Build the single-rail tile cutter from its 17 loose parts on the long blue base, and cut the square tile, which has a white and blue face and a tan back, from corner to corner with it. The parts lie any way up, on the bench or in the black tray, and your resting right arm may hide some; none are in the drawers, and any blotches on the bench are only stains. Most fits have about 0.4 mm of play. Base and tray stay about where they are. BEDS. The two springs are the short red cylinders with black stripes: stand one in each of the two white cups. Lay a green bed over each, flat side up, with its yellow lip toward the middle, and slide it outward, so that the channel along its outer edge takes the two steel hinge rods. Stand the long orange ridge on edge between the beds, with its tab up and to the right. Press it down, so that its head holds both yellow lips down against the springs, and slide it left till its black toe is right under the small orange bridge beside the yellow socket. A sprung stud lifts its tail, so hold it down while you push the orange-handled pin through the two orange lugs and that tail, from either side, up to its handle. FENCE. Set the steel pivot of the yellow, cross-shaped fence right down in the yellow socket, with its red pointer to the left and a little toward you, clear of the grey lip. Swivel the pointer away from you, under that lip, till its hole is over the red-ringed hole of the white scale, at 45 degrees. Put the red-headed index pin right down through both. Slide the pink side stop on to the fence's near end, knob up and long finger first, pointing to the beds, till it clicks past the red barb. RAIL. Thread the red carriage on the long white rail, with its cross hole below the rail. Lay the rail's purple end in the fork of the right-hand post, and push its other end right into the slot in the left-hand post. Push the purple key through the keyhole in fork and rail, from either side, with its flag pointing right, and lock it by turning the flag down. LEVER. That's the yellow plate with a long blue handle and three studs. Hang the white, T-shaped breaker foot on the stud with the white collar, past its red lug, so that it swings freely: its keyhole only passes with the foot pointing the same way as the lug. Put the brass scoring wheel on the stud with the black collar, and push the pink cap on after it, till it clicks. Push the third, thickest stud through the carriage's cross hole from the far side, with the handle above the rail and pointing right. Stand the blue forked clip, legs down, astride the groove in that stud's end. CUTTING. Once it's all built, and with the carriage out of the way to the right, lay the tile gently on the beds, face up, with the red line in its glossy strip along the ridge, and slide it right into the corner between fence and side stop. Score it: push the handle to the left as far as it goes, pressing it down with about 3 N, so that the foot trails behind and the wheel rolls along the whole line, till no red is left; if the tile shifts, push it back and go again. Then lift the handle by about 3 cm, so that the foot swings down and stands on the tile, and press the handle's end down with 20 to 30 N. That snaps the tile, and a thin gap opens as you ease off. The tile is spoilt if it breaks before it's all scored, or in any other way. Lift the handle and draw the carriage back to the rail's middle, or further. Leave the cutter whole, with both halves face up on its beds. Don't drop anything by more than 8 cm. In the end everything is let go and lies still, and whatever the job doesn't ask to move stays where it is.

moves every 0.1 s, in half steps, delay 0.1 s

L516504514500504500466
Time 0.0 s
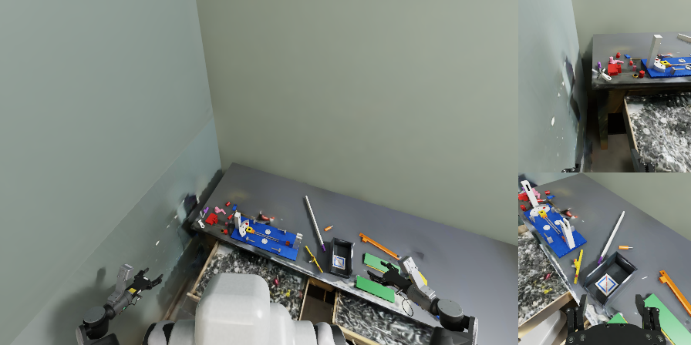C548 R628736329463559572588497547070e605704218 L389766331530557577593501463071e418740217

L531508529500508500466
L556512553502514499478e462494513
L573516569504518499495e451496524
L591524574501524498500
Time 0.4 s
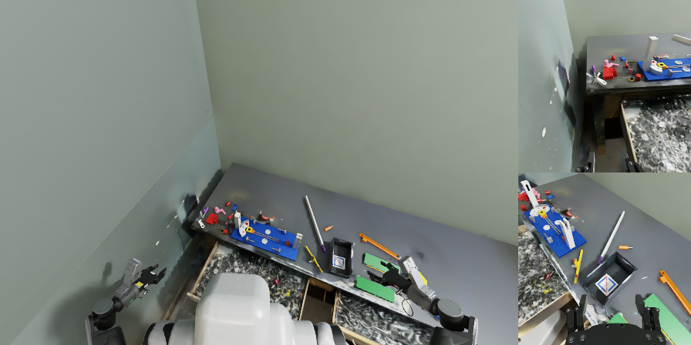C548 R628736329463559572588497547070e605704218 L396768339534556575591501458038e414740220

L594524584501524498500
L595522588503524497500
L595520588503524497500
L593522588504522499500
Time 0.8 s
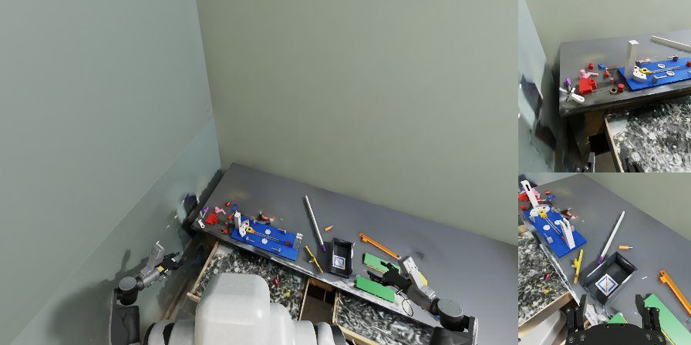C548 R628736329463559572588497547070e605704218 L415773355547555569582500443038e406744231

L594522590504522499500
L595520588503524497500
L593518588503524497500
L589518588504522499500
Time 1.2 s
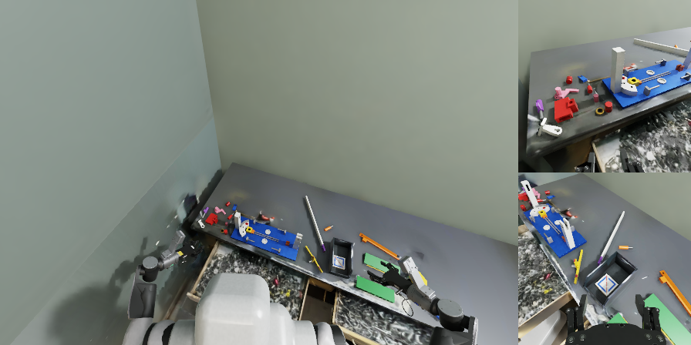C548 R628736329463559572588497547070e605704218 L434779372559553562572500431038e402749250

L589518588504522499500
L574514573501518498500
L560510560501514498500
L543508544502510499500
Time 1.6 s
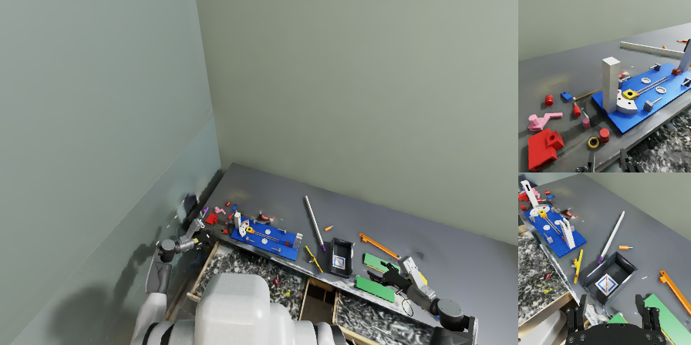C548 R628736329463559572588497547070e605704218 L450783388567551554562501422038e404752270

L534506532502508499500
L523502523502506499500
L517502516
L508502508
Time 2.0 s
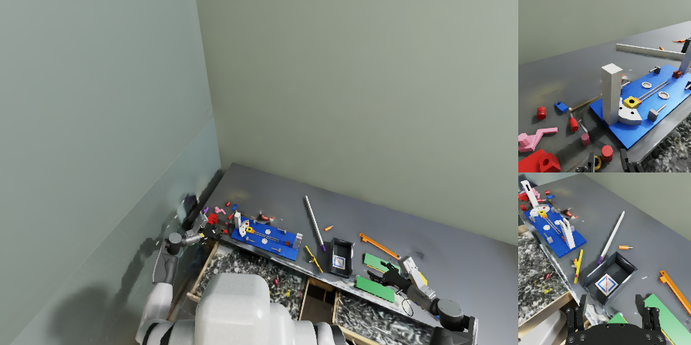C548 R628736329463559572588497547070e605704218 L456784393570551551558501419038e407752278

L505500503
hold
hold
L506516507499502498500
L511530511
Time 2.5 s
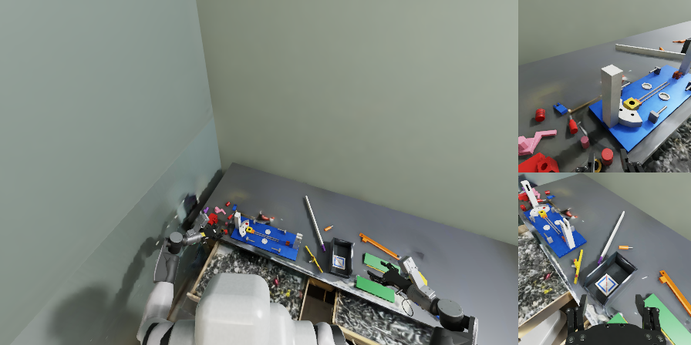C548 R628736329463559572588497547070e605704218 L457785394570550550558501418038e408752279

L516536512497500497500
L516532512
L513528511
L510522508
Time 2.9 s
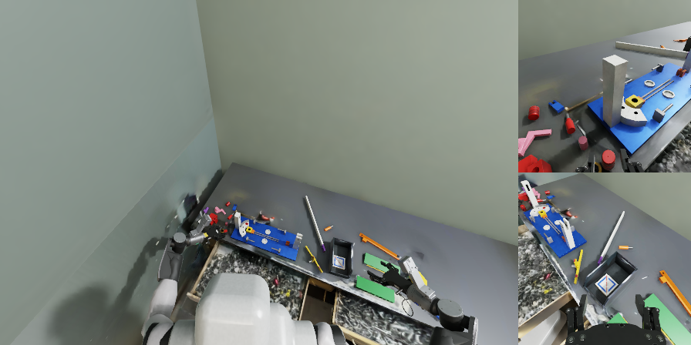C548 R628736329463559572588497547070e605704218 L459791396571550550557499418038e411753282

L510516506
L508514506
L505508503
hold
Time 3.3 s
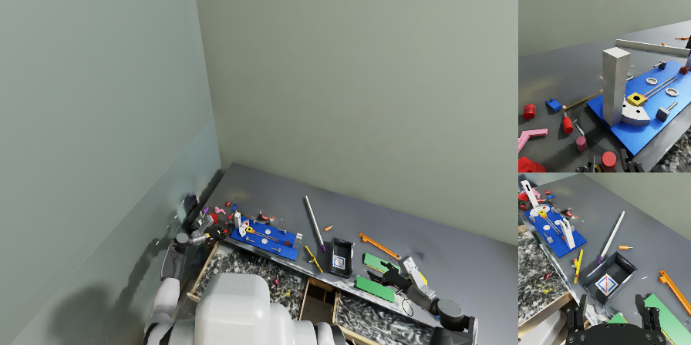C548 R628736329463559572588497547070e605704218 L461794397571550550557499418038e412753283

L502502501500502500471
L503502503500502500471
L502500501500500500482
L502500499500500500489
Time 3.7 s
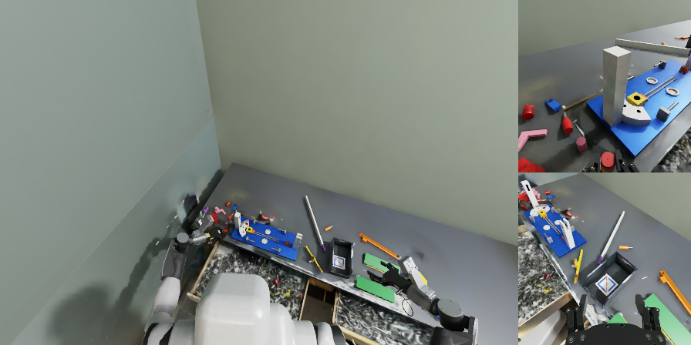C548 R628736329463559572588497547070e605704218 L461795398572550549557499418021e412753284

L502500499500500500489
L500502500500500500489
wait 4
R480508510497504505500 L500478500
R459514518492506510500 L500458500
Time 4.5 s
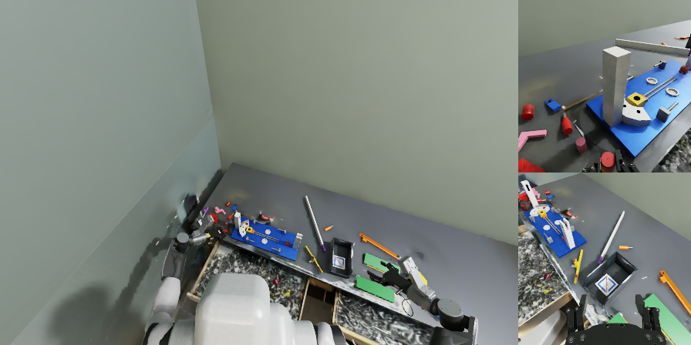C548 R628736330464559572589498546070e605704218 L462794398572550549557499418021e412753284

R423526530486508516500 L512450497502498499490
R404532541483514521500 L521458492502496499490
R382538547482514526500e497540511 L552462479502492499490
R378540548480514526500e502550522 L575460473502486499490
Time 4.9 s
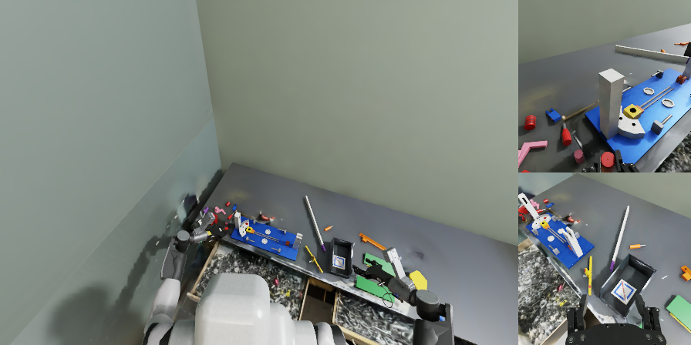C548 R613742336463562569592515536070e604706218 L465786397570550551559500420021e413754282

R374536554482514526500 L603464467502486499490
R374534554482514526500 L612470471502486499490
R374534554482514526500 L620480485501486498490
R374532556482512526500e521536561 L620490500501486498490
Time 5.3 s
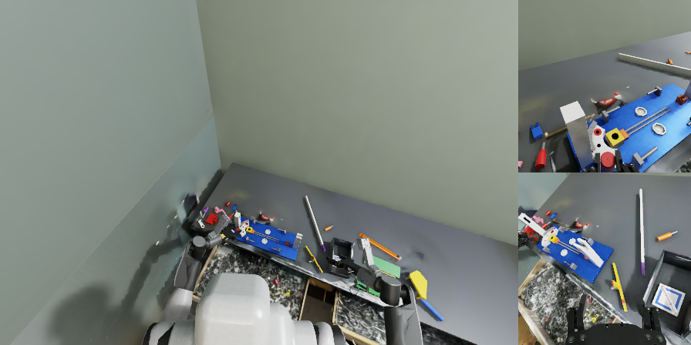C548 R590751346460565564591537519070e605717225 L483780393562550560569501427021e424759275

R374530556482512526500e535504567 L625510511499486498490
R378540548477512523500 L631524518499484498490
R376540547477512523500 L618532515498486499490
R377538549477512523500 L603530513497488497490e554492524
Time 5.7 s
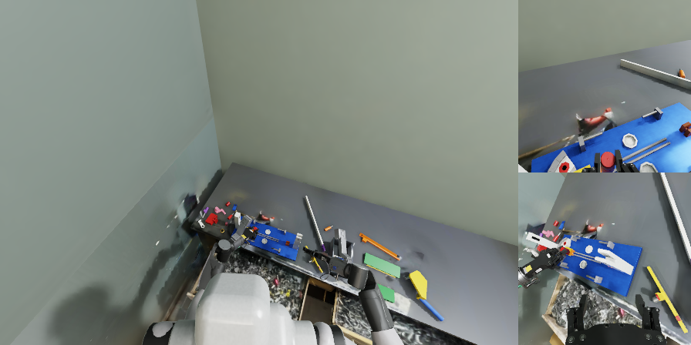C548 R565759358455566560583556501070e611719239 L507783396554550568577502437021e442761276

R378540548477510523500e555422638 L570526514498490499490e524492527
R385542549477510521500e517494628 L552522508501496502490
R405536545480510516500e474576592 L535512507500496500490
R399522549484510519500e444620574 L526510503
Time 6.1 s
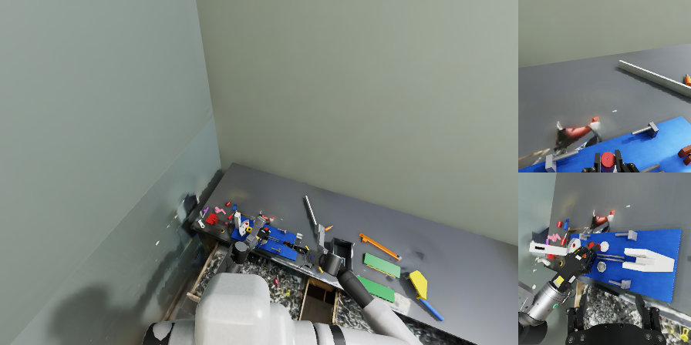C548 R543768365450568553573567483070e617715260 L520788399550550571581501442021e450760280

R414502542492506517500 L511502503e479498520
R444500530495506512500 Le465500522
R466504520496504507500 L496500501
R474504511496502507500
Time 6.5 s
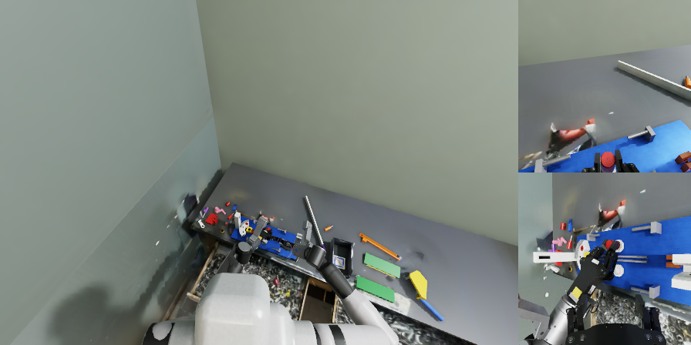C548 R529771372446567551565572475070e609731270 L523789399550550571582500442021e449759282

R488502508
R497502503e489514499 Le484498511
Re491512498 Le484498511
L497500503
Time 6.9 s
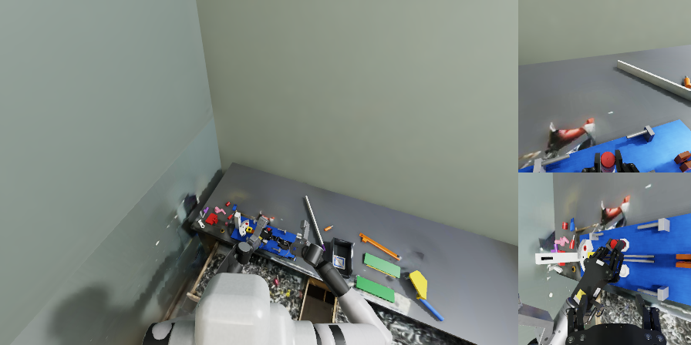C548 R527771373445566551563573473070e606734272 L523789399550550571582500442021e447759283

hold
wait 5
L499504498
L497508497496500499490
L497512497
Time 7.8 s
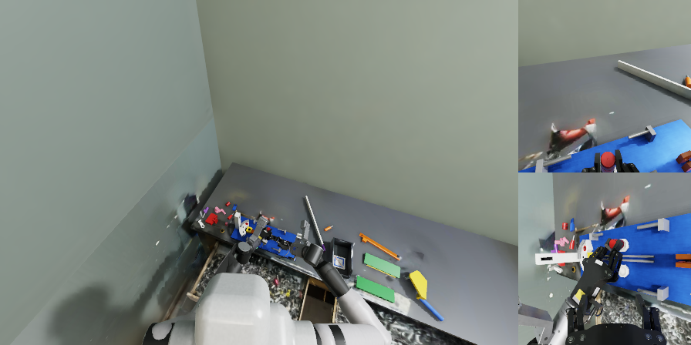C548 R527772373445566551563573473070e606735272 L523789399550550571582500442021e446759284

L496510499e479498514
L498508501e474496518
L499506502
L500508500
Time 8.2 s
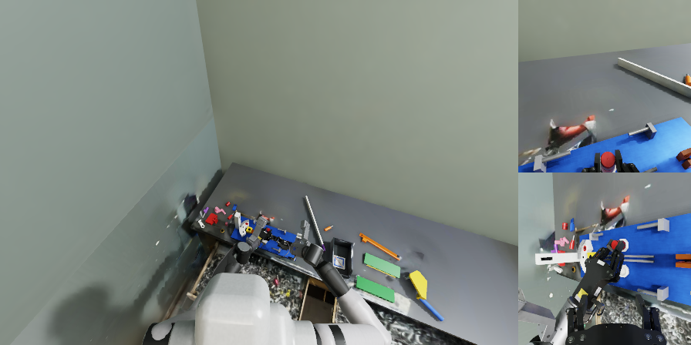C548 R527772373445566551563573473070e606735272 L522791399550551570582499442021e443759286

L499510498
L499510498e486498508
L497510497e486498508
L497510497
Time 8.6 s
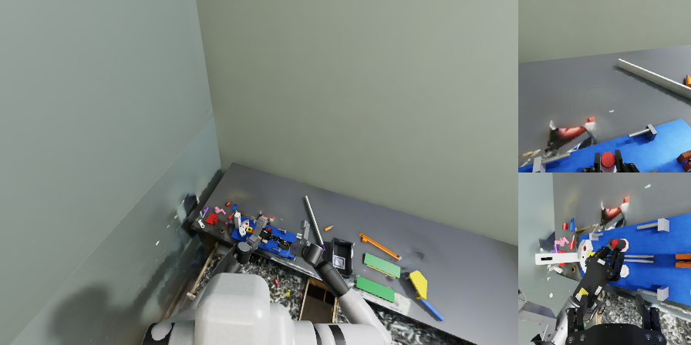C548 R527772373445566551563573473070e606735272 L523791399550550570582499442021e442758287

L497510497
L497510497
L497510497
L497510497
L497508497
L497508497
L497508497
L497508497
L497508497
L497508497
L495504497
L493500498
L493502498
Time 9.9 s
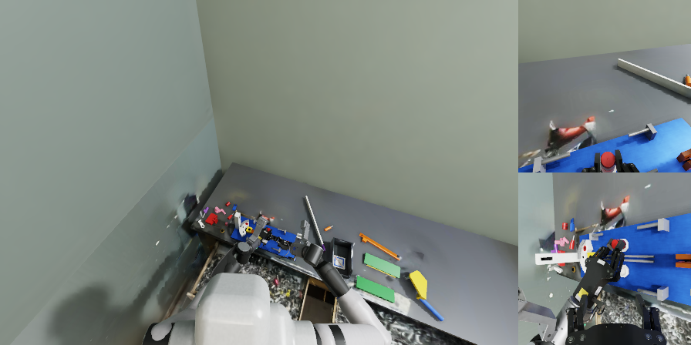C548 R527772373445566551563573473070e606735272 L522791399550551570582499442021e441758287

L496504499
Le483496513
L500502500e481494516
hold
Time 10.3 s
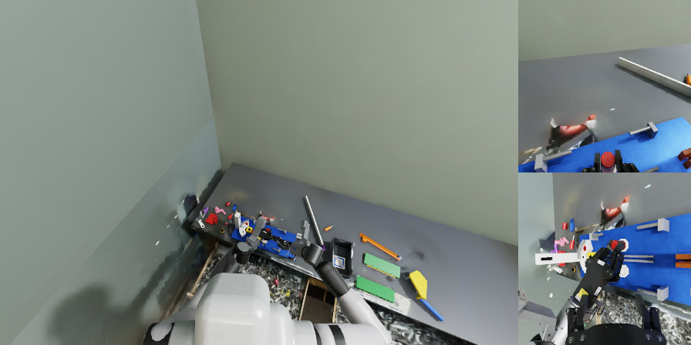C548 R527772373445566551563573473070e606735272 L522791399550551570582499443021e440758288

hold
L501498498
hold
L499498498e486496510
Le483494513
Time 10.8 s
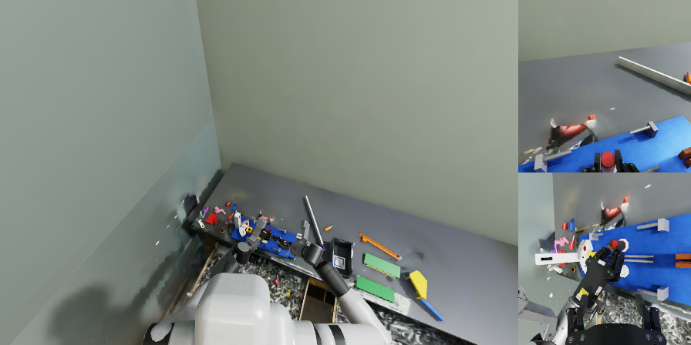C548 R527772373445566551563573473070e606735272 L522792399550551570582499443021e438757289

L499500498
L498500499
L498500501
hold
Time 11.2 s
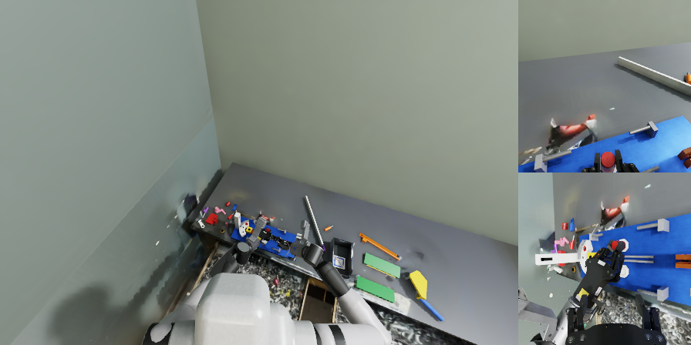C548 R527772373445566551563573473070e606735272 L522792399550551570582499442021e436757291

L501502502
L502506501e491494513
L502504501e491494511
hold
hold
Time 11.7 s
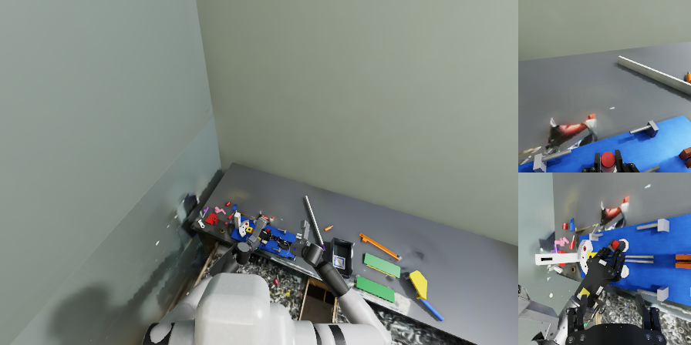C548 R527772373445566551563573473070e606735272 L522792399550551570582499442021e435756292

hold
L499500498500498500514
L499498498500498500512
L499498498500500500509
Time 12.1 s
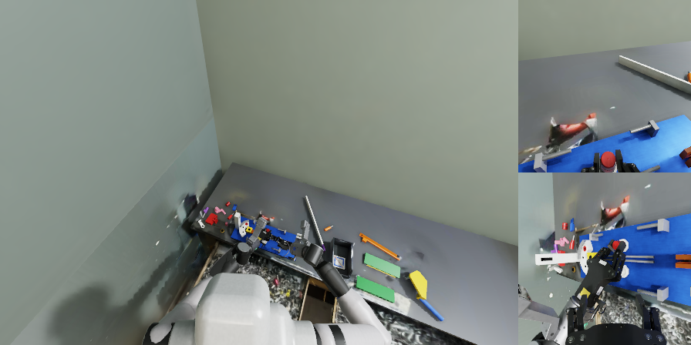C548 R527772373445566551563573473070e606735272 L521793399549552570582500443027e435756292

L502492501
L494480487
L486468473
L479464470
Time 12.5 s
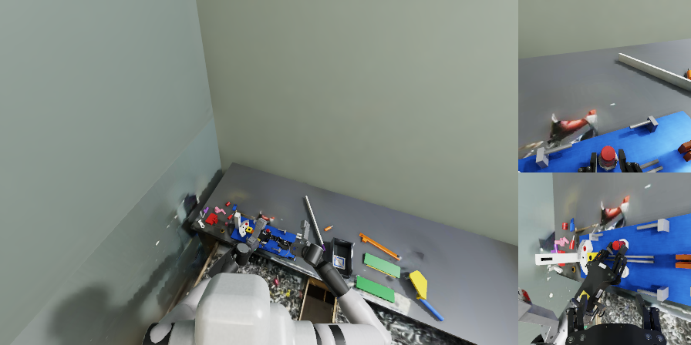C548 R527772373445566551563573473070e606735272 L520792396549553570582500443032e433757291

L479464477501502498500
L479462498499502502505
L480458516495502505505
L476440548492502510500
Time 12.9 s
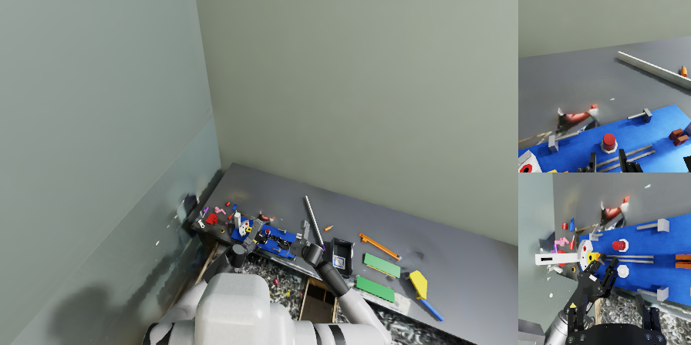C548 R527772373445566551563573473070e606735272 L515788393548556567581500442035e429756290

L469428569490502515500
L464418593491500519500
L462420602489500522500
L460432596490500517500
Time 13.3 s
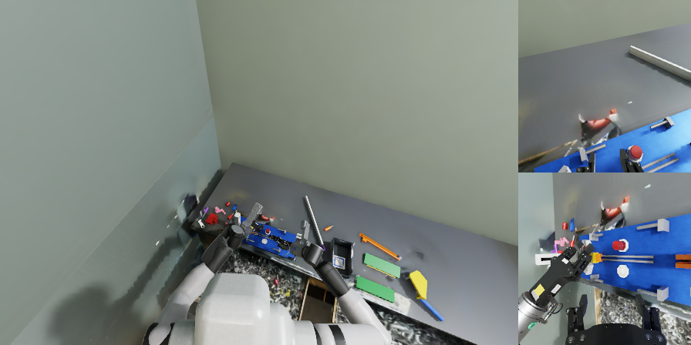C548 R527772373445566551563573473070e606735272 L507779405541569560580505440036e430749304

L460444588493500512500
L451466578494500510500e482422569
L444476574496500507500e475422559
L428490570
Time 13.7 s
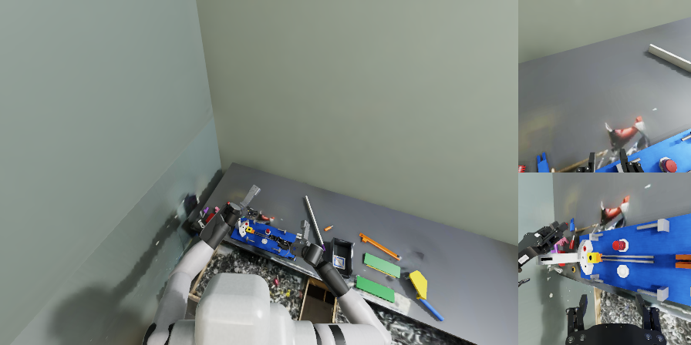C548 R527772373445566551563573473070e606735272 L498772421535577554579507439036e429734320

L428498563501502502500
L419512552
L411518547506500500500
L402532537512500499500
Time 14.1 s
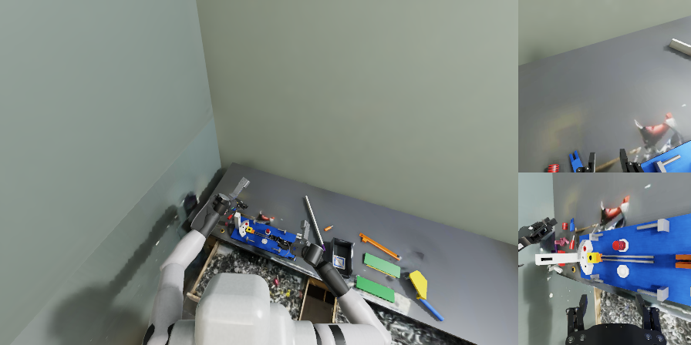C548 R527772373445566551563573473070e606735272 L483773432535577554578508438036e423725325

L394542529514500498500
L406544520510500497500
L425538513510500497500
L451524509508500498500e487516485
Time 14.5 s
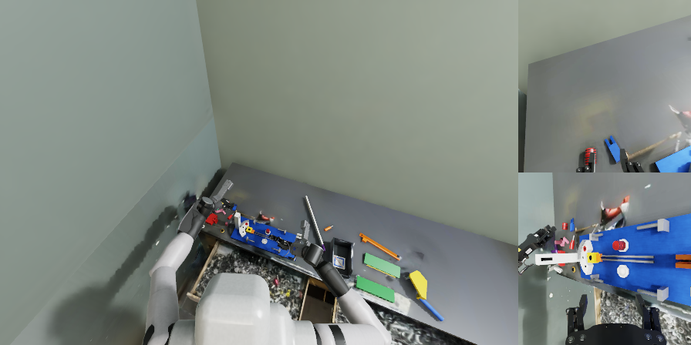C548 R527772373445566551563573473070e606735272 L463781438536571560579512439036e415726322

L462520504506500498500
L481508505505500496500
L487506504
L497500503
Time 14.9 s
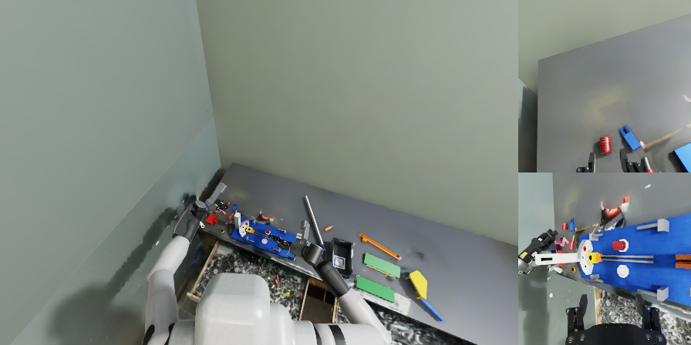C548 R527772373445566551563573473070e606735272 L456785439536569562579513440036e413728319

L503496503
L507494502
L509492502
L509492502
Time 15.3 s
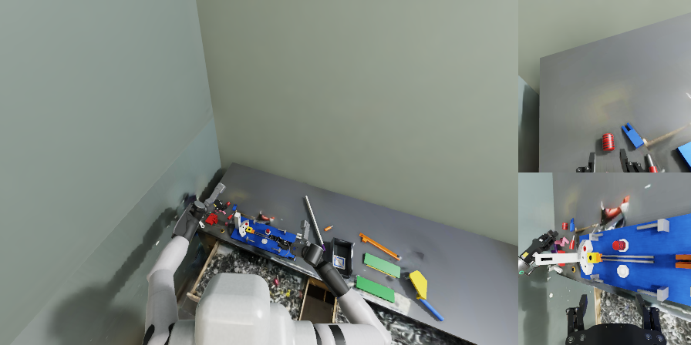C548 R527772373445566551563573473070e606735272 L454786439536569563579513440036e413728319

L509492502
L507494502
L509494502
L509492502
L509492502
L509494502
L507494502
L507494502
L509494502
L509492502
L509492502
L509492502
L509494502
L509494502
L507494502
L507494502
L505496503
L505496503
L507494502
L509494502
L509494502
L509494502
L509494502
L504494501
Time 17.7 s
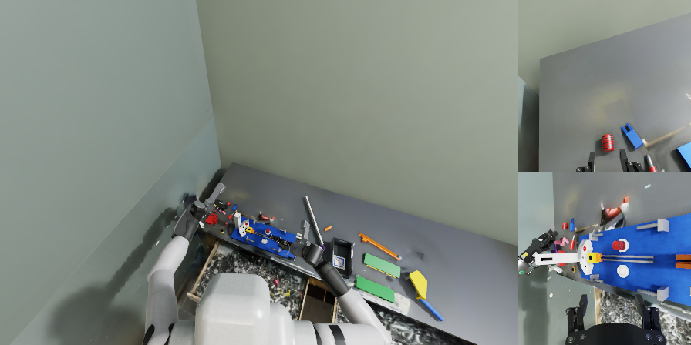C548 R527772373445566551563573473070e606735272 L455786439536569563579513440036e413728319

L502496501
hold
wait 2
L504514507
L508530512500496500500
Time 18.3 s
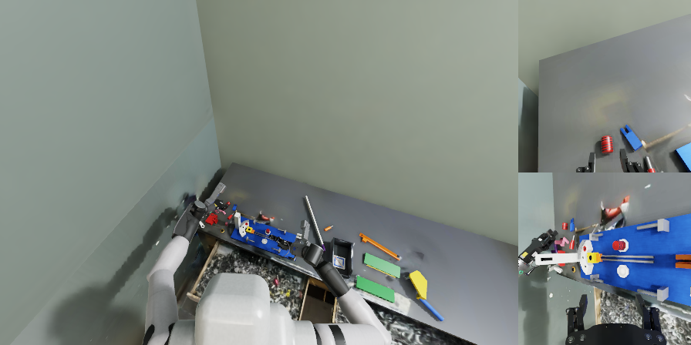C548 R527772373445566551563573473070e606735272 L455786440536569563579513440036e414728320

L510540514498494501500
L510540514
L505530511
L503524510
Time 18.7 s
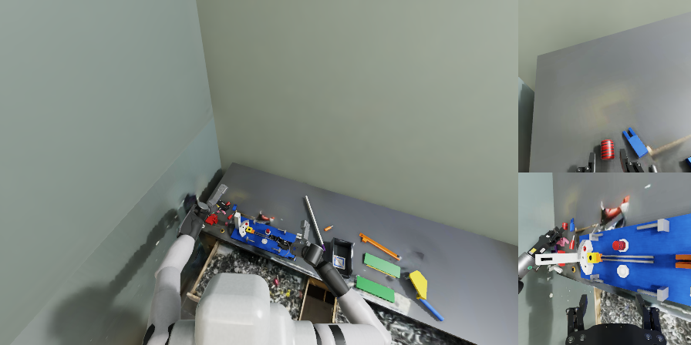C548 R527772373445566551563573473070e606735272 L457793443535569564580513442036e421728322

L502518508
L502516506
L501508504
hold
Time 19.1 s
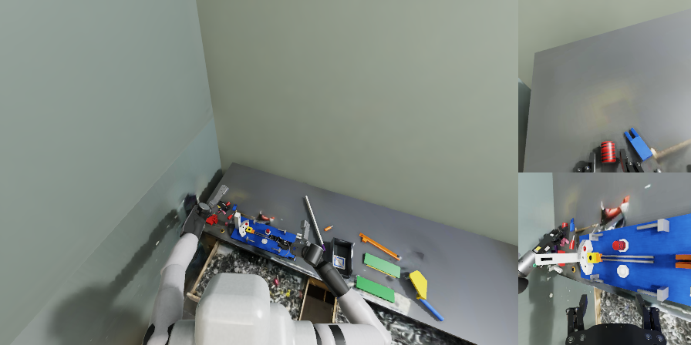C548 R527772373445566551563573473070e606735272 L457796444535569564580513442036e425726325

L502500501498500501472
L502504501498500501472
L502502501501500502482
L500502500501500502489
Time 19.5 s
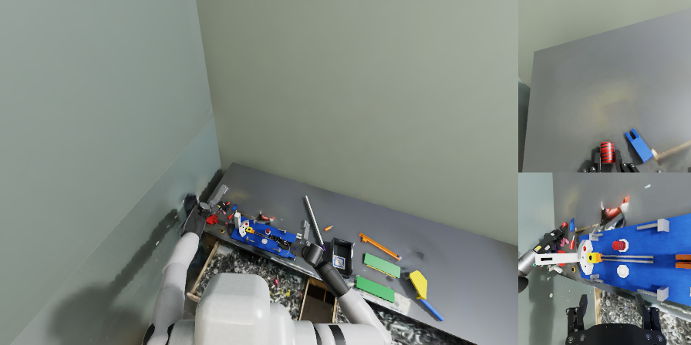C548 R527772373445566551563573473070e606735272 L457796445534569563580513442021e427726325

L499502498500500500489
L498502499500500500489
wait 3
L499482498
L499462498
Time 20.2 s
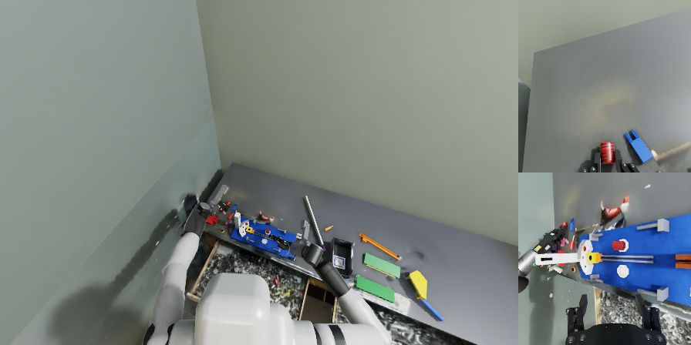C548 R527772373445566551563573473070e606735272 L458796444534570563580513442021e426726325

L506456500505506503490
L514462498508514506490
L526474489514528515490
L534478487520540521490
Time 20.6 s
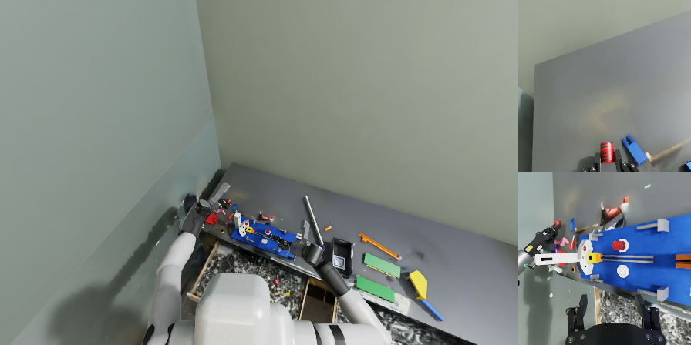C548 R527772373445566551563573473070e606735272 L460788444536568564575519437021e421725324

L547478481526552528490
L553470481533558530490
L557466480536562532490
L554470479534562532490
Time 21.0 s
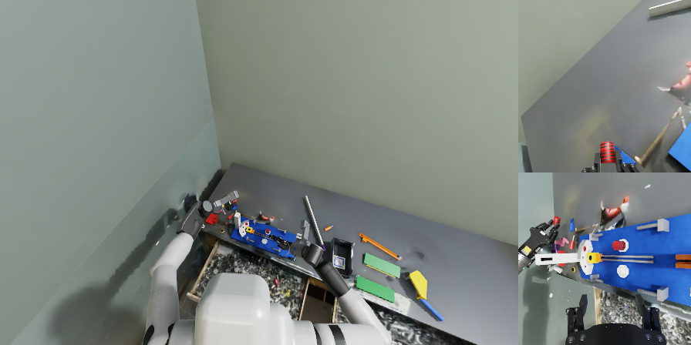C548 R527772373445566551563573473070e606735272 L470783440548563561540546421021e417723323

L555468481534562532490
L553468483534560532490
L557468482534562532490e527476522
L559466482534562532490e536474523
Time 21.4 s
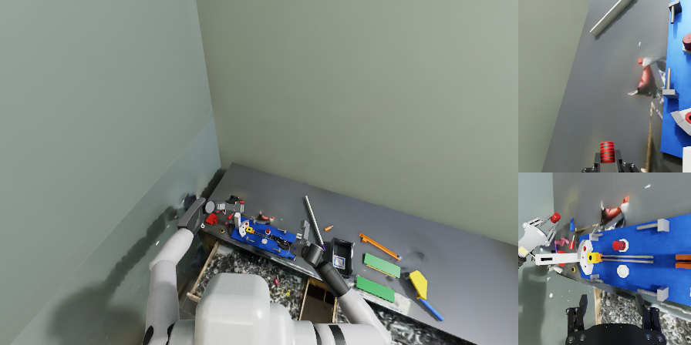C548 R527772373445566551563573473070e606735272 L481777435560561552490570429021e418718327

L559466482533560530490
L559466480535562530490
L557474472537562529490
L557478467538560531490
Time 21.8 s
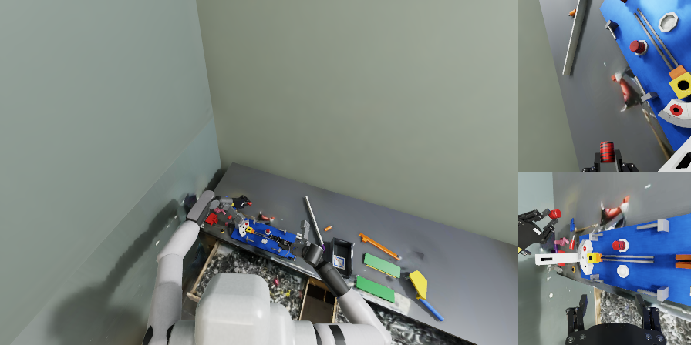C548 R527772373445566551563573473070e606735272 L493771430567564538447577464021e425712331

L557486457538560531490
L558488453539562527490
L551496444539560522490
L544502442539556520490
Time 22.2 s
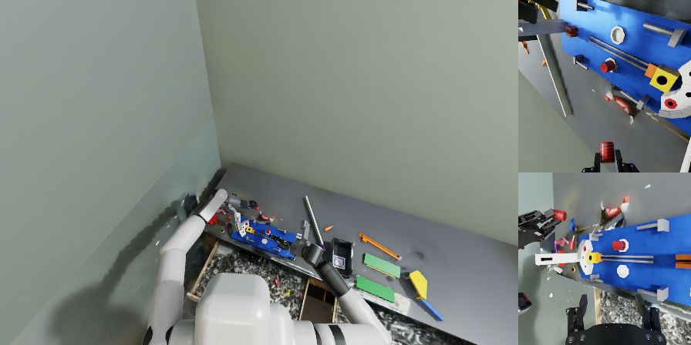C548 R527772373445566551563573473070e606735272 L504769422568568528427567514021e428705334

L532514435538556518490
L523520433540558516490
L517532425541562514490
L513536420542562511490e469498492
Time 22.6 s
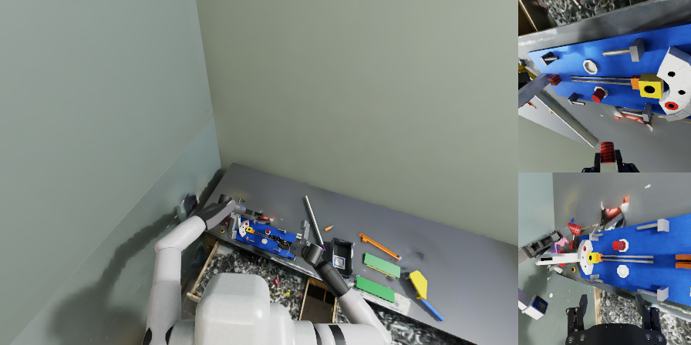C548 R527772373445566551563573473070e606735272 L511772409569570519436546561021e424701334

L511546418542564509490e473504491
L512548418539564508490
L509552429533554507490
L511546441529546507490
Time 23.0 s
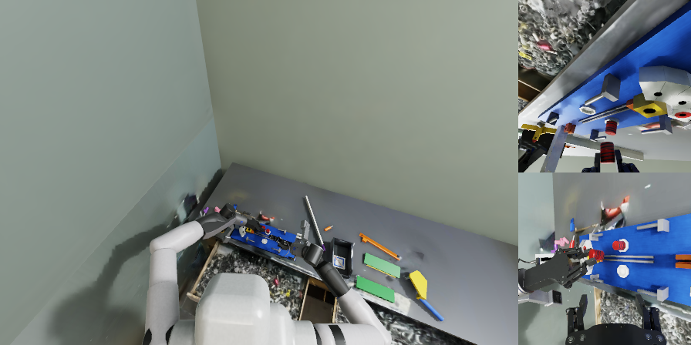C548 R527772373445566551563573473070e606735272 L513781393570570509470518594021e420701333

L507536459522534504490
L509530466515524502490
L508522477511516501490
L507516481507512502490
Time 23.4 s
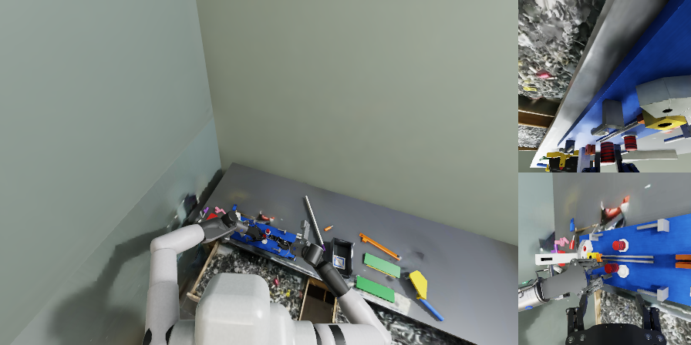C548 R527772373445566551563573473070e606735272 L514788386570571505491502600021e421702333

L506508490504508501490
L503502497
hold
hold
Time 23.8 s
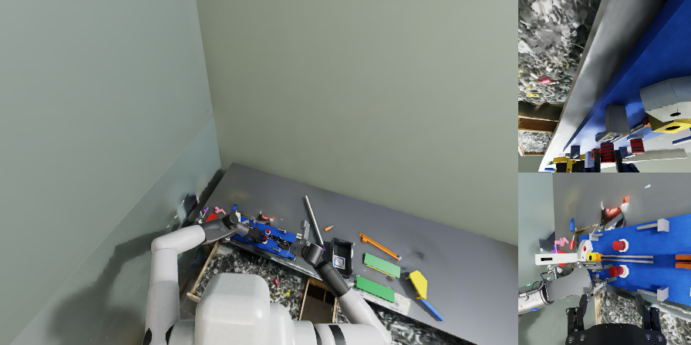C548 R527772373445566551563573473070e606735272 L515789384570572504496499600021e421702333

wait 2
L499504496497500497490
L498508494496500495490
L497510497
L498506499499498496490
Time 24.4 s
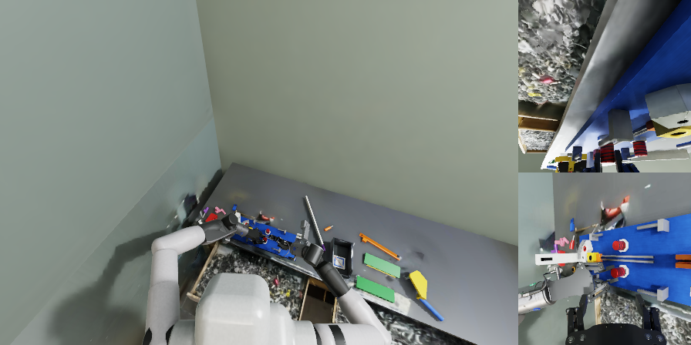C548 R527772373445566551563573473070e606735272 L515791383571570502496501600021e421703333

L498506501
L498506501
L498506501
L498508501
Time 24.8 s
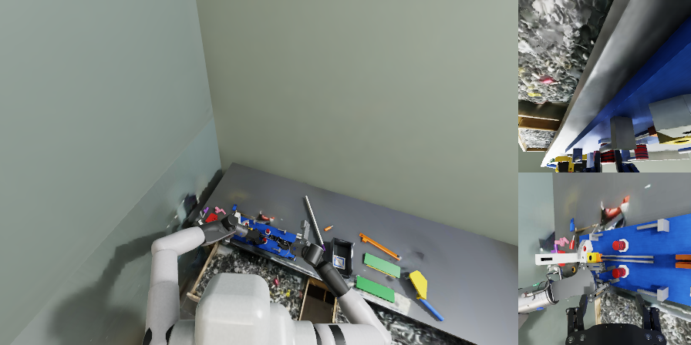C548 R527772373445566551563573473070e606735272 L515792383572569502496501600021e421704332

L499506502
hold
hold
hold
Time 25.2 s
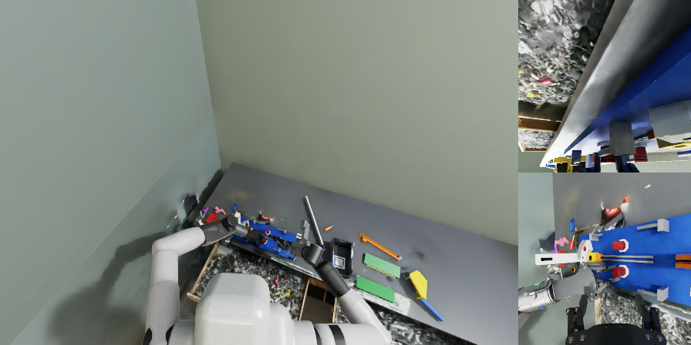C548 R527772373445566551563573473070e606735272 L515792384572569503495501600021e421705332

hold
L499498498500500500514
L499498498500500500512
L500498500500500500509
L497498503
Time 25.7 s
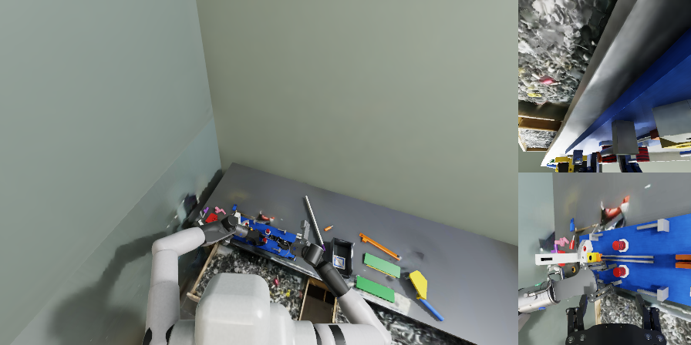C548 R527772373445566551563573473070e606735271 L515792383572569502496501600031e421705332

R522500490500492494500 L484486502
R543498482501484489500 L471474502
R584498473505476480500e539446475 L468470505
R610500463506466476500e547428466 L469472502
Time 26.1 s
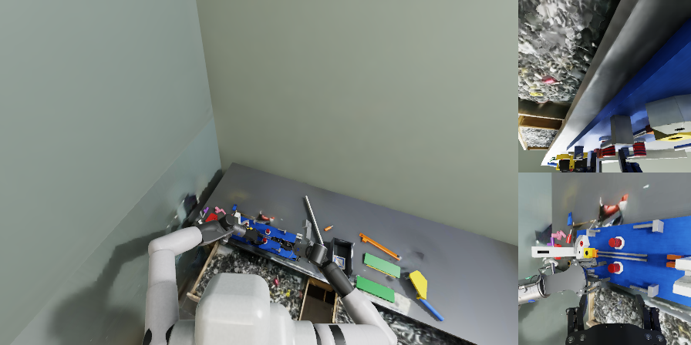C548 R532771370444569546569570480070e610730270 L512789383572569502496501600031e418703332

R622502462505464474500 L477480500
R625502463505466472500 L482484501
R611502467503470474500 L490492501
R596502471504474476500 L495496504
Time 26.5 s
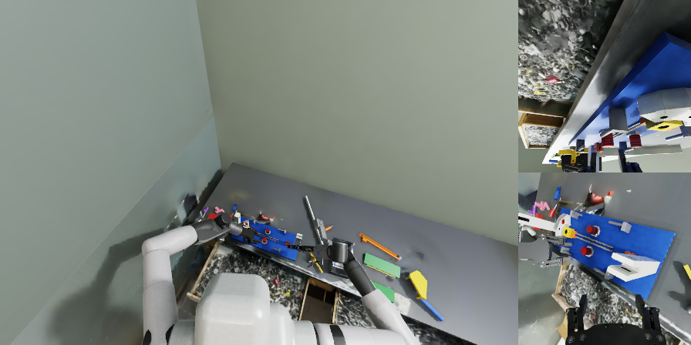C548 R555771362446577535582557504070e618715265 L508786383572569502496501600031e414700331

R575502477503478482500e522410496
R561502479501482487500e522402504
R566506477500480484500
R563506479500480485500
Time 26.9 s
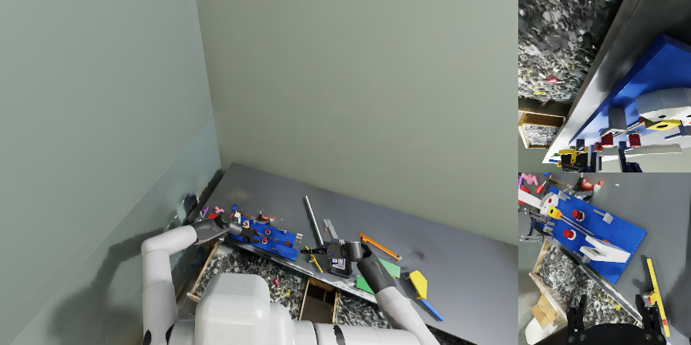C548 R569770358450582528587546520070e621701263 L508786383572569502496501600031e414700331

R570504476502478483500
R578500476503476482500
R596500471505470480500
R611504465504466476500
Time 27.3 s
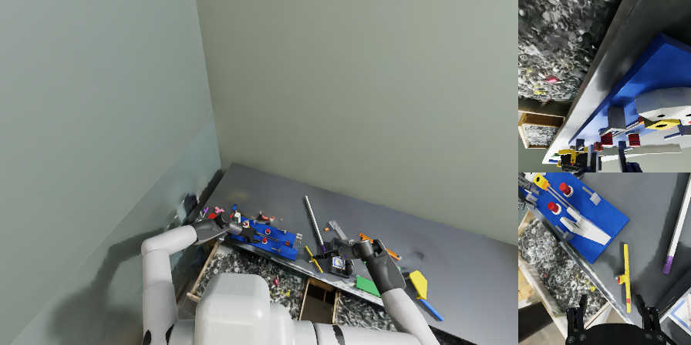C548 R585770354457588522586533538070e621700261 L508786383572569502496501600031e414700331

R621510458503462472500
R627514457503460472500
R620516454503462472500
R614520454505466472500
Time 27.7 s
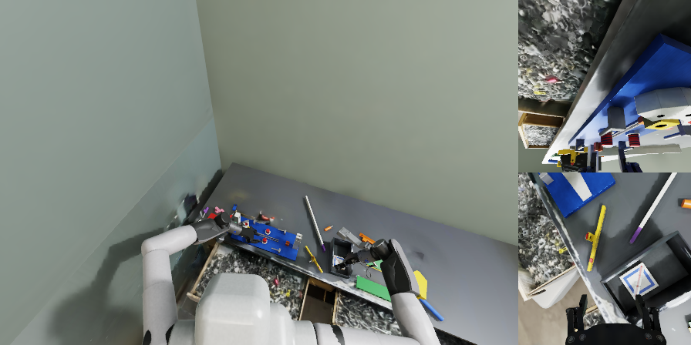C548 R610772346471595514576514564070e621699257 L508786383572569502496501600031e414700331

R605532450505464472500
R601542445502464470500e498490469
R587544447494466477500e502474491
R580544445484468480500
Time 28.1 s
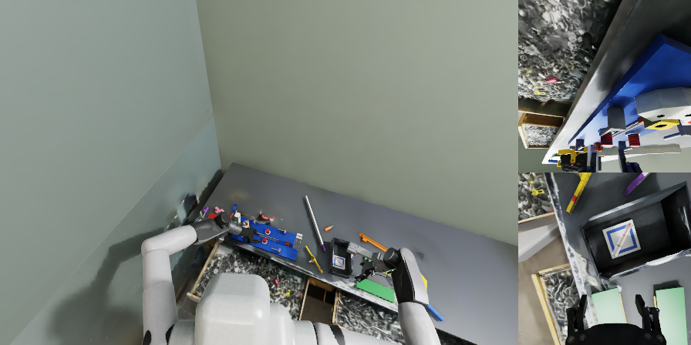C548 R631779336488599512557497582070e621700252 L508786383572569502495501600031e414700331

R560530461482474488500
R543520474482482495500
R531512483484488496500
R521508486487490497500
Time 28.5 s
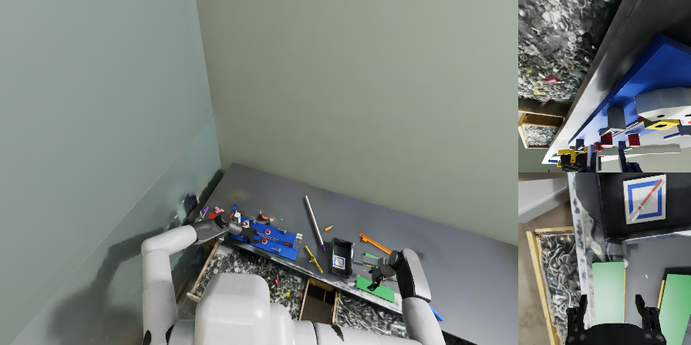C548 R643784329495600499542503591070e622696257 L508786383572569502495501600031e414700331

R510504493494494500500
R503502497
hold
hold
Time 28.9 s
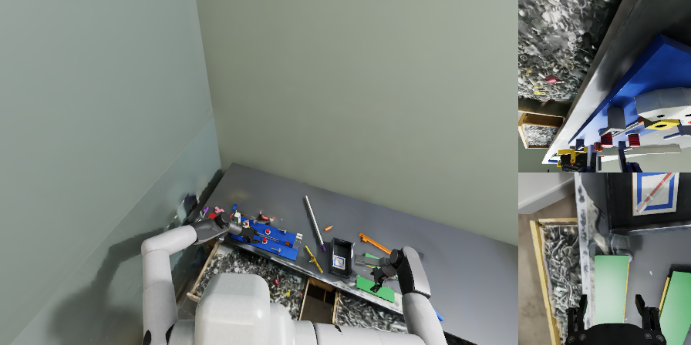C548 R645785328495600495539506592070e622694260 L508786383572569502495501600031e414700331

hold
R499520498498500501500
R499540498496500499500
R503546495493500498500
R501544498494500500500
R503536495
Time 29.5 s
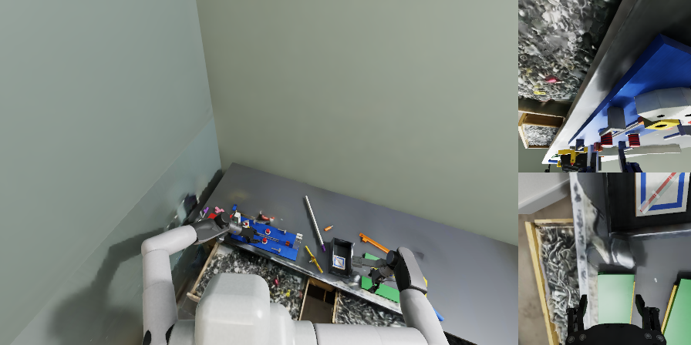C548 R644792328495600493539508592070e622692264 L508786383572569502495501600031e414700331

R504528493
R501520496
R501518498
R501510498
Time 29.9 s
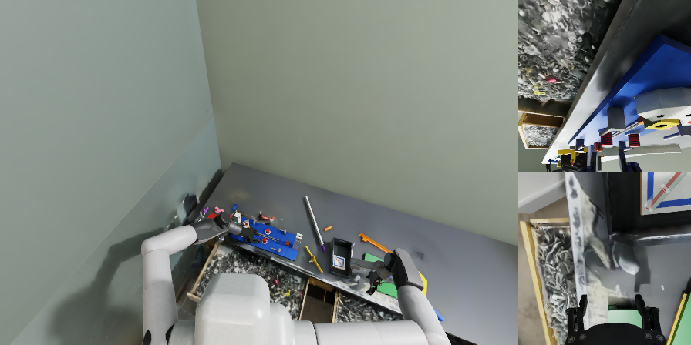C548 R645797327495600492539509592070e622691268 L508786383572569502495501600031e414700331

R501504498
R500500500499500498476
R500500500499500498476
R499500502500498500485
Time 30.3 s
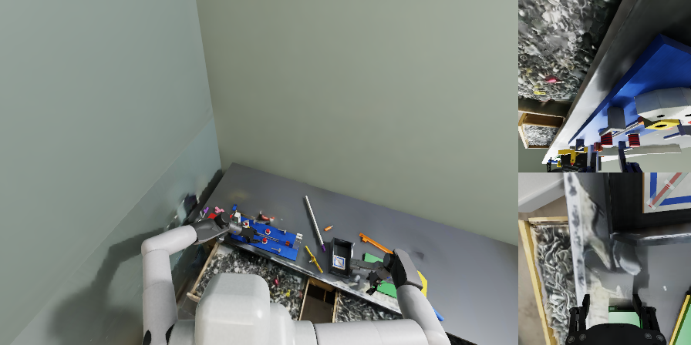C548 R645798327496600491539510591056e622691269 L508786383572569502495501600031e414700331

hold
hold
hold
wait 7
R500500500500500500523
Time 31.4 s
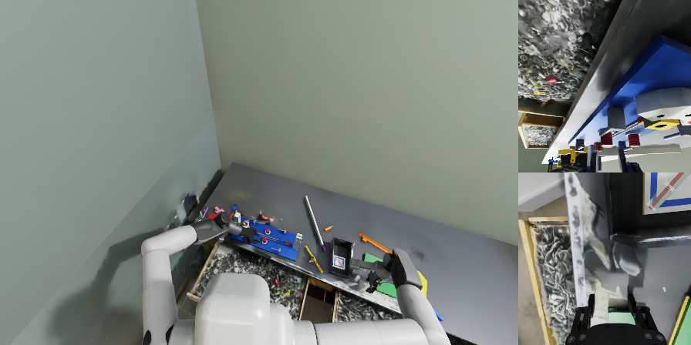C548 R645798327496600491538510592048e622691269 L508786383572569502495501600031e414700331

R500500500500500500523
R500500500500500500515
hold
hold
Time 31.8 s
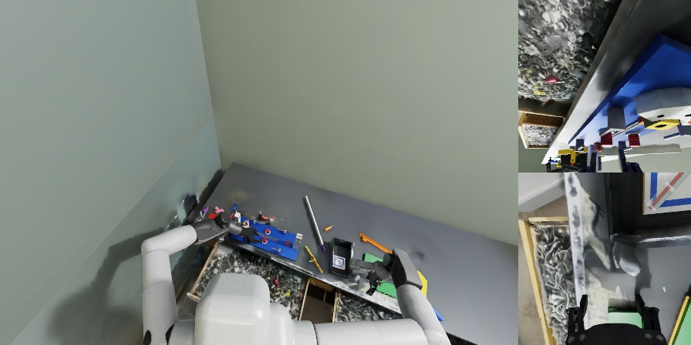C548 R645798327496600491538510592069e622691269 L508786383572569502495501600031e414700331

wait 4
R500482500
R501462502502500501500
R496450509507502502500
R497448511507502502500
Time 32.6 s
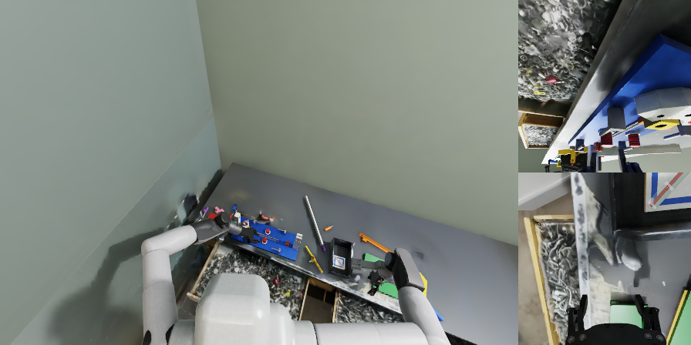C548 R645794326496600491538510592069e622692266 L508786383572569502495501600031e414700331

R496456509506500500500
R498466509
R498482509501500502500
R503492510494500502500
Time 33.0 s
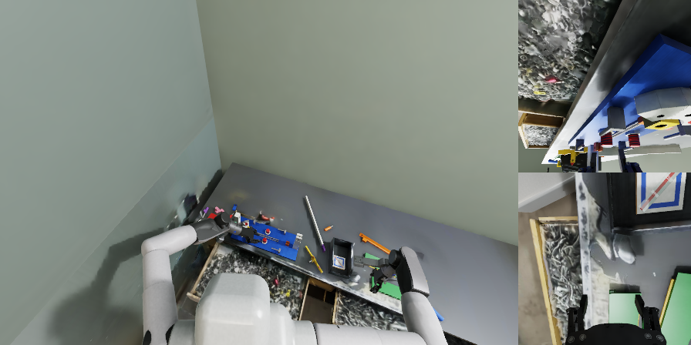C548 R645786327495600494539508592069e622693261 L508786383572569502495501600031e414700331

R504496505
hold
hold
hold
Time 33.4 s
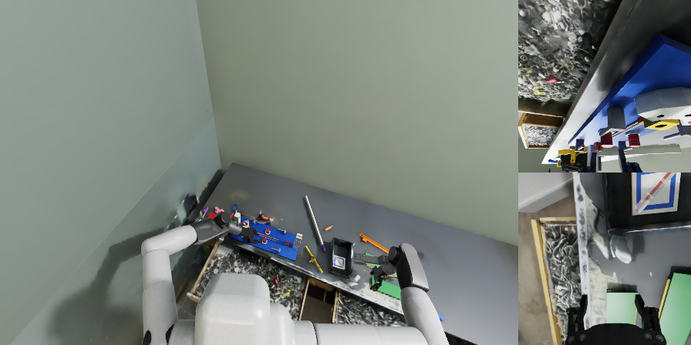C548 R645786329495600491538510592069e622692265 L508786383572569502495501600031e414700331

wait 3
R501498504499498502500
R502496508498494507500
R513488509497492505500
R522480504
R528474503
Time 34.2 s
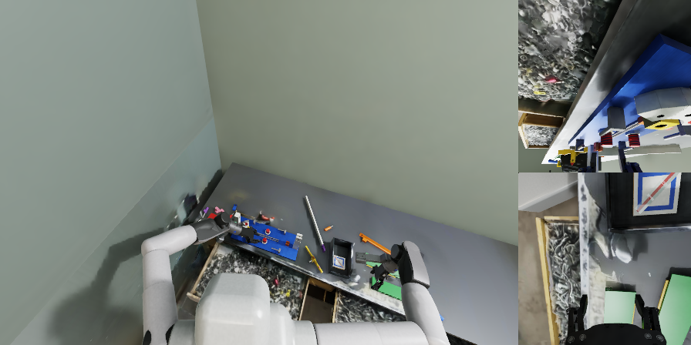C548 R647784329492599489535513593069e622690268 L508786383572569502495501600031e414700331

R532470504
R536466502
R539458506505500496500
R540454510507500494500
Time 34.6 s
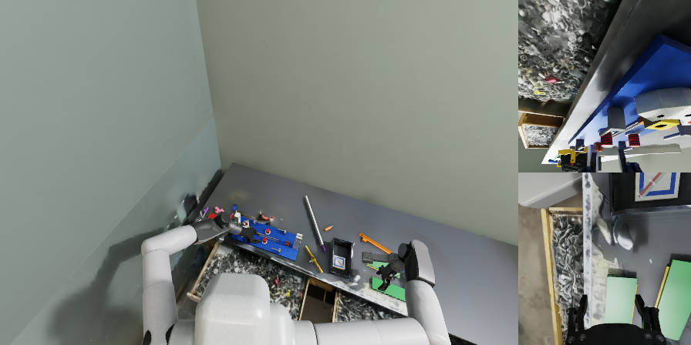C548 R653780328492599488534514593069e622688270 L508786383572569502495501600031e414700331

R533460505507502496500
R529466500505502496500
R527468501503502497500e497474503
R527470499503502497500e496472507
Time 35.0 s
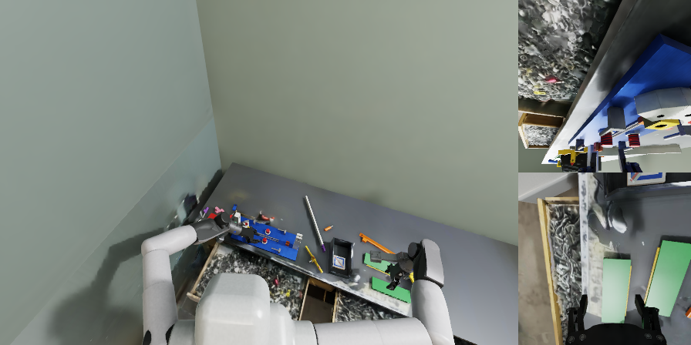C548 R659773327494599491536511593069e622684270 L508786383572569502495501600031e414700331

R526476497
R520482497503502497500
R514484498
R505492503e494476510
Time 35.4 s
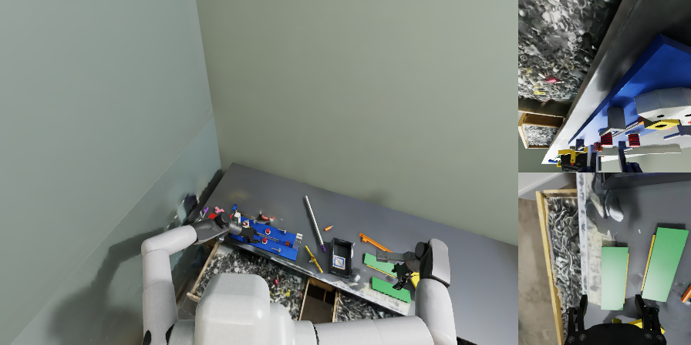C548 R664769326496600492537509592069e621680270 L508786383572569502495501600031e414700331

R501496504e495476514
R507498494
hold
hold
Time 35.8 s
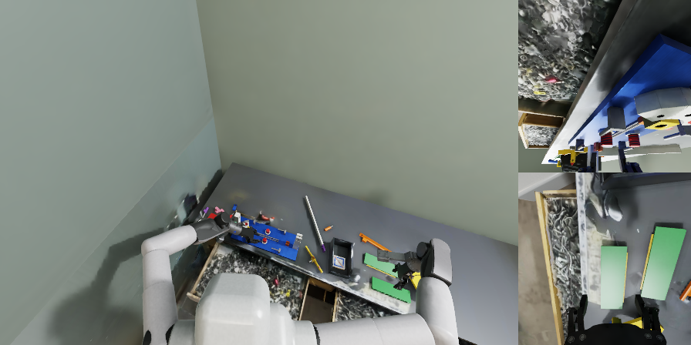C548 R664768326496600492537509592069e621678271 L508786383572569502495501600031e414700331

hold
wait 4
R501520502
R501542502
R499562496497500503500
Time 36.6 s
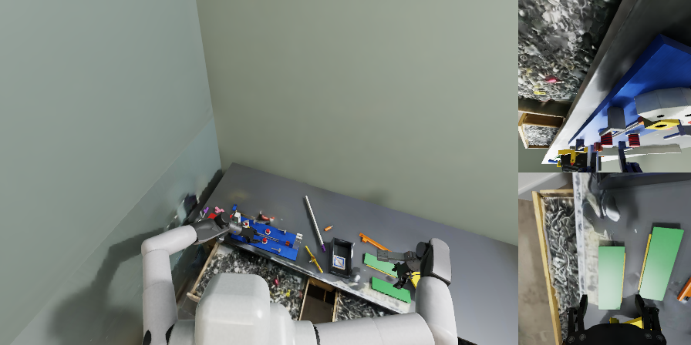C548 R664770328497600494537507593069e620678273 L508786383572569502495501600031e414700331

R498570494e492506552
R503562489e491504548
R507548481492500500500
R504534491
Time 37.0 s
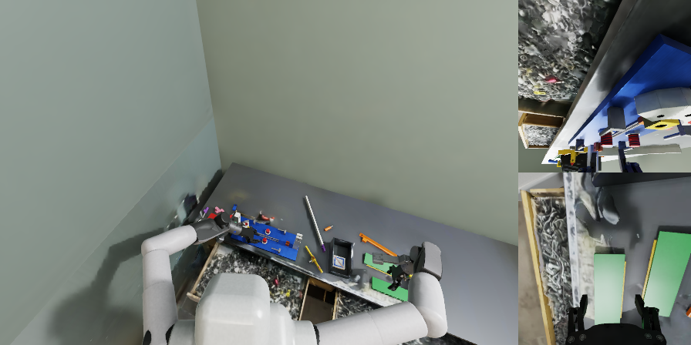C548 R664781328494600493537508593069e619680280 L508786383572569502495501600031e414700331

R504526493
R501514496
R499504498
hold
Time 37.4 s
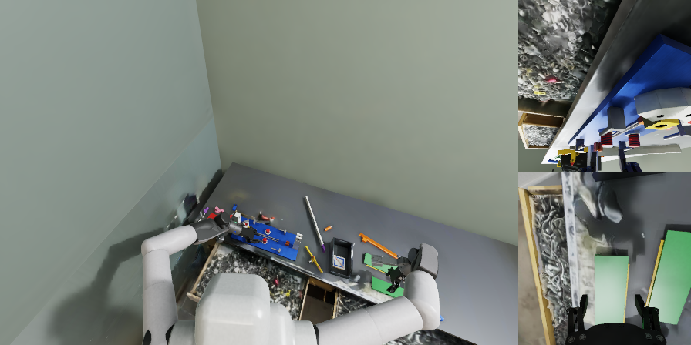C548 R664785327494599492537510592069e619682283 L508786383572569502495501600031e414700331

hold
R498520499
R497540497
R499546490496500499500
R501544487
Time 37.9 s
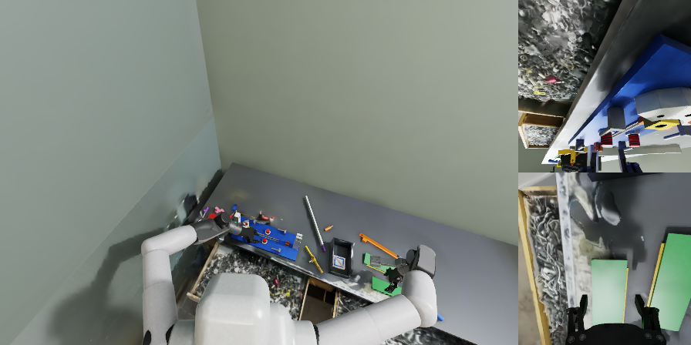C548 R664790328494600493537509592069e618684285 L508786383572569502495501600031e414700331

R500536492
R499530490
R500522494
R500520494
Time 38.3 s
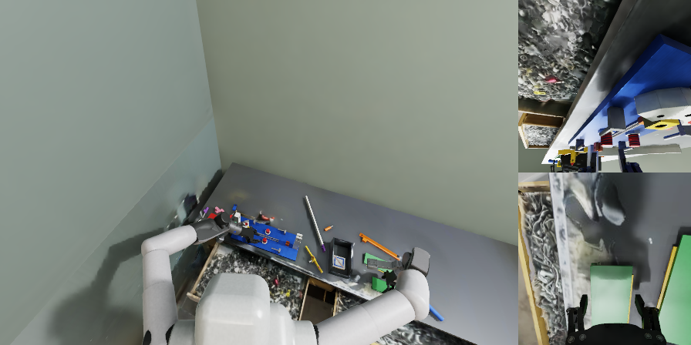C548 R664796327494599491537510592069e617687289 L508786383572569502495501600031e414700331

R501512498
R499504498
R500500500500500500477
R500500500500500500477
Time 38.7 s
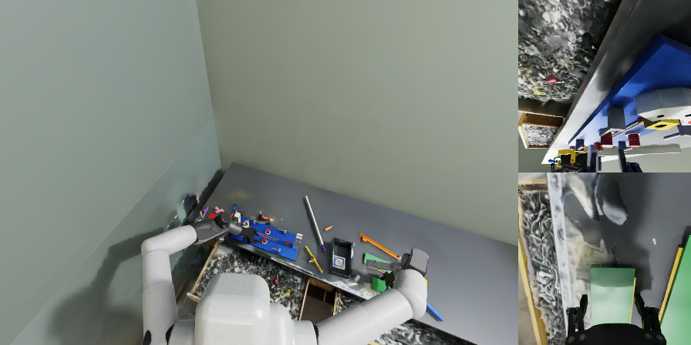C548 R664798326494599491537510592066e617688290 L508786383572569502495501600031e414700331

R499500498500500500485
R499500498500500500488
R499500498500500500488
R499500498500500500488
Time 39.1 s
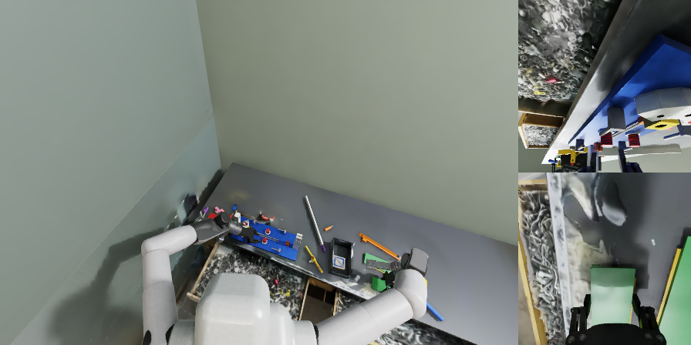C548 R664798327495599491537510592060e617688290 L508786383572569502495501600031e414700331

R499502498
hold
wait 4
R499480498 L506492492513498501500
R499462498 L512484484525496501500
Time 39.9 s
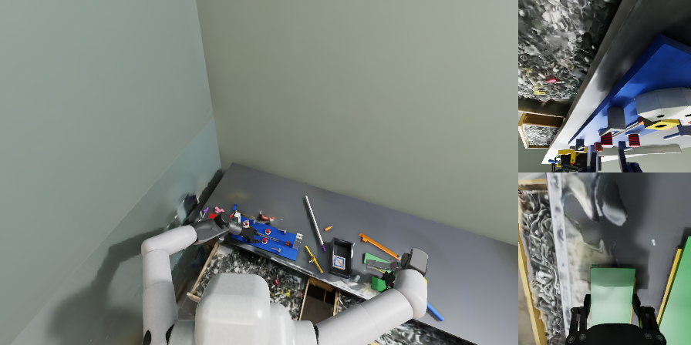C548 R664798326495599491537511592060e617687289 L508785384572569504495499600031e413699330

R493454512504498501490 L525472464542496501500
R483458521509494502490 L531464456554492502500
R469462531516488504490 L542456443563492501500
R461466540521484507490 L549456443567494502500
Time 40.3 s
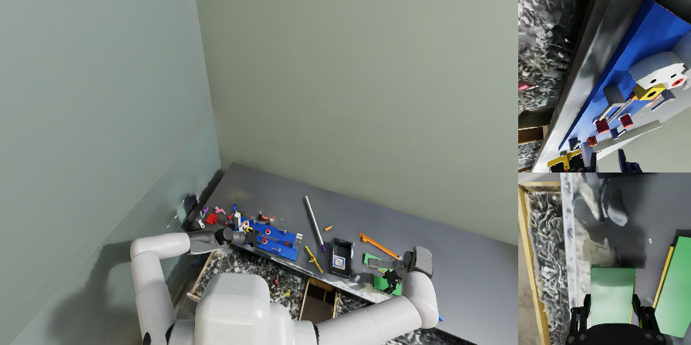C548 R662790327495600493533509594060e619683283 L512779380569564534488464593031e406697327

R458470545522484506490 L558462447565494503500
R462472542520486505490 L563472451561494504500
R463474539520488505490 L574478461561496504500
R466474536518488505490 L579484472561496504500e615550533
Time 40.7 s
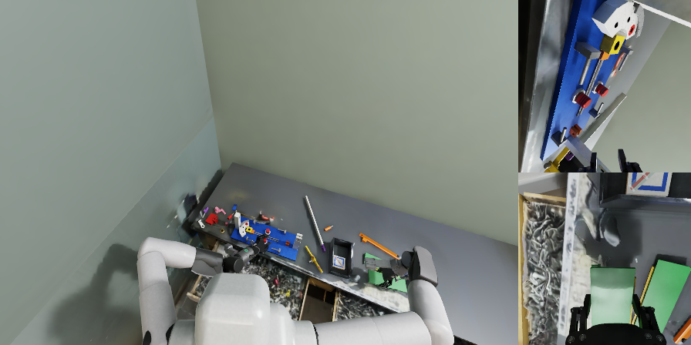C548 R655786333493600504523498597060e621682273 L522770375564540566484423562031e412702329

R458470545522484506490 L571492480552494502500e617538526
R457464547524478504490 L565494486545496504500
R447458550526472503490 L545498492532498504500
R437456557530468502490 L536500494523498502500
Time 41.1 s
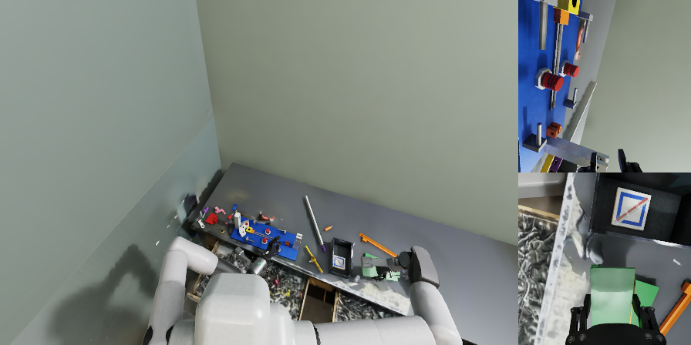C548 R646780341487597518510483598060e621677269 L534766372560513579484406528031e431710333

R423458567532462502490 L522500498517498502500e544510500
R413458574534458503490 L519500495513500501500e535504501
R413466574532458502490 L512498497507500502500
R418472570529460500490 L506500498
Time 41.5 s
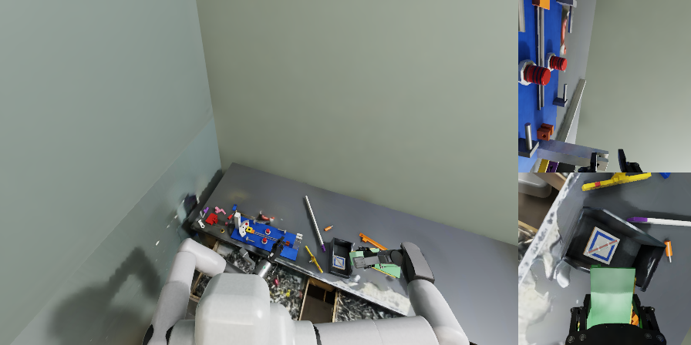C548 R631773355478591535484461591060e620673268 L538766372558505581484403517031e438713332

R426480562523466500490 L503502497
R434486556519472501490 L503502497
R451490541513478501490 L503502497
R464494529508482500490 L503500497
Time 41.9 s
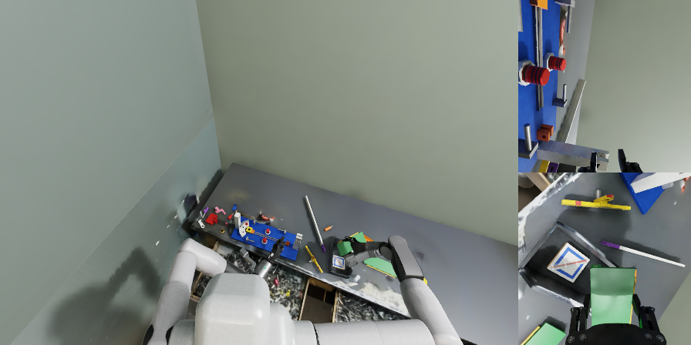C548 R618770366470586542463449578060e621683267 L539766372558505581485403516031e439714332

R470494527508484500490
R467492532511484503490
R452482551517476502490
R447480556518470499490
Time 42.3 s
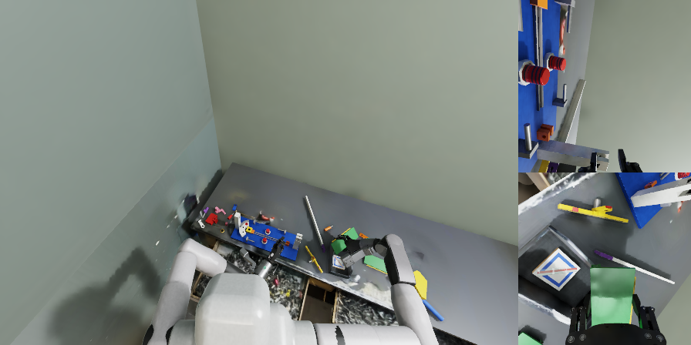C548 R611770370465584541452447569060e621703267 L539766372558505581485403516031e439714332

R441482558516468500490
R445484555513468496490
R448482552513468496490
R449484547513470496490
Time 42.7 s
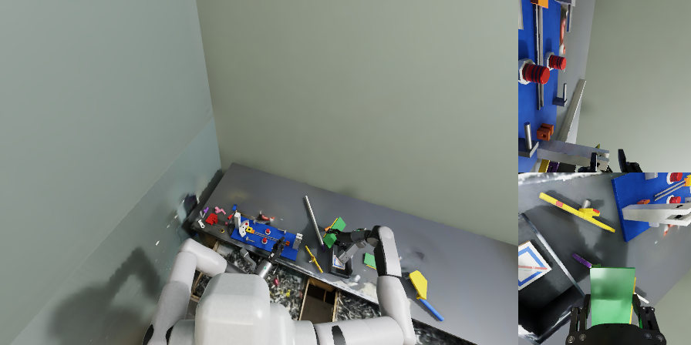C548 R601769379458582539436443551060e617715276 L539766372558505581485403517031e439714332

R461488538510476497490
R467492530508480498490
R479492522504482493490
R481492520504480493490
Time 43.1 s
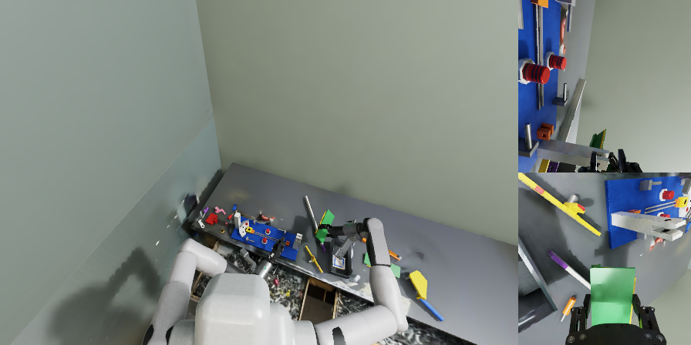C548 R592769386452580536427441535060e615714285 L539766372558505581485403517031e439714332

R478490525506478492490
R478490527506478490490
R469488531508472490490
R459490532509468489490
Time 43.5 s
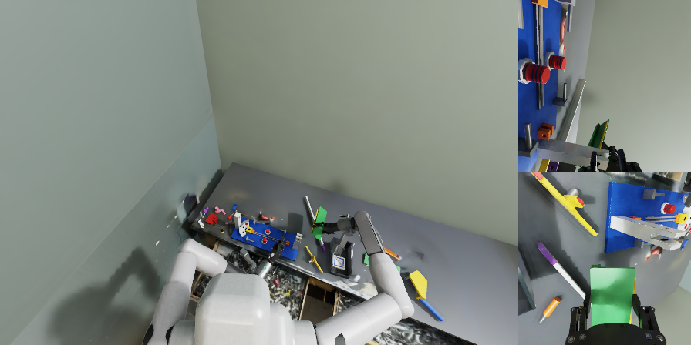C548 R586769389451582530420444520060e614702293 L539766372558505581485403517031e439714332

R449492535510460485490
R434494539510452485490
R423500538509446481490
R416504534509442479490
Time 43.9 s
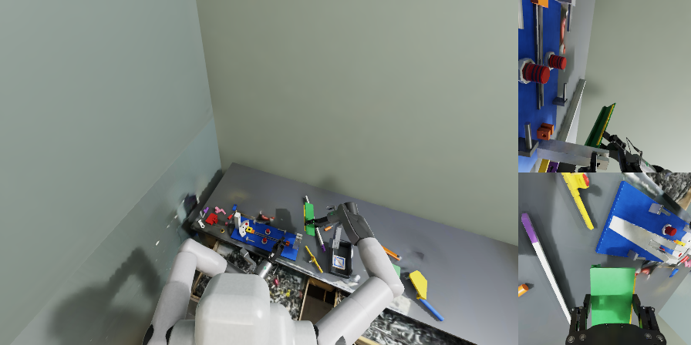C548 R575769395452585520412453490060e607696306 L539766372558505581485403517031e439714332

R415510522506440478490e428460578
R417510515506440476490e424456571
R421516505506438469490
R413522499504436468490
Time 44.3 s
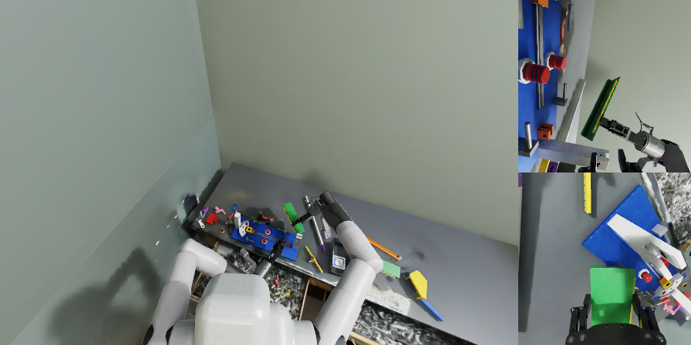C548 R558773398461592504419468451060e593690321 L539766372558505581485403517031e439714332

R408532490502434470490
R409536488501436473490
R423538486499446475490
R432536488500454479490
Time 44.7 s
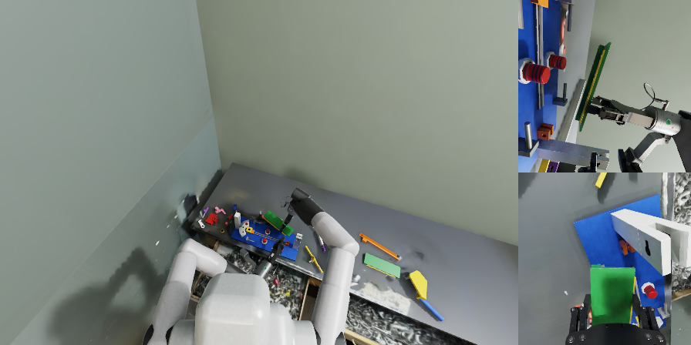C548 R541780396481598492444483419060e576688331 L539766372558505581485403517031e439714332

R451530489500466485490
R464522491499476490490
R480516495500484492490e461496509
R484512496500488494490e469494507
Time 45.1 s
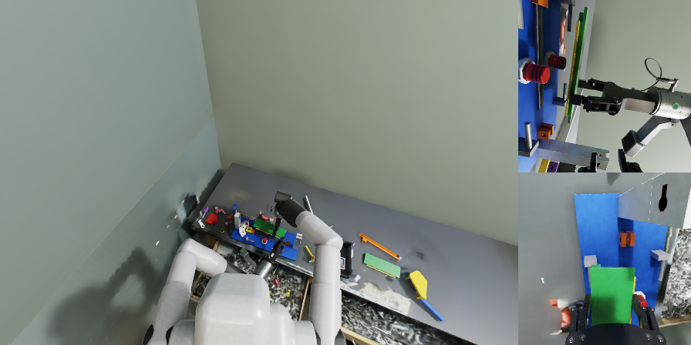C548 R531785393493599488462486408060e564689334 L539766372558505581485403517031e439714332

R497502505503492495490
R500498506
R503498503
R503498503
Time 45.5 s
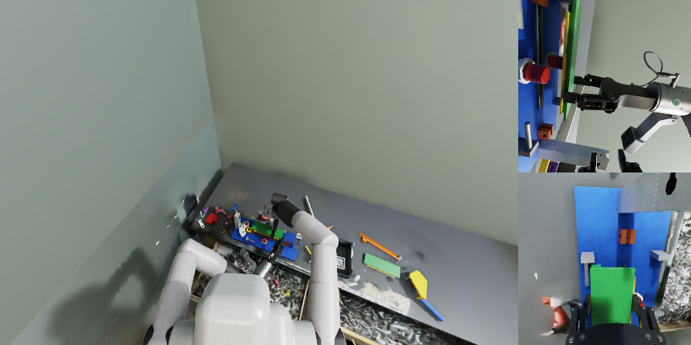C548 R530787393495599488466487407060e561688335 L539766372558505581485403517031e439714332

R501498504
R501498504
R503498503
R503498503
R503498503
R501498504
R501498504
R503498503
R503498503
R503504503
R503510503501500498490
R503514503
R501516504503502497490
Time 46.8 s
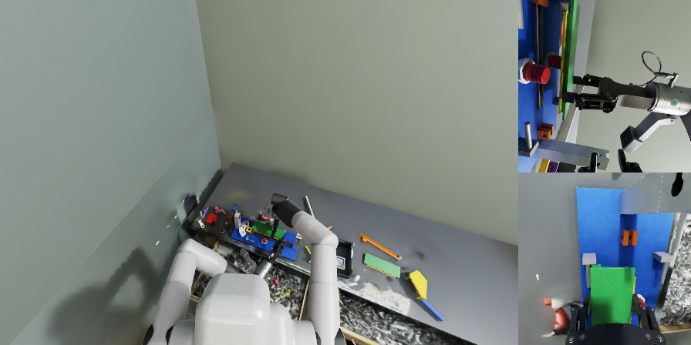C548 R530788393496599488466488407060e561689335 L539766372558505581485403517031e439714332

R503510503
hold
hold
hold
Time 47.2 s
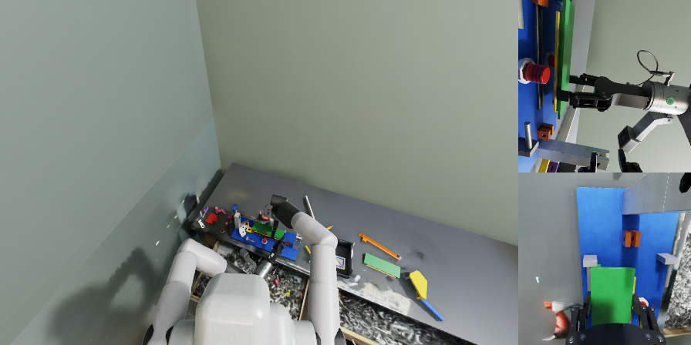C548 R530789394497599490465489407060e561690335 L539766372558505581485403517031e439714332

hold
R501500504
R502500506
R502500508
R502500508
R502500508
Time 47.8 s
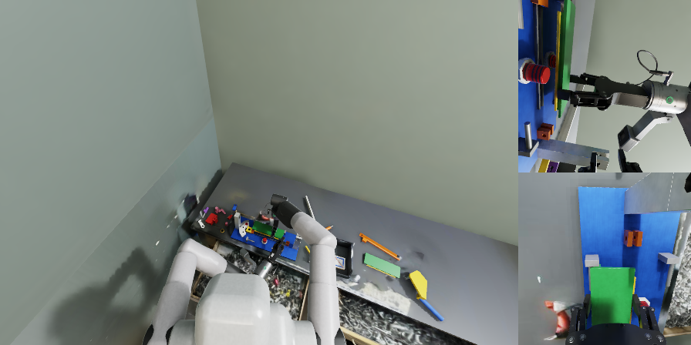C548 R531789394497599490465489407060e560690335 L539766372558505581485403517031e439714332

R504500507
R505500509
R505500509
R504500507
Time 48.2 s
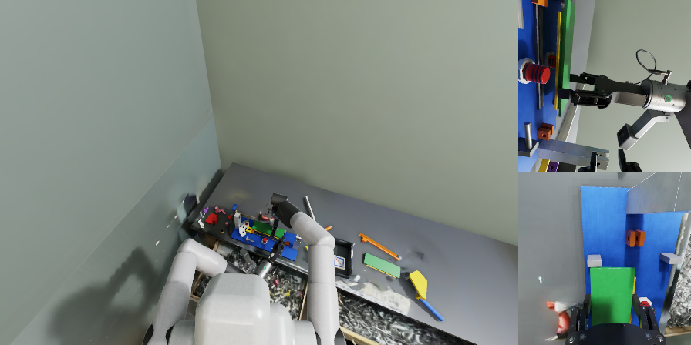C548 R531790395497599489465489407060e559691335 L539766372558505581485403517031e439714332

R502500506
R501498504
R503498503
R503500503
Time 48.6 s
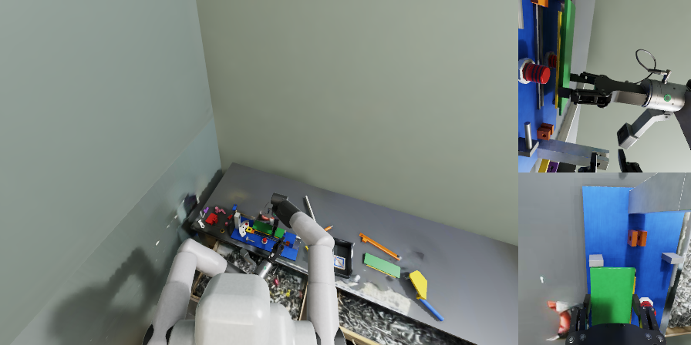C548 R531790396497599489465489407060e558691335 L539766372558505581485403517031e439714332

R501498504
R501498504
R503498503
R503498503
hold
hold
hold
hold
R501500504
R501500504
R503500503
R503500503
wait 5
R501500502500500500514
R501500502500500500505
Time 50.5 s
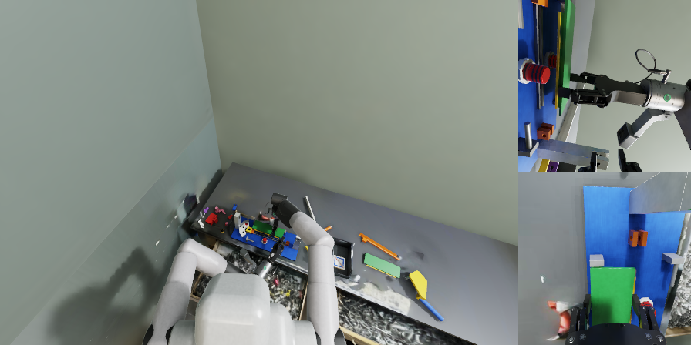C548 R531790396497599489466489407060e558692335 L539766372558505581485403517031e439714332

hold
hold
hold
hold
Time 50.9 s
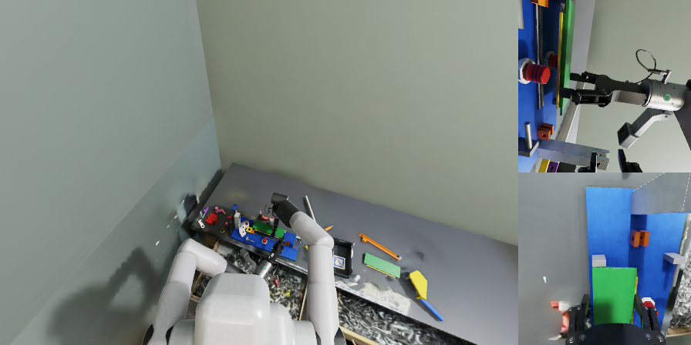C548 R531789397497599490465489407066e558691335 L539766372558505581485403517031e439714332

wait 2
R500478500
R501458504
R504446507502504499500
R508450506
R523466502501516504506
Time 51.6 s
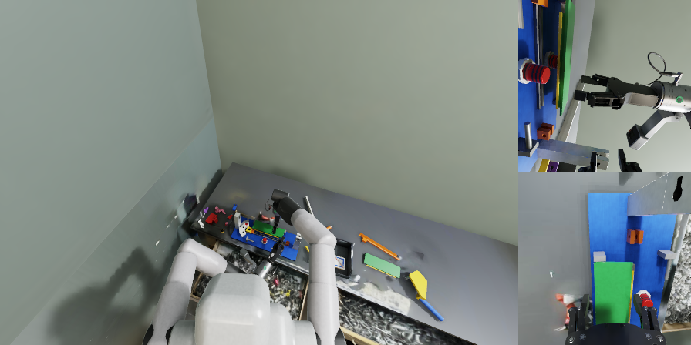C548 R532782397497599490464490407065e560687335 L539766372558505581485403517031e439714332

R541482499503530503506
R570490497505548505500
R585486493507562509500
R604484492507572509500
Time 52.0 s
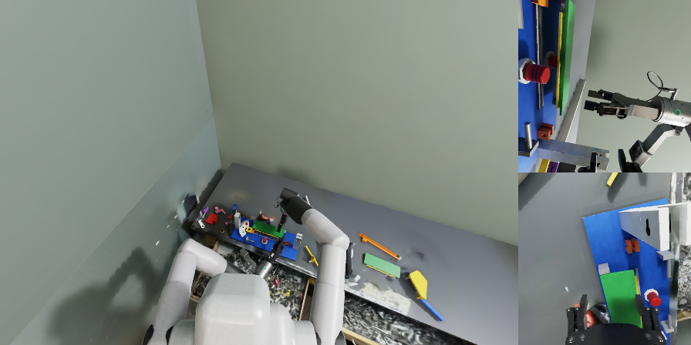C548 R543779397494600495441492420070e571684332 L539766372558505581485403517031e439714332

R607484491507574509500
R606488485507574510500
R604490479507572510500e583486440
R618486469504578505500e579480433
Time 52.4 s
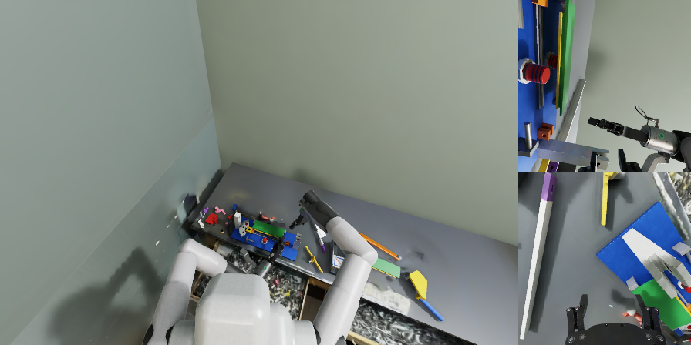C548 R563777396488599505410491458070e592686322 L539766372558505581485403517031e439714332

R634482461501586504500e581482424
R641484446499592504500e580482414
R647484439497596503500e576484408
R649486432495596504500e568492407
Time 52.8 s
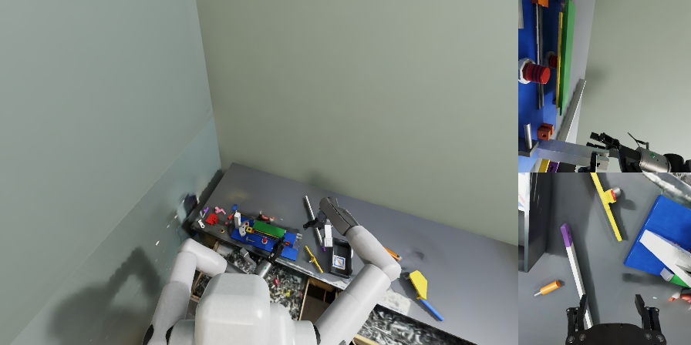C548 R584774391490599513401489507070e604683310 L539766372558505581485403517031e439714332

R641488434495592504500e556502412
R623492443497580505500
R611494451499576504500
R613500450497576505500
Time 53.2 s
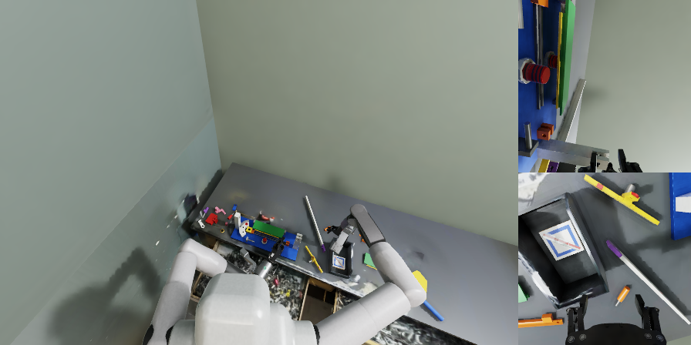C548 R611773379497599514425488566070e615683294 L539766372558505581485403517031e439714332

R613504452497576505500
R616512453497576505500
R613520452497576505500e511524472
R614532448495578505500e506528486
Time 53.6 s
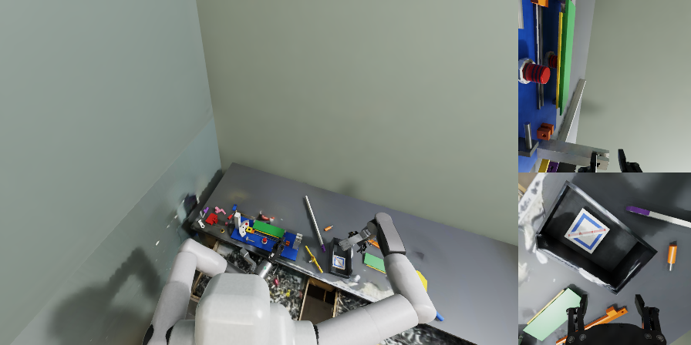C548 R634774369501599513472488595070e618686287 L539766372558505581485403517031e439714332

R610542449496578507500
R597540454495566505500
R581532463497554503500
R560524475496538501500
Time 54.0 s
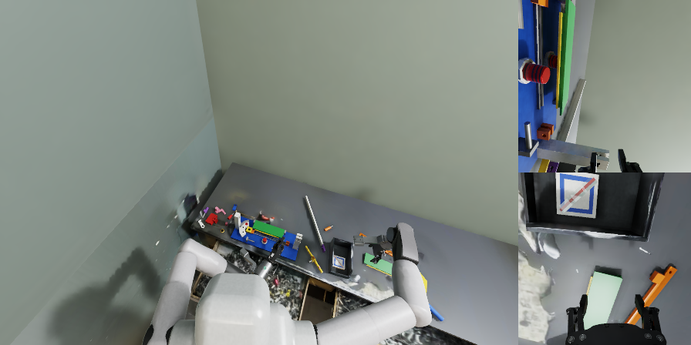C548 R655781360502600510523490597070e618690287 L539766372558505581485403517031e439714332

R545520481498528501500
R528514488498520501500
R520510490498514501500
R508504498501506502500
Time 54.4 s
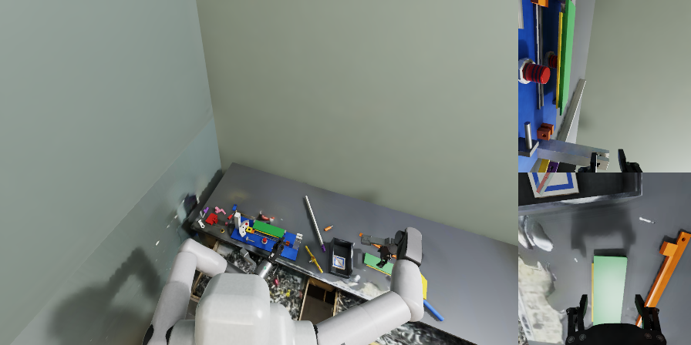C548 R664784356503600507542492590070e617692290 L539766372558505581485403517031e439714332

hold
hold
hold
hold
hold
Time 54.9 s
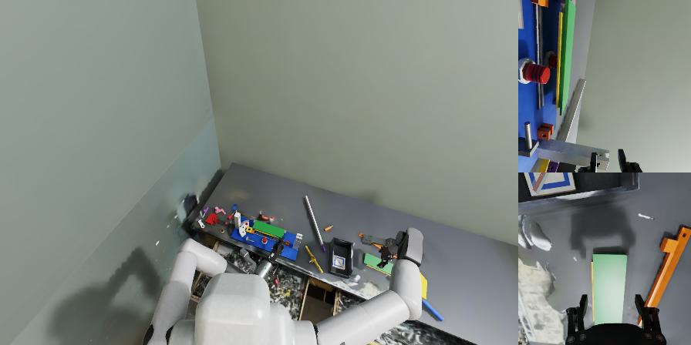C548 R664785356503600507543492590070e616693291 L539766372558505581485403517031e439714332

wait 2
R501518502
R501536502
R500546500499500498500
R502546499
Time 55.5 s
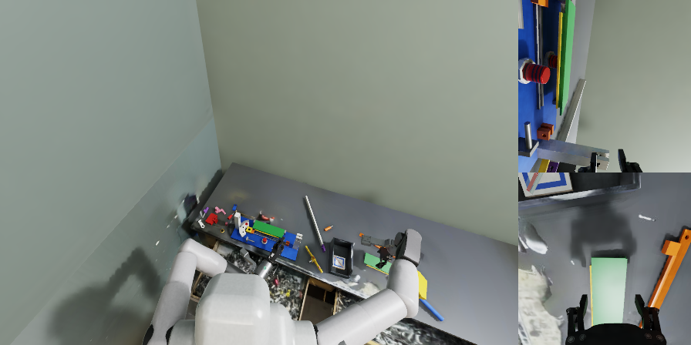C548 R664789357503600508544491590070e616695293 L539766372558505581485403517031e439714332

R502538499
R501530498500500500500
R500522500e497512503
R502518499
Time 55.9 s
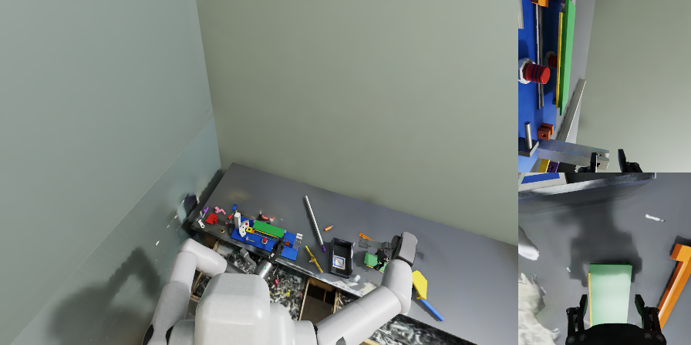C548 R664796357503600509544491590070e614699296 L539766372558505581485403517031e439714332

R501510502
R500504500
R499500502501500498477
R499500502502498499477
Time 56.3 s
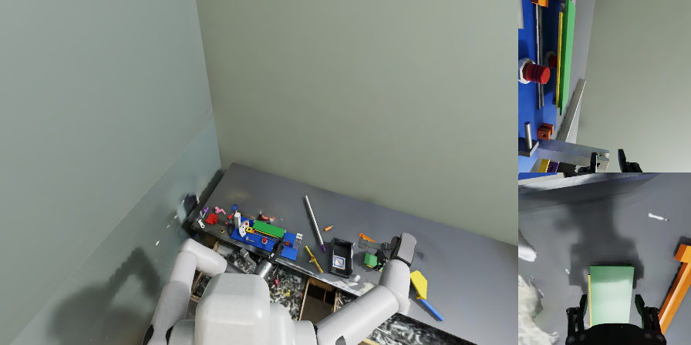C548 R665797357503600509544491589066e613701297 L539766372558505581485403517031e439714332

R498500501500498500485
R502500499500500500488
R500500500500500500488
R500500500500500500488
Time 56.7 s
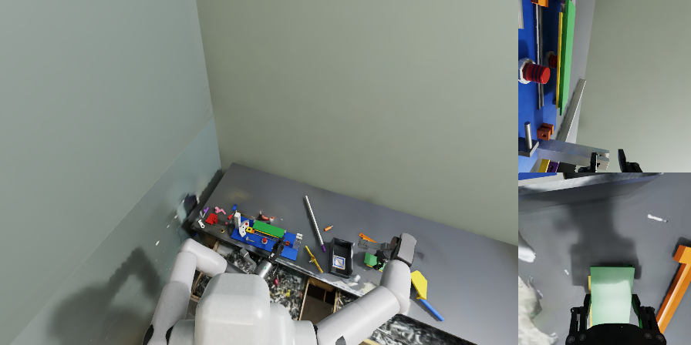C548 R665797357503600509543490590060e614700296 L539766372558505581485403517031e439714332

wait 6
R499478498 L490504480501504504500
R499456498 L481506462503508510500
R490442509502492499490 L463512435503514520500
R478442517504482499490 L455514419504518524500
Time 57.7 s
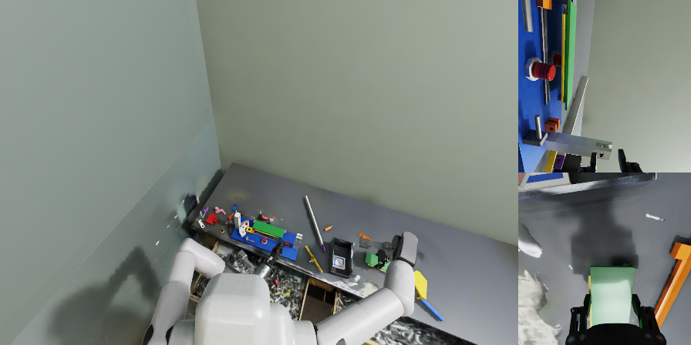C548 R664792356503600508542491590060e615697293 L537767366561507579490402516031e437713333

R452428530506462498490 L455514419504516524500
R435414537506448498490 L462512432505514519500
R425420546508448498490 L473508449504510513500
R425434546507450496490 L477508463501508512500
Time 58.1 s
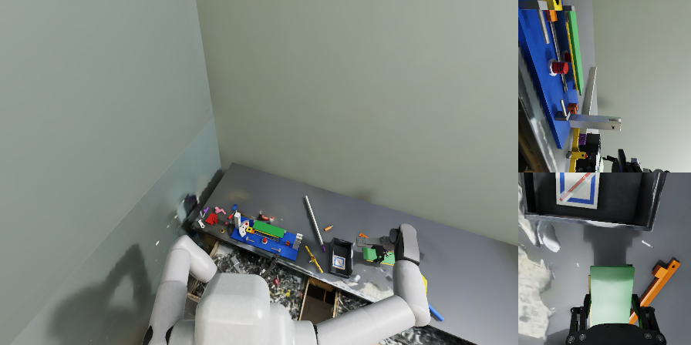C548 R655779361503599510515489598060e618690286 L529769351568514572506401513031e433709334

R411454547504446493490 L485504475502506508500
R400466551503442489490 L487502483502504506500
R383480555502436485490 L492500492
R374488562502432483490 L496500499
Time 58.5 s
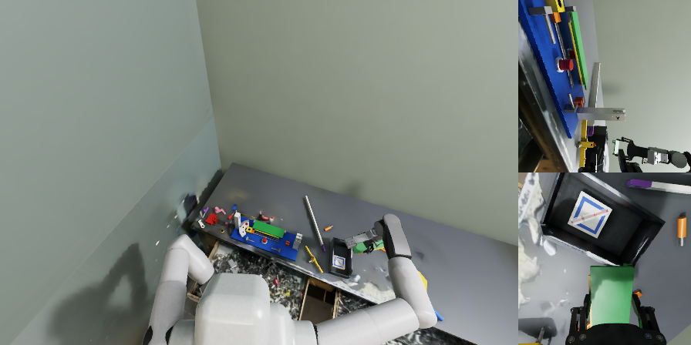C548 R637771369506599513474489596060e619687285 L527770345570517570512401512031e432708334

R368494562500430484490e483504544 L497500503
R369498559497430482490e480508553
R366506556497430482490
R366510556497430482490
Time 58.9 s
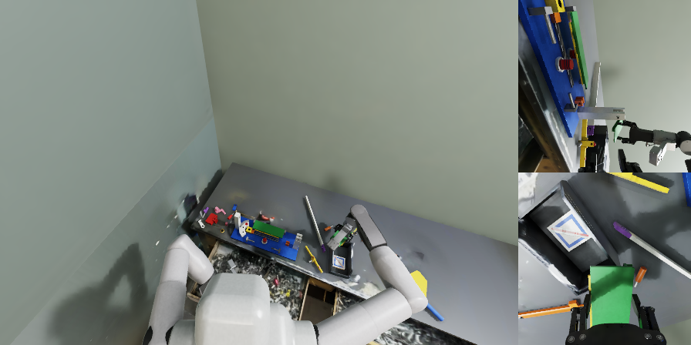C548 R613770381512598517430496572059e615687294 L526770345570517569512401512031e432707334

R366508556497430482490
R368508555497430480500
R367510551497430480500
R500500500500500500500
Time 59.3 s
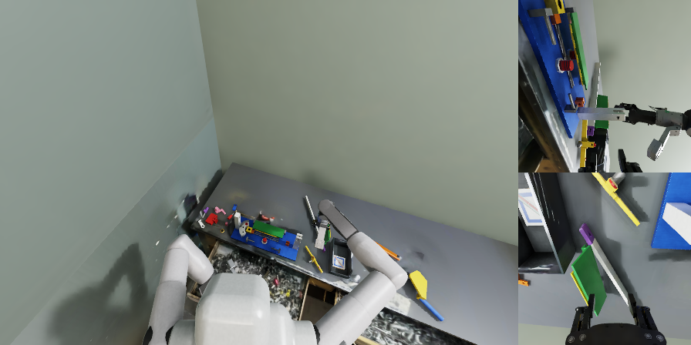C548 R587771393516596522405509529048e607686307 L526770345570517570512401512031e432707334

R500500500500500500500
R500498508500488494500
R461500509500488500500
hold
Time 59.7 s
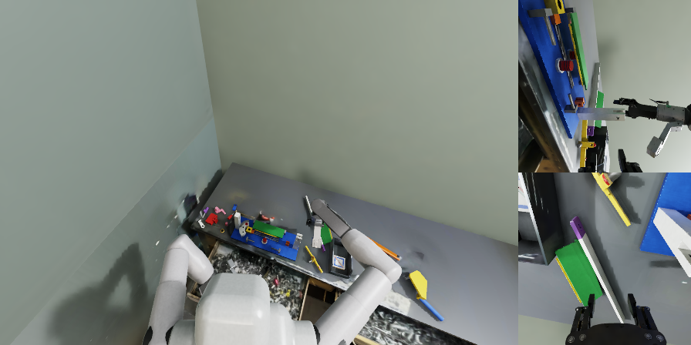C548 R583771394516596523403510523048e605686310 L526770346570517570512401512031e432707334

hold
hold
hold
R504504499501512502520
R508506500501526504520
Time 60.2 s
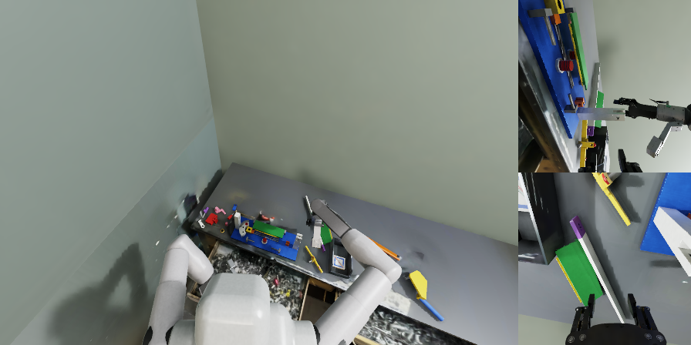C548 R583771394516596523404510525051e604686310 L526770346570517570512401512031e432707334

R517508502502546506513
R519510503502560508500
R521512502505568509500
R521514502505572509500
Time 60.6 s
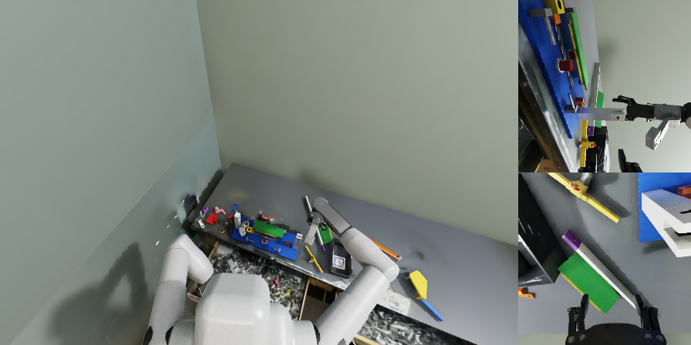C548 R587773394519596518419505558067e603687312 L526770346570517570512401512031e432707334

R523514500503574512500
R523514502503574512500
R523514502505574509500
R521514502505572509500
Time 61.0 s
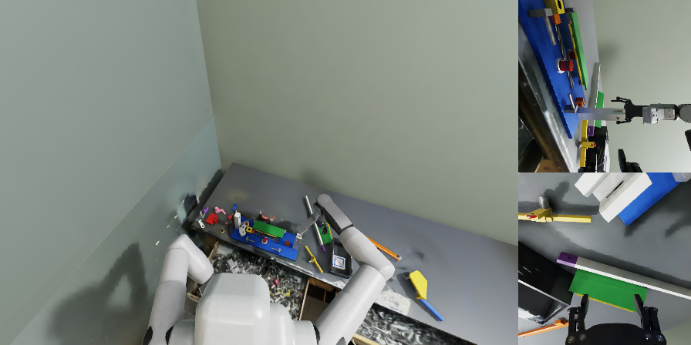C548 R591775394519598511461498592067e602690314 L526770346570517570512401512031e432707334

R521514502503572512500e487502512
R523514502503574512500e487502512
R528510505504574507500
R526512503505574509500
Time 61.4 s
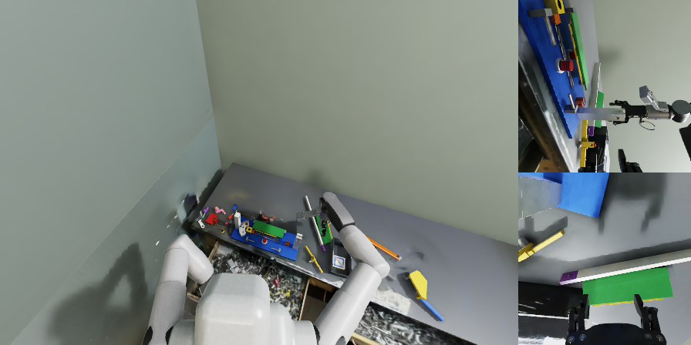C548 R596778394515599503515495599067e599692316 L526770346570517570512401512031e432707334

R524514504505574509500
R524514504505574509500
R522514504505574511500
R524514504505574511500
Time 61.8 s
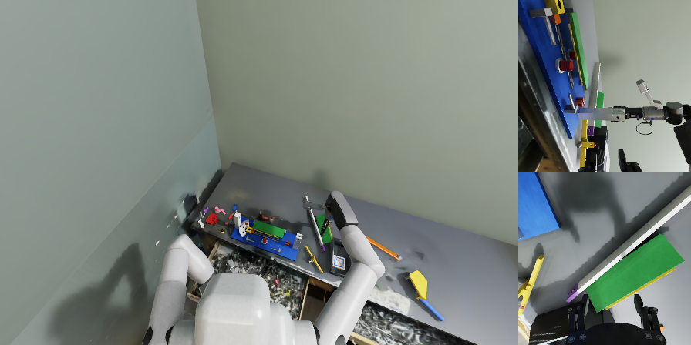C548 R600781394509600499565495576067e598695317 L526770346570517570512401512031e432707334

R523516502505574509500
R521516502505572509500
R517514502503560510500
R515510500502548508500
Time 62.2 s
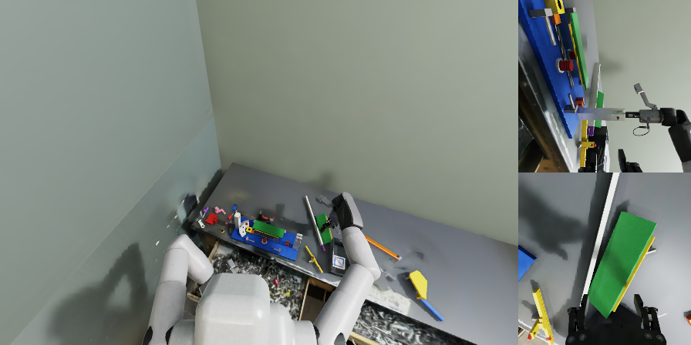C548 R605783395502600500595498532067e597699318 L526770346570517570512401512031e432707334

R509508502504534505500
R523500500502530499500e494456510
R525496499501524498500e494466508
R525496501501518496500
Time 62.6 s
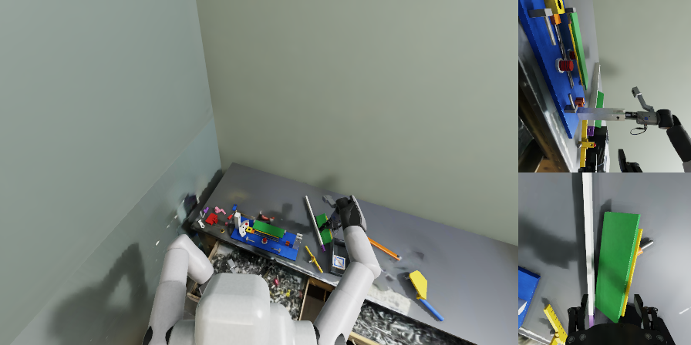C548 R605785395495600502599504510067e596697319 L526770346570517570512401512031e432707334

R515496502499508496500
R505498503
R501498504
hold
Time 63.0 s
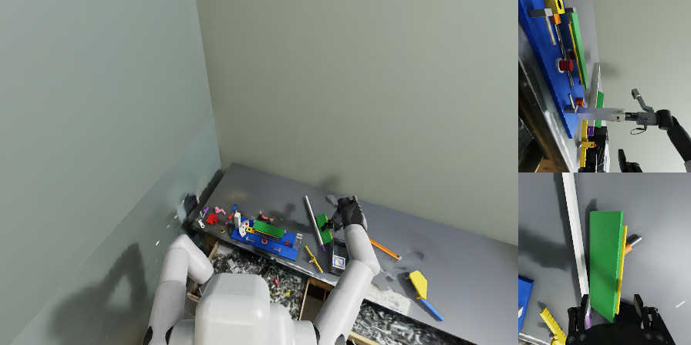C548 R607785395497600501600503504067e595695320 L526770346570517570512401512031e432707334

hold
hold
hold
R503496503508504508460
R506496507517508516460
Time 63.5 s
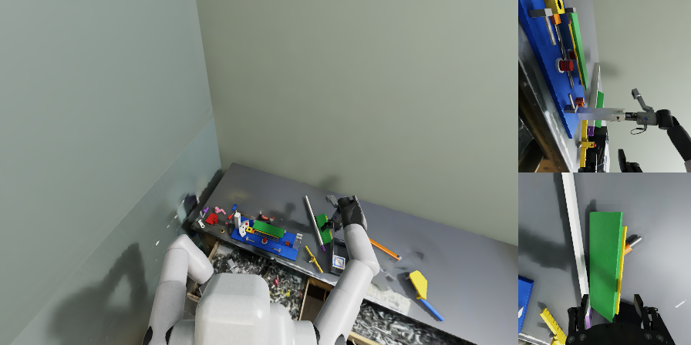C548 R607785395496600503600504504061e596695319 L526770346570517570512401512031e432707334

R516496506526516528471
R516498506535520538490
R524498504539524543500
R526500503542526546500
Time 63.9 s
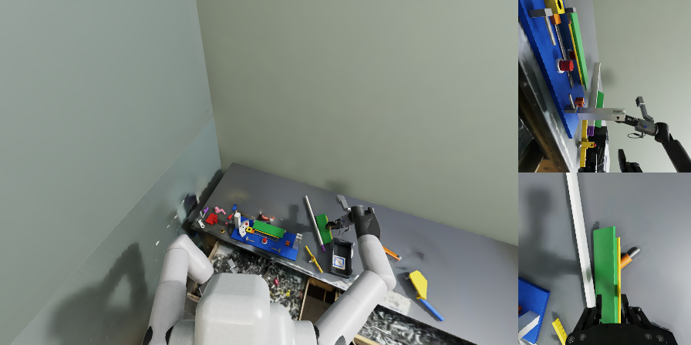C548 R608783399476593526596526496027e606697308 L526770346570517570512401512031e432707334

R526500503541524545500
R527504499537524544500
R522506498529520536500
R524512496522516525500
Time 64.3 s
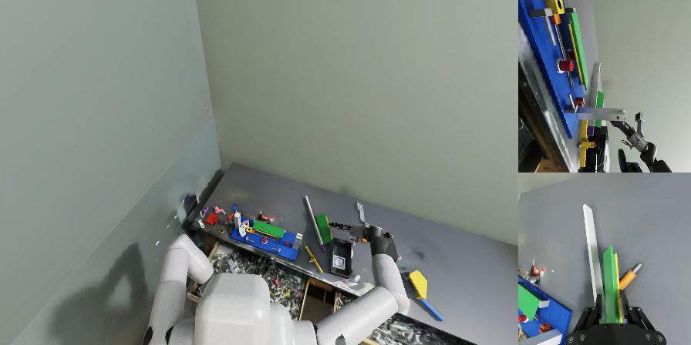C548 R612781402455569557581558494027e613702296 L526770346570517570512401512031e432707334

R514506498517512518500
R512508497512508513500
R506504498509506510500
R506504500507504509500
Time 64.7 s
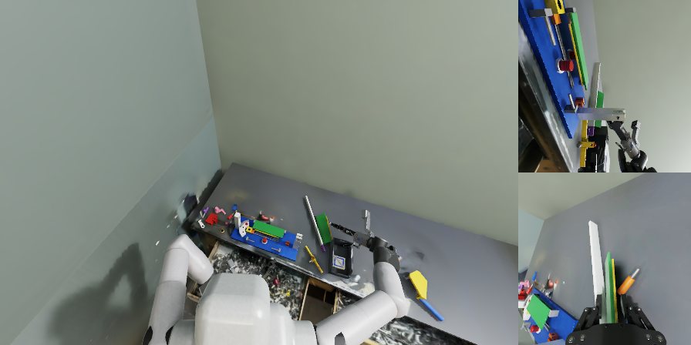C548 R615781402452555568573568496027e613707294 L526770346570517570512401512031e432707334

R502502499504502505500
R502504499
hold
hold
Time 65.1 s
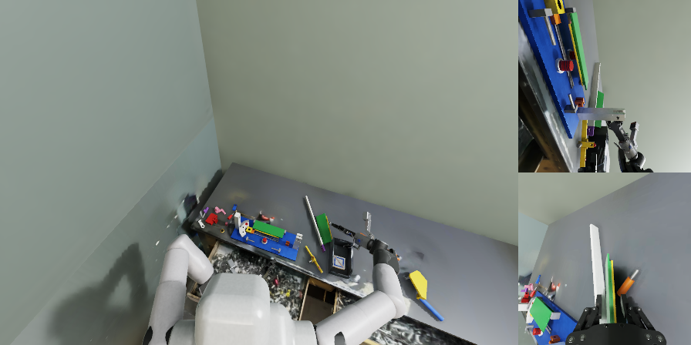C548 R615782402451552570571571497027e613708294 L526770346570517570512401512031e432707334

hold
hold
R491512507
R478524512
R473530514
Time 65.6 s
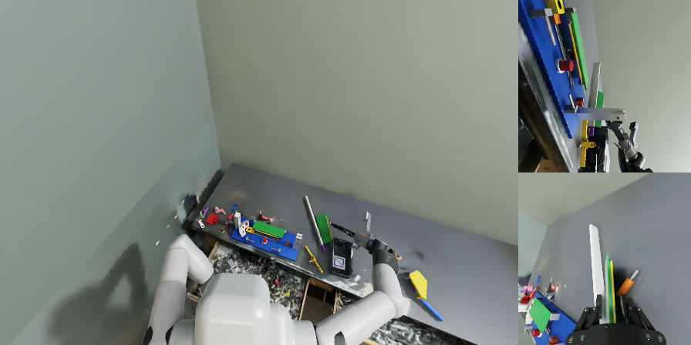C548 R614783403452552571571570497027e612709294 L526770346570517570512401512031e432707334

R475526513
R480522512
R480520512
R484518511
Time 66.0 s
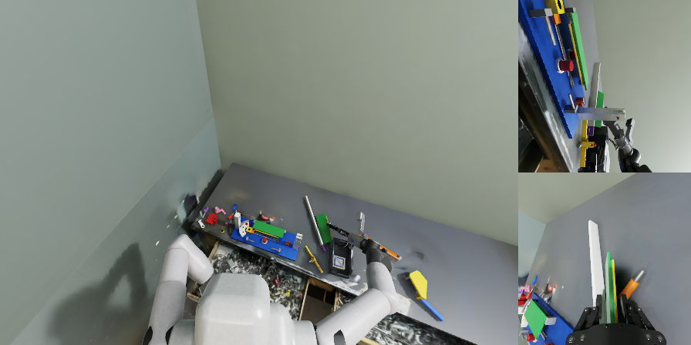C548 R609788405451552570571571497027e610711297 L526770346570517570512401512031e432707334

R486514508
R493508504
hold
R499502504500500500474
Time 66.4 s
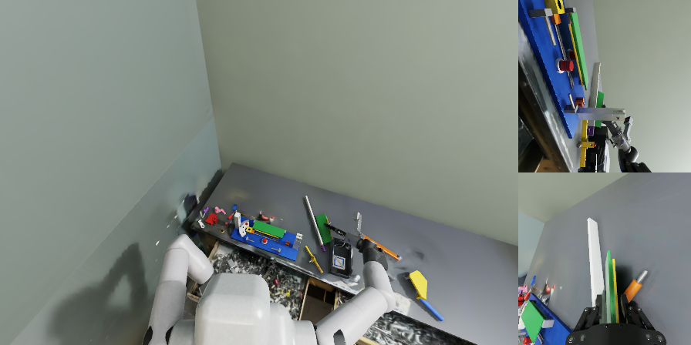C548 R607790406451552570571571497027e609713299 L526770346570517570512401512031e432707334

R498504507500500500474
R497502503500500500485
R499506498498500501491
R499506498498500501491
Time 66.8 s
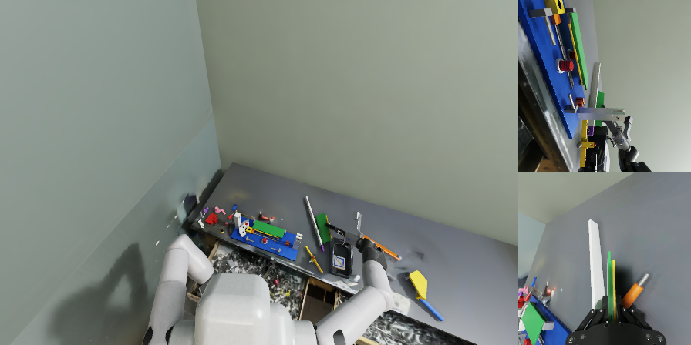C548 R607790408451551571570571497010e608713299 L526770346570517570512401512031e432707334

R499506498498500499491
R499506496
R501504496
R501506496
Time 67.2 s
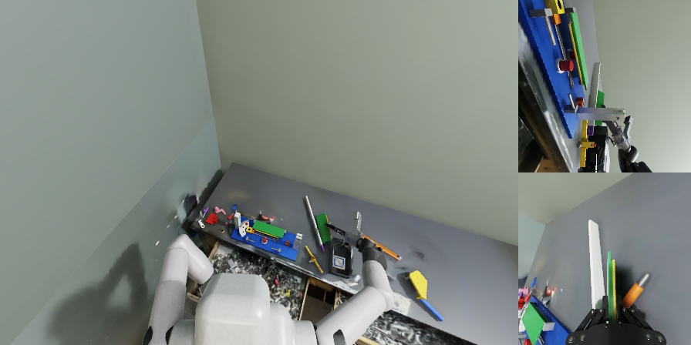C548 R607790408452551571570571497010e608713299 L526770346570517570512401512031e432707334

R501506498
R499506498
R501506498
R501506496
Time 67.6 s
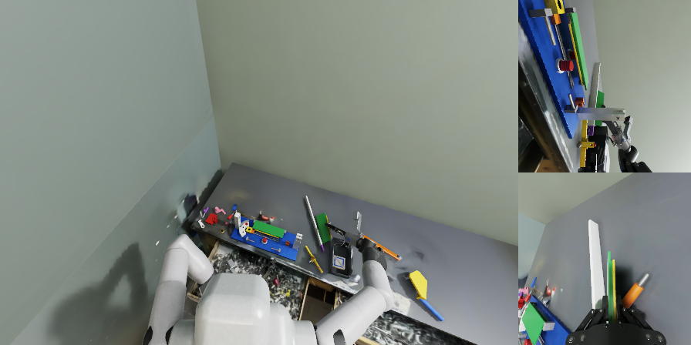C548 R607790408452551571570571497010e608713299 L526770346570517570512401512031e432707334

R501506496
R499506496
R499506496
R499506498
R504488501 L498500507490498492539
R510470506 L497498513481494483539
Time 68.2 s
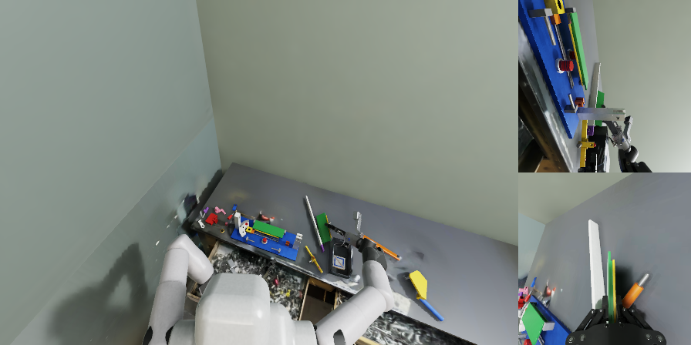C548 R607790408452552571571571496010e608713299 L526770346570518569512402513038e431707334

R513452511 L495494526467488472526
R513444517502500501491 L491494534454486463507
R506444513 L489490542450484456500
R499446511504498499491 L488490547448482454500
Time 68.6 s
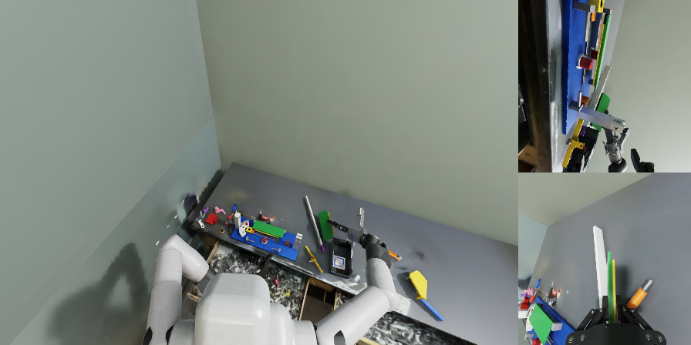C548 R609782409451552570571571496010e610709298 L525770351569521569488409539069e423706332

R473448501501494496491 L488492547446482455500
R450448493500490494491 L486490547445482453500
R422432486500484494491 L486490547445482453500
R410420481497482490491 L486490547447480452500
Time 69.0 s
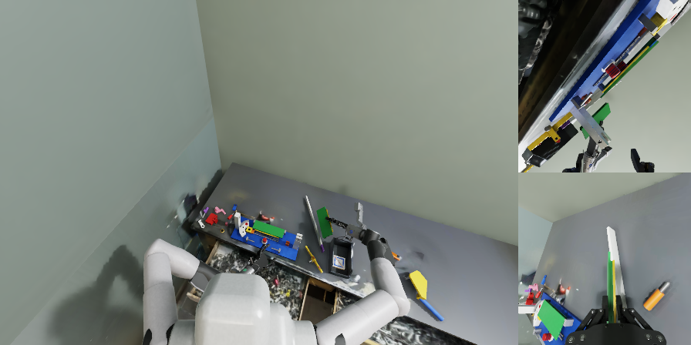C548 R602773408450555567573568499010e614703293 L523769359569526568455441568069e412707328

R399410480499482490491e519476457 L486490547447480452500
R395408481502480491491e515486465 L488492547445482453500
R392416478502480491491 L487490549446482455500
R394424476499480490491 L486490547448482454500
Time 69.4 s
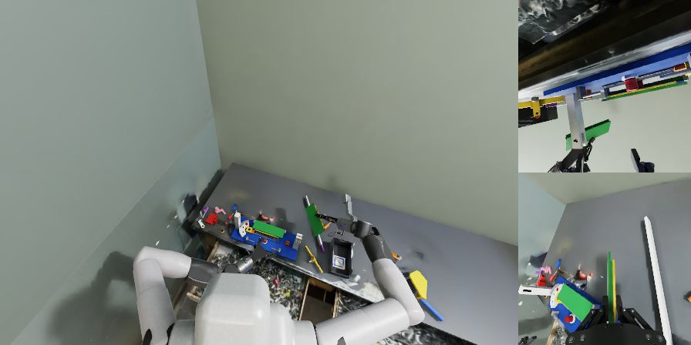C548 R583757404447560559578562507010e618698286 L521767368570530565434491575069e403710323

R395432479504482493491 L486490547447482452500
R402444482507484494491 L486492547445482453500
R407470478507486494491 L486492547448480454500
R410480481511488495491 L488492547448480454500e488538472
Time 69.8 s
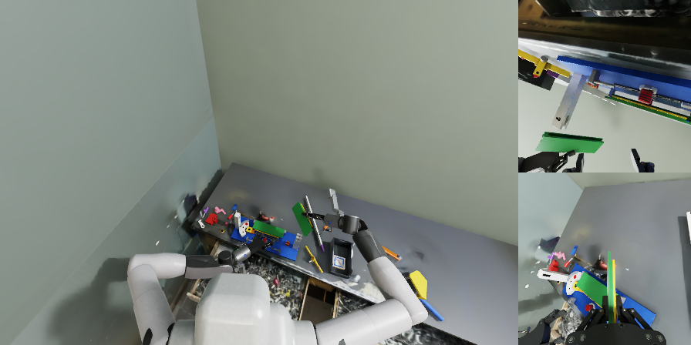C548 R563747399444563554581557517010e618696285 L519766376572531561432543559069e399713318

R416502482513486494491 L488494545448482454500e493540473
R422516480515484496491e497522503 L486494545448482454500
R426538479521482494491e496528501 L488496539456486462500
R423554478528480494491 L492496531467488472500
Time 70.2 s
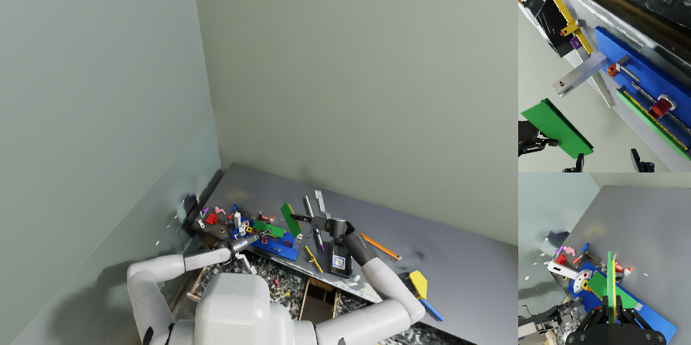C548 R547747397442559557581550531010e618698286 L517764385575530558447580527069e397720314

R429566476529480492491 L496498522476492480500
R438568478529480492491 L499498513481496484500
R453556482521484494491 L499498511487496489500
R465546485513488496491 L500498508491496490500
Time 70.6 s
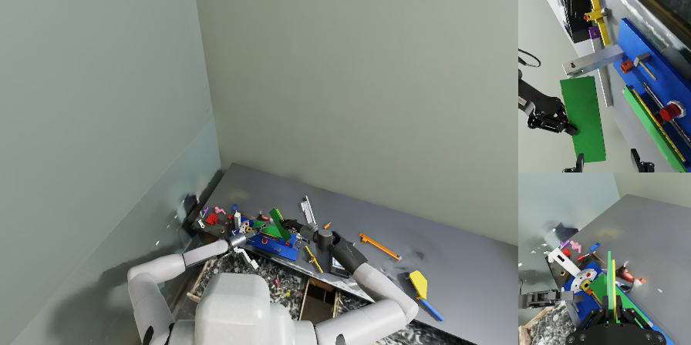C548 R535757394438549561578535551010e617703287 L516764389576530557457590510069e398722313

R477528492510492497491 L502500501495498495500
R483524492508494498491
R491512496
R497508497
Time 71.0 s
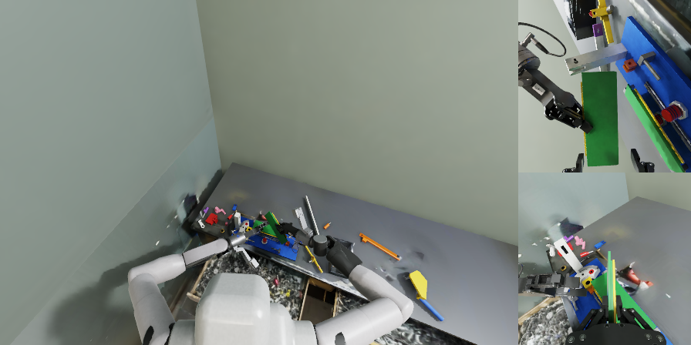C548 R530762392435546561576530558010e616706288 L515764390576529558460591507069e398722313

hold
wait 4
L513504511
L526508520
L530510525
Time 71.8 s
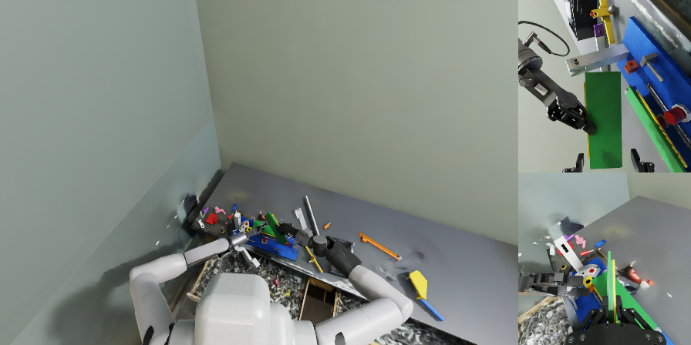C548 R530763392435546561576530558010e616706288 L518764391576529557460591506069e400723314

L528508525500498500500
L522506521
L517504518
L511504516
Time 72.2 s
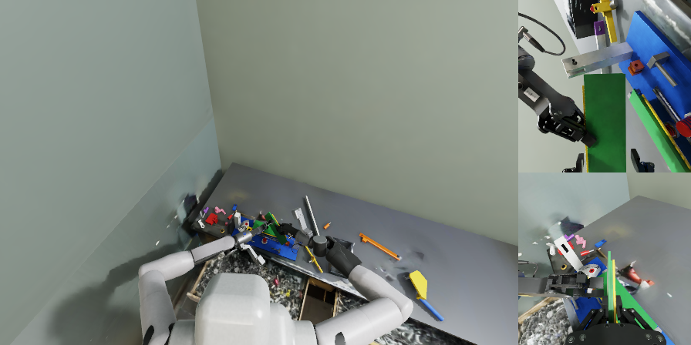C548 R530763392435546561576530558010e616706288 L523766394576530558460591506069e405725317

L510502514
L507500509
L502498506
L499498502502500499477
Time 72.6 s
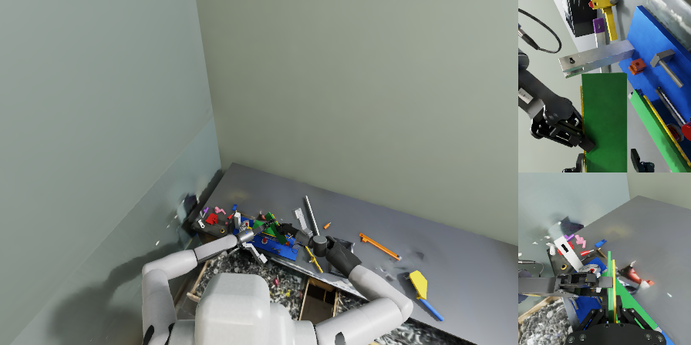C548 R530763392435546561576530558010e616706288 L525767396576530558460591506069e408726318

L499496502502500499477
L499498502500500500485
L499500502500500500488
L499500502500498500488
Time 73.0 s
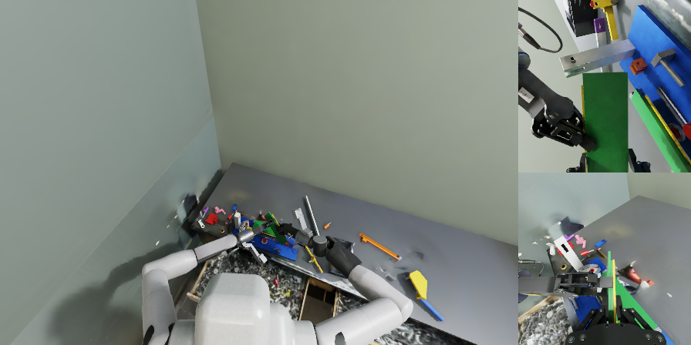C548 R530763392435546561576530558010e616706288 L525767396576529558460592506060e408726318

L499500502500498500488
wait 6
R501498498500500500514
R503498497500500500512
R501498498500500500509
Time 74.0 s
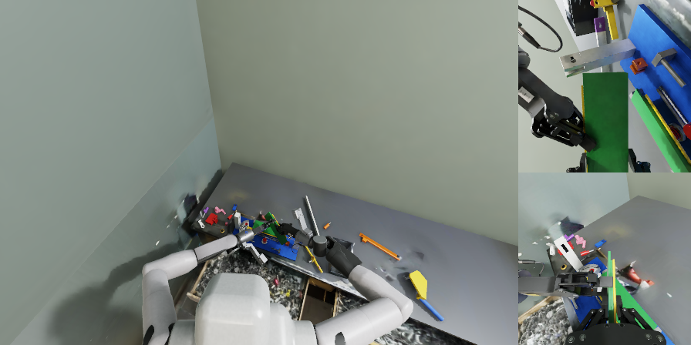C548 R530763392435545561576530558015e616706288 L525767396576529558460592506060e408726318

hold
R511482495
R523466492
R531454491503500497500 L493508496491492505490
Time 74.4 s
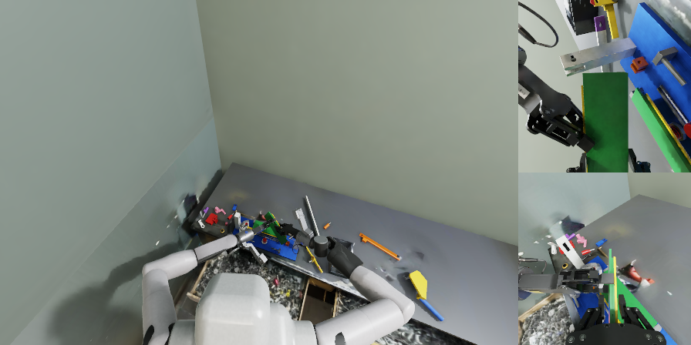C548 R531761391435546561575530558020e617705287 L525767397576529558460592506060e408726318

R535456490505500496500 L485514492482484509490
R545468490513496488500 L481518483468474513490
R556480486519492478500 L474526480457464516490
R560486477525492472500 L473524476453460517490
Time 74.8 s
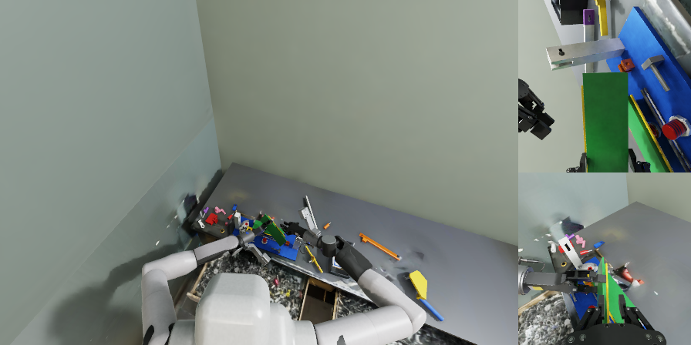C548 R539755388436546562575521562020e619700280 L520773395562547563453586481060e408725318

R560490469530492467500 L474522474451458518490
R552500455532492464500 L475522476449458518490
R546504448534494464500 L475522478451458520490
R532510443532496464500 L478516487461464517490e555492526
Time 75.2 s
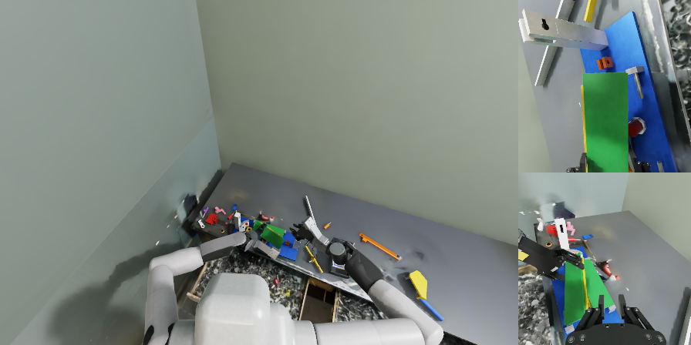C548 R550752382444545569572486568020e622694270 L512780389533578554456563436060e414724322

R520514445530498465500 L485514490468472513490e548490522
R502520446528498467500 L488512495477480508490
R492526448526500468500 L491506498483486507490
R481536453524500468500 L493506498487490506490
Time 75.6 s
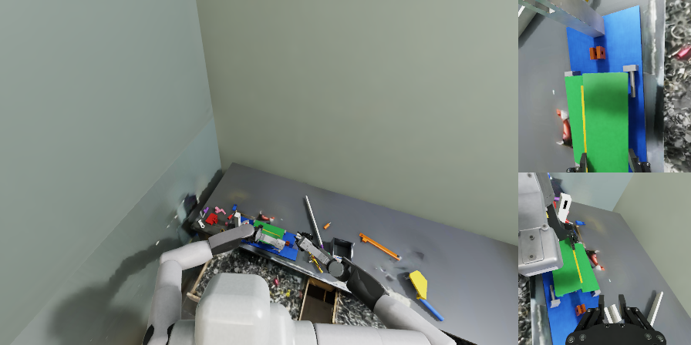C548 R553754373454541579563452561020e622689262 L508783387516590540465543417060e423721327

R474542459524500468500 L496504499493492504490
R464556468523504464500 L498502499497496503490e505478511
R458566474525506462500 Le501476510
R450568477521506463500 L499496504
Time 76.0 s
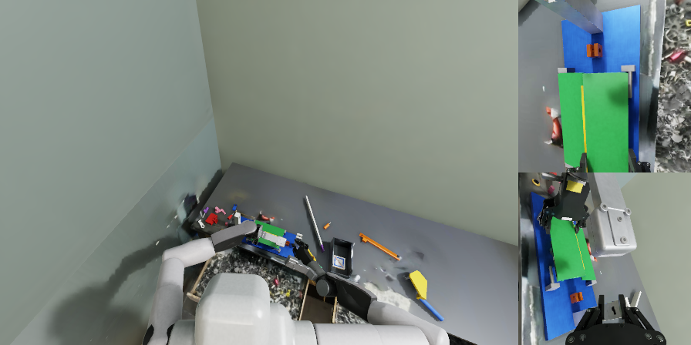C548 R550762367468534588547425546020e622693266 L507785386513593535468537413060e425719328

R453572482517508464500 L499496504
R461556488513506472500e476592532 L501498502
R468544490507502481500e477576513
R485534492503504489500 Le498484507
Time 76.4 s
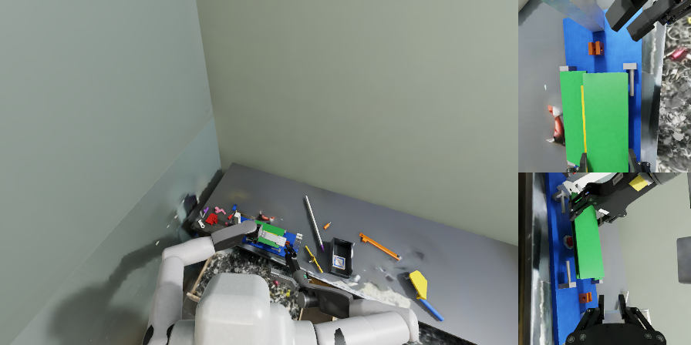C548 R542773365480528594528410533020e618710277 L507784386512593535468537413060e425717329

R490524494505504488500 Le498482507
R493510498505502495500 L497498503
R497508497
hold
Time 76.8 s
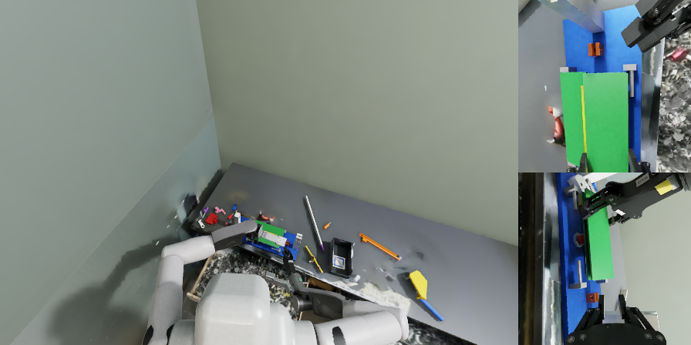C548 R540777364483527595524408531020e616716278 L507784386512593535468537413060e425715330

hold
hold
L500508500
L500516500
L501522498499500498490
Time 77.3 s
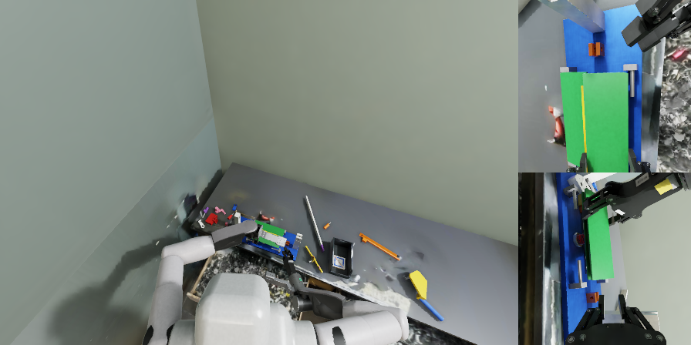C548 R540777364483527595524408531020e616716278 L507785386512593536468538413060e425716330

L503522497
L501516496
L499506498
hold
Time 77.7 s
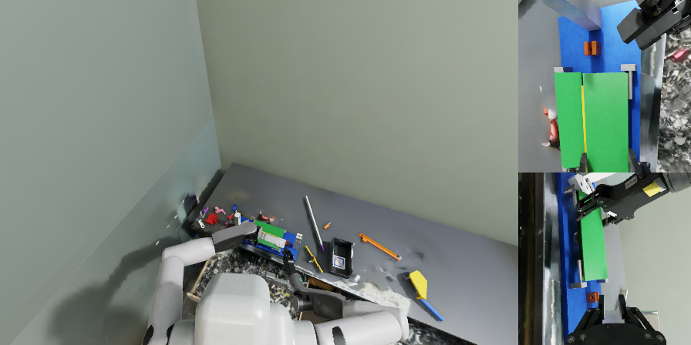C548 R540777364483527595524408530020e616716278 L507788386513593536468538413060e425718329

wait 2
L501502498
L499502496
L498502494
L496502495
L496504495
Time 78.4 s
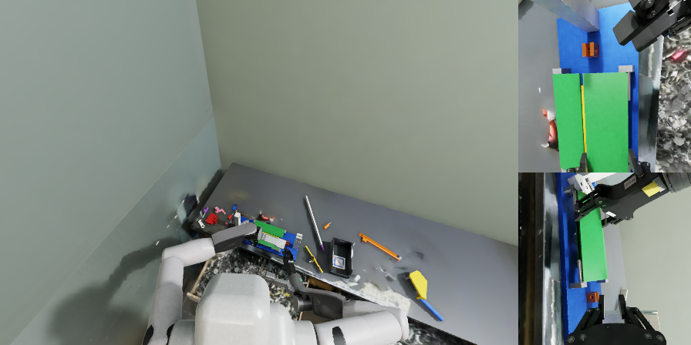C548 R540777364483527595524408530020e616716278 L508788385513593535468538413060e425718329

L496504495
L496504493
L496504493
L496504493
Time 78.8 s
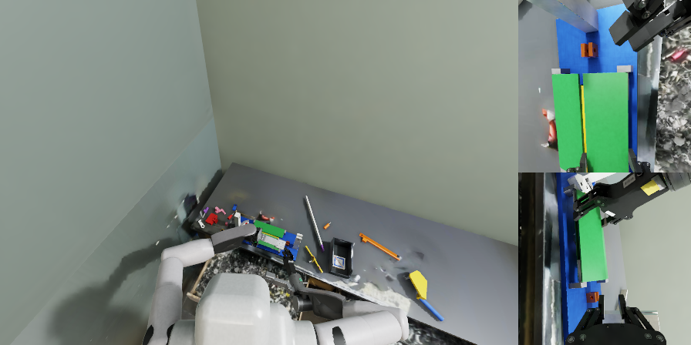C548 R540777364483527595524408530020e616716278 L507788385514592536468539414060e424718329

L496504493
L496504495
L498504494
L498504494
L499502496
L499502496
L499502496
L499502496
L499502496
L499502496
L499502496
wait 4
L499502496
L498502494
L498502494
L499502496
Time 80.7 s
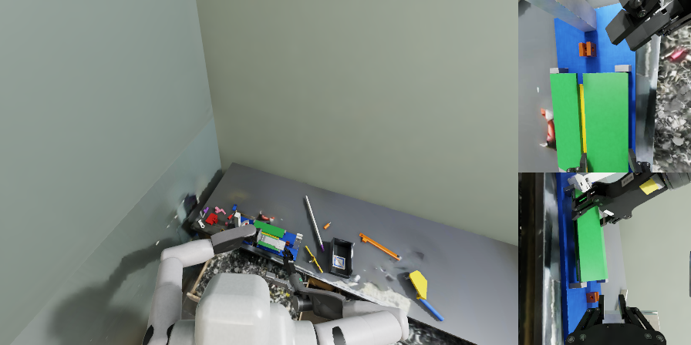C548 R540777364483527595524408530020e616716278 L507789384513592536468539413060e424718328

hold
L499502496
L499502496
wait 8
L499500498
L500500500
L499502498
L498504494498500501490
L499502498
L500504500
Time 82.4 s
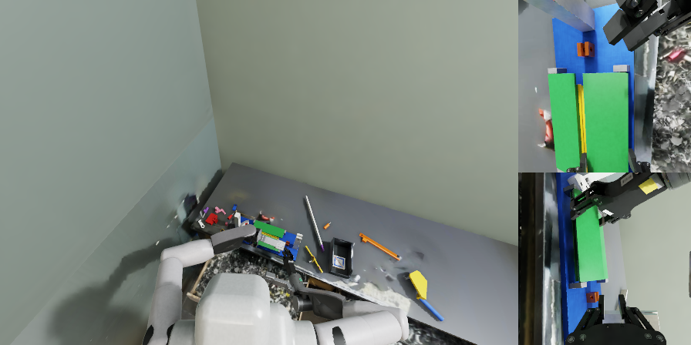C548 R540777364483527595524408530020e616716278 L507789384513593535468538413060e424718328

L502504499
hold
L501502498
hold
L501500498
hold
L499500498
hold
L500500500
L500502500e499490504
L499502498e497490503
L497500497
L499500496
L499502496
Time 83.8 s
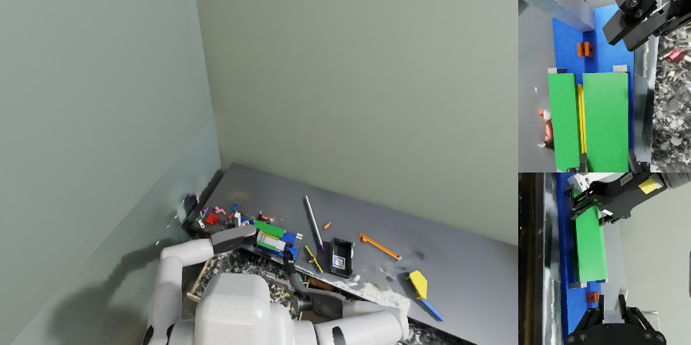C548 R540777364483527595524408530020e616716278 L507789383513593536468538413060e424717329

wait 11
L499502498490500503490
L500504500483500505490
L501504502481500507490
L501504502481498507490
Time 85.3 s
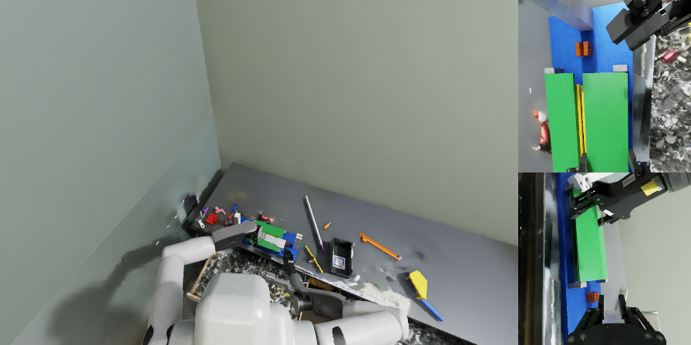C548 R540777364483527595524408530020e616716278 L507789383511595529467531411060e426716330

L501502502485498506490
L501502502488500503490
Le511478509
Le504482507
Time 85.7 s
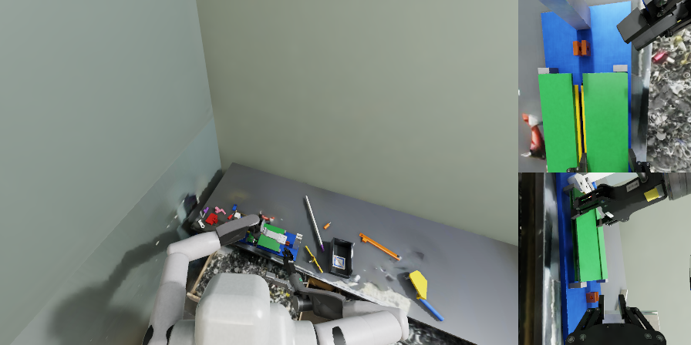C548 R540777364483527595524408530020e616716278 L507790384508598519467521408060e431713332

hold
hold
hold
L501500502501500502514
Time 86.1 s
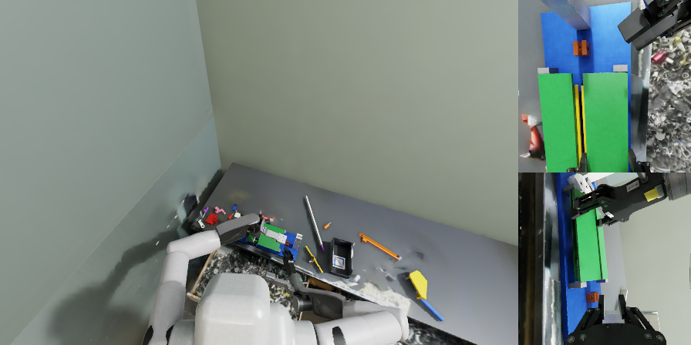C548 R540777364483527595524408530020e616716278 L507790384508598519467520408060e431711333

L501500502501500502505
hold
L501498504
L501498504
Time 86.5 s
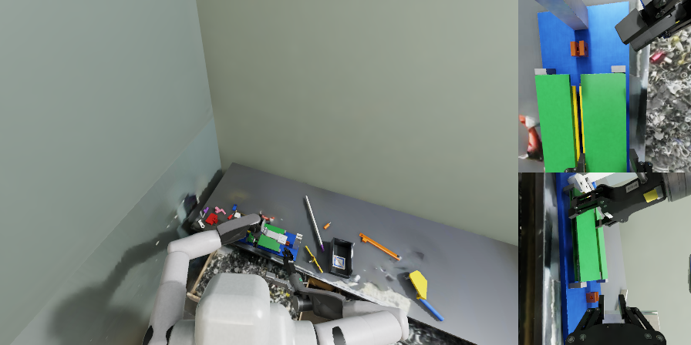C548 R540777364483527595524408530020e616716278 L507790383507598518466520408065e432711333

L501498504
L501498504
L501498504
L501498504
R522496496496496493519 L500480500
R543492492492494488519 L499462496
R582484490488490478512 L496456495
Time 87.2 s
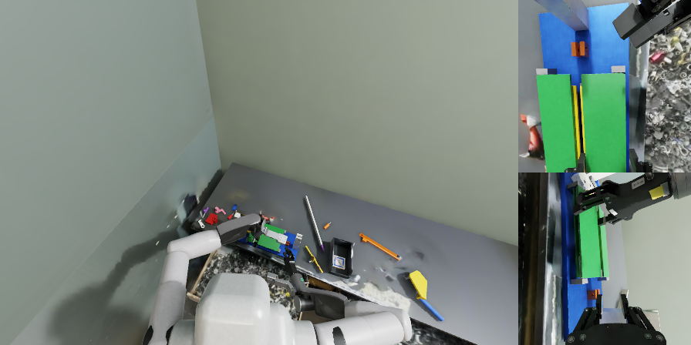C548 R543777363482530594520408533031e617712276 L507788383507598519466520408065e431710333

R604480488484486471500 L497460497501500498500
R632476499482486464500 L497470497e487464506
R637472508481484462500 L498476499e491462507
R643466523481486462500 L493486506
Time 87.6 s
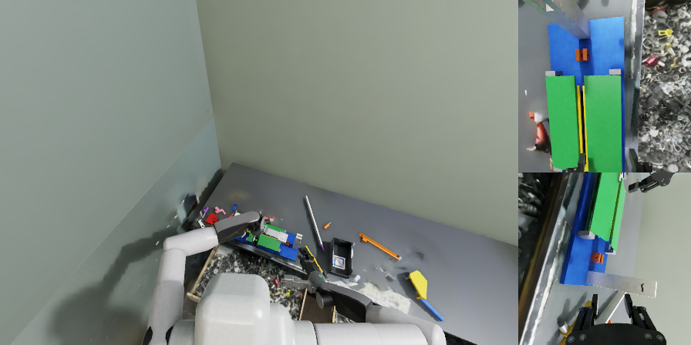C548 R563776360479547586497412547038e622692264 L507781381508598518467520408065e429705334

R643470531482486464500 L497494503
R643468537482486464500e492448477
R643472537480486464500e494464493
R638482532477484463500 Le499480502
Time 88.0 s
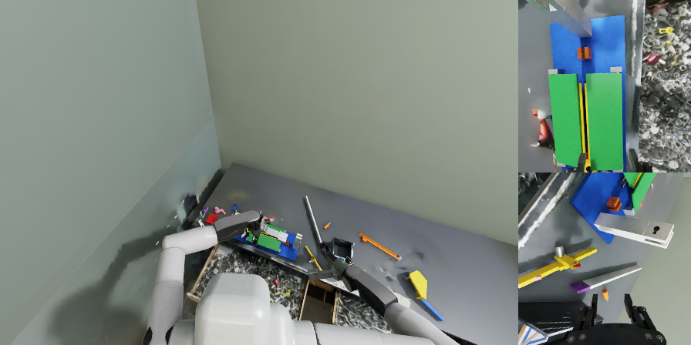C548 R590771365483565574469425558038e621679256 L506780382508598519466520408065e429702334

R638488532480484464500 Le499476504
R635490539482486466500 L495498505
R633496540481486468500
R622506543481486470500
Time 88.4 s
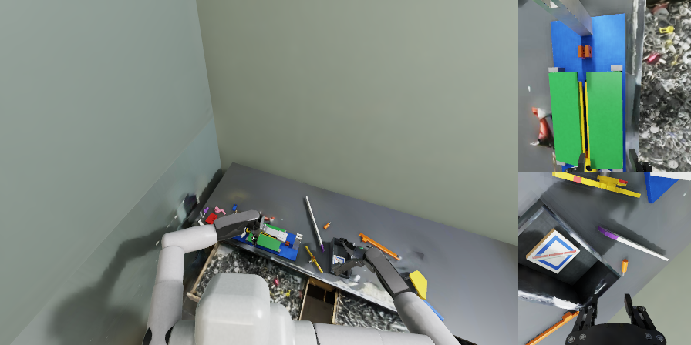C548 R618771370493580560444447564038e621682259 L506780382507598519467520408065e429700335

R614514543484488471500
R605532543485486475500
R606546545485486477500 Le502486501
R588546542488490480500 Le502484501
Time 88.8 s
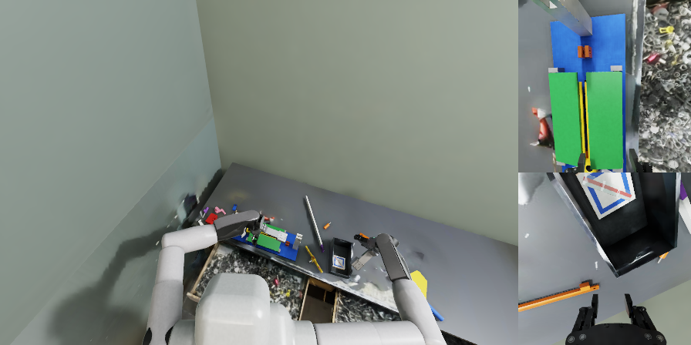C548 R643777376506588547427472562038e621696271 L506780382508598519467520408065e429699335

R569540541491492484500e471570576
R546526533495494489500e473548561
R528522525497498497500
R521512517497498497500
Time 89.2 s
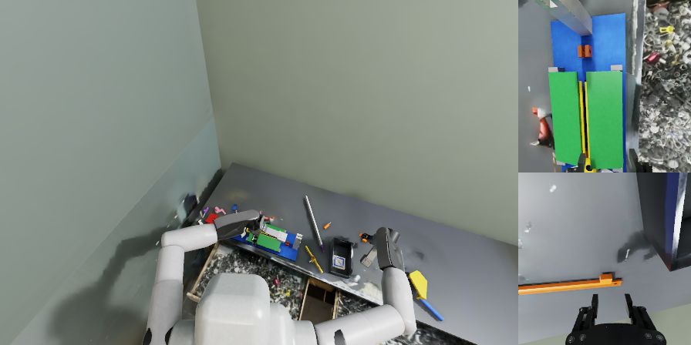C548 R657785382514590541420486559038e617708284 L506780382508598519467521408065e429698335

R516508514497498497500
R507504510
R498500507
R497498503
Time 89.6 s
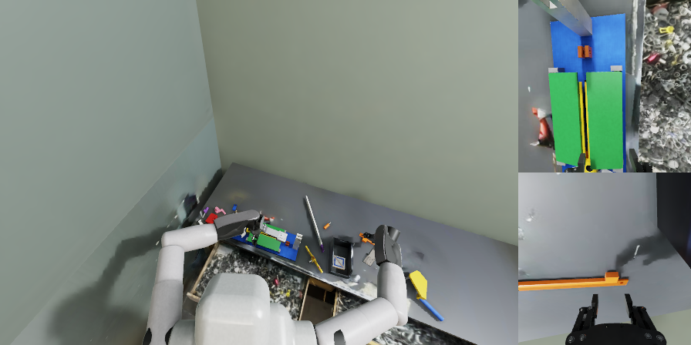C548 R661786384515591540419488558038e614710289 L506780382508598519467521408065e429698335

hold
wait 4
R502516506
R501532510
R497544511
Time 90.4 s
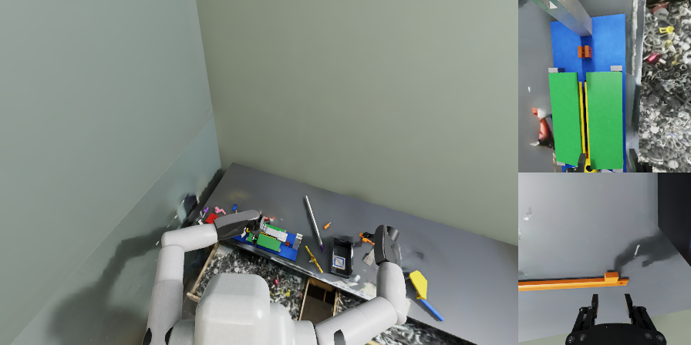C548 R661788384516590540419488558038e614710291 L506780382508598519467521408065e429698335

R499544511
R500536508
R500526506
R500518506
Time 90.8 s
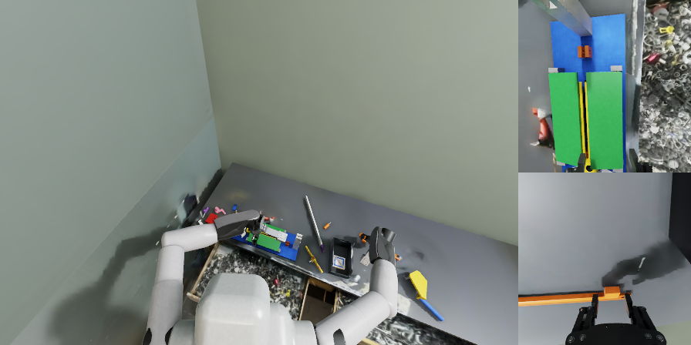C548 R661796386515590540419488558038e610713296 L506780382508598519467521408065e429698335

R499516504
R499510502
R499504502
R501502502501500502472
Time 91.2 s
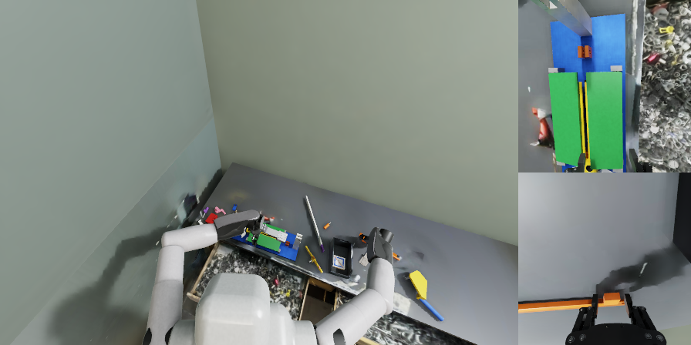C548 R661798387515590540419488558038e609714298 L506780382508598519467521408065e429698335

R501502502501500502472
R500502500500500500482
R500502500500500500488
R500502500500500500488
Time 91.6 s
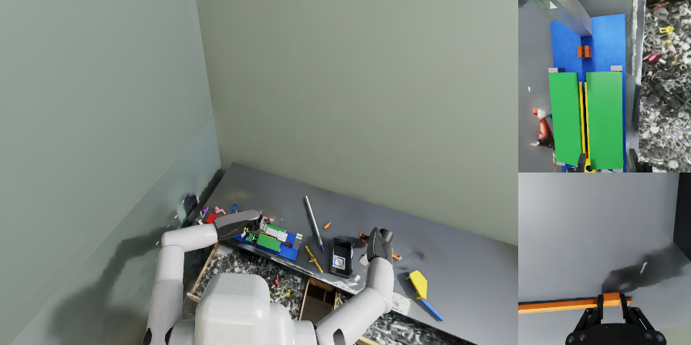C548 R661798387515590540419487558023e608714299 L506780382508598519467521408065e429698335

R500502500500500500488
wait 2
R500488500
R500474500
R502468501
R502470499
R500476500
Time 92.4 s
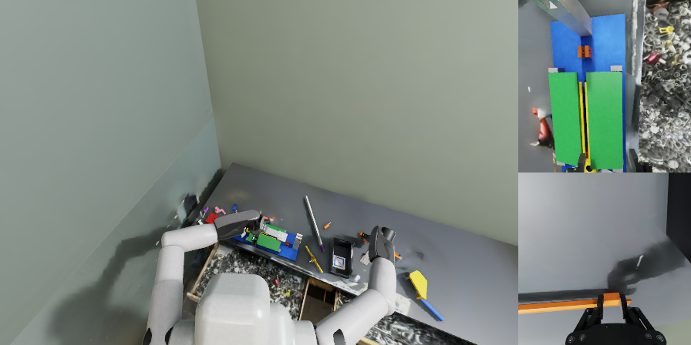C548 R660794387515591540419488558023e610712297 L506780382508598519467521408065e429698335

R502480499
R502488499
R502494501
hold
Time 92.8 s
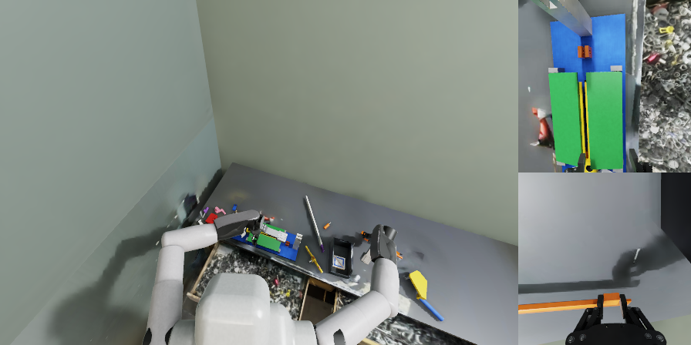C548 R661791387515591540419488558023e611711296 L506780382508598519467521408065e429698335

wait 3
L504492513506508492500
L507484527512518484500
L505474548522528475500
L509466562530538467500
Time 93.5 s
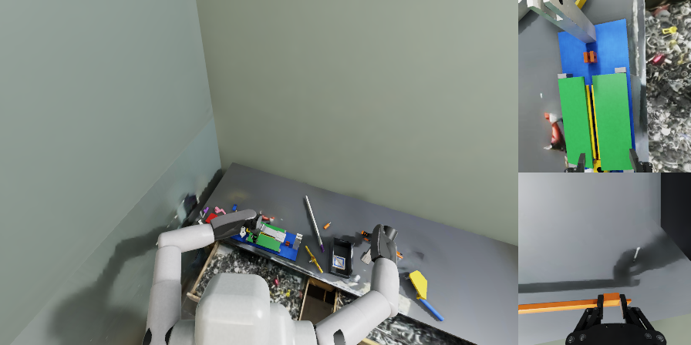C548 R661791387515590540419488558023e611711296 L508778386518595525459530414065e424698334

L509462570535544461500
L508460573537546461500
L504462576535544461500
L502462576533544462500
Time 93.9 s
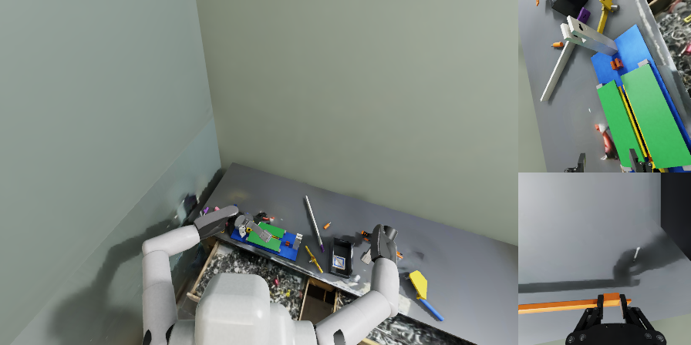C548 R661791387515590540419488558023e611711296 L513768400554576535447564444065e413702330

L498472567529536469500e512536497
L498480559522528475500e530534504
L504486538515520479500
L501490533511512487500
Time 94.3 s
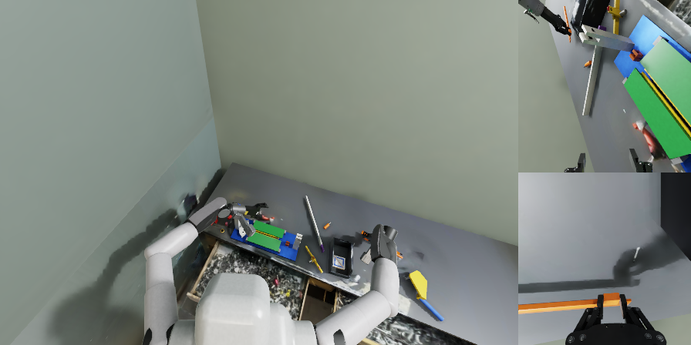C548 R661791387515590540419488558023e611711296 L515761412578555530452583473065e416707330

L500494521508510492500
L500496516507506494500
L499502511
L499504504
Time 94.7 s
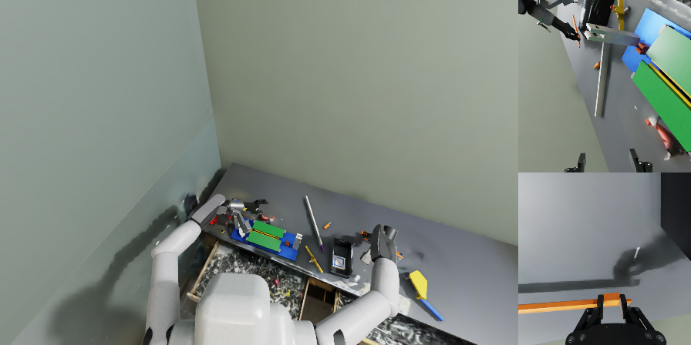C548 R661791387515590540419488558023e611711296 L515759416583548528456588481065e421708331

L498504501
L498504501
L498504501
L498504501
L498504501
L498504501
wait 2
R479488506505498505490
R460476511511498509490
R434460516519496517490
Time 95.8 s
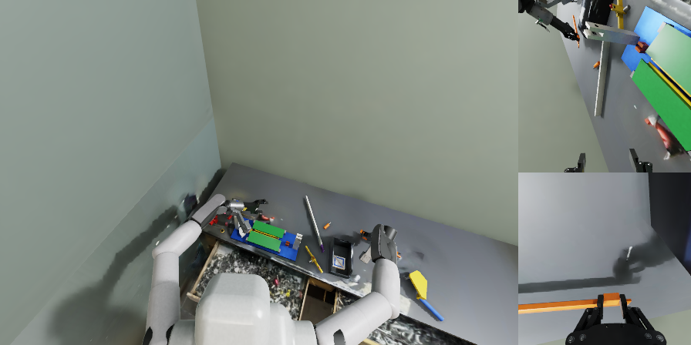C548 R657789388512590543420483557023e612711293 L515760416583548528456588481065e421708331

R414450520527494524490
R402440521532494526490
R397438518533496528490
R398432514536500534490
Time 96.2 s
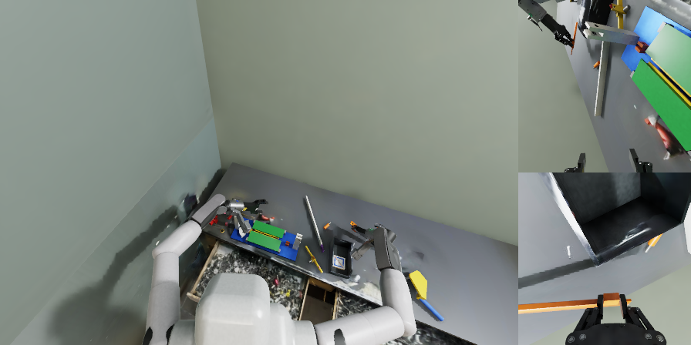C548 R639777395494578562424456548023e618708281 L515760416583548528456588481065e421708331

R398426514540504539490
R405424508543508544490
R405422508546512547490
R413430501544516548490
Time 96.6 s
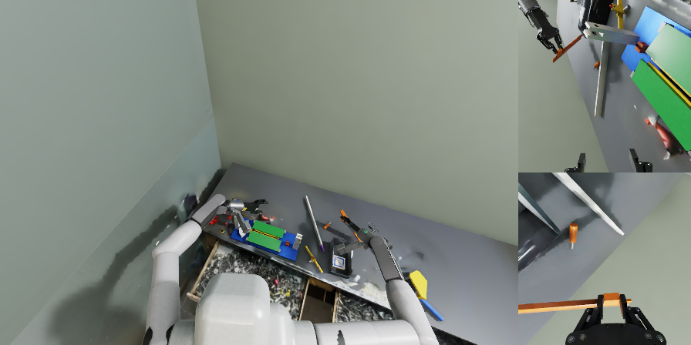C548 R618757401478547586447421530023e621700270 L515760416583548528456588481065e421708331

R411436500545518550490
R414444497542522553490
R415444499542522555490
R420446497541524557490
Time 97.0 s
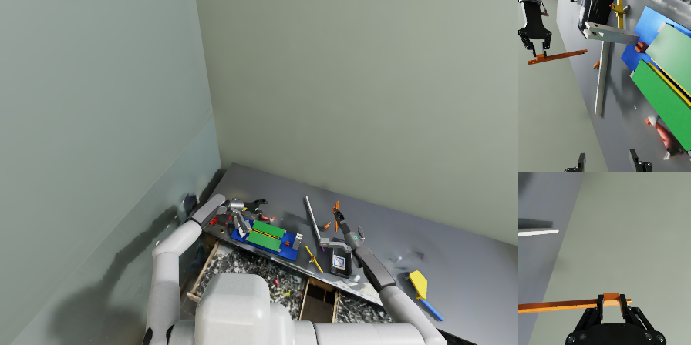C548 R603740402484506599484401503023e621698267 L515760416583548528456588481065e421708331

R422450495539524560490
R427456491538524562490e458640499
R434462487535526565490e435660499
R450476478530528571490
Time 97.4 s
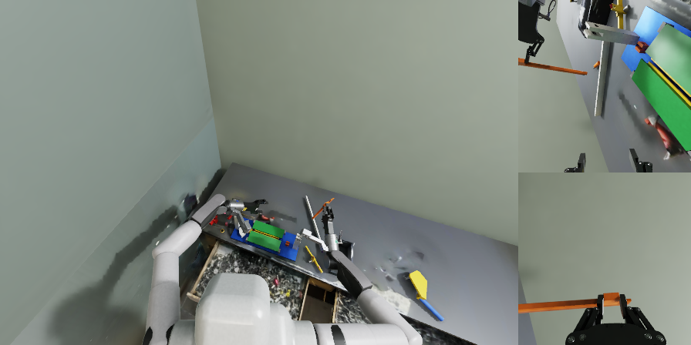C548 R589729402507474596522406473023e615718269 L515760416583548528456588481065e421708331

R448478477530524572490
R444480476527522574490
R439484473523518577490
R429490470518510578490
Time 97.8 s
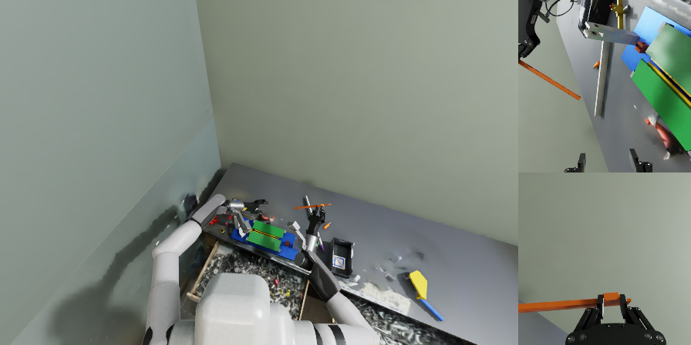C548 R580725396540468586556435449023e596745271 L515760416583548528456588481065e421708331

R426498466514504579490e355580494
R418502465511498578490e352564483
R411512464507494577490
R411516471502488568490
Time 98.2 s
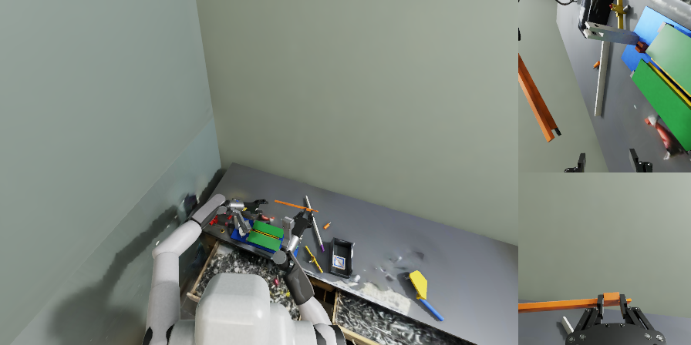C548 R564725390555487583580478444023e569759271 L515760416583548528456588481065e421708331

R411516477500484558490
R430526480493486543490
R448532483492488531490
R467546486487492522490
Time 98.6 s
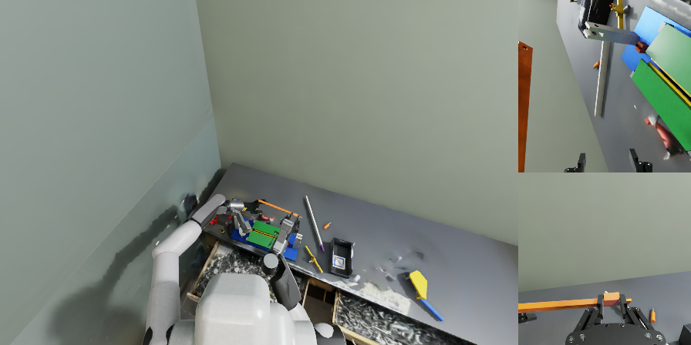C548 R549729386548508587587508451023e553763267 L515760416583548528456588481065e421708331

R474556489484492517490
R484582488477492513490
R492604486472494510490
R502624483464496506490
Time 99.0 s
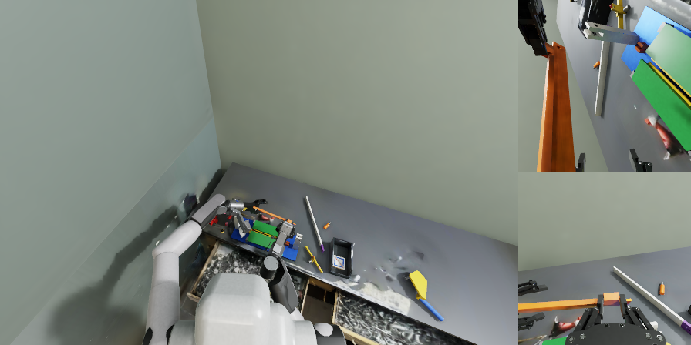C548 R544743384541525587589512455023e549763262 L515760416583548528456588481065e421708331

R506632484462496504490
R511614487468498503490e512500490
R511596489473498501490e516500500
R513564494481498499490
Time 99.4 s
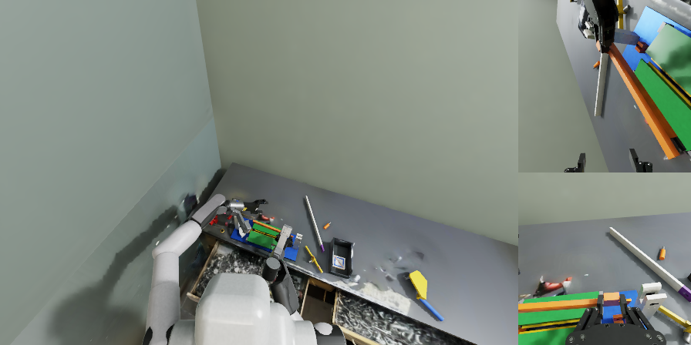C548 R545767381538547580589504455023e549763258 L515760416583548528456588481065e421708331

R509546495487500499490
R503532497492500500490
R501526498492498502490
R500514500e512500505
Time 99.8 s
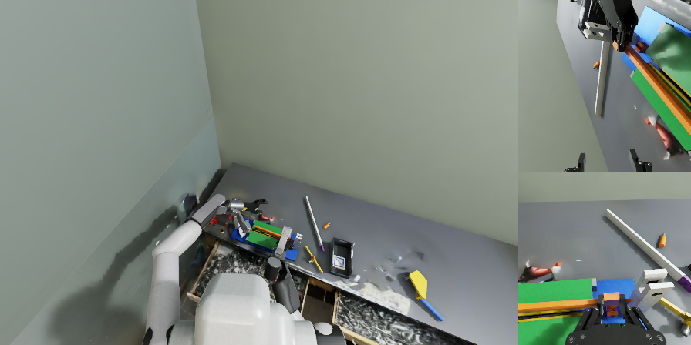C548 R547776380538554575590499456023e550763258 L515760416583548528456588481065e421708331

R500504500e512500505
hold
hold
hold
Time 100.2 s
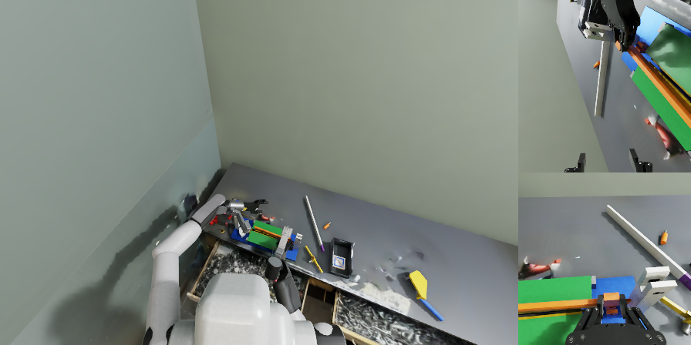C548 R547778380537555574590499456023e551763259 L515760416583548528456588481065e421708331

R498506501
R498512501
R498514499
R498514499
R499514498
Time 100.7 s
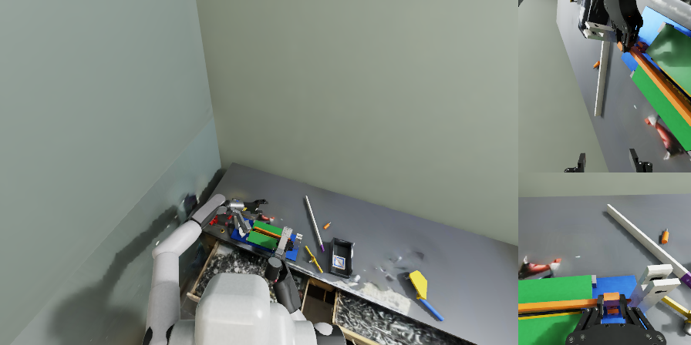C548 R547779380537555575590499456023e552763259 L515760416583548528456588481065e421708331

R499514498
R498512499499500498490e515500502
R498514499e514500505
R496514501498498494490
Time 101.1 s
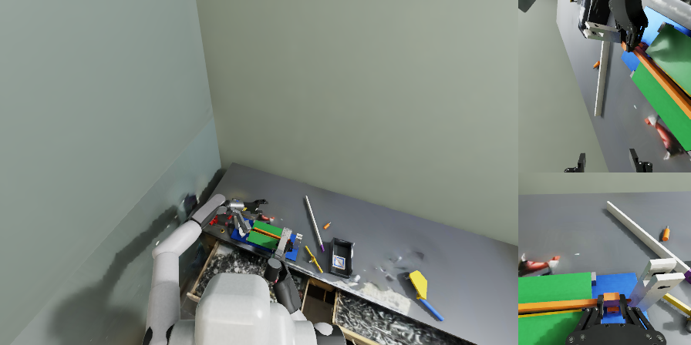C548 R547782380538555574590499456023e553763258 L515760416583548528456588481065e421708331

R498514501497500490490
R498508501498500494490
hold
hold
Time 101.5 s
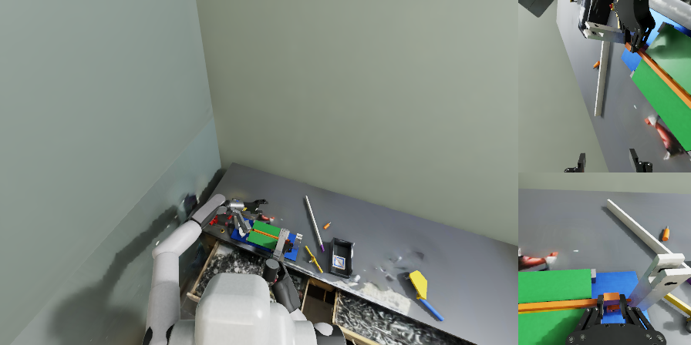C548 R546784380540555574590494456023e554763259 L515760416583548528456588481065e421708331

hold
hold
R499506502
R499512502499500498490
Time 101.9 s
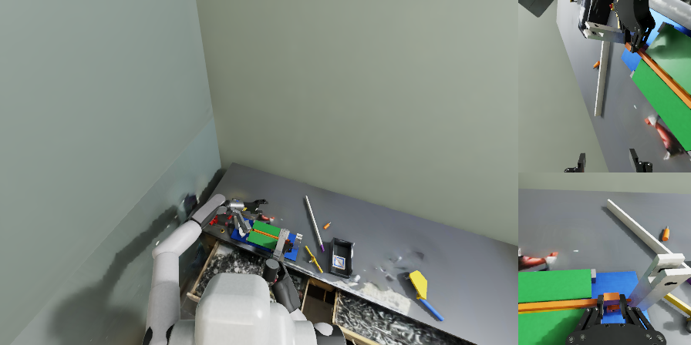C548 R546784380540554574590495456023e554763259 L515760416583548528456588481065e421708331

R500514500
R500514500499500496490
R498514501
R498514501
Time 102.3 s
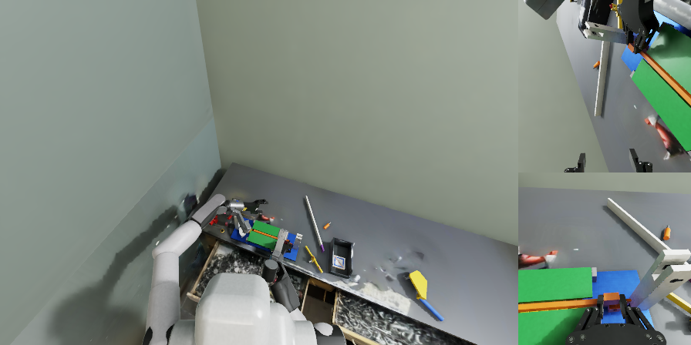C548 R546786380540554574589493456023e554763260 L515760416583548528456588481065e421708331

R494508502
R492506502
R488504503
R485504504
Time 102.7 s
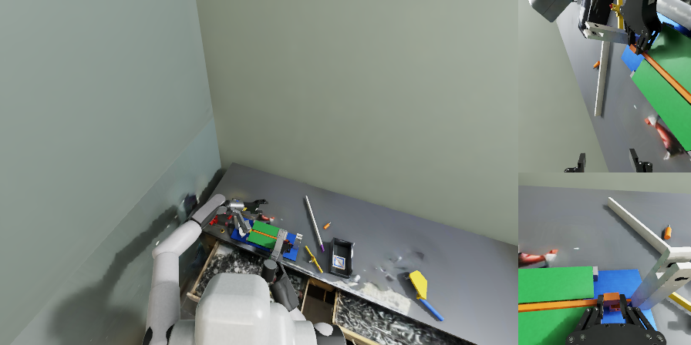C548 R545787380541554574589493456023e553763260 L515760416583548528456588481065e421708331

R483504507
R483502505
R483502505
R483502505
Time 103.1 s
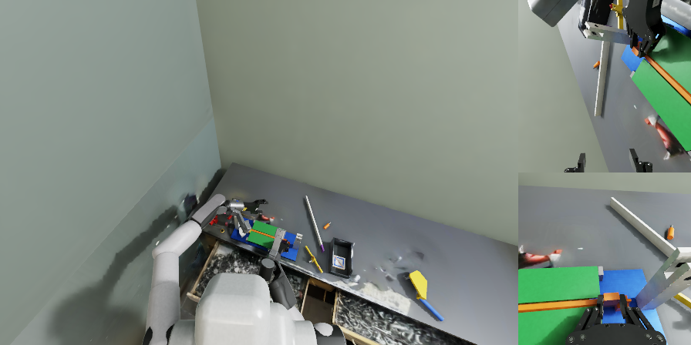C548 R543787381541554574589493456023e552763261 L515760416583548528456588481065e421708331

R487504504
R488504503
R488504503
R488504501
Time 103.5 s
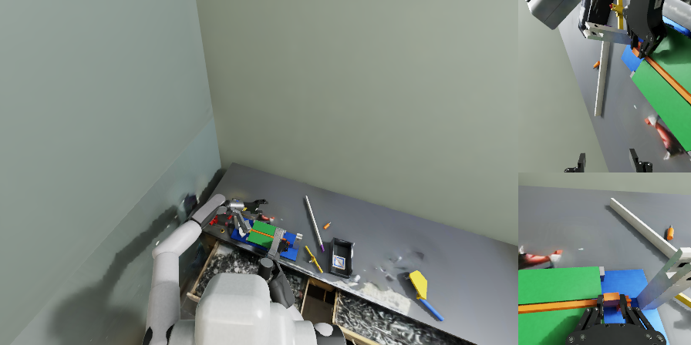C548 R543786382542553573589492455023e551763262 L515760416583548528456588481065e421708331

R488504501
R488504501
R488504501
R488504501
R488504501
R488504501
R488504501
R488504501
R488504501
R492502500501498502514
R496500499500500500512
R495502497500498500509
hold
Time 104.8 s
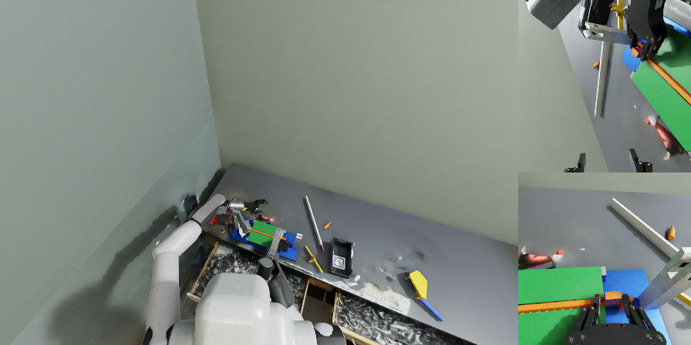C548 R542786382542553574589493455033e551763262 L515760416583548528456588481065e421708331

R495484491
R491464482
R487458485498502501500
R489462489
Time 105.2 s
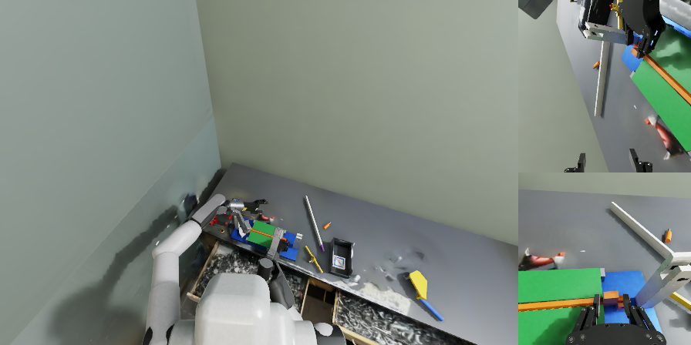C548 R541782380542553573589492455034e550763262 L515760416583548528456588481065e421708331

R495472512496502507500
R504480530494502510500
R521486563488504516500
R527494584482506524500
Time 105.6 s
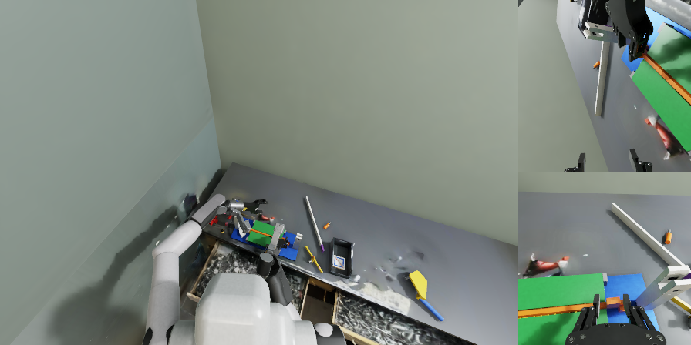C548 R541777383539559570589494455034e545762267 L515760416583548528456588481065e421708331

R538494593484512523500
R544500590483514519500
R552504569481514516500
R559504550485514514500e512470580
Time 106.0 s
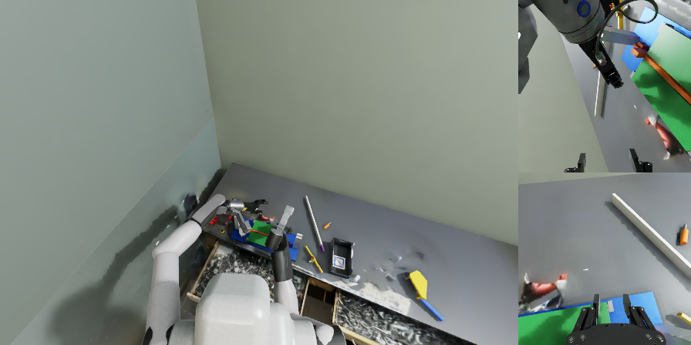C548 R548778400534574558586501449034e538758286 L515760416583548528456588481065e421708331

R584510533483514515500e529474569
R615512524481516514500
R630512518481520516500
R634512513480520516500
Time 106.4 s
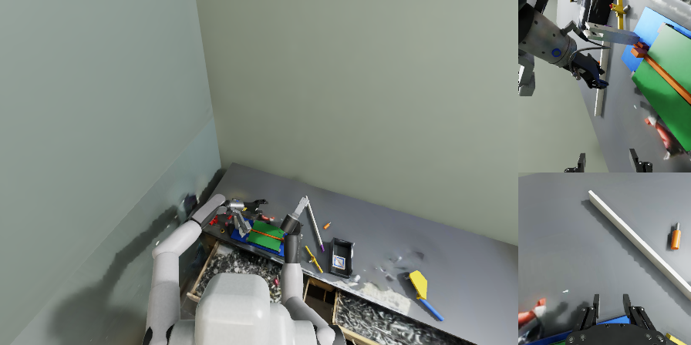C548 R565781406530584545580503440034e542751301 L515760416583548528456588481065e421708331

R639514507478522517500
R636512506478522517500
R618510505481518516500
R601506505485514513500
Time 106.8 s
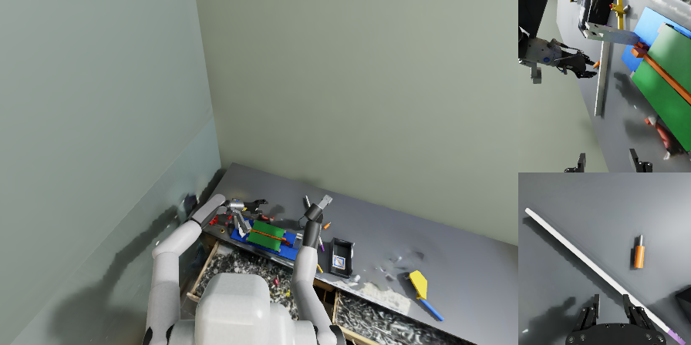C548 R592785407525593527571502429034e552741314 L515760416583548528456588481065e421708331

R573504503490510509500
R554502502491508507500
R535504501495504505500
R527502501497504503500
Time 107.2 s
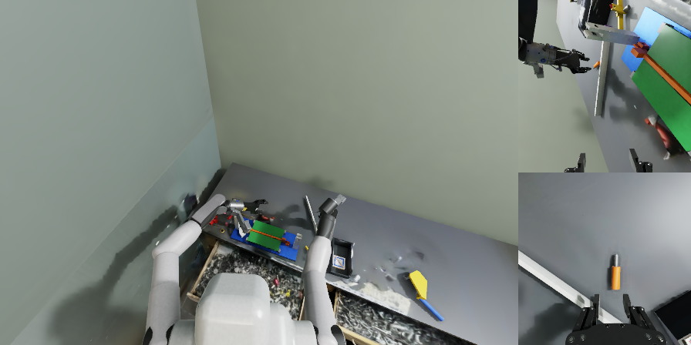C548 R605786408520596519566501425034e563731321 L515760416583548528456588481065e421708331

R514502498
hold
hold
hold
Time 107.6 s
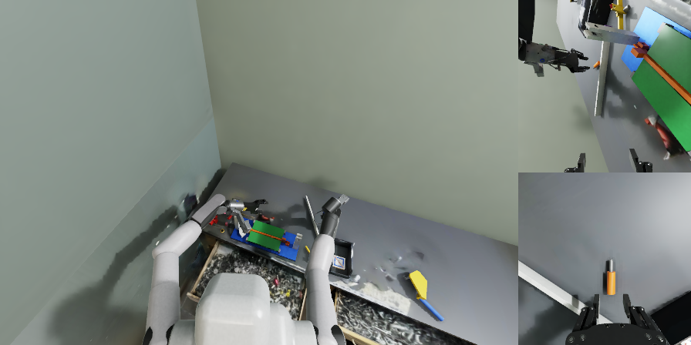C548 R608786408520596518564501424034e566729322 L515760416583548528456588481065e421708331

R502518499
R504536501498496501500
R508546500
R510546499
R506536500
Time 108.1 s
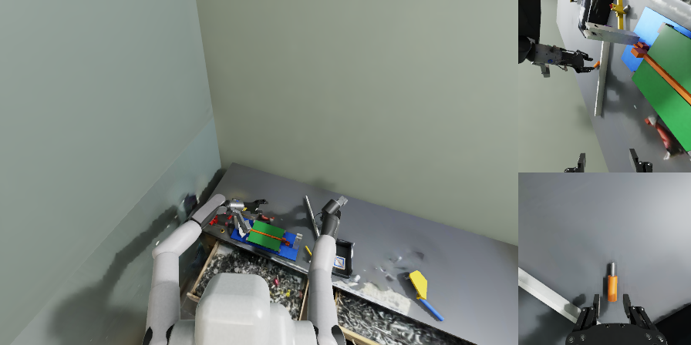C548 R609793408519597518566501425034e568728322 L515760416583548528456588481065e421708331

R504526499
R504518499
R504516501
R502510501
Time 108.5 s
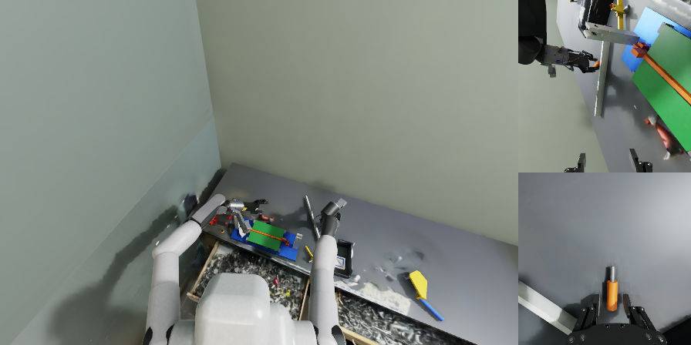C548 R609798409519597517566501425034e570728322 L515760416583548528456588481065e421708331

Re503506495
R502502499502498499472
R504504499501498498472
R503506497499500498483
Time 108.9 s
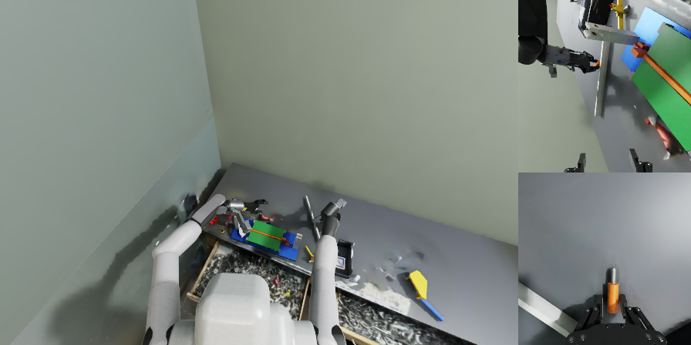C548 R609799409519596518566501425019e571727322 L515760416583548528456588481065e421708331

R499504498498500501493
R499504498498500501493
R499504498500500500493
R499504498
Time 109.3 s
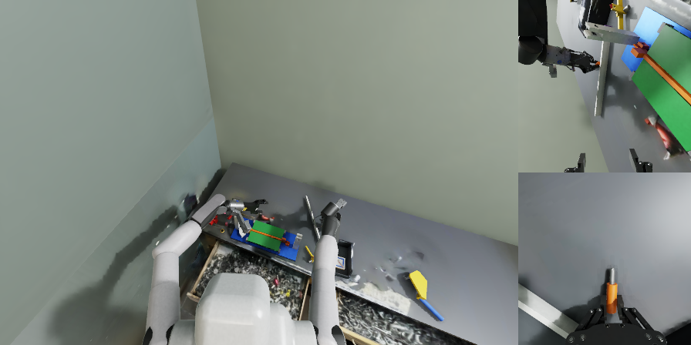C548 R610799409520596518566500425014e571727322 L515760416583548528456588481065e421708331

R499504498
R499504498
R499504498
R499504498
R498504499
R498504499
R499504498
R499504498
R498504499
R498504499
R499484498 L507506488489492497460
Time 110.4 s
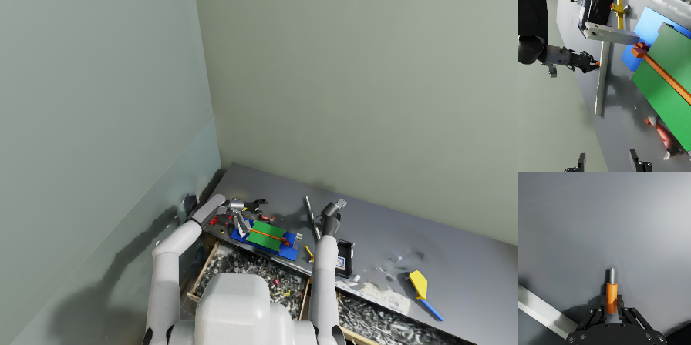C548 R610799409520596518566501425014e571728322 L515760416583548528456588481065e421709331

R499464496 L514514477476484494460
R493454496504500501490 L526526458461472492460
R483458492510502499490 L534532449449462489467
R469466471518502499490 L541536432440460487479
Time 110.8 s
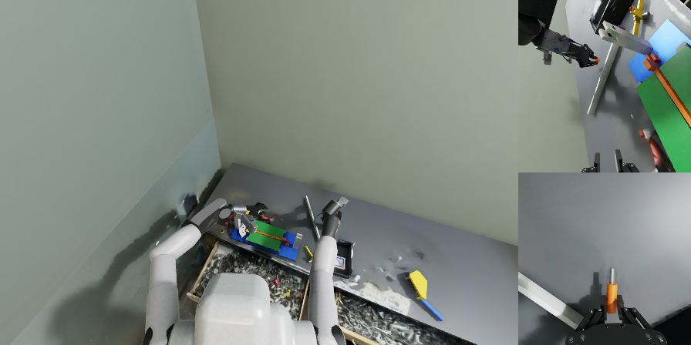C548 R609792408520596519566501425014e568731319 L518763411580550532466583455014e418712329

R458468454525502499490 L541540432436458487494
R456478425532502497490 L542540434440458486500e501556475
R453482407537500498490 L540542435440458486500e509562473
R455490382537496500490 L540546435438460480500
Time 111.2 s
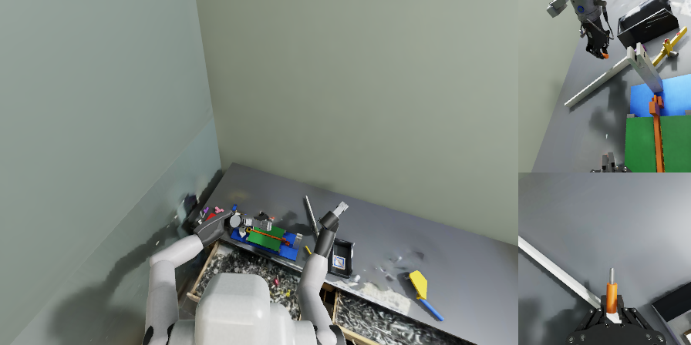C548 R601783398522590539566516426014e557749304 L526772400574558533494555417000e416720325

R455492369538490502490e500578297 L537548440438460478500
R461498359528484505490e528550293 L530550450445464480500
R465500358518478505490 L529544457453470482500
R472500383508478506490 L523534469467478486500
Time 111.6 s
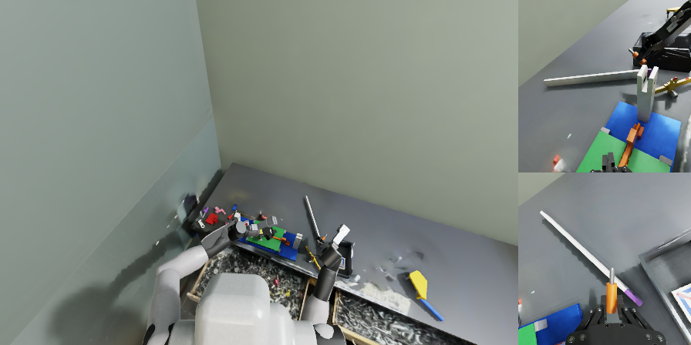C548 R591780375512577562571537440014e555762269 L532781389574560529525516404000e420732319

R477502403502482508490e541482377 L519526478475484490500
R469500432500484506490e547478402 L511518487482488495500
R465506441496482499490 L508512492488492495500e512522484
R443506460494480500490 L505506495495496497500e507516488
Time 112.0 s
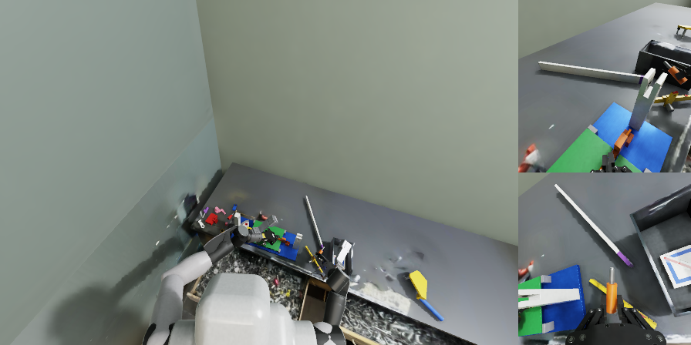C548 R584780358499576565576543451014e561760246 L535786385575561528536498407000e423737316

R430510465490480501490e530484465 L503504497
R415512484485480500490e545488490
R413520493480478495490
R401524519480476495490
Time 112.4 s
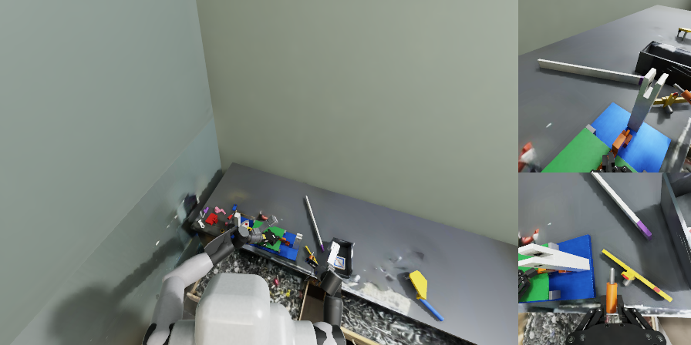C548 R570782353491581557582539458014e567757242 L536787384575560527537496407000e424739315

R398530537478478496490e589490588
R407534547479480498490e645458605
R435540543478482489490
R461532538485488490490
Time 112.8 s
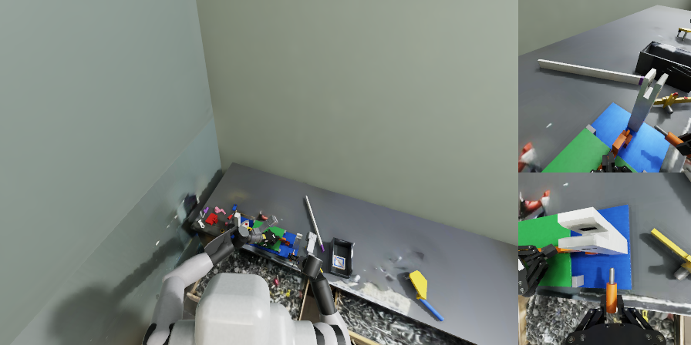C548 R549789359484589542587532464014e582754258 L536787385575560527537496407000e424739315

R472520533490490494490
R479514522493494498490e526476555
R486508516495498497490e522478542
R496504509
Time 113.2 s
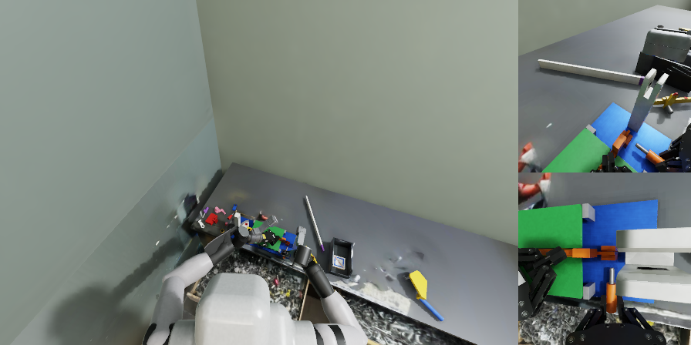C548 R543794364485593534590527466014e592748273 L536787385575560527537496407000e424739315

R500500506
hold
hold
hold
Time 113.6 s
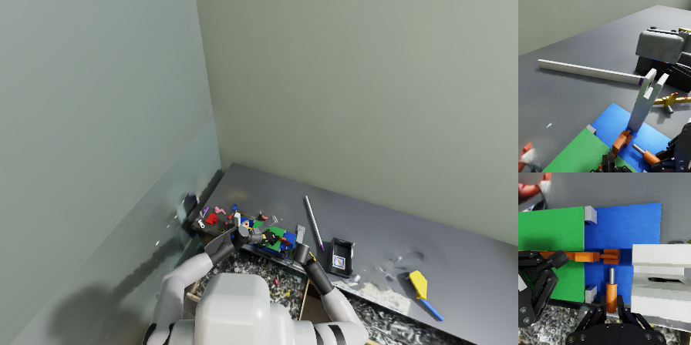C548 R543794365485593533591526467014e593747275 L536787385575560527537496407000e424739315

hold
L500506500
L500512500
L499516498
L499516496
L499514496
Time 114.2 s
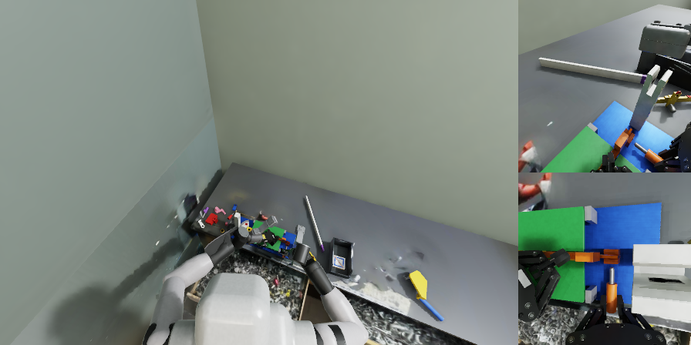C548 R543794365486593533591526467014e593747275 L536788385575560528537497407000e424739314

L498512494
L496514493497500503500
L496516493
L495516495
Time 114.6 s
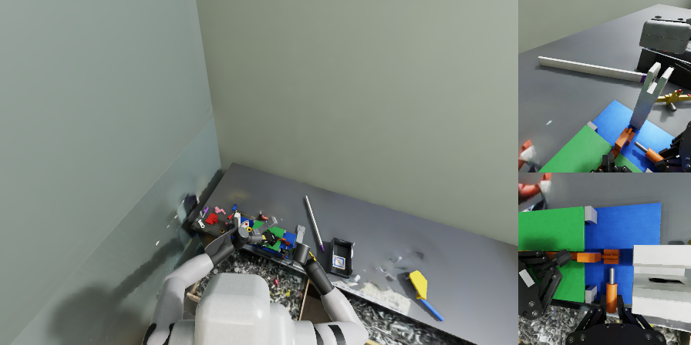C548 R543794365486593533591526467014e593747275 L536789385575560528537497407000e425740314

L495516495
L494514493
L494514493
L496514493
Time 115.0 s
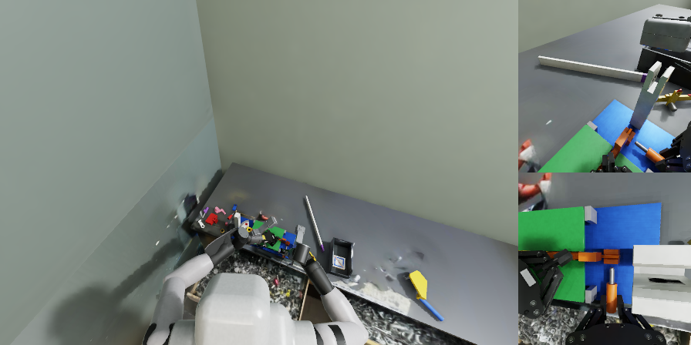C548 R543794365486593533591526467015e593747275 L536790385575560528537496407000e425740314

L496514493
L494514493
L496514493
L496514493
L494514493
L496514493
L496514493
L494514493
L496514493
L496514493
R501498504504498499490 L494514493
R504498507508496498490 L496514493
R504500505e529474508 L496514493
R504500505e534468518 L494514493
R507498510 L496514493
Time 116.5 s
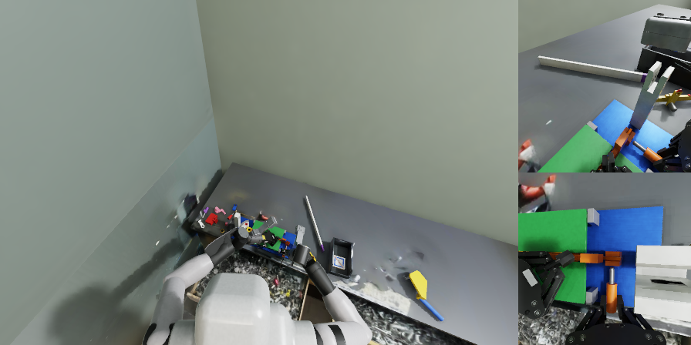C548 R543794366485592536591527469015e596745275 L536790385575560528537496407000e425740314

R505498509 L496514493
R501500504e511486511 L494514493
Re511486509 L496514493
L496514493
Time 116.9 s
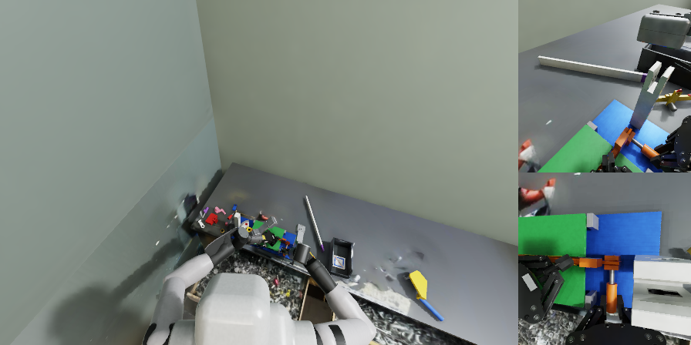C548 R544794367486592536591526469015e598742278 L536790385575560528537496407000e425740314

L494514493
L496514493
L496514493
L494514493
L496514493
L496514493
L494514493
L496514493
L496514493
L494514493
R501500504 L496514493
R502500506 L496514493
R502500508 L494514493
R502500508e517476518 L494514493
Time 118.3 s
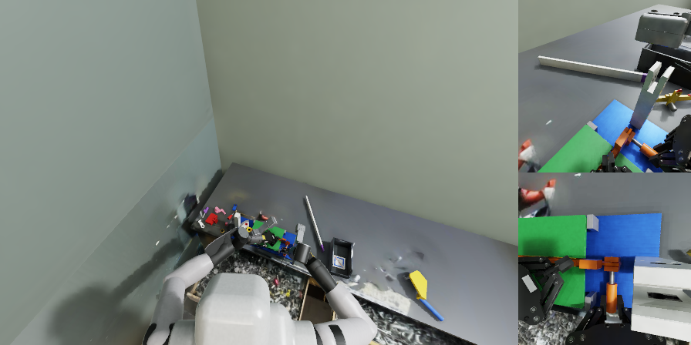C548 R544794367486592536591526469015e599741278 L536790385575560528537496407000e425740314

R503500510e520472521 L496514493
R507498510 L496514493
R505498511 L494514493
R505498509 L496514493
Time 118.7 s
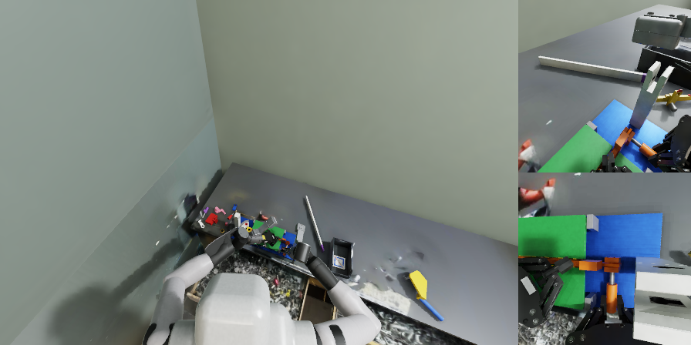C548 R544795368485592535592526469014e602738280 L536790385575560528538497407000e425740314

R504498507 L496514493
R504496507 L496514493
R504496507 L496514493
R504498507 L496514493
R504498507 L496512493
R504496507 L496512493
R504496507 L496512493
R504498507 L496512493
R504498507 L496512493
R504496507 L496512493
R504496507 L496512493
R501498504 L496512493
R499498498 L496512493
R500496500 L496512493
R501496504e513482511 L496512493
R501494504e516476512 L496512493
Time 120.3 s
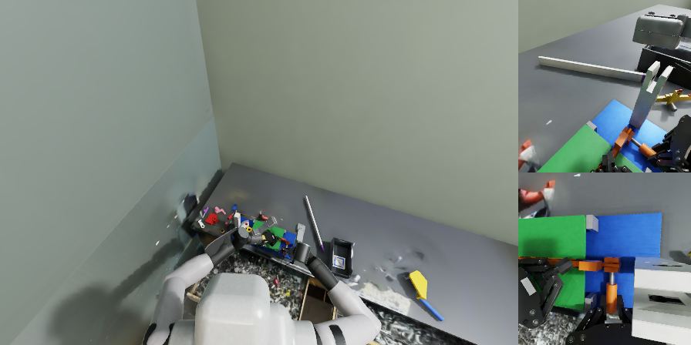C548 R544795368486592536591526469014e602737280 L536790385575560528538497407000e425740314

R503494503 L496512493
R503494503 L496512493
R502496501 L496512493
R502496501e512482507 L496512493
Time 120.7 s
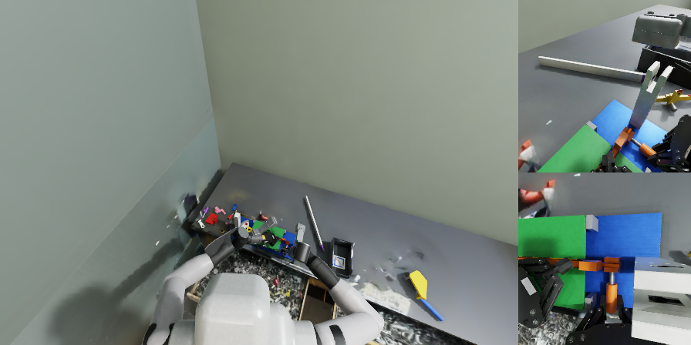C548 R544795368485592535591526469015e604734282 L536790385575560528538497407000e425740314

R505498503e515478508 L496512493
R505498503 L496512493
R503498503 L496512493
L496512493
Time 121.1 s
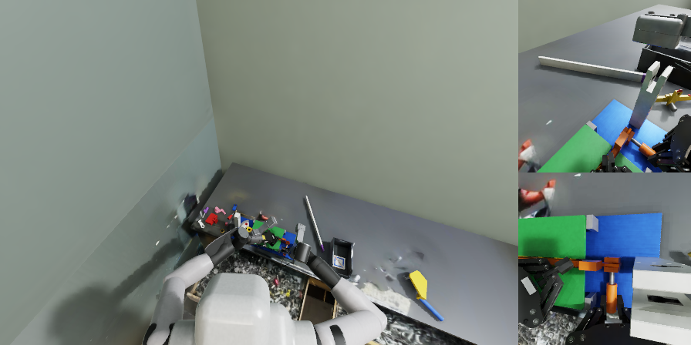C548 R544795368485592536591527469014e606732283 L536790385575560528538497407000e425740314

R501498504 L496512493
R501498504e507484510 L496512493
R501496504e510482512 L496512493
R502496508 L496512493
R504498513 L496512493
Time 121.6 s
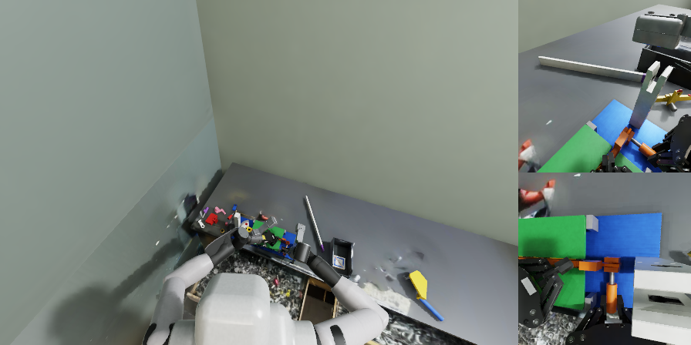C548 R544795368486592535591526469014e607730284 L536790385575560528538497407000e425740314

R505498511 L496512493
R505498511 L496512493
R505496511 L496512493
R505496511 L496512493
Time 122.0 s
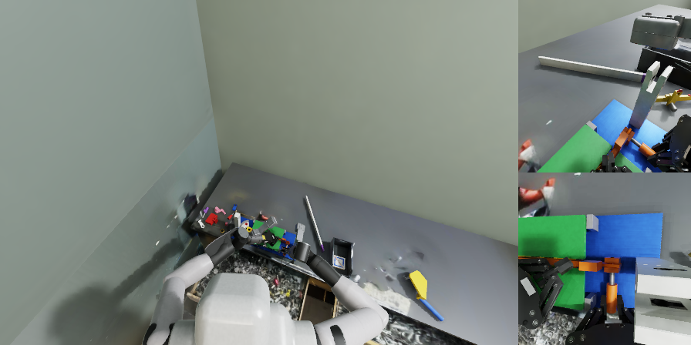C548 R544795368485593535592526469014e607730285 L536790385575560528538497407000e425740314

R505496511 L496512493
R505496511 L496512493
R505496511 L496512493
R505496511 L496512493
R505496511 L496512493
R505496511 L496512493
R505496511 L496512493
R505496511 L496512493
R505496511 L496512493
R501496504 L496512493
R499496498 L496512493
R498496501 L496512493
R499494504 L496512493
R501494504 L496512493
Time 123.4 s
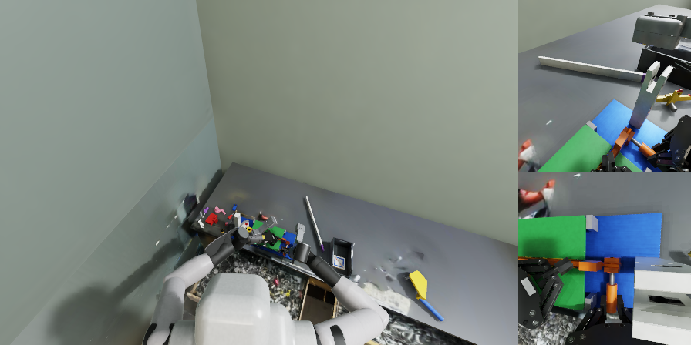C548 R544795368486592536591526469014e607730284 L536790385575560528538497407000e425740314

R501492504e508484508 L496512493
R503494503e510480508 L496512493
R505494503 L496512493
R505496503 L496512493
R505498503 L496512493
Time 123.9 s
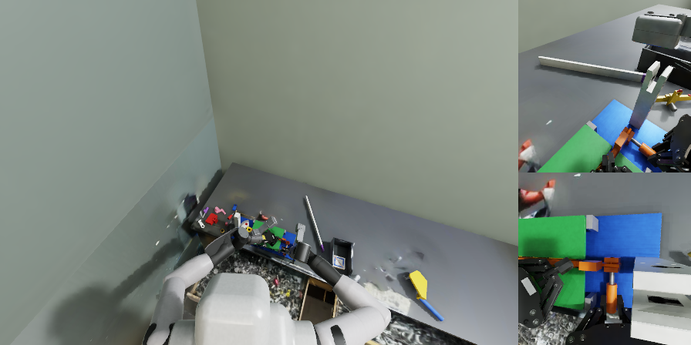C548 R544795368485592535591526469014e608727285 L536790385575560528538497407000e425740314

R503500503 L496512493
L496512493
R501500504 L496512493
R499500504e503490510 L496512493
R499498504e503488510 L496512493
R499496504 L496512493
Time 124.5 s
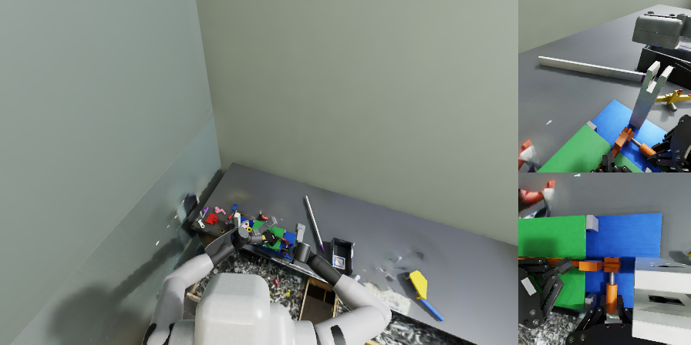C548 R544795368486592536591526469014e608727286 L536790385575560528538497407000e425740314

R502496508 L496512493
R506498513 L496512493
R506498513 L496512493
R503498512 L496512493
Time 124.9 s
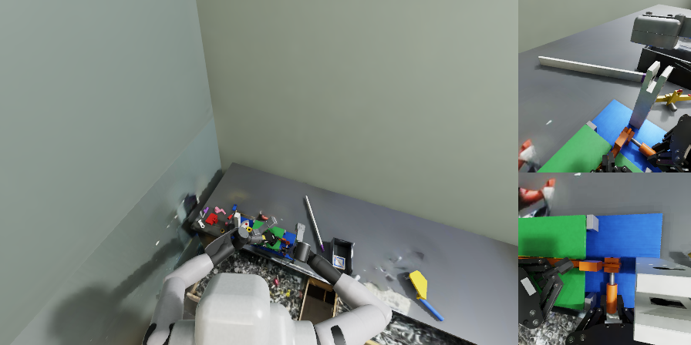C548 R544795368485593535592526470014e608726286 L536790385575560528538497407000e425740314

R503496512 L496512493
R505496511 L496512493
R505496511 L496512493
R505496511 L496512493
R505496511 L496512493
R503496512 L496512493
R503496512 L496512493
R505496511 L496512493
R505496511 L496512493
R505496511 L496512493
R505496511 L496512493
R502496508 L496512493
R501496504 L496512493
R501496502 L496512493
R499496498 L496512493
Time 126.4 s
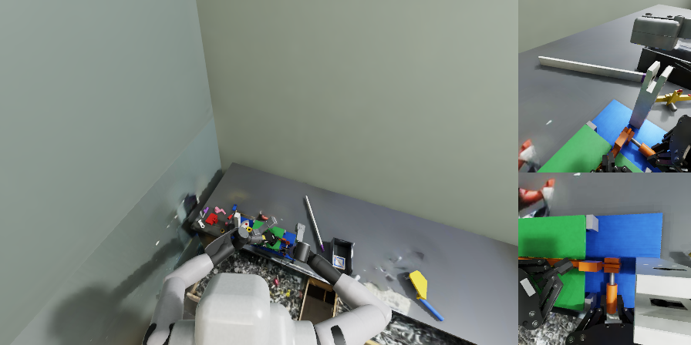C548 R544795368486593535591526469014e608726286 L536790385575560528538497407000e425740314

R499496498 L496512493
L496512493
L496512493
L496512493
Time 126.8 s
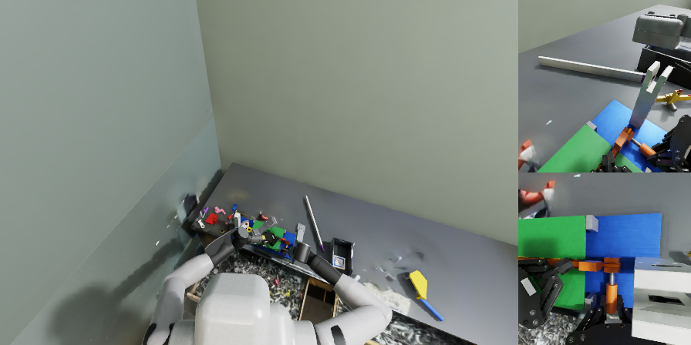C548 R544795368486592536591526469014e609726286 L536790385575560528538497407000e425740314

L496512493
L496512493
L496512493
L496512493
L496512493
L496512493
L496512493
L496512493
L496512493
R499500498 L496512493
R498500494 L496512493
R496502493 L496512493
R495502491 L496512493
R495504491 L496512493
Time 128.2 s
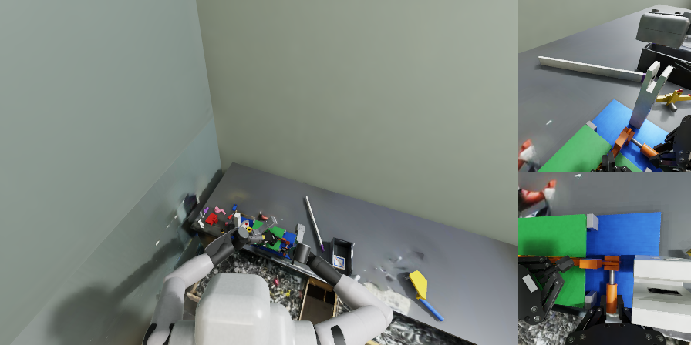C548 R543794367486592536591526469015e609726286 L536790385575560528538497407000e425740314

R498504492 L496512493
R502506493 L496512493
R503506497 L496512493
R504506499 L496512493
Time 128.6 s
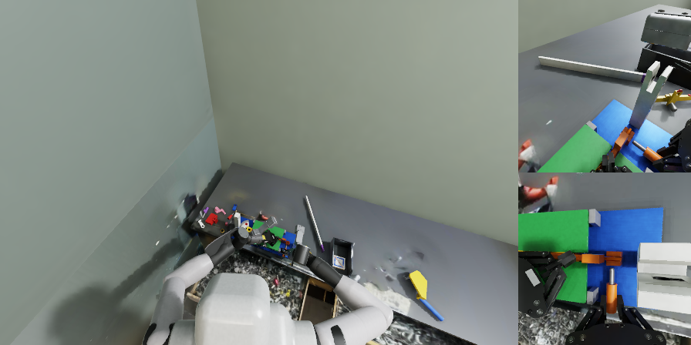C548 R543794366486592536591527469015e609725285 L536790385575560528538497407000e425740314

R502506499 L496512493
R502506499 L496512493
R502504499e504492505 L496512493
R502504499e504492505 L496512493
R504504501 L496512493
R502504499 L496512493
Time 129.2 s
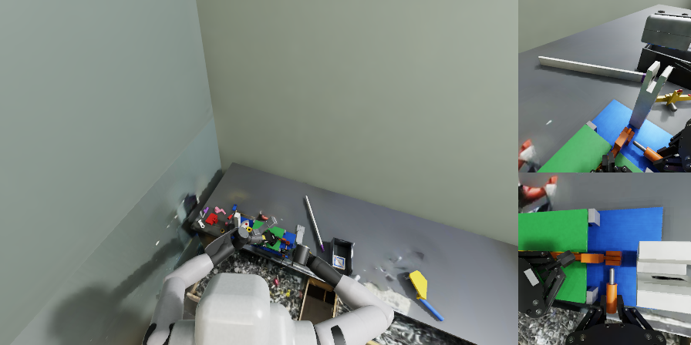C548 R543794366486592536591526469015e609725286 L536790385575560528538497407000e425740314

R502504499 L496512493
R502504499 L496512493
R502506499 L496512493
R502506499 L496512493
R502504499 L496512493
R504504501 L496512493
R503502503499504498490 L496512493
R504500505499506498490 L496512493
R502500506 L496512493
R504502507 L496512493
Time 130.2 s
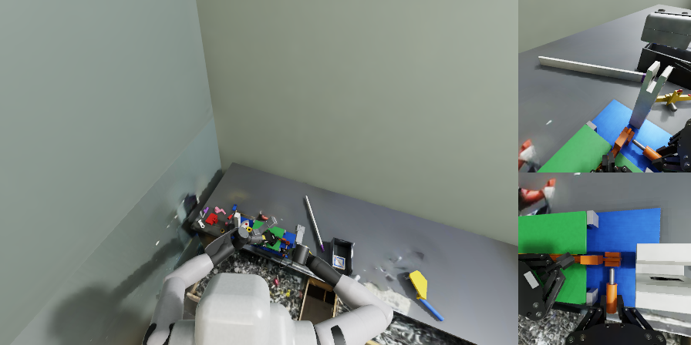C548 R543794366487592537591526467015e609725286 L536790385575560528538497407000e425740314

R507502509 L496512493
R505502509 L496512493
R504502505 L496512493
R501502504 L496512493
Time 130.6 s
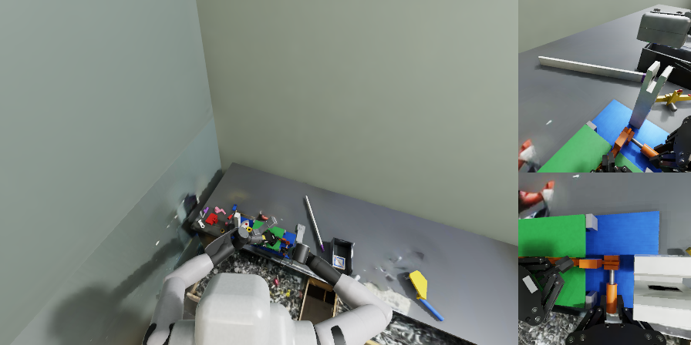C548 R543794367487592536591525467015e609725287 L536790385575560528538497407000e425740314

L496512493
Re502492506 L496512493
Re504492505 L496512493
L496512493
L496512493
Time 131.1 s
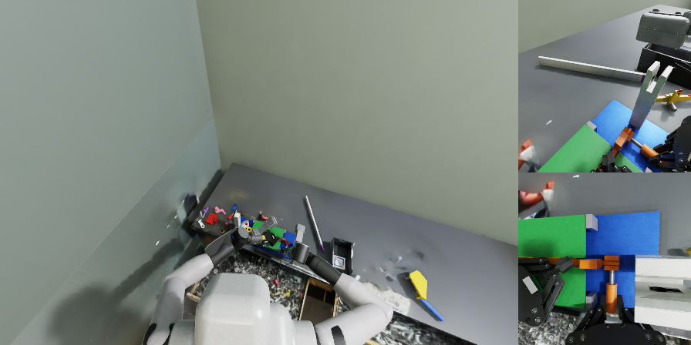C548 R543794367487592536591525467015e609724287 L536790385575560528538497407000e425740314

L496512493
L496512493
L496512493
L496512493
L496512493
L496512493
R501500502 L496512493
R502500506 L496512493
R502500508 L496512493
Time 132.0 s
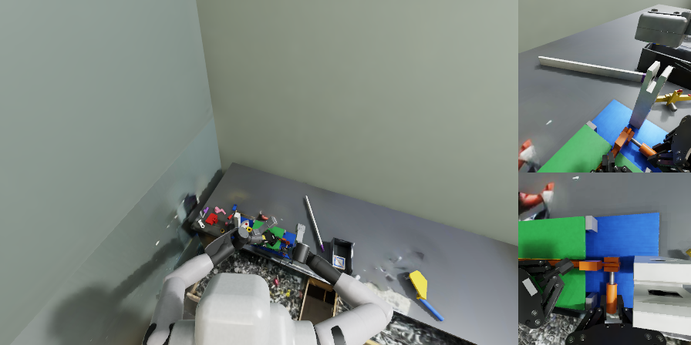C548 R544794368487592536591526467015e609724287 L536790385575560528538497407000e425740314

R502500508 L496512493
R504500507 L496512493
R505500509 L496512493
R505500509 L496512493
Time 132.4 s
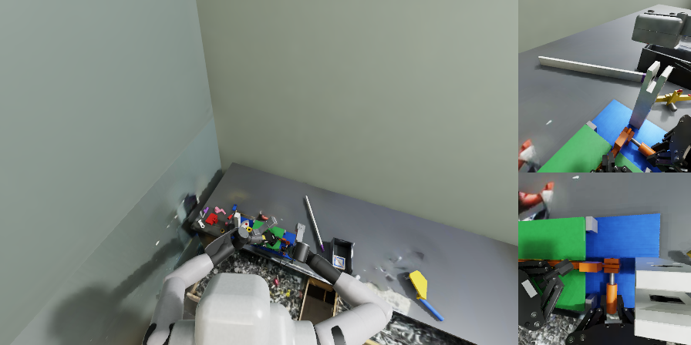C548 R544794368487593536591525467014e609724288 L536790385575560528538497407000e425740314

R505498509 L496512493
R505498509 L496512493
R505498509 L496512493
R505498509 L496512493
R505498509 L496512493
R505498509 L496512493
R505498509 L496512493
R505498509 L496512493
R505498509 L496512493
R505498509 L496512493
R505498509 L496512493
R505498509 L496512493
R503498503 L496512493
R499498498 L496512493
R500498500 L496512493
R501496504 L496512493
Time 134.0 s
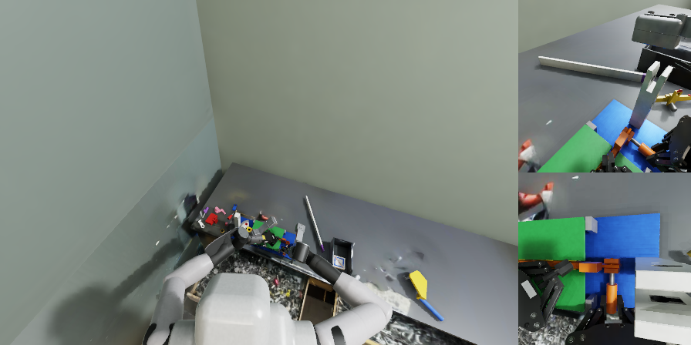C548 R544795368487592536591526467014e609724288 L536790385575560528538497407000e425740314

R501496504 L496512493
R503494503 L496512493
R503496503 L496512493
R503496503 L496512493
R503496503 L496512493
R505498503 L496512493
R503498503e505488503 L496512493
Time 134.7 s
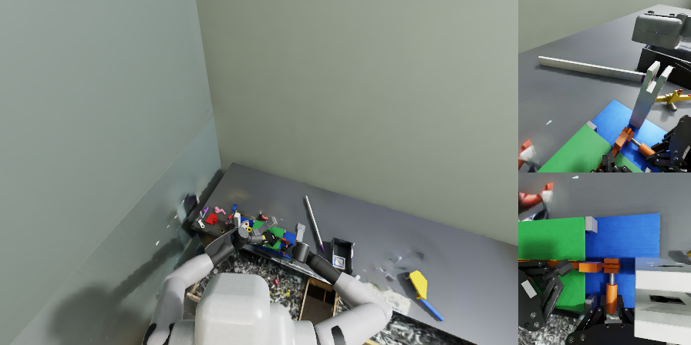C548 R544795368487592536591526467014e609724288 L536790385575560528538497407000e425740314

Re505488505 L496512495
R503498503 L496512493
R501498504 L496512493
R501498504 L496512493
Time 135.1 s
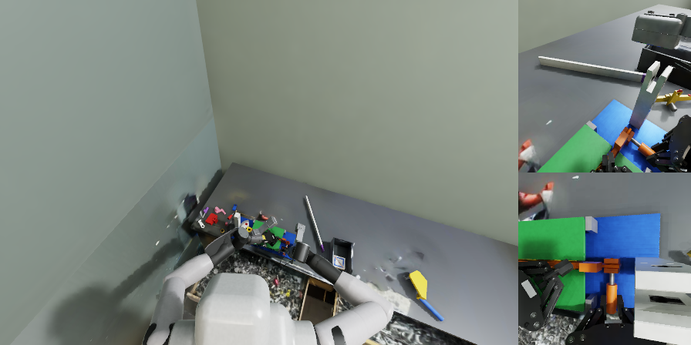C548 R544795368487592536591526467015e609723289 L536790385575560528538497407000e425740314

R501496504 L496512493
R502498508 L496512493
R505498511 L496512493
R505498511 L496512493
R505498509 L496512493
R505498509 L496512493
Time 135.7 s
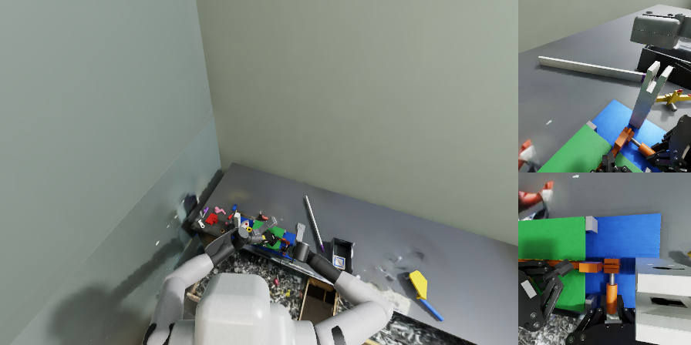C548 R544795368487593535591525467014e609723289 L536790385575560528538497407000e425740314

R505498509 L496512493
R505498509 L496512493
R505498509 L496512493
R505498509 L496512493
R505498509 L496512493
R505498509 L496512493
R505498509 L496512493
R505498509 L496512493
R505498509 L496512493
R505498509 L496512493
R503498503 L496512493
R499498498 L496512493
R501496502 L496512493
R499496504 L496512493
R501494504 L496512493
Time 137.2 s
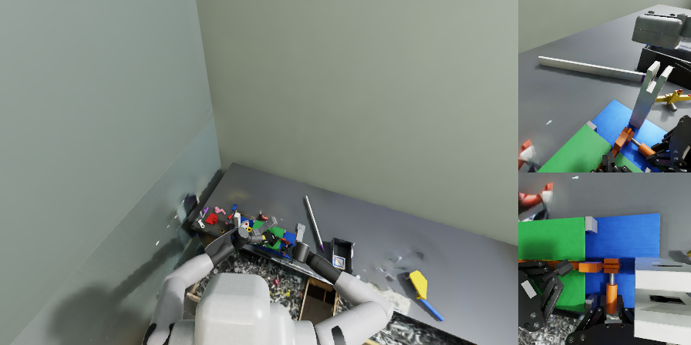C548 R544795368487592536591526467015e609723289 L536790385575560528538497407000e425740314

R503494503 L496512493
R503494503 L496512493
R505494503 L496512493
R505496503 L496512493
R505498503 L496512493
R505500503 L496512493
R503502503 L496512493
R501500504 L496512493
R501500504 L496512493
R499498504 L496512493
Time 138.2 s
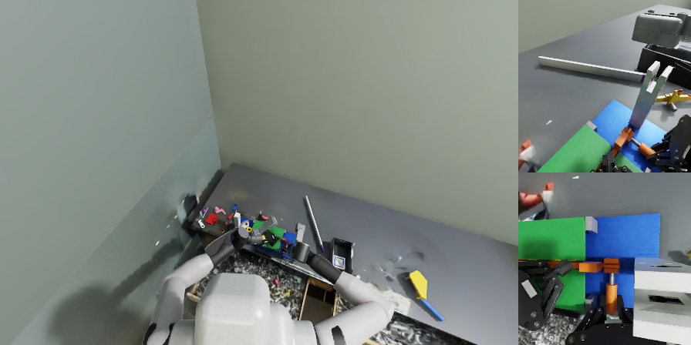C548 R544794368487592536591526467014e609723288 L536790385575560528538497407000e425740314

R499496504 L496512493
R502498508 L496512493
R505500511 L496512493
R505500511e502492506 L496512495
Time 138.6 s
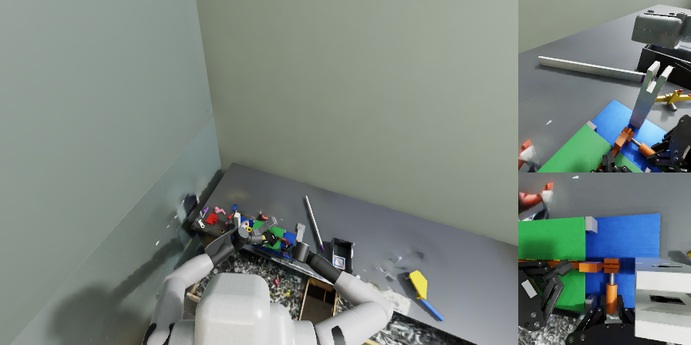C548 R544794368487593536591525467014e609723289 L536790385575560528538497407000e425740314

R505498511e502492506 L496512493
R505496509 L496512493
R505496509 L496512493
R505496509 L496512493
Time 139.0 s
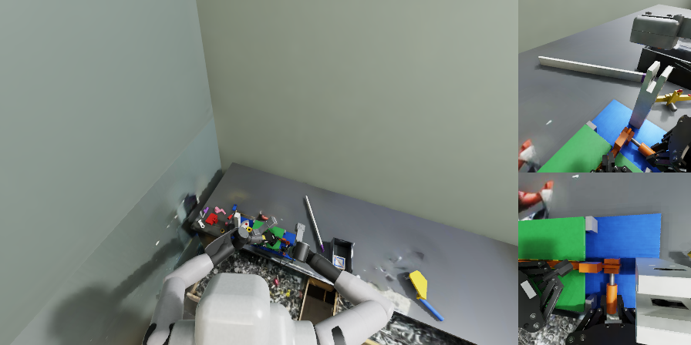C548 R544795368487593535591525467014e609722289 L536790385575560528538497407000e425740314

R505496509 L496512493
R505496509 L496512493
R505498509 L496512493
R505496509 L496512493
R505496509 L496512493
R505496509 L496512493
R505496509 L496512493
R505496509 L496512493
R501496504 L496512493
R499496498 L496512493
L496512493
L496512493
L496512493
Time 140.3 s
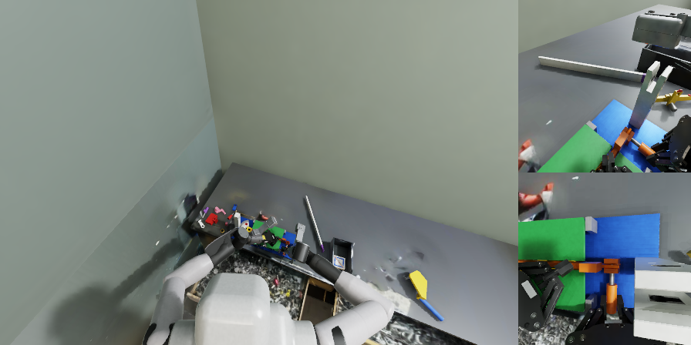C548 R544795368487592536591526467014e610722289 L536790385575560528538497407000e425740314

L496512493
L496512493
L496512493
L496512493
L496512493
L496512493
L496512493
L496512493
L496512493
L496512493
R499502496 L496512493
R498502494 L496512493
R497502490 L496512493
R495502489 L496512493
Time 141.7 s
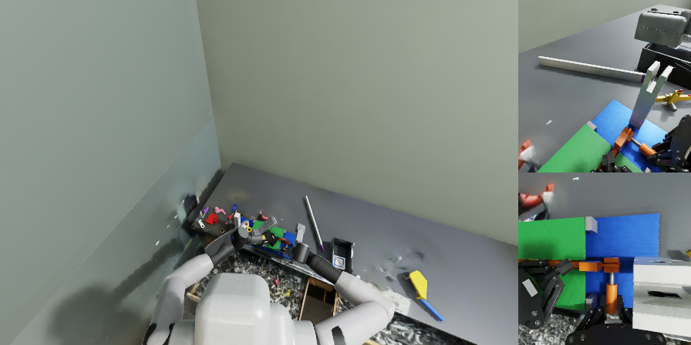C548 R544794368487592537591526467014e610722289 L536790385575560528538497407000e425740314

R495502489 L496512493
R497504490 L496512493
R498506492 L496512493
R500506494 L496512495
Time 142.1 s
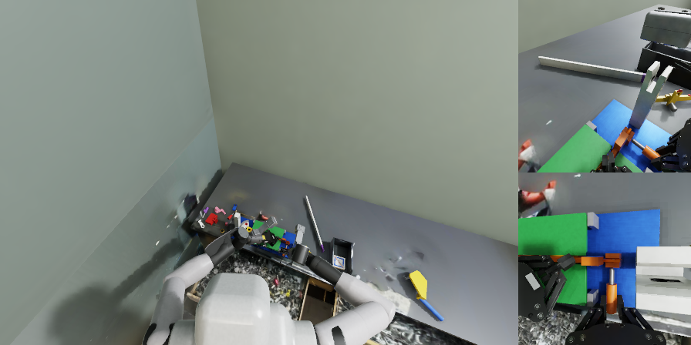C548 R543794367487592537591526467014e610721288 L536790385575560528538497407000e425740314

R501506496 L496512493
R501506496 L496512493
R501506496 L496512493
R501506496 L496512493
R501506496 L496512493
R501506496 L496512493
R499506498 L496512493
R499504498 L496512493
L496512493
L496512493
L496512493
R500502500501500498490 L496512493
R502502501 L496512493
R501500502501500498490 L496512493
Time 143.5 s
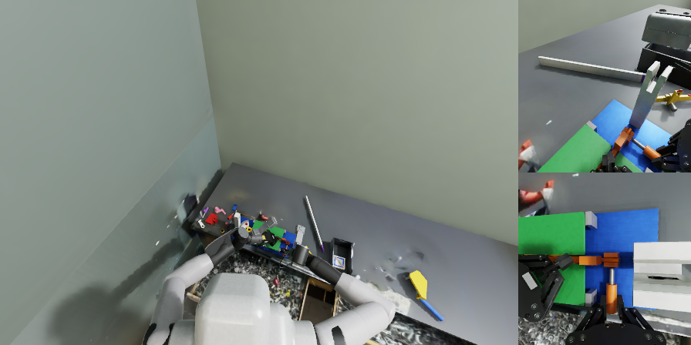C548 R543794366488592537591525467014e610722288 L536790385575560528538497407000e425740314

R501500504 L496512493
R499500504 L496512493
R502500506 L496512493
R502498508502500499490 L496512493
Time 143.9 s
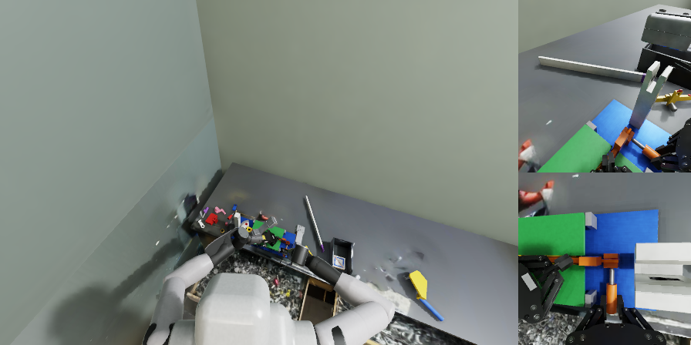C548 R543794367489592538591524467014e610722288 L536790385575560528538497407000e425740314

R502498508 L496512493
R502498508 L496512493
R503498510 L494512493
R505498511 L496512493
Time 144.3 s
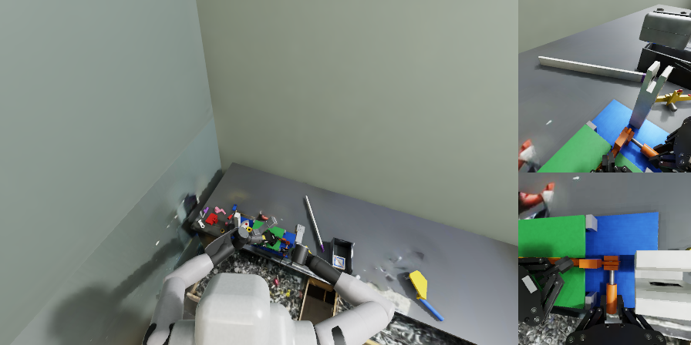C548 R544794367489592538591524467015e610722289 L536790385575560528538497407000e425740314

R505498511 L496512493
R506498513 L496512495
R506498515e502490508 L496512495
R507498517e502490508 L496512493
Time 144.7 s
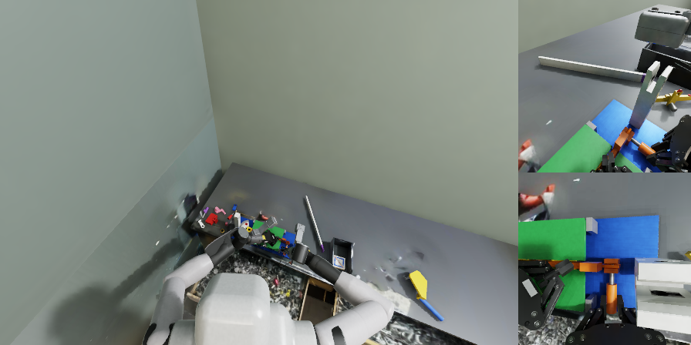C548 R544794368489592537591524468015e610722289 L536790385575560528538497407000e425740314

R509496518 L496512493
R510496522 L496512493
R511496526 L496512493
R512494530506504498490 L496512493
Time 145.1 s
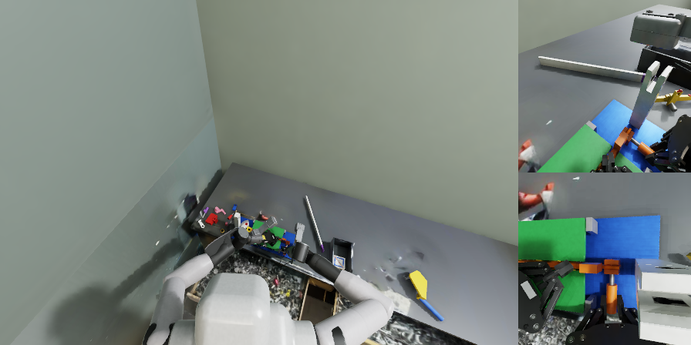C548 R544795369488593536592524468014e610721290 L536790385575560528538497407000e425740314

R514492529506504498490 L496512493
R513492525506502498490 L494512493
R513492523506502498490 L494512493
R512492522506504498490 L496512493
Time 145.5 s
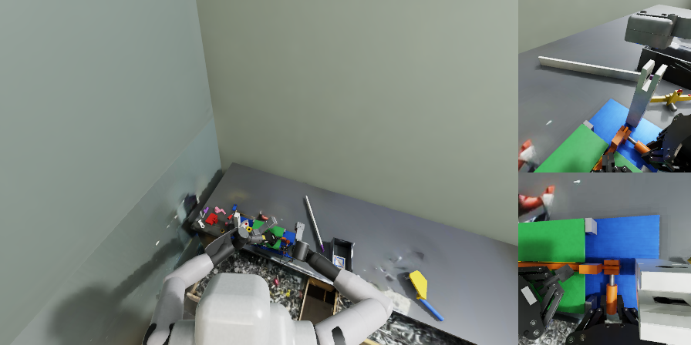C548 R544795370488592536592524468014e609721291 L536790385575560528538497407000e425740314

R512492520506504498490 L496512493
R512492520504504499490 L494512493
R512492520504504499490 L494512493
R512492520506504498490 L496512493
R512492520506504498490 L496512495
R512492520506504498490 L495512495
R511492518 L494512493
R511492518 L496512493
R511492518 L496512495
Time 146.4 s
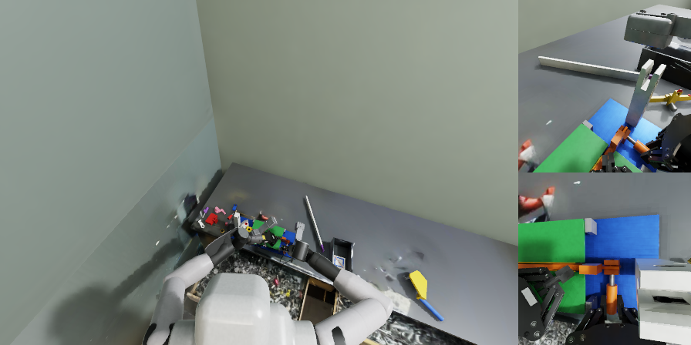C548 R544795371488592537592524468014e609721291 L536790385575560528538497407000e425740314

R511492518 L495512495
R511492518504502499490 L494512493
R511492516502500499490 L496512493
R511492516 L496512493
R511492516502502501490 L495512495
R508492514501502502490 L495512495
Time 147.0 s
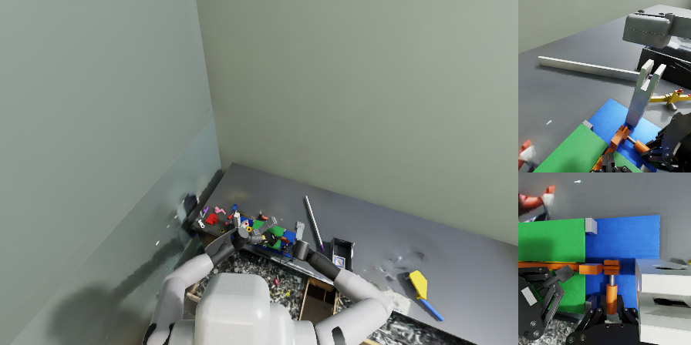C548 R544795371488593536592524469014e609721291 L536790385575560528538497407000e425740314

R508492514500500500490 L496512493
R508492512 L496512493
R508492512500500500490 L494512493
R507492510 L494512493
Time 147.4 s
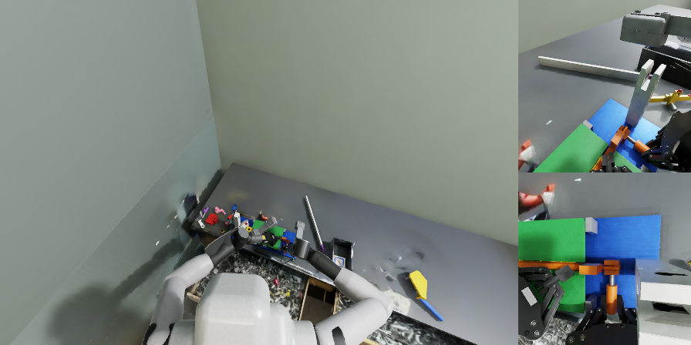C548 R544795370486593534592525470014e609720291 L536790385575560528538497407000e425740314

R507492510501500502490 L496512495
R507492510 L496512495
R507492510 L494512493
R505494511 L494512493
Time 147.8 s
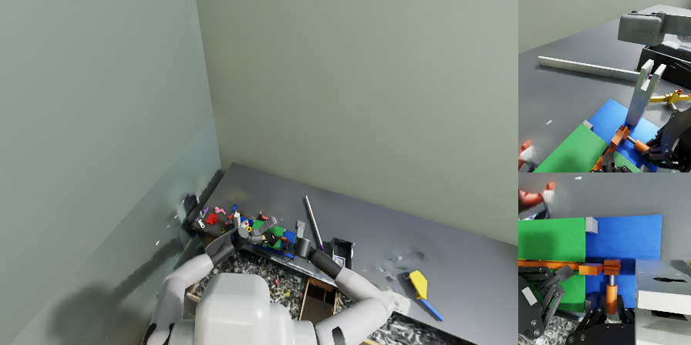C548 R544794370485593532592525470014e609720291 L536790385575560528538497407000e425740314

R505494511 L496512495
R507494510 L496512495
R507494510 L494512493
R505494511 L494512493
R505494511 L496512495
R505494511 L496512495
R507494510 L494512493
R507494510 L494512493
R505494511 L496512495
R505494511 L496512495
R504494507502500499490 L494512493
R504496505502496499490 L494512493
R503496503 L496512495
R500498500500496500490 L496512495
L494512493
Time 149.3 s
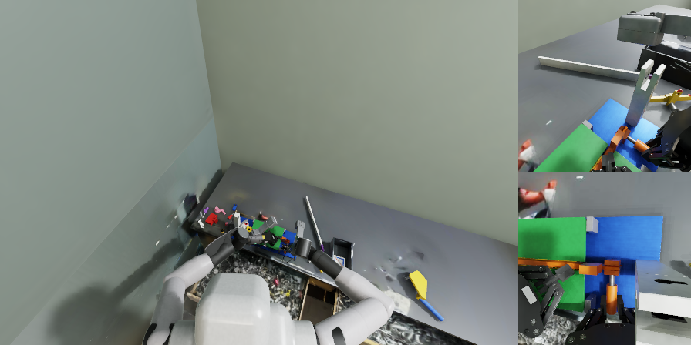C548 R545794370484593532593525472014e610720291 L536790385575560528538497407000e425740314

R499498498500496500490 L494512493
R498498499 L496512495
L496512495
R499498502 L494512493
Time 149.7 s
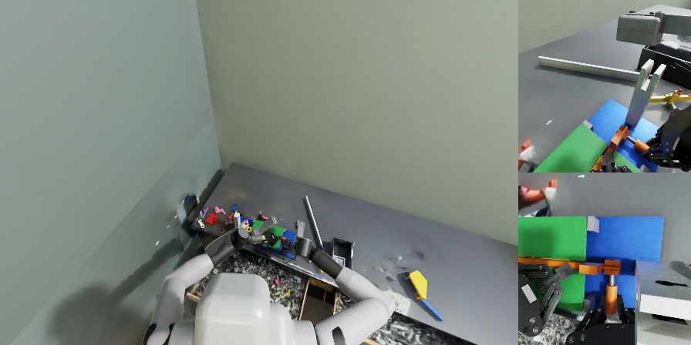C548 R545794370484593532593525474014e610720291 L536790385575560528538497407000e425740314

R499498502 L494512493
R499498504 L496512495
R500498506 L496512495
R500498506 L494512493
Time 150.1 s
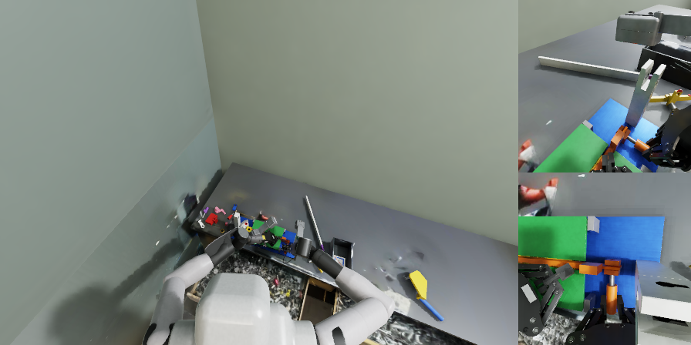C548 R545794370484594531593525474014e610720291 L536790385575560528538497407000e425740314

R500496508 L494512493
R500496508 L496512495
R501496510 L496512495
R501496512 L494512493
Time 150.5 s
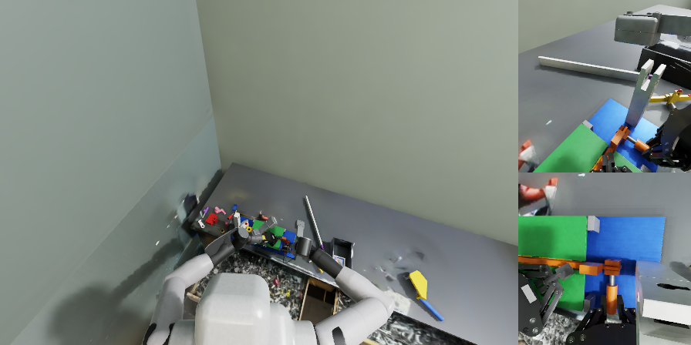C548 R545794370484594531593525474014e610720291 L536790385575560528538497407000e425740314

R501496512 L494512493
R501496512e496510499 L496512495
R501496512e497510497 L496512495
R501496512 L494512493
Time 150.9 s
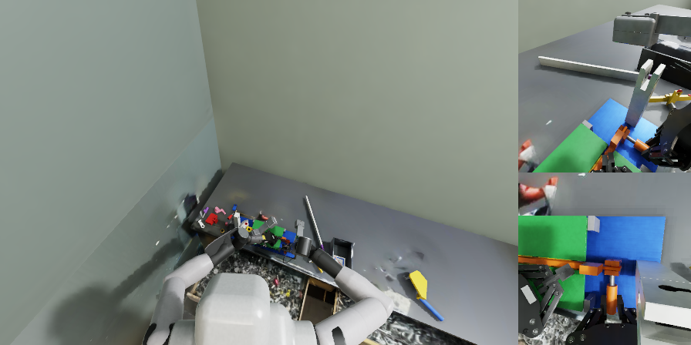C548 R545795370484594530594524474014e609720292 L536790385575560528538497407000e425740314

R501496512 L494512493
R501496510 L496512495
R501494510 L496512495
R503494510 L495512495
R503494510 L494512493
R501494510 L496512493
R501494510 L496512495
R501494510 L495512495
R501494510 L495512495
R503494510 L496512495
R502494508498506501490 L496512493
R500494508495510504490 L495512495
R502494508498508509490 L495512495
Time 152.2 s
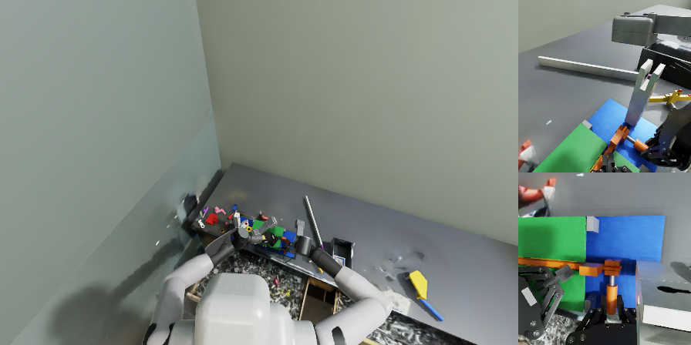C548 R545794371484594529593525472014e609721291 L536790385575560528538497407000e425740314

R502496508503502512490 L496512495
R504496505506500515490 L496512495
R504496507507502517490 L494512493
R504496507507502519490 L494512493
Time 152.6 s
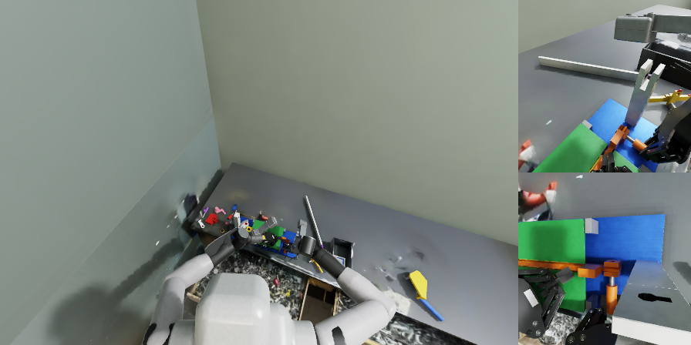C548 R545794371476592530590533471014e610720289 L536790385575560528538497407000e425740314

R504496507507502519490e510502470 L496512495
R504496507506502515490e508506475 L496512495
R504496507505502511490 L495512495
R505496509502502501490 L495512495
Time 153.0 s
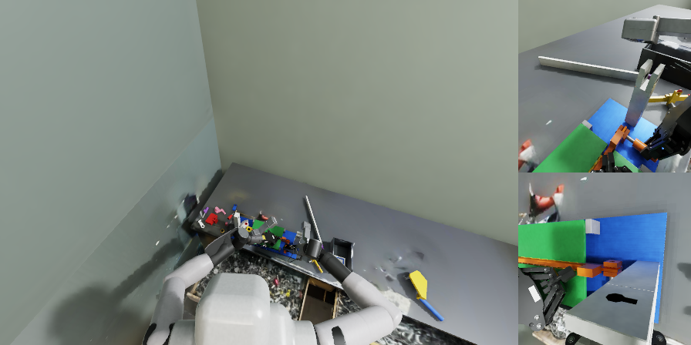C548 R544794371465588533585545472014e612720284 L536790385575560528537497407000e425740314

R505496509500502494490 L496512495
R505494509498502486490 L496512495
R505494509497502482490 L495512495
R503494512497502482490 L495512495
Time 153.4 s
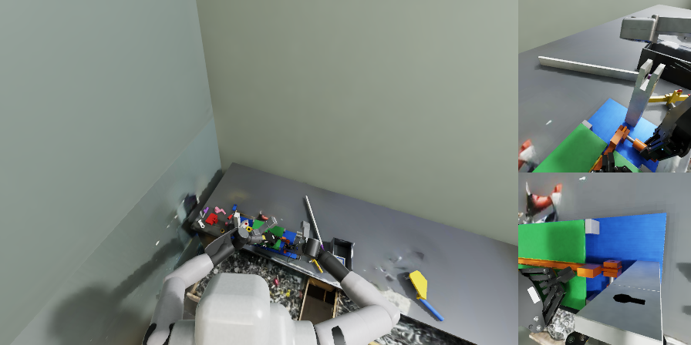C548 R544794371470590532587539471014e611721286 L536790385575560528537497407000e425740314

R503494512497502482490e479524520 L496512495
R503494512498502484490e479524520 L496512495
R503494512498502486490 L495512495
R503494512500500492490 L495512495
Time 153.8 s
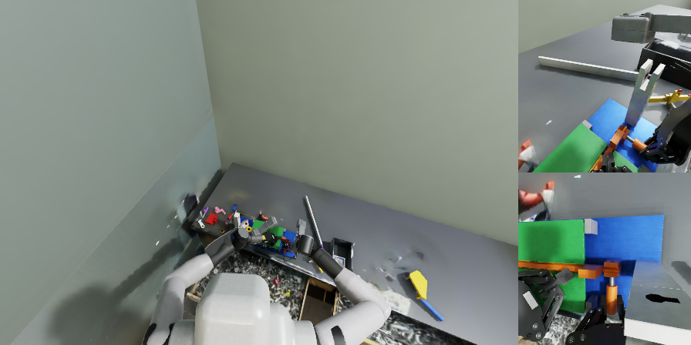C548 R545794371481594528591527470014e608725290 L536790385575560528537497407000e425740314

R503494510 L496512495
R505494509 L495512495
R504494507 L495512495
R504494507 L495512495
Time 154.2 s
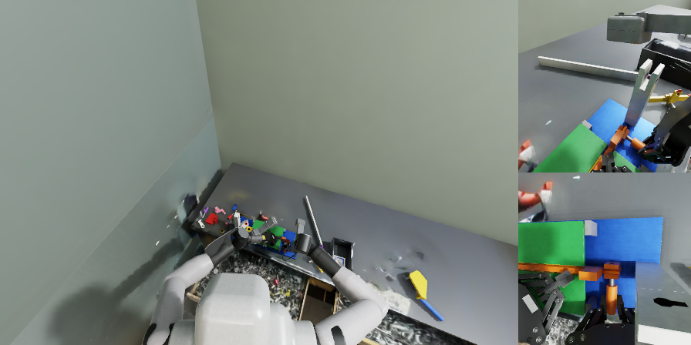C548 R545794372483595528592525470014e607725291 L536790385575560528537496407000e425740314

R504496505 L495512495
R504496505 L495512495
R504494505 L495512495
R504494505 L495512495
R504496505 L495512495
R504496505 L495512495
R504494505 L495512495
R504494505 L495512495
R504496505505502505490 L495512495
R504496507507502510490 L495512495
R504496507510502520490 L495512495
R504496507511502526490 L495512495
R506496507508502523490 L495512495
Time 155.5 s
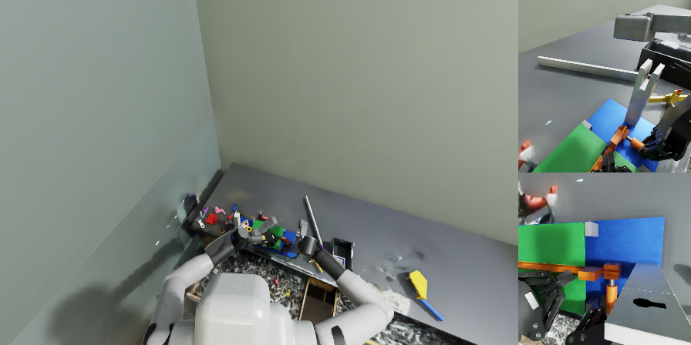C548 R545794372474591532589536471014e609723287 L536790385575560528537496407000e425740314

R507496509507502517490 L495512495
R507496509502502501490 L495512495
R507496510499502490490e488520508 L495512495
R505496511496502478490e475530523 L495512495
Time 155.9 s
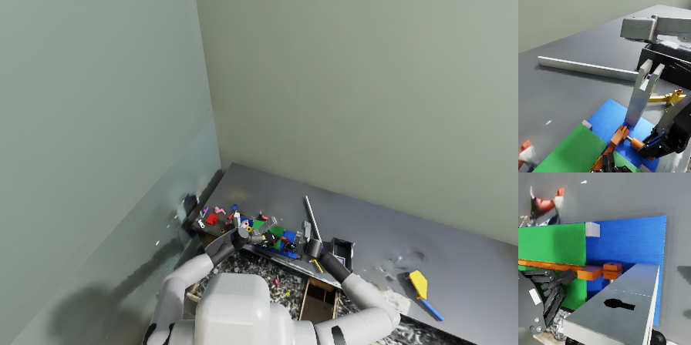C548 R545794372467588534586543472014e611722284 L536790385575560528537496407000e425740314

R506496513494502472490 L495512495
R504496513496502476490 L495512495
R504496515498502484490 L495512495
R506496515501502498490 L495512495
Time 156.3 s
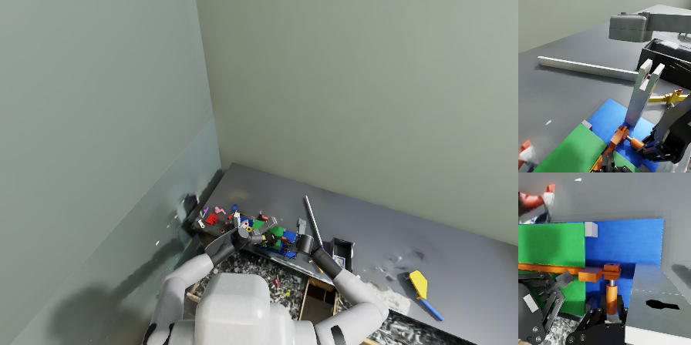C548 R545794372482594529591527470014e607727289 L536790385575560528537496407000e425740314

R506496513505502509490 L495512495
R505496511508502521490 L495512495
R505496511512502528490 L495512495
R507496510511502524490 L495512495
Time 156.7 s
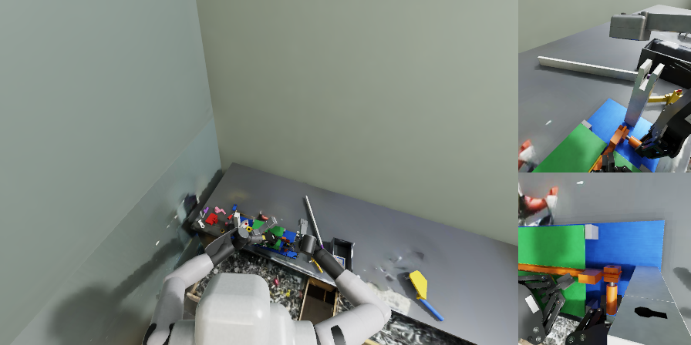C548 R545794373474591531589536471014e608726287 L536790385575560528537496407000e425740314

R507496510507504517490 L495512495
R507496510502504501490 L495512495
R508496512499502490490 L495512495
R506496513496502478490 L495512495
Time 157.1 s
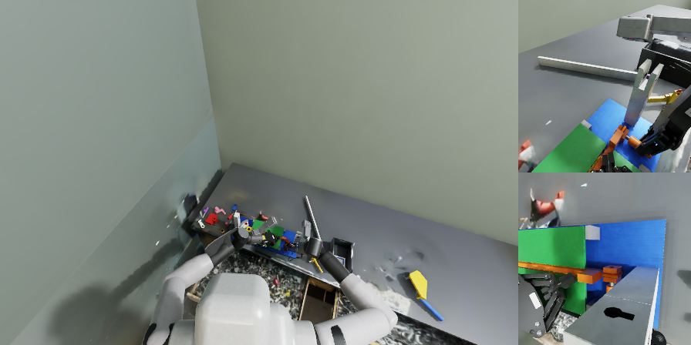C548 R545794373467588533586543472014e610725284 L536790385575560528537496407000e425740314

R506494515494502472490e468528536 L495512495
R506494515496502476490e472524533 L495512495
R504494515498504484490 L495512495
R506494515500504492490 L495512495
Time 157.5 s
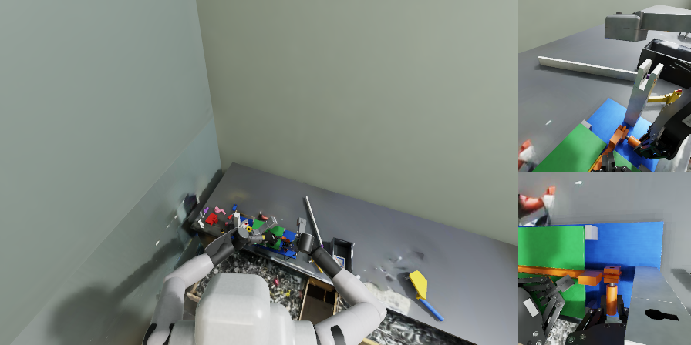C548 R545794374481594529592527470014e605729289 L536790385575560528537496407000e425740314

R506496513 L495512495
R506496513 L497508497
R505496511
R507496510
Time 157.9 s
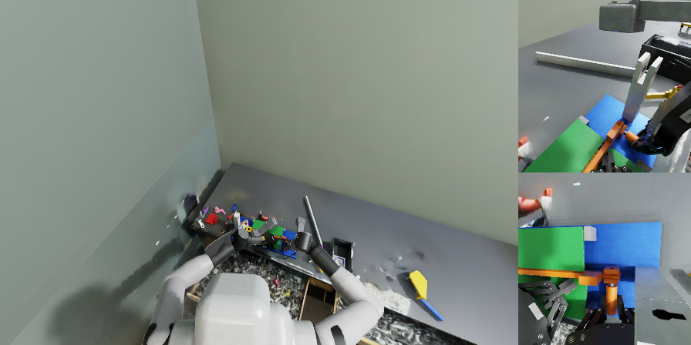C548 R545794374484595528592525469014e604729291 L535792384574561527537496407000e425740314

R507496510
R505496511
R505496511
R507496510
R507496509
R507496509
R505496509
R505496509
R505496509 L500486500
R507496509 L500474500
R507496509 L508476514
R505496509 L514484527
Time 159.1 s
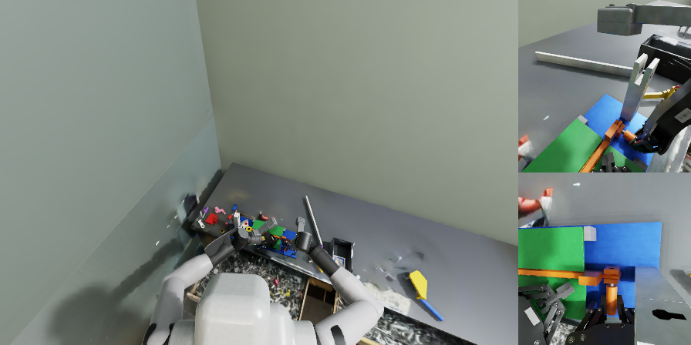C548 R545794374484595528592525469014e604729291 L535790384574562527537496407000e424740314

R505496509 L513494525
R505496509 L512498520
R505496509 L505504511
R505496509 L502508501498500501500
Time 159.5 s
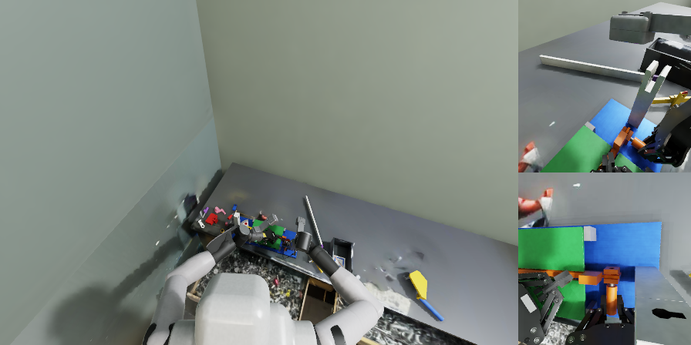C548 R546794374484595528592525469014e604729291 L536790388574561527538496407000e427738316

R507496509 L499512496
R507496509 L496514495
R505496509 L494518493497500503500
R505496509 L492522494497498505500
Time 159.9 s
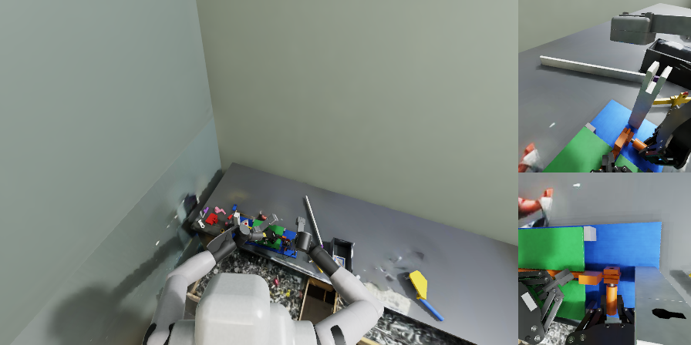C548 R546794374484595528592525469014e604729291 L536790388574561527537496407000e427738316

R505496509 L492522494
R507496509 L493520491
R507496509 L493520491
R505496509 L494522493
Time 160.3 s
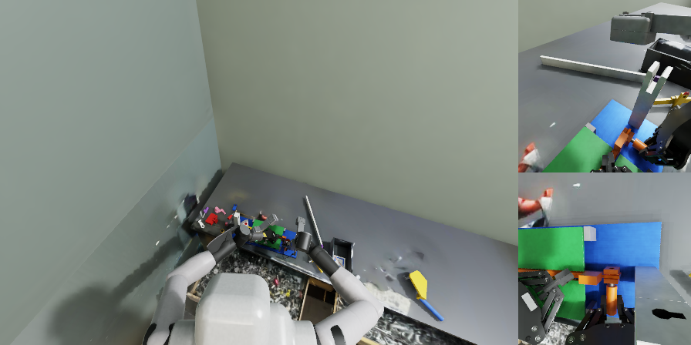C548 R546794374484595528592525469014e604729291 L536790388574561528538496408000e427738316

R505496509 L494520493
R505496509 L494520493
R507496509 L494520493
R507496509 L494520493
R505496509 L494520493
R505496509 L494520493
R505496509 L494520493
R507496509 L494520493
R507496509 L494520493
R504494507503500503490 L494520493
R504494507504500507490 L494520493
R505496509508500512490 L494520493
R505496509509502518490 L494520493
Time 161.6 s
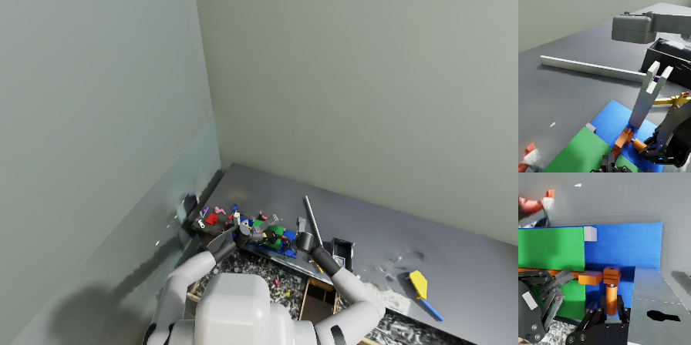C548 R546794374480594529591529470014e605728290 L536790388574561528538496408000e427738316

R507494509508502521490 L494520493
R507494509508502521490 L494520493
R507496509506502515490 L494520493
R507496510505502511490 L494520493
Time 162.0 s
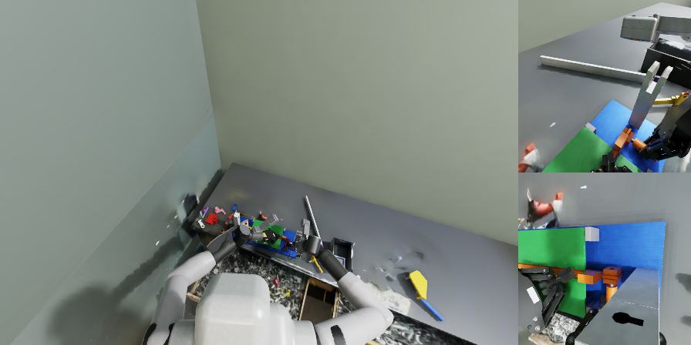C548 R545794375467589533586542472014e609726285 L536790388574561528538496408000e427738316

R505496511502502501490 L494520493
R507496510500504494490 L494520493
R508494512498504486490 L494520493
R508494512497502480490e479520522 L494520493
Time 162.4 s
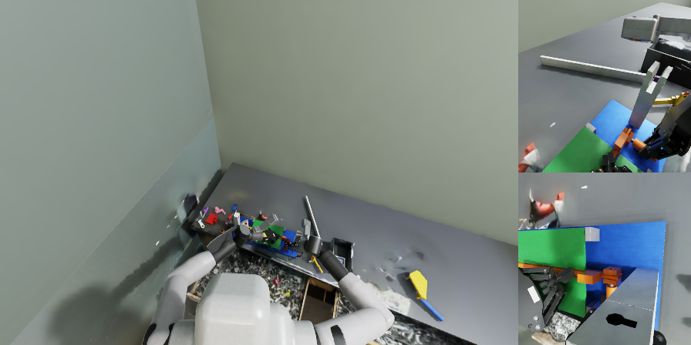C548 R545794375467589532586542472014e608727285 L536790388574561528538496408000e427738316

R506494513498502478490e474522526 L494520493
R506494515498502478490 L494520493
R506494515498504484490 L494520493
R506494515499504490490 L494522493
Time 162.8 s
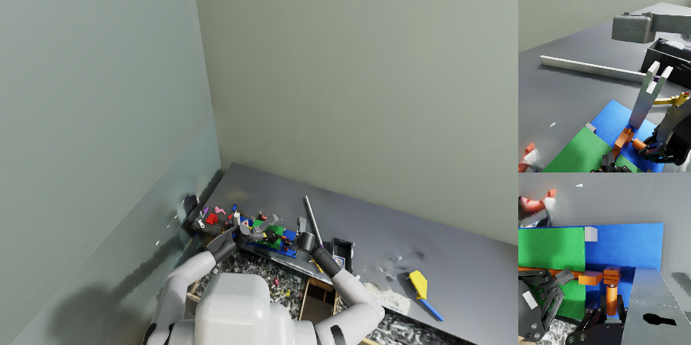C548 R546794375480594528591528471014e604730289 L536790388574561528538496408000e427738316

R506494515503502495490 L494520493
R508494514 L493520491
R508494512 L493522491
R506494513 L493522491
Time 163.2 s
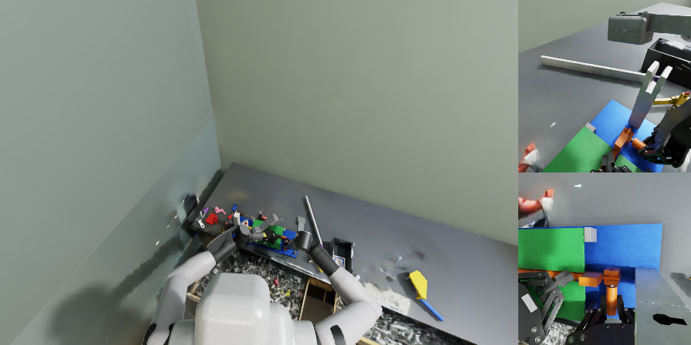C548 R546794375483595528592525471014e603731291 L536790388574561528538496408000e427738316

R506494513 L493520491
R508494512 L493520491
R508494512 L493520491
R506494513 L493520491
R506494513 L493522491
R508494512 L493522491
R508494512 L493520491
R508494512 L493520491
R506494513 L493520491
R502498506502502499490 L493520491
R500502500500500500490 L493522491
R500500500500500500514 L493522491
R501500502500500500507 L493520491
L493520491
L493522491
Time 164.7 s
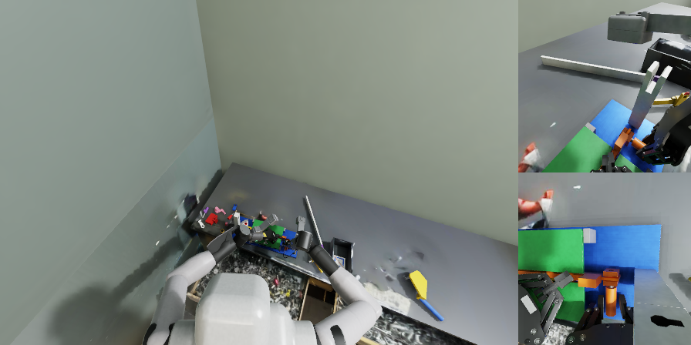C548 R546794375484595528592525470022e603731291 L536790388574561528538496408000e427738316

L493520491
L493520491
L493522491
L493522491
R494500487 L493520491
R492500477 L493520491
R492502471 L493520491
R494502471e516484489 L493522491
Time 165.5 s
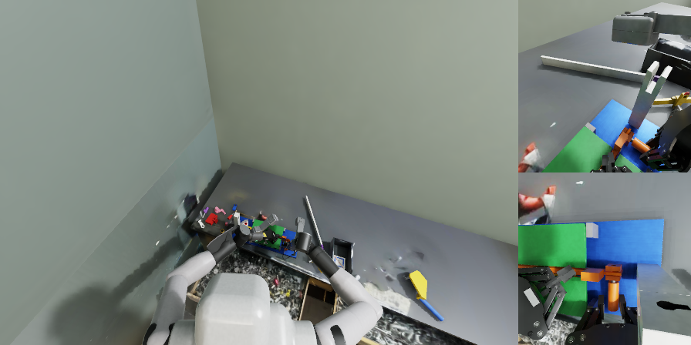C548 R545794373483594528592525471021e604730290 L536790388574561528538496408000e427738316

R496502476e517482493 L493522491
R497500482 L493520491
R499502490500500500479 L493520491
R498504492500500500479 L493520491
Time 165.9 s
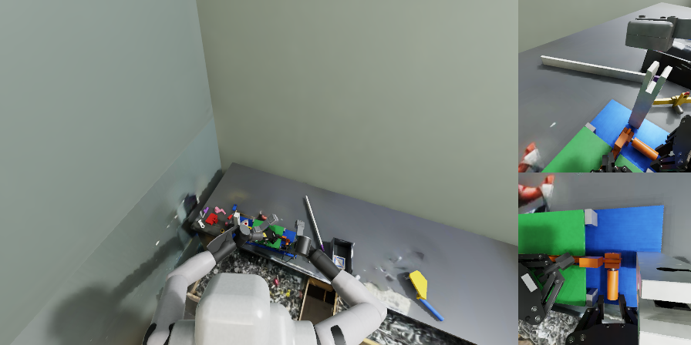C548 R544794369483594528592525470018e606728289 L536790388574561528538496408000e427738316

R498506494500500500487 L493522491
R496506495500498500487 L493522491
R496508495498498501487 L493520491
R496508493e504490505 L493520491
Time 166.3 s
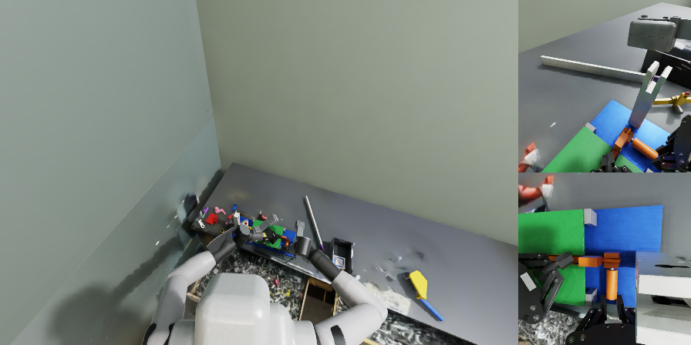C548 R544794369484594529592525471014e606728288 L536790388574561528538496408000e427738316

R497508497e504488507 L493520491
R498508499 L493520491
R500508500 L493522491
R501506502 L493522491
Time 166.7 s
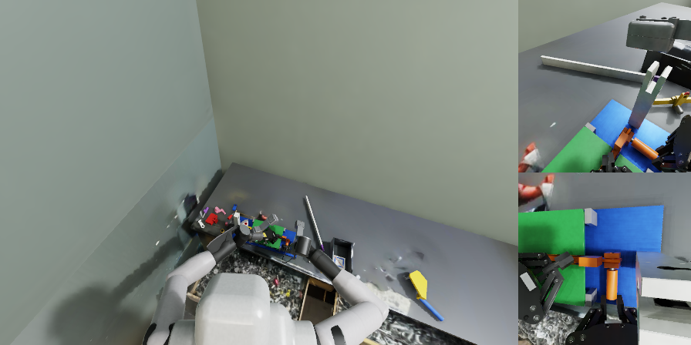C548 R544794369483594528592525471014e607726289 L536790388574561528538496408000e427738316

R501506504500502500490 L493520491
R502506506 L493520491
R502506508 L493520491
R503504510 L493520491
R505504509 L493522491
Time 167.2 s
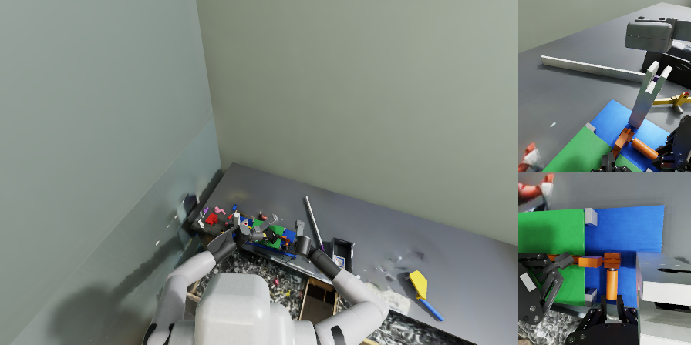C548 R544795369483595528593525471014e607726290 L536790388574561528538496408000e427738316

R505504511 L493522491
R505504511e502492506 L493520491
R505504509e502492506 L493520491
R505502509 L493520491
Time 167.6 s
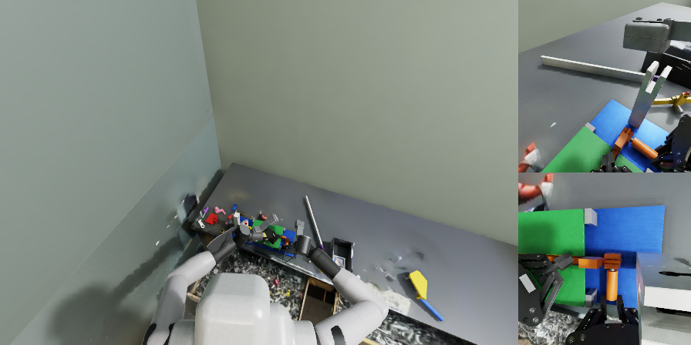C548 R544795370483595527593525471014e607726290 L536790388574561528538496408000e427738316

R505502509 L493520491
R505502509 L493520491
R505502509 L493520491
R505502509 L493520491
R505502509 L493522491
R505502509 L493522491
R505502509 L493520491
R505502509 L493520491
R505502509 L493520491
R505502509 L493520491
R505502509 L493522491
R505500509 L493520491
R505498509 L493520491
R505498509 L493520491
R507498510 L493520491
R507496510 L493522491
R507496510 L493522491
R507496510 L493520491
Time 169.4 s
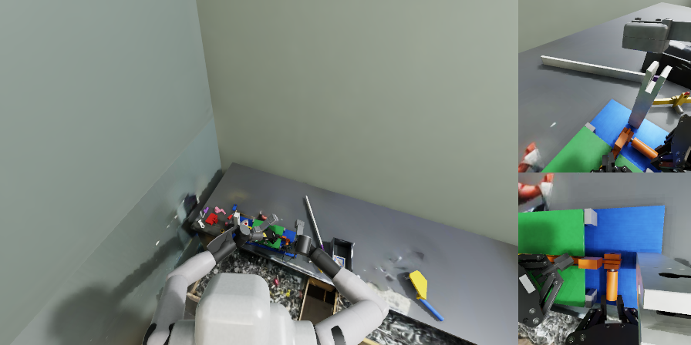C548 R544795370483595527593525471014e607725291 L536790388574561528538496408000e427738316

R508496512 L493520491
R508496512 L493520491
R508496514 L493522491
R508496514 L493522491
R508496514 L493520491
R508496514e504490505 L493520491
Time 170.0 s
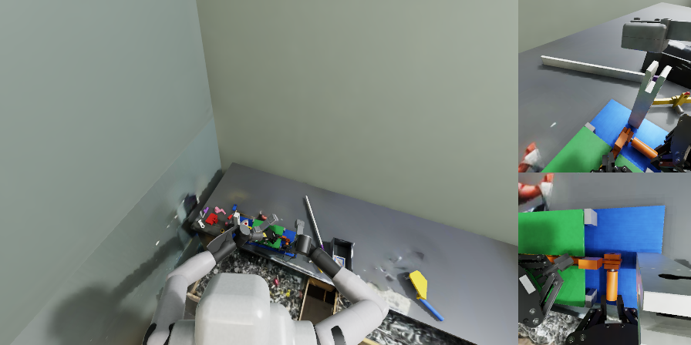C548 R544795370483595527593525472014e607725291 L536790388574561528538496408000e427738316

R508496514e504490505 L493522491
R508496514504504499490 L493522491
R508496514504504499490 L493520491
R508496514 L493520491
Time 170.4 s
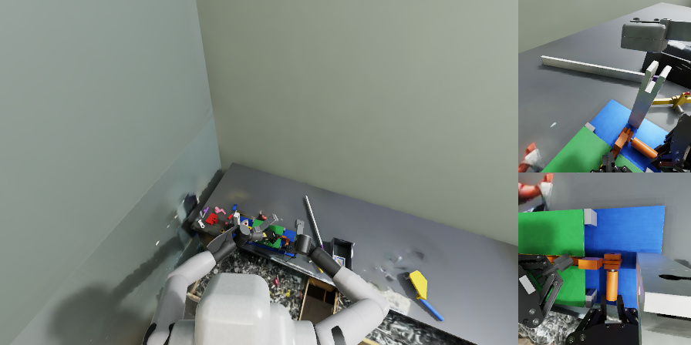C548 R544795370483595526593525471014e607724291 L536790388574561528538496408000e427738316

R508496514 L493522491
R508496514 L493522491
R508496514 L493520491
R508496514 L493520491
R508496514 L493522491
R508496514 L493522491
R508496514 L493520491
R508496514 L493520491
R508496514 L493522491
R508496514 L493518491
R508494514 L494516493
R508494514 L496516493
R508494514 L496514495
R508494514 L496512495498500501500
R508494514 L496512495
R508494514 L496512495
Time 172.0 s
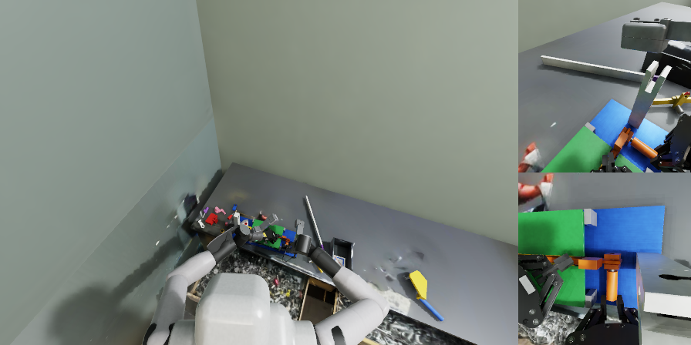C548 R544795370483595526593525471014e607724291 L536790388574561528538496408000e427738316

R508494514 L496510495
R508494514 L497510497
R508494514 L497508497
R508494514 L497508497
R508494514 L497506497
R508494514 L499506496
R508494514 L499506498
R508494514 L499506498
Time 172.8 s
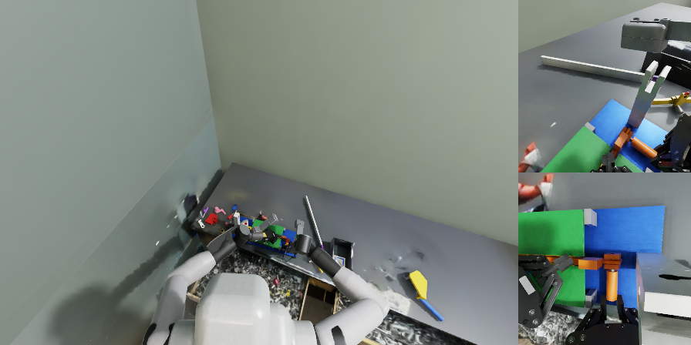C548 R544795370483595526593525471014e607724291 L536790388574561528538496408000e427738316

R508494514 L499506498
R508494514 L499506498
R508494514 L499506498
R508494514 L499504496
R508494514 L499504496
R508494514 L499504498
R508494514 L499504498
R508494512 L499506498
R508494512 L499506498
R508494512 L499504498
R508494512 L499504496
R508494512 L499504496
R502498501 L499504498
R495500491500500500490 L499506498
R497484488 L499504498
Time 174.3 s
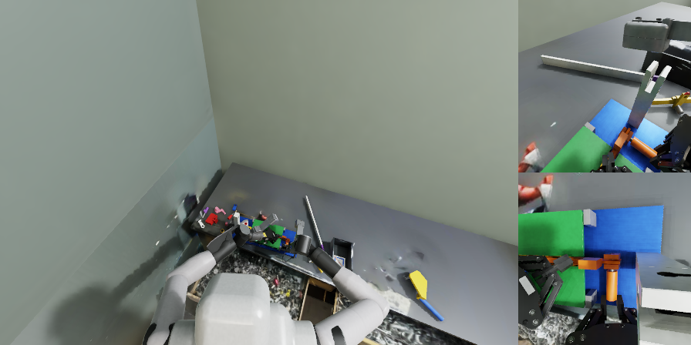C548 R544795370483595527592525471014e607724291 L536790388574562528538496408000e427738316

R497470488 L499504498
R497452497502498499540 L498506499
R498434509504498501540 L498504501
R506442498505492505540 L498504501
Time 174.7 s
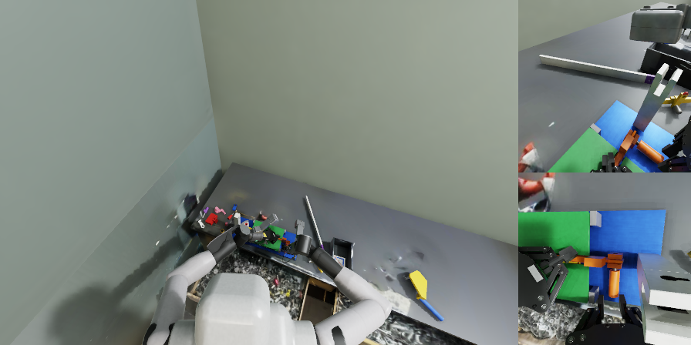C548 R543789368483595526593524471031e609722290 L537790388574562527538495408000e428738316

R512466476504484505529 L498504501
R523470448505472509516 L496504501
R528470428504462513507 L496504501
R539474425503462510500 L498504501
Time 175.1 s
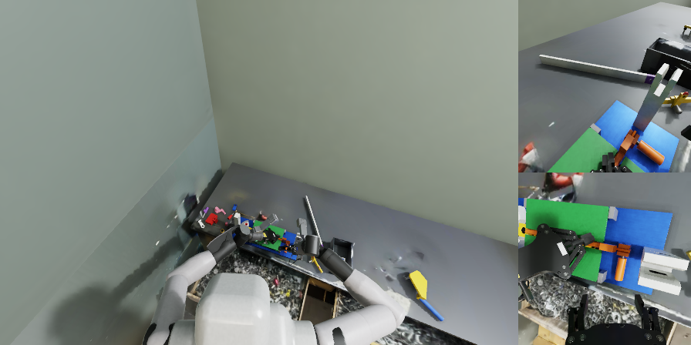C548 R544780362471592525594533488069e615714284 L537790388574562527538495408000e428738316

R537476430503466510500 L498504501
R526482445502474508500 L498504501
R524490458501482504500 L498504501
R512494470501486504500 L498504501
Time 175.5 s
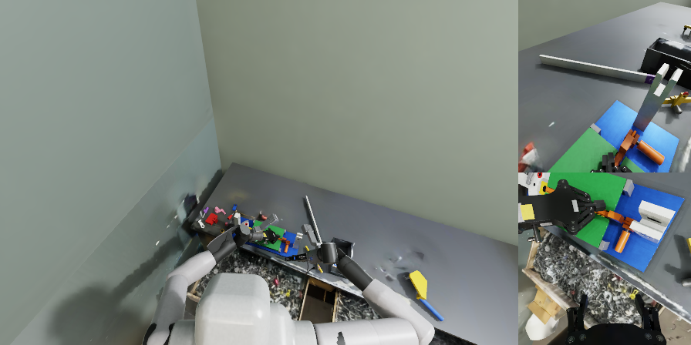C548 R549775350459589520591540511069e621700272 L537790388574562527538495408000e428738316

R512496476501490502500 L498504501
R506498486 L498504501
R505500495 L498504501
L498504501
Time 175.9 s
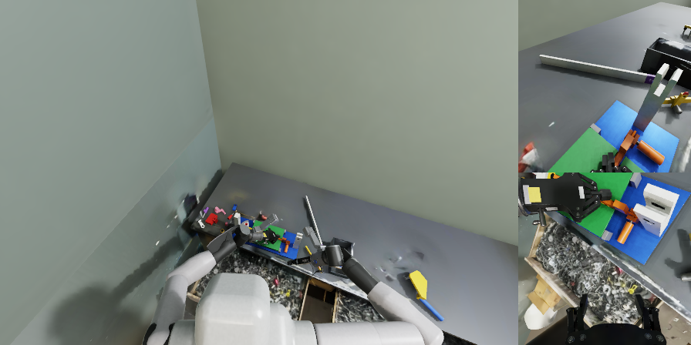C548 R551774346456588518590541516069e622696269 L537790388574562527538495408000e428738316

L498504501
L498504501
L498504501
L498504501
L498504501
L498504501
L498504501
L498504501
L498504501
L498504501
R496498501e500502500 L498504501
R488496503501498502500e499504504 L498504501
R475490507504494505500e498508509 L498504501
R461484511507492509500e497512513 L498504501
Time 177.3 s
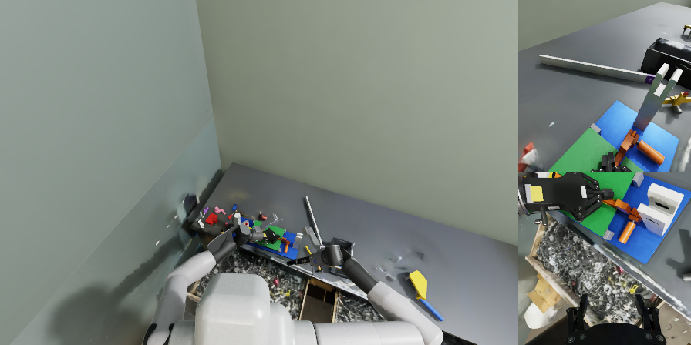C548 R550774346455588518589542517069e622696269 L537790388574562527538495408000e428738316

R450478514509490510500e497516518 L498504501
R438472515509488510500e494518524 L498504501
R428466518511484511500e493520533 L498504501
R420458518514480513500e492518539 L498504501
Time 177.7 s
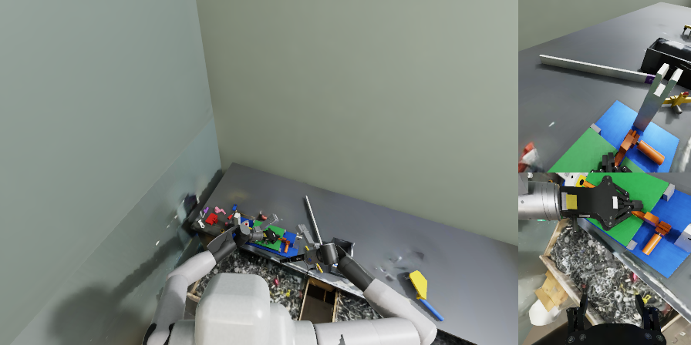C548 R539770348448584519585546527069e621699273 L537790388574562527538495408000e428738316

R414452513515478510500e489514544 L498504501
R410448511517474510500e487508551 L498504501
R406444505517472508500e485502558 L498504501
R407444501518470505500e480492564 L498504501
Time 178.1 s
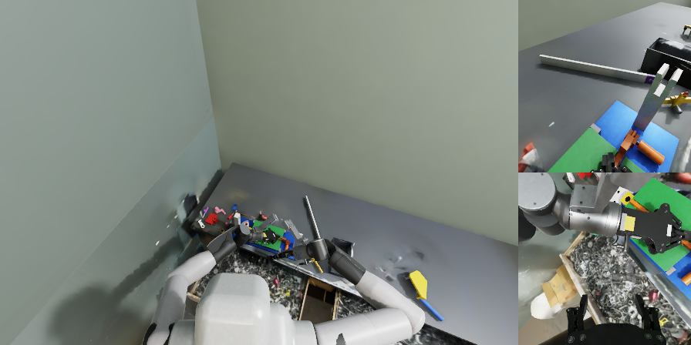C548 R522761350439578517575549545069e619701282 L537790388574562527538495408000e428738316

R409444494521466502500e479482566 L498504501
R415446486520464499500e477470567 L498504501
R422450482522464496500e473458566 L498504501
R434456479523464492500e471446562 L498504501
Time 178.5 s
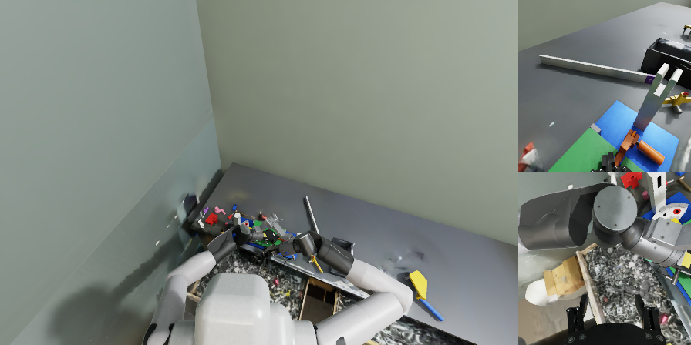C548 R505751348435575512561542567069e614697295 L537790388574562527538495408000e428738316

R447464475523466485500e468436557 L498504501
R461472478524466481500e466426549 L498504501
R476480480523468479500e466416541 L498504501
R492486486524472475500e464408529 L498504501
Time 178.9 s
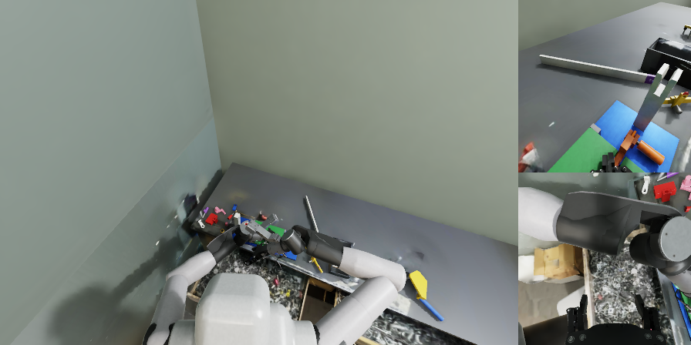C548 R495745343440580508546525585069e608685305 L537790388574562527538495408000e428738316

R506492492524474473500e462404519 L498504501
R517494502523478471500e460404507 L498504501
R532496510523484469500e462404496 L498504501
R542494515523486469500e463408485 L498504501
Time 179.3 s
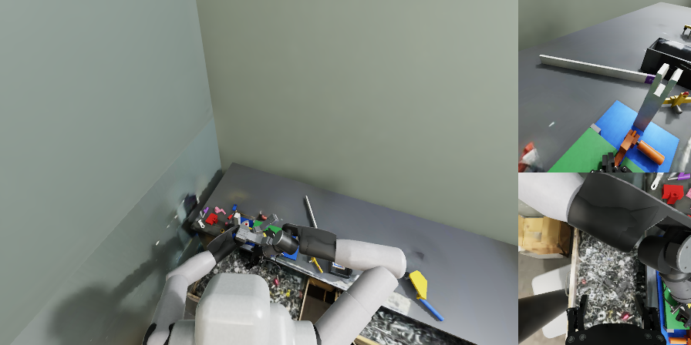C548 R497744341455588512533504594069e601667308 L537790388574562527538495408000e428738316

R550492522521490469500e463412477 L498504501
R553488525521494469500e465418470 L498504501
R556486528519496472500e466426468 L498504501
R555484526516498475500e471436464 L498504501
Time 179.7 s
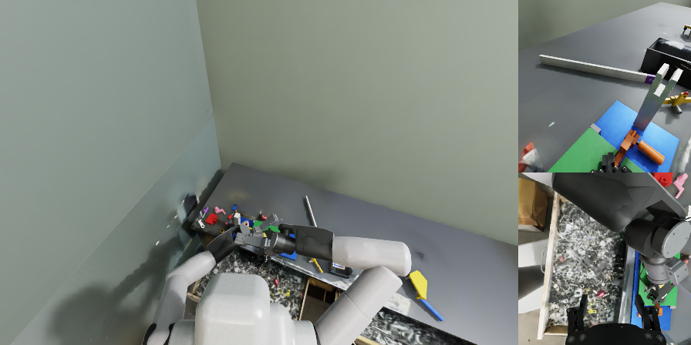C548 R506743345473594522526485595069e594651304 L537790388574562527538495408000e428738316

R553482527515502479500e475446463 L498504501
R548482524514502482500e478454467 L498504501
R539484520510502485500e482464472 L498504501
R529486515508502490500e486474479 L498504501
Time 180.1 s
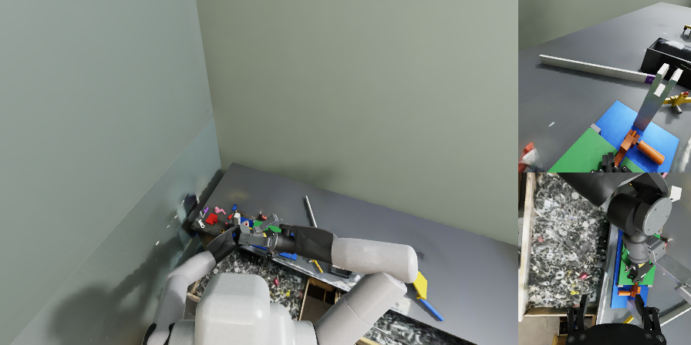C548 R516740349486594530523473594069e589641298 L537790388574562527538495408000e428738316

R519492509504500493500e492484486 L498504501
R507496504e496494493 L498504501
L498504501
L498504501
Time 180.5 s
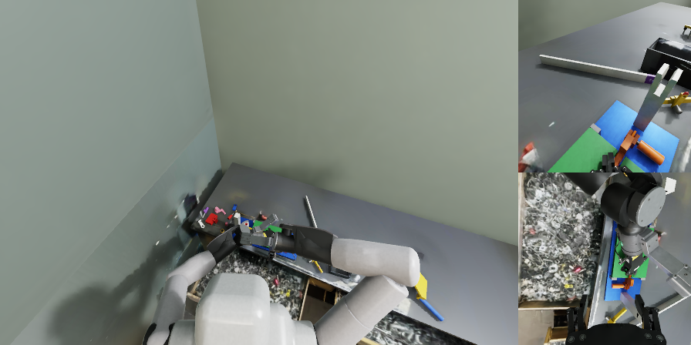C548 R519739350490594533522470593069e588638296 L537790388574562527538495408000e427738316

L498504501
L498504501
L498504501
L498504501
L498504501
L498504501
L498504501
L498504501
L498504501
L498504501
L498504501
L499488502
L499472504
Re522526513 L497460503501498498500
Re527532515 L497450505505498495500
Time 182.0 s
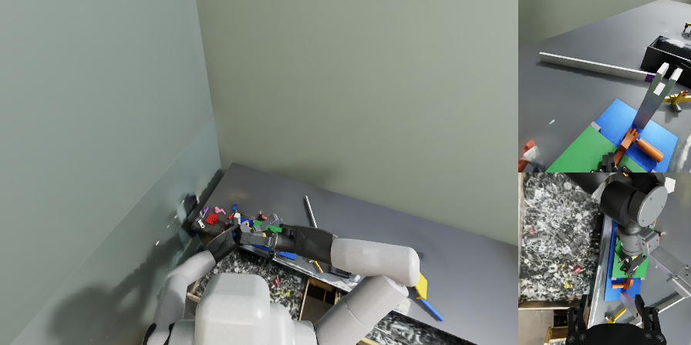C548 R519738351491594533522469593069e588638296 L536789388573563527538495408000e426738316

R495502497 L485460500508498490500
L474472495511496487500
R509516510498502499500 L445484488515490479500
R520532519495504495500 L426486481522486473500
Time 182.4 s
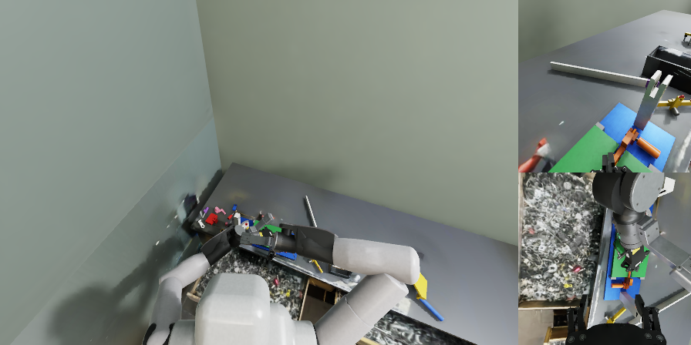C548 R519739351491594533522469593069e590642299 L531783387576556533541498409000e419740311

R536560532487504491500 L404494477523482471500
R545578543484506488500e484536556 L401492471524482468500e426528392
R556592551481508484500e479546568 L411494477522486473500e447520405
R556600551479508485500 L426496479516488477500
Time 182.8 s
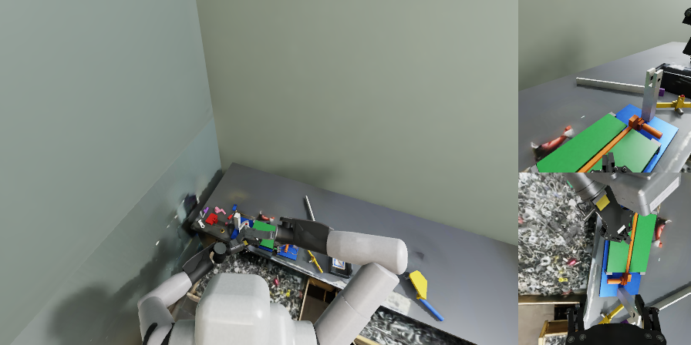C548 R527750360499596527523474594069e587646306 L513782383580533550552504415000e404745294

R559602554479508483500 L447492488512490482500
R561602556479508483500 L461494492509492487500
R556596553481508484500e468574563 L474488497508494490500
R555590549481508484500e474582557 L479490498506496492500
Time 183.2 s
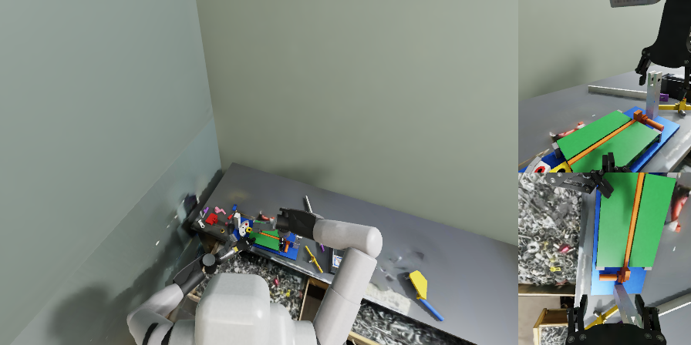C548 R539768372511598514525484596069e579655319 L502782380580520557558505418000e399746284

R533580530485506492500 L490490501505498495500
R522566521490504494500 L497492503
R512554507493502496500 L501488504
R507546502e512554513 L502486506
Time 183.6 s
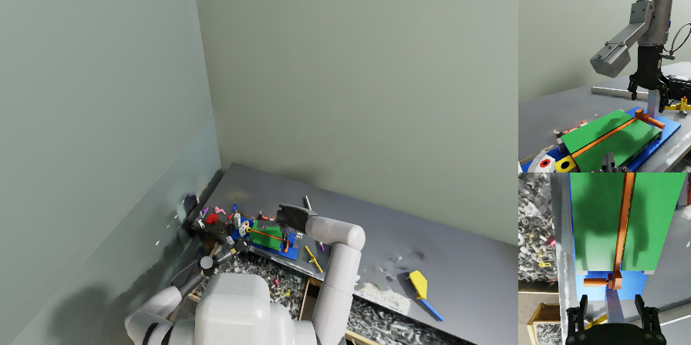C548 R545782379517598505528490596069e575667327 L500782380579518559559504419000e398746282

R501536496e524550506 L502486506
R497530490 L501490504
R498516494 L501490504
R499506498 L501490504
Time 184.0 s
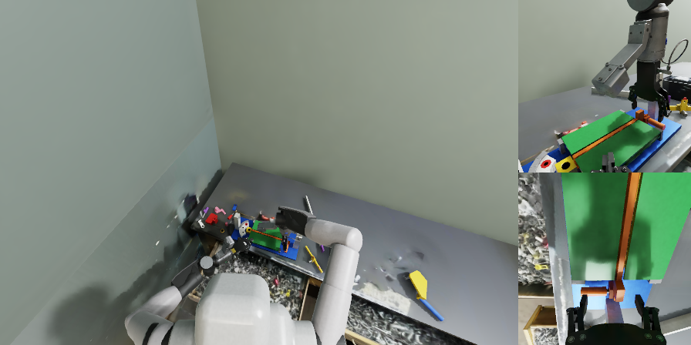C548 R546788379519598504528491596069e576674329 L500782380579517559559505419000e398746282

L501490504
L501490504
L502492501
L502494501
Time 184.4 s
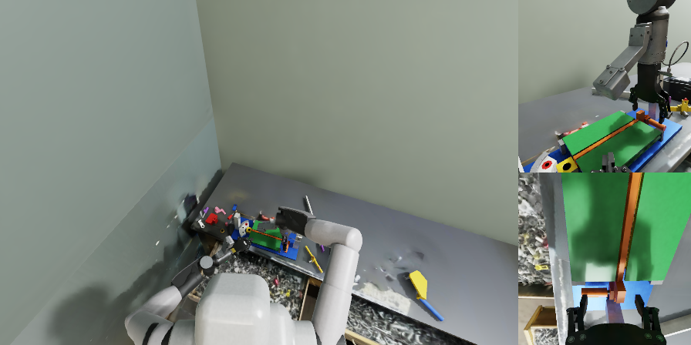C548 R546788379518598504528491596069e576675329 L500781380579517559559505419000e398746282

L502496501
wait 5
R500502492500502500500
R499504482500504500500
R498506478
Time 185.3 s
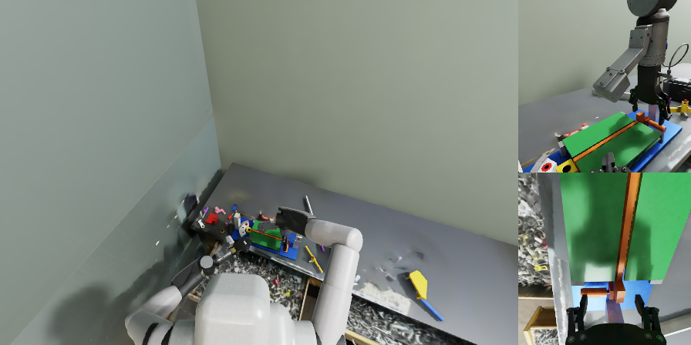C548 R546789378519598504529490595069e577675328 L500781381579516559559505419000e399746283

R499506480500504500500e519516495
R499506488e515516496
R497510490
R501510496
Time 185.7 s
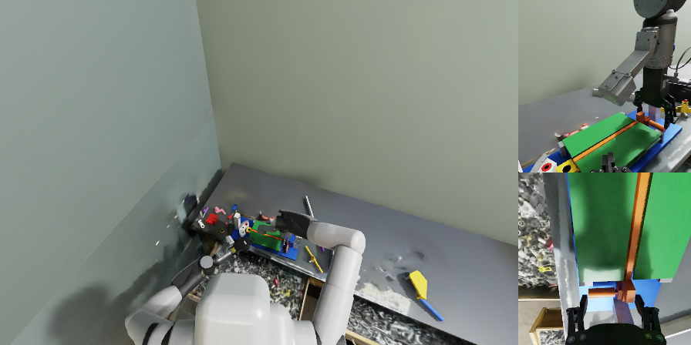C548 R546790375519598504531490595069e580677328 L500781381579516559559505419000e399746283

R502512499
R502514499
R504514499
R501510498
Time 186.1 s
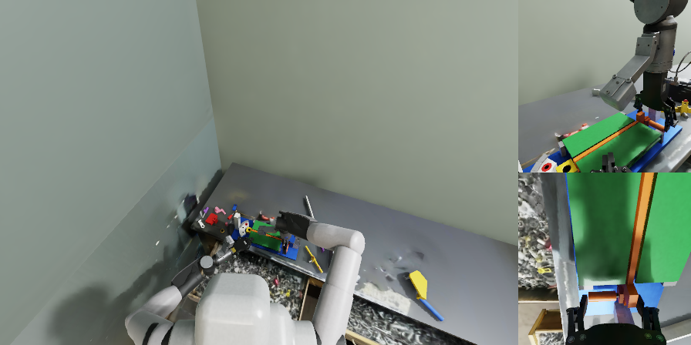C548 R546792375518598504531490595069e580679328 L500781381579516559559505419000e399746283

R502504499
R501502502498500501481
R501500502498500501481
R502500501500500500487
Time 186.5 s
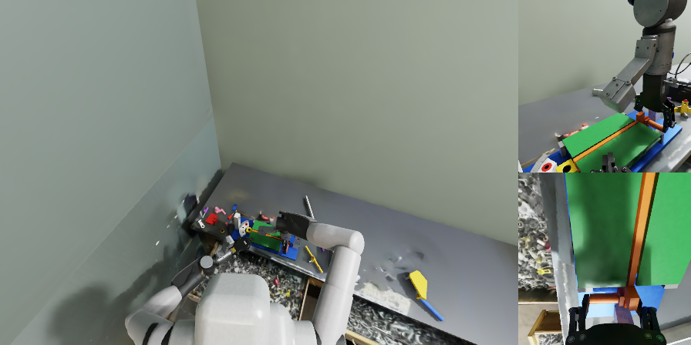C548 R546793376518598504531491595063e580679328 L500781381579516559559505419000e399746283

R502502499500500500489e506506498
R502502499500500500489
R501502498499500498489
hold
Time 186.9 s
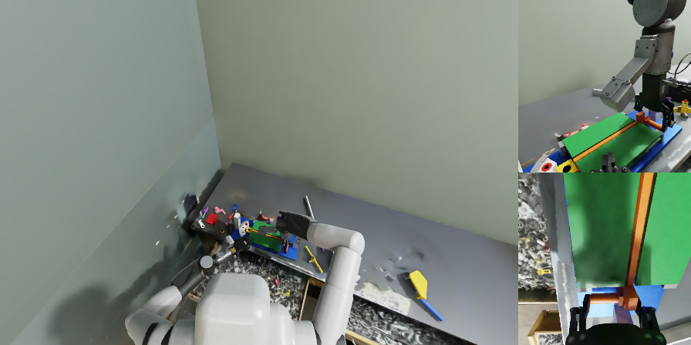C548 R546793376518598504531491595062e580680328 L500781381579516559559505419000e399746283

hold
hold
hold
R502500499500500500514
R502500499500500500510
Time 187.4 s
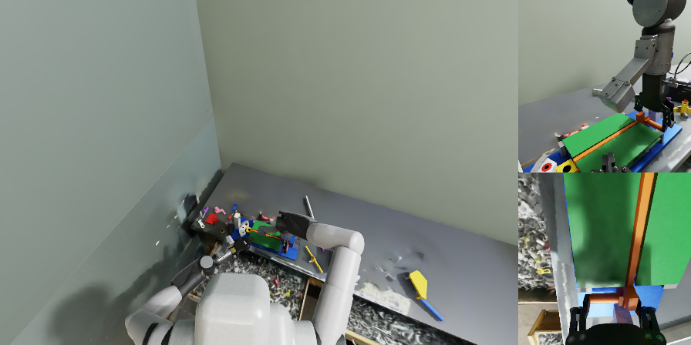C548 R546793376518598504531491595062e580680328 L500781381579516559559505419000e399746283

R502500499500500500508
hold
hold
hold
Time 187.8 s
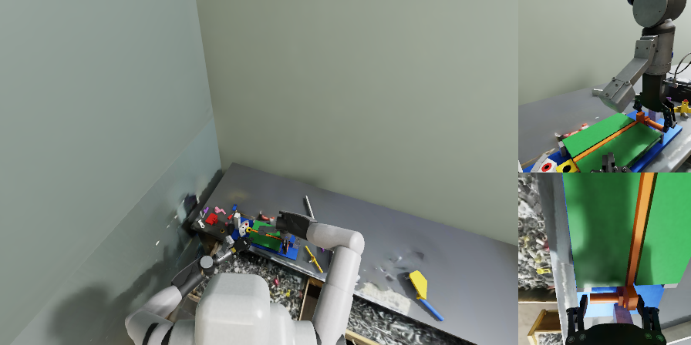C548 R547793376518598504531491595070e580680328 L500781381579516559559505419000e399746283

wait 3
R496482499
R492464500
R488456495502502501500
R486458487503504503500
R485468467507508509460
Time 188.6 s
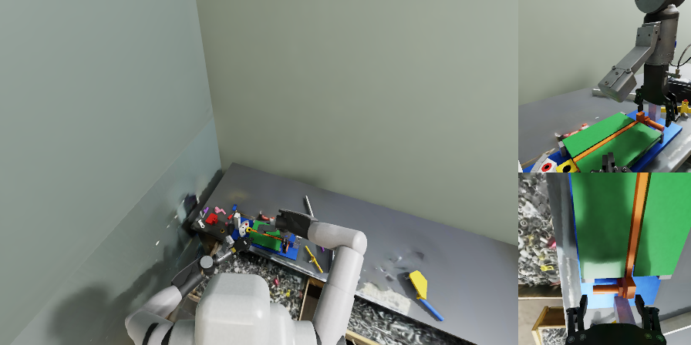C548 R545787374518598504532490594070e582677326 L500781381579516559559505419000e399746283

R486472450510510512460
R490480434509514516464e570502454
R493486431511516518483e569500448
R514486444513516515493
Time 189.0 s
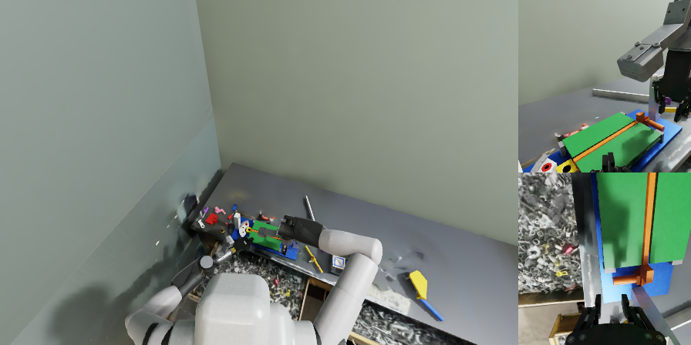C548 R543782364510599510541487590026e594677319 L500781381579516559559505419000e399746283

R522488452511518516500
R542490465512524520500
R560492469512526522500e576506394
R590494473515534525500e581520357
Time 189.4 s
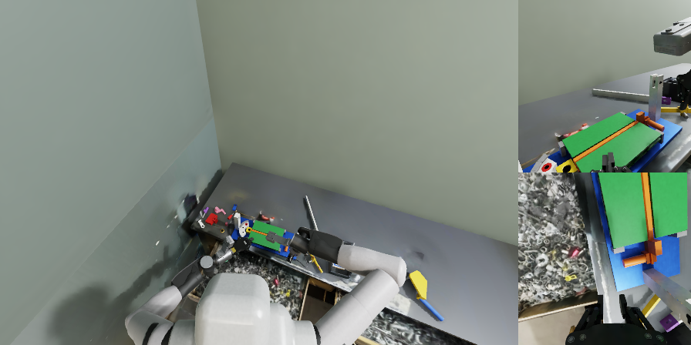C548 R549780356500598518555485582023e609680303 L500781381579516559559505419000e399746283

R608494478518540526500
R603504482511540526500
R587510486506536521500
R578518495500534515500
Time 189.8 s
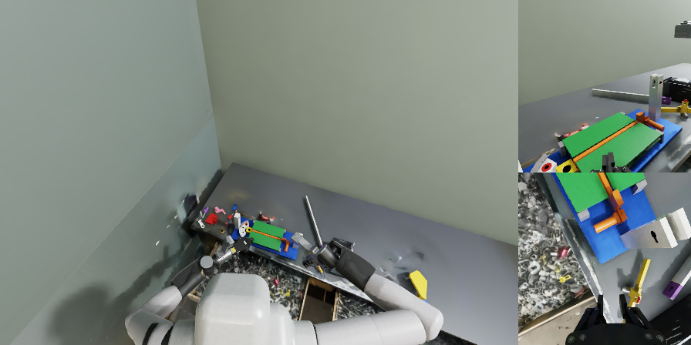C548 R569780352490595528576489564023e621687275 L500781381579516559559505419000e399746283

R572524497495532512500
R558520499491526507500
R545518496491520505500
R531512500494514502500
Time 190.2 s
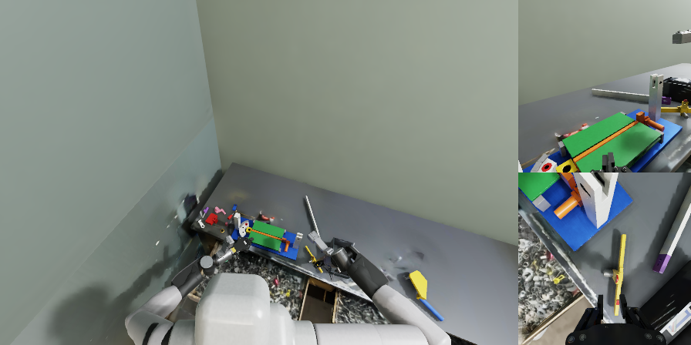C548 R582784351489595528588497548023e622692266 L500781381579516559559505419000e399746283

R522512498494510502500
R512506499498506499500
R506502498
hold
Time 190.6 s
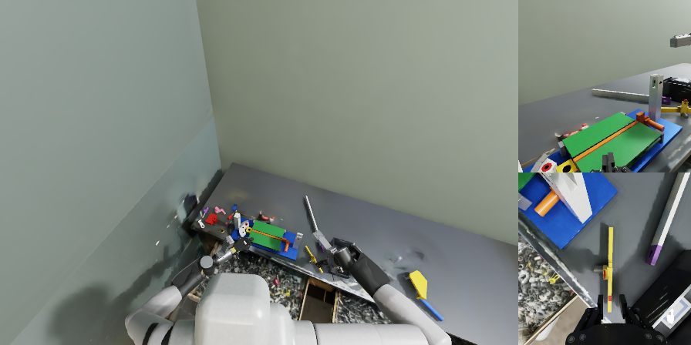C548 R586786351490596526591498542023e622691266 L500781381579516559559505419000e399746283

hold
hold
R500520500499500502500
R499538502
R502546499496500501500
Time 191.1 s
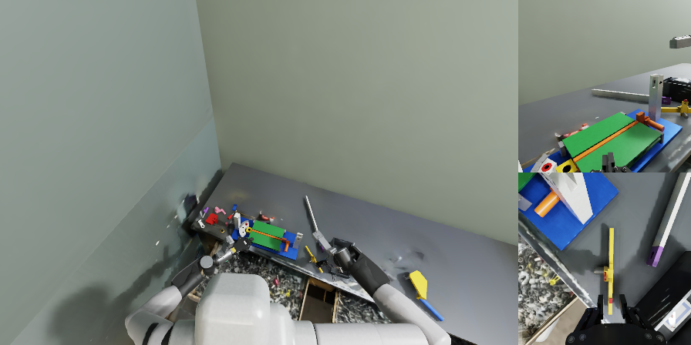C548 R585788352489596526591499542023e622691267 L500781381579516559559505419000e399746283

R502542499
R501536502
R501530502
R502524499e497510513
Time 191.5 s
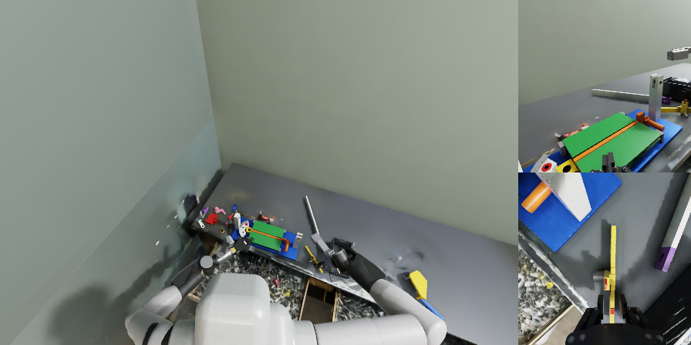C548 R585795352488596525591500542023e621689273 L500781381579516559559505419000e399746283

R502520499e498514507
R501514496
R503508497
R501504504500500500478
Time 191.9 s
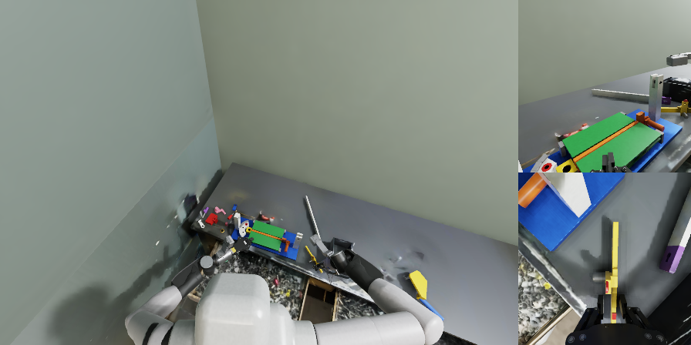C548 R585799352489596524591500543023e621691275 L500781381579516559559505419000e399746283

R502506506500500500478
R501504504500500500489
R500504500498500501495
R499504498498500501495
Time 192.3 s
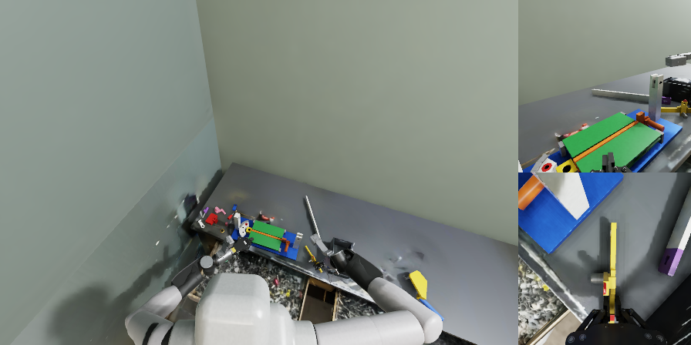C548 R585799353488596525590500543006e621691275 L500781381579516559559505419000e399746283

R501502498500500500495
R501502498
R501504498
hold
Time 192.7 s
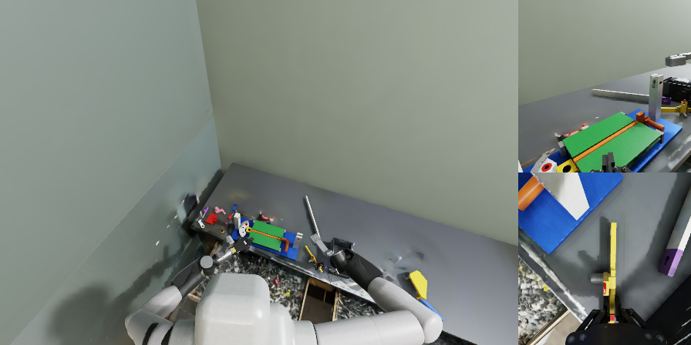C548 R585799353488596525590500543006e621691275 L500781381579516559559505419000e398745283

R501502498
R501502498
R501502498
R501502498
R501502498
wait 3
R501480498 L495484505494502510540
R501458498 L491468513489504520540
R497436519507496496495 L482432526482508534531
R494428539512490492495 L478416533475510544511
R496410559520482484495 L475386544477514550500
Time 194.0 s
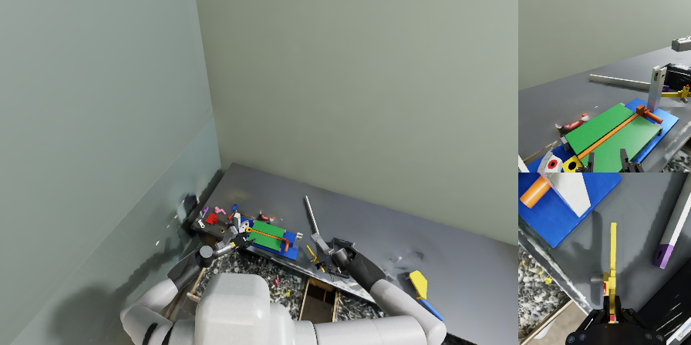C548 R586792352491597524589497545006e622690272 L498776383576540552555504416038e395739290

R497392573527476476495 L474380547474514555500
R488384576528472476495 L475378551474512555500e540398638
R481384574528468476495 L480382549475512553500e552366637
R468394563528466474495 L483404544480510541500
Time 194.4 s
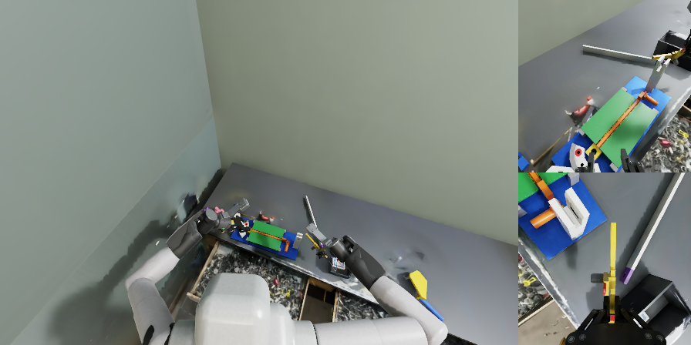C548 R586773364502593538578475557006e622689272 L492756389557576530544502410039e398721312

R458402551526464474495 L484422540487506535500
R443418541524460473495 L483452528489502528500
R438424538524460473495 L489462522493502521500
R421440536524456468495 L488476516494502514500
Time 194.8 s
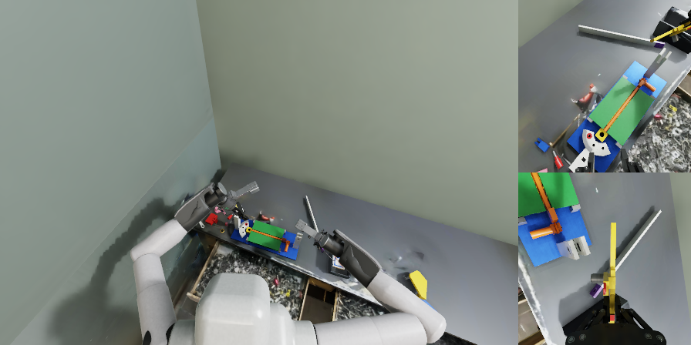C548 R579756373509584554553450568006e621686276 L490743394540590518539501408039e406698327

R411452539525452464495 L491480513495502512500e520438511
R393464542526446458495 L492490510498500507500e510458506
R384470545527442455495 L494494508
R377474542530440452495 L497500503
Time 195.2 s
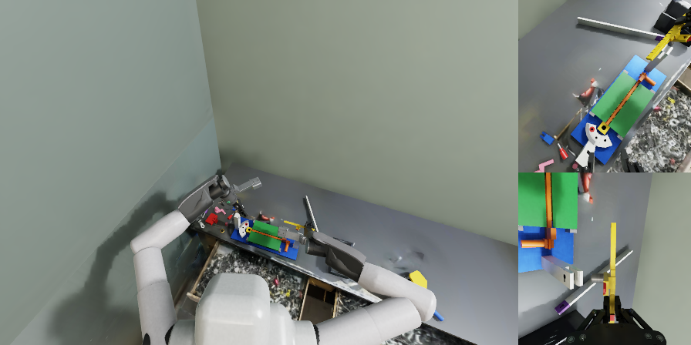C548 R562747382509569571512428568006e616680288 L489739396535593514538500407039e410688330

R380476537530442452495e436442592
R379476534530442452495
R380474533532442452495
R385476534535444453495 Le495480497
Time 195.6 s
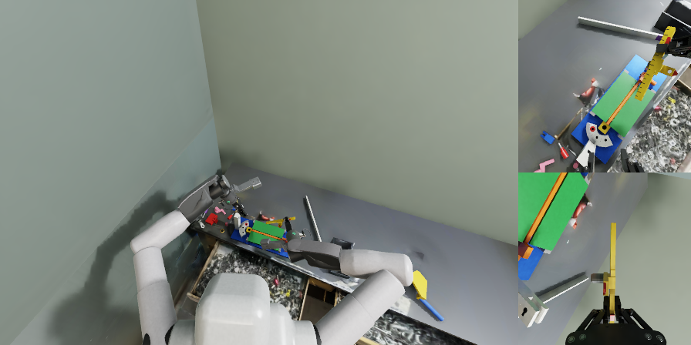C548 R538742390497550587460420545006e604669306 L489739396534593515538500407039e410687330

R385478534535444453495 Le495476497
R386478532532444452495 L493500504
R387476533532444452495e418468539 L494500502
R400476530530452458495e442486529 L496502501
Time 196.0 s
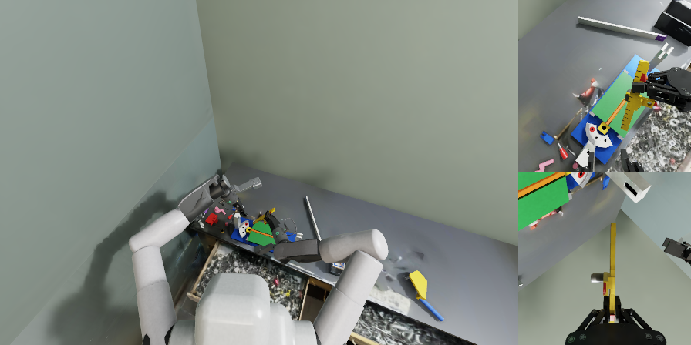C548 R515737397474532591424435502006e586660318 L489739396534593514538500407039e410685330

R420484526526462466495
R440492517518472474495 Le497480497
R456492514514480482495 Le497476497
R469494509509486487495e499510504 L491498505
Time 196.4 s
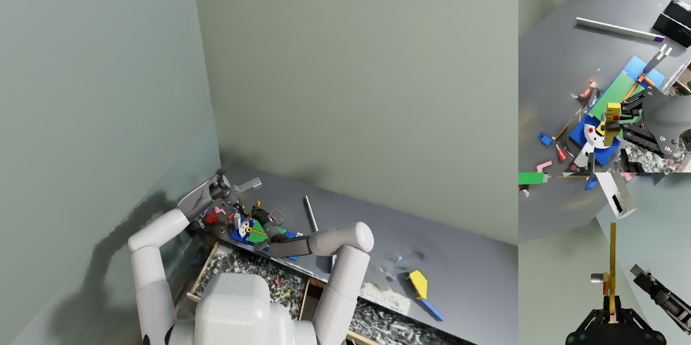C548 R500734402458524587415455471006e577658322 L490740396535593514538500407039e410683329

R477496506506490490495e509514504 L495498504
R488496503501494498495
R494496502
R496494501
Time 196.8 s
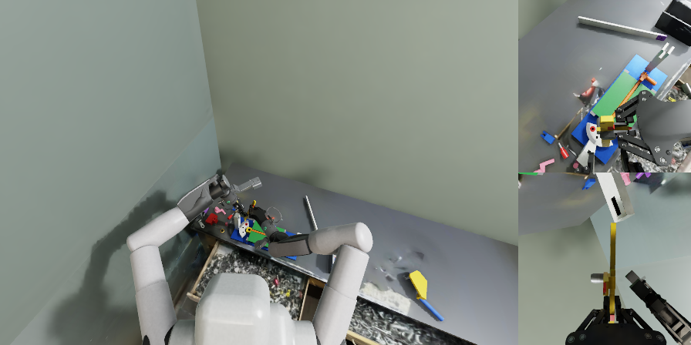C548 R497734403454524585415461465006e578660323 L489739396534593515538501407039e410682329

R494494500
R494494500
R494494500
R496494499
R496496499
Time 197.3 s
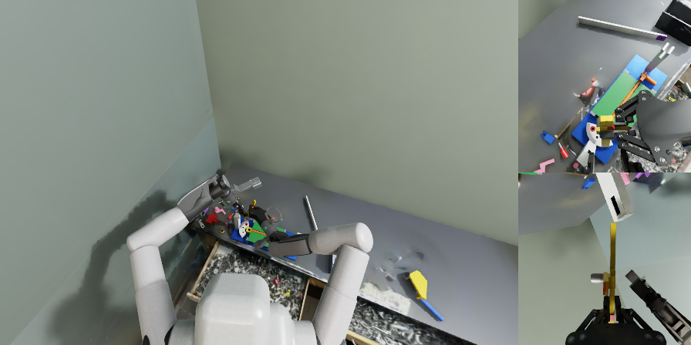C548 R497734403454524585415461465006e578660323 L489739396534593515538500407039e410682329

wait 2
L505514503
L510528506501498502500
L513536503
L516534500
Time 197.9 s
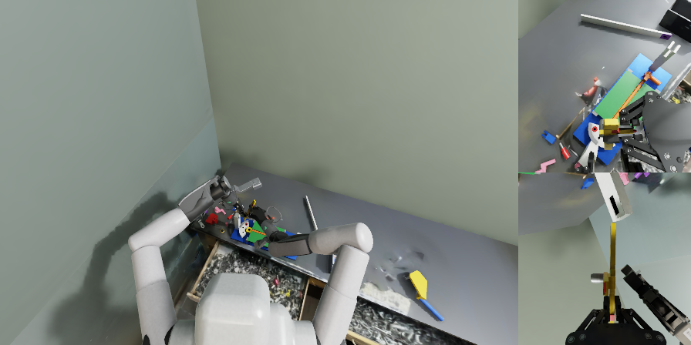C548 R496734403453524585415461465006e578660323 L489743398533593516539501408039e410683330

L513528501e509500504
L513526501e509494504
L505520505
L507516502
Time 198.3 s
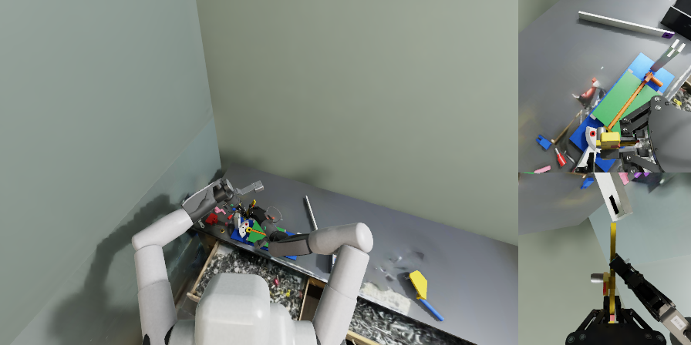C548 R496734403453524585415461464006e578660323 L491748398534593515539501408039e412684331

L506510498
L503506497
L504504499500500500467
L506508498500500500467
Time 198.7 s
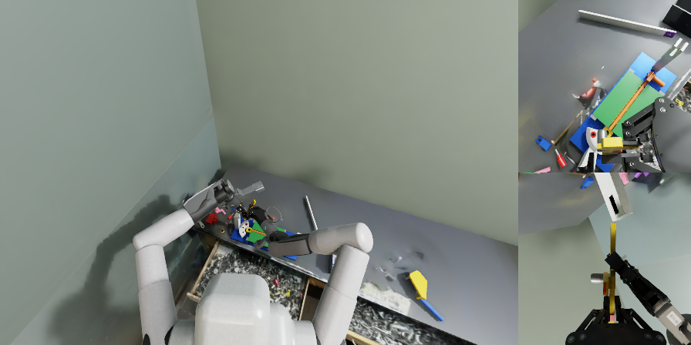C548 R496734403453524585415461464007e578660323 L492749398533593515539501408033e413685331

L506508498500502500479e504488501
L501504502500500500487e502486499
L497502503501500502487
L499502502501500502487
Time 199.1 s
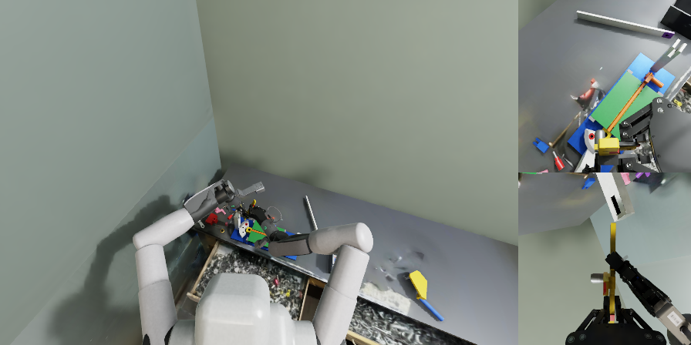C548 R497734403454524585415461465006e578660323 L493750398534593515539500408020e413683331

hold
hold
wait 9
R499498496500500500514
R500498494500500500512
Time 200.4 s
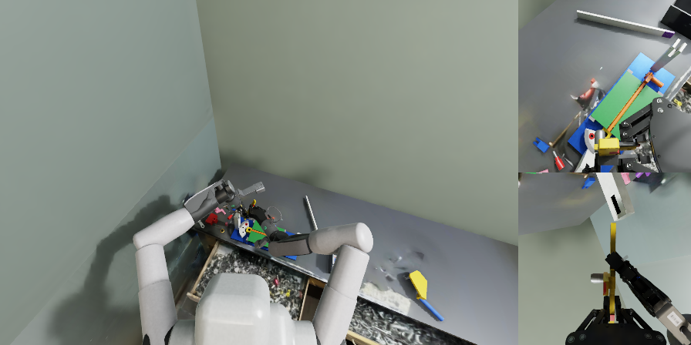C548 R497734403454524585415461465007e578660323 L493750398534593515539500408020e413683331

R503500495500500500509e518512497
R509502502e516514498
R517498487
R527494470
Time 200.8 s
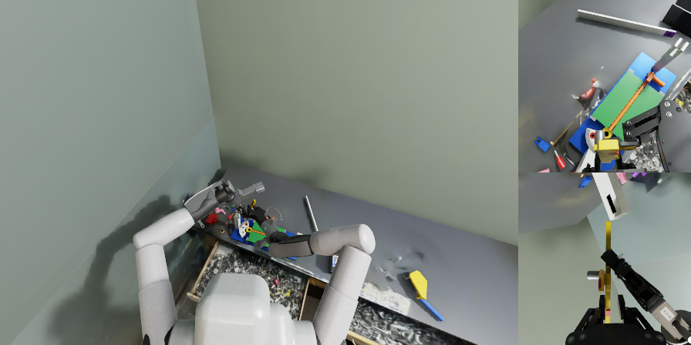C548 R496733401453523585415461464018e581661322 L492750398533593515539501408020e414683331

R530494467e547506475 Le501480498
R532498474496502501500e557516472 Le501476498
R535512505485498506500 L495496504
R528520527479492508500 L498496501
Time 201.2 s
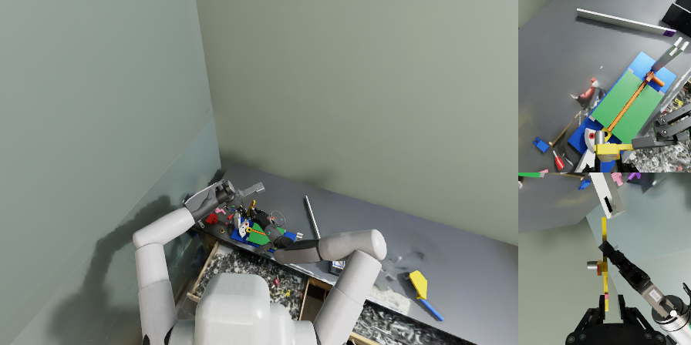C548 R499731395450525583417459462018e589662317 L492751398533593515539501408020e414681331

R538526556473490514500e560552475
R541538567464484518500e552564484
R549558573461486523500 L500500494505510503490e503474497
R543570571462484521500 L501502487508522508490e503466495
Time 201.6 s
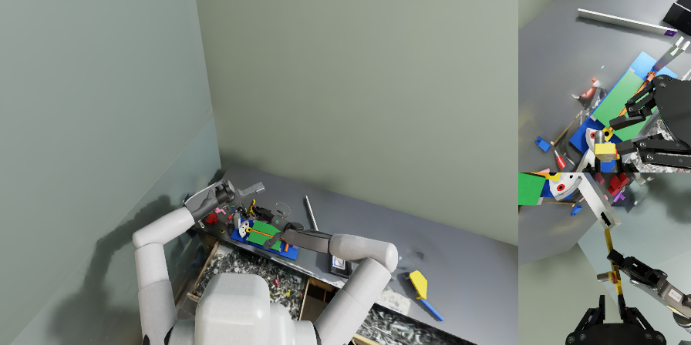C548 R502737403435535568428442461018e597671314 L492751398533593515537502407020e414680331

R531586554463484516500 L496510487518536520490
R521588544467486515500e469574540 L503514482523548523490
R512580528474490511500e474572532 L507524481524556528490
R509570516480494510500 L508528490526558532490
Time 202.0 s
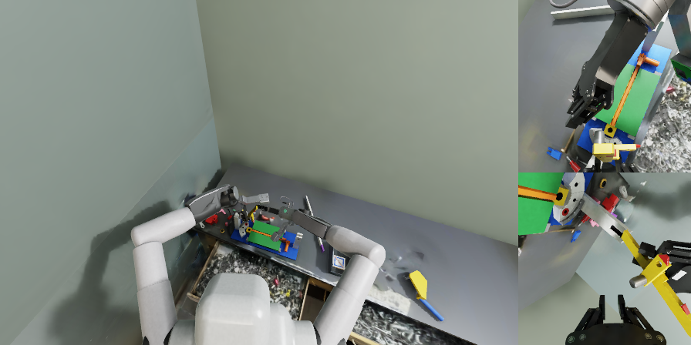C548 R505750411422539549443425468018e593681320 L492753396526595520509518402020e416673330

R504552505487494504500 L509532493526558532490
R504540507490498501500 L506534498526558532490
R505522505 L502538501526558534490
R507514504 L503538503526560534490e527500507
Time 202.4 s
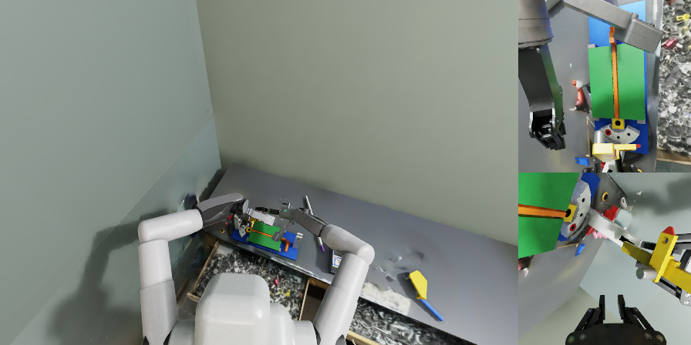C548 R504758412418539542448420472018e589688324 L494760396514594530462533414020e422669331

R509508504e505512496 L502538506526558534490e525506508
R509508504e507512496 L503544503524556535490
R511508503 L500550508525556537490
R511510503 L494550516527552538490
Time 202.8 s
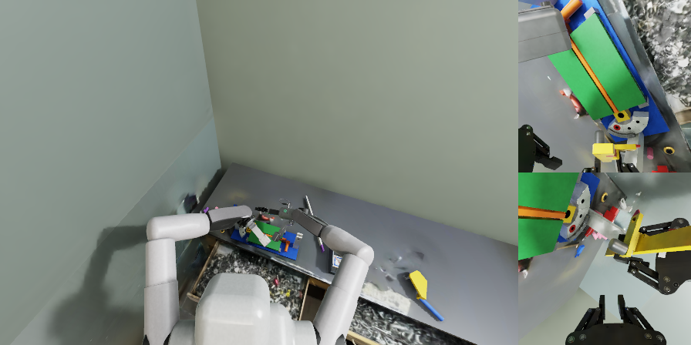C548 R504758412418539541448419472018e589690324 L494768398506589545422533446020e429669332

R509510504 L490552525530548540490e528532513
R509510504 L493556527528548542490e525546516
R509510504 L495556518522538533490
R509508502 L494546516518532528490
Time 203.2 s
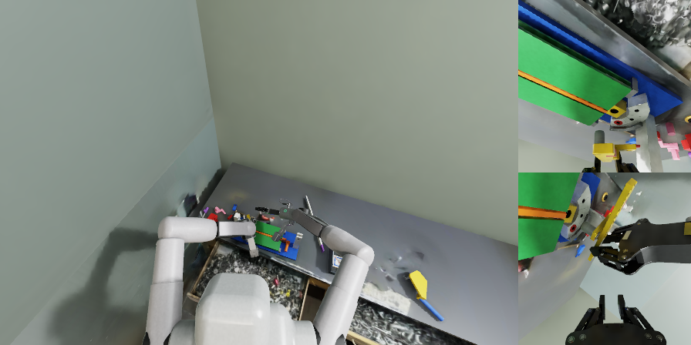C548 R504758412418539542448419472018e589690324 L493777404502578562402515484020e435674334

R509508502 L492532515514522521490e504536507
R509508502 L491524513511516516490e487540506
R509508504 L493520506504508507490
R509508504 L493514506504506507490
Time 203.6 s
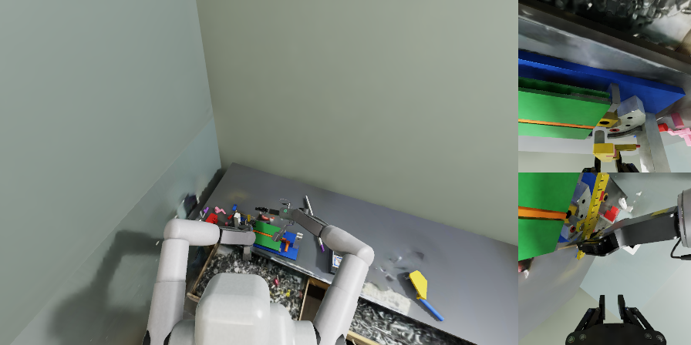C548 R504758412418539542448419472018e589690324 L492783407502572570400502501020e437679336

R509508504 L495506505503504503490
R509508504 Le486516502
R509508504 Le485514500
R507508502
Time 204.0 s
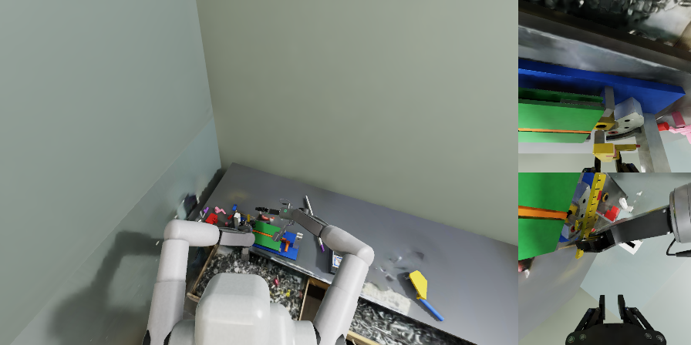C548 R505758413418539542448420472018e589690324 L491784408502571571400499504020e437681336

R504506501
R502504499
hold
hold
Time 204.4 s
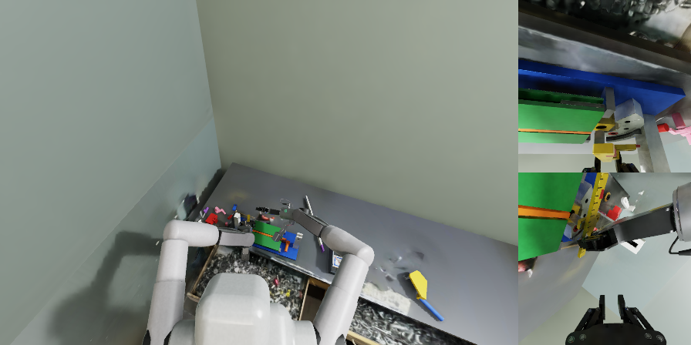C548 R505759413418540542447420473018e589690324 L491784408502571571400500503020e436682336

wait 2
L499502498501502498490
L497502497505502495490
L497504497505502496490
L496508495503502497490e465534499
L499508498e462540498
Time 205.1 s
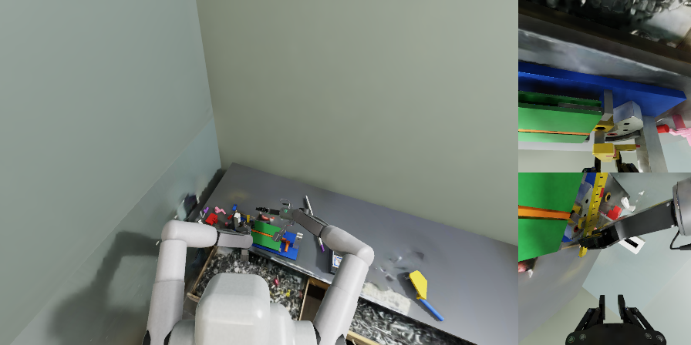C548 R505759413418540542447420473018e589690324 L491784408505568573400502505020e434683336

L496514495
L503508497
L502504499
Le489516499
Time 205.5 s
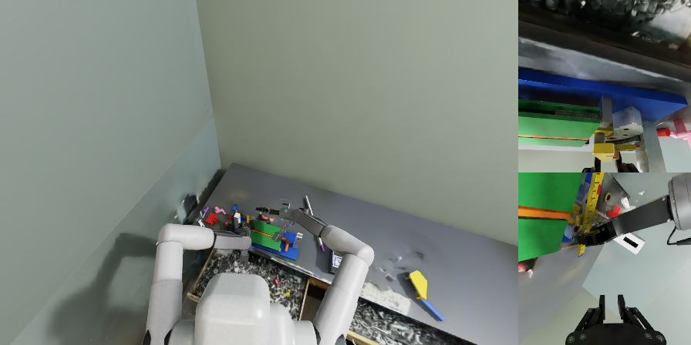C548 R505759413418540542447420473018e589690324 L491786407505568573400503505020e430688336

Le489514499
hold
hold
hold
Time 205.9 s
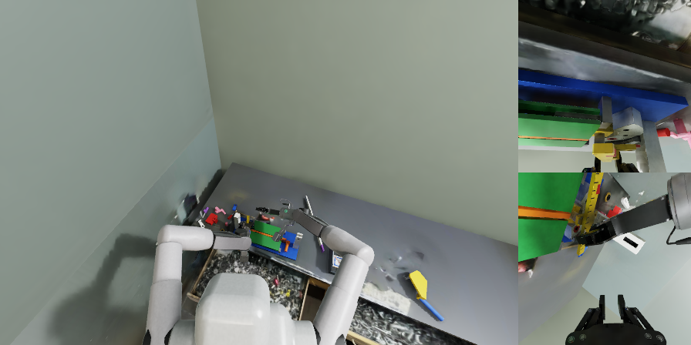C548 R505759413418540542447420473018e589690324 L491786408505568573400503505020e429690336

L502508499
L500514500
L500516500
L500514500
L500512500e491522498
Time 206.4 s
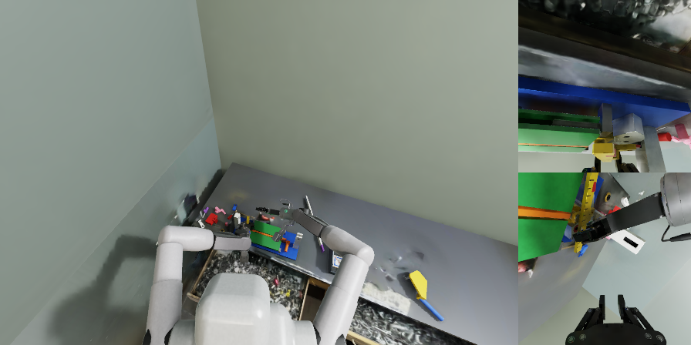C548 R505759413418540542447420473018e589690324 L491789408505569573400503504020e429691336

L502510499e489524497
L499508498
L500504500
hold
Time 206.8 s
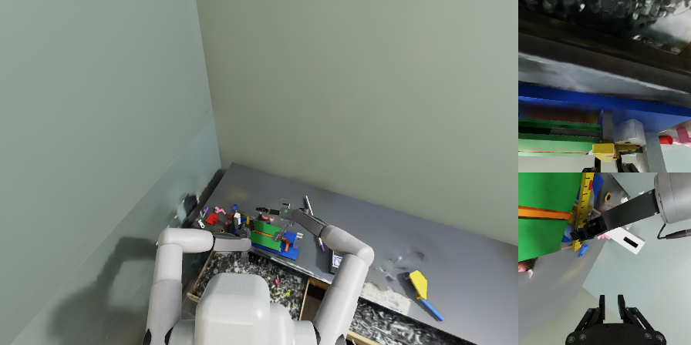C548 R505759413418540542447420473018e589690324 L491790408505568573400503505020e428694335

hold
L499500498500500500514
L499498498500500500508
L499500498500500500505
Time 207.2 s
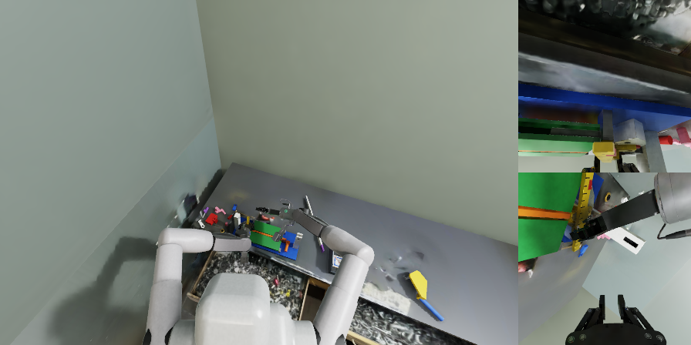C548 R505759413418540542447420473018e589690324 L491790407505568573400503505025e427694335

hold
L498484484
L498470469
L496462462
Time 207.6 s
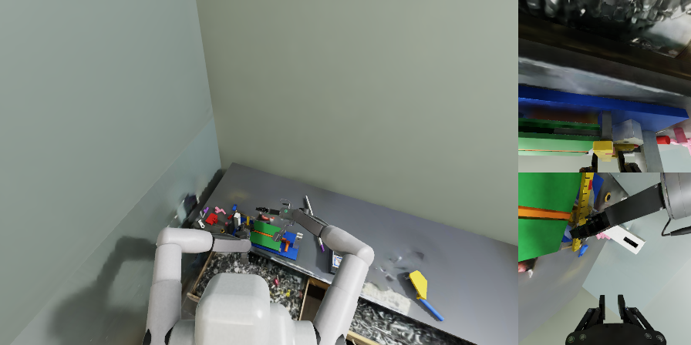C548 R505759413418540542447420473018e589690324 L490789405505569573400503504028e426693335

L491462461500504500500
L478474458494510502504e448480485
L464486458490514503500e434482479
L447494465488514501500
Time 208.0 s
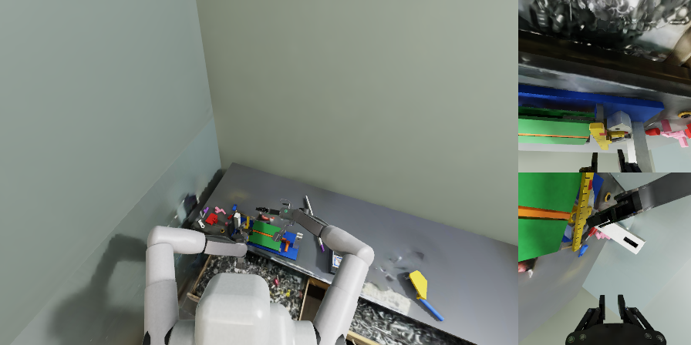C548 R505759413418540542447420473018e589690324 L488783396508571570400502509029e419688333

L441492473488516503500
L427496491487518506500
L424498502485522506500
L417498523486520508500e440492463
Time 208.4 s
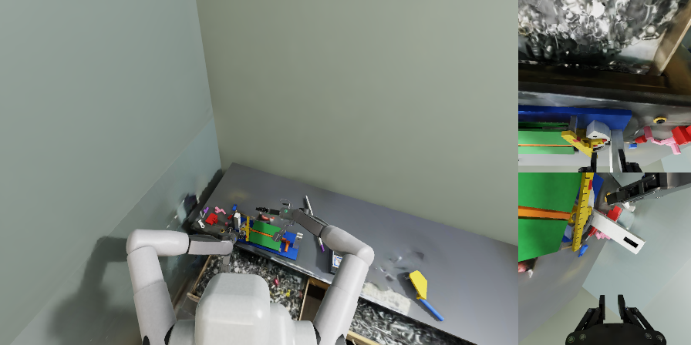C548 R505759413418540542447420473018e589690324 L477783391516578560403502524031e406683327

L418498535486520508500e452502470
L432502548485518506500
L445502555485516506500
L460500565490514507500
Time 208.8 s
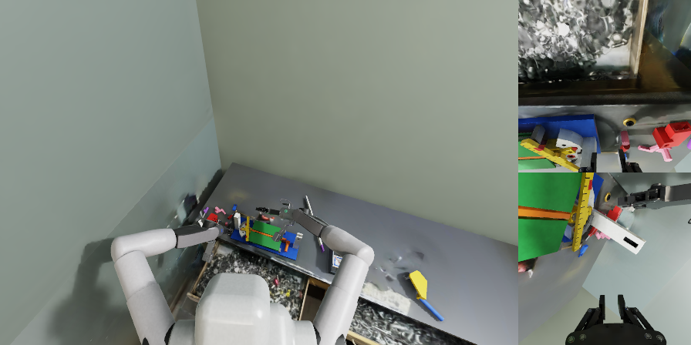C548 R505759413418540542447420473018e589690324 L463784397521586547408501539031e399682323

L470502571490514509500e536518525
L489504572490512509500e553526533
L504506574490510507500
L513504561491508507500
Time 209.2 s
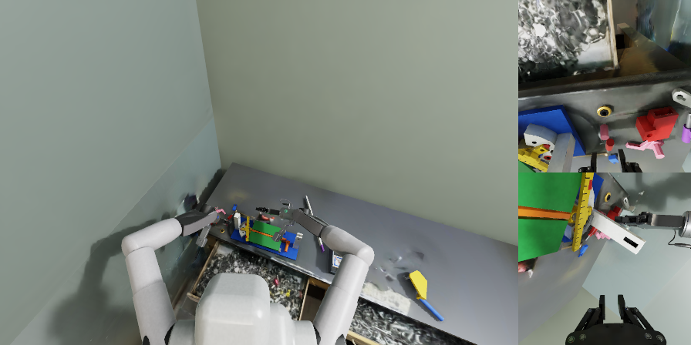C548 R505759413418540542447420473018e589690324 L458785410521591537413500549031e407684328

L511504549496506507500
L510506530497504505500
L508504523497502505500
L503502512
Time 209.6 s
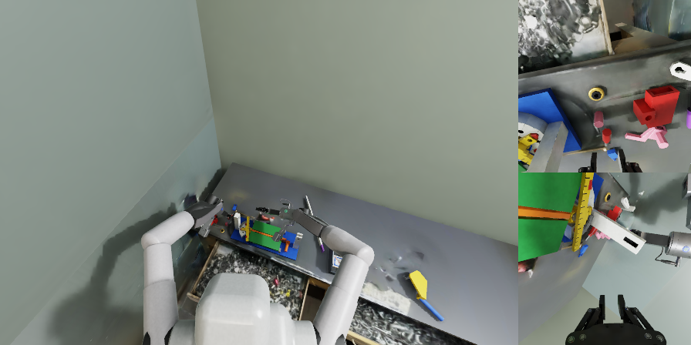C548 R505759413418540542447420473018e589690324 L461785418519593532415499552031e419687333

L502500506
hold
Le496508499
Le496508499
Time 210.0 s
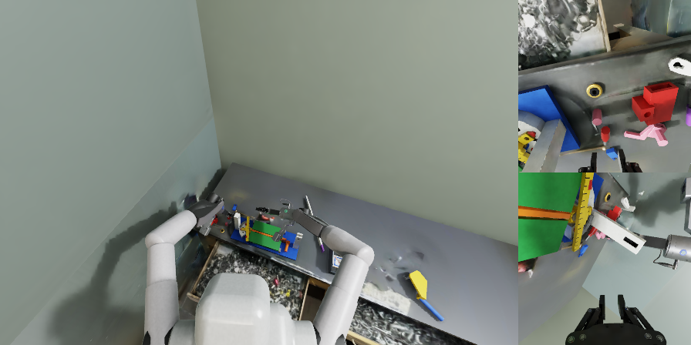C548 R505759413418540542447420473018e589690324 L461785419518593532415498552031e421688334

hold
hold
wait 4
L499518504
L502534506498502501500
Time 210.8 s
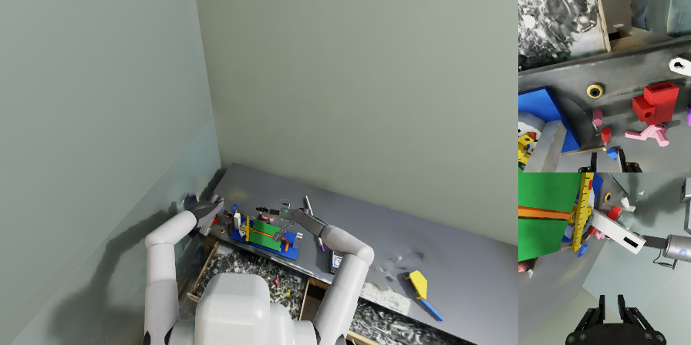C548 R505759413418540542447420473018e589690324 L461786420518593532415498552031e422690334

L505544505496504501500
L506544507496504501500
L504536505
L505530503
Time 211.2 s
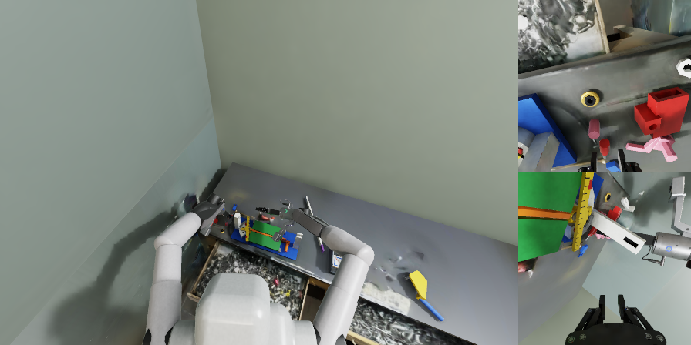C548 R505759413418540542447420473018e589690324 L461793421518594530416499554031e427695335

L504522501
L504518501
L504510501
L504504499
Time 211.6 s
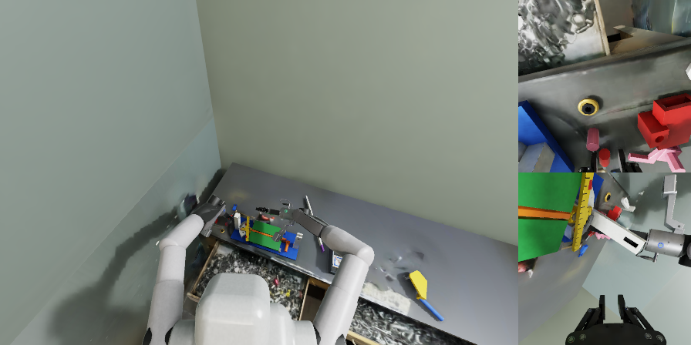C548 R505759413418540542447420473018e589690324 L461797421518594530416499554031e430699335

L506502498500500500475
L506504500500500500475
L504504501499500498485
L506504498499502498491
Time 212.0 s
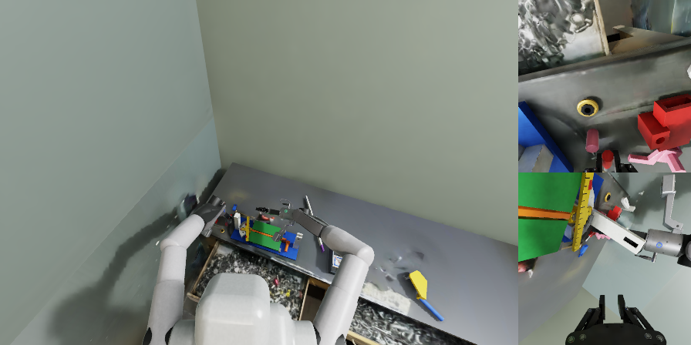C548 R505759413418540542447420473018e589690324 L461798422518594530415499553016e431700335

L503502497500502500491
L503502497500500500492
L505502496
L505502496
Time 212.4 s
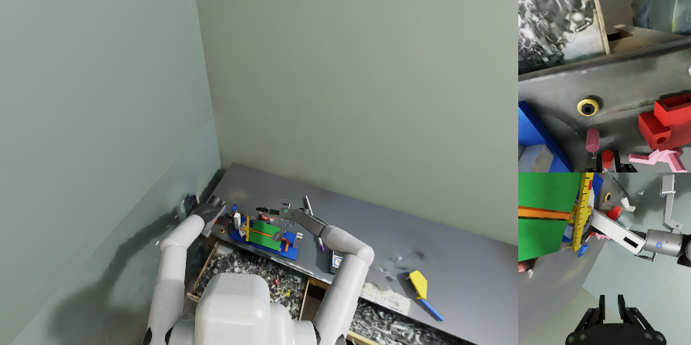C548 R505759413418540542447420473018e589690324 L461798422518594530416499554016e431700335

L505502496
L503502497
L503502497
L503502497
L503502497
L503502497
L503502497
L503502497
L503502497
L504480499
L504458499
L500442506498492492490
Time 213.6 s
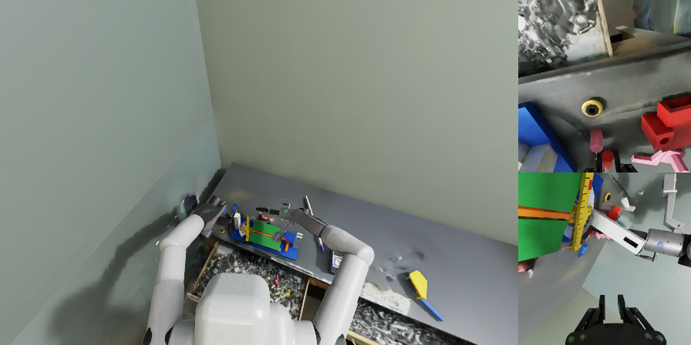C548 R505759413418540542447420473018e589690324 L462797421518594529416500554015e429699335

L498440509497482482490
L502438508493466469490
L507434504488456458490
L511428503489450451490
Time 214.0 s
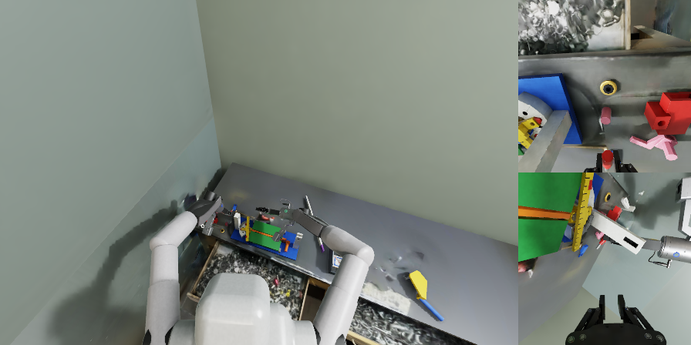C548 R505759413418540542447420473018e589690324 L463786421529591528409517538015e421694334

L515424500488446449490
L522422496488446449490
L525424493489446451490e417518456
L528430488489446451490e424524450
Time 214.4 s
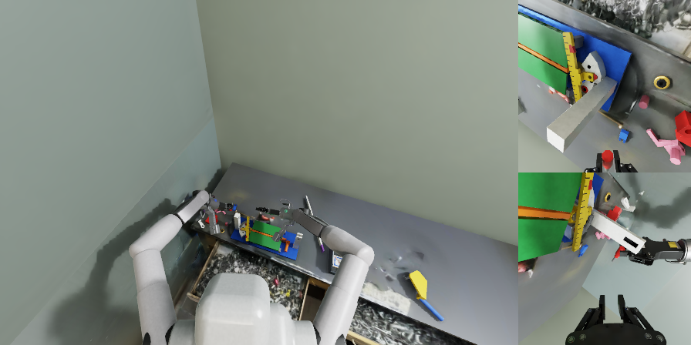C548 R505759413418540542447420473018e589690324 L467771420548580536414552498015e406694328

L532430487488444447490
L531438485489448451490
L531444483488450456490
L538460479488450456490
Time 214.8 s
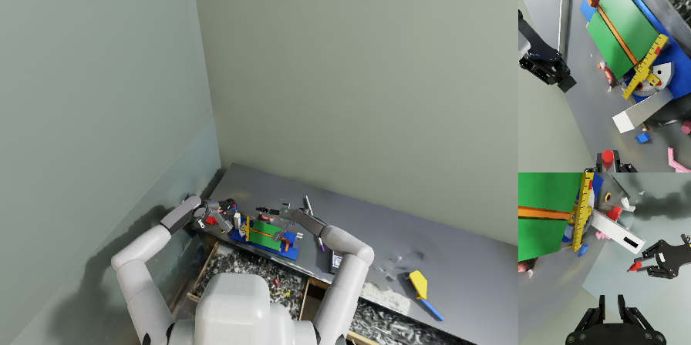C548 R505759413418540542447420473018e589690324 L474757418556565551447576463015e394698319

L544468478488452456490
L548484472485450454490e492556477
L552490471487446452490e503570482
L555508466486448450490
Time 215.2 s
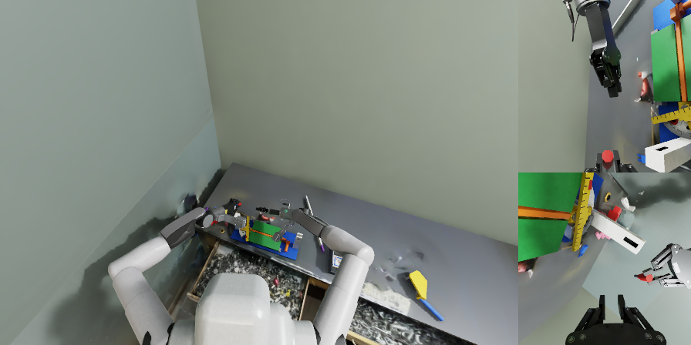C548 R505759413418540542447420473018e589690324 L482751415552551568493582443015e391706314

L554522464487452452490
L546536464489448451490
L541548462489446451490
L537556461484446450490
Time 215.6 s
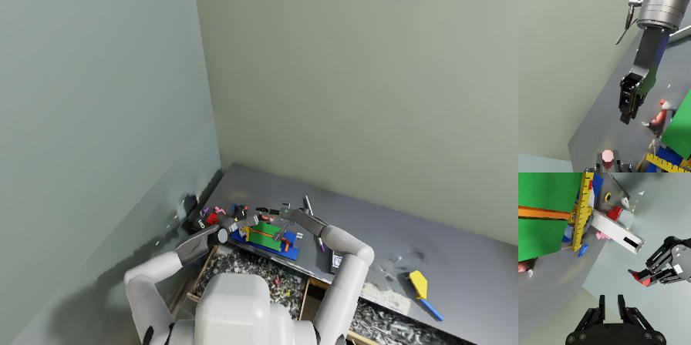C548 R505759413418540542447420473018e589690324 L490754410538540584544571446015e398725310

L530554465484444450490e613638437
L518550476485446454490e622620431
L510554483481448455490
L495552495482450457490
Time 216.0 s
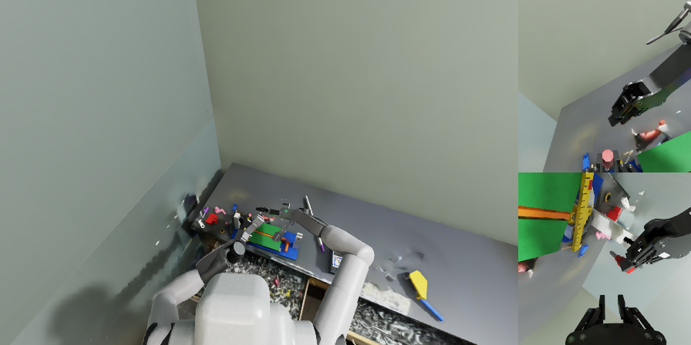C548 R505759413418540542447420473018e589690324 L494763405516538591582546466015e419748300

L488548501483452455490
L481546507485456461490
L478542510488462464490
L480532510490472472490
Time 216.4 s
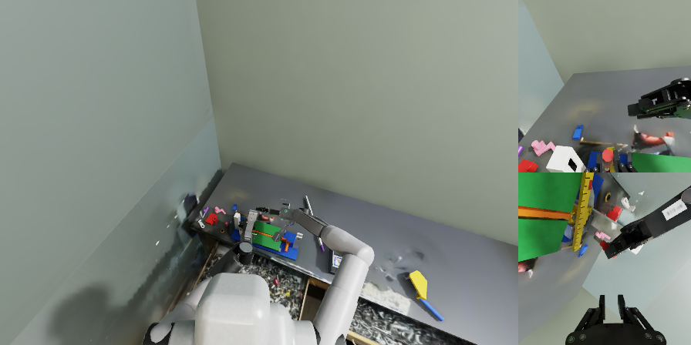C548 R505759413418540542447420473018e589690324 L491771406498545589598516494015e437757291

L481524507492480479490
L487514506494488487490e503496510
L491514505495490491490e492494515
L493502506
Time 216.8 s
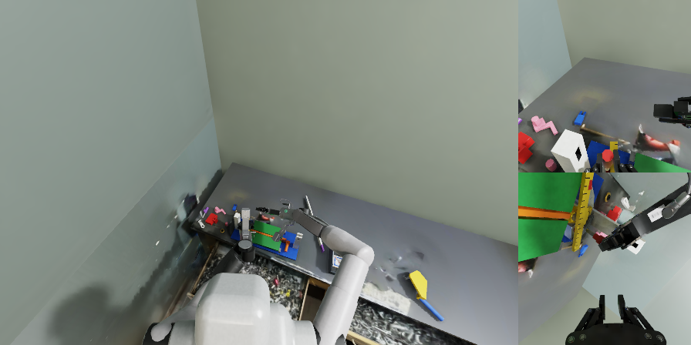C548 R505759413418540542447420473018e589690324 L488776406494551586600502506015e442757290

L499500504
L499500502
hold
L498506501504500501490
L499514498509500502490
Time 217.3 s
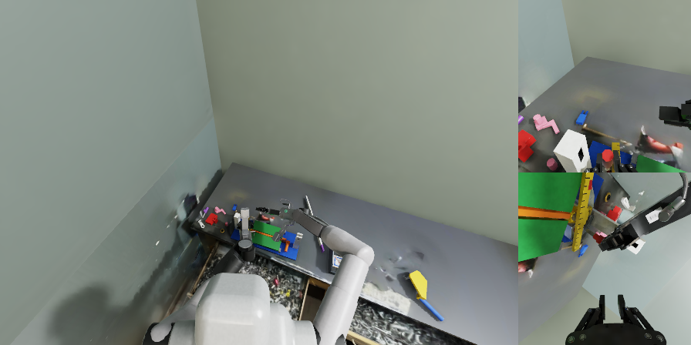C548 R505759413418540542447420473018e589690324 L488776407493550586600501508015e441757291

L506524498505500503490
L513524501e494494514
L518512505e498490523
L520500511
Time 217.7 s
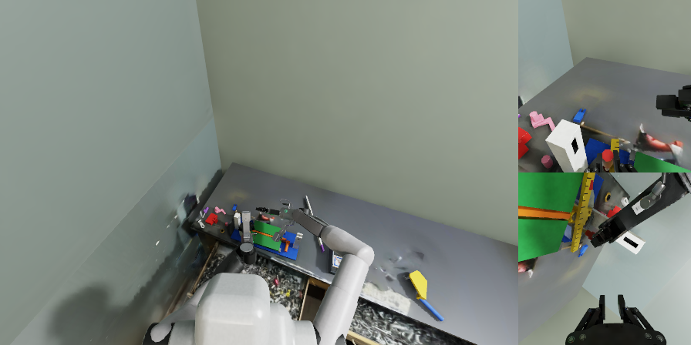C548 R505759413418540542447420473018e589690324 L490780407492548587600501508015e440757291

L523498508
L526498505
L525498501e507492519
L523498500e503490520
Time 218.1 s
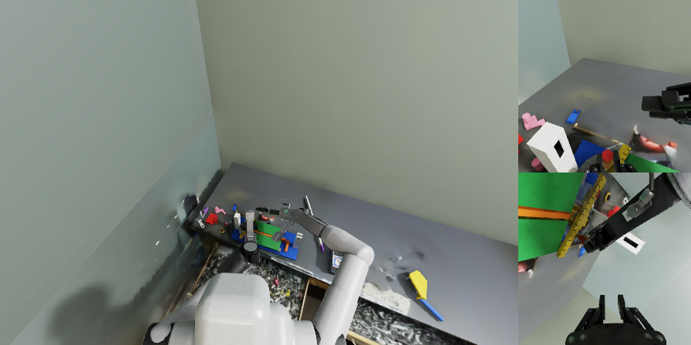C548 R505759413418540542447420473018e589690324 L494780407492548587600501508015e442756294

L518496499
L514498498
L511496501
L504492505
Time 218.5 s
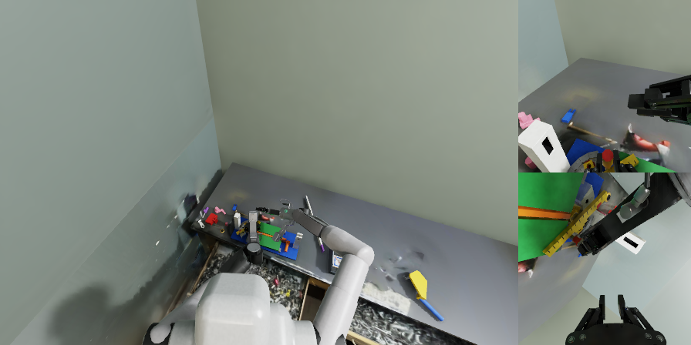C548 R505759413418540542447420473018e589690324 L497780407492548587600501508015e443754296

L489488511e484492517
L478484512e476492517
L468484511
L465492501
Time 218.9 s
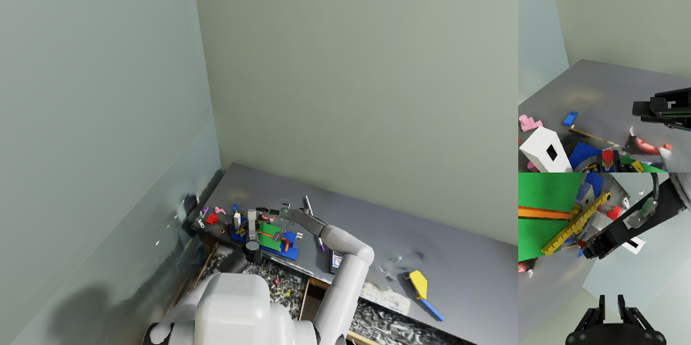C548 R505759413418540542447420473018e589690324 L495778408492548587600501508015e441754298

L468498498
L475502499
L485502500
L492502500
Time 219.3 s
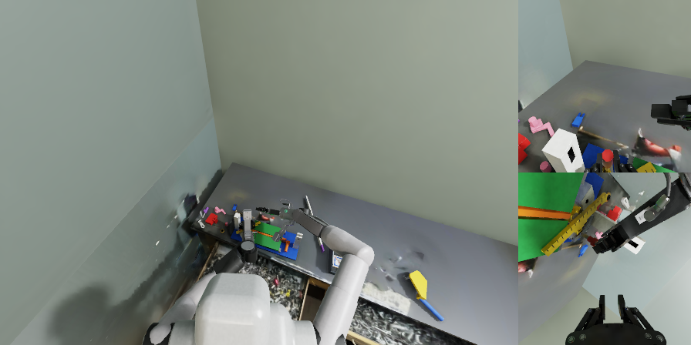C548 R505759413418540542447420473018e589690324 L490777408492547588600502508015e436754297

hold
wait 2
L500506500499502498490
L500510500
L498510501501500498490
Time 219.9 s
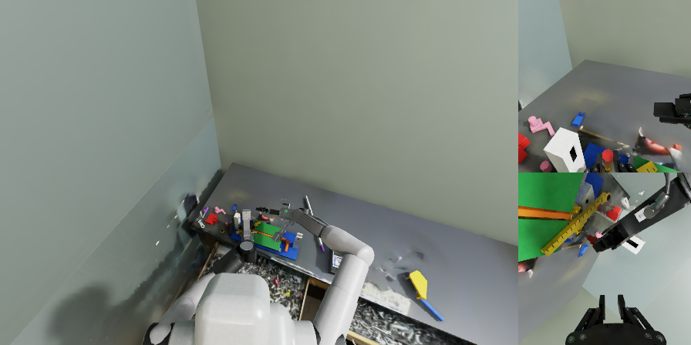C548 R505759413418540542447420473018e589690324 L490778408493548588600501507015e436754297

L498508501
L498510499
L498508501
L500508500
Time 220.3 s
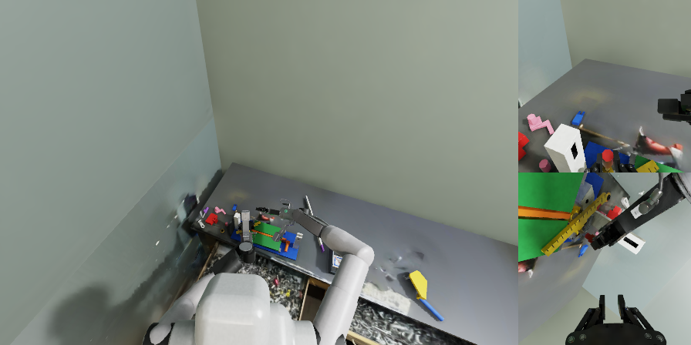C548 R505759413418540542447420473018e589690324 L489780408494547588600499507015e435754296

L500508500
L499510498e492496508
L498512499e490494509
L498514499
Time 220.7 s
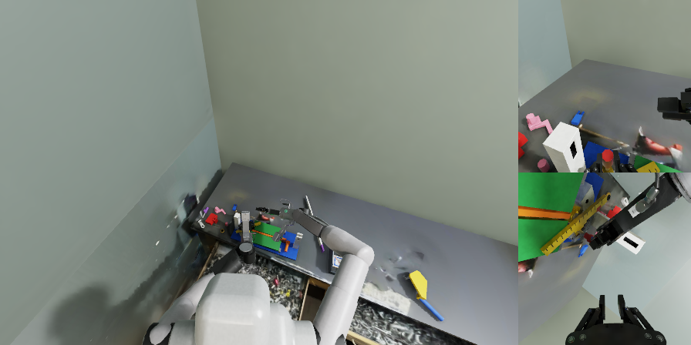C548 R505759413418540542447420473018e589690324 L490780408494547588600499507015e434754297

L498516499
L496516499
L496516499
L495516497
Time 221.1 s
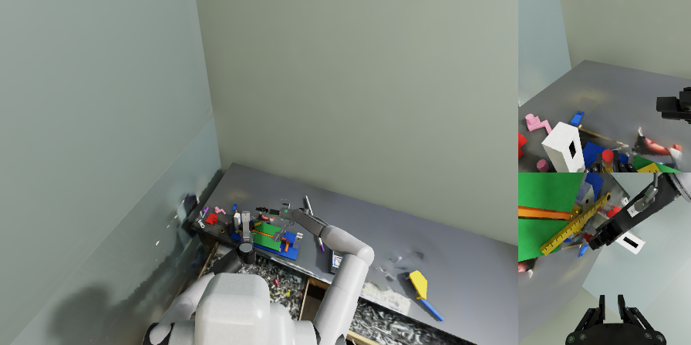C548 R505759413418540542447420473018e589690324 L490780408494546589600499507015e434754297

L495514497
L495514497
L495514497
L495514497
L495514497
L495514497
L495514497
L495514497
L495514497
L495514497
L496510499
L498506499
L498504499
L498502499
hold
L499500498
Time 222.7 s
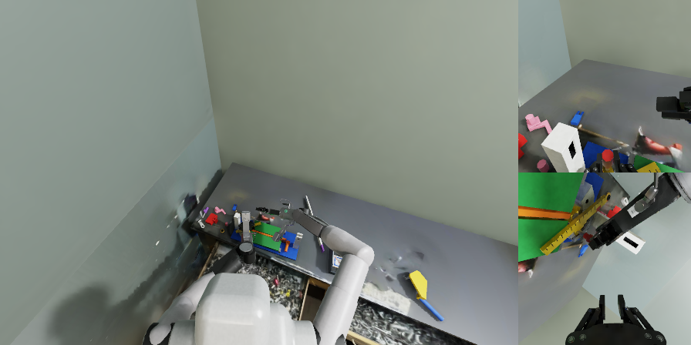C548 R505759413418540542447420473018e589690324 L490780408494547588600499507015e434754297

hold
L498502499
hold
L499504498
L499506498
L499506498
L499508498
L499510498
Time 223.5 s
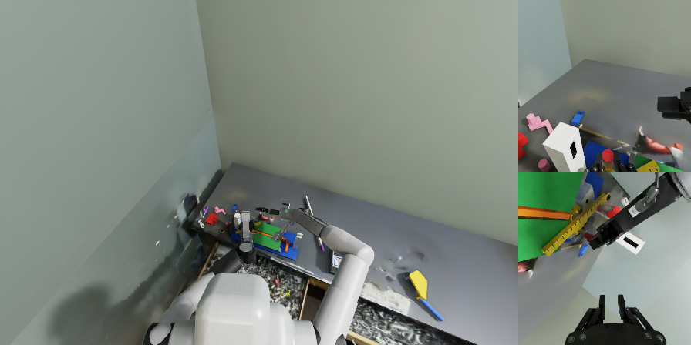C548 R505759413418540542447420473018e589690324 L489780408494547588600499507015e434754297

L499510498e493496506
L499512498e491496507
L499512498
L499514496
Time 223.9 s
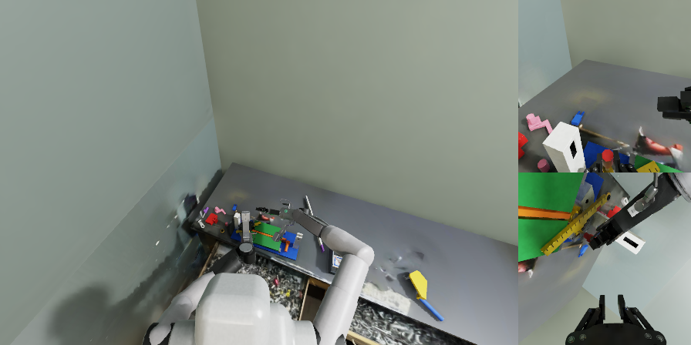C548 R505759413418540542447420473018e589690324 L490780408494546588600499507015e433753298

L497514497
L497514497
L499514496
L499514496
L497514497
L497514497
L499514496
L499514496
L497514497
L497514497
L499514496
L499514496
L497514497
L498508499
L499500498498502501490
L499504498
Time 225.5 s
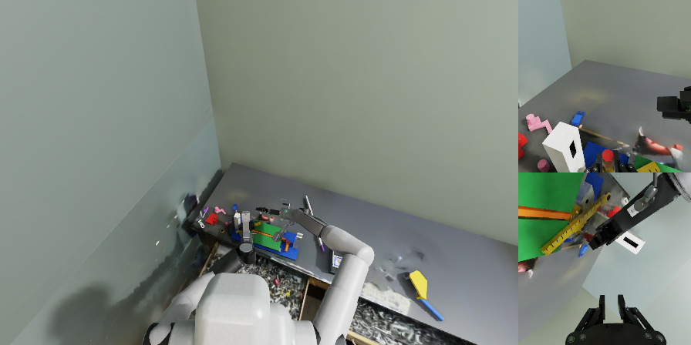C548 R505759413418540542447420473018e589690324 L490780408494546588600499507015e433753298

L498506499
L499508496
L499508496
L499508496498502501490
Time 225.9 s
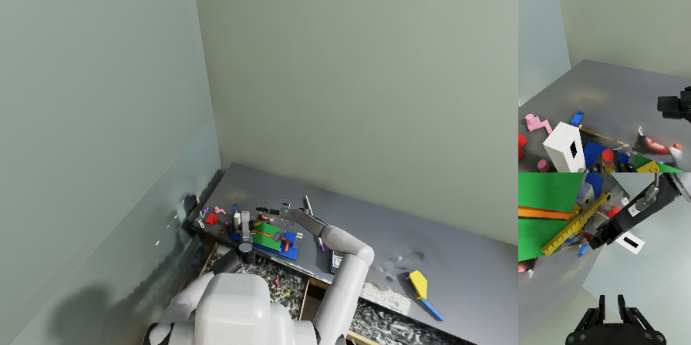C548 R505759413418540542447420473018e589690324 L489780408495546588600499507015e432753298

L501508496498504501490
L501508498499508502490
L501508498499510502490
L499508498498508501490
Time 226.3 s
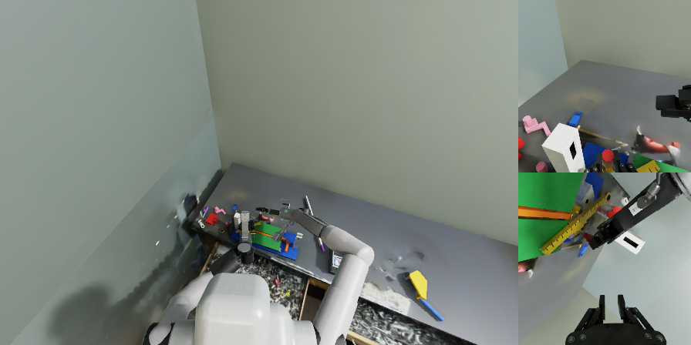C548 R505759413418540542447420473018e589690324 L490780408498546589600499503015e431753298

L498508499
L496508499
L494508500499498502490
L493508498499494502490
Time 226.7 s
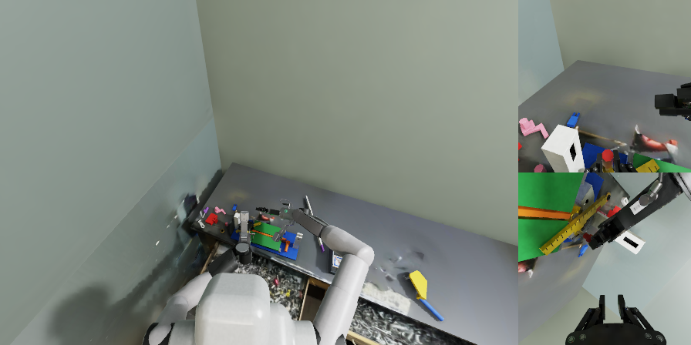C548 R505759413418540542447420473018e589690324 L490780408500546589600499500015e429753298

L495508497499490502490
L497508497498492501490
L499508496498494501490
L501510496498500501490
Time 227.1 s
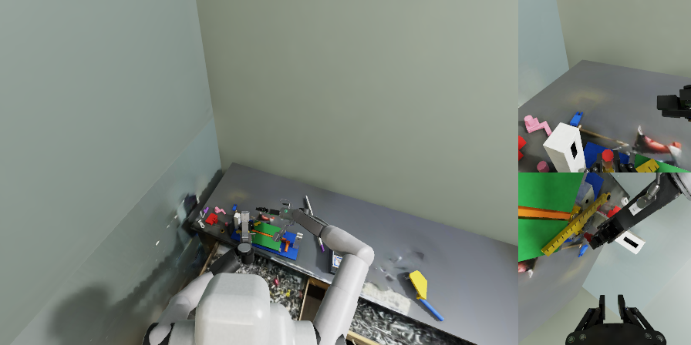C548 R505759413418540542447420473018e589690324 L489780408496546589600499505015e431753298

L501512498498506501490
L499512498498510501490
L499514496498510501490
L496514495499502502490
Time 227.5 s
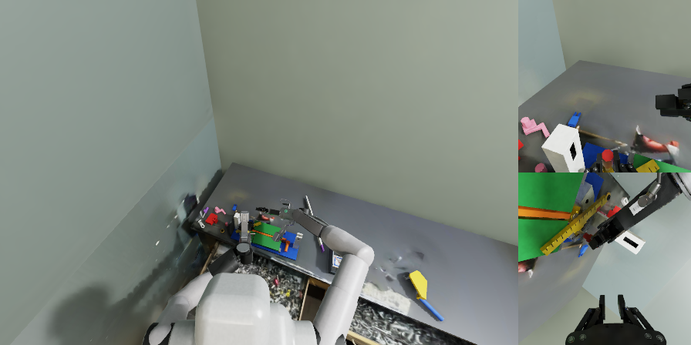C548 R505759413418540542447420473018e589690324 L490780408500546589600499501015e430753298

L496514495497494503490
L496514495496490501490
L497514497498490501490
L499514496498494501490
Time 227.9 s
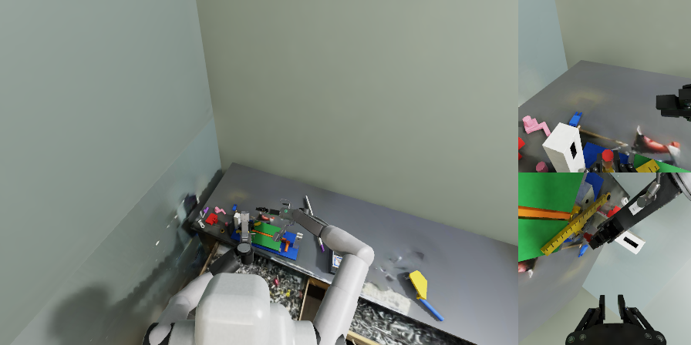C548 R505759413418540542447420473018e589690324 L490780408497546589600499504015e431753298

L499514496
L499514496
L497514497
L497514497
L499514496
L499514496
L497514497
L497514497
L499514496
L499514496
L497514497
L497514497
L498508499499494502490
L498500499499488502490
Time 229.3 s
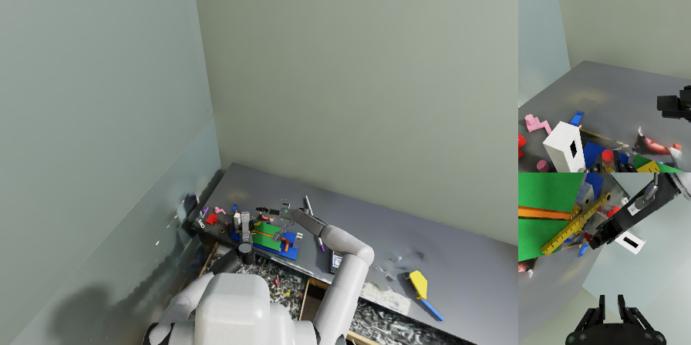C548 R505759413418540542447420473018e589690324 L490780408495545589600499507015e433753298

L498502499498480501490
L500504500498476501490
L502504501498476501490
L502504501500476500490
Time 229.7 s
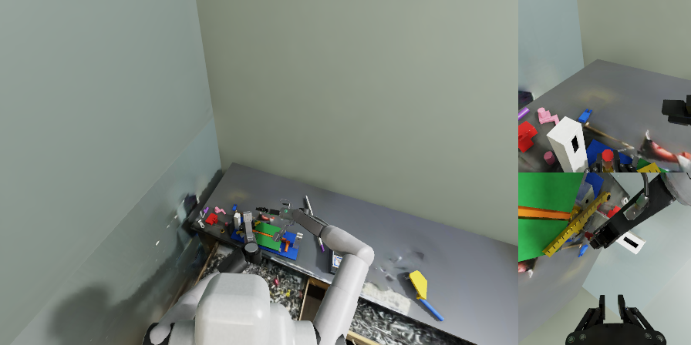C548 R505759413418540542447420473018e589690324 L489780408482546587598500521015e440753299

L502504499500480500490
L502502499498482501490
L502502501500490500490
L502502501500496500490
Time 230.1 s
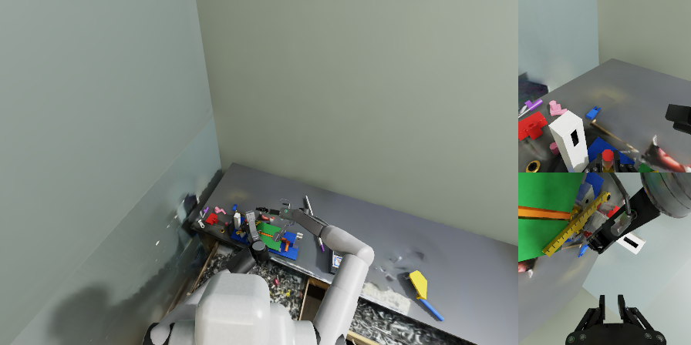C548 R505759413418540542447420473018e589690324 L489781408470546583594500534015e449752301

L500504500
hold
L500504500
L500506500
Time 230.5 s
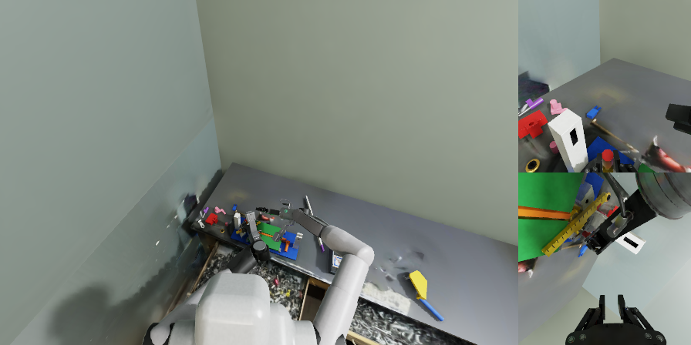C548 R505759413418540542447420473018e589690324 L489781408469546583594499535015e450751301

L500506500
L500506500
hold
hold
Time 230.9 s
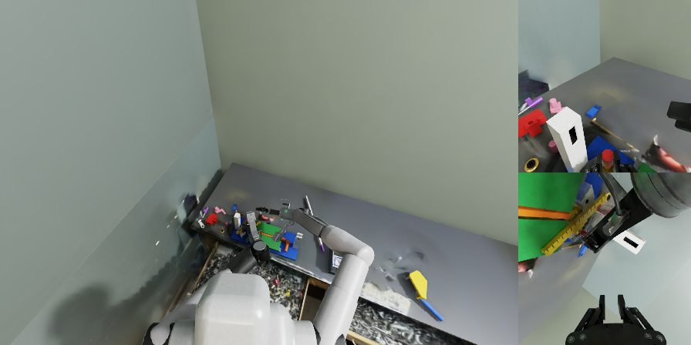C548 R505759413418540542447420473018e589690324 L489782408469546583594499535015e450751301

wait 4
L500502500
L500506500
L500510500
L499510498
L499510498
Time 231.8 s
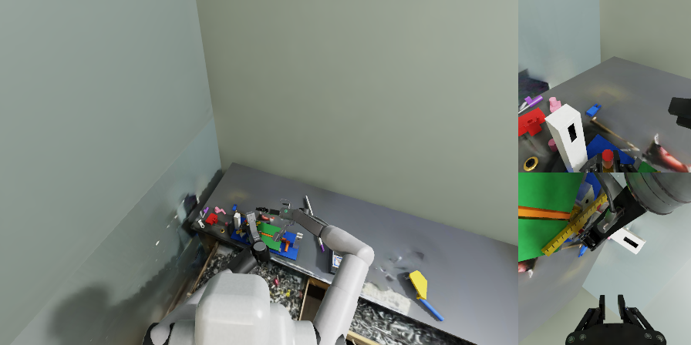C548 R505759413418540542447420473018e589690324 L489784408469546583594500535015e450751301

L499510498
L499508498
L499506498
L499506498
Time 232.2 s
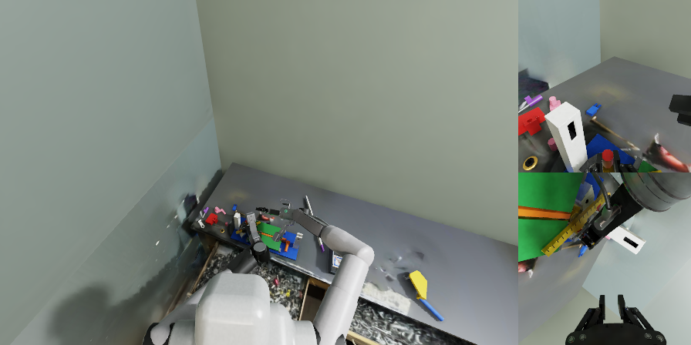C548 R505759413418540542447420473018e589690324 L489784408469546583594499535015e451751301

L499506498
L499506498
L499506498
L499506498
L499506498
L499506498
L499506498
L499506498
L499506498
L499506498
L499502496500500500514
L501500496500500500512
L501498496500500500509
L502492501
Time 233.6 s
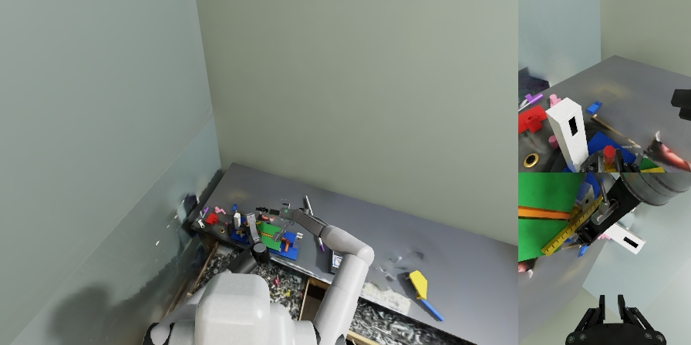C548 R505759413418540542447420473018e589690324 L489785407469546583594500535026e450752300

L508482485502504499500
L516472467502506499500
L518472460499518498500
L515474463499530498500
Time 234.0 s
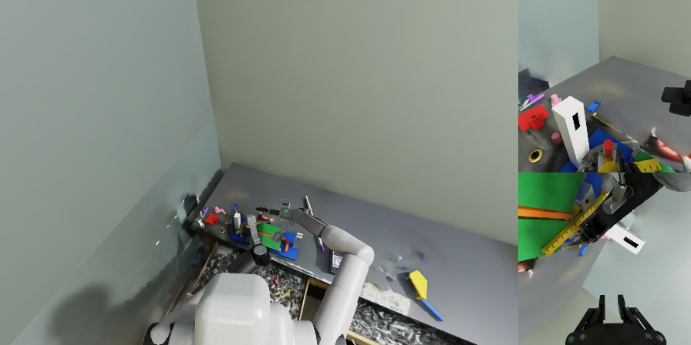C548 R505759413418540542447420473018e589690324 L491782403472546584595500532026e447753297

L485482463499524498505
L466488460498514499505e446520448
L443492466496512499500e442518441
L425496469493510498500
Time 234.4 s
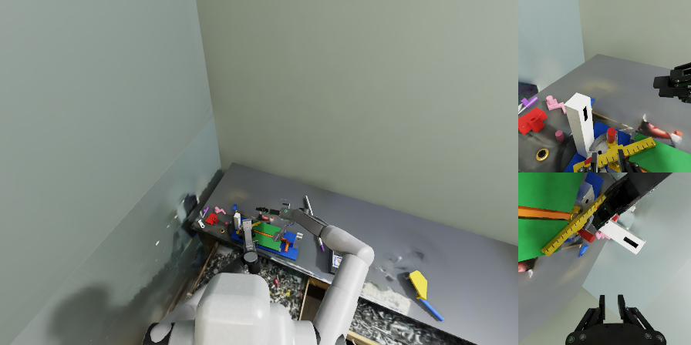C548 R505759413418540542447420473018e589690324 L488780395486548586599500516030e435757290

L407496486491510498500
L409494502491514498500
L409490523494512500500e436486478
L416490536494510502500e452486491
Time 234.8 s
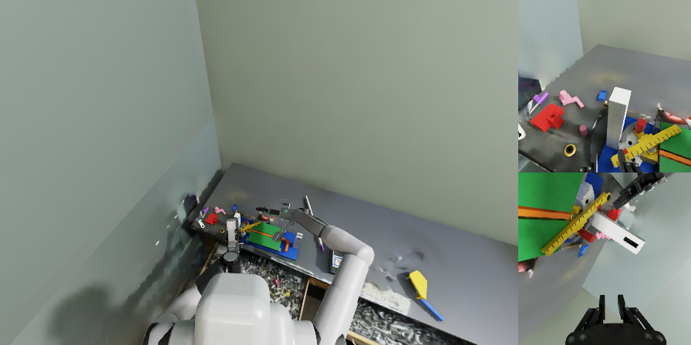C548 R505759413418540542447420473018e589690324 L471781393495555583600499507030e419756283

L420494562492508500500
L420492585492508500500
L418488608492508502500
L422490617490510503500
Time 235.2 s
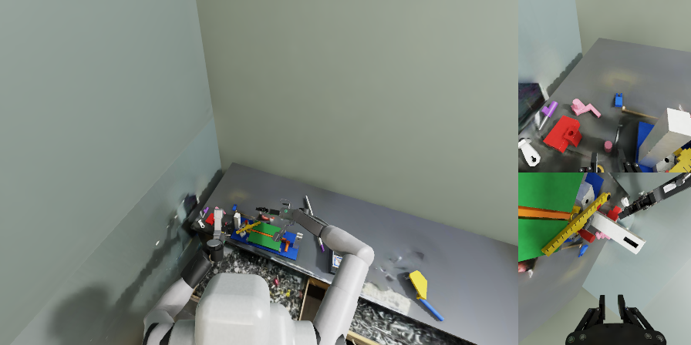C548 R505759413418540542447420473018e589690324 L457783405502562578600499498030e411751288

L434486607492506502500e498460575
L443484595494504502500e506464567
L467490567
L473488553499502502500
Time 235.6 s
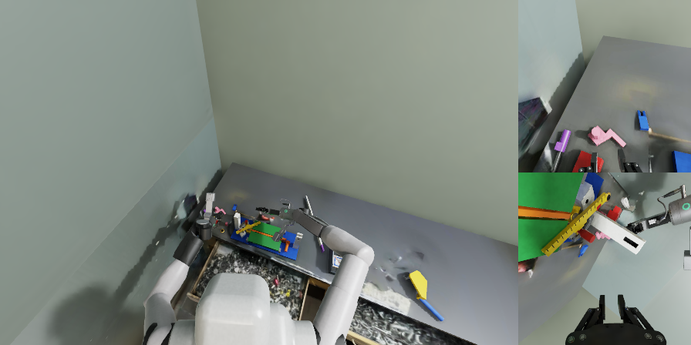C548 R505759413418540542447420473018e589690324 L445783424506567574600499493030e410744301

L489492534
L491488527500502500500
L498492515
L500490508
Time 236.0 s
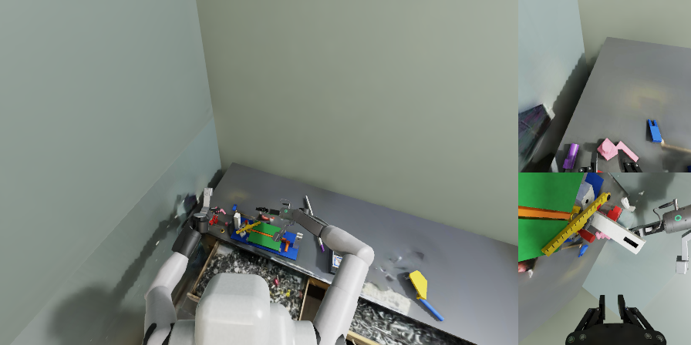C548 R505759413418540542447420473018e589690324 L441783430506569573600500492030e410740306

L503492503
L503490503
L503490503
L504492505
L504492505
L503490503
L505490503
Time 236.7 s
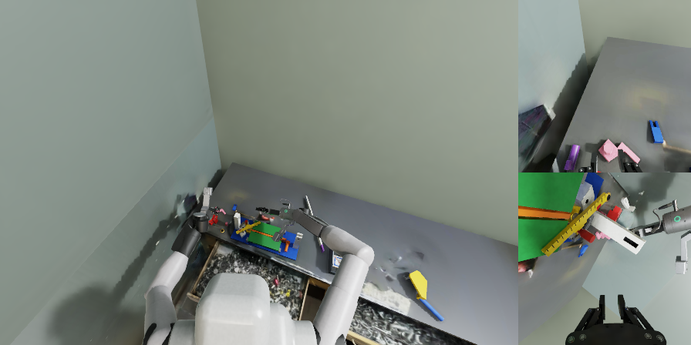C548 R505759413418540542447420473018e589690324 L441783430506569572600500492030e410740306

L505490503
L503490503
L503490503
L503494503
L503494503
L501494504
L501494504
L501494504
L503494503
L502494501
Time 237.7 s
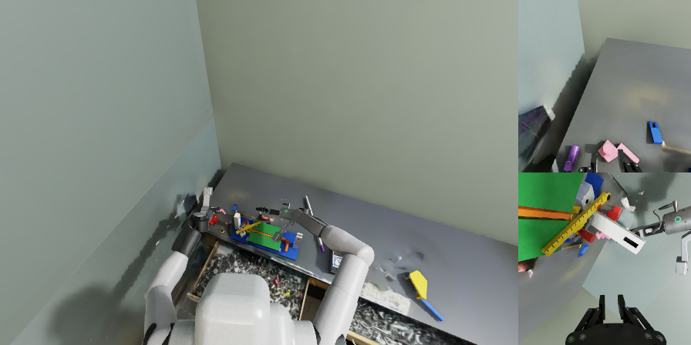C548 R505759413418540542447420473018e589690324 L441783430506568573600500492030e410740306

L502496501
L502496501
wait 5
L502514508
L502530516500502500500
L500540516
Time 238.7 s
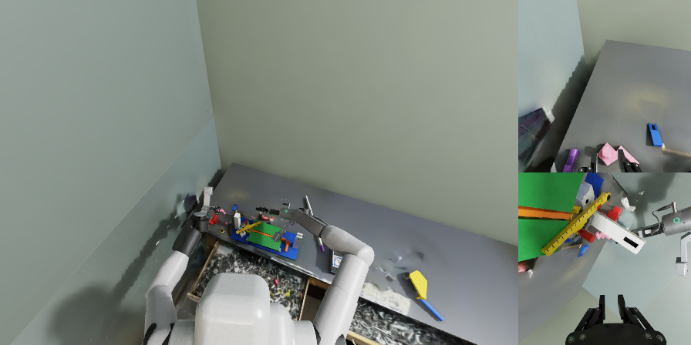C548 R505759413418540542447420473018e589690324 L442784432507568573600500491030e411740307

L498538517
L499532513
L501528510
L500520508
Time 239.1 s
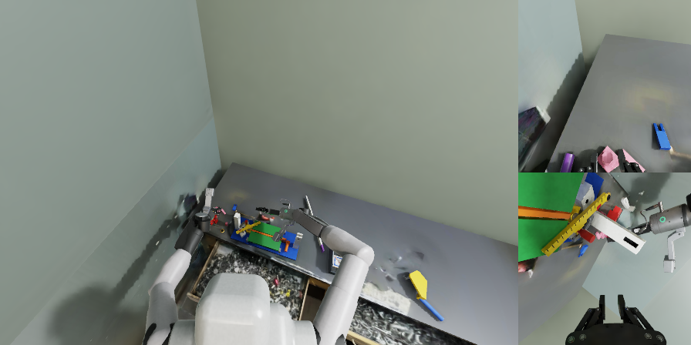C548 R505759413418540542447420473018e589690324 L442791435507568573600500490030e413739310

L500516506
L499510504
L498504501
L501502502500502500476
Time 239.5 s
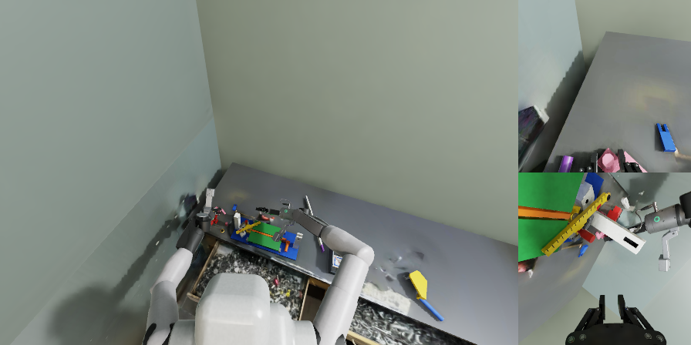C548 R505759413418540542447420473018e589690324 L442793436507568573600500491030e415739311

L501504504500502500476
L497504503498500501485
L498504499498500501492
L498504499500500500492
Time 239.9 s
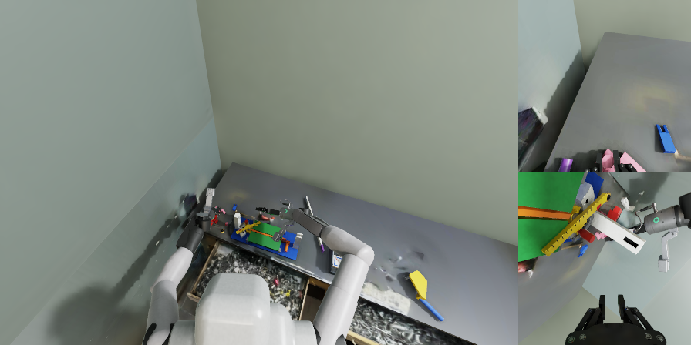C548 R505759413418540542447420473018e589690324 L443793436508568573599500490016e415738311

L498504499500500500492
L499504498
L499504498
L498504499
L497504497
L497504497
L498504499
L498504499
L498504499
L496504499
L495504497
L495504497
R504514491501498487482 L498484499
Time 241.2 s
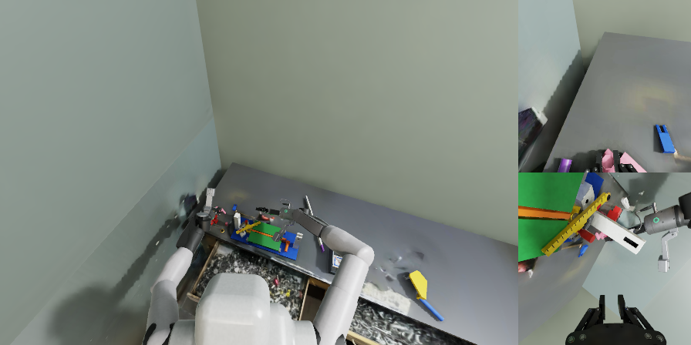C548 R505759413418540542447420473018e590690324 L443793436508568573599500489016e415738311

R509530481501496473482 L498464499
R513548465501492452492 L497448490
R515560456503490437500 L495444481
R512564447503486429500 L493450460
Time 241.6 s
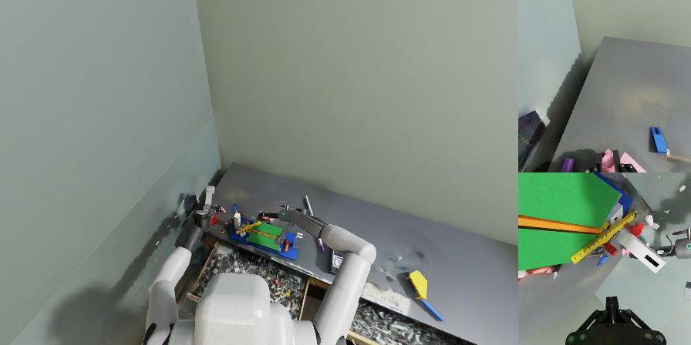C548 R509768408431560540428437471000e589685324 L443786435508568572599500489016e413738310

R511568443502486425500 L493454446
R509558450501486435500e462486519 L505468443500502500490
R505548457500488448500e466506518 L516480446500504500490
R500538471501494465500 L534498437498508501490
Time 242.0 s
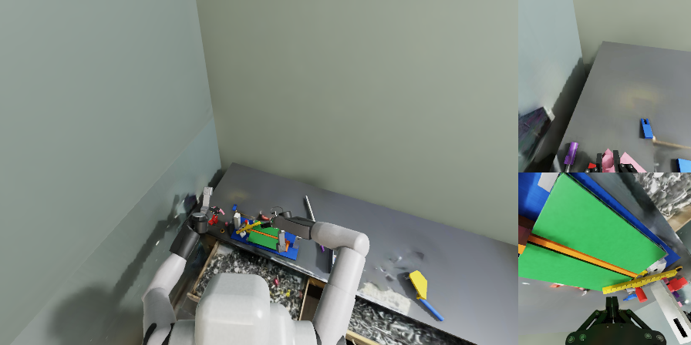C548 R513781399466586537409479464000e582678327 L444777425508568573599500489016e408741303

R494530472499492473500 L545508431498512501490
R499522482499496482500 L564518416496516501490
R500516485500498485500e495518505 L571522404496516501490
R500510492500498492500e506522500 L575524404496516501490
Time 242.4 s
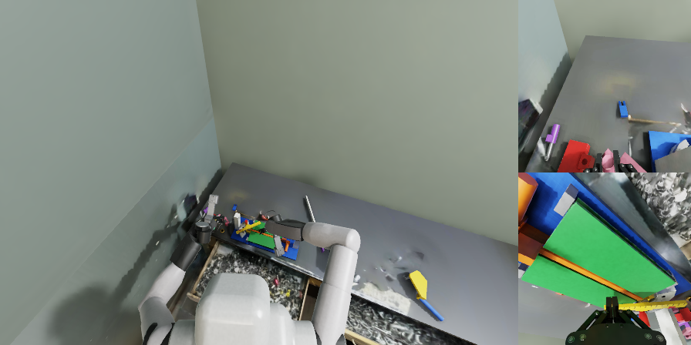C548 R514786395481591536408496461000e577679329 L454778411514569571598501480016e406745295

R494506493 L570524408496516501490
L556518426496514501490
L542516443498510501490
L527512463498506501490
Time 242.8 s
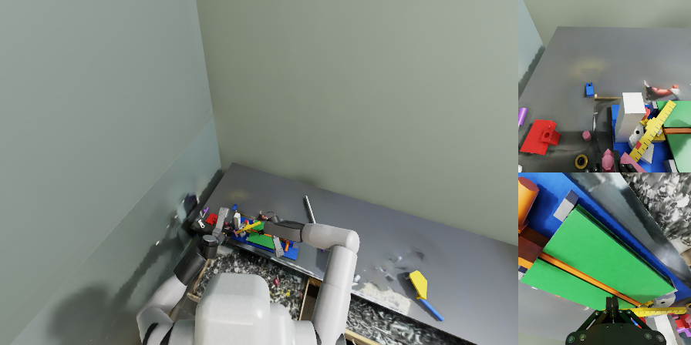C548 R513787394482592536408498460000e577681330 L467781395520570568596501471016e406749287

Re510512497 L522514473
Re510514497 L512514490
L511516501500502500490e492492510
L504512505e491490511
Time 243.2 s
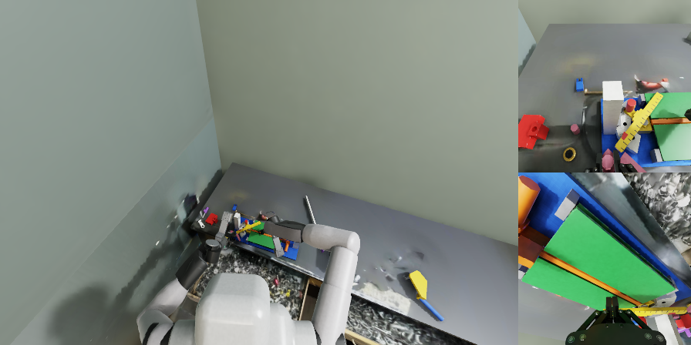C548 R514787394482592536408498460000e578683329 L471783391522571567595501468016e406750286

L497504503
L496502501
L496502499
hold
hold
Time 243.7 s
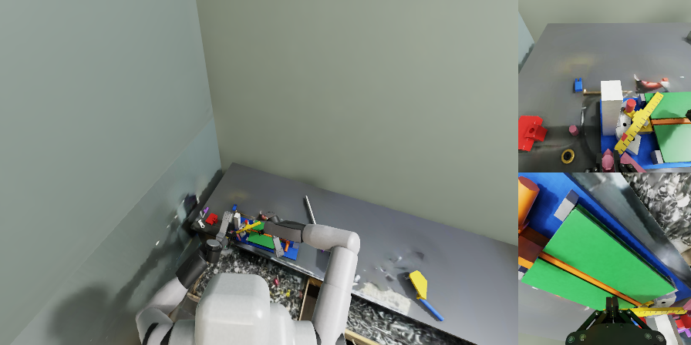C548 R514787394482592536408498460000e578683329 L471784391522571567595501468016e405748287

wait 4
R500506500
R500514500
R499516498
R498516494
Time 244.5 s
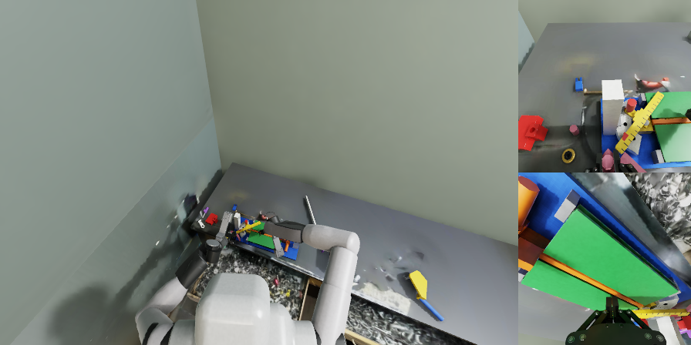C548 R514789394483592536408498461000e578684329 L471784391522571567595501468016e405748287

R500514494
R500512494498498501500
R500510492
R502512491496500499500
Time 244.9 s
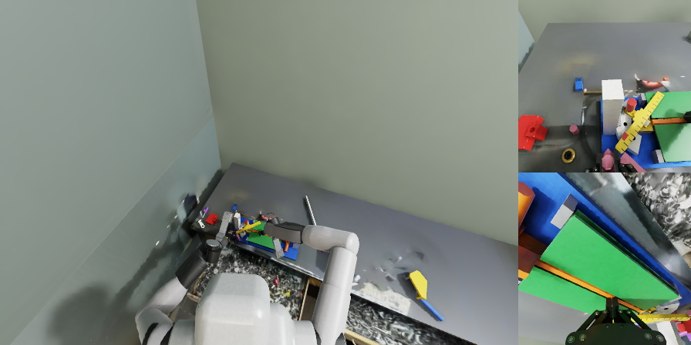C548 R514790394482592536408498460000e578685330 L471784391522571567595501468016e405748287

R503514489
R503516487
R503516487
R503516487
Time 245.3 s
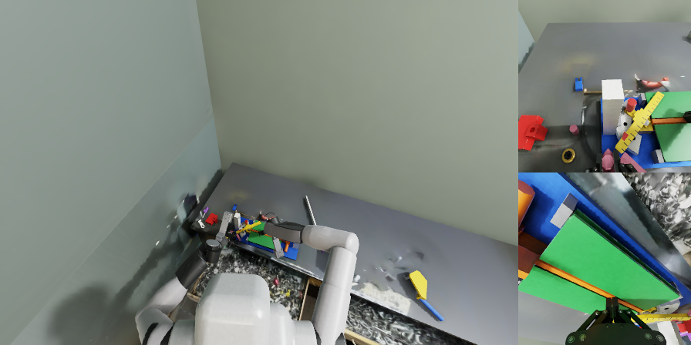C548 R514790394482592536408497460000e578685330 L471784391522571567595501468016e405748287

R505516486
R505516486
R503516487
R503516487
R505514486
R505516486
R503516487
R503516487
R505516486
R505514486
R503514487
R503516487 L507500502
R503516487 L513500503503500503490
R505516486 L514498505
R505516486 L513498503
R503516487 L507498504
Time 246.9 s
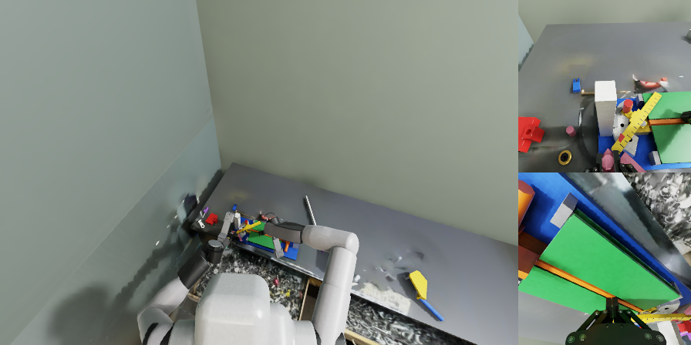C548 R514790394482592536408497460000e578685330 L473784391521570568595503468016e406749287

R503516487 L507500504
R505514486 L506498507
R505516486 L505498505
R503516487 L503498503e497494511
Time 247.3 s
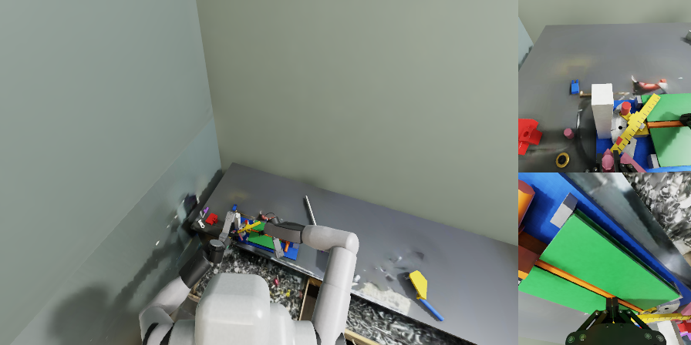C548 R514790394482592536408497460000e578685330 L474784392521570568595503468016e407749288

R503516487 Le494494510
R505514486
R505516486
R503516487
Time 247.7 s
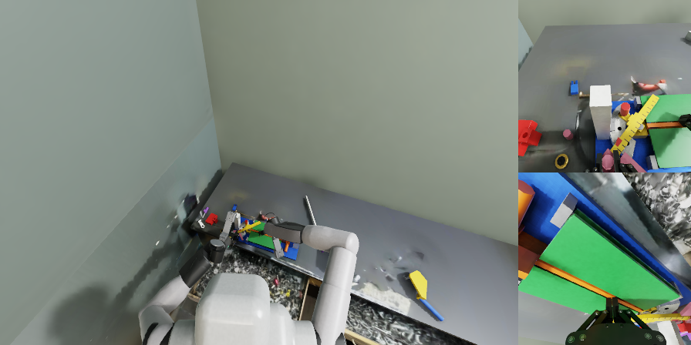C548 R514790394482592536408497460000e578685330 L475784392521570568595503468016e407749289

R503516487
R505516486
R505516486
R503514487
R503516487
R505516486
R505516486
R503516487
R503516487 L502500499501498498490
R505514486 L504498501503498495490
R505516486 L511502501
R503516487 L518500503501500498490
R503516487 L523500508
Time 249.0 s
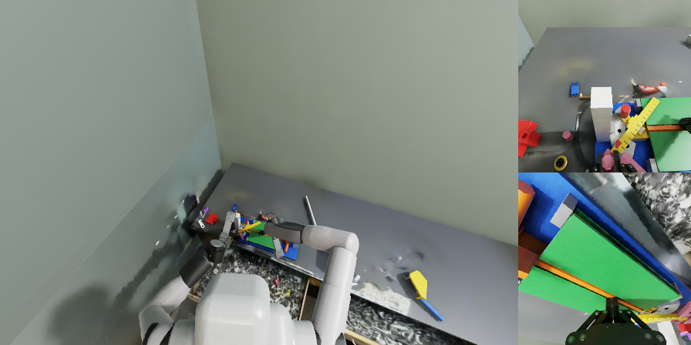C548 R514790394482592536408497460000e578685330 L475784393521569569595501469016e407749289

R505516486 L524500510
R505516486 L524500510
R503516487 L524500510
R503514487 L516500504
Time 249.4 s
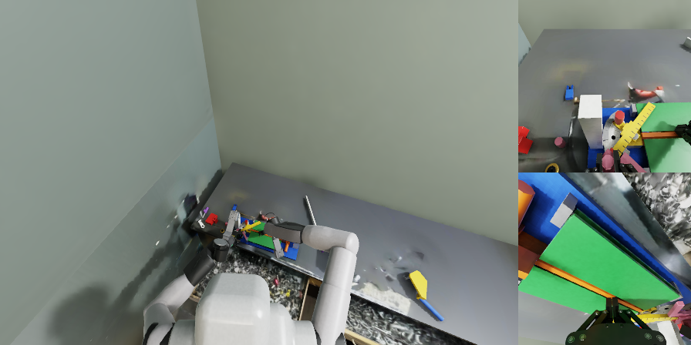C548 R514790394482592536408497460000e578685330 L479784395521568570595501470016e410750291

R505514486 L510498499
R505516486 L508498498
R503516487 L506500498
R503516487 L506500498
R505516486 L506500498
R505516486 L506500498
R503514487 L506500498
R503516487 L506500498
R505516486 L504498499
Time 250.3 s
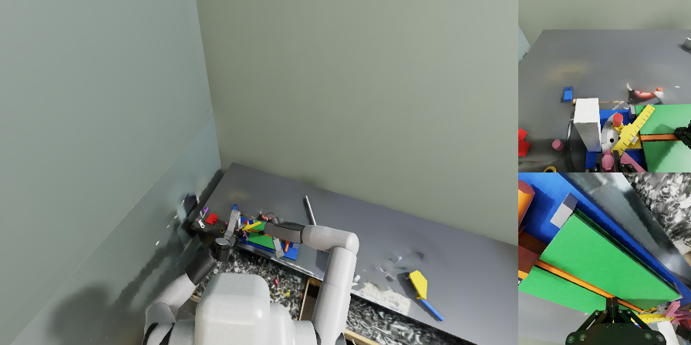C548 R514790394482592536408497460000e578685330 L480784395521568570595501470016e412750292

R505516486
R503514487
R503516487
R505516486 L509500504
R505514486 L518500505
R503514487 L521500509
R503516487 L521502509
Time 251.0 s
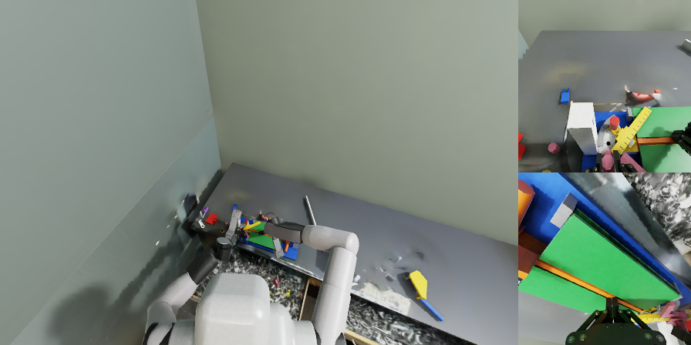C548 R514790394482592536408497460000e578685330 L482784396522568570595501469016e413750293

R503516487 L521502507
R505516486 L518500505
R505516486 L516500504
R503516487 L514502505
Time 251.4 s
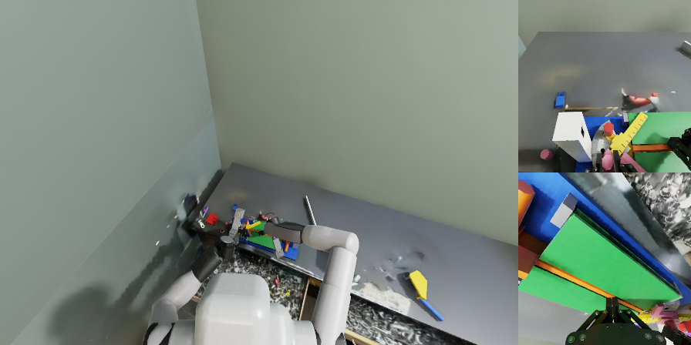C548 R514790394482592536408497460000e578685330 L486784398521568570595501470016e416751295

R503514487 L511502501
R505516486 L506500498
R505516486 L506500498
R503516487 L506500498
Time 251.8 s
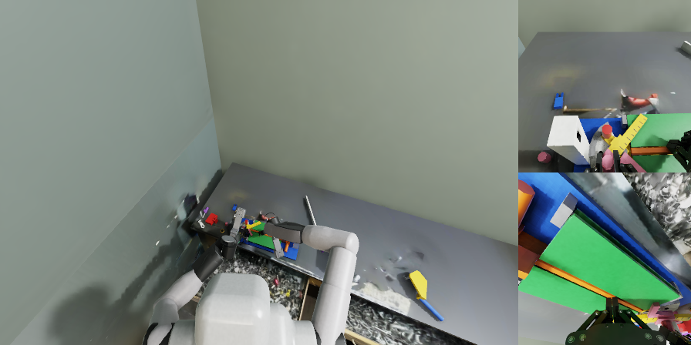C548 R514790394482592536408497460000e578685330 L487784399521568570595502470016e417751296

R503516487 L506500498
R505516486 L506500498
R505516486 L506500498
R505516486 L505500496
R503516487 L505500496
R503516487 L505500496
R505514486 L504500499
R505516486 L504500499
R503516487 L503500497
R503516487 L501498498499500498514
R505516486 L499496496500500500512
R505516486 L498498499500500500509
R505514486 L492502502
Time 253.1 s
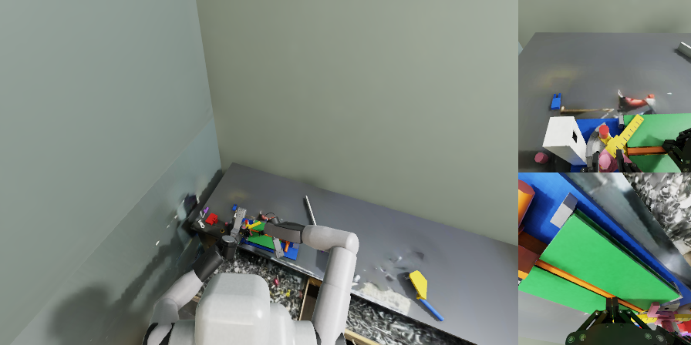C548 R514790394482592536408497460000e578685330 L488783398522568570595501469026e418751295

R500502492 L486488487
R498488499500498500500 L480474474
R498474501 L477470471
R498460501 L472474475499498502500
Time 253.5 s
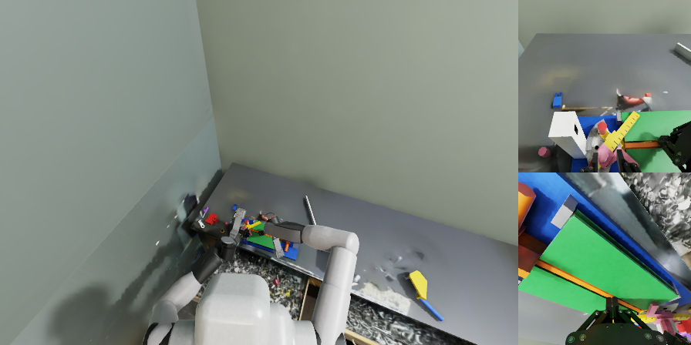C548 R514789393482592535408497460000e578684329 L487780394523568569595500468027e416751294

R498462501 L456488489493500504540
R497470503 L445498505490500503540e461478509
R498484501 L413504522483502505531e445460526
R498494501 L391504534475506507512
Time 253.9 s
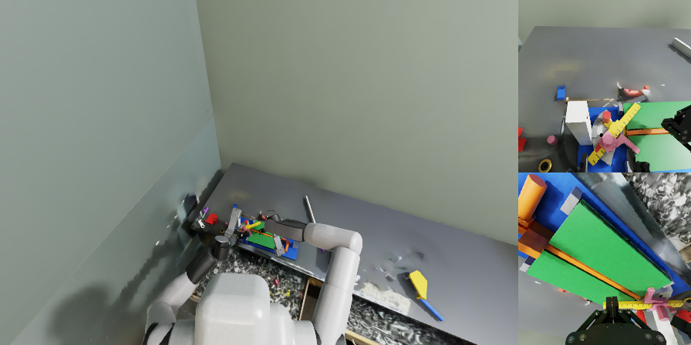C548 R514784394482592536408498460000e579681329 L481779391525574563594498466062e411749294

L368504555471506508500
L365506566469506509500
L360506580468504511500e444378584
L367508582468506511500e460352596
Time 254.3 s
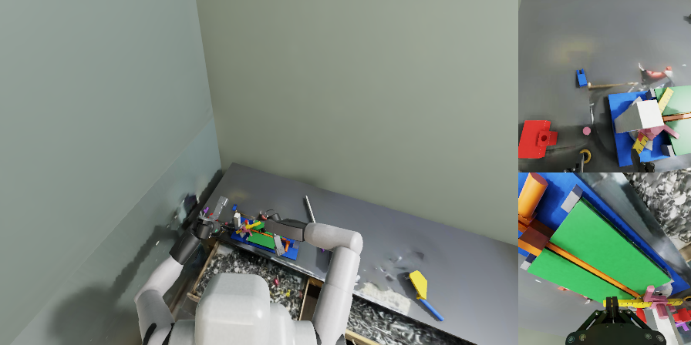C548 R514783394482592536408498460000e580681328 L461782399528587541590490458069e402735304

L374500578474504511500
L391498570480502510500
L421498553486500508500
L442498539490500507500
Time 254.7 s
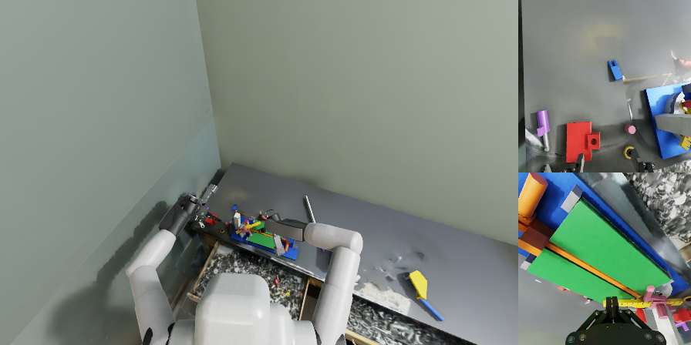C548 R514783394482592536408498460000e580681328 L443784411527594522588485455069e401713320

L459498526493500506500
L464498520495498505500
L477498513e514476515
L484498509e504484505
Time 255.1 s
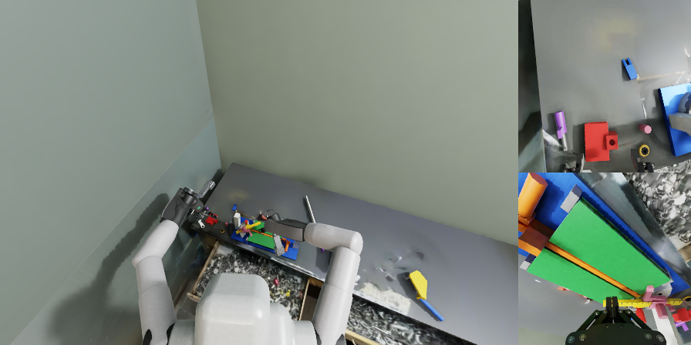C548 R514783394482592536409498460000e580681328 L437784415525595516588484455069e407706326

L483498507
L488498503
L488498503
L490498503
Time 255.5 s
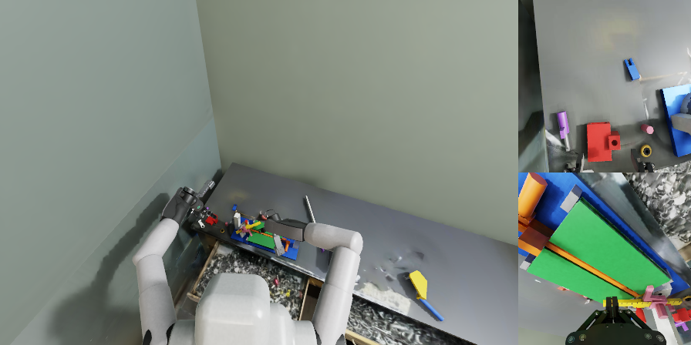C548 R514783394482592536409497460000e580681328 L437784415525596516588485455069e407704327

L488498503
L488498503
L488498503
L488498503
L488498503
L490500503
L494500502
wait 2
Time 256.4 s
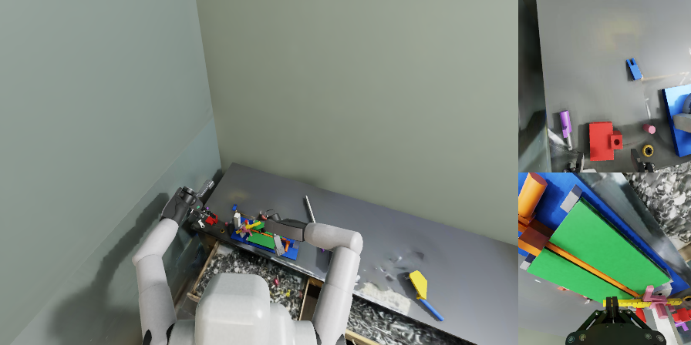C548 R514783394482592536409497460000e580681328 L436784416524596517588485456069e407704327

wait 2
L504518501
L509536504
L511544501
L510540499
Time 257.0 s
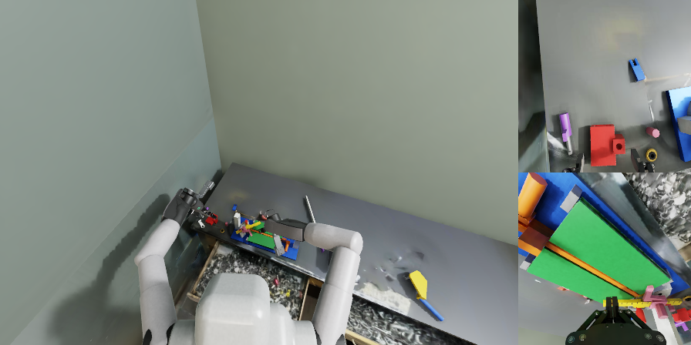C548 R514783394482592536409497460000e580681328 L436788417524596517589486456069e409706327

L506534500
L506532500
L506526498
L505522496
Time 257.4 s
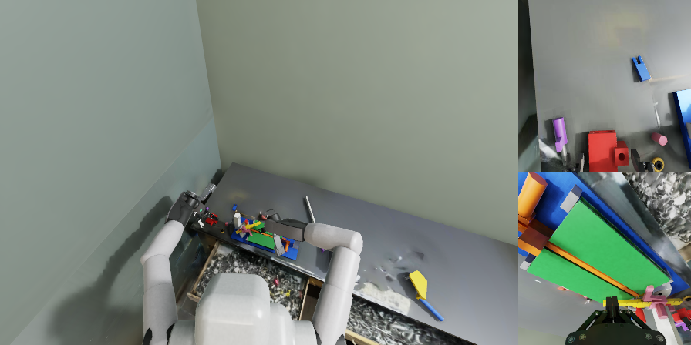C548 R514783394482592536409497460000e580681328 L437794417524596517589486456069e413708328

L504512499
L502506499
L500502500500502500475
L502502499500502500475
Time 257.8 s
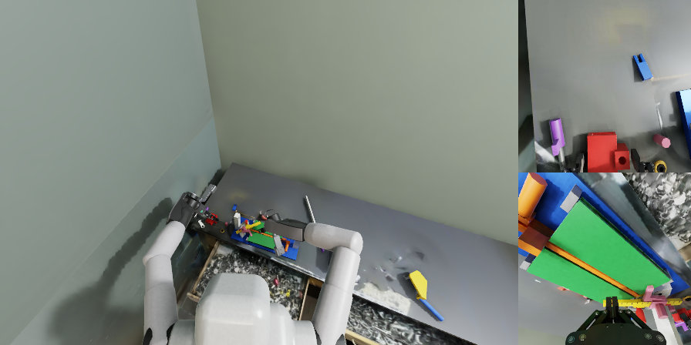C548 R514783394482592536409497460000e580681328 L438796417524596517589485456065e414709329

L500502500500500500484
L502500499500500500488
L502500499500500500488
L502500499500500500488
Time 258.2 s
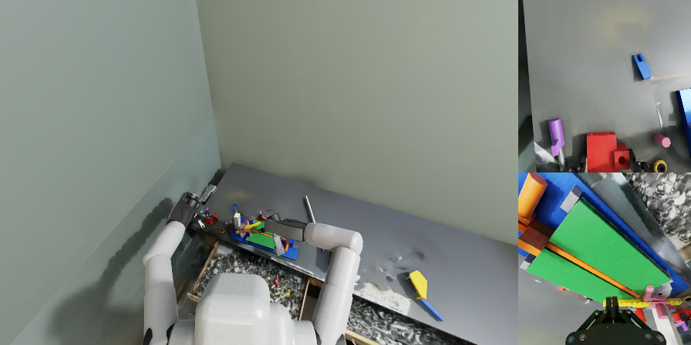C548 R514783394482592536409497460000e580681328 L438796417524596517588486455058e414709329

hold
hold
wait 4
R512494505498514507524
R524490510495526512524
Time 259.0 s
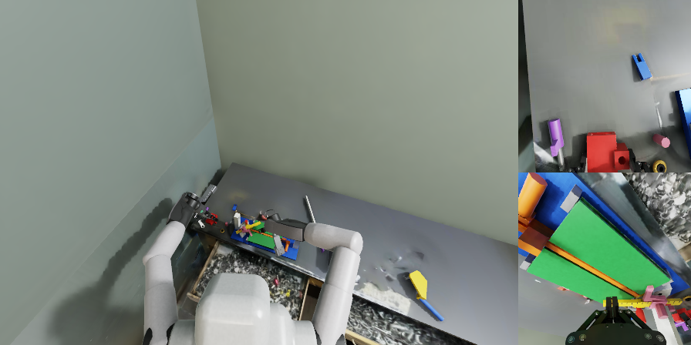C548 R514783394481592535408496461002e580681328 L438796417524596517588486455058e414709329

R545488521493546521518
R557488528490560530500
R571492532489566534500
R576492533489570534500
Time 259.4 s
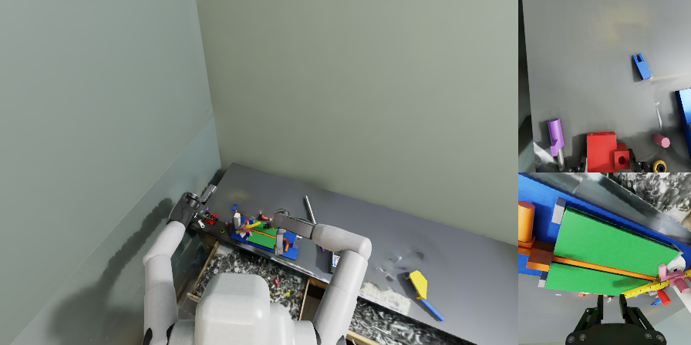C548 R522781397478591536403478495023e587683324 L438796417524596517588486455058e414709329

R577494531487572535500e542512472
R576496533487572535500e536510473
R577496532488570532500
R577498531488572532500
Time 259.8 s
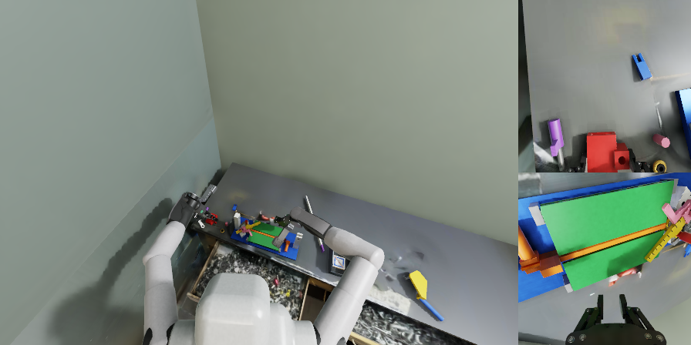C548 R536779403474588540422456545023e596686319 L438796417524596517588486455058e414709329

R574502527489572534500
R573504525489572534500
R572506521488572532500
R570508520490572532500
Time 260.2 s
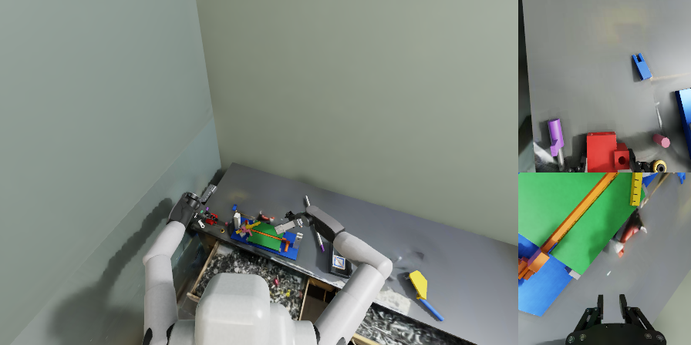C548 R550779409475585546469448579023e602690313 L438796417524596517588486455058e414709329

R569510516492572531500
R570512514490572532500
R568512514490572532500e511514487
R569512516490572532500e508514490
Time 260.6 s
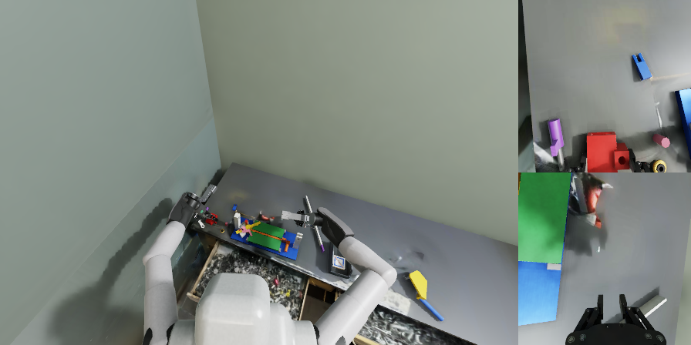C548 R563780413481583552527453584023e605695310 L438796417524596517588486455058e414709329

R569512516490570530500
R571512516490572532500
R568514514490572532500
R568516514490572532500
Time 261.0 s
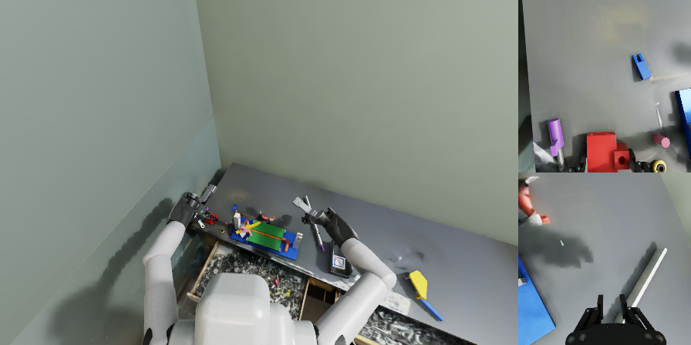C548 R576782416490584554575471559023e606699308 L438796417524596517588486455058e414709329

R558514513491562527500
R548512509492552523500
R535508507495538518500
R527508507495528514500
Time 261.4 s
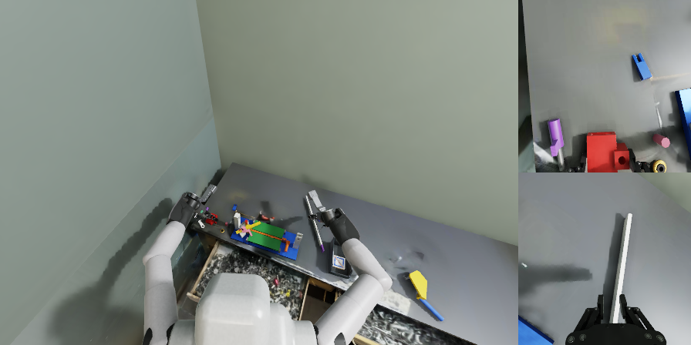C548 R587784419496586552597490523023e604704309 L438796417524596517588486455058e414709329

R518506503496520509500
R513504503497514505500
R507502502499506502500
hold
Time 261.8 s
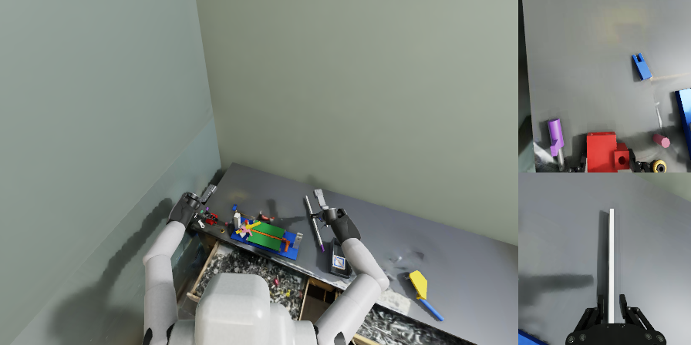C548 R590785419498587550599496511023e603705309 L438796417524596517588486455058e414709329

hold
hold
R503518503501500498500
R502536508502500493500
R500544506500500494500
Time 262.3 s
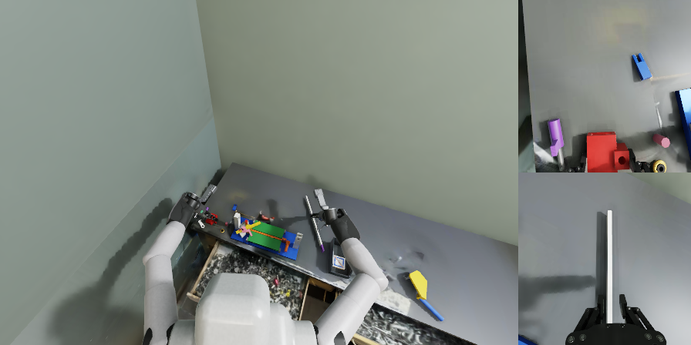C548 R591786421499586551599495510023e602706310 L438796417524596517588486455058e414709329

R501542504
R504536505
R504534505
R501526504
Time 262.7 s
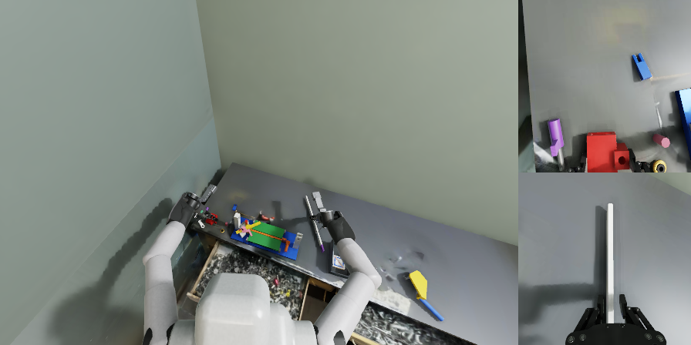C548 R591794422500586551599493510023e599709313 L438796417524596517588486455058e414709329

R501522502
R500512500
R501506498
R502506501500500500477
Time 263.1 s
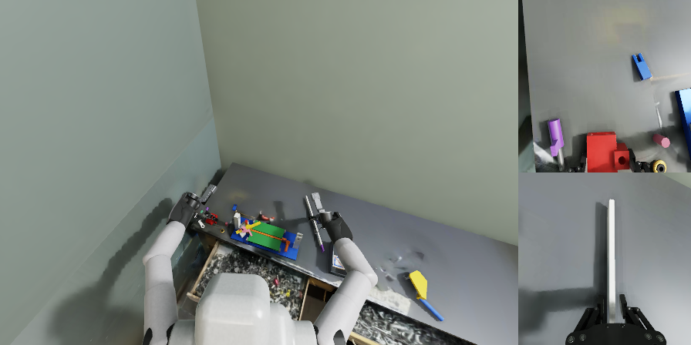C548 R591797423500586551599493510023e597711314 L438796417524596517588486455058e414709329

R501508502500500500477
R500508500498500501488
R501506498498500499493
R501506496498500499493
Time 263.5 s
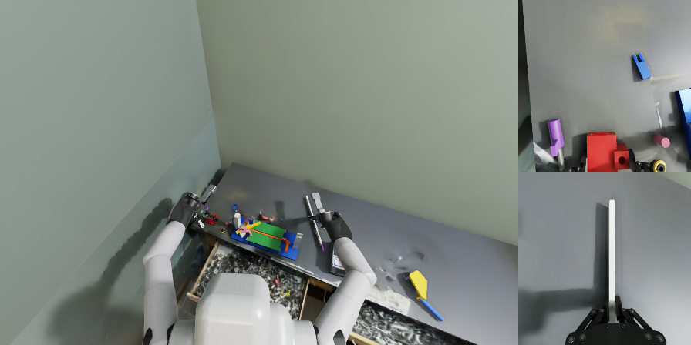C548 R591797424500586552599494510008e597711314 L438796417524596517588486455058e414709329

R501506496499500498493
R501506496
R501506496
R501506496
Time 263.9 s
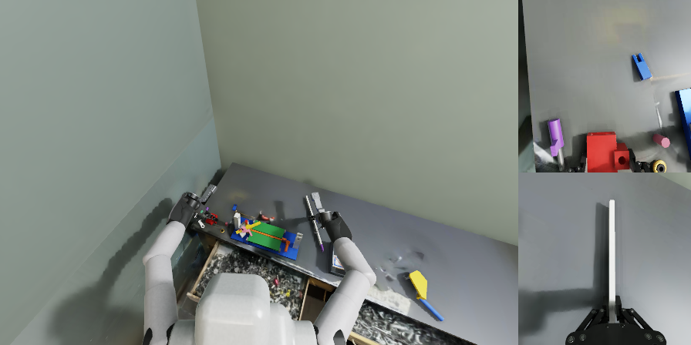C548 R591797424501586552599493510008e597711314 L438796417524596517588486455058e414709328

R501506496
R501506496
R501506496
R501506496
R501506496
R501506496
R501506496
R501506496
R501484496 L500482500
R501464496 L500464500
R492448494498494501493 L505452503504502501490
R480440495501490502493 L508454500507504502490
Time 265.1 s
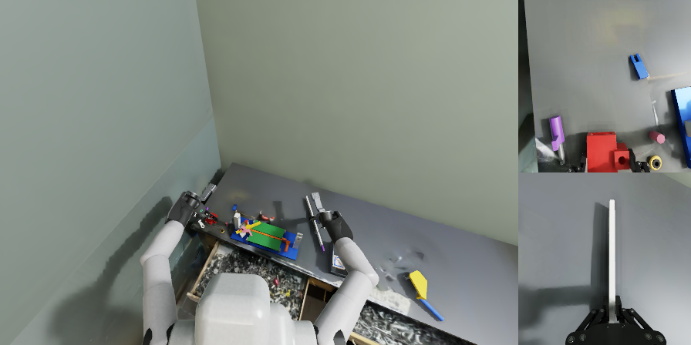C548 R591794422501587550599493511008e599709313 L438792416524596517588486456058e411708327

R457432479501478502493 L520456484519512507490
R438428465499468502493 L528456474530518510490
R426416452499454502493 L548446449541528514490
R424410442499446502493 L559436436551534519490e412504423
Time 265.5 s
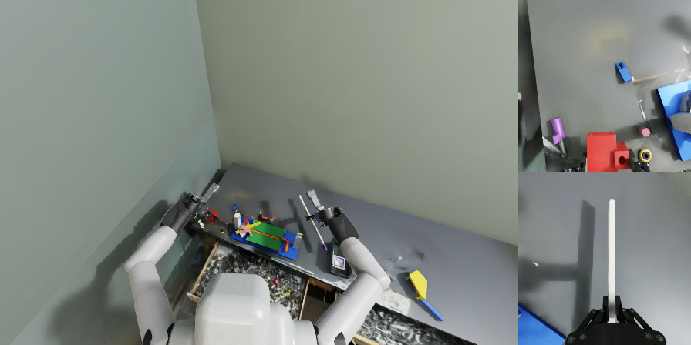C548 R580782415490588547595495530008e605703309 L441783413518593531585501447058e399708320

R428406435501440504493 L571426426556538522490e423494426
R431406432503436503493 L568426423556540524490
R433408431505436503493 L570432429556540522490
R431408432505434505493 L567440434554536522490
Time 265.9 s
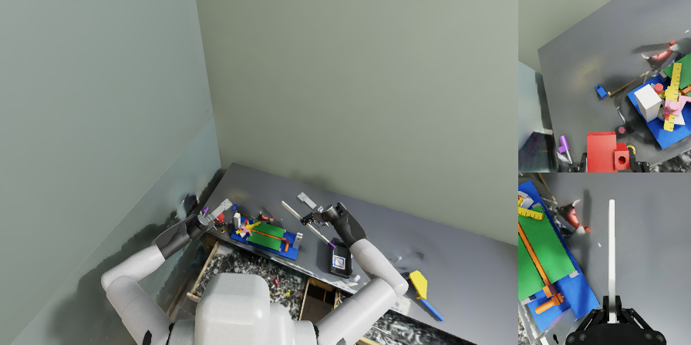C548 R565766400469588536572497569008e611693302 L453767401516576563566539436058e385708306

R442422441505444503493 L564456447545530521490
R454434453505454503493 L565466459538528517490
R463452465503466503493e499472498 L573470478540528518490
R475462476502476501493e498476501 L579474486545530519490
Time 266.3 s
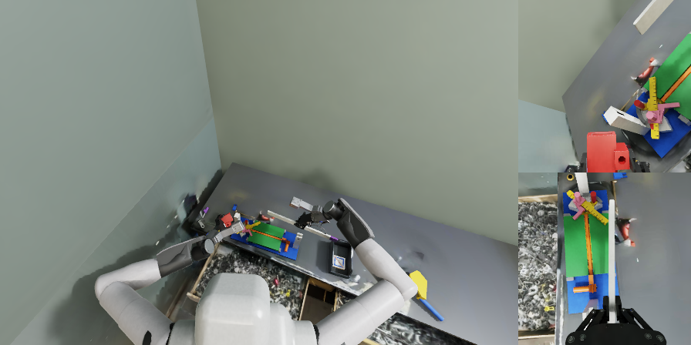C548 R553753388454586523541497591008e613687299 L466757393521553582544570443058e382709302

R484472486502484499493 L591482491545532519490
R485476492502488499493 L589486498545530521490e536528532
R493488496502494499493 L588488511548528522490e541530536
R496492499 L587498515548528522490
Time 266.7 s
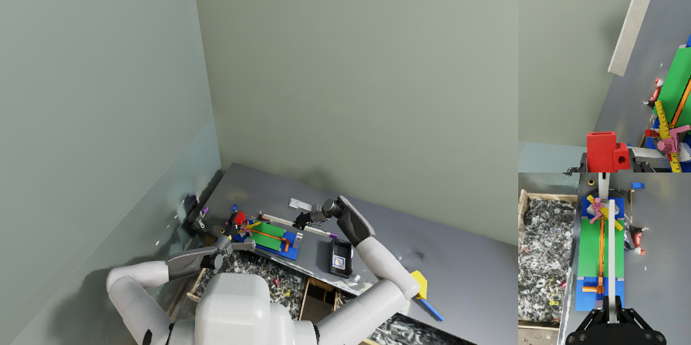C548 R550749384452586518530497595008e612684299 L483750393534526590521591466058e387712308

R498494501 L578502518543526519490
R501494502 L566500521538524518490
R501494504 L549498520529518515490
R501494504 L535498515522512511490
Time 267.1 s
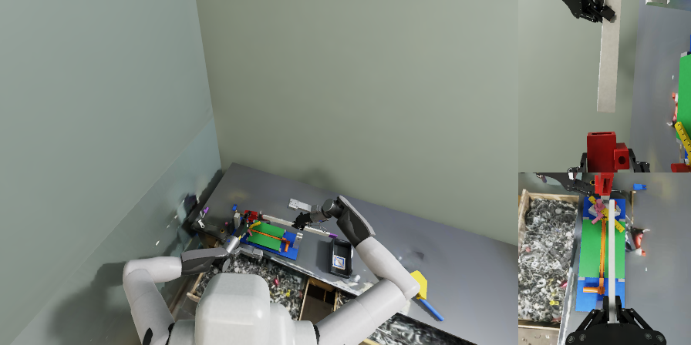C548 R549748384452586518530497595008e613684299 L497750397548505588505600492058e396715315

R501496502 L525496510516508506490
R501496502 L521498507512506505490
R501496502 L513500503507504502490
R501496502 L506498500
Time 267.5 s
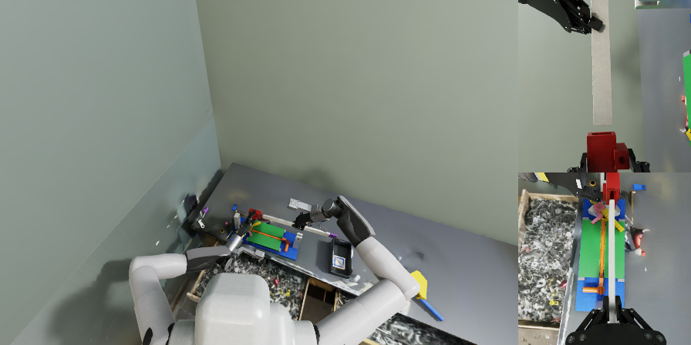C548 R549748384452586518530497595008e613684299 L502749399553498585500600502058e399715318

R501496502
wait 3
L508502498
L513504494
L513504494
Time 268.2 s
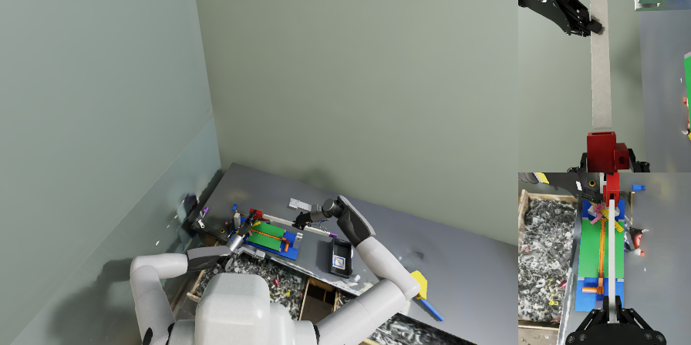C548 R549748384452586518530497595008e613684299 L503749399553497585500600503058e400716318

L509504495
L507502496
L508502498
L508500498
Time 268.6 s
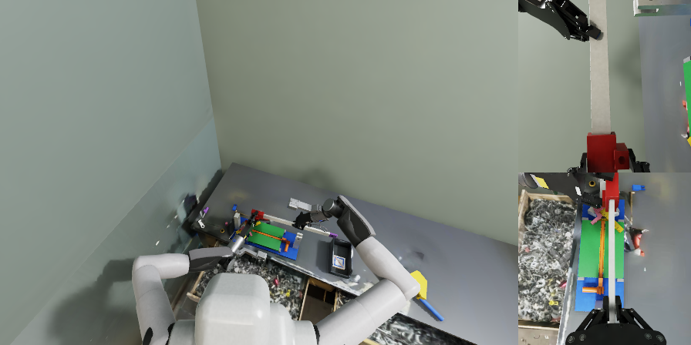C548 R549748384452586518530496595008e613684299 L505750398553497585500600503058e401716319

L506500498
L507502496
L509502495
L506502498
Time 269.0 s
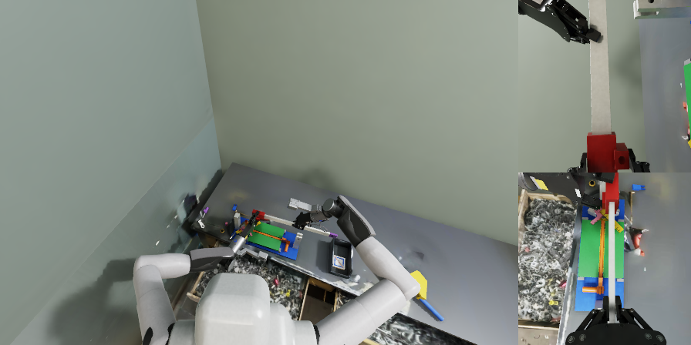C548 R550748384452586518530496595008e613684299 L506750397553497585500600503058e402717319

hold
hold
hold
L519502495
L538502487
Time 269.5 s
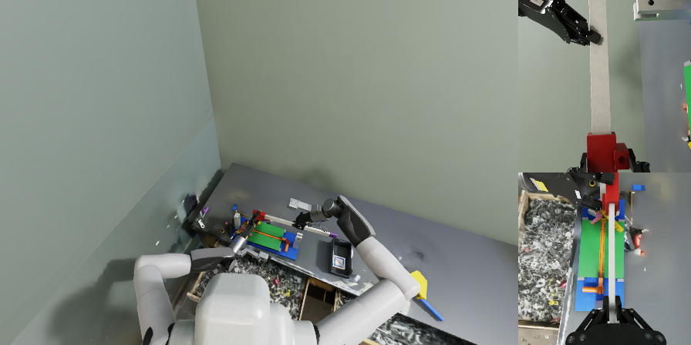C548 R549748384452586518530496595008e613684299 L507750397553497585500600504058e403717320

L555502481
L559502482
L561502481
L563502480
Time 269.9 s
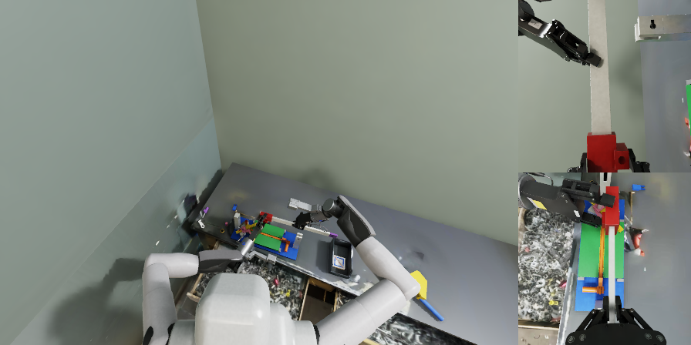C548 R550748384452586518530496595008e613684299 L516750395552497585500600504058e410720322

R494500500 L567500473
R485498498 L571498466499508498490e538526502
R489498499 L551498473e527522499
L528502488
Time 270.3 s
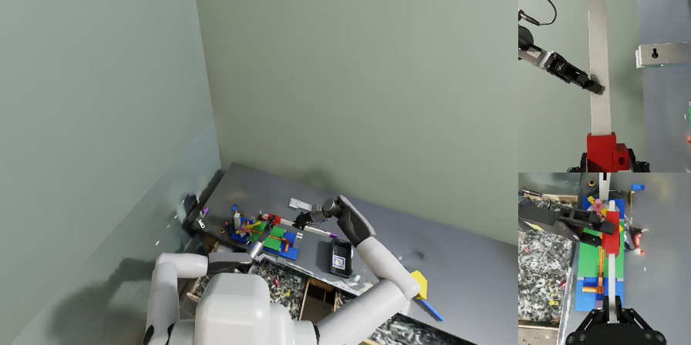C548 R550748384452586518530497595008e613684299 L527750391553497585499600504058e418724324

L521500492
L517500493
L510500493
L507502494
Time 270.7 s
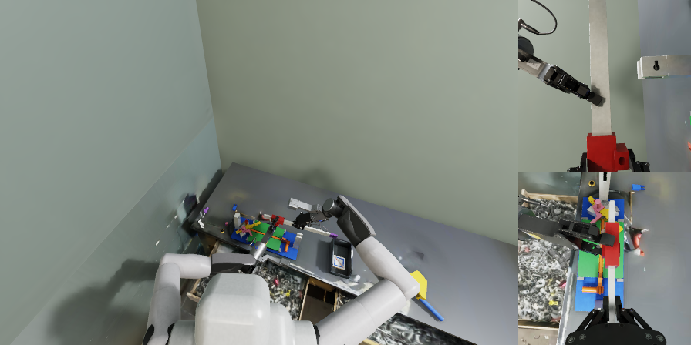C548 R550748384452586518530497595008e613684299 L531750390553497585500600504058e421725324

L503500497
L503500497
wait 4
L501500498500500500514
L500500500500500500512
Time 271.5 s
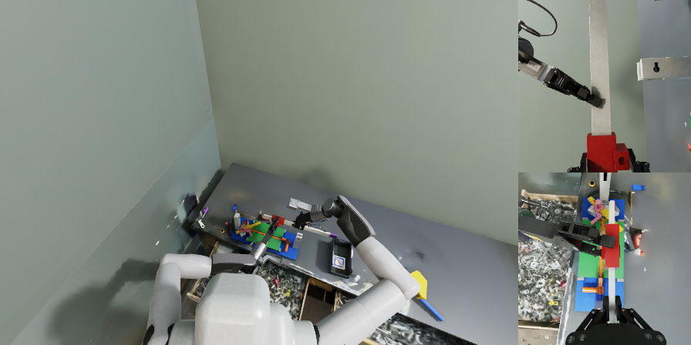C548 R549748384452586518530497595008e612684299 L531750390553497585500600504059e421725324

L498500501500500500509
L495502504
L486502487
L476502472
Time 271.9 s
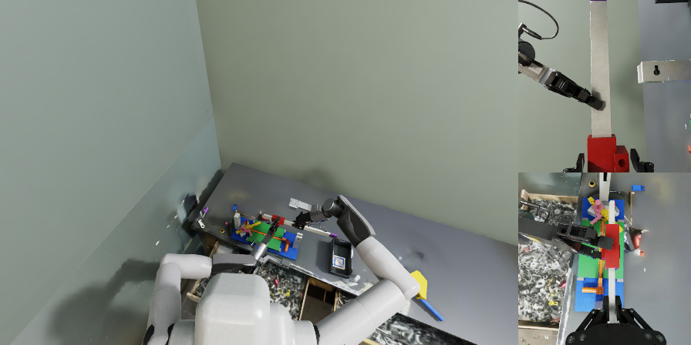C548 R549748385452586518530496595008e612684299 L531750389554497584500600504068e420725324

R484508502 L465506462497498503500
R468516505497500497493 L461508463493498504500
R440530508495500495493 L456510475482498509500
R421538514494500493493 L452512491473496516500
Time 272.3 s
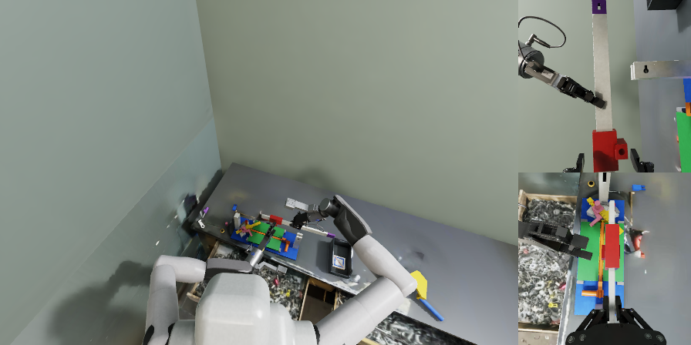C548 R545750386453587518531497595008e610684302 L526751381553502585498600499068e414724322

R413546514493500491493 L437506499460494521500e445440503
R409546515493502491493 L424510496449492527500e440422502
R424538511494500493493 L416502498449492527500
R438530507 L419498500450492528500
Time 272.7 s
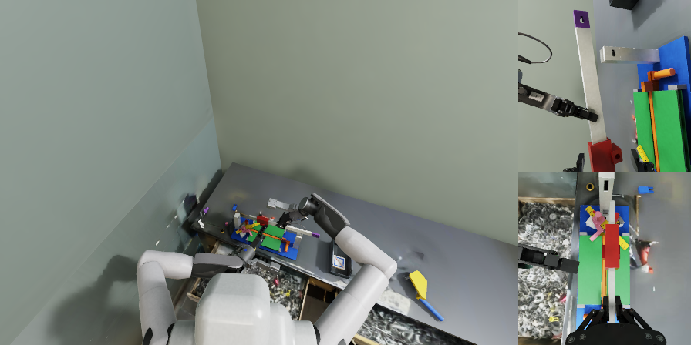C548 R529758389459590515532499595008e602686313 L513757378547540579481592465068e405712323

R458520507497502497493 L433494504459492524500
R468516505e473494522 L448488508470494519500
R476510504e480492516 L460494507478496512500
R487508506 L468494511486496510500
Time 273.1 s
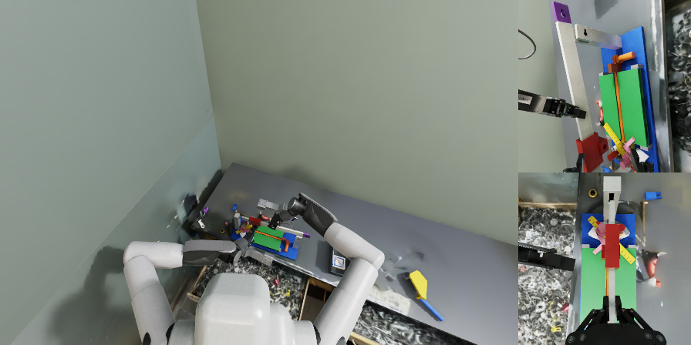C548 R520762390460591514532500595008e595687319 L501759376535568564469573439068e400697323

R495504504 L473500507488496508500
L479498508491496505500
L485498506
L491496507
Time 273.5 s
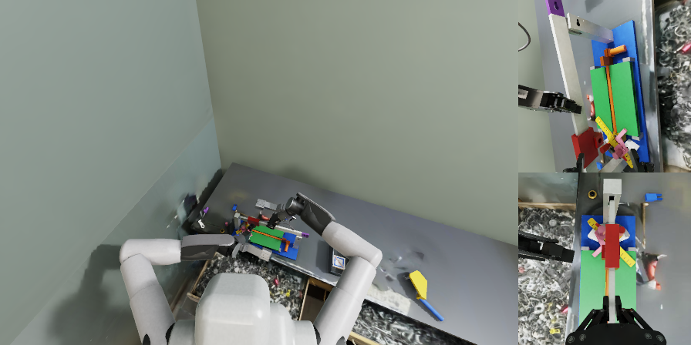C548 R518763391460591514532499595008e594686320 L497759377531575559467566433068e399692323

L495498505
L495498505
L495498504
L495498504
L495498504
L495498504
L495498504
L497500503
hold
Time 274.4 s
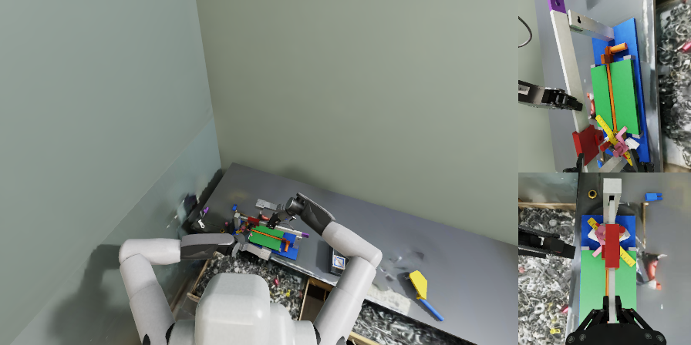C548 R518763391460591514532500595008e594686320 L497759377531575559467566432068e399692323

hold
R494500502499500498493
R488502503
R485500504
R488500503498500501493
R490498503
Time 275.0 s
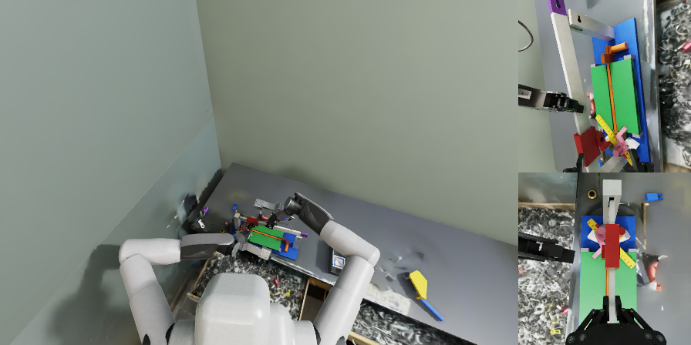C548 R517763391461591513533500595008e592686322 L496759377531575559467566432068e399692323

R490498501
R490498501
R490498503
R491498505
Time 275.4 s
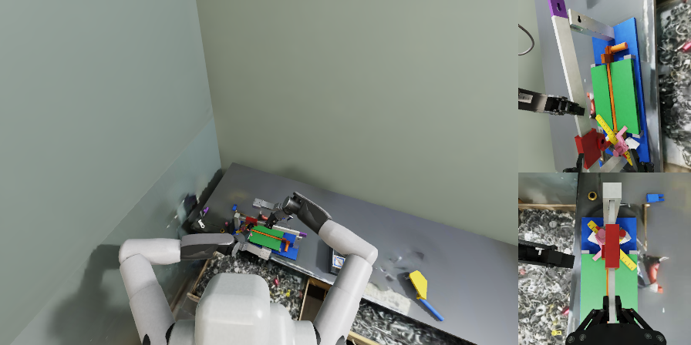C548 R516764392461591513533501594008e591686322 L496759377531575559468566432068e399692323

R489498505
R490496503
R490496503
R490494503
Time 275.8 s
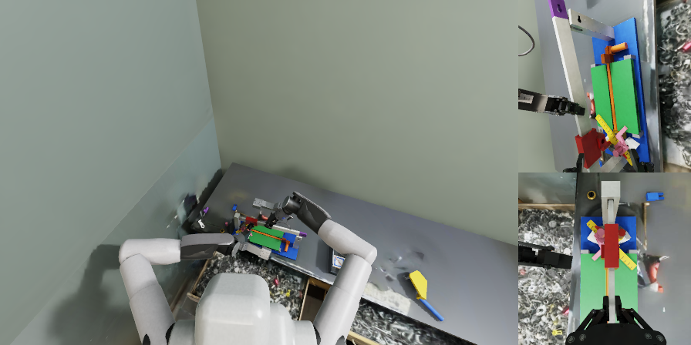C548 R516764392462592512533501594008e591686323 L496759377531575559468566432068e399692323

R490494503
R490496503
R490496503
R490494503
R490494503
R490494503
R490496503
R490496503
R490494503
R490494503
R494494500
R499494498
R496492499
R494492502
R494494502
R494496502
R494496502
R494496500
R494496500
R494494500
R494494500
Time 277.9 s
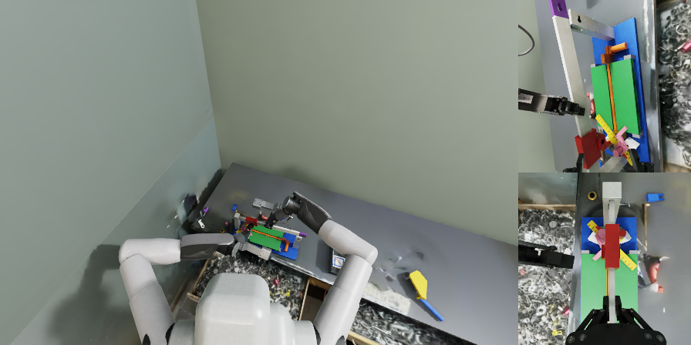C548 R516764391462591513533501594008e591686322 L496759377531575559468566432068e399692323

R494494500
R494494502
R494492502
R496494501
R499498502
R495500504
R491502505
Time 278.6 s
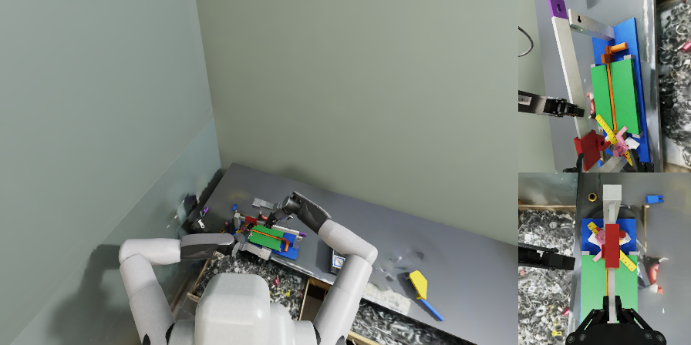C548 R515763392461591513533501594008e591686323 L496759377531575559468566432068e399692323

R495502504
R498500501
hold
hold
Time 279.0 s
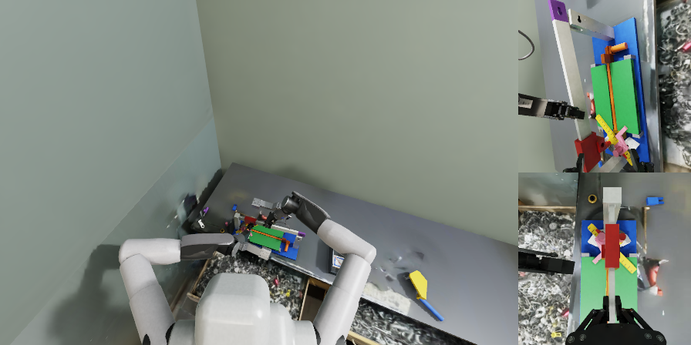C548 R514763392461591513533501595008e590687323 L496759377531575559468566432068e399692323

R498500501
R498502501
R498504501501500504493
R498506501
R500504500
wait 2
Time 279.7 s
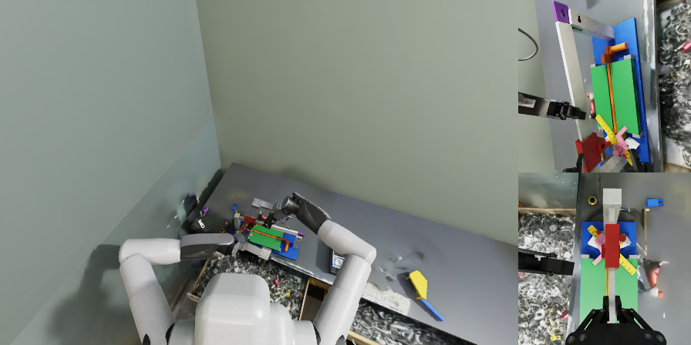C548 R514764392460591513533501595008e591687323 L496759377531575559468566432068e399692323

hold
R502506499501500504493
R502510499502500508493
R502512499503500510493
R502512499502500508493
R498510501502502506493
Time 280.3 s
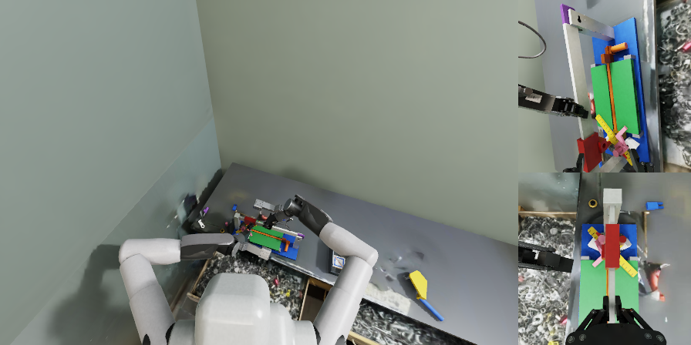C548 R514766392455588515532501595008e593689322 L496759377531575559468566432068e399692323

R494508502502502506493
R496504501
hold
hold
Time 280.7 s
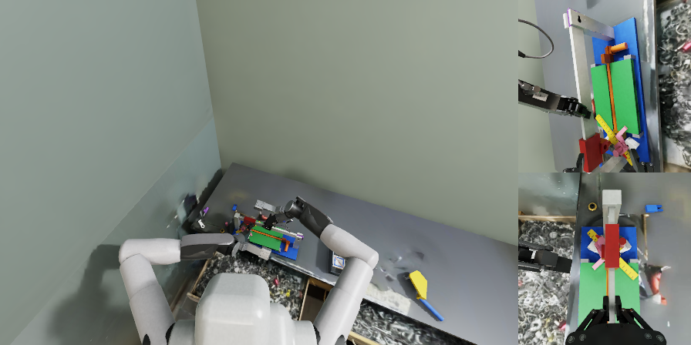C548 R513767392452587516533501594008e593691321 L496759377531575559468566432068e399692323

hold
R498500501
R494500502
R492500502
R490500503
R492500502
R494500502
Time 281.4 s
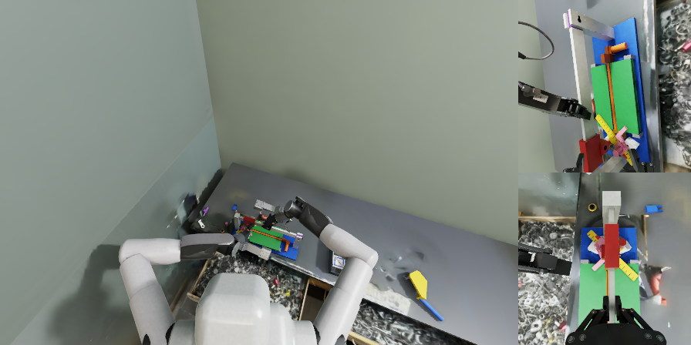C548 R513767393452587516533501594008e593691321 L496759377531575559468566432068e399692323

R494500502
R494500502
R494500502
R494500502
R494500502
R494500502
R494500502
R494500502
R494500502
R494500502
R494500502
R498498501500500500514
R502494499500500500512
R502496499500500500509
hold
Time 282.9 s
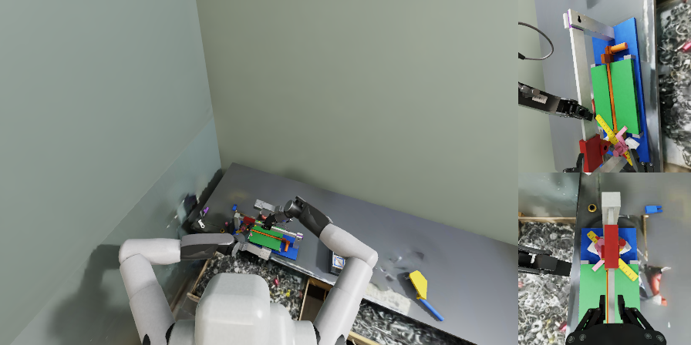C548 R513767393452587516534501594018e593691321 L496759377531575559468566432068e398692323

R507484496 L482500509497490497462
R515470494 L464502520493480491462
R519464495 L434504539491466482474
R517468495 L414506549487454477493
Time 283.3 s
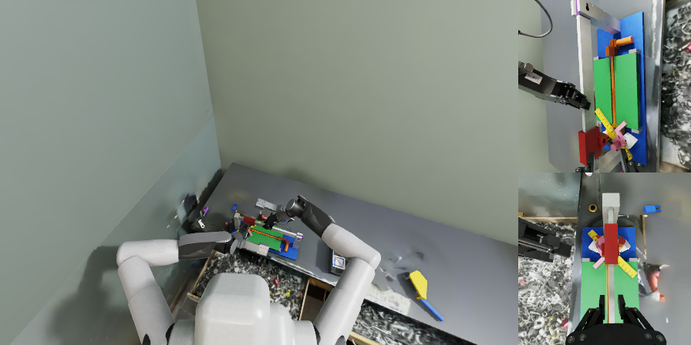C548 R515763392452587515534502594018e595689320 L492759380528576559478565428035e396694321

R513476496 L396512558483446476500
R510480497 L395514562482444474500
R506490498 L394526569482442474500
R502496499 L399536570480444474500
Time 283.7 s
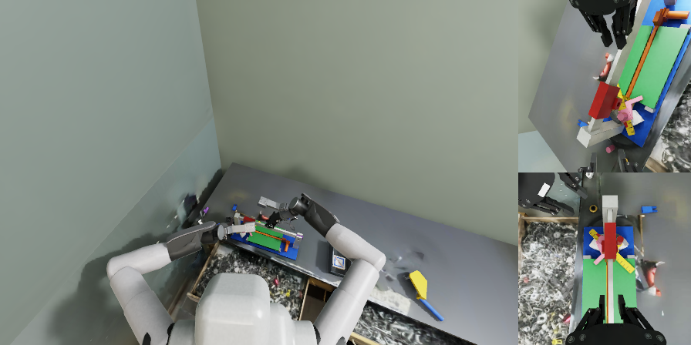C548 R517759391452586516534502594018e597687318 L472761392520578559518556419031e389702314

L403546570478446475500
L404548572478446475500
L410550571478446475500
L410550573481446476500
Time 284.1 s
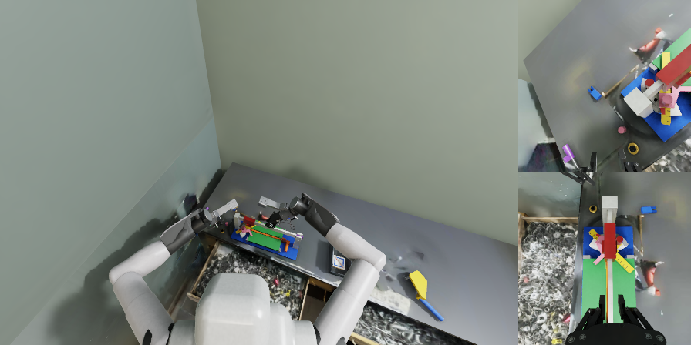C548 R517759391452586516534501594018e597687318 L452770406513584553558537427031e390710312

L412550572481448476500
L413552568478448475500
L427542558482456480500
L441534550485464483500
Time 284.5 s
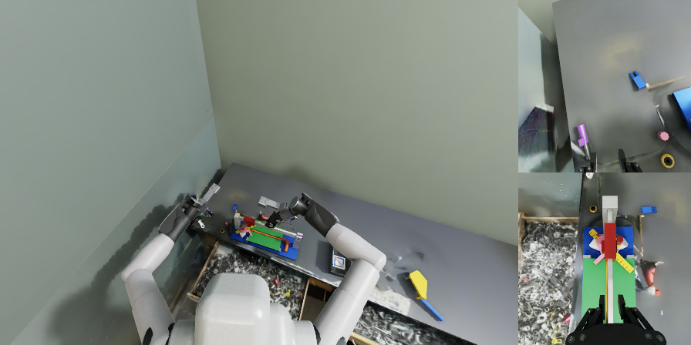C548 R517759391452587516534501594018e597687318 L434780420509589545585516450031e397715316

L463520537490476488500
L471512529493482491500
L483508519496488493500
L487506514498490494500
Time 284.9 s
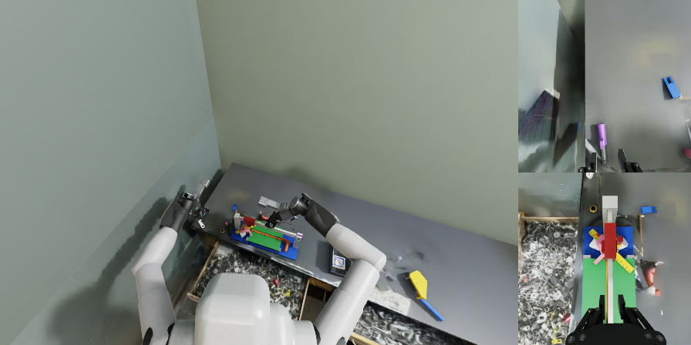C548 R517759391452587516534501594018e597687318 L425784427509591540593506465031e404714322

L496504507
L503500503
L505498503
L505498503
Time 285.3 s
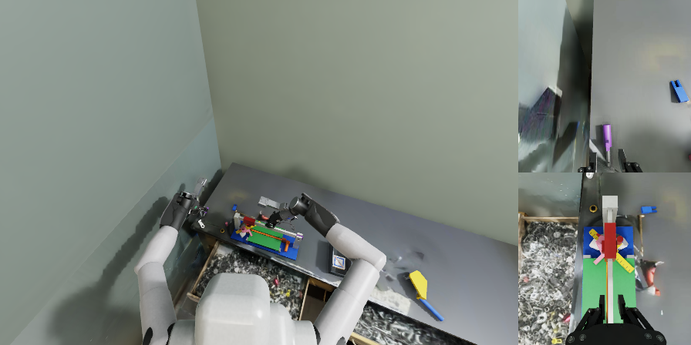C548 R517759391452587516534501594018e597687318 L424785428510591539595504468031e406714323

L505498503
L505498503
L505498503
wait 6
L501516502
L500532506
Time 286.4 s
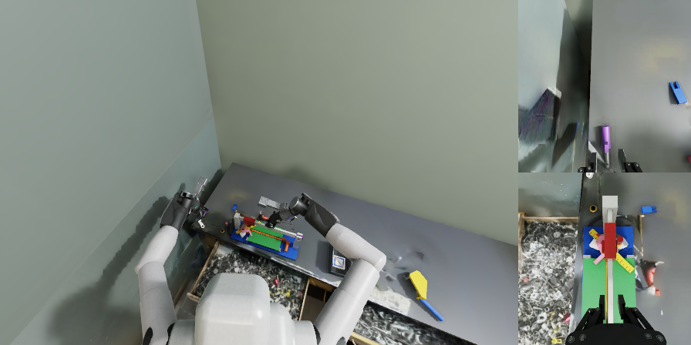C548 R517759391452587516534501594018e597687318 L425785429510591540595504468031e407714323

L500544506498498501500
L500548506
L501540504
L501530502
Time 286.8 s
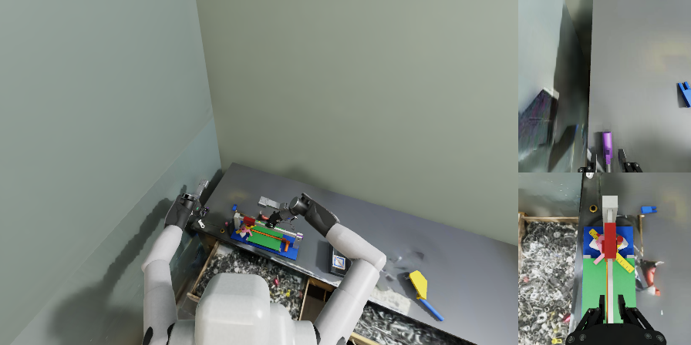C548 R517759391452587516534501594018e597687318 L425793431510591540595504469031e412715325

L500522500
L500520500
L500512500
L499506498
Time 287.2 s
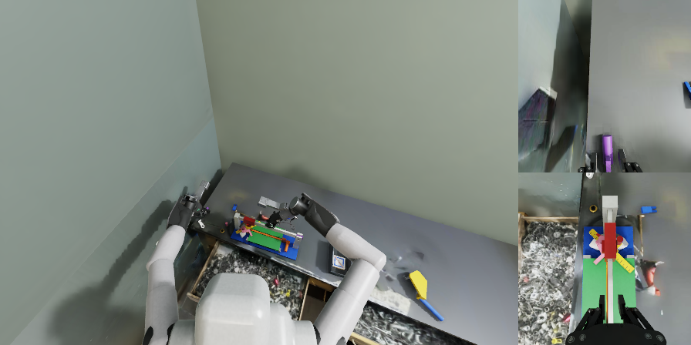C548 R517759391452587516534501594018e597687318 L425796431510591540595504469031e415716327

L500504500499500498475
L500506500499500498475
L498504501500498500485
L498502501501500502492
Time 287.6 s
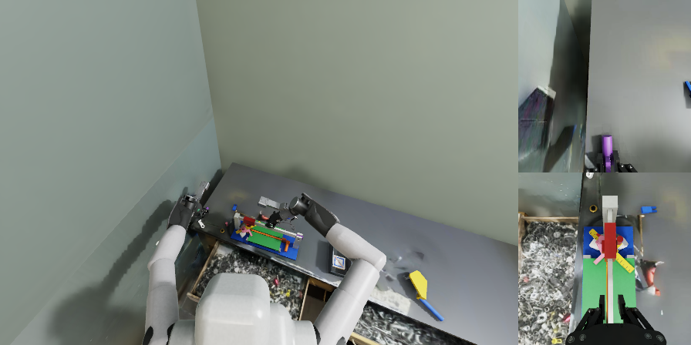C548 R517759391452587516533501594018e597687318 L425797431510591539595503469014e416716327

L499502498500500500492
L501504498498500501492
L499504498
hold
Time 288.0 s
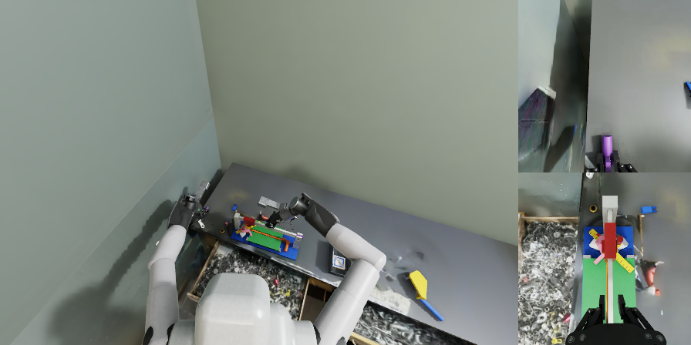C548 R517759391452587516533501594018e597687318 L425797432510591539595503469014e416716327

hold
hold
hold
R496494495512494499521 L499482498
R493488490525490499521 L499464498
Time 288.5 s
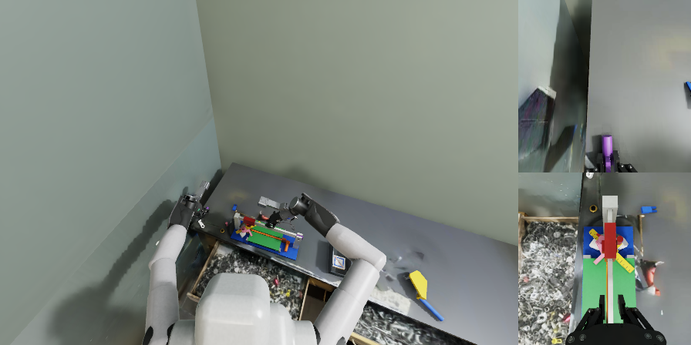C548 R517759391453586517533500594022e598687317 L425797431510592539595503469014e416715327

R488484478541482499513 L508454498504508499490
R484484471553476496500 L513456494504514499490
R477492461557474495500 L527466478506530498490
R474500457559474494500 L537470467506544500490
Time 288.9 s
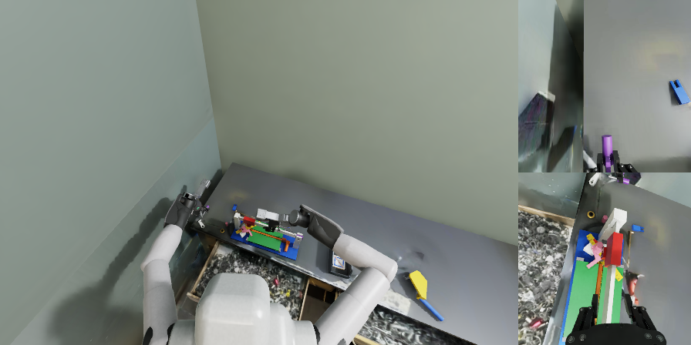C548 R514755388451579538519467592038e605688310 L428790430513591539592503461014e409714325

R465508456557474490500 L549470451509558502490
R457510456558476486500 L559464444511568501490
R444512455562478483500 L562462439511574501490
R438516455563478480500 L562462439511574501490
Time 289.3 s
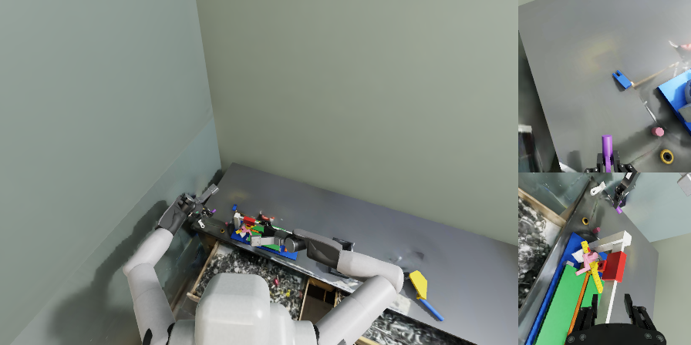C548 R508754383450559563499427568038e608691306 L439784420530589535567507426014e398709319

R430522451562478477500e458518551 L562460439511572501490
R431522453562478477500e443522564 L564460439511574501490
R438520457552480479500 L564460441511574501490e496490501
R451522466543484482500 L565460443511572501490e504494505
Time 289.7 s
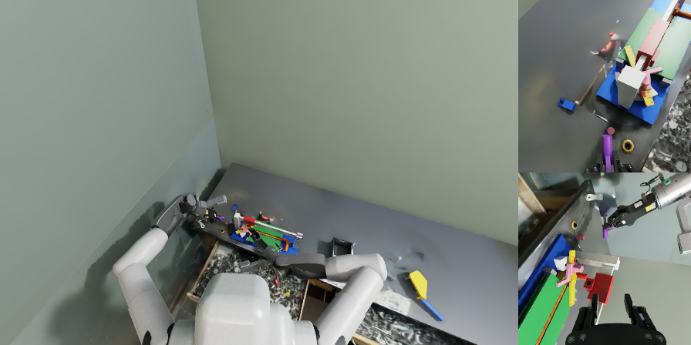C548 R495755376447533578478406525038e601695314 L452776406545587520518514403014e394704318

R464518477532488487500 L571458443512572499490
R472516483520492490500 L571458441512574499490
R483510490515496494500 L567460442510572499490
R486506494512496497500 L566462444511572501490
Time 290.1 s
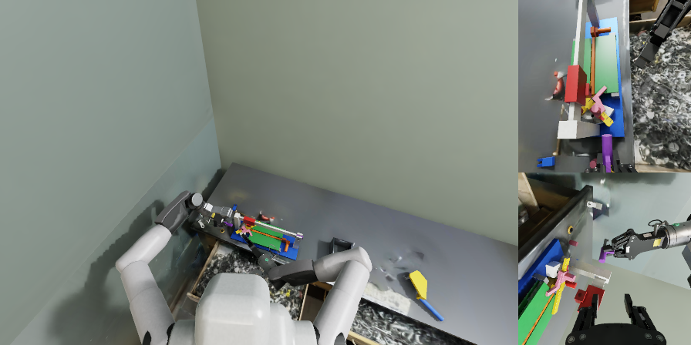C548 R488757372444520580469405502038e593700320 L466769393551586501465521409014e397702320

R495506497506498498500 L556468455511560501490
L547472466508546500490
Re508512492 L532480474504534499490e522466519
Re509514489 L526484482504524499490e517460516
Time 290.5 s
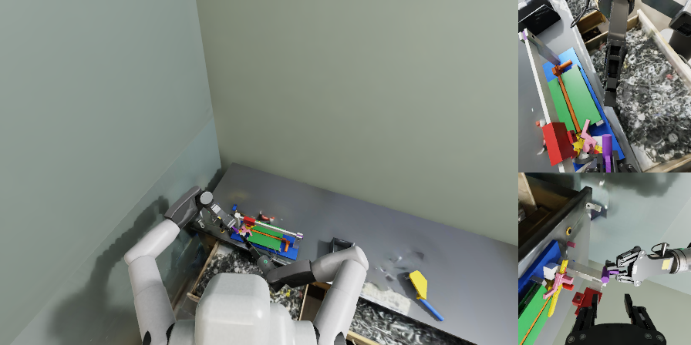C548 R487758371443518580468405498038e591701321 L476763384548586485432526431014e402699325

L510488491505516503490
L510490491502514501490
L509494493502508499490
L506496498e502486501
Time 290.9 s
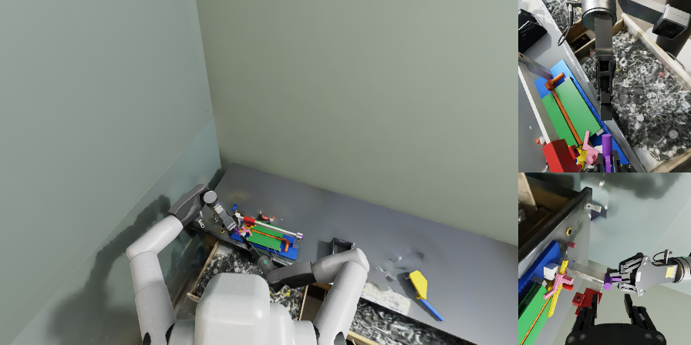C548 R487758371443518580468405498038e592703320 L479762382545587482425526440014e405695327

L502496499e501486502
hold
hold
hold
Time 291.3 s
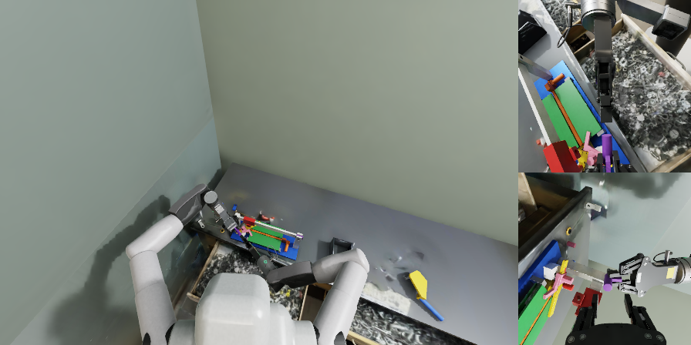C548 R487758371443518580468405498038e592703320 L479762381545587482424527440014e405693327

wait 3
R491504511502498501500
R484508523503498503500
R480510526505498505500
R480510524505498505500
R484510519
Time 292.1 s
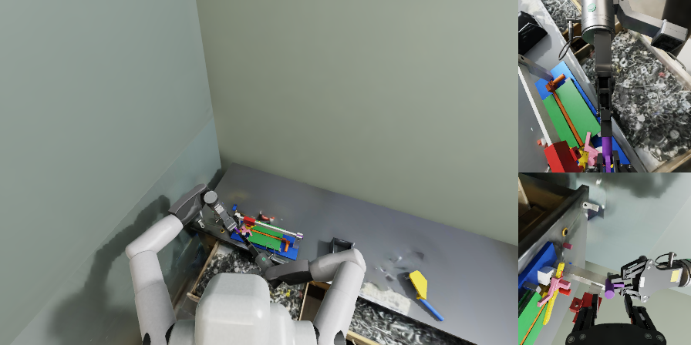C548 R485760375442514580470405495038e590705321 L479761381545587482424527440014e405693327

R488504516
R489500511
R489500511
R493502506
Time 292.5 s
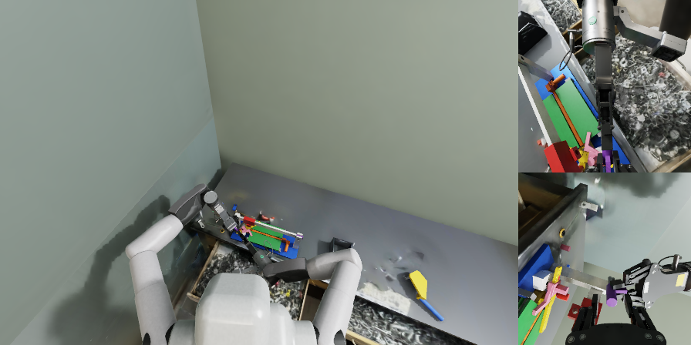C548 R482760378441513580471405494038e588707322 L479761381545587482424527440014e405693327

hold
R496500501499500502468
R495500504499500502468
R497500503500500500479
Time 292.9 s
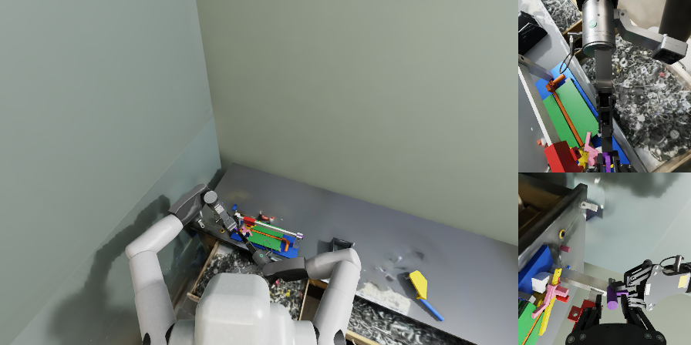C548 R482761379441513580471404495021e587707323 L479761381545587482424527440014e405693327

R498500501500500500492
R498500501500500500493
R498500501500500500493
hold
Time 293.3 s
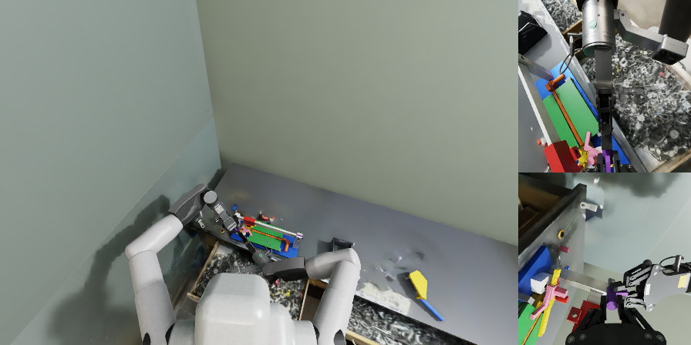C548 R481761380441513580472404494015e587707323 L479761381545587482424527440014e405693327

hold
L500498500500500500514
L498496501500500500512
L498498501500500500509
L498500501e505486503
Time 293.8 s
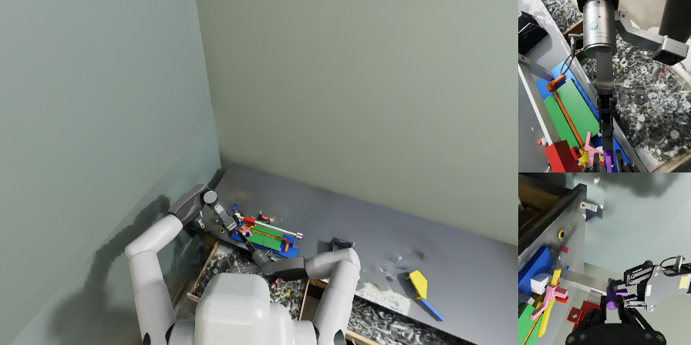C548 R481761380441513580472404495015e587707323 L479761382546587482424527440024e405692327

L491482505e501472502
L478466510
L478460512
L484464511500496500500
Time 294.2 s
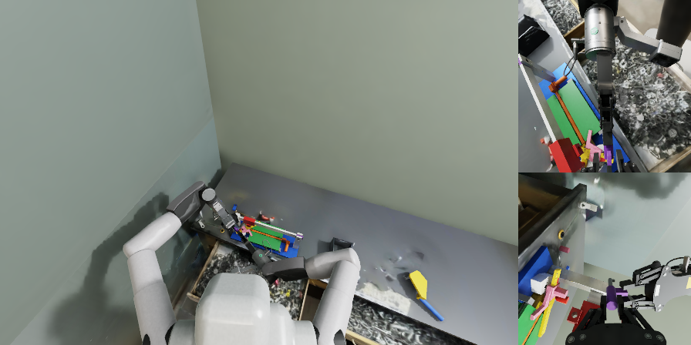C548 R481761380441513580472404495015e587708322 L477757382546587481424527441025e405688327

R516504489497506511490 L507480504500486500500e494464493
R530508481494514524490 L529496500500478500500e494462493
R557524466487524543490 L555510487501470504500
R575532454483530557490 L578514482501460502500
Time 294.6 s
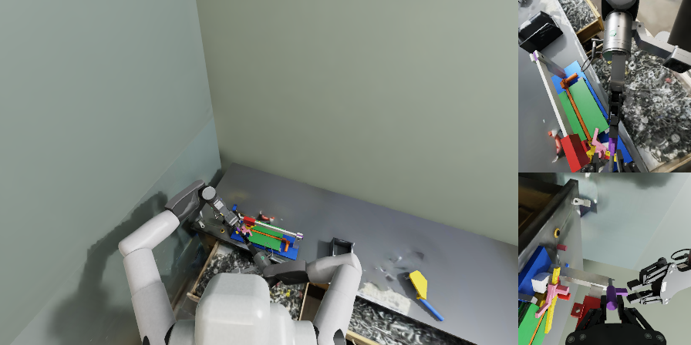C548 R485760378445506583484401497015e590714318 L482753383548587488433528431025e404683326

R589546446478534562490 L605518473498452501500
R590546444477536567490 L619520471498444499500
R590546442477538569490 L625520465498446499500
R592544443477538567490 L627522463498446499500e551558527
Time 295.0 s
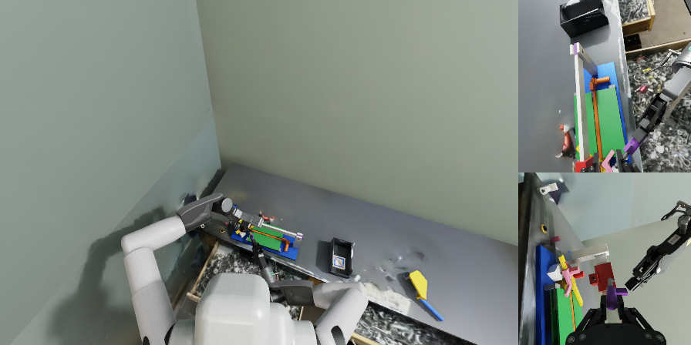C548 R502765369466496594532406507015e596732299 L503756381550586508466528410025e406684327

R590540450478536564490 L607520468498456499500e556572528
R589532455483536565490 L596516465496464495500
R584520466488532561490e508526415 L568512477497472497500
R580512476492530554490e508522402 L552510479498482499500
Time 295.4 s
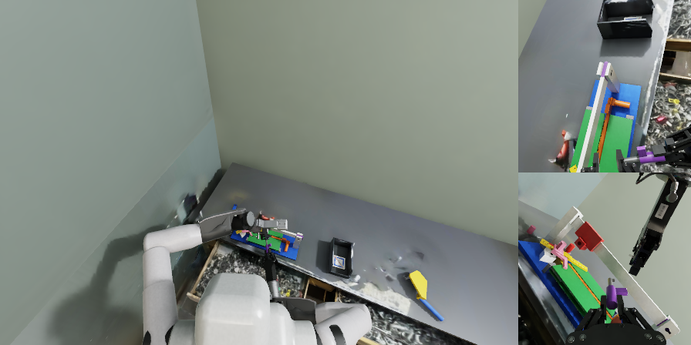C548 R520770360493498600575433504015e598740282 L523759376546586523497528404025e417694332

R593504485500532558490 L535508490498488499500
R603496488505534563490 L526506491498490499500
R596492494507532556490e491512413 L510504497500494500500
R584492495508530550490e487512429 L505504496e505484503
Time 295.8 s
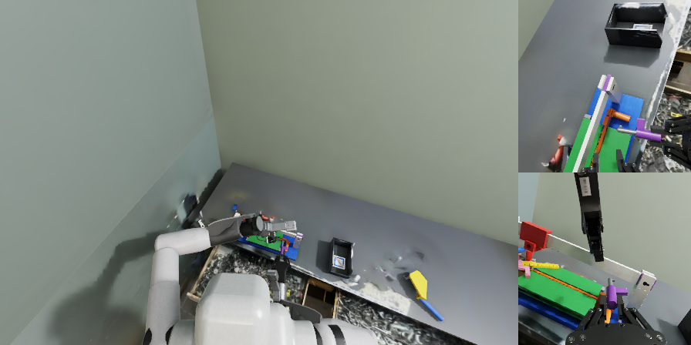C548 R539769359516498599595471484015e598744266 L529760374544586527506527404025e423700334

R562494497506522536490 Le501476504
R546494502505516526490 L495500505
R532494504505510517490e487506468 L497500503
R523494502503508512490e483508461
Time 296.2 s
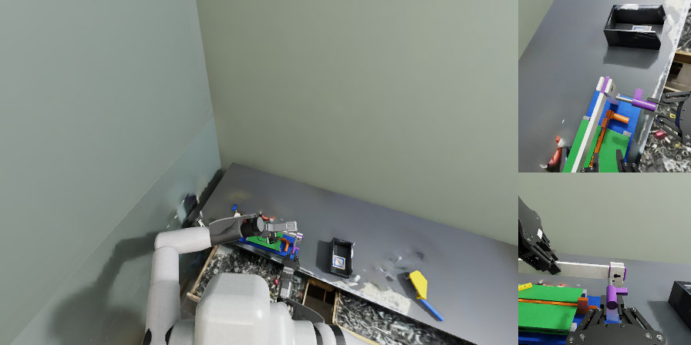C548 R551767359530499595595496470015e597745257 L530760374544586527506527404025e423698334

R513502496500506506490
Le501486502
Le501486502
L497500505
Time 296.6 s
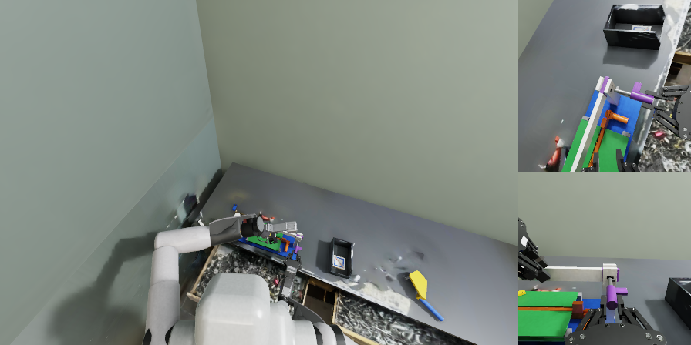C548 R553767359533500594594500467015e595746253 L530761374544586526506526404025e423697334

hold
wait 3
R500500506
R501500510501500502490
R503500512e481510478
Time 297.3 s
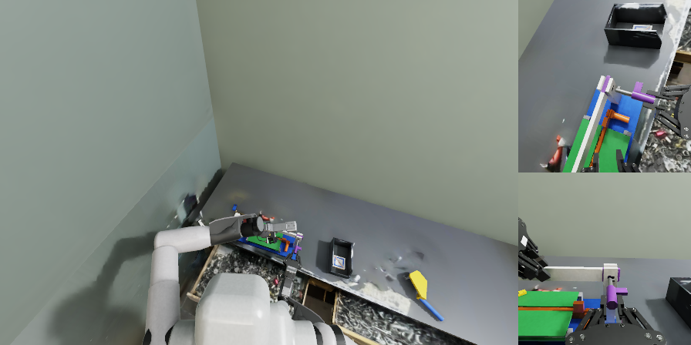C548 R553767359533500594594500467015e594746253 L530761374544586527506527404025e423696334

R505500509e476512467
R509506502
R507506504
R506504507e478508475
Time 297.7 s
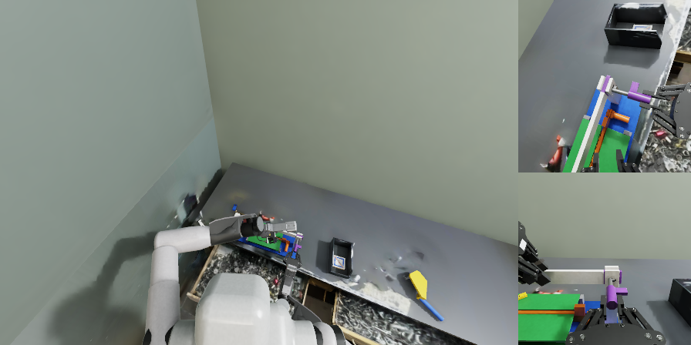C548 R553767361533500595595501467015e591748249 L530761374544586527506527404025e423696334

R507502509e471512469
R509504504
R509504502
R507502502
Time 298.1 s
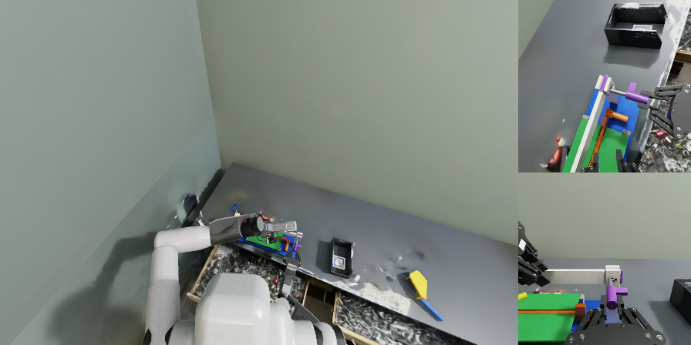C548 R553767362532500595595501468015e588749245 L530761374544586527506527404025e423696334

R507502502
R507502502
R507502502
R507502502
R507502502
R507502502
R507502502
R507502502
R507502502
R507502502
R508502500
R507502496498500501490
R508500500e487502477
R503496503e478506475
R502498501501502502490
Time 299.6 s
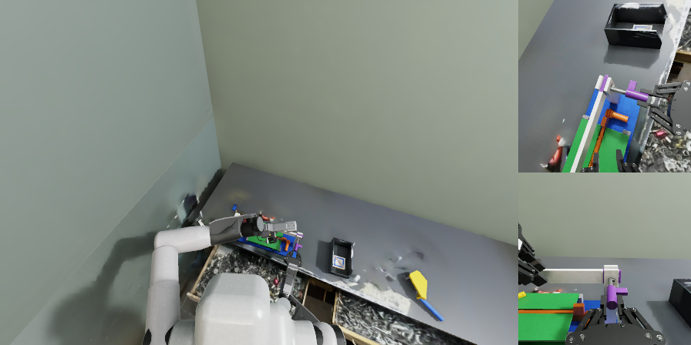C548 R554767362532501595595501468015e587749243 L530761374544586527506527404025e423696334

R502498499504502505490
R504498499501500498490
R504500501497500488490e490500486
R504500501498500494490e485502483
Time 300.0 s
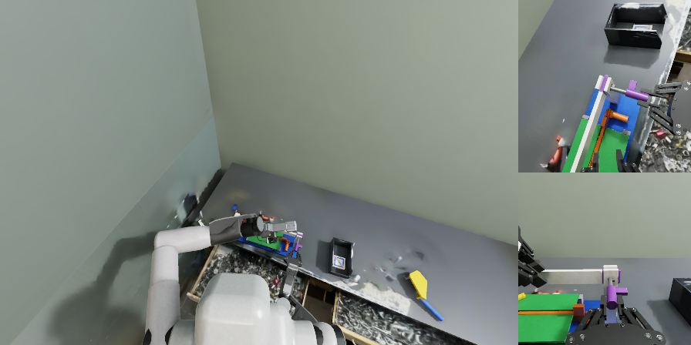C548 R554767362532500595595501468015e585750241 L530761374544586527506527404025e423696334

R504500499502502506490
R504500499502502508490
R502500501502500506490
R501500502499500498490
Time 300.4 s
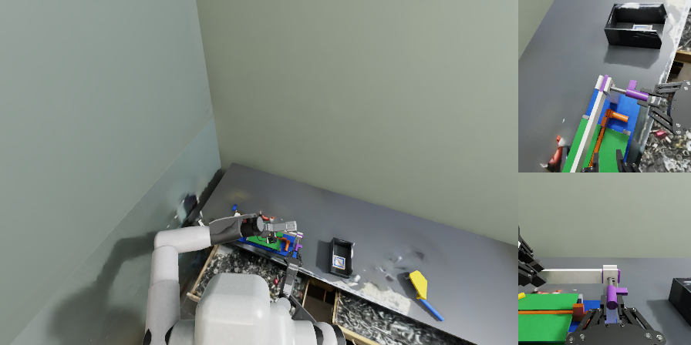C548 R554767362532501595595503468015e583750239 L530761374544586527506527404025e423696334

R500500500497500488490e490502492
R500498500498500494490e487504491
R502498499501502504490
R503500503
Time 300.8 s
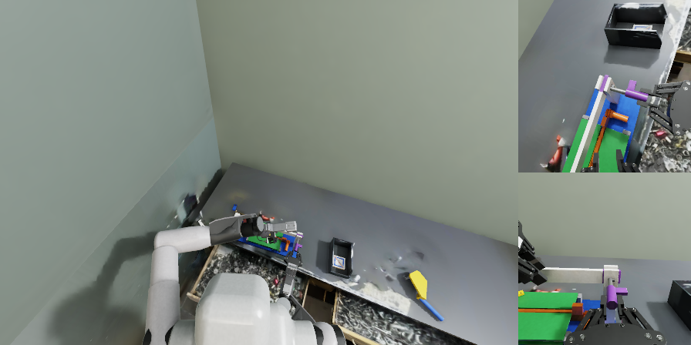C548 R554767362532500595595500468015e582750238 L530761374544586527506527404025e423696334

R505502509
R504502507
R503500503
hold
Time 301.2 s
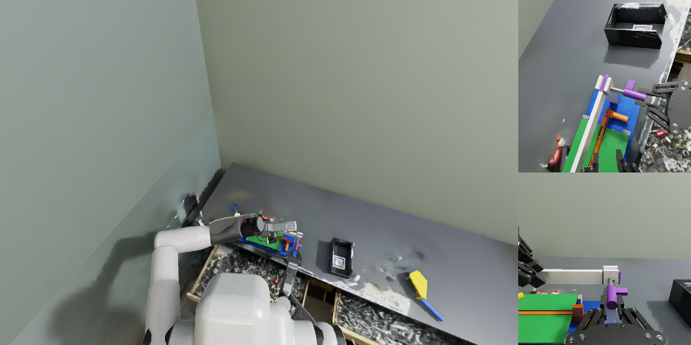C548 R554767363533501595595501467015e581751238 L530761374544586527506527404025e423696334

hold
R504500505
R505500509
R505500509
R504500507
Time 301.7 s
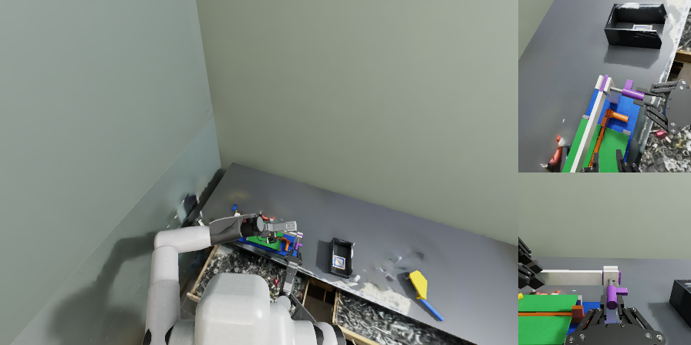C548 R555767364533501595595501467015e581751239 L530761374544586527506527404025e423696334

R504500507
R504500507
R504500505
hold
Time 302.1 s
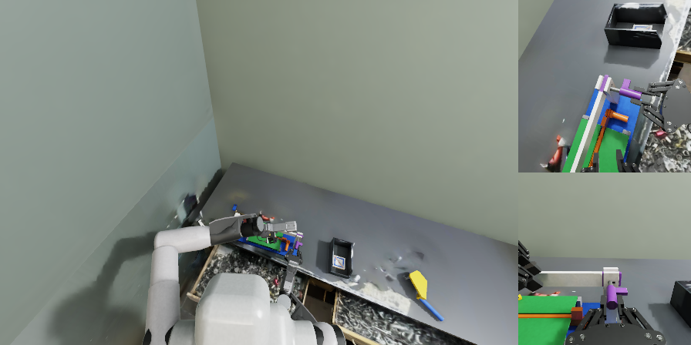C548 R555767365533500595595501467015e581751240 L530761374544586527506527404025e423696334

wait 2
R505500509
R507500517
R507500519
R507500517
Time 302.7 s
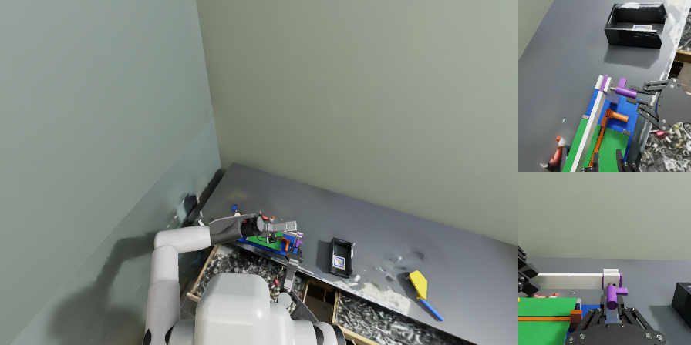C548 R556767367533500595595501467015e581752241 L530761374544586527506527404025e423696334

R506500513
R505500511
R504500505
hold
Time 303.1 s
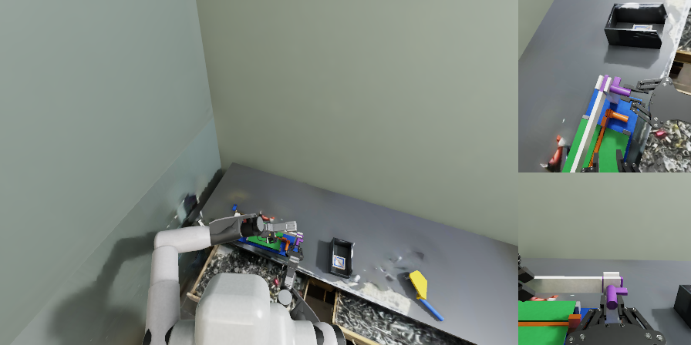C548 R557767369533500595595501467015e581752243 L530761374544586527506527404025e423696334

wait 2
R501500502502500508490
R501500502504500513490
R502500501504500515490
R502500499506500515490
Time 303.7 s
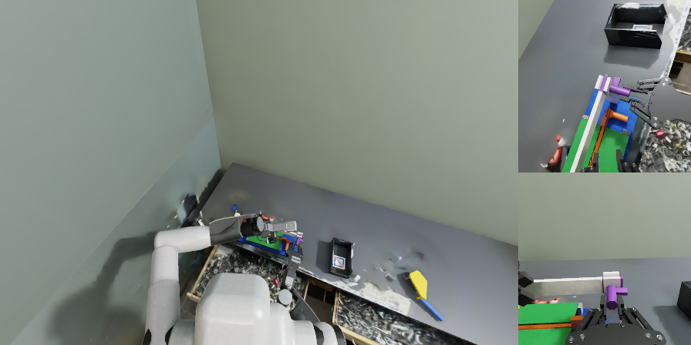C548 R557768370533501595594508468015e580753243 L530761374544586527506527404025e423696334

R502500499506500515490
R500500500504500515490
R500500500504500515490
R502500499505500517490
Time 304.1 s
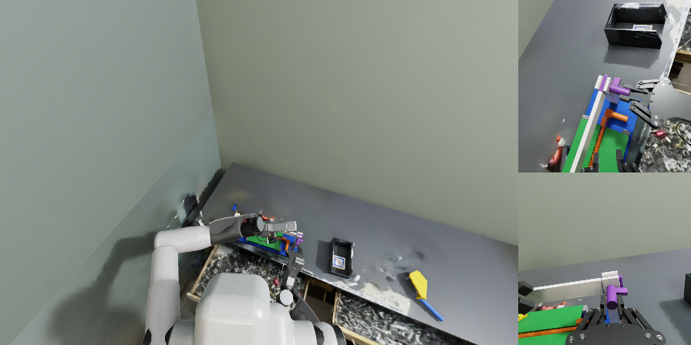C548 R557768370532501595593520468015e580753242 L530761374544586527506527404025e423696334

R502500499505500517490
R502500499506500515490
R502498499509500525490
R502500499512500534490
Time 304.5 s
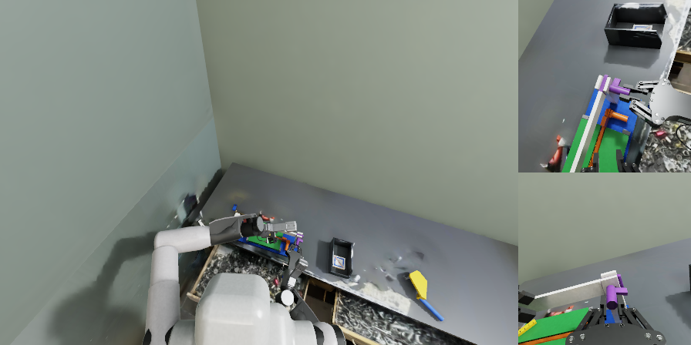C548 R557767370532501595589533470015e579753241 L530761374544586527506527404025e423696334

R502500499514502544490
R502498499516502550490
R502498499516500552490e511498509
R502498499516500552490e516496512
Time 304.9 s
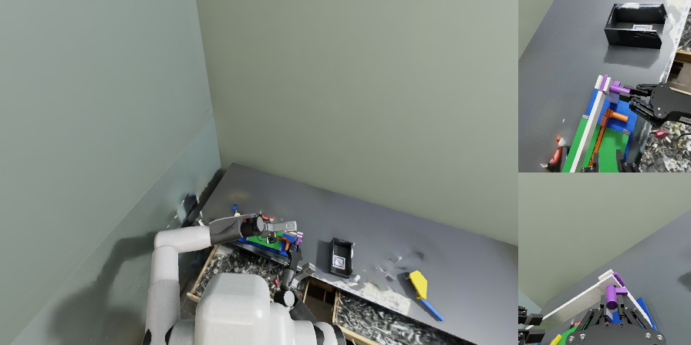C548 R557767370532502595572564475015e578753241 L530761374544586527506527404025e423696334

R502498499518500551490
R502498499518500551490
R502498499518502549490
R502498499516502550490e477506484
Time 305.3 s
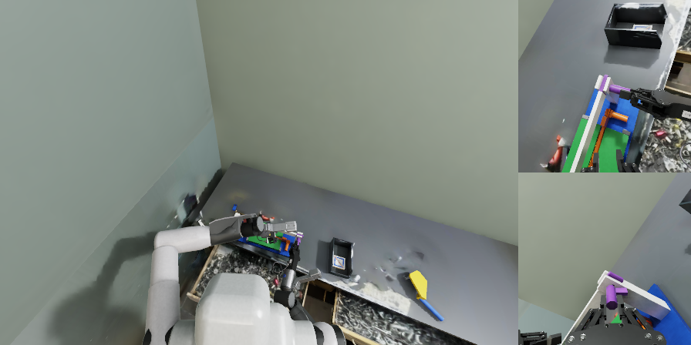C548 R557767370531501595542589485015e579753242 L530761374544586527506527404025e423696334

R502498499515500548490e460508469
R503498497515502546490
R503500497512502536490
R503500497509502526490
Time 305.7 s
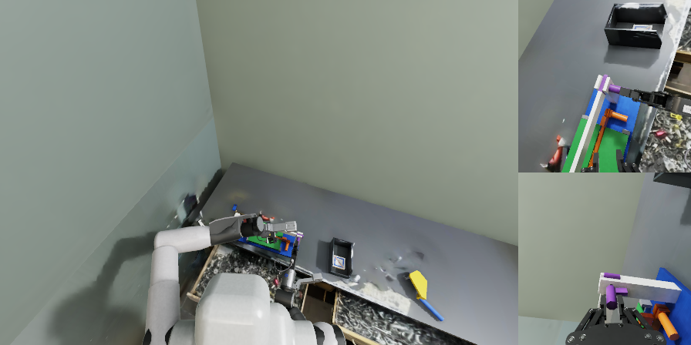C548 R557767370531501595510599495015e574754239 L530761374544586527506527404025e423696334

R503500497505500517490
R501500498504500513490
R501500498502502508490e485500490
hold
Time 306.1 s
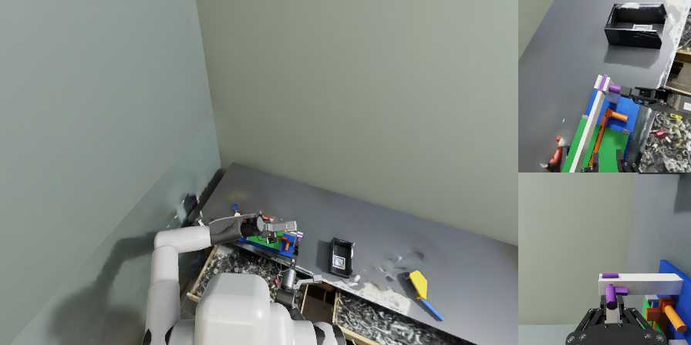C548 R557767370530501595497600499015e571754236 L530761374544586527506527404025e423696334

hold
hold
hold
R501500496499500498514
R500500494500500500512
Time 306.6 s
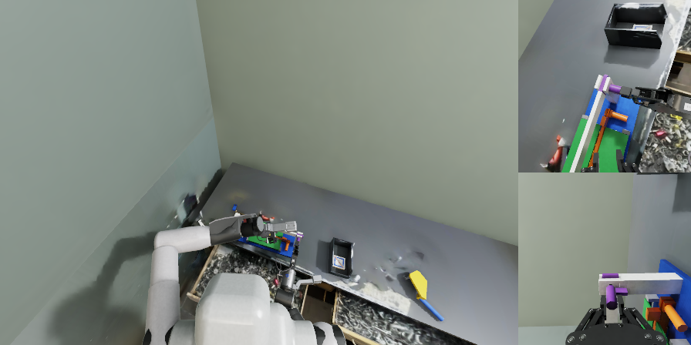C548 R557767370531501595497600500015e569754236 L530761374544586527506527404025e423696334

R499500496500500500509
R496500499
R488500480
R481500462
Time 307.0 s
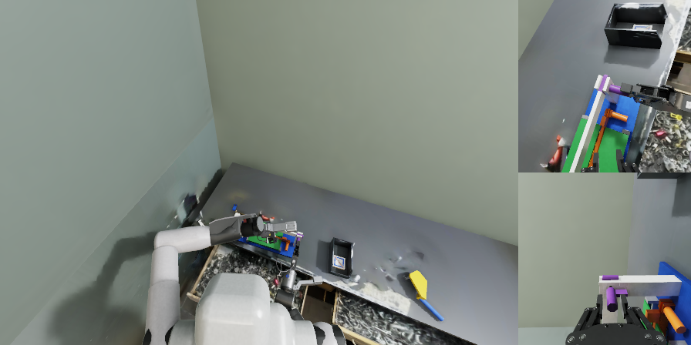C548 R558767369532501595497600500025e570754235 L530761374544586527506527404025e423696334

R481504455
R486504458496496499500
R509506466492492492511
R529508471489488484511
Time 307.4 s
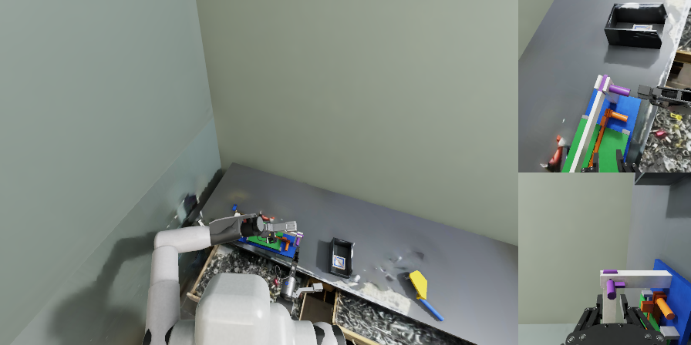C548 R556767361531502595499600498027e572750229 L530761374544586527506527404025e423696334

R564510468482484474507
R584514460476478465500
R604514455471474456500
R610518449468472451500
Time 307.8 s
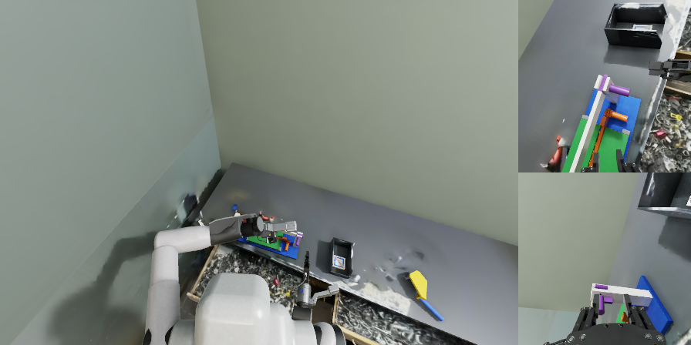C548 R571769354521509597519597486035e589735223 L530761374544586527506527404025e423696334

R614518446467472449500
R614520446466472451500
R615524443466472451500
R620526440465472449500e489412461
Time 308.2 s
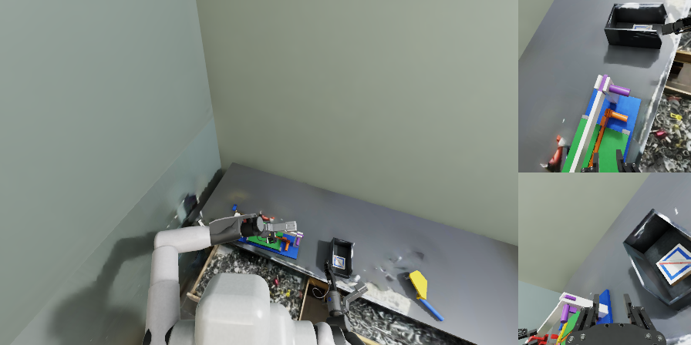C548 R594771345508525596554580475035e606706221 L530761374544586527506527404025e423696334

R624528439465474449500e470448452
R637520441468480451500
R630518445468478453500
R630516445470478452500e485502483
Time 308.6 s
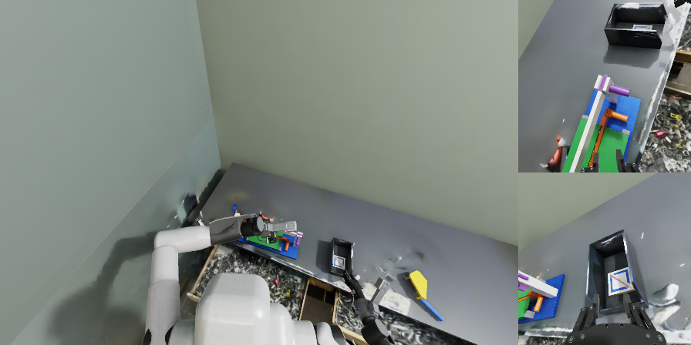C548 R618776334501546589584548474035e604694215 L530761374544586527506527404025e423696334

R631514447471478454500e494508493
R629512450471478454500
R628512452471478454500
R623518449469476455500e516510520
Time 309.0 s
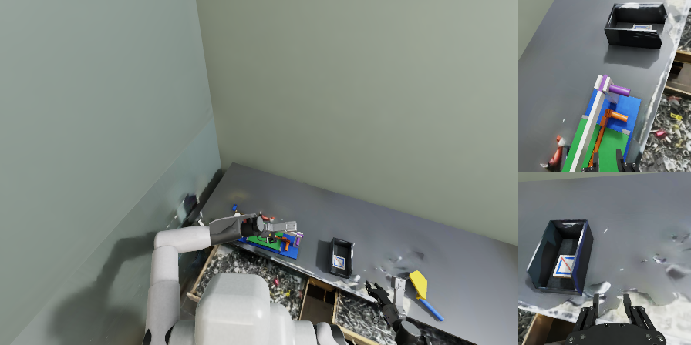C548 R643779323505563577598511484035e604694215 L530761374544586527506527404025e423696334

R623516451471476454500e516516520
R625512455473478454500
R623512456471476454500
R621518450469476455500e522520533
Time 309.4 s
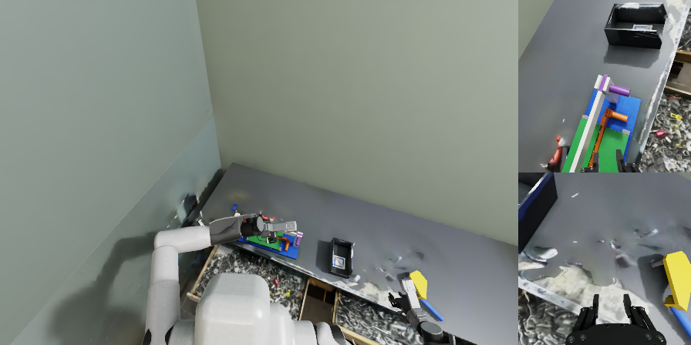C548 R669782313517575564597475504035e608694220 L530761374544586527506527404025e423696334

R620518448469476455500e517534531
R617514457474478457500
R597512467478482465500
R580514467479486470500e512526530
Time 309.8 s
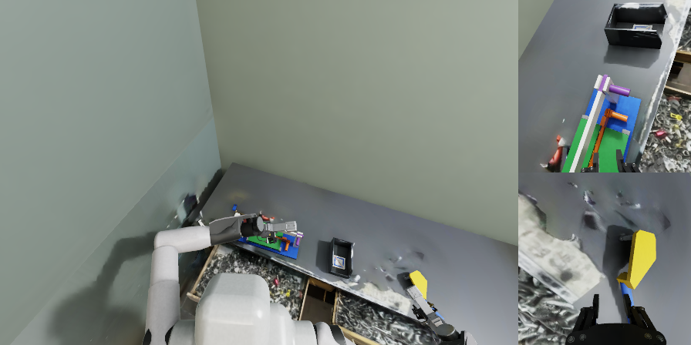C548 R693784304532579552581449529035e612697227 L530761374544586527506527404025e423696334

R557512472483488478500e505534517
R540506489492494486500
R529506492493496491500
R521506492494496493500e500522508
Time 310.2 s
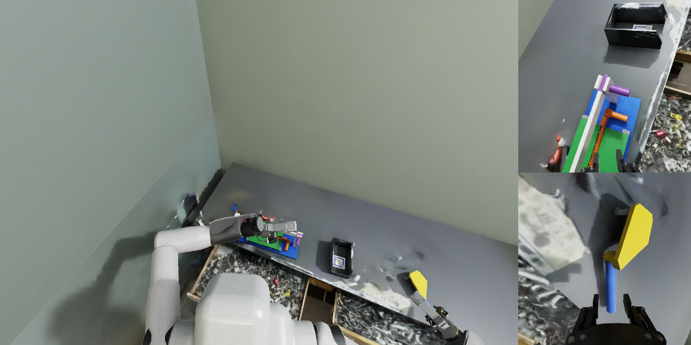C548 R704786299540579546570441540035e614701231 L530761374544586527506527404025e423696334

R511506495e496522501
hold
hold
R499504498
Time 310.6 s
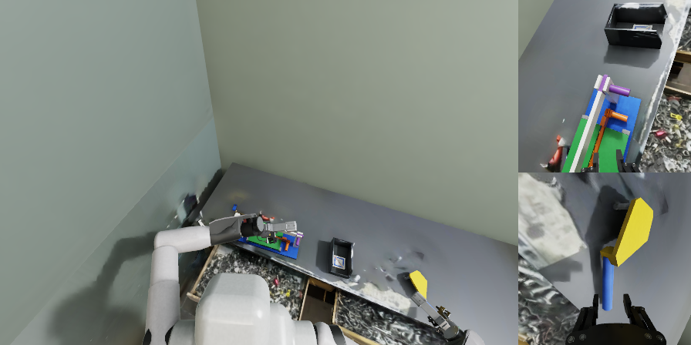C548 R706786298542579546567440543035e614703232 L530761374544586527506527404025e423696334

R499504496
hold
hold
R507516509
R513528515
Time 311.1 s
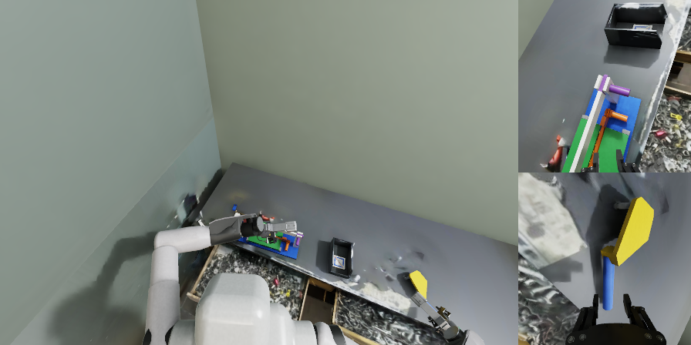C548 R707787298542579545568440543035e614703233 L530761374544586527506527404025e423696334

R519532522
R519532524
R518526520
R515518517
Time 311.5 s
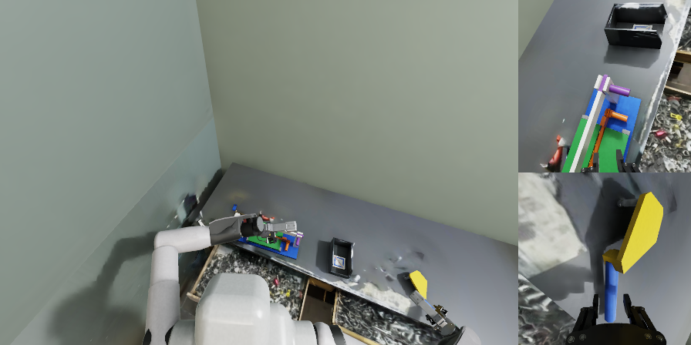C548 R710793301541579545568440543035e616706240 L530761374544586527506527404025e423696334

R511514511
R509510510
R504504507
R504500505
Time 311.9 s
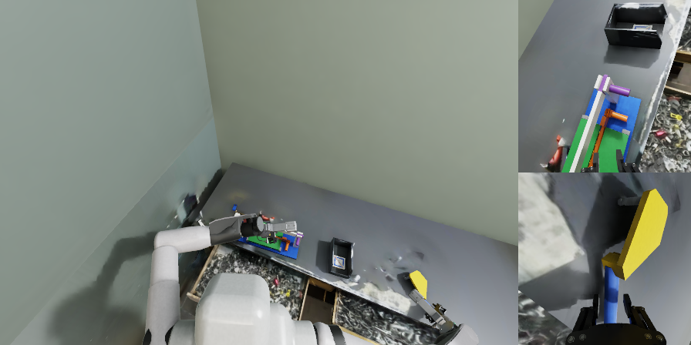C548 R711796303541579545568440543035e617709245 L530761374544586527506527404025e423696334

R503502503500500500473
R503502503500500500473
R501502502500500500483
R501500502500500500490
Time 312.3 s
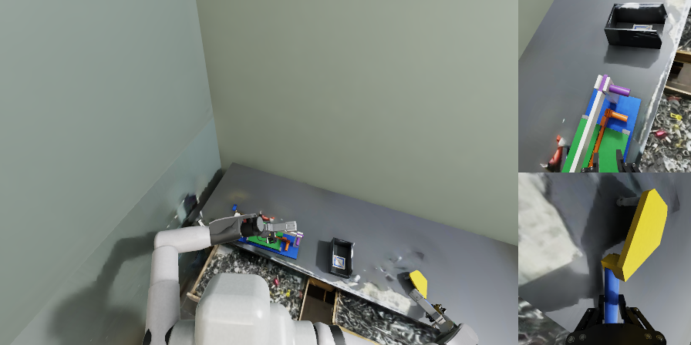C548 R712796303541579545568440542020e618709246 L530761374544586527506527404025e423696334

R500500500498500501490
R500500500498500501490
hold
hold
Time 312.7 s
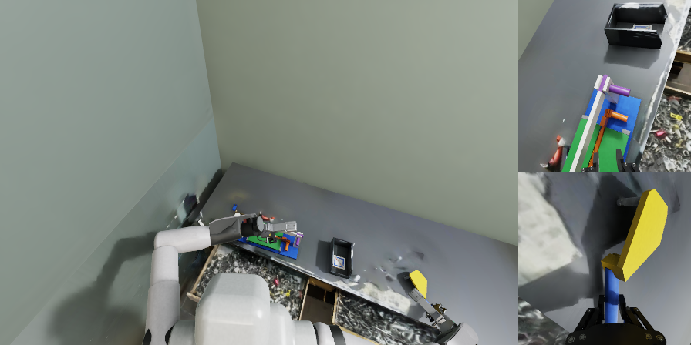C548 R712796304541579545568440543020e618709246 L530761374544586527506527404025e423696334

hold
L502490501509508502519
L504482505519516503519
L503468510535530505512
L501460512545538506500
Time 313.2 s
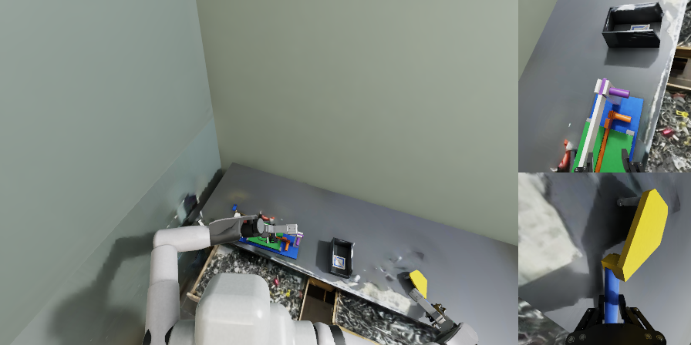C548 R712796304541579545568441543020e618709246 L531758375546583532497537407042e423693334

L500454515552542508500
L500452515557546509500
L500450515557546509500
L500452515557546509500
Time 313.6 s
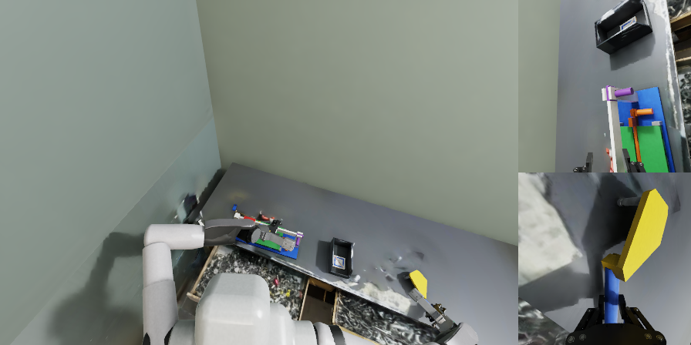C548 R712796304541579545568441543020e618709246 L532748378555570546468568434043e419682333

L500452516555546510500
L498454517554544508500e475474484
L498460515545536506500e476486488
L496472509533528505500
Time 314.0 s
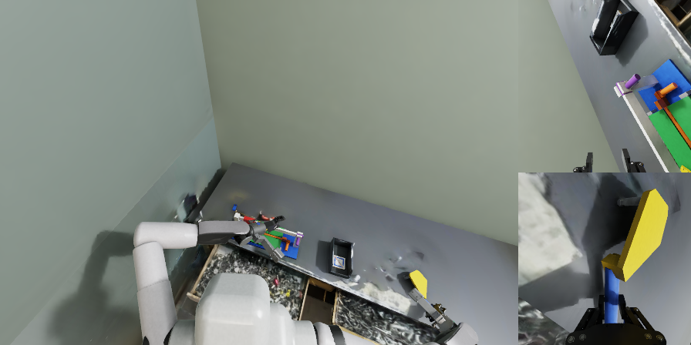C548 R712796304541579545568441543020e618709246 L533738382568553550449584480043e415674330

L498478509526520503500
L495482512519512503500
L498490507513510503500
L498490507511508501500
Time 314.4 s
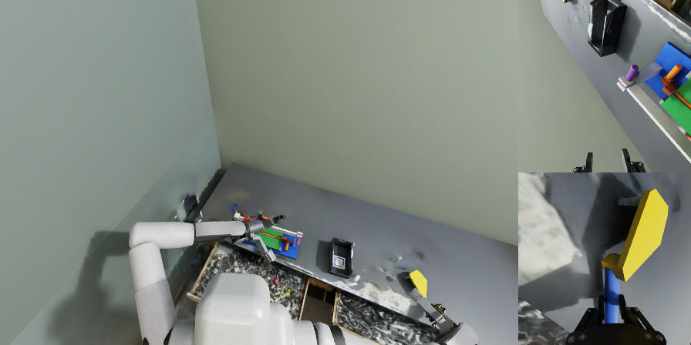C548 R712796304541579545568441543020e618709246 L534733383574547549445584503043e413672329

L497496505
L497498505
hold
hold
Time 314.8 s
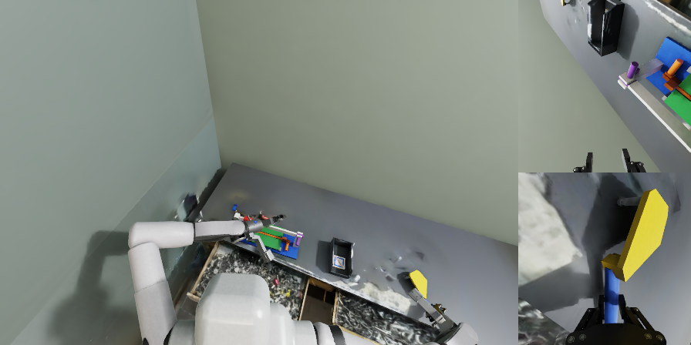C548 R712796304541579545568441543020e618709246 L534733383575545549445583507043e413671328

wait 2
R500480500
R500460500
R488456510501498502490
R477462515
R451470526498494507490
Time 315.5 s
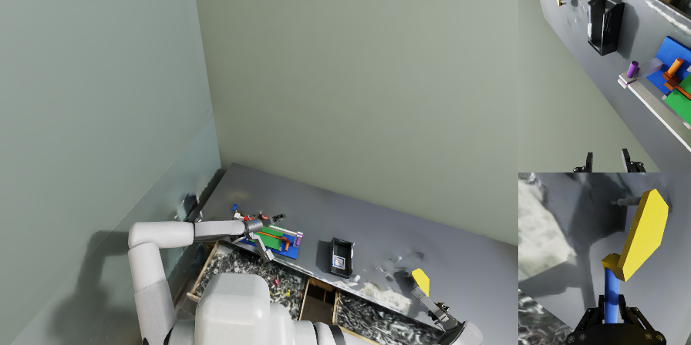C548 R711790304540580544569442543020e618705242 L533732383575545549445583507043e413671328

R429474534497492511490
R404468551495488514490
R389464558494488514490
R383460564496486516490e483514469
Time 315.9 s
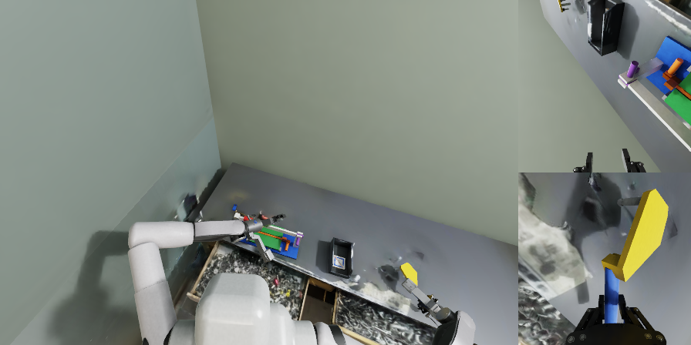C548 R695785311531585543572450548020e616702236 L533732383575545549445583507043e413671328

R383460564496486516490e486524479
R385456571498488517490
R382454574498486515490
R384458567496486516490
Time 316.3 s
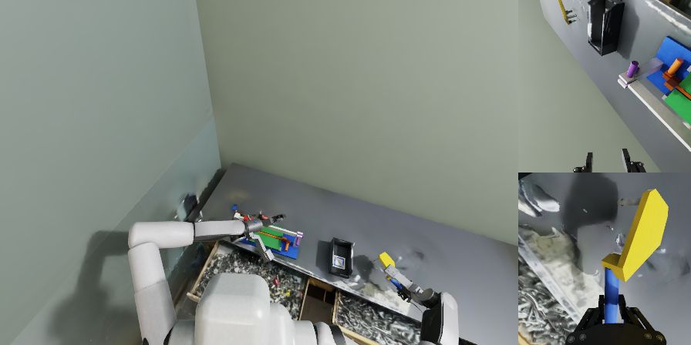C548 R671778323516590540573462557020e614703232 L533732383575545549445583507043e413671328

R383460566496486516490e507508519
R384460567496486516490e510508528
R382458570496486516490
R382460568496486516490
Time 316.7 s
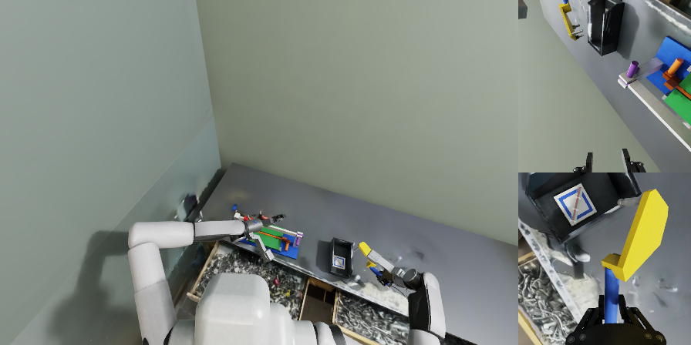C548 R647771334502593536572474564020e616703237 L533732383575545549445583507043e413671328

R381460566496486516490
R381460564494486516490
R383460564494486516490
R383460564495486514490
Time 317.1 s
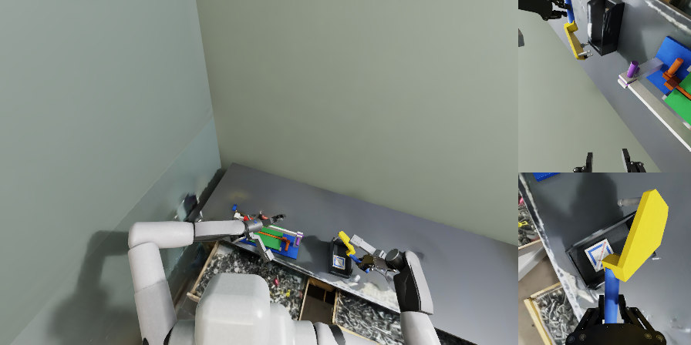C548 R623764346487594531570487570020e620700247 L533732383575545549445583507043e413671328

R385462563495486514490
R383462564494486514490
R387462563494486514490
R389464562495486514490
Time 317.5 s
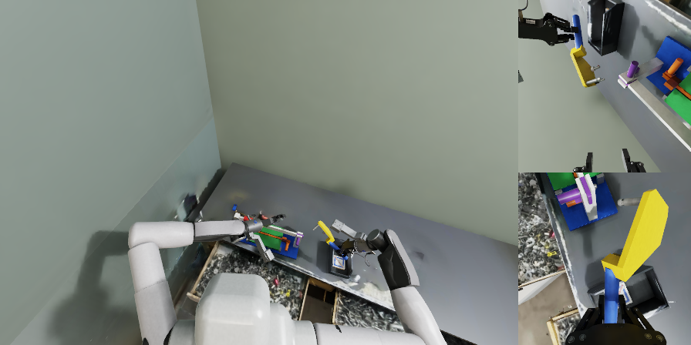C548 R599757358473593524565499576020e622693262 L533732383575545549445583507043e413671328

R388466560495488514490
R386466559494488514490
R387466558494486514490e468424600
R389466562494486514490e457424599
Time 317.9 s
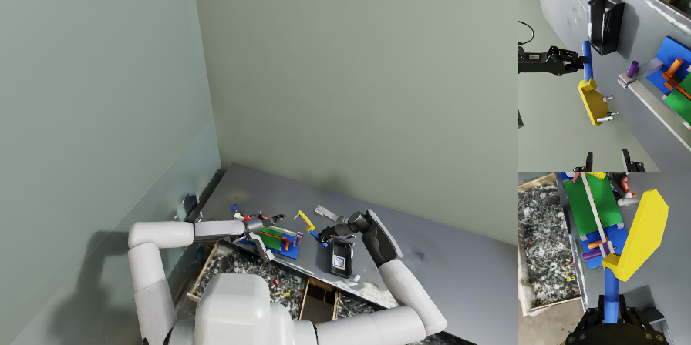C548 R575750370459589517557511581020e619683281 L533732383575545549445583507043e413671328

R399462563494488510490
R407468555497490511490
R422480540496492509490
R443486528498494507490
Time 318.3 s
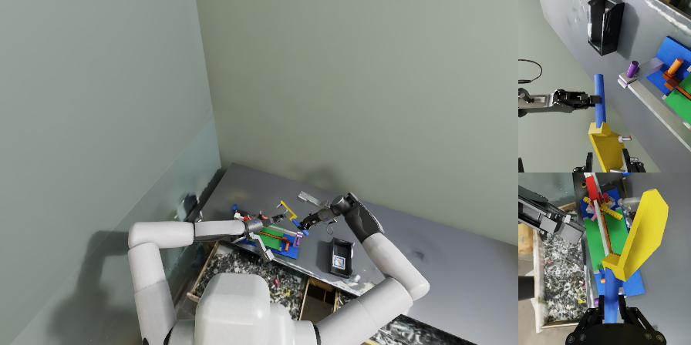C548 R555743381450586510550520584020e611673298 L533732383575545549445583507043e413671328

R454488523500494506490
R469490515499496504490
R476494511
R485496506
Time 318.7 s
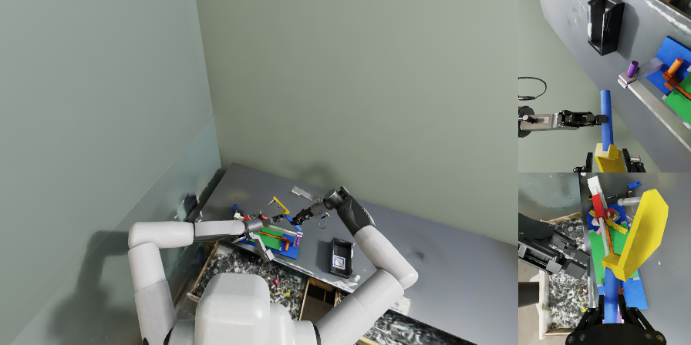C548 R547741385447584507547522585020e607674304 L533732383575545549445583507043e413671328

R490498503
R496498501
R496498501
hold
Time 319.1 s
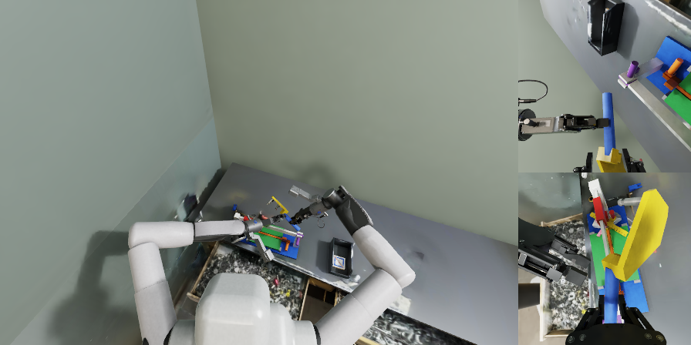C548 R546741385446584507547523585020e607676305 L533732383575545549445583507043e413671328

hold
R499496502
R499496502
hold
hold
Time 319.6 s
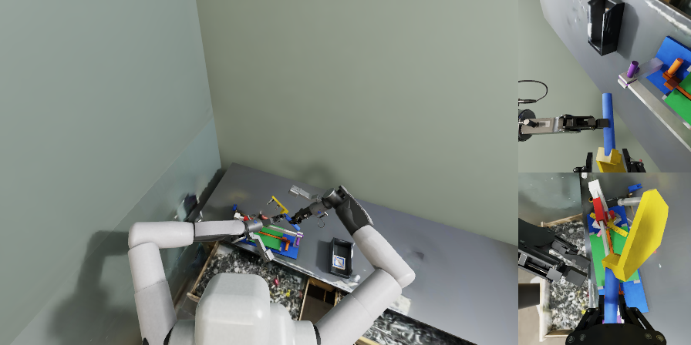C548 R546741385446584507547523586020e607676305 L533732383575545549445583507043e413672329

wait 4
L508508508
L519518516
L525526516
L525526516
L522520513
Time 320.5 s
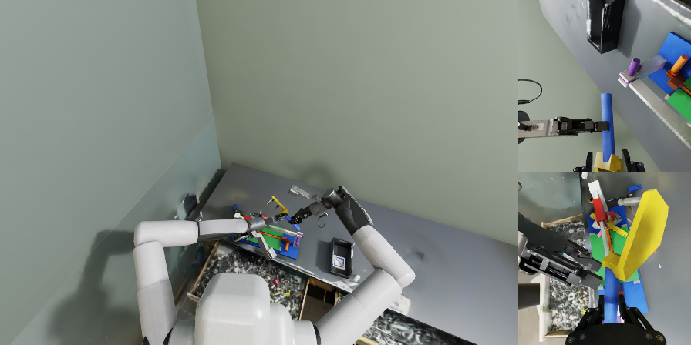C548 R546741385446584507547523586020e607676305 L537735387575545549445583507043e416673330

L519516507
L516512504
L514510505
L509506502
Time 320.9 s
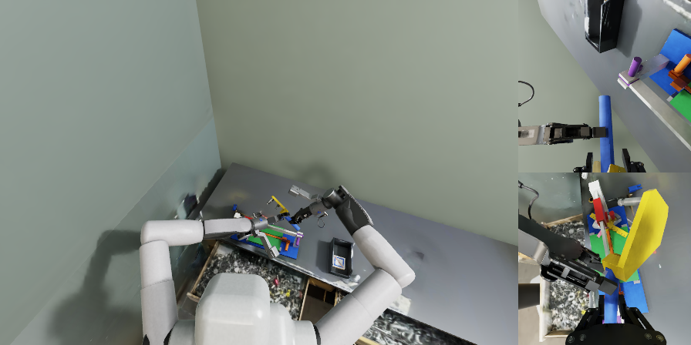C548 R546741385446584507547523586020e607676305 L539738389574545549445583507043e420675332

L505504496
L505502496498500501465
L508504498498500501465
L506502498500500500476
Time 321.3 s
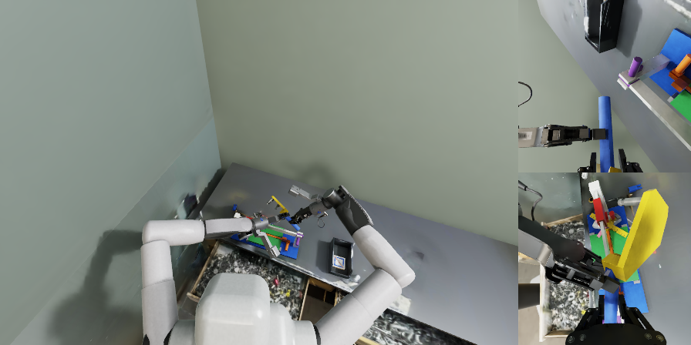C548 R546741385446584507546523586020e607676305 L540738390574545549445583507026e421676332

L504502499500500500489
L503502497500500500489
L503502497500500500489
L503504497
L503504497
L503502497
L503502497
L503502497
L503502497
L503502497
L503502497
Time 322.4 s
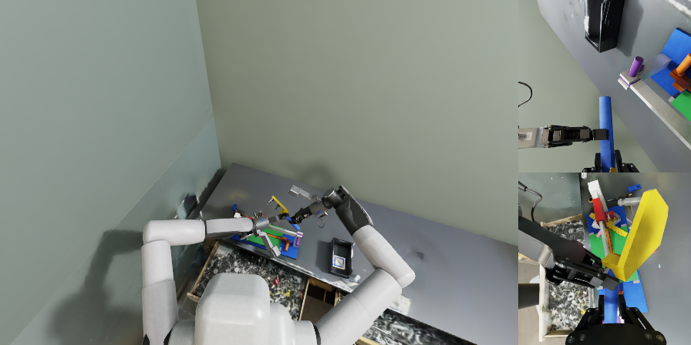C548 R546741385446584507547522586020e607677305 L541738390574545549445583507020e421676333

L501502498
hold
R500498500498500501514
R502498499500500500512
R502498501500500500509
R507504502
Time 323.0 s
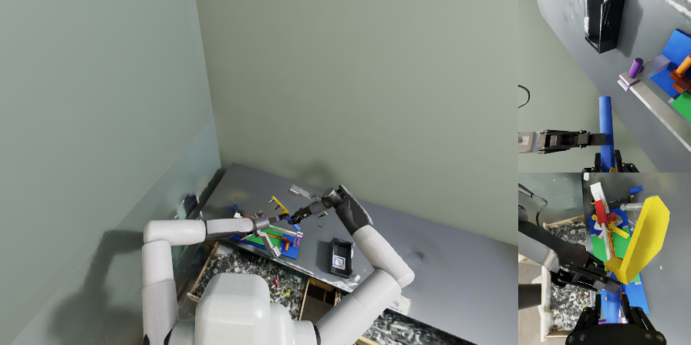C548 R545740385445584507546523586030e607677305 L541739389574545549445583507020e422676333

R517488502
R527472501
R532468502502504499500 L491506507490496494490
R529472500501506502500 L482514511480492489490
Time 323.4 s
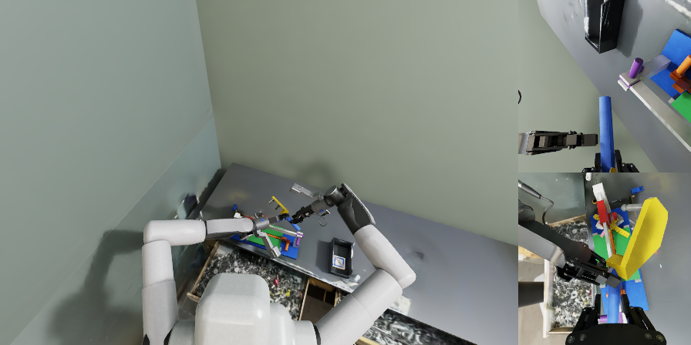C548 R547736385445583506546524586030e608676304 L541739389575546549445584505020e421677333

R514498492495514505500 L466524526467484480490
R499518490494520508500 L458530535457480472490
R482548474488530516500e526524466 L447536542448478469490
R471564464483540521500e531532454 L443540543445476465490
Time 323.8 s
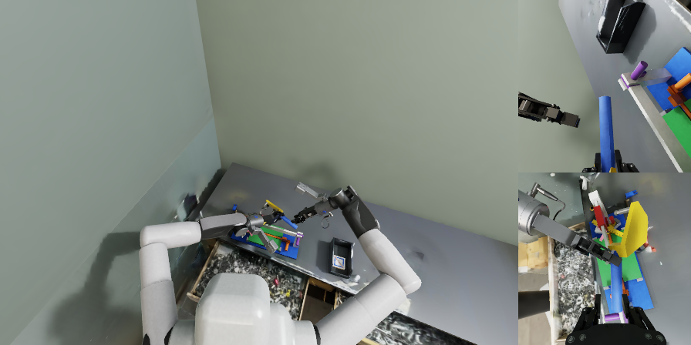C548 R547735383440580510553530579030e611678300 L535744393577546544459589477020e416684332

R467590449476550527500 L442540545447474467490e464574483
R457600441472558535500 L445542542448476469490e470572483
R455608436470560535500 L455532533457480472490
R455606434470560533500e519514449 L462526529467484480490
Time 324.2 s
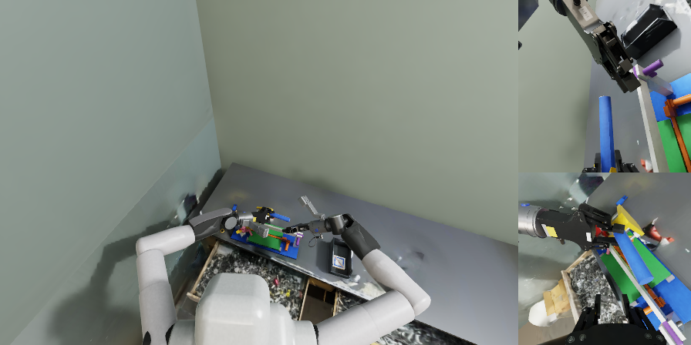C548 R538750376429566525568555549030e617686289 L525752400581544539486579440020e410696329

R462596438473550528500e510500470 L474518520475490486490
R471576448479540520500 L480512518483492490490
R478552467486528516500 L485508513487494491490
R483546467487520512500 L488506510492494492490
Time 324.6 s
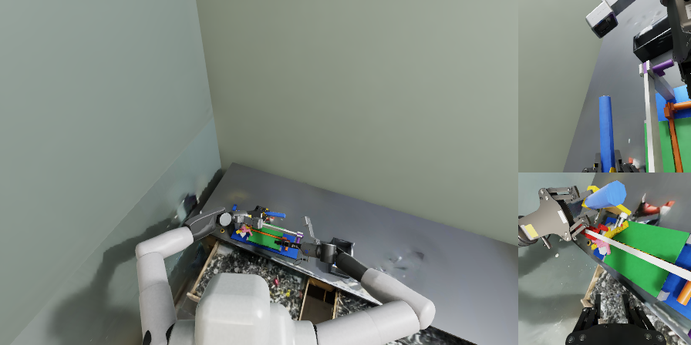C548 R530765367428556540565574515030e619688283 L520755404582543537497569428020e409701328

R490534480491514507500e496488516 L491504507495496497490
R493528481493510504500e493482521 L497500503
R498512492 L499496504
R499504496 L499496504
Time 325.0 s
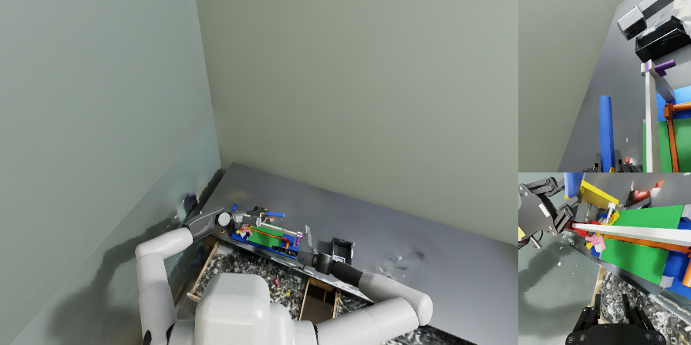C548 R527771363429554545562579503030e619688285 L519756404583542537500566425020e408702328

R502504499 L499496504
R502504499 L499496502
R504504499 L499496502
R504504499 L499496502
R504506499 L499496502
R504506499 L499496502
R504506499 L499496502
R504506499
R504506499
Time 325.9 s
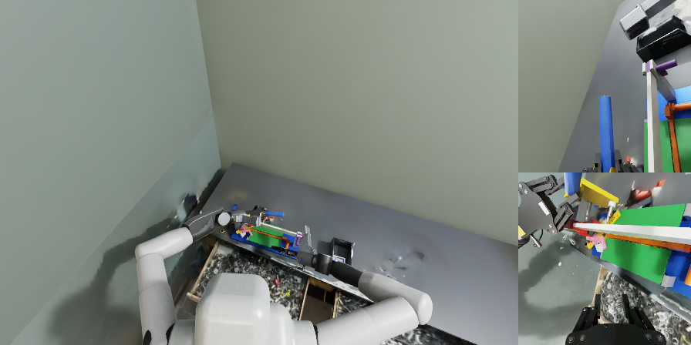C548 R527771363429554545561579503030e619687285 L519756405582542538500566425020e408702328

R504504499
hold
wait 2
R485490500502492508500
R471476500502482514500 L498498501
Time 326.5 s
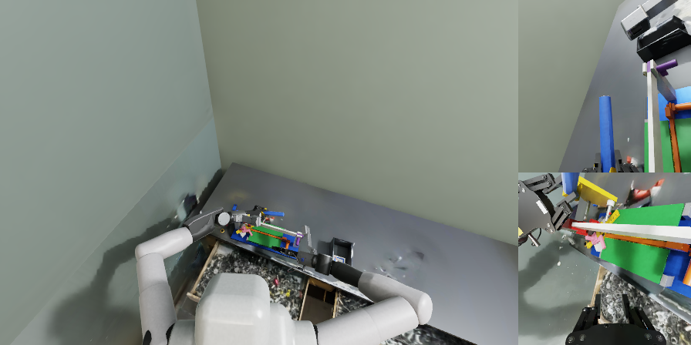C548 R526770363428553544561579504030e618687286 L519756405582542538500567425020e408702328

R461470502501478518500
R457464508504476522500
R464474506503480518500e478486550
R472482504501486512500e480488541
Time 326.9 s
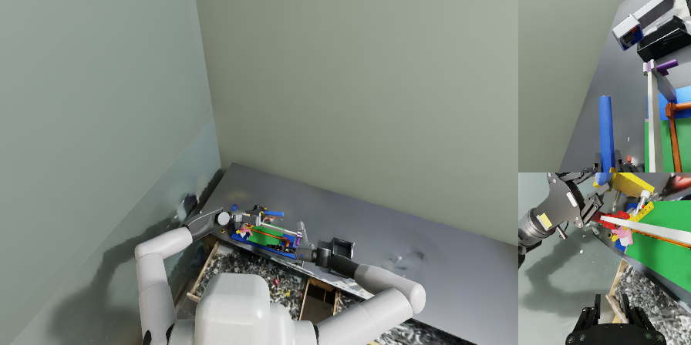C548 R519764363415541533547587514030e616687292 L518756405582542538500567425020e408702328

R482488501500490508500
R484488502500492506500
R492494502
R496496501
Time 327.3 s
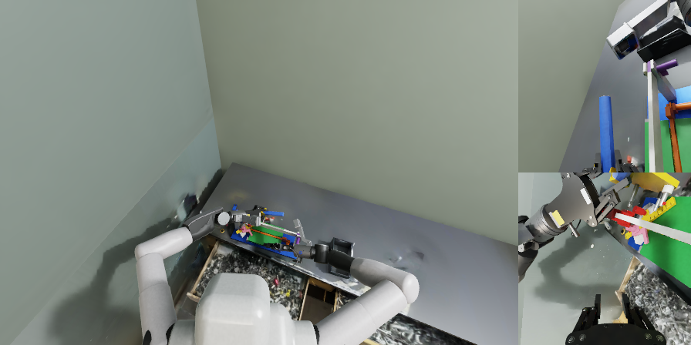C548 R515761363411536527541590517030e613685298 L518756405582542538500567425020e408702328

hold
hold
L498500494502500499490
L497502488
L495504489
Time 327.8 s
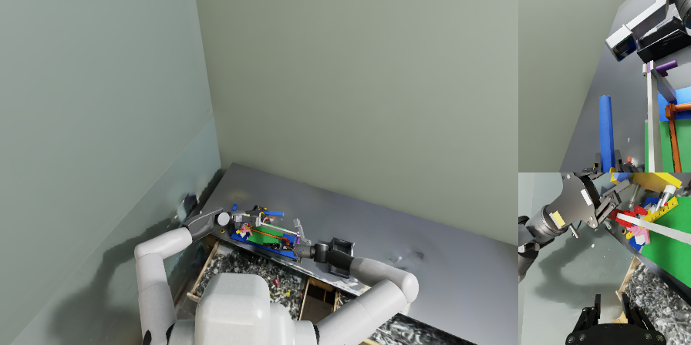C548 R515761363410536526541590517030e613685298 L518755404583542538500567426020e407702327

L495504491
L496504493
L498504492
L498504494
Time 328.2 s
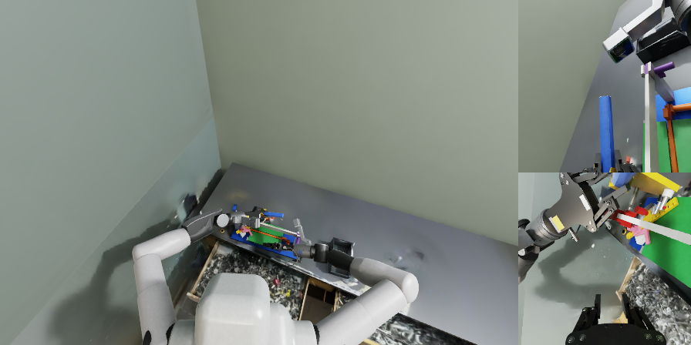C548 R515761363410536526541590517030e613685298 L518755403583541538501567426020e406702327

L498506494
L499506496
L499506496
L499506496
L499506496
L499506496
L501506496
L501506498
L499506498
L499506498
L499506498
L499506498
L501506504496500501490
L503506510494500502490
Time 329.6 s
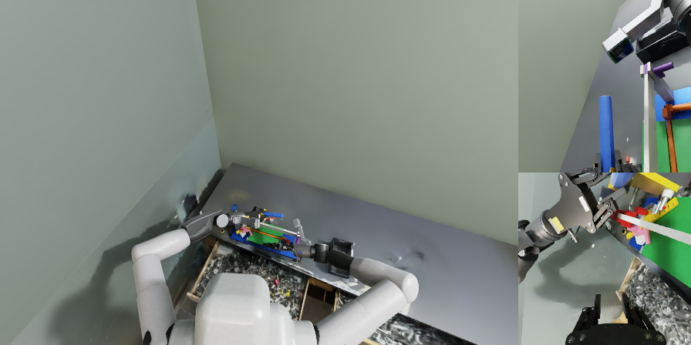C548 R515761363410536526541590517030e613685298 L517755402583542538501567426020e406702326

L504504505
L501500502498498501490
L500500500
hold
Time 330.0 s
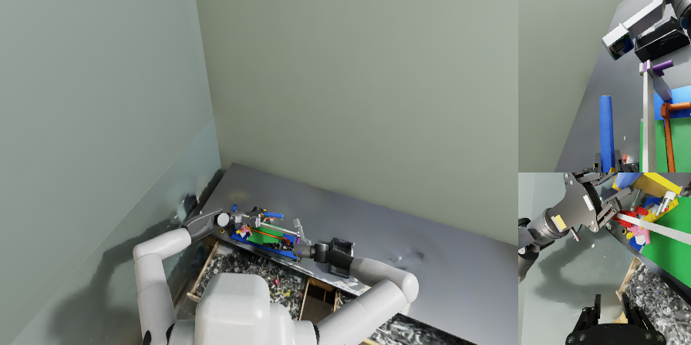C548 R515761363410536526541590517030e613685298 L518756403582543537500565424020e407702327

L504498499
L504498499
L504498499
L504498499
L504496499
L503496497
L501496498
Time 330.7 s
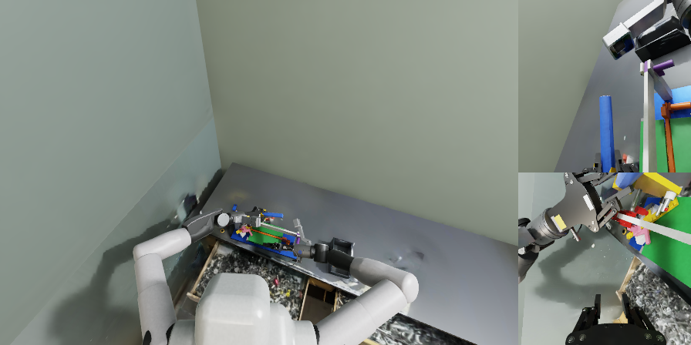C548 R515761363410536526541590517030e613685298 L518757403582544538500565424020e407702327

L499496498
hold
L500498500
L501496496
L498494492502502499490
L500494494
L501496498
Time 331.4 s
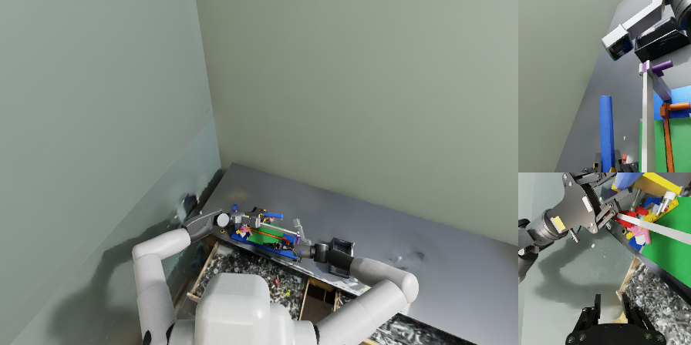C548 R515761363410536526541590517030e613685298 L517756402582543538500565424020e406702327

hold
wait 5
L502498506
L503498512
L500500508
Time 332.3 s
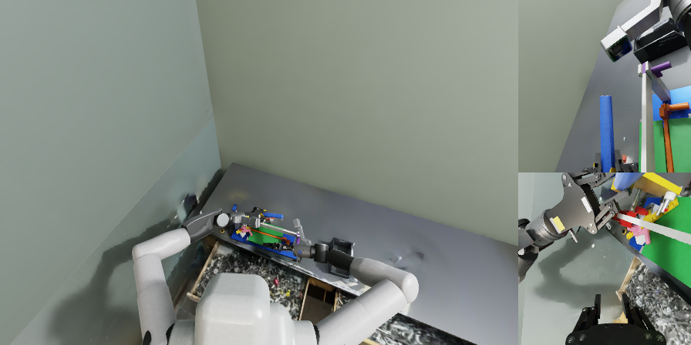C548 R515761363410536526541590517030e613685298 L518756402582543537499565424020e406701327

L497502503498498501490
L496504501
L497504503
L499502504
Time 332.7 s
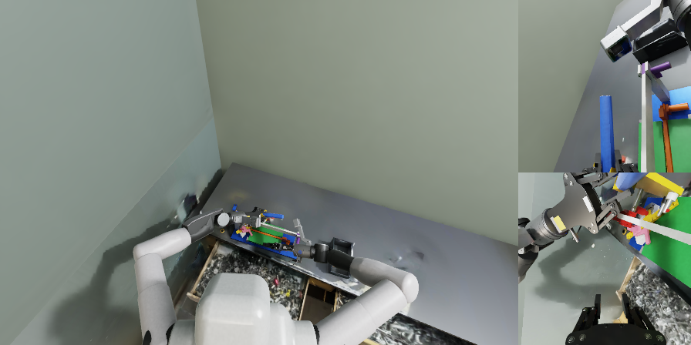C548 R515761363410536526541590517030e613685298 L518756402582544536499565424020e407702327

L501502504
L501500504
hold
L499498504
L499496504
L497496505
L495496505
L493498506
L493498506
L494498502
L496496499502498499490
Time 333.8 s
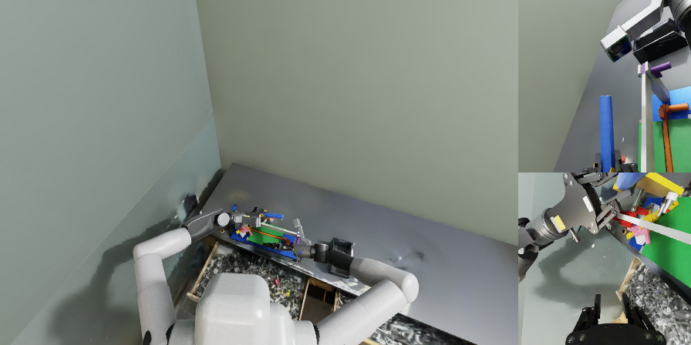C548 R515761363410536526541590517030e613685298 L518756402582544536499565424020e407701327

L498496499
hold
hold
hold
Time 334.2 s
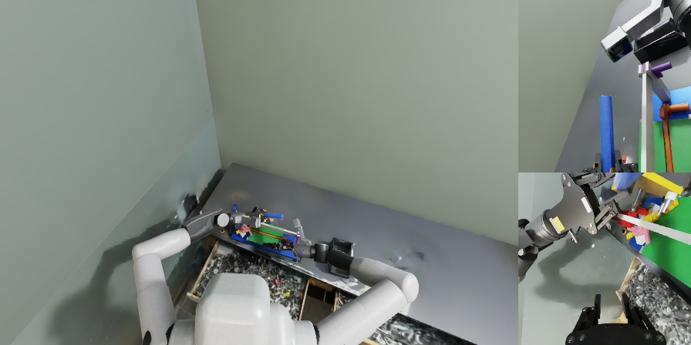C548 R515761363410536526541590517030e613685298 L518756402582544537500565424020e406701327

L498498507
L499498513499500498490
L499498513
L500500508
L499500502
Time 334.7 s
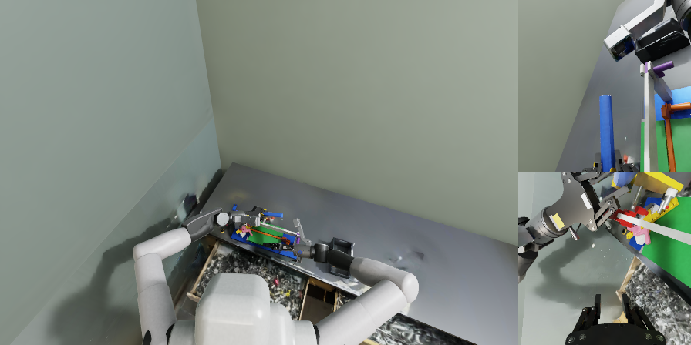C548 R515761363410536526541590517030e613685298 L518756403582543537500565424020e407701327

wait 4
L502500506
L503500510
L504500507
L502498501
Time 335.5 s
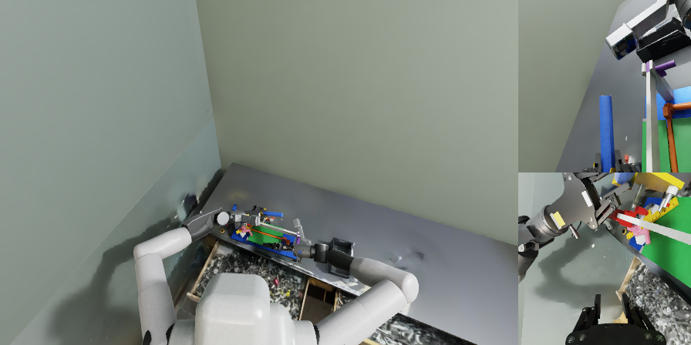C548 R515761363410536526541590517030e613685298 L518756404582543537500565424020e407702327

L502500499
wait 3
L499500498501498504490
L499502496500494506490
L498498494502494506490
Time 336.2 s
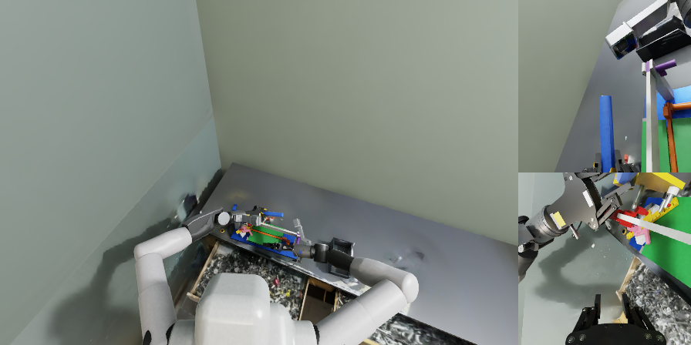C548 R515761363410536526541590517030e613685298 L518756404581544538500565424020e407701327

L497498497501496504490
L495500497
L495500497
L495500495
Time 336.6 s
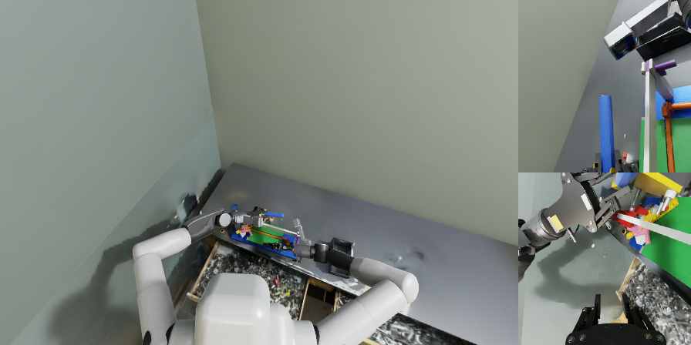C548 R515761363410536526541590517030e613685298 L518756403579546540501565424020e406701327

L496500495
L497500497
hold
hold
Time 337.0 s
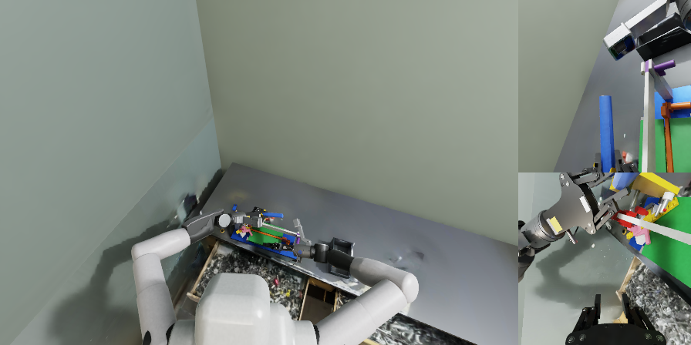C548 R515761363410536526541590517030e613685298 L517756402579546540501565424020e406700327

hold
L501502502497498503490
L502502506495496504490
L499500498
L497500488496500501490
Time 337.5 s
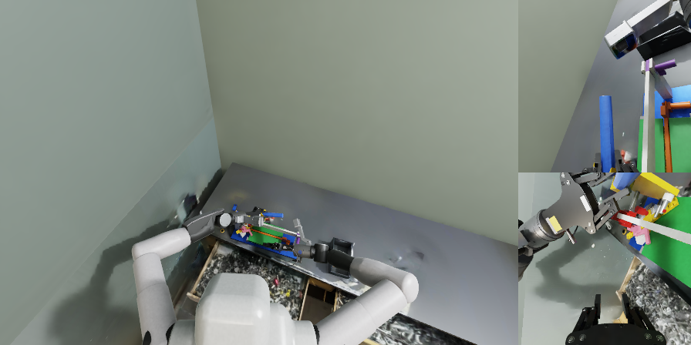C548 R515761363410536526541590517030e613685298 L517756402578548540501563423020e406700327

L495500483
L495500483
L497500488
L499500496
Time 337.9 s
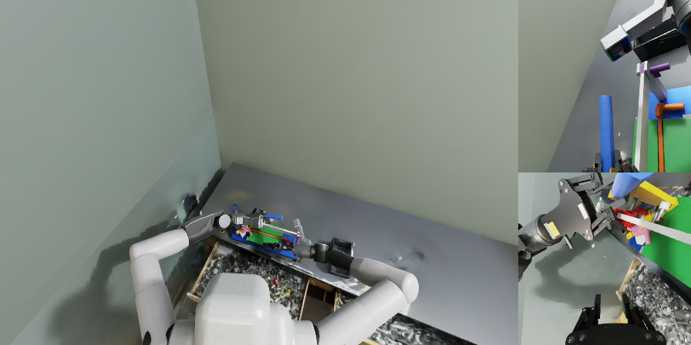C548 R515761363410536526541590517030e613685298 L517756399578549539501562422020e404699326

hold
hold
L497500490
L495500481
L494502477
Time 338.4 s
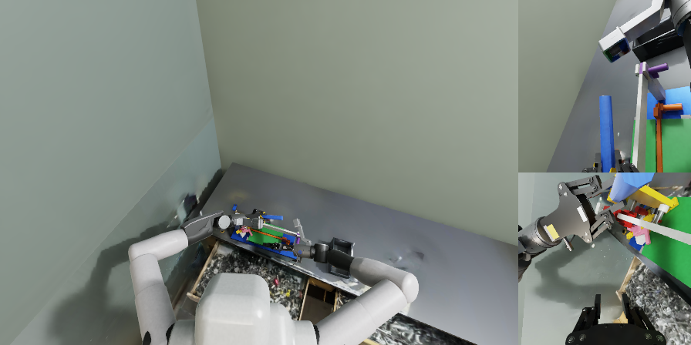C548 R515761363410536526541590517030e613685298 L516756398578549540501562422020e403699325

L494502477501500502490
L495502481
L494502485
L495502491
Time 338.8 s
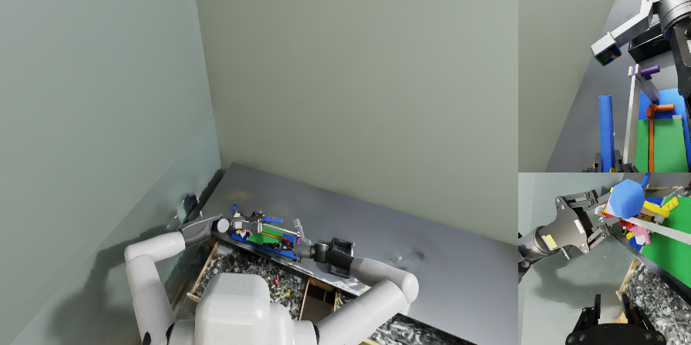C548 R515761363410536526541590517030e613685298 L515756394578549540501563422020e401699324

L497502497
hold
hold
L505506496504500505490
L511510495505500511490
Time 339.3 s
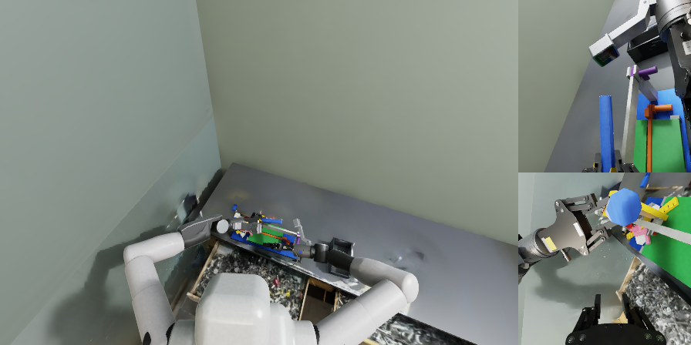C548 R515761363410536526541590517030e613685298 L515756393577549540500563422020e400698324

L516510491505502511490
L518508491507502510490
L516506489507502509490
L516504489504504507490
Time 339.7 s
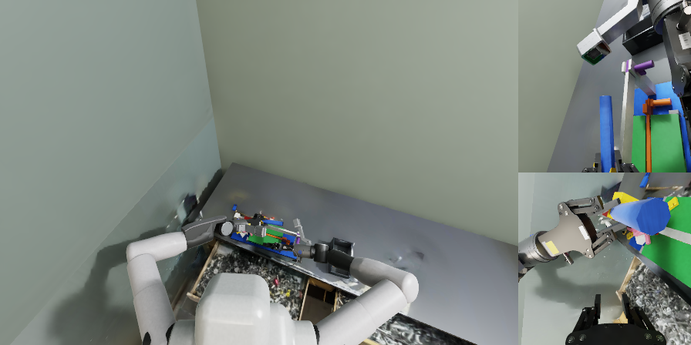C548 R515761363410536526541590517030e613685298 L517758393573553542495566425020e402697325

L509502495
L506500498
hold
hold
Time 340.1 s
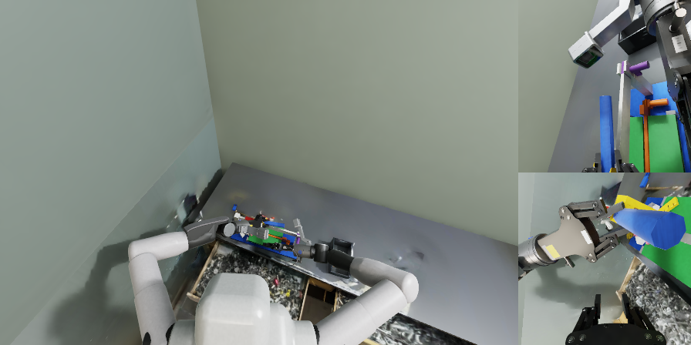C548 R515761363410536526541590517030e613685298 L519758391572555542493567426020e403697326

L500498500500500500514
L498496499500500500512
L498496499500500500509
L498500499
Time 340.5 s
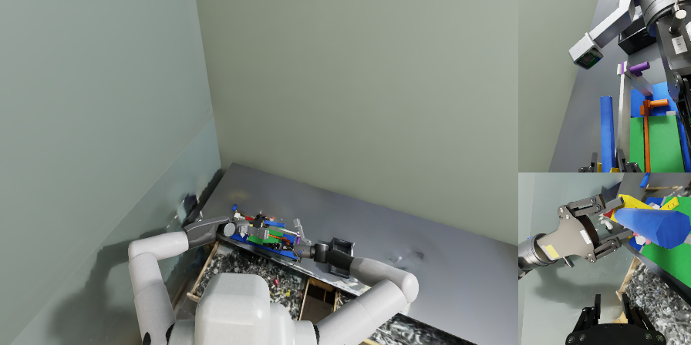C548 R515761363410536526541590517030e613685298 L519758391573555542492567426030e403696326

L481488491
L466476480
L456472485503502503500
L456474489504504505500
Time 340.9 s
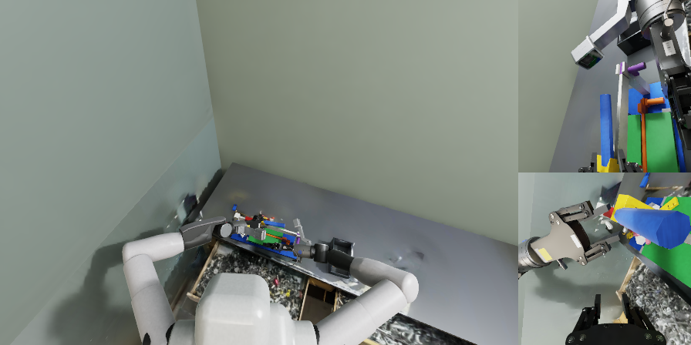C548 R515761363410536526541590517030e613685298 L514755389572555542492567426030e399694324

L451478511509512518500
L448482529514518529500
L439482565524526541500e510464508
L432486583528534550500e528466517
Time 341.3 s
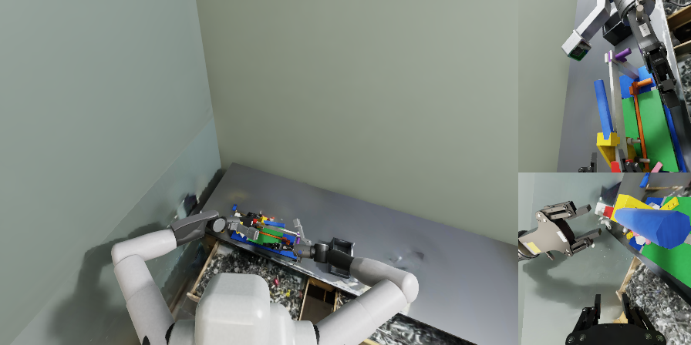C548 R515761363410536526541590517030e613685298 L504752391567564538472570434030e397688322

L431492602531536554500
L432500608533540557500
L439514596529534552500
L448520581527528544500
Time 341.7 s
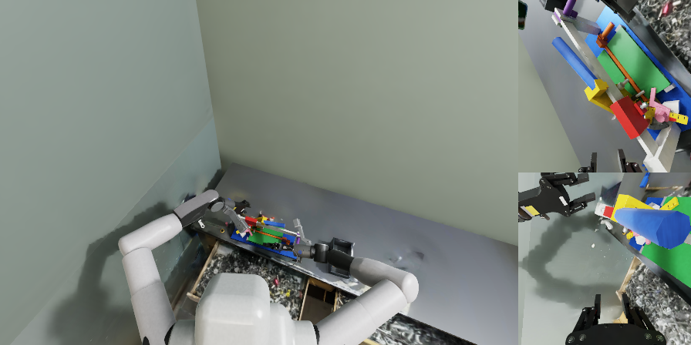C548 R515761363410536526541590517030e613685298 L490752410549579537430561464030e405682327

L453540561523526539500e539514520
L454554550523526537500e531524516
L454584544528528540500
L446606544531530545500
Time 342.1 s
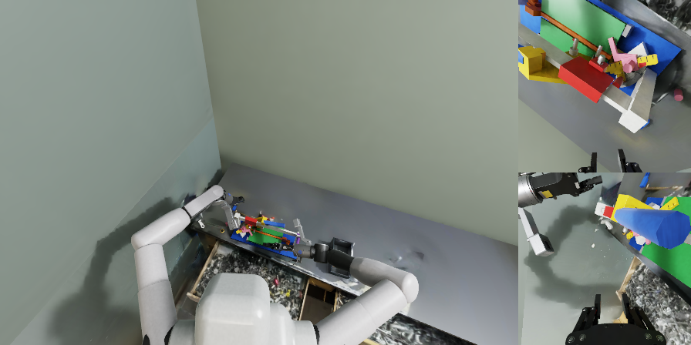C548 R515761363410536526541590517030e613685298 L480760424533583545409541491030e414683331

L449608533526526543500
L456596527523522537500
L469572517518518526500
L478556510512512520500e509534502
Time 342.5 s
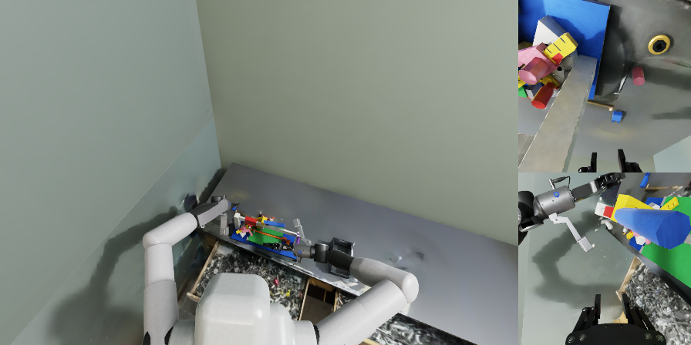C548 R515761363410536526541590517030e613685298 L470779432519580557402513515030e419689333

L483536507508508512500e504528501
L493528504504504507500
L497514503
L499508498
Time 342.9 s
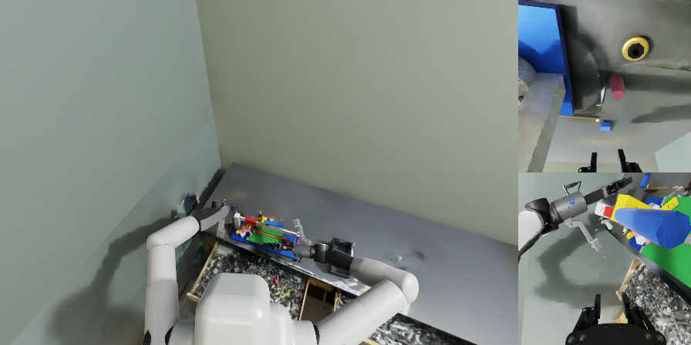C548 R515761363410536526541590517030e613685298 L467785434515578561402504520030e421693334

hold
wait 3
L501520504502500501500
L502538508
L506550507
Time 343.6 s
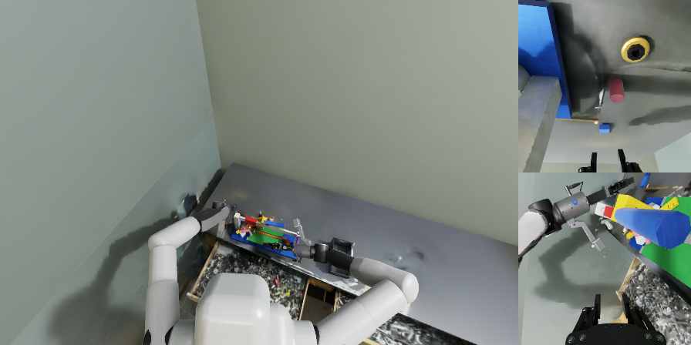C548 R515761363410536526541590517030e613685298 L467787434515577562402502520030e422695334

L505546509501498502500
L503538510
L504530507
L502522506
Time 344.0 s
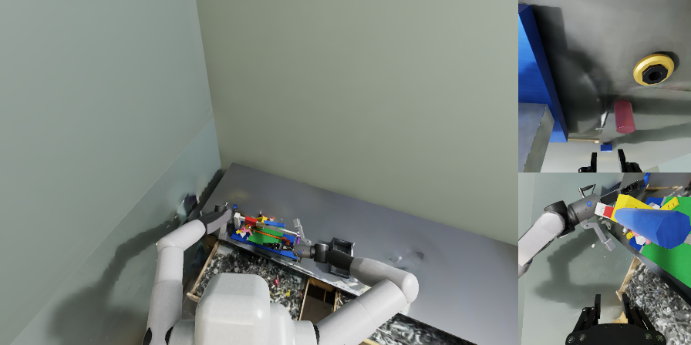C548 R515761363410536526541590517030e613685298 L468796436514577562402502520030e428702334

L501518504
L502512501
L502506499
L501502502500500500476
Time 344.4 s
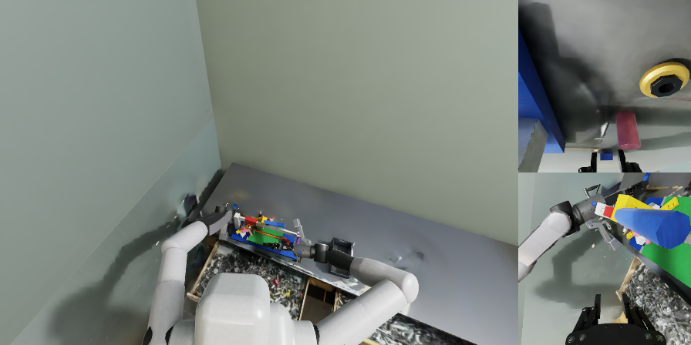C548 R515761363410536526541590517030e613685298 L468798437513577562402501519030e430704334

L501504502500500500477
L502504501500500500486
L502504499500502500491
L501504498500502500491
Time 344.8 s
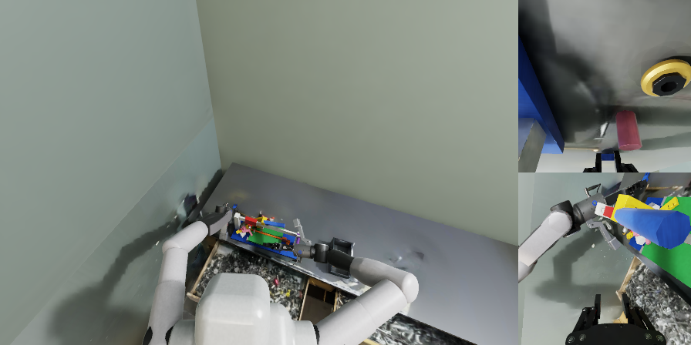C548 R515761363410536526541590517030e613685298 L468798438514577563402501519018e431705334

L501504498498500501491
L501504498
L499504498
L499504496
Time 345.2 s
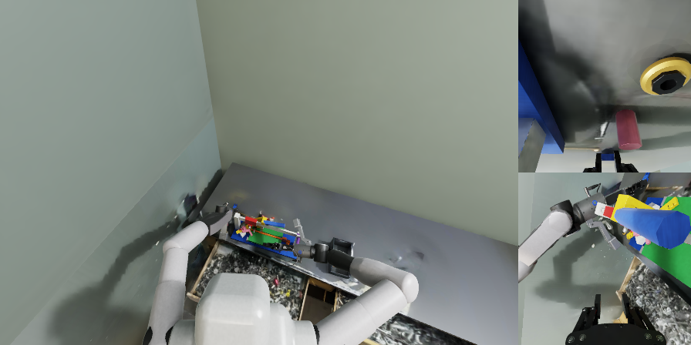C548 R515761363410536526541590517030e613685298 L468798438514577563402501520018e431705334

L501504496
L501504498
L501504496
L501504496
L501504496
L501504496
L501504496
L501504498
L501482498
L501462498
L501444498500492492490
L499436496498484484490
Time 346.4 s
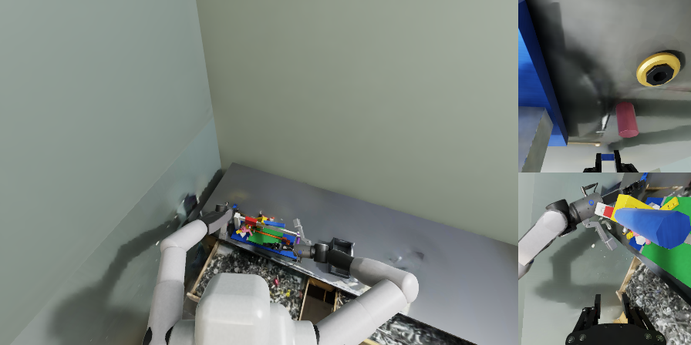C548 R515761363410536526541590517030e613685298 L468795436513578562402502519018e428702334

L500428485492472471490
L502420479491460459490
L509412473491452453490
L511412466491450451490
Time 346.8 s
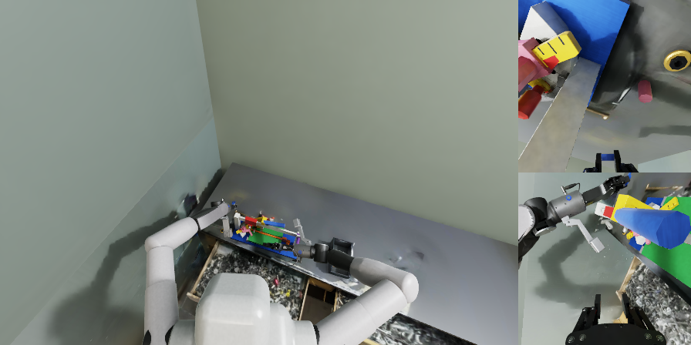C548 R515761363410536526541590517030e613685298 L468782432516578560403525494018e417695332

L515410463492450450490e426504466
L512412461492448450490e434514464
L519422455491448451490
L519428455491450453490
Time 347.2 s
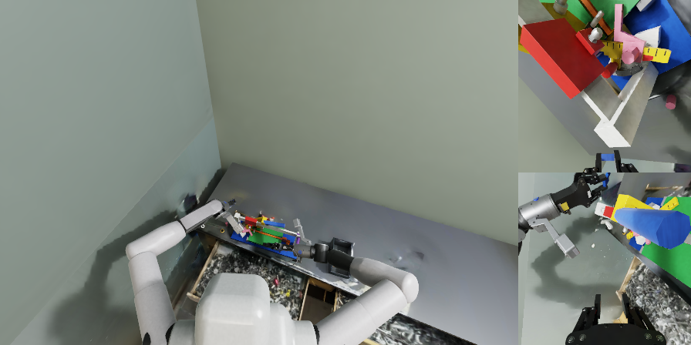C548 R515761363410536526541590517030e613685298 L470765424519576562428554457017e403695326

L523436454494452454490
L524444452494452456490
L532456443494452454490
L533460441493450452490e494554485
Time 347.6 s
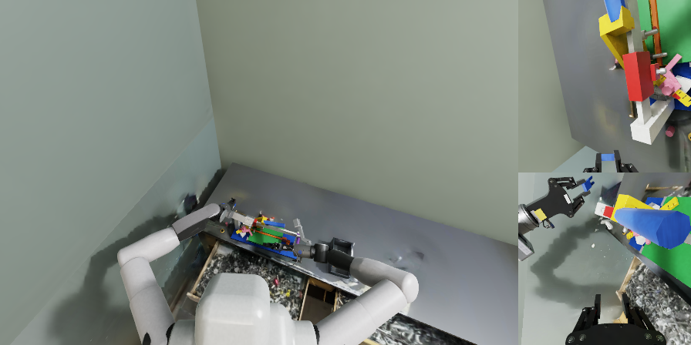C548 R515761363410536526541590517030e613685298 L474753415520572566470569434017e397698321

L533472441492452455490e505568488
L536480442492454455490
L537490446493460460490
L523498454492466463490
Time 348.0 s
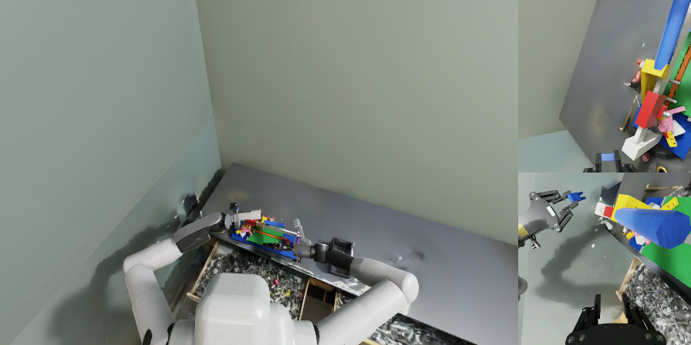C548 R515761363410536526541590517030e613685298 L480747404518569570517568428017e398709319

L521500471494480479490
L508498475497468480490e498436523
L511500466496456470490e511480516
L514518455491444459490e527552499
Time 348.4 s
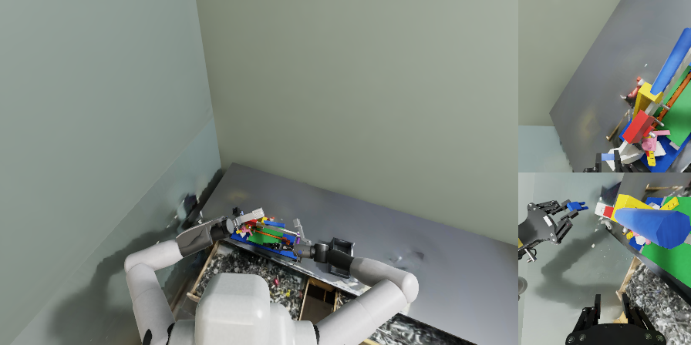C548 R515761363410536526541590517030e613685298 L485747398521568570538560430017e399710320

L520534445489436451490
L523552448485436446490e545600483
L525566449484436442490e543586482
L522568467486444450490e541570484
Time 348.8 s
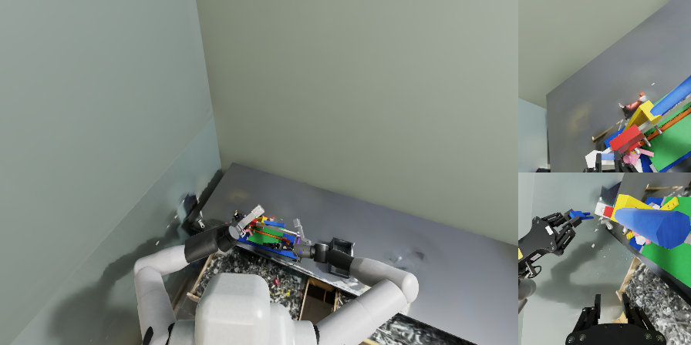C548 R515761363410536526541590517030e613685298 L489750393517565574571543445017e404719319

L531560483490462463490
L527538499495476474490
L521526502499482480490
L514518505498486486490
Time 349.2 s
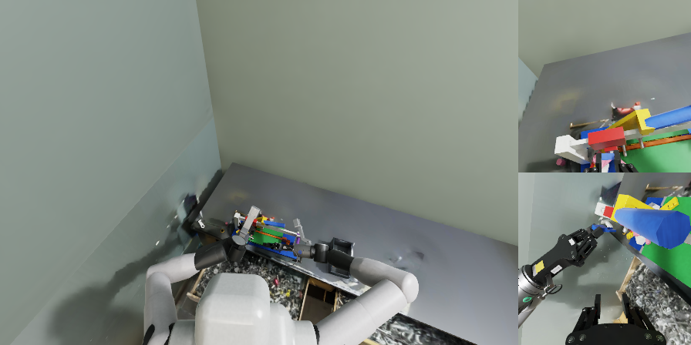C548 R515761363410536526541590517030e613685298 L495759390515565575591520465017e411730316

L511516503497490490490
L505506503501494496490
hold
hold
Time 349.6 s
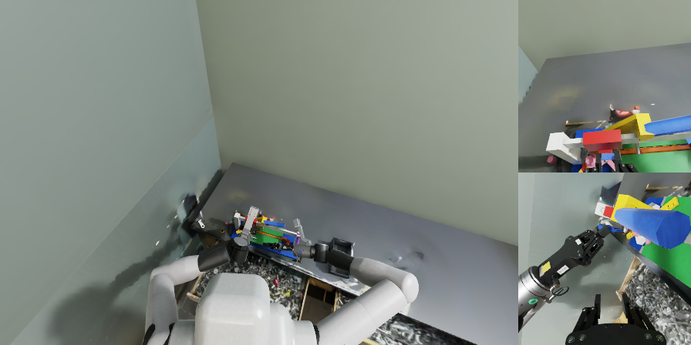C548 R515761363410536526541590517030e613685298 L496761391514564575594514470017e413733316

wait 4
L497502505495500497490
L496502507490500494490
L492498510488498493490
L491496513490498492490
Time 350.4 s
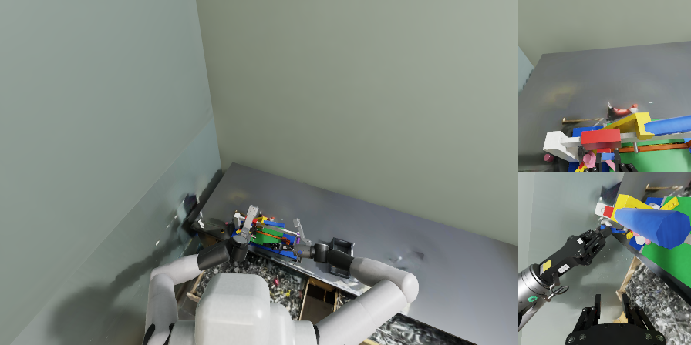C548 R515761363410536526541590517030e613685298 L497762391516568572595510470017e413732316

L493496512490498492490
L491498511490498494490
L494498514493500496490
L496498516495500495490
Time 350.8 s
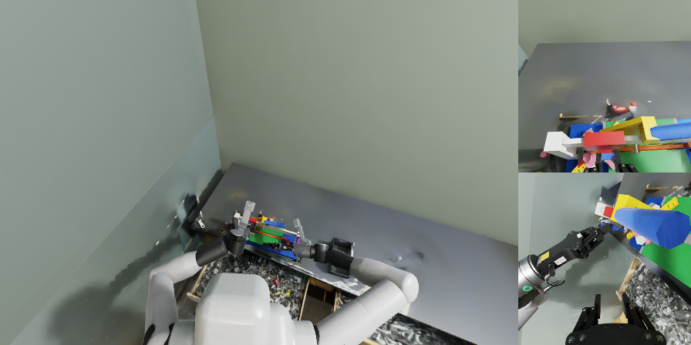C548 R515761363410536526541590517030e613685298 L496763393519572567595504470017e413731316

L497502511
L498506507e493488506
L499510502e494486508
L495508504499500502490
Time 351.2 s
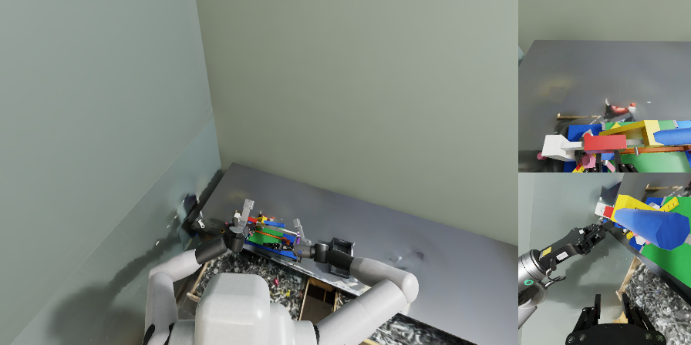C548 R515761363410536526541590517030e613685298 L496764394520573565595501470017e412730317

L497508503497500503490
L499508502494500502490
L499504502
hold
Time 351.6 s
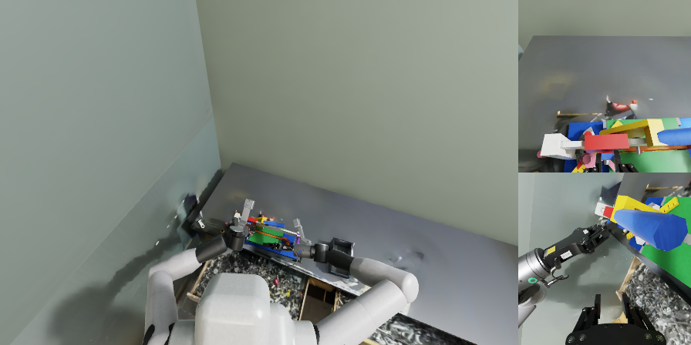C548 R515761363410536526541590517030e613685298 L495766394519575563595501470017e412729318

hold
hold
L499504502
L499510502
L498514501502498499490
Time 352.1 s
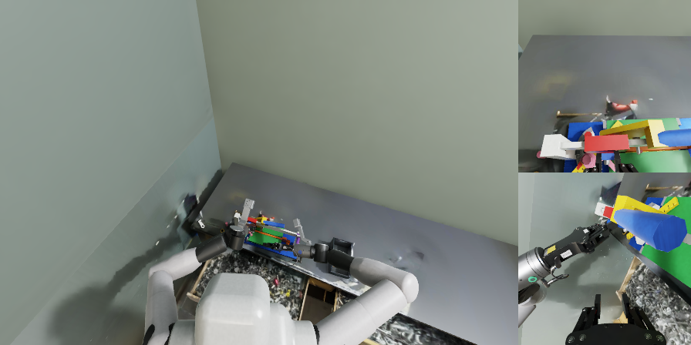C548 R515761363410536526541590517030e613685298 L495766395519575563595501470017e412729318

L498518501
L499516498
L499514496
L497508497
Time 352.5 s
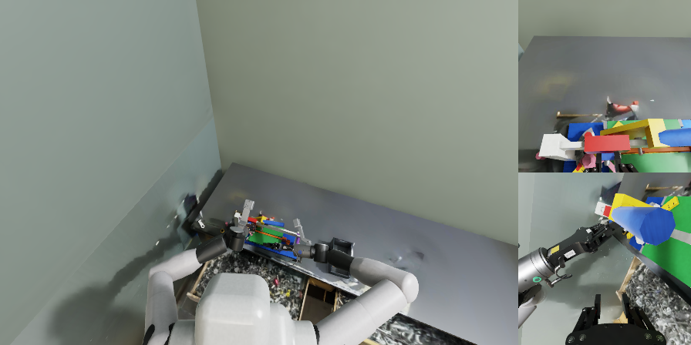C548 R515761363410536526541590517030e613685298 L495767395519574564596501470017e412730317

L499508498
L499506498
L499506496
L497506497
L499506498
L499506498
L499506496
L497506497
L499506498
L499506498
L499506498499500504490
L499506498
L499504498502500506490
L499504498502500506490
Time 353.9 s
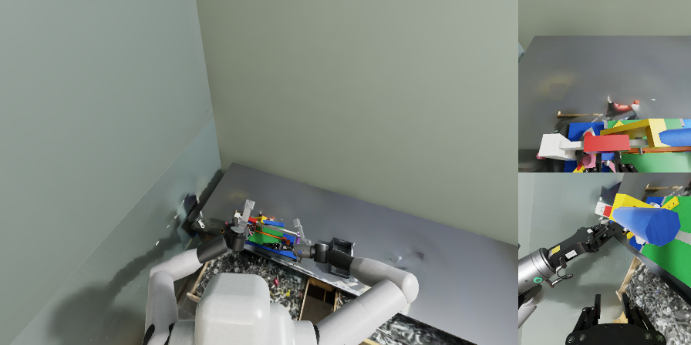C548 R515761363410536526541590517030e613685298 L495767395517574565596503471017e413730318

L501504498500500506490
L501502498500500506490
L499502498500500508490e503486512
L500500500502502506490e501482512
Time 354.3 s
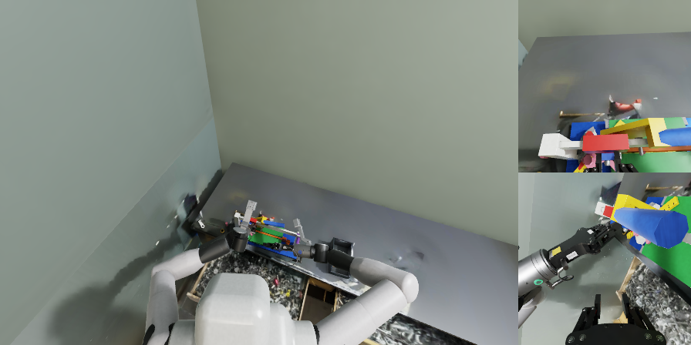C548 R515761363410536526541590517030e613685298 L496768395514575565595507471017e415730319

L501500502502502506490
L500500500502500506490
L502500499502500506490
L502500499500500506490
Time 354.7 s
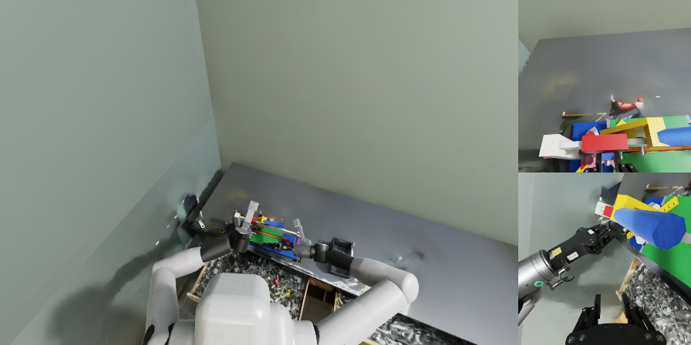C548 R515761363410536526541590517030e613685298 L496768395511574566595511471017e415727321

Le503484512
L502502499501500504490e499480513
L500504500
L500506500
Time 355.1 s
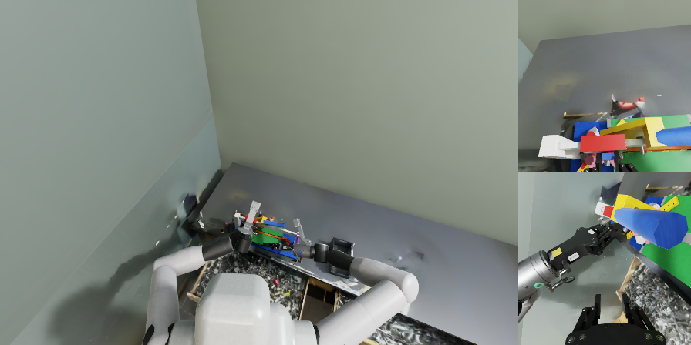C548 R515761363410536526541590517030e613685298 L496768395509574566595514471017e416725322

L498504501
L498504499
L498504499
L498504499
L498504499
L498504499
L499504498
L500504500
L500504500
L500504500
L500504500
L499504498
L498504499
L499502498500500500514
L499498498500500500507
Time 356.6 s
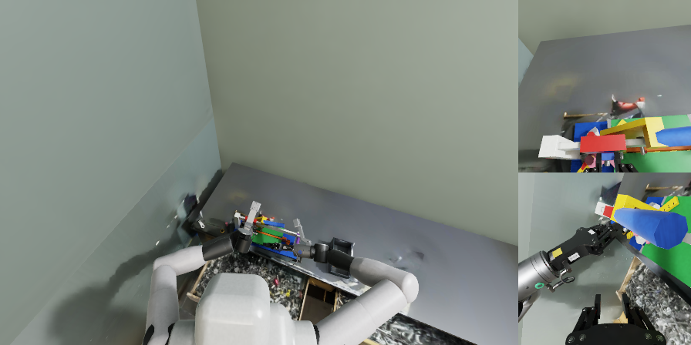C548 R515761363410536526541590517030e613685298 L496768395509574566594515471018e416725322

hold
L502496499
L496510485
L488526470
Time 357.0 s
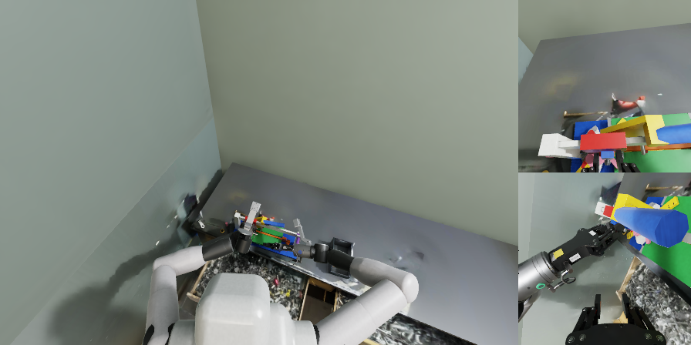C548 R515761363410536526541590517030e613685298 L496768394509574566594515471024e415725322

L482534464499506502500
L482532466497510505500e468494488
L475520476495522512516e462474496
L472508487491532519516
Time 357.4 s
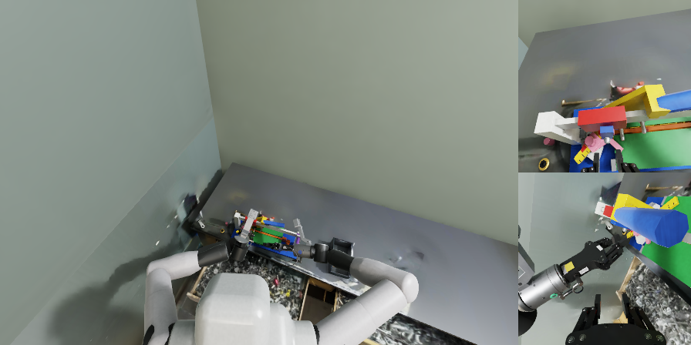C548 R515761363410536526541590517030e613685298 L492776387511576564592517465026e410725319

L452502501489546528511
L446504507486558533500
L430506515483562538500
L429504522484564540500
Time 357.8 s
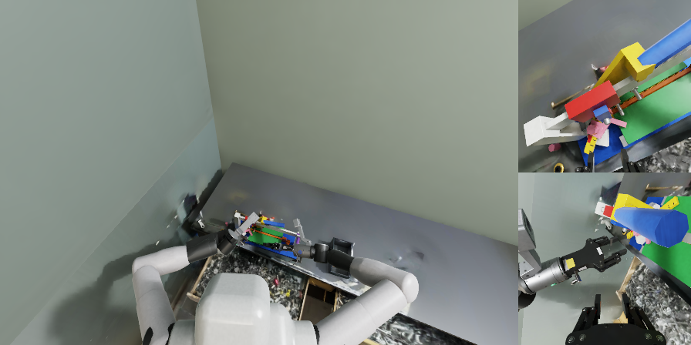C548 R515761363410536526541590517030e613685298 L484779385516585550568527432039e401714320

L425506523483566542500e498352532
L416508525482574548500e520338536
L406508534481580553500e543346536
L400508536479584558500e563368534
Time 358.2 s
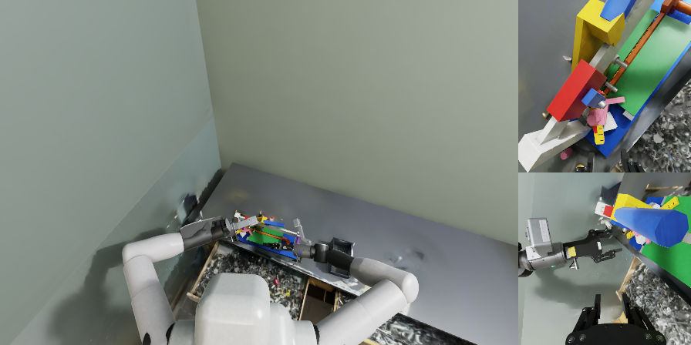C548 R515761363410536526541590517030e613685298 L475782387515593534528529409039e401694324

L400506542479584560500e578402534
L409504546481580557500e581442531
L444500545487560543500
L476504532488548530500
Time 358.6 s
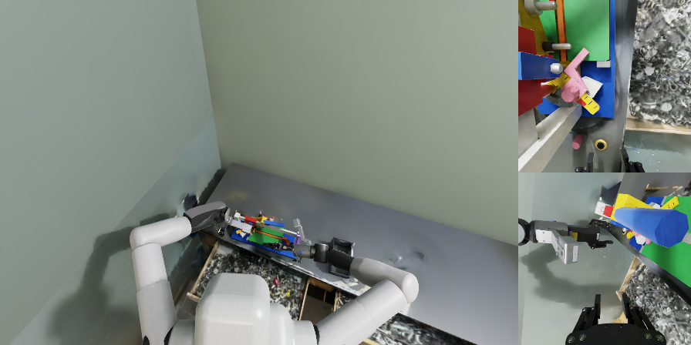C548 R515761363410536526541590517030e613685298 L458785393494598517466514407039e414679330

L490504524492534523500
L495504518497524518500e526522511
L501504510497518511500e512524507
L509504504495512504500
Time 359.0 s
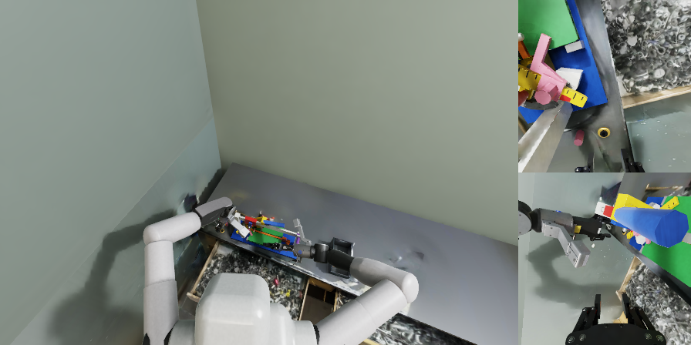C548 R515761363410536526541590517030e613685298 L454786398481597514444501417039e422680333

L507500504499506502500
L507500502
L506500500
L506500500
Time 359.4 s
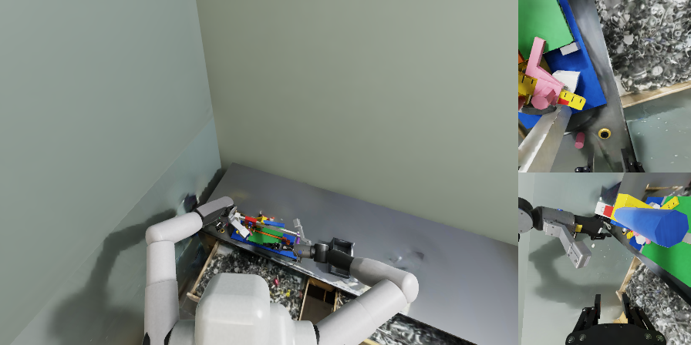C548 R515761363410536526541590517030e613685298 L454786398480597513441499419039e423681334

L506500500
L504500501
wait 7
L500518500
L499536502
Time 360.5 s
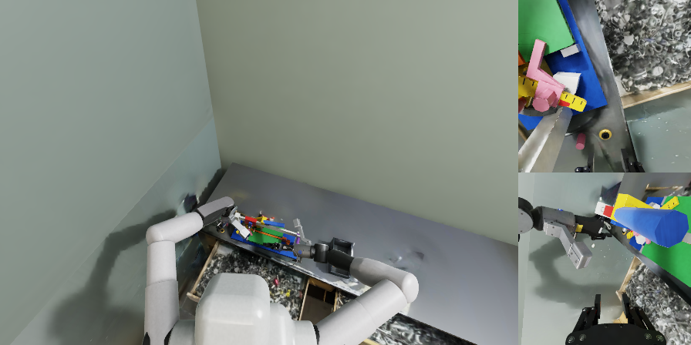C548 R515761363410536526541590517030e613685298 L455787398480597514441499419039e424682334

L496548501
L494550502
L494542500e501540502
L495534497e498536499
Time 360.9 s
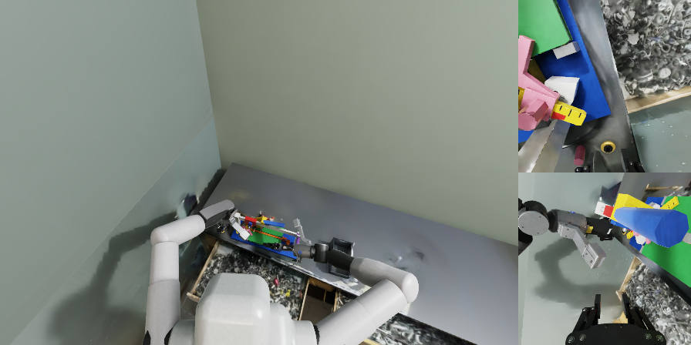C548 R515761363410536526541590517030e613685298 L455795399480597514441500419039e426687335

L499526496
L498518499
L499508502
L500506500
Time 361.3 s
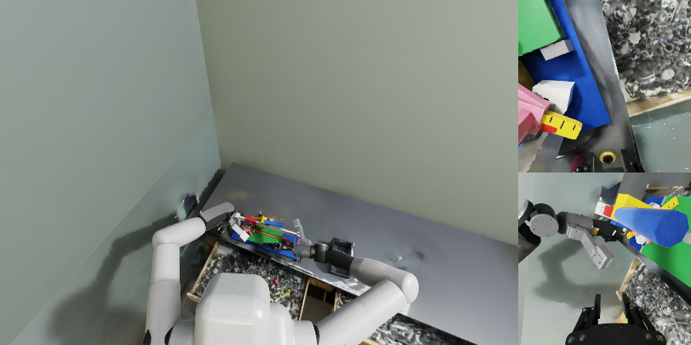C548 R515761363410536526541590517030e613685298 L454799399480597514441500419039e425692335

L499508496498500501471
L499508496498500501471
L501508496498500501481
L501506496500502500488
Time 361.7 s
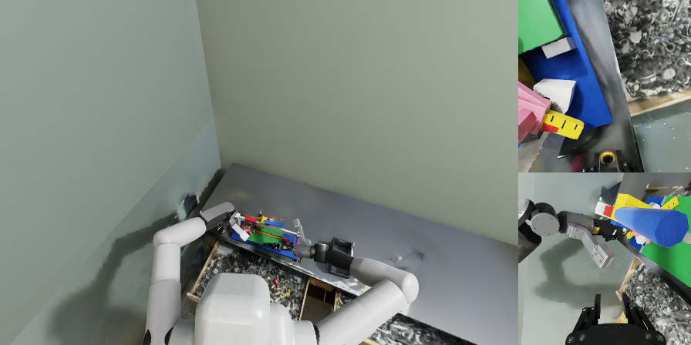C548 R515761363410536526541590517030e613685298 L454799400480597514441499419023e426692335

L500506494500502500488
L500506494498500499488
L498506494
L498506494
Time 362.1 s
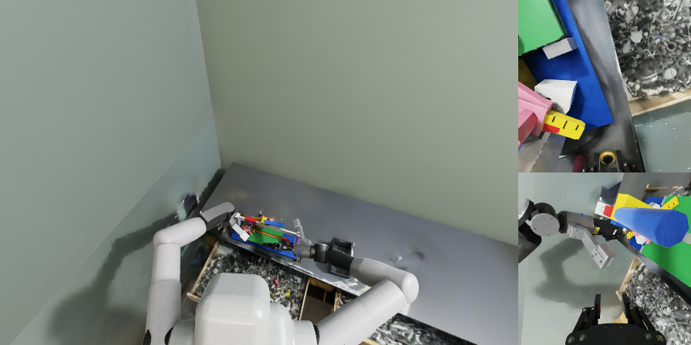C548 R515761363410536526541590517030e613685298 L454799400480597514441500419023e426692335

L498506492
L498506492
L500506494
L500506494
L498506492
L498506492
L500506494
L500506494
L498506492
R500506492495500489500 L498486492
R498512486490500478500 L500466494
R496508478488498470500 L503456497503494495490
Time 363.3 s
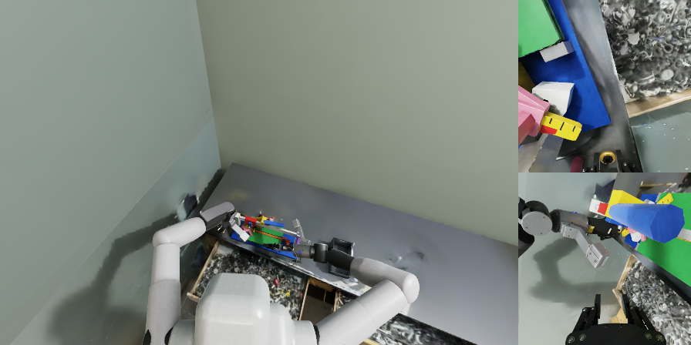C548 R515763362413542525546588514030e613684298 L454798399480597513441499419023e425691335

R496508476486498464500 L506460498507490488490
R495504481490500472500 L515470487509480473490
R493500483494498479500e501500496 L520476482511472464490
R496504487494498485500e505512495 L528474476514462453490
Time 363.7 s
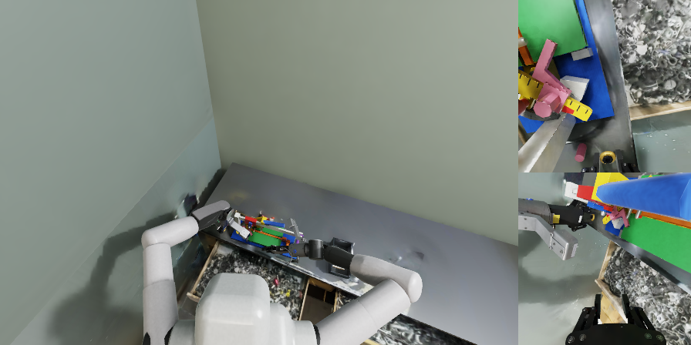C548 R515766358425562521565576507030e613680297 L457792397492598517451510414023e416687332

R494500493495500491500 L540470472517456443490
R498502494496500495500 L543472469519454441490e392552432
R497498497 L545474467517454441490e405568427
L550478463514454440490
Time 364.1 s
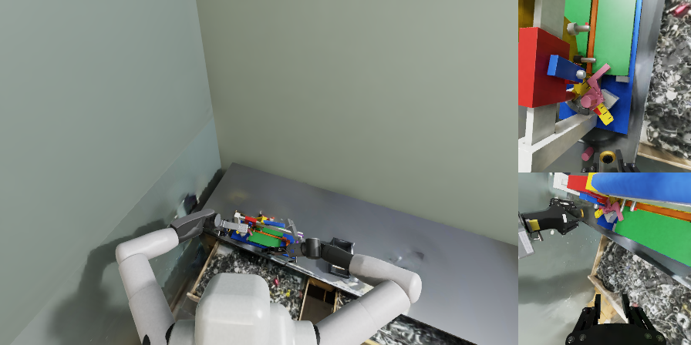C548 R514766356429568518569572504030e613681297 L466785394522592533489536407023e396693321

Re506516492 L549480468516454439490
Re506518492 L550490470516454439490
L552498471515454442490
L555506474515454442490
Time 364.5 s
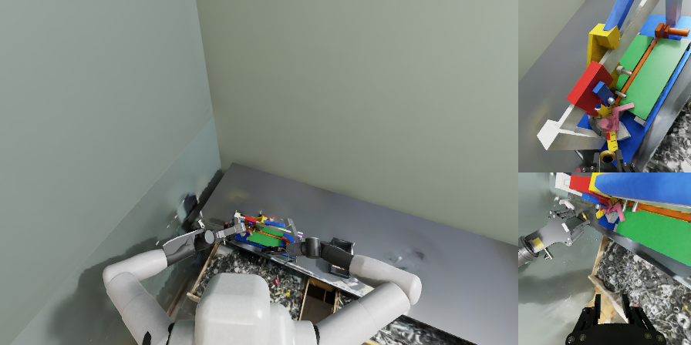C548 R514766356428567518569572505030e614683296 L476780391543570557539543419023e386708308

L560512477515454442490e522604461
L566522482514456440490e547616468
L571528487514456440490
L558534492511462449490
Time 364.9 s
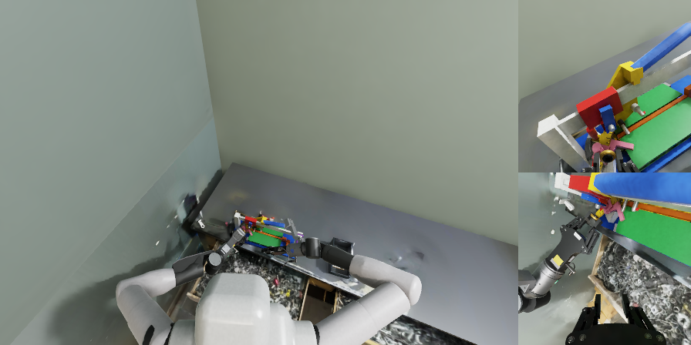C548 R514766356429568518569572505030e614683296 L488780390543540581579527444023e392727302

L555532495509468456490
L537526500507476471490
L531520500504484478490
L518512503504488484490
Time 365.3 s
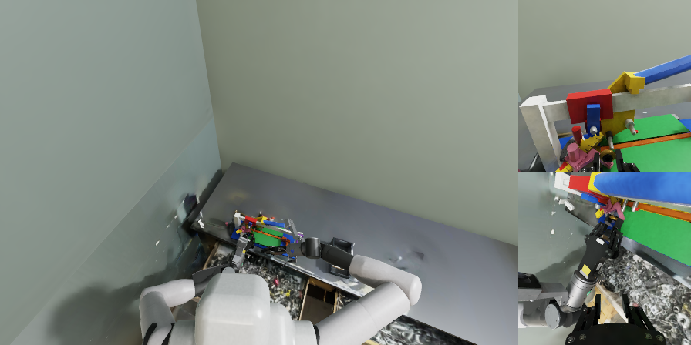C548 R514766356429568518569572505030e614683296 L498784389534523591593507464023e406743299

L513510501503490489490
L506504500501494496490
hold
Le500504492
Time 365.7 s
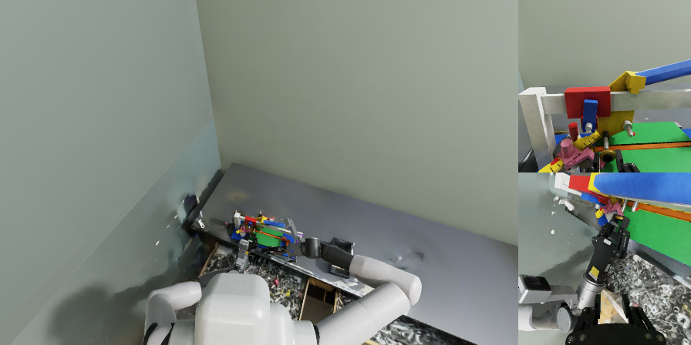C548 R514766356429568518569572505030e614683296 L500786390530519594595501469023e412747298

Le500504492
hold
hold
hold
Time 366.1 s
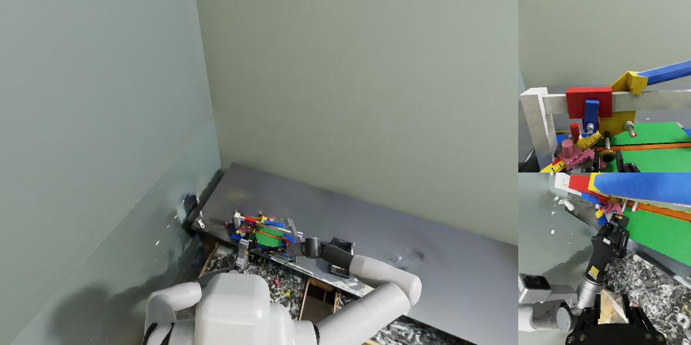C548 R514766356429568518569572505030e614683296 L499786390529519594595502470023e412747298

L504500505
L507500510
L505500511
L501498512
L501498510
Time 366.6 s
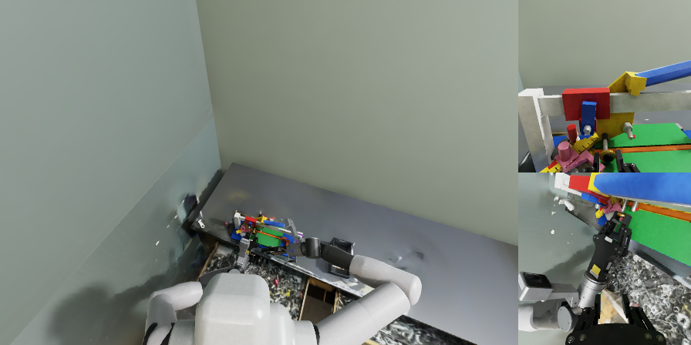C548 R514766356429568518569572505030e614683296 L501786391530519594595501469023e413747298

L501498510
L501498510
L501498510
L501498510
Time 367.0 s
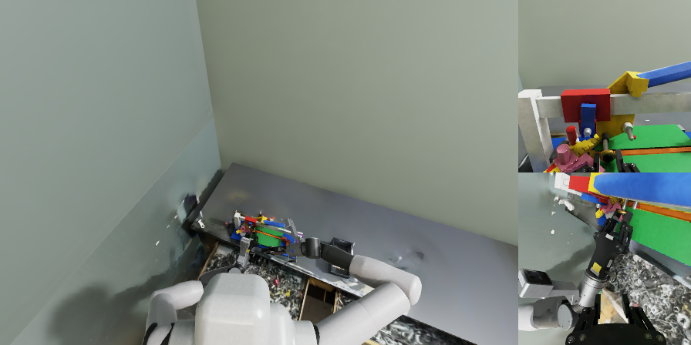C548 R514766356429568518569572505030e614683296 L501786392530519593595501469023e414747299

L501496512
L501496510
L500496508
L500496508
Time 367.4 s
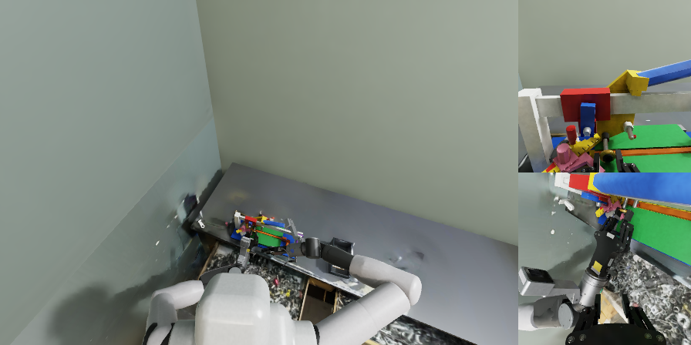C548 R514766356429568518569572505030e614683296 L501786393530519594595501470023e414748299

L500496506
L500494506
L500494506
L500496506
L500496506
L500496506
L500494506
L500494506
L500496506
L500496506
L499494504509500495490
L499494502515500494490
L497496503510500497490
L497496505
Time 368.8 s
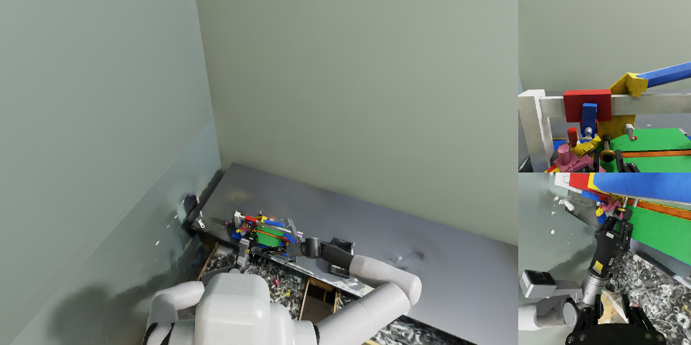C548 R514766356429568518569572505030e614683296 L501786393530513594595501470023e415748298

L501494504
L501494504
L501494504
L501494504
L501496502
L501496502
L501496502
L501498502
L499498502
L499498502
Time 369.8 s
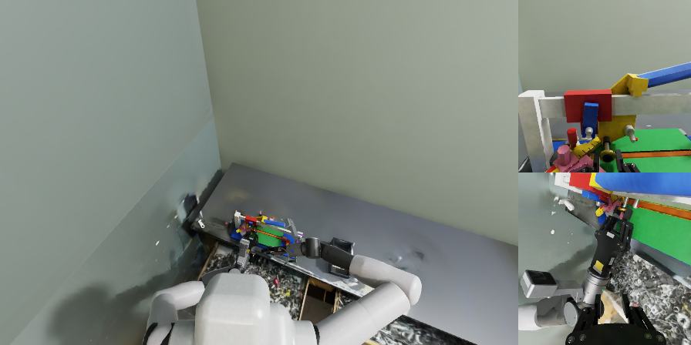C548 R514766356429568518569572505030e614683296 L501786394530513594595501469023e415748299

L499496502
L499496502
L501498510
L507500519
L504500515
L502498508
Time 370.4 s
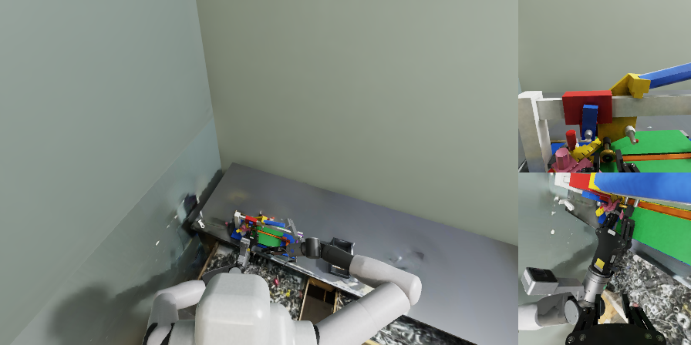C548 R514766356429568518569572505030e614683296 L502786395530512595595501469023e416748299

L501498504
L501498504
L501498504
L501498504
L501498504
L501498504
L501498504
L501498504
L501498504
L501498504
L501498504
L504500513
L508500521
L508500523
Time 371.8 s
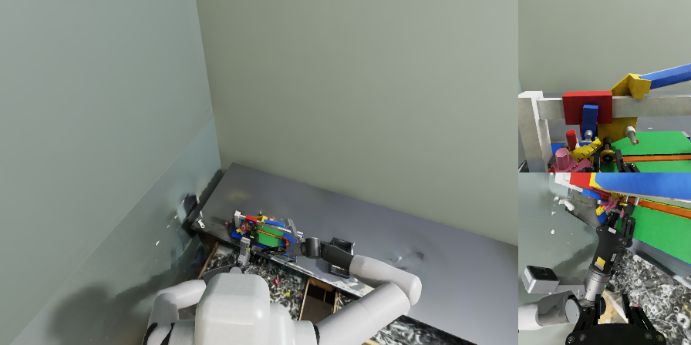C548 R514766356429568518569572505030e614683296 L502786396530512595595501470023e417748300

L507500519
L505500511
L502500506
hold
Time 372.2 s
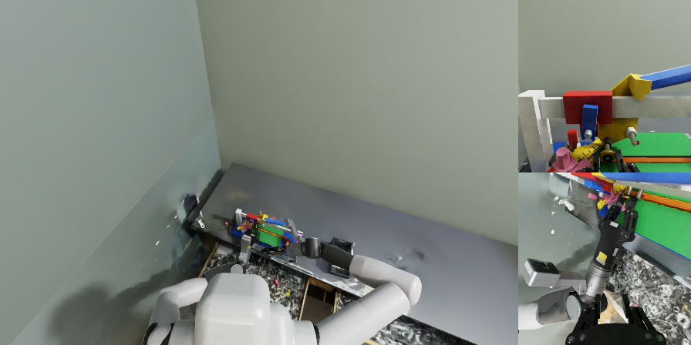C548 R514766356429568518569572505030e614683296 L503786399530512595595501470023e419748301

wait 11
L500500500
hold
hold
hold
hold
R521492507506496492514
R541484512512492484514
R571466524522488475509
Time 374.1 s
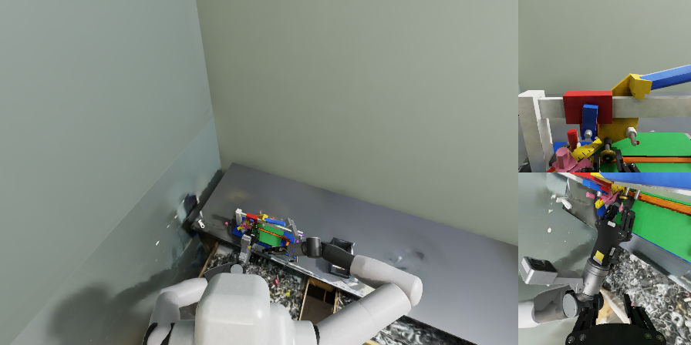C548 R517766357431570518572569508039e615682294 L503786399530512595595501470023e419748301

R592456531527482470500
R606448539534482464500
R613446541539484460500
R612442537544484463500
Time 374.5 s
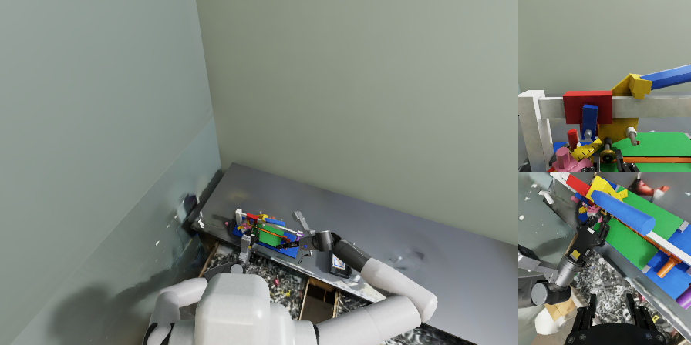C548 R537759362448581525584545531043e618682284 L503786399530512595595501470023e419748301

R612444536548484464500
R604450529551486465500
R594452524554488469500
R580458517555488472500
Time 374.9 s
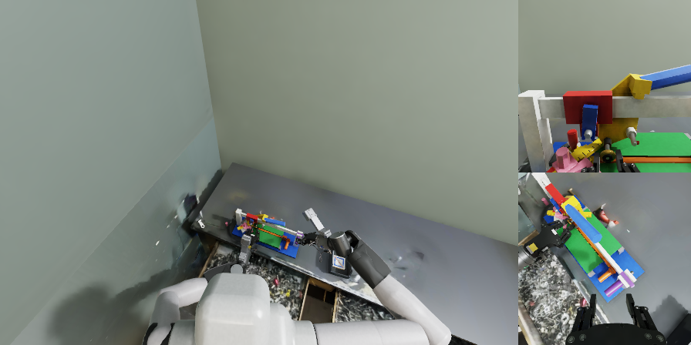C548 R561749369468581549586504550043e622690267 L503786399530512595595501470023e419748301

R570462512557488474500
R551470505554490479500e467600397
R537480500551492482500e459590405
R513480501552492486500
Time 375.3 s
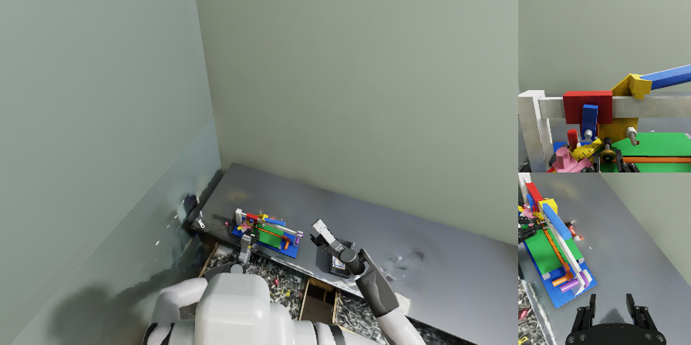C548 R575742372477560577578464551043e618706247 L503786399530512595595501470023e419748301

R503486495550492486500
R487500489548494487500
R476502488550496484500
R461508486546496485500e474528474
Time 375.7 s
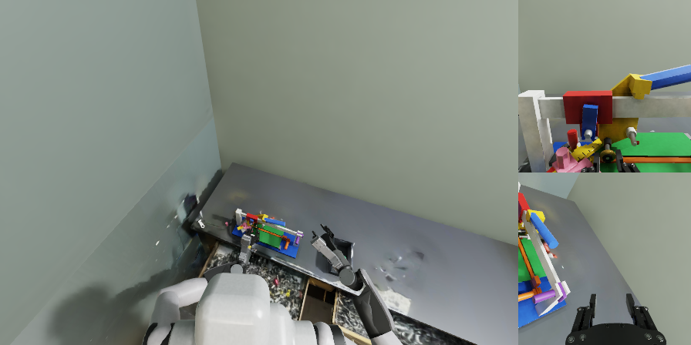C548 R575736373479527594569436534043e611715234 L503786399530512595595501470023e419748301

R455512488544498486500e481534491
R459512493536500488500
R461514494526500489500
R464512498522500488500
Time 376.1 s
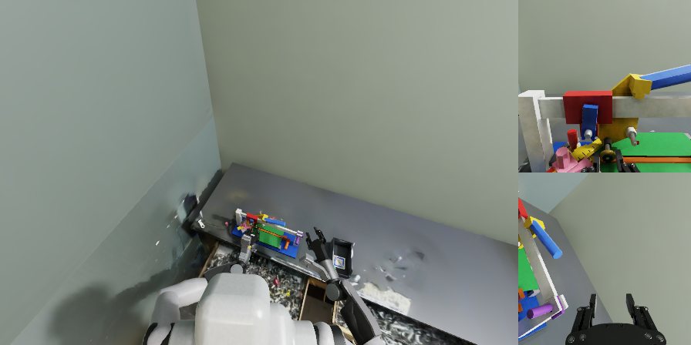C548 R567737371480501598560421513043e608720232 L503786399530512595595501470023e419748301

R462516498518500489500
R465514501514500490500
R469512502512500490500
R466518503511500489500
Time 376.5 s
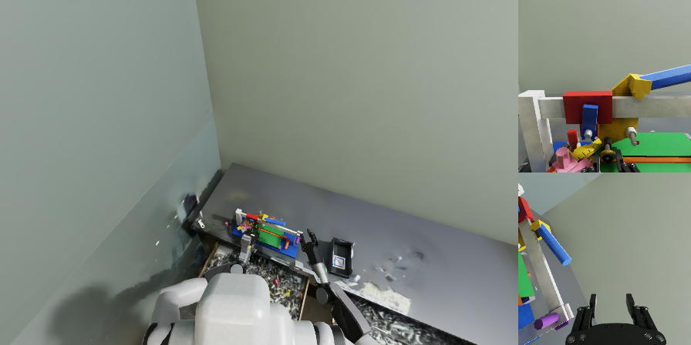C548 R560740370480490597552415502043e607725236 L503786399530512595595501470023e419748301

R458528505510502485500
R444538509511502478500
R437542513510500475500
R436556524504500470500
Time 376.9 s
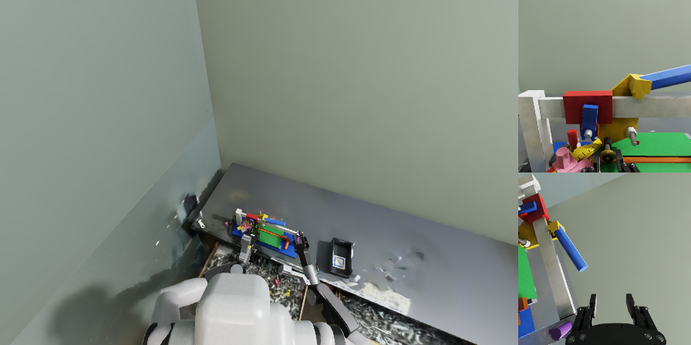C548 R551746371479485597539408495043e604733240 L503786399530512595595501470023e419748301

R437564534501500465500
R445564542497498466500
R457560545495496468500e492526562
R471544539495498474500e500512554
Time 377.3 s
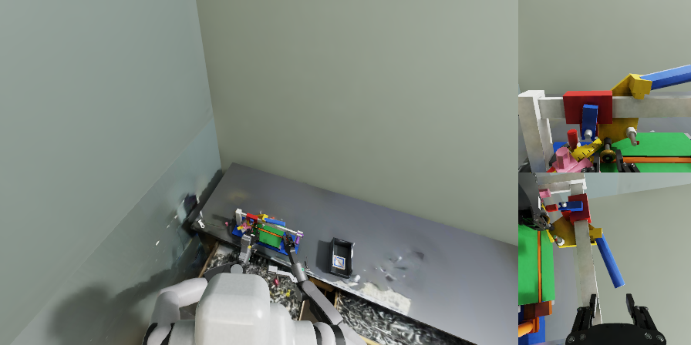C548 R540760378475492597515401496043e599741249 L503786399530512595595501470023e419748301

R480532533495498481500
R486518525497498488500
R490514517497498490500
R494508510
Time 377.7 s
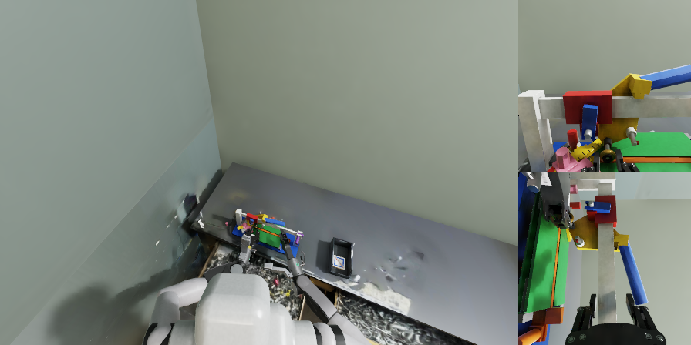C548 R536766383473498596502400499043e599743256 L503786399530512595595501470023e419748301

R499504504
hold
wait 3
R495500514
R491500527
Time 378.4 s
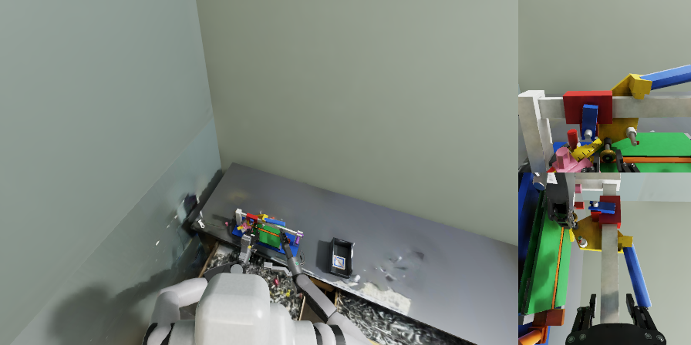C548 R535767384473499596500400500043e598744258 L503786399530512595595501470023e419748301

R490498530
R491498527
R494498522
R495498520
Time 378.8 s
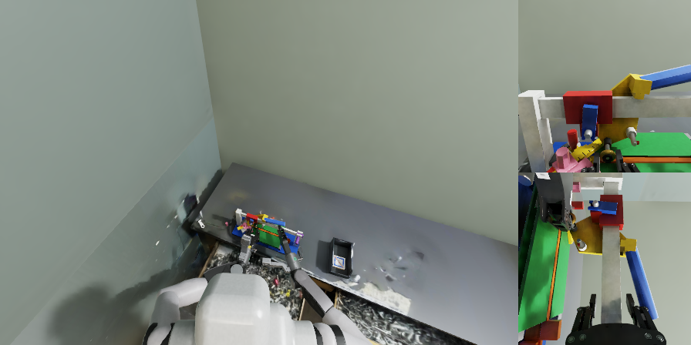C548 R534767390473500596501400500043e596746261 L503786399530512595595501470023e419748301

R496498509
hold
R498500501500500500474
R499500502500500500474
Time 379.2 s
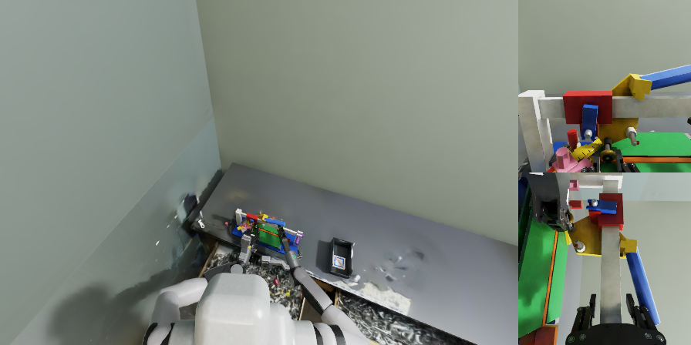C548 R533767392473499596501400499039e595747263 L503786399530512595595501470023e419748301

R501500502500500500483
R501498502500500500490
R501498502500500500490
R500496500500500500490
R500502500 L501500502500502500490
R499508498498500501490 L500500500499504498490
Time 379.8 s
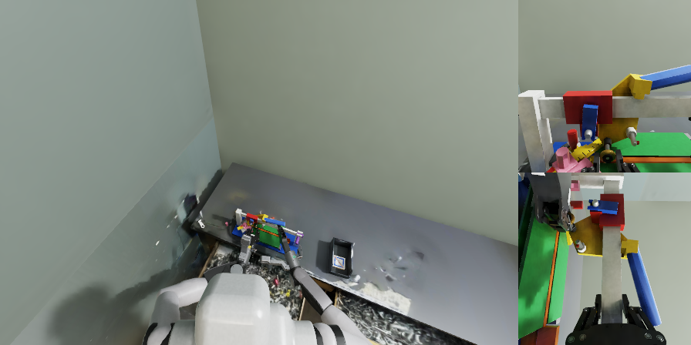C548 R533767392473500596500400500029e595747263 L503786399530512595595501469023e419748301

R499514496496500499490 L500500500499506498490
R498518494494500500490 L500500500500506500490
R498520494494500500490 L500500500500506500490
R498522494494500500490e507494504
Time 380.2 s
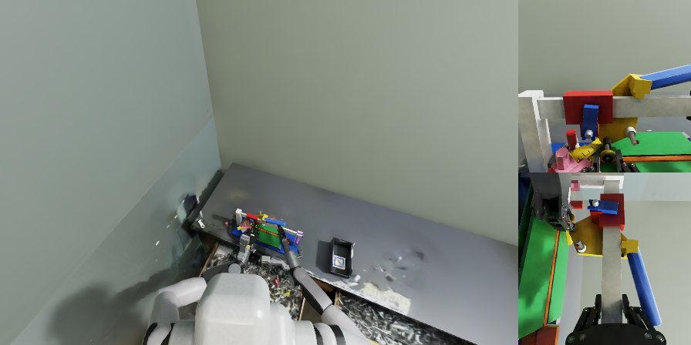C548 R533767392473500596500400500029e595747263 L503786399534512593594500466023e417748301

R498520494494498500490e507494504
R498520494493498498490
R498520494493500498490
R498520494
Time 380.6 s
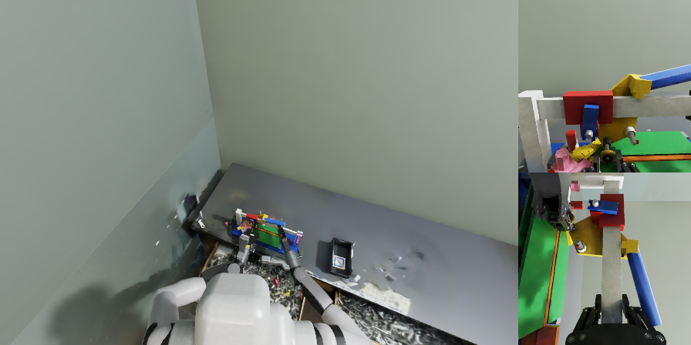C548 R533767392473500596501400501029e596746263 L503786399535512593594500465023e417747301

R498520494
R498520494
R498520494
R498520494
R498520494
R498520494
R498520494
R498520494
R498520494
R498520494 L503498503
R498520494 L504498507
R498520494 L505498511
R498520494 L506498513
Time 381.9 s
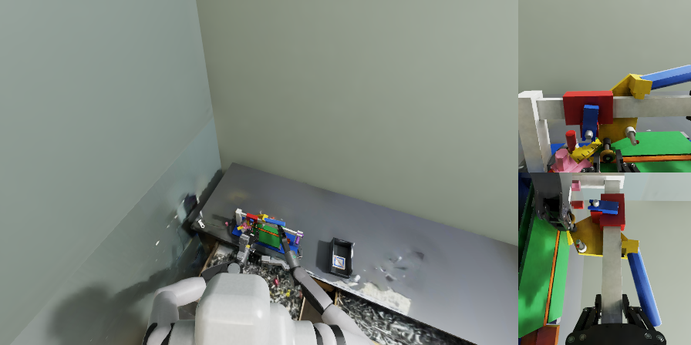C548 R533767392473501596500400501029e596746263 L503786399535512593594500465023e417747301

R498520494 L506498515
R498520492 L507498517
R496520493 L503498512
R495520491 L502498508
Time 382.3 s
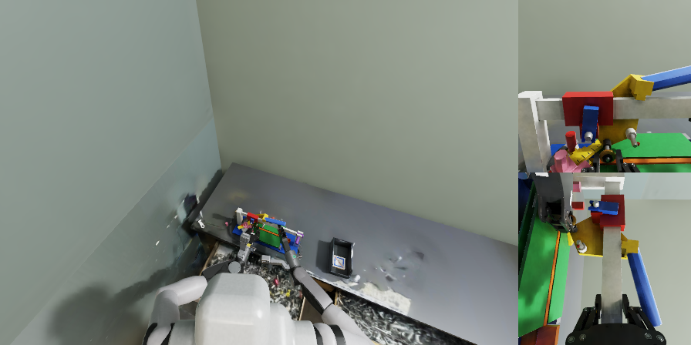C548 R534767392474501596500400501029e596746263 L504786401535512593593500465023e418747302

R495520491 L501498504
R495520491
R495520491
R495520491
R495520491
R495520491
R495520491
R495520491
R495520491
R495520491
R495520491
R495520491 L498498501500500500514
R495520491 L498498501500500500508
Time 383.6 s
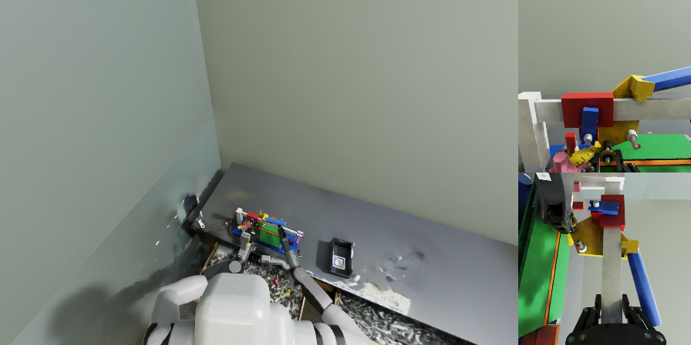C548 R534767392474501596500400501029e596746263 L504786402535512593594500465024e419747302

R495520491 L498500499500500500505
R495520491 L499504496
R495520491 L493488483
R495520491 L488470470
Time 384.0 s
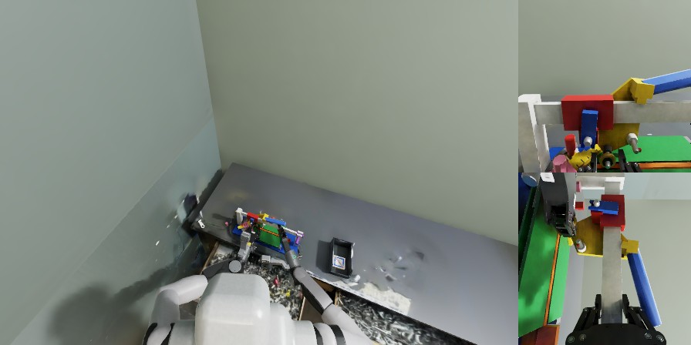C548 R534767392474501596500400501029e596746263 L504784402535512593594500465031e418747302

R495520491 L483468467
R495520491 L479474469496502501500
R496516493 L460492482487502506513
R496514495496498501490 L440506494480502510513
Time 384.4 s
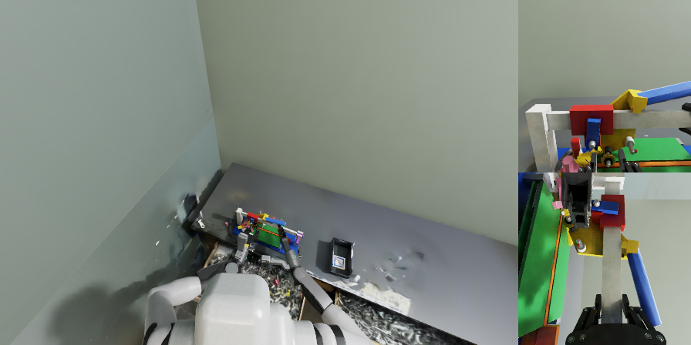C548 R534767392474501596500400501029e596746263 L501779396536515592593500464033e410744300

R497512497 L426502510477502513508e439470484
R499508496498500501490 L424496519475502513500e444468484
R499506498 L430484532474498511500
R500504500 L440474539476498511500
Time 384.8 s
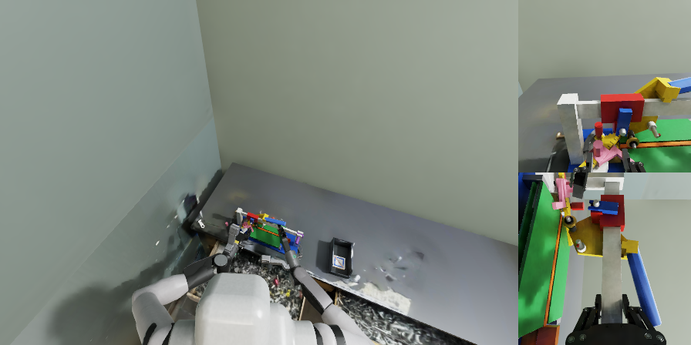C548 R534767392474501596501400501029e596746263 L487781398535536587593501462043e400738299

R500504500499500498490 L458466543483500507500
R500502500 L468470540488500508500
L477482529491500507500
L482486526495500504500
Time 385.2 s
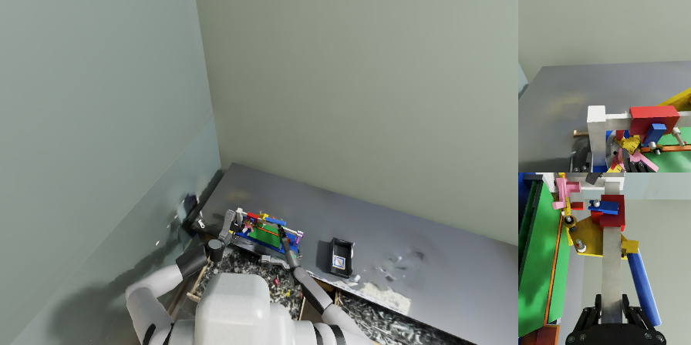C548 R534767392474501596500400501029e596746264 L480776405533549581592501462043e396732302

L489496511
L493498506
L496502501
L496502499
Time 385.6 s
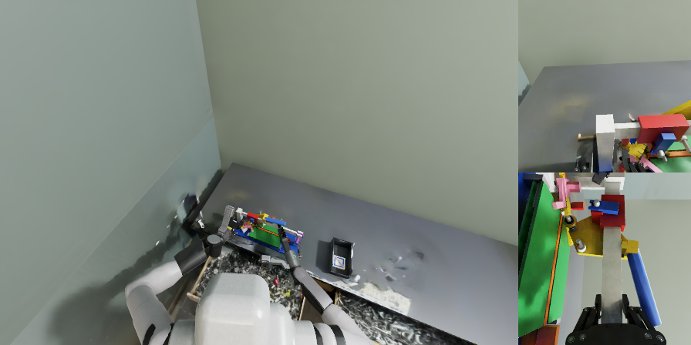C548 R534767392474501596500400501029e596746264 L479775407533551580592501461043e396731304

L496502499
L496504499
L498504499
L498502499
hold
L498504499
L498504499
L498502499
L498502499
L501510510
L506518521
L507518525
L508516521
L505514517
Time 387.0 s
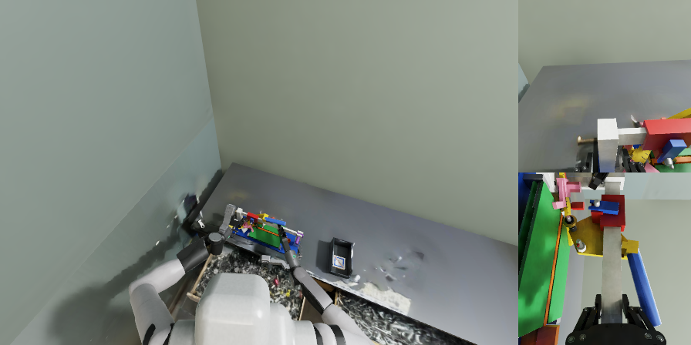C548 R534767392474501596500400501029e596746264 L480777411533551580592501462043e399732305

L504512513
L502508508500498500468
L501504504500498500468
L501504502501500502479
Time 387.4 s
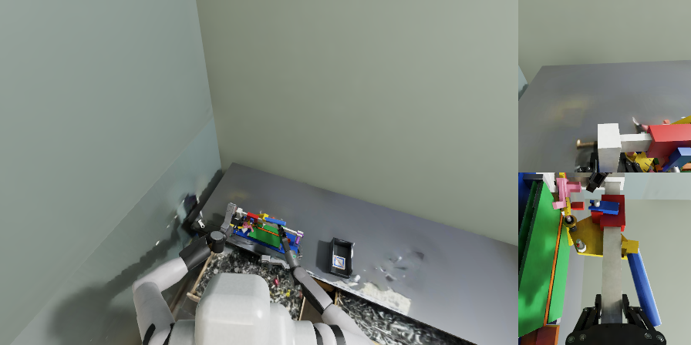C548 R534767392474501596500400501029e596746264 L481779413532551580593501462028e401732307

L498504501501500502488
R499502498 L498504499500500500488
R499500496 L496504495500500500488
R498500492 L495504489500498500490
R497500490500496500490 L494504485
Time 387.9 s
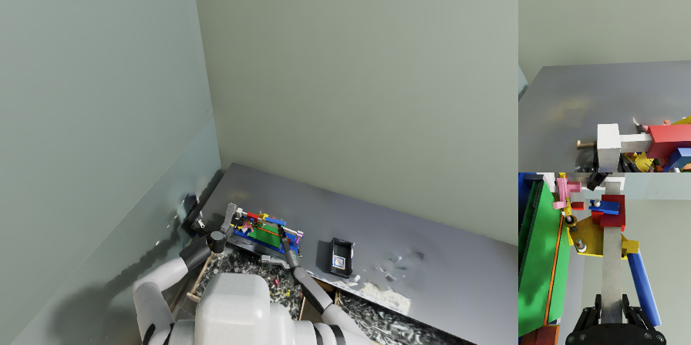C548 R534767392474502596500400502029e596746263 L481779413532550580593501462024e401733307

R494500487 L492504479500496500490
R494500485501496502490 L492504477
R493500483 L492504477500496500490
R491500484500496500490 L492504477
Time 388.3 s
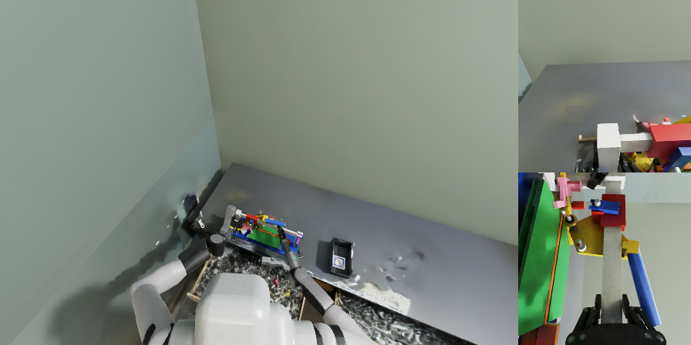C548 R533767390472502596500400502029e597745263 L479779410530550581594501465024e399733305

R491500484500494500490 L492504477
R492500486 L492504479498498501490e495510481
R494500487 L494504485e498512484
R495500491 L497504488
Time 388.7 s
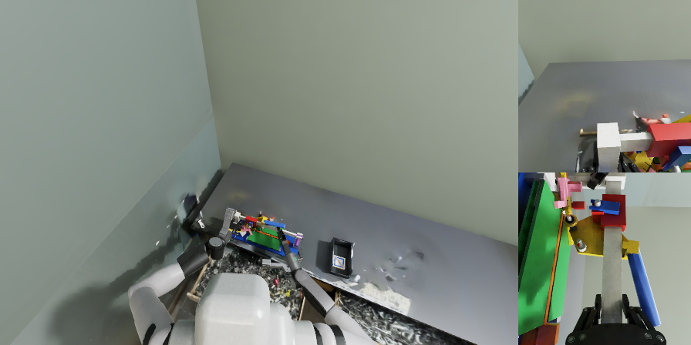C548 R532767388470502595499400502029e598744262 L478779407529550581594501466024e398734302

R496500493 L498504492
R496500495 L496504495
R496500495 L497504497
R496500495 L499504496
R497500497 L497504497
R497500497 L497504497
R497500497 L497504497
R497500497 L497504497
R497500497 L497504497
R497500497 L497504497
R497500497 L497504497
R497500497 L497504497
R497500497 L499504496
R497500497 L499502496500498500514
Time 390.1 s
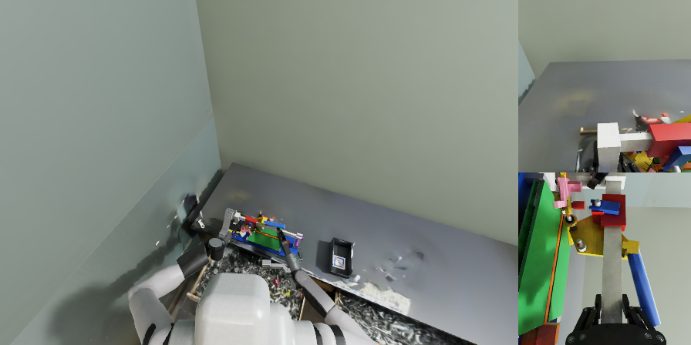C548 R532767387470502595499400502029e598744261 L478779406529550581594501466024e398735301

R497500497 L499500496500500500513
R497500497 L499502498500500500510
R497500497
R497500497 L491492482
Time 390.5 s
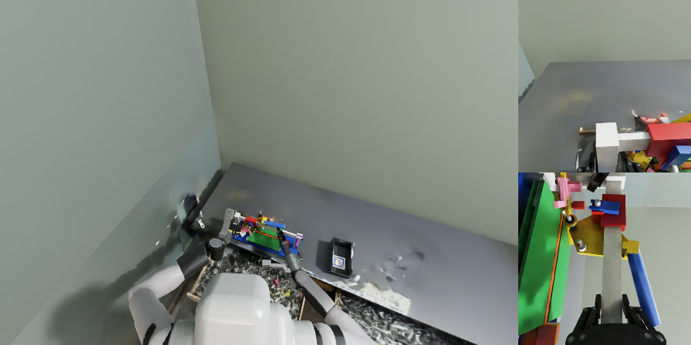C548 R532767387470502595499400502029e598744261 L478778406529550581594501466035e397734301

R497500497 L485480467
R497500497 L482478457500502500500
R497500497 L480480458
R497500497 L476494472497512503495
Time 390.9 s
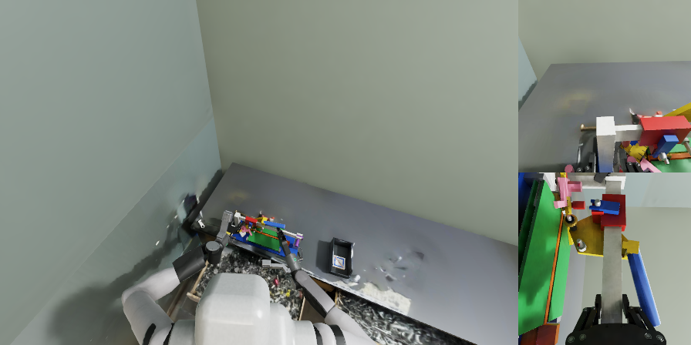C548 R532767387470502595499400502029e598744261 L476774400530550582594501466035e393732298

R497500497 L473506487493522506495
R497500497 L455516504491534511500
R497500497 L447522512489544513500
R497500497 L430528534488550516500e480458510
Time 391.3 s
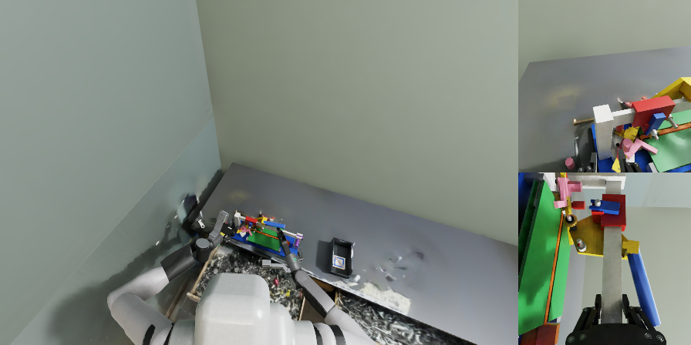C548 R532767387470502595499400502029e598744261 L472776396545555570584501445031e386725296

R497500497 L433530543488552516500e503470534
R497500497 L448520537492532510500
R497500497 L460514536494524510500
R497500497 L473522528491536511500
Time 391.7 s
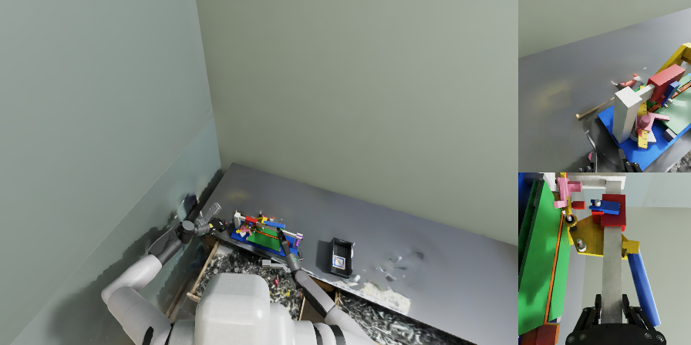C548 R532767387470502595499400502029e598744261 L462780402559564549562503422031e385719301

R497500497 L468518534492530510500
R497500497 L473510530496520507500
R497500497 L483510519495514505500
R497500497 L485510514497510503500
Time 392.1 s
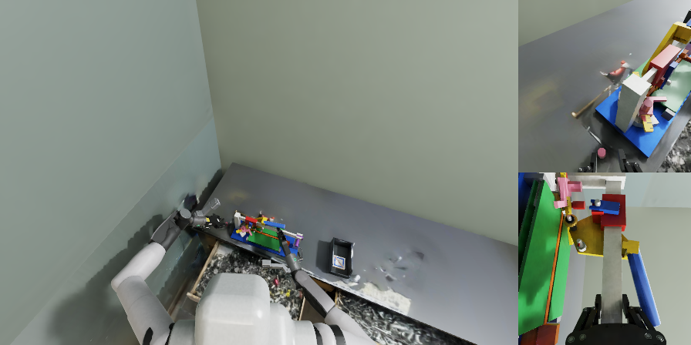C548 R532767387470502595499400502029e598744261 L458783406564570532545501411031e391716310

R497500497 L492506508
R497500497 L495506504
R497500497
R497500497
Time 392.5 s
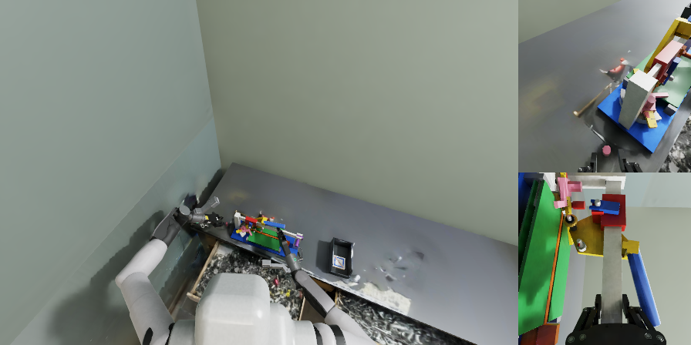C548 R532767387470502595499400502029e598744261 L456784408564571530542500409031e393716312

R497500497
R497500497
R497500497
R497500497
R497500497
R497500497
R497500497
R497500497
R497500497
R497500497 L507516502
R497500497 L514532505
R497500497 L516542504
R497500497 L514540505
R497500497 L512532505
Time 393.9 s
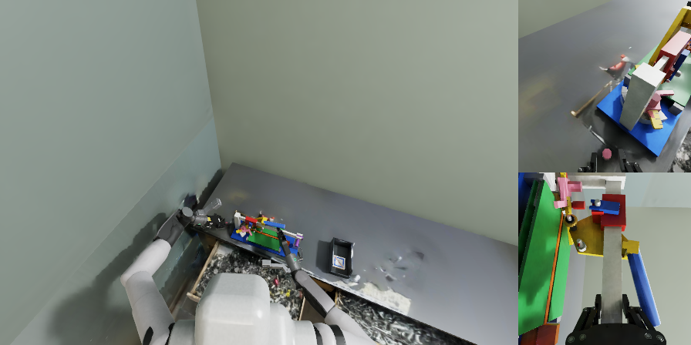C548 R532767387470502595499400502029e598744261 L459790409564571530541501409031e396718314

R497500497 L509526504
R497500497 L507520502
R497500497 L504518501
R497500497 L504510501
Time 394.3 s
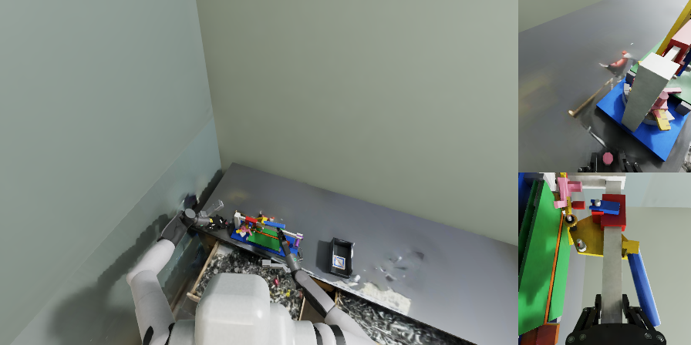C548 R532767387470502595499400502029e598744261 L461795410564571530541501409031e400720316

R497500497 L502504499
R497500497 L502504499500500500475
R497500497 L502506501500500500475
R497500497 L502504501500500500485
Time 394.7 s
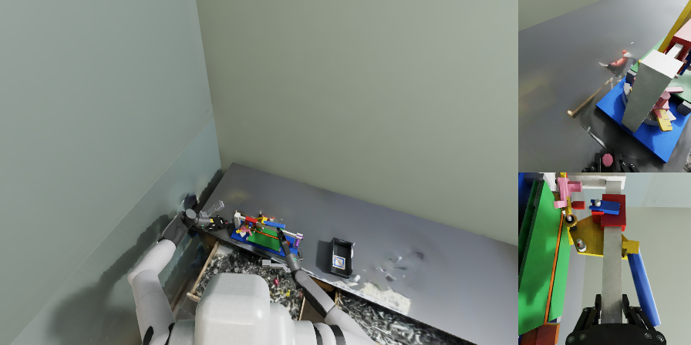C548 R532767387470502595499400502029e598744261 L461796410564571530541501409017e400721316

R497500497 L500502500500500500493
R497500497 L499502498498498501493
R497500497 L499504498498498501493
R497500497
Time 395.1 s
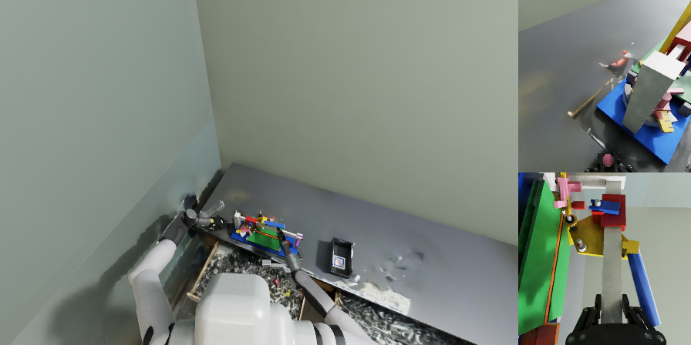C548 R532767387470502595499400502029e598744261 L462796410564571530542501409014e401721316

R497500497
R497500497
R497500497
R497500497
R497500497
R497500497
R497500497
R497500497
R497500497
R497500497
R497500497 L499482498
R497500497 L499460498
R497500497 L499452498505508505490
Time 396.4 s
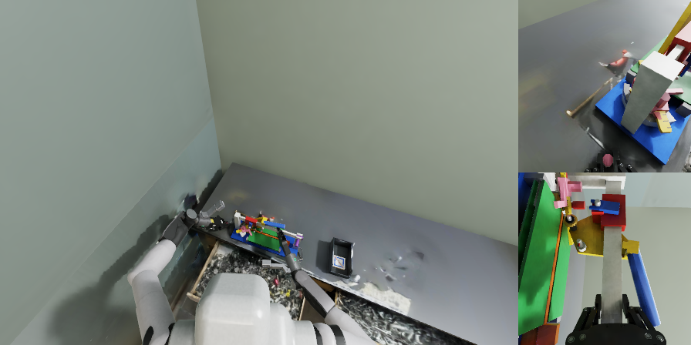C548 R532767387470502595499400502029e598744261 L461795409564571529542499409014e400720316

R497500497 L503452497513514509490
R497500497 L508464483519524517490
R497500497 L511472472524534527490
R497500497 L517470462530546535490
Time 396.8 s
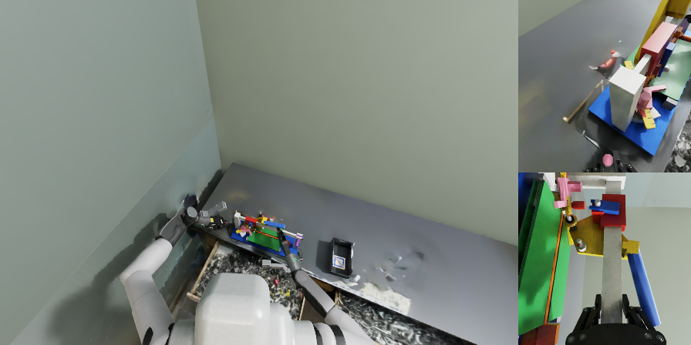C548 R532767387470502595499400502029e598744261 L462789406559576528529511405014e395716314

R497500497 L521466457536554540490
R497500497 L525464456536556542490
R497500497 L530464458536556542490e486474495
R497500497 L538464465536558542490e495480504
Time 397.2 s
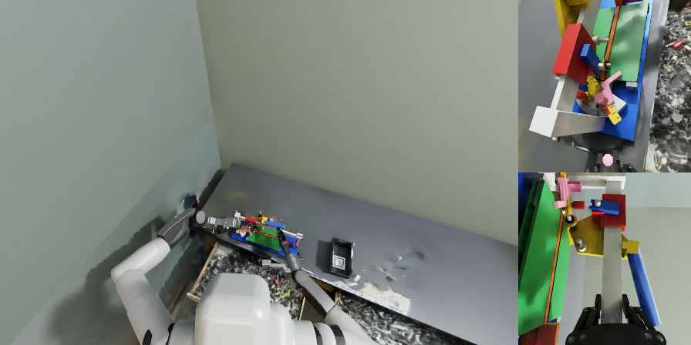C548 R532767387470502595499400502029e598744261 L465785397544585527485537408014e391709314

R497500497 L545466467536558540490
R497500497 L548472472536558542490
R497500497 L553476473537558544490
R497500497 L555484474537558544490
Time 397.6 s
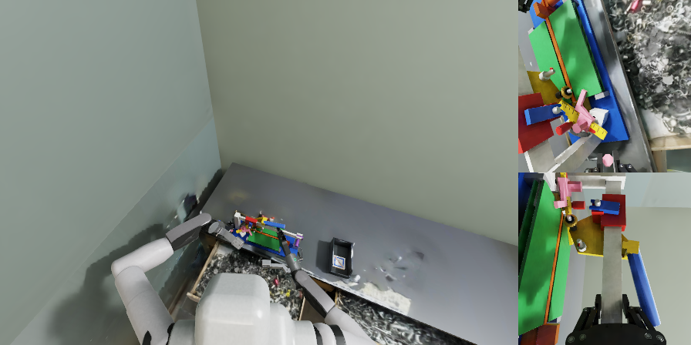C548 R532767387470502595499400502029e598744261 L471781391529589536439545435014e392704316

R497500497 L555490474535558542490
R497500497 L556500476533556543490e538494531
R497500497 L557504482535556544490e545498533
R497500497 L564512484535558544490
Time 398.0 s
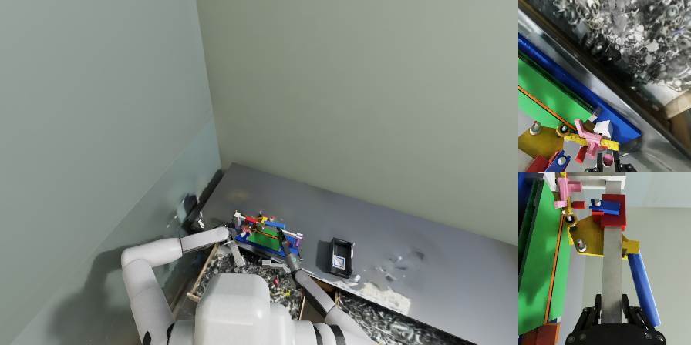C548 R532767387470502595499400502029e598744261 L481781387517585550408531478014e399701322

R497500497 L563516489533558545490
R497500497 L555516495530548540490
R497500497 L546516500526540534490
R497500497 L534512503520530526490
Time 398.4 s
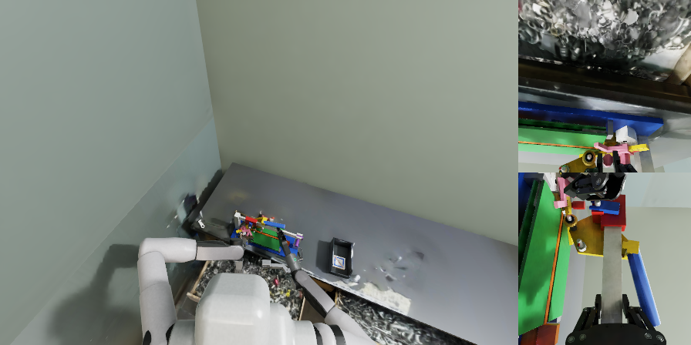C548 R532767387470502595499400502029e598744261 L493784385514576563402502518014e410700329

R497500497 L524508504514522519490
R497500497 L516504506510514514490
R497500497 L512502505507510510490
R497500497 L506498507504506505490
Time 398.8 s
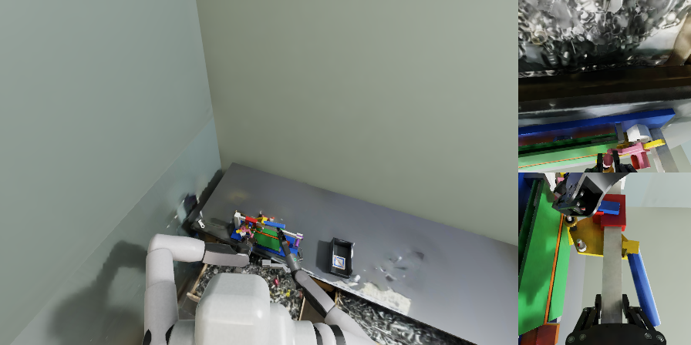C548 R532767387470502595499400502029e598744261 L497787385514573567406488532014e417700332

R497500497 L502494506
R497500497 L500492506
R497500497 L500494506
R497500497 L500494506
R497500497 L501494504
R497500497 L501494504
R497500497 L501494504
R497500497 L501494504
R497500497 L501494504
R497500497 L501494504
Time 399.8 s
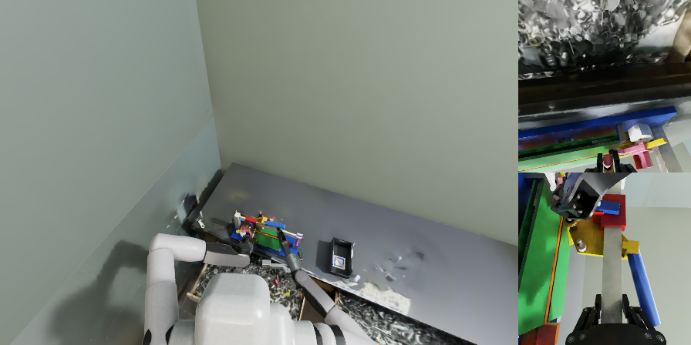C548 R532767387470502595499400502029e598744261 L498787386514572568407486533014e418700332

R497500497 L501496502
R497500497
R497500497
R497500497
R496506495500496500490 L502498508
R498510494498496501490 L506498513
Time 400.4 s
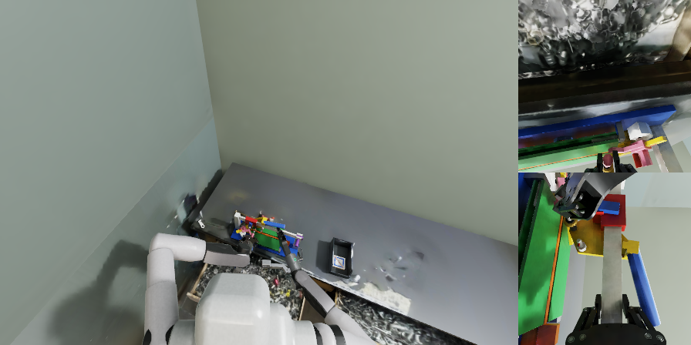C548 R532767387469502595499400501029e598744261 L498787386514572568407486534014e418700332

R498514494496496501490 L506498515
R498518494496496499490 L505500511
R498522494494494500490 L502500508
R500526492493494498490 L502500508
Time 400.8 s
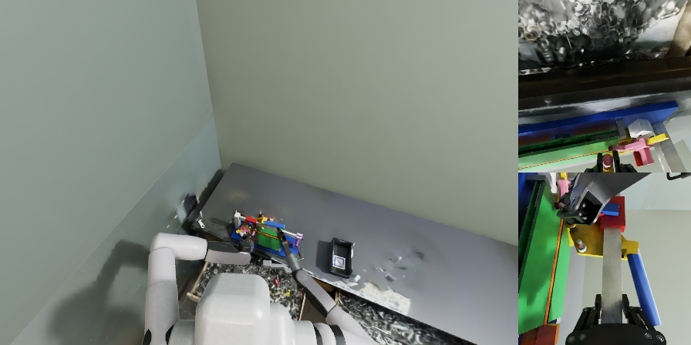C548 R532767387467502594500400502029e599743261 L498787388514572568407486534014e419700333

R500526494493498498490 L504500507
R500526494493498498490 L504500507
R500526494493500498490 L502500506
R500526494494500500490
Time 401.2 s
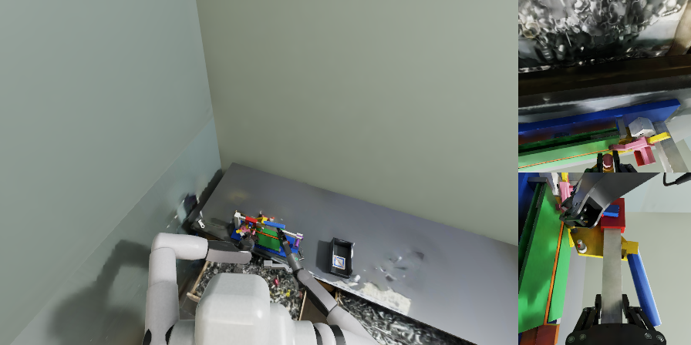C548 R532767387465502594500400502029e600743262 L499787390514572568407486534014e420700333

R500526494494500500490
R500526494494500500490
R500526494493500498490
R500526494493500498490
R500526492494500500490
R500526492494500500490
R500526494493500498490
R500526494493500498490
R500524494494500500490
R500524494494500500490
R500526494494500500490
R500526494493500498490 L501500502
R500526494493500498490 L502498506
R500526494494500500490 L502498508
R500526494494500500490 L502498508
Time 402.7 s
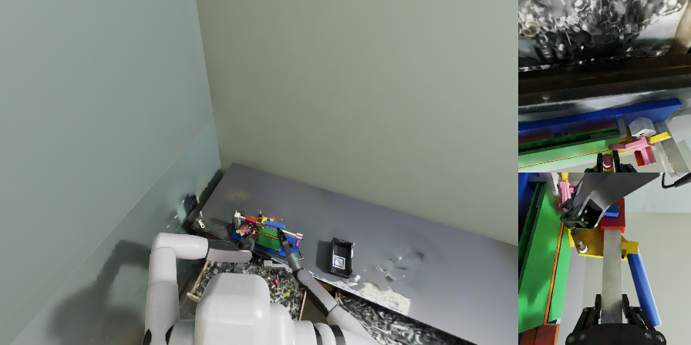C548 R532767387465502594499400502029e600743262 L499787390514572568407486534014e420700333

R500526494493500498490 L502498508
R500526494493500498490 L502498508498500501490
R500524494494500500490 L502496508
R500526494494500500490 L502496508
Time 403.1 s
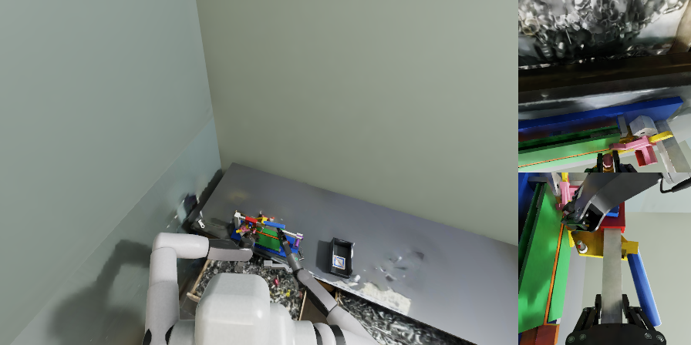C548 R532767387465502594499400502029e600743262 L500787391514573567407486534014e421699333

R500526494494500500490 L503496510
R500526494493500498490 L503496510
R500526492493500498490 L502496508
R500526492494500500490 L502496508
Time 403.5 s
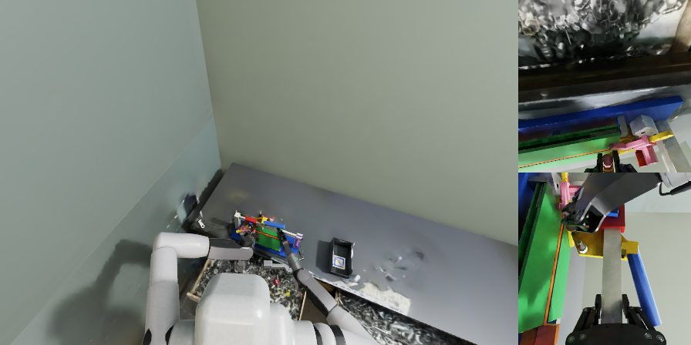C548 R532767387466502594499400502029e600743262 L500787392513573567407486534014e421699333

R500526492494500500490 L502494508
R500526492494500500490 L502494508
R500526492493500498490 L502496508
R500526492493500498490 L502496508
R500526492494500500490 L502494508
R500526492494500500490 L502494508
R500526492494500500490 L502496508
R500526492494500500490 L502496508
R500526492494500500490 L502494508
R500526492494500500490 L502494508
R500526494494500500490 L502496508
R500526494494500500490 L502494508
R500526492494500500490 L503494510
R500526492493500498490 L501492512503500497490
R500526492493500498490 L501492512
R500526492494500500490 L501492512
R500526492494498500490 L501490512
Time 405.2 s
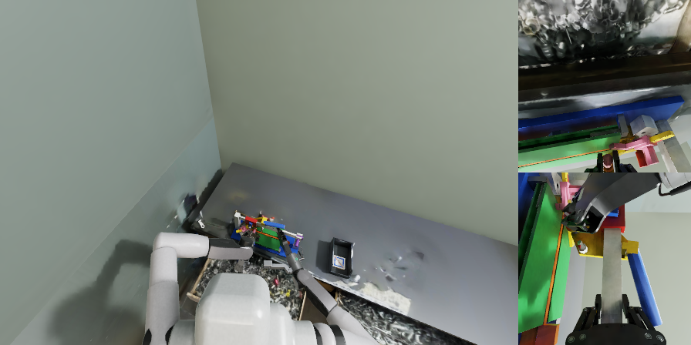C548 R532767387466502594499400502029e600743262 L500787392514574566407487534014e421699333

R500526492494500500490 L501490512
R500526494493500498490 L501490512
R500526494493500498490 L501490512
R500526492493500498490 L501490510
R500526492494500500490 L501490510
R500526492494500500490 L501490510
R500526492493500498490 L501490510
R500526492493500498490 L501490510
R500526492494500500490 L501490510
R500526492494500500490 L501490510
R500526492494500500490 L501490510
R500526492494500500490 L501490510
R500526492494500500490 L501490510
R501514496496500499514 L502492506504500499514
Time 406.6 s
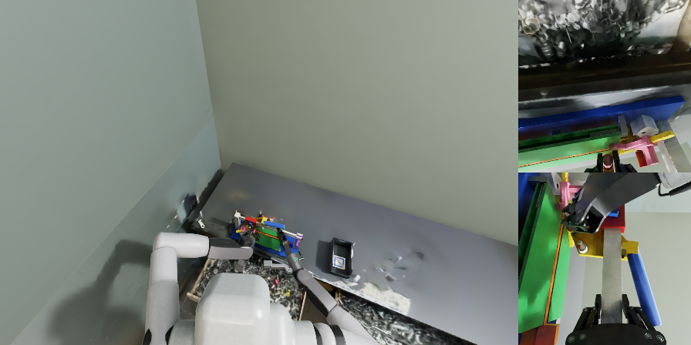C548 R532767387466502594499400502029e600743262 L500787392514574566407487534014e421699333

R501502498500500500514 L501494502502500499507
R501502498500500500510
R501496502
R508492483502504501500 L495484483
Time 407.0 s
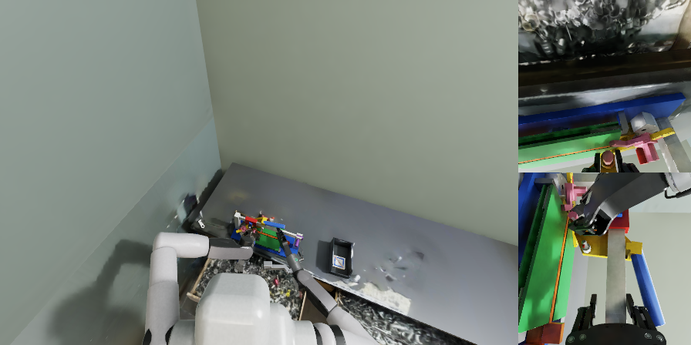C548 R532769387465503594499400503042e600742261 L500786393514573567407487534021e421699333

R513490463505508503500 L493470469
R517488456502506506500 L487466468498502501500
R518484460496504507500 L480468474
R526472466483502513500 L459478495498504507506
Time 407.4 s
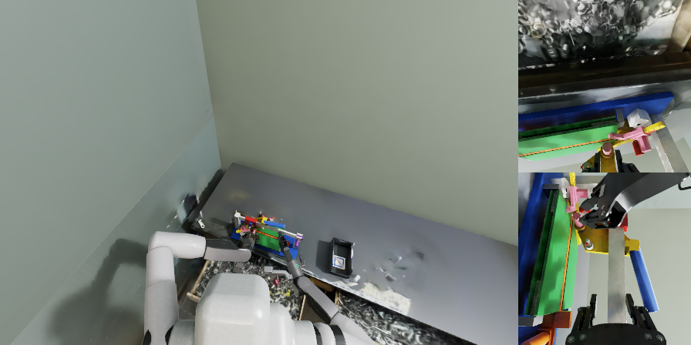C548 R534769379469504595501400504042e603739256 L498781387514573566407487535021e417696332

R530466465470498519500e559420490 L444490509497508511506
R530454473467496522500e567404502 L410494527495510518500
R526452480464494520500 L384496532494512522500
R523444494460494521500 L366492541494512524500e434472464
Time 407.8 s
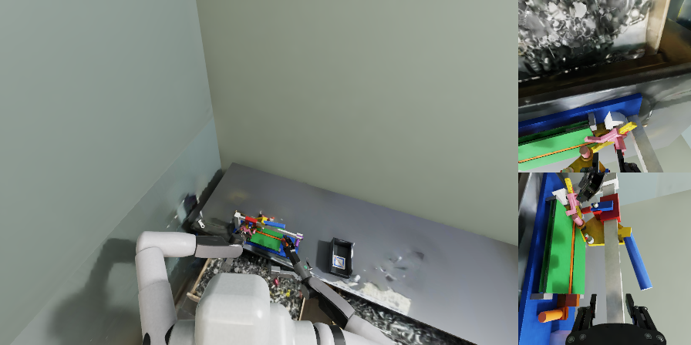C548 R540766373466523591516406529042e612725255 L485779389512577562412479542026e409690329

R522440504456494522500 L360494541493512527500e437478461
R517434518453494524500 L358494541491512527500
R514434527451492524500 L362492540493512527500
R511432540454494523500e508472550 L358492541493512527500
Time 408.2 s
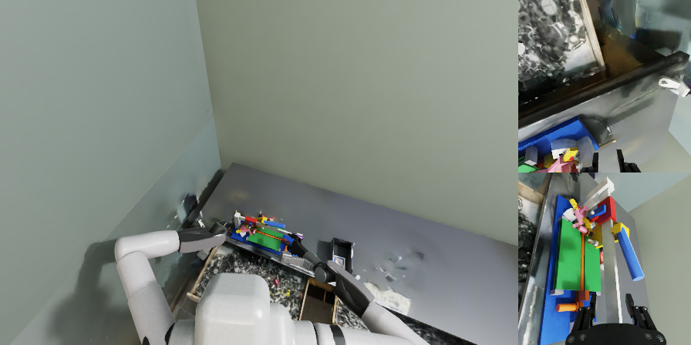C548 R543759371455550574530430565042e620708260 L459778396504582557423466554026e398684323

R511434549456496522500e491528558 L361494538492512525500e470486473
R502442551459496524500 L377492536494510522500e476492480
R489442557461496525500 L398496528495508518500
R476456554465496524500 L427498520495506514500
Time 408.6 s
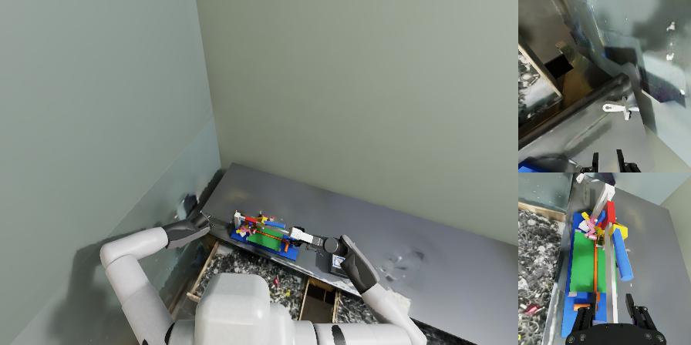C548 R544754376443566549535466587042e618712271 L434777404495585552435457563026e393681318

R472470549467496522500 L444498514497502511500
R475482538474498518500 L463498508498502507500
R478486533483500513500 L473498507499502504500e492508494
R486492523488498508500e488490539 L485498504e492512494
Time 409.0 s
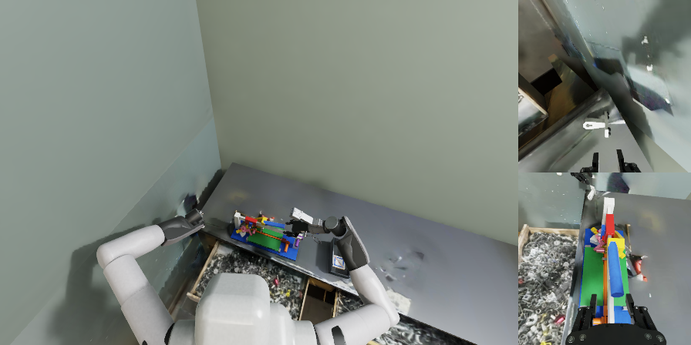C548 R540751382433568530535493594042e611721287 L424777406491586551440454566026e393679317

R488494518491498507500e495482528 L494502500
R497492513 L499504498
R501490510
R498490507
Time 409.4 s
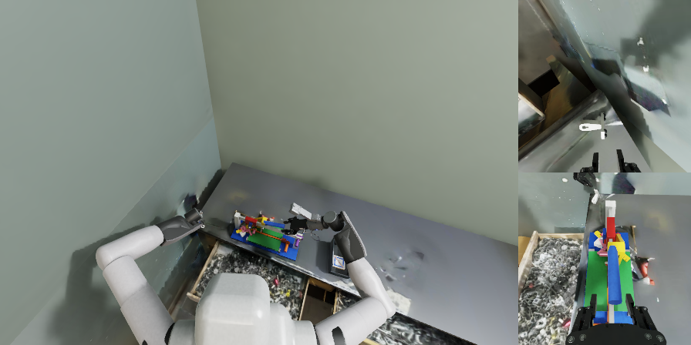C548 R538752383430567524534501594042e610719292 L423777407490586551440454566026e392680317

R500490506
R500492506
R498492507
R498492507
R500492506
R500492506
R500492506
R500490506
R498490507
R500492506
R500492506
R500492506
R500492506
R500494506
R499494504
R501496502
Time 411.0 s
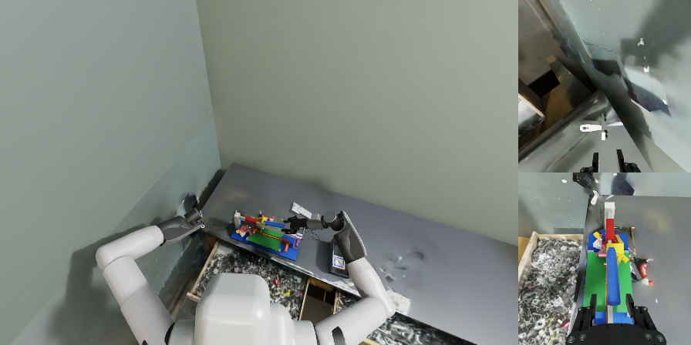C548 R538751384430567525534500594042e609719292 L423777406490586551441454566026e392680317

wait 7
L495516505
L491532513
L491540513
L493540512499500502500
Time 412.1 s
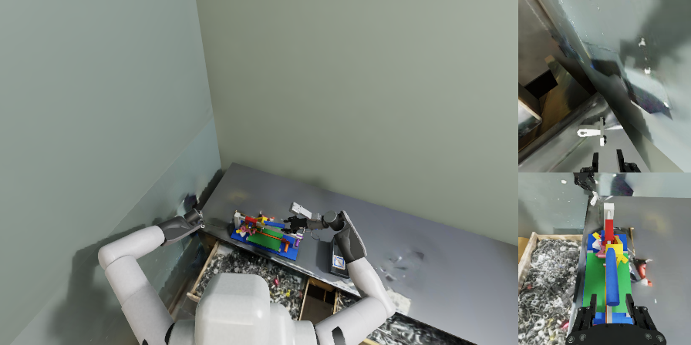C548 R538751384430567525534500594042e609719292 L421781408490586551440454566026e393682318

L495532512
L496526509
L496520507e503520503
L497518505e501520502
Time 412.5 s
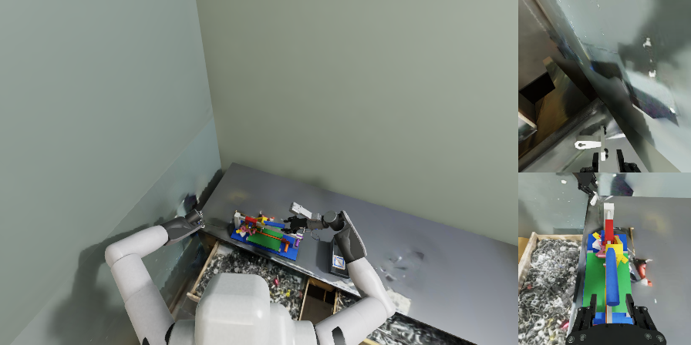C548 R538751384430567525534500594042e609719292 L420786411489586551441453566026e395685320

L502510501
hold
L503502503500500500474
L501504504500500500474
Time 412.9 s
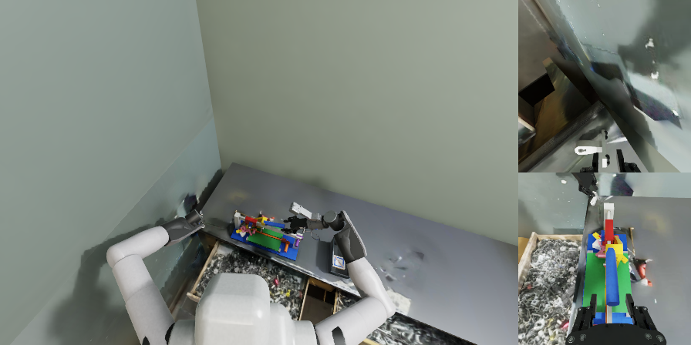C548 R538751384430567525534500594042e609719292 L419788411489586550441454566020e395687320

L503504503500502500485
L504502501500502500490
L504502499500500500490
L504502499500500500490
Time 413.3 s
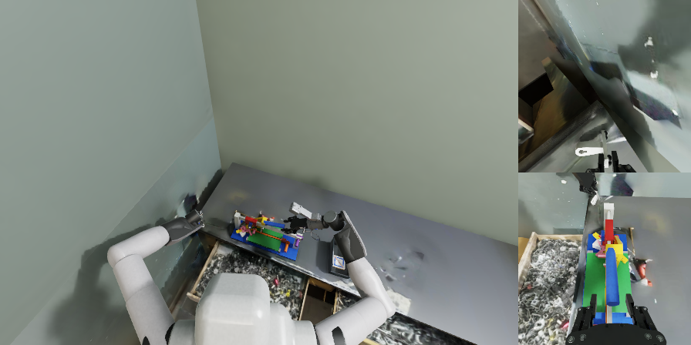C548 R538751384430567525534500594042e609719292 L419788412489585551441453566010e395688321

L503502497
L503502497
L503502497
L504502499
L504502499
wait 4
L501482498
L501462498
L506454498498494494490
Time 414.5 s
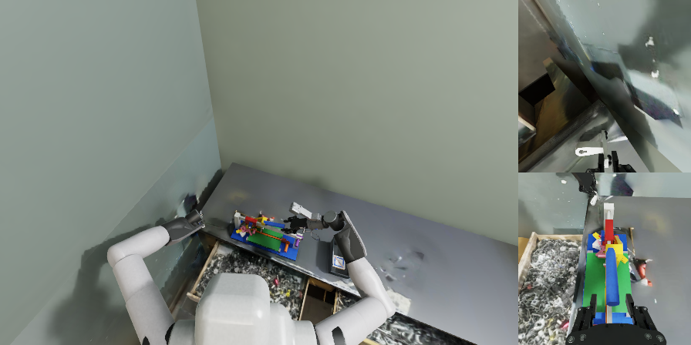C548 R538751384430567525534500594042e609719292 L420787411489586550441454566010e395687321

L512460497497490488490
L530476488492480477490
L540486479487470468490
L556488470482460459490
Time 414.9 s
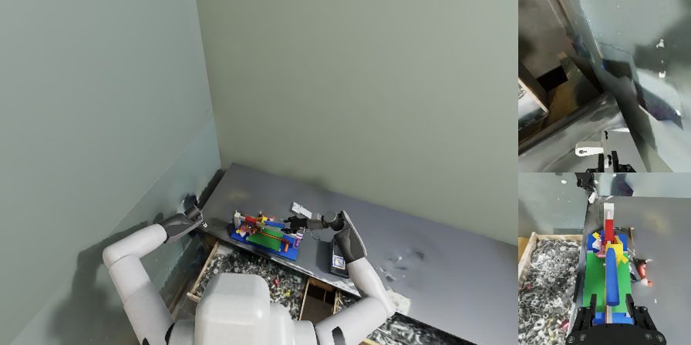C548 R538751384430567525534500594042e609719292 L425782408495590544429466562010e393685319

L562490462480454451490
L568490460479452448490
L565492457477450446490
L567492459477450446490
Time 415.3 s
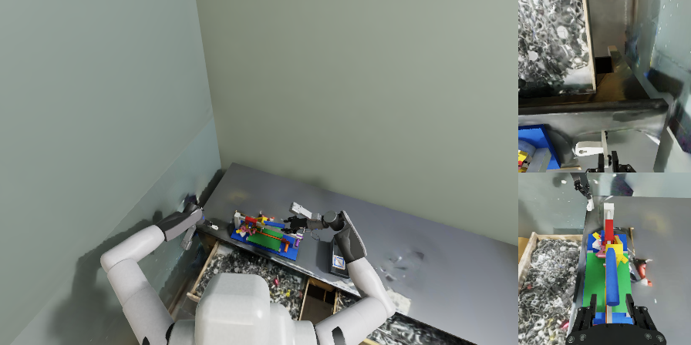C548 R538751384430567525534500594042e609719292 L439780399517594530406505535010e390690316

L565492459479450448490
L567494457479450448490
L566494455477452448490
L564496455477452448490e469542455
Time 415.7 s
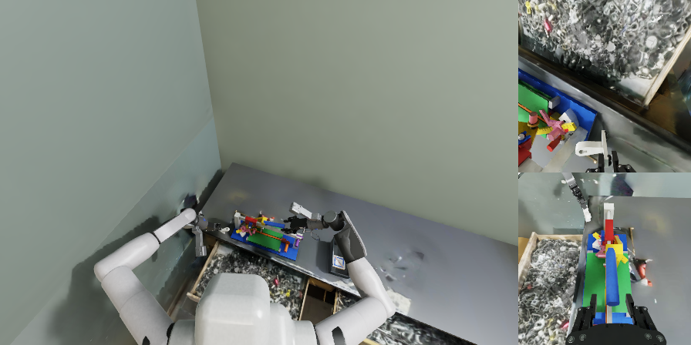C548 R538751384430567525534500594042e609719292 L455779390543586526411546496010e385695311

L565498457479450448490e470546450
L569502458479450446490
L571504457479452446490
L572504461479450448490
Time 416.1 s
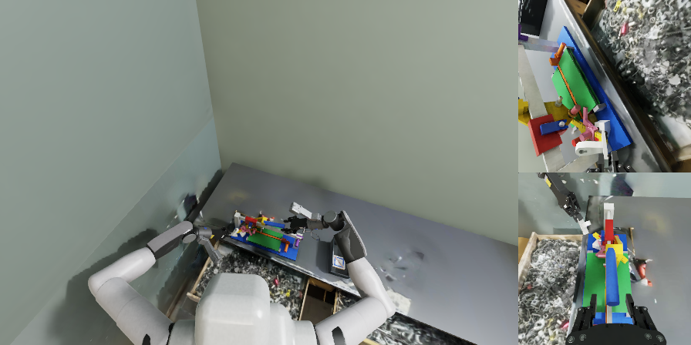C548 R538751384430567525534500594042e609719292 L470777383564569535444572459010e381703302

L572508461479450448490
L574510461479450448490
L575514463479450448490e517576479
L582516465479452448490e531592483
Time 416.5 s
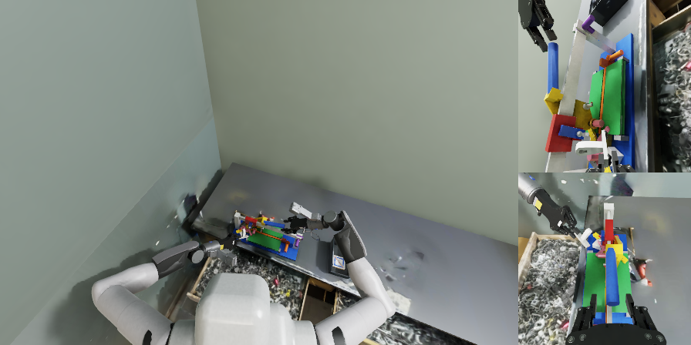C548 R538751384430567525534500594042e609719292 L485777378570548554496577437010e381712298

L581518469477450446490
L581518480477448448490
L581518486479450448490
L578516497479450448490
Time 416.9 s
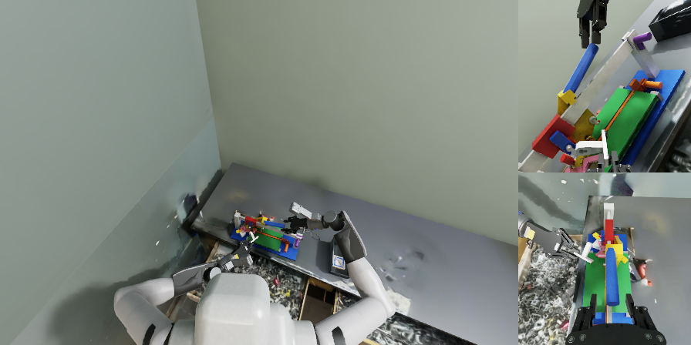C548 R538751384430567525534500594042e609719292 L500780375560531574549559436010e391732295

L572516505478448450490
L560508514482454457490e614590462
L548506518484462465490e608570462
L528504519487468475490
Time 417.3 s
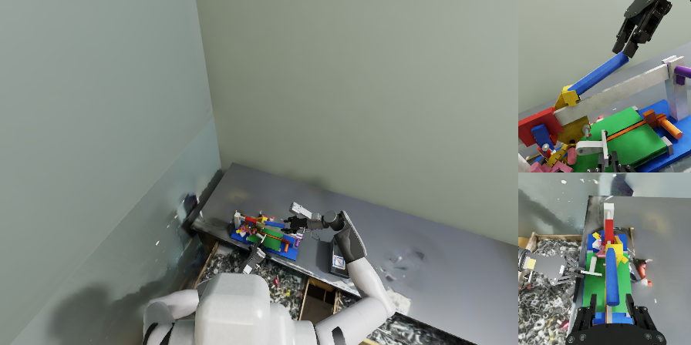C548 R538751384430567525534500594042e609719292 L513782377541525588583529453010e412750291

L523502514491478482490
L516500512496486487490
L510500512497490490490
L504500507499494496490
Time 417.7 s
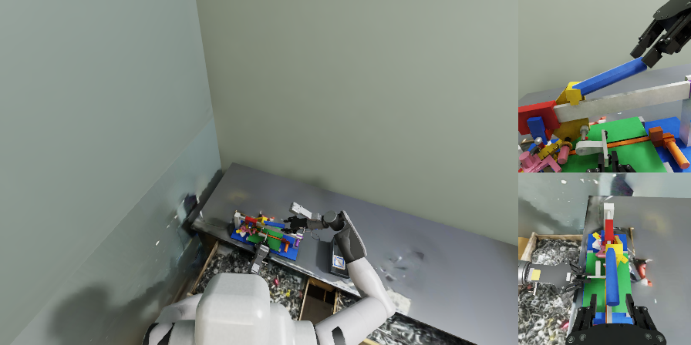C548 R538751384430567525534500594042e609719292 L517782379531526592592516465010e424756287

L501498504
hold
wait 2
L499496502498502501490
L501494502494506502490
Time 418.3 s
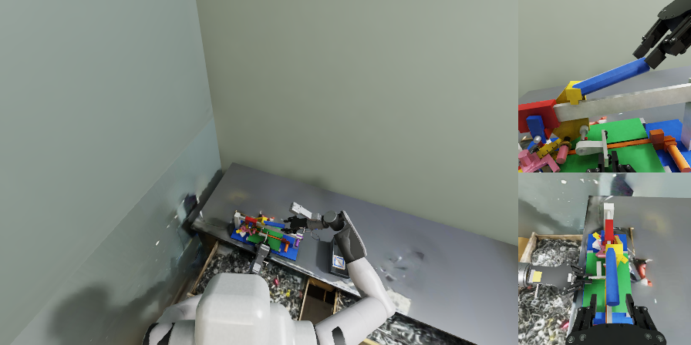C548 R538751384430567525534500594042e609719292 L517782380529527592593515466010e425757287

L500492506496506501490
L498492509
L500498508
L500500508
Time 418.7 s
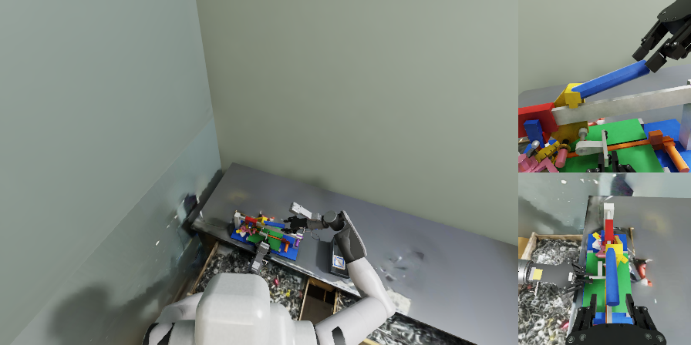C548 R538751384430567525534500594042e609719292 L518782380532529590592514463010e424756288

L501500510
L503498510
L503498510
L503498510
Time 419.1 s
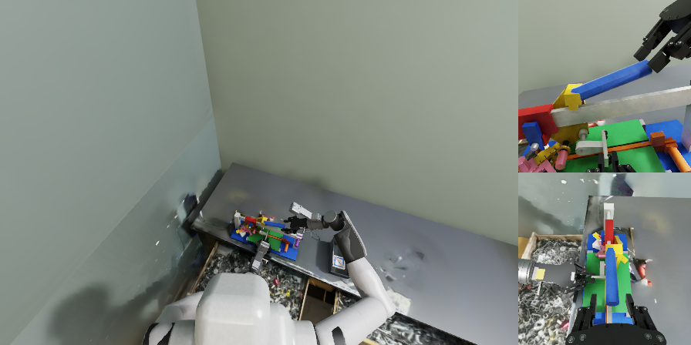C548 R538751384430567525534500594042e609719292 L518782382532529590592514463010e425756289

L502500506
hold
hold
hold
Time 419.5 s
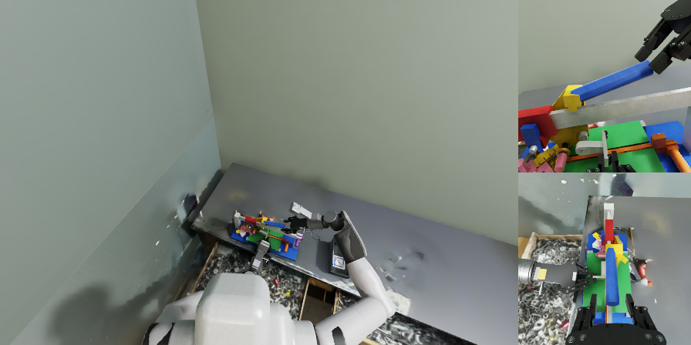C548 R538751384430567525534500594042e609719292 L518782383532529590592514463010e425756289

L502498508
L503498512
L504498513
L504500513
L504498513
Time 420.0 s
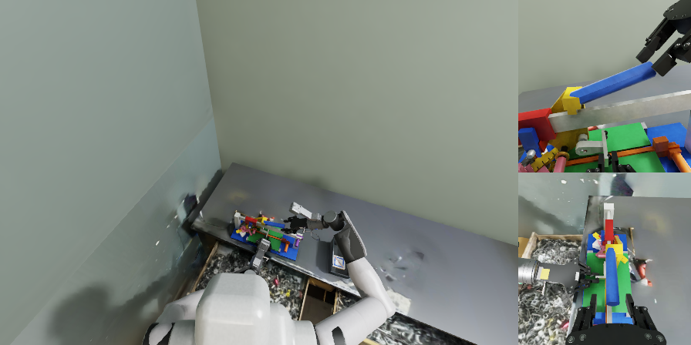C548 R538751384430567525534500594042e609719292 L519782384532529590592514463010e426756290

L503498512
L502498508
L501498504
hold
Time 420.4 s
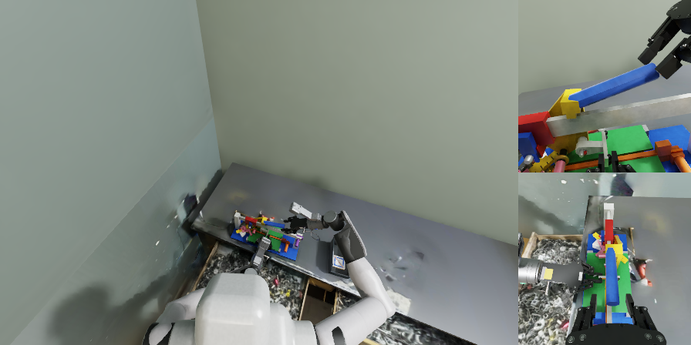C548 R538751384430567525534500594042e609719292 L519782386532529590592515463010e427755291

hold
L501502502502502506490
L501504502504502513490
L498506501507500517490
L498506501507500517490
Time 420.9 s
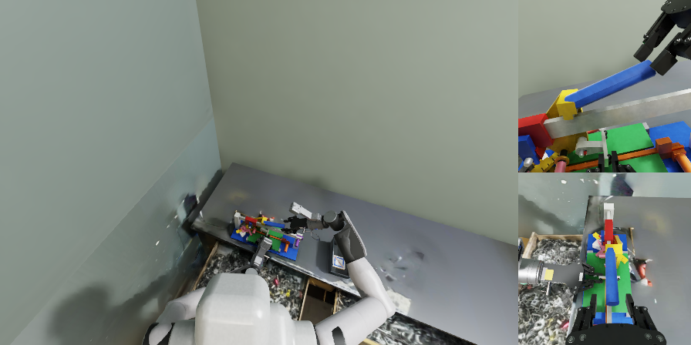C548 R538751384430567525534500594042e609719292 L519782386531529591591520463010e427755292

L498506501507500519490
L498506501507500519490
L498506501507500519490
L498506499507500519490
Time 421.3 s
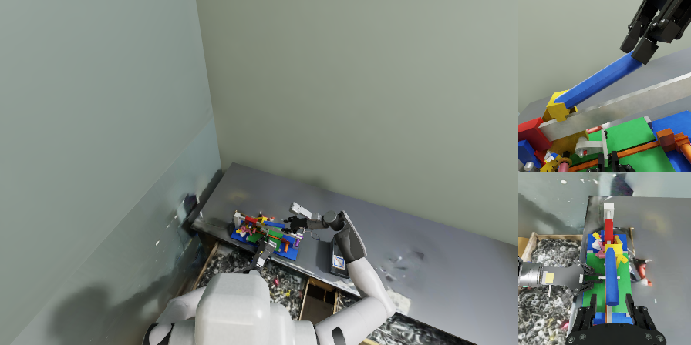C548 R538751384430567525534500594042e609719292 L519784386527528592587534464010e429755294

L498504499504500515490
L498504499504500513490
L500502500504500507490
hold
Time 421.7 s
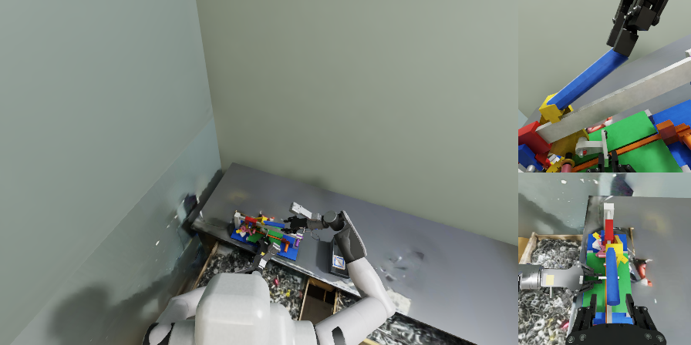C548 R538751384430567525534500594042e609719292 L518785386524528593583543466010e430754295

hold
hold
hold
R491508507 L499498496500500500514
R484518511 L499498496500500500508
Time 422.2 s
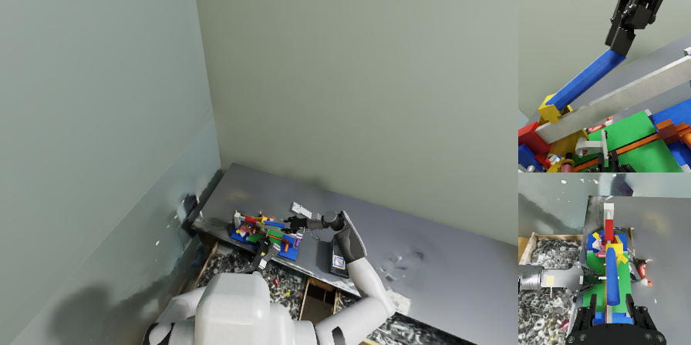C548 R538751384430567525534500594042e609719293 L518785386524527593583544466011e430754295

R480520510498498501500 L499500496500500500505
R482518509 L497504497
R486514508e497492513 L494498477
R488512503e502488508 L488492458
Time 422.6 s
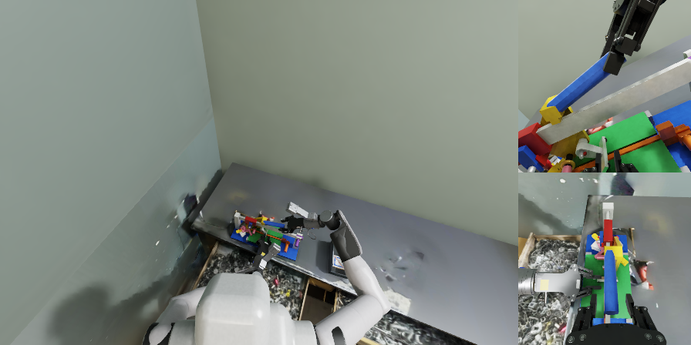C548 R534754386430567525533500594042e607721295 L518784386524527593583544466018e429754294

R497510503499498498466 L489492451
R497506503500498500466 L488494456
R496504501500500500478 L490496465
R498502501500500500489 L493498473
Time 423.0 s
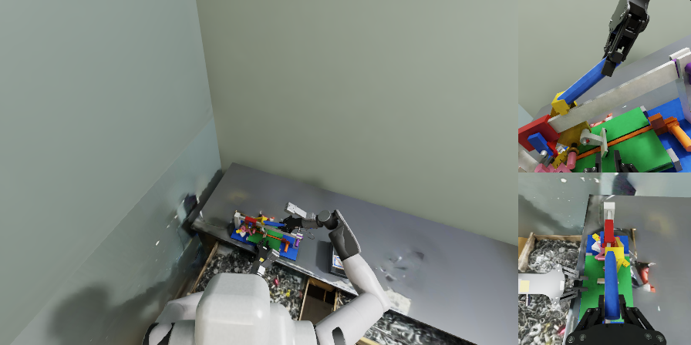C548 R533756387430567524532501595020e607720296 L516781378524527593583544466018e426755291

R498502501500500500489 L496500485
R500502500500500500489 L498504492
L497504497
L497504497
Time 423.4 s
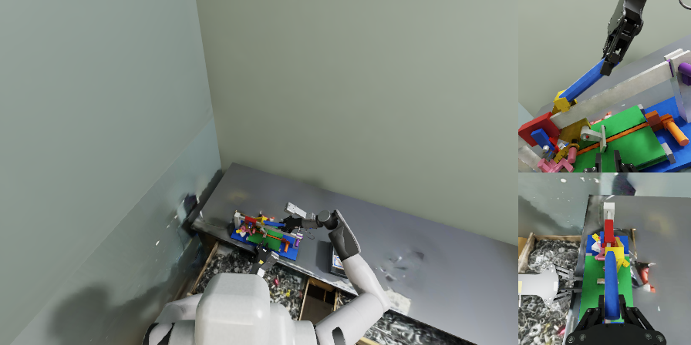C548 R533756387430567524533500595020e607719296 L516781375524527593583544466018e424756290

L498502499
hold
L498502499
L498504499
L498504499
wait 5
R494486502497502490490
R488472501492502479490
R486462502496500476490
R488460503496500478490
R507470496499500488490e510456514
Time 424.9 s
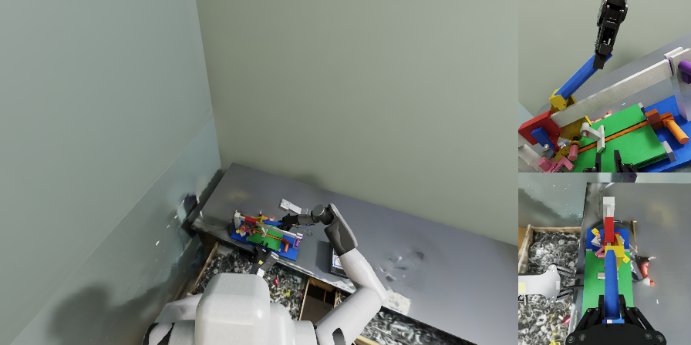C548 R531752386439577521534501594020e606716301 L515781375524527593583544466018e424756289

R525480491500500494490e521458492
R553488483
R563490479
R568494477
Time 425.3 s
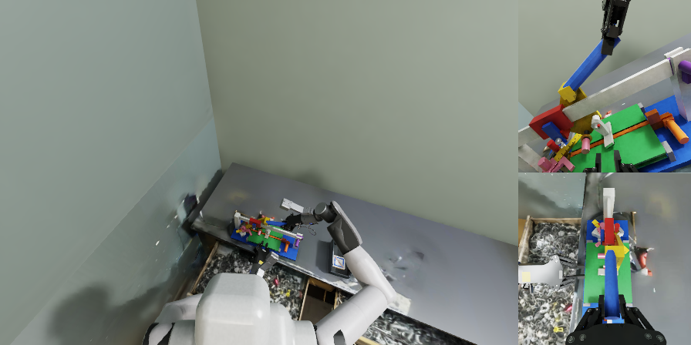C548 R538750384443580520534500594020e609709299 L515781375524527593583544466018e424756289

R566492476e531466456
R551496482501500504490e526468460
R540500489504500507490
R523506494505500509490
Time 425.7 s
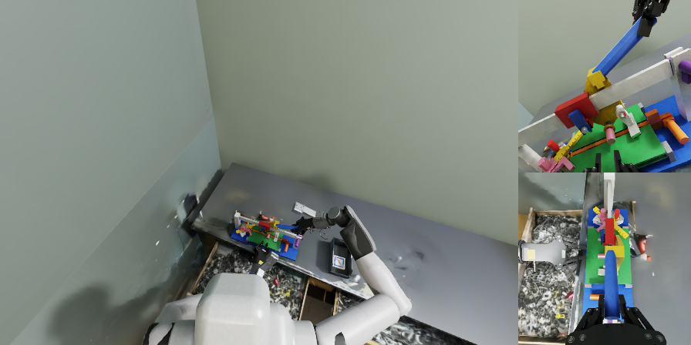C548 R549750380442579521534501594020e615705291 L515781375524527593583544466018e424756289

R517510495505500511490
R508504498502500508490
R504500499
R500494500
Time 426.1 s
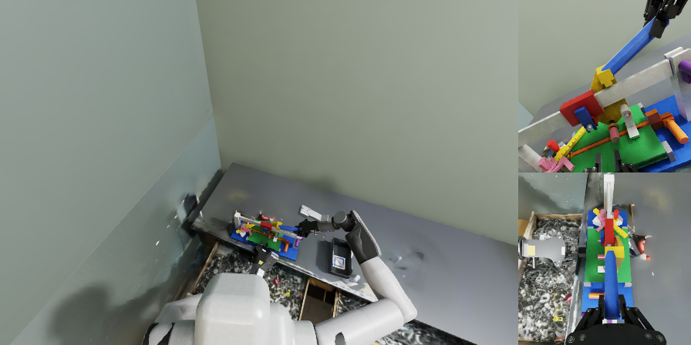C548 R552752379438575522534500594020e616704287 L515781375524527593583544466018e424756289

R498494501
R498494501
R498494501
R498494501
R500494500
R500496500
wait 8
R502498499500500500516
R504496499500500500516
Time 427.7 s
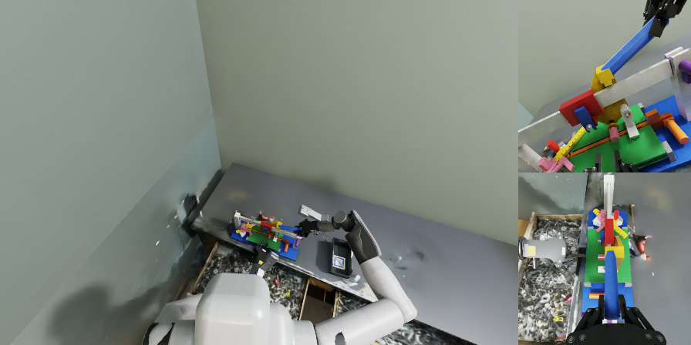C548 R552752379437575522534501594021e616704287 L515781375524527593583544466018e424756289

R504500499500500500513
R502504499
R510486497
R517466495
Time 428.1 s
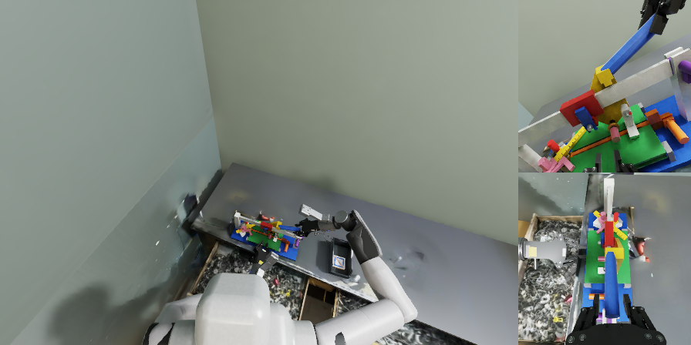C548 R552750379437574522534501594034e617704287 L515781375524527593583544466018e424756289

R524462496499502496500
R528470494
R540498487497500490536
R553522483496500485536e508474485
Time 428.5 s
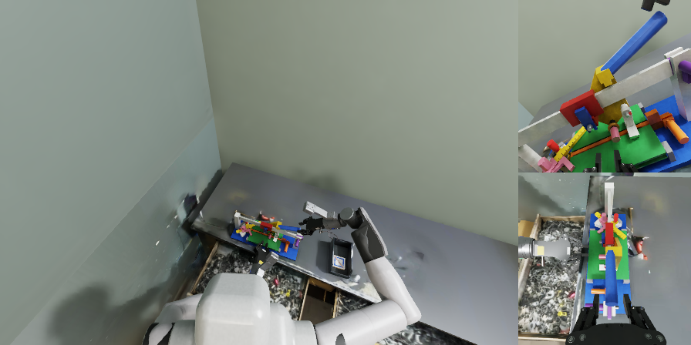C548 R557744377438576522534501594040e618701286 L515781375524527593583544466018e424756289

R579546472491498475524e509470481
R602558465490498470507
R614562462489500468500
R617566457487498466500
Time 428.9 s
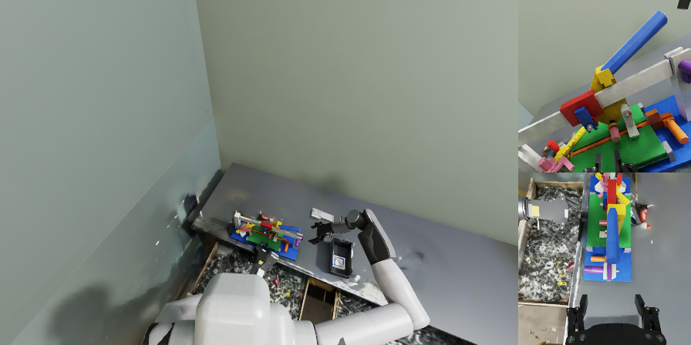C548 R574752372452586516532500595070e619697282 L515781375524527593583544466018e424756289

R618568455487498466500
R614570456487498466500
R608574456487498466500
R598572458489498468500
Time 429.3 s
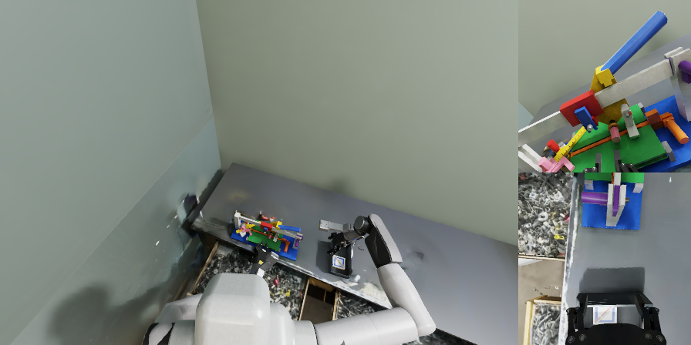C548 R597766363474596508529500596070e620696279 L515781375524527593583544466018e424756289

R572570468491500474500
R551572473492500477500
R524564483493500483500
R511556487494500485500e498496515
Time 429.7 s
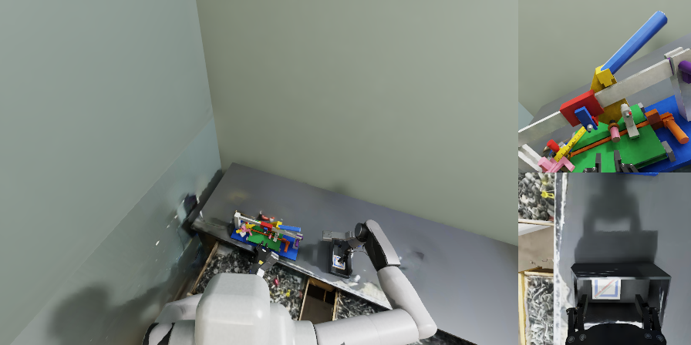C548 R611778358492600503528499596070e620696278 L515781375524527593583544466018e424756289

R504542491495500489500e497494513
R501526498498500492500
R500514500
R499510496
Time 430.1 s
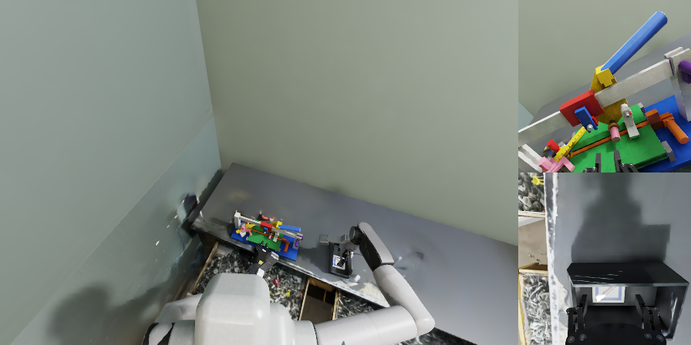C548 R612785357498600501529499596070e620696280 L515781375524527593583544466018e424756289

R501506496
R501506496
R501506496
R501506496
R503506495
R503506495
R501504498
R501504498
R501504498
R501504498
R501504498
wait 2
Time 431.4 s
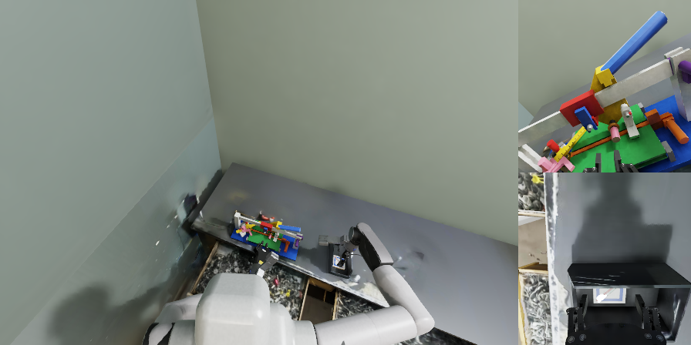C548 R612786357499600501529500596070e620696280 L515781375524527593583544466018e424756289

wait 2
R500520500
R498540501
R499546496501498502500
R499542496
R501532498
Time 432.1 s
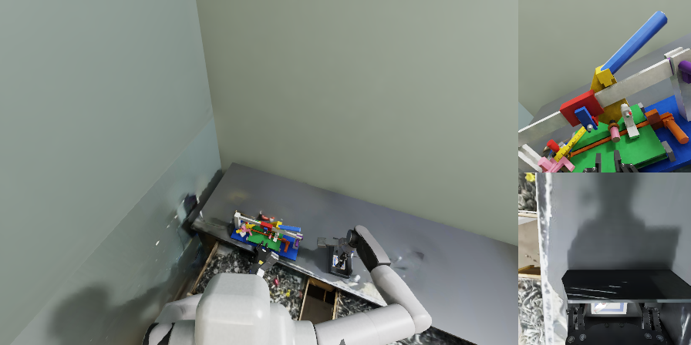C548 R611793357498600502528499596070e619697282 L515781375524527593583544466018e424756289

R499526498
R500520500
R501518498
R501510498
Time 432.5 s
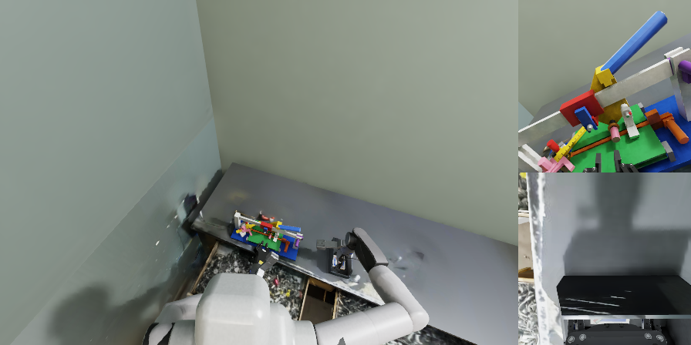C548 R611798357498600502528499596070e619698283 L515781375524527593583544466018e424756289

R501504498
R501500502500500500479
R501500502500500500479
R500500500500500500486
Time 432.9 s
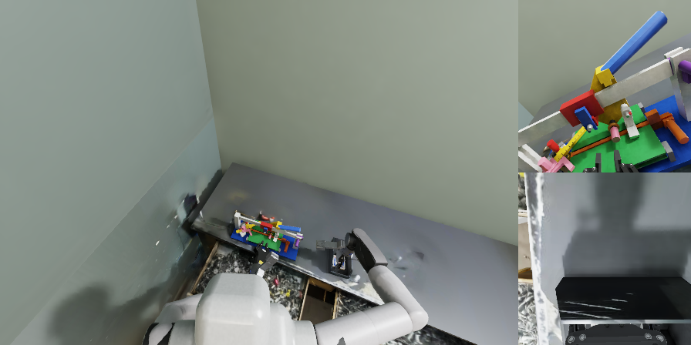C548 R611798357498600502528499596062e619699283 L515781375524527593583544466018e424756289

R500500500500500500489
R502500499500500500489
R502500499500500500489
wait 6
R500478500 L493492498512506505540
R500458500 L484484496525510508540
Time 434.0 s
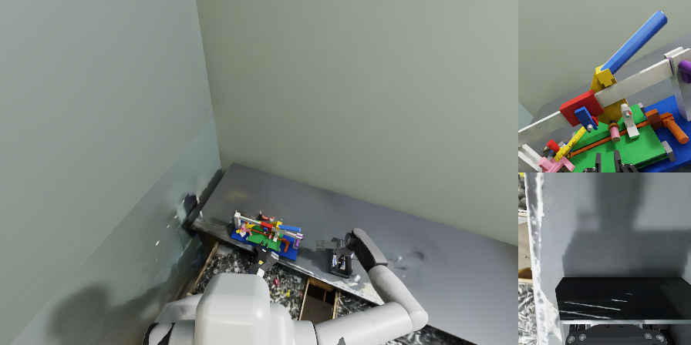C548 R611798357499600501528499596061e619698283 L515781375524526594583545466024e423755290

R499436504 L470478498537516513540
R498426507 L463472500542520515521
R498426509 L452468505542524515509
R496430509 L450460506539526514500
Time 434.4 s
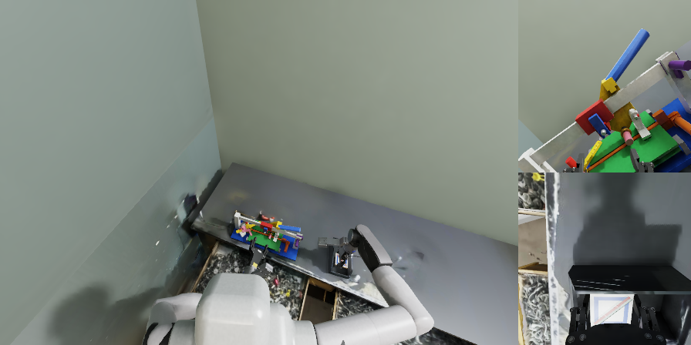C548 R612787356499600500528500596061e620696280 L510775374535503594575559470069e413750292

R484440511504508505490 L437444513537528515500
R470448512507514509490 L432428517537532515500e412432504
R444446515509522516490 L433422521533530516500e419432500
R422438518512530522490 L436428522528524513500
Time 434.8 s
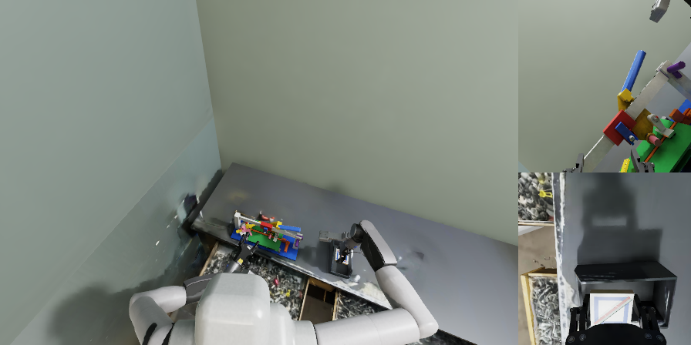C548 R607776357494600503536500593061e621694277 L499763375556484581562574472069e397739294

R407428524515538525490 L453440517523518508500
R396424523516542527490 L465456516516514506500
R392424524518544526490 L478470510510510506500
R391426520516542527490 L482478509507506504500
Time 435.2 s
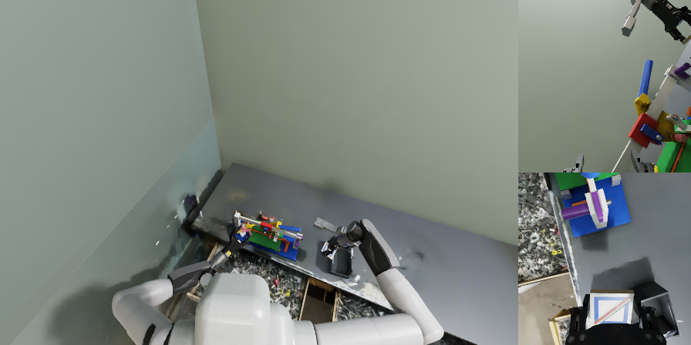C548 R587763362478596517562501578061e621692274 L490753378567476570554580475069e388730294

R392426515516544527490 L493486504505504503500
R394428515515546525490 L497494503
R391432511514550527490
R378430509513556534490
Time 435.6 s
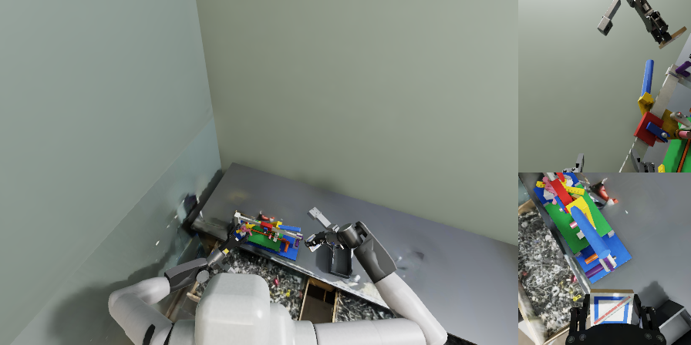C548 R567749366468588535582507557061e622692271 L489751378569476568552582476069e387728294

R378442509511558539490
R380454508507558542490
R377478520505560546490
R378502530505554546490e490500563
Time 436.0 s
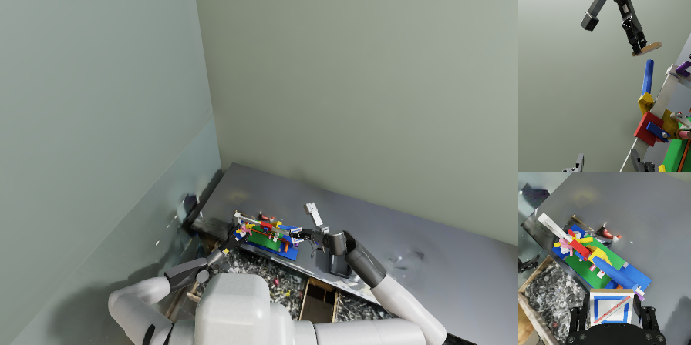C548 R548739372464575555593525528061e621692273 L489751378569476568552582476069e387728294

R379520536506546544490e480506586
R381512552513546546490
R374520545513546548490
R373532535511548547490
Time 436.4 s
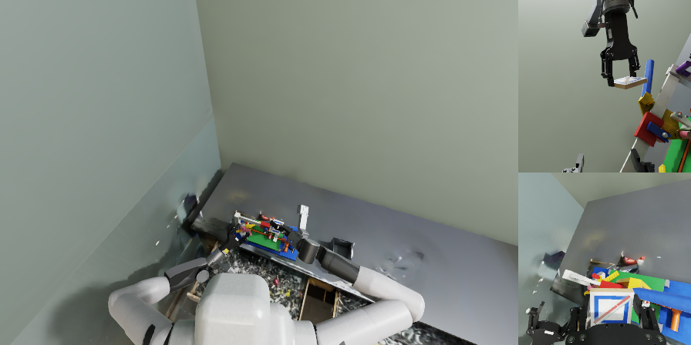C548 R526740382466557575583555496061e616696290 L489751378569476568552582476069e387728294

R385528526509542541490
R397526518508534535490
R424520511505522526490
R446516507503514518490
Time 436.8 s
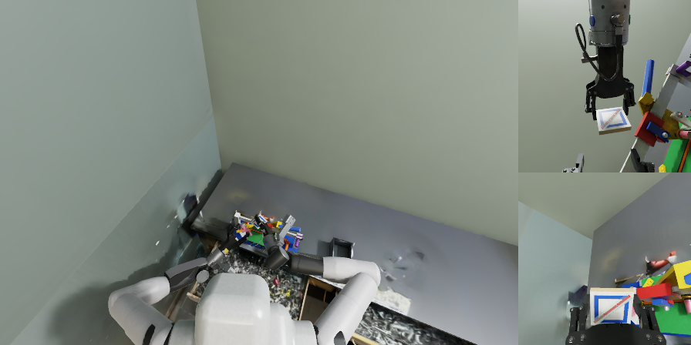C548 R508744389477542588561576479061e600708312 L488751378569476568552582476069e387727294

R465508508503512512490
R472506506502508508490
R484502502
R494500502e494512500
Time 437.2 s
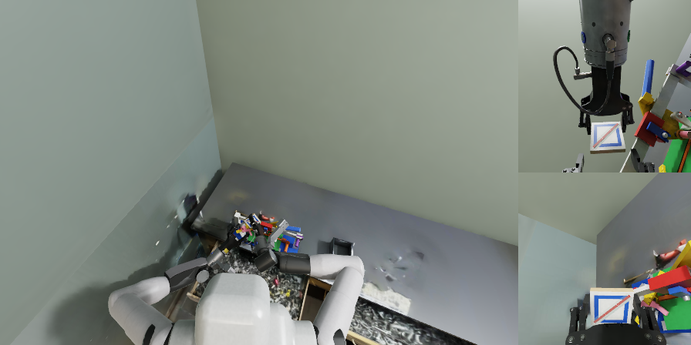C548 R501746390481539590553581476061e591712318 L489751378569476568552582476069e387727294

Re497510497
hold
R498496501
R499494502
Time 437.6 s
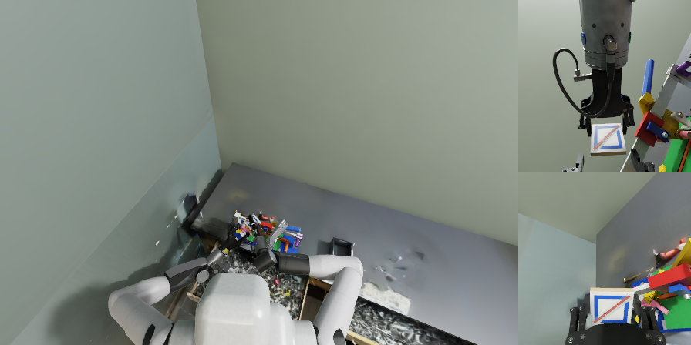C548 R501747390481539590553581476061e591714318 L489751378569476568552582476069e387728294

R498496501
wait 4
L508498508
L519498517
L522494519
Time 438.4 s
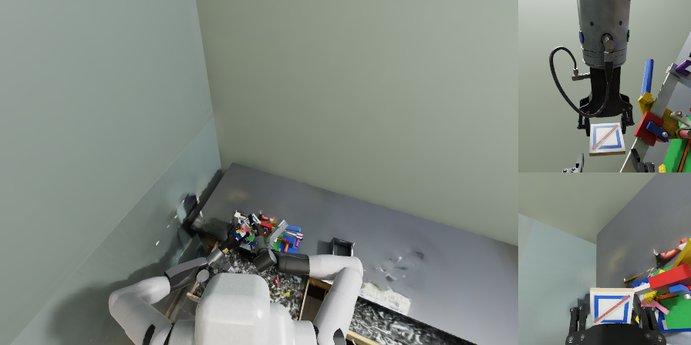C548 R501747390481539590553581476061e591714318 L489751379569476568551582476069e387728295

L519494516
L514494515
L514494515
L514494515
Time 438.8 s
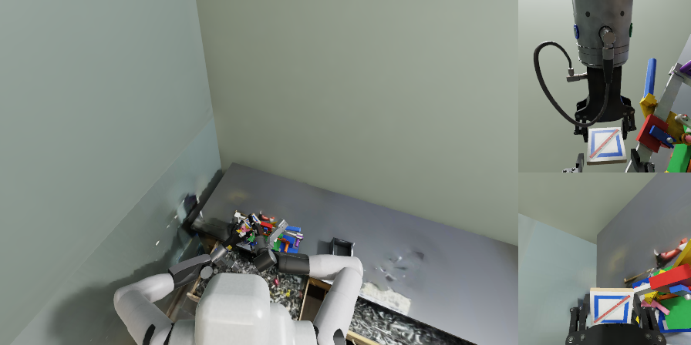C548 R501746390481539590553581476061e591714318 L493750383569476568552582476069e390729297

L516494512
L516494512
L516494512
L514494513
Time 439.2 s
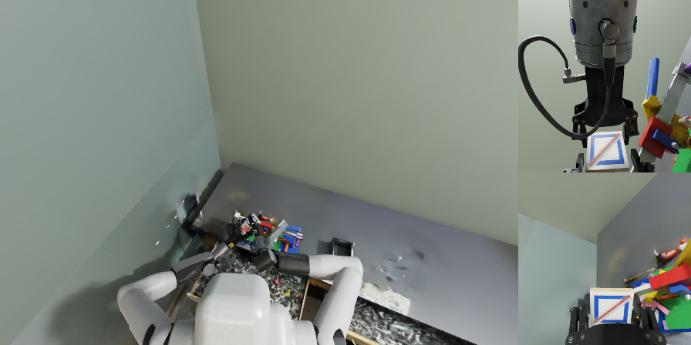C548 R501746390481539590553581476061e591714318 L495749385569476568552582476069e392730299

L513496511
L508498506
L502498501
L501500502499500498479
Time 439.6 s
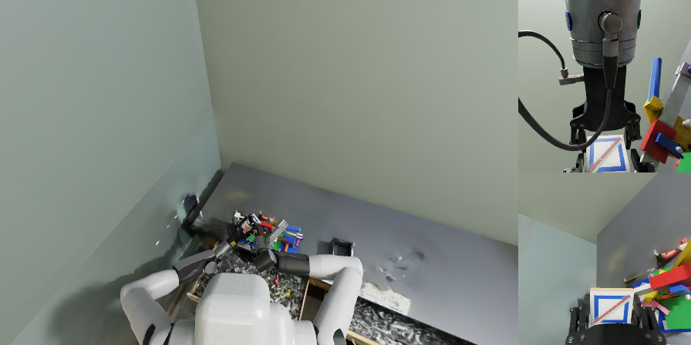C548 R501746390481539590553581476061e591714318 L497749387569476568552582477069e393730300

L502500501499500498479e503508495
L502500499499500498486
L502500499499500498488
L502502499499500498488
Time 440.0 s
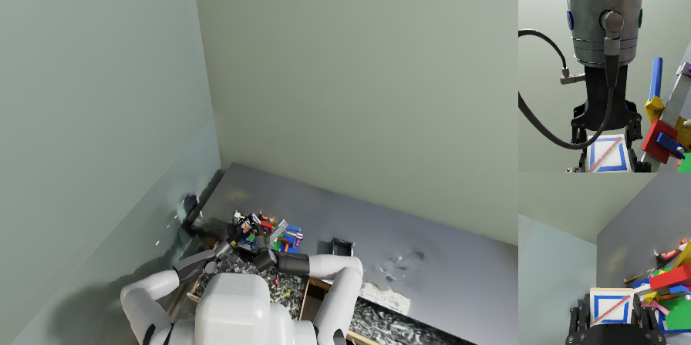C548 R501746391481539590553581476061e591714318 L497748387569475568552582477061e393731300

L502502499499500498488
hold
hold
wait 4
R500500500500500500514
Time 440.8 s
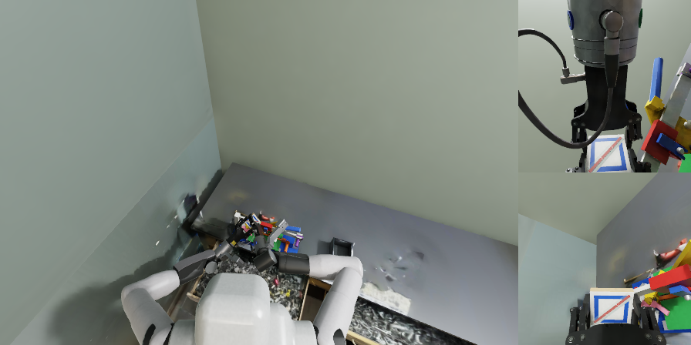C548 R501746391481539590553581476061e591714318 L497748387569475568553582477061e394731300

R500500500500500500510
R500500500500500500508
hold
hold
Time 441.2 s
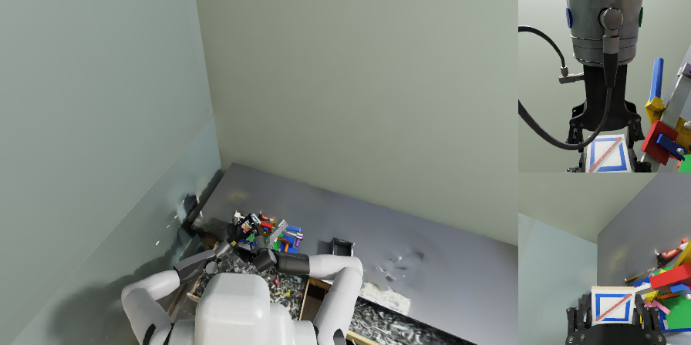C548 R501746390481539590553581476069e591713318 L497748387569475568553582477061e394732300

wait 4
R505492482
R509484464
R507482457 L495516491488504501490
R507486459e515504486 L489532482478510502490
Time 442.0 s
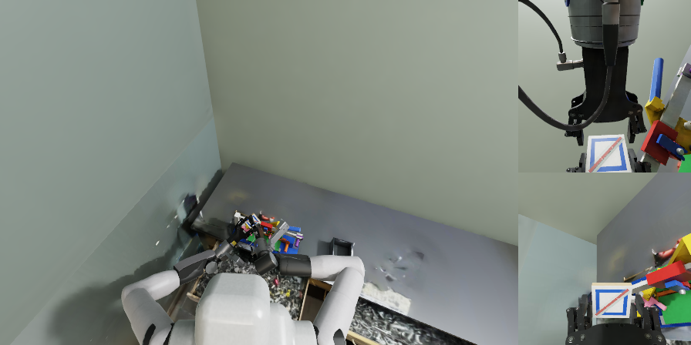C548 R502744386481539590553581476070e592713317 L497749387569476568553581475061e393731300

R511504466496498507500e523524471 L482554474465514501490
R513526472490498515500 L479570470454516500490
R513546472483498521500 L482576472451518501490
R508558469480498526500 L486578479449520502490
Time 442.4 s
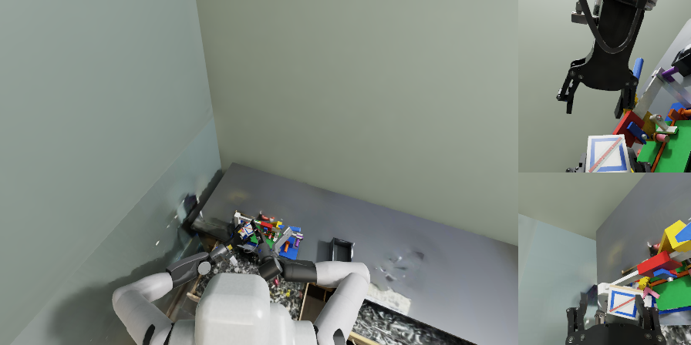C548 R504746380477541588547584473070e597716312 L494761382577495564548570448061e388728297

R494568462476496532500e526560429 L493568490455516502490e496500493
R481574453472494535500e518564424 L494558500461512501490e504506499
R472568450472494533500 L503544512463508500490
R466562451473492530500 L514534519467508501490
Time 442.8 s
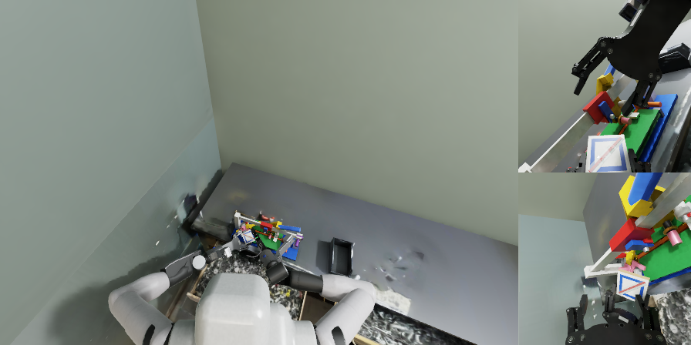C548 R501758372463549579529587460070e601726299 L493776379583516553540548422061e388727296

R470542465480494524500 L531518531465504499490
R479534477484498517500e490544455 L540516539458502499490
R483520484491498511500e487542460 L549508536460498499490
R487520483490498509500 L546508533465494499490
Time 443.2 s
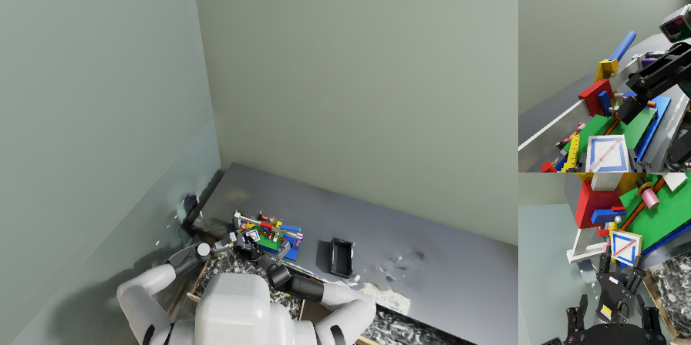C548 R495766366452551571518585450070e601733291 L499782384585531544538523410061e392728302

R493510490495498505500 L538506518472494497490e531518516
R498502499e490522478 L527504515479494498490e525518508
Re487526475 L517506508483494498490
R499504496 L514506505489496499490
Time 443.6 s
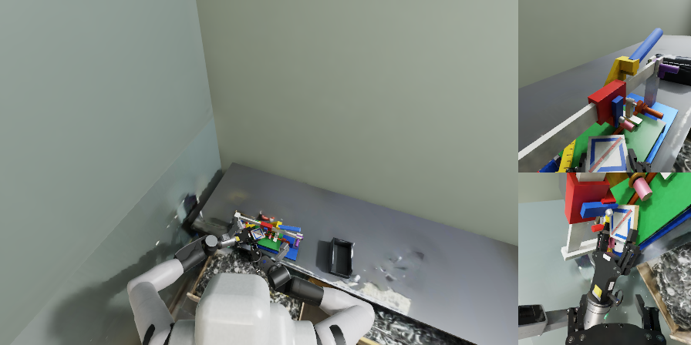C548 R494767365450552569516584449070e600737287 L506784388583539540542505409061e398730306

L509502504495498497490
L503498503
hold
hold
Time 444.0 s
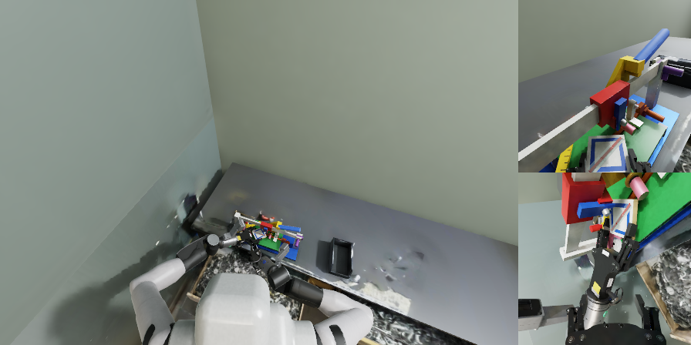C548 R494768365450552569515584448070e599739285 L507784388583539540543501410061e399731307

hold
L501504502
L499510502
L499512502
L498512501
L498510499
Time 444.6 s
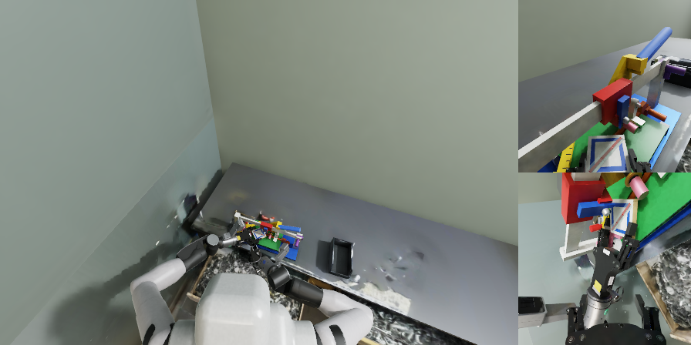C548 R494768365450552569515584448070e599739285 L506786389583539540543501410061e400731307

L497510497
L497506497
L495504497
L497504497
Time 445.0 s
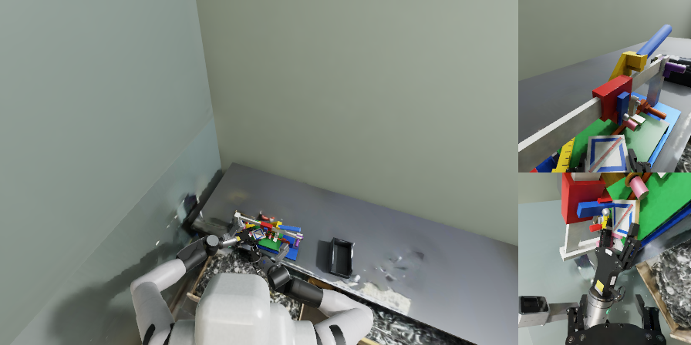C548 R494768365450552569515584448070e599739285 L506787389583539540543501410061e400732307

L498504499
hold
hold
hold
L500502500500500500514
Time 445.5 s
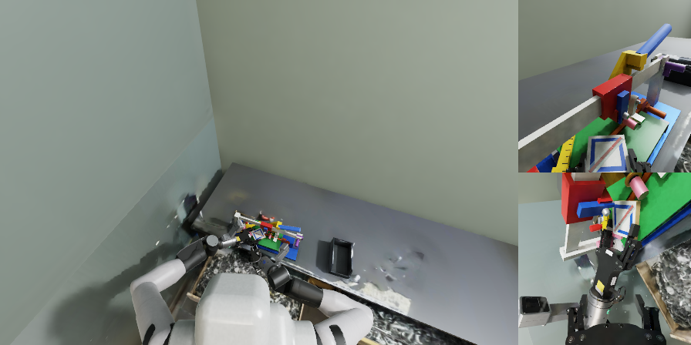C548 R494768365450552569515584448070e599739285 L506787389583539540543501410061e400732307

L500500500500500500508
L499500498500500500506
hold
hold
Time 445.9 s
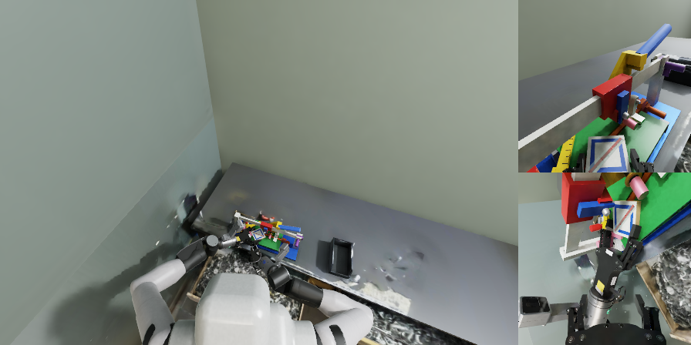C548 R494768365450552569515584448070e599739285 L506787389583539540543501410068e399731306

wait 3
L488482495
L477462492
L466452491499500504500
Re487520483 L464450489498502507500
R501502502504490493460e496512485 L446456484491510521500
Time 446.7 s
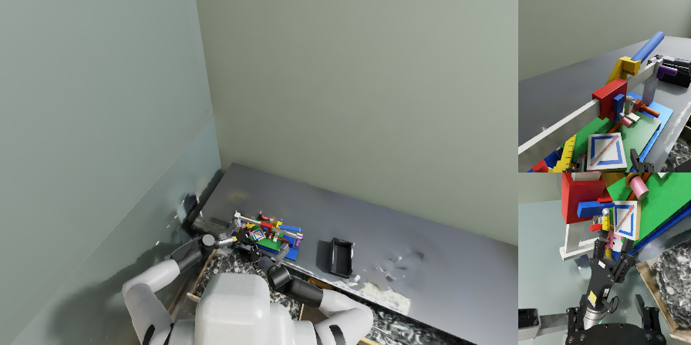C548 R494767365450552569516584448070e599739285 L501781386582541539542500409068e394727305

R502508499506482486460 L430462480487516535500
R512510505515468473460 L421464493485516542500
R512508507521456465461 L423474499483518542500e489448522
R518510512526452460473 L424482511481520543500e508456537
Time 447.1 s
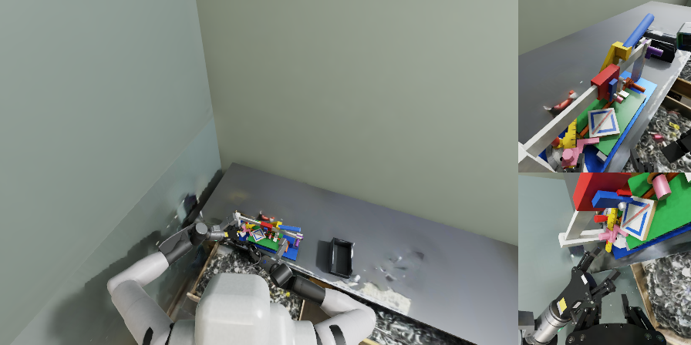C548 R493768364443554563536584460019e601737285 L487777381572565523532498405068e387716306

R520510511528448457490 L422486524481518543500
R520512511526446458500 L442488524486514533500
R519510516526446458500 L460490521490510524500
R519508517526446458500 L473496514492508517500
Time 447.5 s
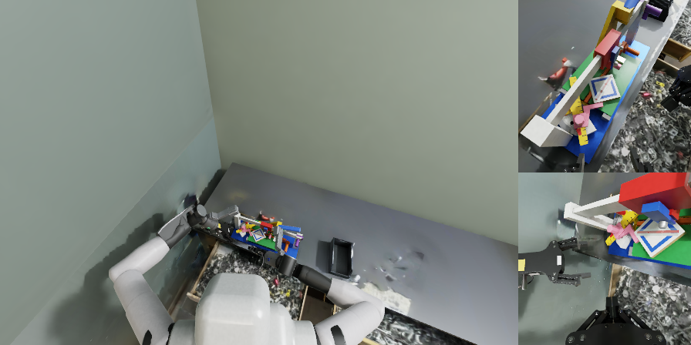C548 R495771364438561549569572497000e605727290 L473775383554584505521492402068e390707313

R517506516526446458500 L480496512495506512500
R516506514526446460500 L490498507498502507500
R512506513526444460500 L499498504
R512508513526444458500
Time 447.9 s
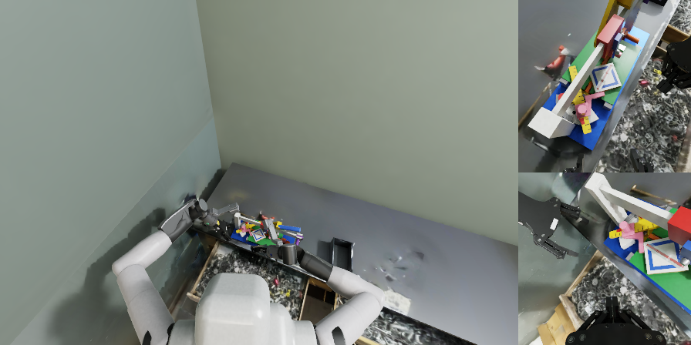C548 R498773365441572536580545540000e605721298 L469775384548588500518490402068e393704317

R510506514524446458500
R510506512524446458500e479454558
R509506510523444456500e475442561
R512508513523444454500
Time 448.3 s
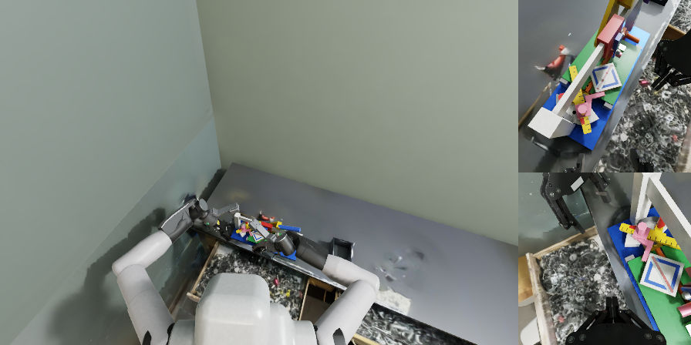C548 R500776366453584527564511576000e601714308 L469775384548588500518490402068e393704317

R510506514523446454500
R513510515523446454500
R513510515523446454500e451398557
R518512520521448455500e446392552 Le501488504
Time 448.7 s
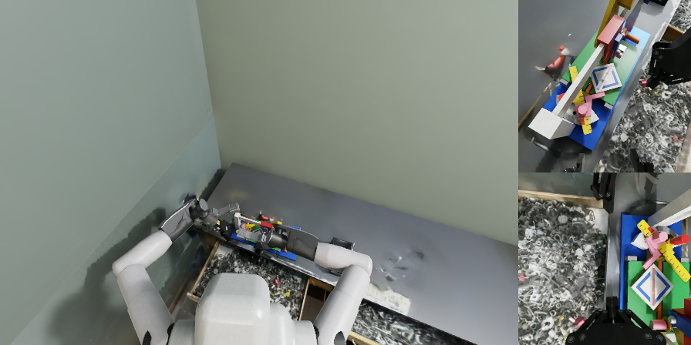C548 R502779368471592526527482595000e593702319 L469775384548588500518490402068e393704317

R526510528521450455500 Le501488504
R533516537521450457500
R538522539521448455500
R538522539516456460500
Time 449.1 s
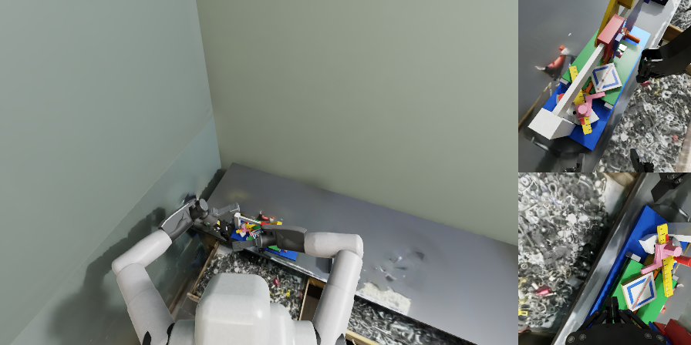C548 R507783373489594533482466592000e582685328 L469775384547588500518490402068e393702317

R533520537514464467500
R528518527512474476500
R521516517507480481500
R516512512505486486500
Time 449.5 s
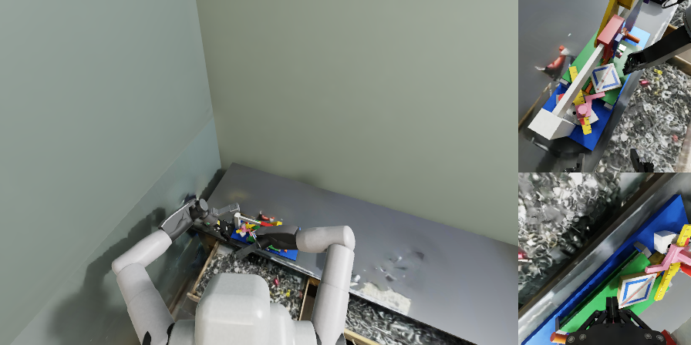C548 R512787379500592540453464581000e573678331 L469775384548588500518490402068e393702317

R511508511504492491500
R508504506
R505500505
R505500503
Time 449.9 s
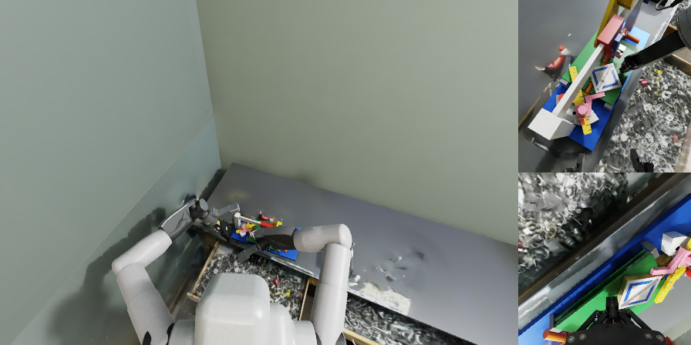C548 R514789380502591542447465577000e571677331 L469775384548588500518490402068e393702317

R505500503
R505500503
R505500503
R505500503
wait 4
R499502504
R496506509
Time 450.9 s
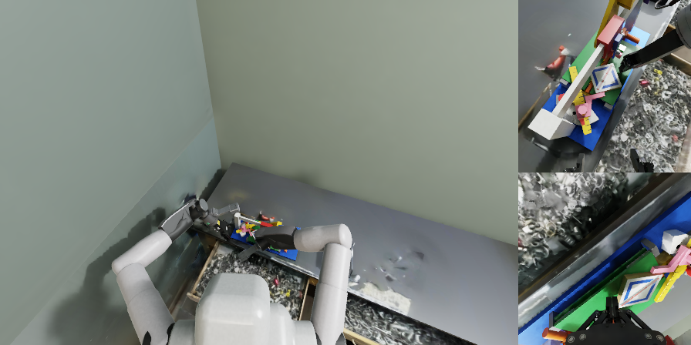C548 R514788381503591542447465577000e571677331 L469775384548588500518490402068e393702317

R492506510
R492506508e501518504
R491504511e503520503
R490504509
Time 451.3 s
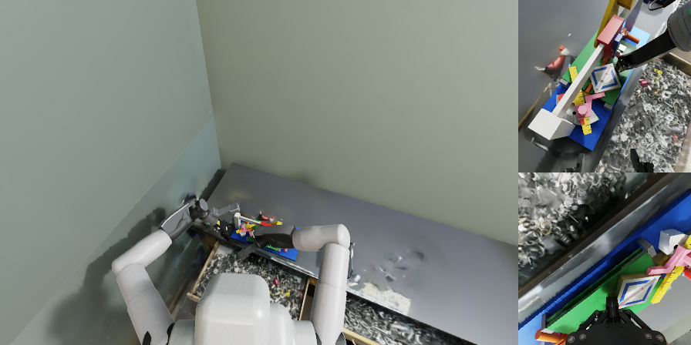C548 R513789383503591542446466577000e570679332 L469775384548588500518490402068e393702317

R489502511
R487500512
R487500512
R488500510
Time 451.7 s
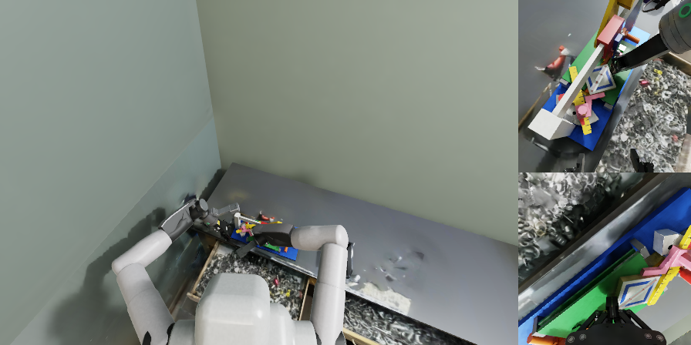C548 R512789386503591542447466577000e569681332 L469775384548588500518490402068e393702317

R490500507e501514502
R490500507e502514501
R491502505
R492502502
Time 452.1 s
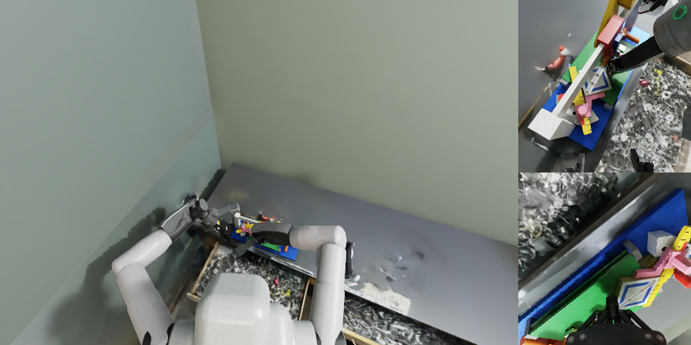C548 R510789388503591542447466577000e568682333 L469775384548588500518490402068e393702317

R490502501
R490502501
R494500500
R496500499
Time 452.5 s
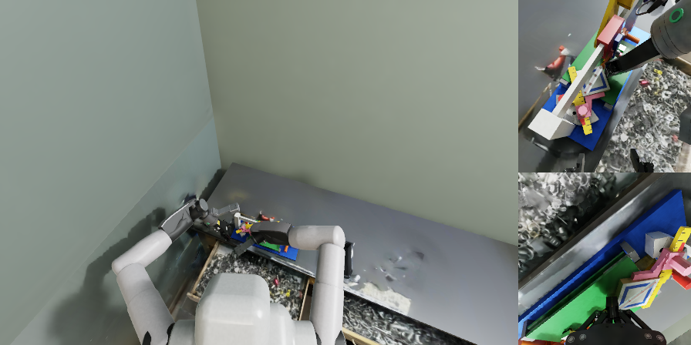C548 R510789388503591542447466578000e567683333 L469775384548588500518490402068e393702317

R496500499
R496500499
R496500499
R496500499
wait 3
L495504495514500505500
L489508491527500509500
L482516474545502514500
L478520467562502520500
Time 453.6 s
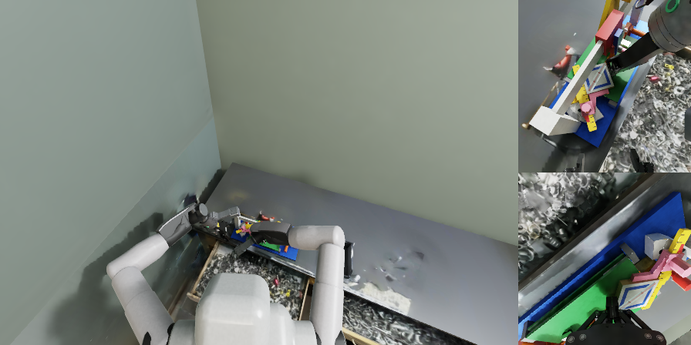C548 R509789388503591542447466578000e567683333 L468776385543589515519507402068e389703312

L486520456560502523500
L495520454556500522500
L510514460546498523500
L517512464536494523500
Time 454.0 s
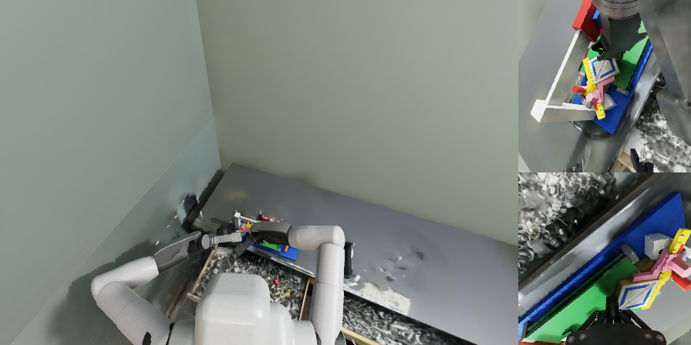C548 R509789388503591542447466578000e567683333 L464778381527579555515553416068e381707301

L531504477532492524500e533562516
L536504482527490524500e548574524
L539502489519490517500
L535502492514490513500
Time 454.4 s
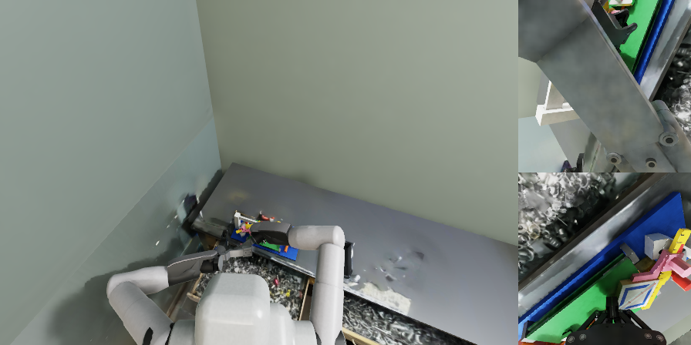C548 R509789388503591542447466578000e567683333 L467778378509567573510573432068e387716305

L522494504512492513500
L511488511513492517500e560440583
L507490510510496514500e542460553
L507490509506502507500
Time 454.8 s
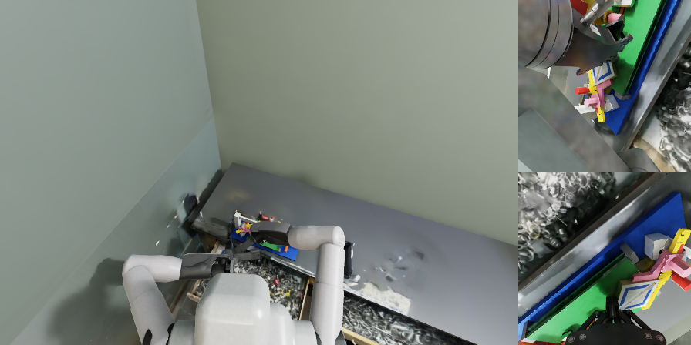C548 R509789388503591542447466578000e567683333 L471778377500563578509577437068e396710317

L501498504
L500500500
hold
hold
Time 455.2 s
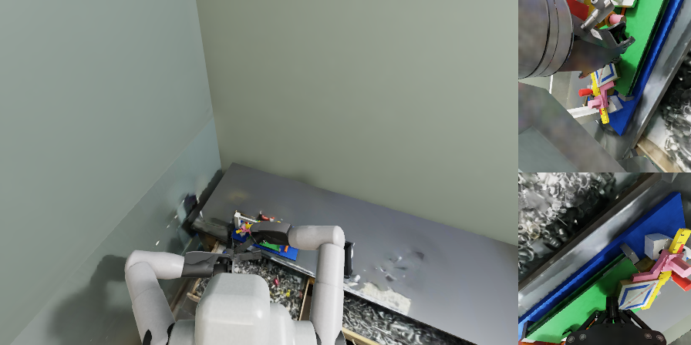C548 R509789388503591542447466578000e567683333 L471777378499562579507578438068e398708320

R502494493
R504488484
R504468476
R503454474499500502500
R499436475489502511540
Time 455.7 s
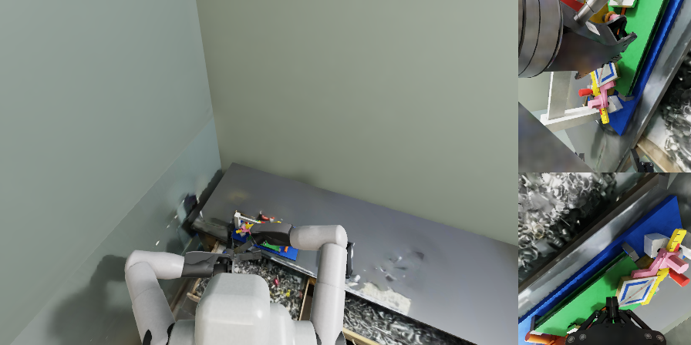C548 R509785385502591542447465577000e570680332 L471777378499562579507578438068e398708320

R501430473479506520540
R508414477476512525531
R515410473472514526512
R533416476474516520500
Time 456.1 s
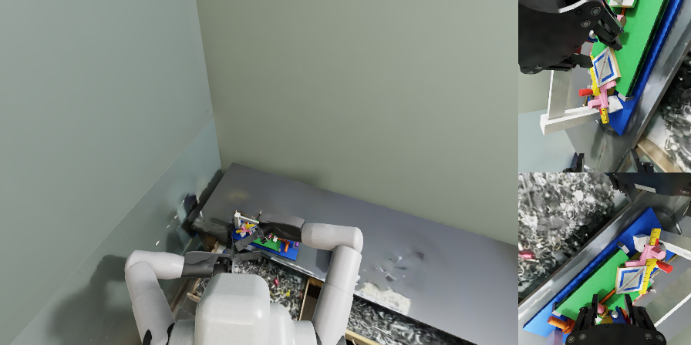C548 R509771379490596527456471585038e579673327 L471777378499562579507578438068e398708320

R548426478476520511500
R564434484475524509500
R575434492477528508500
R581434509483534513500e549478453
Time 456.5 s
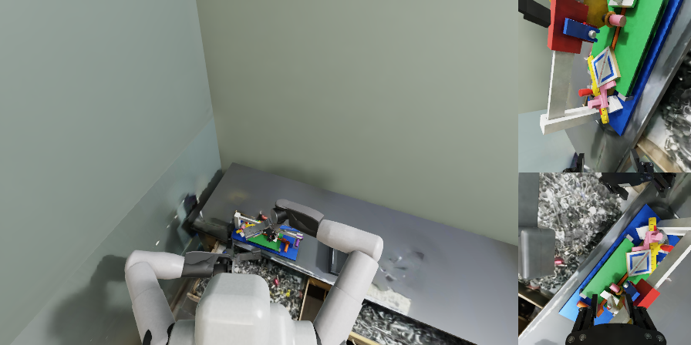C548 R518757374484598511471485595040e590669319 L471777378499562579507578438068e398708320

R580432519487538520500e550482449
R580448526492538523500
R573462523494534524500
R574480513492534525500
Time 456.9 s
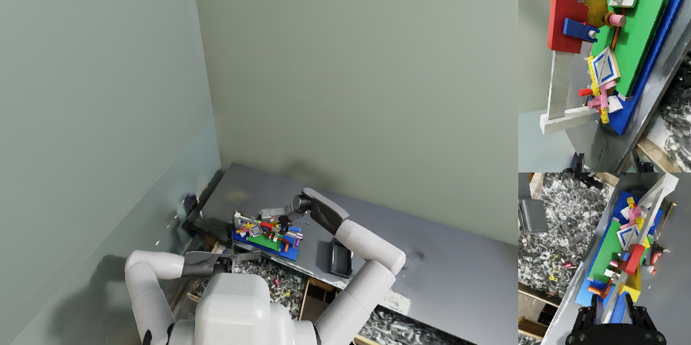C548 R533745378472596508498491600040e600667310 L471777378499562579507578438068e398708320

R579486509491534527500
R579498499492532523500
R576510491492530517500
R560516485494522510500e528512457
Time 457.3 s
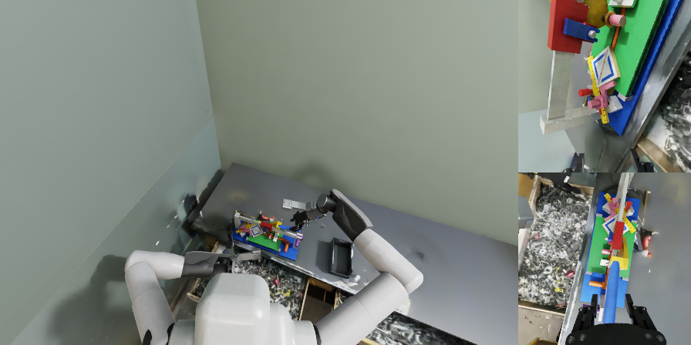C548 R548742380458590512521496598040e609672300 L471777378499562579507578438068e398708320

R546518485495516505500e520506466
R532512487497512503500
R522508490497508503500
R510506491
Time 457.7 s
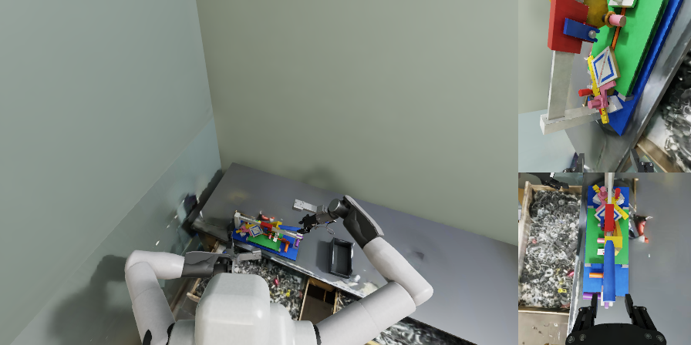C548 R557745378456589516533500595040e613674294 L471777378499562579507578438068e398708320

R502504493
R500502494
R500502494
R501502496
R501502496
R499502496
R499502496
R499502496
R499502496
R499502496
R499502496
hold
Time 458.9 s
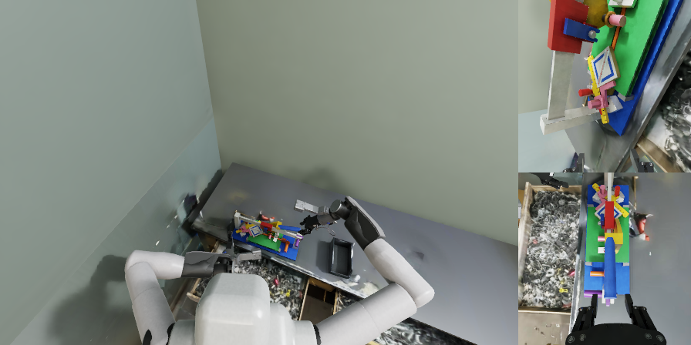C548 R557745378456589515533500594040e614675293 L471777378499562579507578438068e398708320

hold
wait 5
Le504488507
Le504488507
L503496503
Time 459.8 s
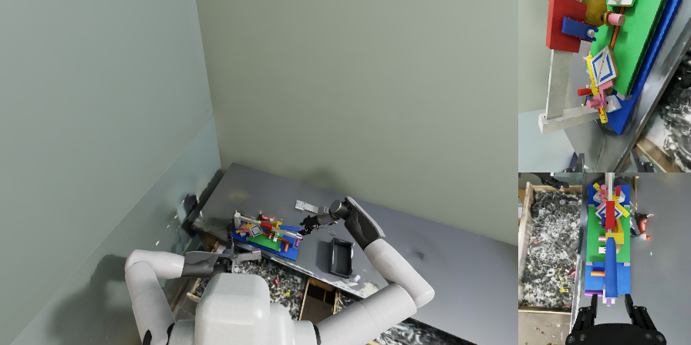C548 R557745377456589515533501594040e614675293 L471778378499562578507578438068e398707320

hold
hold
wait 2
R494508502499500498500
R489518505499500496500
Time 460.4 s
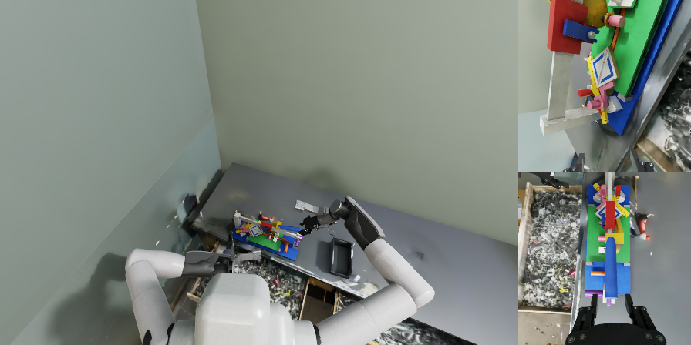C548 R557745377456589515533501594040e614675293 L472777378499562578507578438068e398707321

R487524506
R488528503
R490524503
R490520503
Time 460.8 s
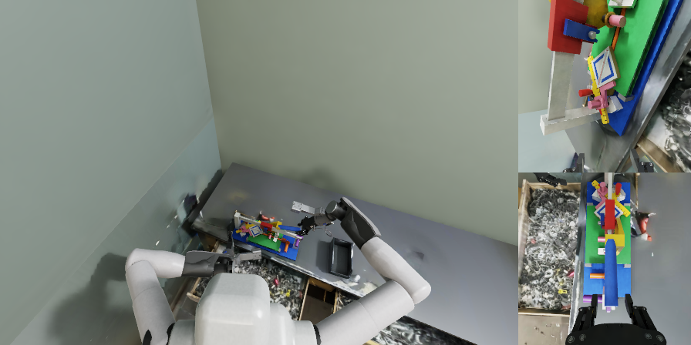C548 R555749378457589515534501594040e613675295 L472777378499562579507578438068e399707321

R494512502
R498504501
R499502502500500500469
R499504502500500500469
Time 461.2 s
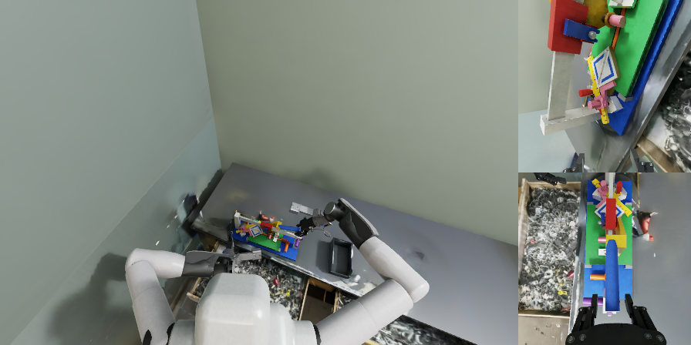C548 R554751378457589514533501594035e612675296 L472777378499562579507578438068e399707321

R499504502502500499479
R499502502502500499490
R498502501500500500490
R500502500500500500490
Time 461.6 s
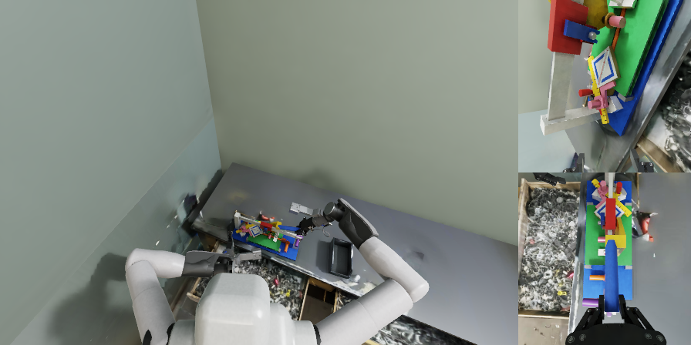C548 R554752378457589515533501594020e612675296 L472777378499562579507578438068e399707321

hold
hold
R485504504501500502490
R471506508503502503490
R465504510
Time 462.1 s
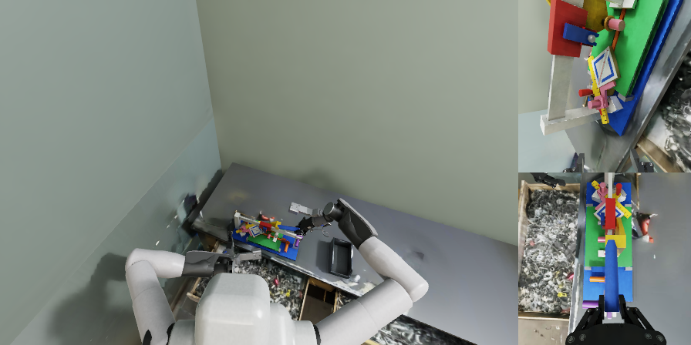C548 R552752379456589515534501594020e612676297 L472777378499562579507578438068e399707321

R465500510
R470500510
R474500509
R479504508501498502490
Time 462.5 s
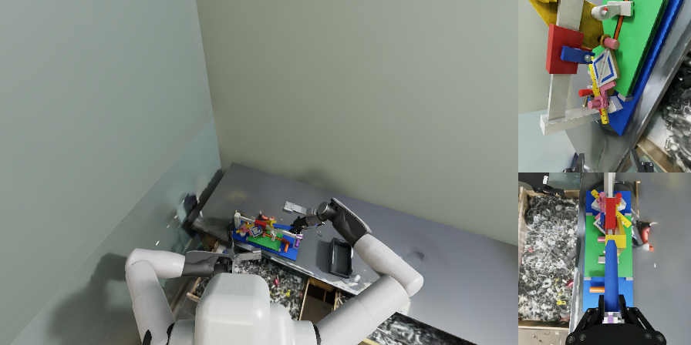C548 R546752381456588516534500594020e610675300 L472777378499562579507578438068e399707321

R483510505502498506490
R483510505
R481506505
R476506504
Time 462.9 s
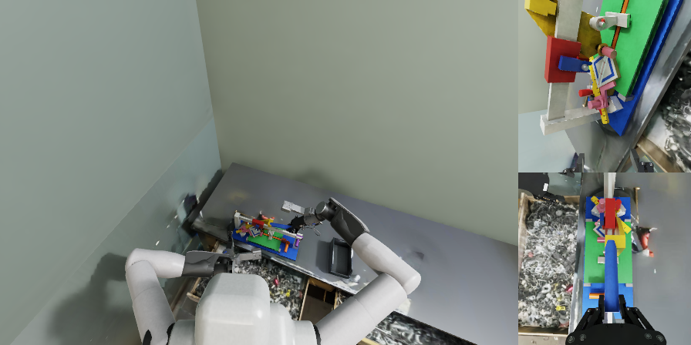C548 R543753382454587517534500594020e609676302 L472777378499562579507578438068e399707321

R476506504
R476506504
R476506504
R476506504
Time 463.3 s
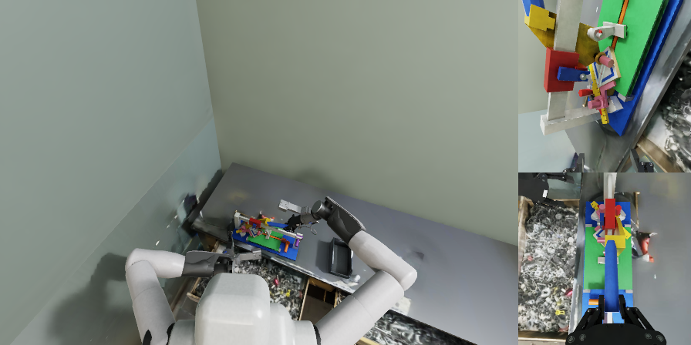C548 R539753383454587517534500594020e608676304 L472777378499562579507578438068e399707321

R476506504
R476506504
R476506504
R477506506
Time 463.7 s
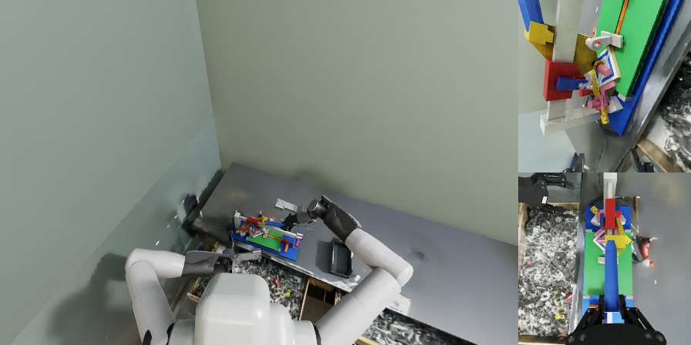C548 R536753385454587517534500594020e606675306 L472777378499562579507578438068e399707321

R477506506
R476506504
R476506504
R478506504
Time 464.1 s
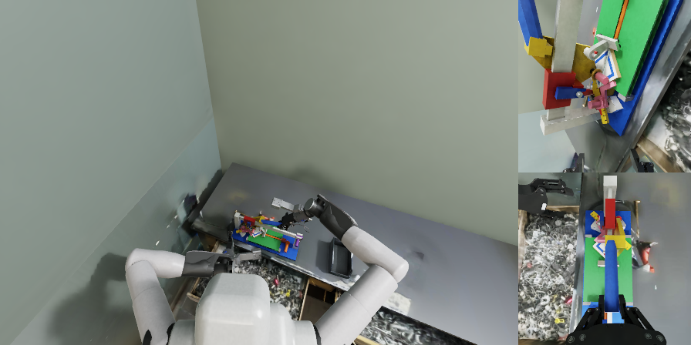C548 R532753386454587517534500594020e604675309 L472777378499562579507578438068e399707321

R476506504
R476506504
R476506504
R478506504
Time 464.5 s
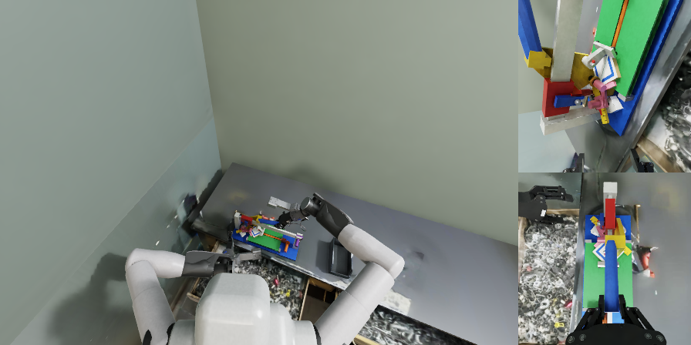C548 R528753387454587517534500594020e602675311 L472777378499562579507578438068e399707321

R478506504
R486506502
R494504500
R496504499
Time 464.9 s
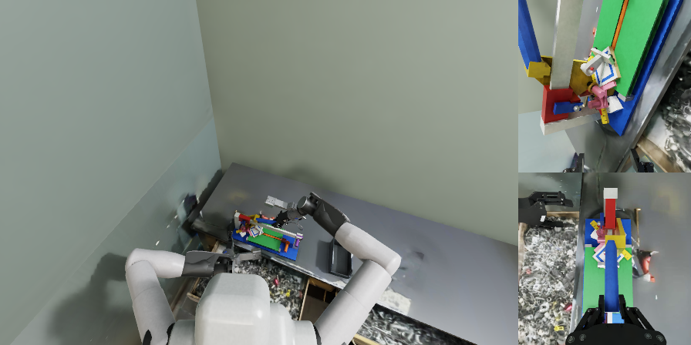C548 R525753388454587517534500594020e600675313 L472777378499562579507578438068e399707321

R496506499
R496506499
R498506499
R496504499
R496504499
R496506499
R496506499
R496504499
R496504499
R496506499
R490494501498500492490
R484484502496500485490
R477474506495498481490
R475470509495498481490
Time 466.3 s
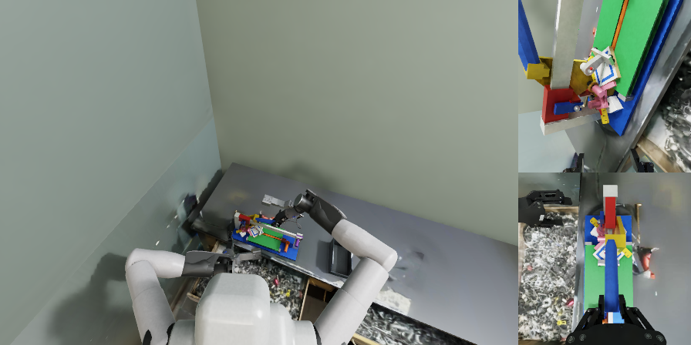C548 R524751388460591514535501594020e596672316 L472777378499562579507578438068e399707321

R477470508495498481490
R477472508495498483490
R481476507496498487490
R483480507497498488490
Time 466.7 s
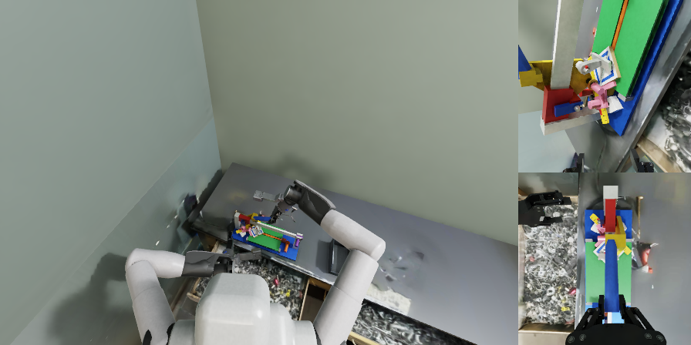C548 R521746390472596510535500594020e587666320 L472777378499562579507578438068e399707321

R488488503
R492494502
R496498501
R496498501
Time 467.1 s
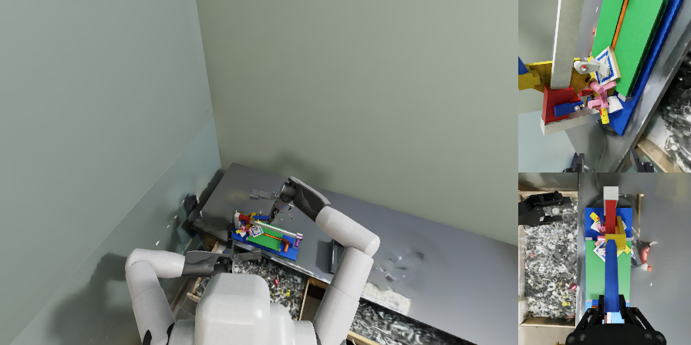C548 R520744390477597508534500594020e583664322 L472777378499562579507578438068e399707321

R496498501
R496498501
R496498501
R496498501
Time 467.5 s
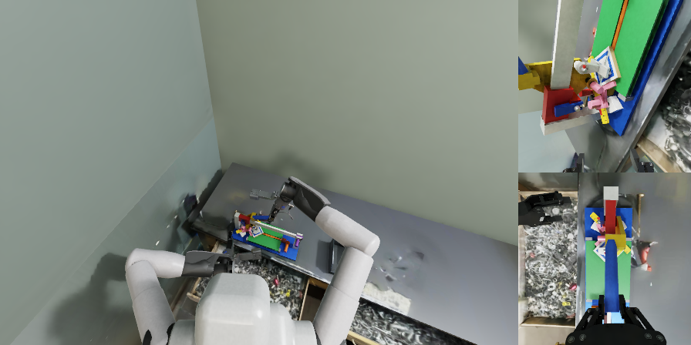C548 R520744390477597508534500594020e583664322 L472777378499562579507578438068e399707321

hold
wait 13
R501504498504500505490
R507510496505500509490
R509512495503500510490
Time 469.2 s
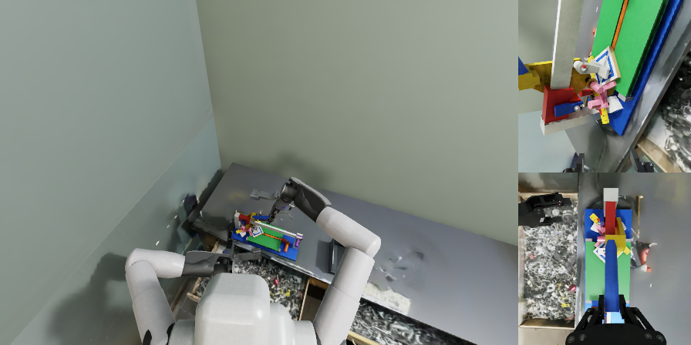C548 R520744390474596510534500594020e584665321 L472777378499562579507578438068e399707321

R509512495503500510490
R507510496502500506490
R505508496
R503510495
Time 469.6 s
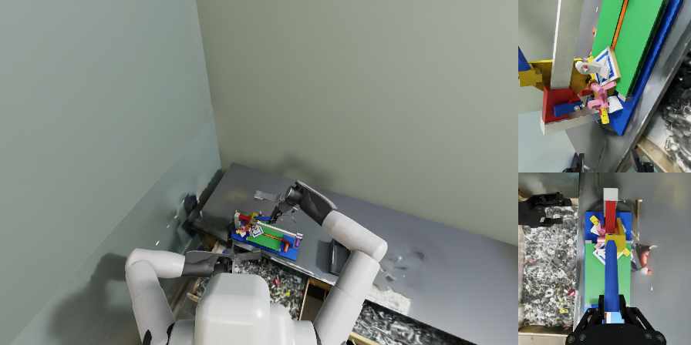C548 R521746390469595511534500594020e589667320 L472777378499562579507578438068e399707321

R503512495499500502490
R505514495
R506518492498500499490
R506522490
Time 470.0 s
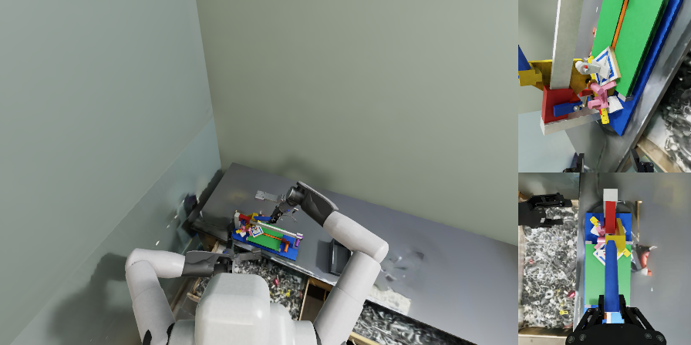C548 R522746390468594512534500594020e590668319 L472777378499562579507578438068e399707321

R508524490495500497490
R509530487495500495490
R510536485492500494490
R512542482492500494490
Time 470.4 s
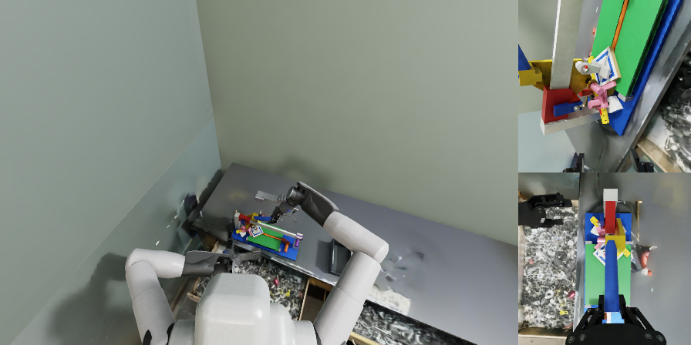C548 R522746390468594512534500594020e590668319 L472777378499562579507578438068e399707321

R513548480492500494490
R513546480492500494490
R511540480492500494490
R500500500500500500490
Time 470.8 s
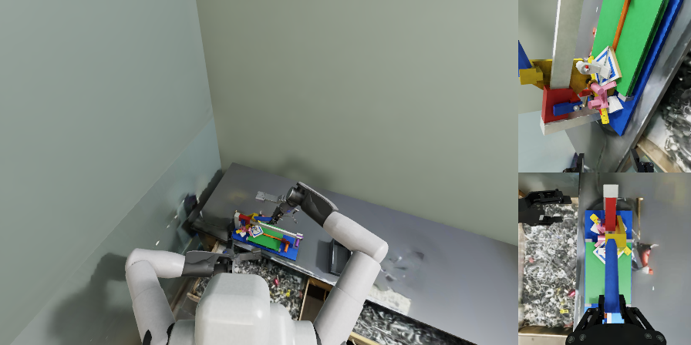C548 R522748389469594511534501594020e590668319 L472777378499562579507578438068e399707321

R500500500
R498494501
hold
hold
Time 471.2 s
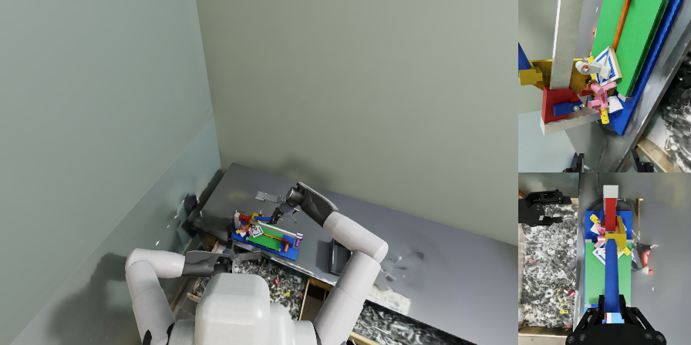C548 R522748390468594511534500594020e590668319 L472777378499562579507578438068e399707321

hold
R496494501498500494490
R490486501498500492490
R488482503497500490490
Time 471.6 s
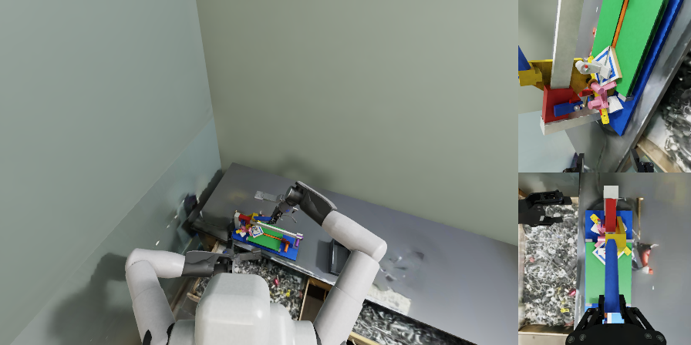C548 R521747390471595510534500594020e588667320 L472777378499562579507578438068e399707321

R490482503497500490490
R493488504498498494490
R497494503
hold
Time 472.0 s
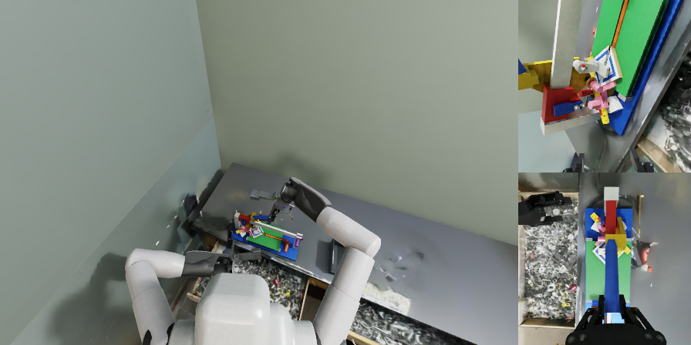C548 R520744390475597509534500594020e584665322 L472777378499562579507578438068e399707321

hold
hold
R519500493
R539500485
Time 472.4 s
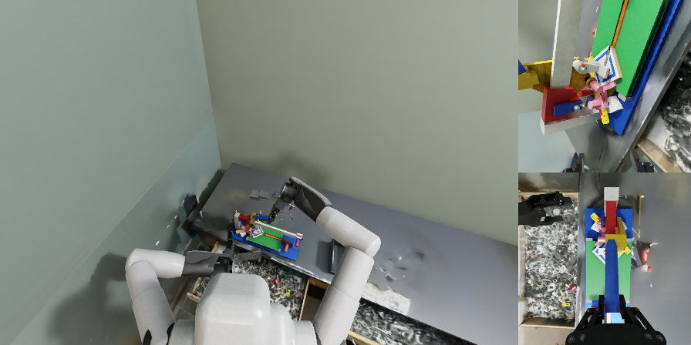C548 R520744390475597509534500594020e584664321 L472777378499562579507578438068e399707321

R564500476
R577500472
R585500468
R587500468
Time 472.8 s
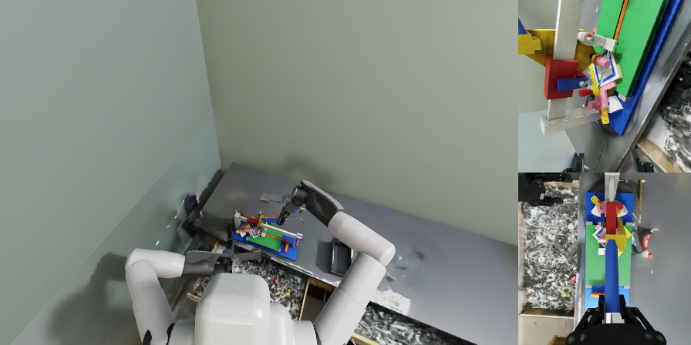C548 R533744385475597509533500594020e593664315 L472777378499562579507578438068e399707321

R575504473501502504490
R566508476502502508490
R552514479503502510490
R541516484503502512490
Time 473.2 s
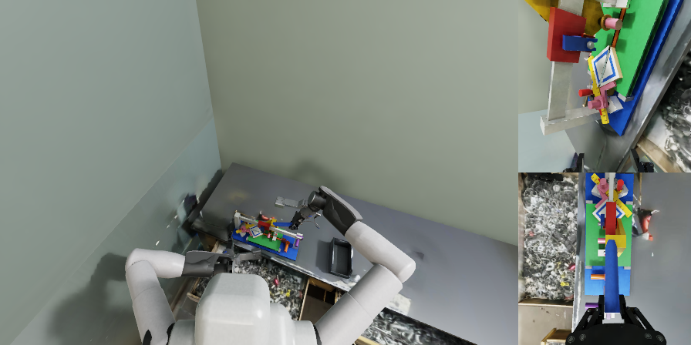C548 R547745380472596510533500594020e603666305 L472777378499562579507578438068e399707321

R534518487504500513490
R532518487504502513490
R530520488503502512490
R528520488503502512490
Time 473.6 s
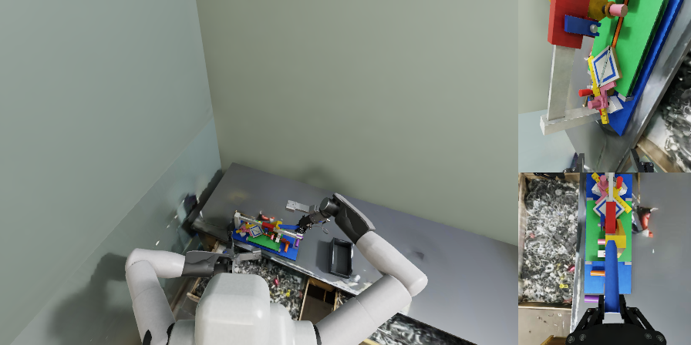C548 R554748378464592513534500594020e610671298 L472777378499562579507578438068e399707321

R522516490503502510490e524532473
R518514491502500508490e519530478
R509508495
R503506497
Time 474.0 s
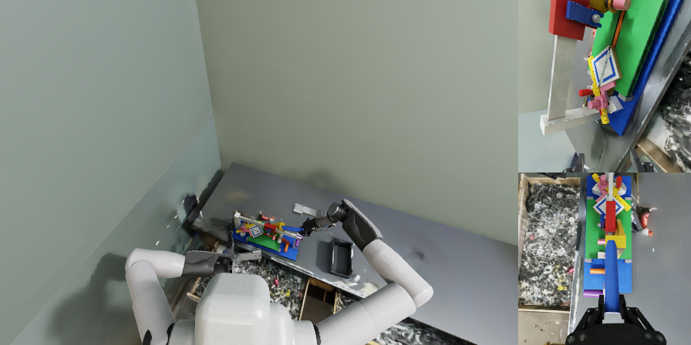C548 R558751377458590515534500594020e614675293 L472777378499562579507578438068e399707321

hold
hold
R501498498499500498520
R502494499499500498520
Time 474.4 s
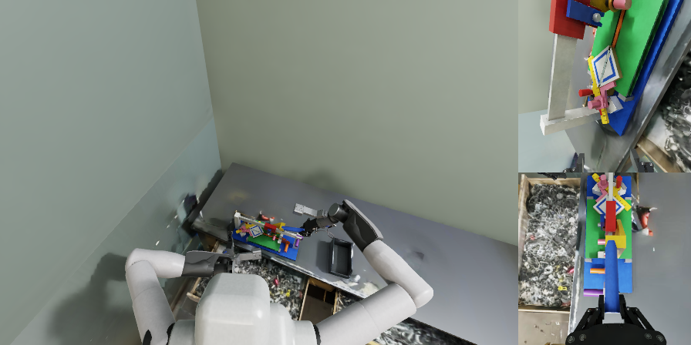C548 R558751376458590515534500594022e614676293 L472777378499562579507578438068e399707321

R502494501500500500515
hold
R510486499
R518470497
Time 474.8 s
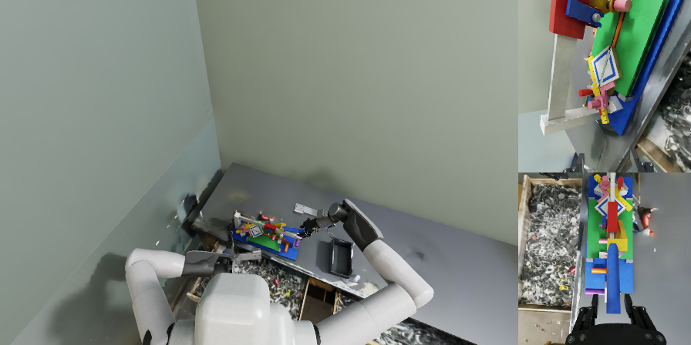C548 R558749376458590514533501594038e614676293 L472777378499562579507578438068e399707321

R524456497
R527452499
R523458500
R519468501
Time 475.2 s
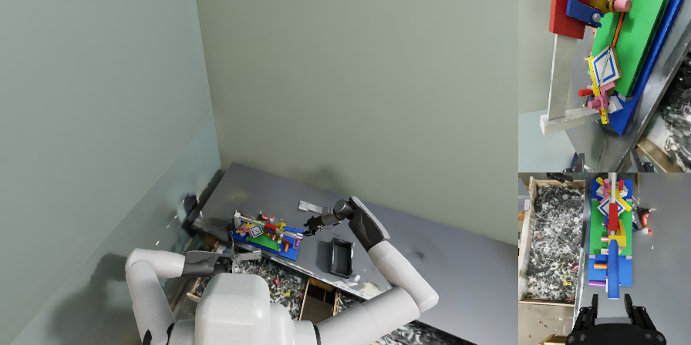C548 R562741374458590513532501595038e615674290 L472777378499562579507578438068e399707321

R515478500
R513482501
R509490502
R505498503
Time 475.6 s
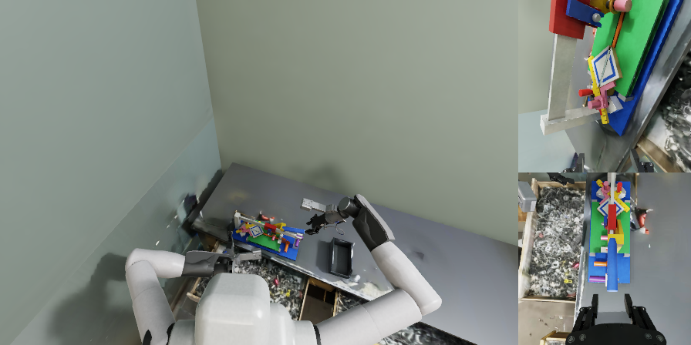C548 R564737374458590514533501595038e616674288 L472777378499562579507578438068e399707321

R505502503
R505502503
R505502503
R502502501
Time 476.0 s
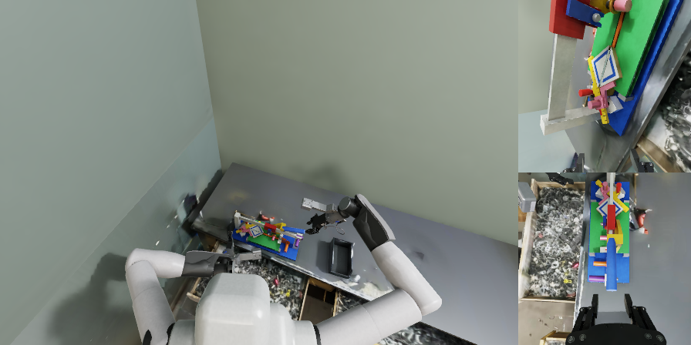C548 R564737374458589514533501594038e616674288 L472777378499562579507578438068e399707321

hold
hold
hold
hold
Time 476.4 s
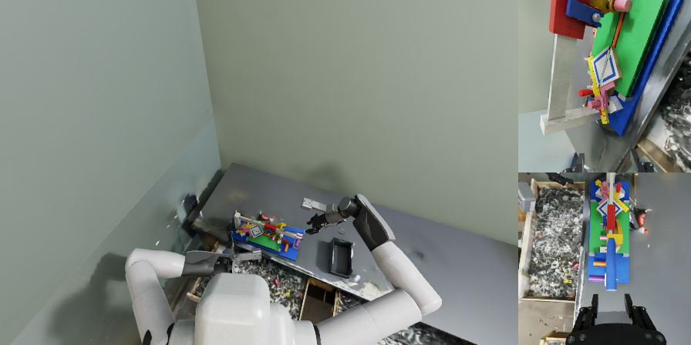C548 R564737374458590514533501594038e616674288 L472777378499562579507578438068e399707321

hold
hold
hold
hold
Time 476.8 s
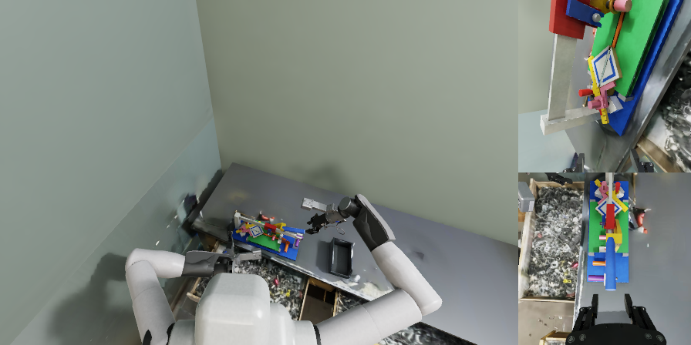C548 R564737374458590514533501594038e616674288 L472777378499562579507578438068e399707321

done
